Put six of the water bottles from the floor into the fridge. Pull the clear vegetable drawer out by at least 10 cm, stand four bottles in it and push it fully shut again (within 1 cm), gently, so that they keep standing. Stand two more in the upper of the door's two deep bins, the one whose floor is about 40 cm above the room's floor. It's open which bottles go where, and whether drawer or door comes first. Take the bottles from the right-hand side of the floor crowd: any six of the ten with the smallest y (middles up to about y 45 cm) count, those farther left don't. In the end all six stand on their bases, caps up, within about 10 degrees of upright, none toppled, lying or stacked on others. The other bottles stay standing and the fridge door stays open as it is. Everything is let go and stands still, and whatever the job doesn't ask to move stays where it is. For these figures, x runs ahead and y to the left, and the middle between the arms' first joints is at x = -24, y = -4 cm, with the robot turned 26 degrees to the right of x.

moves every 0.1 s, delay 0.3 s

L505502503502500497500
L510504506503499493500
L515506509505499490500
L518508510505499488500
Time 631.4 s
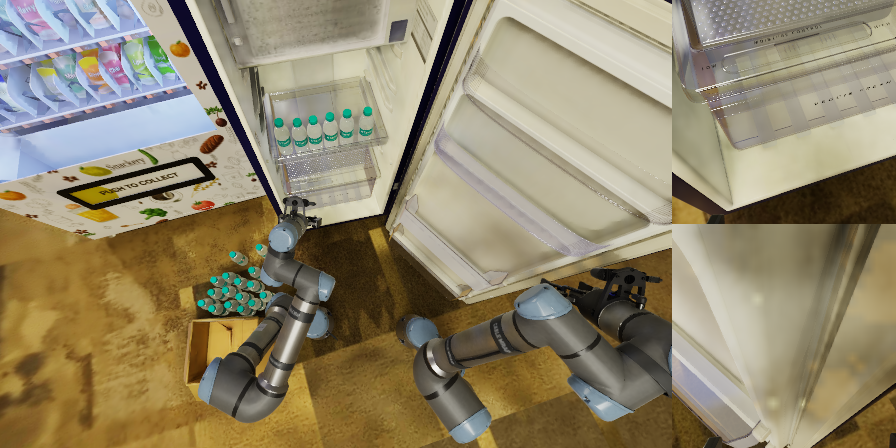C572 R635693274505587550599501490088 L463765347505586551599500489087

L517507510505499488500
L518508510505499488500
L518508510506499487500
L519508511506499487500
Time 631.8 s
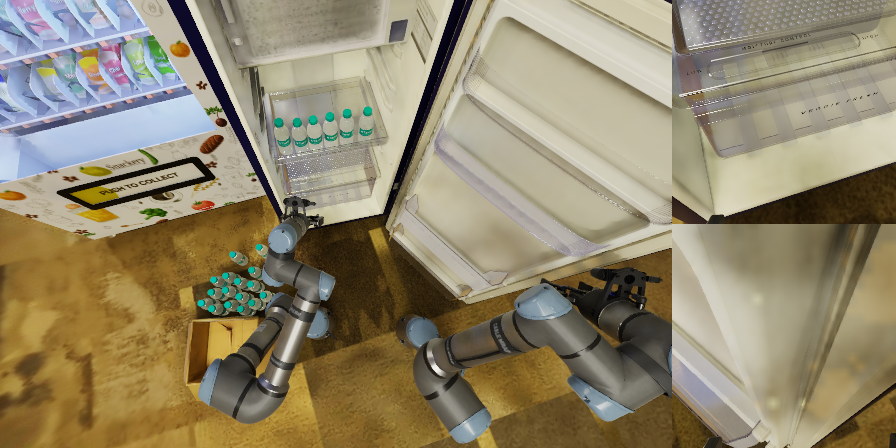C572 R635693274505587550599501490088 L466766349512583555599493489087

L519508511506498486500
L517507510506498488500
L518507510506498487500
L518507511506499487500
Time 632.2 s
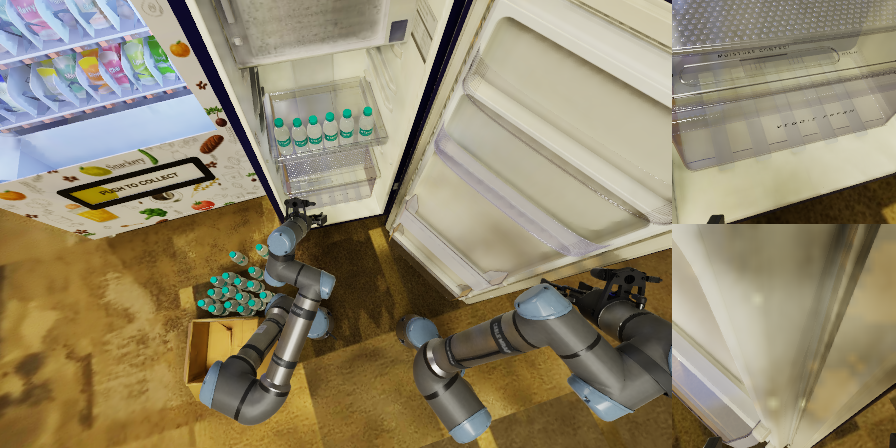C572 R635693274505587550599501490088 L470768351519579558598484490087

L519508511506499487500
L520508512506499486500
L518508510505499488500
L518508510505499488500
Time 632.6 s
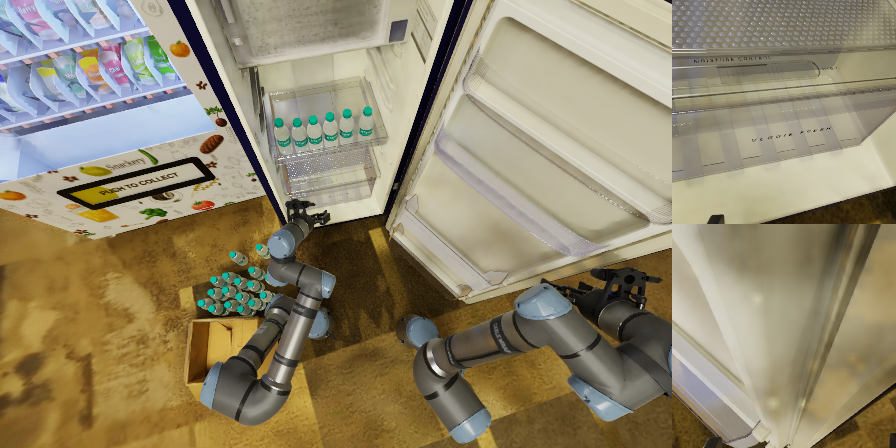C572 R635693274505587550599501490088 L474770354526574562596474490087

L518508510506499488500
L519508511506499487500
L520508512506498486500
L518508510505499487500
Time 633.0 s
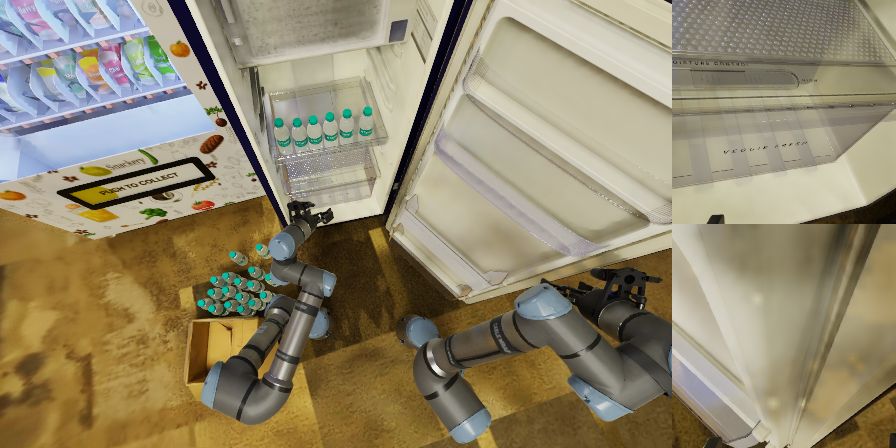C572 R635693274505587550599501490088 L479772357533568566593464490087

L518508510505499487500
L518508510506499487500
L519508511506499487500
L520508511506499487500
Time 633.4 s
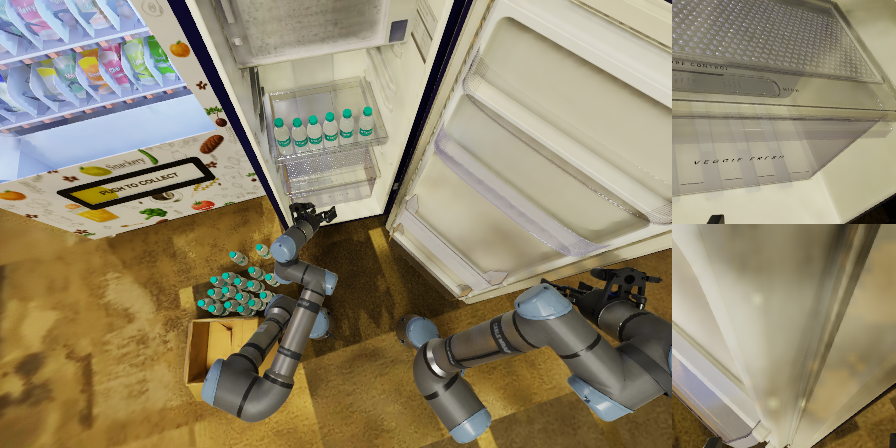C572 R635693274505587550599501490088 L483774359539560569589455489087

L518507510506499488500
L518508510506499488500
L518508510506499487500
L519508510506499487500
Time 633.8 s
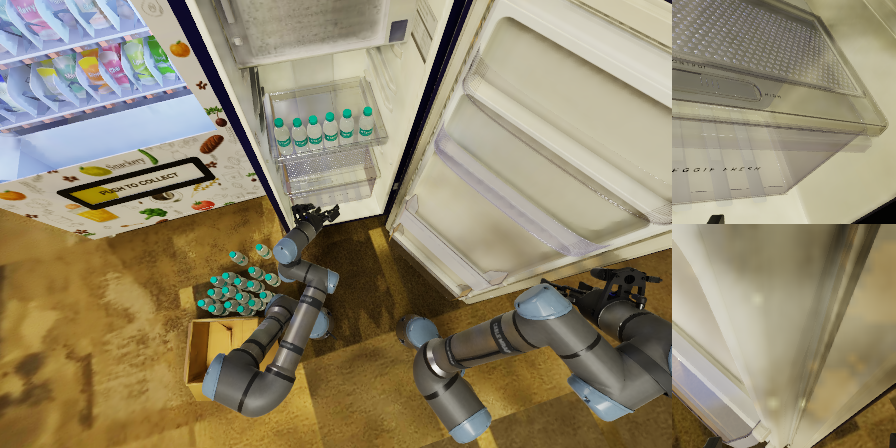C572 R635693274505587550599501490088 L488776362545551573583445487087

L520508511506499486500
L518507510505499488500
L518507510505499487500
L518508510505499487500
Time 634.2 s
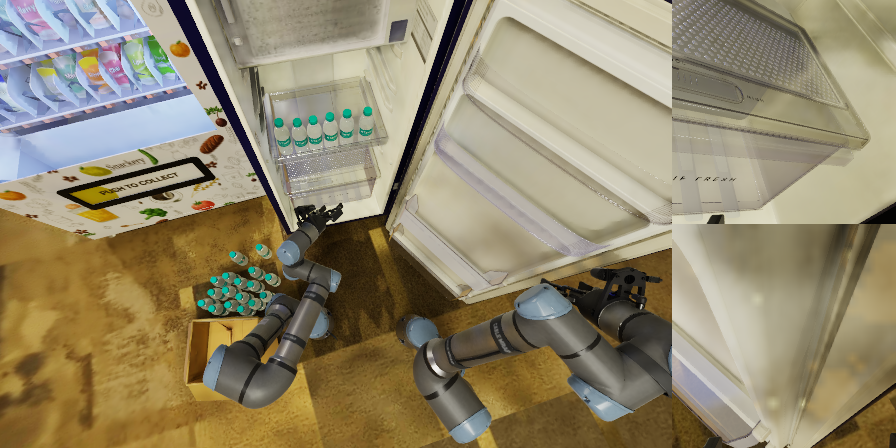C572 R635693274505587550599501490088 L492777365549544575577439485087

L519508510506499487500
L519509511506498486500
L517507510506498488500
L517507510506498488500
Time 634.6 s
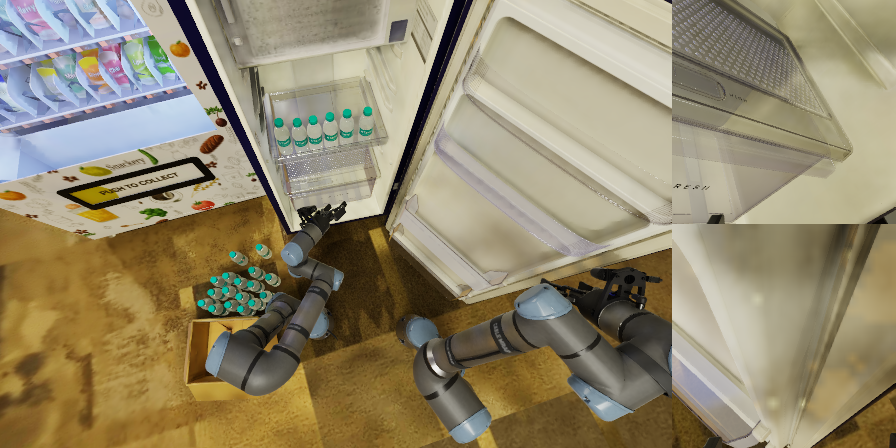C572 R635693274505587550599501490088 L496779367553535578571431483087

L518507510506499488500
L519508510506499487500
L519508510506499486500
L517508509505499487500
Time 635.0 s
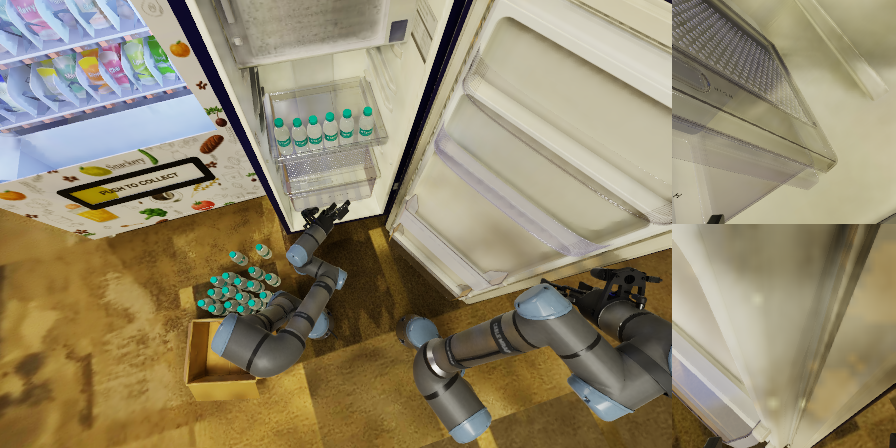C572 R635693274505587550599501490088 L501781370555524580562424480087

L517508509505499487500
L517508510505499487500
L518508510506499487500
L519508511506498487500
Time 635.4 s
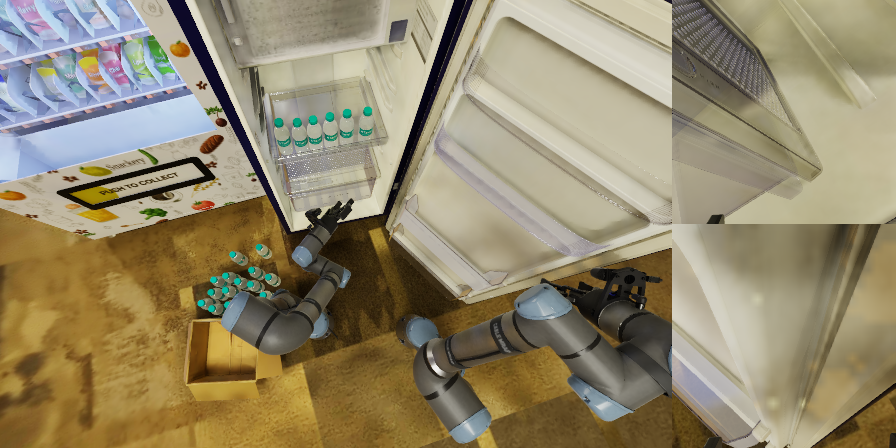C572 R635693274505587550599501490088 L506783373556514581554419477087

L517507510506499488500
L518507510506498488500
L518507510506499487500
L518508511506499487500
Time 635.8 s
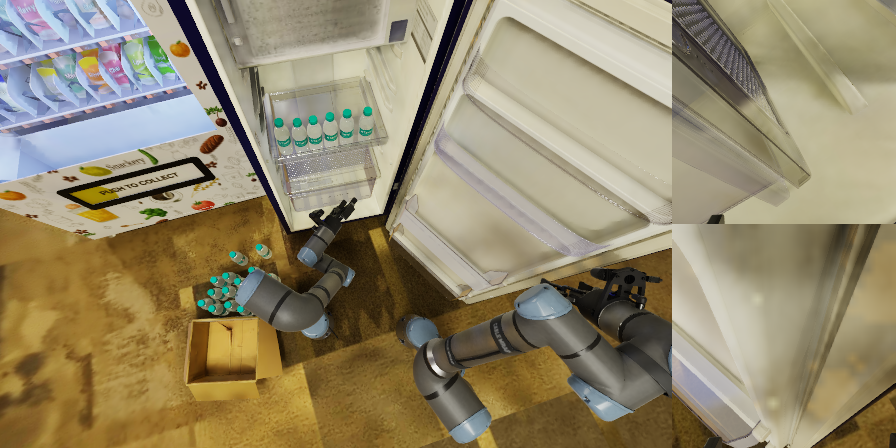C572 R635693274505587550599501490088 L510785375556504583545415473087

L519508511506499486500
L517507510505499487500
L517507510505499487500
L517507510506498487500
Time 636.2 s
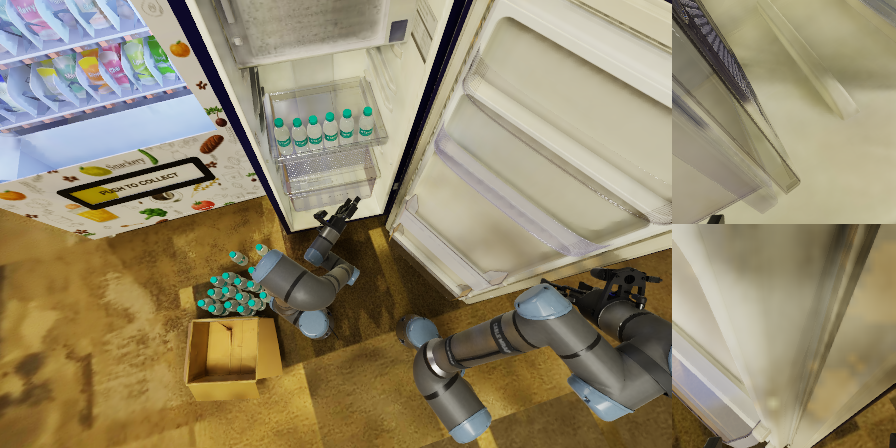C572 R635693274505587550599501490088 L514787377556496583538412470087

L518508511506498487500
L519508511506498486500
L517508510506499488500
L514507513505499489500
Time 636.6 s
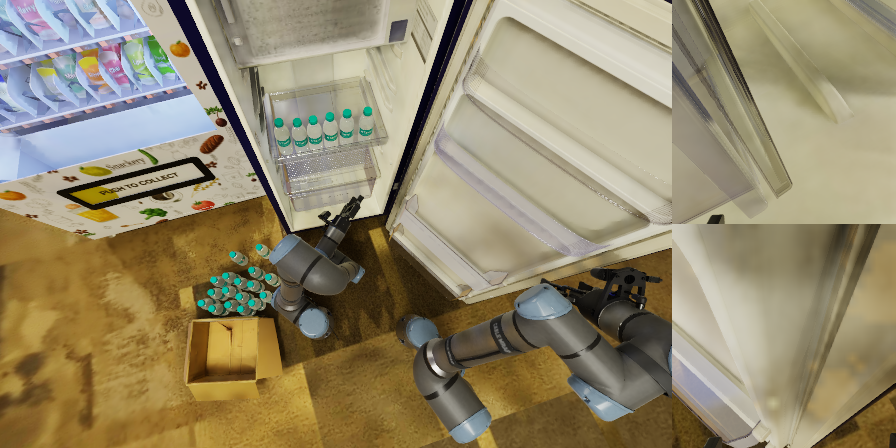C572 R635693274505587550599501490088 L518789380553485583527410466087

L511506515504499491500
L508505517503499492500
L507505518503499493500
L505504518503500494500
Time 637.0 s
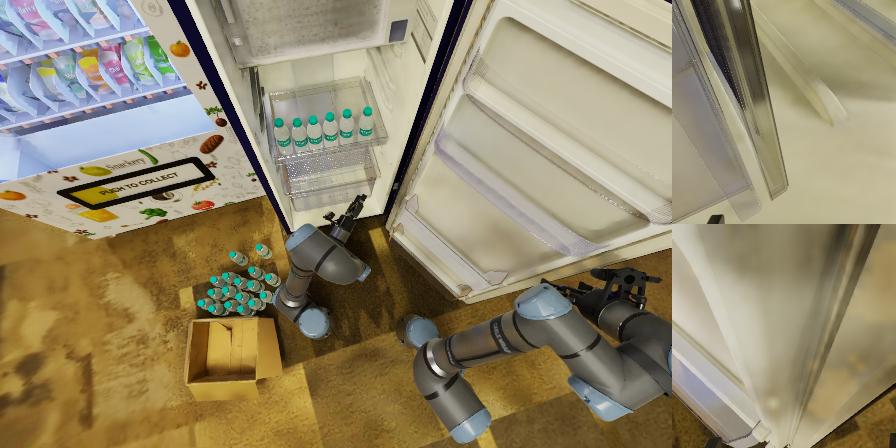C572 R635693274505587550599501490088 L522790383551476583520409462087

L504504517502500495500
L503504515502500495500
L502503514502500497500
L501502513
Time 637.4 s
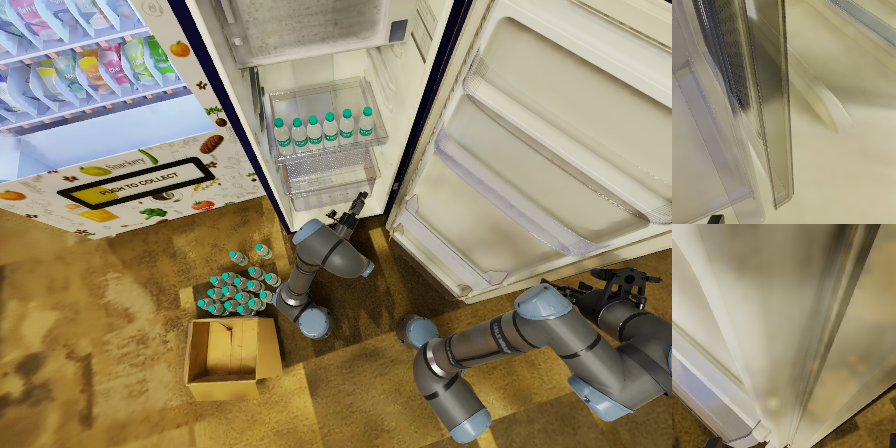C572 R635693274505587550599501490088 L524792387549471583514409460087

L500501512
L499500511
L499500510
L499500509
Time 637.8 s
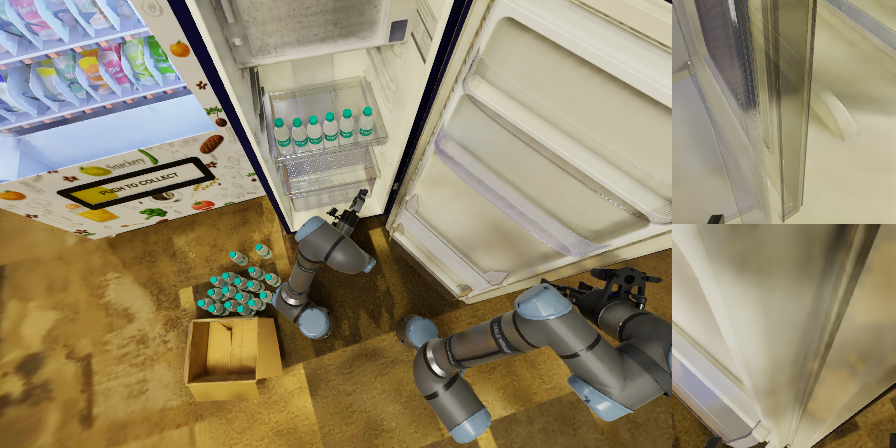C572 R635693274505587550599501490088 L524792390548469582512410459087

L499500507
L499497505
L500495504
L500492502
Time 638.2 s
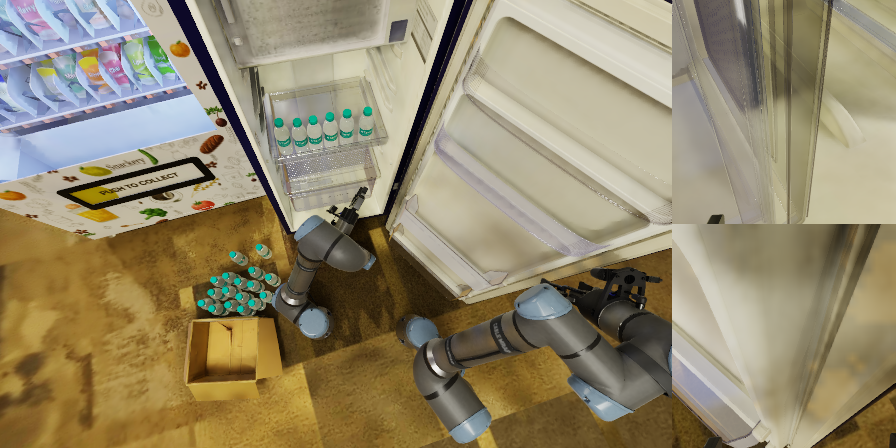C572 R635693274505587550599501490088 L524792392548468582512410458087

L500489501
L500488501
L500488501
L500491501
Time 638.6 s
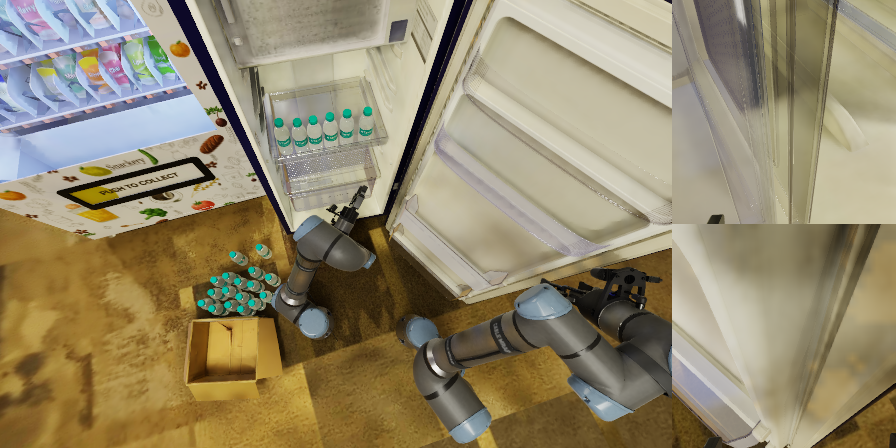C572 R635693274505587550599501490088 L524791394548469582512410459087

L500493500
L500496500
L500497500
L500497500
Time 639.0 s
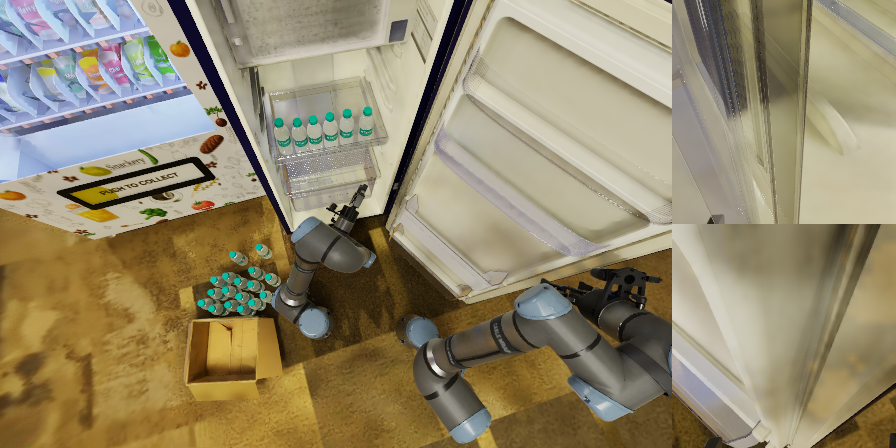C572 R635693274505587550599501490088 L524789394548469582512410459087

L500497500
L500497500
L500497500
L499497499
L499498499
L499498499
L499498499
L499498499
L500498497
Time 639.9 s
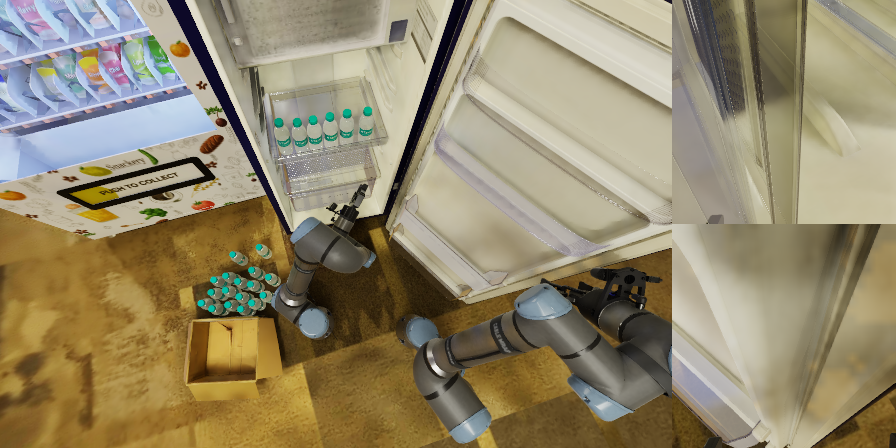C572 R635693274505587550599501490088 L524789394548469582512410459088

L500498495
L501498490
L502498484
L503497480
L504497477
L504497476
L504497475
L504497475
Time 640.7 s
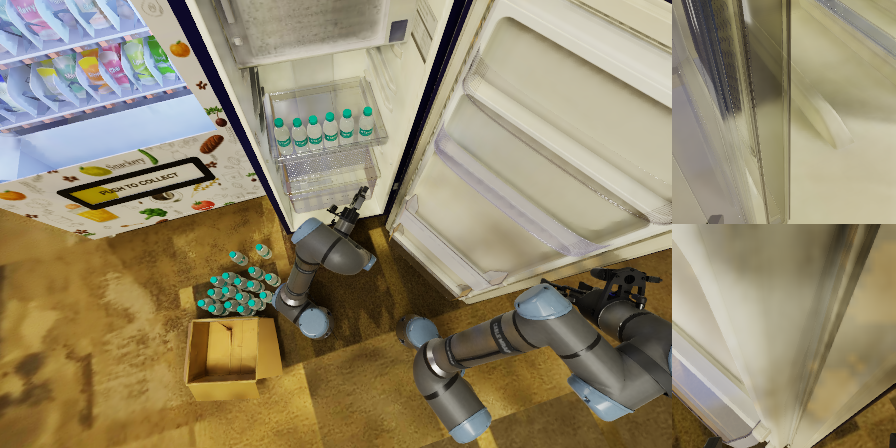C572 R635693274505587550599501490088 L525789390548469582512410459088

L504497475
L503497479
L503497479
L503497479
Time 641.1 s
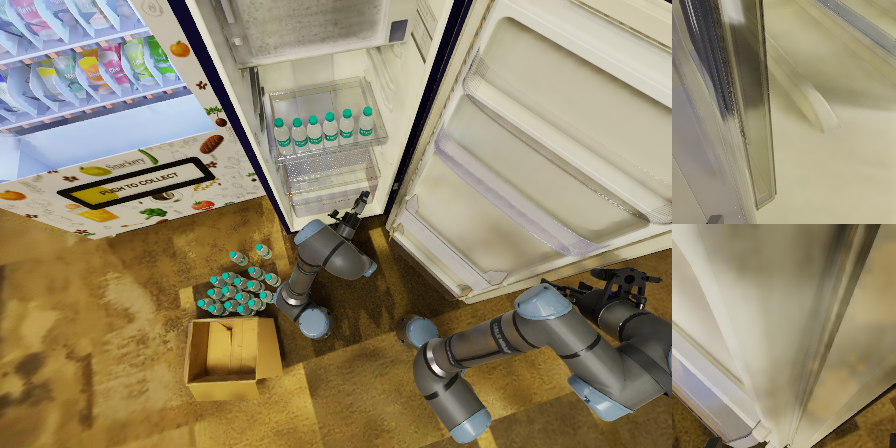C572 R635693274505587550599501490088 L526789385548469582512410459088

L503497477
L504497476
L504497475
L504497475
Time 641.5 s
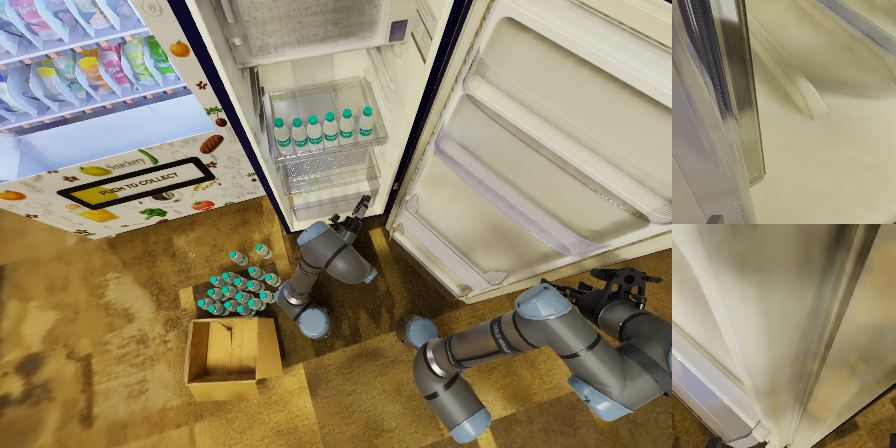C572 R635693274505587550599501490088 L527788380548469582512410459088

L504497475
L504497475
L503497479
L503497480
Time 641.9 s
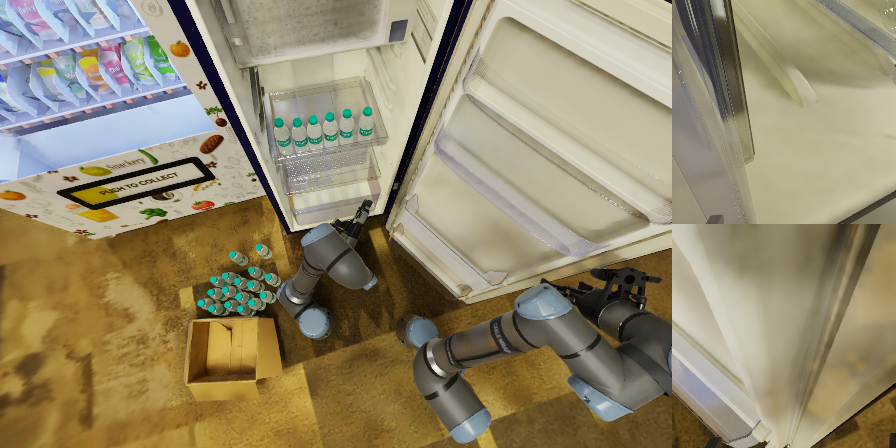C572 R635693274505587550599501490088 L528788375548469582512410459088

L502497481
L502497482
L502497482
L502497484
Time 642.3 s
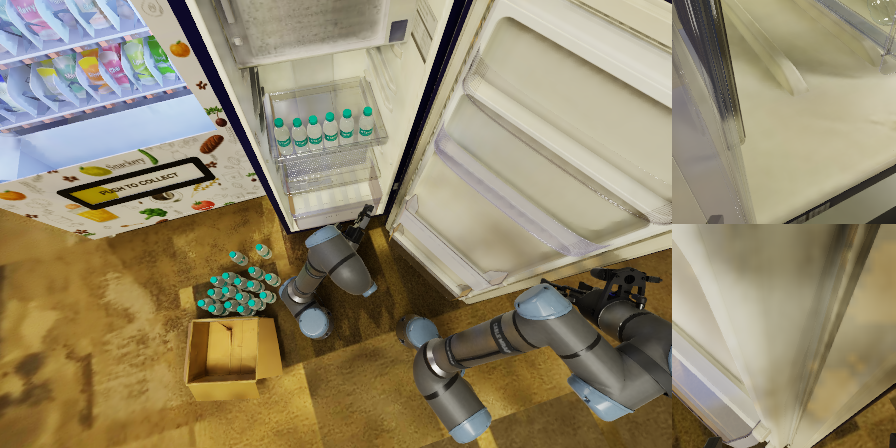C572 R635693274505587550599501490088 L529788369548469582512410459088

L501497485
L501498486
L501498488
L501498489
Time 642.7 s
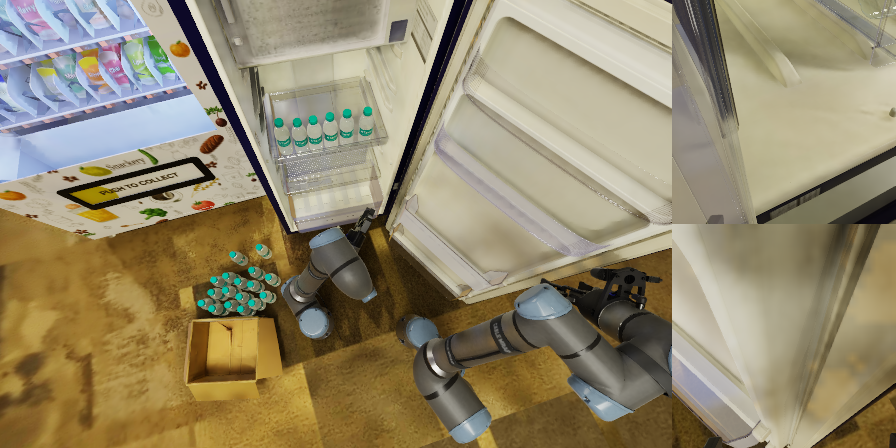C572 R635693274505587550599501490088 L530788365548469582512410459088

L500498490
L500498491
L500498491
L500498492
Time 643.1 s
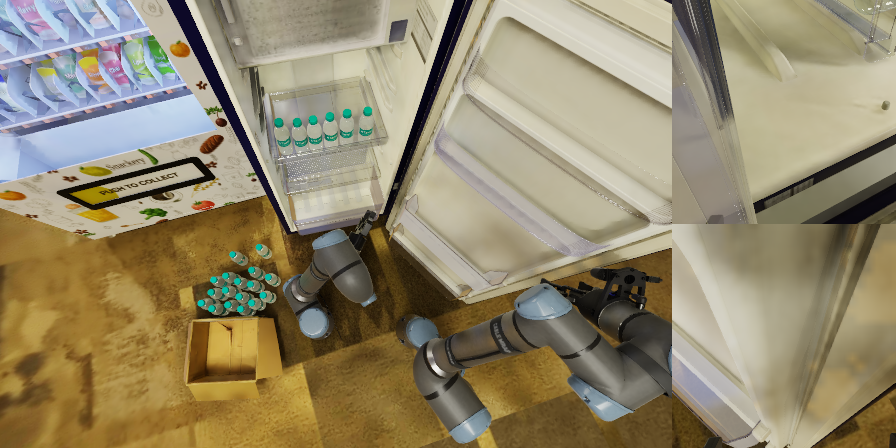C572 R635693274505587550599501490088 L531788362548469582512410459088

L500498493
L499498494
L499498494
L499498495
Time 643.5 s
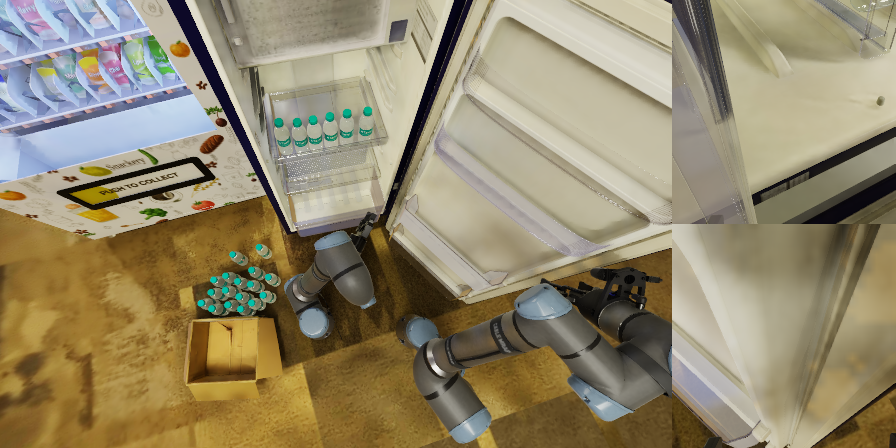C572 R635693274505587550599501490088 L531787360548469582512410459088

L499498495
L499498495
L499498495
L499498495
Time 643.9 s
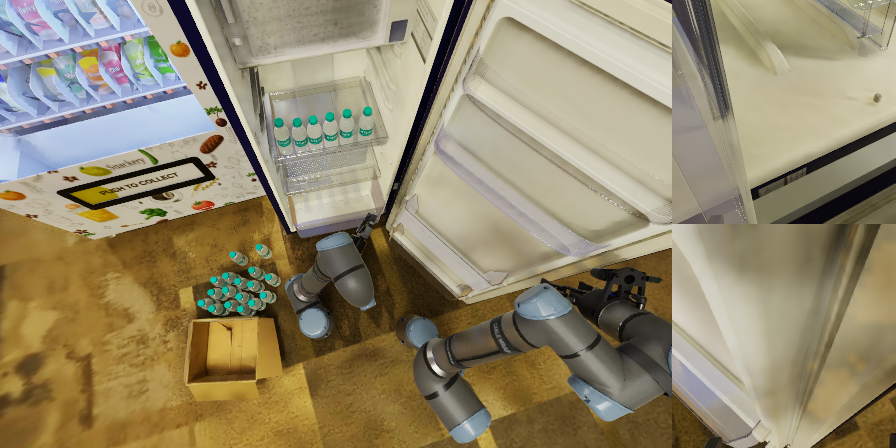C572 R635693274505587550599501490088 L531787359548469582512410458088

L499498495
L499498496
L499498496
L499498496
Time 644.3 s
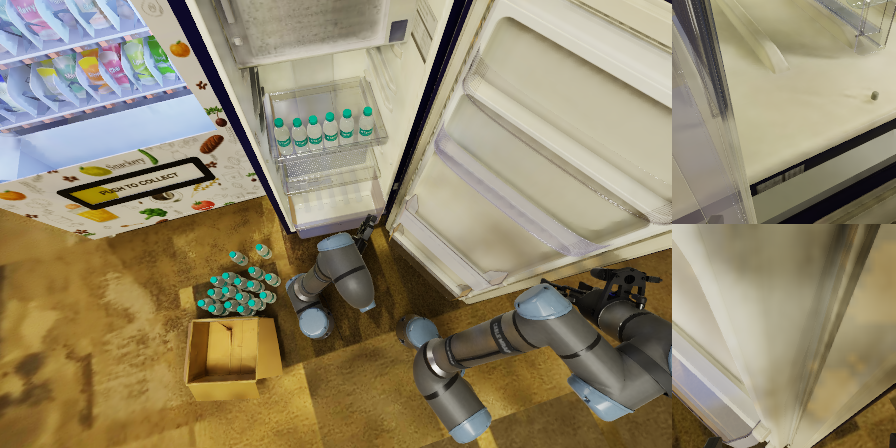C572 R635693274505587550599501490088 L532787358548469582512410458088

L499498496
L499498497
L499498498
L498498499
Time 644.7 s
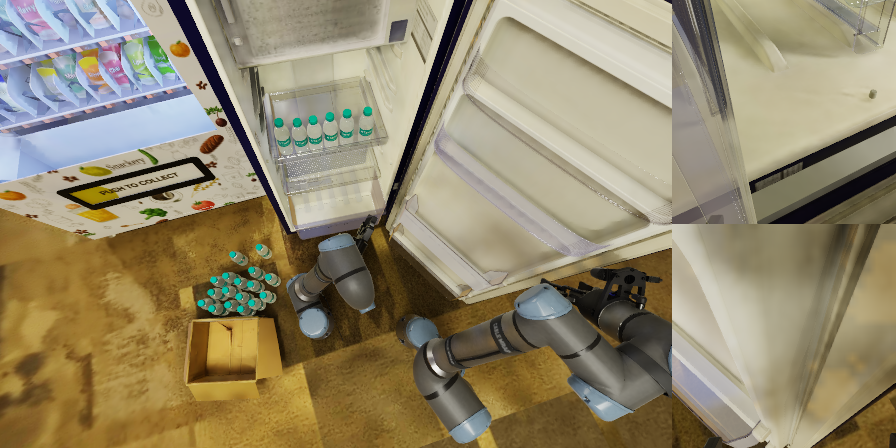C572 R635693274505587550599501490088 L532787357548469582512410458088

L498498499
L498498499
L498498499
L498498499
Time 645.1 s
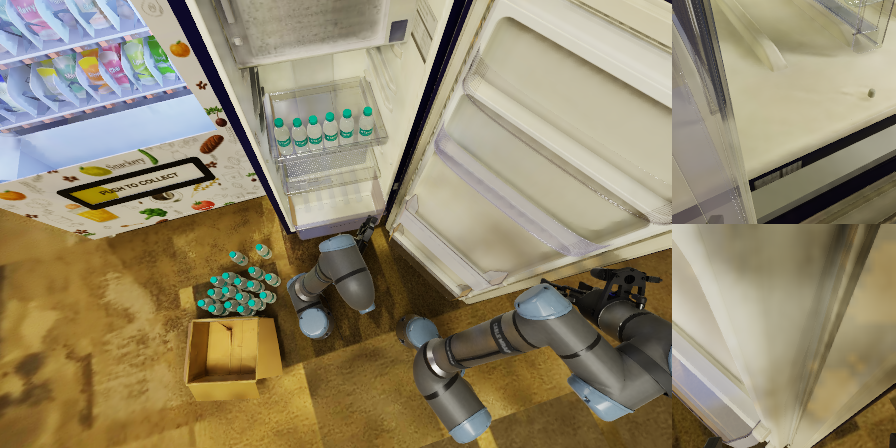C572 R635693274505587550599501490088 L532787357548468582512410458088

L499498500
L499498500
L498498500
L498498500
L498498500
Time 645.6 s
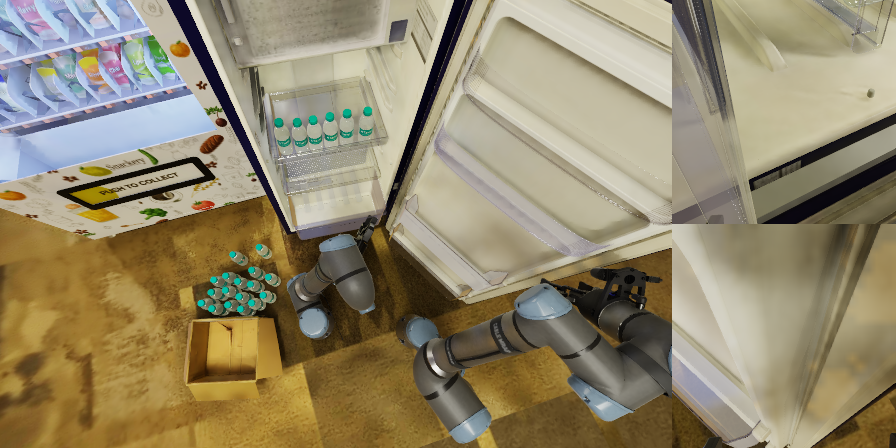C572 R635693274505587550599501490088 L532787357548468582512410458088

L498498500
L499498500
L498504499
L498510499
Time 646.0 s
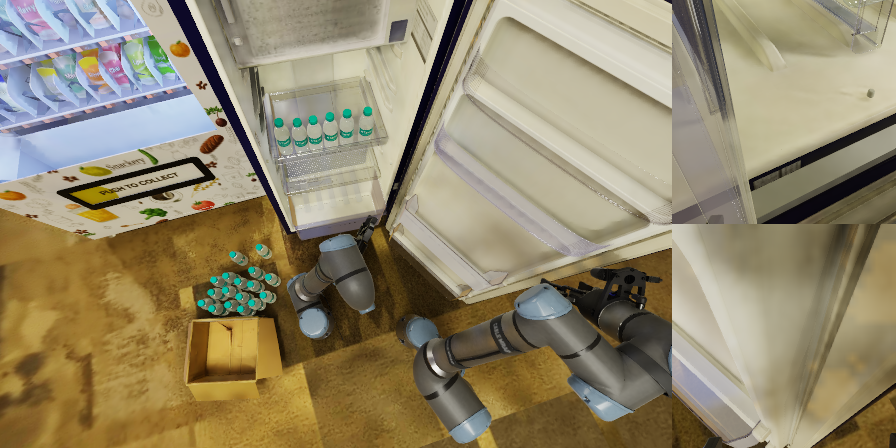C572 R635693274505587550599501490088 L532787357548468582512410458088

L498511499
L501511494495500501500
L504509489491501502500
L505506483487502503500
L506503480485502503500
L505503483487502503500
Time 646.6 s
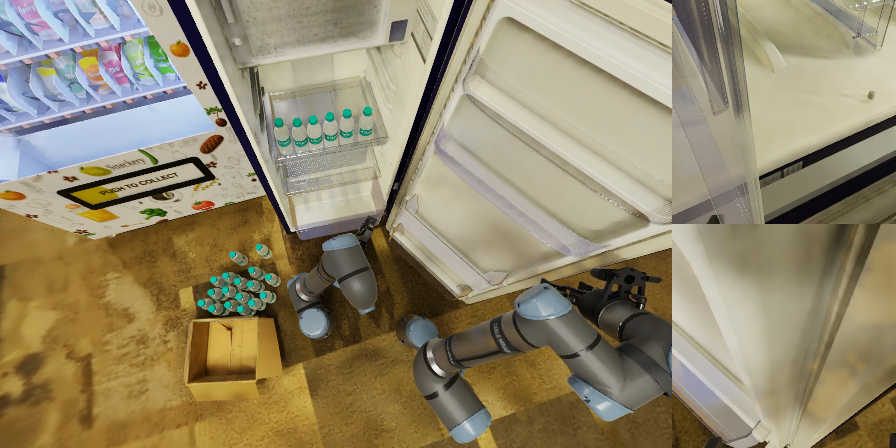C572 R635693274505587550599501490088 L531789356548469582511409459088

L499502488483502503500
L494502493478502503500
L487503496476502503460
L482504497476502502460
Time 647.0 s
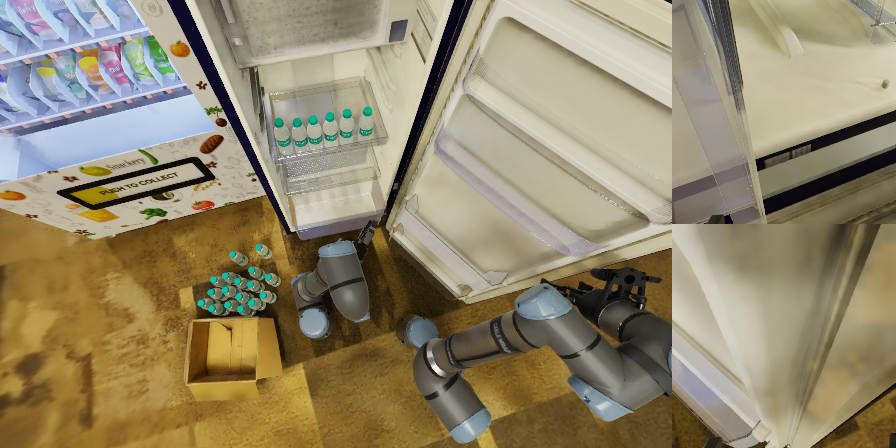C572 R635693274505587550599501490088 L533789351549479584511405470088

L478506498477501501460
L479507498481501501490
L479508498482500500476
L478508497484500499492
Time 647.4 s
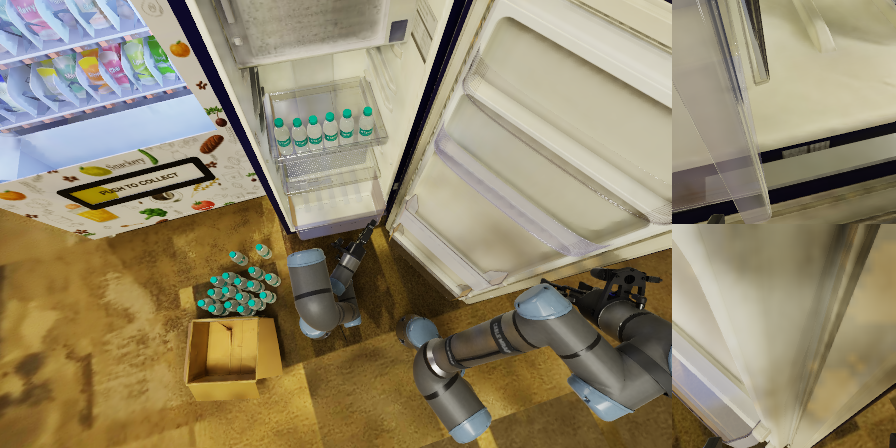C572 R635693274505587550599501490088 L530788351551496586512401488072

L477508496484500499500
L476508496485500499500
L478508496486500499500
L478508496486500499500
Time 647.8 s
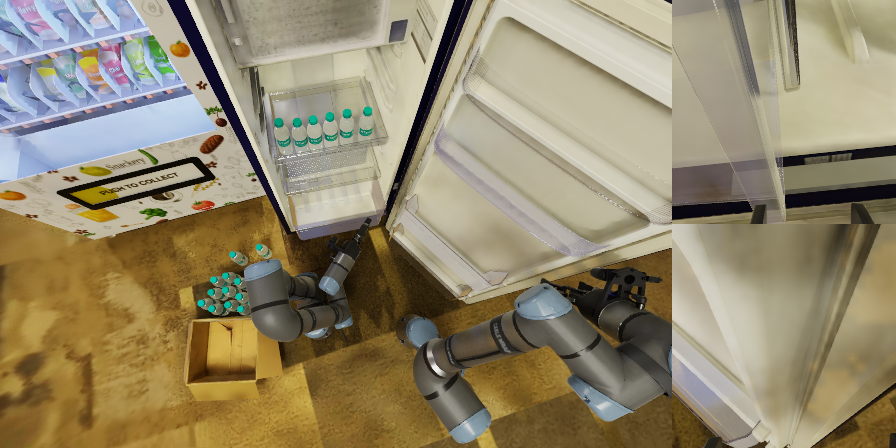C572 R635693274505587550599501490088 L525789350552507585511401501047

L478508495487499498500
L477508494486499498500
L477508494486499498500
L476508494486499498500
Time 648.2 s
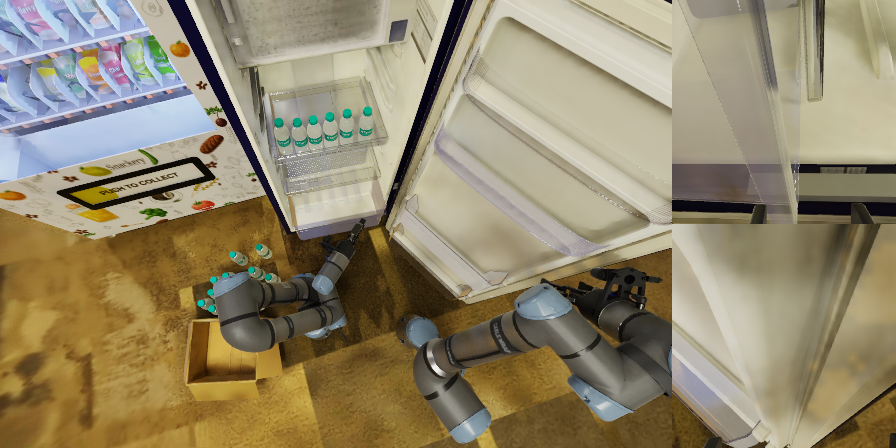C572 R635693274505587550599501490088 L519790349552517584509401514047

L481507495489499498500
L481507494489499498500
L481507494489498499500
L480507493488498499500
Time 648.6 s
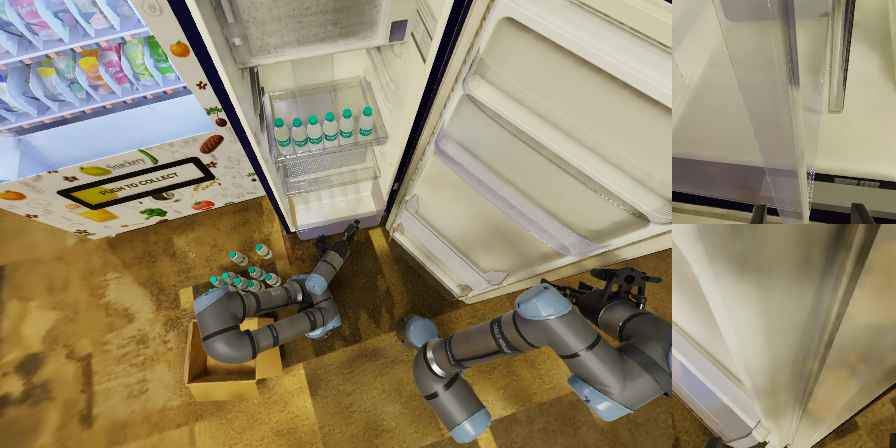C572 R635693274505587550599501490088 L513791348552524582506403525047

L479507492487498499500
L478507492487497499500
L482507493489498499500
L482507493489497499500
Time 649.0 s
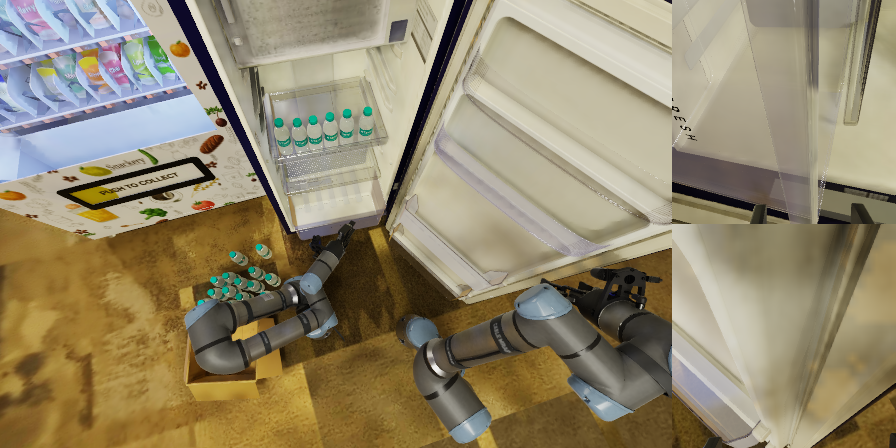C572 R635693274505587550599501490088 L509792346552530580504405532047

L481507493489497499500
L480507492488496500500
L478507491488496500500
L477507491487496500500
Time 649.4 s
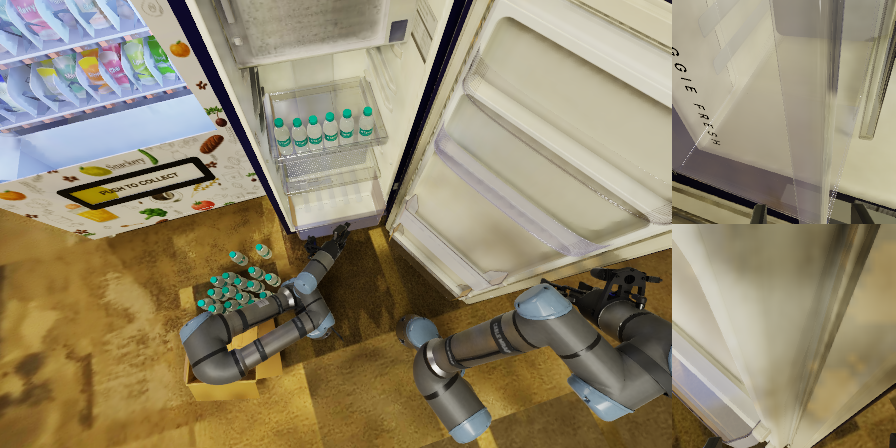C572 R635693274505587550599501490088 L504793344550537578501409542047

L482506492489496500500
L482506492489496500500
L482506492489495500500
L480507491488495500500
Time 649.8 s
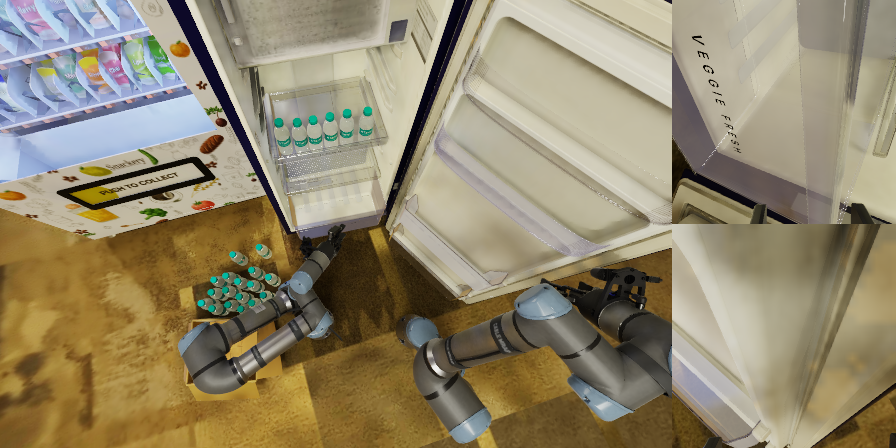C572 R635693274505587550599501490088 L500794343548543576499413550047

L478507490488495501500
L477507490487494501500
L482506492490495501500
L482506492490495501500
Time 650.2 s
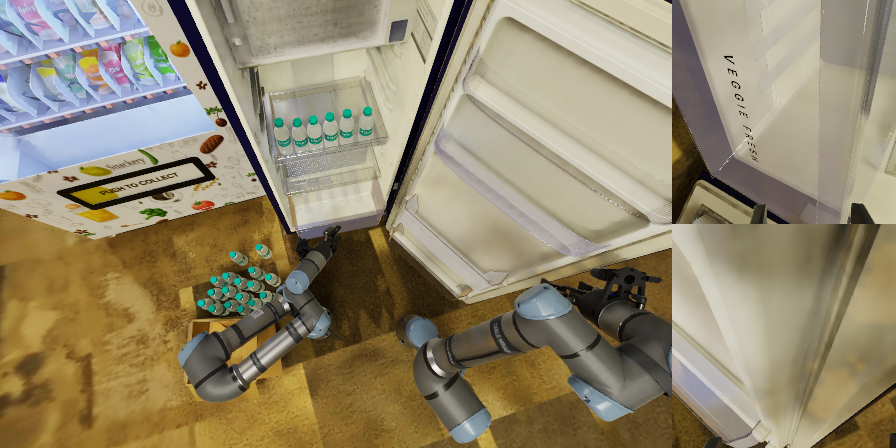C572 R635693274505587550599501490088 L494795340546550573496419558047

L482506491489495501500
L480507490489494501500
L479507489488493501500
L479507489488493501500
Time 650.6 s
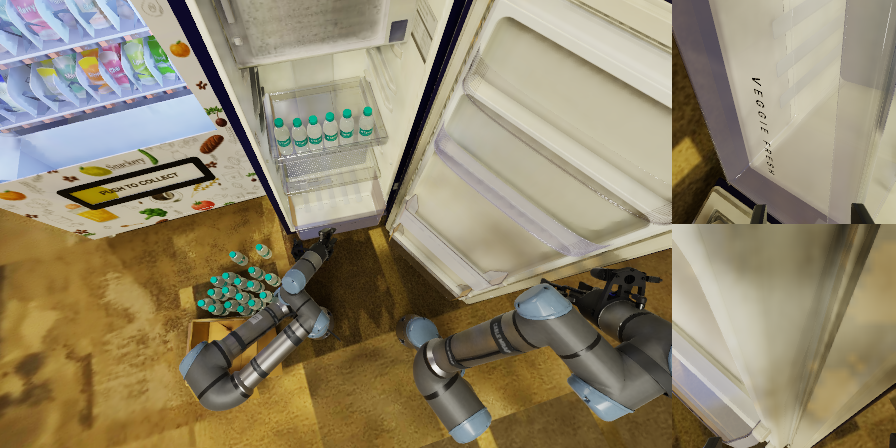C572 R635693274505587550599501490088 L490795338543556571494423564047

L478507489487493502500
L478507489487492502500
L477507489486492502500
L477508489486492502500
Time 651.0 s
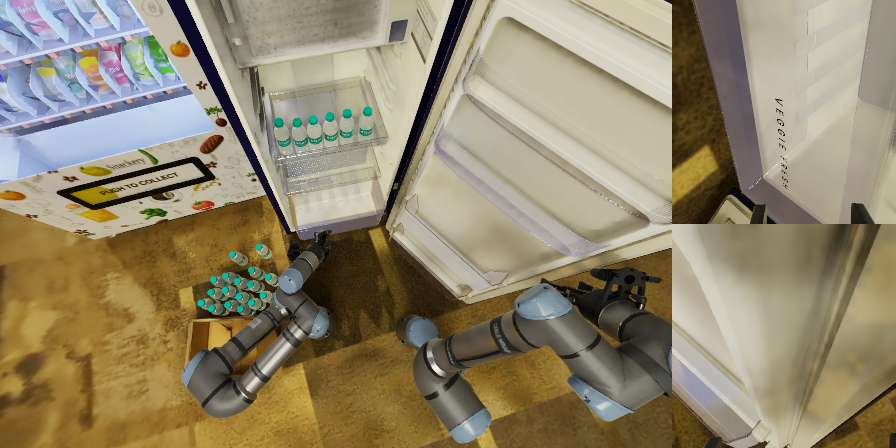C572 R635693274505587550599501490088 L485796336539562568491429570047

L480507490487493502500
L480508490487492502500
L480508490487492503500
L479508489487491503500
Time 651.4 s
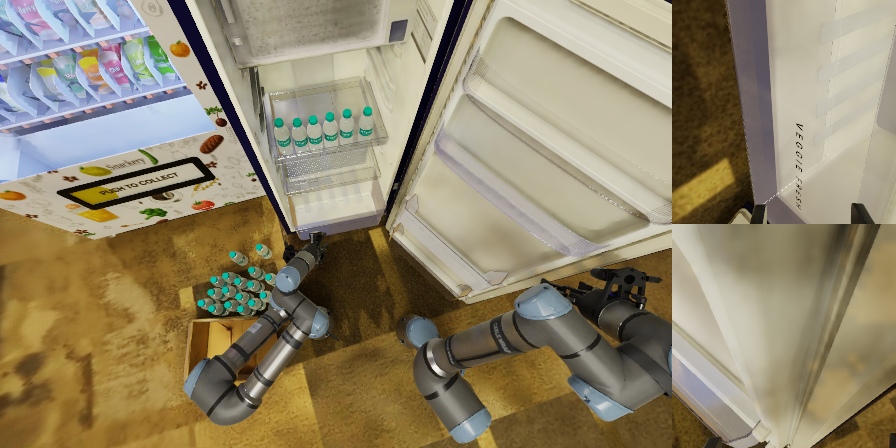C572 R635693274505587550599501490088 L479797333534570563486438577047

L478508489486491503500
L481508490488492503500
L481508490488492503500
L480508490488492503500
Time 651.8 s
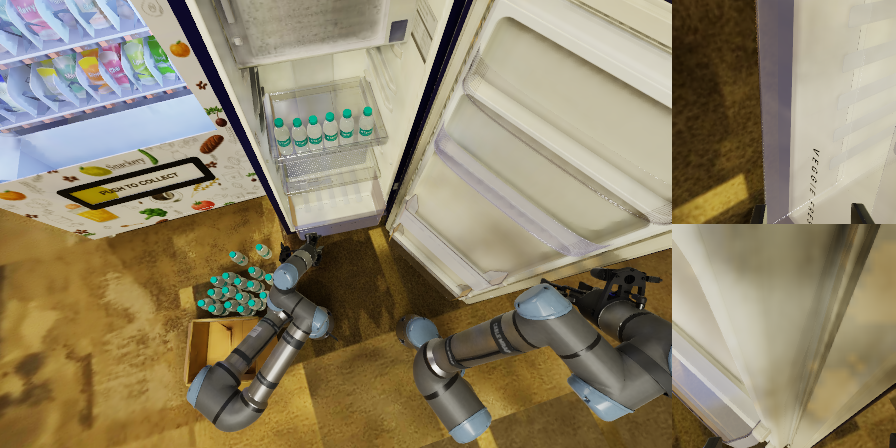C572 R635693274505587550599501490088 L475798331528577558482445582047

L479509490487491503500
L478509490486490503500
L483508492488492502500
L482508491488492503500
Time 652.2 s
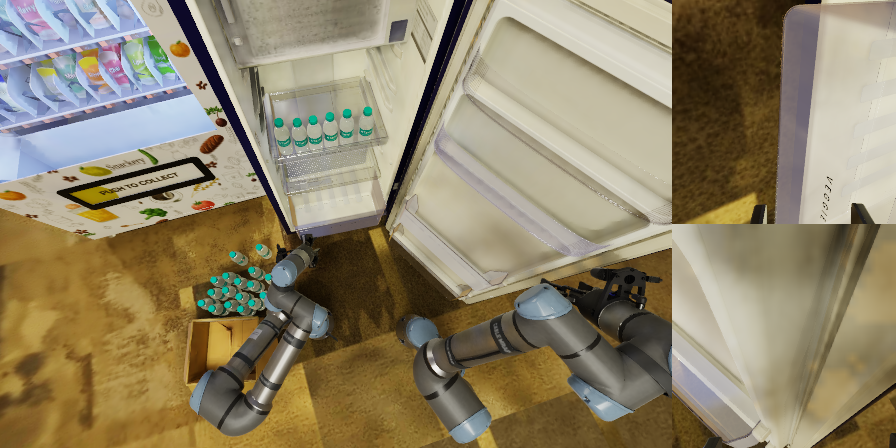C572 R635693274505587550599501490088 L470799329524582553478452585047

L482508491488492503500
L480508490487491503500
L479508490486490503500
L478509489485490503500
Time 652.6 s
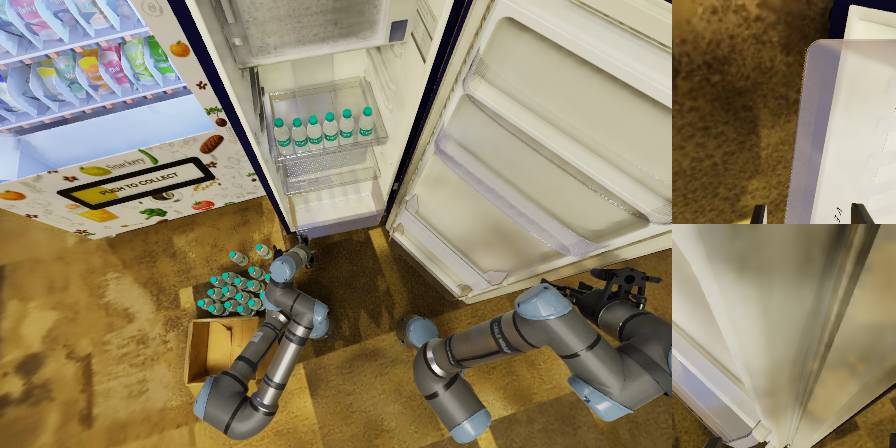C572 R635693274505587550599501490088 L465800326518587545471461587047

L477509489485490503500
L477509489485489504500
L478508489485490504500
L478508489484489504500
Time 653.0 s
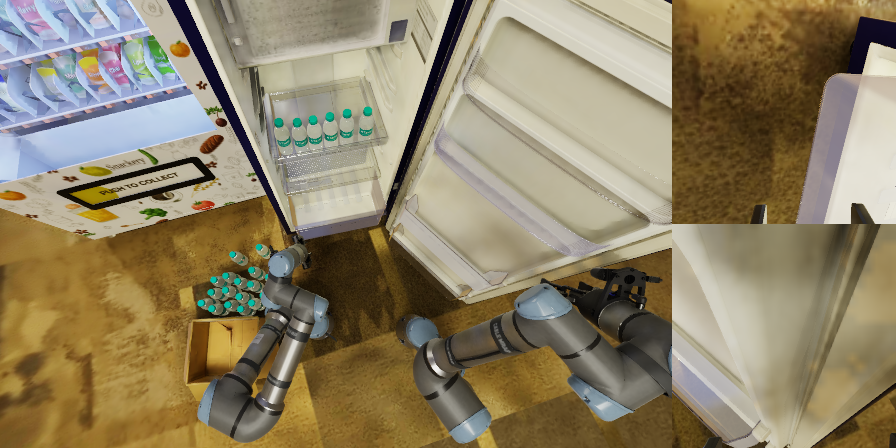C572 R635693274505587550599501490088 L460802324513592537465470589047

L477508489484489503500
L477508489484489503500
L479508490485490503500
L479508494488490502500
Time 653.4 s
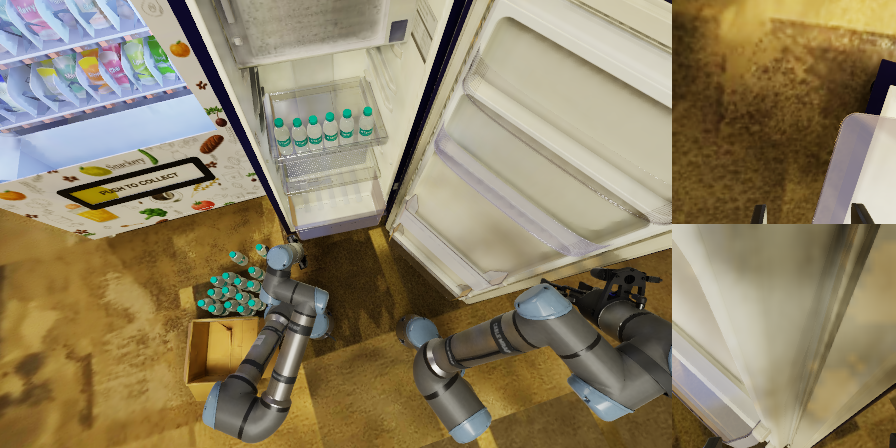C572 R635693274505587550599501490088 L456803322508596528459478588047

L479509497491489501500
L478509500493489501500
L477510501494488500500
L476510502495488500500
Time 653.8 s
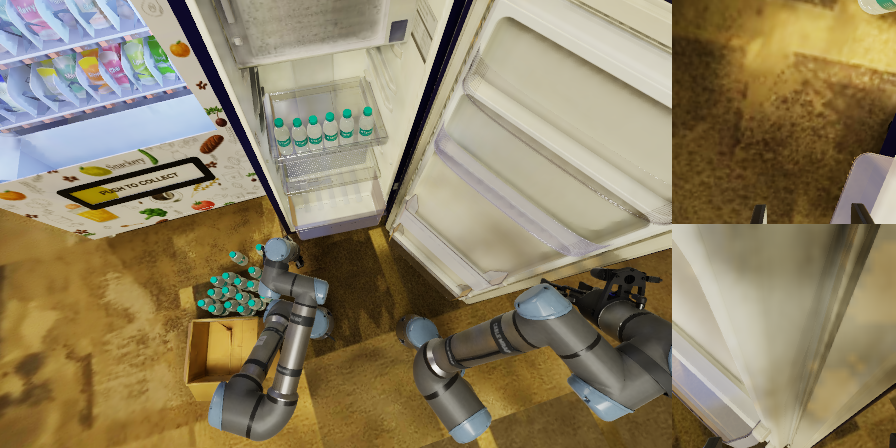C572 R635693274505587550599501490088 L450804320504598518451487586047

L477509503495489500500
L478509504496489500500
L478509505496489500500
L478509505497489500500
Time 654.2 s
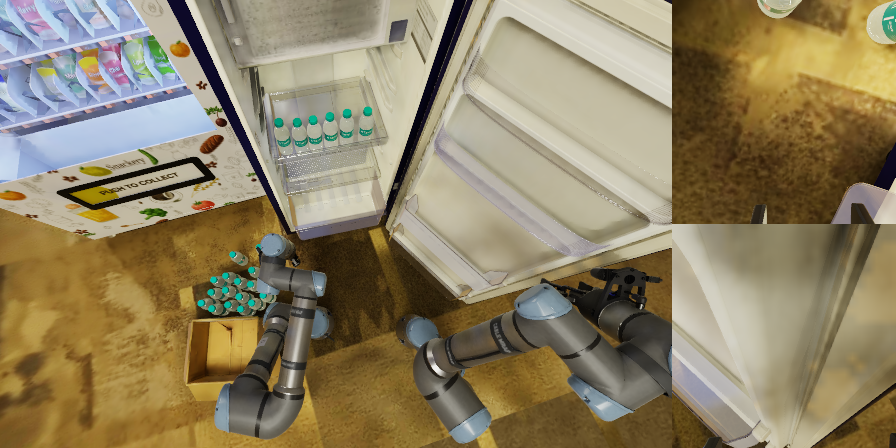C572 R635693274505587550599501490088 L445806320502599513443490582047

L477510506497488500500
L477510506497488500500
L478509506497489500500
L478509506497489500500
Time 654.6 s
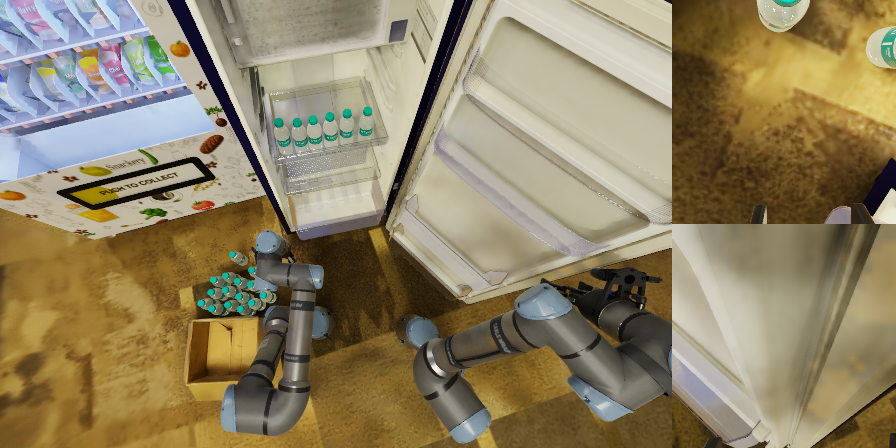C572 R635693274505587550599501490088 L440807321501599511436492576047

L478509506497489499500
L478510506497488499500
L478510506497488499500
L478510506497488499500
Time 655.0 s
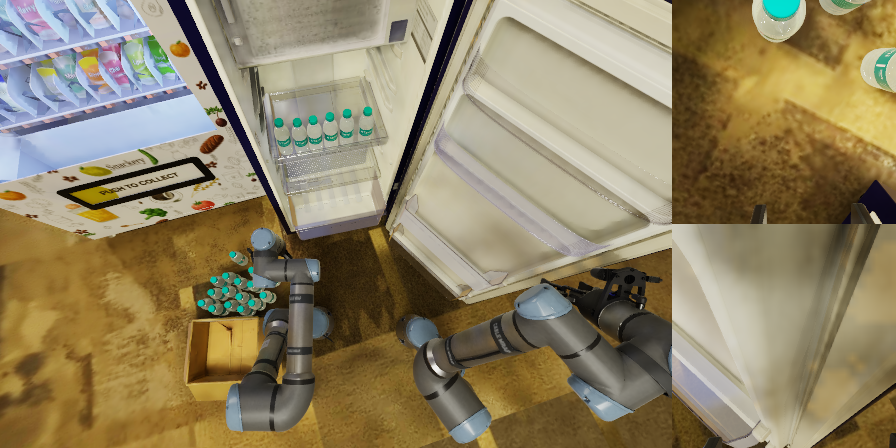C572 R635693274505587550599501490088 L434809323501600510428494569047

L479509506498489500500
L479509506498489500500
L478509506498489500500
L478510506497488500500
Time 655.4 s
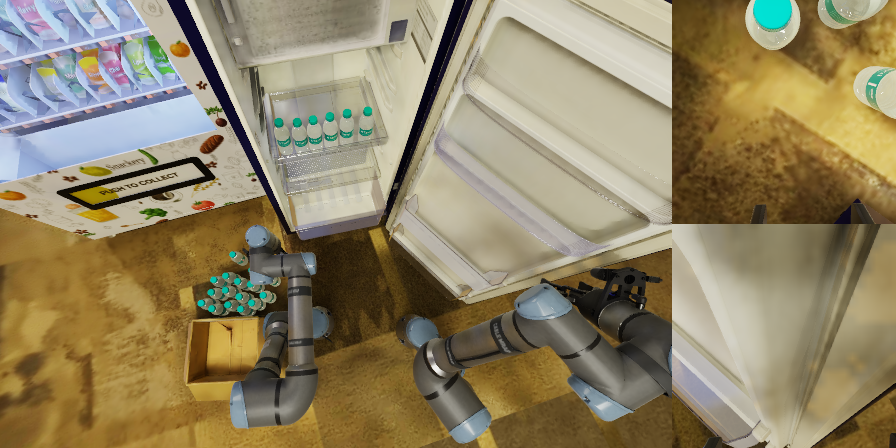C572 R635693274505587550599501490088 L429811325501600508422495563047

L477510506497488500500
L477510506497488499500
L478510506497489499500
L478510506497489499500
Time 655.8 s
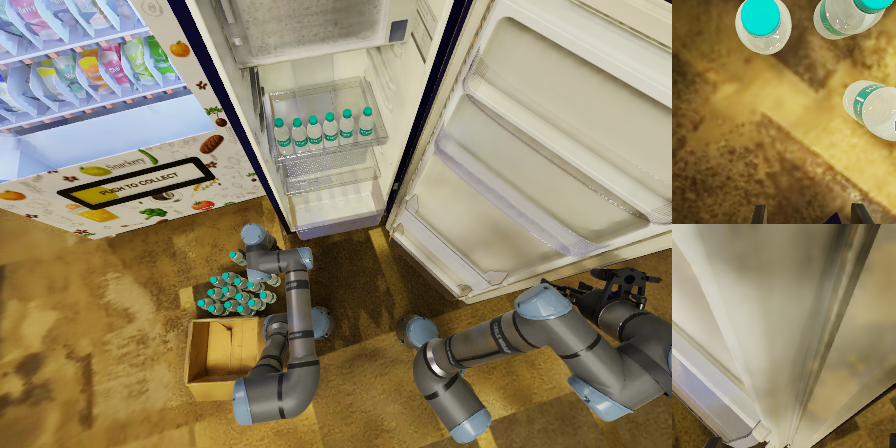C572 R635693274505587550599501490088 L424812326500600507417496555047

L479510506497489499500
L478510506497488500500
L478510506497488500500
L478509506497488500500
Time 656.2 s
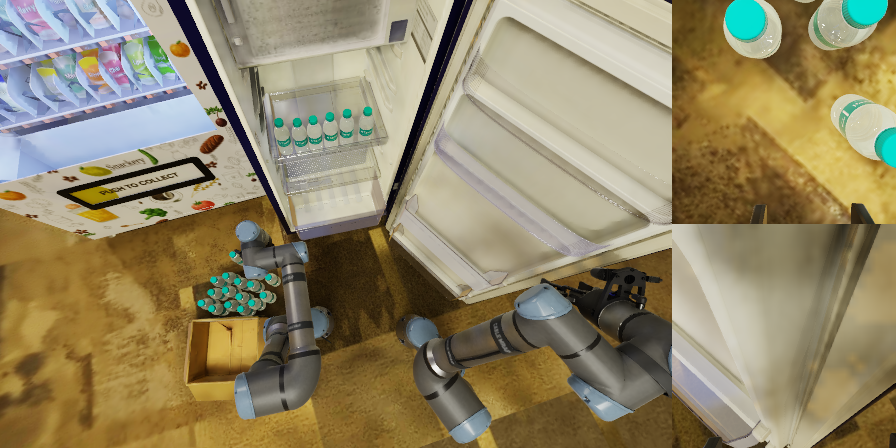C572 R635693274505587550599501490088 L418814328500600506411497546047

L479509506497489500500
L484508504498492500500
L485507504498492499500
L486507503498493499500
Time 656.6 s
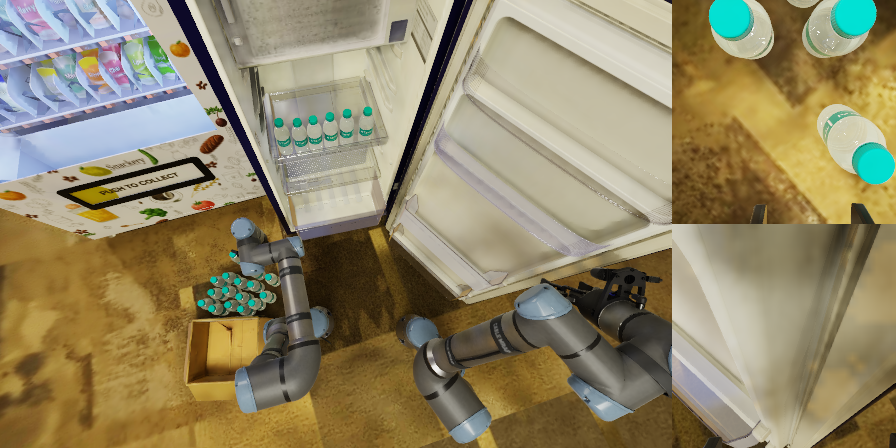C572 R635693274505587550599501490088 L413816330500600504407498537047

L486507503498493499500
L487507503498493499500
L488507503498494500500
L489507503498494500500
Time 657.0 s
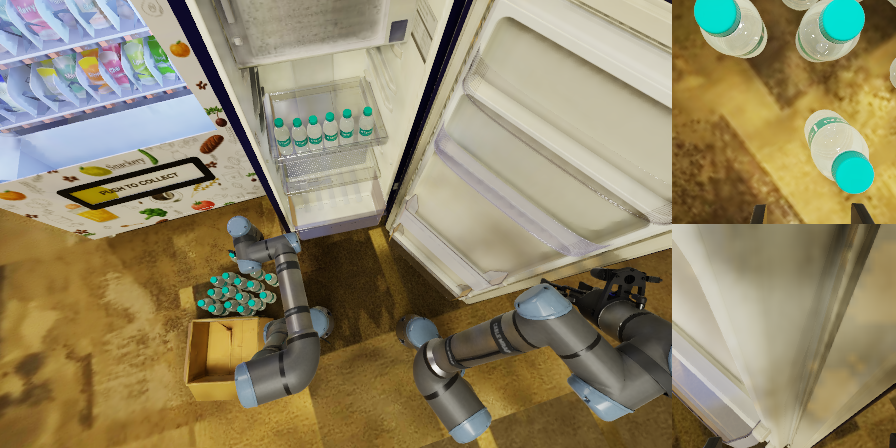C572 R635693274505587550599501490088 L410817331500600503405499532047

L490506502498495500500
L491506502498495500500
L491506501498495500500
L492506501498496500500
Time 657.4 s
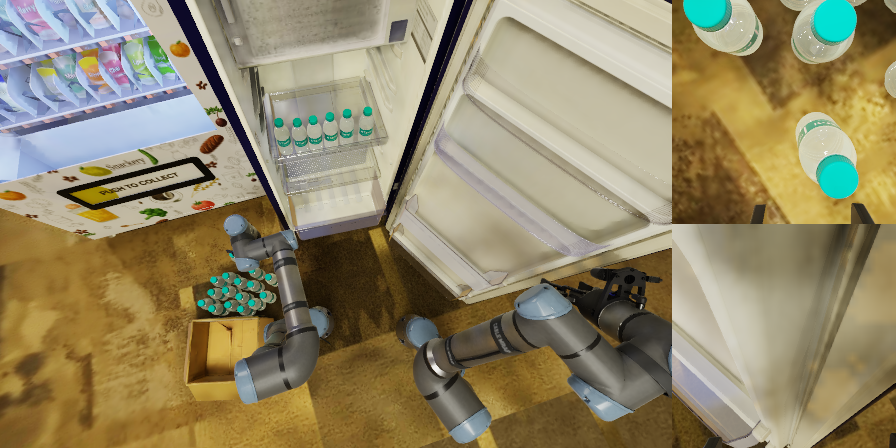C572 R635693274505587550599501490088 L407818332500600503404499526047

L493505501498496499500
L494505501498497499500
L494505501499497499500
L495505500499497499500
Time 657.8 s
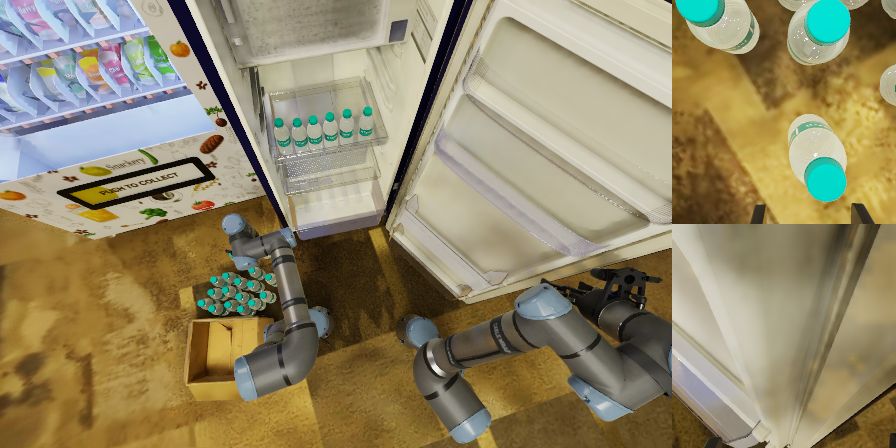C572 R635693274505587550599501490088 L405819333500600502403499523047

L496504500
L497504500
L497504500498498500500
L497504500
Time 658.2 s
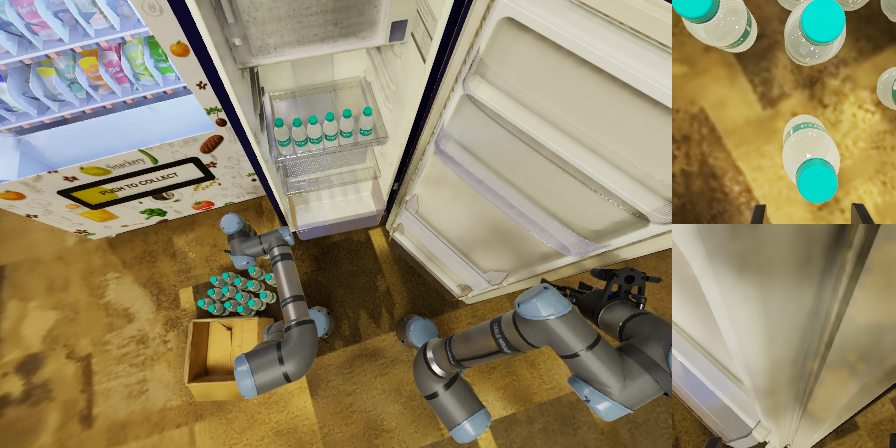C572 R635693274505587550599501490088 L403819333500600502402500520047

L497504500
L496504500498498500500
L496505499
L496505499499498500500
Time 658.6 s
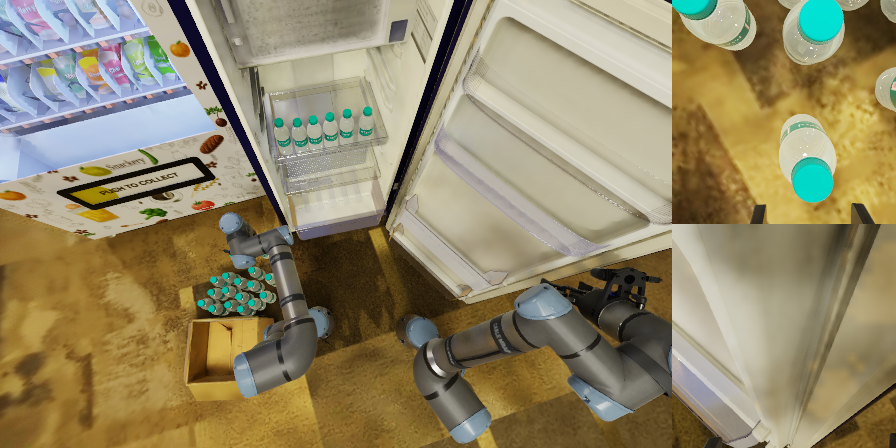C572 R635693274505587550599501490088 L402819334500600501402500519047

L496505499499498500500
L496504500499498500500
L497504500
L498504499
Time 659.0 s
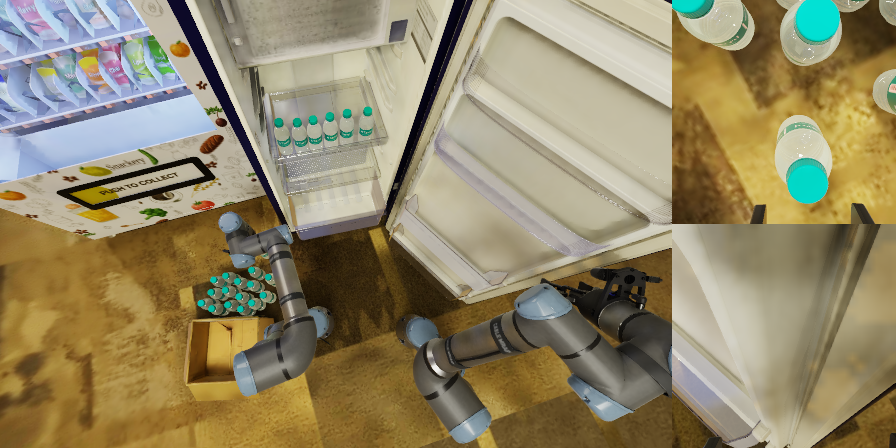C572 R635693274505587550599501490088 L401820334500600501401500517047

L499503499
L499503499
L500503499
L500503499
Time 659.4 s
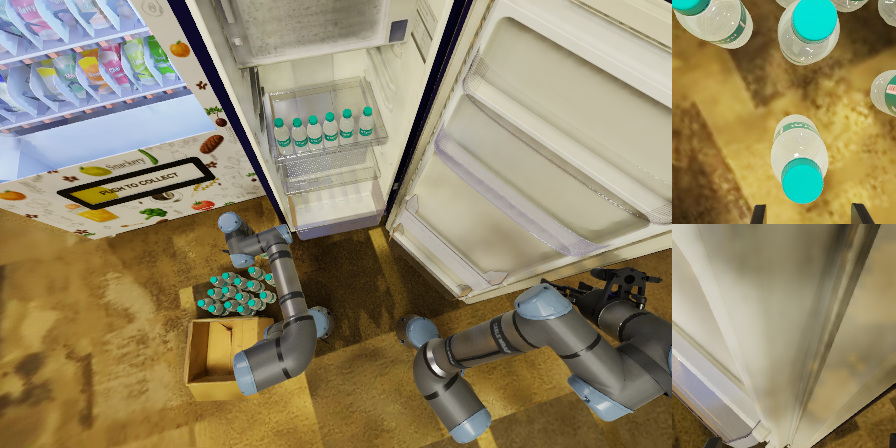C572 R635693274505587550599501490088 L400820334500600501401500516047

L500503499
L500503499
L500503499
L500503498
L500503498
L500502499
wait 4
L501506499
L501512498
L501518498
L501522499
L500524499
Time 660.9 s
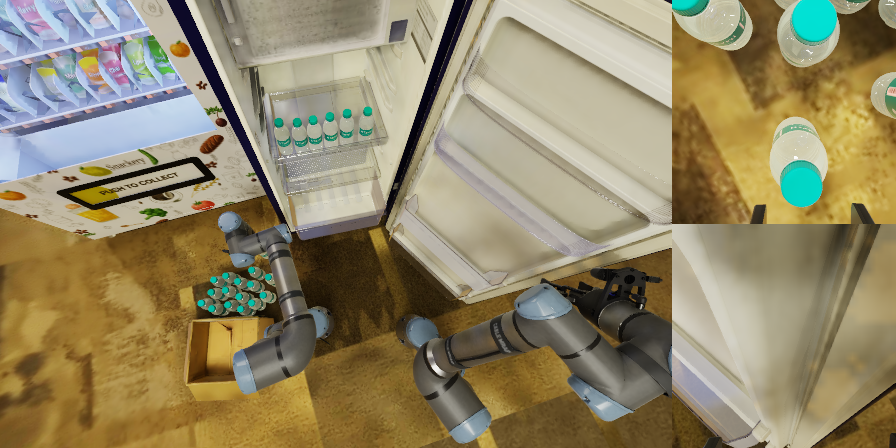C572 R635693274505587550599501490088 L400821334500600500401500516047

L500524499
L501525499
L501523499
L501521499
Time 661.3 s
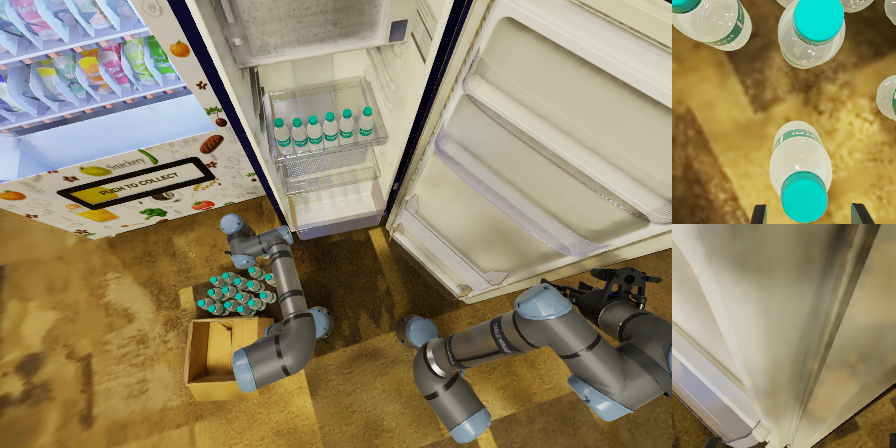C572 R635693274505587550599501490088 L401826333500600500401500516047

L500518499
L500514499500500500460
L500510500500500500460
L500506500500500500460
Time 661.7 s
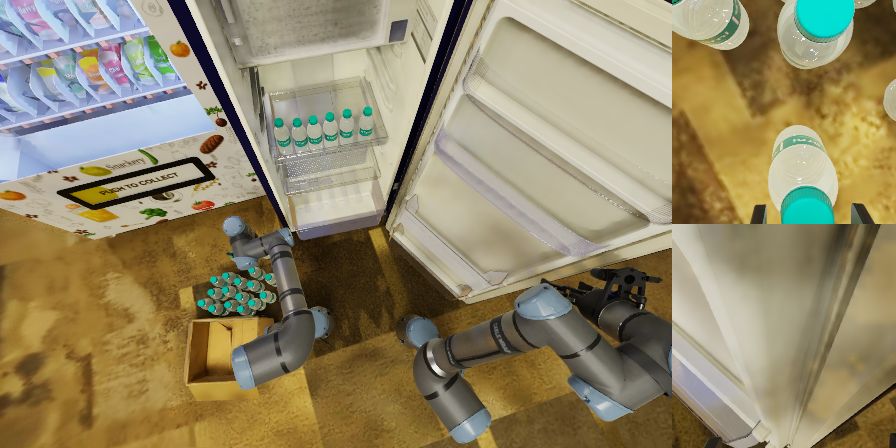C572 R635693274505587550599501490088 L401831333500600500401500516047

L500504500
L500503500500500500468
L500503499500500500470
L500497499500500500470
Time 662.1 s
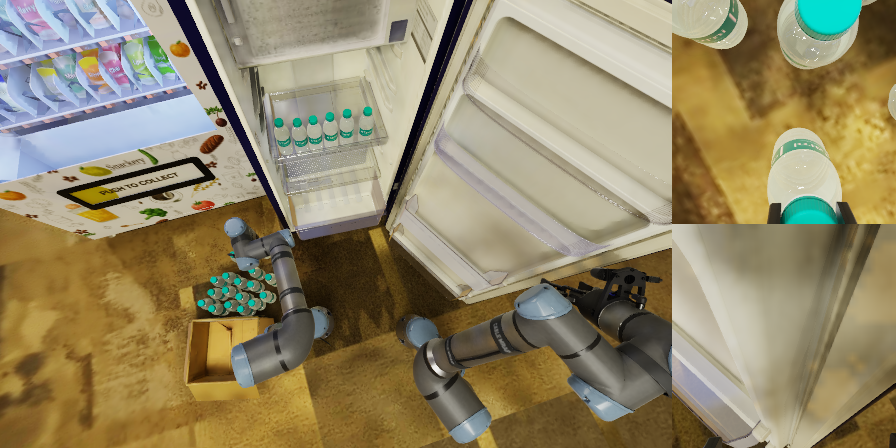C572 R635693274505587550599501490088 L401834333500600500401500516030

L501491499499500500470
L501485499
L500479499
L500475501
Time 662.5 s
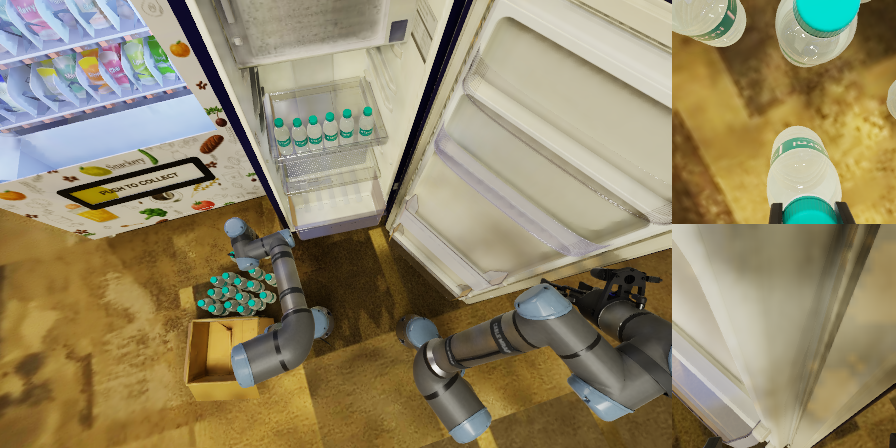C572 R635693274505587550599501490088 L401834333500600500401500516030

L500474501
L500474501
L500474501
L500478501
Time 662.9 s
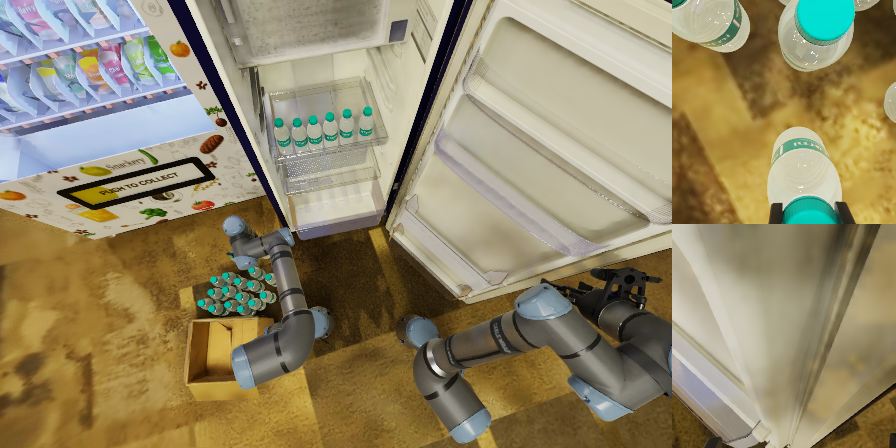C572 R635693274505587550599501490088 L401829333500600499401500516030

L500484500
L500489500
L500493500
L500496500
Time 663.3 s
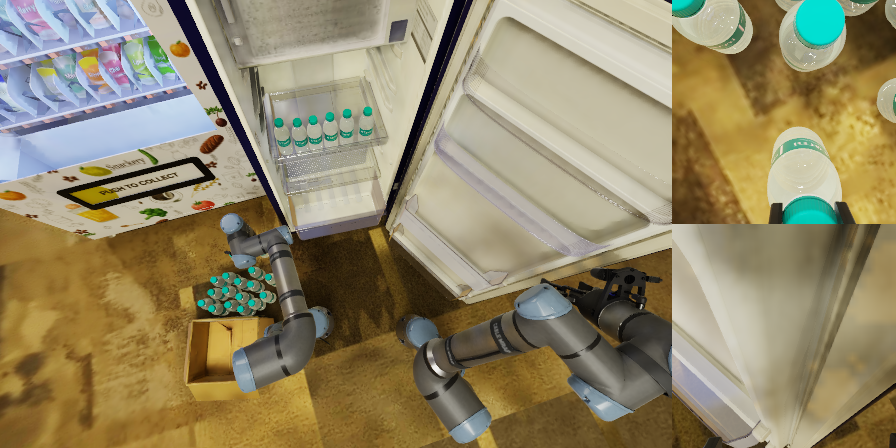C572 R635693274505587550599501490088 L401824333500600499401500516030

L500497501
L500498501
hold
hold
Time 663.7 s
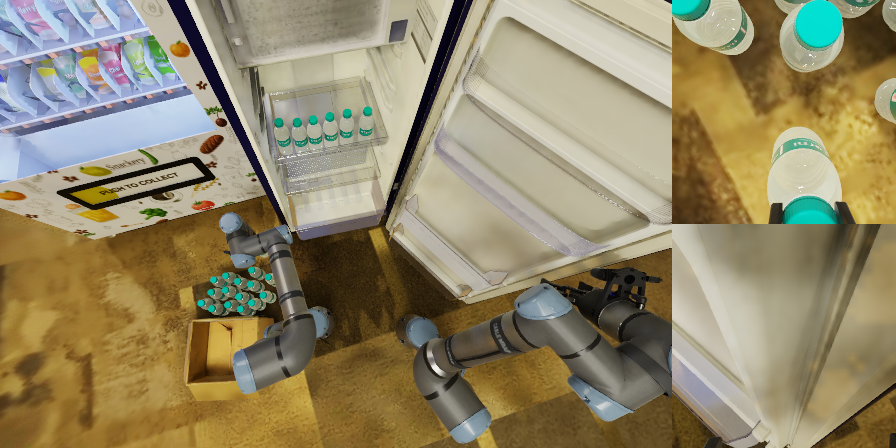C572 R635693274505587550599501490088 L401822333500600499401500516030

hold
L503493501
L506488501501499500490
L509484500
L511481500500498500490
L512480500
L512479500
L512478500
L512478500500498500490
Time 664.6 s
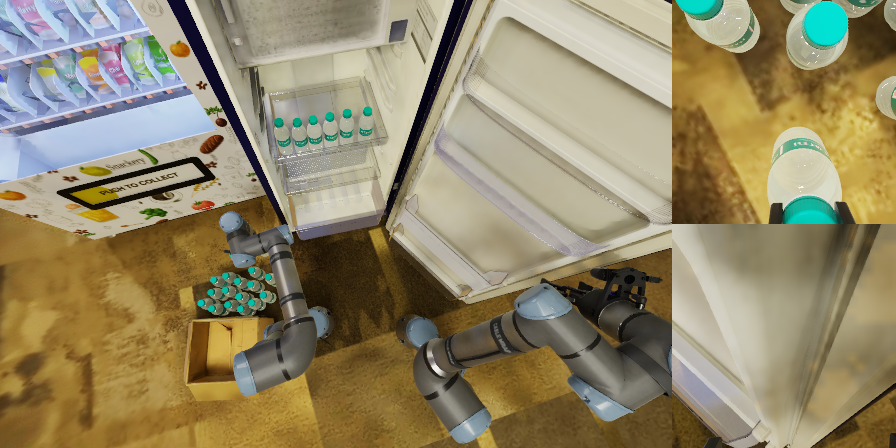C572 R635693274505587550599501490088 L402819333500600500401500515030

L510482500
L510482500
L510482500
L511481501
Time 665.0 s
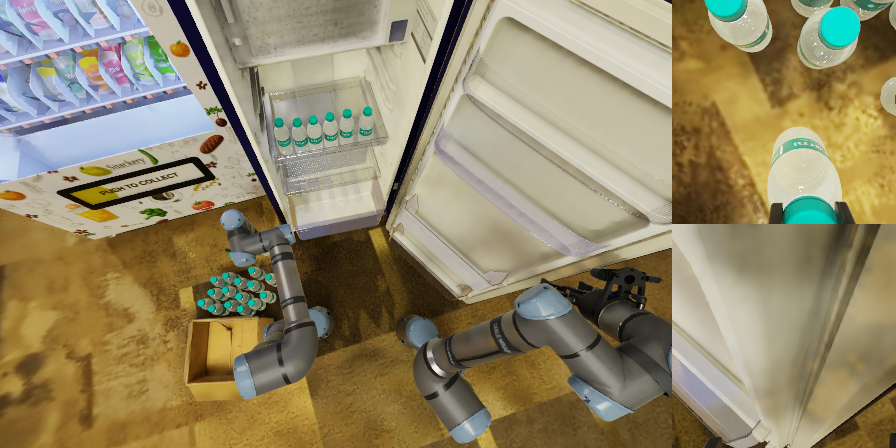C572 R635693274505587550599501490088 L405814333500600499401500513030

L512480501500498500490
L512479501
L512479500
L512478500
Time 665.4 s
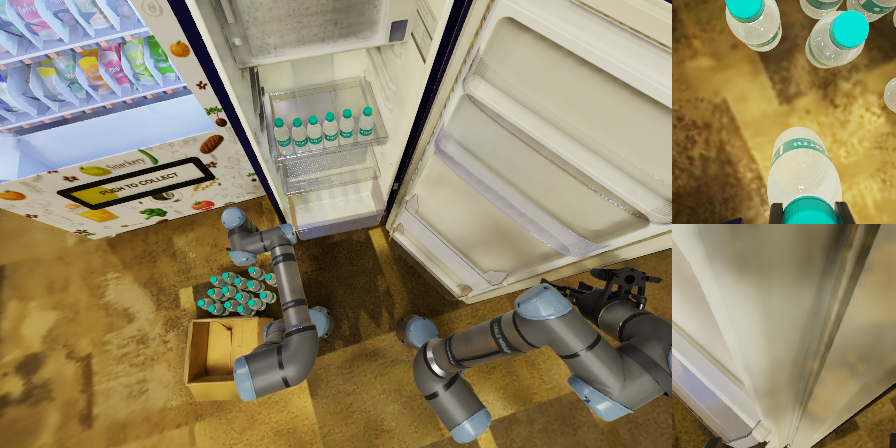C572 R635693274505587550599501490088 L408809333500600500401500512030

L512478500500498500490
L510482500
L510482500
L511482500
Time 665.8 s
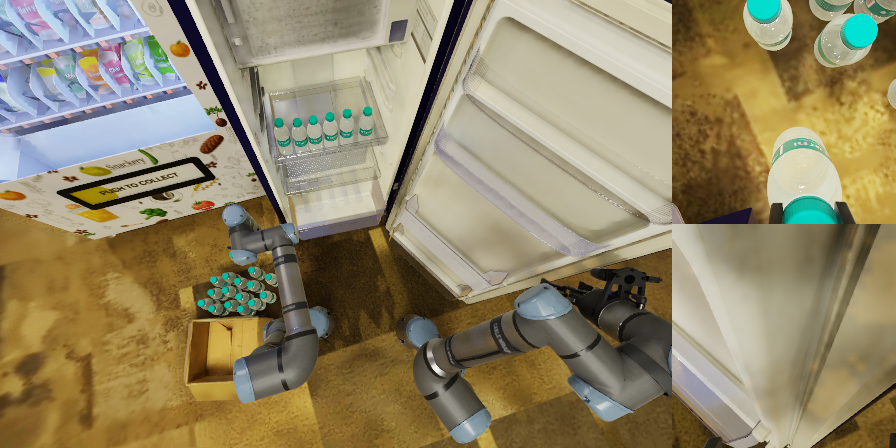C572 R635693274505587550599501490088 L411804334500600500401500511030

L511481500499499500490
L512480500
L512479500499498500490
L512478500
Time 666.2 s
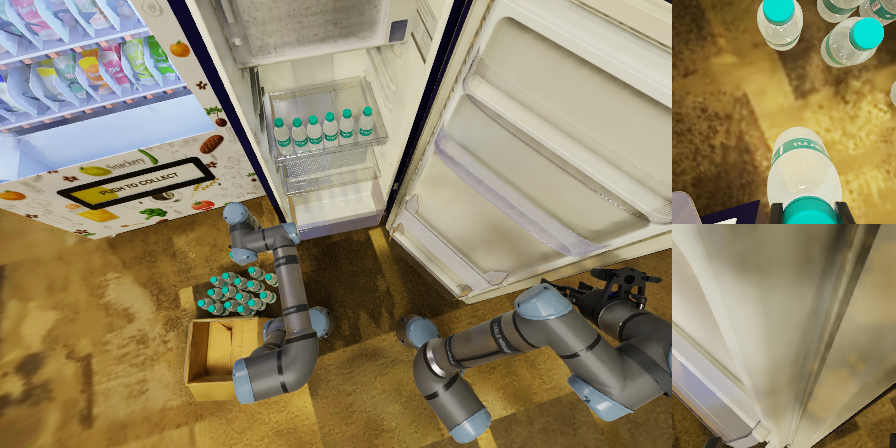C572 R635693274505587550599501490088 L413800334500600500400500510030

L512478500
L512478501
L510482500
L510482500500499500490
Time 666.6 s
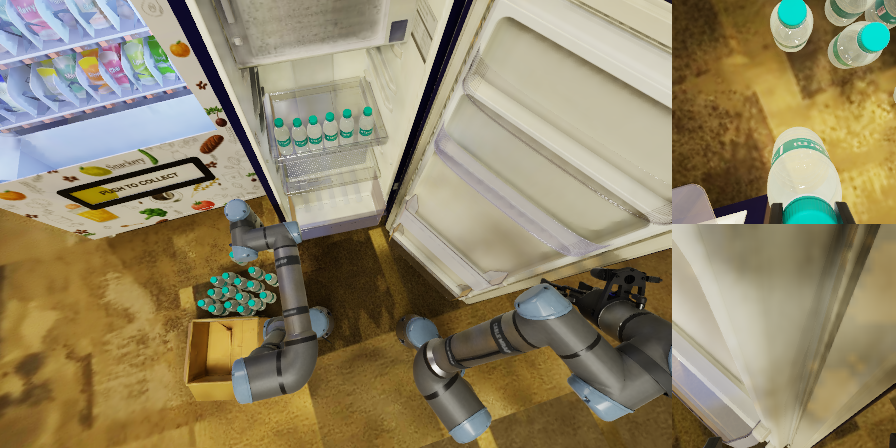C572 R635693274505587550599501490088 L416794334500600499400500508030

L510482500
L511481500500498500490
L512480500
L512479501
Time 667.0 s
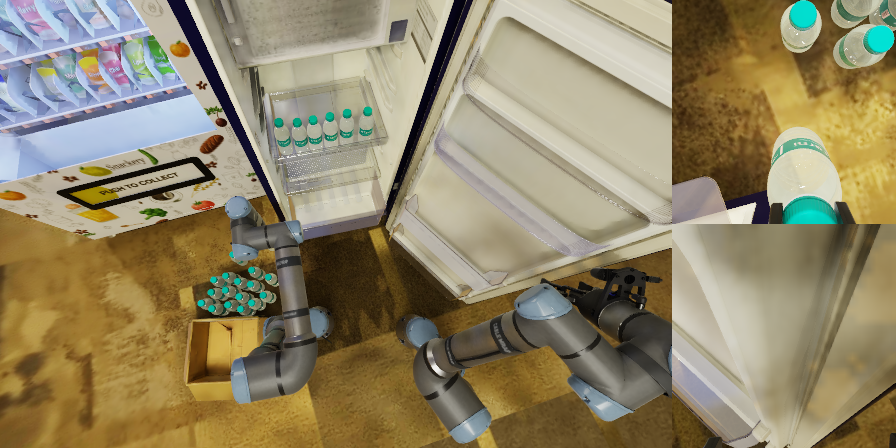C572 R635693274505587550599501490088 L419790334500600499400500508030

L512479501500498500490
L512478501
L512478500
L510482500500498501490
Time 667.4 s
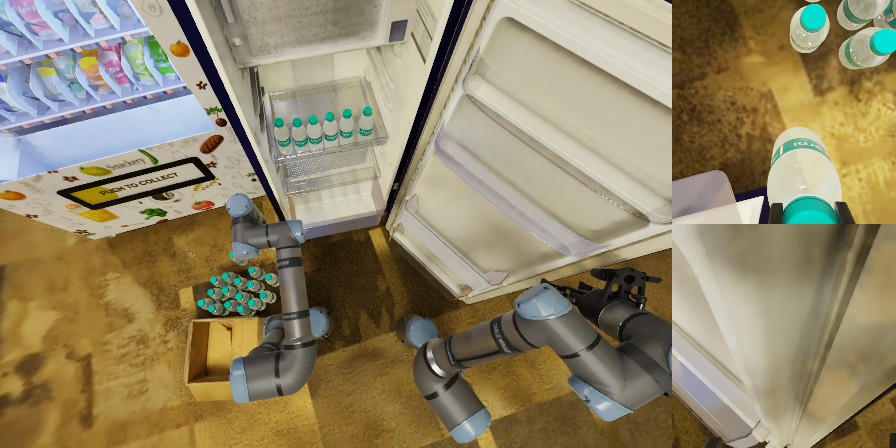C572 R635693274505587550599501490088 L421785334500600499400500506030

L510482500
L510482500
L511481500
L512480500499499500490
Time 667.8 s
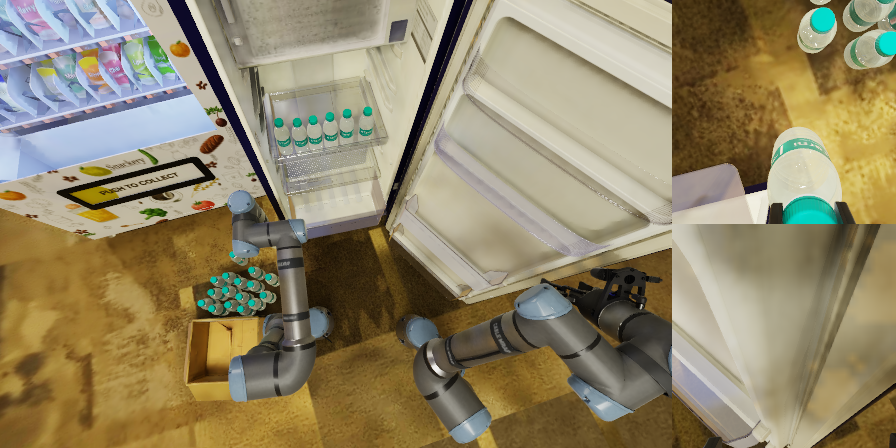C572 R635693274505587550599501490088 L424780334500600499400500505030

L512479500
L512479500499498500490
L512479501
L513479501
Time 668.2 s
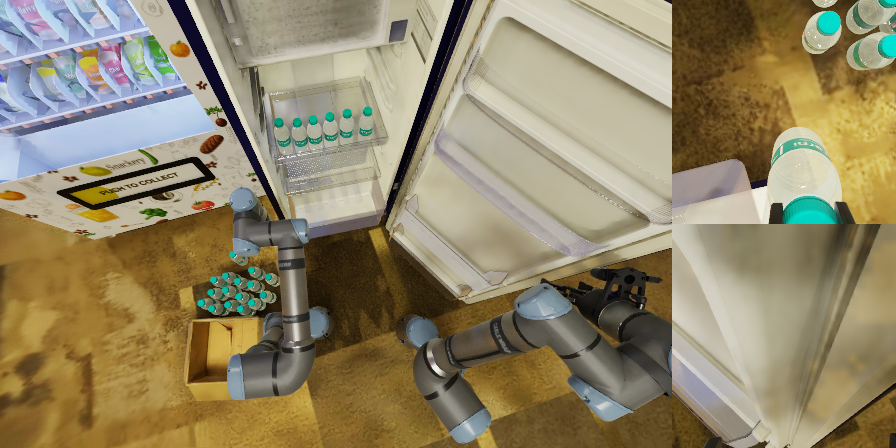C572 R635693274505587550599501490088 L427776334499600499400499504030

L510483501
L510483501500498500490
L510483500
L511481500
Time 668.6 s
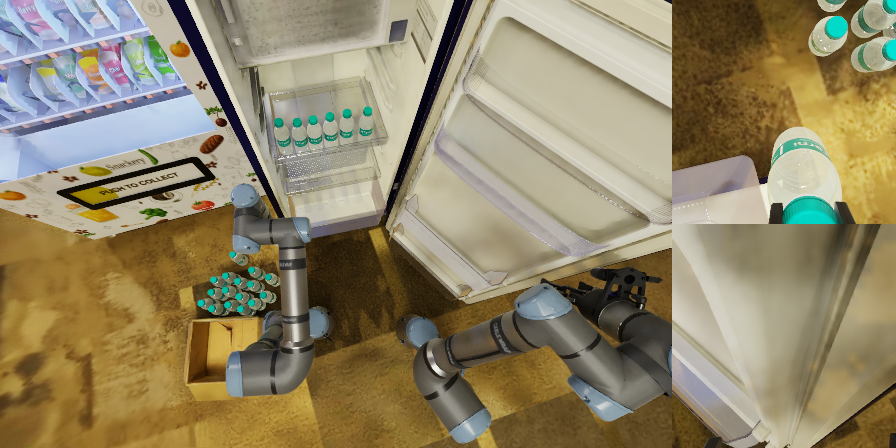C572 R635693274505587550599501490088 L430771334499600498400499503030

L512480500
L512479501500498500490
L513479501
L513479501
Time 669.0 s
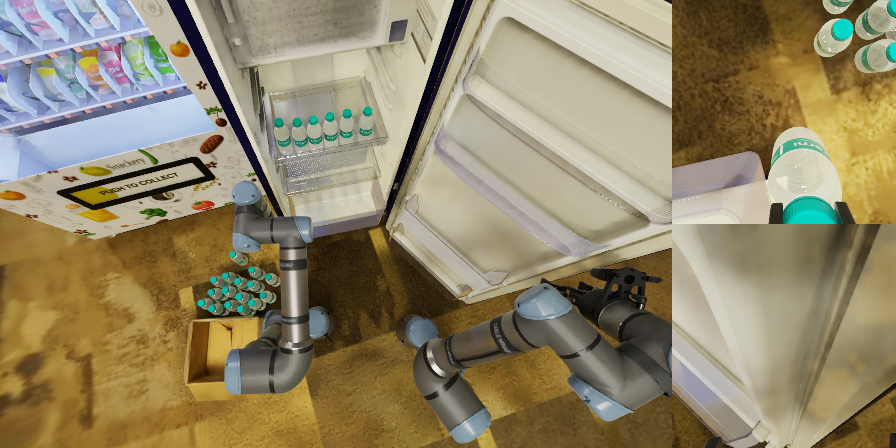C572 R635693274505587550599501490088 L432766334499600498400499501030

L513479501
L510483501
L512485502499499500490
L513486503
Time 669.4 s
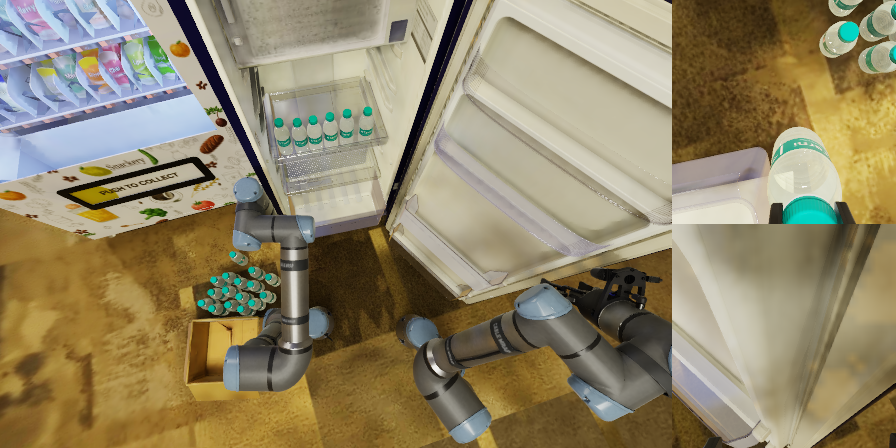C572 R635693274505587550599501490088 L435760335499600498400499500030

L516486505499498500490
L517486506
L518486506
L519486506500498500490
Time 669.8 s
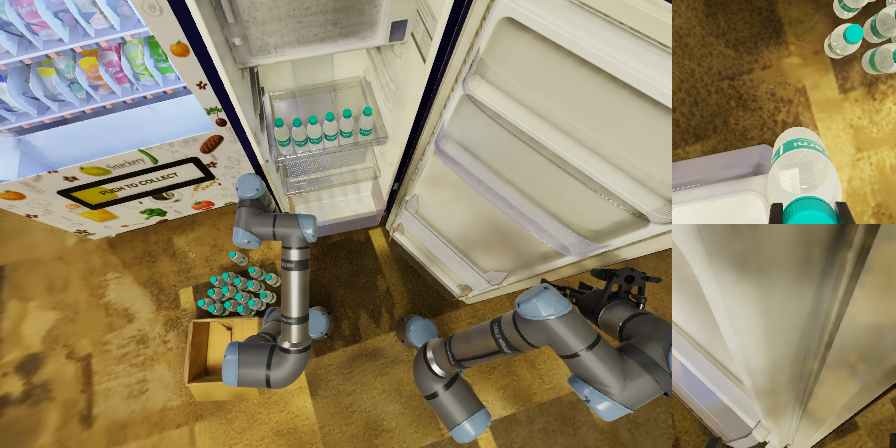C572 R635693274505587550599501490088 L438757335499600498400499500030

L519486506
L520486507500498500490
L516489506
L517492507499498500490
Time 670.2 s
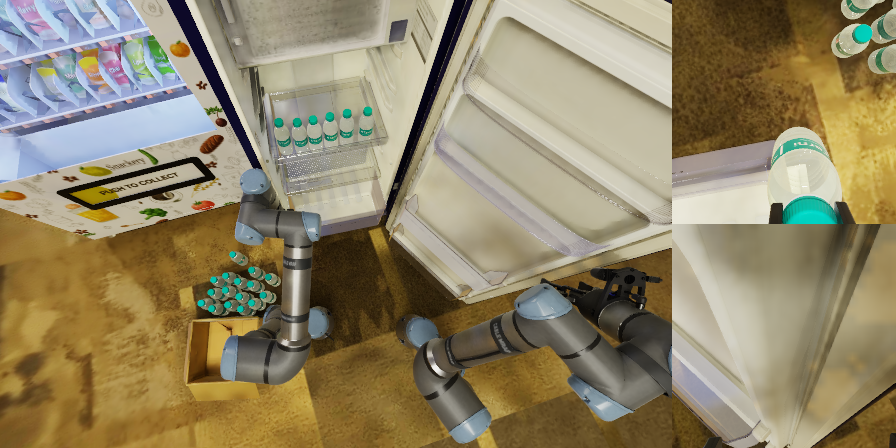C572 R635693274505587550599501490088 L443753337499600498400499498030

L517496509
L519498510
L520499511499498500490
L521500512
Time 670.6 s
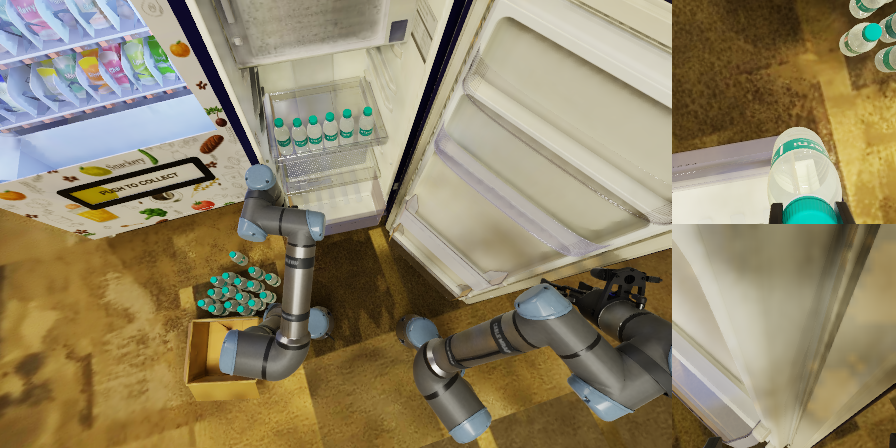C572 R635693274505587550599501490088 L446750338499600498400498497030

L522501513
L522501513500498500490
L522501513
L518501511
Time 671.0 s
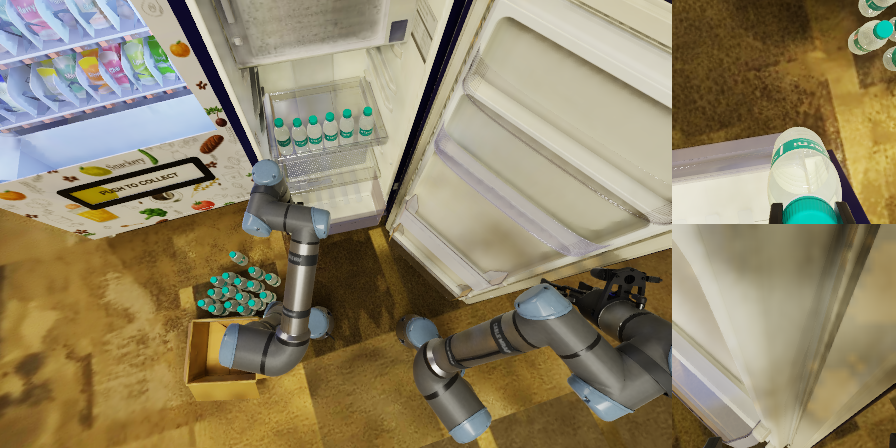C572 R635693274505587550599501490088 L451750341498600497400498495030

L518501511
L518501511500499500490
L520501512
L521501513499498500490
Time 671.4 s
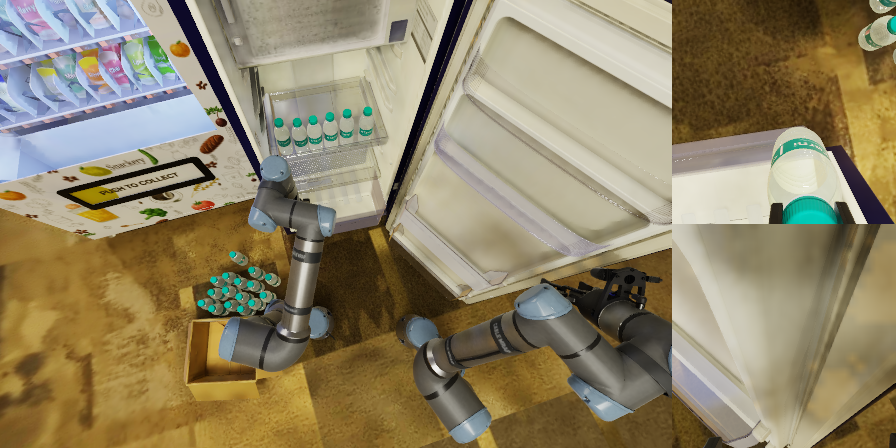C572 R635693274505587550599501490088 L456750343498600497400498494030

L521501513
L522502513
L522502513499498500490
L522502513
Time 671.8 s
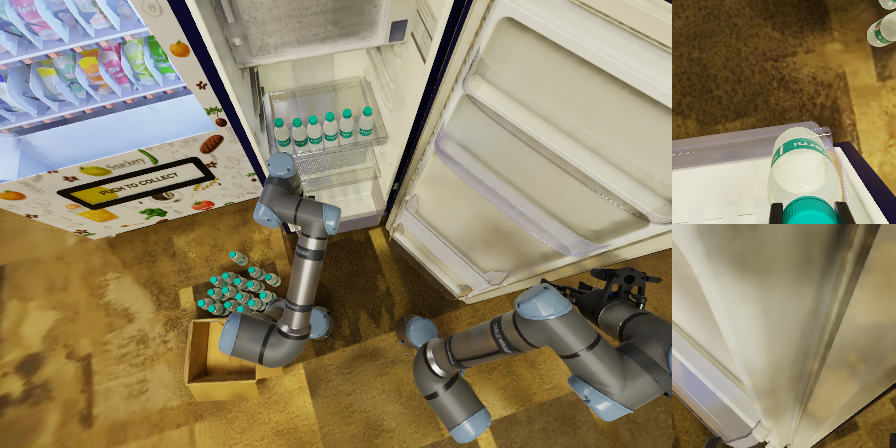C572 R635693274505587550599501490088 L461750347498600497400498493030

L518502511
L518501511
L518501512500498500490
L520501512
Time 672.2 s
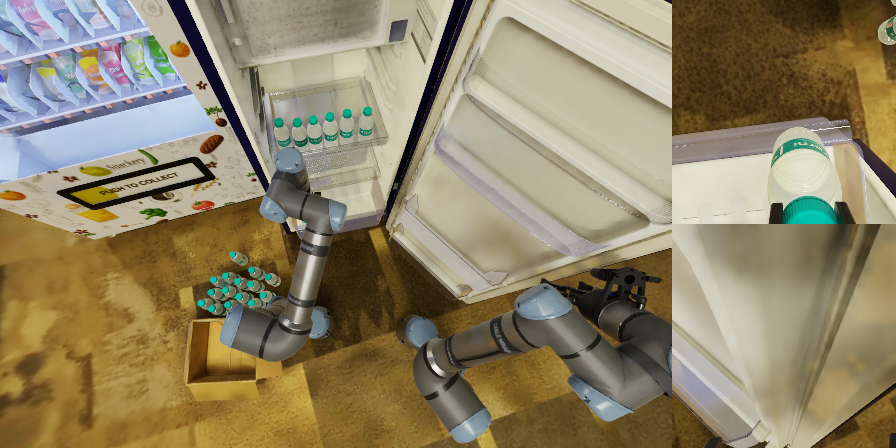C572 R635693274505587550599501490088 L465750349498600496400498492030

L521502513
L522502513
L522502513500498500490
L522502513
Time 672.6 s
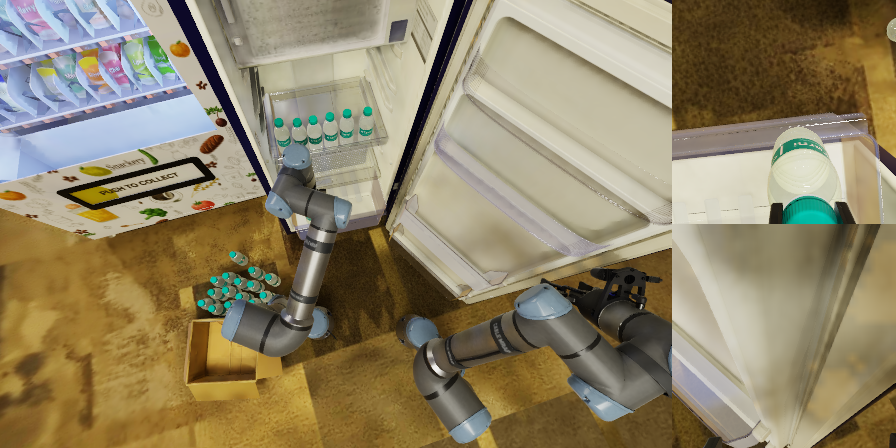C572 R635693274505587550599501490088 L469751352498600496400498490030

L522502514
L518501511
L518501511
L518501511500499500490
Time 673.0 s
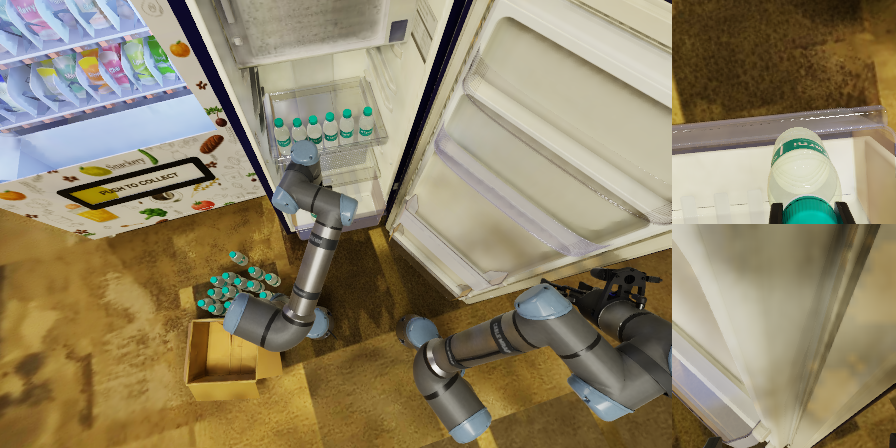C572 R635693274505587550599501490088 L475751355498600496401498489030

L520502512
L521502513500498500490
L522502514
L522502514
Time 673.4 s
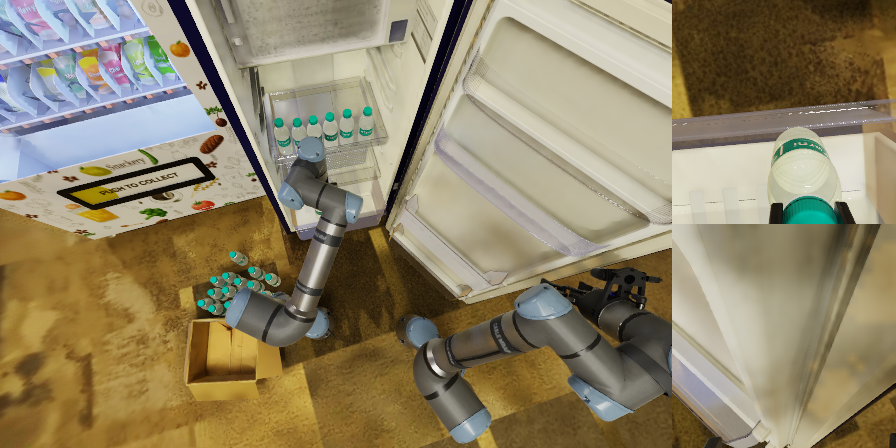C572 R635693274505587550599501490088 L479751357498600496401497488030

L522502514499498500490
L522502513
L518502511
L518502510
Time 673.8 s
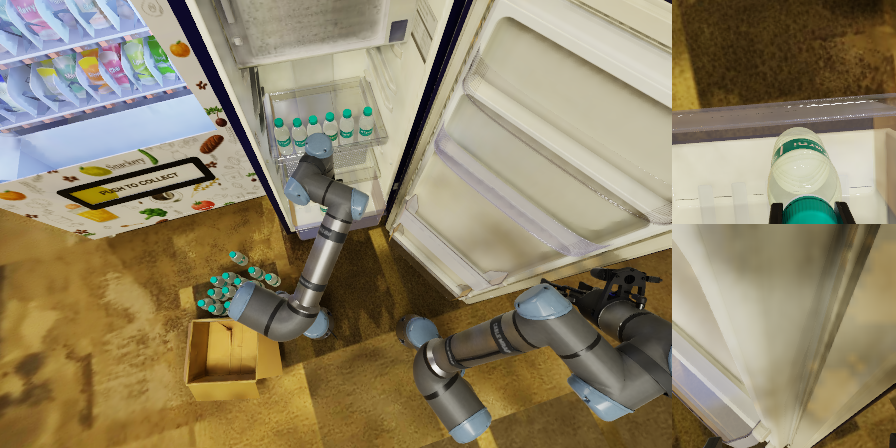C572 R635693274505587550599501490088 L484751361498600496401497487030

L518502511499498500490
L519502512
L521502512
L521502513
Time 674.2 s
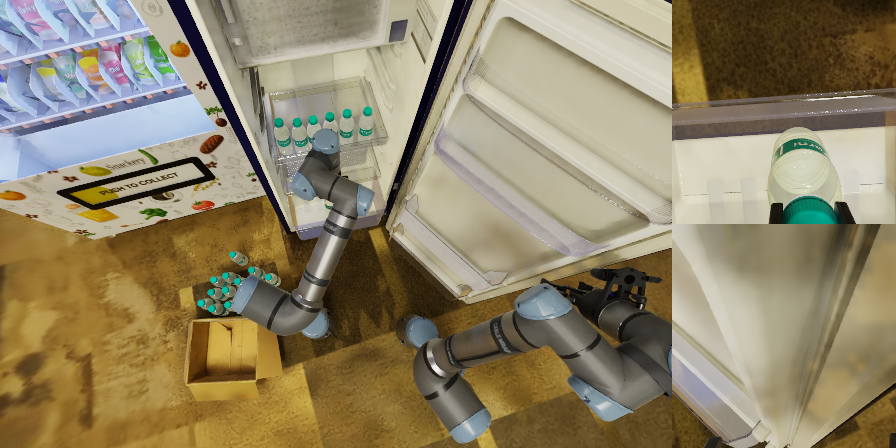C572 R635693274505587550599501490088 L489752364498600496401497486030

L522502513500498500490
L522502513
L522502513
L518502511
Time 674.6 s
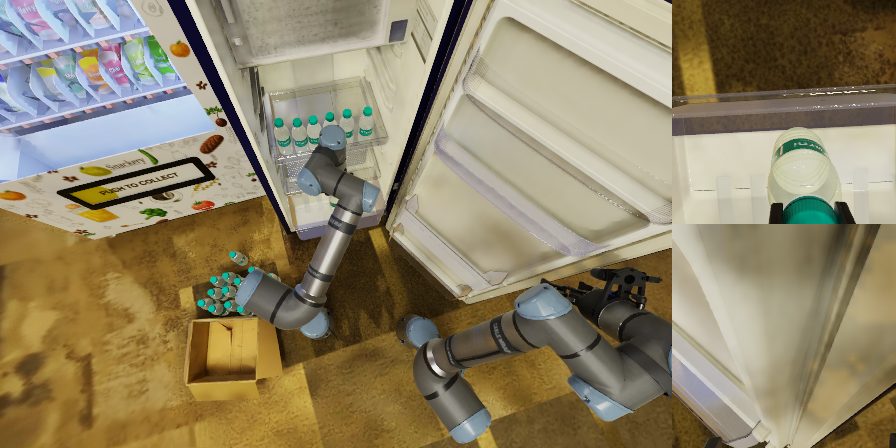C572 R635693274505587550599501490088 L494752367498600495401497484030

L518504511
L517506510500499500490
L518509511
L519510511499498500490
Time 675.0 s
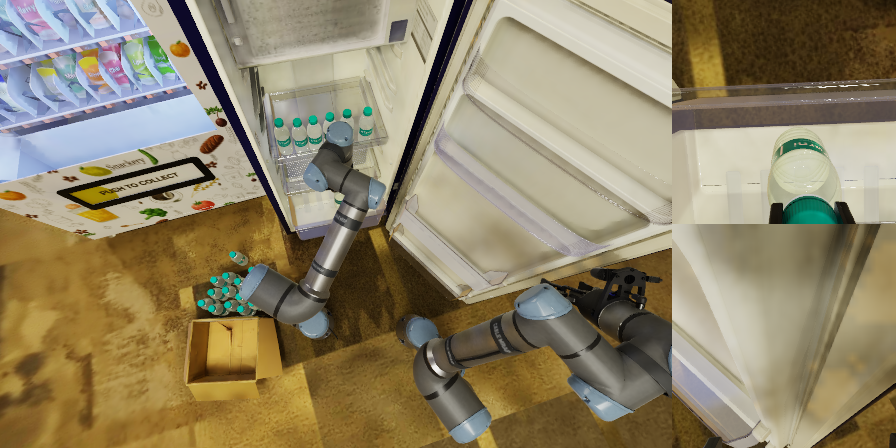C572 R635693274505587550599501490088 L498752369498600496401497483030

L520511512
L520512512
L520512512499498500490
L520512512
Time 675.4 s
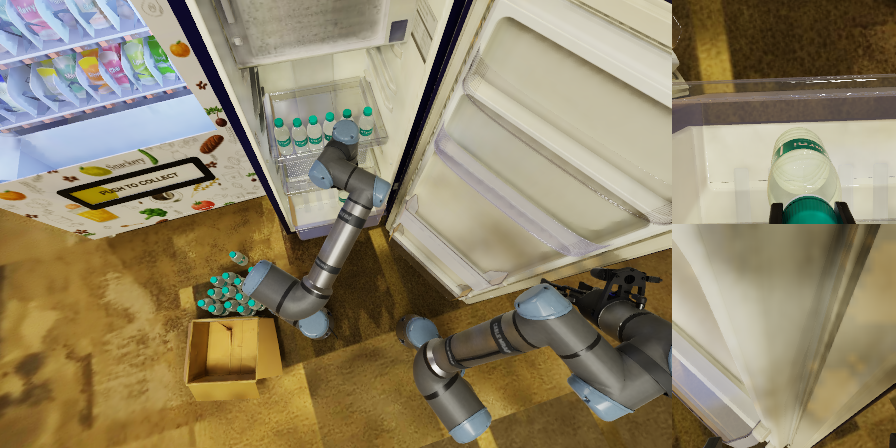C572 R635693274505587550599501490088 L503754372498600495402497482030

L517510510
L513513507
L508517504
L505521502
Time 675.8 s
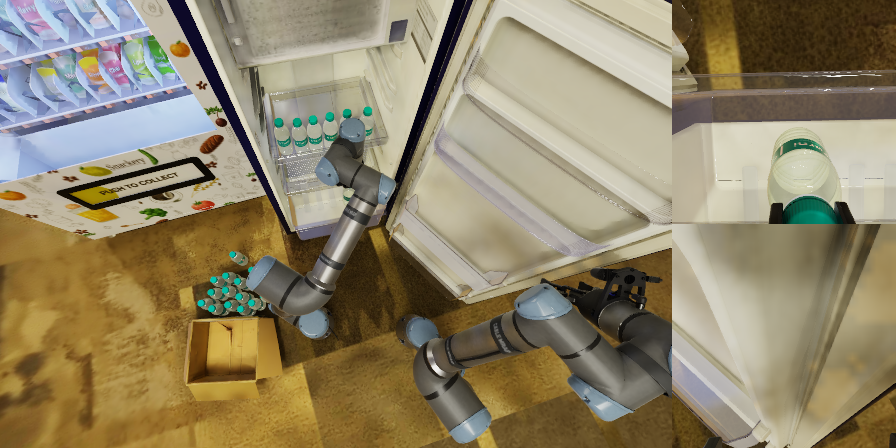C572 R635693274505587550599501490088 L507757375498600495402497481030

L504524501
L503524500
L502525500
L502525500
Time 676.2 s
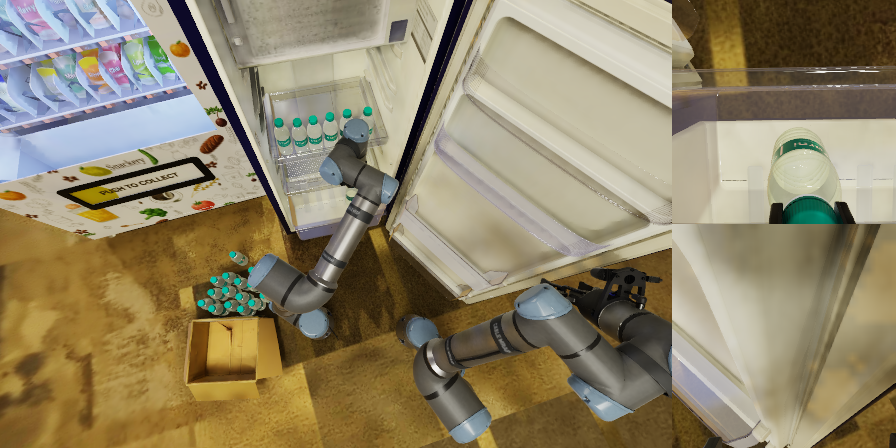C572 R635693274505587550599501490088 L509761376498600494402497481030

L502525500
L501521499
L501521499
L500521499
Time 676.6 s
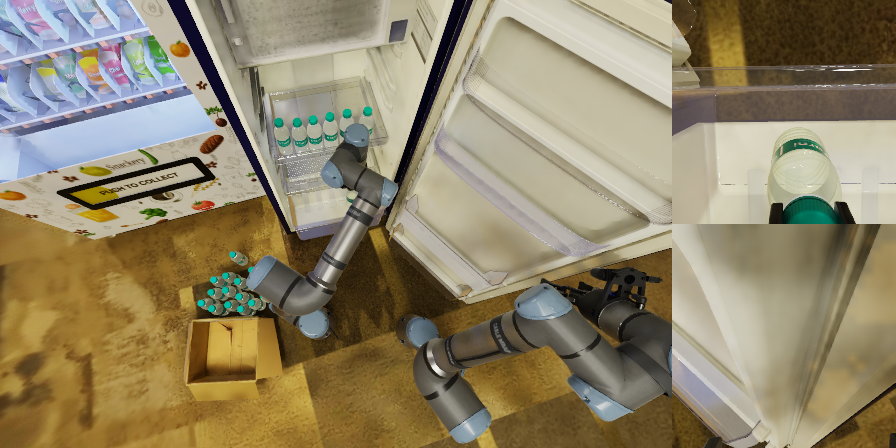C572 R635693274505587550599501490088 L510767376498600494402497481030

L500523498
L500524498
L500525498
L500525498
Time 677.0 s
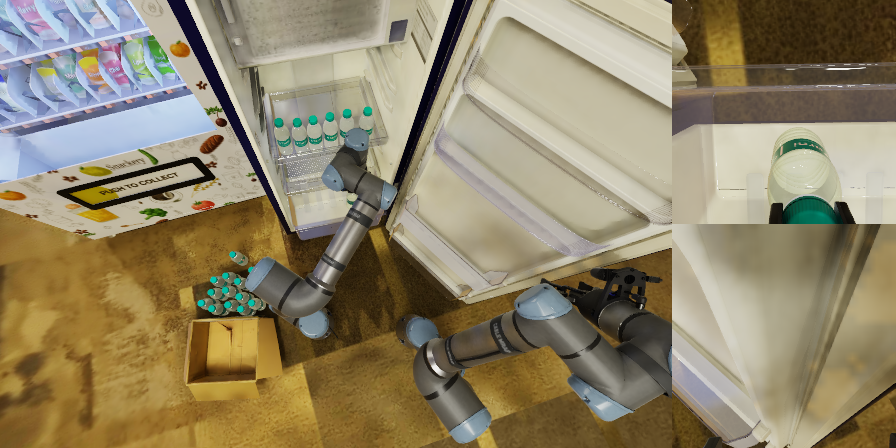C572 R635693274505587550599501490088 L510771376498600494402497481030

L500525498
L500525498
L500521499
L500521499
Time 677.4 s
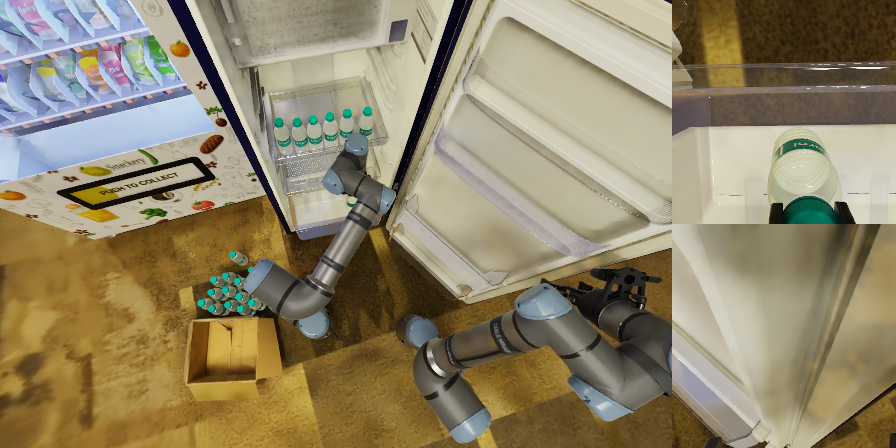C572 R635693274505587550599501490088 L510778375498600494402497481030

L499521499
L499523498
L499524498
L499525498
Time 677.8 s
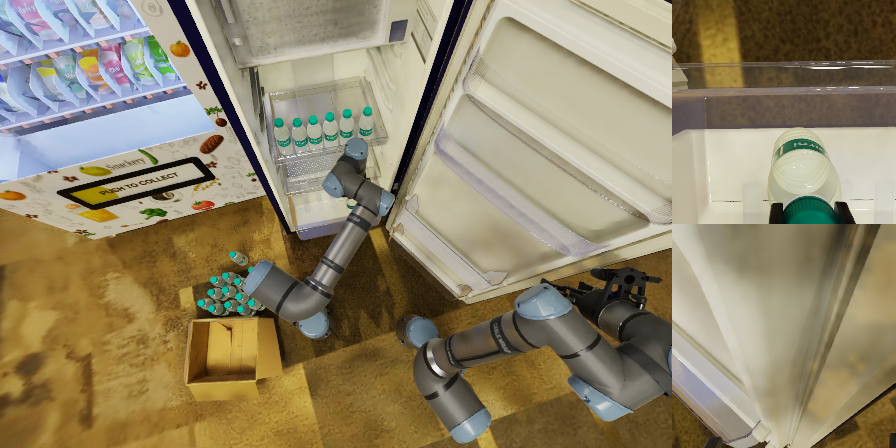C572 R635693274505587550599501490088 L510782375498600494402497481030

L500525498
L500525498
L500525498
L500521498
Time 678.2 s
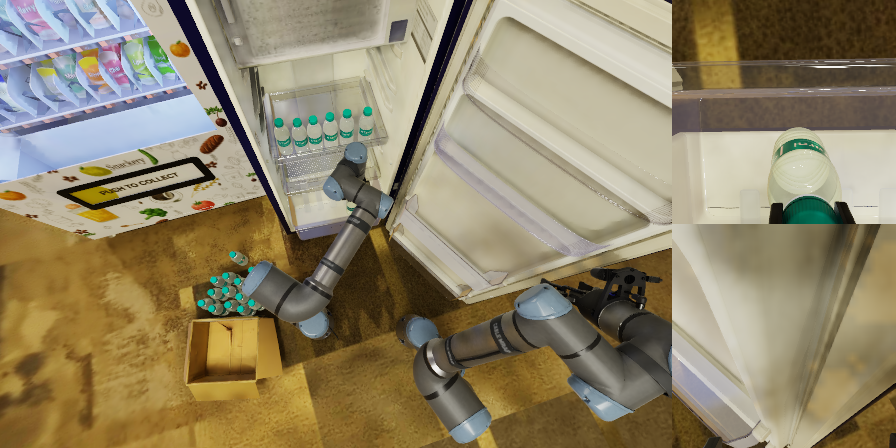C572 R635693274505587550599501490088 L509788375498600494402497481030

L500521498
L499521499
L499522499
L499524498
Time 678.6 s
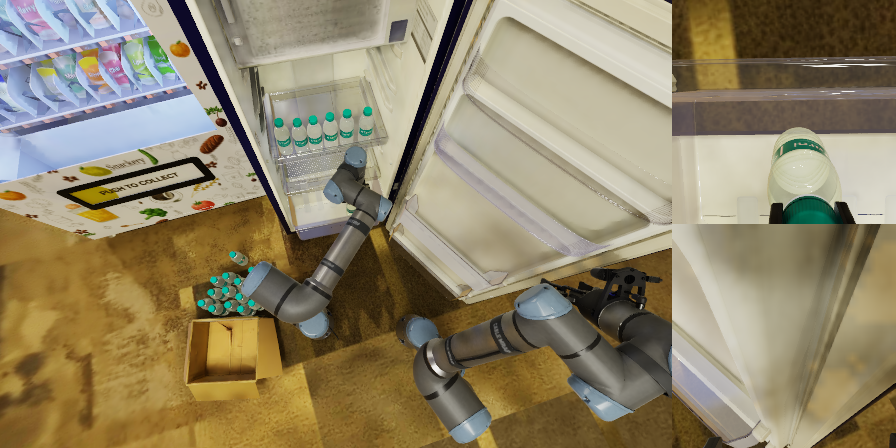C572 R635693274505587550599501490088 L509794375498600494402497481030

L499525498
L499525498
L499525498
L500522498
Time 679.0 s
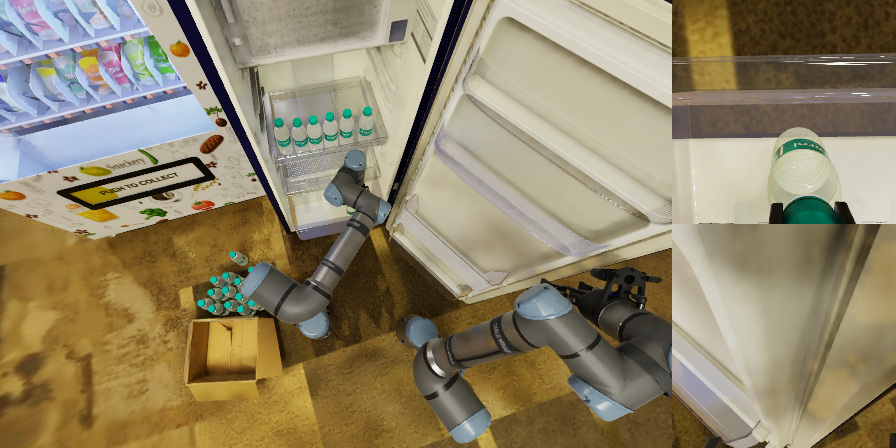C572 R635693274505587550599501490088 L509799374498600494402497481030

L500520499
L500518499
L500515499
L500513499
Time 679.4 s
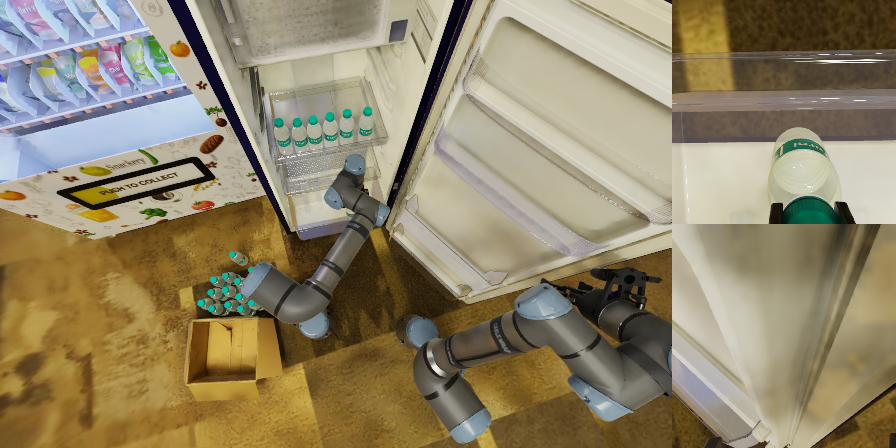C572 R635693274505587550599501490088 L509805374498600495402497481030

L500511499
L500509499
L500507499500500500518
L500505499500500500518
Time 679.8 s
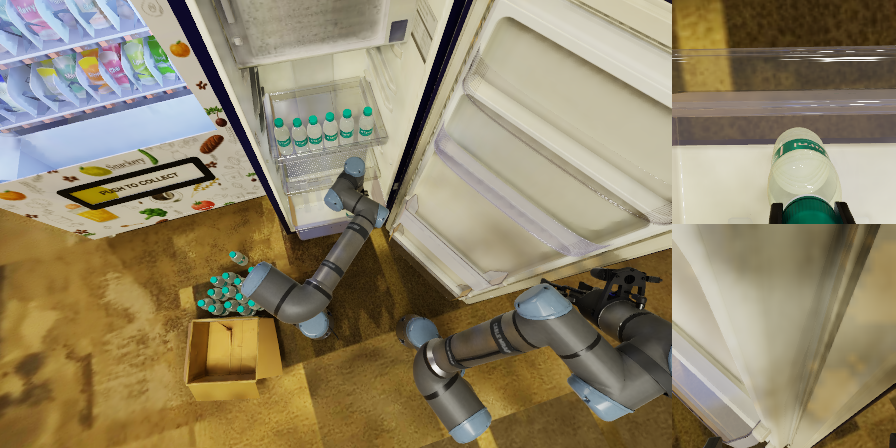C572 R635693274505587550599501490088 L509808374498600495402497481030

L500503500500500500518
L500500500500500500518
L500494500500500500513
L500488500
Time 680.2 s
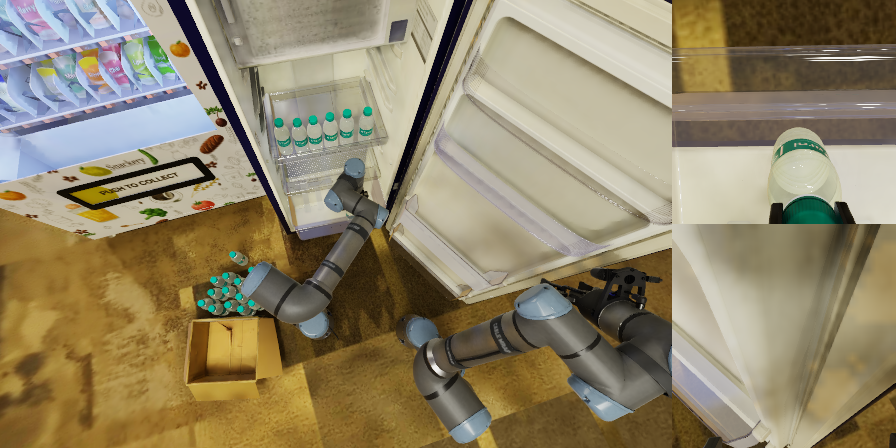C572 R635693274505587550599501490088 L509809374498600495402497481035

L500482500
L500478501
L500477501
L500476501
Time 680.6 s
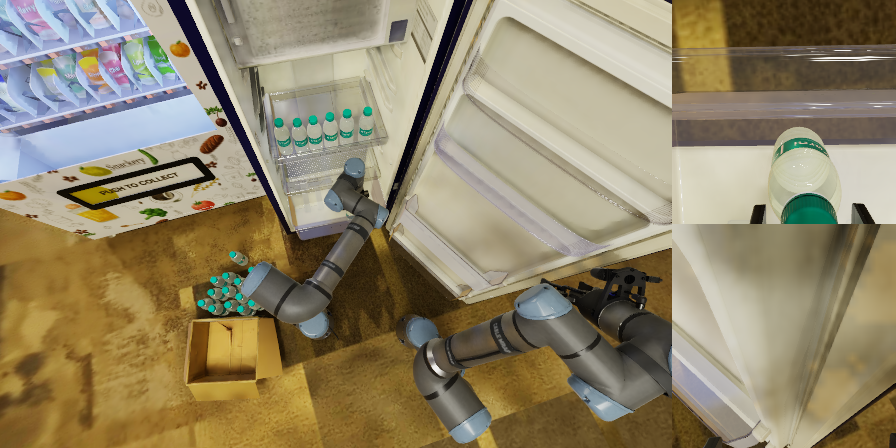C572 R635693274505587550599501490088 L509808374498600495402497481048

L500476501
L500475501
L500480501
L500485500
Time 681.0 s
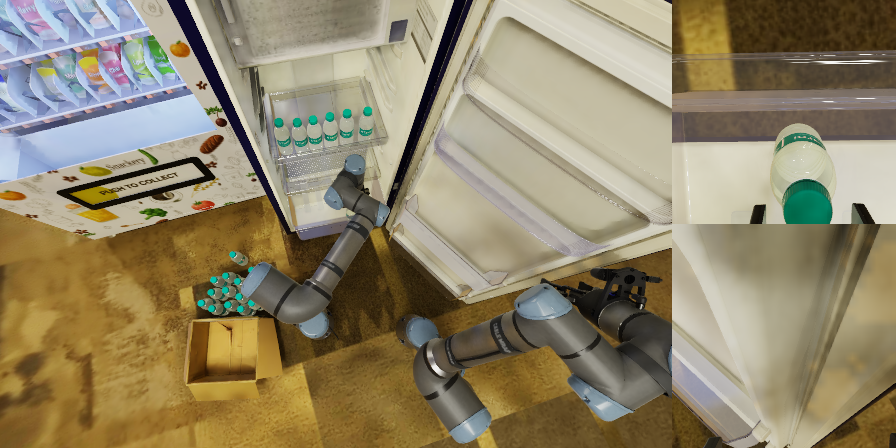C572 R635693274505587550599501490088 L509802374498600495402497481048

L500491500
L500496500
L500498500
hold
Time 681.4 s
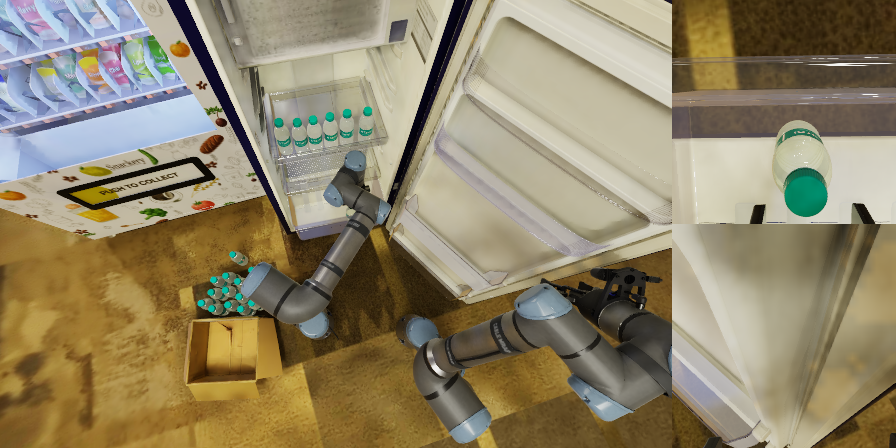C572 R635693274505587550599501490088 L509798374498600495402497481048

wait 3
L494499497
L489497494
L485495491
L481495489
L480494488
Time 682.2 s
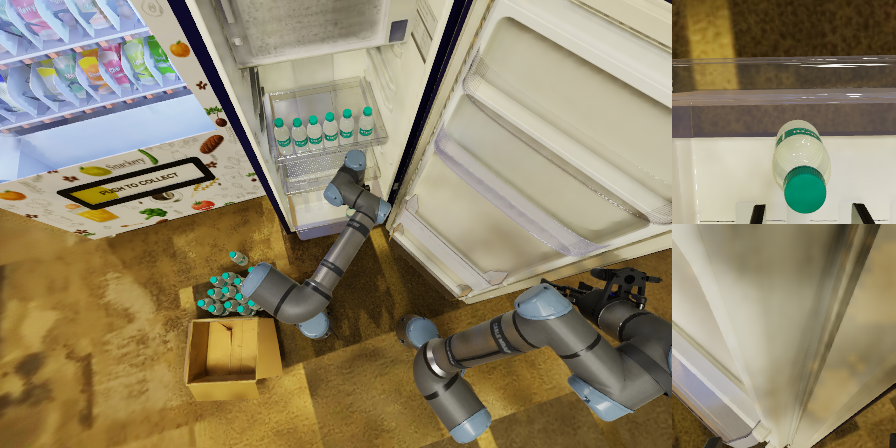C572 R635693274505587550599501490088 L509796374498600495402497481048

L479494488
L478494488
L478494488
L482495490
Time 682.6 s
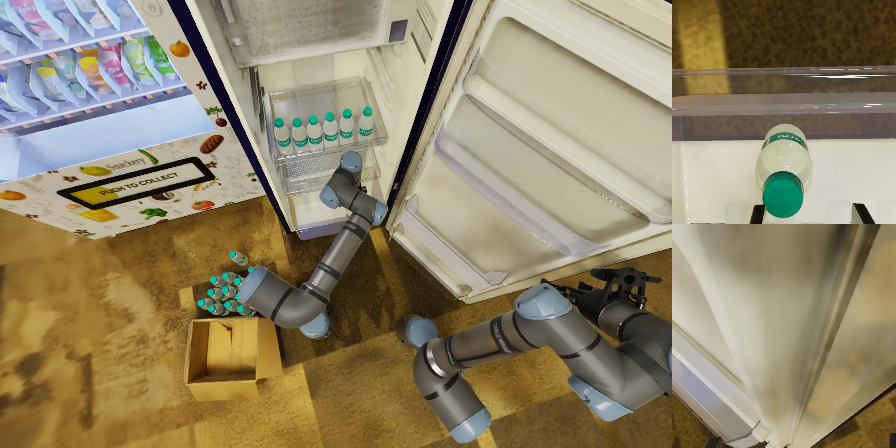C572 R635693274505587550599501490088 L505795372498600495402497481048

L482495490
L482495490
L480494489
L479494488
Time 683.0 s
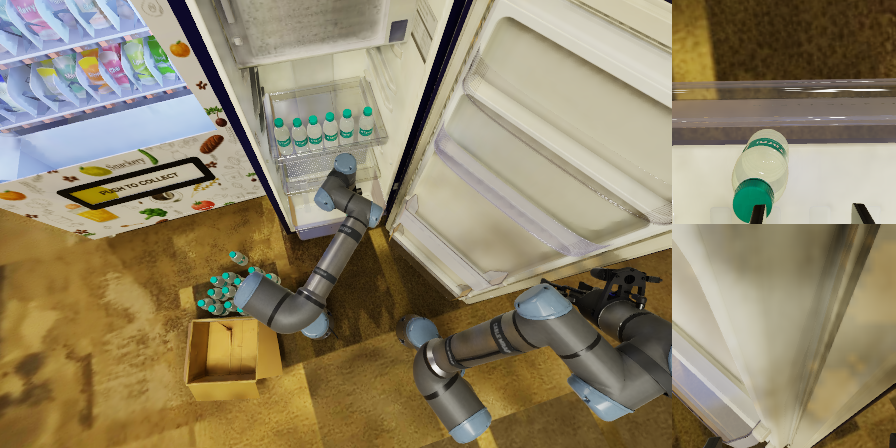C572 R635693274505587550599501490088 L500793369498600495402497481048

L479494488
L479494488
L479494488
L478494488
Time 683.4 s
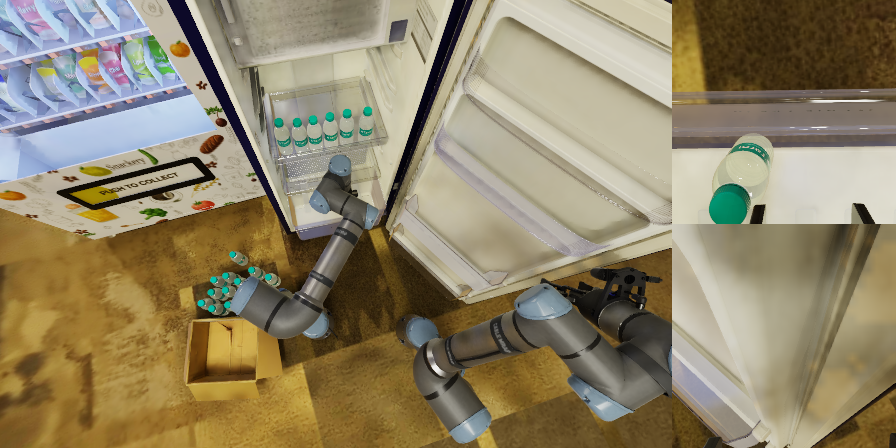C572 R635693274505587550599501490088 L496792366498600495402497481048

L482495489
L482495489
L482496489
L480496488
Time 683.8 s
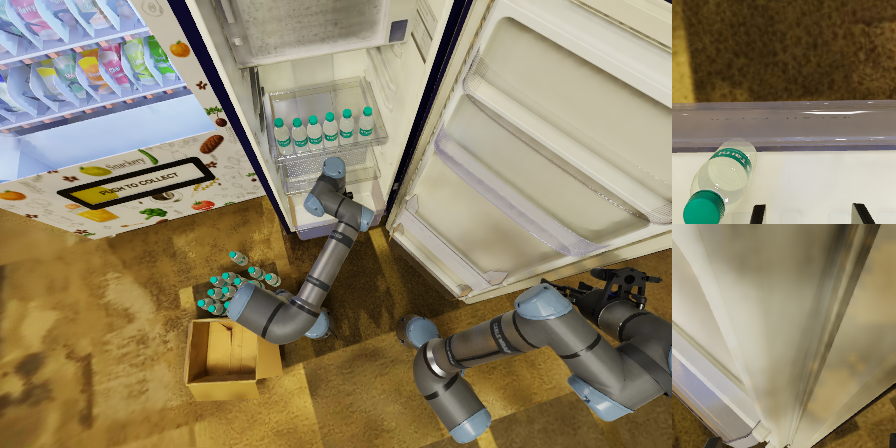C572 R635693274505587550599501490088 L491790364498600495402497481048

L479496488
L479496487
L478495487
L478495487
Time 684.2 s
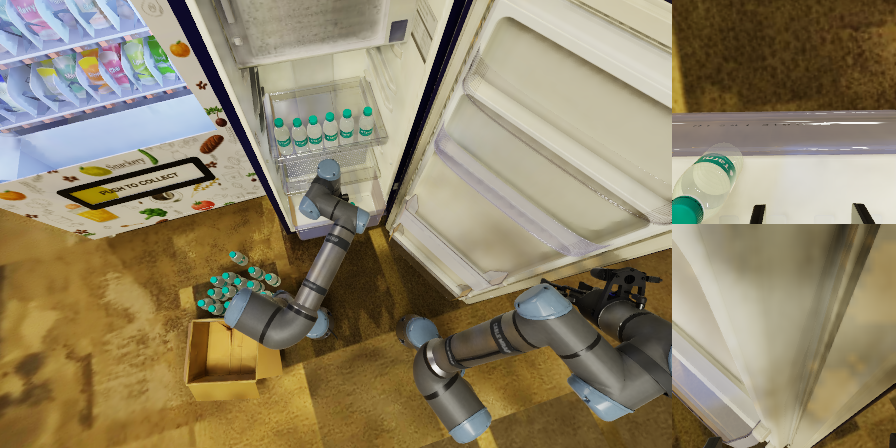C572 R635693274505587550599501490088 L487789361498600495402497481048

L478495487
L482497489
L482498489
L482499489500502500500
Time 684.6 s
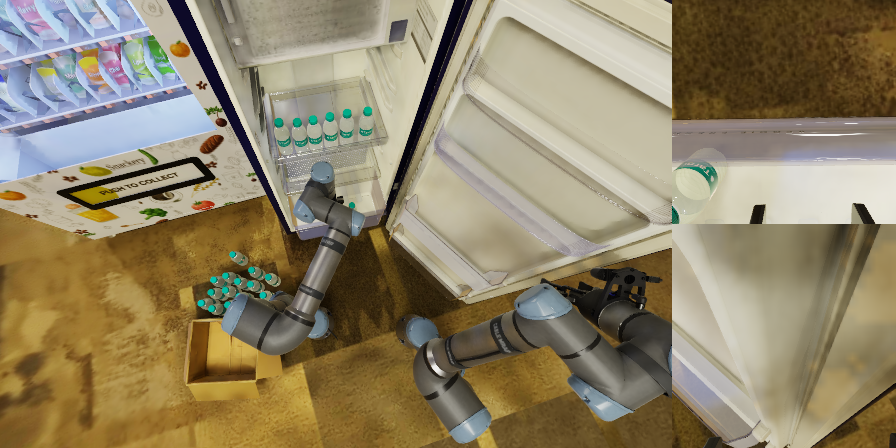C572 R635693274505587550599501490088 L482788358498600495402497481048

L481499488
L480499487
L479499486500503500500
L479499486
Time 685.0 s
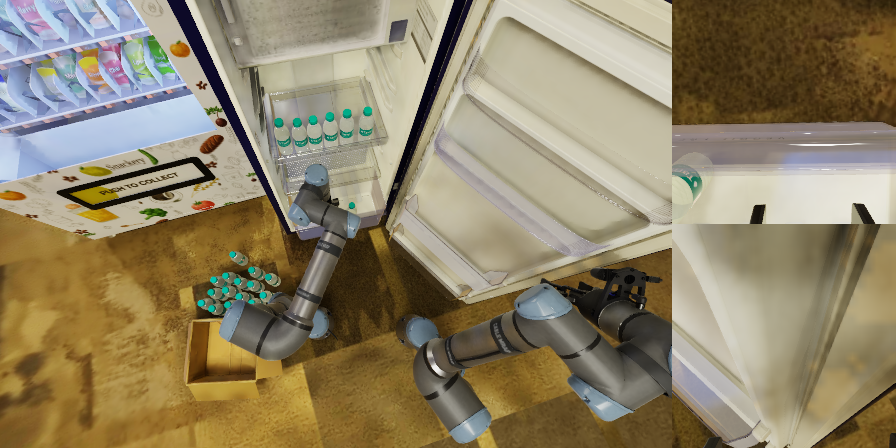C572 R635693274505587550599501490088 L478787356498600495402497481048

L479499486
L479499486500503500500
L482500488
L482500488
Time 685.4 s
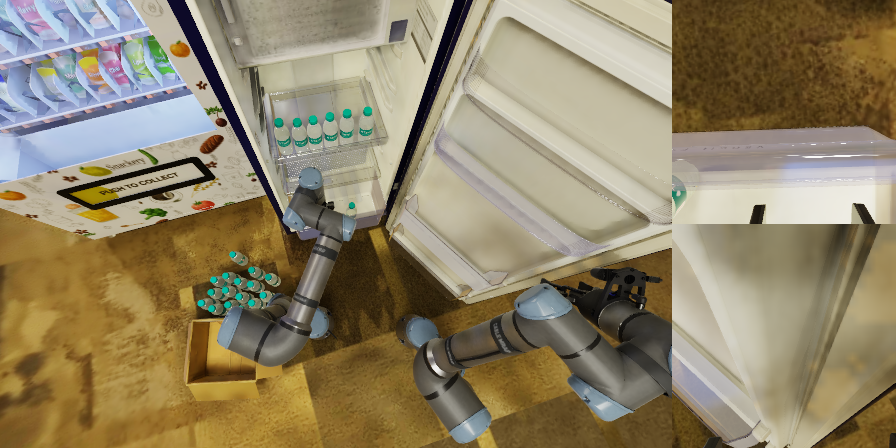C572 R635693274505587550599501490088 L473787353498600495401497483048

L482500488500502500500
L481500487
L480500487501502500500
L479500486501502500500
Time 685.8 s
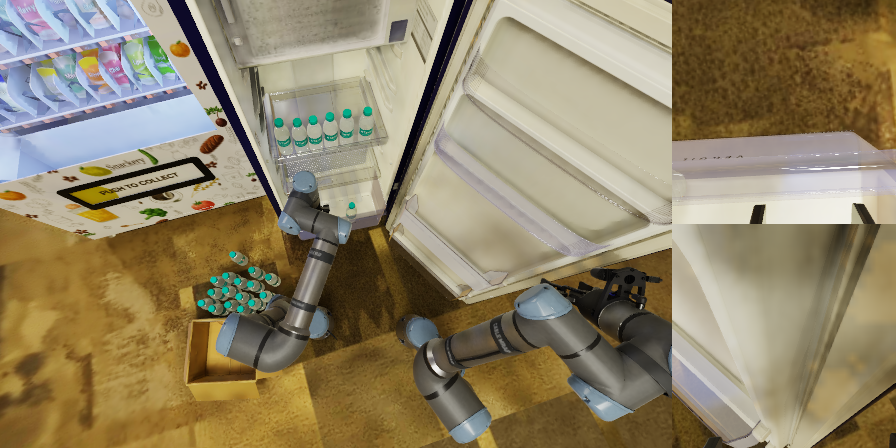C572 R635693274505587550599501490088 L468786349498600495401497485048

L479501486501503500500
L479501486
L479501486500503499500
L482501488
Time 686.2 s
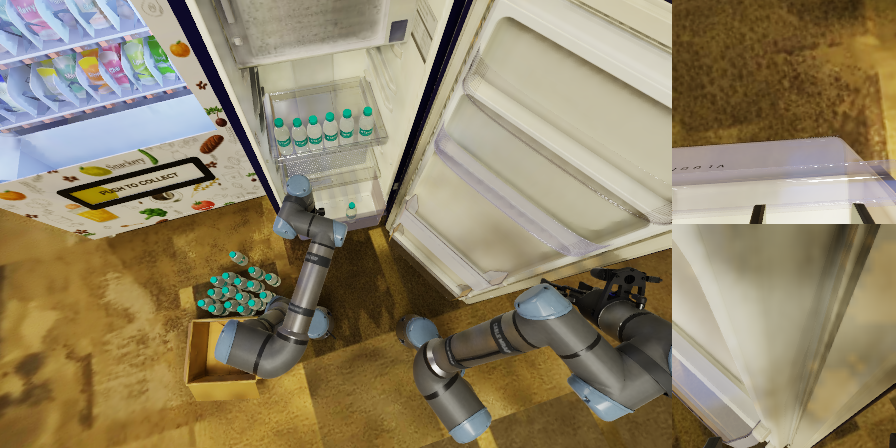C572 R635693274505587550599501490088 L463786346498600496401497487048

L482501488
L483501487500502500500
L482501486
L481502486500503500500
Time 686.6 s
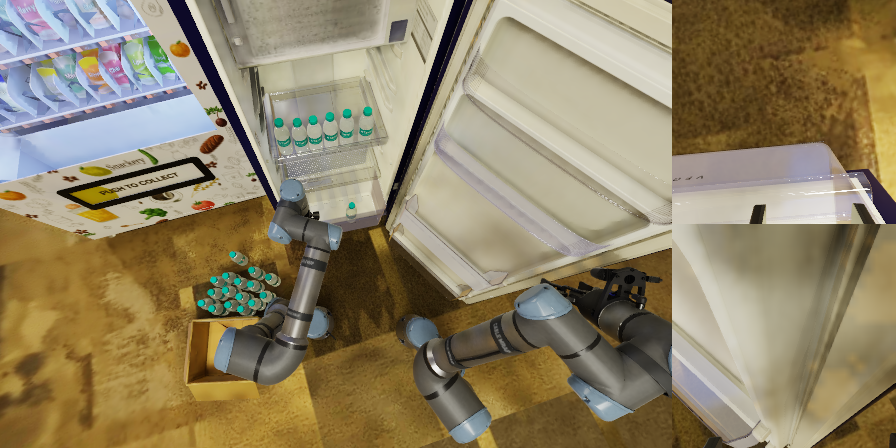C572 R635693274505587550599501490088 L459786344498600496401498489048

L480502486
L479502485
L479502485500503500500
L479502485
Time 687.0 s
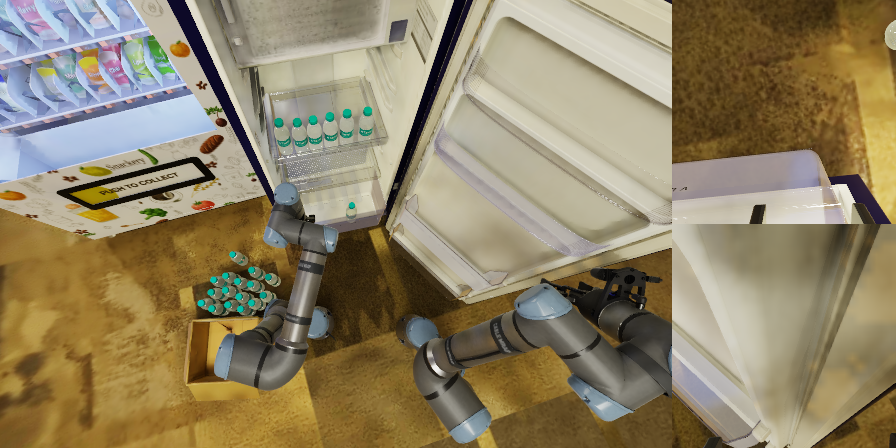C572 R635693274505587550599501490088 L455786341498600497400498490048

L483502488
L484504488500502500500
L484506487500502499500
L484508486500503499500
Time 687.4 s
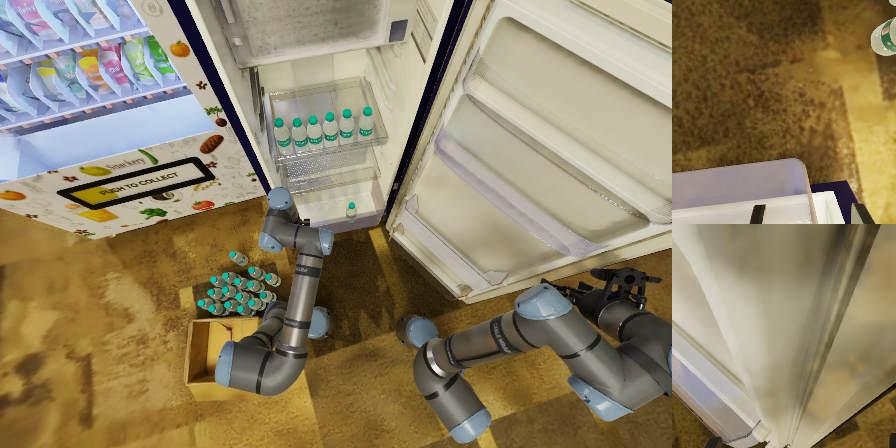C572 R635693274505587550599501490088 L450786337498600497400498493048

L483509485
L483509485
L483510484501503500500
L483510484
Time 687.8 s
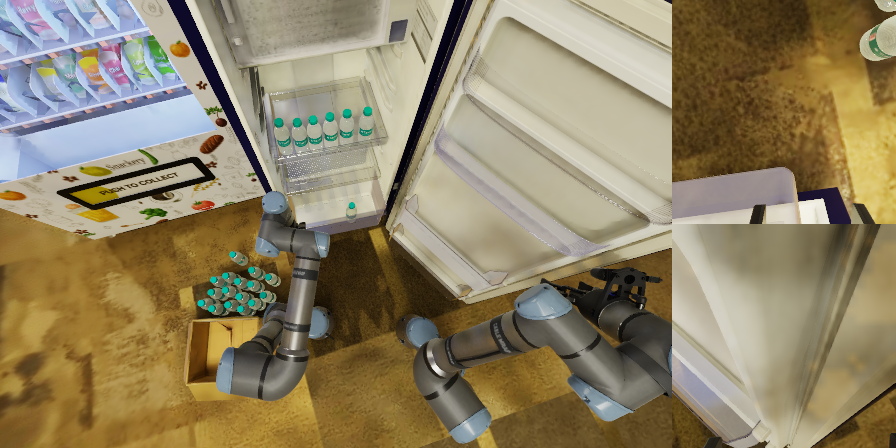C572 R635693274505587550599501490088 L446787334498600497400498494048

L483510484
L486508487500502500500
L487510487500502500500
L487511487
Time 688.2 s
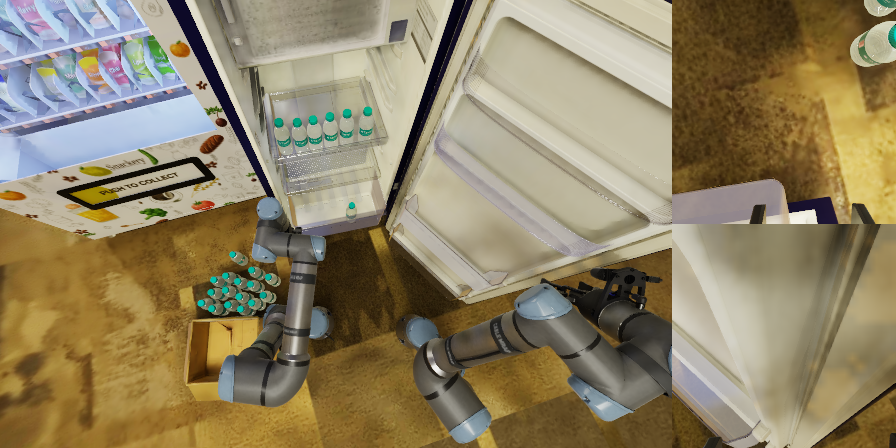C572 R635693274505587550599501490088 L442790330499600497400499497048

L487513487500503500500
L487514486
L487515485501503499500
L487516485
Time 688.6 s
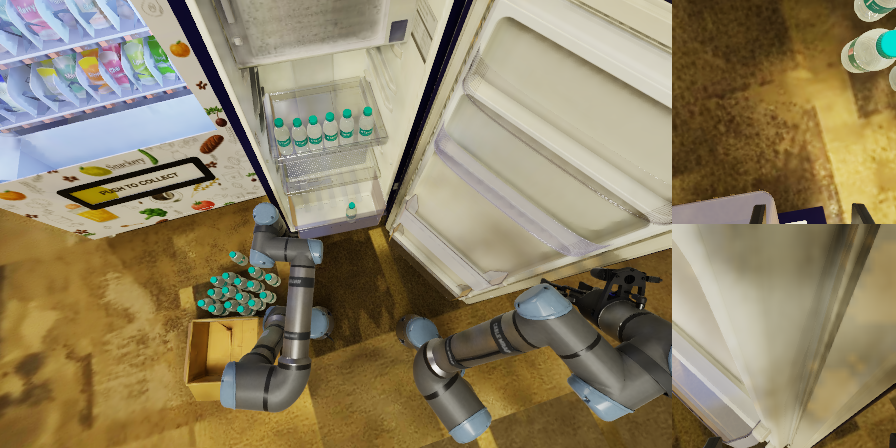C572 R635693274505587550599501490088 L439792327499600497400499498048

L487516485501503499500
L487516485
L489513488
L489513487
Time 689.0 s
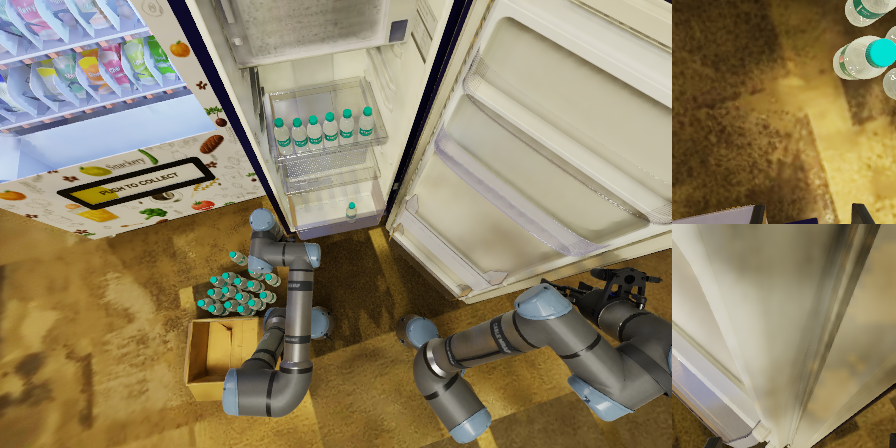C572 R635693274505587550599501490088 L436795324499600498400499501048

L489513487500502500500
L489514486
L488515486500503500500
L488515485
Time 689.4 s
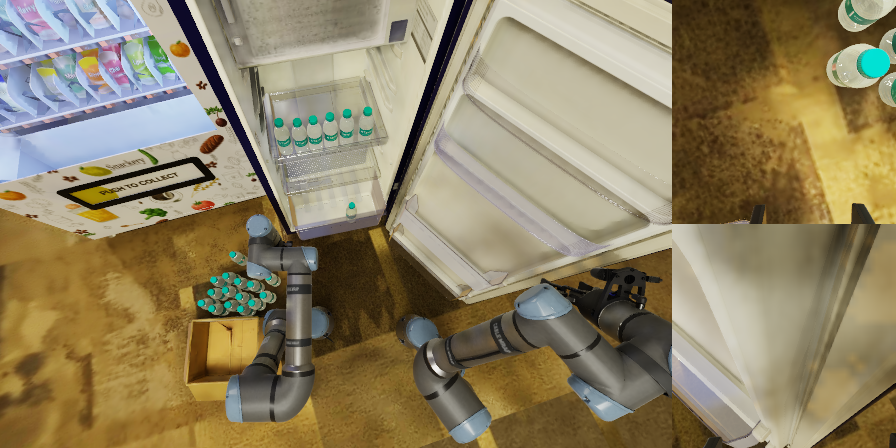C572 R635693274505587550599501490088 L433798320499600498400499502048

L487516485
L487516485500503500500
L487516485
L489513487
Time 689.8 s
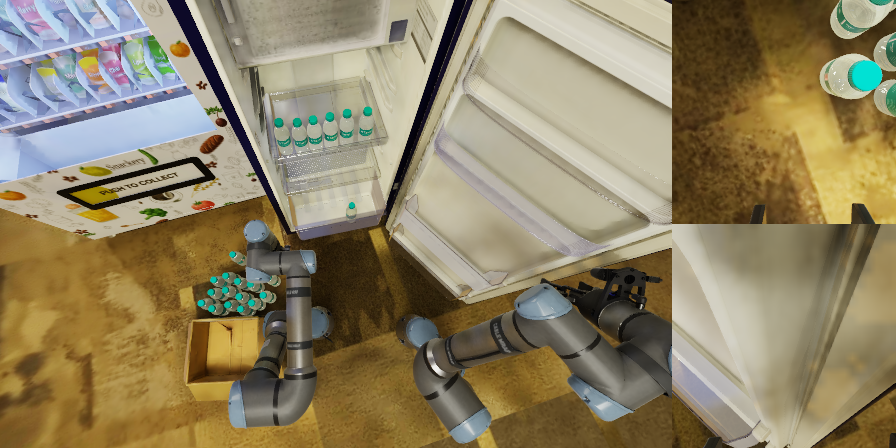C572 R635693274505587550599501490088 L430801317499600498400499504048

L489513487501502500500
L489513487501502500500
L488514486
L487515486500503499500
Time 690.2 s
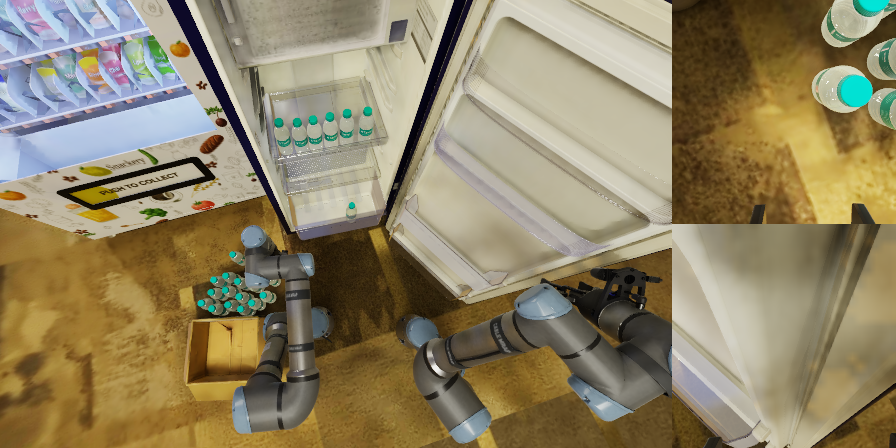C572 R635693274505587550599501490088 L427805313499600498400499506048

L487516485
L487516485500503499500
L488516485
L488515485501502500500
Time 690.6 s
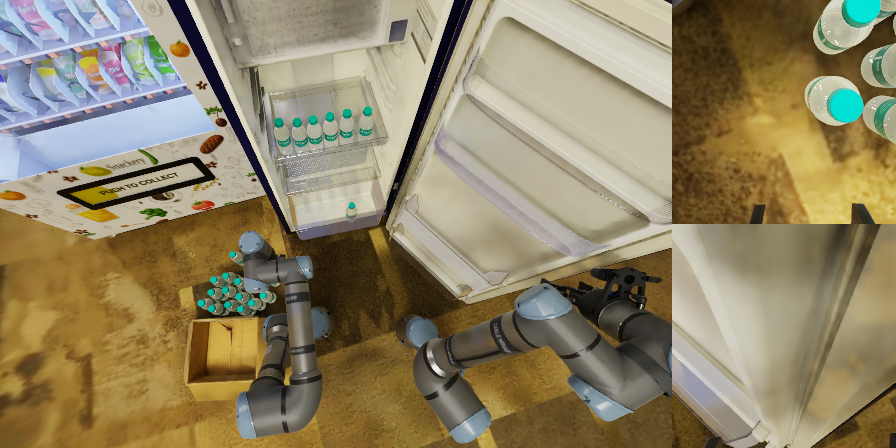C572 R635693274505587550599501490088 L424808310499600499400499508048

L490513487
L490512488501502500500
L491512489
L491511489
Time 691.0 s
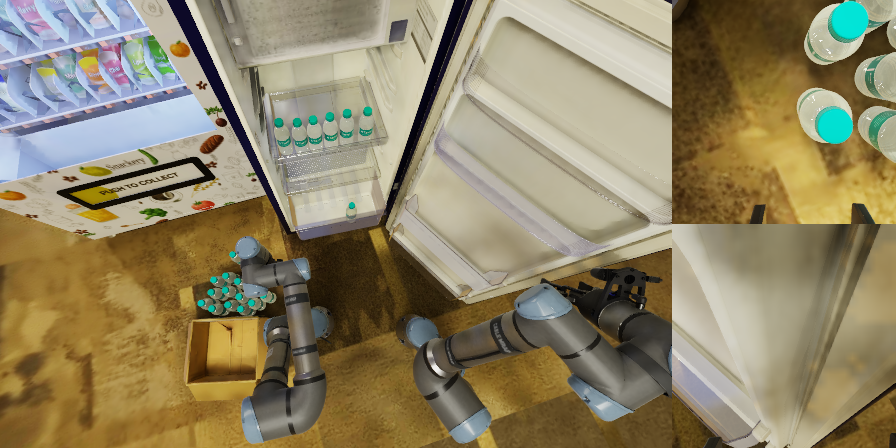C572 R635693274505587550599501490088 L421812307500600499401500510048

L492511490500502500500
L492510491
L493509491
L493508492
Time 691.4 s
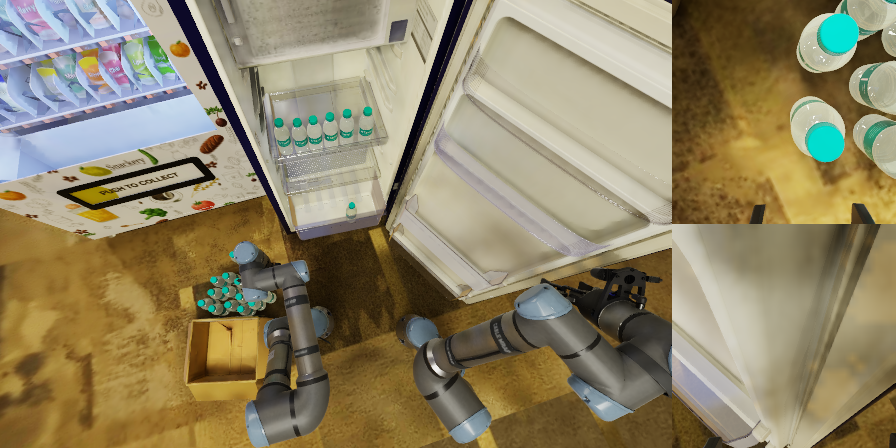C572 R635693274505587550599501490088 L419814304500600500401500511048

L494508493500501499500
L495507494
L495507494
L496506495500501500500
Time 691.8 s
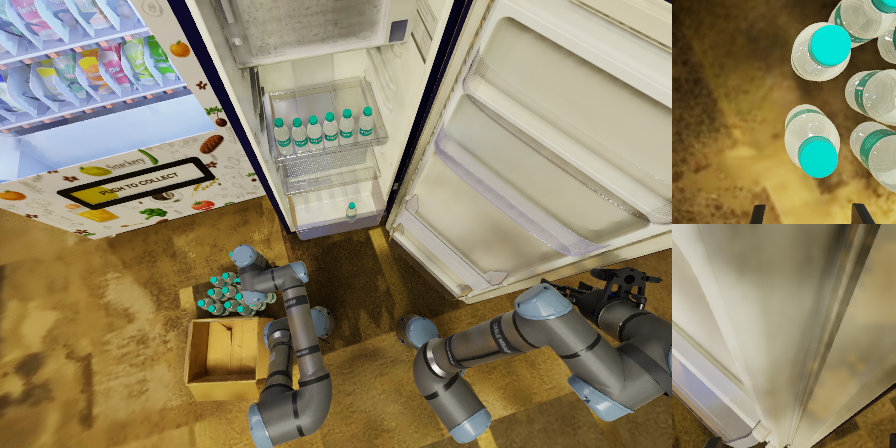C572 R635693274505587550599501490088 L417816302500600500401500513048

L496506495
L497505496
L497505496
L497504496
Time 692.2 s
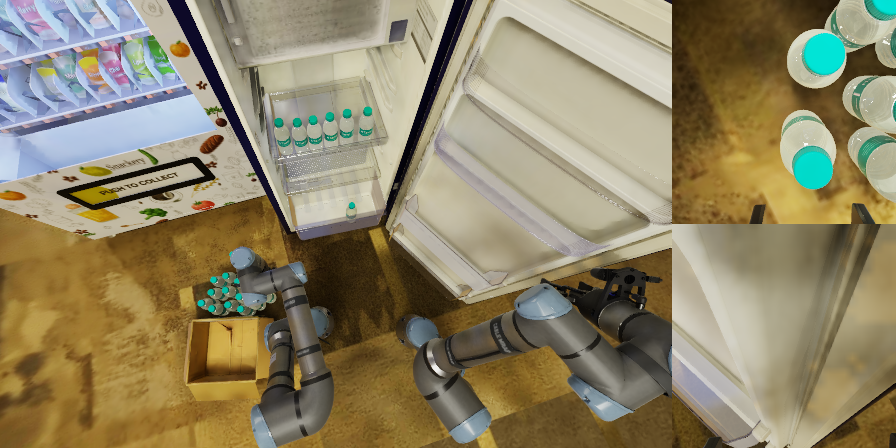C572 R635693274505587550599501490088 L416818301500600500401500513048

L497504497500501500500
L497503497
L498503497
L498504497
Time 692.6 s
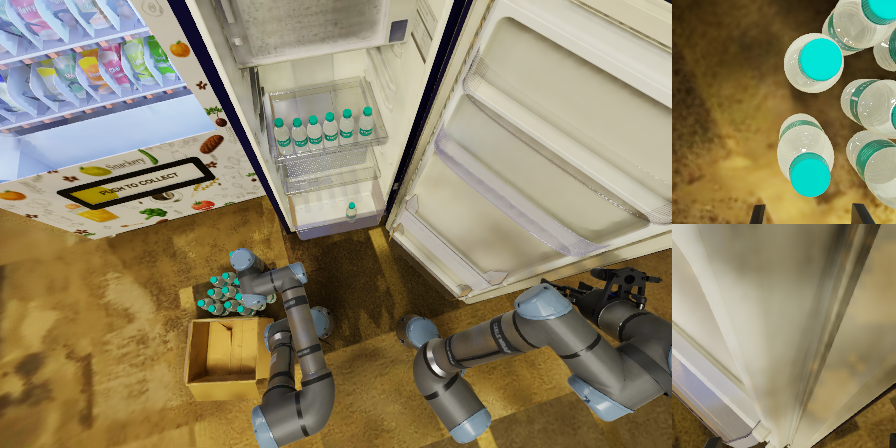C572 R635693274505587550599501490088 L415819300500600500401500514048

L498504497
L498504497
L498504497
L498503497
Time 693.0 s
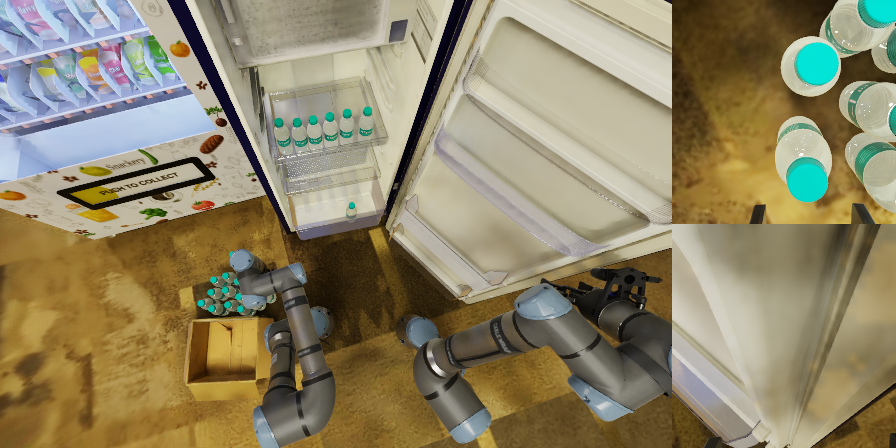C572 R635693274505587550599501490088 L415819299500600500401500514048

L498503497
L498503497
L498502498
L499502499
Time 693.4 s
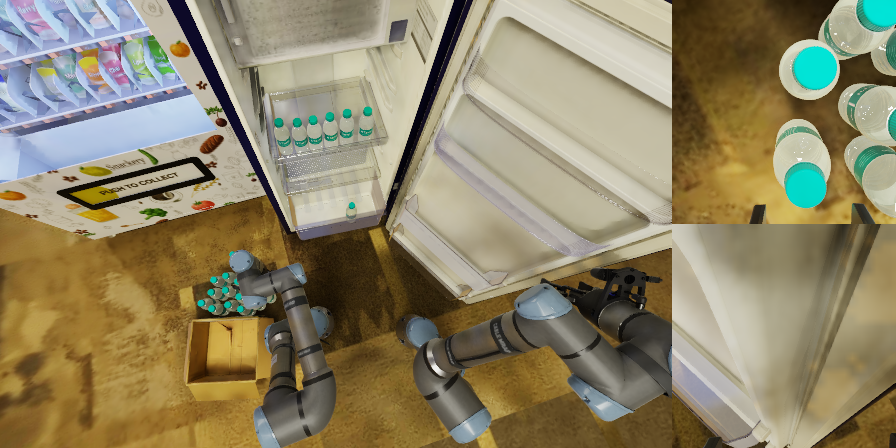C572 R635693274505587550599501490088 L414820299500600500401500515048

hold
hold
hold
hold
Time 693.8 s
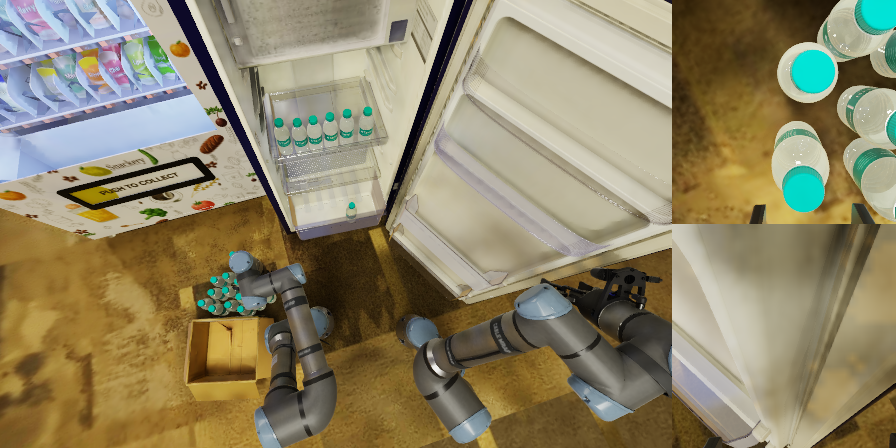C572 R635693274505587550599501490088 L414820298500600500401500515048

L500507500
L500513500
L500518500
L500522500
L500523500
L500524501
L501524501
L501523501
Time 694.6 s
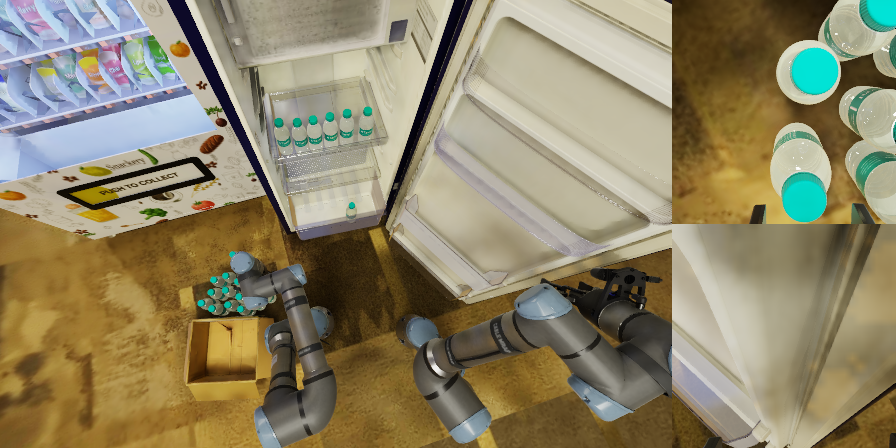C572 R635693274505587550599501490088 L414824298500600500401500515048

L501520501
L501518501
L500514500500501500460
L500510500500501500460
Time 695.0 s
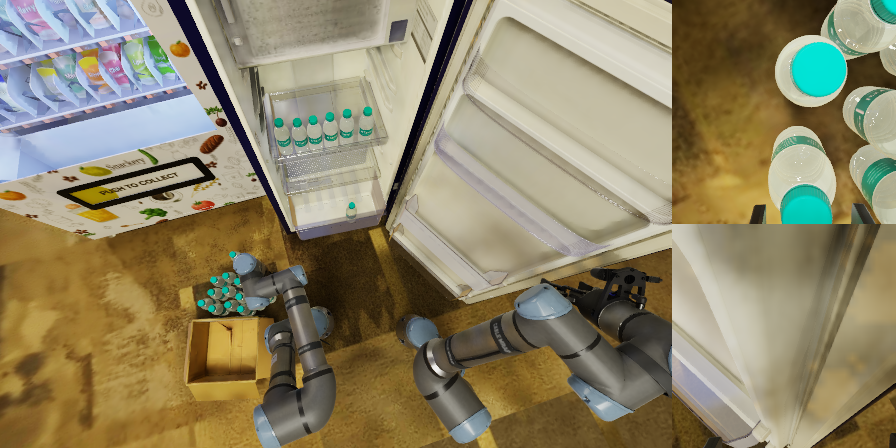C572 R635693274505587550599501490088 L414831298500600500401500514048

L500506500500501500460
L500504500
L500502500500500499467
L500503500500500499470
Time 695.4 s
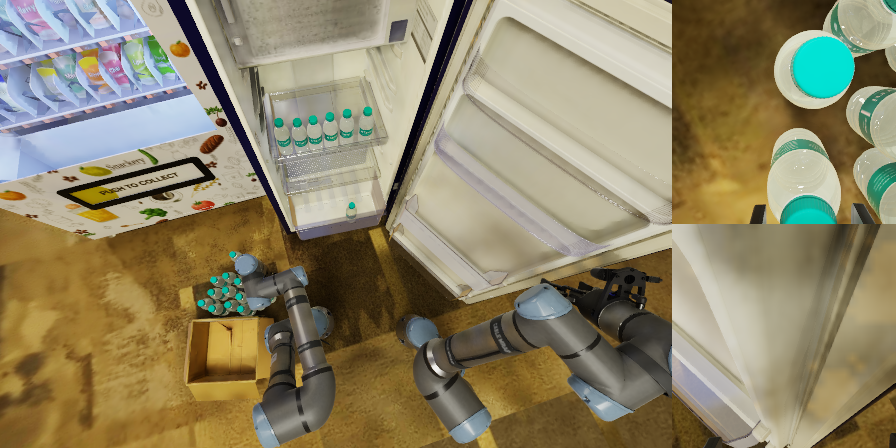C572 R635693274505587550599501490088 L414834298500600500401500515033

L501497499500500499470
L501490499500500500470
L501485499
L500479500
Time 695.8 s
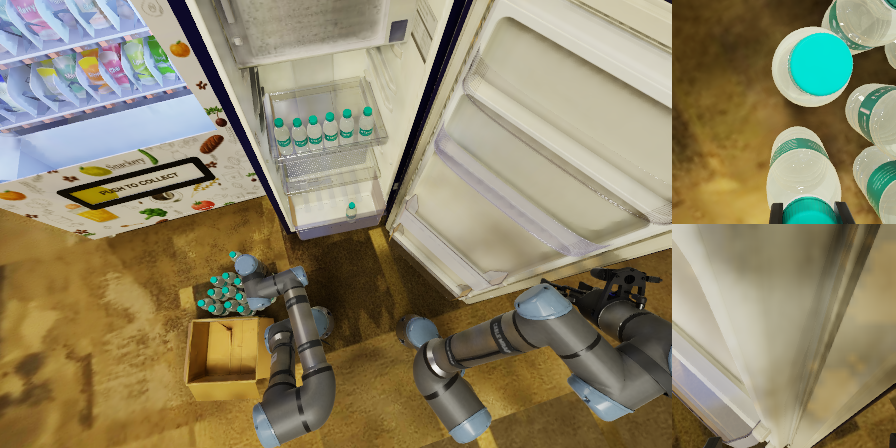C572 R635693274505587550599501490088 L414834299500600500401500515030

L500475501
L500474500
L500474500
L500474500
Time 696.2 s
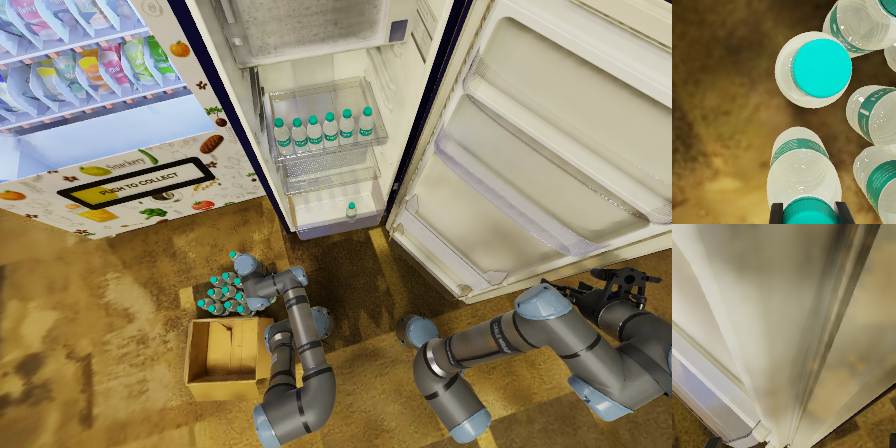C572 R635693274505587550599501490088 L414831298500600500401500515030

L500478500
L500484500
L500489501
L500494501
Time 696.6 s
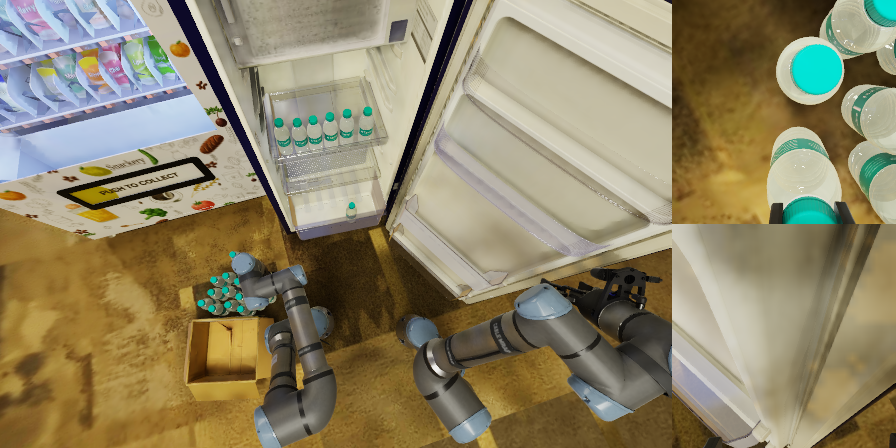C572 R635693274505587550599501490088 L414825298500600500401500515030

L500496501
L500497500
L500498500
hold
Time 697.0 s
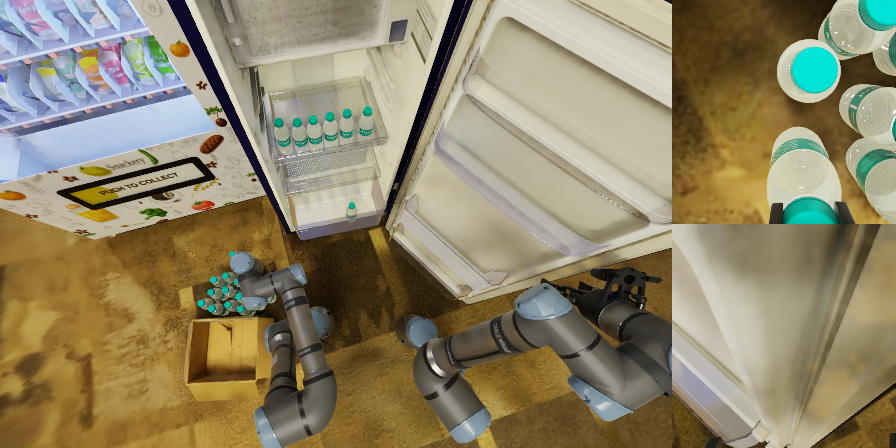C572 R635693274505587550599501490088 L414823298500600500401500515030

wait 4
L502494503
L504489505500499500490
L506485508
L507482509
L508480510499498500490
L508480510
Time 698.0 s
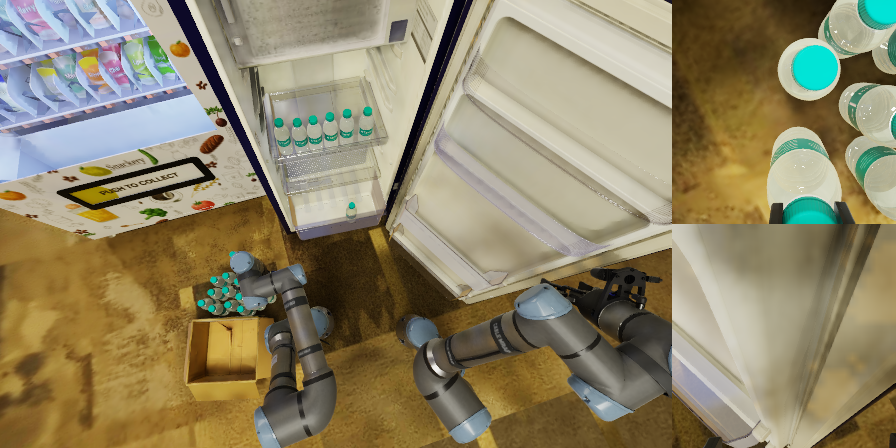C572 R635693274505587550599501490088 L415821299500600500401500515030

L508479510
L508480510
L507483508
L507483508500498500490
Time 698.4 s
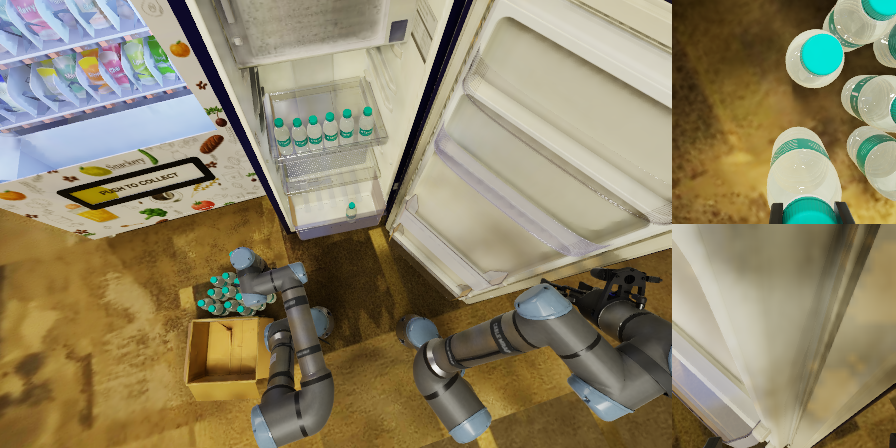C572 R635693274505587550599501490088 L416816301500600500401500514030

L507483508
L508482509
L508481510
L508480510500498500490
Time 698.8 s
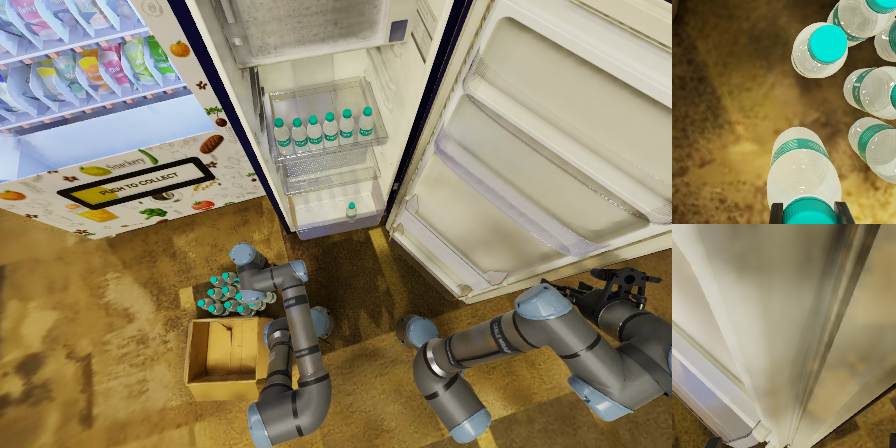C572 R635693274505587550599501490088 L418812303500600500401500513030

L508480510
L508480510
L508480510499498500490
L507483509
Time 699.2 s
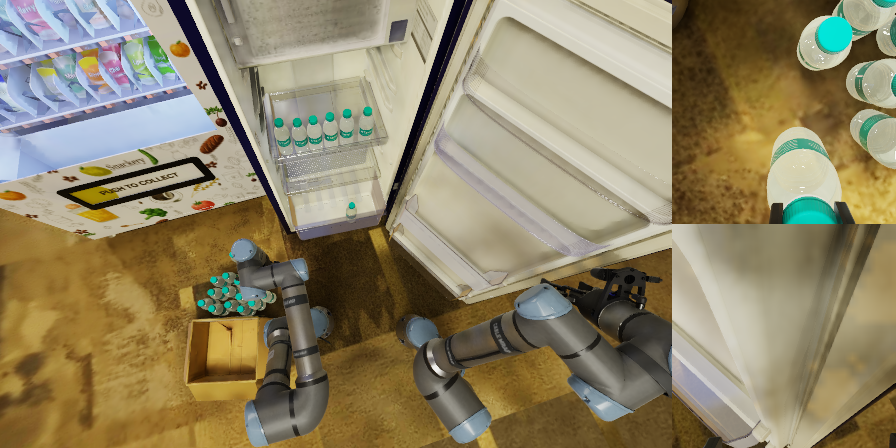C572 R635693274505587550599501490088 L420807305500600500401500511030

L507483509
L507483509
L508482509500498500490
L508481510
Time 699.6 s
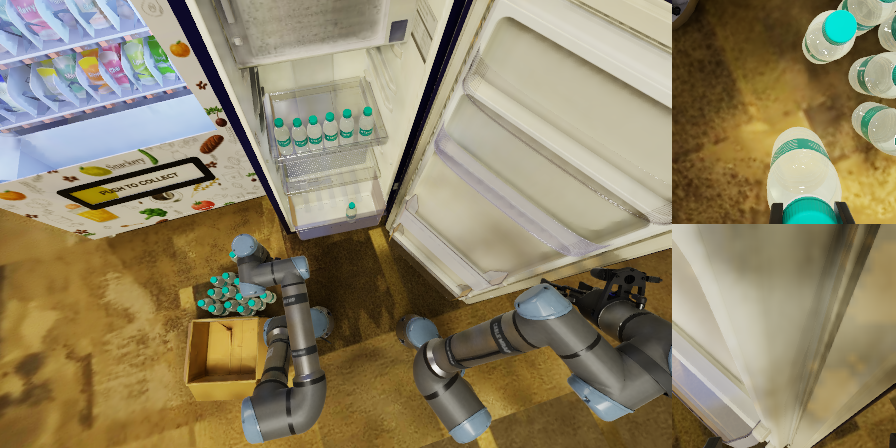C572 R635693274505587550599501490088 L422802308500600499401500510030

L508480510
L509480510
L509480510499498500490
L509480510
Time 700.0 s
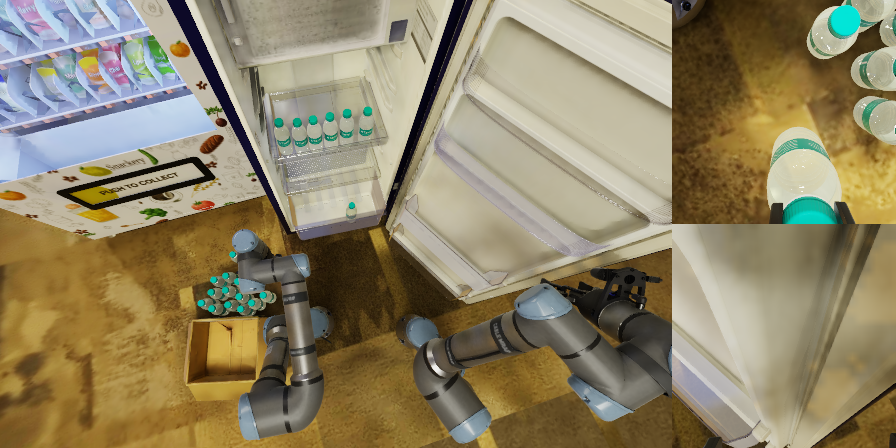C572 R635693274505587550599501490088 L424798310500600499400500509030

L507483508
L507483509
L507483509500498500490
L507482509
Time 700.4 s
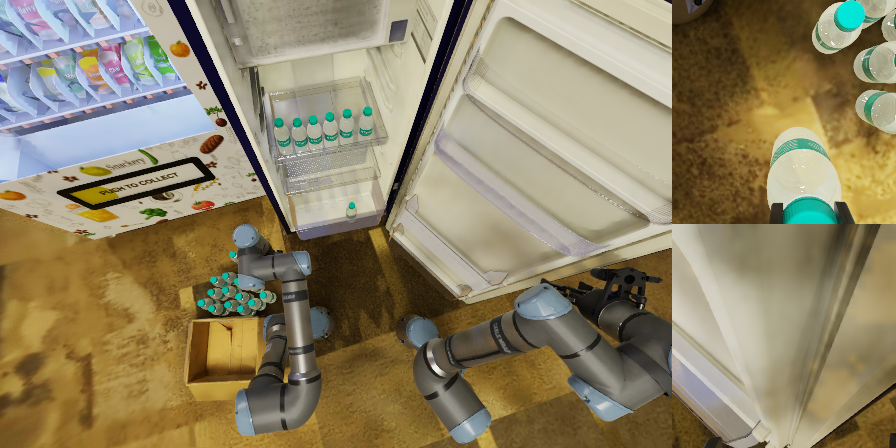C572 R635693274505587550599501490088 L426793312500600499400500507030

L508481510
L508480510
L509480510499498500490
L509480510
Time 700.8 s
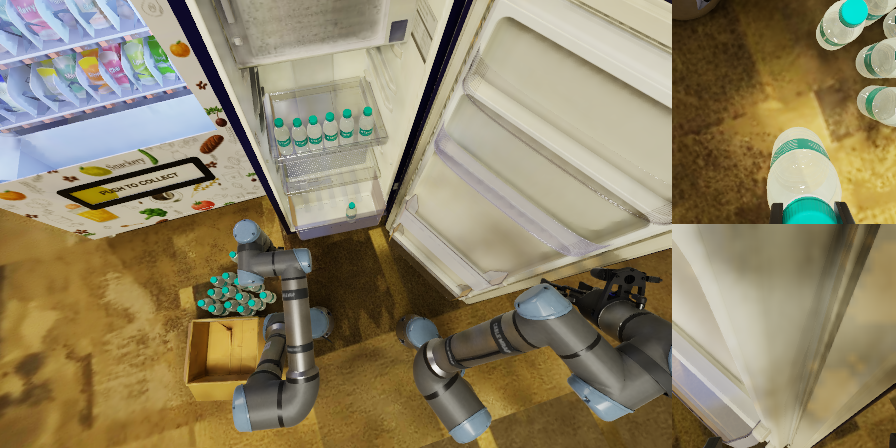C572 R635693274505587550599501490088 L428788315499600499400500506030

L509480511
L507483509
L507483509500498500490
L507483509
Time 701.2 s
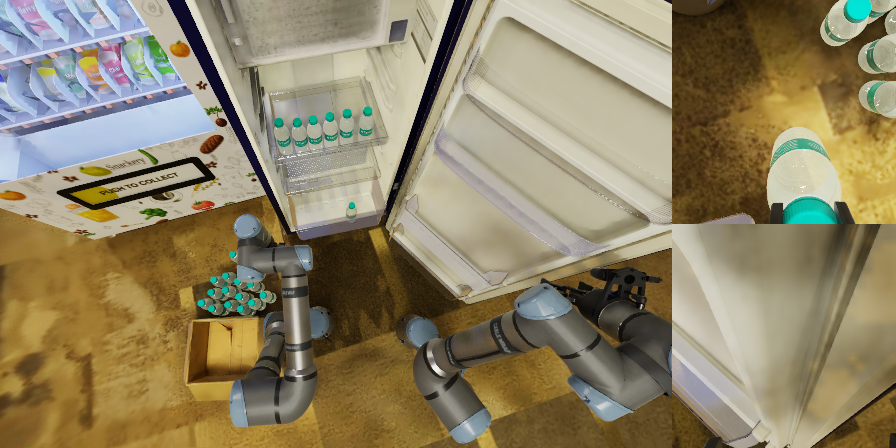C572 R635693274505587550599501490088 L430783317499600498400500505030

L507482509
L508481510
L508480510499498500490
L508480510
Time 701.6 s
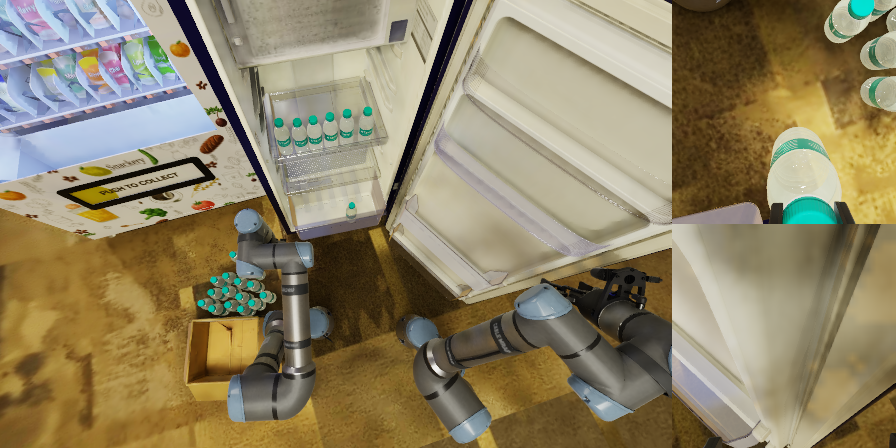C572 R635693274505587550599501490088 L431779319499600498400499504030

L508480510
L509480511500498500490
L507483509
L507483509
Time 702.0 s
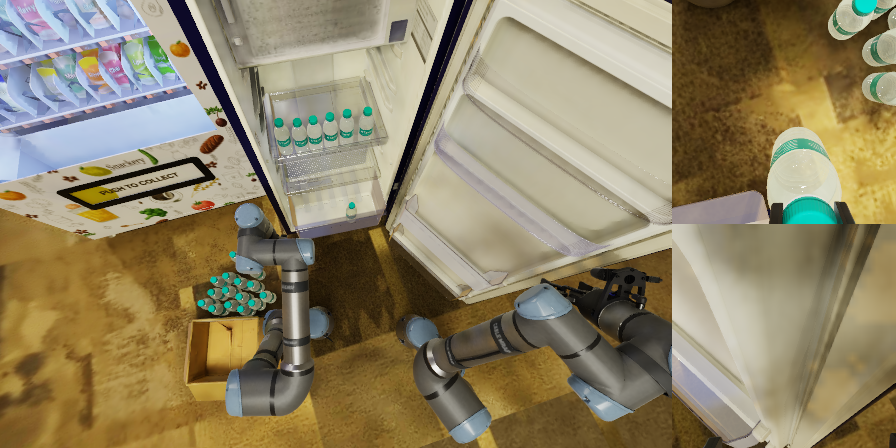C572 R635693274505587550599501490088 L433774322499600498400499502030

L507483509500499501490
L508482509499499501490
L508481510499498501490
L508480510
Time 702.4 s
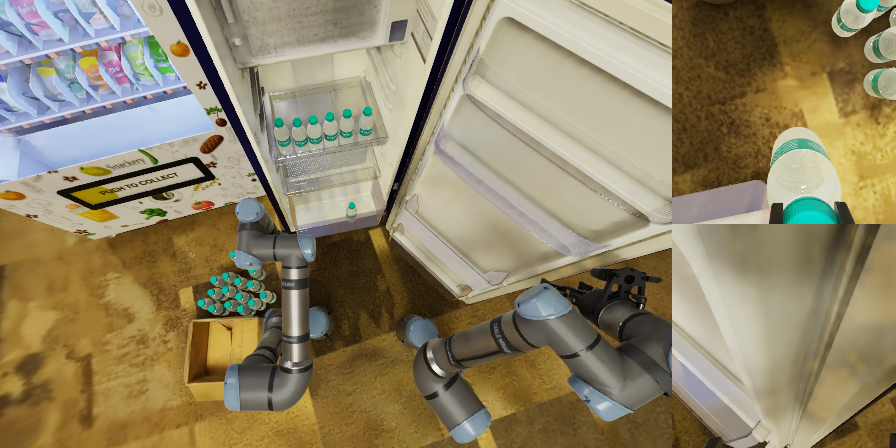C572 R635693274505587550599501490088 L435770324499600498400499501030

L509480510
L509480511
L509480511500498500490
L507484509
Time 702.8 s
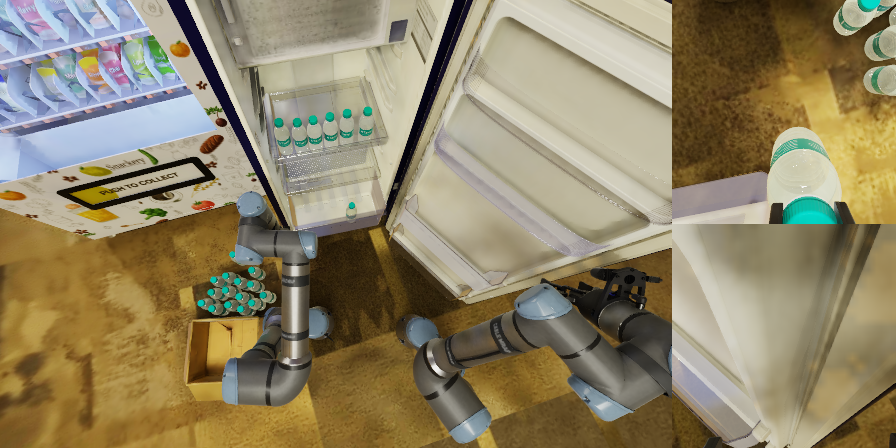C572 R635693274505587550599501490088 L437765326499600498400499500030

L508485509
L509485510
L511485511499498500490
L512484513
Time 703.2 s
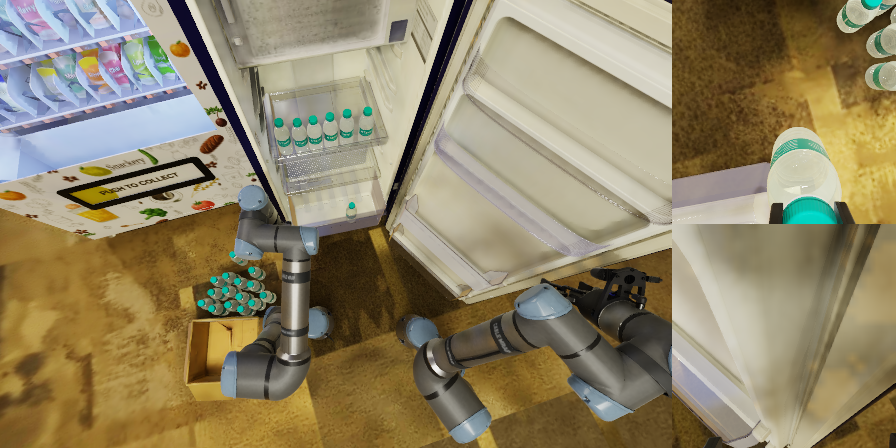C572 R635693274505587550599501490088 L439760328498600498400498499030

L513484513
L513484513499498500490
L513484513
L514484513500498500490
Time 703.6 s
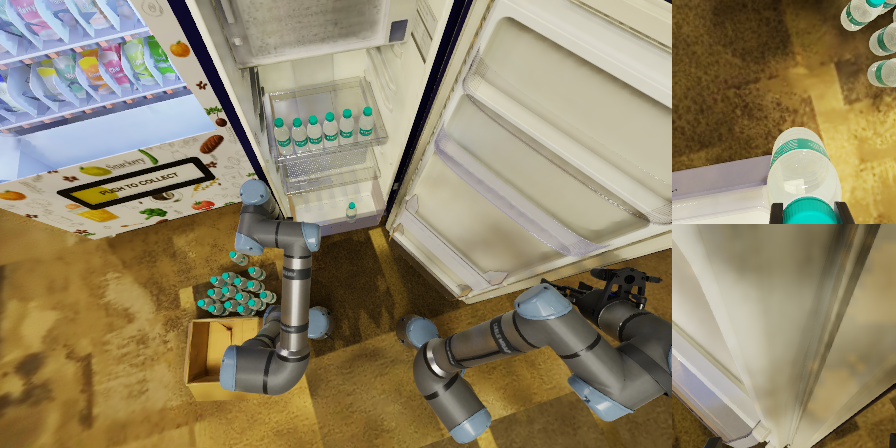C572 R635693274505587550599501490088 L441756331498600497400498497030

L511487511
L513491512
L515494513500498500490
L517497514
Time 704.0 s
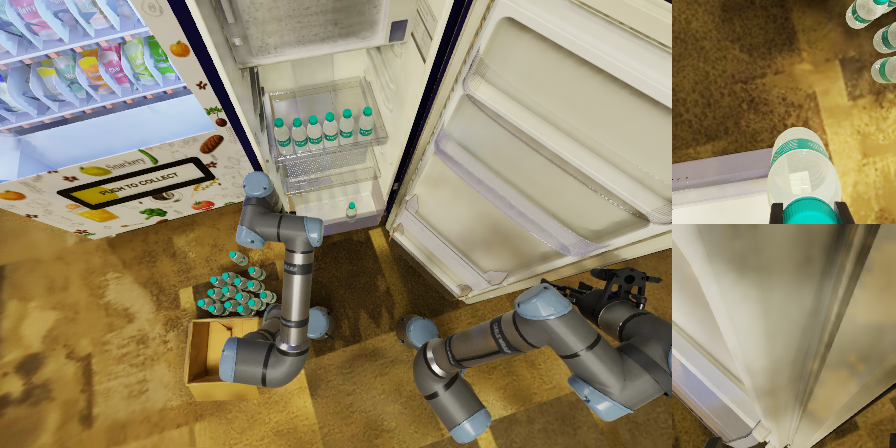C572 R635693274505587550599501490088 L444752334498600497400498496030

L518498515
L519499515499498500490
L520499515
L520500516
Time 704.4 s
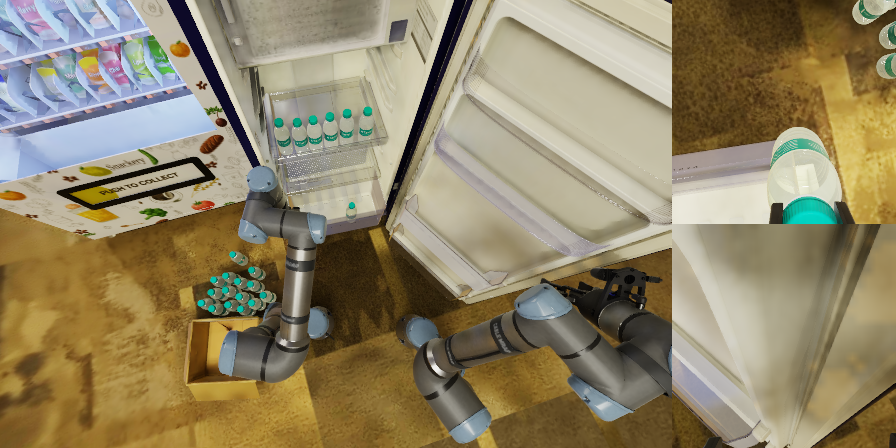C572 R635693274505587550599501490088 L448750337498600497400498494030

L520500516499498500490
L516500513
L517500513
L517501513
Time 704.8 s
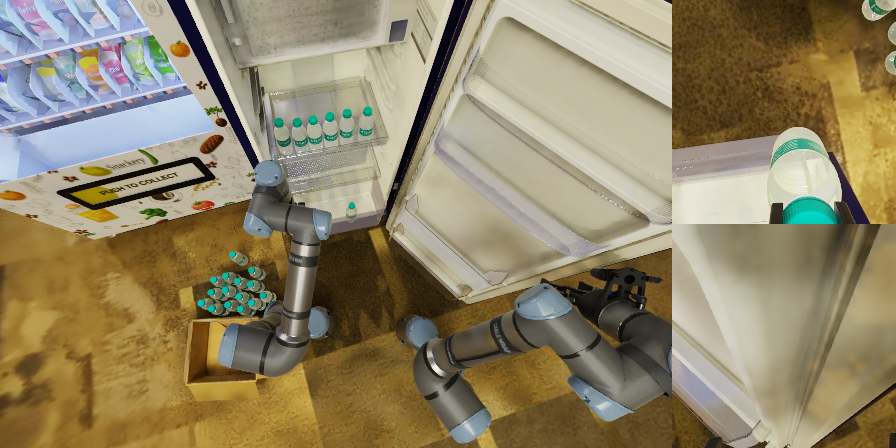C572 R635693274505587550599501490088 L452750340498600497400498493030

L518501514500498500490
L519502514
L520502515
L520502516500498500490
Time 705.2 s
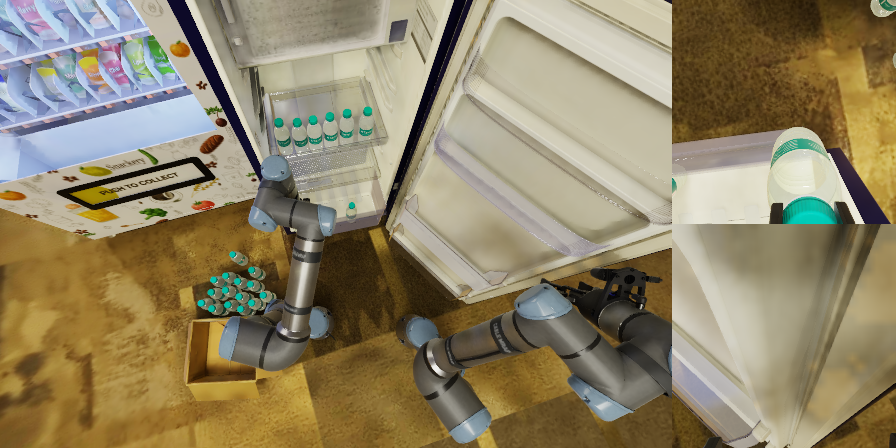C572 R635693274505587550599501490088 L456750343498600496400498492030

L521502516
L521502516
L517502513
L517502513500498500490
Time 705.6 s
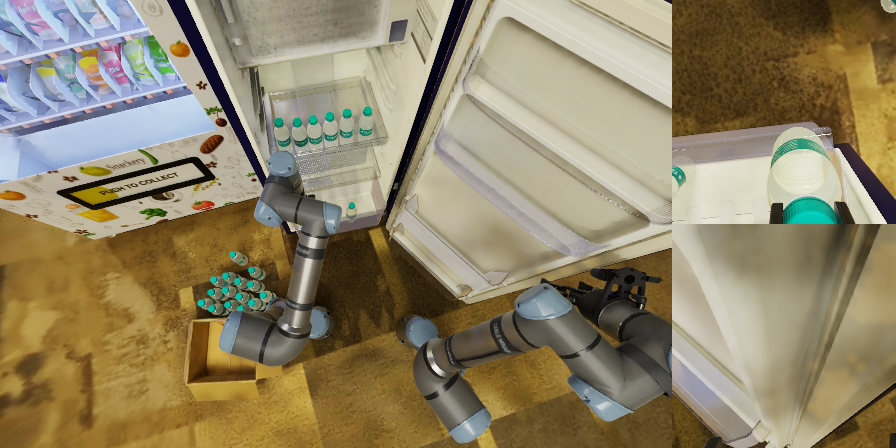C572 R635693274505587550599501490088 L461750347498600496401497490030

L517502514
L519502515
L520502515499498500490
L520502516
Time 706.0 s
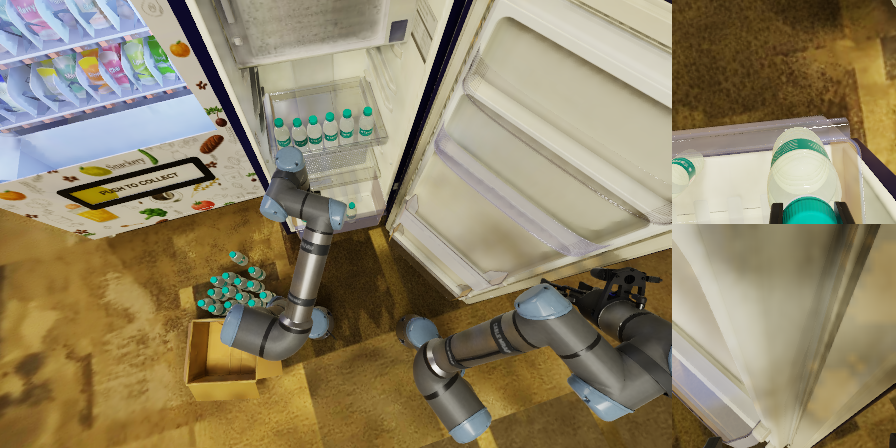C572 R635693274505587550599501490088 L465750350498600496401497489030

L520502516
L520502516499498500490
L520502515
L517502513
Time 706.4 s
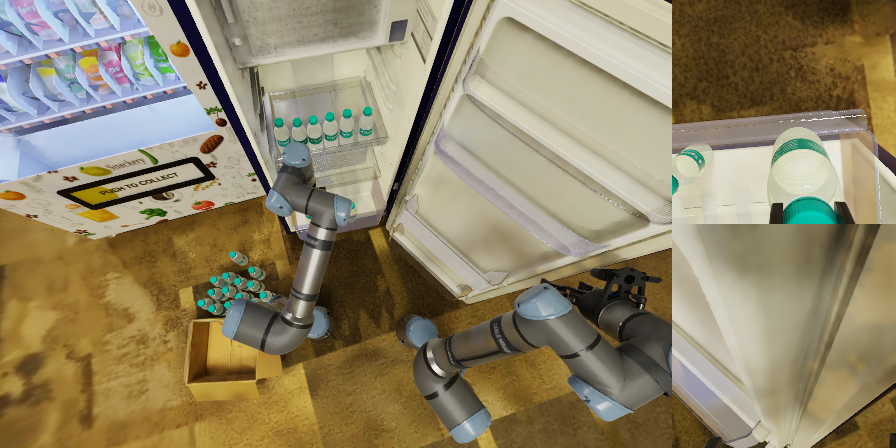C572 R635693274505587550599501490088 L470751354498600496401497488030

L517502512
L518502513500498500490
L519502514
L520502515
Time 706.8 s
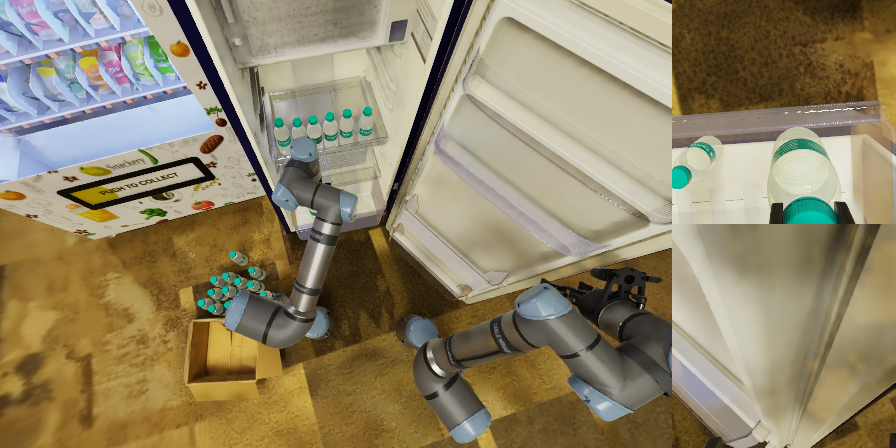C572 R635693274505587550599501490088 L473751357498600496401497487030

L520502516
L520502516500498500490
L521502516
L521502516
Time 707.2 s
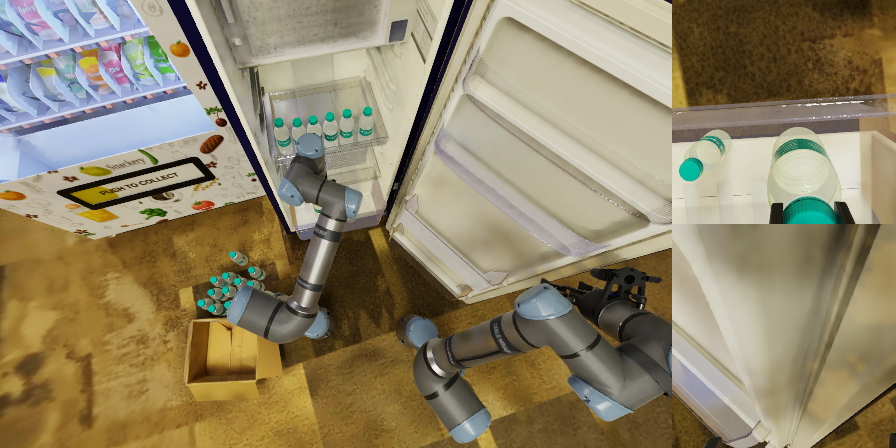C572 R635693274505587550599501490088 L478751360498600496401497485030

L517502513
L517504513500498500490
L517506513
L518508513
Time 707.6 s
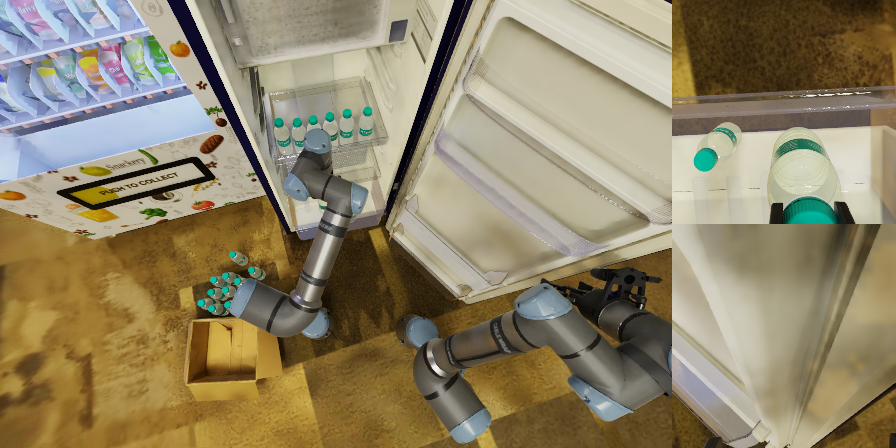C572 R635693274505587550599501490088 L483752364497600496401497484030

L519509514499498500490
L519510514
L519510514
L519510515499498500490
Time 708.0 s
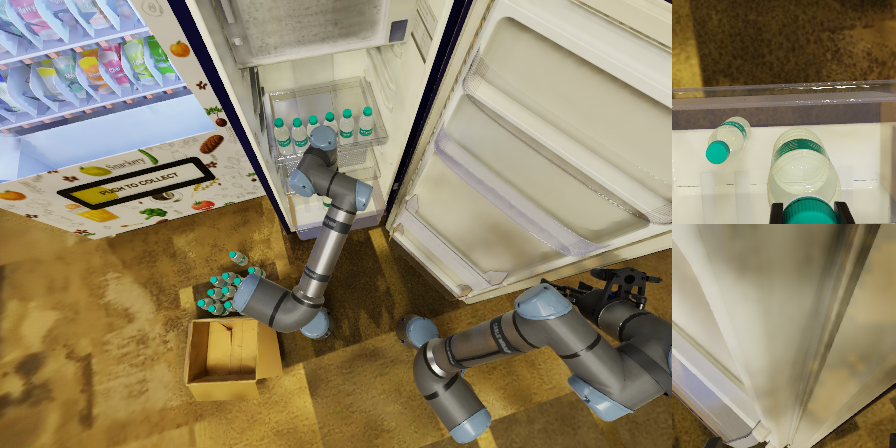C572 R635693274505587550599501490088 L487753367497600496402497483030

L519510515
L516508512
L512512509
L509516506
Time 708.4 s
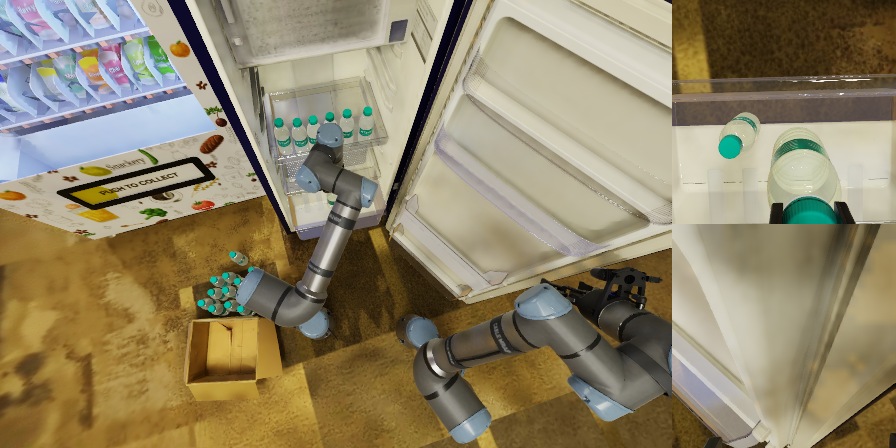C572 R635693274505587550599501490088 L491755370497600495402496481030

L506521504
L505524502
L504525501
L503525501
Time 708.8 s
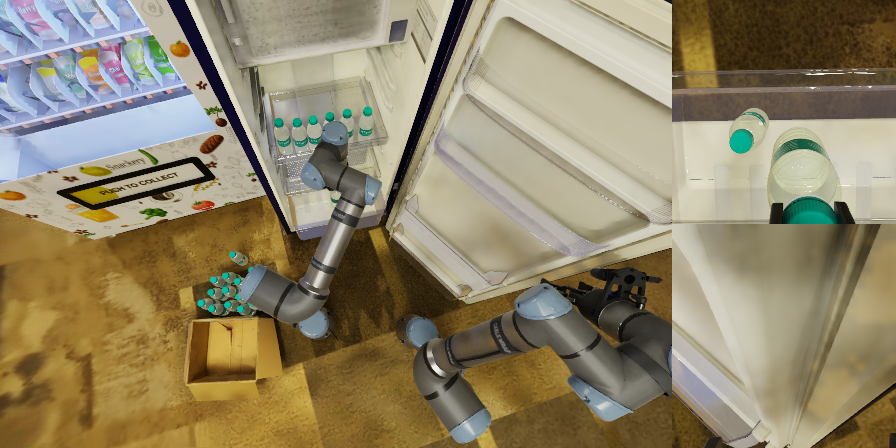C572 R635693274505587550599501490088 L494757372497600495402496481030

L503525501
L503526501
L502521501
L501521500
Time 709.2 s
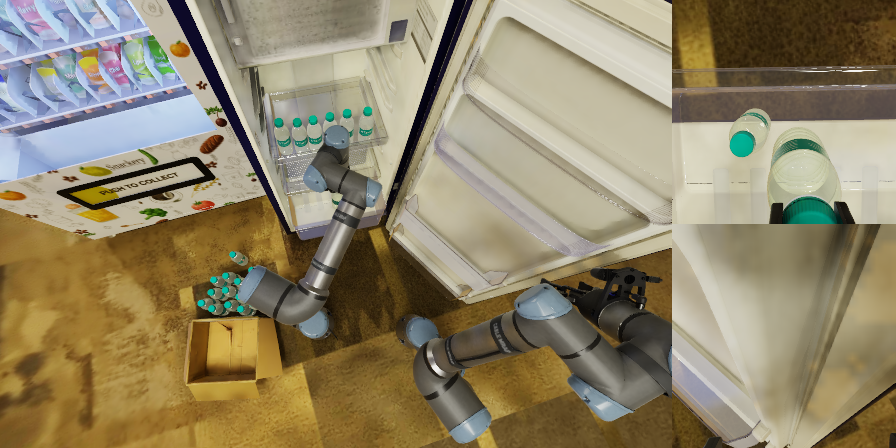C572 R635693274505587550599501490088 L495763373497600494402496481030

L501522499
L500523499
L500524499
L500525499
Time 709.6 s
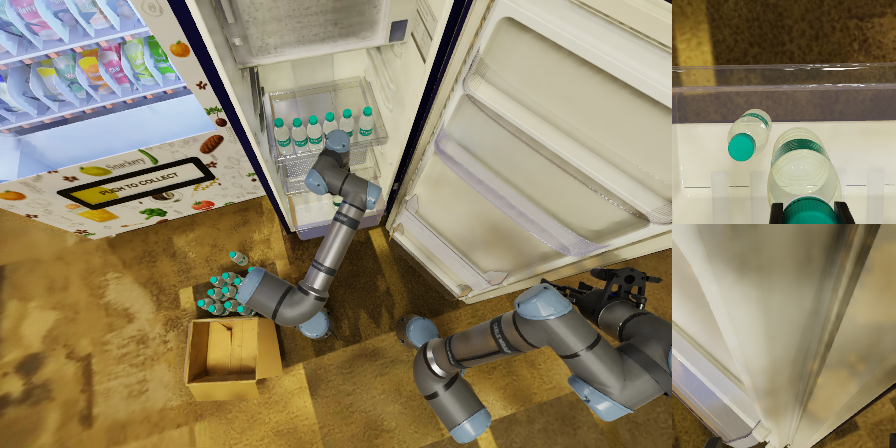C572 R635693274505587550599501490088 L495768373497600495402496481030

L500525498
L500526498
L500526498
L500521498
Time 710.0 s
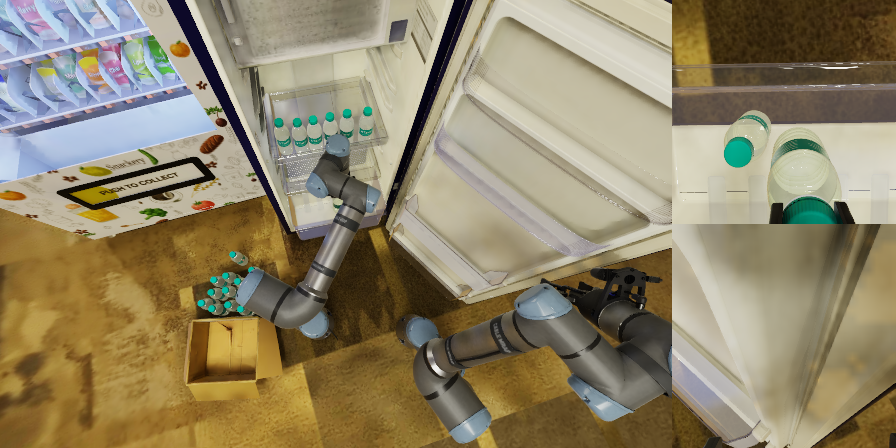C572 R635693274505587550599501490088 L495774373497600495402496481030

L500521499
L500521499
L500523499
L500524499
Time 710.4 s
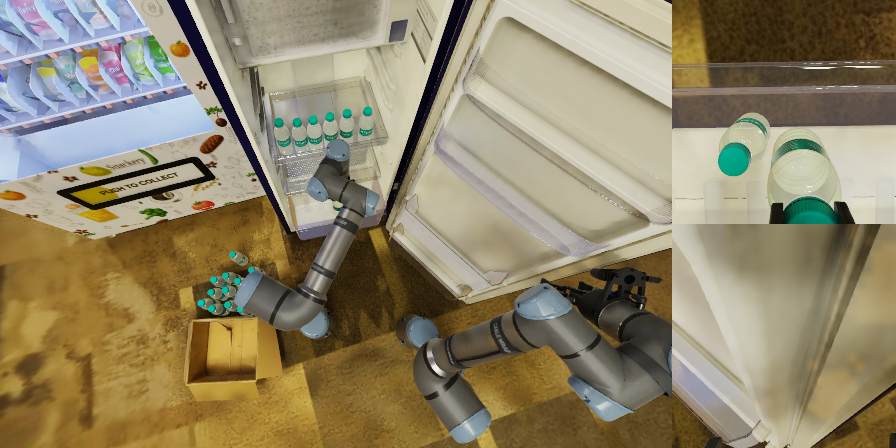C572 R635693274505587550599501490088 L495779372497600495402496481030

L500525498
L500525498
L500526498
L500526498
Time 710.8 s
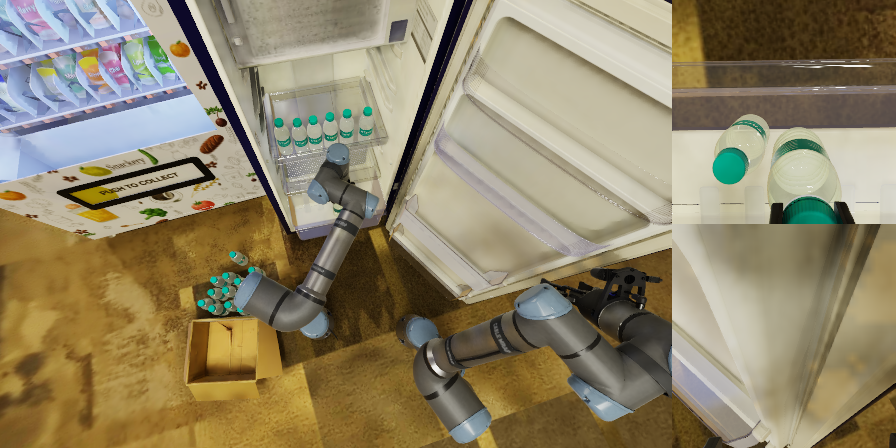C572 R635693274505587550599501490088 L495785372497600495402496481030

L500522499
L500521499
L500522499
L500523498
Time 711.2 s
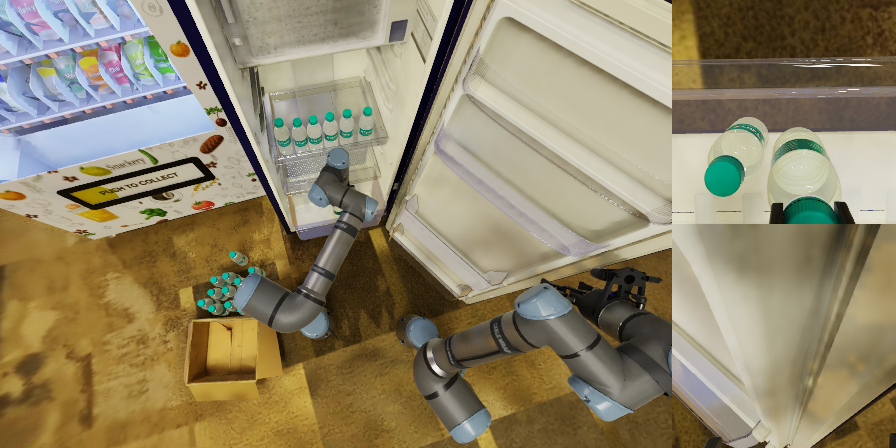C572 R635693274505587550599501490088 L495791372497600495402496481030

L500524498
L499525498
L499525498
L499525498
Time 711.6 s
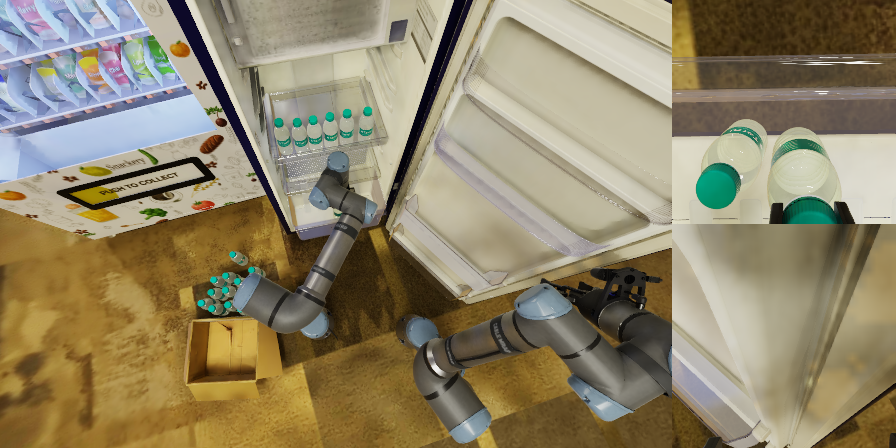C572 R635693274505587550599501490088 L495796372497600495402496481030

L500526498
L500520499
L500518499
L500517499
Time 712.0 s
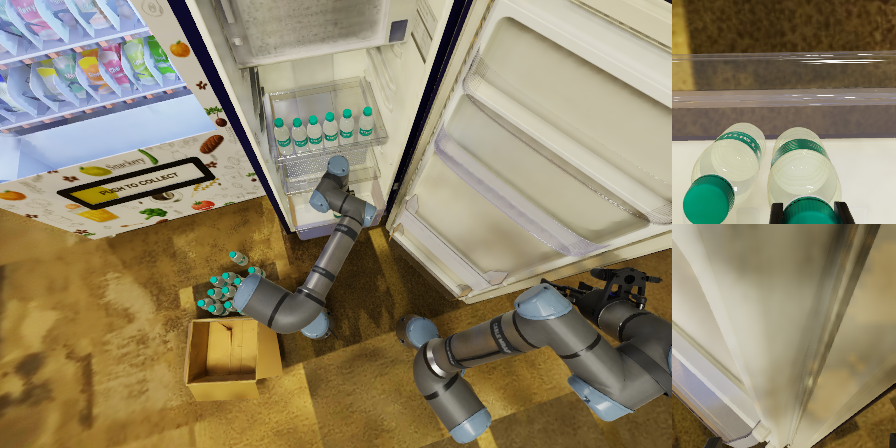C572 R635693274505587550599501490088 L494801371497600495402496481030

L500515499
L500513499
L500511499
L500509499
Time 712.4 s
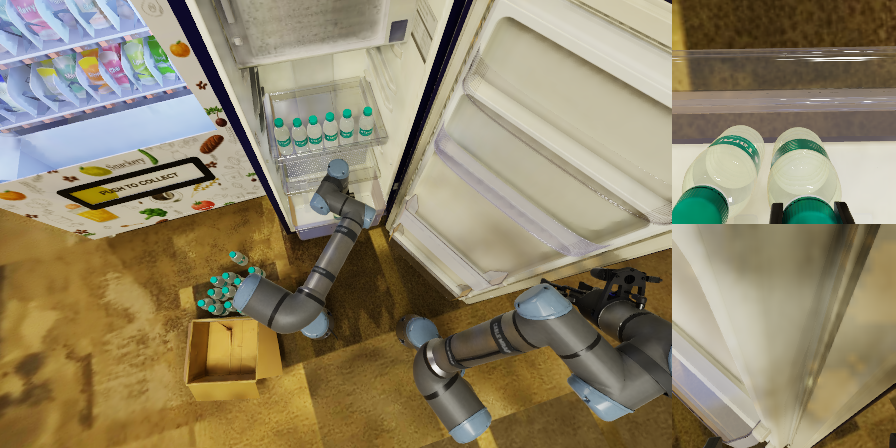C572 R635693274505587550599501490088 L494806371497600495402496481030

L500507499500500499518
L500505500500500499518
L500503500500500500518
L500500500500499500518
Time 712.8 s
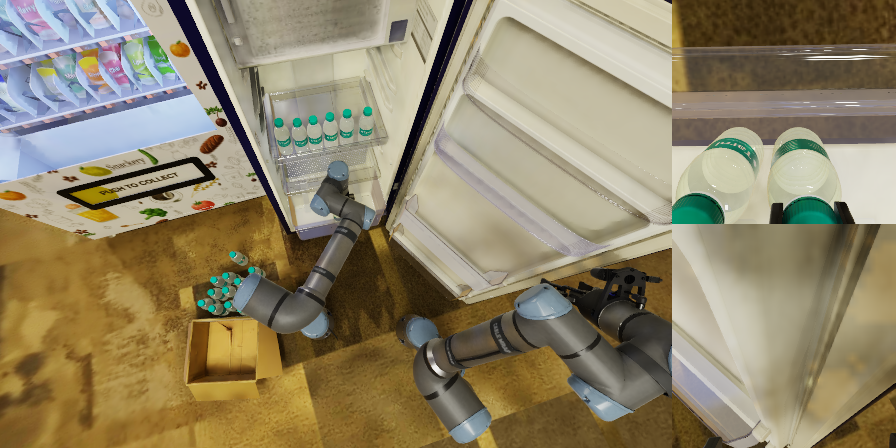C572 R635693274505587550599501490088 L494808371497600495402496481030

L500494500500499500513
L500488500
L500482501
L500479501
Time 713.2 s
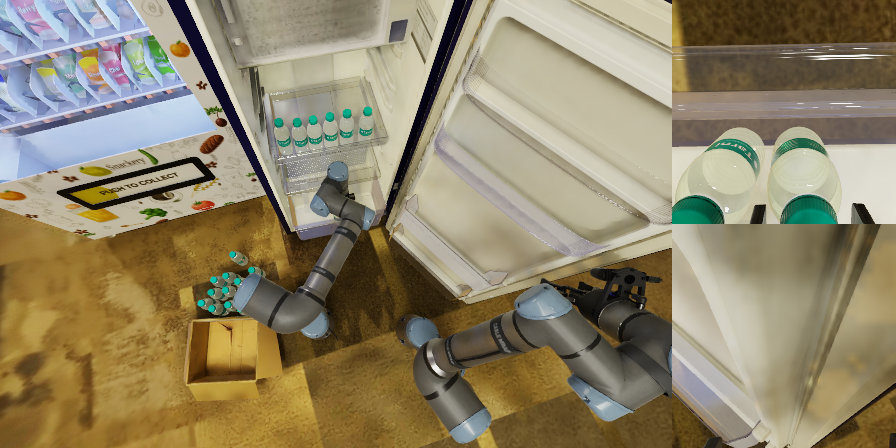C572 R635693274505587550599501490088 L494809371498600495402497480048

L500477501
L500476501
L500476501
L500475501
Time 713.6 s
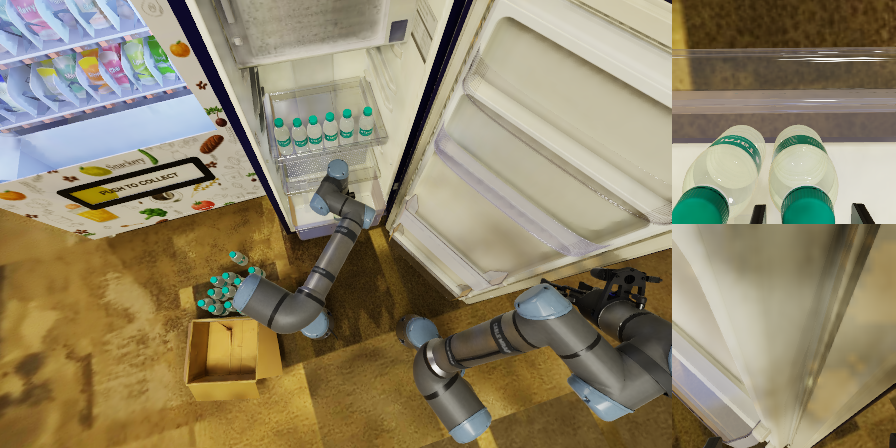C572 R635693274505587550599501490088 L494805371498600495402497480048

L500480501
L500486500
L500492500
L500496500
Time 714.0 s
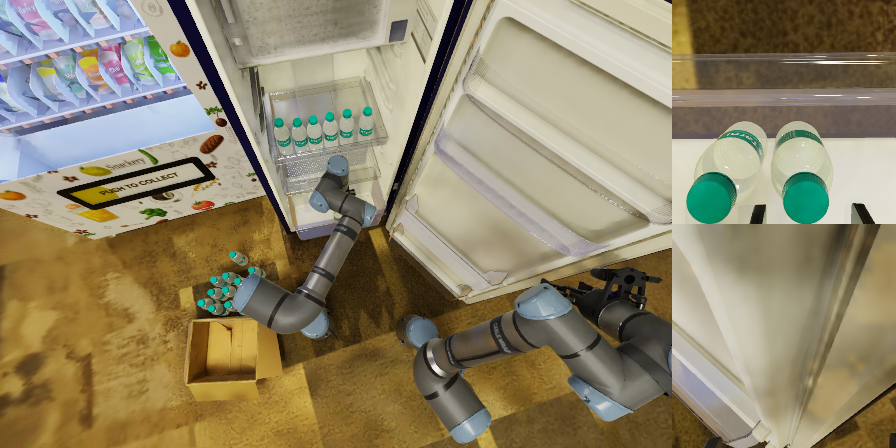C572 R635693274505587550599501490088 L495798371498600495402497480048

hold
hold
hold
hold
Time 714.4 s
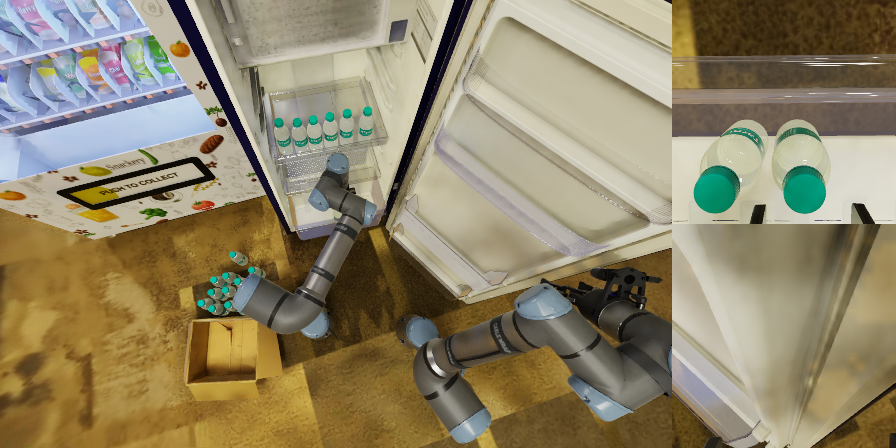C572 R635693274505587550599501490088 L495796371498600495402497480048

hold
L495499497
L490497494
L485495491
L481495489
L480494488
L479494488
L479494488
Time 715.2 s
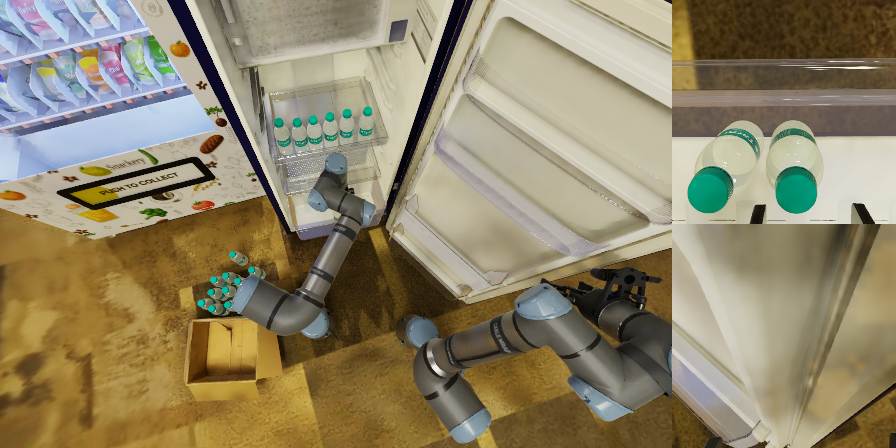C572 R635693274505587550599501490088 L493795370498600495402497480048

L479494488
L482495490
L482495489
L482495489
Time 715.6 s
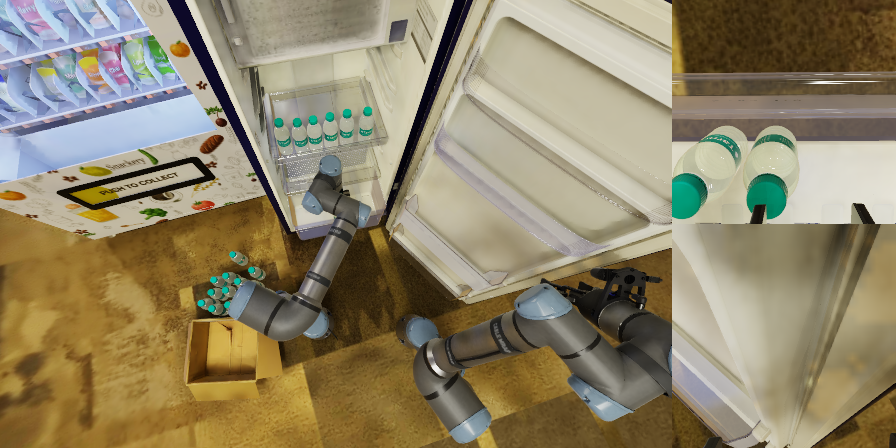C572 R635693274505587550599501490088 L488794368498600495402497480048

L481495489
L480494488
L479494488
L479494488
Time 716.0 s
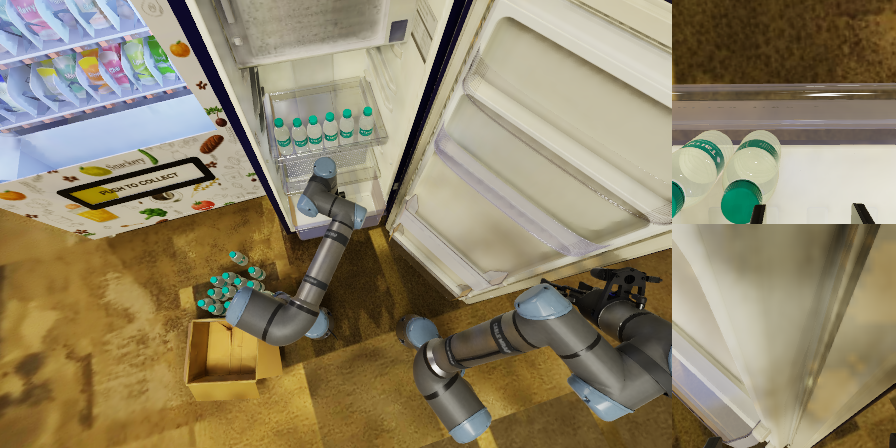C572 R635693274505587550599501490088 L483792365498600495402497480048

L478494488
L478494487
L482495489
L482496489
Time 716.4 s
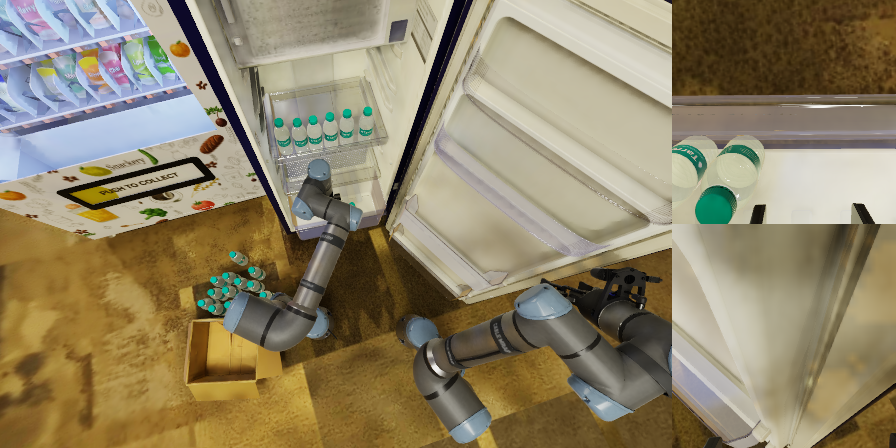C572 R635693274505587550599501490088 L479791362498600495402497480048

L482496489
L481496488
L480496487
L480496486
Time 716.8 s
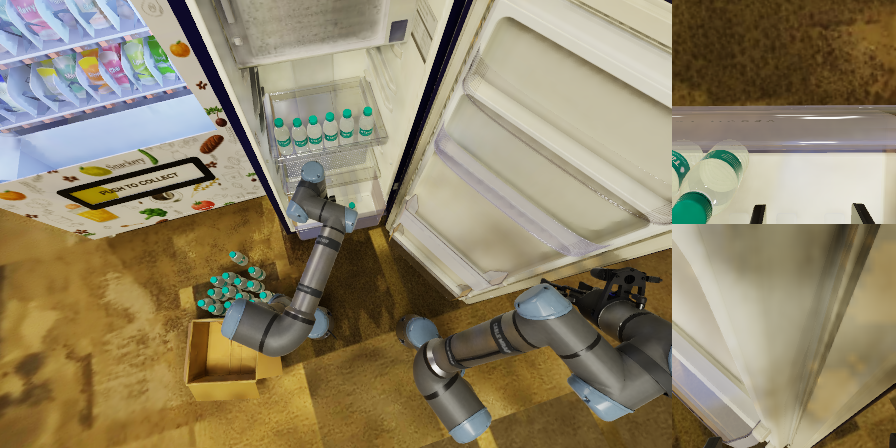C572 R635693274505587550599501490088 L474789359498600495402497480048

L480496486500501500500
L479496486
L479496486
L483496489
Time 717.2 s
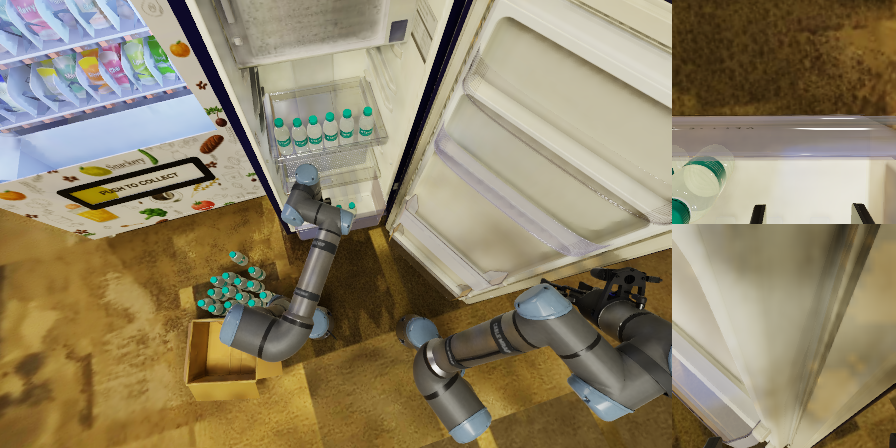C572 R635693274505587550599501490088 L470788357498600495402497480048

L483497488
L483498487500502500500
L482499486
L481499485500503500500
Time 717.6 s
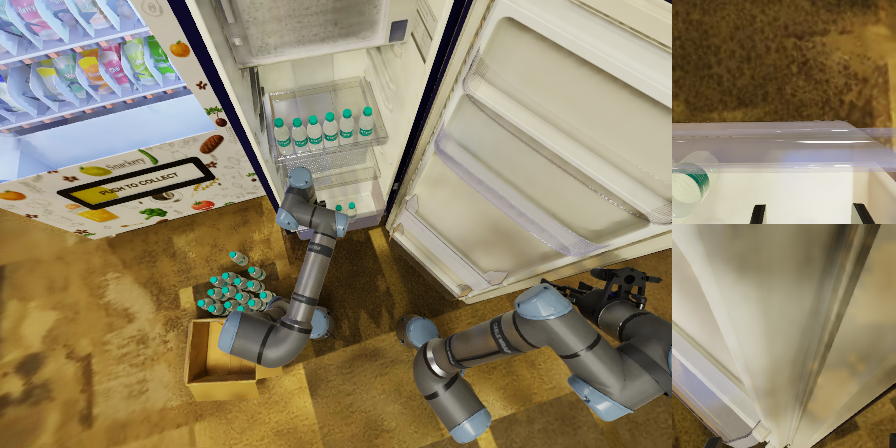C572 R635693274505587550599501490088 L465787353498600495402497480048

L481500484
L481500484500503500500
L481500483
L481500483500503500500
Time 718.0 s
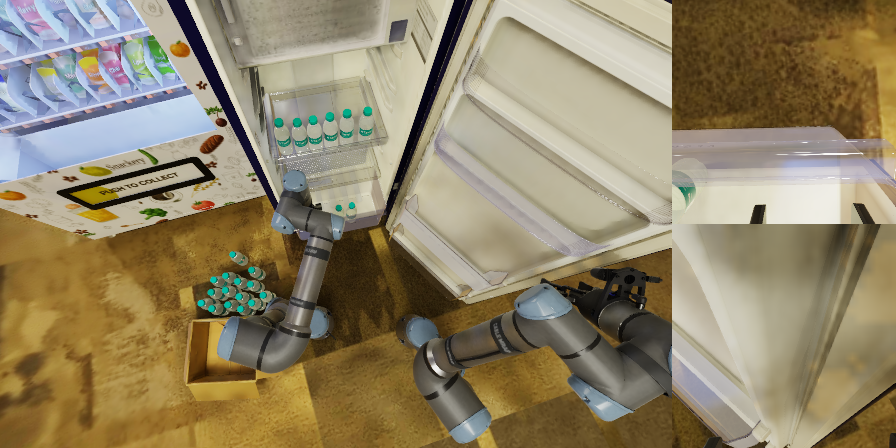C572 R635693274505587550599501490088 L461786351498600495402497482048

L484500486
L484500486
L483501486500502500500
L482502485500503500500
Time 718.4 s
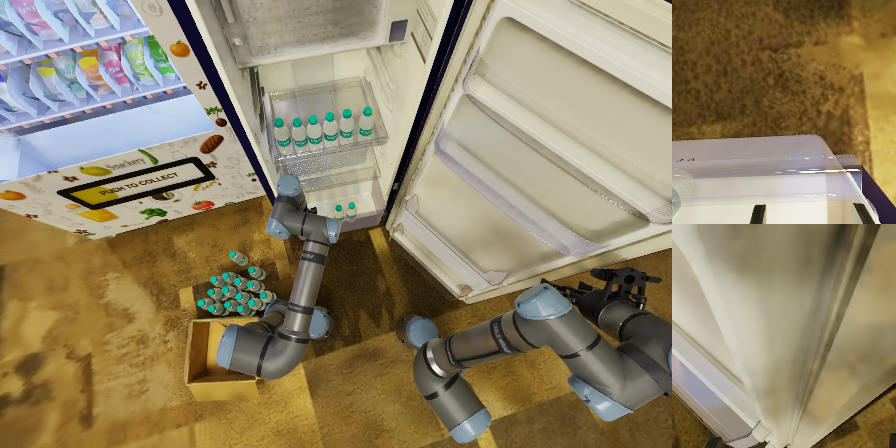C572 R635693274505587550599501490088 L456786346498600495401497484048

L481502485
L481502484500503500500
L481502484
L481502484500503500500
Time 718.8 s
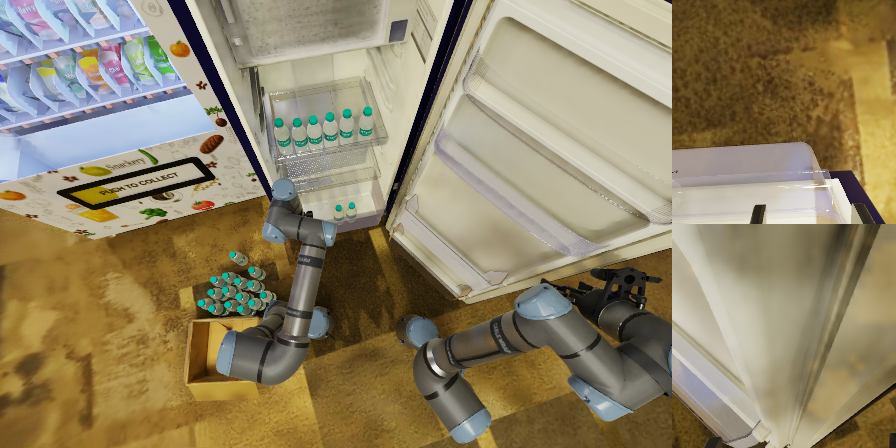C572 R635693274505587550599501490088 L452786343498600496401497486048

L481503484
L484502486
L484504487501502500500
L483506487501503500500
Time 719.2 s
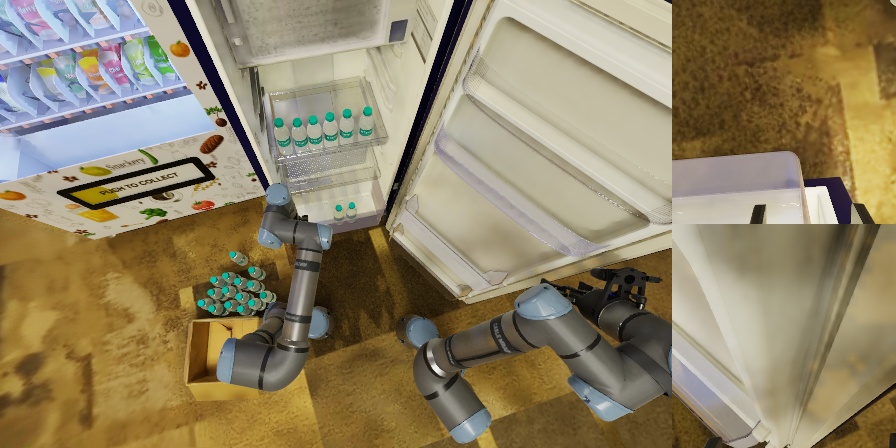C572 R635693274505587550599501490088 L448786339498600496401498488048

L482507487
L481508487500503500500
L481509487500503499500
L481509487
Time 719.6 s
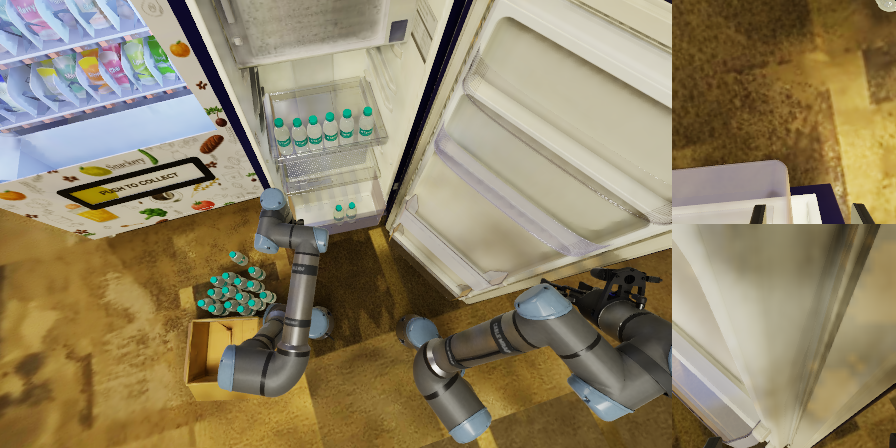C572 R635693274505587550599501490088 L444787336498600496401498490048

L481510487500503499500
L481510487
L485508489
L485509489501502500500
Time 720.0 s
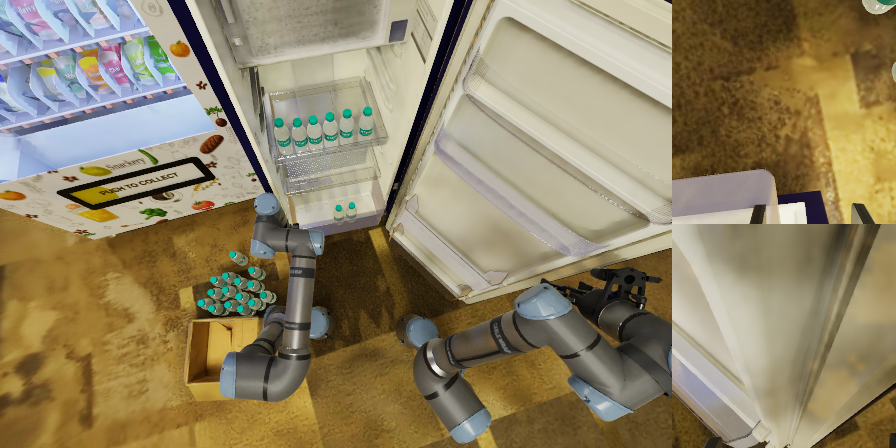C572 R635693274505587550599501490088 L439789333498600496400498493048

L485510490501502500500
L484511490501503500500
L482512490
L482513489500503500500
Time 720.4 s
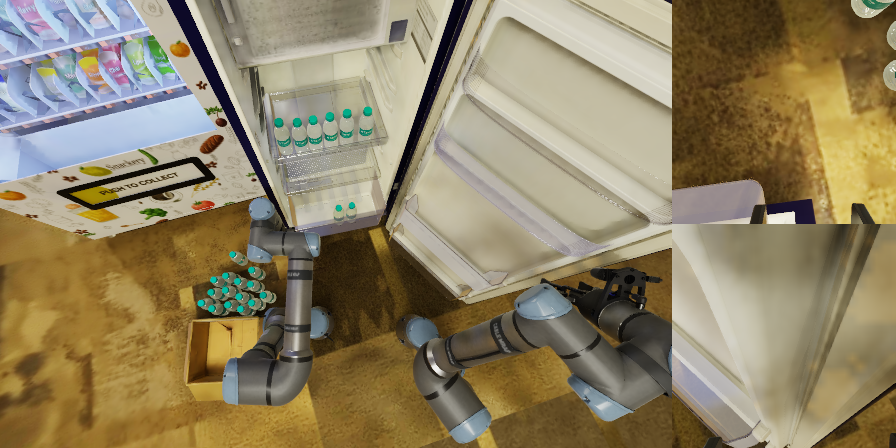C572 R635693274505587550599501490088 L435791330499600497400499494048

L481514489
L481514489500503500500
L481514489
L485511491
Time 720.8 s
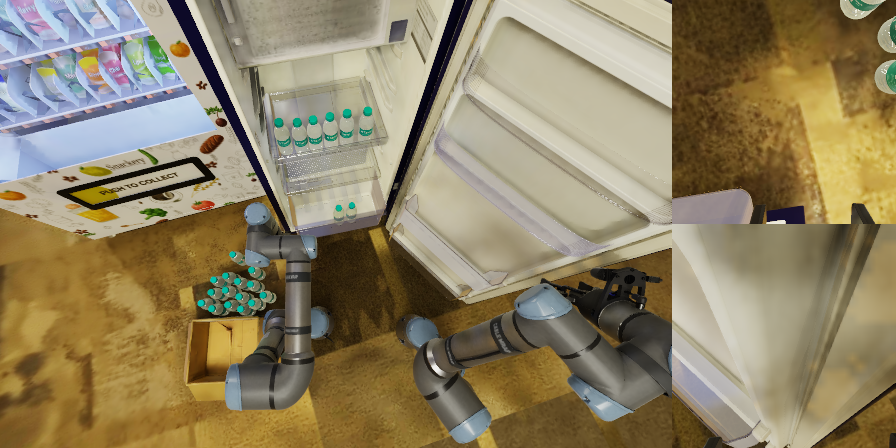C572 R635693274505587550599501490088 L432793328499600497400499496048

L485511491500502500500
L485512491500503500500
L483513491
L482513490501503500500
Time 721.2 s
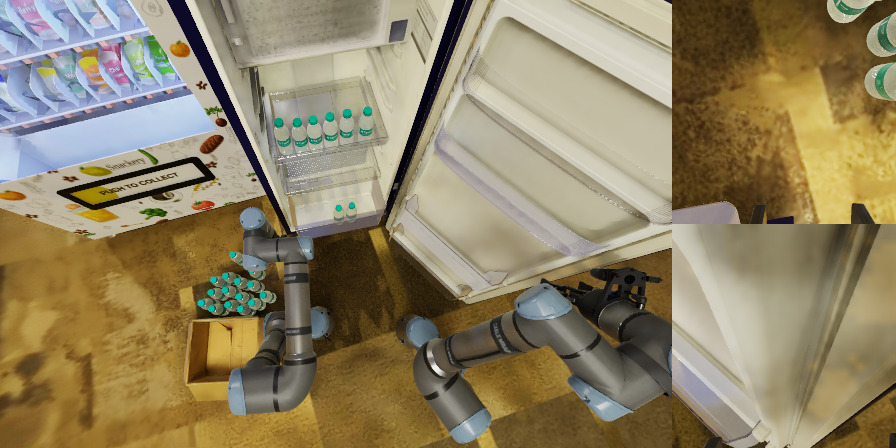C572 R635693274505587550599501490088 L427797325499600497400499498048

L482514490
L482514489501503500500
L482514489
L482514489500503500500
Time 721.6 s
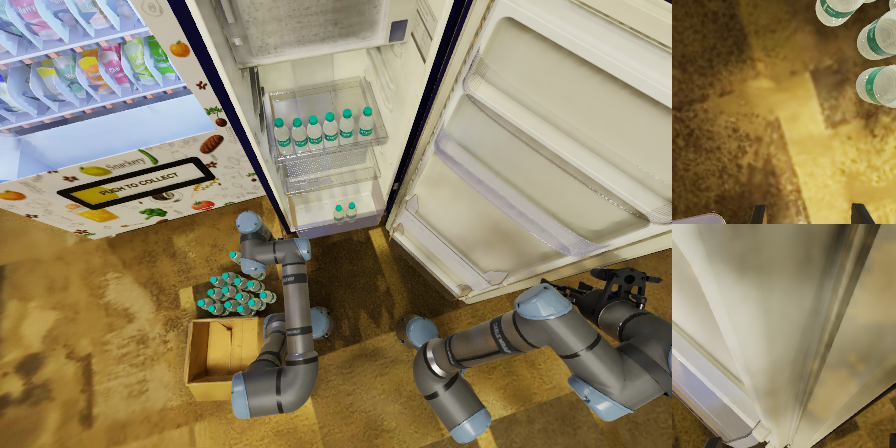C572 R635693274505587550599501490088 L424799323499600498400499500048

L485511491
L484511491
L484512491500502499500
L483513490
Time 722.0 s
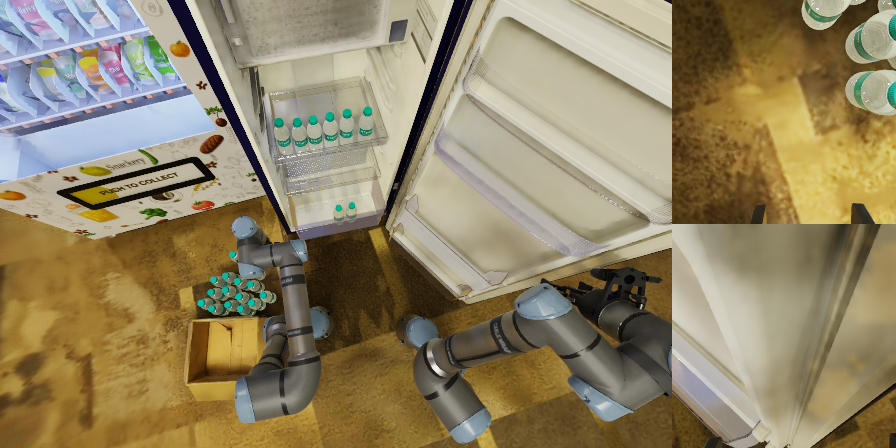C572 R635693274505587550599501490088 L420802321499600498400499503048

L482514490500503499500
L482514490
L482514489500503500500
L482514489
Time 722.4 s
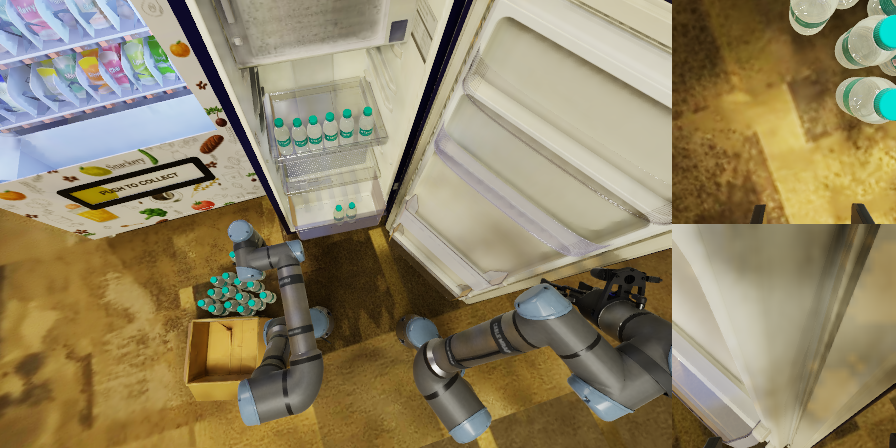C572 R635693274505587550599501490088 L415805318499600498400499504048

L482514489501503500500
L485512491
L485512491
L485513491500502500500
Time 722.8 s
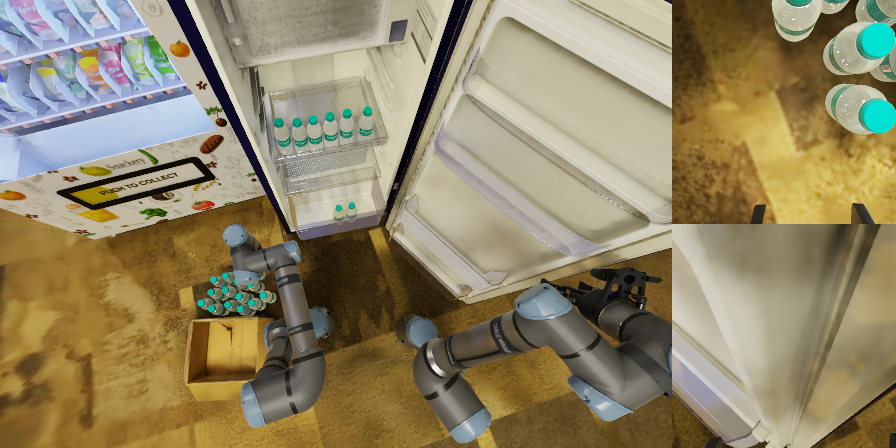C572 R635693274505587550599501490088 L411808316499600499400500506048

L484513490500503499500
L483514490
L483514490
L484513490500503500500
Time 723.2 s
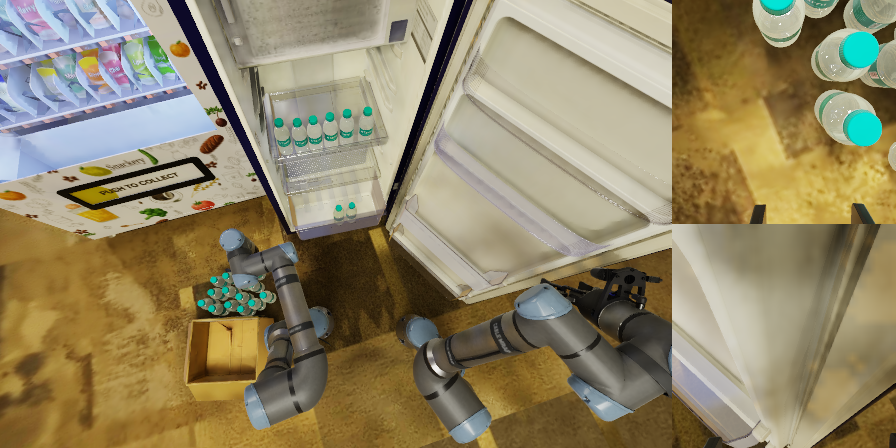C572 R635693274505587550599501490088 L408811314499600499400499508048

L485512491
L486511492
L487511492
L488510493500502500500
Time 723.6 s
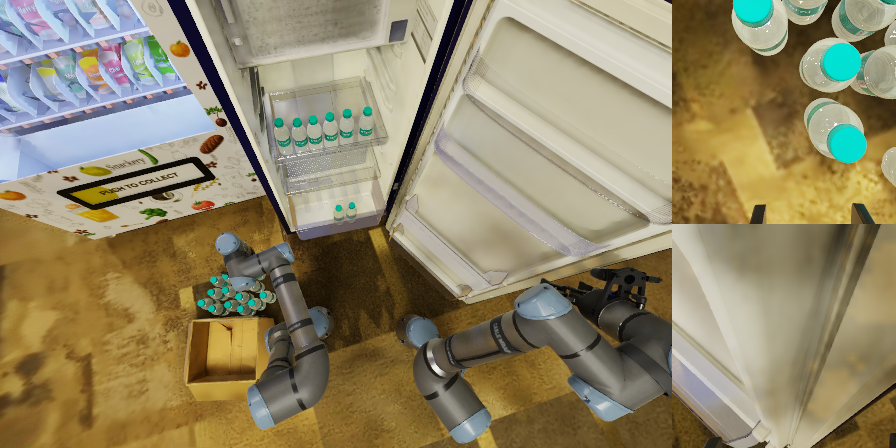C572 R635693274505587550599501490088 L404814311500600499401500510048

L490508494
L491507495
L492507495
L493507496
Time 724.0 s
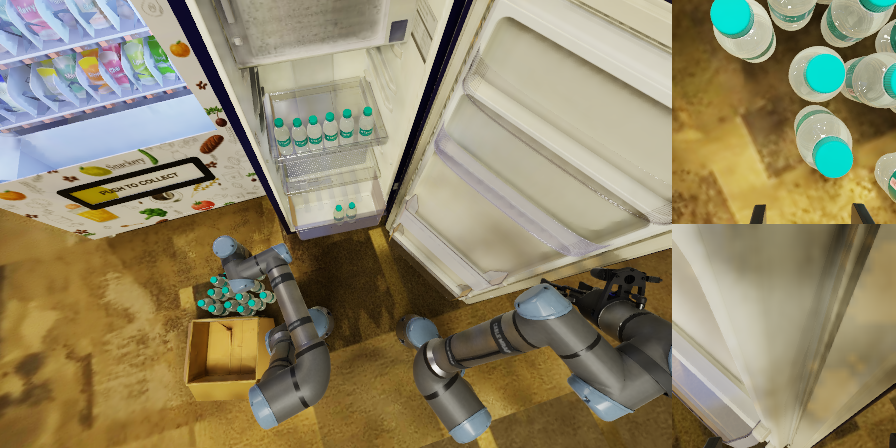C572 R635693274505587550599501490088 L400816310500600499401500512048

L493506496500501499500
L494506496
L494505496
L495505497
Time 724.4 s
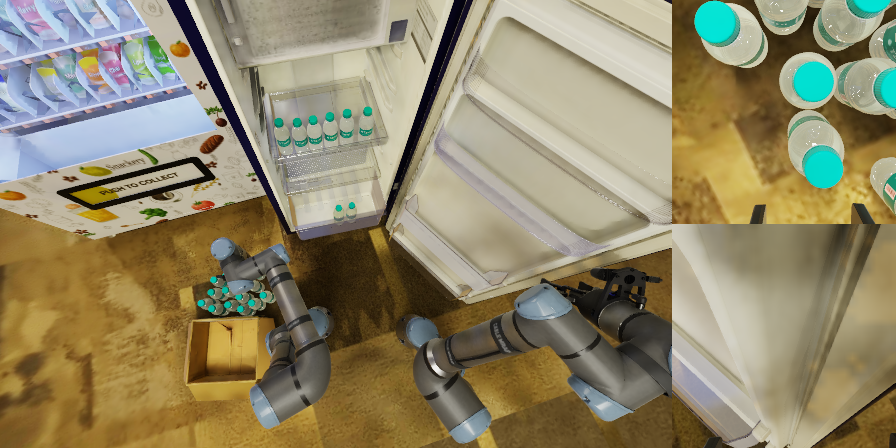C572 R635693274505587550599501490088 L398817309500600499401500513048

L496505497
L496505497500501500500
L496504498
L497504498
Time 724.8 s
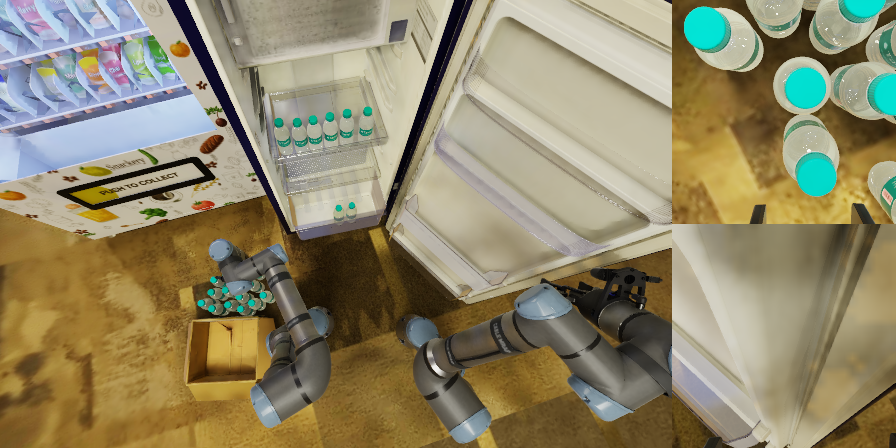C572 R635693274505587550599501490088 L397818308500600499401500513048

L497504498
L497504498
L497503498
L497503498
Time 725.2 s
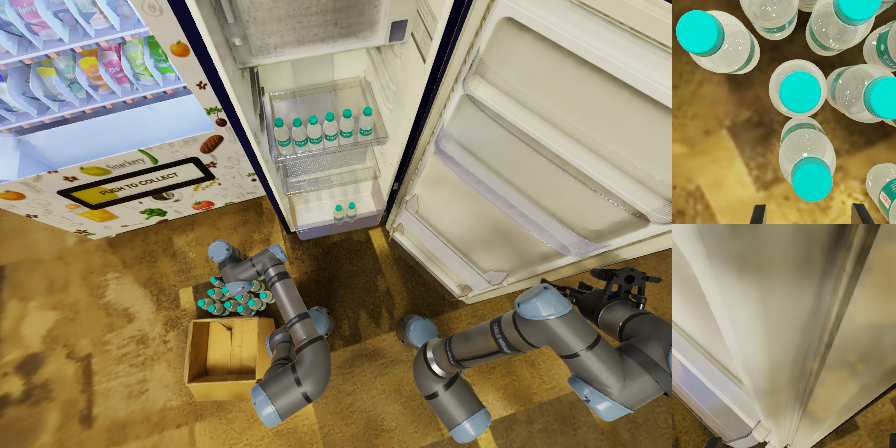C572 R635693274505587550599501490088 L396819307500600500401500514048

L497503498
L497503498500501500500
L496504498
L496504498
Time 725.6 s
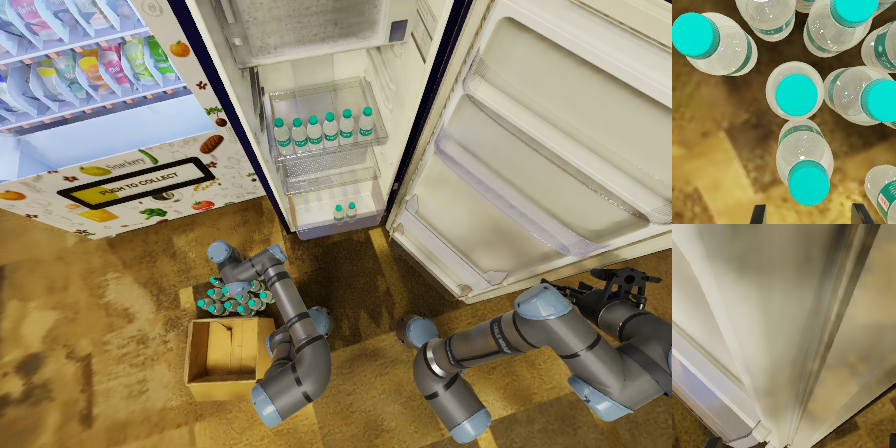C572 R635693274505587550599501490088 L395819307500600500401500514048

L497503498
L498503498
L499502499
L499502499
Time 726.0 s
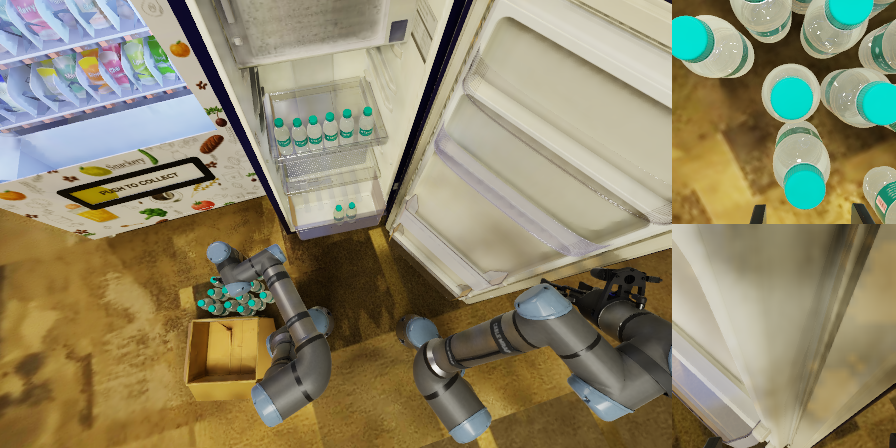C572 R635693274505587550599501490088 L394820306500600500401500515048

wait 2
L500507500
L501513500
L501519500
L501522500
L501524501
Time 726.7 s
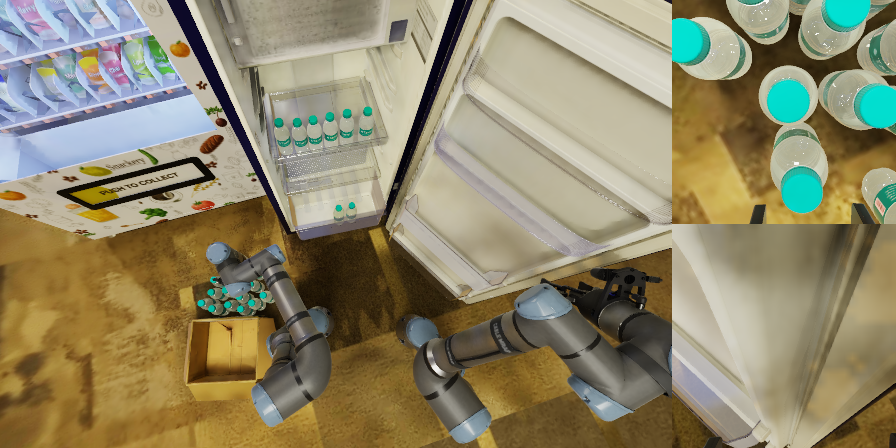C572 R635693274505587550599501490088 L394821306500600500401500515048

L501525501
L501525501
L501524501
L501521501
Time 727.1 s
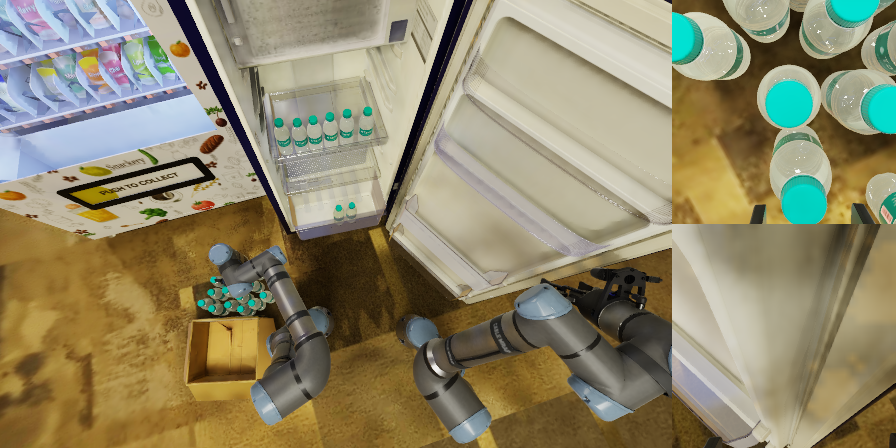C572 R635693274505587550599501490088 L394825306500600500401500515048

L501519500
L501514500500500500460
L501511500500500500460
L500507500500500500460
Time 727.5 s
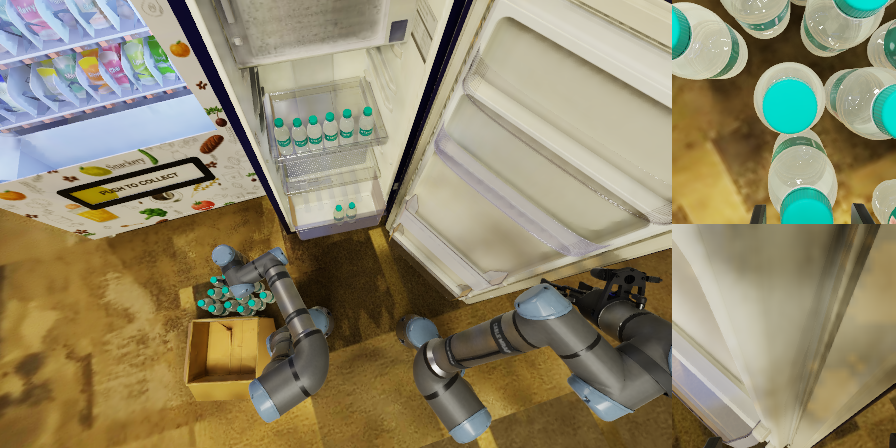C572 R635693274505587550599501490088 L394831306500600500401500515048

L500505500
L500503500500500500468
L501504500500500500470
L501497499500500500470
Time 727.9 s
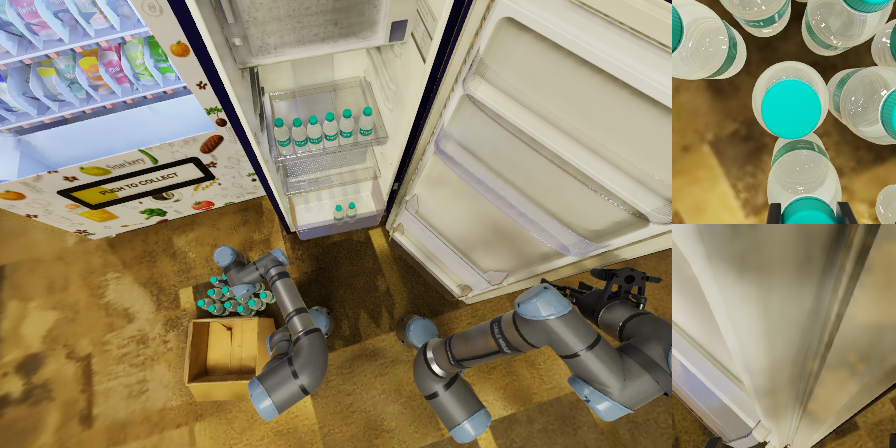C572 R635693274505587550599501490088 L394834306500600500401500515030

L501491499500500499470
L501485499
L501480500
L500476500
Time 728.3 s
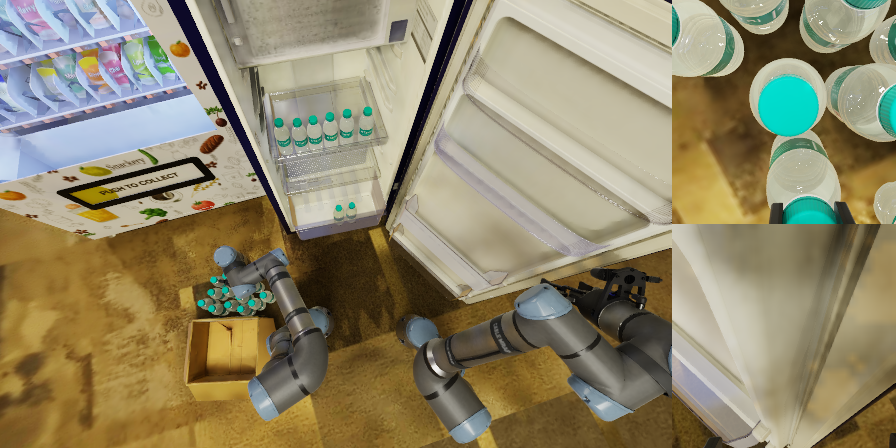C572 R635693274505587550599501490088 L394834306500600500401500515030

L500475500
L500475500
L500474500
L500479500
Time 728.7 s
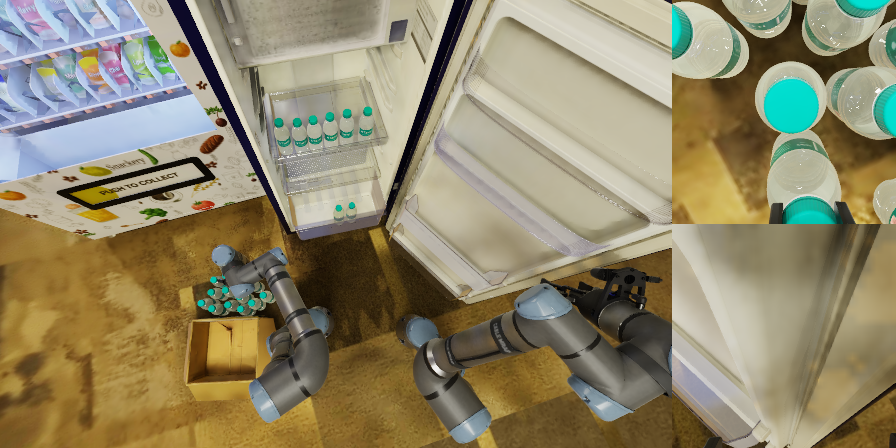C572 R635693274505587550599501490088 L395830306501600500401501515030

L500484500
L500490500
L500494500
L500497501
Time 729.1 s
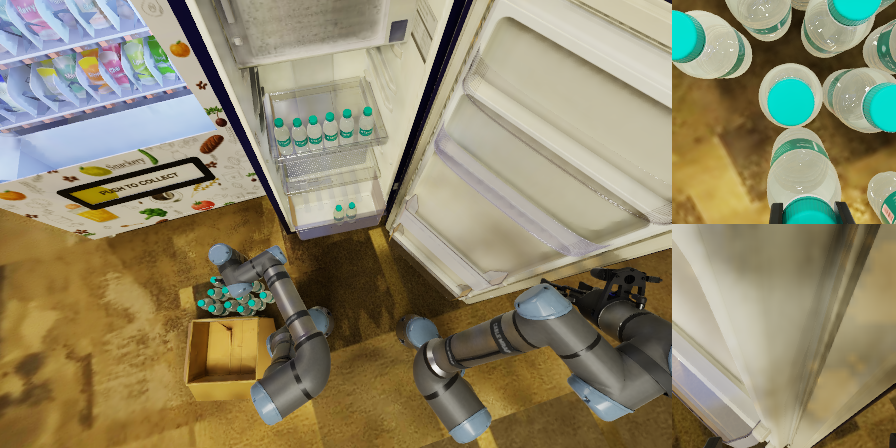C572 R635693274505587550599501490088 L394824306501600500401501515030

hold
hold
hold
hold
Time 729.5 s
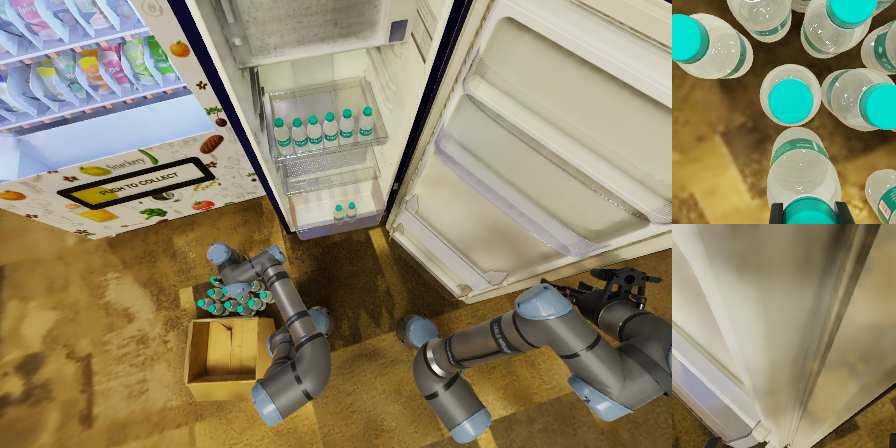C572 R635693274505587550599501490088 L394822306501600500401501515030

hold
L504495502
L507491504
L510486505499499501490
L511483506
L512481507
L512481507500498501490
L512480507
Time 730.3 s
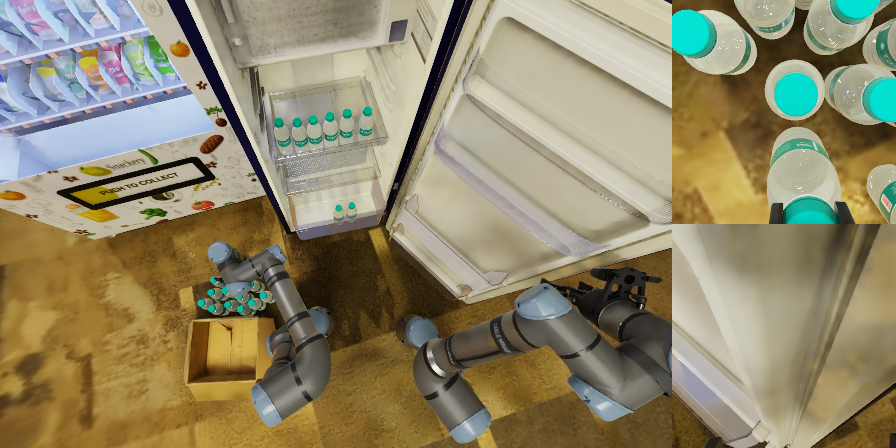C572 R635693274505587550599501490088 L396820307501600500401501515030

L512480507
L510484506500498500490
L510484506
L511483506
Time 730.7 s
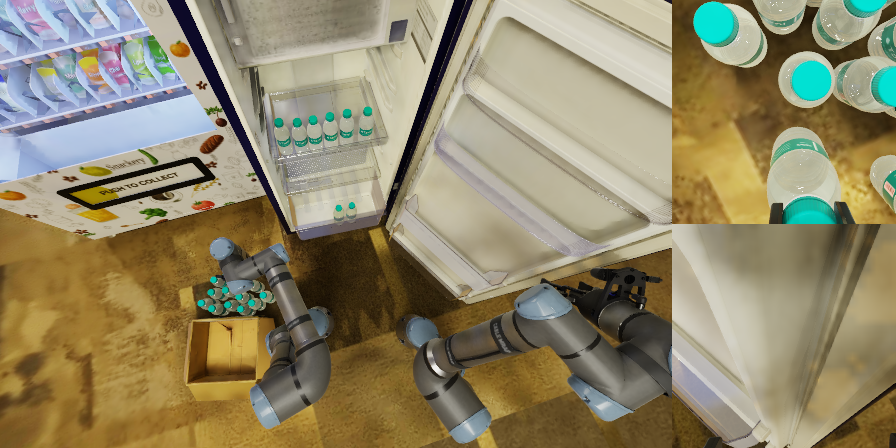C572 R635693274505587550599501490088 L399815309500600500401500513030

L512482507499498500490
L512481507
L513481507
L512480507
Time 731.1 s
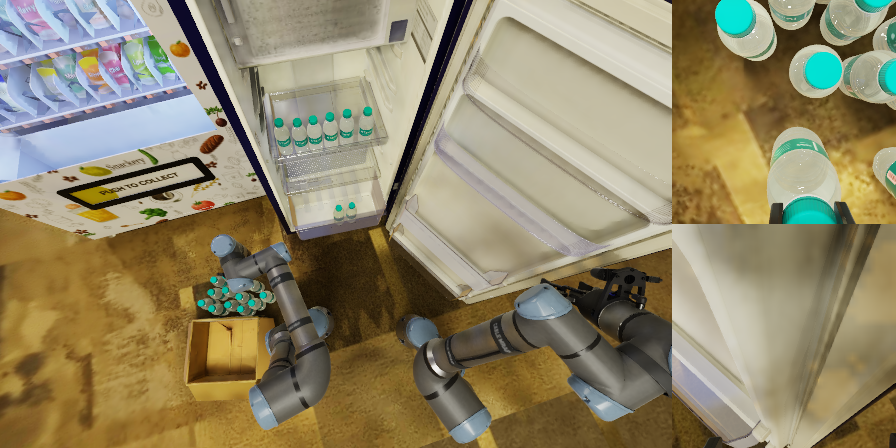C572 R635693274505587550599501490088 L402811311500600500401500512030

L512480507500498500490
L512480507
L510484506
L511484506
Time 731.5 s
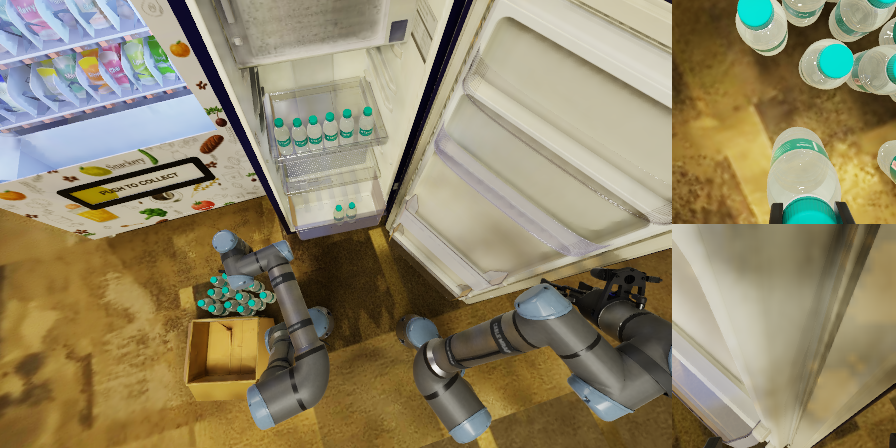C572 R635693274505587550599501490088 L405806313500600499401500511030

L511484506500498501490
L512482507
L512481507
L512480507499498501490
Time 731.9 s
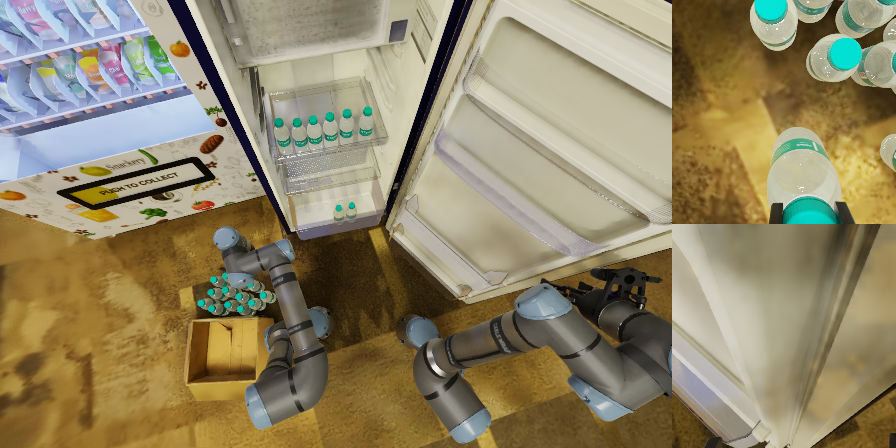C572 R635693274505587550599501490088 L407803314500600499400500510030

L512480507
L513480507
L513480507500498500490
L511484506
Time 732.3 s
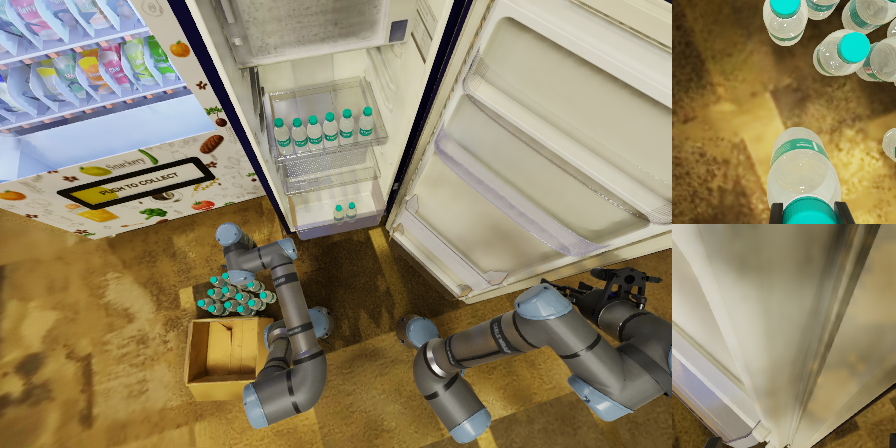C572 R635693274505587550599501490088 L410798316499600499400500508030

L510484506
L511484506
L511482507500498500490
L512481507
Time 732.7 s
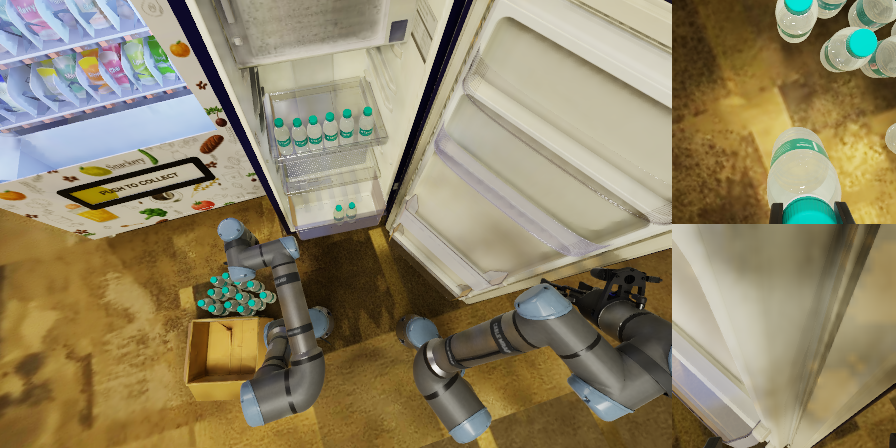C572 R635693274505587550599501490088 L413793318499600499400499507030

L513480507
L513481507499498500490
L513481507
L513481508
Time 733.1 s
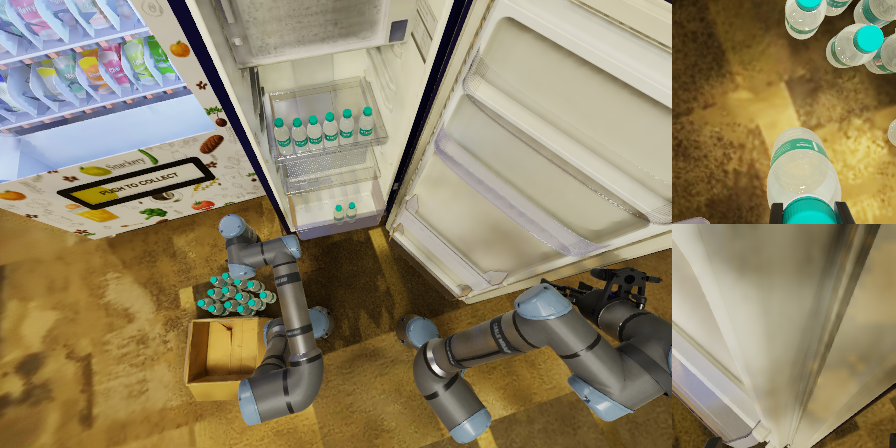C572 R635693274505587550599501490088 L416790319499600499400499505030

L510484506
L510484506500498500490
L510484506
L511483507
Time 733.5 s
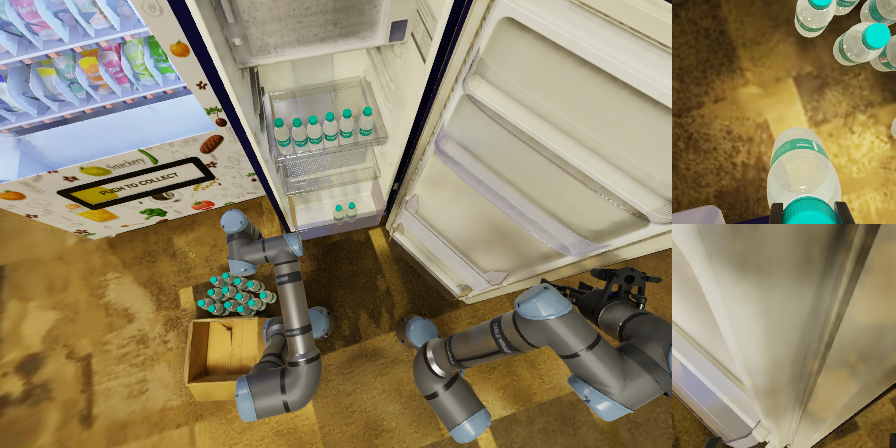C572 R635693274505587550599501490088 L419784321499600498400500504030

L512482507499498500490
L513481508
L513481508499498501490
L513480508
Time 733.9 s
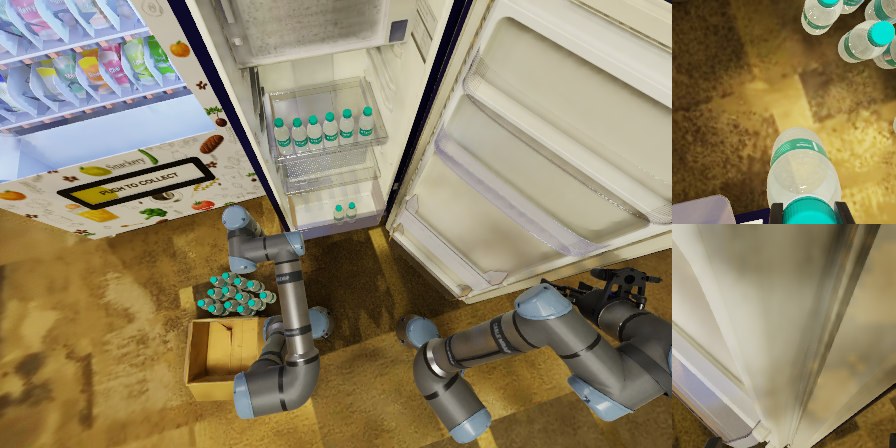C572 R635693274505587550599501490088 L421781322499600499400500503030

L513480508
L510484506
L510484506500498500490
L510484506
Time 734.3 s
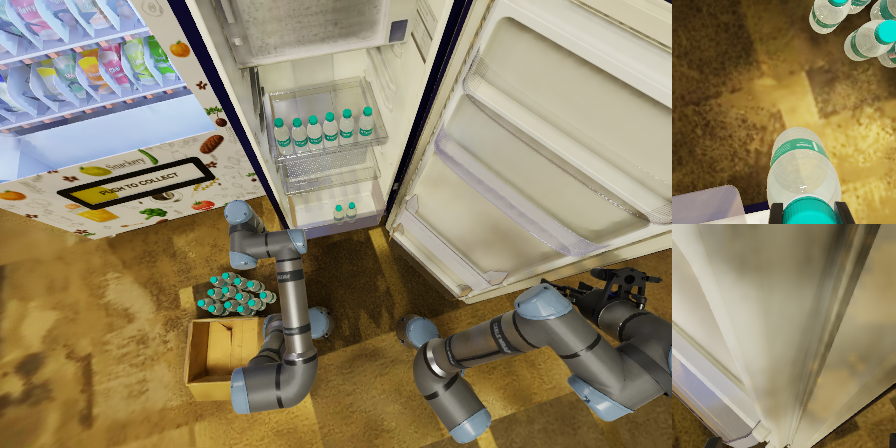C572 R635693274505587550599501490088 L424776324499600498400499501030

L511483507
L512482507500498500490
L513481508
L513481508
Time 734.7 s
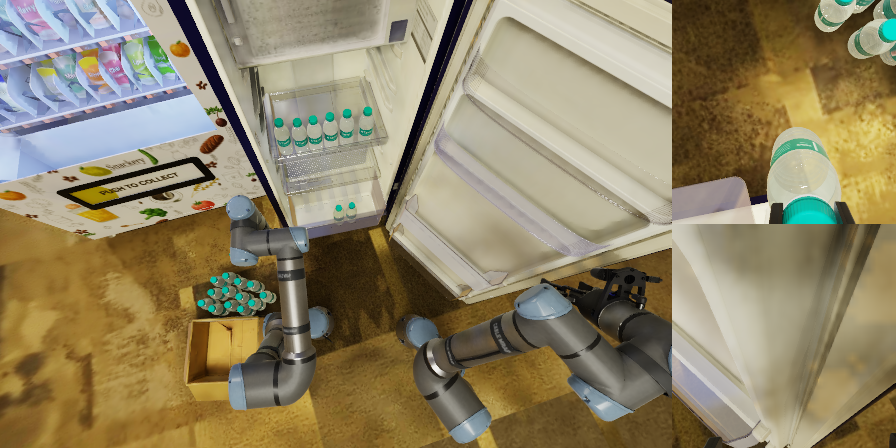C572 R635693274505587550599501490088 L427772326499600498400499500030

L513481508499498500490
L513481508
L511484506
L511484506
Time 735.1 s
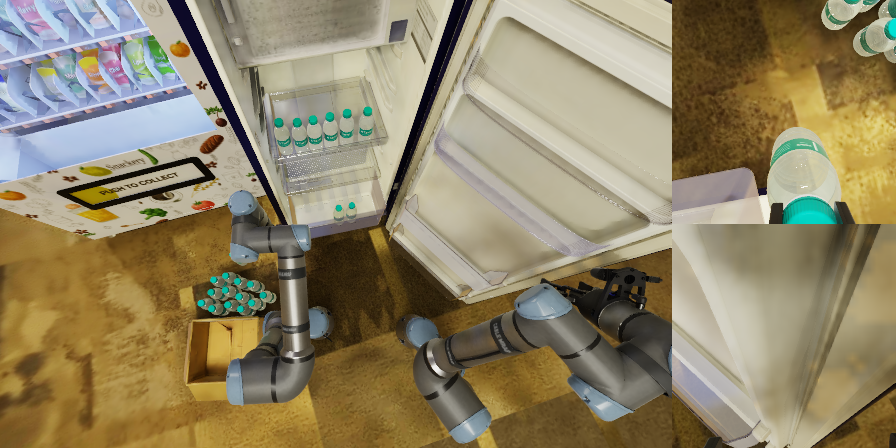C572 R635693274505587550599501490088 L430767328499600498400499499030

L511484507500498500490
L512483507
L513483508
L513482508500498501490
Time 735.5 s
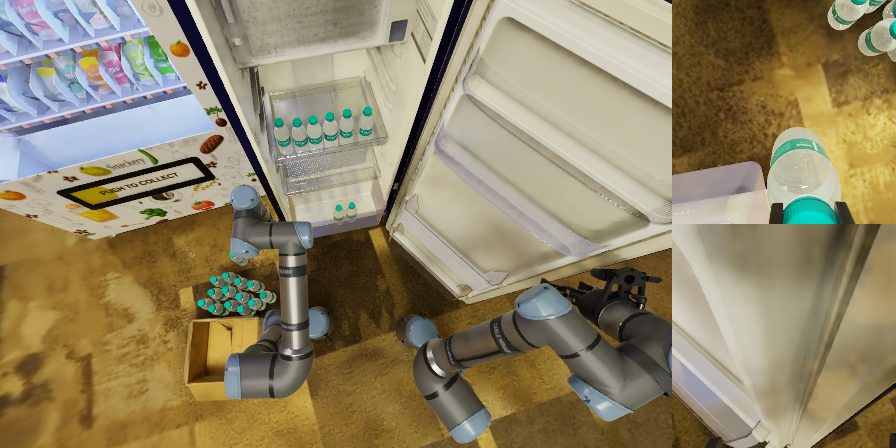C572 R635693274505587550599501490088 L433763330499600497400499498030

L513482508
L513482509499498501490
L513481509
L511485507
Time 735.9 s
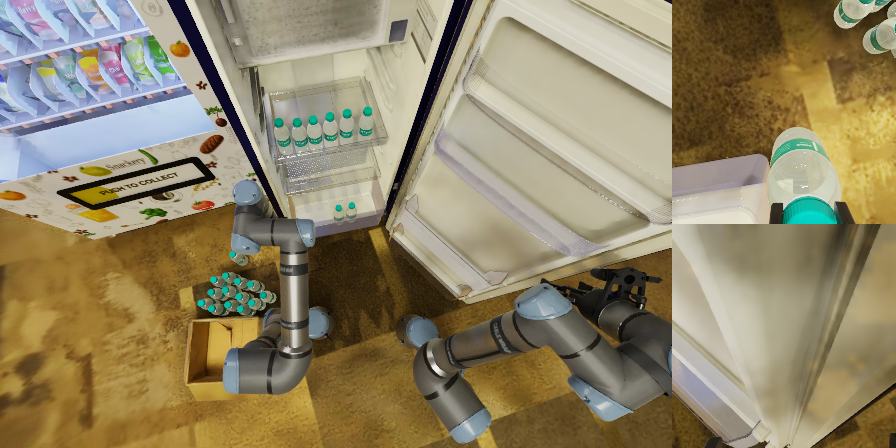C572 R635693274505587550599501490088 L436759331499600498400499496030

L512488509499498500490
L513490510
L515492512
L517493513500498500490
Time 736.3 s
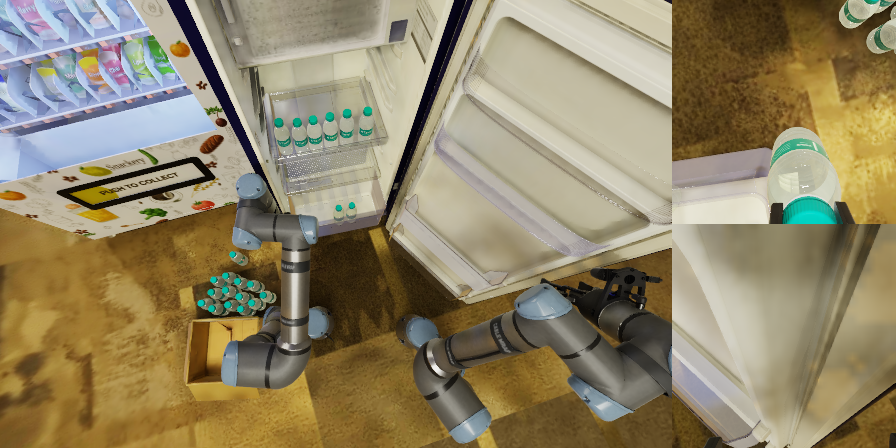C572 R635693274505587550599501490088 L439754334499600497400498495030

L518493514
L518493515500498500490
L518493515
L518493515500498500490
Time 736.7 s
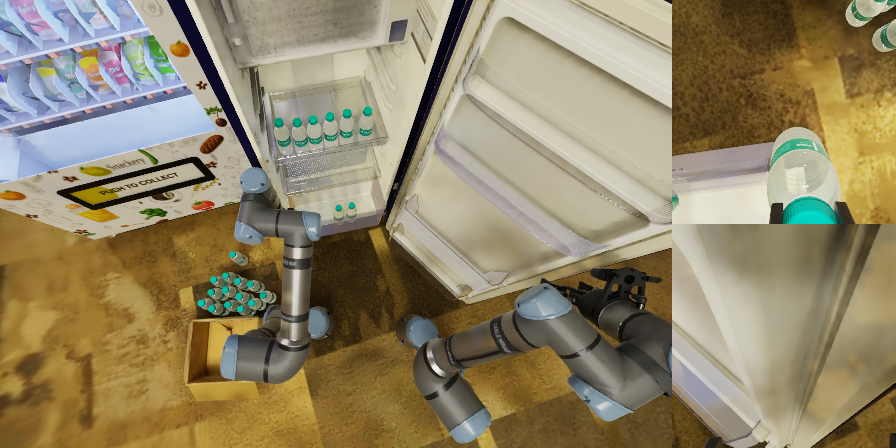C572 R635693274505587550599501490088 L443752336499600497400498493030

L515494513
L515496513499498501490
L515498514
L516500515
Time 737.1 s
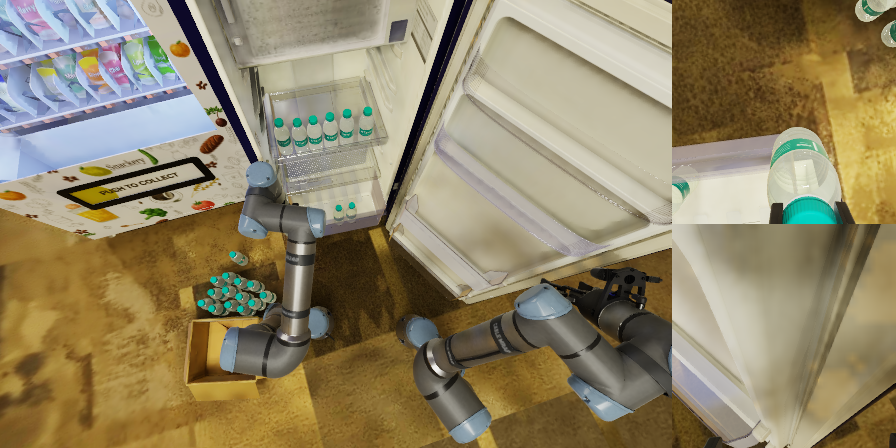C572 R635693274505587550599501490088 L447750340499600497400498492030

L517501516500498500490
L518502516
L518502517500498500490
L518502517
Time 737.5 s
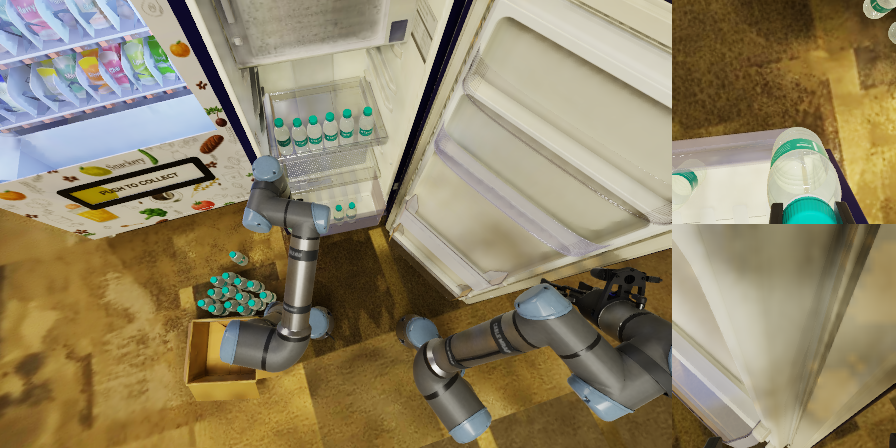C572 R635693274505587550599501490088 L451750343498600496400498490030

L518502517500498500490
L515501514
L515501514
L516501515500498500490
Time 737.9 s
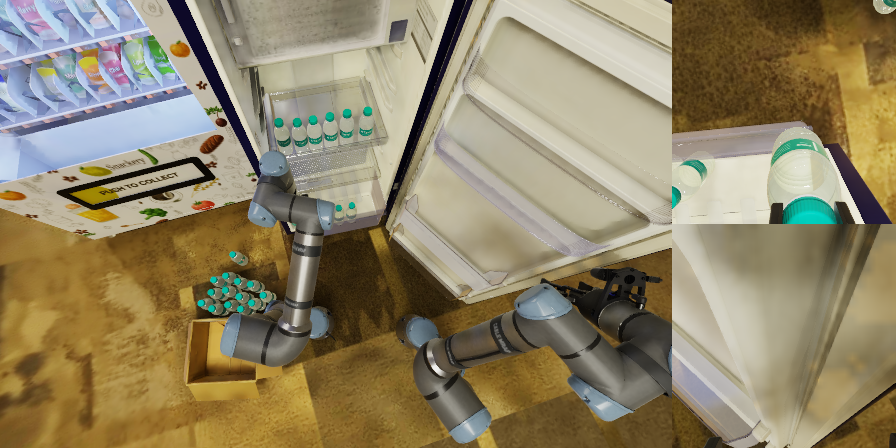C572 R635693274505587550599501490088 L455750347498600496401498489030

L517501516
L518502517
L518502517499498501490
L518502517
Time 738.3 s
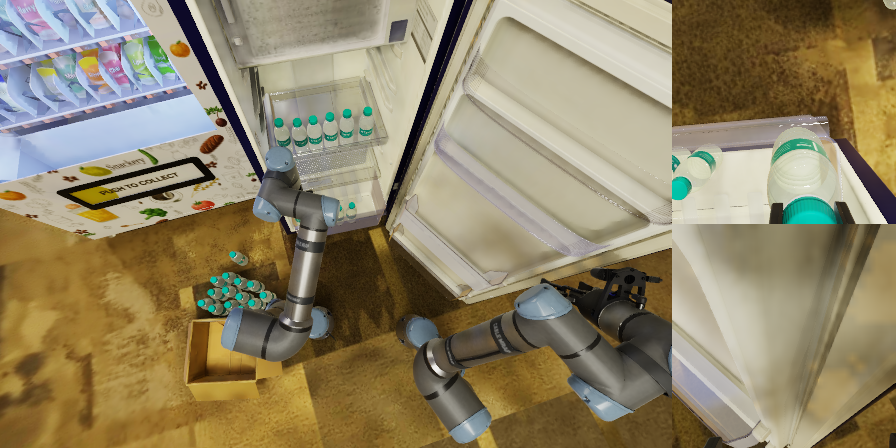C572 R635693274505587550599501490088 L458750350498600496401498488030

L519502517
L518502517500498501490
L515501514
L515502514
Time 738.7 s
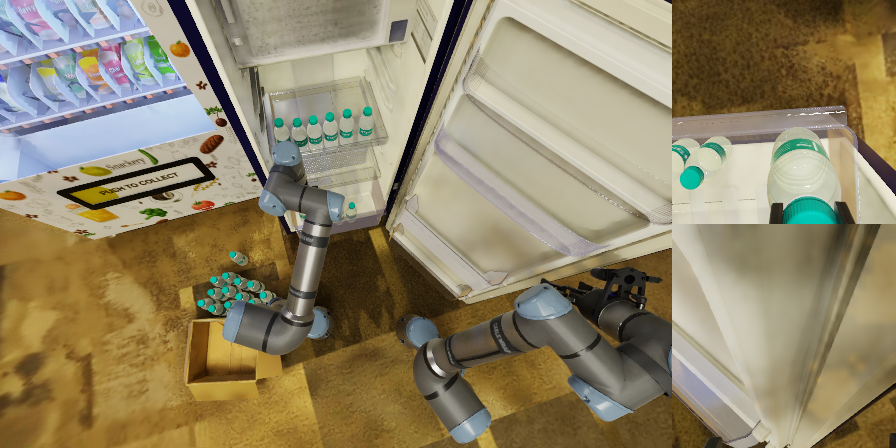C572 R635693274505587550599501490088 L463751354498600496401498486030

L515502515500498500490
L516502515
L517503516
L518503517500498500490
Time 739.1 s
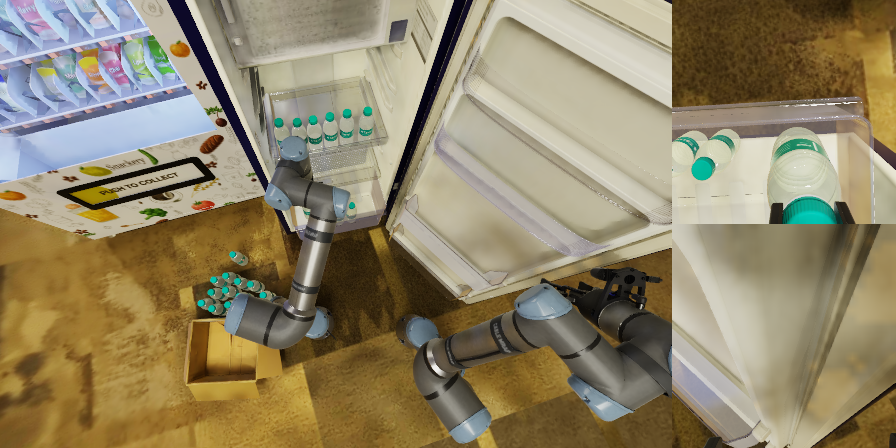C572 R635693274505587550599501490088 L467751358498600496401497485030

L518503517
L518503517
L518503517499498500490
L515503514
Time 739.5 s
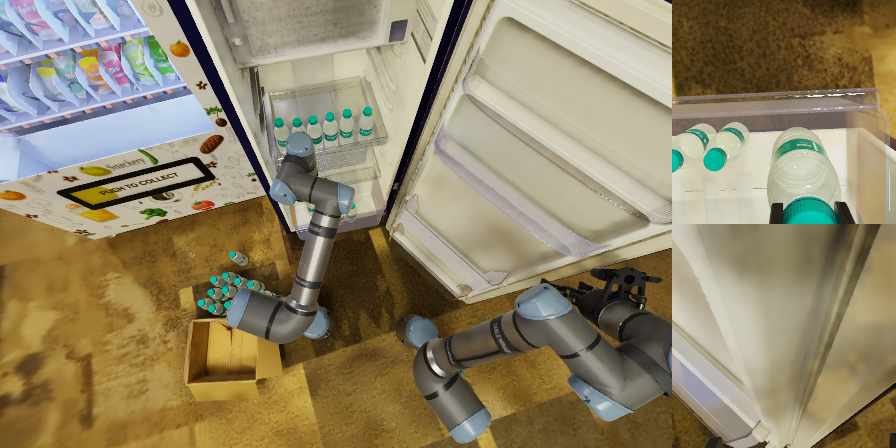C572 R635693274505587550599501490088 L471751361498600495401497483030

L513507512
L511512510
L510517509
L510520509
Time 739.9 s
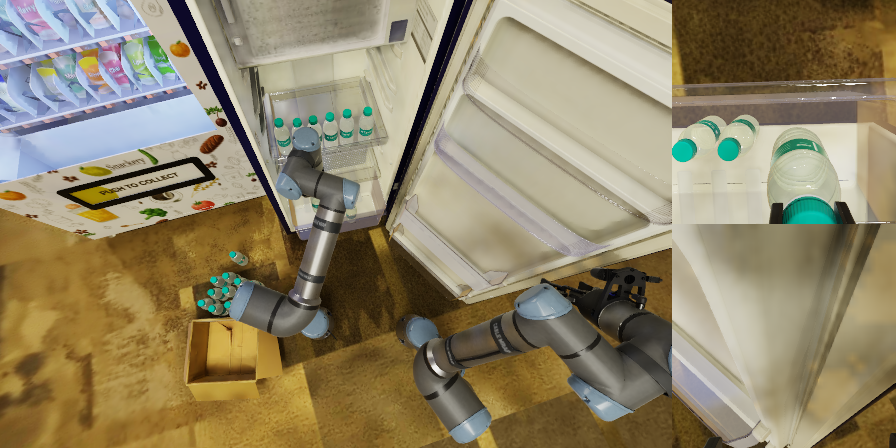C572 R635693274505587550599501490088 L475752365498600495402497482030

L509522508500499500490
L509523508
L509523508
L509523508
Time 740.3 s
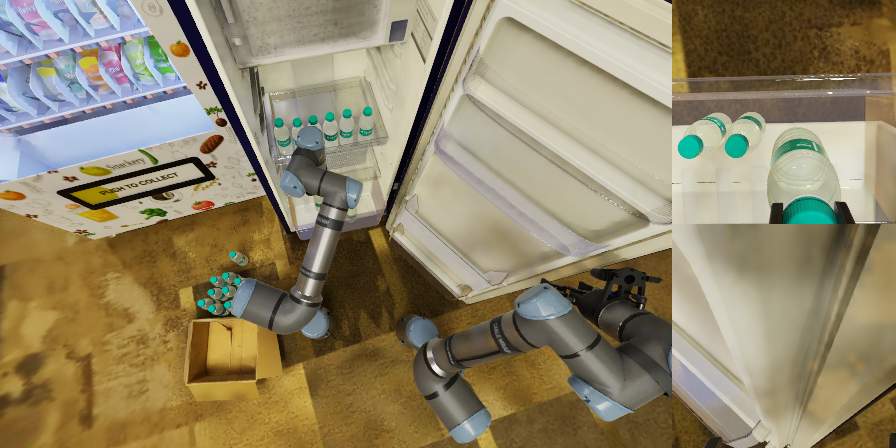C572 R635693274505587550599501490088 L477755367498600495402497482030

L508519506
L505519504
L503521502
L501522500
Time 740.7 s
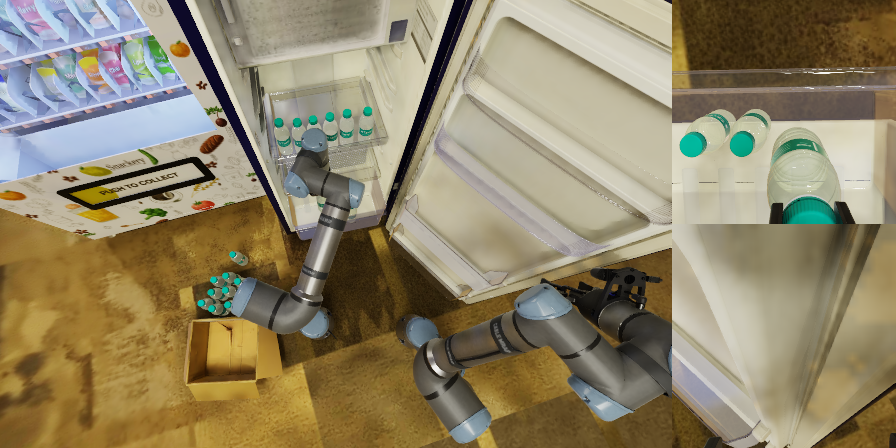C572 R635693274505587550599501490088 L480761369498600495402497481030

L500523499
L500524499
L500525499
L500525498
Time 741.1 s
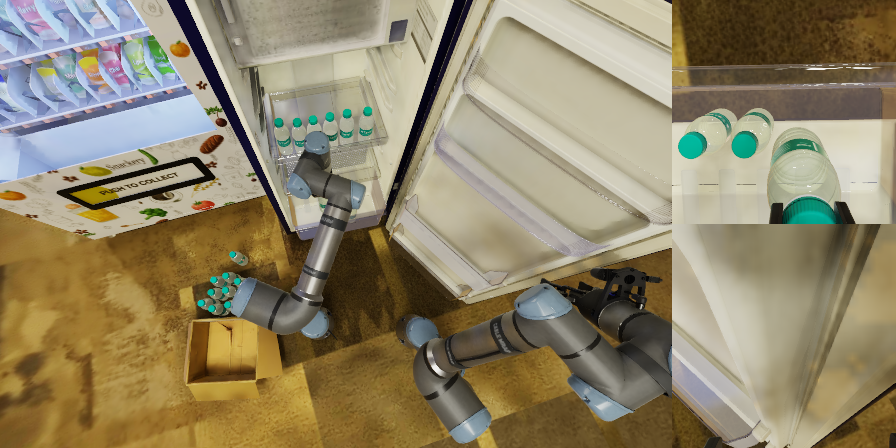C572 R635693274505587550599501490088 L480766370498600495402497481030

L499525498
L499521498
L499521499
L499521499
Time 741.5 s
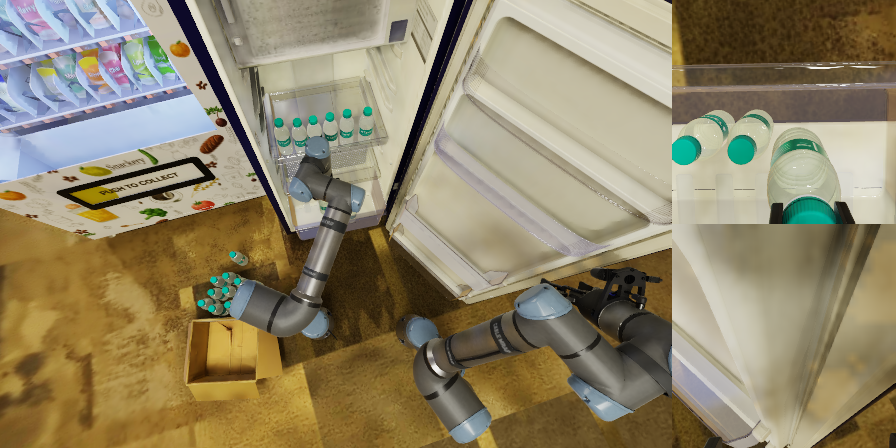C572 R635693274505587550599501490088 L480771370498600495402497481030

L499523499
L499524499
L499525498
L499525498
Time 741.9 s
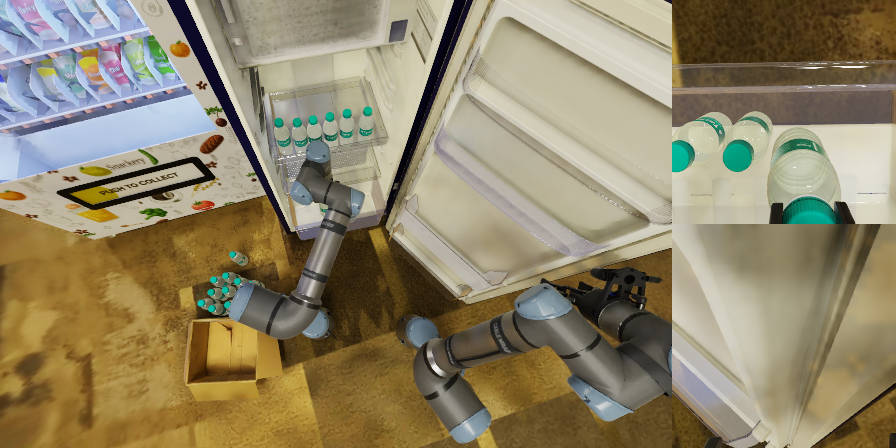C572 R635693274505587550599501490088 L480777370498600495402497481030

L499525498
L499525498
L499521499
L499521499
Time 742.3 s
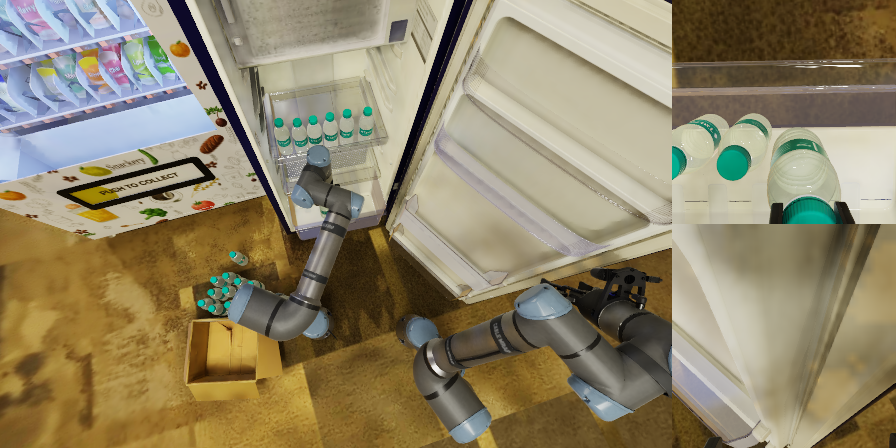C572 R635693274505587550599501490088 L480782369498600495402497481030

L499521499
L499522498
L499524498
L499525498
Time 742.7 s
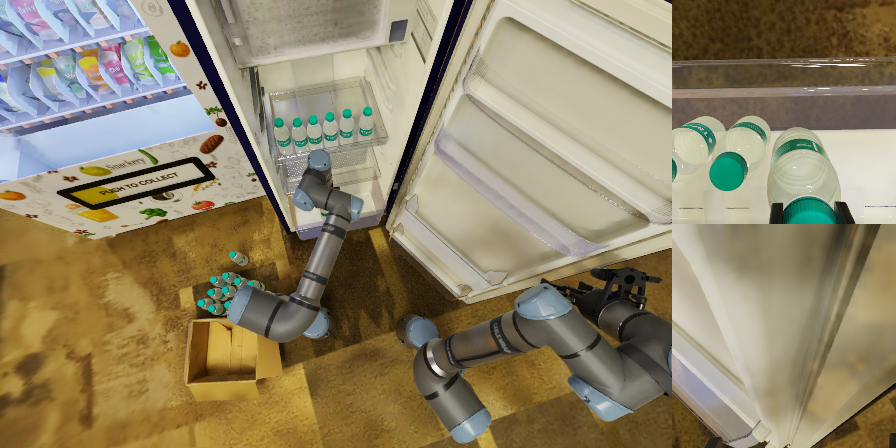C572 R635693274505587550599501490088 L480788369498600495402497481030

L499525498
L499525498
L499525498
L499521499
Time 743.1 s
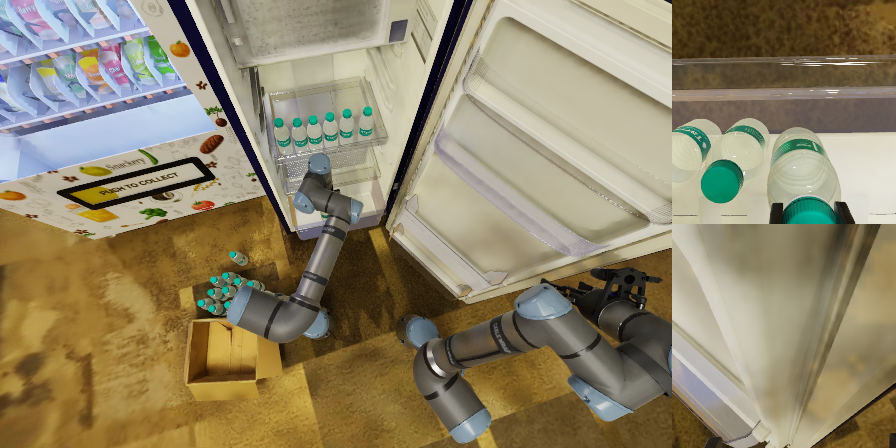C572 R635693274505587550599501490088 L480794369498600495402497481030

L499521499
L499521499
L499523499
L499520499
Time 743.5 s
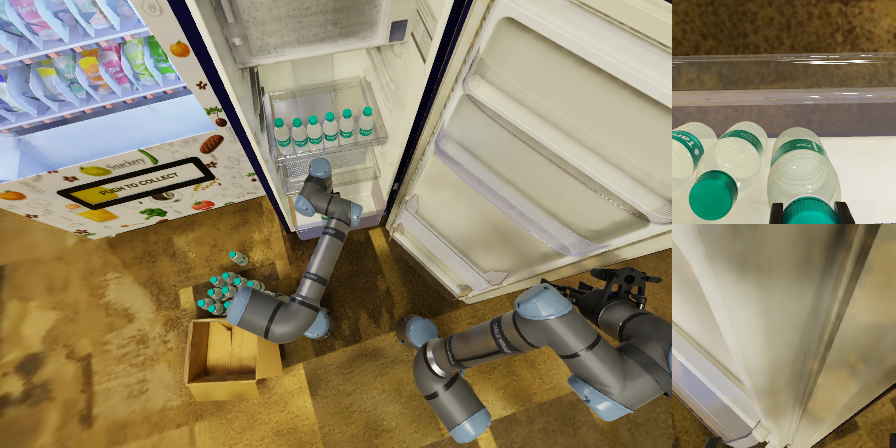C572 R635693274505587550599501490088 L480799368498600495402497481030

L499519499
L499517499
L499515499
L499513499
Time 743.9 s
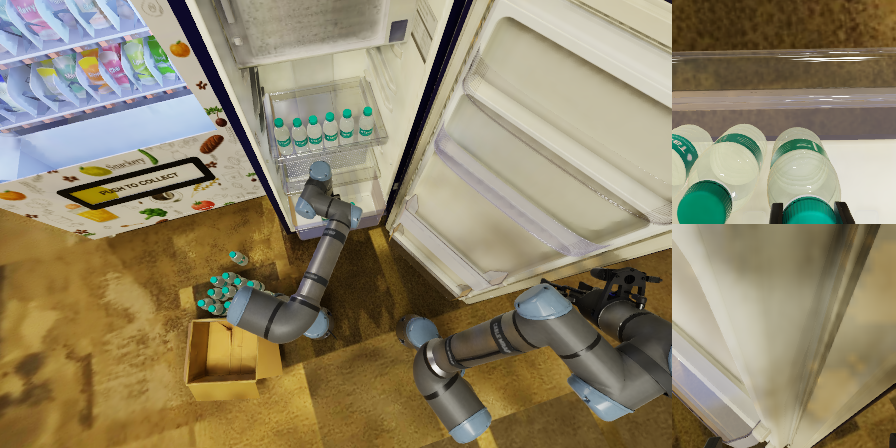C572 R635693274505587550599501490088 L480803368498600495402497481030

L499510499
L499508499
L499506499500499501518
L500505500500499501518
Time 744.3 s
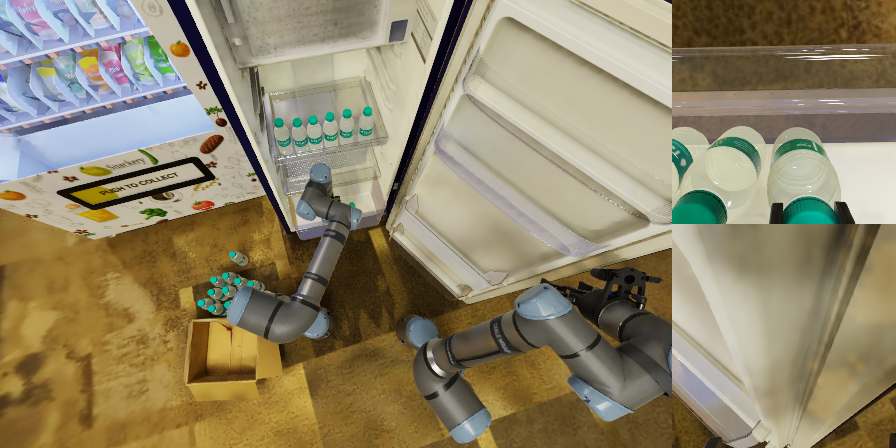C572 R635693274505587550599501490088 L480807368498600495402497481030

L500502500500499501518
L499501500500500500518
L499494500500500500513
L500488500
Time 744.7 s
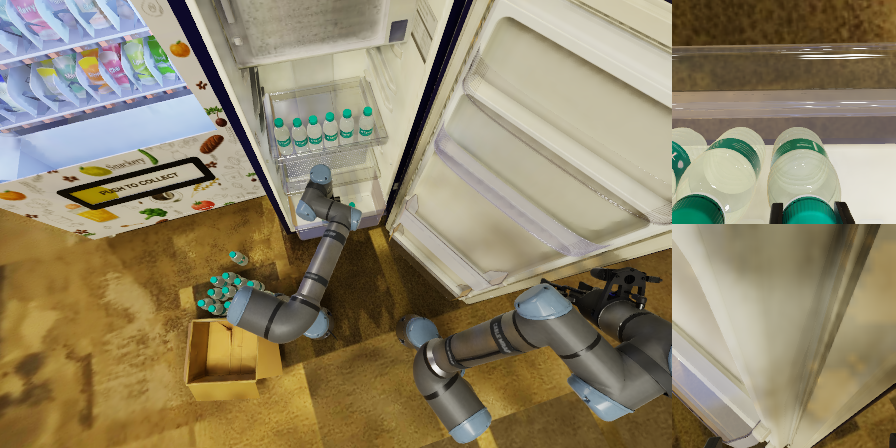C572 R635693274505587550599501490088 L480808368498600495402497480032

L500483500
L500479501
L500477501
L500476501
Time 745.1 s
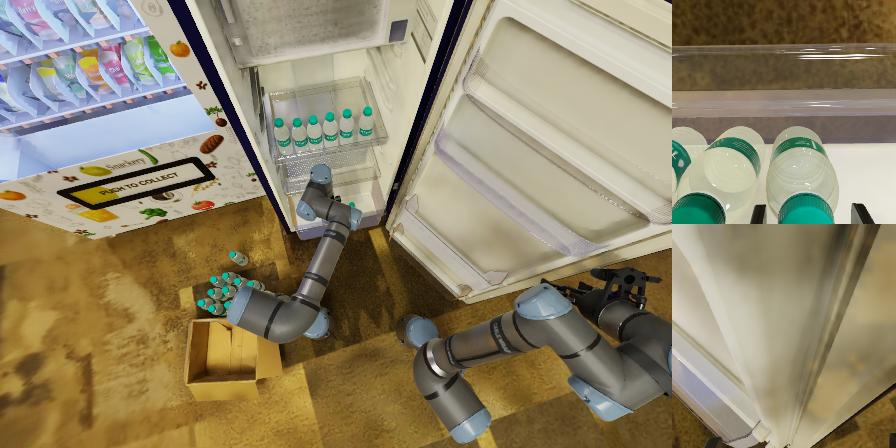C572 R635693274505587550599501490088 L480807368498600495402497480048

L500475501
L500475501
L500479500
L500485500
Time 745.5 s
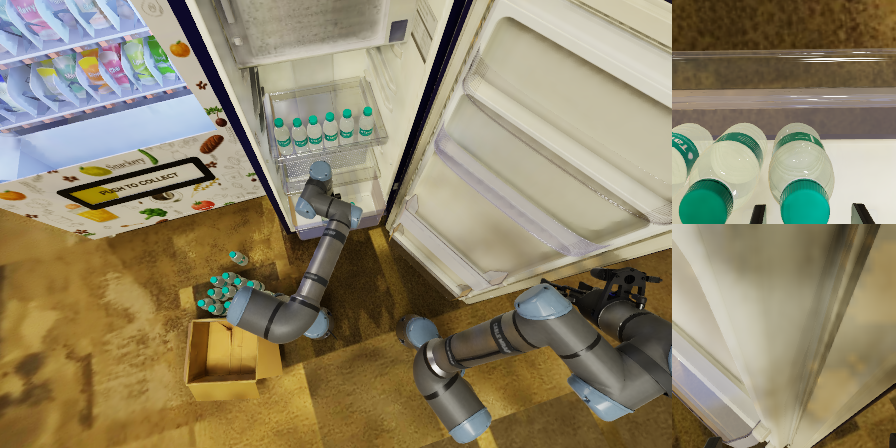C572 R635693274505587550599501490088 L480801368498600495402497480048

L499491500
L499495500
L499498500
hold
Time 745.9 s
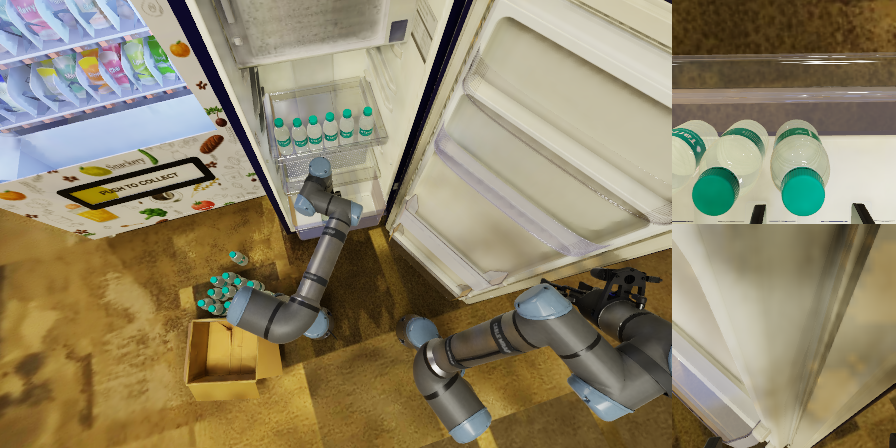C572 R635693274505587550599501490088 L480797368498600495402497480048

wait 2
L495498496
L490496493
L486494490
L483494488
L481493487
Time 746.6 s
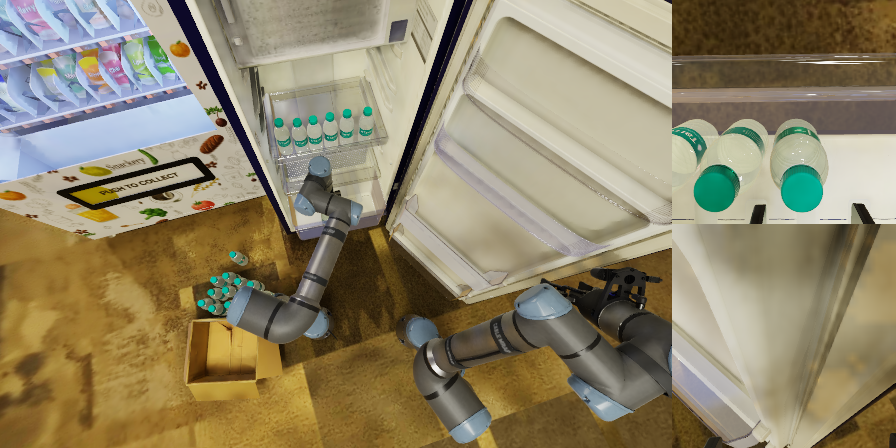C572 R635693274505587550599501490088 L480796368498600495402497480048

L480493486
L480493486
L480493486
L483494489
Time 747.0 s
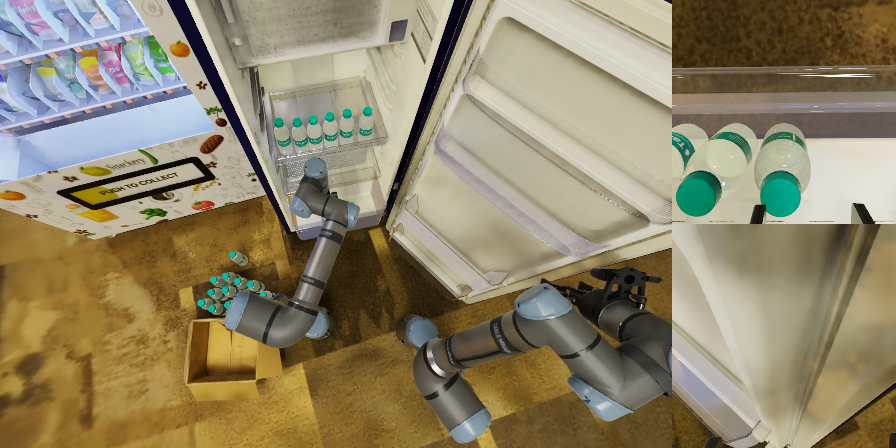C572 R635693274505587550599501490088 L476794366498600495402497480048

L483494489
L483494488
L482494487
L481494486
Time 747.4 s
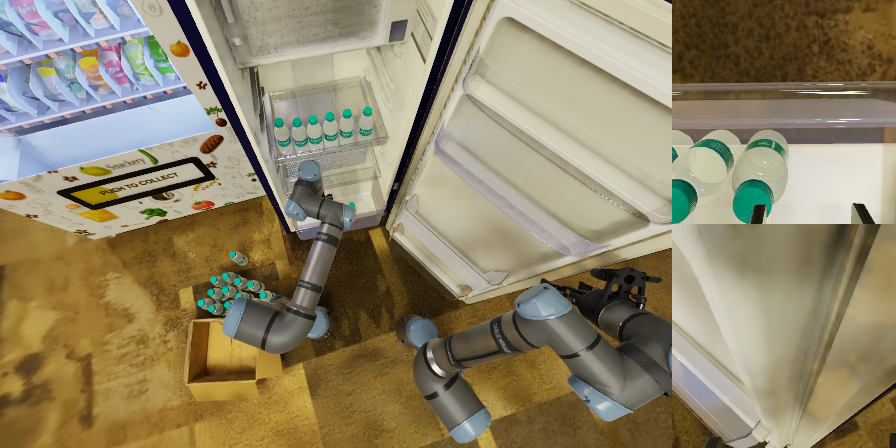C572 R635693274505587550599501490088 L472792363498600495402497480048

L481493486
L480493486
L480493486
L480493486
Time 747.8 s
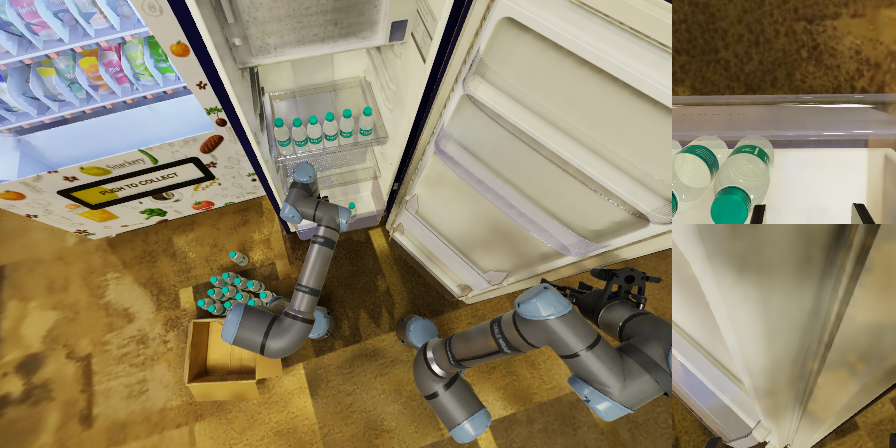C572 R635693274505587550599501490088 L467790360498600495402497480048

L484495488
L484496487
L485496486
L484497484499501500500
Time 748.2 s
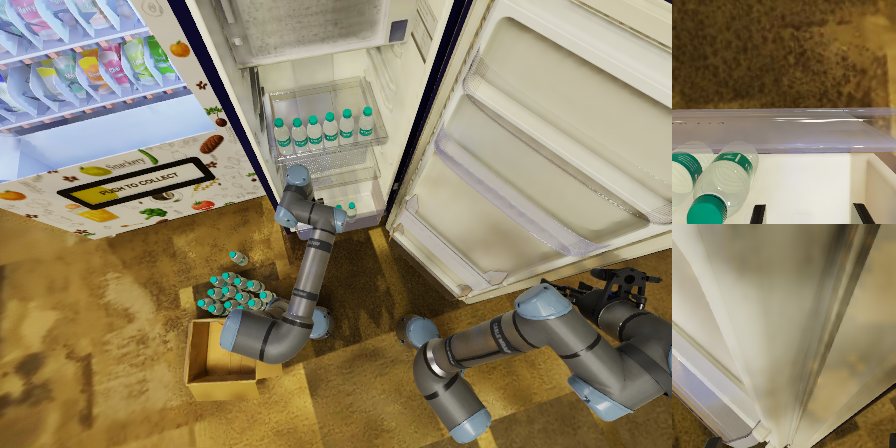C572 R635693274505587550599501490088 L462788356498600495402497480048

L484497482
L484497481500502500500
L484497481
L484497481
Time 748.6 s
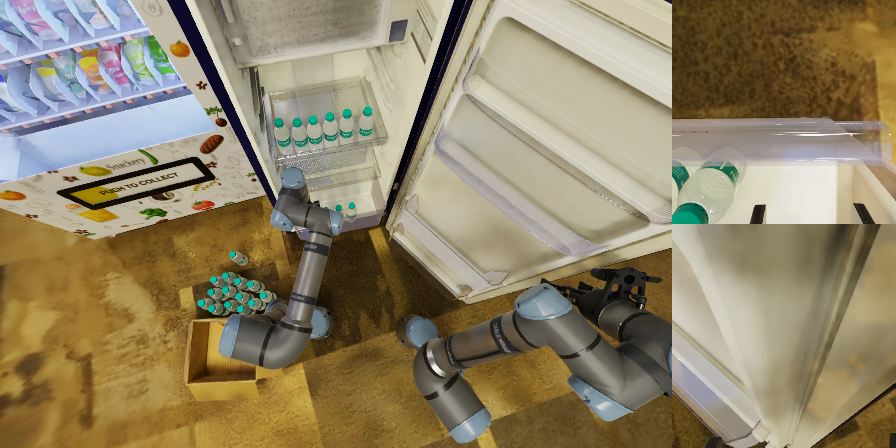C572 R635693274505587550599501490088 L459787354498600495402497480048

L483497481500502500500
L486498484
L487499483
L487500482500502500500
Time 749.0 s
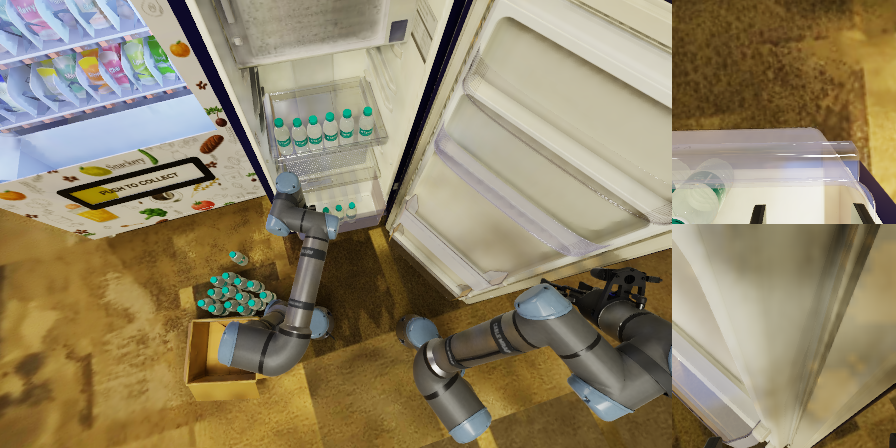C572 R635693274505587550599501490088 L456786349498600495402498482048

L487501481
L487502480500503500500
L487502479
L487502478500503500500
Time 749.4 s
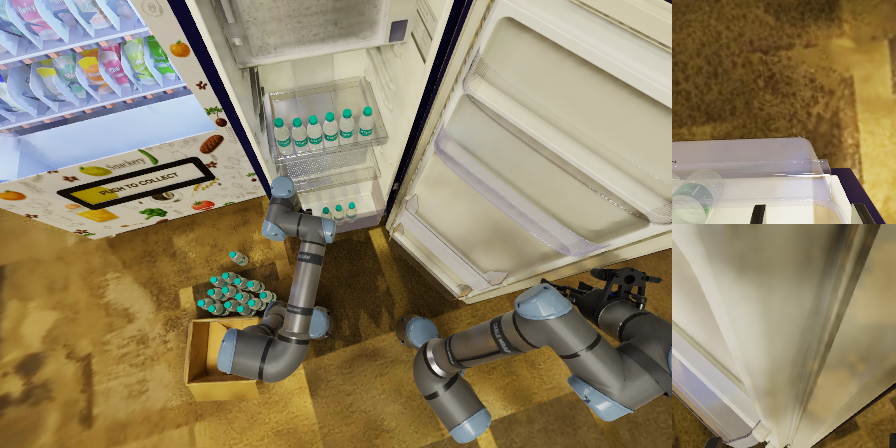C572 R635693274505587550599501490088 L452786345498600495401498483048

L487502478
L487502478500503500500
L489502482
L489504482
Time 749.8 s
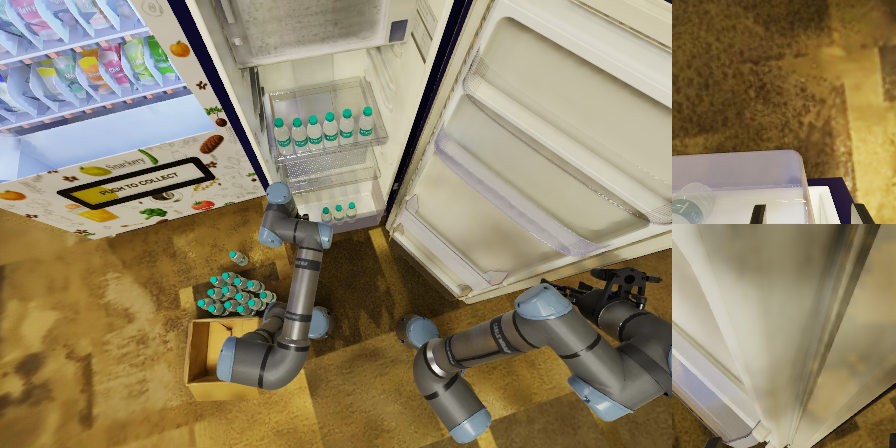C572 R635693274505587550599501490088 L449786340499600496401498486048

L489505482500502500500
L488507481500503500500
L487508481
L487508480501503500500
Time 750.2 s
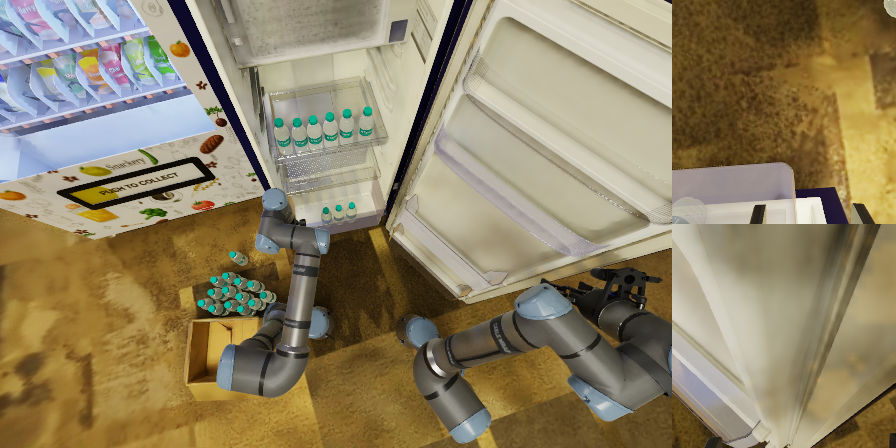C572 R635693274505587550599501490088 L447786336499600496401498487048

L487509480
L487508480501503500500
L487509480
L489507484
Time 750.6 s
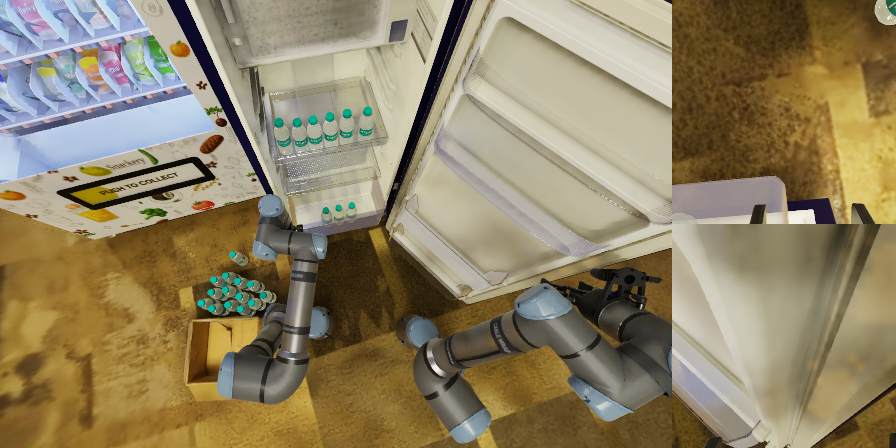C572 R635693274505587550599501490088 L444788330499600496401498490048

L489508484500502500500
L489509484
L489511483500503500500
L488512482
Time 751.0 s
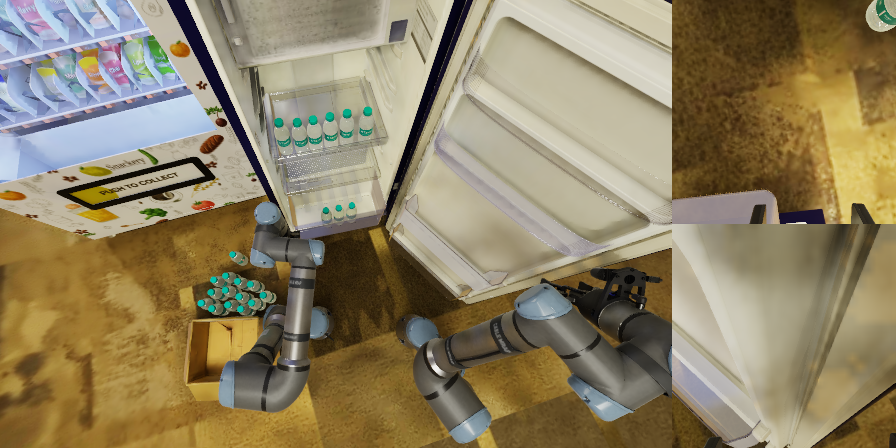C572 R635693274505587550599501490088 L441790326499600497400499492048

L488512482
L488512482500503500500
L487512482
L487513482500503500500
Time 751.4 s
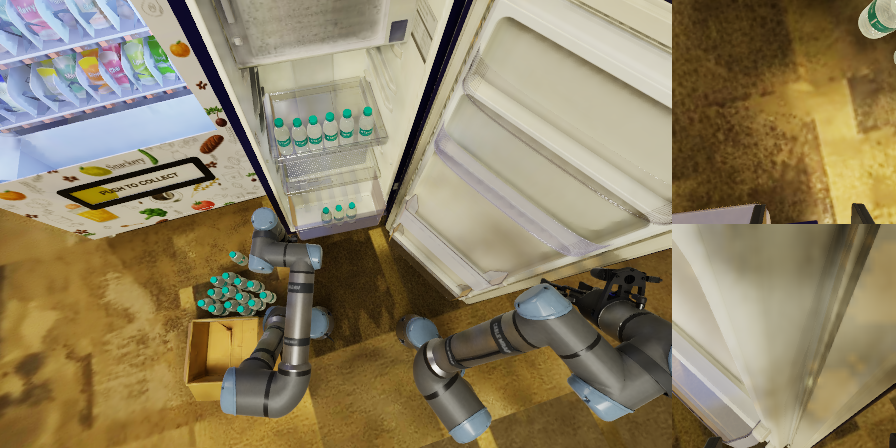C572 R635693274505587550599501490088 L438792322499600497400499494048

L490511485
L490511485
L490511485501502500500
L489511484
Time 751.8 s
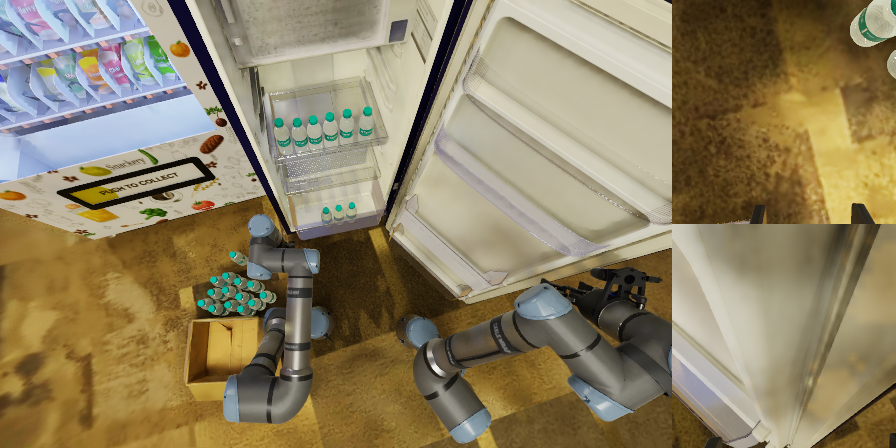C572 R635693274505587550599501490088 L435795318499600497400499496048

L488512483501503500500
L488512482
L488512482500503500500
L488512481
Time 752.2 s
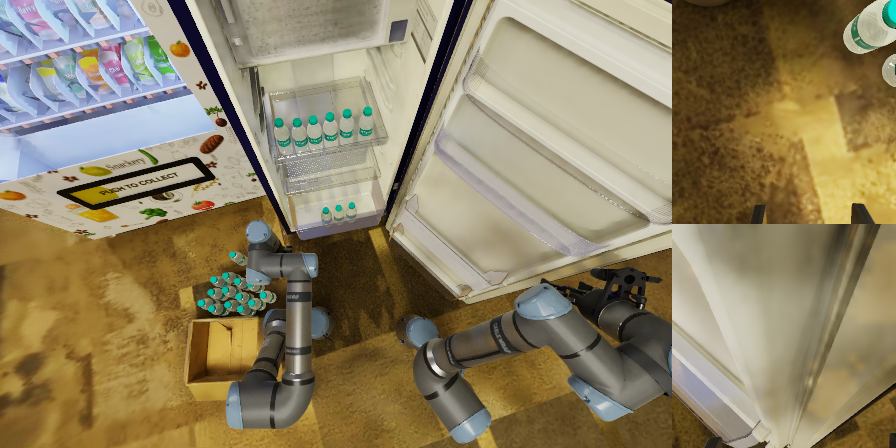C572 R635693274505587550599501490088 L433797314499600497400499497048

L487512481500503500500
L489511485
L489511485
L489511485500502500500
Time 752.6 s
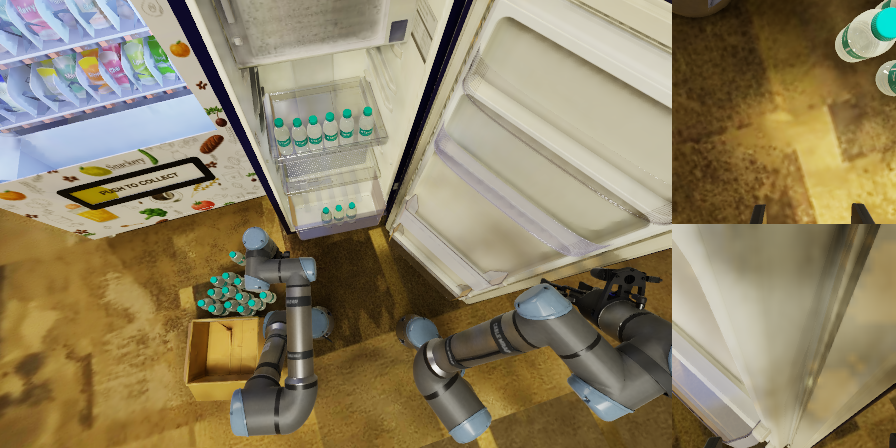C572 R635693274505587550599501490088 L430800310499600498400499499048

L489512484500502500500
L488512482500503500500
L488512482
L488512481501503500500
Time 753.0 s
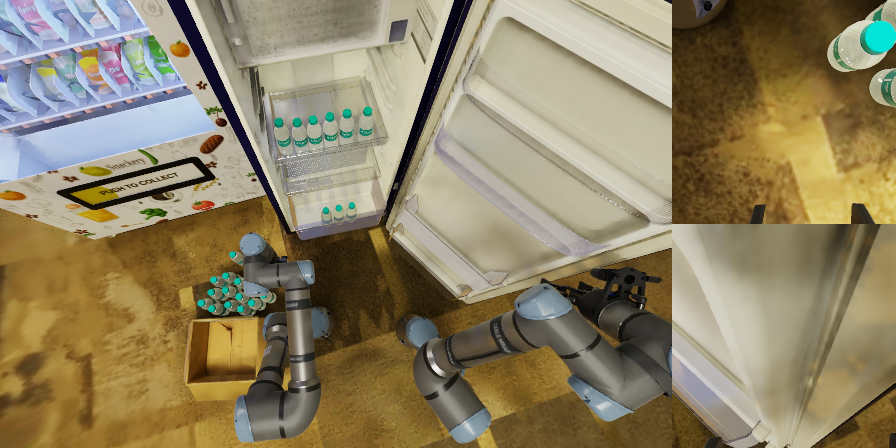C572 R635693274505587550599501490088 L428802306499600498400499501048

L488512482
L488513482501503500500
L490511485
L490511485
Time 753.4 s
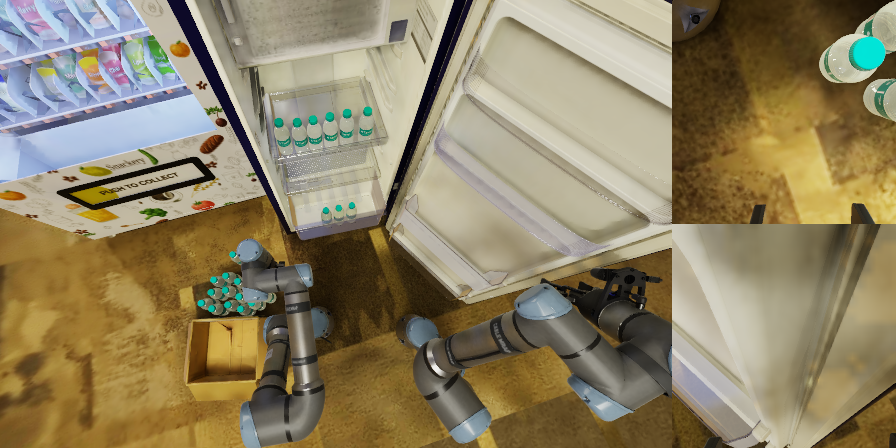C572 R635693274505587550599501490088 L425805302499600498400499503048

L490511484500502500500
L489511483
L489512482500503500500
L488512482
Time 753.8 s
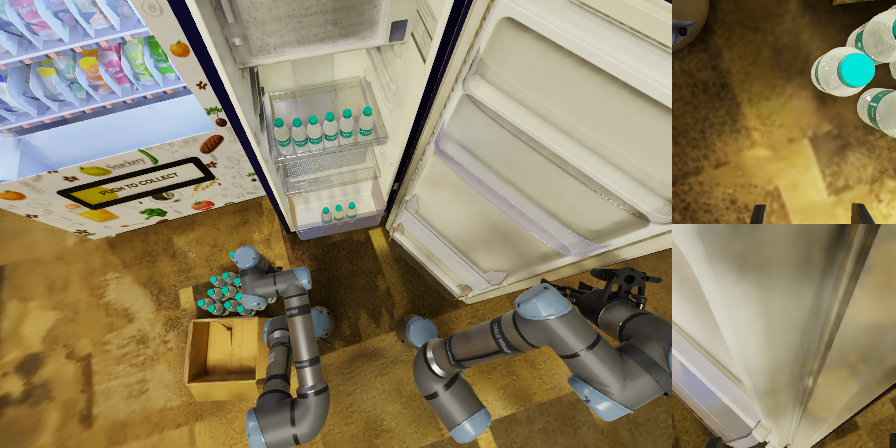C572 R635693274505587550599501490088 L422808298499600499400499506048

L488513482
L488513482500503500500
L488513481
L490511484
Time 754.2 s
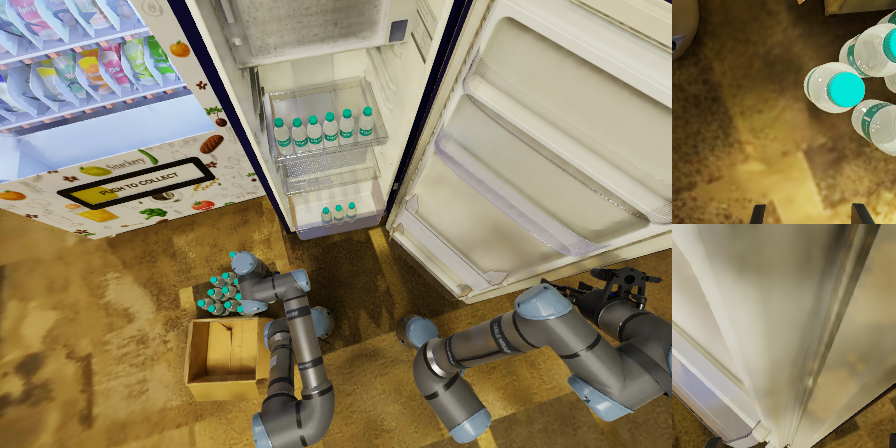C572 R635693274505587550599501490088 L419810293499600499400499508048

L490510485500502500500
L491510485500502500500
L491510486501502500500
L491510486501502500500
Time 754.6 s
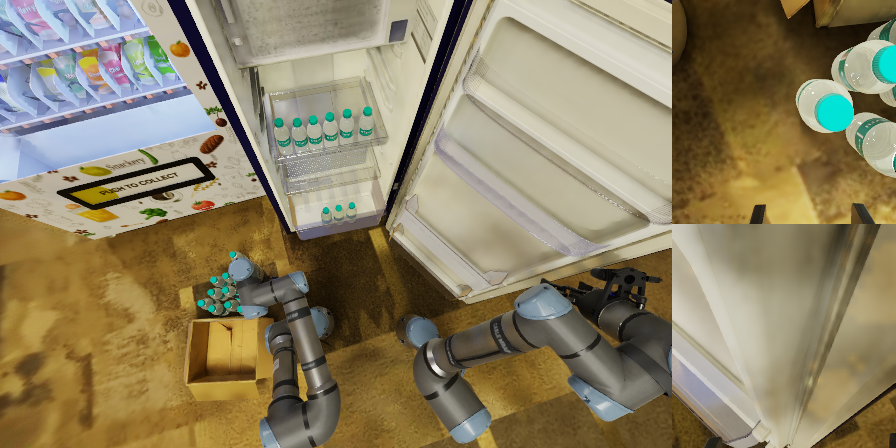C572 R635693274505587550599501490088 L417813289499600499400500509048

L491509487
L492509488500502499500
L493508489
L493507490
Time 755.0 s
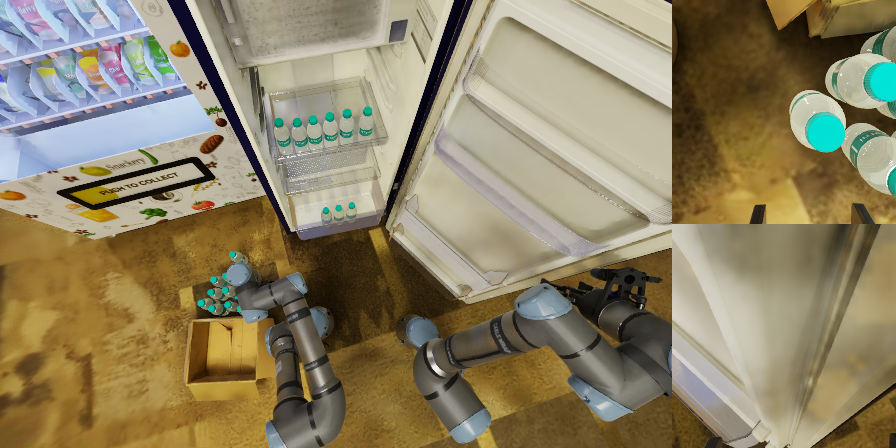C572 R635693274505587550599501490088 L415815286499600500401499511048

L494507491500502500500
L495506491
L495506492
L496505493
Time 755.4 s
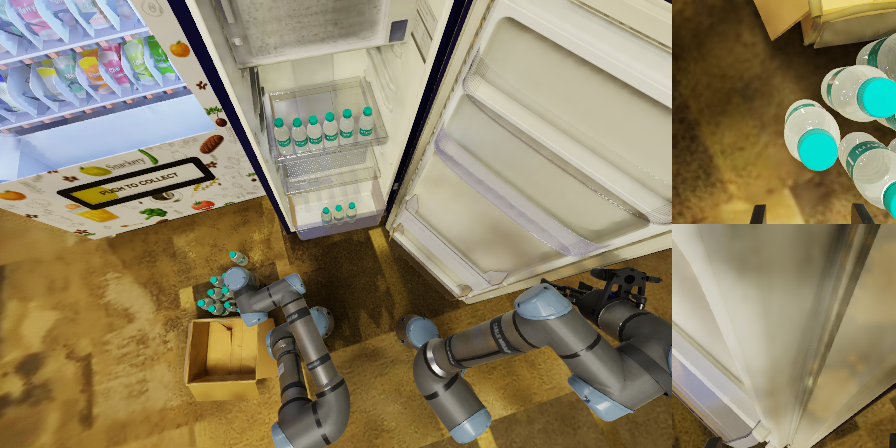C572 R635693274505587550599501490088 L413817284500600500401500512048

L496505494
L496505494
L496504495
L497504495
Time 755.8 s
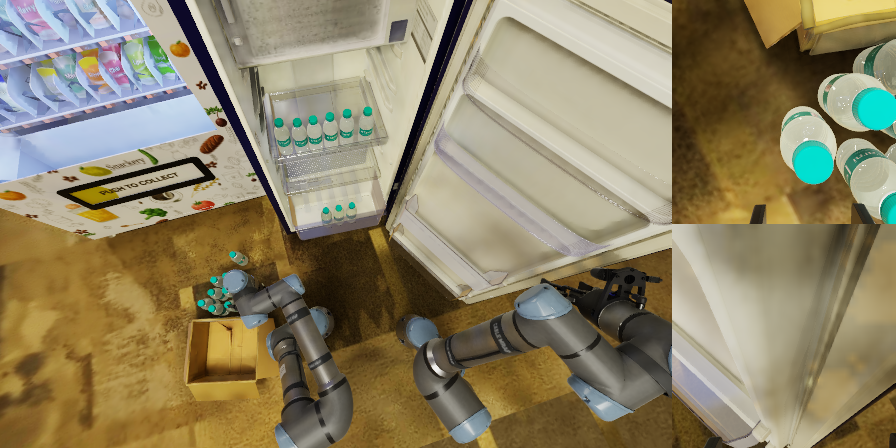C572 R635693274505587550599501490088 L412818282500600500401500513048

L497503496500501500500
L497503496
L497503496
L498503496
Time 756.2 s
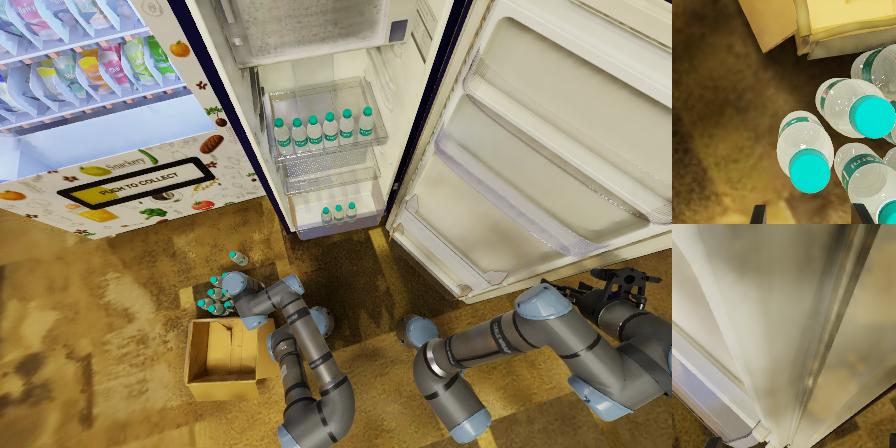C572 R635693274505587550599501490088 L411819281500600500401500514048

L498503497
L498504497
L498504497
L498504497
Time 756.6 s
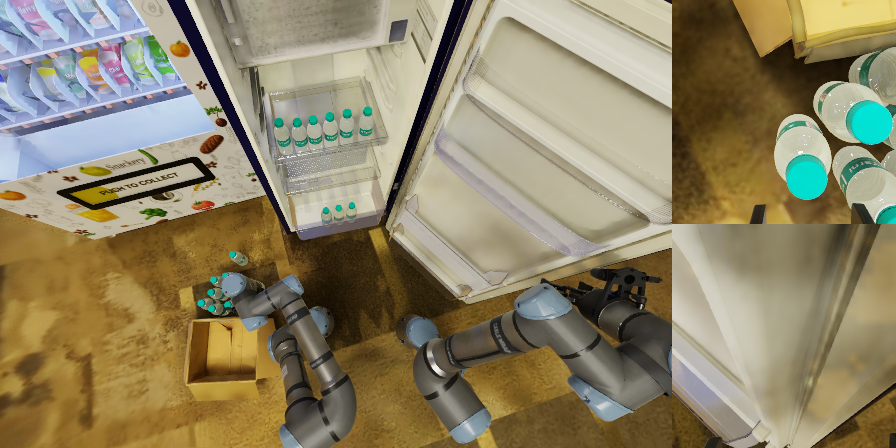C572 R635693274505587550599501490088 L410819280500600500401500514048

L498503497
L498503497
L498503497
L499502498
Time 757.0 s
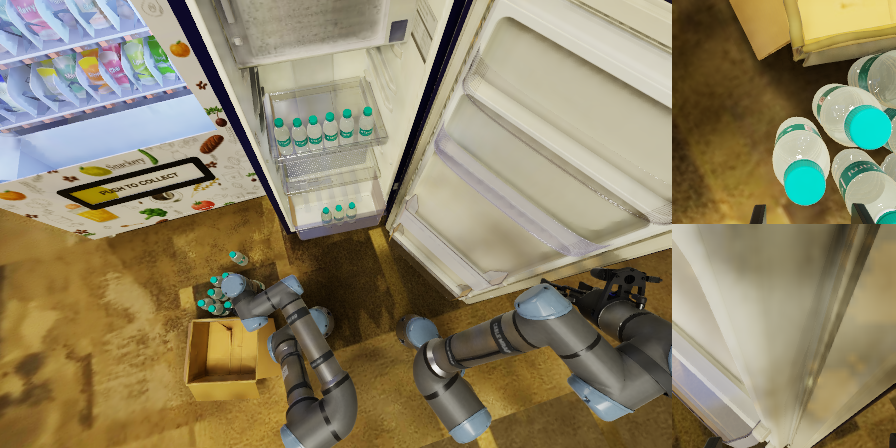C572 R635693274505587550599501490088 L410820279500600500401500514048

L499502498
L500502499
hold
L500507500
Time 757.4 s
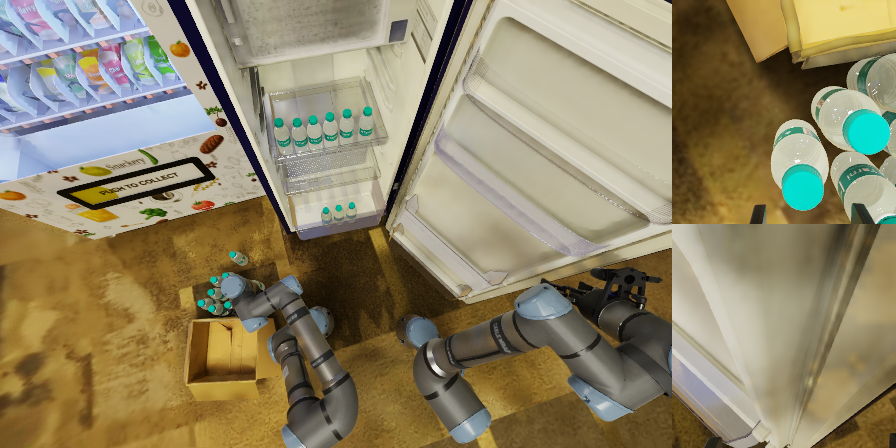C572 R635693274505587550599501490088 L410820278500600500401500514048

L500513500
L500519500
L500523500
L501525500
L501525500
L501526501
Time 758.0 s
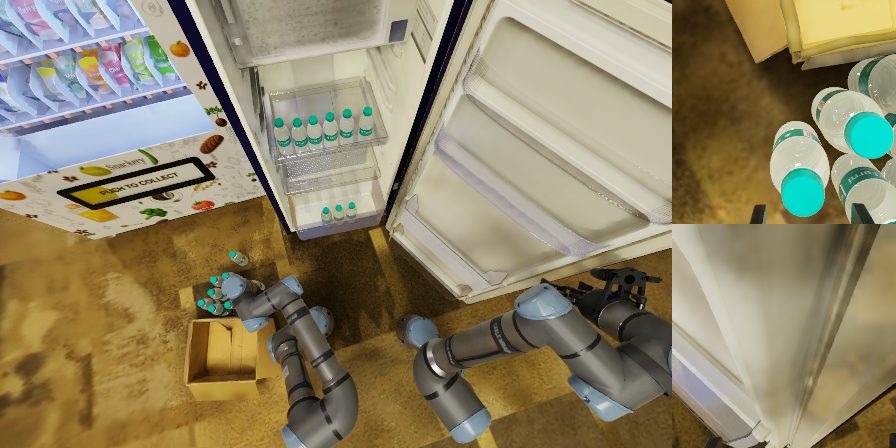C572 R635693274505587550599501490088 L409823278500600500401500514048

L501524501
L501521501
L500519500
L500515500500501499460
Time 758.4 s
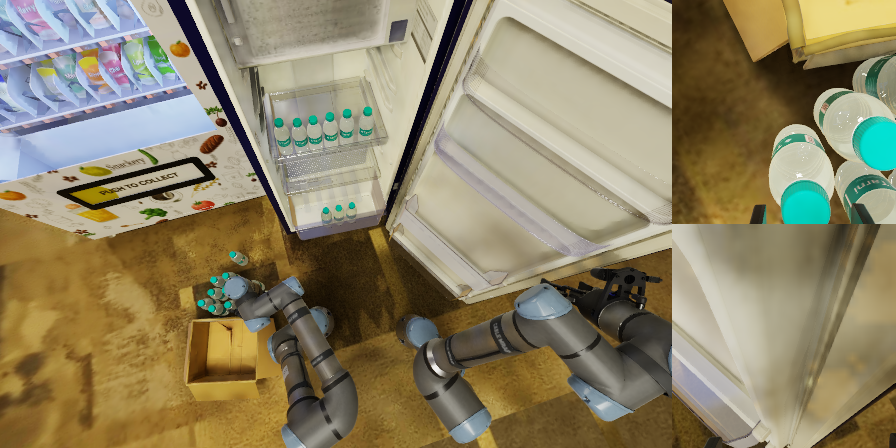C572 R635693274505587550599501490088 L410828278500600500401500514048

L500511500500501499460
L500508500500501500460
L500505500
L500504500500500500468
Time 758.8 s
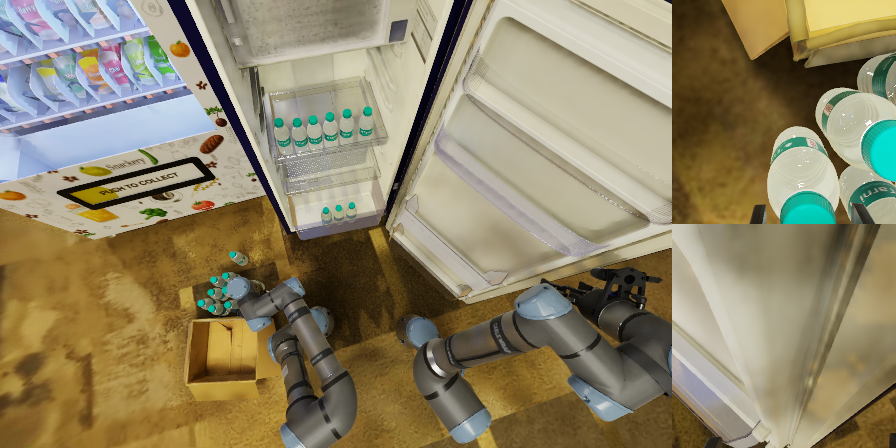C572 R635693274505587550599501490088 L410833279500600500401500515048

L501504499499500500470
L501498498499500500470
L501492498499500500470
L501486498
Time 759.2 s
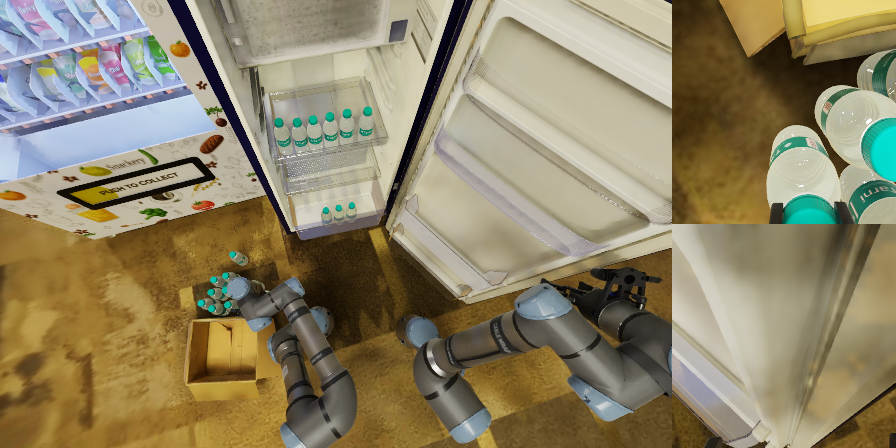C572 R635693274505587550599501490088 L409833279500600501401500515030

L500480499
L500476500
L500476500
L500475500
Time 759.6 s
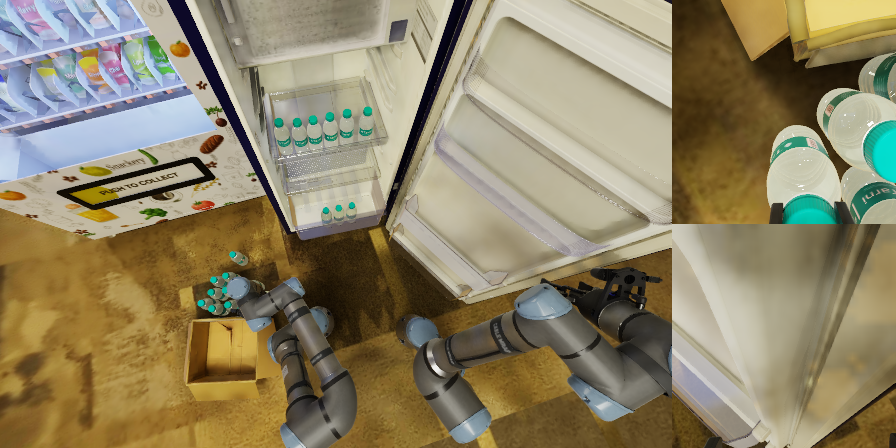C572 R635693274505587550599501490088 L410832278500600500401500515030

L500475500
L499479500
L499485500
L499491500
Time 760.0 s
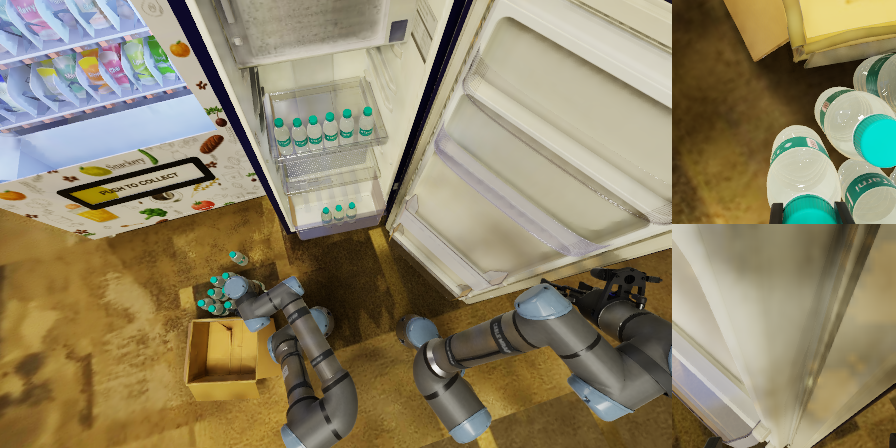C572 R635693274505587550599501490088 L410826279500600500401500515030

L500495500
L500498499
hold
hold
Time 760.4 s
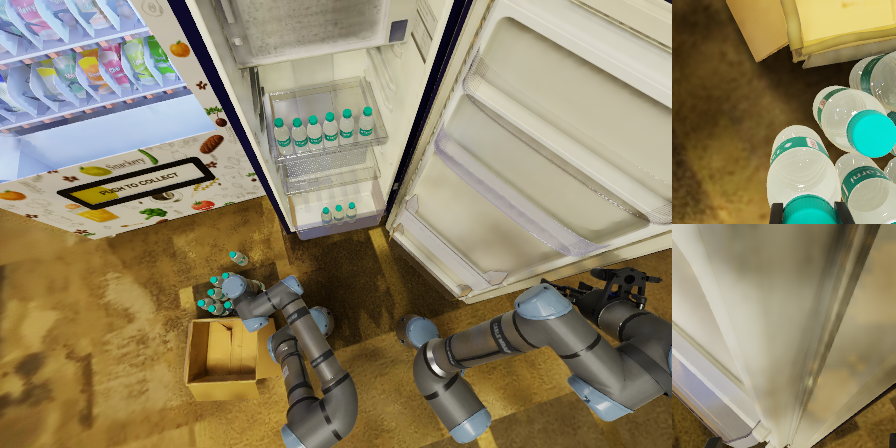C572 R635693274505587550599501490088 L410822279500600500401500515030

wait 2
L502496504
L504491507
L506487510500499500490
L507484512
L508483513500498500490
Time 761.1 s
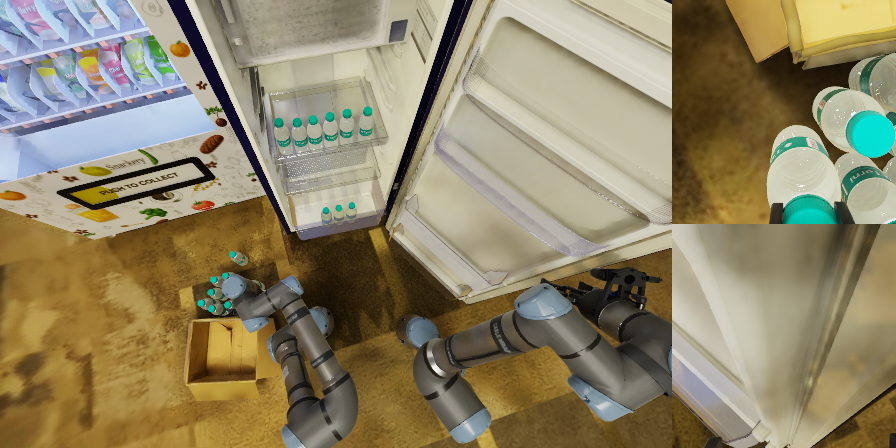C572 R635693274505587550599501490088 L410822279500600500401500515030

L509482514
L509481514499498500490
L509481514
L508484512
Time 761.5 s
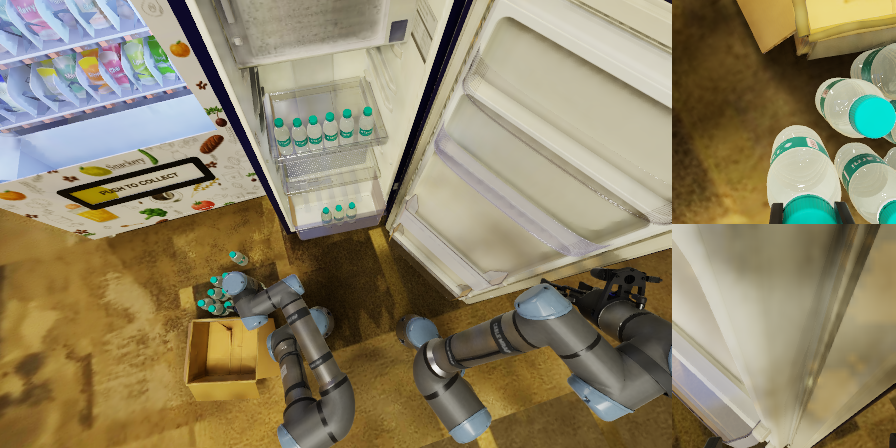C572 R635693274505587550599501490088 L412818282500600500401500514030

L508485512500498500490
L508485512
L508484513
L508483514500498500490
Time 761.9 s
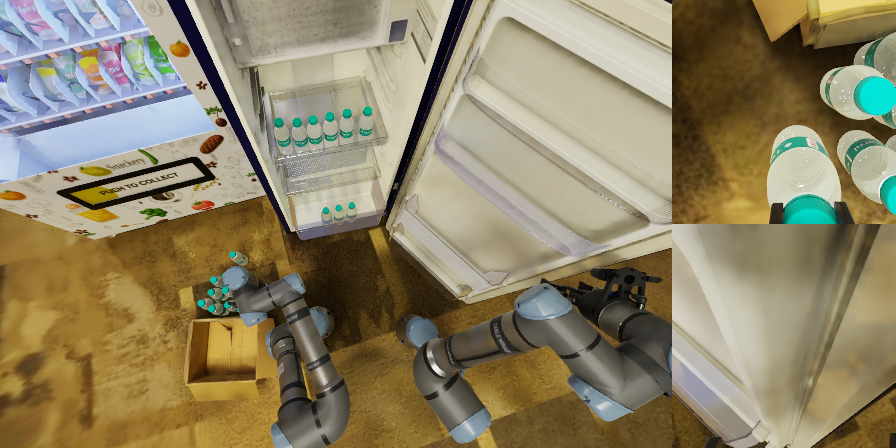C572 R635693274505587550599501490088 L414814284500600499401500513030

L509482514
L509482514
L509481514499498500490
L509481514
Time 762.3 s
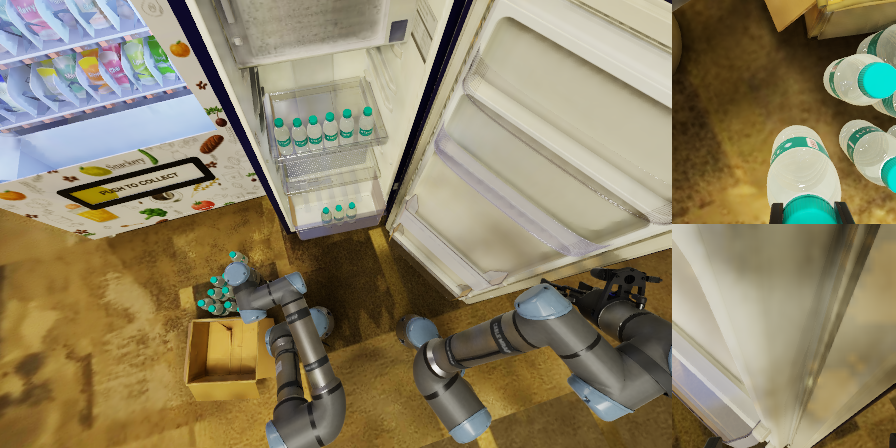C572 R635693274505587550599501490088 L416809288500600500401500511030

L507485512
L508485512500498500490
L508485512
L508484513
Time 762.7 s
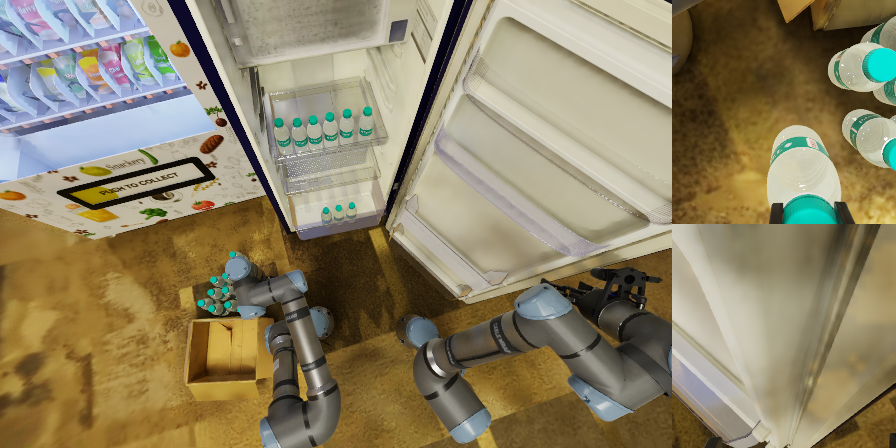C572 R635693274505587550599501490088 L417806290500600499400500510030

L509483514500498500490
L509482514
L509482514
L509481514499498500490
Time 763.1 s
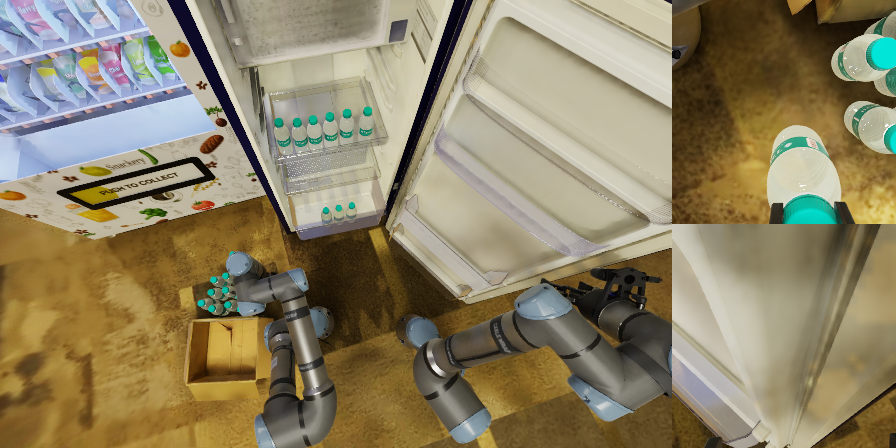C572 R635693274505587550599501490088 L419802293499600499400500509030

L509481514
L508485512
L508485512499498500490
L508485512
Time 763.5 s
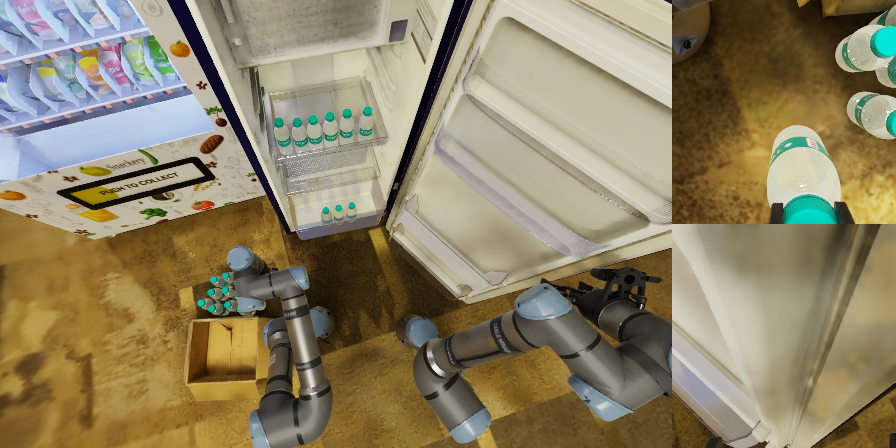C572 R635693274505587550599501490088 L421797297499600499400500507030

L508484513
L509483514500498500490
L509482514
L509482514
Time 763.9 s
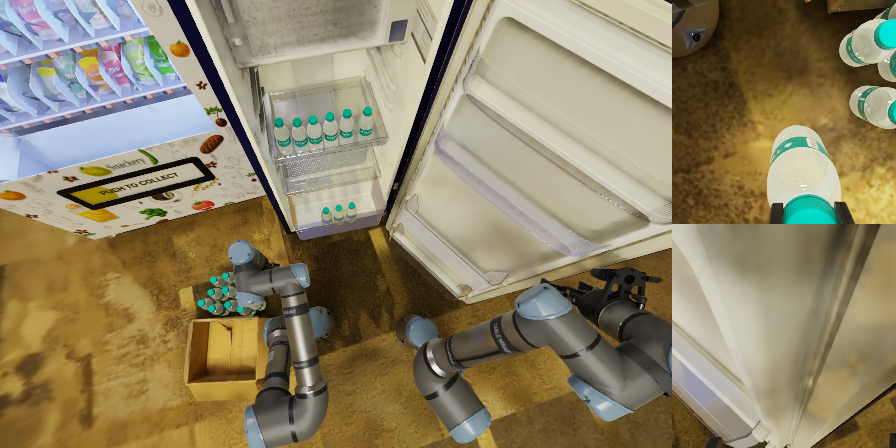C572 R635693274505587550599501490088 L424793300499600498400500506030

L509481514500498500490
L509481514
L508485512
L508485512499498500490
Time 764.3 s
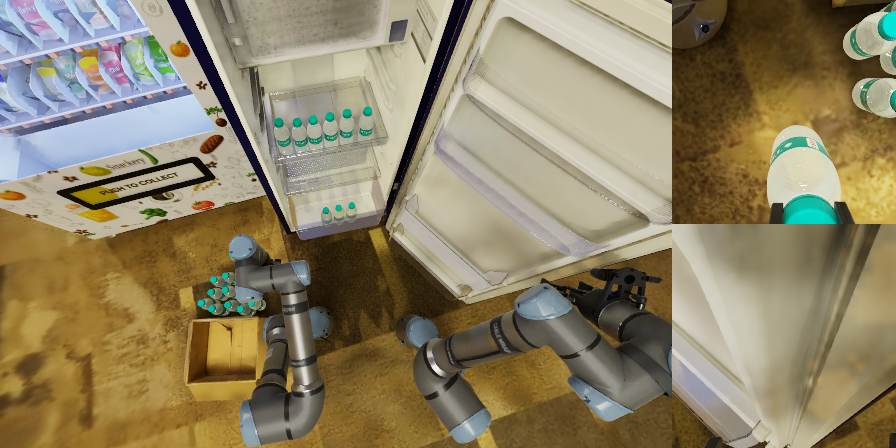C572 R635693274505587550599501490088 L426789303499600499400499504030

L508485513
L508484513
L509483514500498500490
L509482514
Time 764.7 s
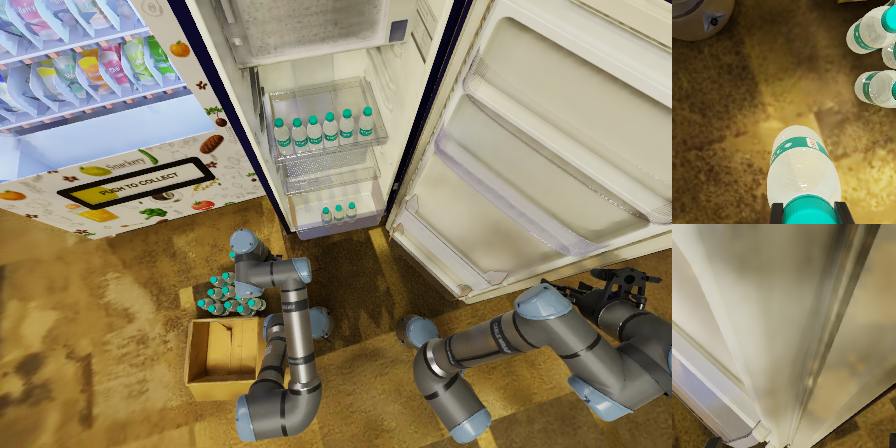C572 R635693274505587550599501490088 L427785306499600498400499503030

L509482514500498500490
L509481514
L509481514499498500490
L508485512
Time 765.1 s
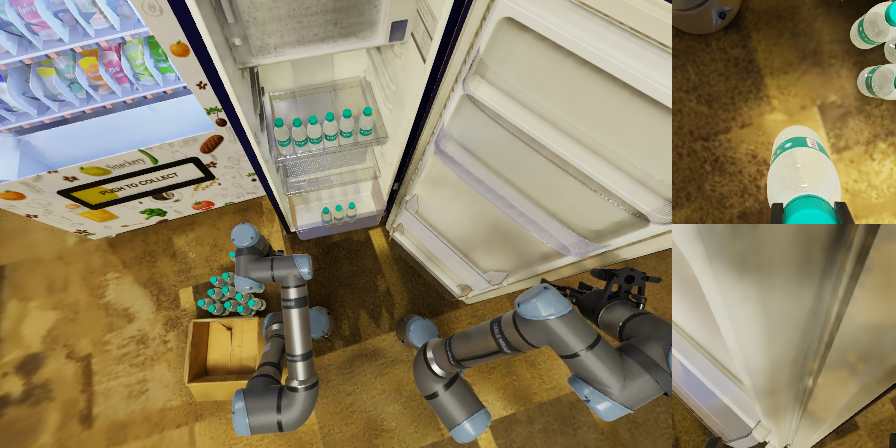C572 R635693274505587550599501490088 L429781309499600498400499502030

L508485512
L508485513500498501490
L509484513
L509483514
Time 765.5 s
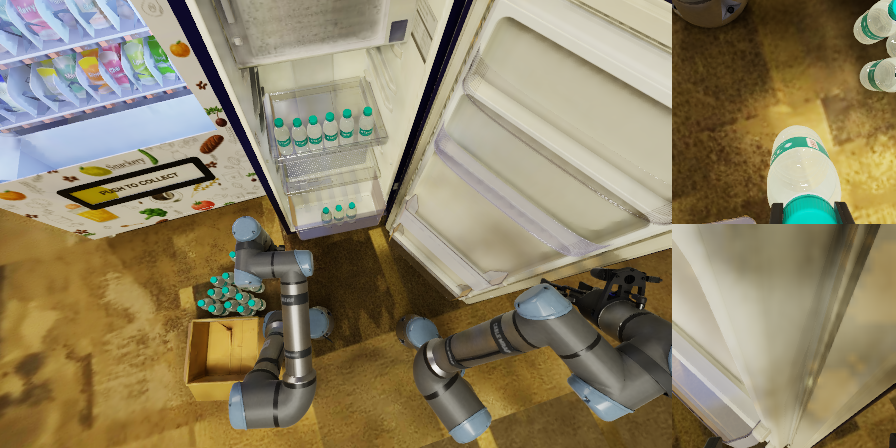C572 R635693274505587550599501490088 L431777312499600498400499500030

L509482514500498500490
L509482514
L509481514
L510482514499498500490
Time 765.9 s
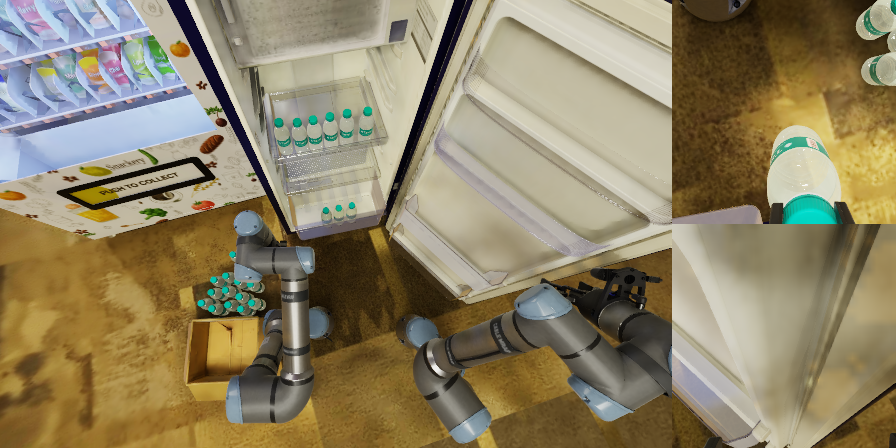C572 R635693274505587550599501490088 L433773315499600498400499499030

L508485512
L508485512
L508485513500498500490
L509483513
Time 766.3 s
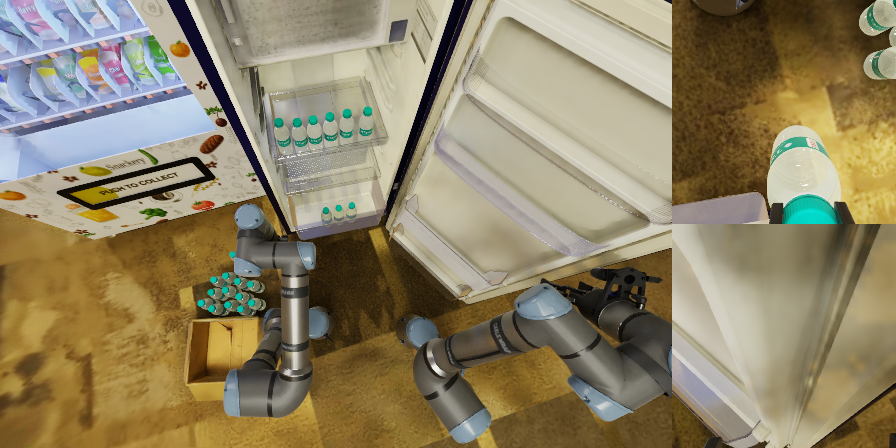C572 R635693274505587550599501490088 L435768318499600498400499497030

L509483514
L509482514500498500490
L510482514
L510482514
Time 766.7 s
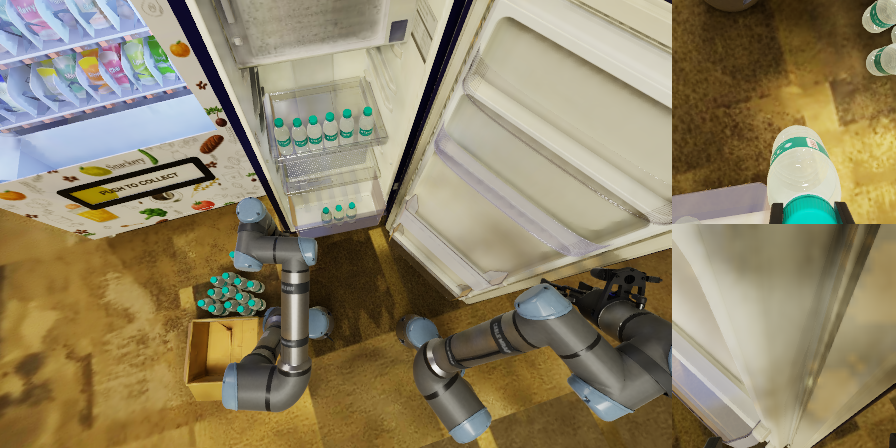C572 R635693274505587550599501490088 L437764321499600497400498496030

L510482514499498500490
L508485512
L509486513
L509487514499498500490
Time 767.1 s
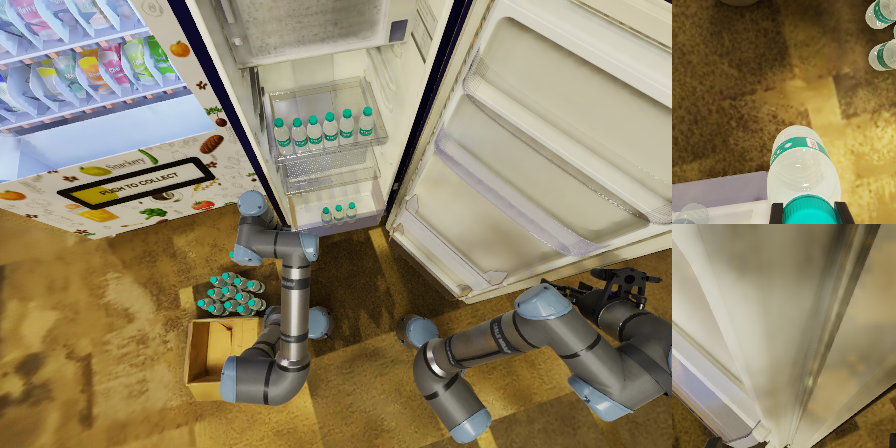C572 R635693274505587550599501490088 L439760324499600497400498495030

L510487516
L511487517
L512487518500498500490
L512487518
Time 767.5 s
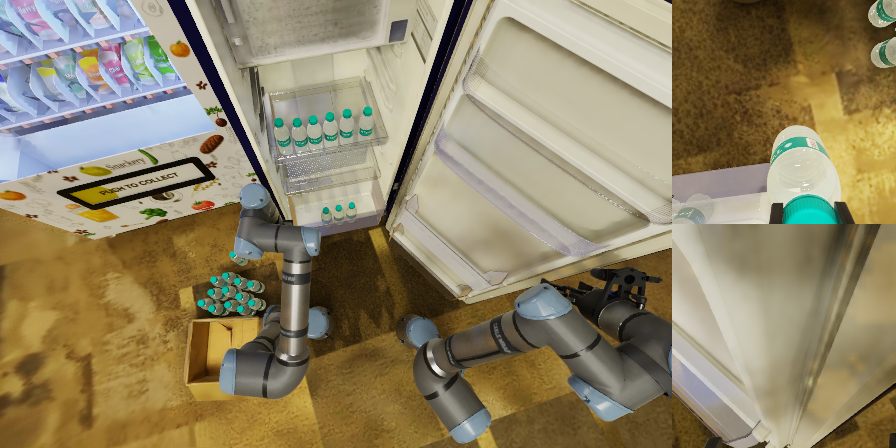C572 R635693274505587550599501490088 L441757327498600497400498493030

L512487518500498500490
L512487518
L510490515
L511493516500498500490
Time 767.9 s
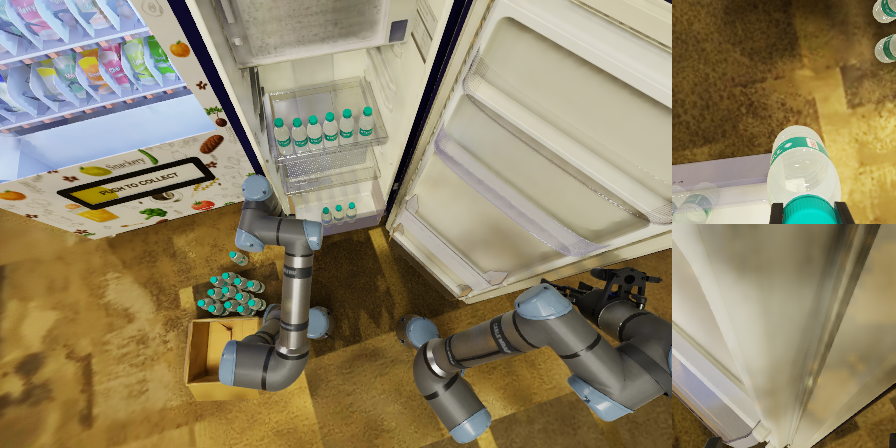C572 R635693274505587550599501490088 L443753331498600497400498492030

L511496517
L512498519499498500490
L513499520
L514499521499498500490
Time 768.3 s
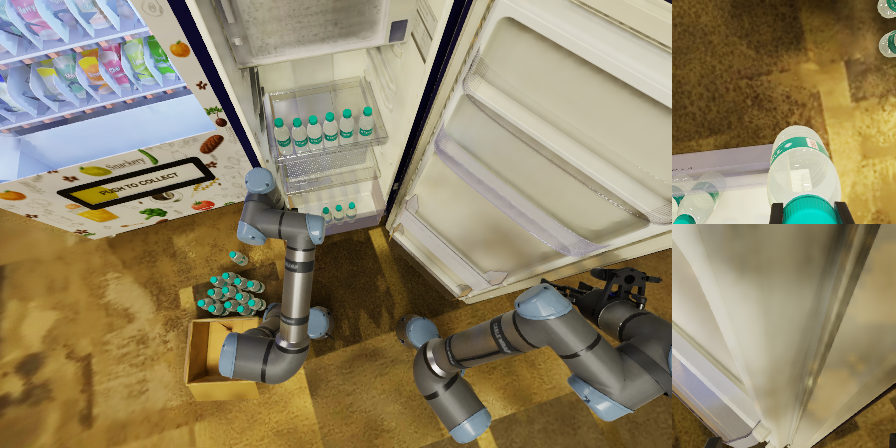C572 R635693274505587550599501490088 L446751336498600497401498490030

L514499521
L514500522500498500490
L514500522
L512500518
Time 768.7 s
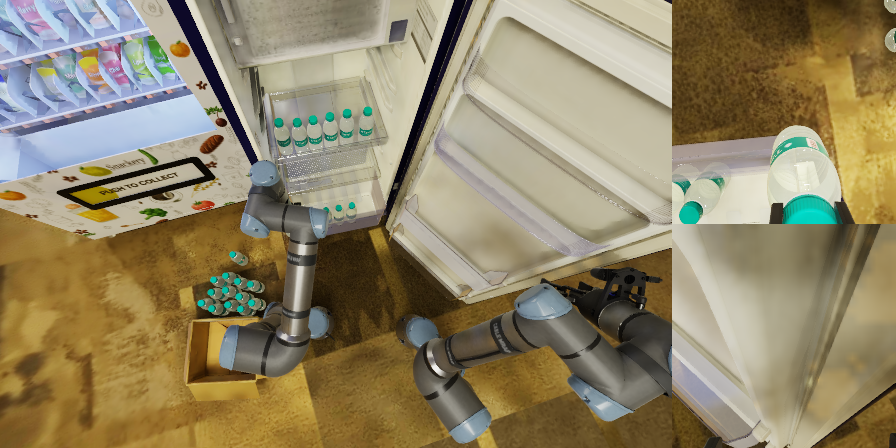C572 R635693274505587550599501490088 L449750340498600496401498489030

L512500518500498500490
L512501519
L513501520
L514502521500498500490
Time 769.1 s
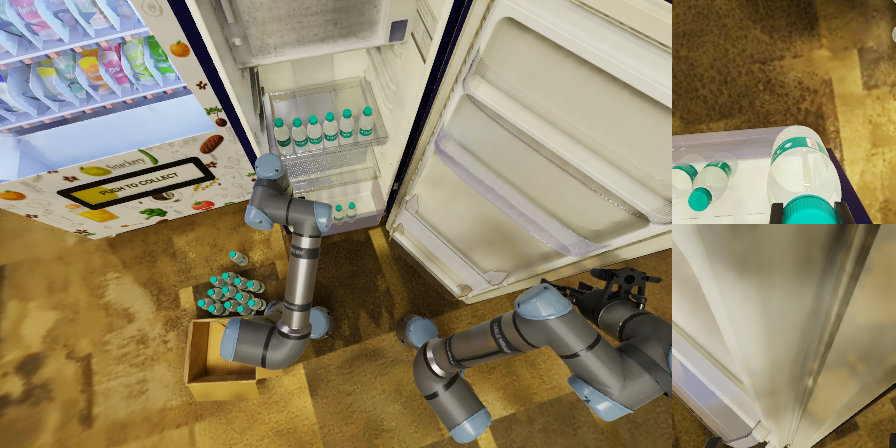C572 R635693274505587550599501490088 L452750344498600496401498487030

L514502522
L514502522500498500490
L514502522
L514502522499498500490
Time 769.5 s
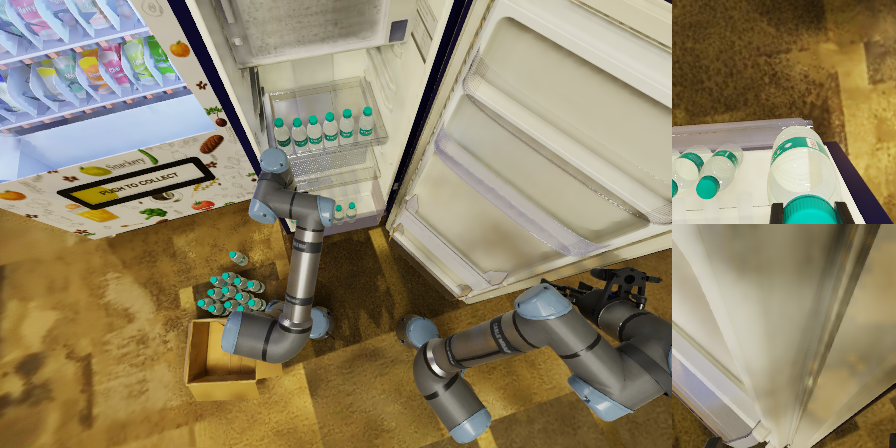C572 R635693274505587550599501490088 L454750349498600496401497486030

L512501518
L512503518
L512506517500498500490
L512508518
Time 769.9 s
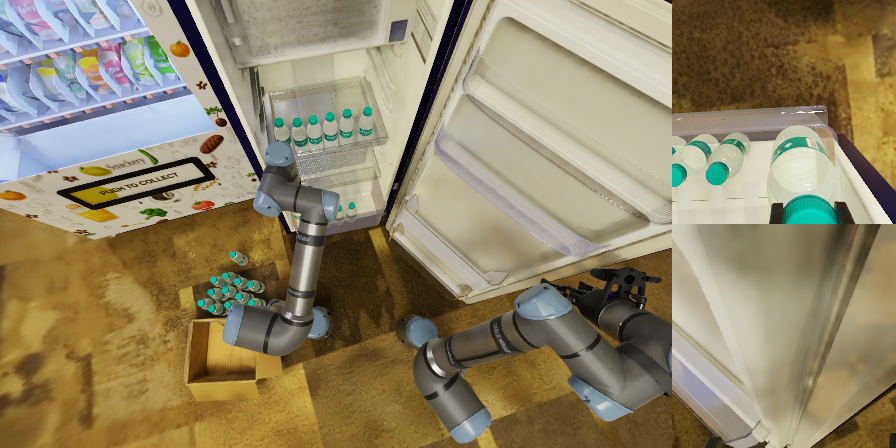C572 R635693274505587550599501490088 L457751354498600496401497485030

L513509519500498500490
L513510520
L513510520500498500490
L513510521
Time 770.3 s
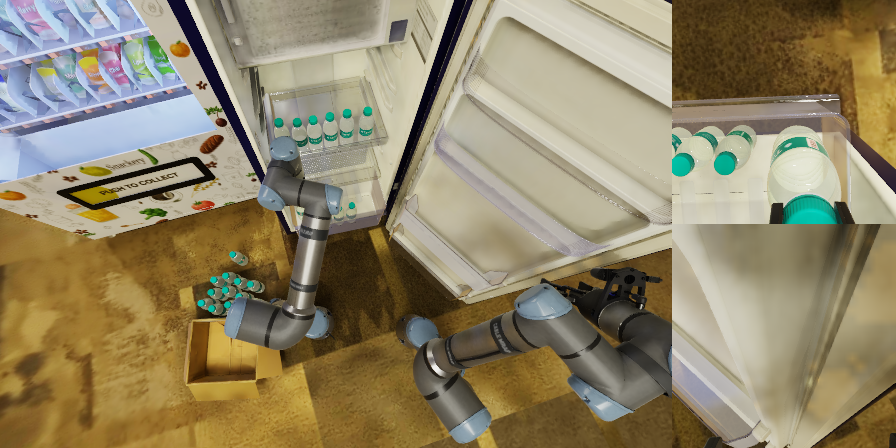C572 R635693274505587550599501490088 L460752358498600495402497483030

L513510521500498500490
L511509517
L508512513
L506516508
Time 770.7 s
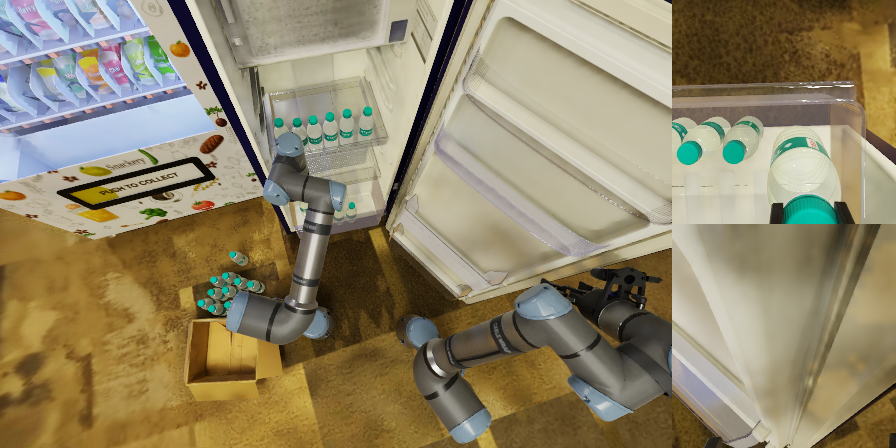C572 R635693274505587550599501490088 L463754363498600495402497481030

L504520506
L503524504
L503525503
L502525502
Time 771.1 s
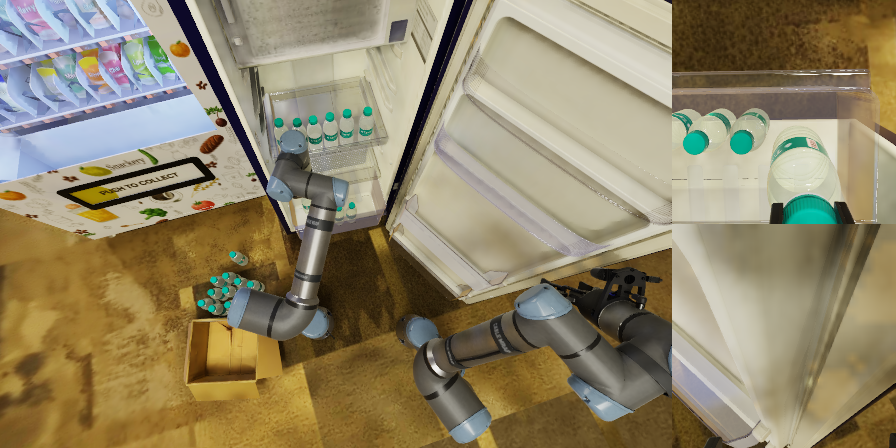C572 R635693274505587550599501490088 L465756366498600495402497481030

L502525501
L502525501
L502521501
L502521500
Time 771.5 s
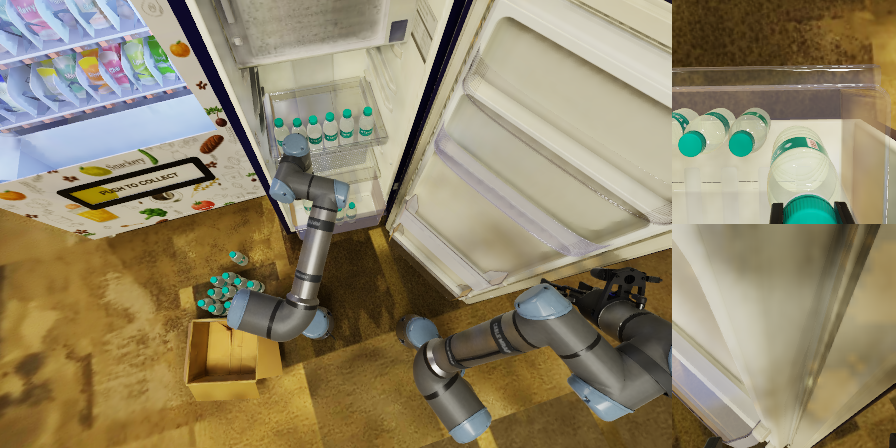C572 R635693274505587550599501490088 L465762367498600495402497481030

L501521500
L501523499
L501524499
L501525499
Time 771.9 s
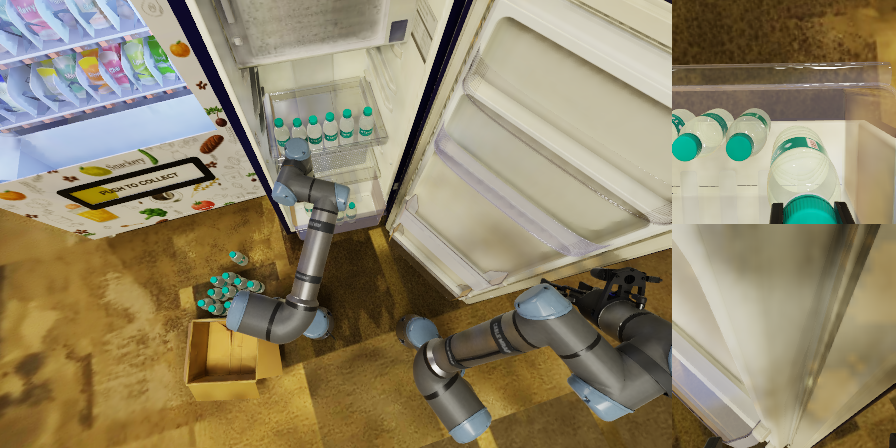C572 R635693274505587550599501490088 L465768367498600495402497481030

L501525499
L500525499
L500525499
L500521499
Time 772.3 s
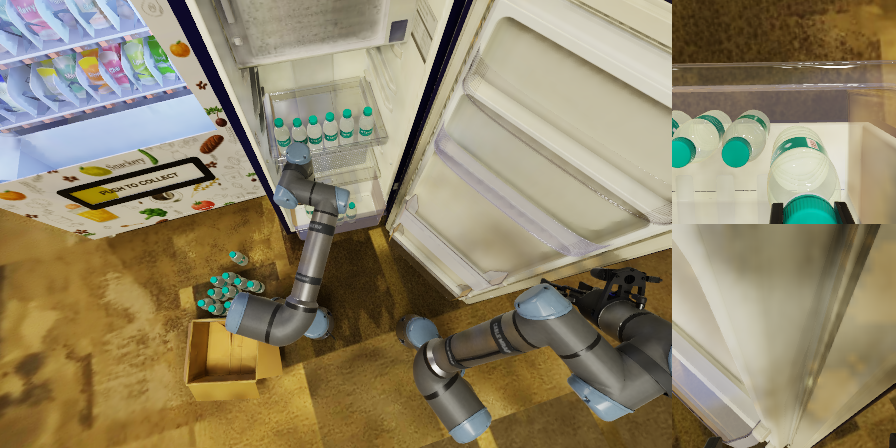C572 R635693274505587550599501490088 L465774367498600495402497481030

L500521499
L500521499
L500523499
L500524499
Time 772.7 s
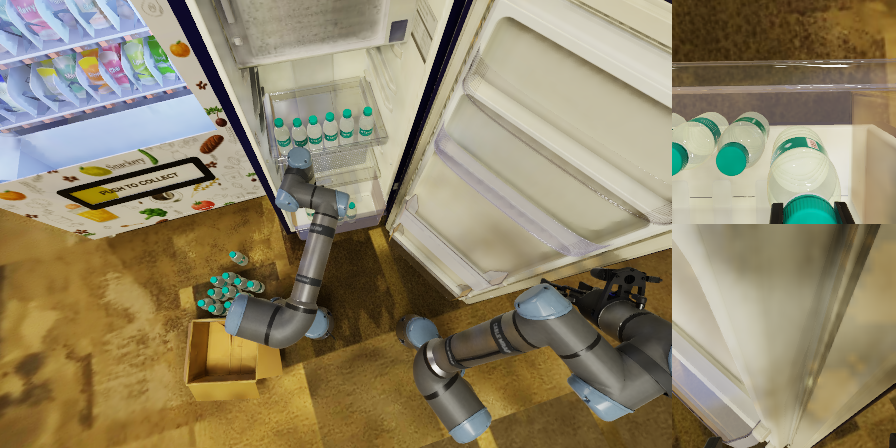C572 R635693274505587550599501490088 L465779366498600495402497481030

L500525499
L500525499
L500525498
L500525498
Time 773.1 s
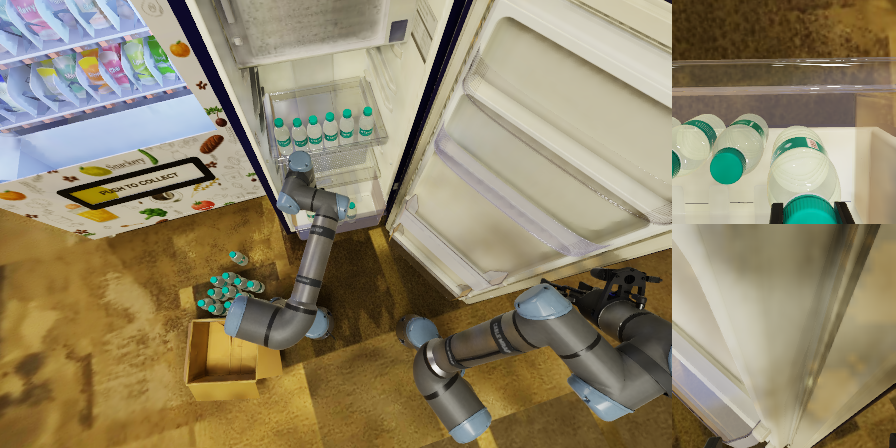C572 R635693274505587550599501490088 L465784366498600495402497481030

L500521499
L500521499
L500521499
L500523499
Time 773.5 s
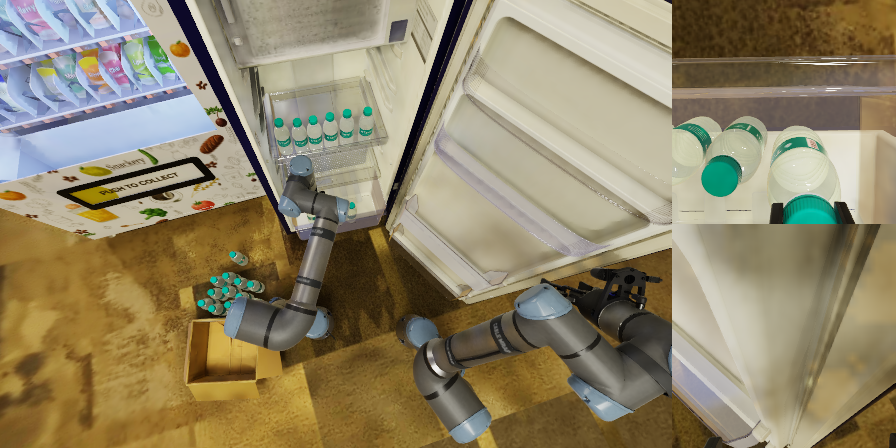C572 R635693274505587550599501490088 L465790366498600495402497481030

L500524499
L500525499
L500525498
L500525498
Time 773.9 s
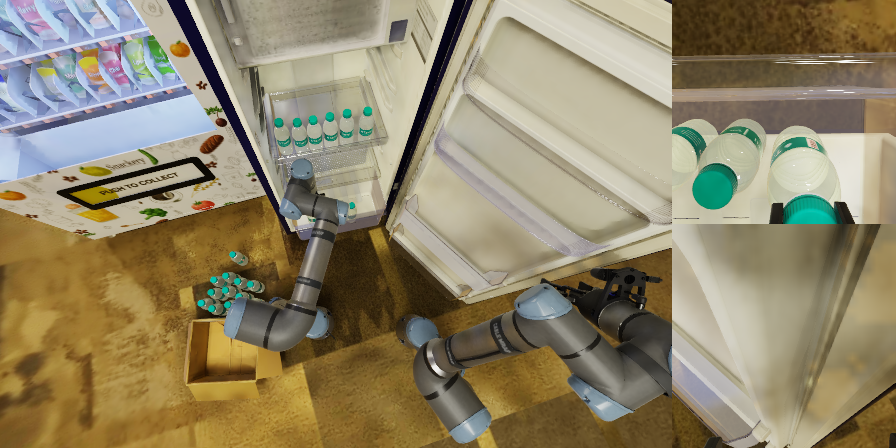C572 R635693274505587550599501490088 L465796366498600495402497481030

L500525498
L500523499
L500521499
L500517499
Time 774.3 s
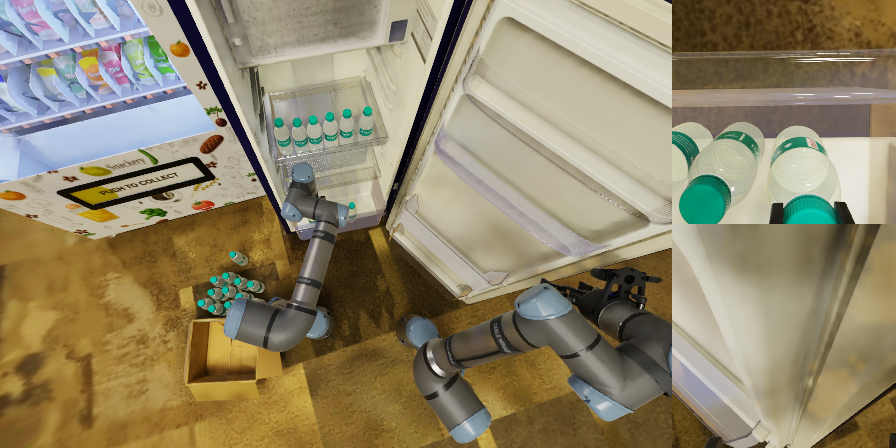C572 R635693274505587550599501490088 L465802365498600495402497481030

L500514499
L500510499
L500508500
L500506500499500500518
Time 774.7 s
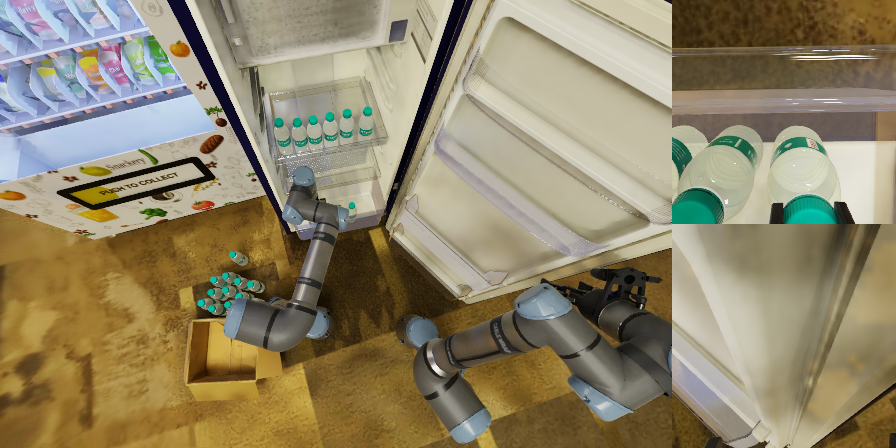C572 R635693274505587550599501490087 L465806365498600495402497481030

L500505500499500500518
L500503500499500500518
L500501500499500500518
L501495500499500500513
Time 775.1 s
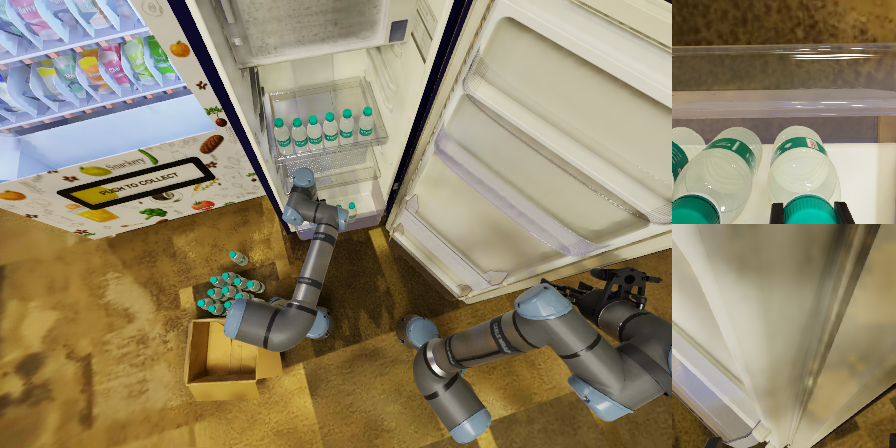C572 R635693274505587550599501490088 L465807365498600495402497481030

L501488500
L501482501
L501479501
L501477501
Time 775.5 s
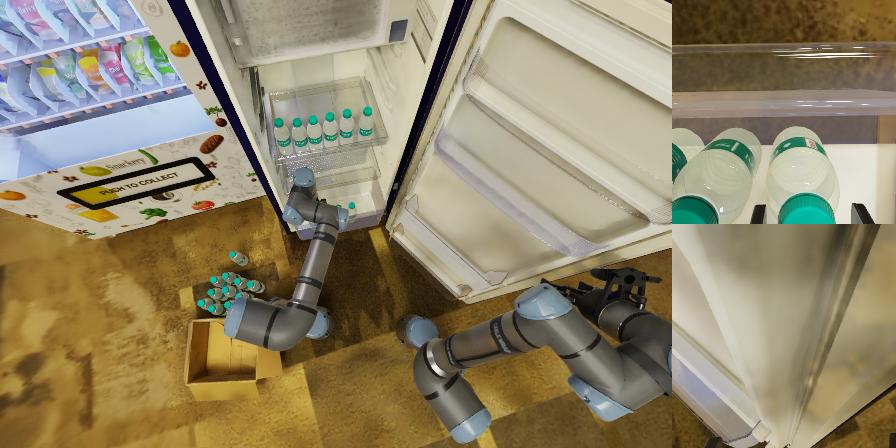C572 R635693274505587550599501490088 L465807365498600495402497481048

L501476501
L501476501
L501475501
L501480501
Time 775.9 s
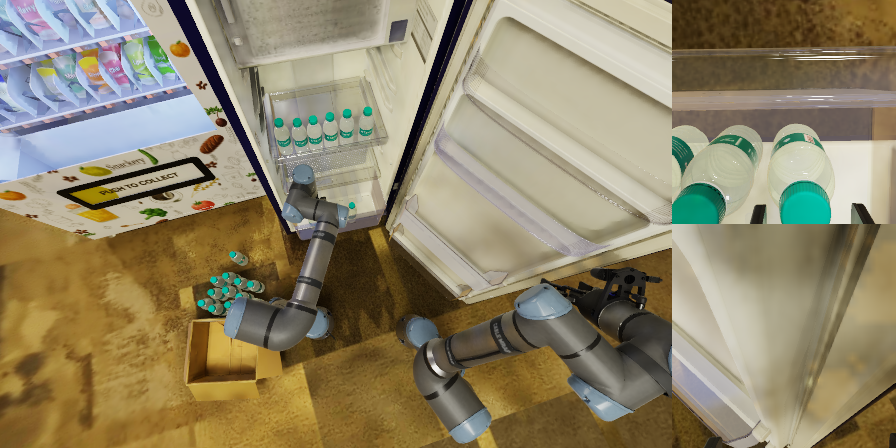C572 R635693274505587550599501490088 L465803365497600494402496481048

L501486501
L501491500
L501496500
L501498500
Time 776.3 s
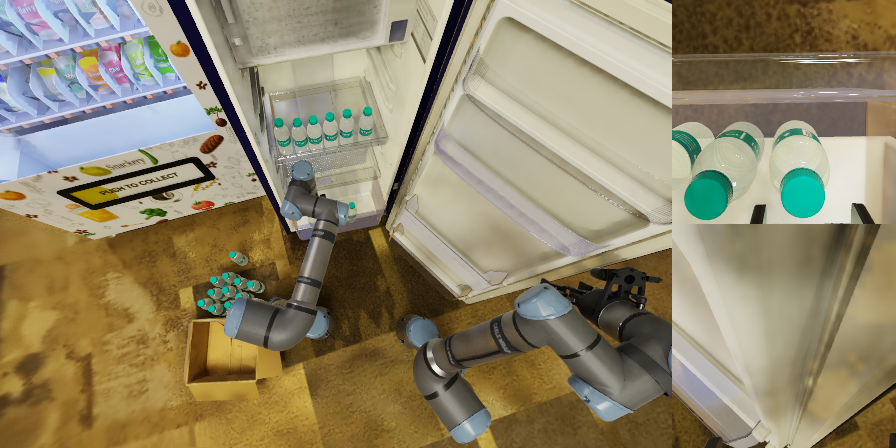C572 R635693274505587550599501490088 L465797365497600494402496481048

hold
hold
hold
hold
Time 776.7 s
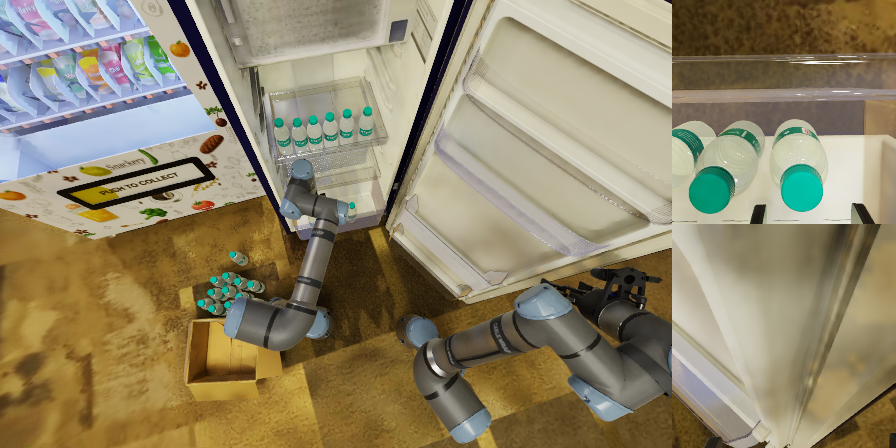C572 R635693274505587550599501490087 L465795365498600494402497481048

L504497496502500500500
L507494492505500501500
L509491489507500501500
L510489486508500502500
L511488485509500502500
L511487485509500502500
L511487484509500502500
L511487485508500501500
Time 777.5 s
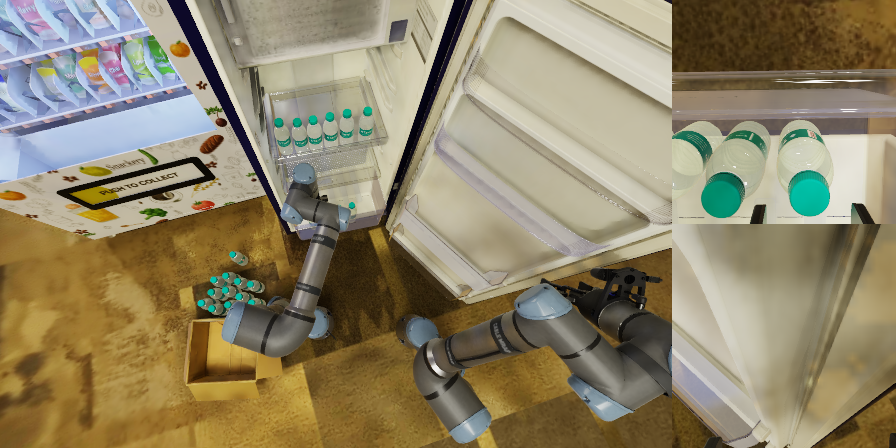C572 R635693274505587550599501490088 L467793363497600500402497480048

L511490484508500501500
L512492483509500502500
L512494482509500502500
L513495481509500502500
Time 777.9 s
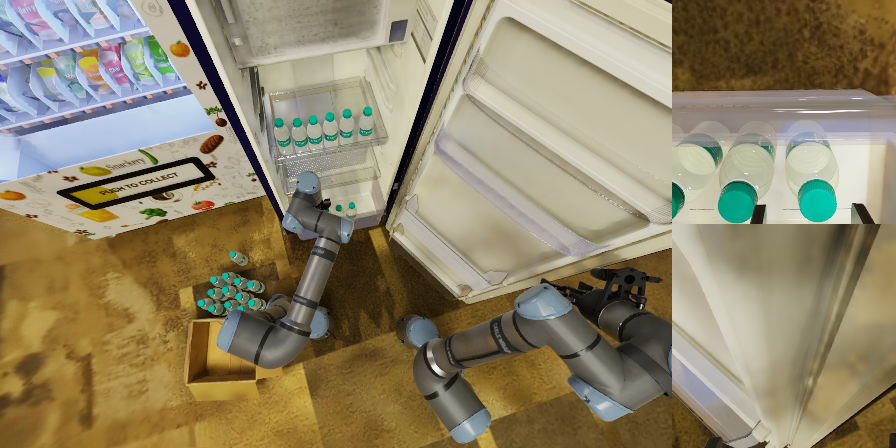C572 R635693274505587550599501490088 L470790359495600506402497480048

L513496481509501502500
L513497481509501502500
L513497481509501502500
L512498483508500502500
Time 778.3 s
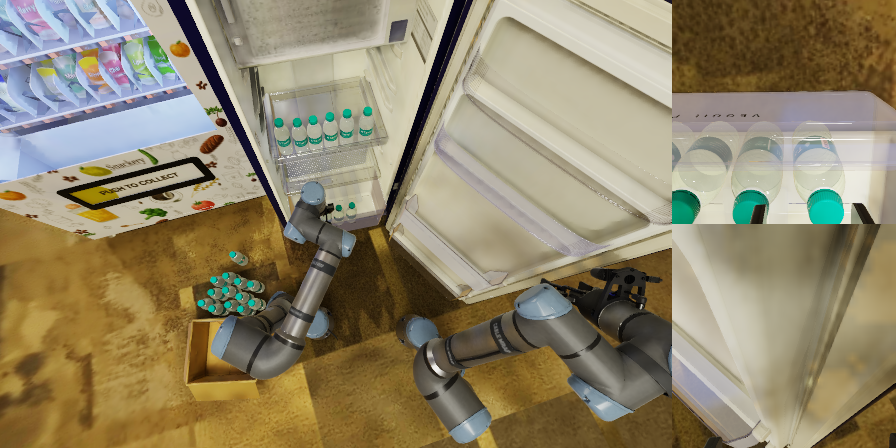C572 R635693274505587550599501490088 L473788355494599514402497480048

L512498483508500502500
L512499482508500502500
L512500481509500501500
L512501481509500501500
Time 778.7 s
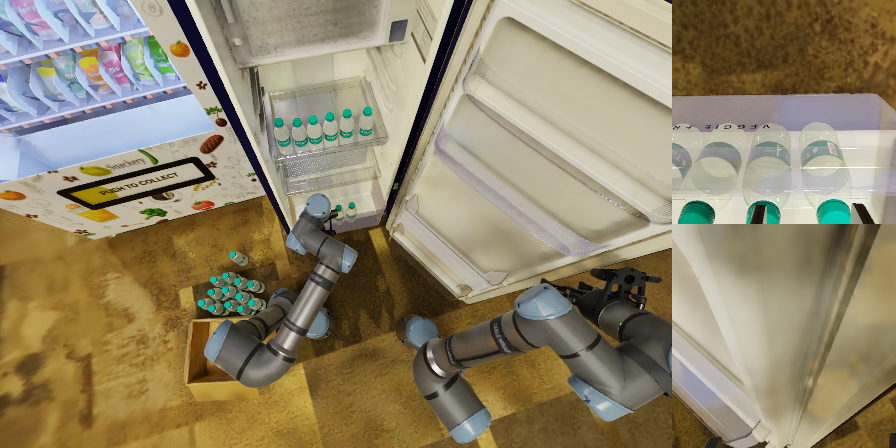C572 R635693274505587550599501490088 L477787350492597521402497480048

L513501481509500501500
L513501481509500502500
L513501481509500502500
L511502482508500502500
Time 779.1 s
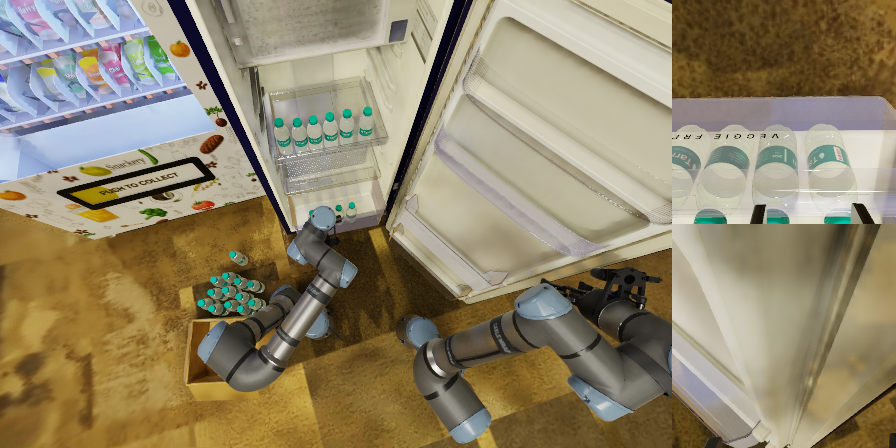C572 R635693274505587550599501490088 L479787346491596527402497480048

L508508487506500501500
L504513491504500501500
L502519495
L500522497
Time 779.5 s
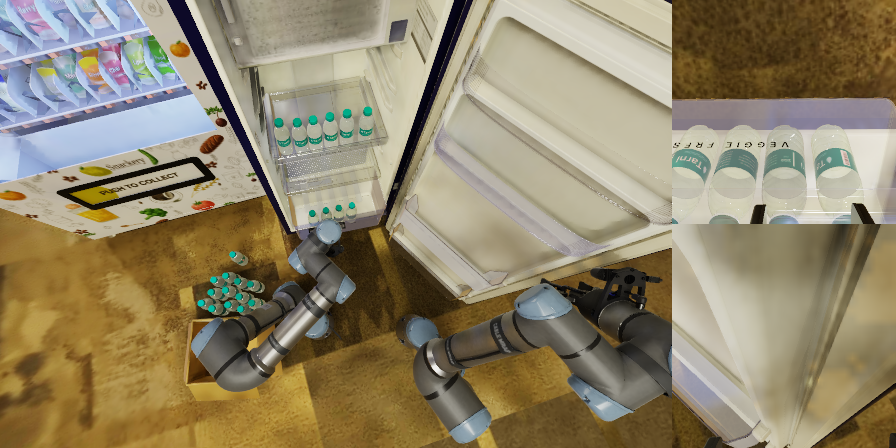C572 R635693274505587550599501490087 L483787341490593535402497480048

L500524498
L499525499
L499520499
L498514505
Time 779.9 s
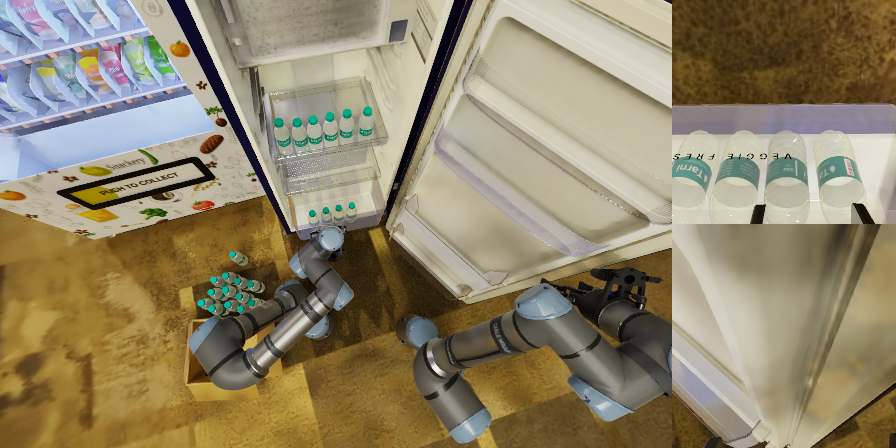C572 R635693274505587550599501490088 L483791340489593536402497480048

L497509512
L496505517
L496504521
L495503523
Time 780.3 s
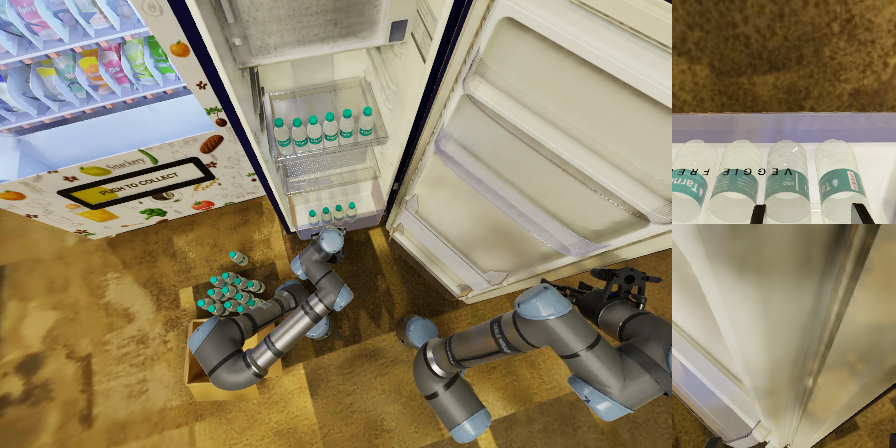C572 R635693274505587550599501490088 L483796340489592537402497480048

L495502524
L495502525
L495501525
L496501521
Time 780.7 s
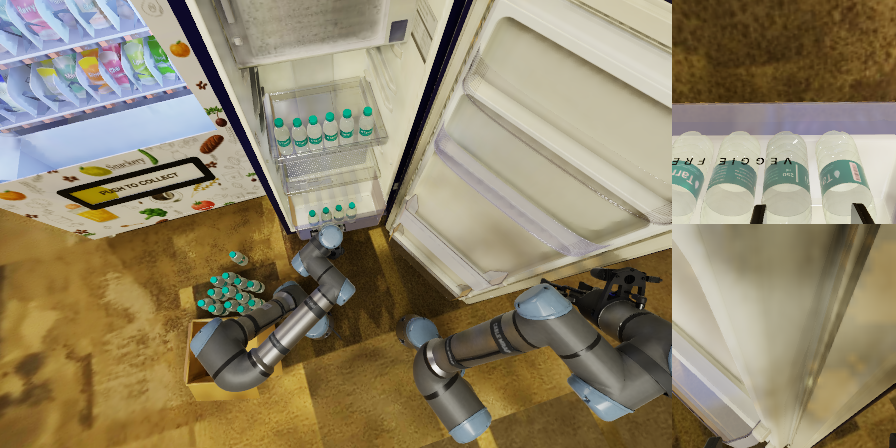C572 R635693274505587550599501490088 L482797345489592537402497480048

L496501521
L496501521
L495501522
L495501523
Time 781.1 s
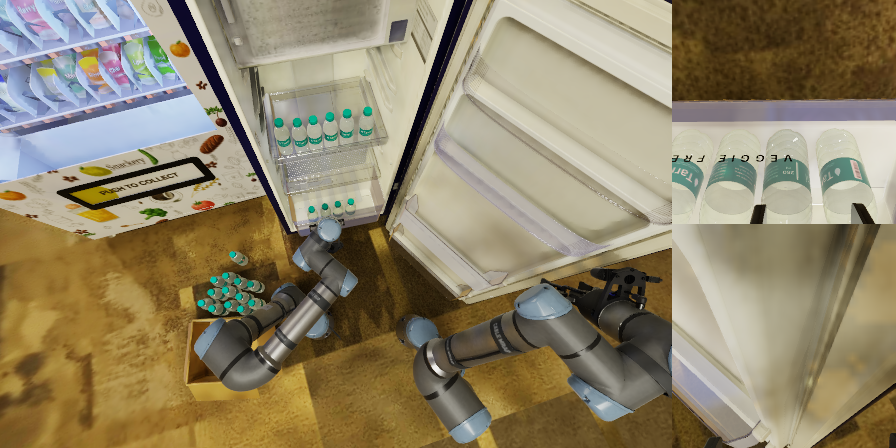C572 R635693274505587550599501490088 L481797350489592537402497480048

L495501524
L495501525
L495501525
L495501525
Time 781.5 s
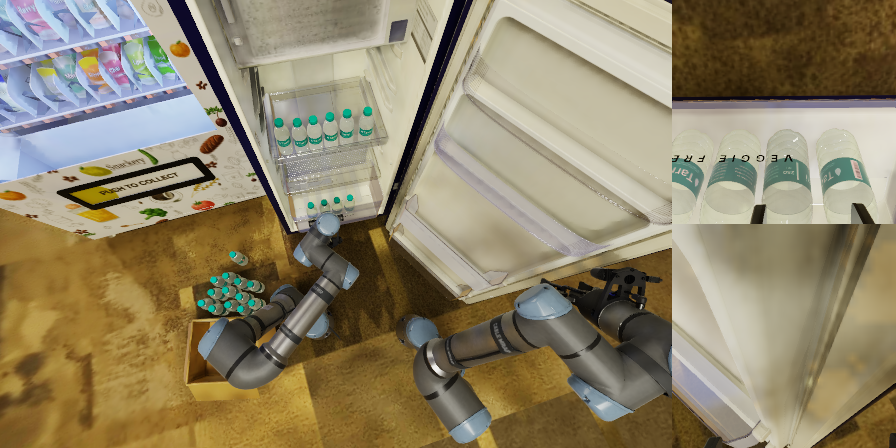C572 R635693274505587550599501490088 L480797355489592537402497480048

L496501521
L496501521
L496501521
L495501522
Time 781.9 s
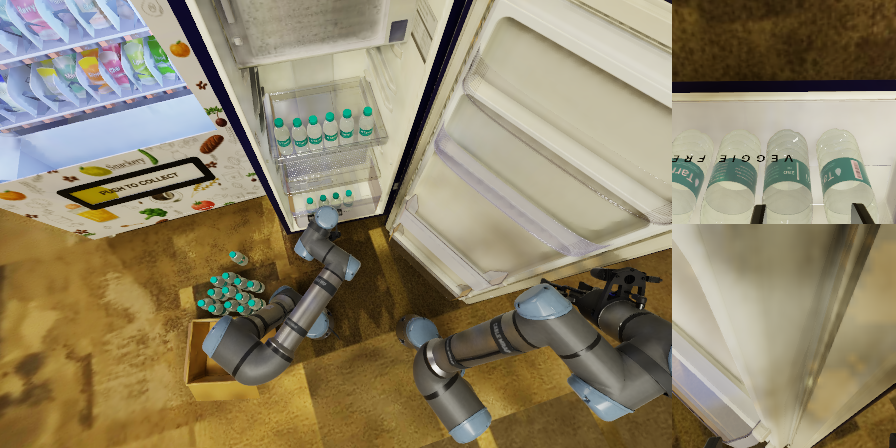C572 R635693274505587550599501490088 L479798361489592537402497480048

L495501523
L495501523
L495501522
L496501521
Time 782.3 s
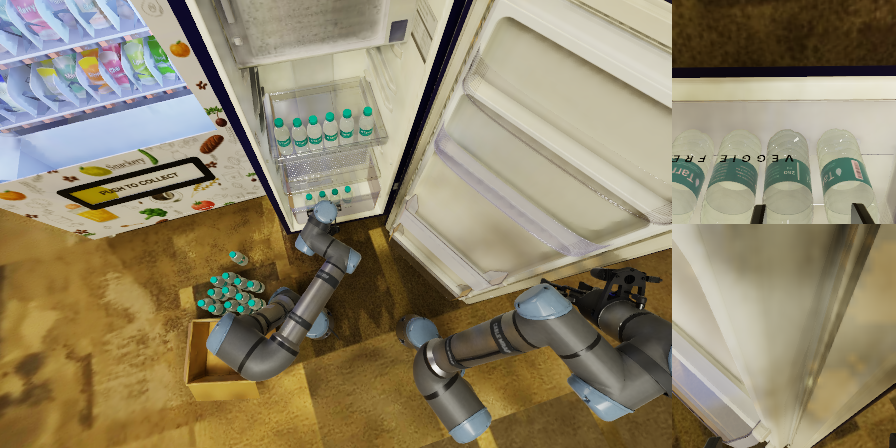C572 R635693274505587550599501490087 L478798366489592537402497480048

L496501519
L496501517
L497500515
L497500513
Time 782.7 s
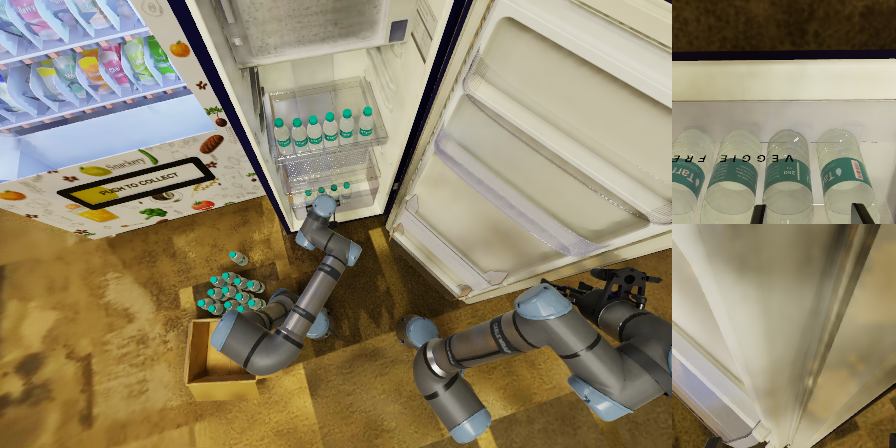C572 R635693274505587550599501490088 L477798371489592537402497480048

L497500512
L498500511
L498500511
L498501510
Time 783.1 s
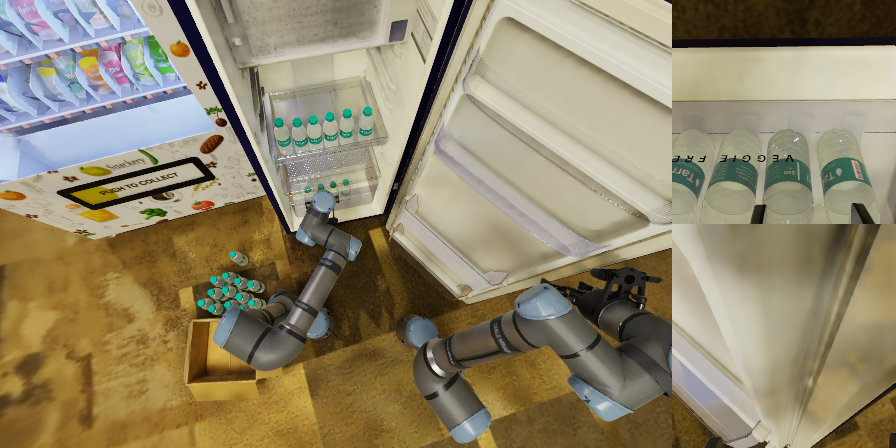C572 R635693274505587550599501490088 L476798374489592537402497480048

L498501509
L498501508
L498500507
L498500506
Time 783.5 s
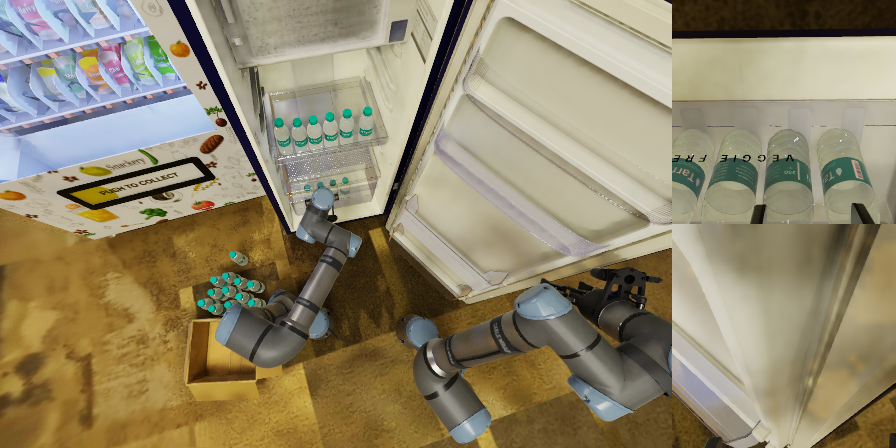C572 R635693274505587550599501490088 L476798377489592537402497480048

L499500506
L499500506
L499500505
L499500505
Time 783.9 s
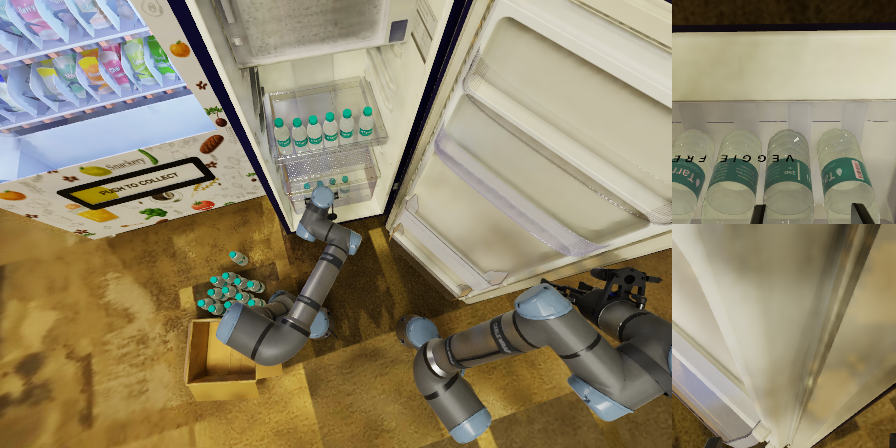C572 R635693274505587550599501490087 L475798378489592537402497480048

L499500505
L499500505
L499500505
L499500505
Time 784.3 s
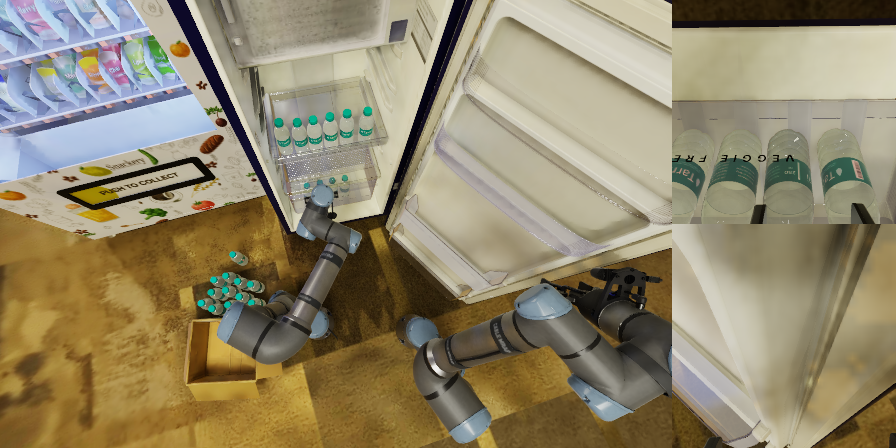C572 R635693274505587550599501490088 L475798380489592537402497480048

L499500505
L499500505
L499500504
L499500503
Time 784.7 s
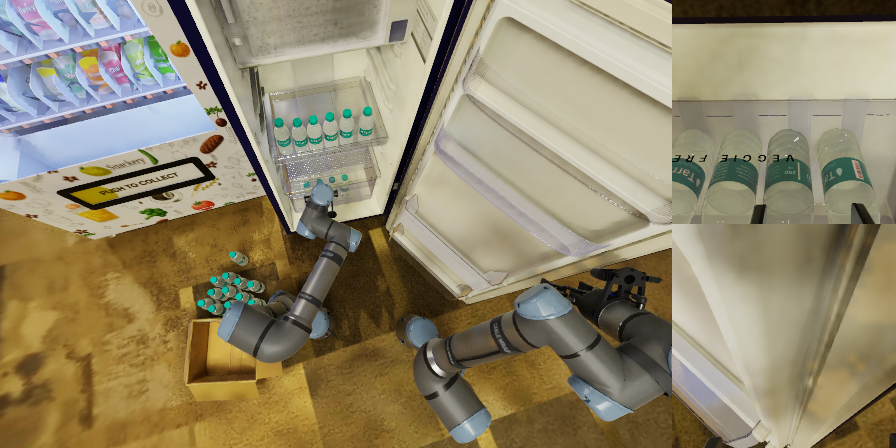C572 R635693274505587550599501490088 L475798381489592537402497480048

L499500502
hold
hold
hold
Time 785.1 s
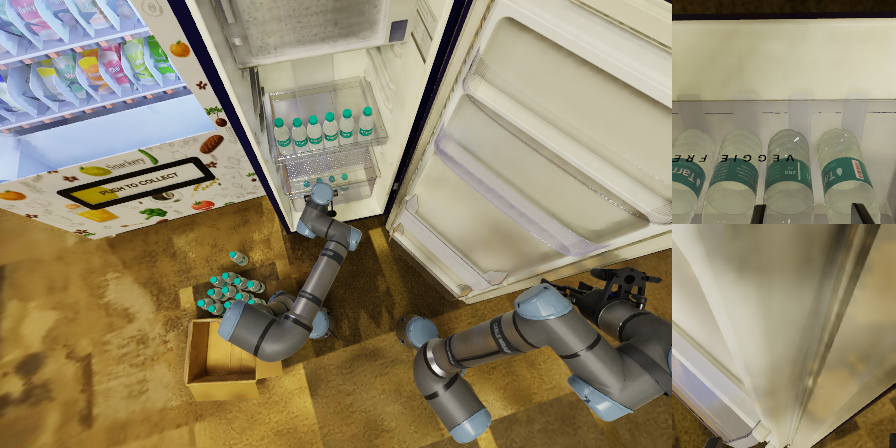C572 R635693274505587550599501490088 L475798381489592537402497480048

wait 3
L497501495500503500500
L494501490500505500500
L491501485500507500500
L490501481500508499500
L489501479500509499500
L488501478501509499500
L488501478501509499500
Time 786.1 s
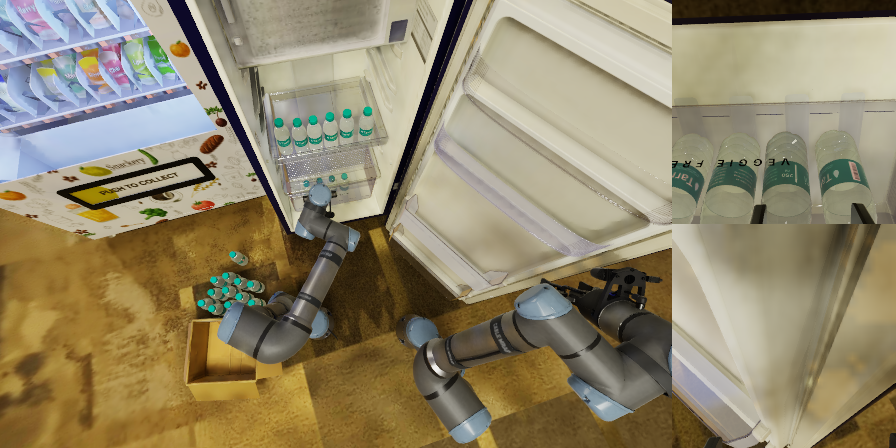C572 R635693274505587550599501490088 L473799380491592537401497483048

L489501479501508499500
L489501479501508500500
L488501479501508500500
L488501479500509500500
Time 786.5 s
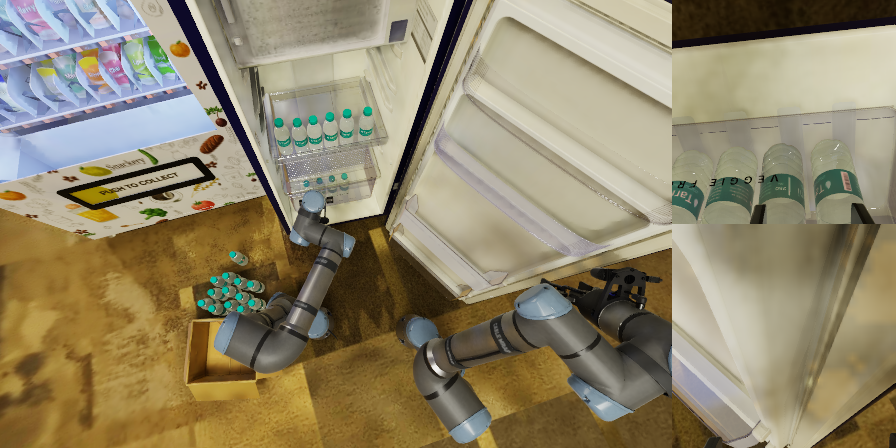C572 R635693274505587550599501490088 L471799375494592538400498490048

L488501479500509499500
L488501478500509499500
L488501478501509499500
L488501478501509499500
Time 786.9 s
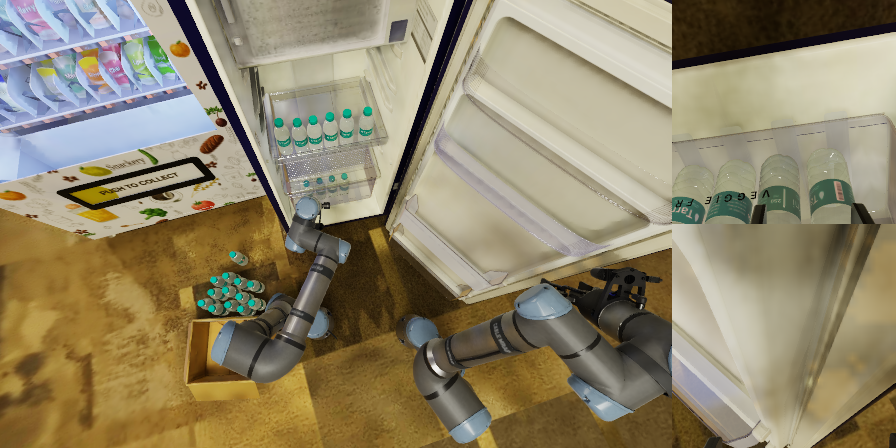C572 R635693274505587550599501490088 L468799370497592539400498497047

L489501479501509500500
L488501480501509500500
L488502479500509500500
L488502479500509499500
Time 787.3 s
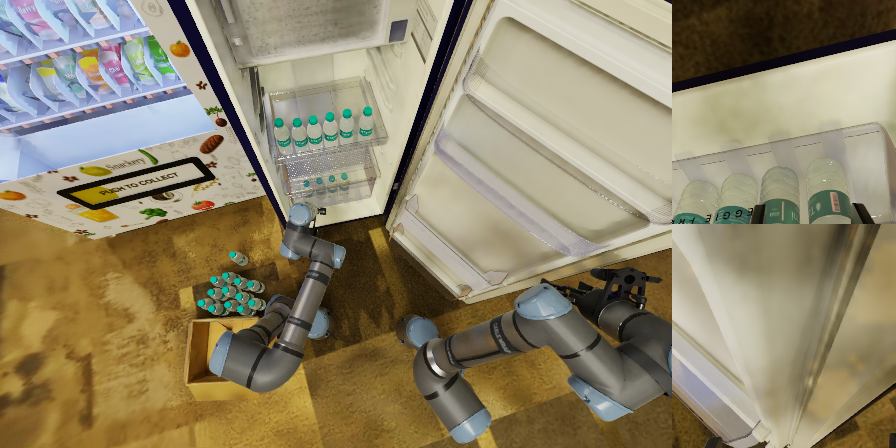C572 R635693274505587550599501490088 L464799365501592540400499506047

L487502479500509499500
L487502478500509499500
L487502478501509499500
L487502478501509500500
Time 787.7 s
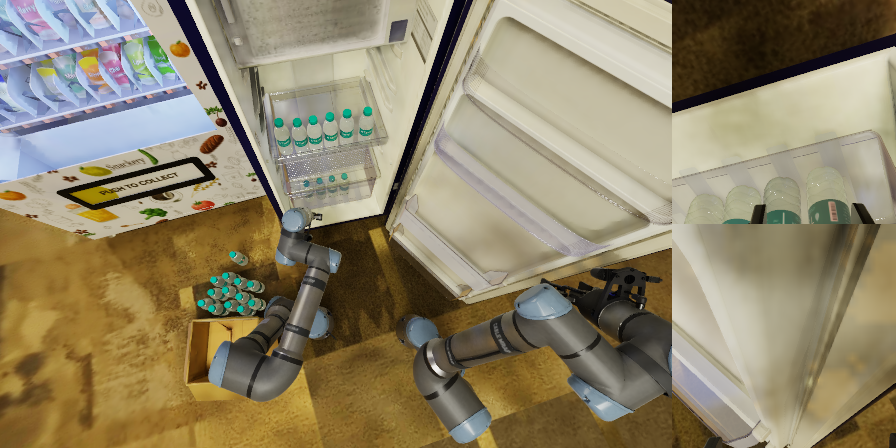C572 R635693274505587550599501490088 L462799360504591540401499513047

L488502480501508500500
L488503481501508500500
L487503481500508499500
L486504481500507499500
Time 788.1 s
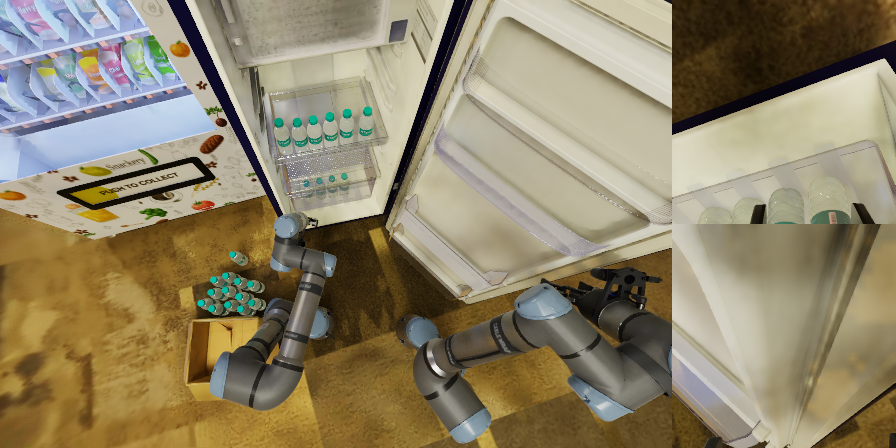C572 R635693274505587550599501490088 L458799355508591541402499520047

L486504480500507499500
L485504480500507499500
L485505480501507499500
L485505480501508499500
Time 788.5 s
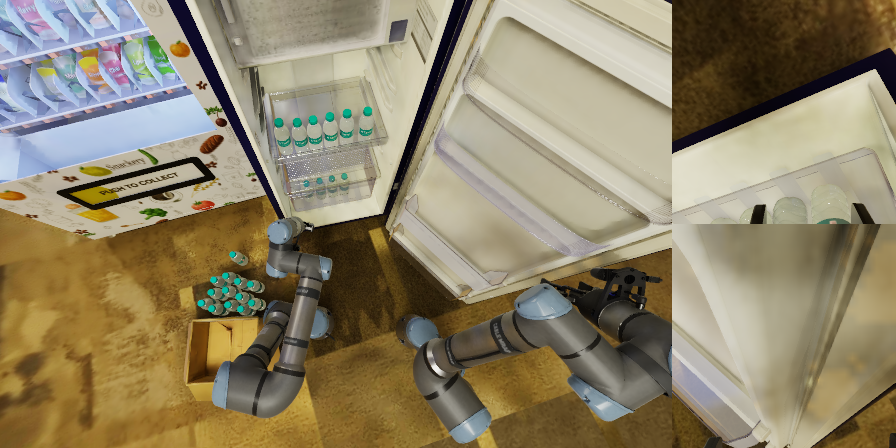C572 R635693274505587550599501490087 L455800351511591540404499527047

L485505480501508499500
L488504483501506499500
L488504483501506499500
L487504483500505499500
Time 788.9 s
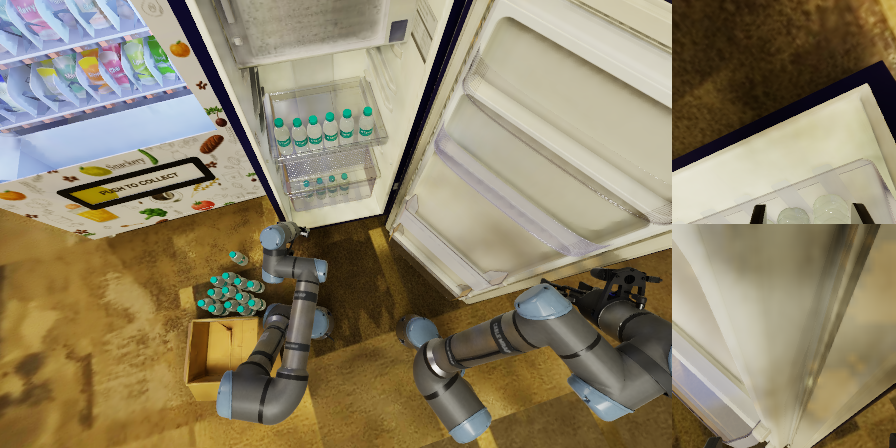C572 R635693274505587550599501490087 L452801347513591540405500532047

L486505483500505499500
L485506483500505499500
L484506482501505499500
L484506482501505499500
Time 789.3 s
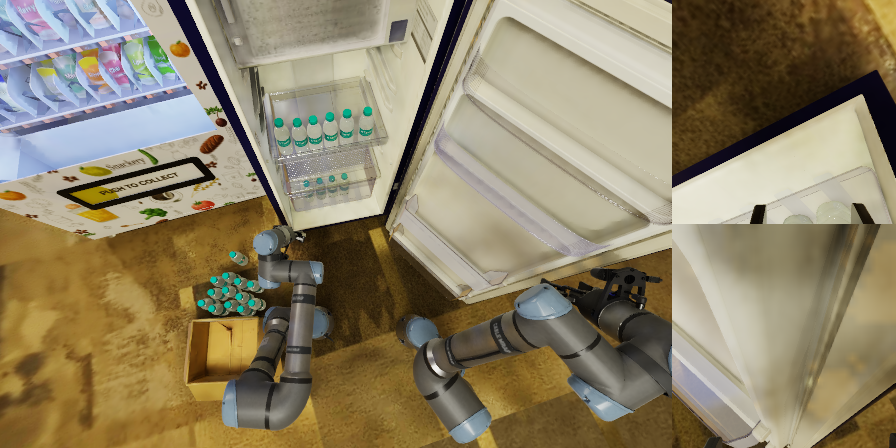C572 R635693274505587550599501490087 L449801343516590541407500536047

L483506482501505499500
L483506482501506499500
L486505485500505499500
L486506485500505499500
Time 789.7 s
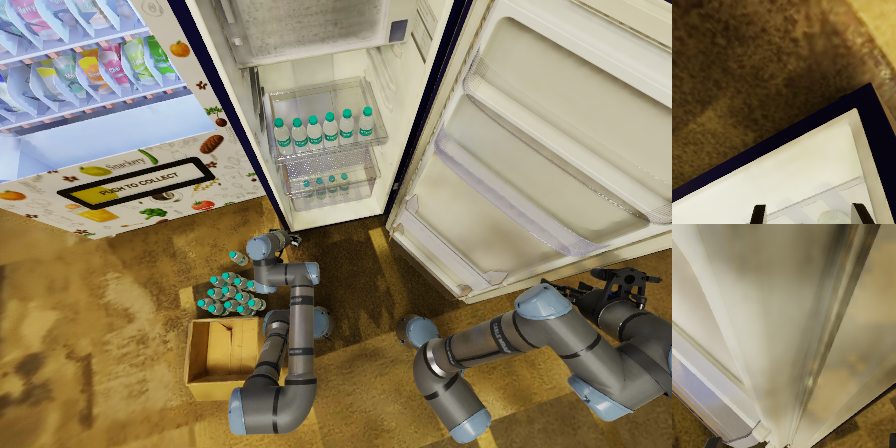C572 R635693274505587550599501490087 L445802339518590540408501540047

L486506485500505499500
L485507484501505499500
L484507484501505499500
L484507483501505499500
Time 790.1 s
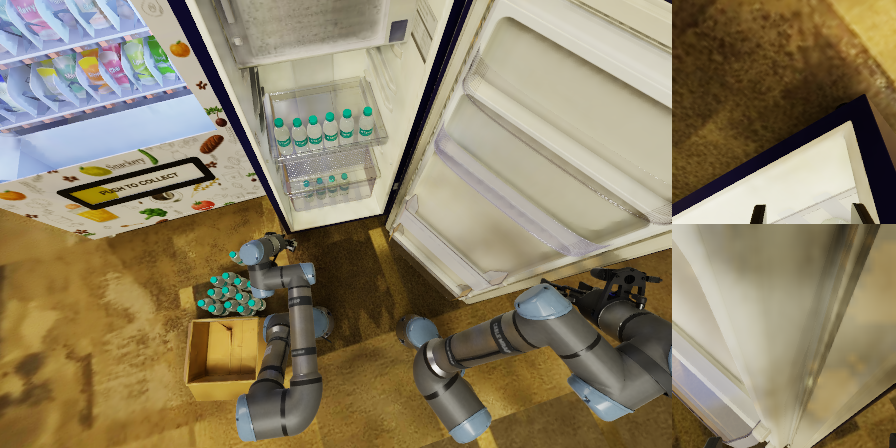C572 R635693274505587550599501490087 L441803335521589540410501544047

L484507483501505499500
L483507483501505499500
L483507483501505499500
L486506486500504499500
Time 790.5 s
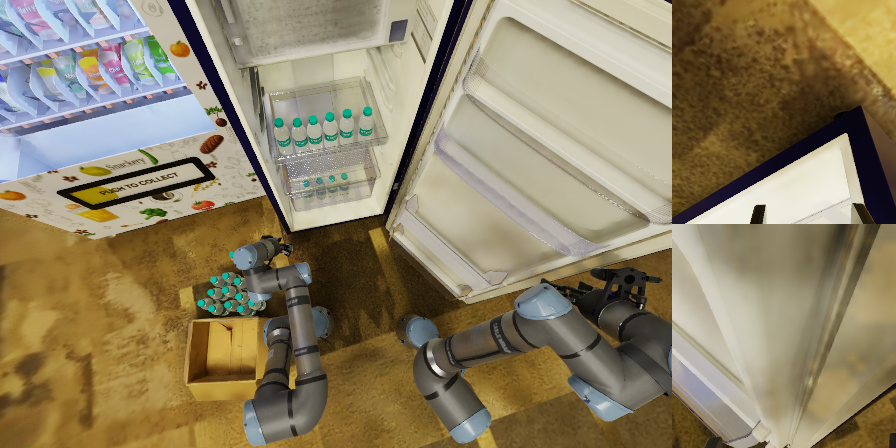C572 R635693274505587550599501490087 L437805332523589540412501548047

L486506486500504499500
L486506485500504499500
L485506485501505499500
L484506484501505499500
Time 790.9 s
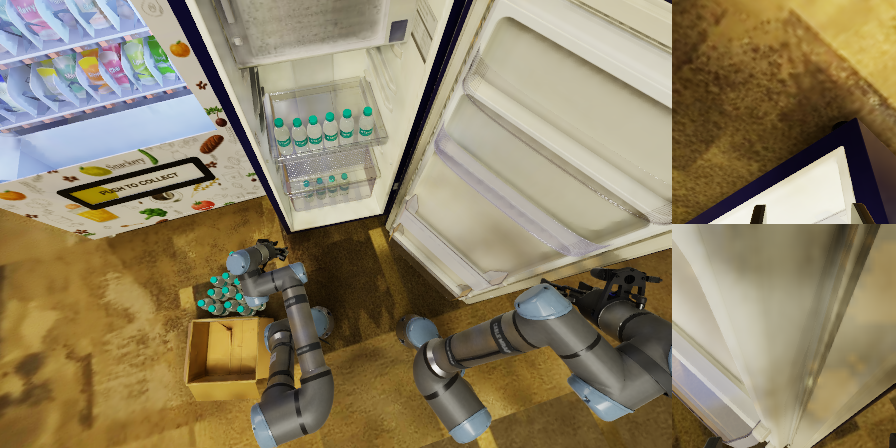C572 R635693274505587550599501490087 L433806328525588540414501551047

L484506484501505499500
L483506484501505499500
L483506484501505499500
L483506484501505499500
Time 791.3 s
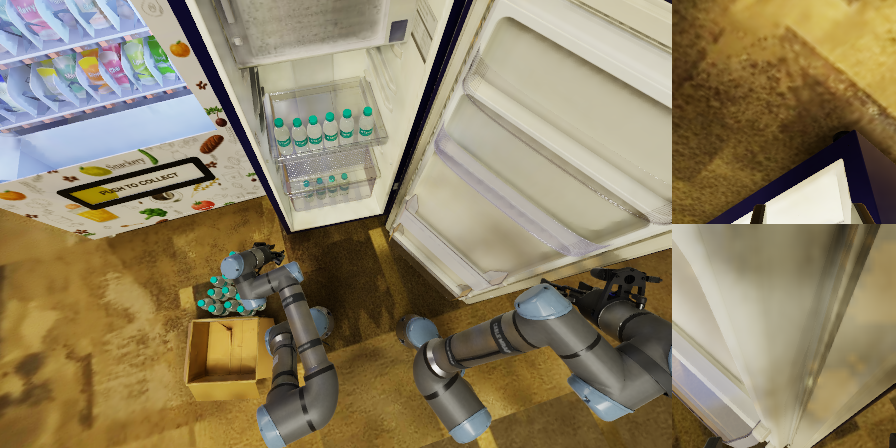C572 R635693274505587550599501490087 L429808324527588540416501555047

L486505486501505499500
L486505486501505499500
L486505486501505499500
L485505485501505499500
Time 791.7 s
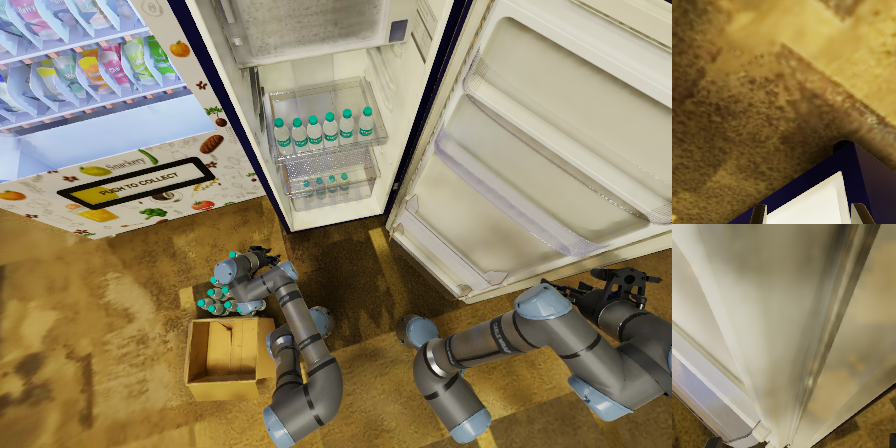C572 R635693274505587550599501490087 L425809320529587539419501558047

L484505484501505499500
L484505484501505499500
L483506484501505499500
L483506484501505499500
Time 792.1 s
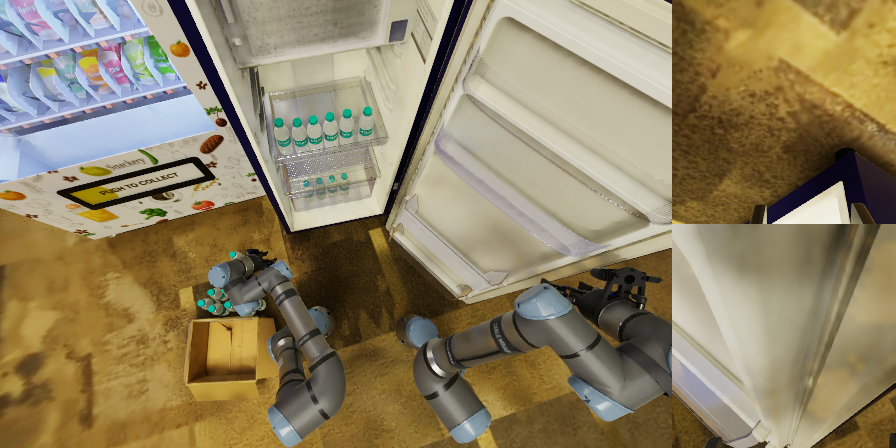C572 R635693274505587550599501490087 L421810317531587539421501562047

L483506484501505499500
L486505487500504499500
L486505486501504499500
L486505486501504499500
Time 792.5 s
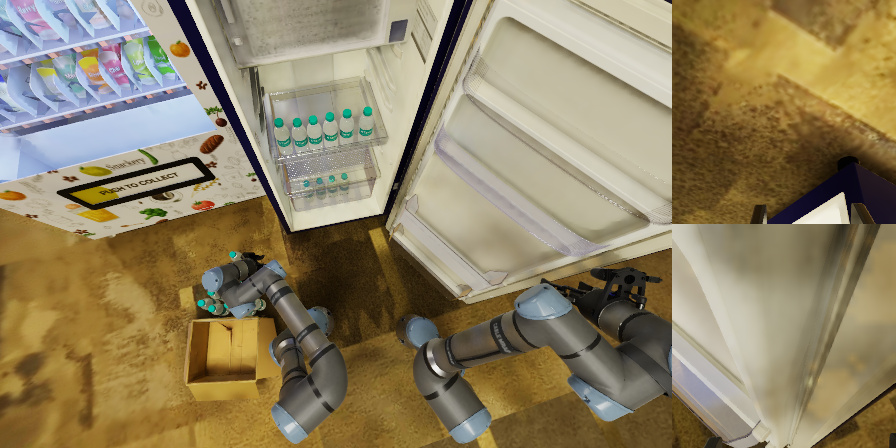C572 R635693274505587550599501490087 L417812313533586538424501565047

L485505485501505498500
L484505484501505498500
L484505484501505498500
L483505484501505499500
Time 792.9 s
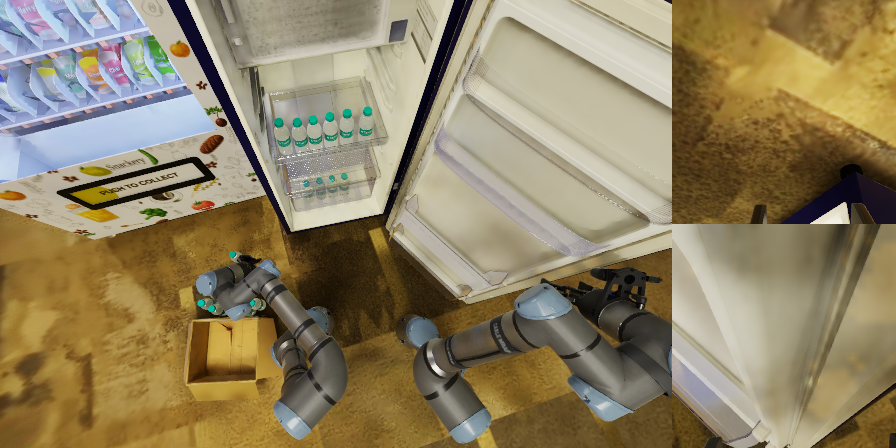C572 R635693274505587550599501490087 L414813310535586537426501567047

L483506484501505499500
L483506484501505499500
L486505487501504499500
L486505487501505499500
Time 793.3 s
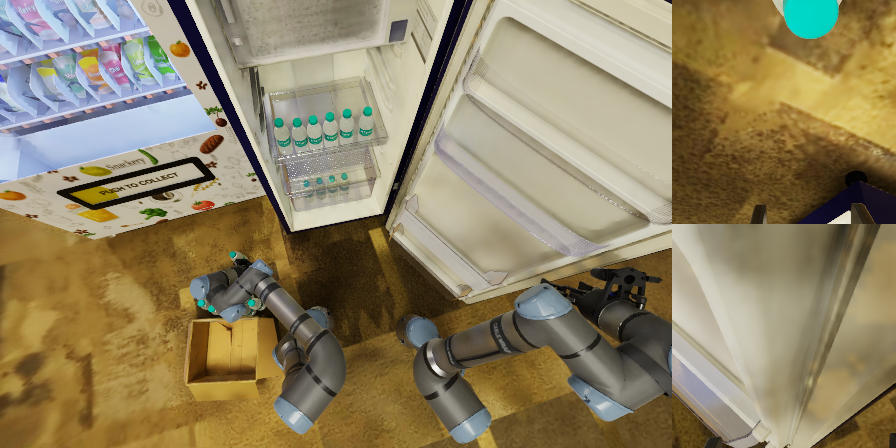C572 R635693274505587550599501490087 L410814306538585537429501570047

L486505486501505499500
L485505485501505499500
L484505484501505499500
L483505484501505499500
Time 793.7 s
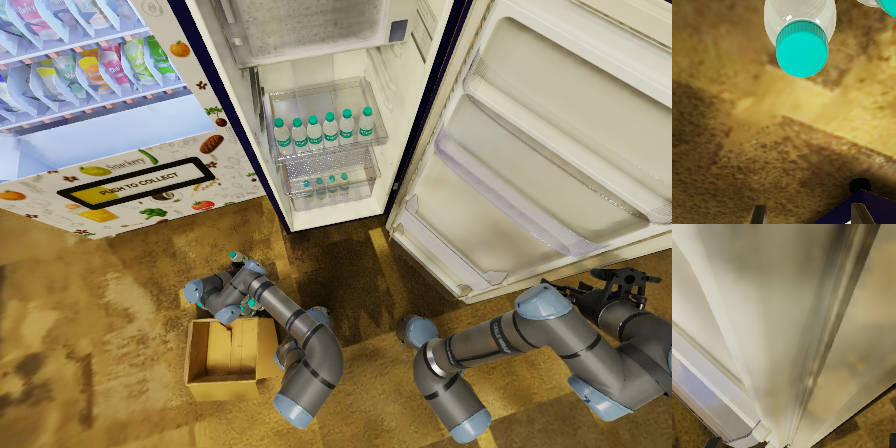C572 R635693274505587550599501490087 L406816303540585536432501573047

L483506484501505499500
L483506484501505499500
L483506484501505499500
L486505486500504499500
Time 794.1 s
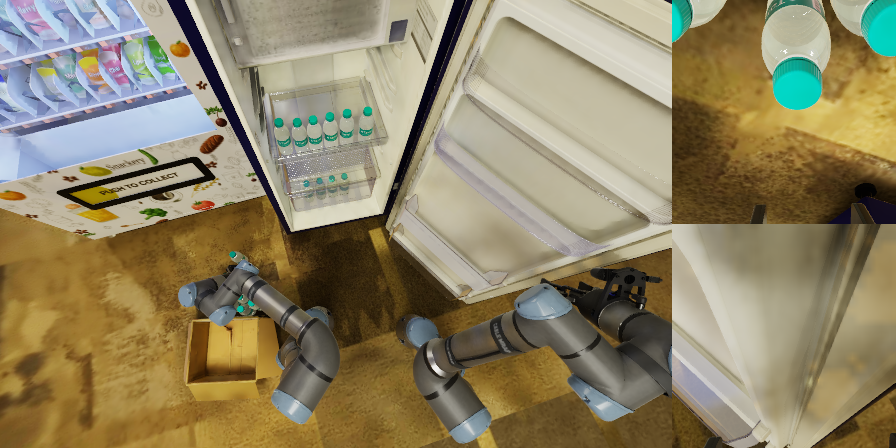C572 R635693274505587550599501490087 L402817299542584535435501576047

L487505487500504499500
L488504487500504499500
L488504488500504499500
L488504488501504499500
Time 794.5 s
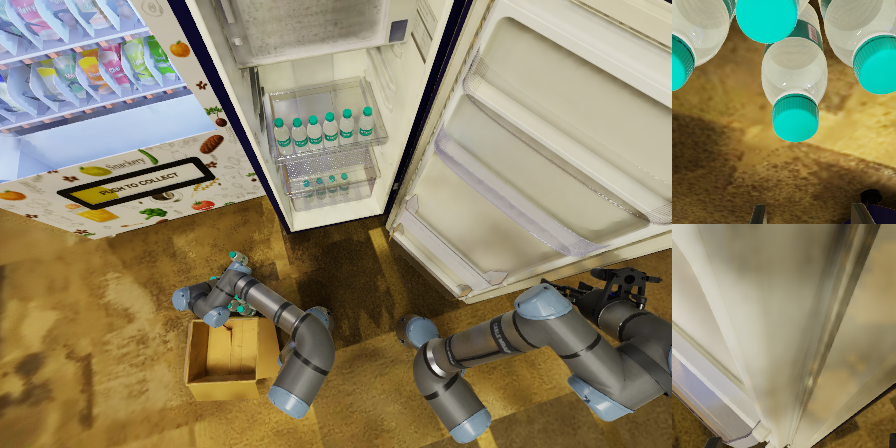C572 R635693274505587550599501490087 L397818295544583534438501579047

L489504489501503499500
L490504490501503499500
L491503491
L492503492500503499500
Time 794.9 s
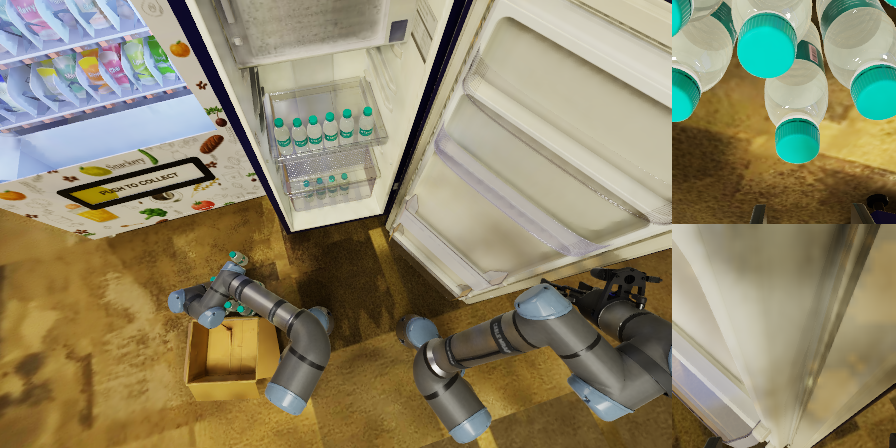C572 R635693274505587550599501490087 L395819293545583533441501581047

L493502493
L494502494
L494502494
L495502495500502500500
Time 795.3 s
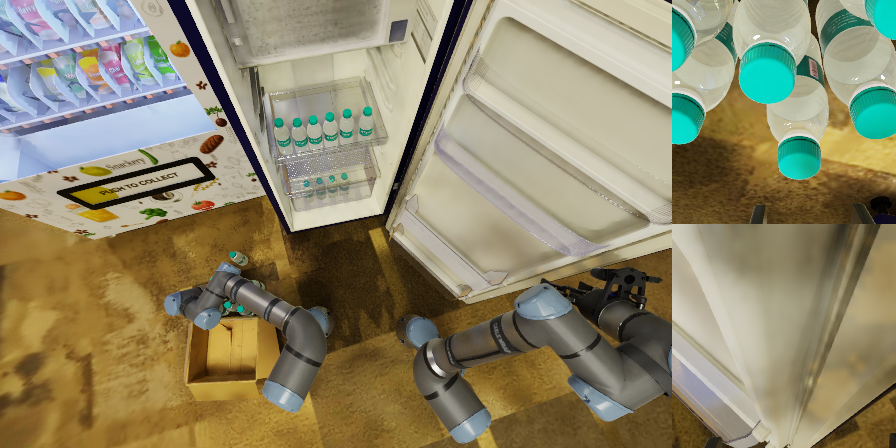C572 R635693274505587550599501490087 L392820290547582532443500582047

L495502495
L496502495
L497501496
L497501496500501499500
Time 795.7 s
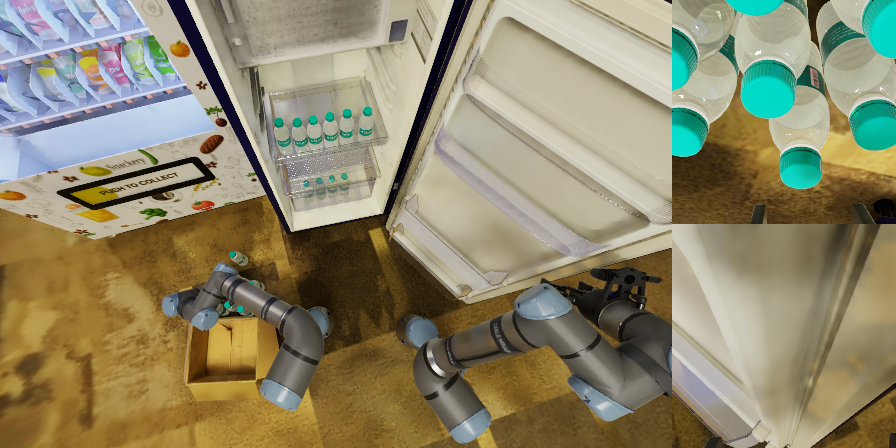C572 R635693274505587550599501490087 L391820289547582531444501583047

L497501497
L497501497
L497501497500501499500
L498501497
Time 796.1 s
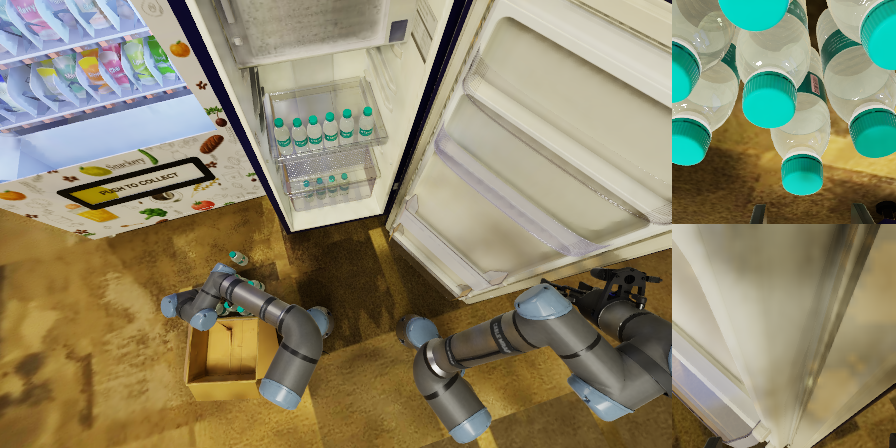C572 R635693274505587550599501490087 L390821288547582531445500583047

L498501497
L498501497501501500500
L498501497
L497501497
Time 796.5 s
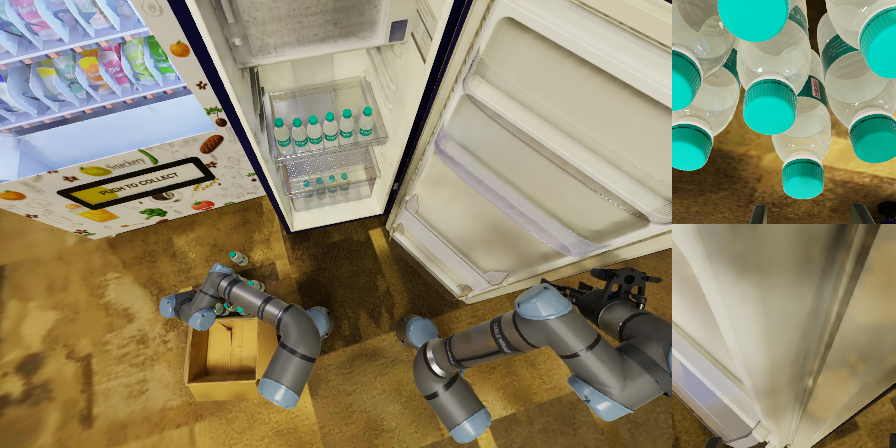C572 R635693274505587550599501490087 L389821287548582531445501584047

L497501497500501500500
L498501498
L499501498
hold
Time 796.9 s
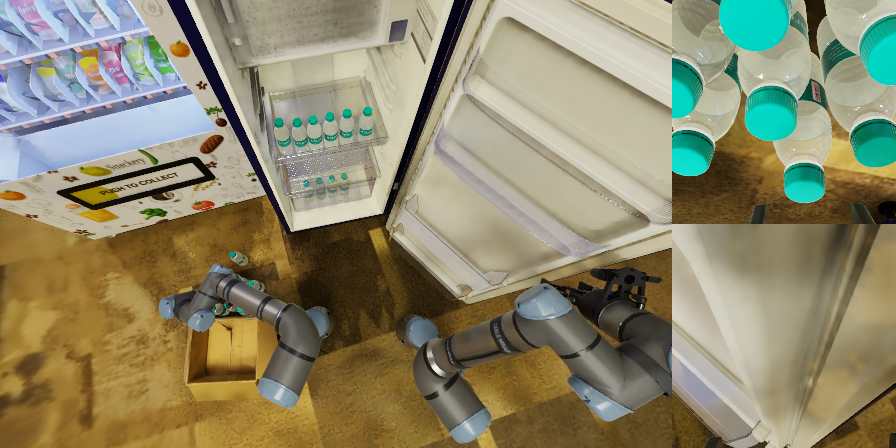C572 R635693274505587550599501490087 L388821287548582531446500584047

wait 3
L503504502
L506509504
L509514506
L511517508
L512518509
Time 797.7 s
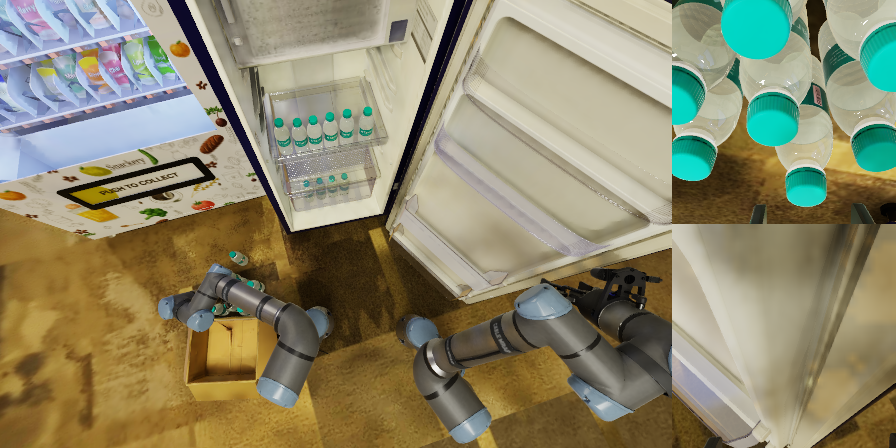C572 R635693274505587550599501490087 L388822286548582530446500584047

L512519509
L512520509
L512520509
L511516508
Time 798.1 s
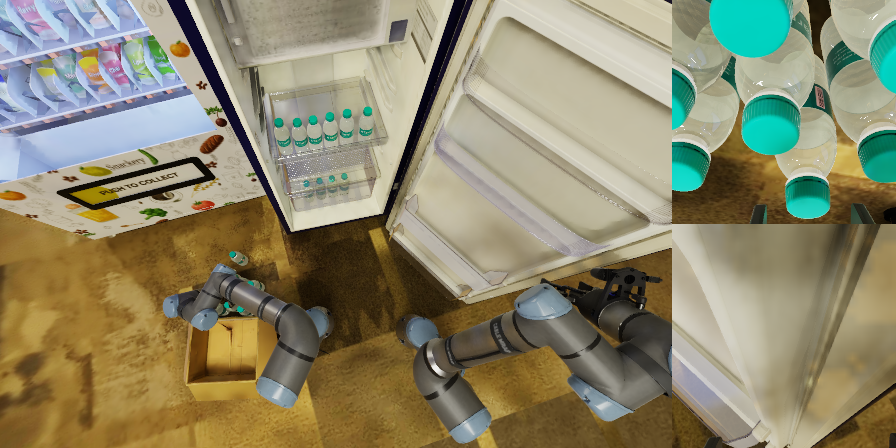C572 R635693274505587550599501490087 L391826288549582530446501584047

L508512506
L505507504
L505507504
L506509505
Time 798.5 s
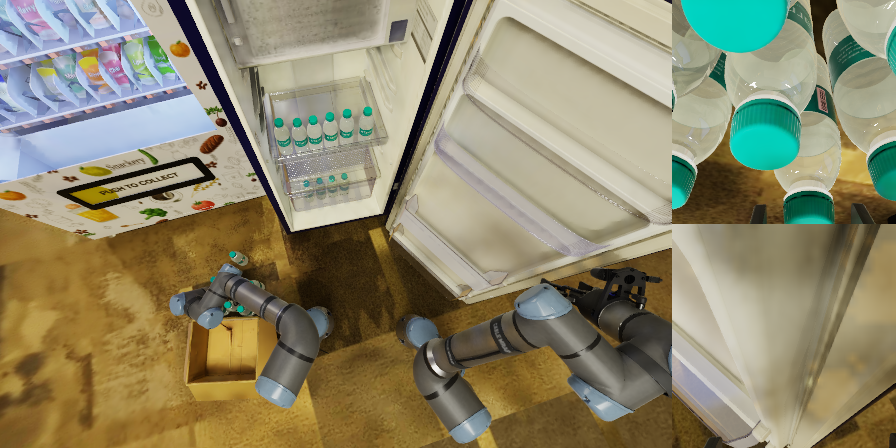C572 R635693274505587550599501490087 L393830290549582530446501584047

L506508504501500500460
L505507504501500500460
L504505503500500500460
L503503502
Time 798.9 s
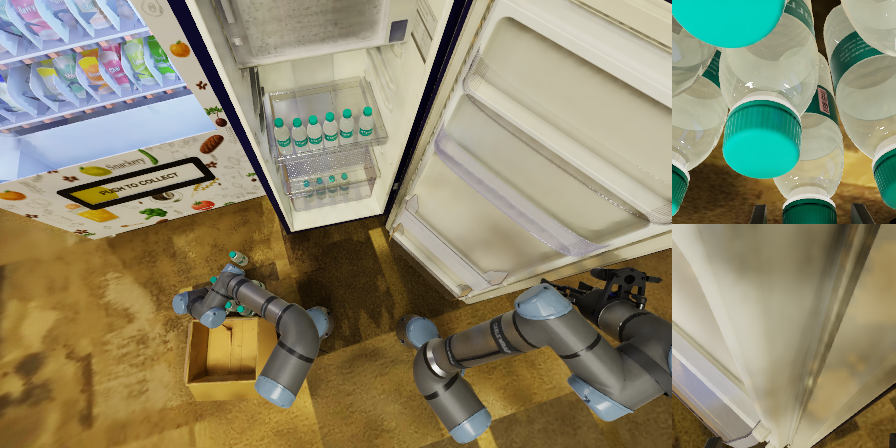C572 R635693274505587550599501490087 L394833291549582530446501584047

L502502502500500500468
L502502501500500500470
L502496501500500500470
L502490500500500500470
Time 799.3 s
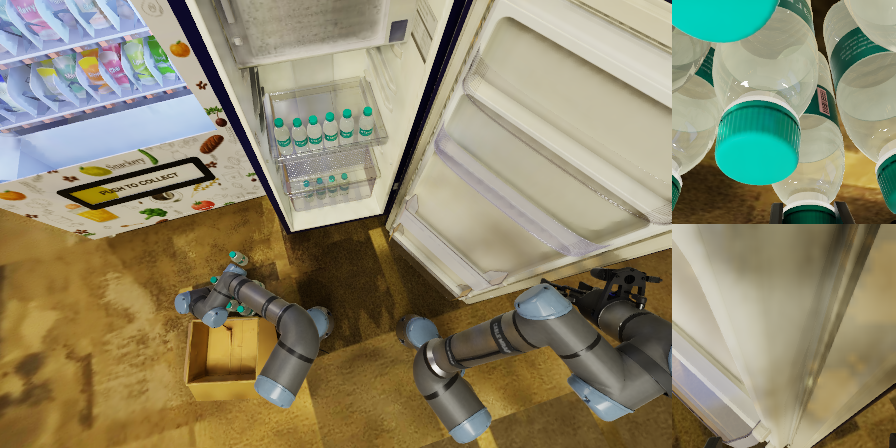C572 R635693274505587550599501490087 L395833291548582531446500584030

L501484500
L501479500
L500476501
L500475501
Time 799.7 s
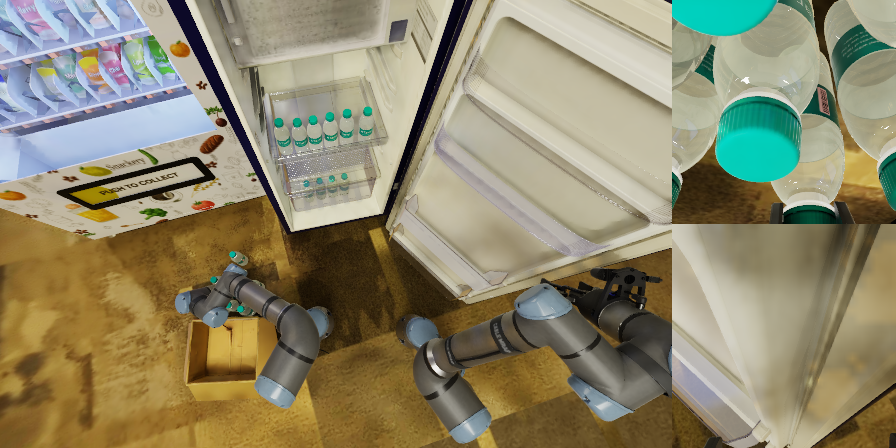C572 R635693274505587550599501490087 L395833291549582530446500584030

L500474501
L500474501
L500478501
L500484501
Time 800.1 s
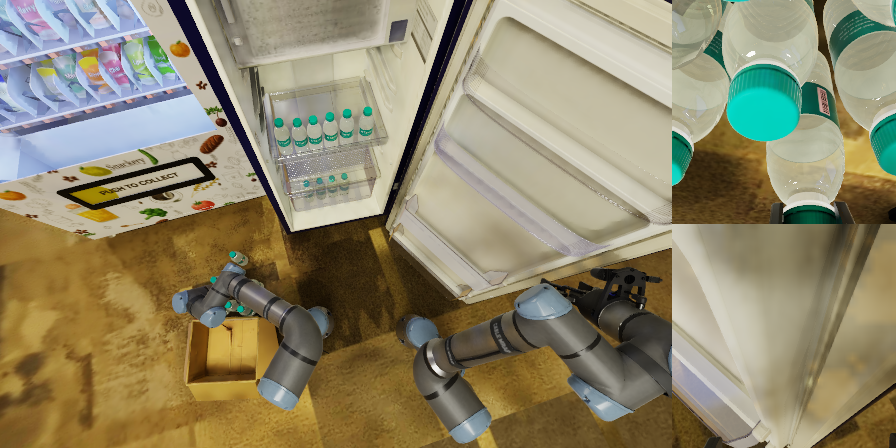C572 R635693274505587550599501490087 L395828291549582530446501584030

L500490500
L500494500
L500497500
L500498501
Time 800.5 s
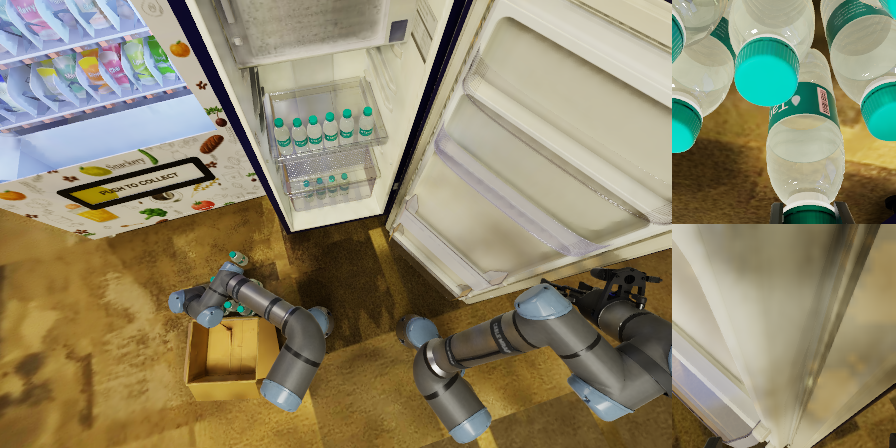C572 R635693274505587550599501490087 L395822291549582530446501584030

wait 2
L504495503
L508491505500501500490
L512488507500502500490
L515486508
L517485509500503500490
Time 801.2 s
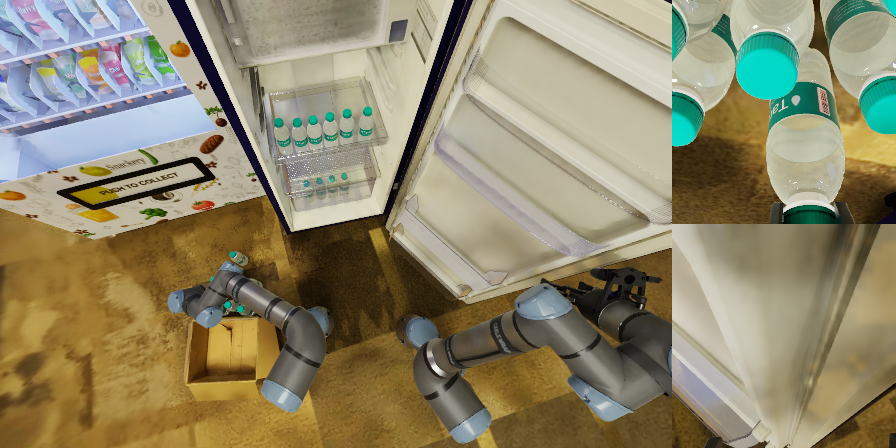C572 R635693274505587550599501490087 L395822291549582530446501584030

L517484509
L518484509
L518483510501502500490
L515486508
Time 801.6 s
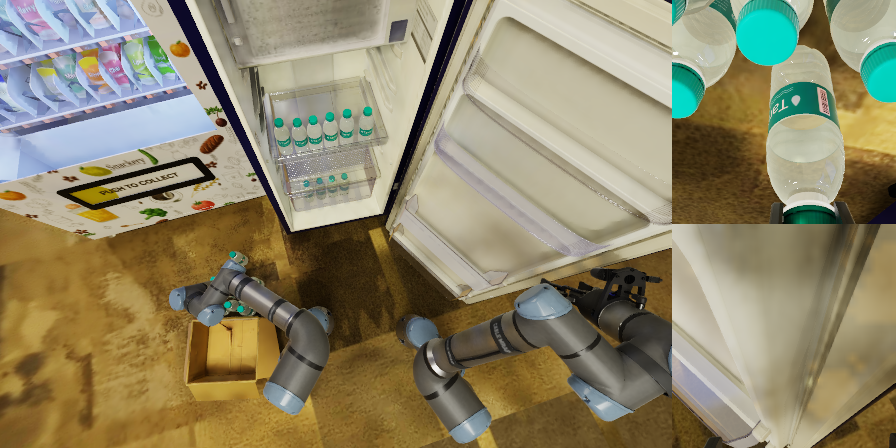C572 R635693274505587550599501490087 L399818293549582529448501586030

L515486508501502500490
L515486508
L516486509500503500490
L517485509
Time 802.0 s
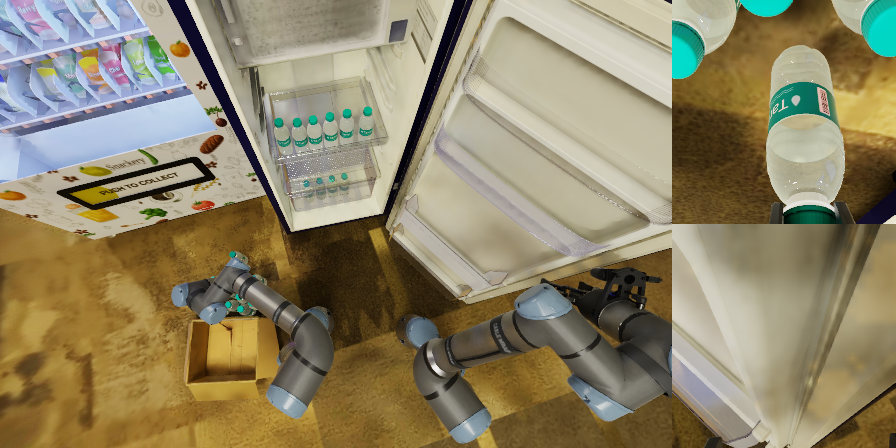C572 R635693274505587550599501490087 L403815295550582529449500586030

L517484509
L517484509500502500490
L517484509500502500490
L518484510500503500490
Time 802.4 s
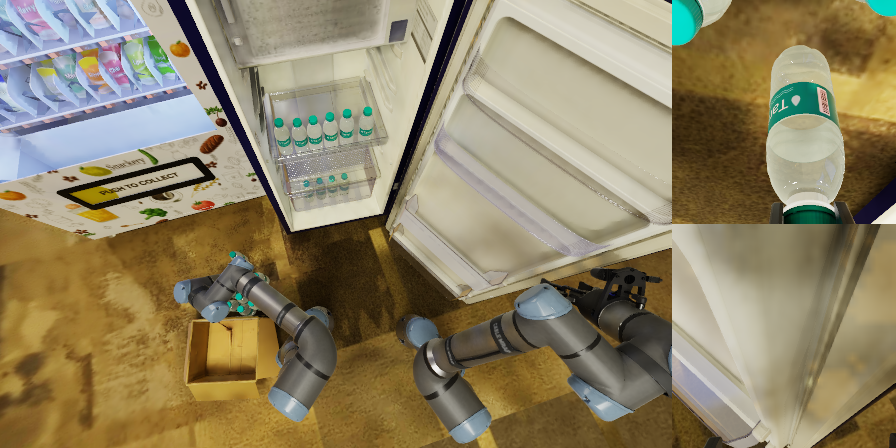C572 R635693274505587550599501490087 L406812297550582528451500587030

L515486508
L515486508
L515486508
L516485509501502500490
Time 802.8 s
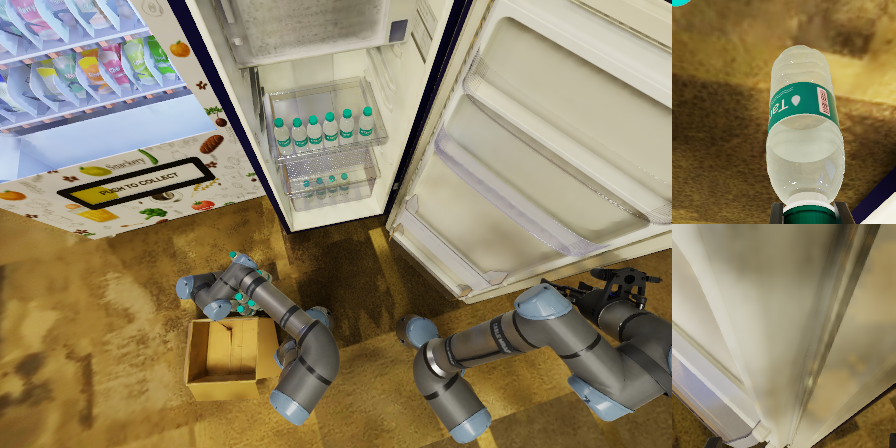C572 R635693274505587550599501490087 L410808299551582527453501588030

L517485509
L517484509501503500490
L517484509
L518484509
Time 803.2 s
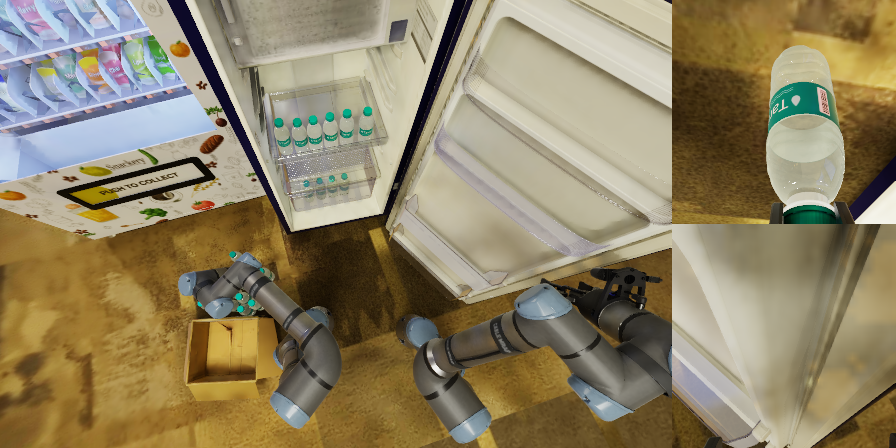C572 R635693274505587550599501490087 L414805301551582526454501589030

L518484510500502500490
L515486508
L515486508500502500490
L515486508
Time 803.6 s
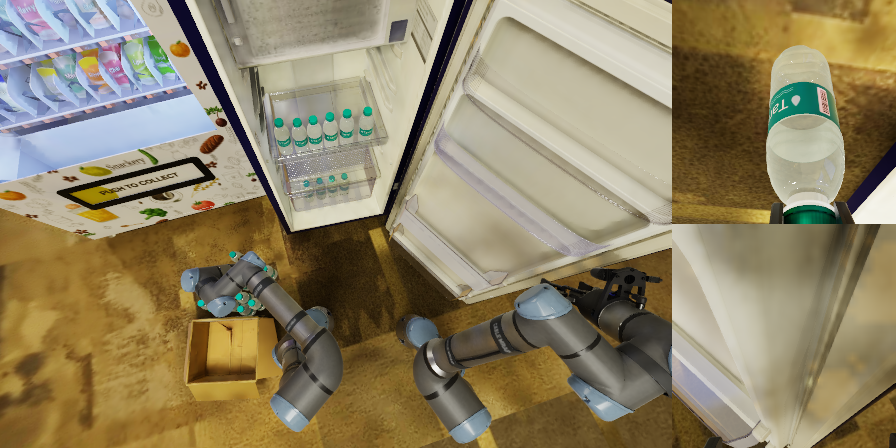C572 R635693274505587550599501490087 L418801303552582525456500590030

L516485508500502500490
L517485509500503500490
L517484509
L518484509
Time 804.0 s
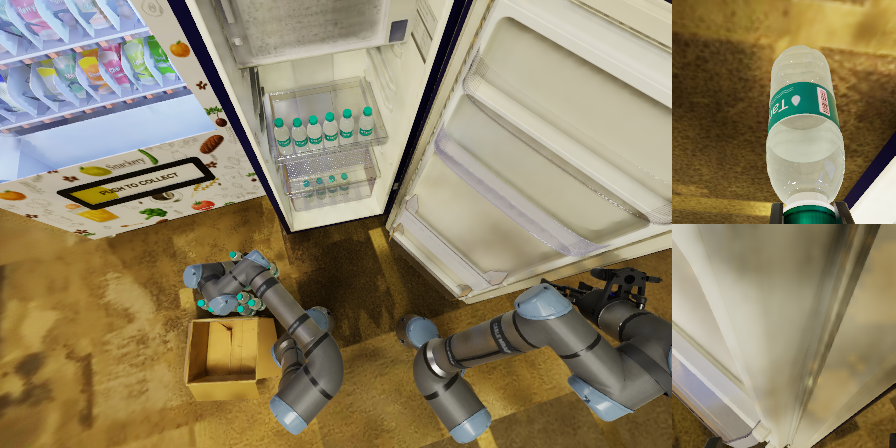C572 R635693274505587550599501490087 L422798305552582524457500590030

L518484509500502500490
L518484509500502500490
L515486508
L515486508501502500490
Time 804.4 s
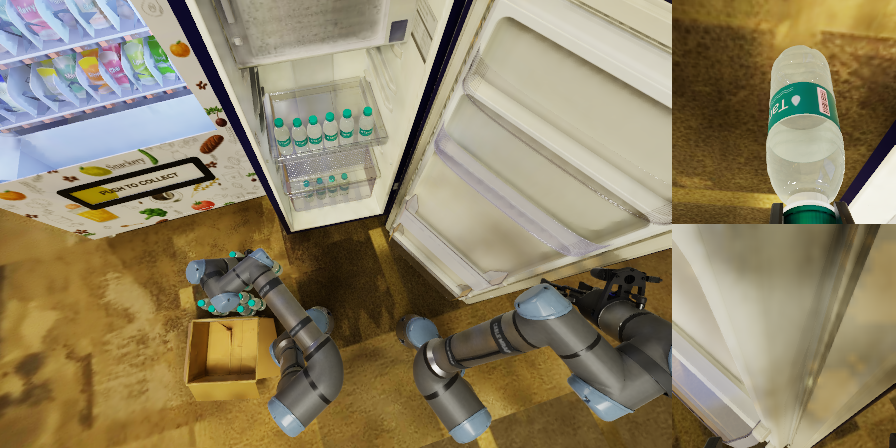C572 R635693274505587550599501490087 L426794307552582523459501591029

L515486508501502499490
L516485509501503499490
L517485509
L517484509
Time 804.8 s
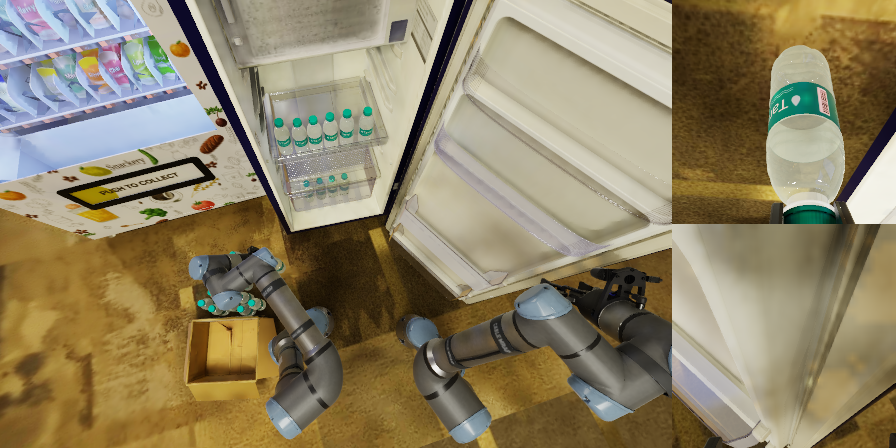C572 R635693274505587550599501490087 L429791309553582522461501592029

L518484509500502500490
L518484509
L518484509500503500490
L515487508
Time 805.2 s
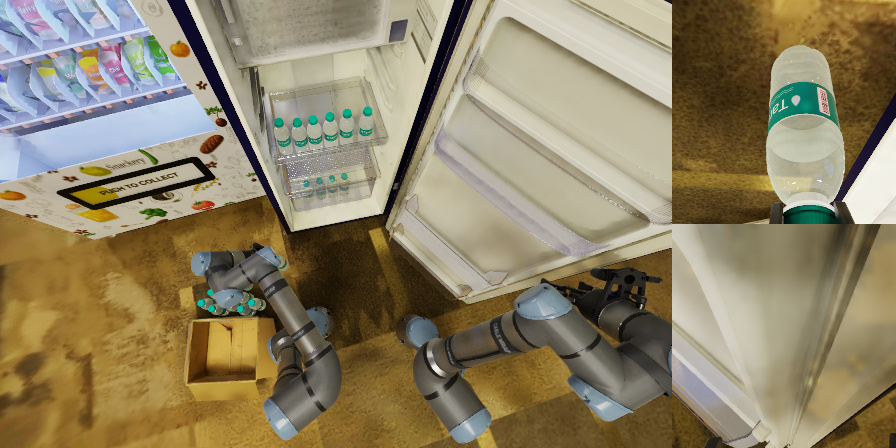C572 R635693274505587550599501490087 L433788311553582521462500593029

L515486508
L515486508
L516485508500502500490
L517484508
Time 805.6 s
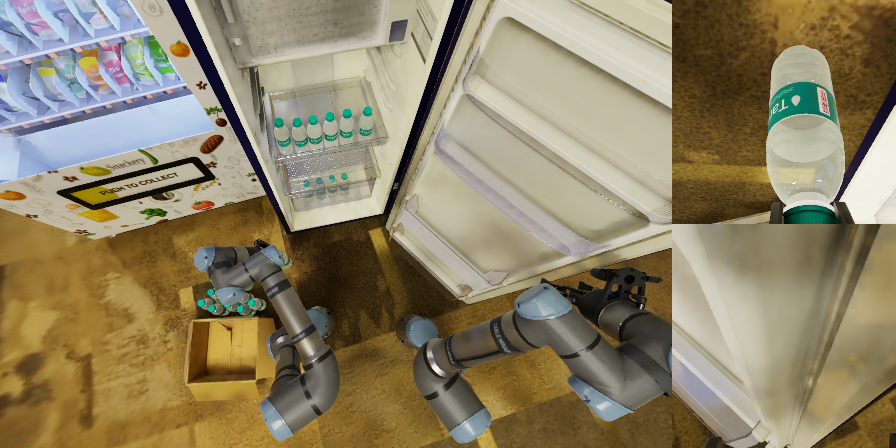C572 R635693274505587550599501490087 L437784313554582520464501593029

L518484509500503500490
L518484509
L518484509
L518484509500503500490
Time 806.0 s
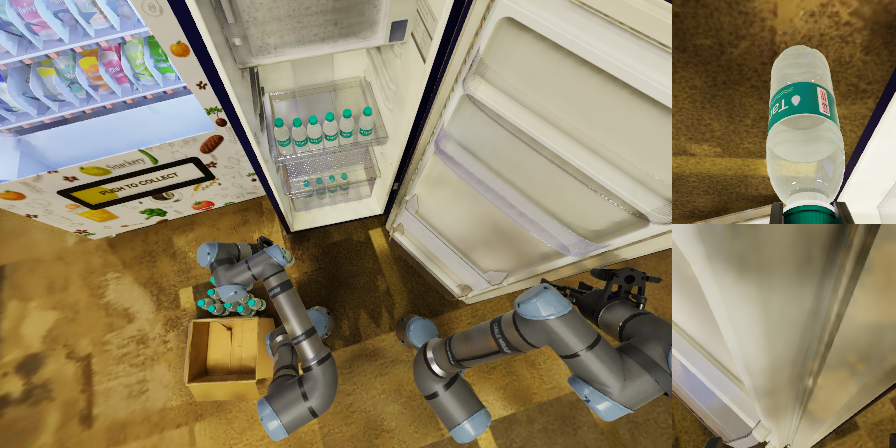C572 R635693274505587550599501490087 L440781315554582519466501594029

L515487507
L515486507
L516486507
L517485507501502500490
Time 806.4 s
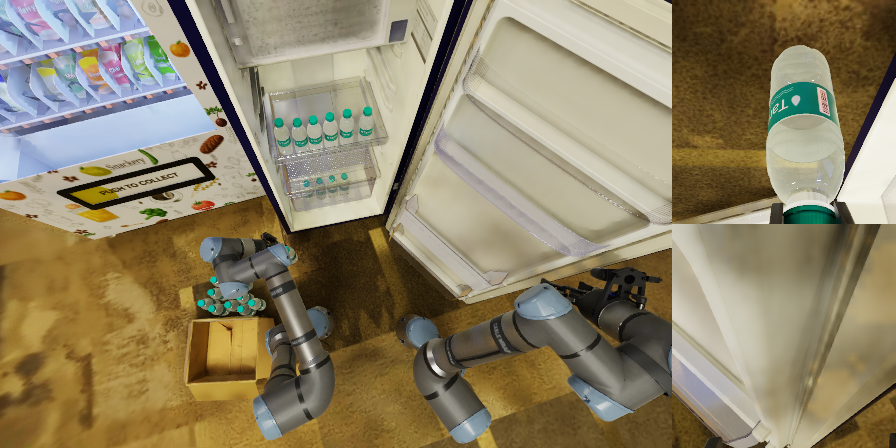C572 R635693274505587550599501490087 L445777317554582518468501595029

L518485508
L518484508501503500490
L518484508
L518483508
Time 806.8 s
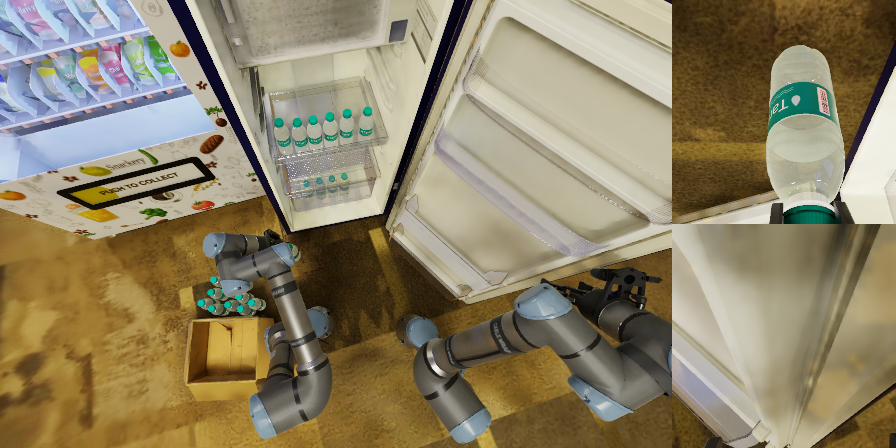C572 R635693274505587550599501490087 L449774319554582517469501595029

L518483508500503499490
L515486507
L516487506
L516487506500502500490
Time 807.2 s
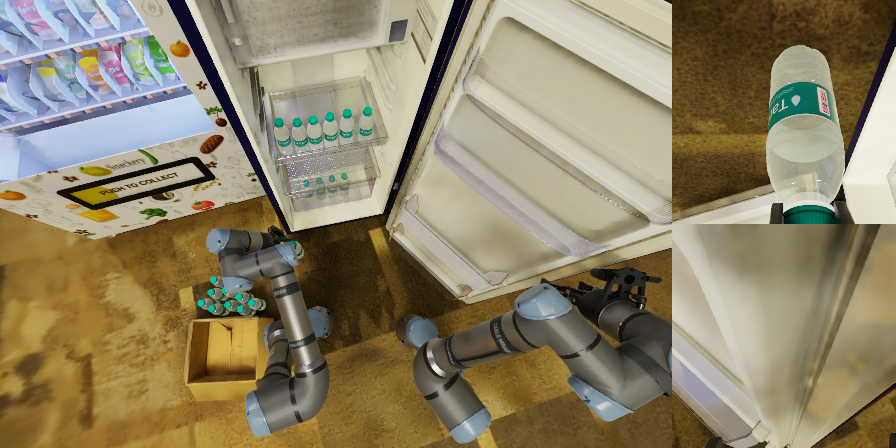C572 R635693274505587550599501490087 L452770320555582516471500596029

L518486506
L519485506500502500490
L519484506
L519484505501503500490
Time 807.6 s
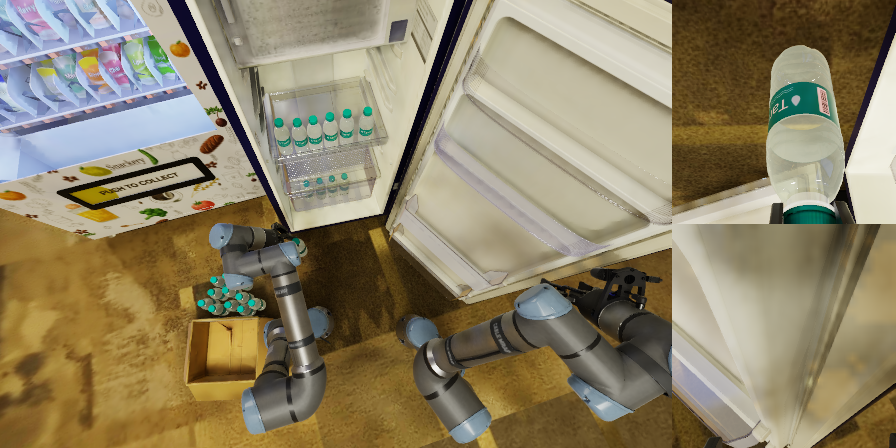C572 R635693274505587550599501490087 L456767322555582515473501596029

L519484505
L519484505501503500490
L515487505
L516487504
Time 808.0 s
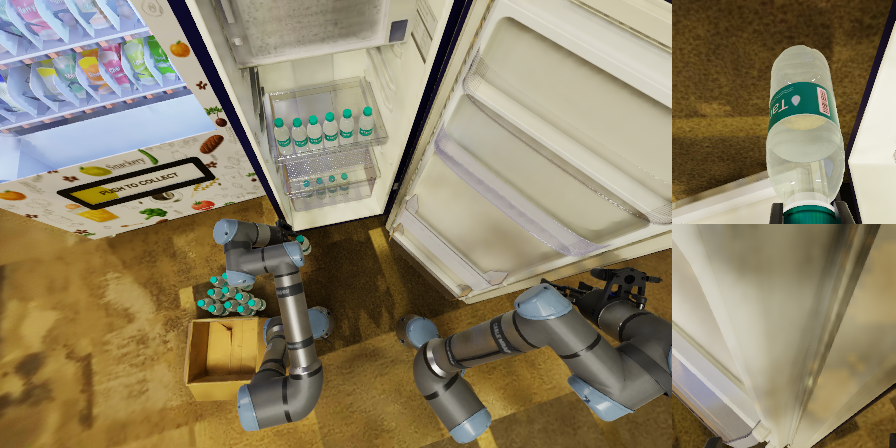C572 R635693274505587550599501490087 L461763323556582514475501597029

L516487504500502500490
L518486504
L519485503
L519485503500502500490
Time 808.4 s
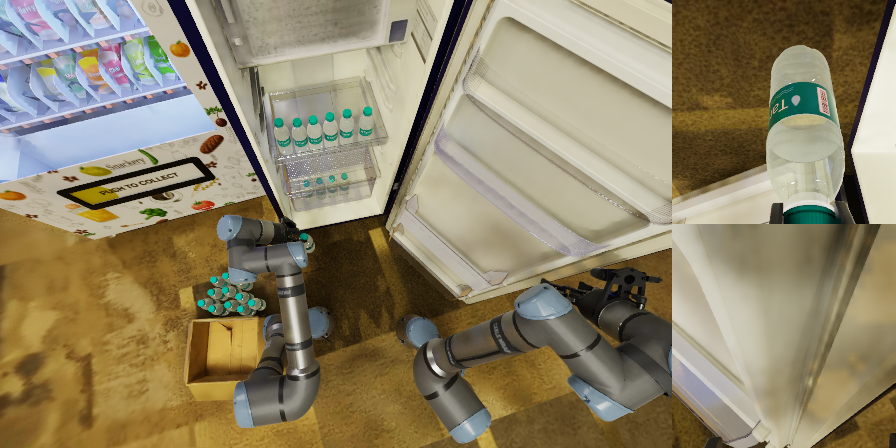C572 R635693274505587550599501490087 L465760325556582513476500597029

L520485503
L520484503500502500490
L520484503
L516487503500502500490
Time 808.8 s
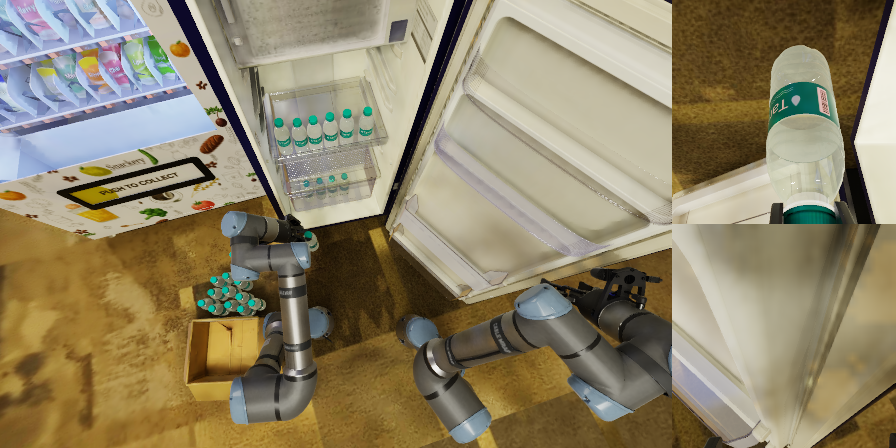C572 R635693274505587550599501490087 L469757325556582512478501597029

L516487503501501500490
L517488502501499500490
L518487502
L520486501500497499490
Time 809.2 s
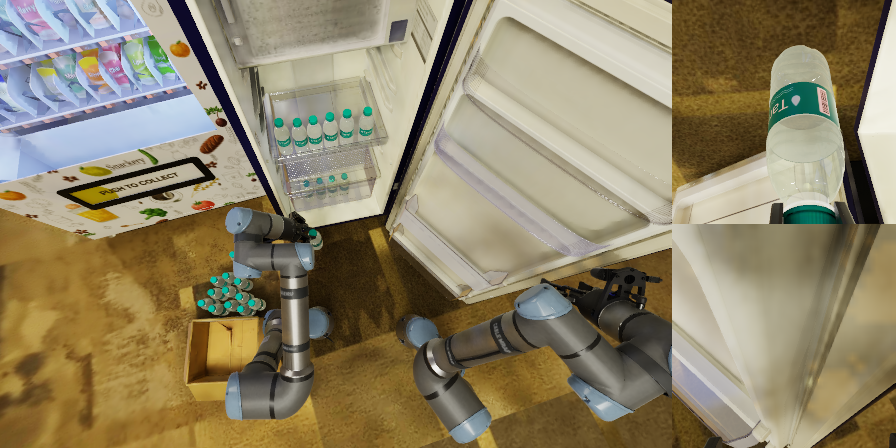C572 R635693274505587550599501490087 L473753326556582511479501598029

L520485501500497499490
L520485501500497499490
L520485501500496499490
L521485501501496500490
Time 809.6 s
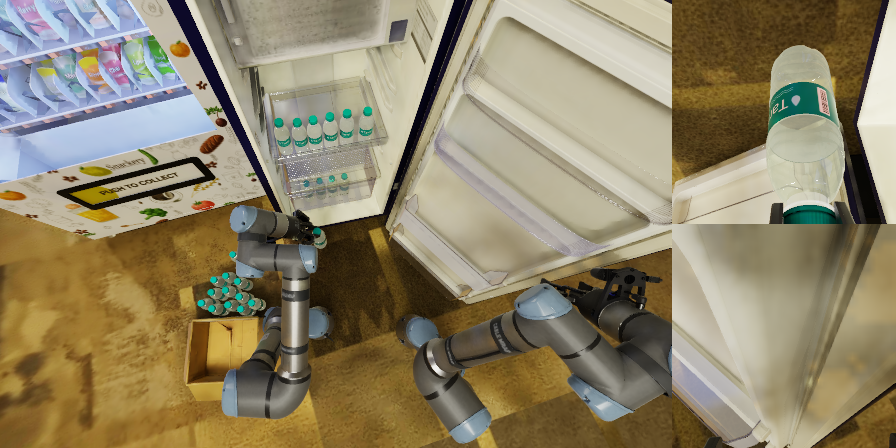C572 R635693274505587550599501490087 L477751326556582512478500598029

L517487501501497500490
L517487500501497500490
L517487500
L519487499500497499490
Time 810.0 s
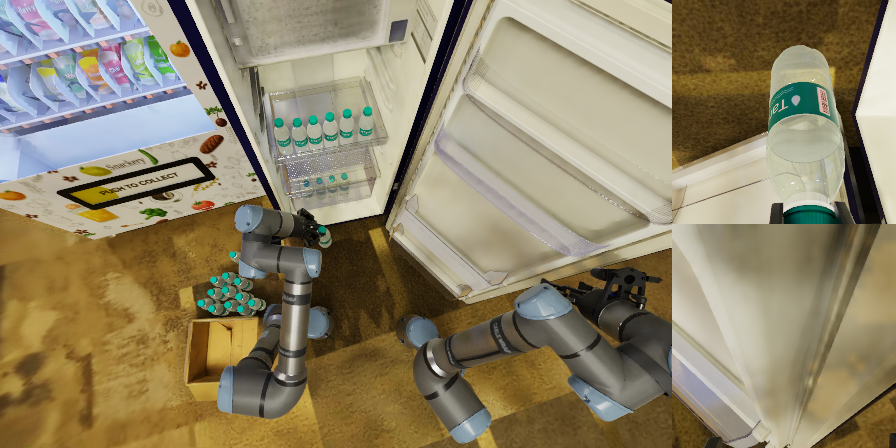C572 R635693274505587550599501490087 L483747327556582514475501597029

L520486499500497499490
L521486498500496499490
L521485498500496499490
L521485498500496499490
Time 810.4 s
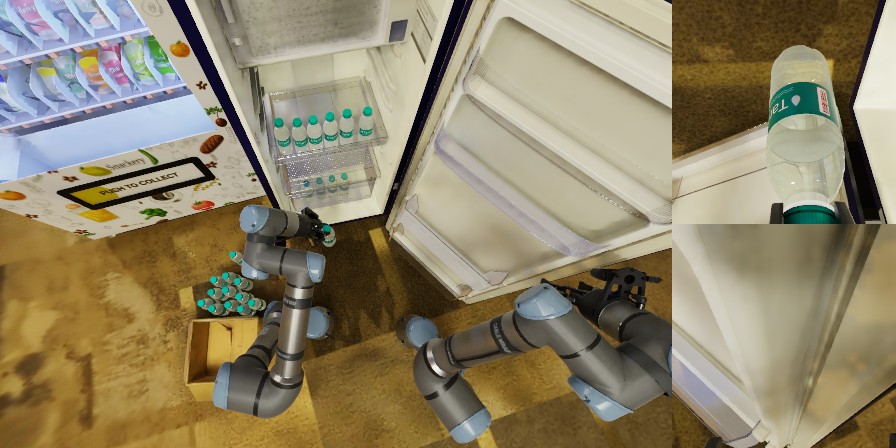C572 R635693274505587550599501490087 L487744327556582515473501596029

L521485498501496500490
L517488499
L517488498
L517488498501497499490
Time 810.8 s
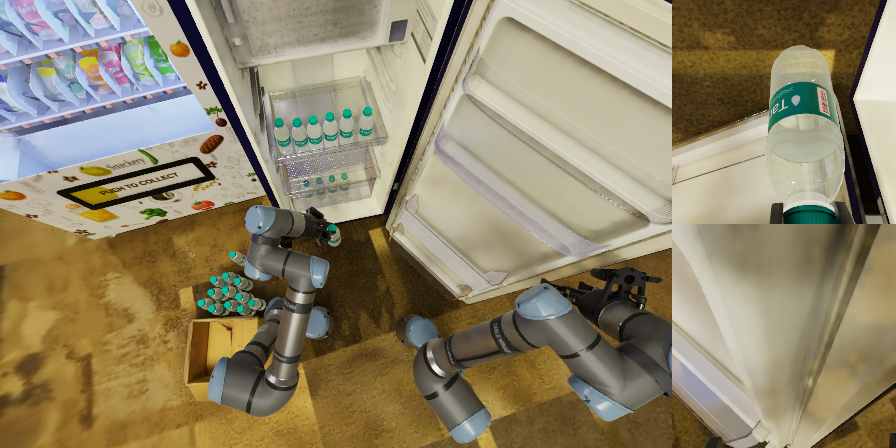C572 R635693274505587550599501490087 L492741326556581517469501595029

L519487497
L520486497500497499490
L521486496500497499490
L521486496500496499490
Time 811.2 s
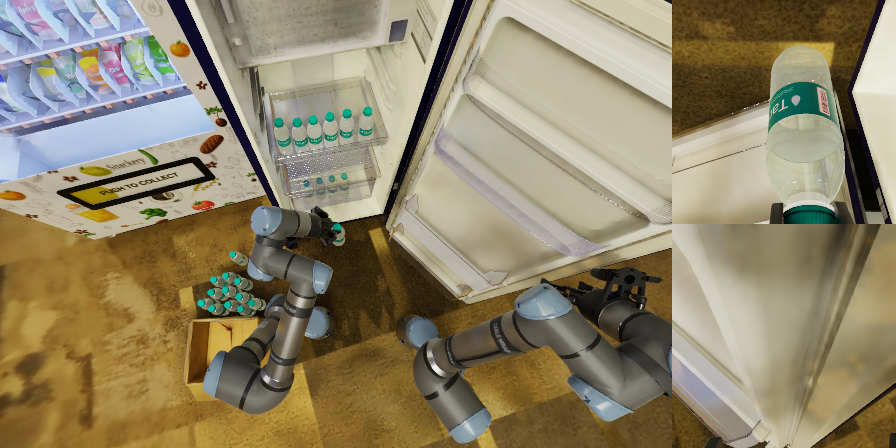C572 R635693274505587550599501490087 L496738326555581519467500594029

L521486496500496499490
L521486496500496499490
L518488497
L518488497
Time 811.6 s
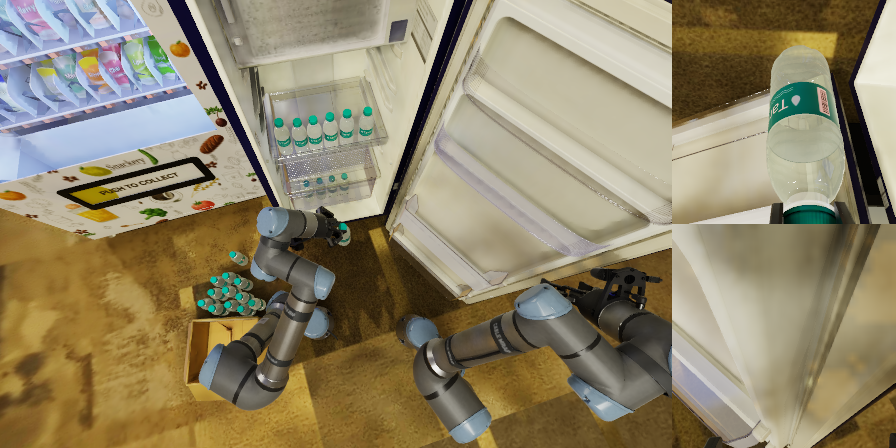C572 R635693274505587550599501490087 L501735325555581520464501593029

L518488496501497500490
L519488496501497500490
L520487495501497500490
L520486495500497499490
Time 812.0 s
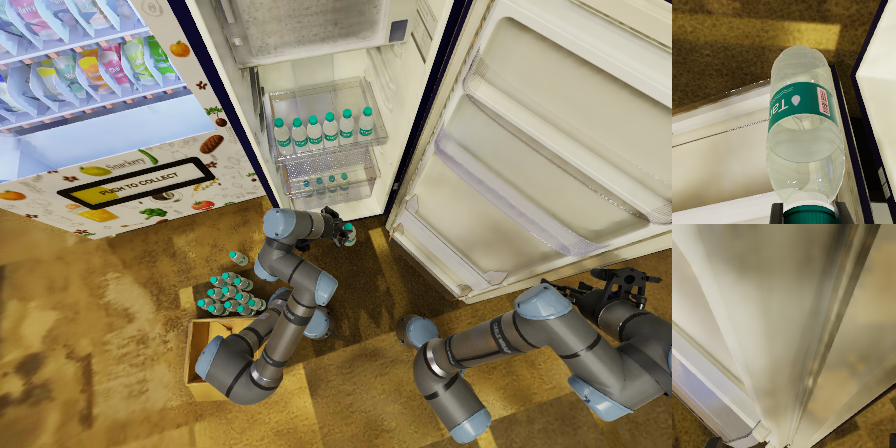C572 R635693274505587550599501490087 L505732324555581521462501593029

L521486495500497499490
L521486495500496499490
L521486495500496499490
L517489496500497499490
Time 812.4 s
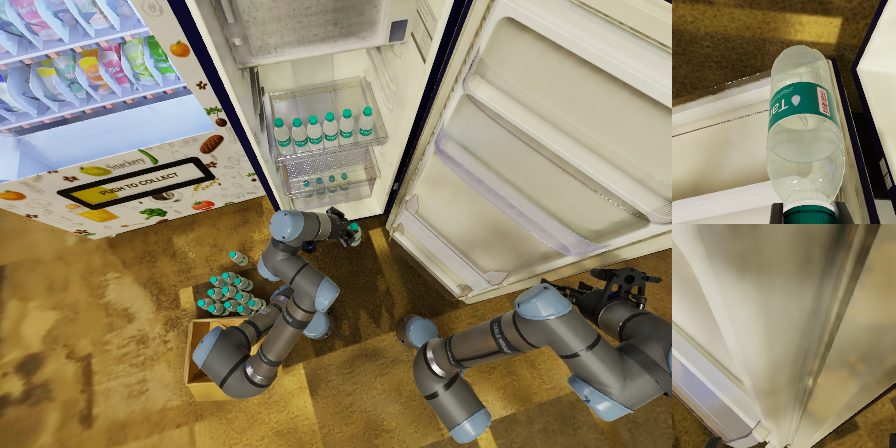C572 R635693274505587550599501490087 L510729323554581523460501592029

L517488496501497499490
L518488496
L519487496501497499490
L520487496500497499490
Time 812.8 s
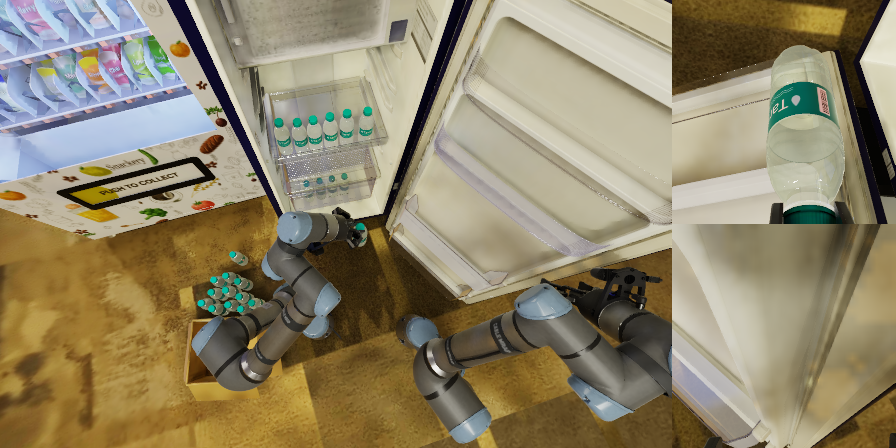C572 R635693274505587550599501490087 L514727322554581524457501590029

L521487496500496499490
L521487496500496500490
L521487495500496500490
L521487495500497500490
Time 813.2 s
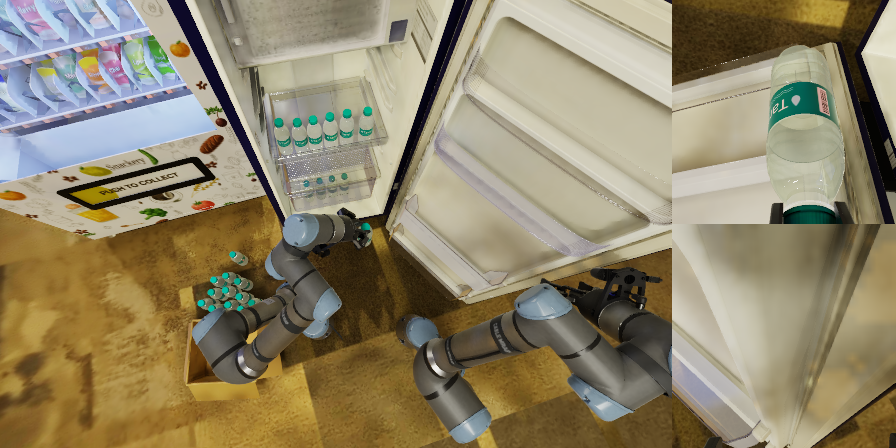C572 R635693274505587550599501490087 L519724321554580526455501589029

L518489496
L518489496500497499490
L518489496
L519489496500497499490
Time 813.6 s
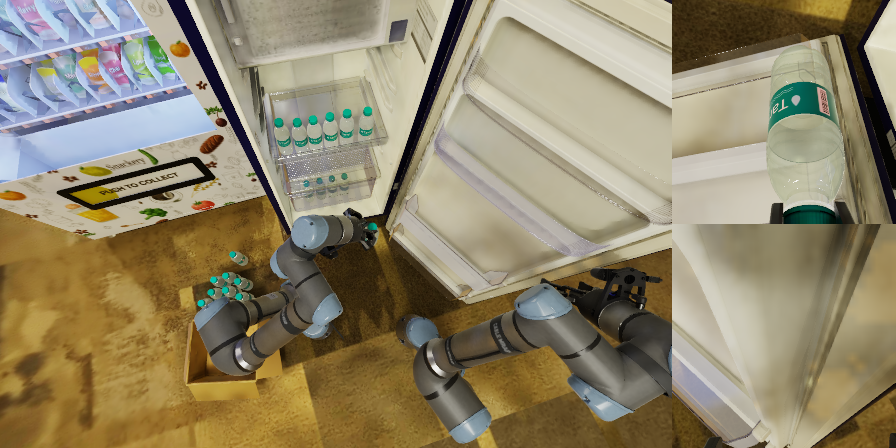C572 R635693274505587550599501490087 L524721320553580528452501588029

L520488495500497500490
L521488495500496500490
L521487495500496500490
L521487495500496500490
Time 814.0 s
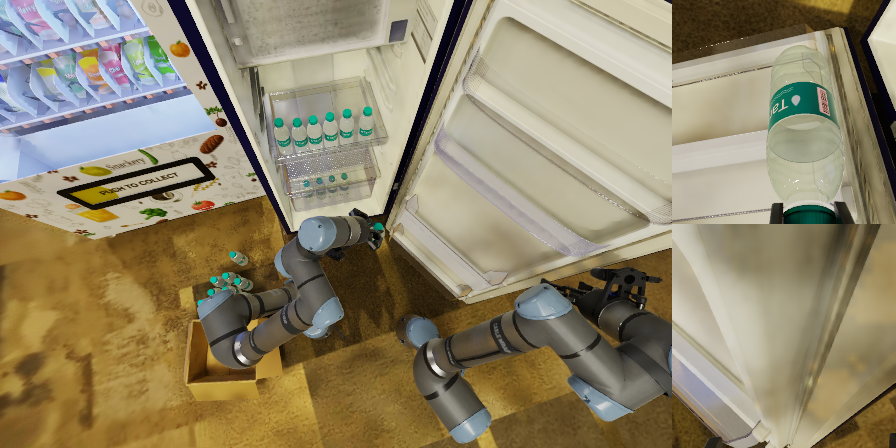C572 R635693274505587550599501490087 L528718319553580529450501587029

L521487495500497499490
L518489496
L518490496500497499490
L518489496
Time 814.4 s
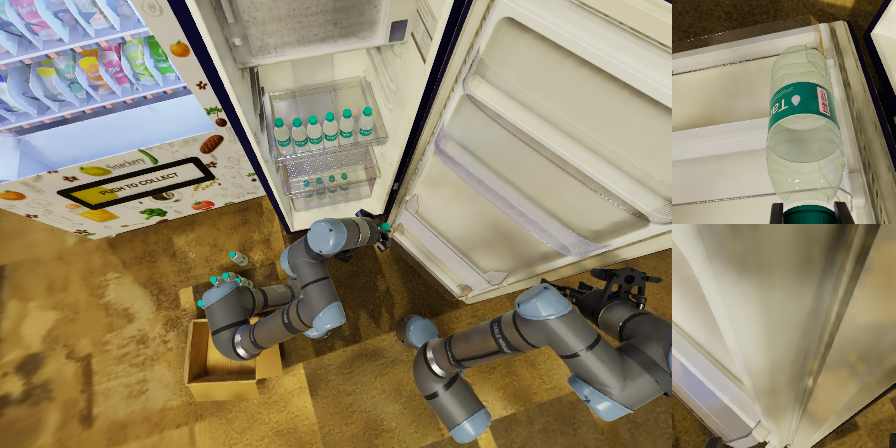C572 R635693274505587550599501490087 L533715318552580531447501585029

L519489496500497500490
L520488496500497500490
L521488495500496500490
L521487495500496500490
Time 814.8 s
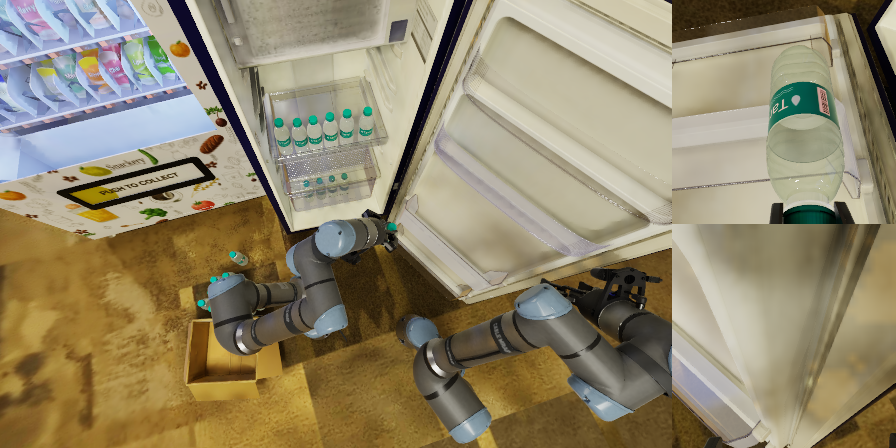C572 R635693274505587550599501490087 L538712317551580532446502584029

L521487495500496499490
L521487495500496499490
L517489496
L517489496
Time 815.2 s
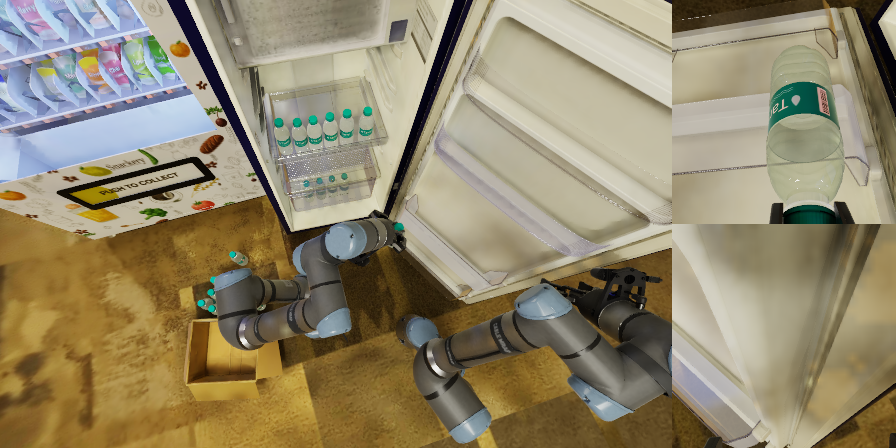C572 R635693274505587550599501490087 L542710316550580533443501582029

L518489496500497500490
L519489496
L520488495500497500490
L521488495500497500490
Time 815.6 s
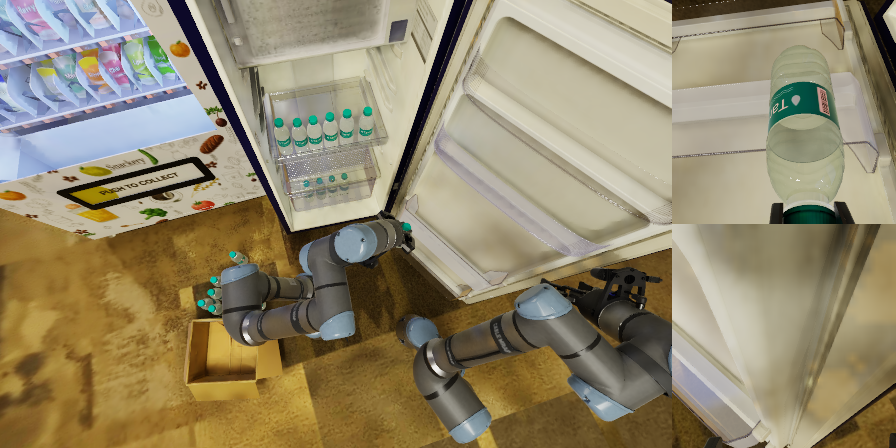C572 R635693274505587550599501490087 L547707315550579535441502581029

L521487495500497499490
L521487495500496499490
L521487495500496499490
L518490496500497500490
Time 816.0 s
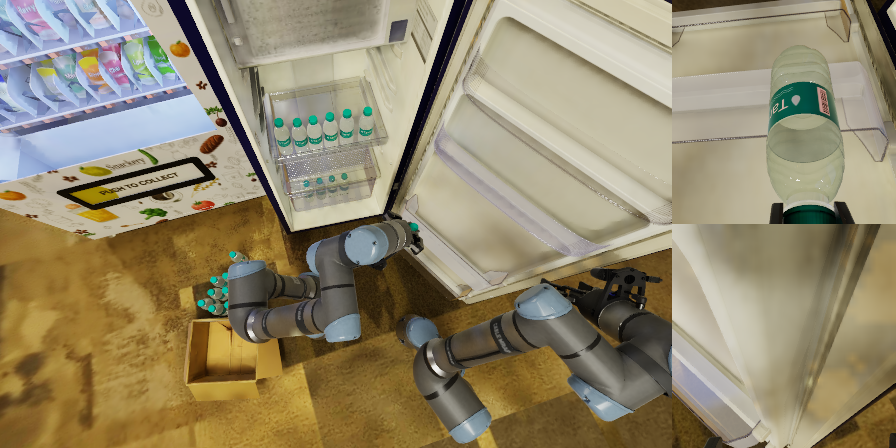C572 R635693274505587550599501490087 L552704314549579536439502579029

L518490496500497500490
L518490496
L519489496500497499490
L520488495500497499490
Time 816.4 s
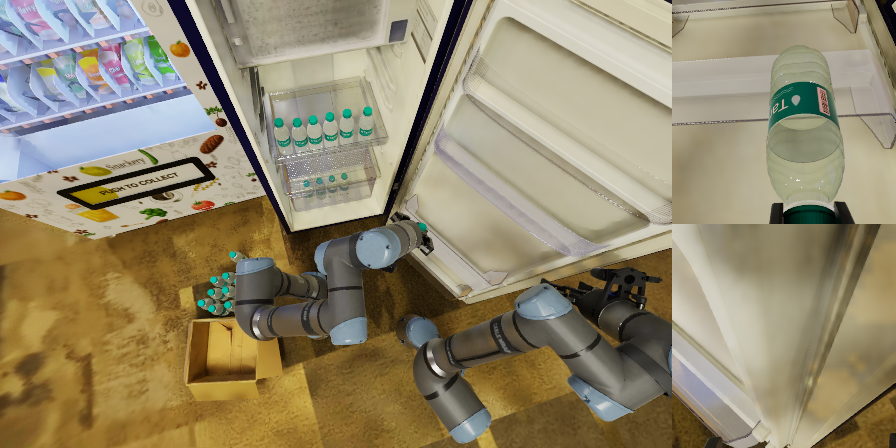C572 R635693274505587550599501490087 L556701313548579537437502577029

L520487495500496499490
L521487495500496500490
L520487495500496500490
L515491496
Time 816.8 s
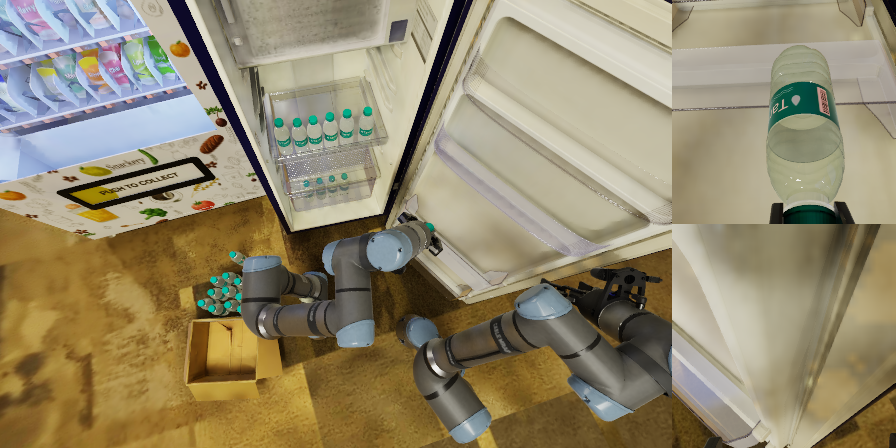C572 R635693274505587550599501490087 L561698312548579539435502576029

L510494498
L506497499
L503498499
L502499499
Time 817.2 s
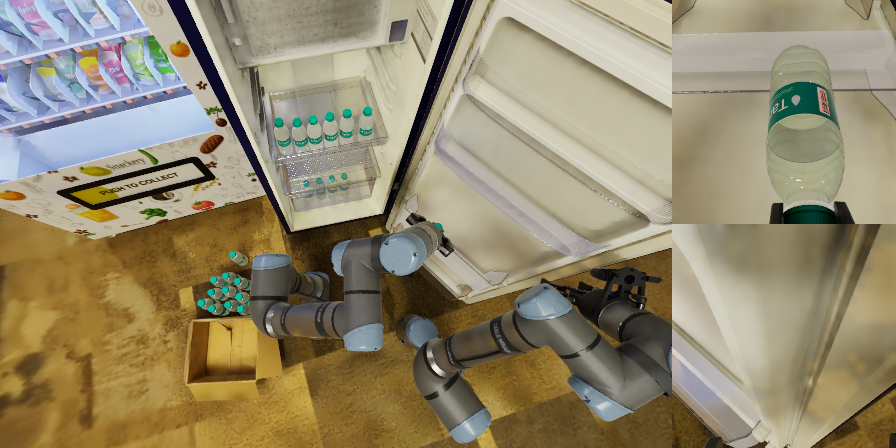C572 R635693274505587550599501490087 L565696311546579540433502574029

hold
hold
hold
hold
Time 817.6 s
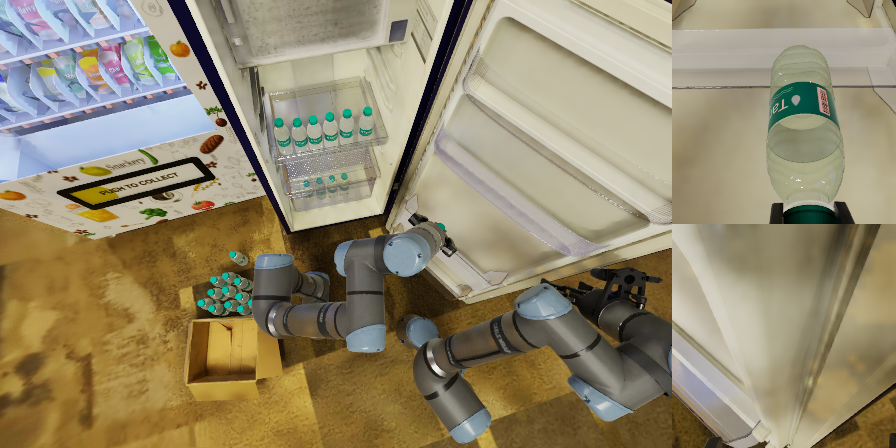C572 R635693274505587550599501490087 L566695311546579540432502573029

L505500504
L510501507
L514501511
L517501512
L519501514
L520501514
L520501514
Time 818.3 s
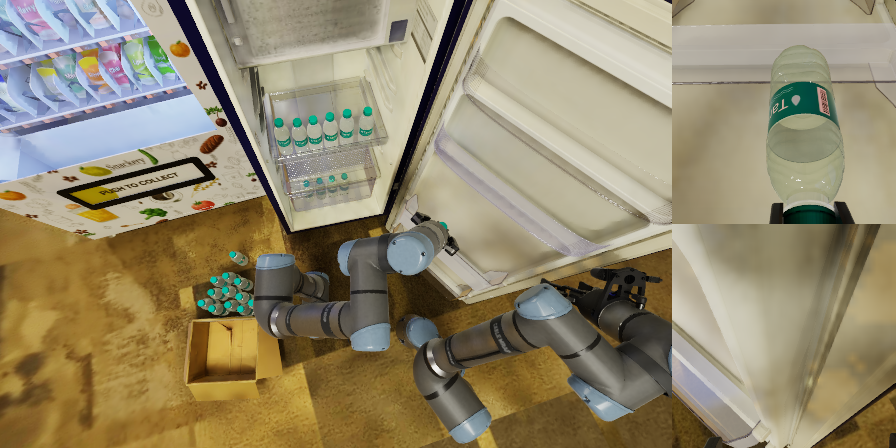C572 R635693274505587550599501490087 L568695312546579540432502573029

L521501514
L517501512
L516503512
L516506511
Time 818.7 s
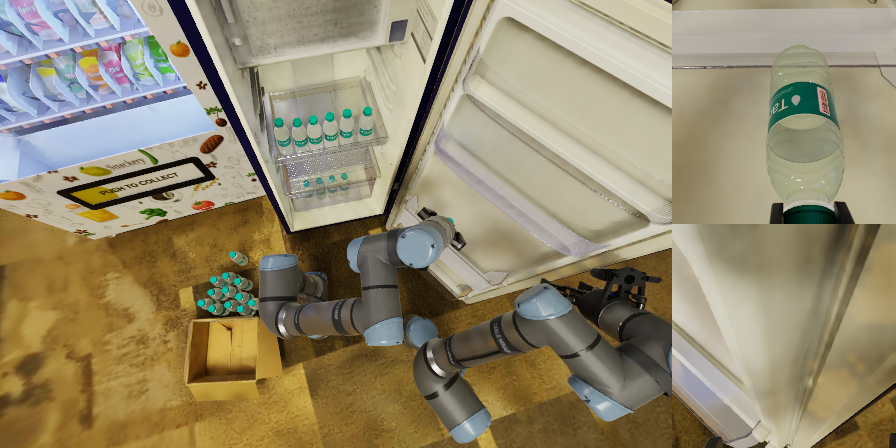C572 R635693274505587550599501490087 L572696315546579540432502573029

L516509512499501501490
L517510512
L517512512
L517512512498500501490
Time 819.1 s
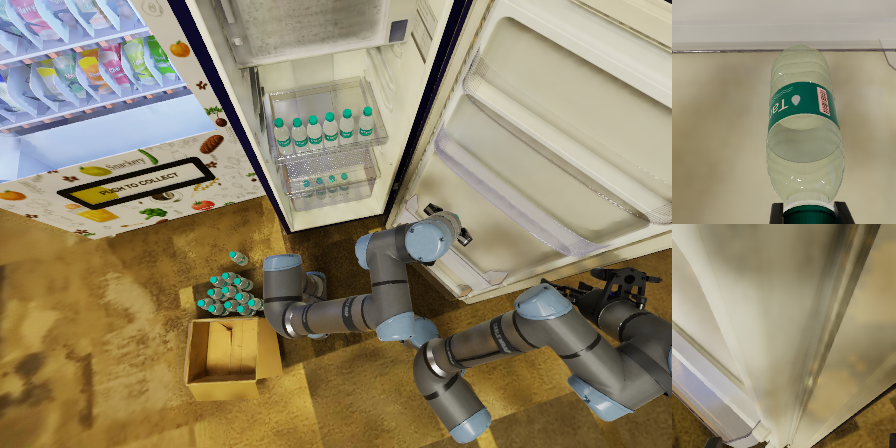C572 R635693274505587550599501490087 L577697318546579540432502573029

L517512512
L518513513498500502490
L515510511
L511513508
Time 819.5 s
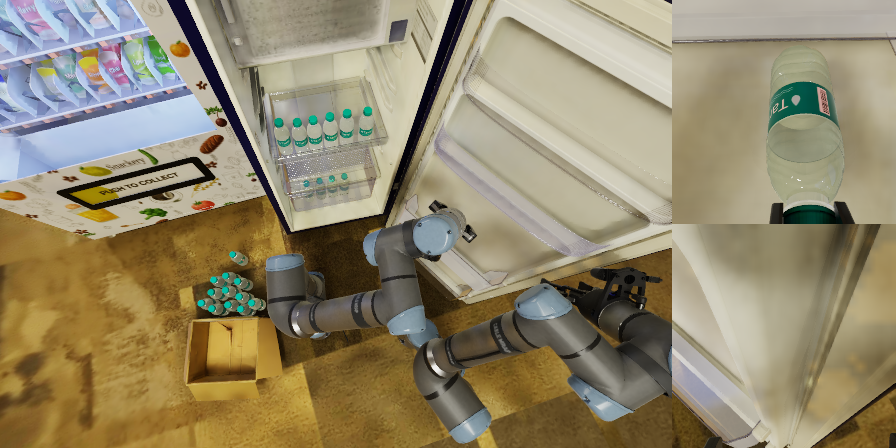C572 R635693274505587550599501490087 L581699321546580539433502574029

L507516506498500502490
L505520504498500502490
L504523503498500503490
L503525502497500503490
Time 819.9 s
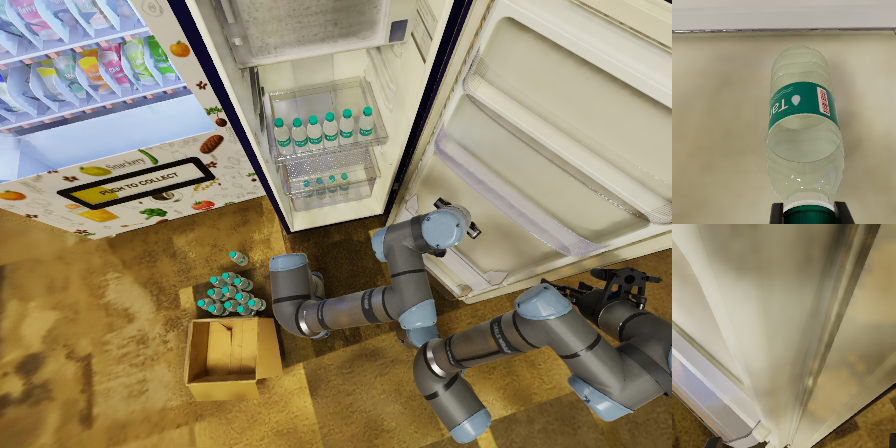C572 R635693274505587550599501490087 L584702323544581538432502574029

L502525502497500503490
L501525501497500503490
L501524501497500502490
L501520501
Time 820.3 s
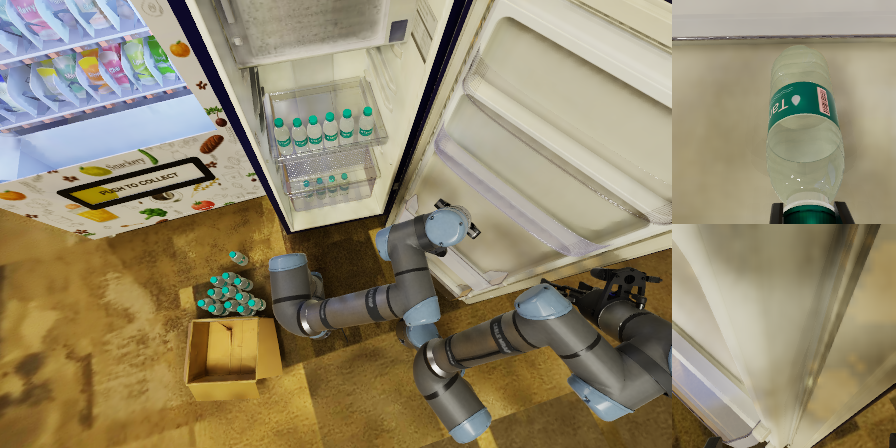C572 R635693274505587550599501490087 L586707324542583537432502574029

L500520501
L500520500
L499522499
L498523499
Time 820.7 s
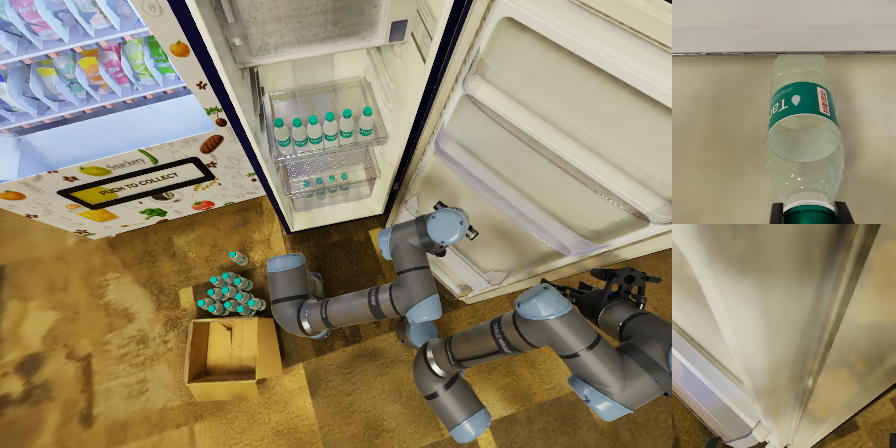C572 R635693274505587550599501490087 L586714324541584535432502573029

L498524499
L498524498
L498525498
L499525498
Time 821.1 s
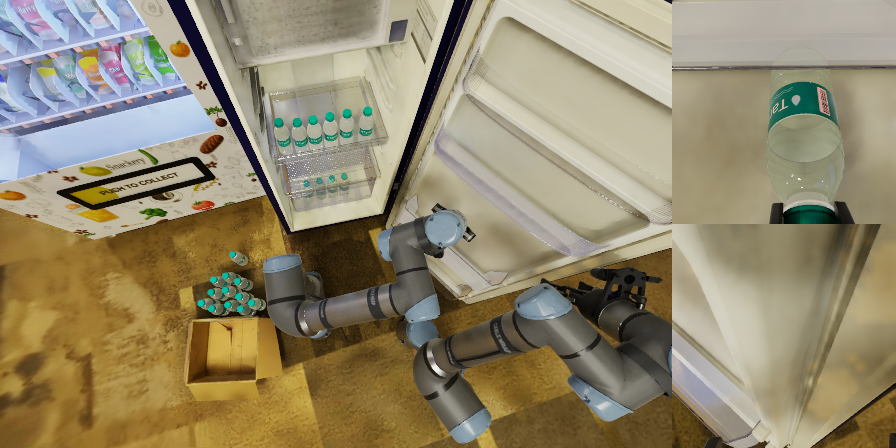C572 R635693274505587550599501490087 L586719324540585535432502573029

L499520498
L499517499
L499514499
L499514499
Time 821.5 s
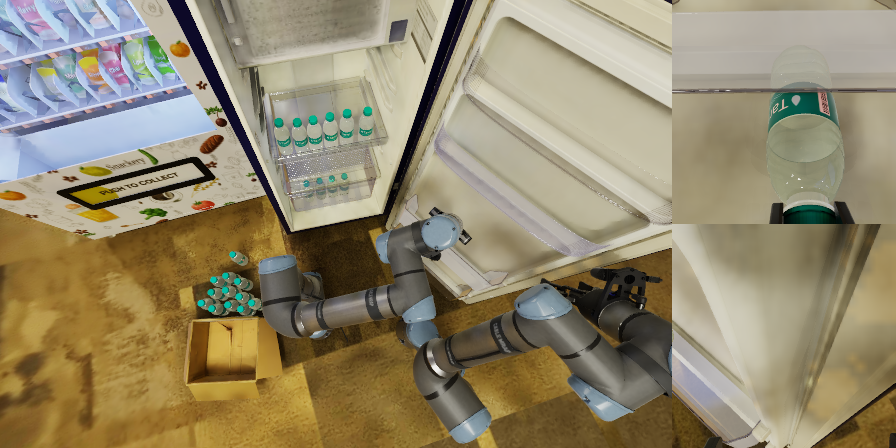C572 R635693274505587550599501490087 L586724324540585534432503573029

L499514499
L499513499
L499511500
L499508500
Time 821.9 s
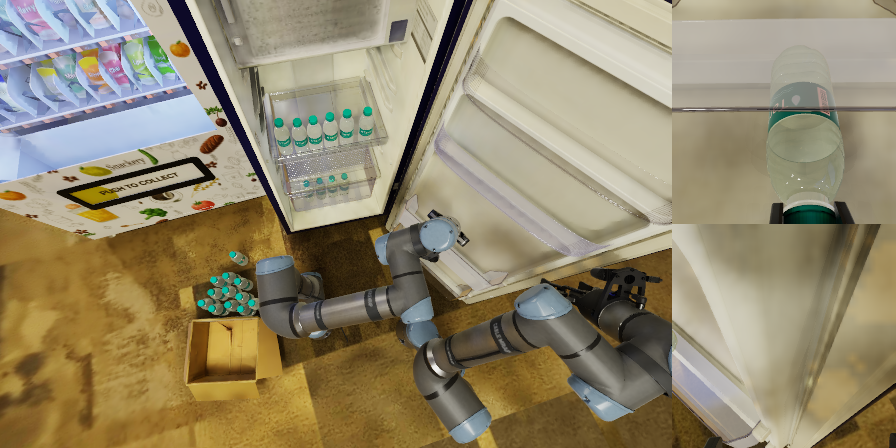C572 R635693274505587550599501490087 L586728323541585534432503574029

L499506500
L499504500500500500518
L499503500500500500518
L499501500500500500518
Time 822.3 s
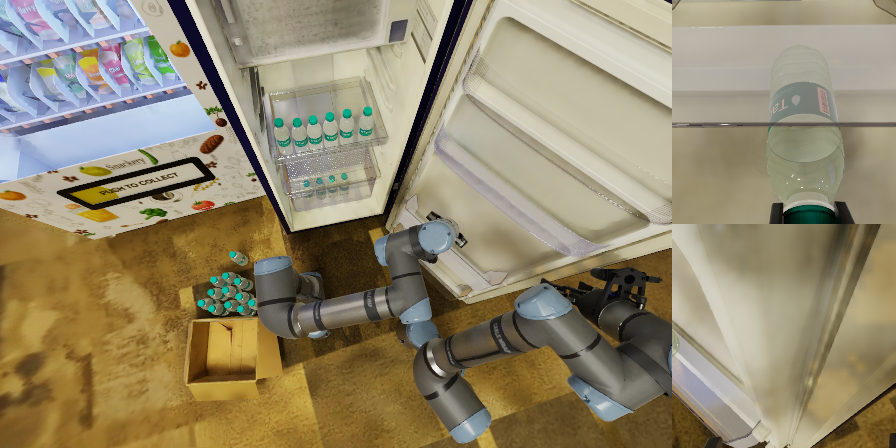C572 R635693274505587550599501490087 L586731323541585534432503574029

L499500500500500501518
L497495498500500501513
L494489496
L493485494
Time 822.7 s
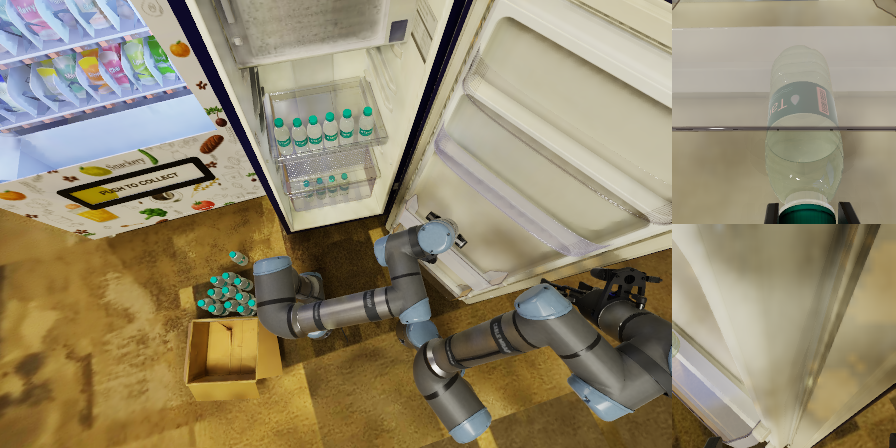C572 R635693274505587550599501490087 L585731323541585534432503573048

L491482493
L490481492
L489480492
L489479491
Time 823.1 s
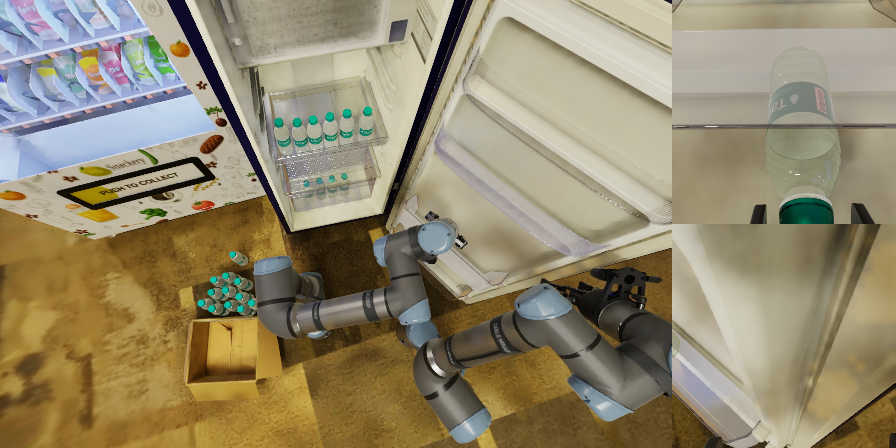C572 R635693274505587550599501490087 L584729322540585534432502573048

L489479491
L491483493
L493488495
L495493497
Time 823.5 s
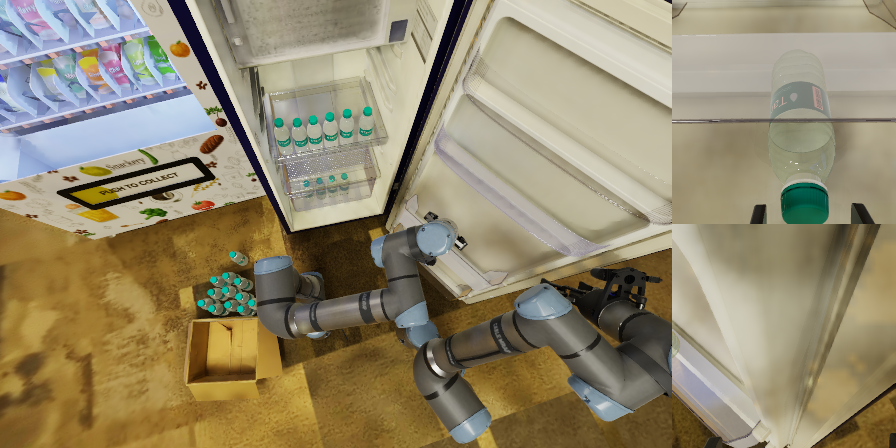C572 R635693274505587550599501490087 L582725320540585534432502573048

L497496499
L498498499
hold
hold
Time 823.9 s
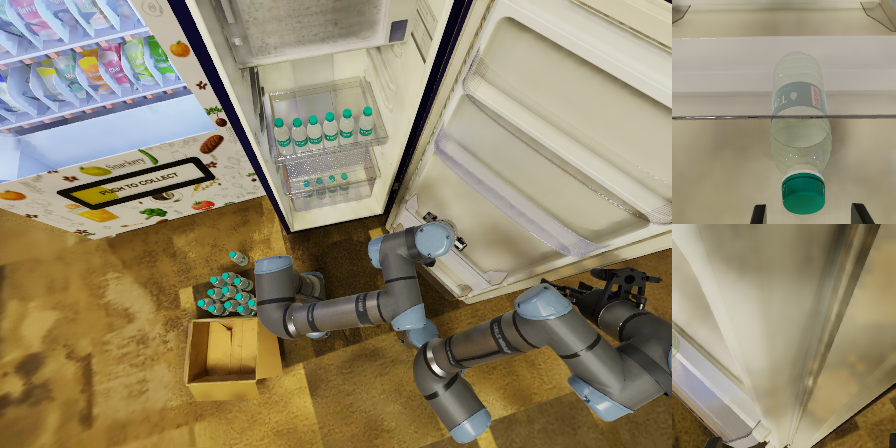C572 R635693274505587550599501490087 L581721319540585534432502573048

hold
L494500498
L488501495
L483503493
L480504491
L479505491
L478505490
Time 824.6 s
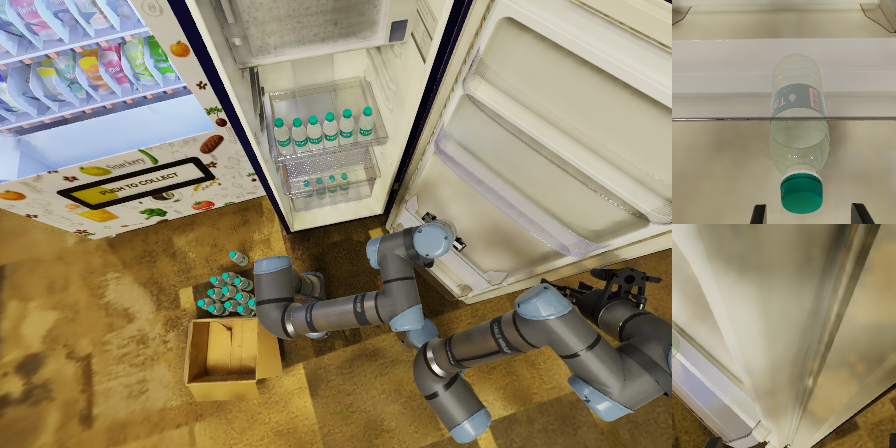C572 R635693274505587550599501490087 L579721318540585534432502573048

L478505490
L478505490
L482504492
L482506494500501500500
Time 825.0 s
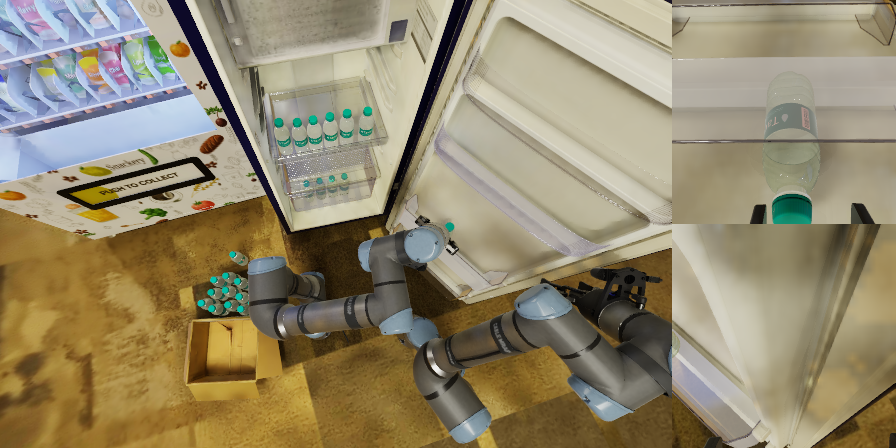C572 R635693274505587550599501490087 L574722316540585534432502573047

L481507496
L480509497500502500500
L479510498500503500500
L478511499500503499500
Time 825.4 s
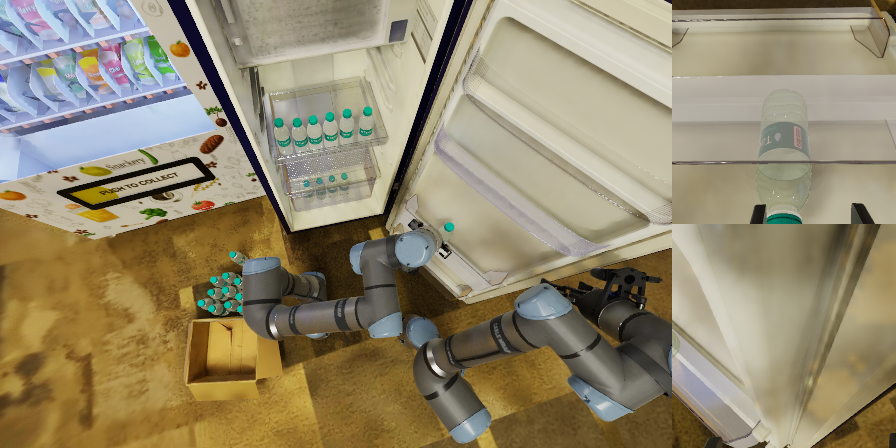C572 R635693274505587550599501490087 L570723314540585534432502574047

L478511499500503499500
L477511499500503500500
L477511499
L482509499500502500500
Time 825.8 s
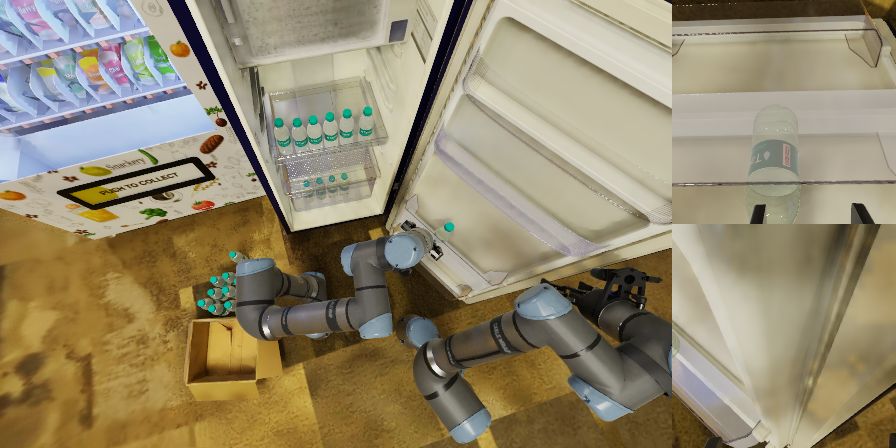C572 R635693274505587550599501490087 L564725313541585534434502575047

L482510501500502500500
L482510502500503500500
L481511503500503500500
L480512503501503500500
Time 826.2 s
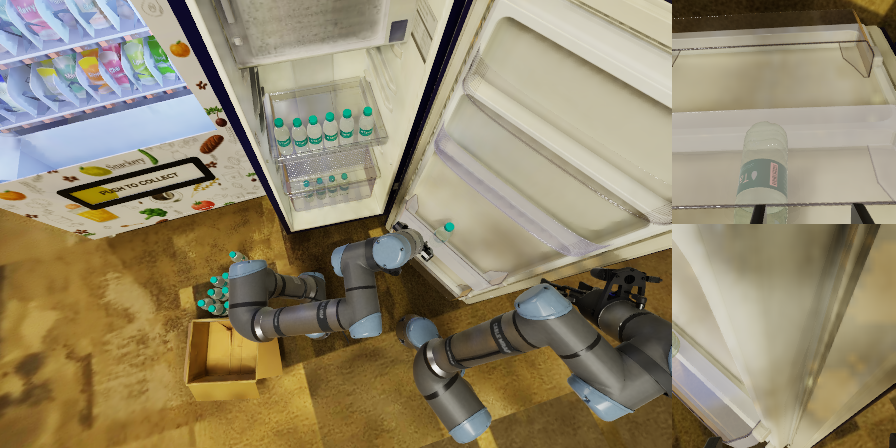C572 R635693274505587550599501490087 L559727313542585533435502576047

L480513503501503500500
L479513503501503500500
L479513504500503499500
L479513504500503499500
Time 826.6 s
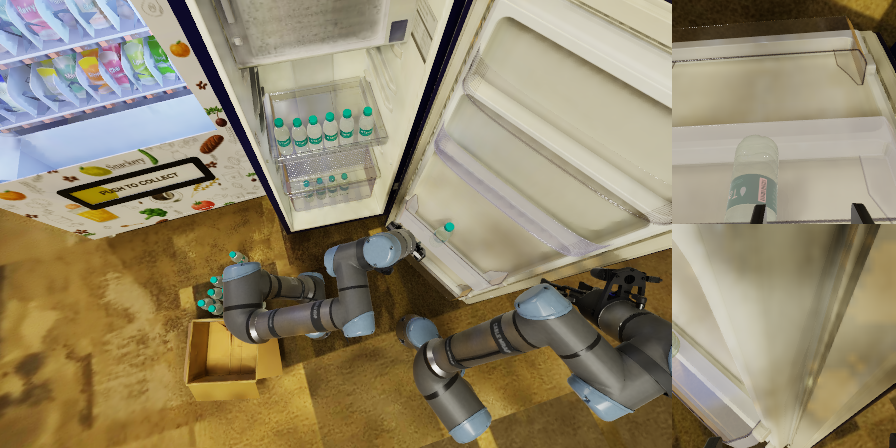C572 R635693274505587550599501490087 L554730314543584532437502578047

L483511503
L483511503500503500500
L483511503
L481512503
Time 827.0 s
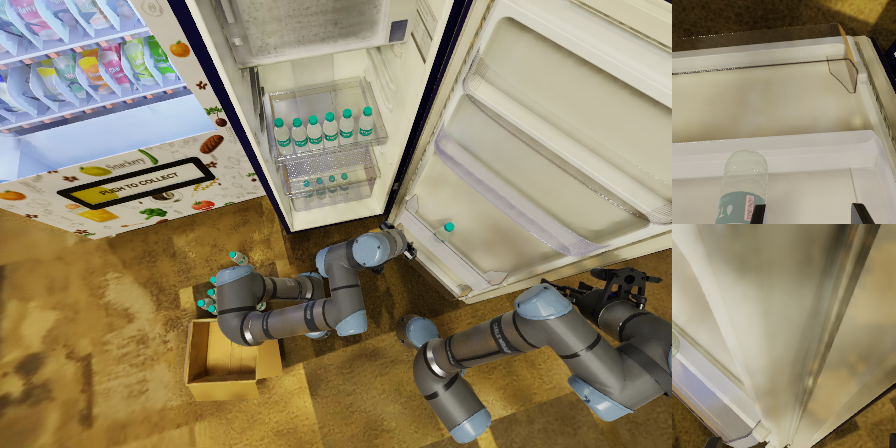C572 R635693274505587550599501490087 L550732315544584532439502579047

L480513503500503500500
L479513504
L479513504500503500500
L479513504500503500500
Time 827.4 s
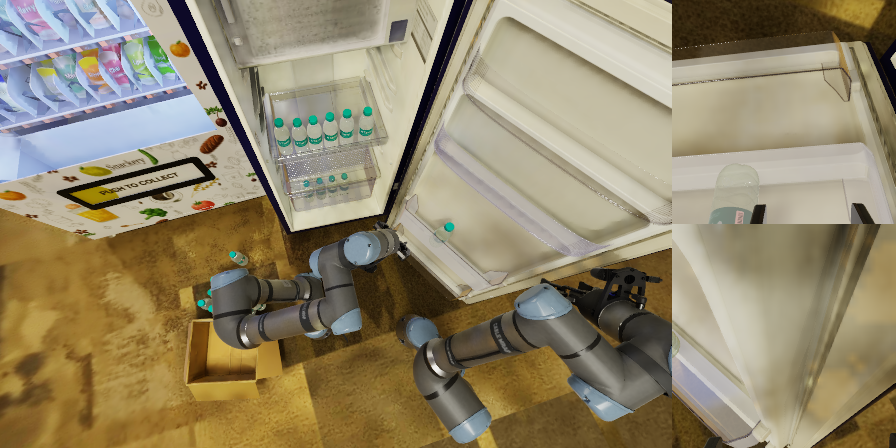C572 R635693274505587550599501490087 L545735315544584531441502581047

L479513504500503500500
L483511503
L483511503500503500500
L483511503
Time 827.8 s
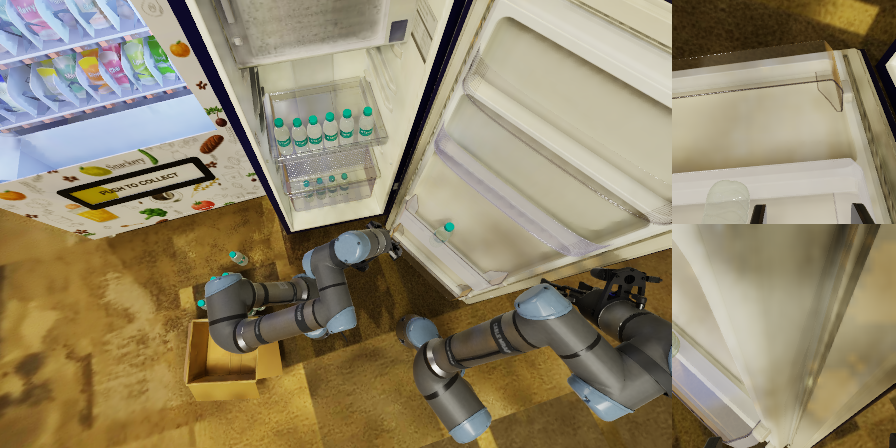C572 R635693274505587550599501490087 L540738316545584530442502582047

L481512503500503499500
L480512503500503499500
L480513503500503499500
L479513503500503500500
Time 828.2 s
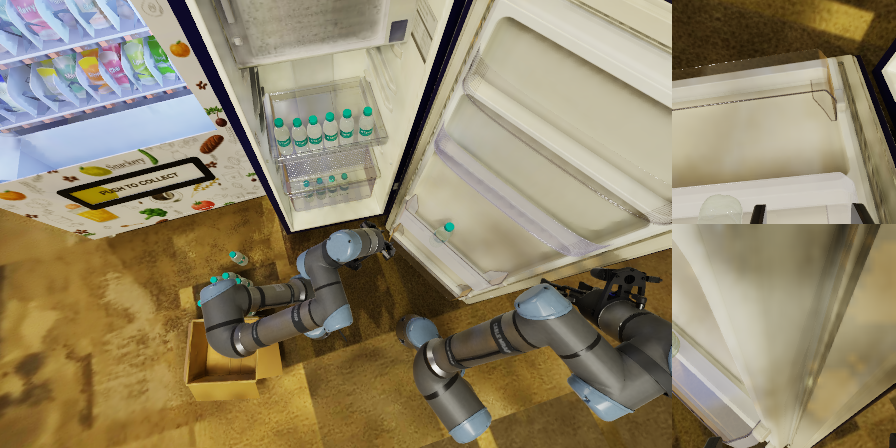C572 R635693274505587550599501490087 L536740317546584529444502583047

L479513503501503500500
L479513504501503500500
L483511503
L483511503500503500500
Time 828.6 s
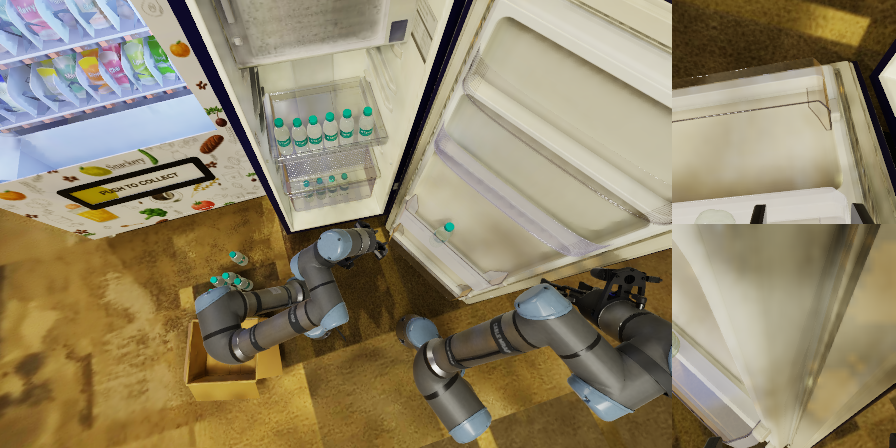C572 R635693274505587550599501490087 L531743318547584528446502584047

L483511503
L481512503500503500500
L480512503
L479513504500503499500
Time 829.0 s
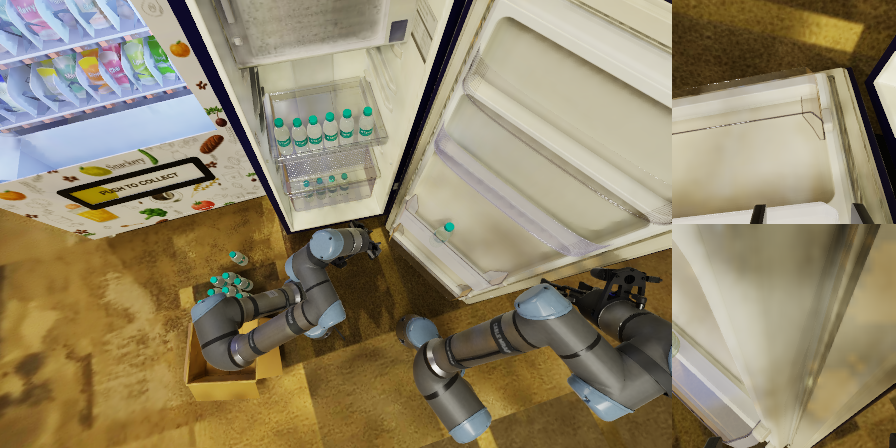C572 R635693274505587550599501490087 L526746319548584527448501586047

L479513504500503499500
L479513504500503499500
L479513504500503500500
L483510503
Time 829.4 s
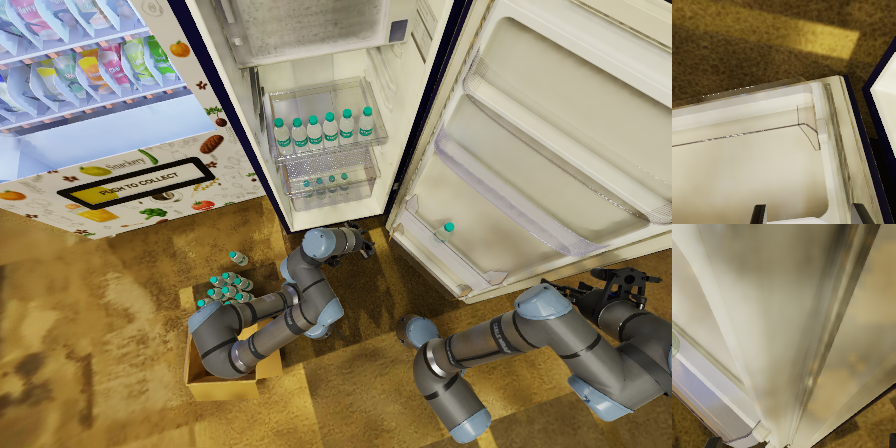C572 R635693274505587550599501490087 L521749319548583526450501587047

L483510503500503500500
L483511503
L481512503500503499500
L480512503
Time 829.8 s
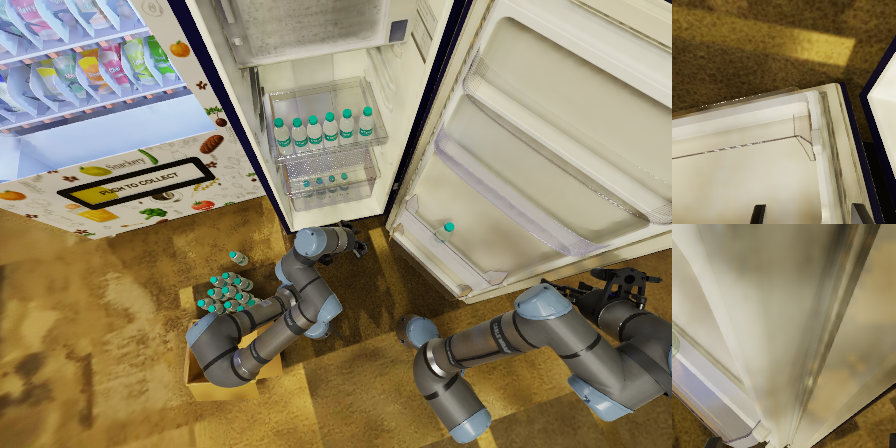C572 R635693274505587550599501490087 L516751320549583525452501588047

L479513503501503499500
L479513503501503500500
L479513504501503500500
L479513504500503500500
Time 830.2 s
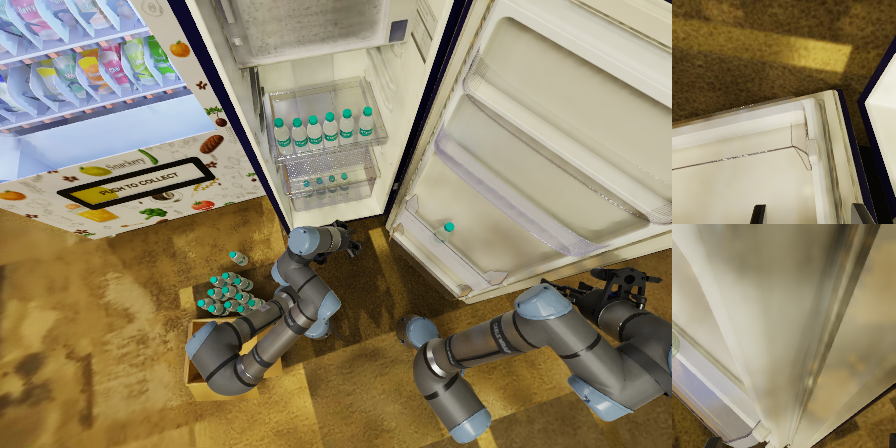C572 R635693274505587550599501490087 L512754321550583524454502589047

L483510503
L483510503500503500500
L483511503
L481512503500503500500
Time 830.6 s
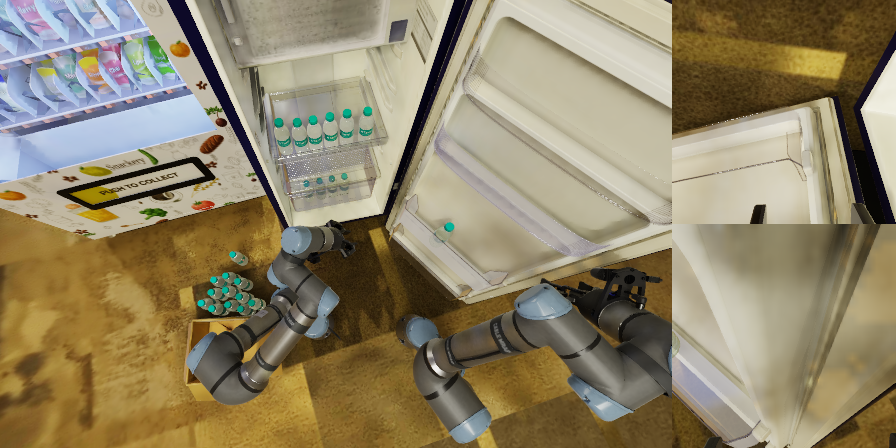C572 R635693274505587550599501490087 L507757322551583524457501590047

L480513503
L479514503500503500500
L479514503
L479514503500503500500
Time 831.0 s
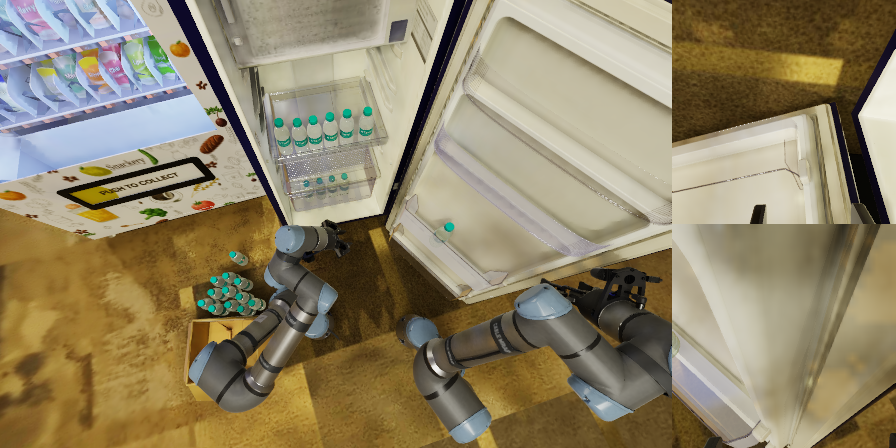C572 R635693274505587550599501490087 L503759322551583523458501591047

L479514503500503499500
L483511503
L483511503500503499500
L482511503
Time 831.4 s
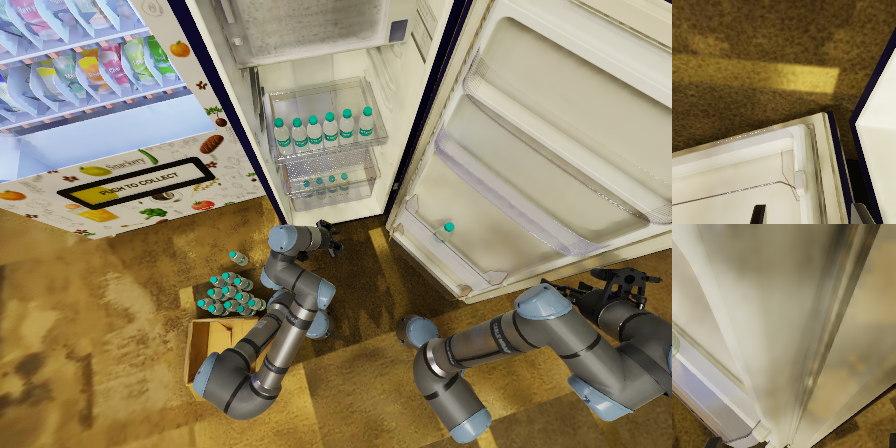C572 R635693274505587550599501490087 L498762323552583522460501592047

L481512502500503500500
L479513502
L479513502500503500500
L478513502
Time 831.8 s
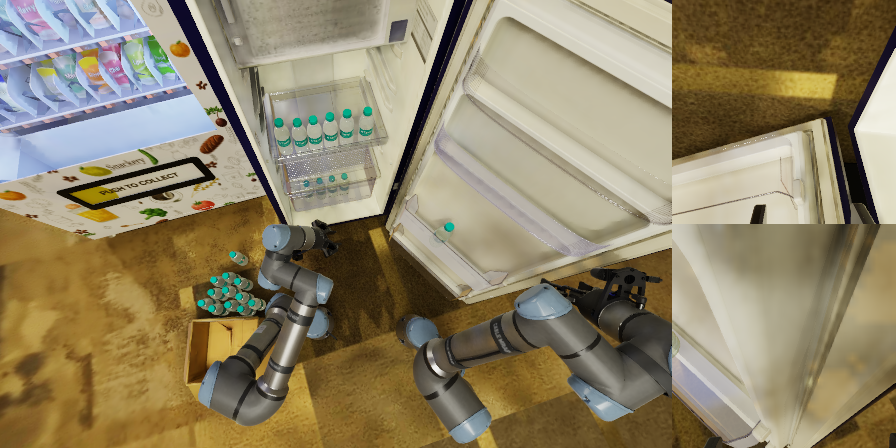C572 R635693274505587550599501490087 L493764324553582521462501593047

L478513502500503500500
L478513503500503500500
L483511502
L483511502500503500500
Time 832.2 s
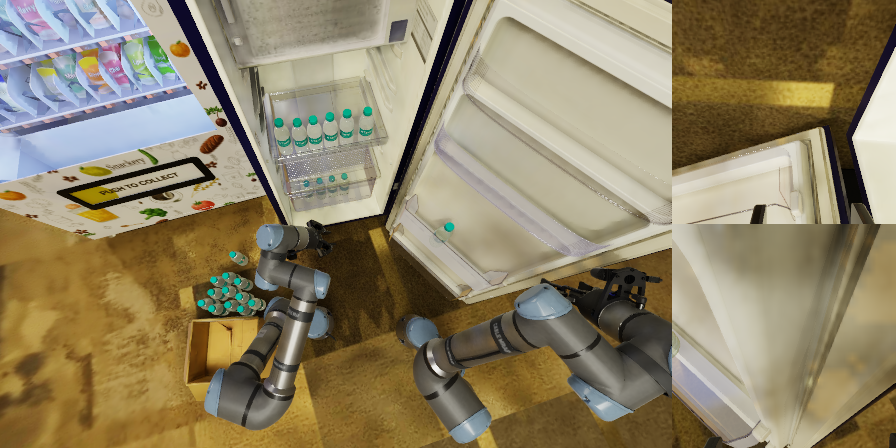C572 R635693274505587550599501490087 L488767324553582520465500594047

L482511502
L481511502500503499500
L479512501
L478512501500503499500
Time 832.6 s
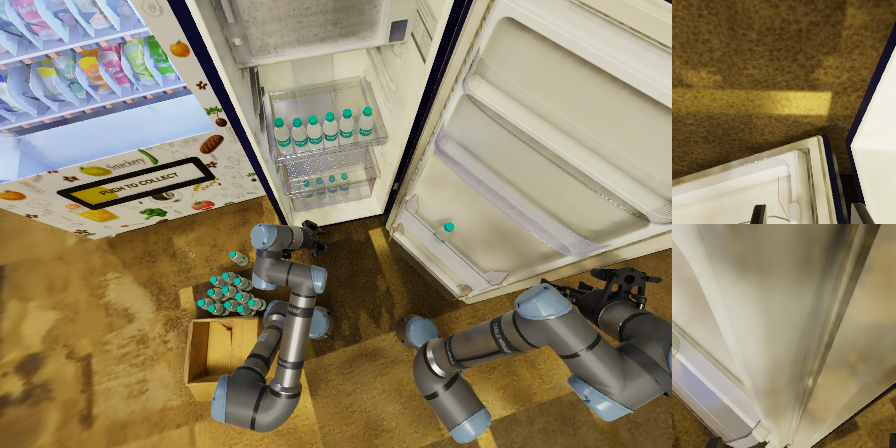C572 R635693274505587550599501490087 L483770325553582519467500594047

L478512501500503499500
L478512501500503500500
L478512502500503500500
L482510501
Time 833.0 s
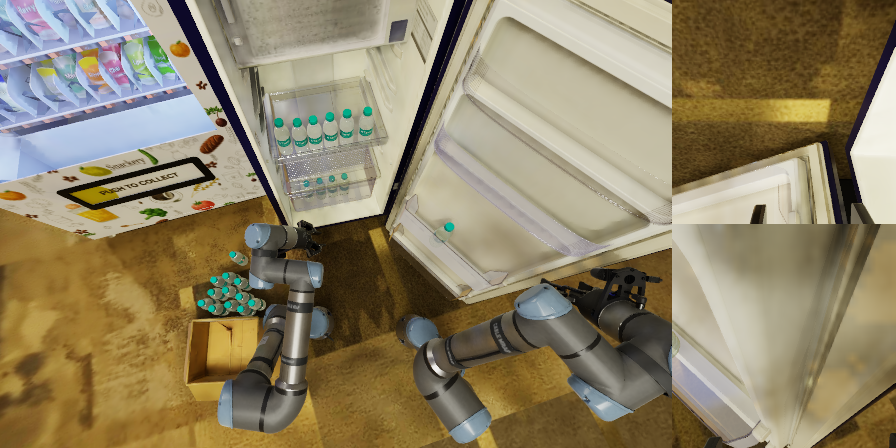C572 R635693274505587550599501490087 L479772325554582518469500595047

L482510501
L482509501
L480510501500500499500
L479510501
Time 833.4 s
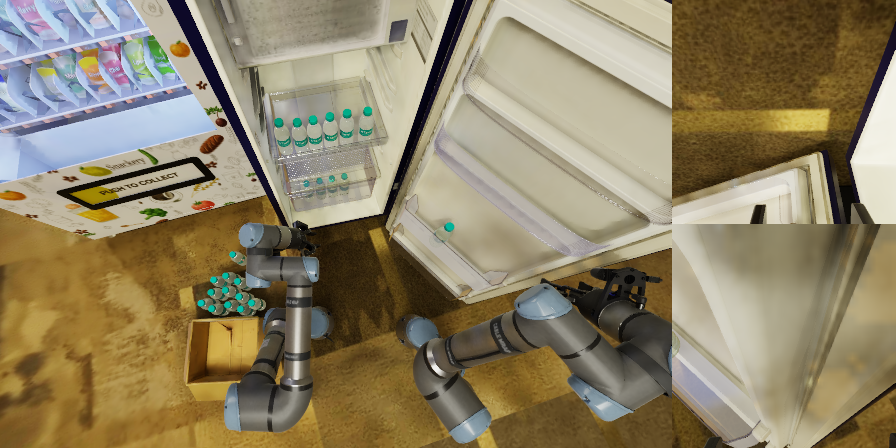C572 R635693274505587550599501490087 L474775325555582517471500596047

L478511501499499499500
L478512501499498500500
L478512501
L478512501
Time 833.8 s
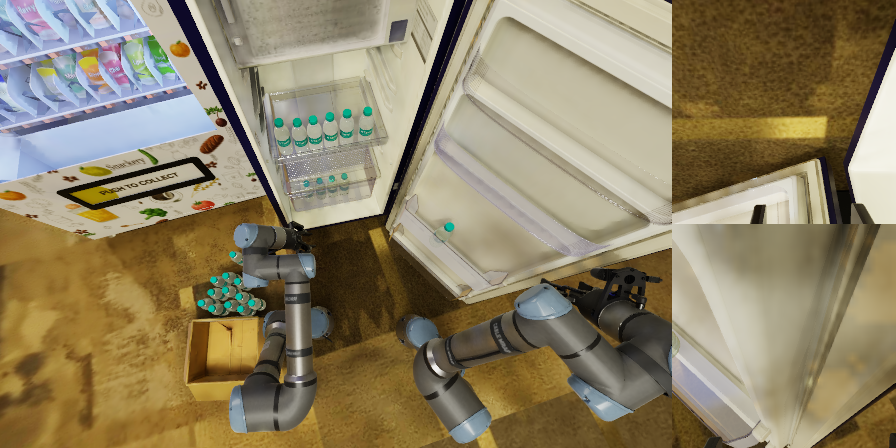C572 R635693274505587550599501490087 L468777326555582517471500596047

L482510501
L482510500500499500500
L481510500
L480510500500498499500
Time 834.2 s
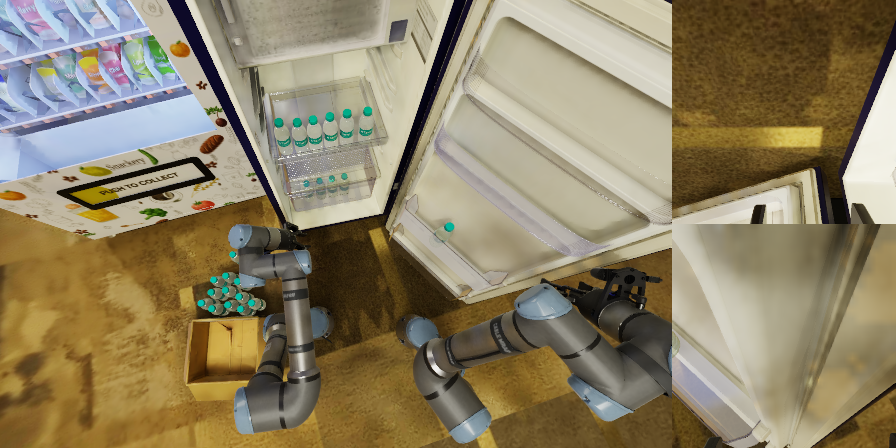C572 R635693274505587550599501490087 L464779326554582517470500595047

L479511500
L478511500
L478511500500498500500
L477511500
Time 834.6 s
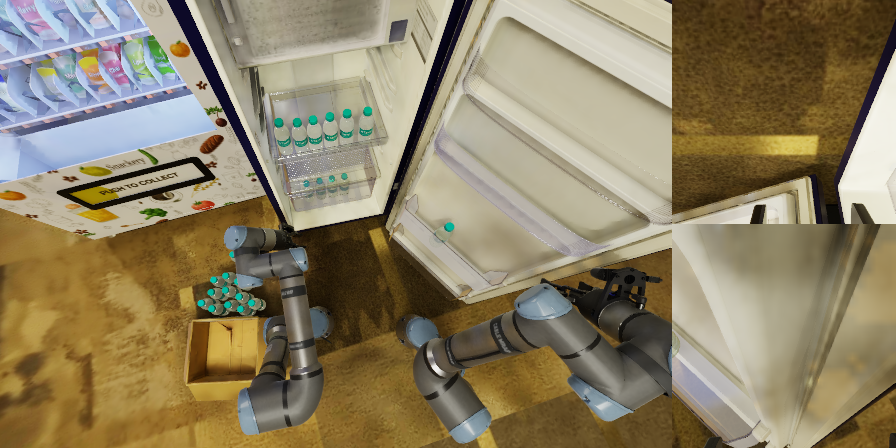C572 R635693274505587550599501490087 L459781326554582518469500595047

L477511500
L481510500500498500500
L481510499
L481509499
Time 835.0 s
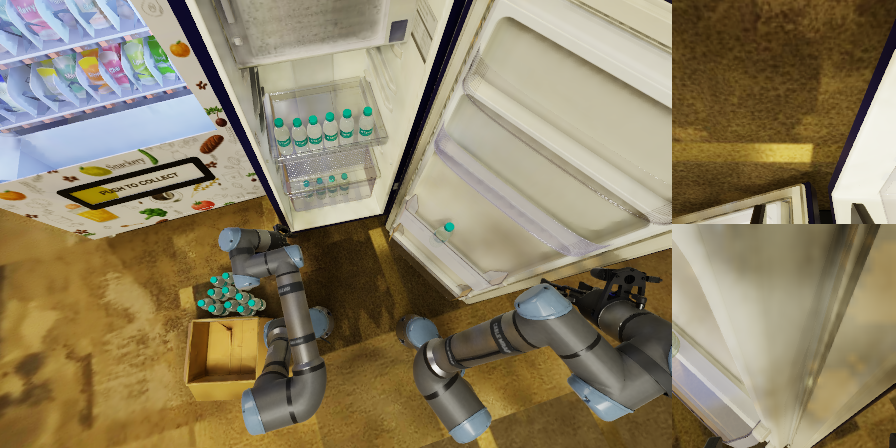C572 R635693274505587550599501490087 L453784326554582519468500595047

L480510499500498499500
L479510499
L478510499
L477510499500498500500
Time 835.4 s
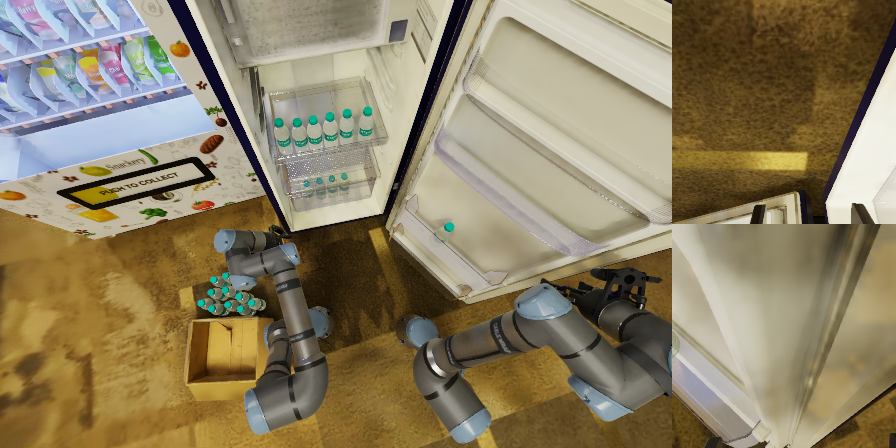C572 R635693274505587550599501490087 L449786326554582519467500594047

L477510499
L477510499
L481509499
L481509499500498500500
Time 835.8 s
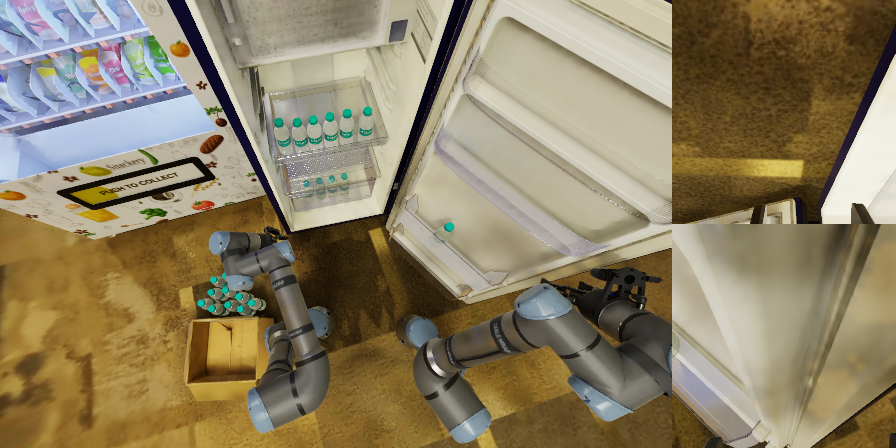C572 R635693274505587550599501490087 L444789326554582520465500594047

L480508499
L479509499
L477509499500498500500
L477509499
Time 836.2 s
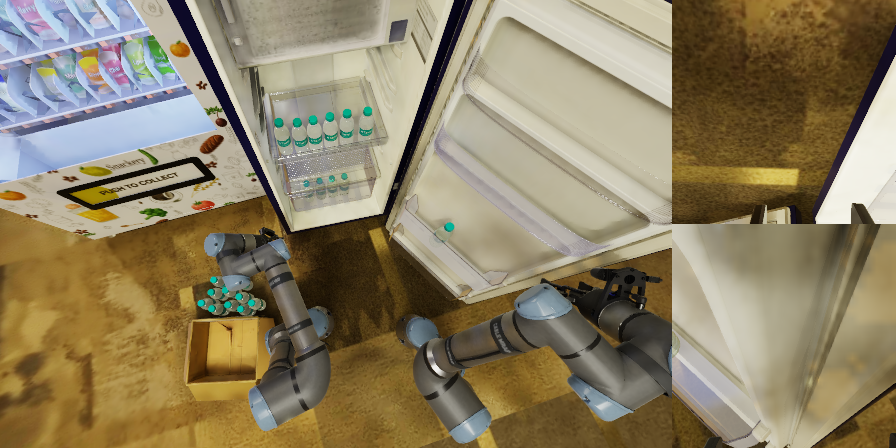C572 R635693274505587550599501490087 L439791325554582521464500593047

L477510498
L477510498500498500500
L477510498
L480508499
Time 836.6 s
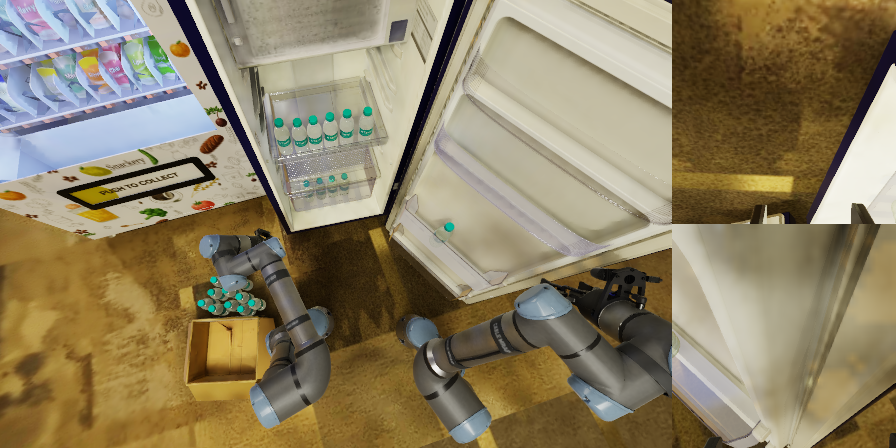C572 R635693274505587550599501490087 L433793325553582521463500593047

L480508499500498500500
L480508499
L479509499
L477509499500498500500
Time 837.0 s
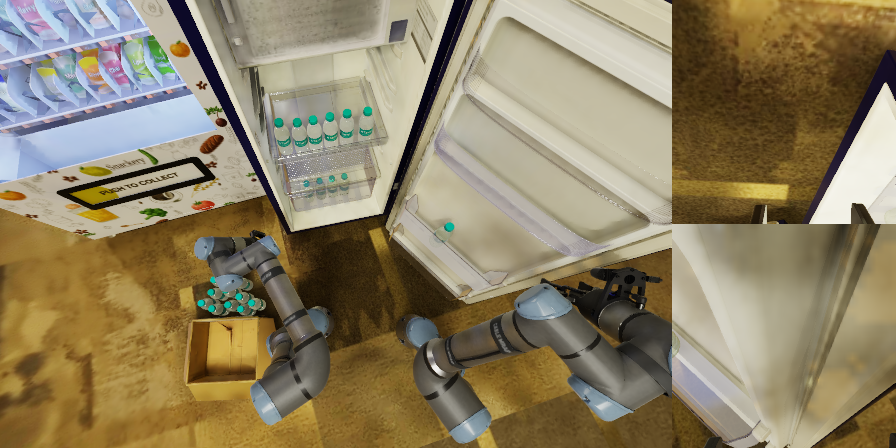C572 R635693274505587550599501490087 L428795325553582522462500592047

L477510499
L476510499
L476510499500498500500
L476510499
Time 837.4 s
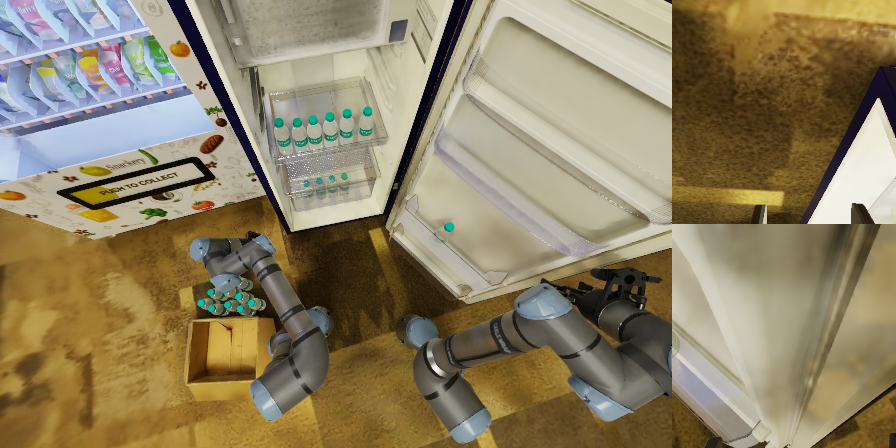C572 R635693274505587550599501490087 L423797324553582523460500592047

L480508499
L480508499
L480508499500498500500
L479509499
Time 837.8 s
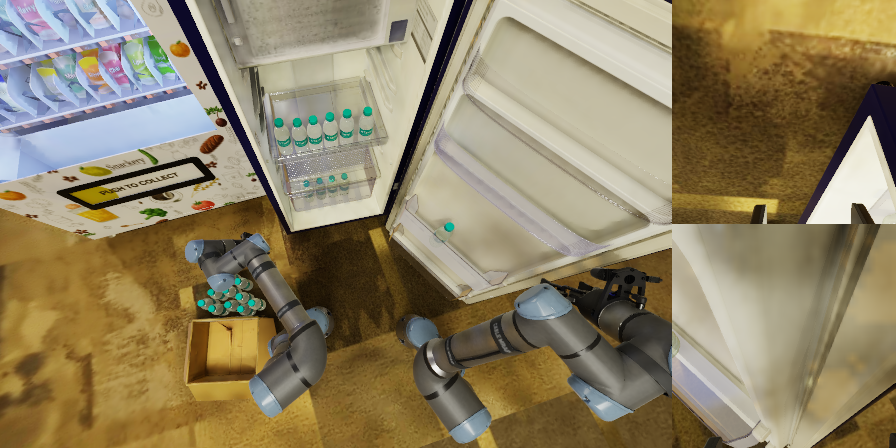C572 R635693274505587550599501490087 L419799324552582523459500591047

L478509499
L477510499500498500500
L476510499
L476510498
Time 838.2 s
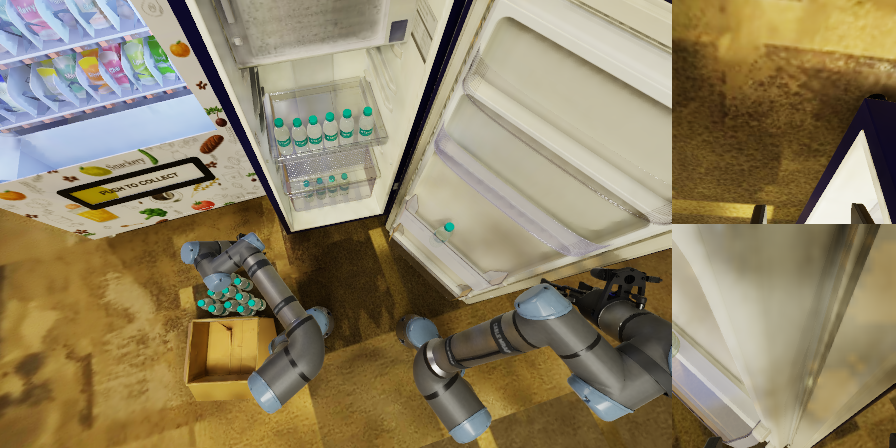C572 R635693274505587550599501490087 L413801324552582524458500591047

L476510498500498500500
L480508499
L480508499
L480508499500498500500
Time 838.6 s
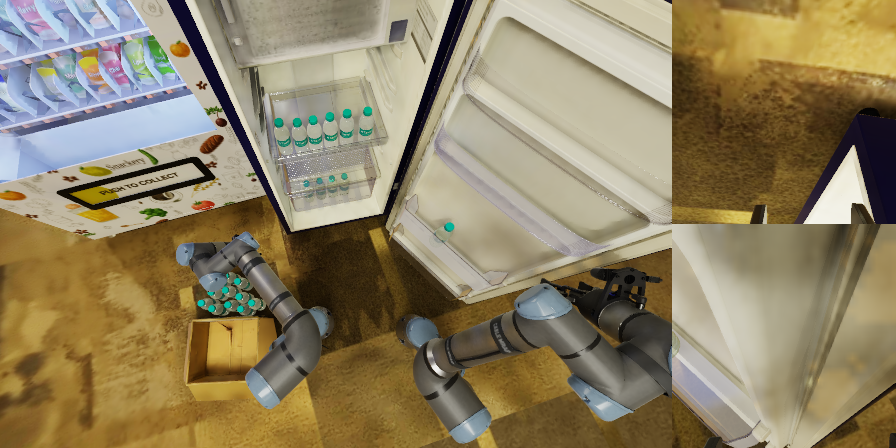C572 R635693274505587550599501490087 L409803324552582524457500590047

L479509499
L477510499
L477510498500498500500
L476510498
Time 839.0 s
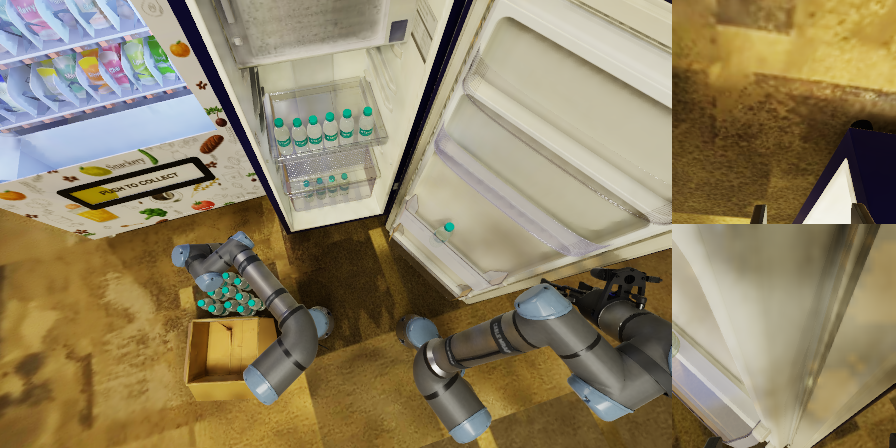C572 R635693274505587550599501490087 L404805323552582525456501590047

L476510498
L476510499501498500500
L480509499
L480509499
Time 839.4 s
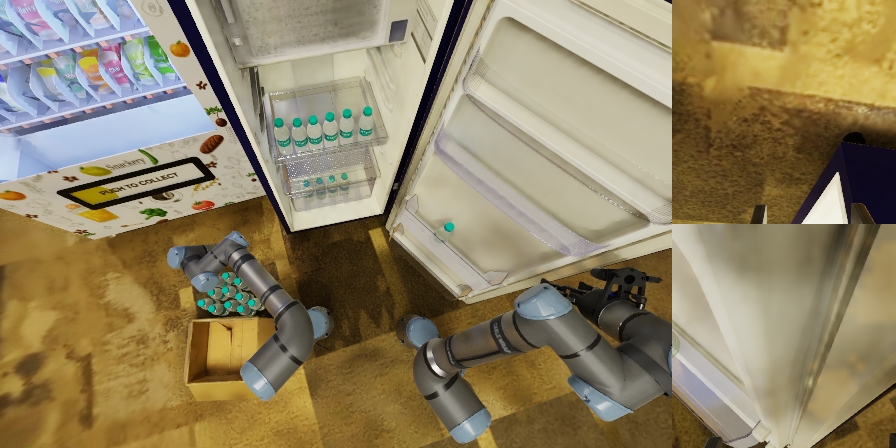C572 R635693274505587550599501490087 L399807323551582525455501589047

L480509499500498500500
L479509499
L478509499
L477510498500498500500
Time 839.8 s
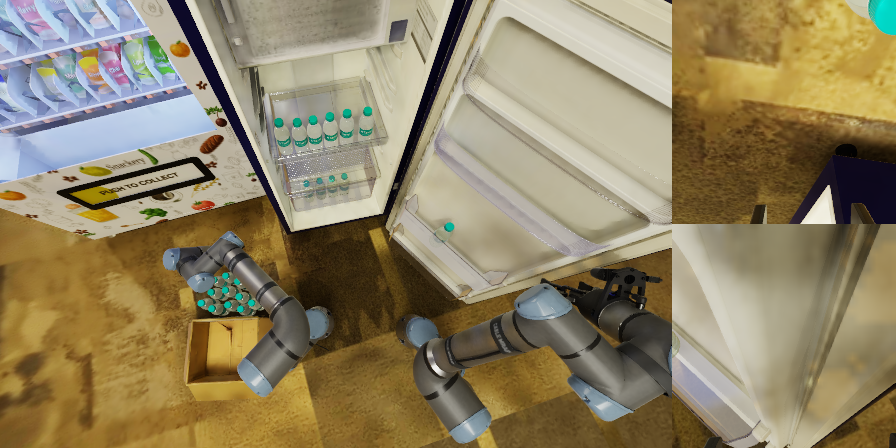C572 R635693274505587550599501490087 L394809322551582526453500589047

L476510498
L476510498
L476510498500498500500
L480508499
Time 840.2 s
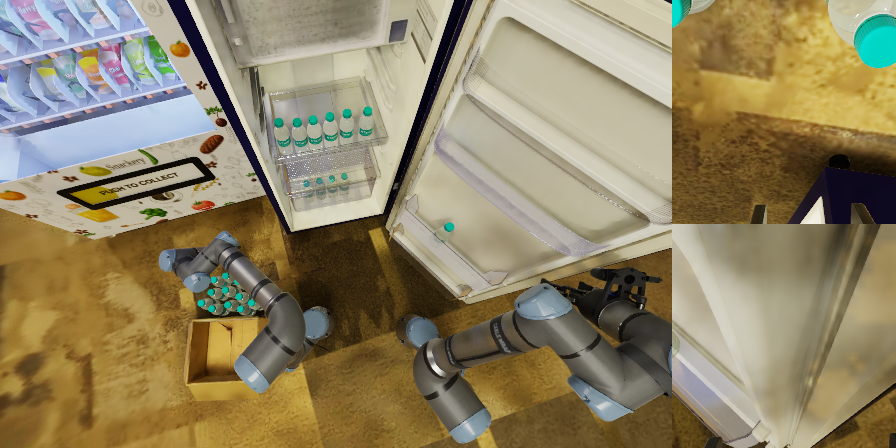C572 R635693274505587550599501490087 L389811322551582527452501588047

L480508499
L480509499
L478509499500498500500
L478510498
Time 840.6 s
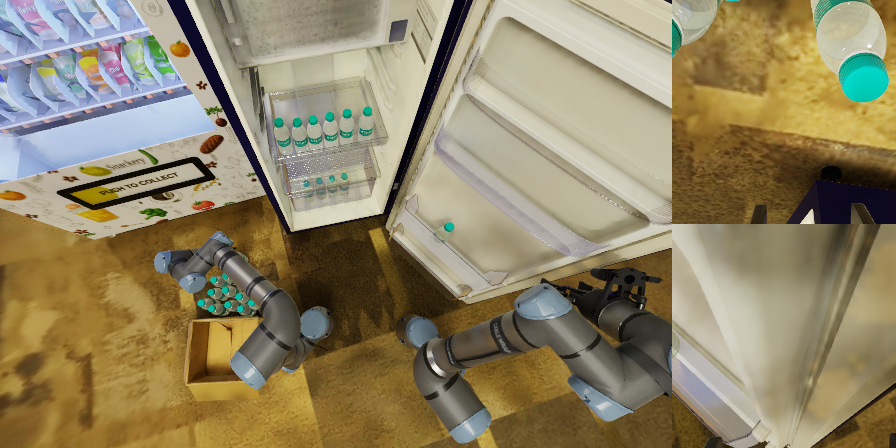C572 R635693274505587550599501490087 L383813322550582528451501587047

L477510498
L478509498
L480509499500498500500
L481508499
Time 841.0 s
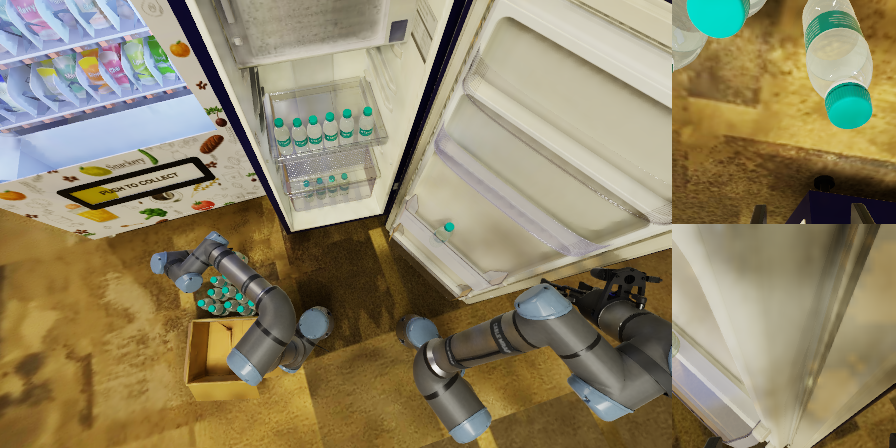C572 R635693274505587550599501490087 L378816322550582528450501587047

L483508499
L485507499
L487506499
L489505499
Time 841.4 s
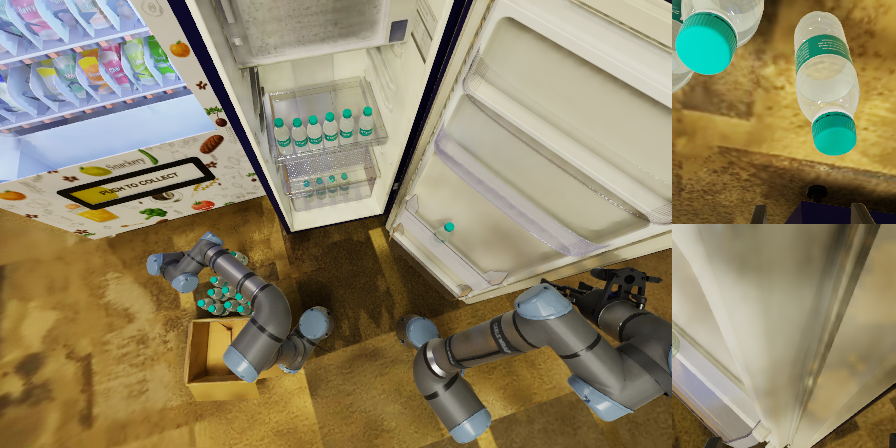C572 R635693274505587550599501490087 L373818321549582529449501586047

L489505499501499500500
L490505499
L491504499
L491504500
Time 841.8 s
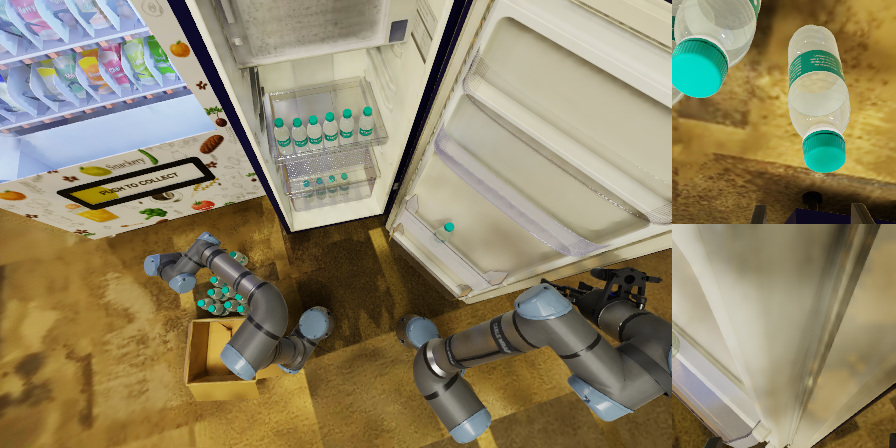C572 R635693274505587550599501490087 L370819321549582529448501586047

L492503500
L493503500
L493503500
L494503499
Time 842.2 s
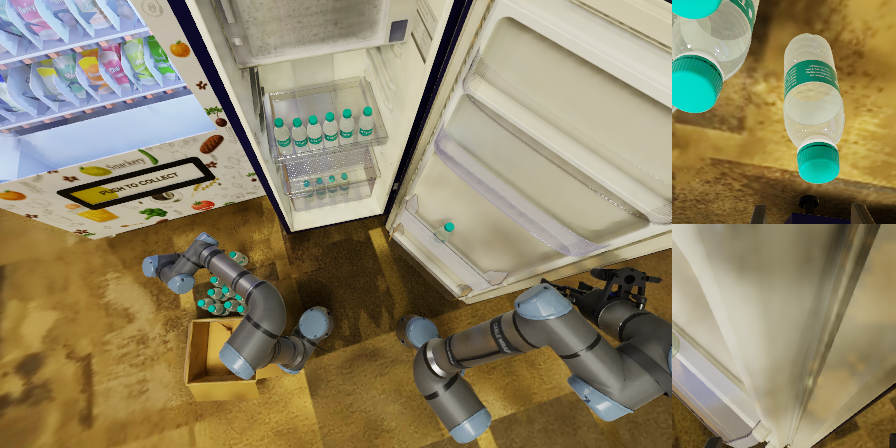C572 R635693274505587550599501490087 L368820321549582530448500585047

L494503499
L495503499500499500500
L495503499
L495503499
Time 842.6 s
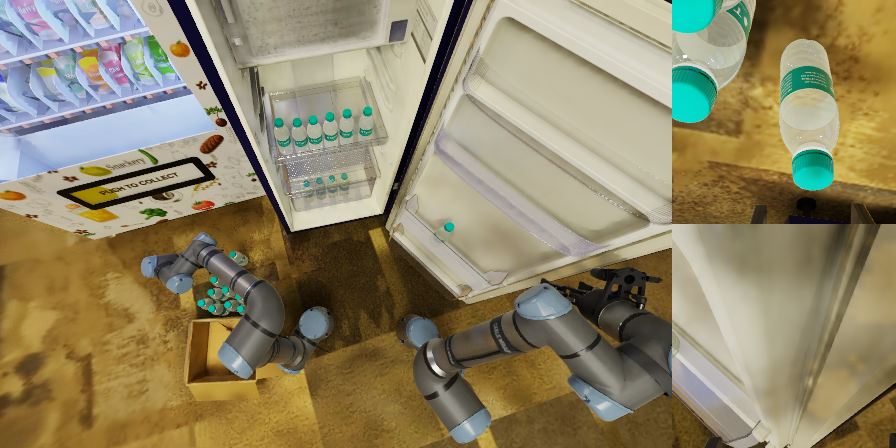C572 R635693274505587550599501490087 L367820321549582530448500585047

L495503500
L495503500
L495502500
L495502499
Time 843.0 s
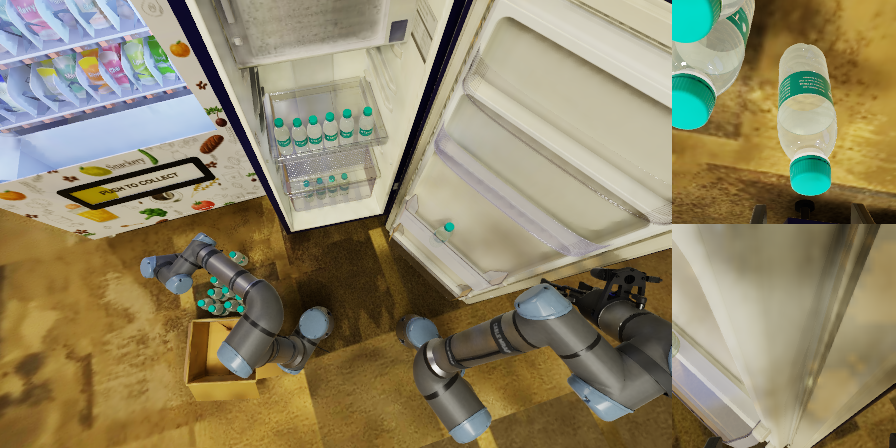C572 R635693274505587550599501490087 L366821321549582530447500585047

L495502499
L496503499
L497502499
L498502499
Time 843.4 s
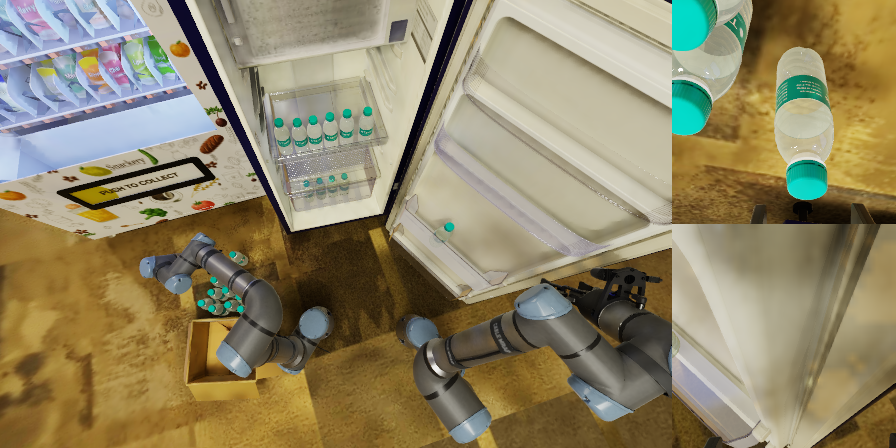C572 R635693274505587550599501490087 L365821321549582530447500585047

L498502500
L499501500
L499501500
hold
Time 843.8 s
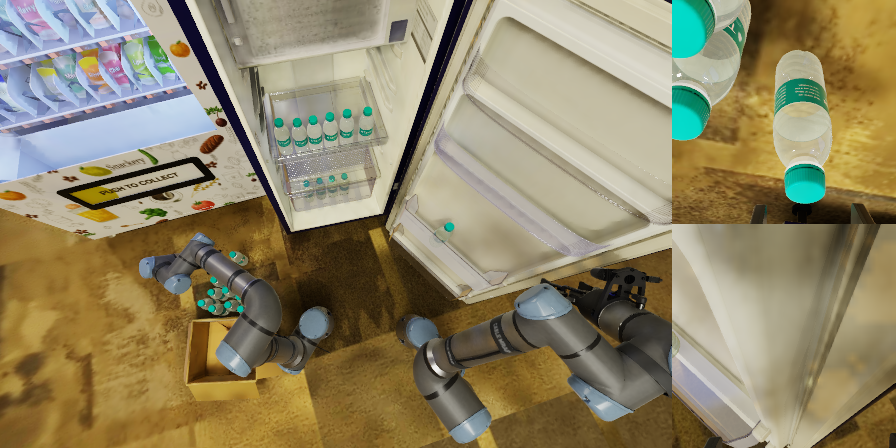C572 R635693274505587550599501490087 L364821321549582530447500585047

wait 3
L502506501
L506510503
L509515505
L511518507
L513519508
L513519509
L513519509
L513519509
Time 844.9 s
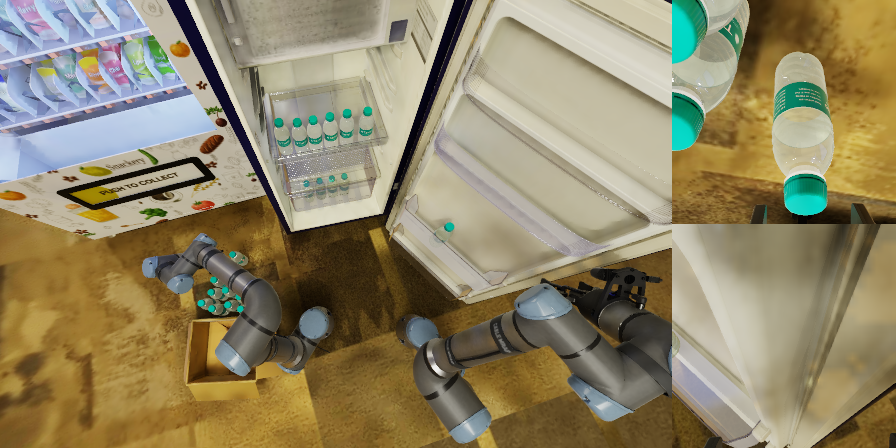C572 R635693274505587550599501490087 L365825322549582530447500585047

L511515507
L509511505
L506507504
L506507504
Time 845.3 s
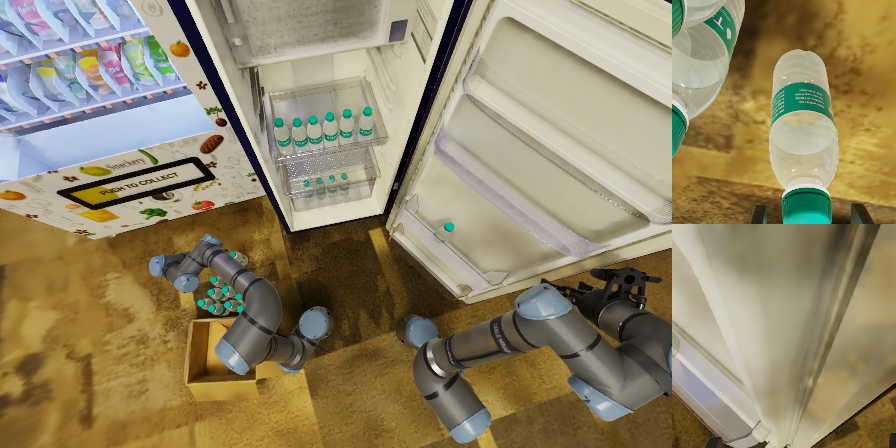C572 R635693274505587550599501490087 L369830324549582530447500585047

L507508504
L506507504500499500460
L505506503500499500460
L504504503500499500460
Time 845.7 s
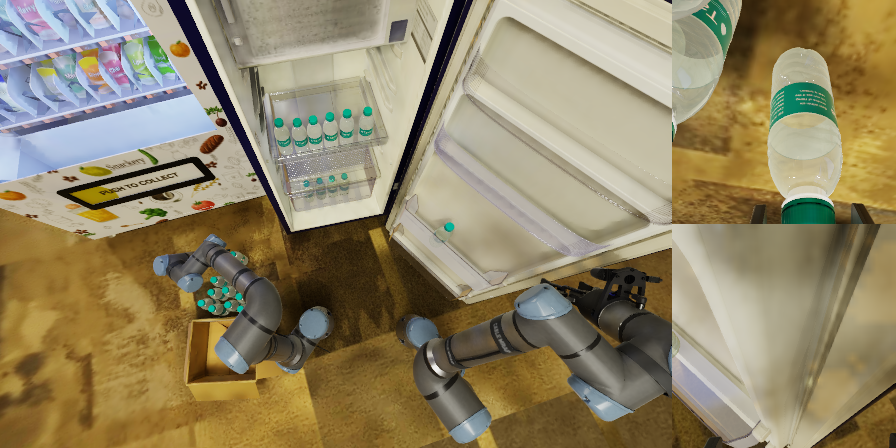C572 R635693274505587550599501490087 L370832325549582530447500585047

L503503502
L503502502500500500468
L503502501500500500470
L502496500500500500470
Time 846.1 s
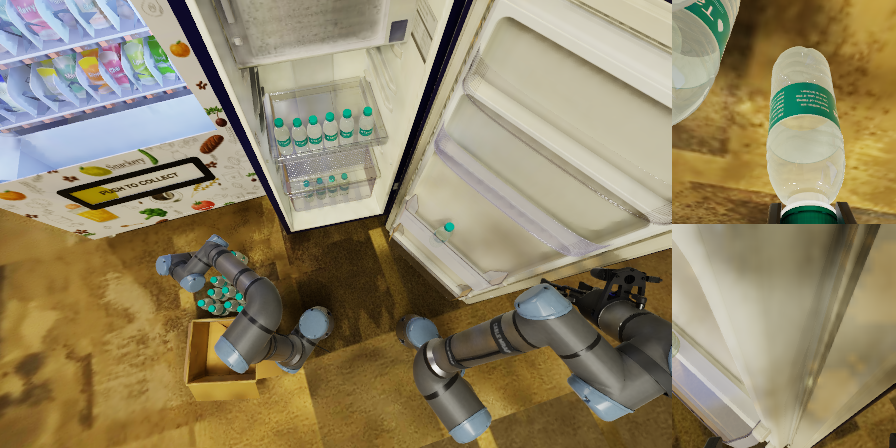C572 R635693274505587550599501490087 L371834325549582531446500584030

L502490500500500500470
L502484500
L501478500
L500474501
L500474500
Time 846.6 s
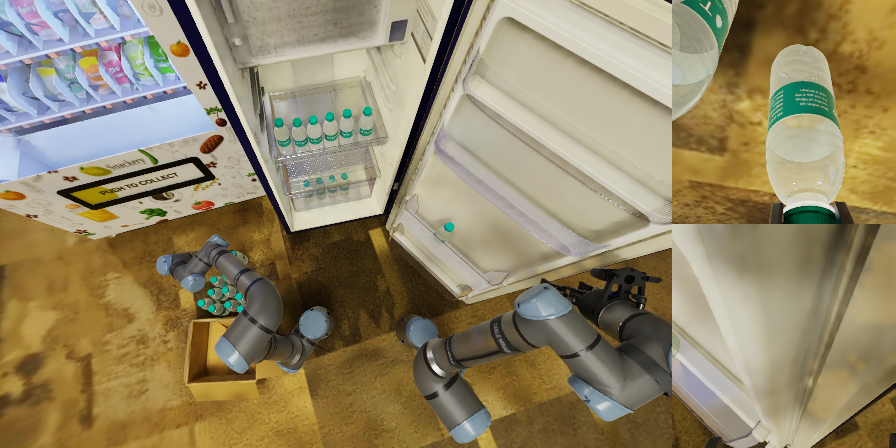C572 R635693274505587550599501490087 L371833325549582531446501584030

L500473500
L500473500
L500478500
L500483500
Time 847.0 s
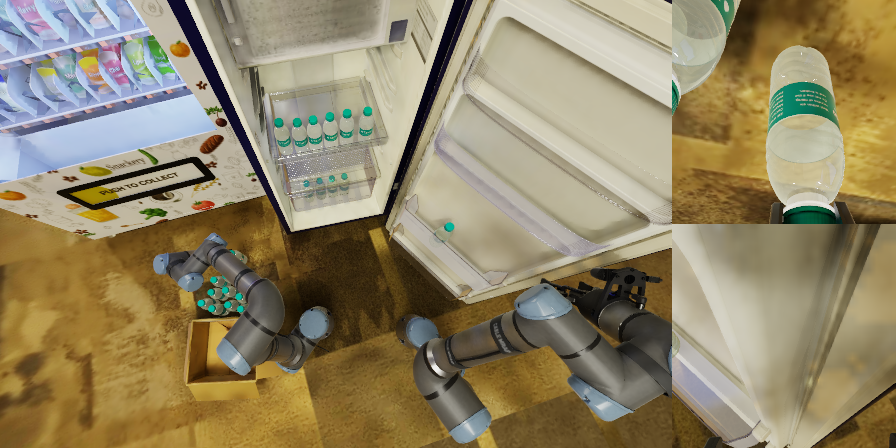C572 R635693274505587550599501490087 L371828325549582531446500584030

L501489500
L501493500
L501496500
L500497501
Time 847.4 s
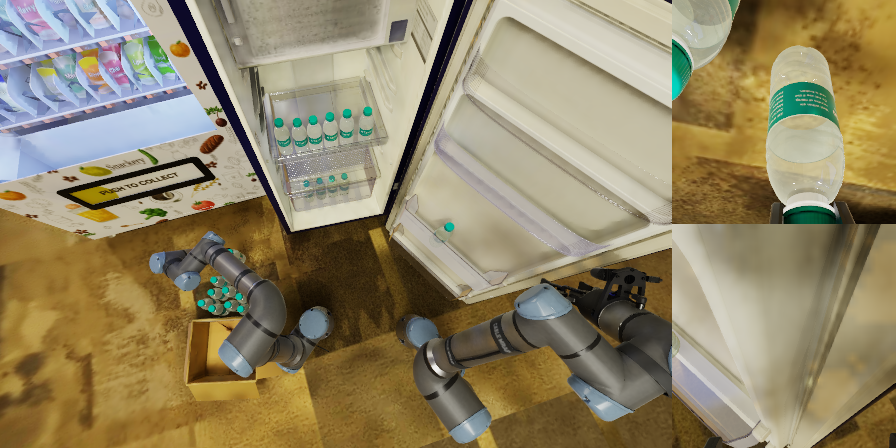C572 R635693274505587550599501490087 L371823325549582531446501584030

L500498501
L500498501
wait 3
L505495501500501500490
L510492501
L515489501500502500490
L518488501
L520488500500502500490
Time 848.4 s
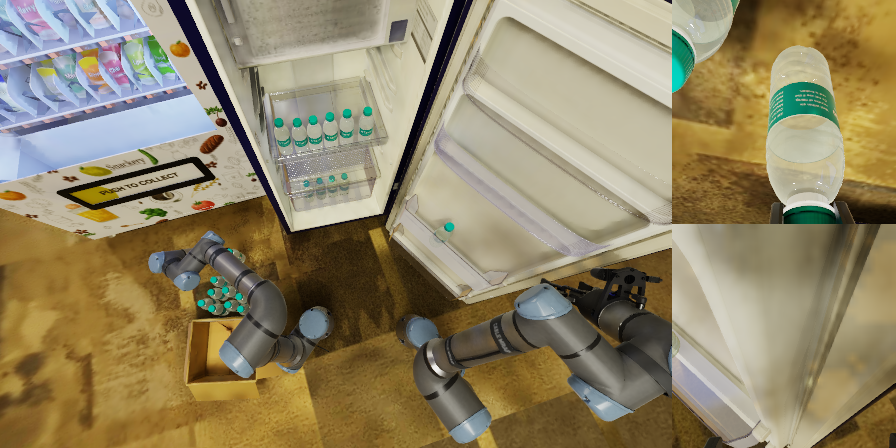C572 R635693274505587550599501490087 L372822326549582531446500584030

L521487500
L521487500500502500490
L521487501500502499490
L518490501
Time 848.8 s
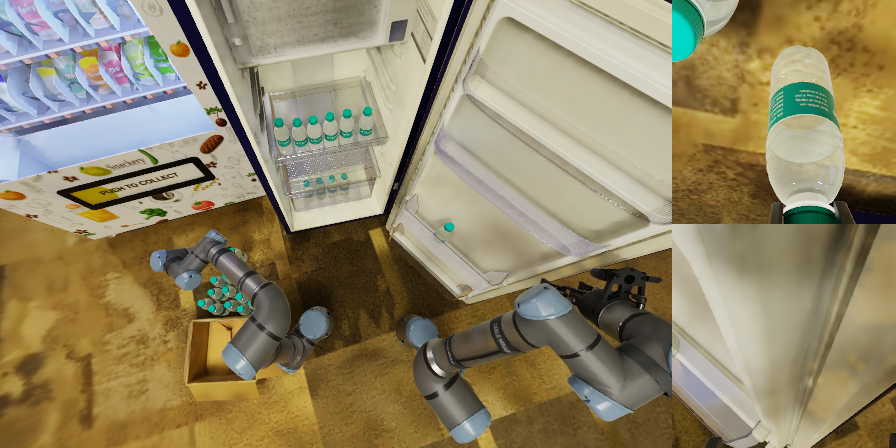C572 R635693274505587550599501490087 L376818326549582530448500585030

L518490501500502499490
L518489501
L519488500500502500490
L520488500
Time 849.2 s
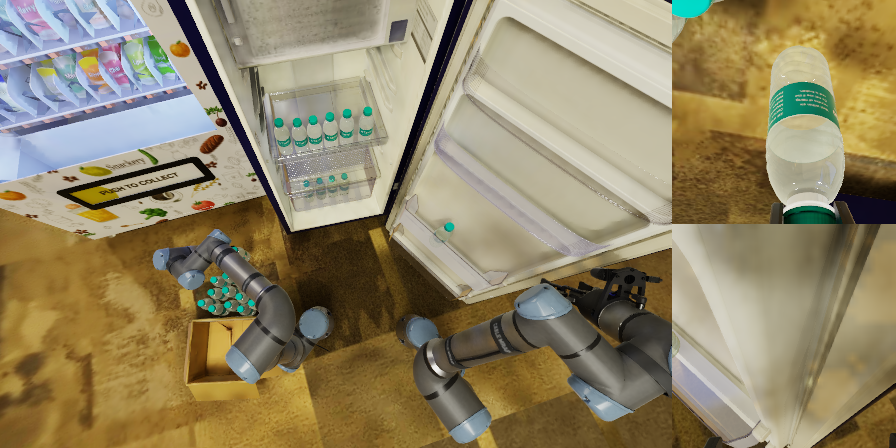C572 R635693274505587550599501490087 L381815326550582529449500586030

L520487500500503500490
L521487501
L521487501
L521487501500502500490
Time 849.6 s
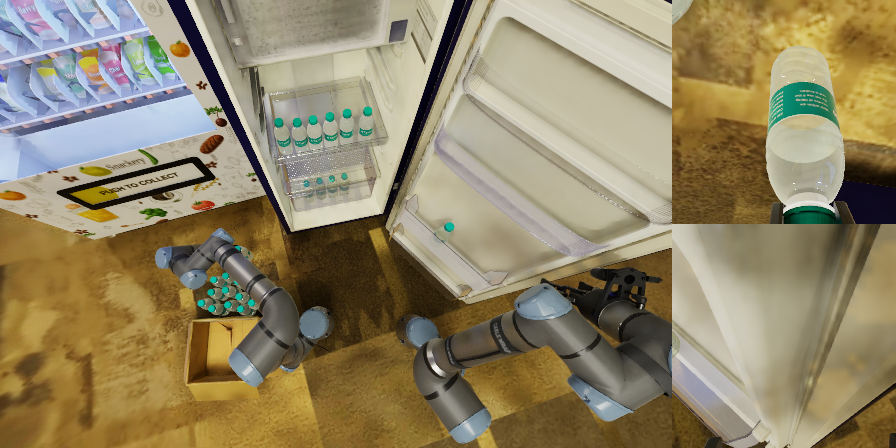C572 R635693274505587550599501490087 L384812326550582529450500587029

L518490500
L518490500500502500490
L518489500
L519488501499502499490
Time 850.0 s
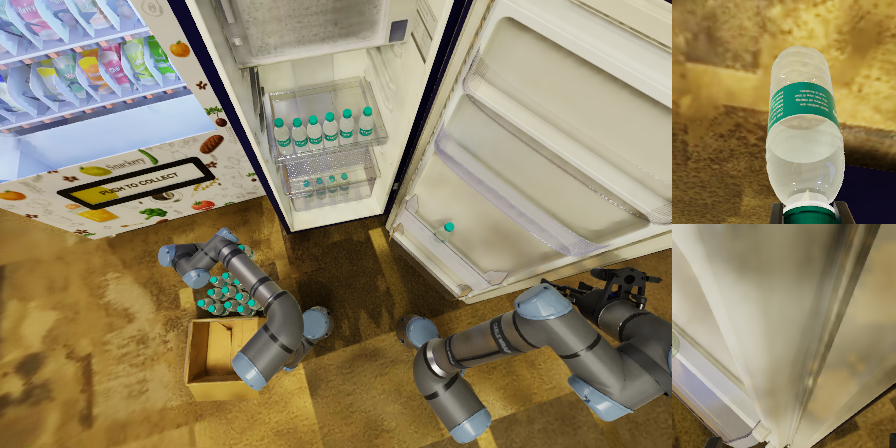C572 R635693274505587550599501490087 L390809327550582528452500588029

L520488501
L520487501499502499490
L521487501500502500490
L521487501
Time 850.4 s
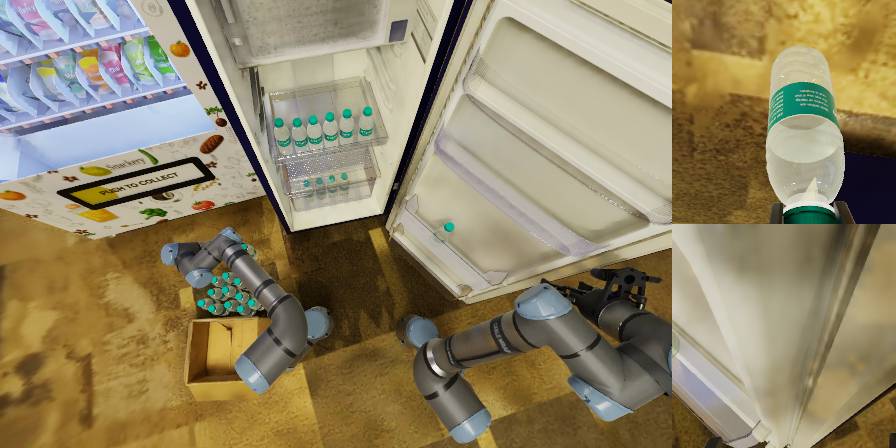C572 R635693274505587550599501490087 L394806327551582527453500588029

L521487501500503500490
L517490500
L517490500
L518490500
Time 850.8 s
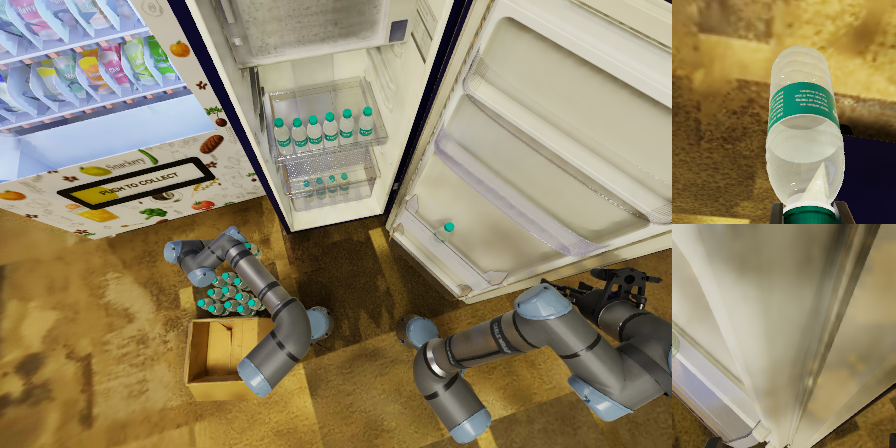C572 R635693274505587550599501490087 L398803327551582526455500589029

L519489501500502500490
L520488501
L520487501
L521487501500502500490
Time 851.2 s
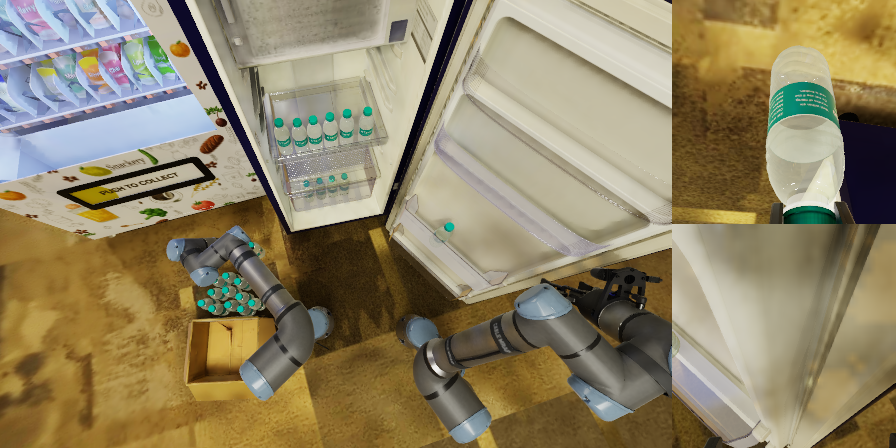C572 R635693274505587550599501490087 L403799327552582525457500590029

L521487501
L521487501500503499490
L517490500
L517490500
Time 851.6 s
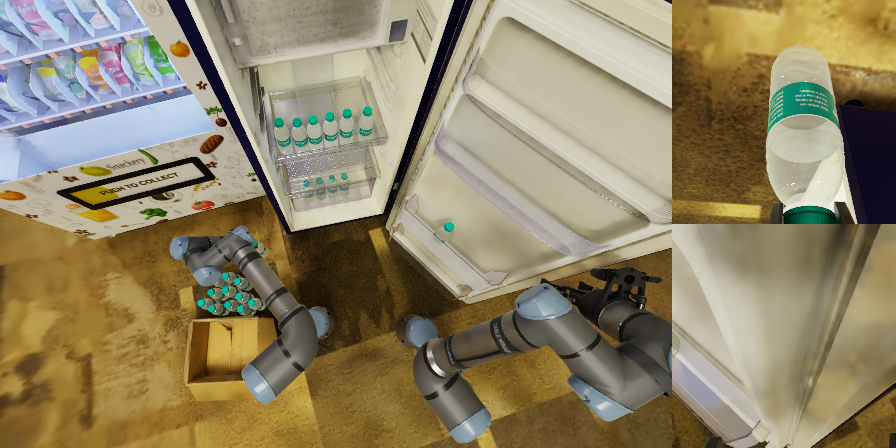C572 R635693274505587550599501490087 L408796328552582524458500591029

L517489501
L518487501500502500490
L520487501
L520486501
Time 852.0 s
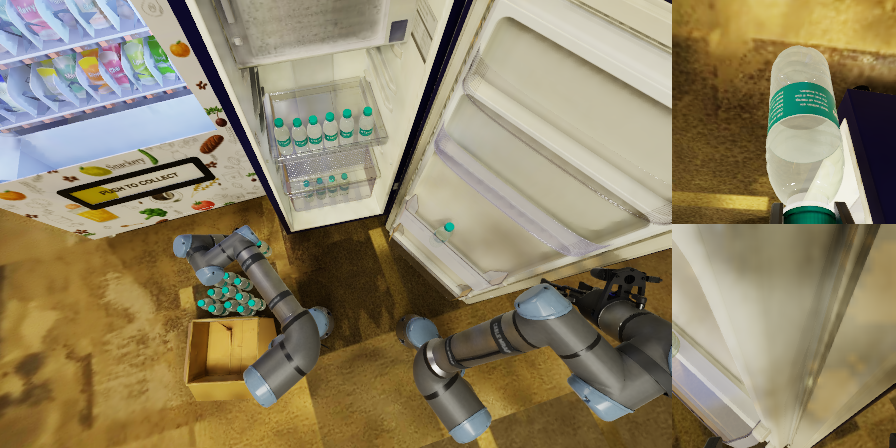C572 R635693274505587550599501490087 L412793328553582523460500592029

L521486501500502500490
L521486501
L521486501500503500490
L517489501
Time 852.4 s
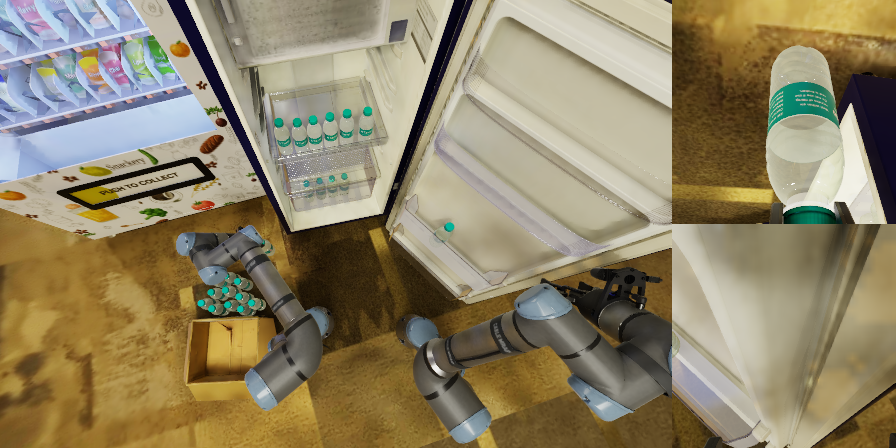C572 R635693274505587550599501490087 L417790328553582522461500592029

L517489501
L517489501
L518488501500502500490
L519487501
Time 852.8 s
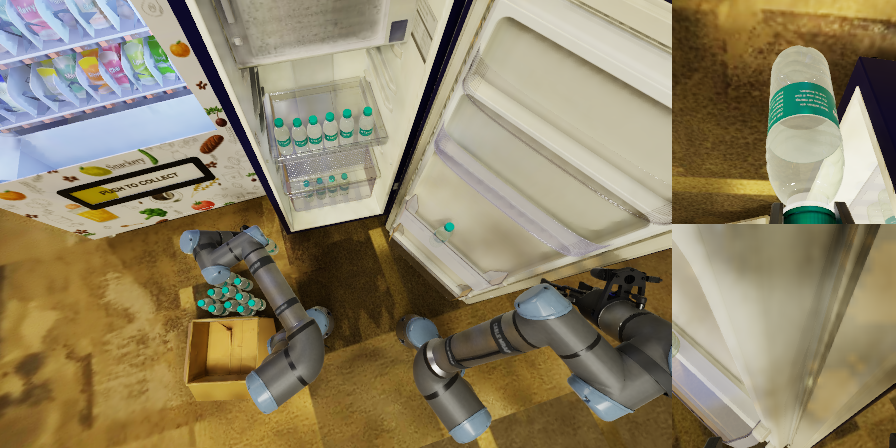C572 R635693274505587550599501490087 L421787328553582521463500593029

L520486502
L520486502500502500490
L520486502
L520486501500503500490
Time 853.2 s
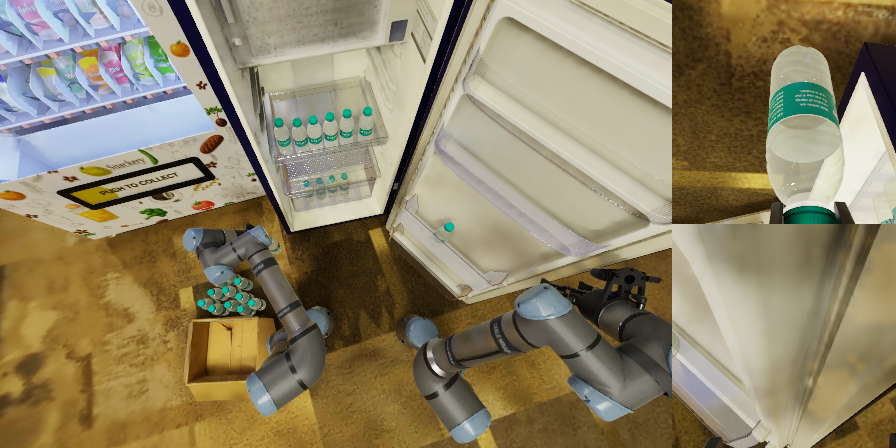C572 R635693274505587550599501490087 L426784329553582521464500593029

L517489501
L517489501
L517489501
L519488501500502499490
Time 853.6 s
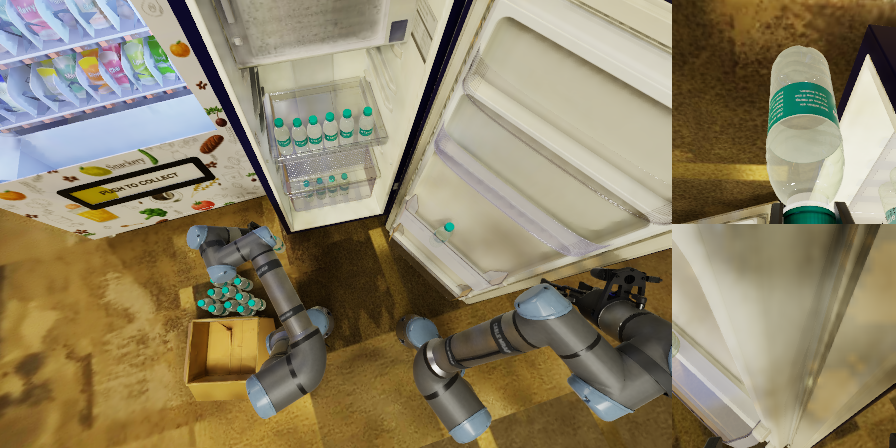C572 R635693274505587550599501490087 L431781329554582520466500594029

L520487501
L520486501500502500490
L520486501500502500490
L520486501
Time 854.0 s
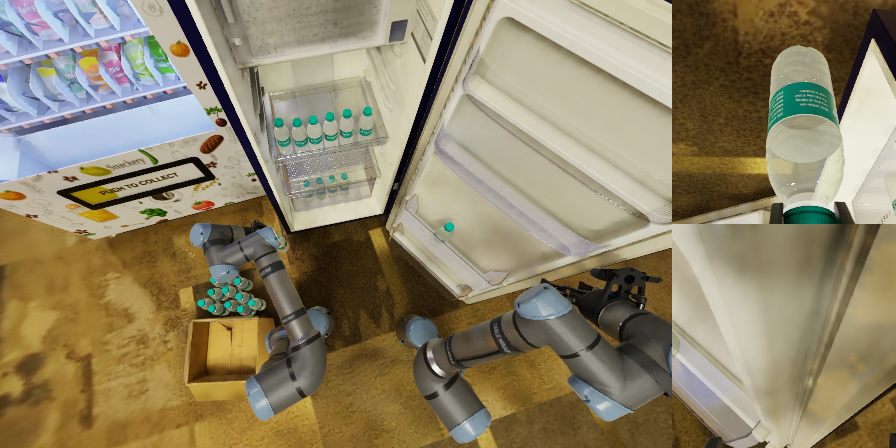C572 R635693274505587550599501490087 L435778329554582519467500594029

L520486502500502500490
L517489501
L517489501500502500490
L517489501
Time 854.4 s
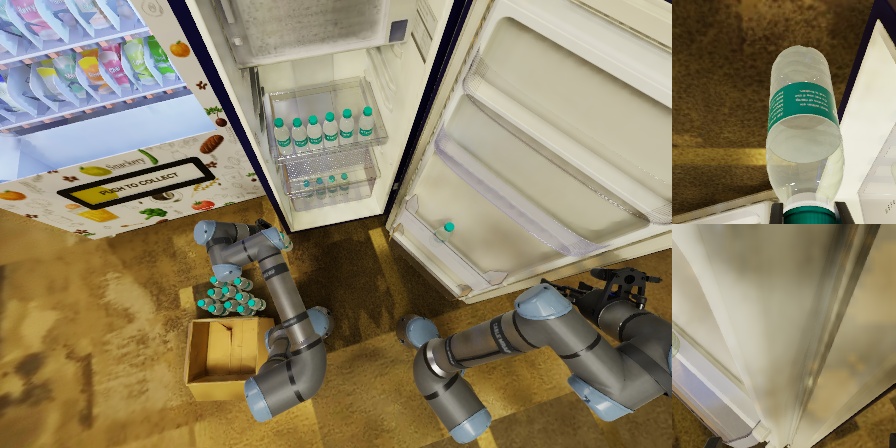C572 R635693274505587550599501490087 L439775329554582518468500595029

L518488501500502500490
L519487501500502500490
L520486501500503500490
L521486501
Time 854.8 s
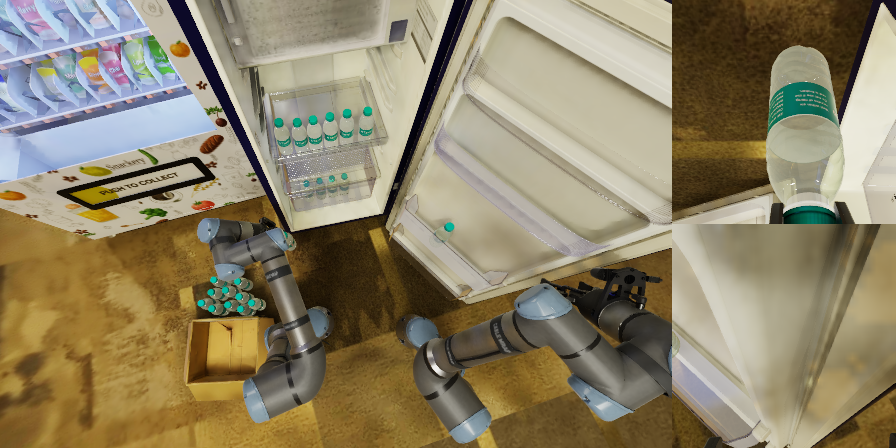C572 R635693274505587550599501490087 L444772330555582517470500595029

L521486501
L521486501499502500490
L517489501
L517489501500502499490
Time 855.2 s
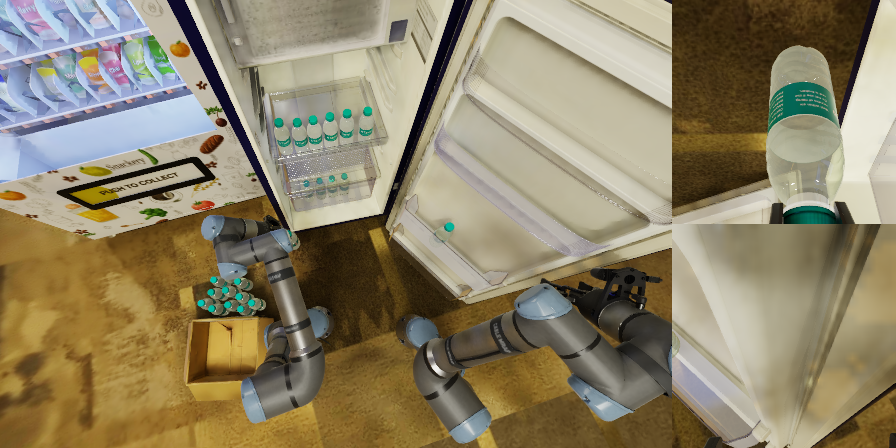C572 R635693274505587550599501490087 L449768330555582516472500596029

L517489501
L518488500500502500490
L519487500
L520486500500502500490
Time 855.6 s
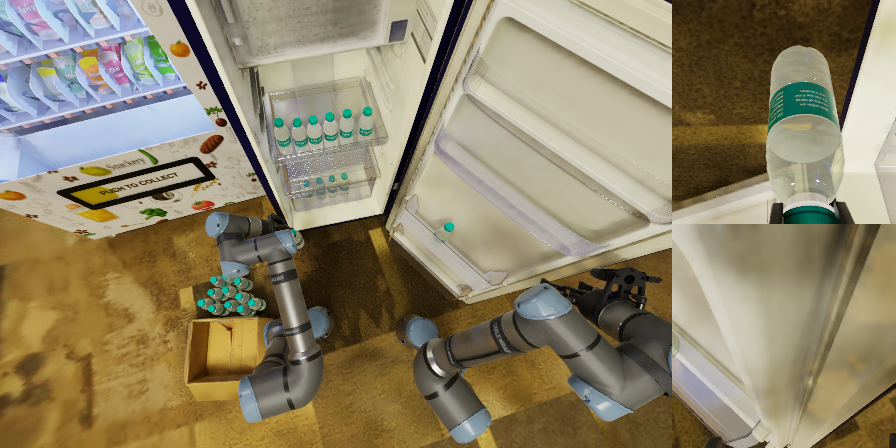C572 R635693274505587550599501490087 L453765330555582515473500596029

L520486500
L520486500500503500490
L520486501
L516489501
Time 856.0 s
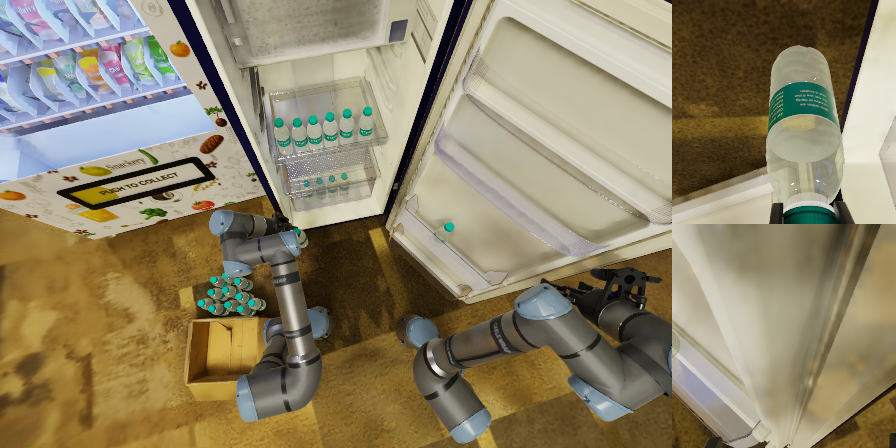C572 R635693274505587550599501490087 L458762330556582514475500597029

L516489501
L517489500500502500490
L518488500
L519487500
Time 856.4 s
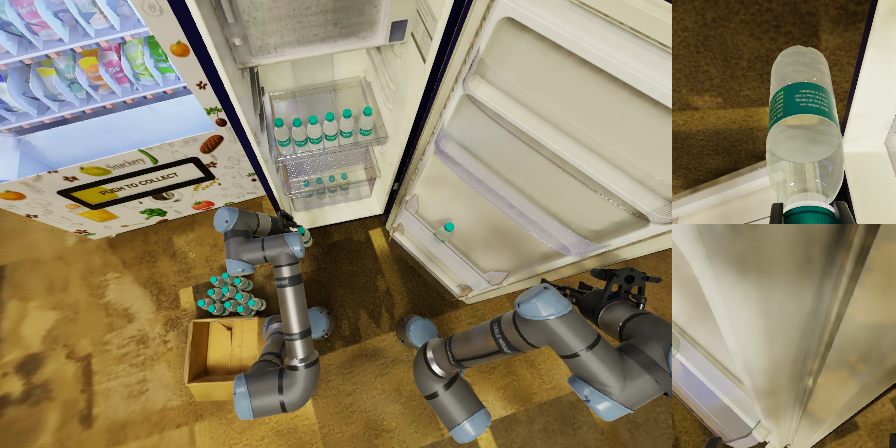C572 R635693274505587550599501490087 L462759330556582514477500597029

L520487500
L520487500500502500490
L520487500
L520486500
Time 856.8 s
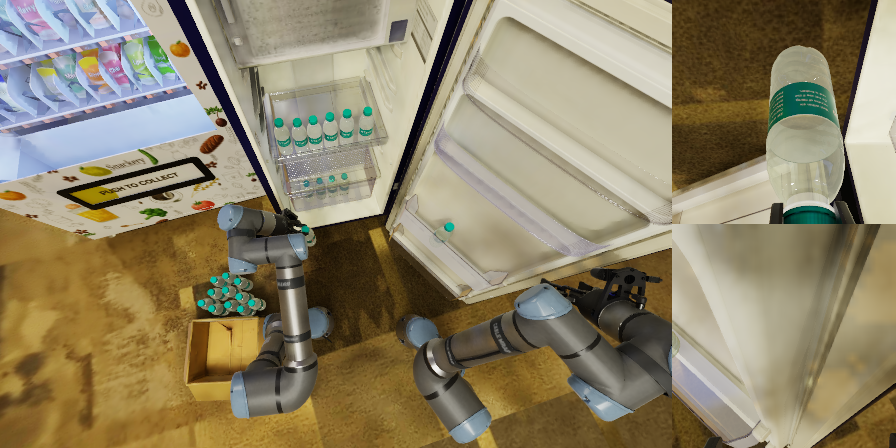C572 R635693274505587550599501490087 L467756330556582513478500598029

L516489500
L516489500
L517489500500499500490
L518488501500498500490
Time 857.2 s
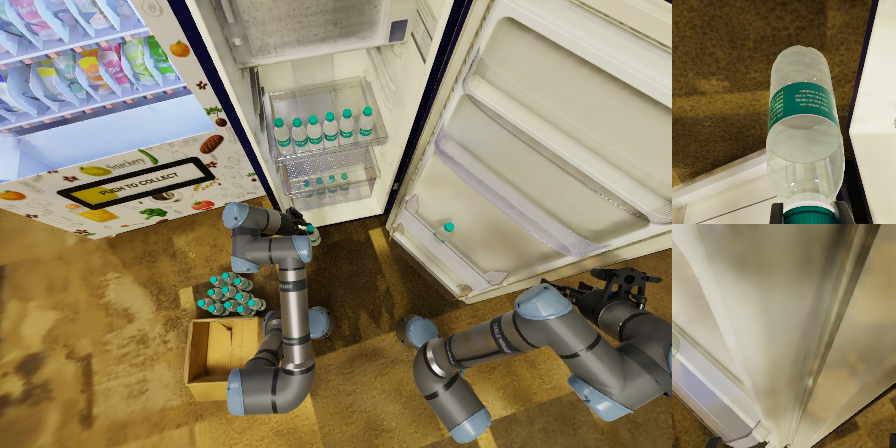C572 R635693274505587550599501490087 L472752330556582512479500598029

L519487501500497500490
L520486500500496500490
L520486500500496500490
L520486500500496500490
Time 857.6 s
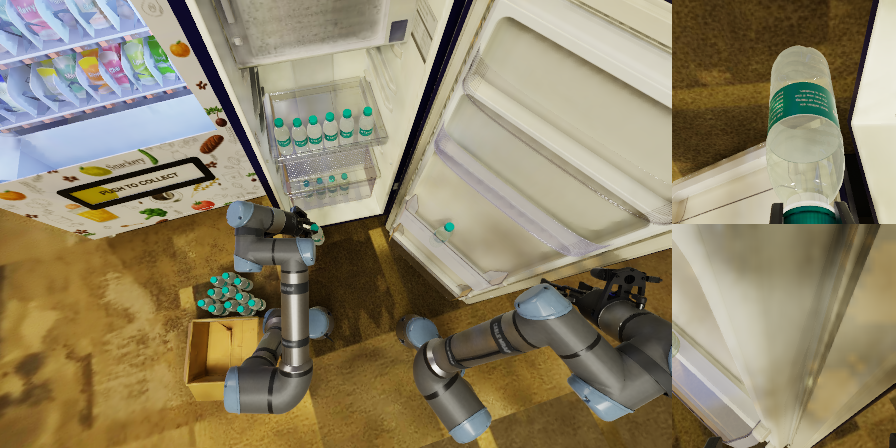C572 R635693274505587550599501490087 L475750330556582512479500598029

L520486500500496499490
L516489500500497499490
L517489500500497499490
L517489500500497500490
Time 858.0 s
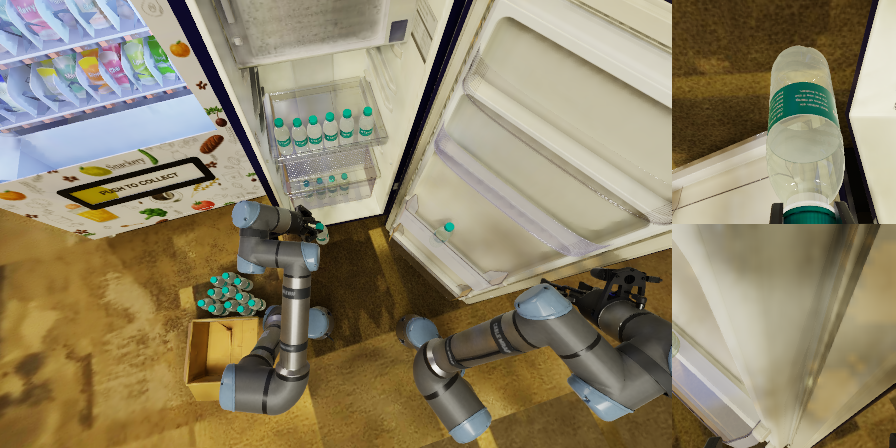C572 R635693274505587550599501490087 L480747329556582514476500597029

L518488500500496500490
L519487500500496500490
L520486500500496500490
L520486500500496500490
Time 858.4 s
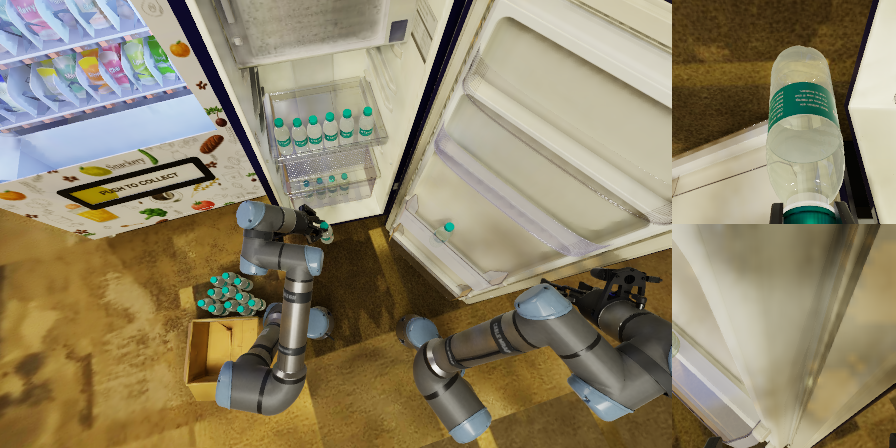C572 R635693274505587550599501490087 L484744329556581515473501596029

L520486500500496500490
L520486500500496499490
L517489500500497499490
L517489500501497499490
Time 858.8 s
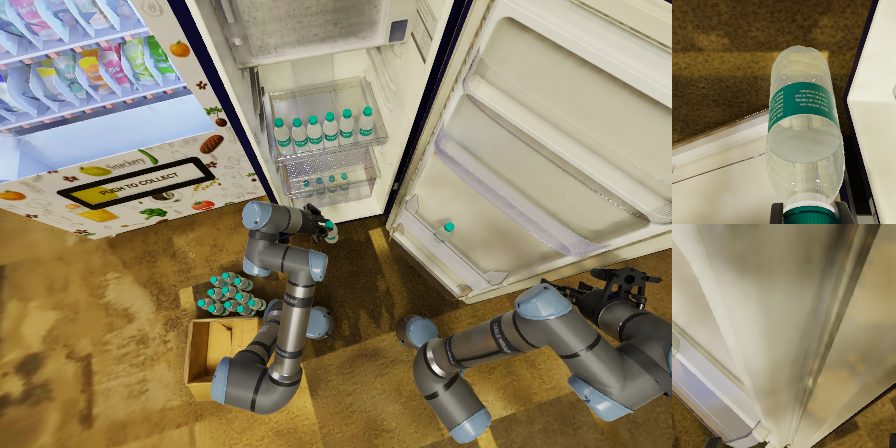C572 R635693274505587550599501490087 L490740329555581517469501595029

L517489499501497500490
L518488499501497500490
L519487499500496500490
L520486499500496500490
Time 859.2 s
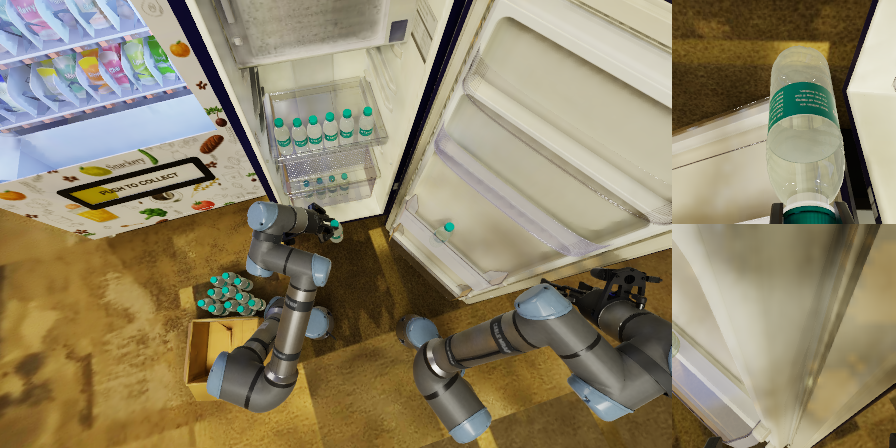C572 R635693274505587550599501490087 L494737329556581519467501594029

L520486499500496499490
L521486499500496499490
L521486499500496499490
L517488500500497500490
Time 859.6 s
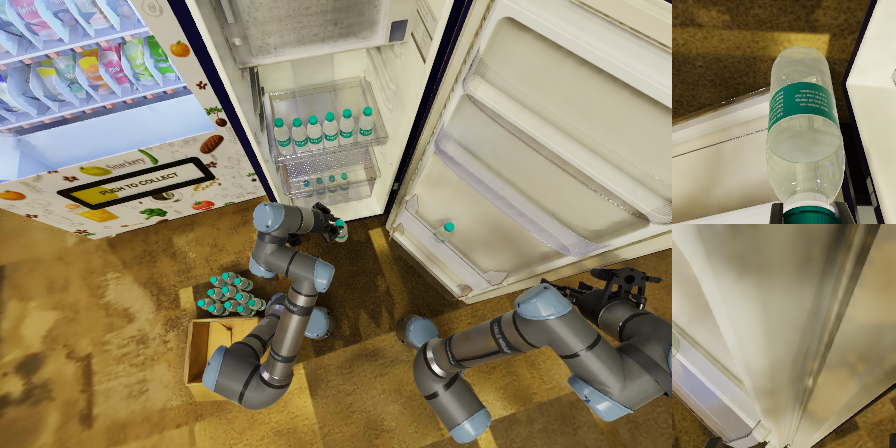C572 R635693274505587550599501490087 L498735328555581520464501593029

L517488500500497500490
L517488499500497500490
L518488499500496500490
L520487499500496500490
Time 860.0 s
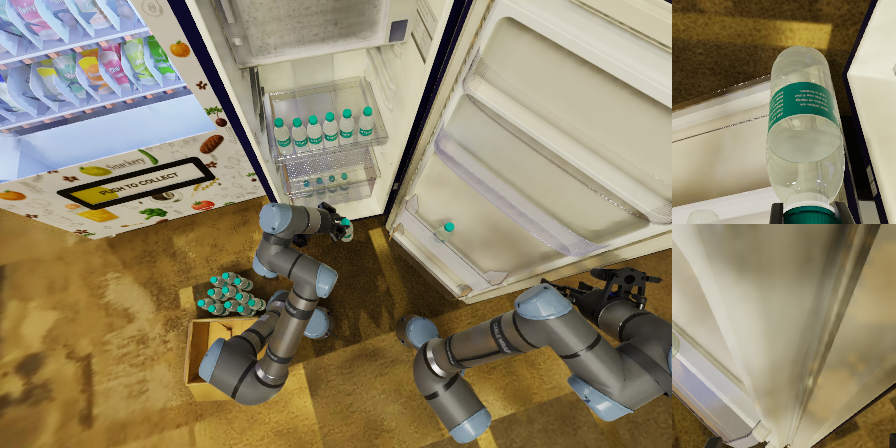C572 R635693274505587550599501490087 L503731328555581522461501592029

L520487499500496500490
L520486499501496499490
L521486499501496499490
L521486499501496499490
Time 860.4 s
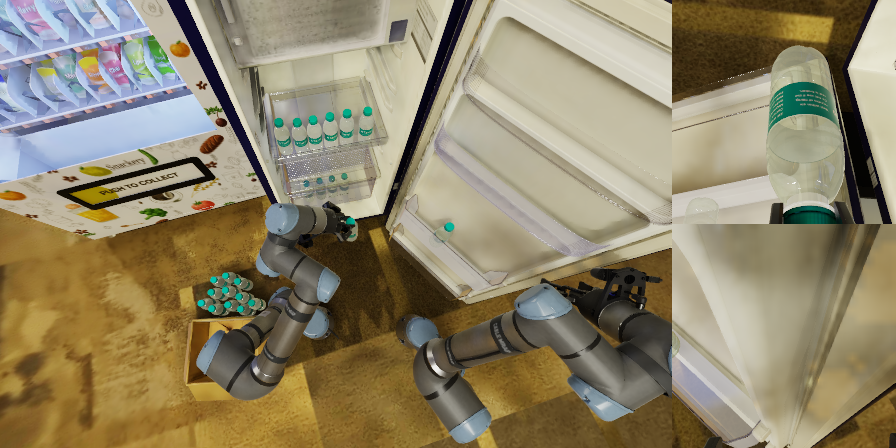C572 R635693274505587550599501490087 L507728327554581523459501591029

L517488499500497500490
L517488499500497500490
L518488500500497500490
L519489500500496500490
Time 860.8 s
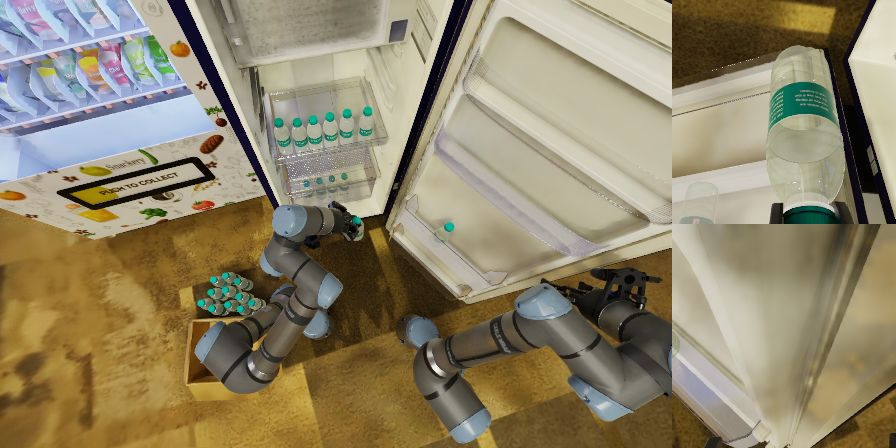C572 R635693274505587550599501490087 L512725327554580526456501590029

L520488499500496500490
L520488499500496500490
L521487499500496500490
L521487499500496500490
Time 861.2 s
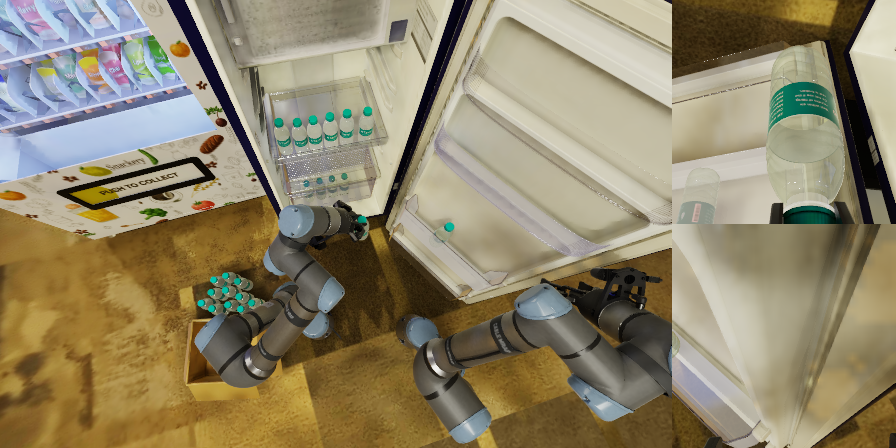C572 R635693274505587550599501490087 L516722326553580527454501589029

L521487499500496500490
L517489499500497500490
L517489499500497500490
L518489499500497499490
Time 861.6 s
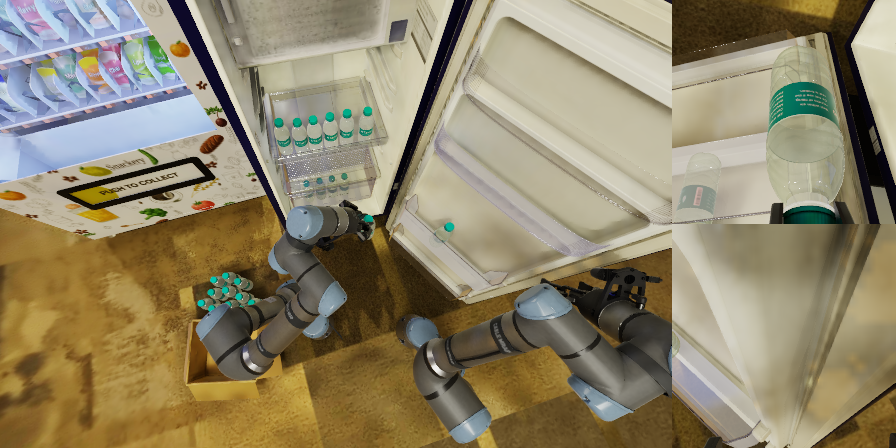C572 R635693274505587550599501490087 L521719326553580529451501587029

L519489499500496499490
L520488499500496499490
L521488499500496500490
L521487499500496500490
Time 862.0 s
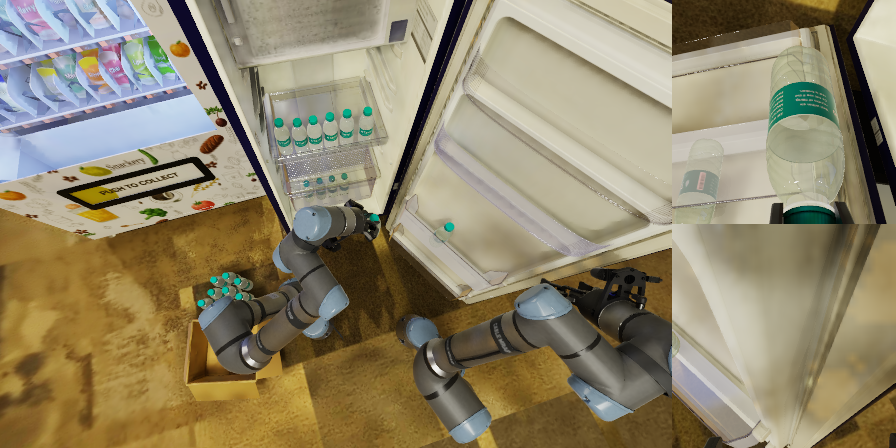C572 R635693274505587550599501490087 L525716325552580530448501586029

L521487499500496500490
L521487499500496500490
L518489499500497500490
L518489499500497500490
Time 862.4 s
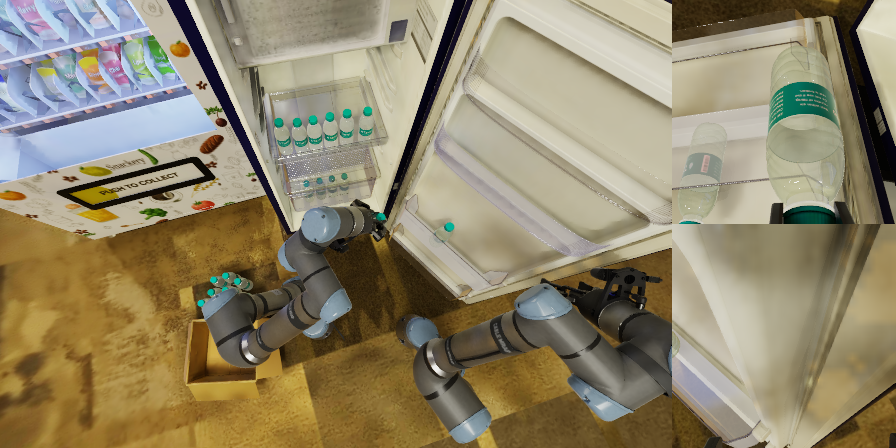C572 R635693274505587550599501490087 L530712325551579532445502584029

L518489499500497500490
L519489499500496500490
L520488499500496500490
L521487499500496500490
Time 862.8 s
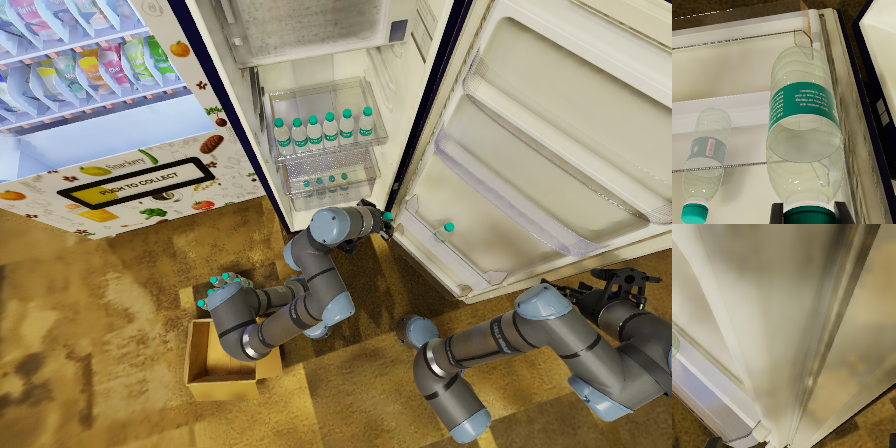C572 R635693274505587550599501490087 L534709324551579533443502582029

L521487499500496500490
L522487499500496500490
L522487499500496500490
L518490499500497500490
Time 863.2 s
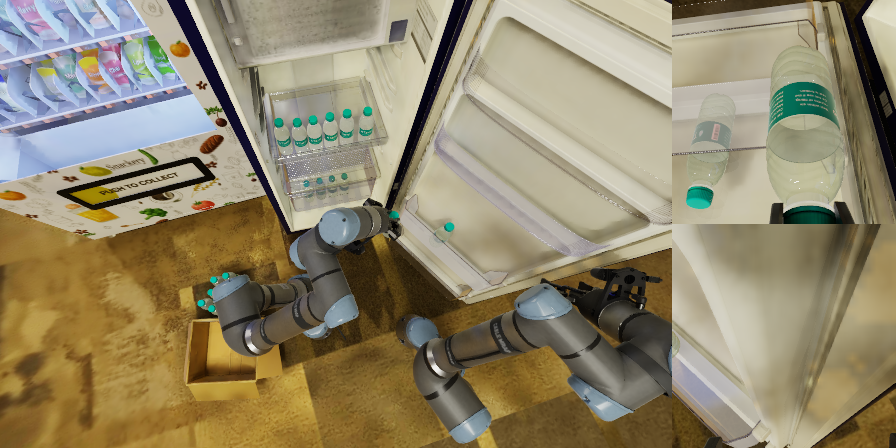C572 R635693274505587550599501490087 L538706324550579535441502581029

L518489499500497500490
L518489499500497500490
L519488499500496500490
L520488499500496500490
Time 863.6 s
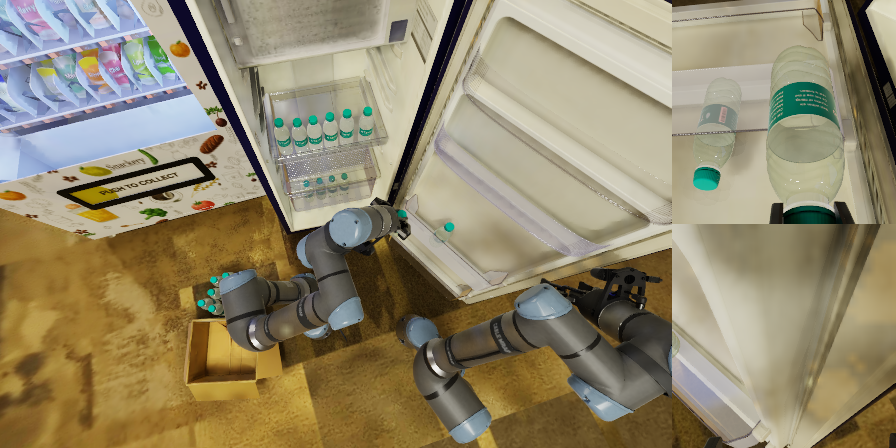C572 R635693274505587550599501490087 L543703324549579536438502579029

L521487499500496500490
L521487499500496500490
L522487499501496500490
L522487498501496500490
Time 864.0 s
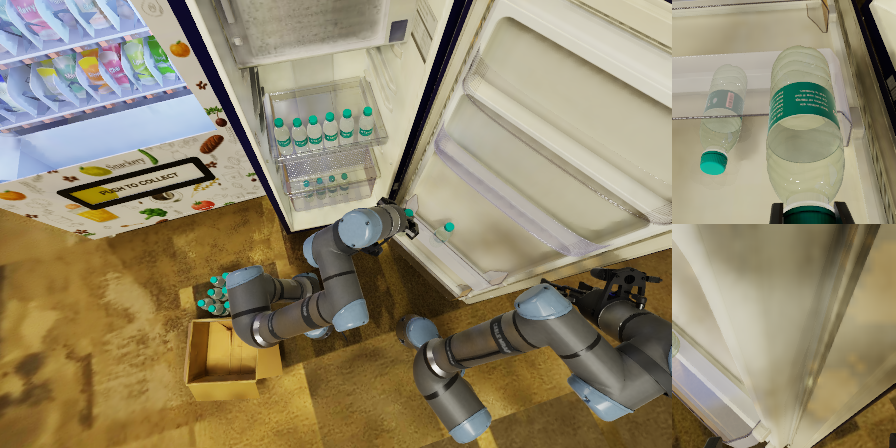C572 R635693274505587550599501490087 L547700323548579538436502577029

L518490499501497500490
L513493499
L508496500
L505498500
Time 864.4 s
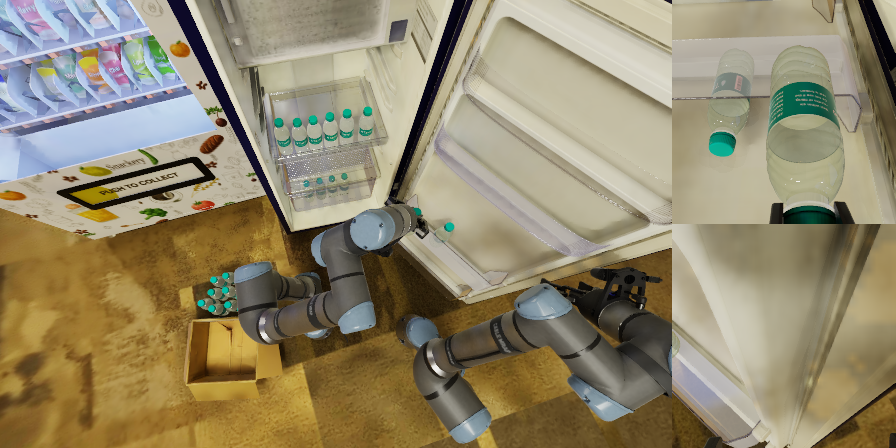C572 R635693274505587550599501490087 L553697323547579540433502575029

L503500501
L502500501
L502501501
hold
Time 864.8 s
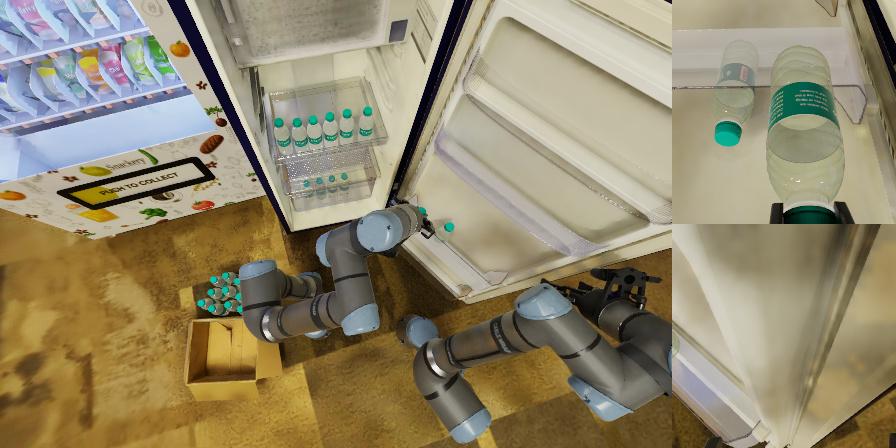C572 R635693274505587550599501490087 L554695322547579540433502574029

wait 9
L504500503
L509500506
L514500510
L517500512
L519500513
L519500514
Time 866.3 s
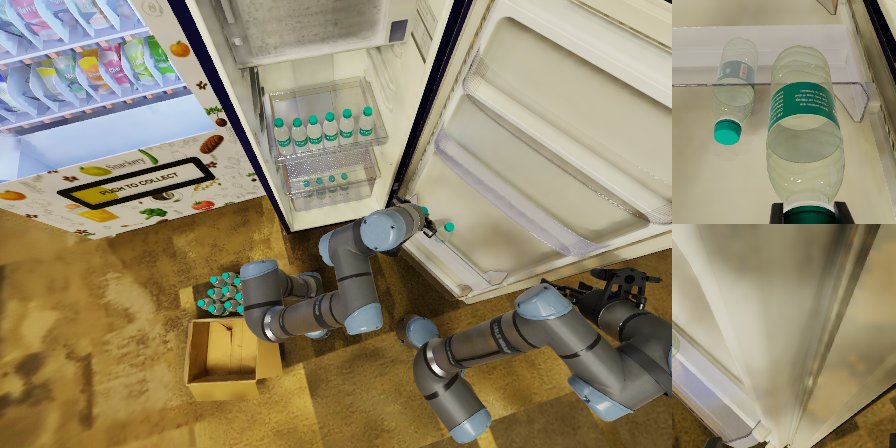C572 R635693274505587550599501490087 L556696324546579541433502574029

L520500514
L520500514
L516500511
L515503511
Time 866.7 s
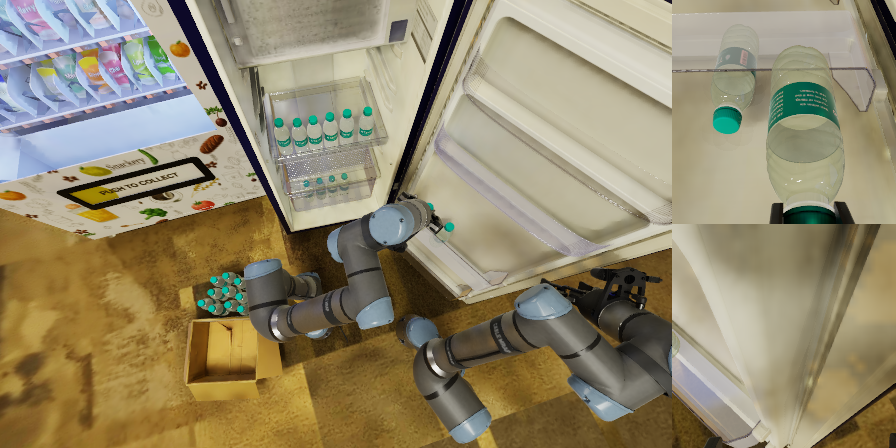C572 R635693274505587550599501490087 L560696326546579541433502574029

L515506511499500500490
L516509511
L516510511498500501490
L517511512
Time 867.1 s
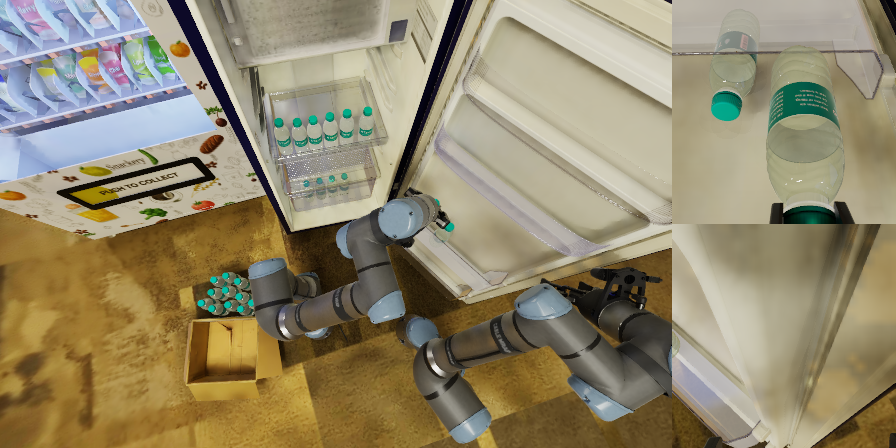C572 R635693274505587550599501490087 L565697330546579541433502574029

L517512512498500502490
L517512512
L517512512498500502490
L514510510
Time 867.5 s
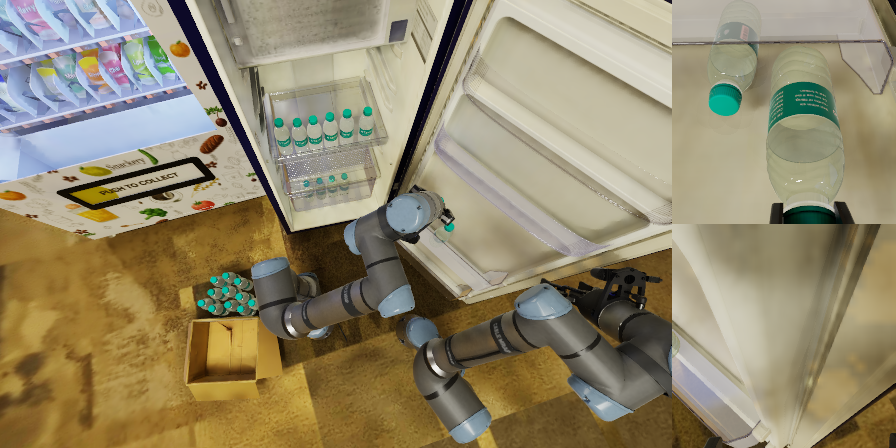C572 R635693274505587550599501490087 L569699332546580540433502574029

L510513507
L507516505498500502490
L504519503498500502490
L503523502497500503490
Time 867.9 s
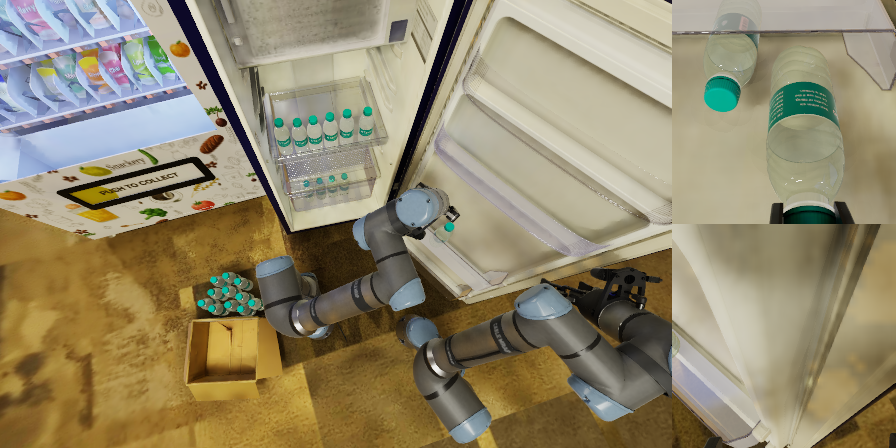C572 R635693274505587550599501490087 L573702335544581538432502574029

L502524502497500503490
L502524501497500503490
L501524501497500502490
L501524501497500502490
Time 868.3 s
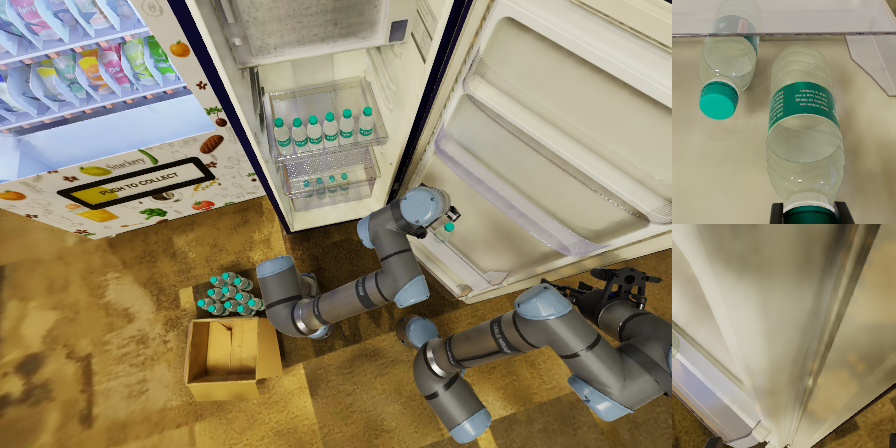C572 R635693274505587550599501490087 L574706336543582537432502574029

L501519501
L500519500
L499519499
L498521499
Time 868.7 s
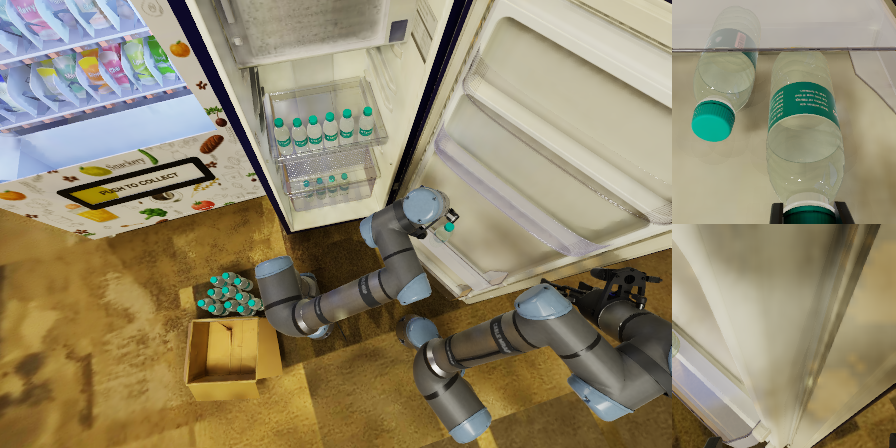C572 R635693274505587550599501490087 L575712336541584535432502574029

L498522498
L498523498
L498524498
L498524498
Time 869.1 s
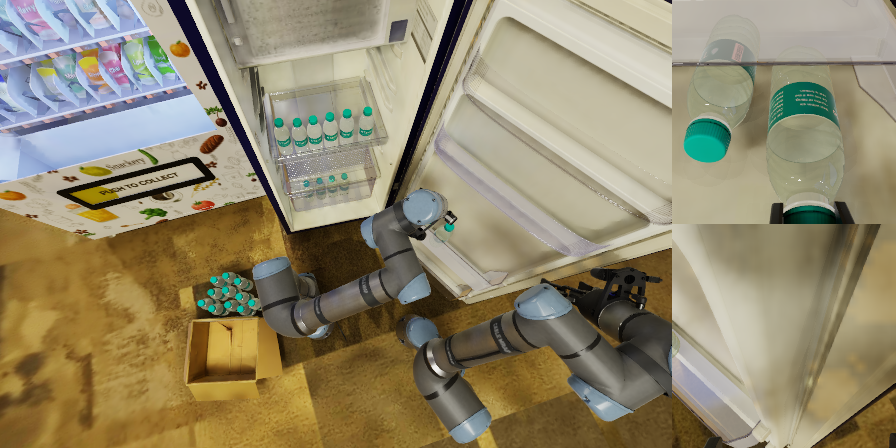C572 R635693274505587550599501490087 L575717336540585534432502574029

L498524498
L498519498
L498516498
L499513498
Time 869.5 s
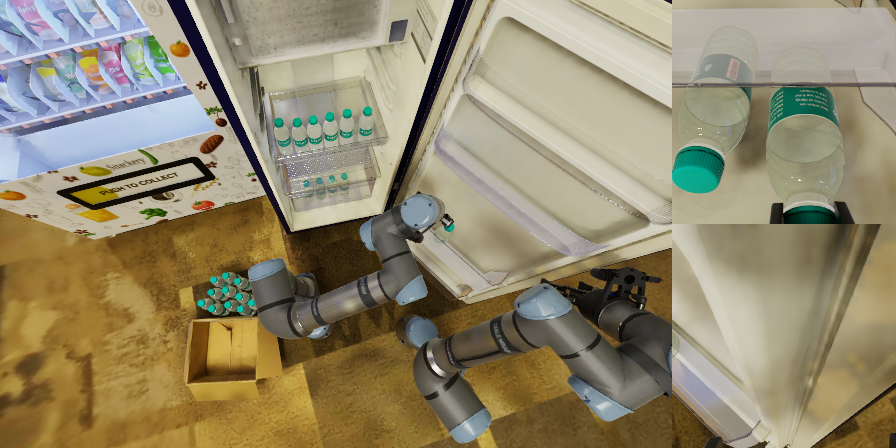C572 R635693274505587550599501490087 L575723336540585534432503574029

L499513498
L499513499
L499512499
L499510499
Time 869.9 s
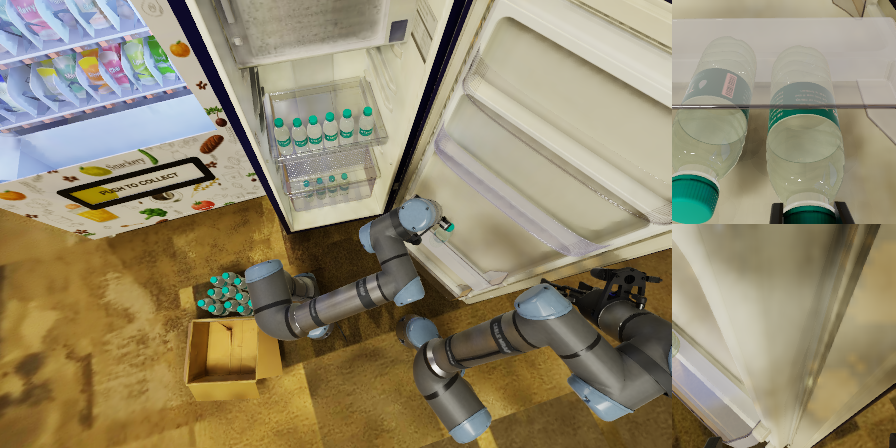C572 R635693274505587550599501490087 L575728336540585534432503574029

L499507499
L499505499
L499503499500500500519
L499502500500500500519
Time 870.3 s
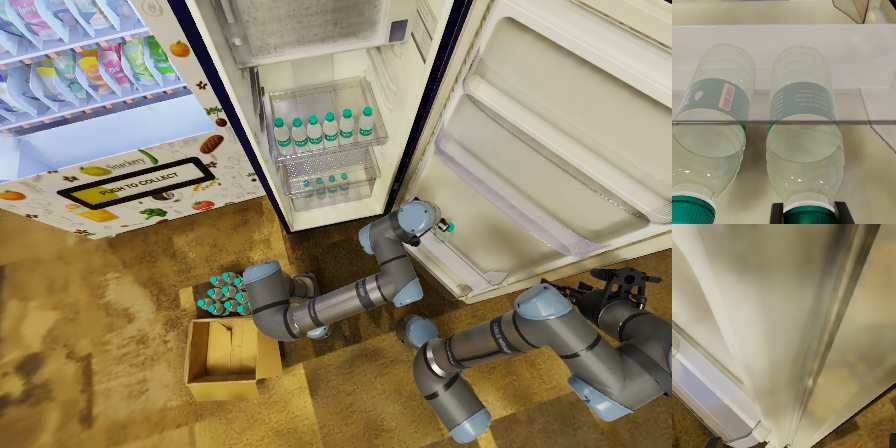C572 R635693274505587550599501490087 L575731335540585534432503574029

L499500500500500500519
L499499500500500500519
L497494498500500500513
L494489496
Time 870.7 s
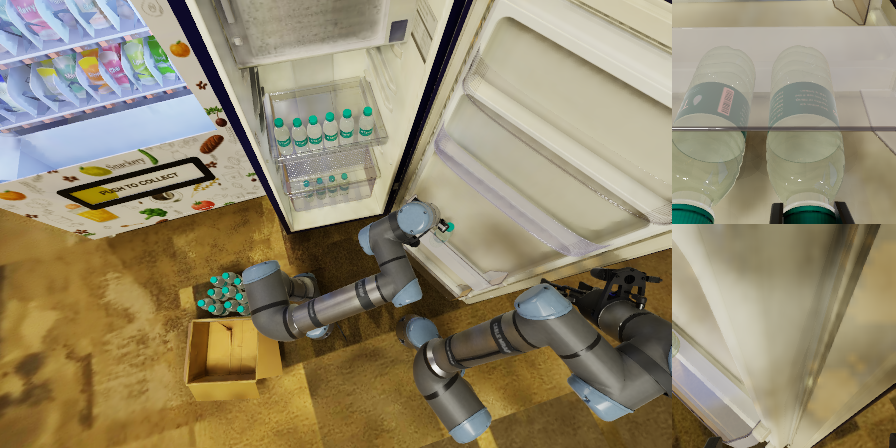C572 R635693274505587550599501490087 L574732335541585534432503574035

L492484494
L490481492
L489479491
L489478491
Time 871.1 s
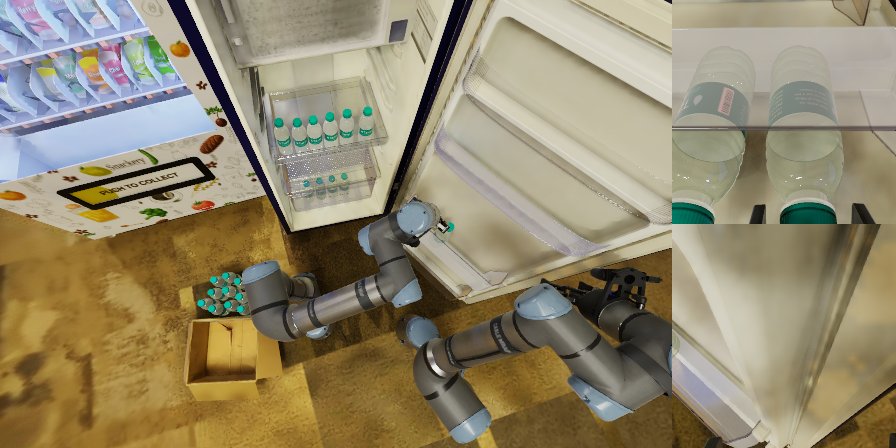C572 R635693274505587550599501490087 L574731335541585534432503574048

L489478491
L489478491
L490482492
L490482492500500500540
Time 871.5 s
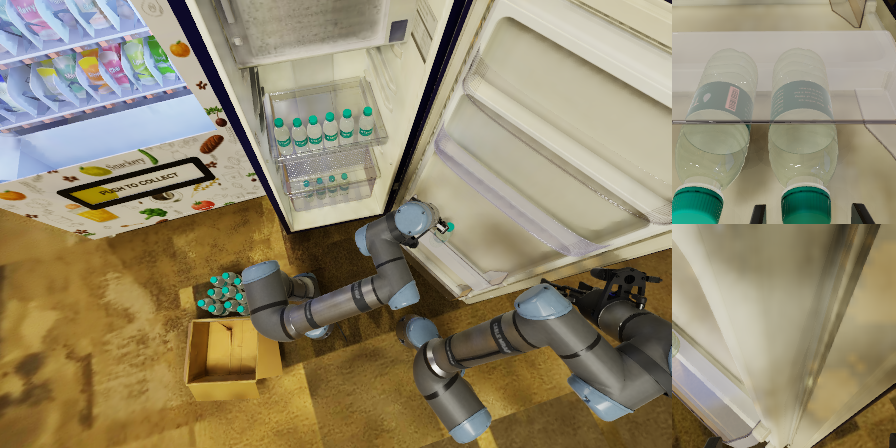C572 R635693274505587550599501490087 L572726333541585534432503574048

L490481492500500500540
L490480492500500500540
L489479491500500500539
L489478491500500500524
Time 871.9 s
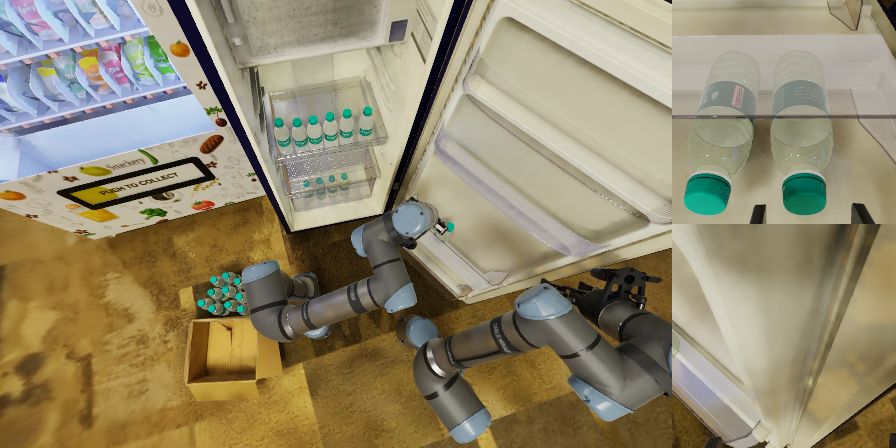C572 R635693274505587550599501490087 L569721331541585534432503574048

L488478491500500500508
L488478491
L488478491
L491483493
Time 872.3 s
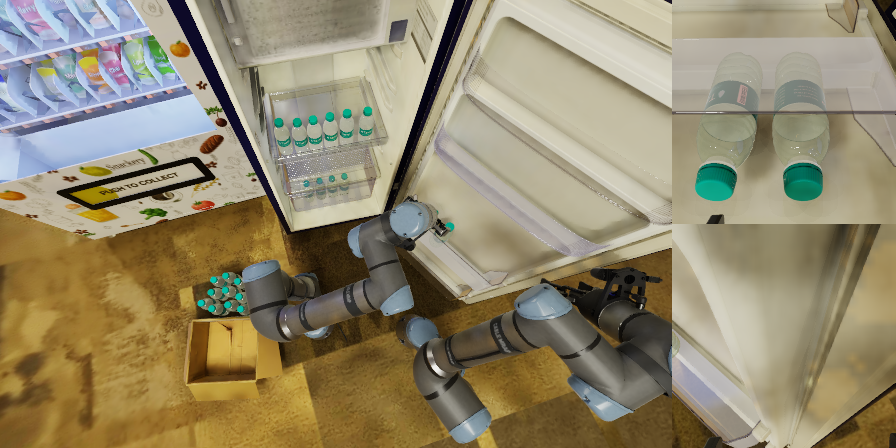C572 R635693274505587550599501490087 L567716329541585534432503574087

L493488495
L496493497
L498497498
hold
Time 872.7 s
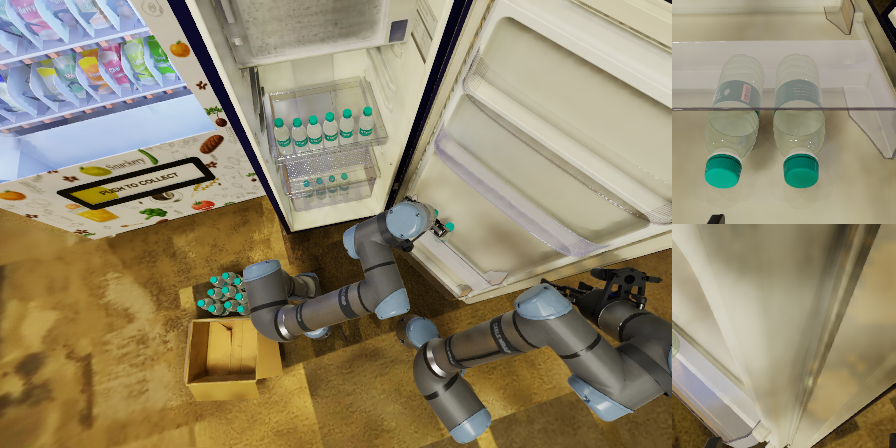C572 R635693274505587550599501490087 L565712327541585534432503574087

hold
hold
hold
hold
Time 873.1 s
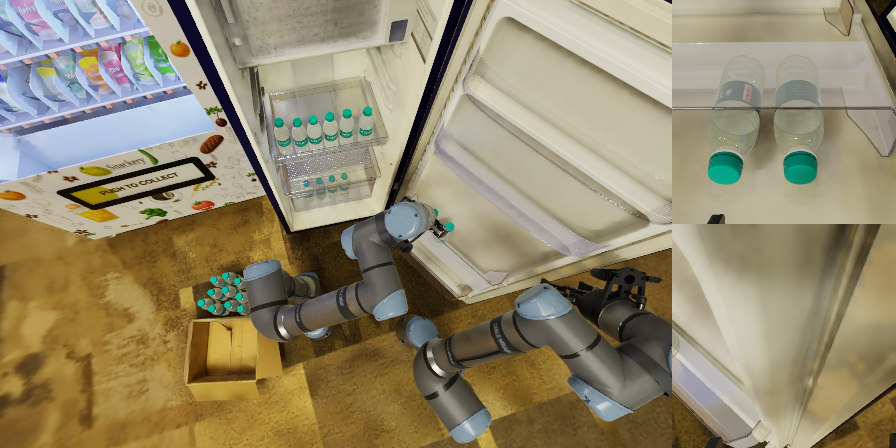C572 R635693274505587550599501490087 L564711326541585534432503574087

hold
hold
hold
hold
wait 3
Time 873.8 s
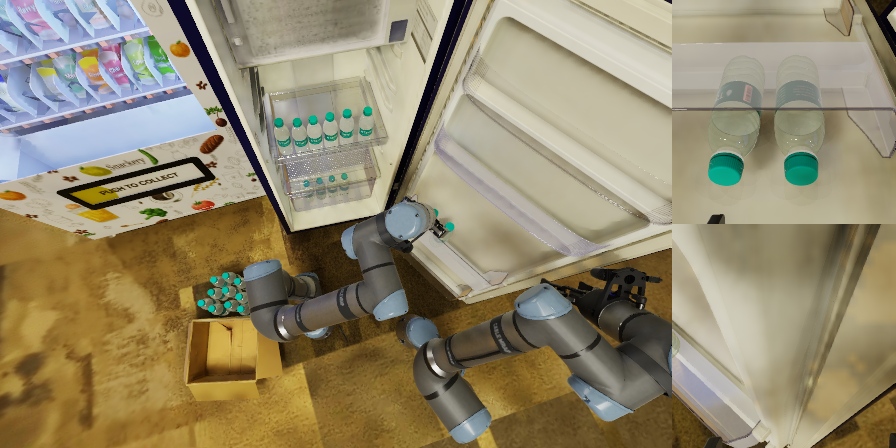C572 R635693274505587550599501490087 L564711326541585534432503574087

hold
hold
hold
hold
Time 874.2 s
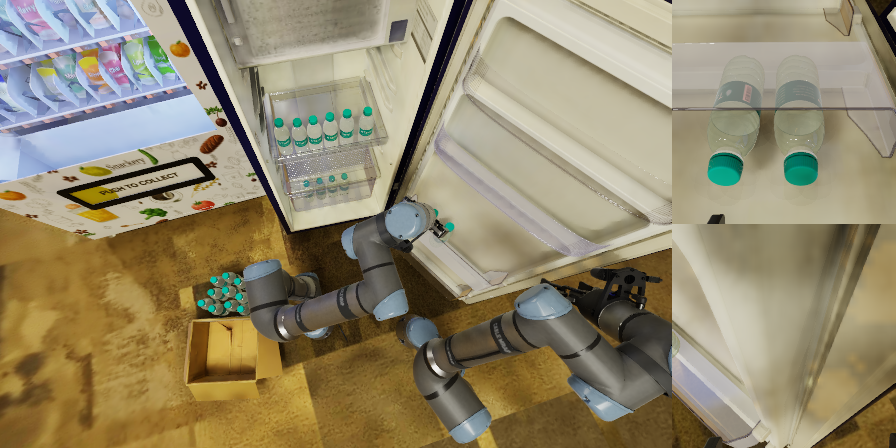C572 R635693274505587550599501490087 L564711327541585534432503574087

done
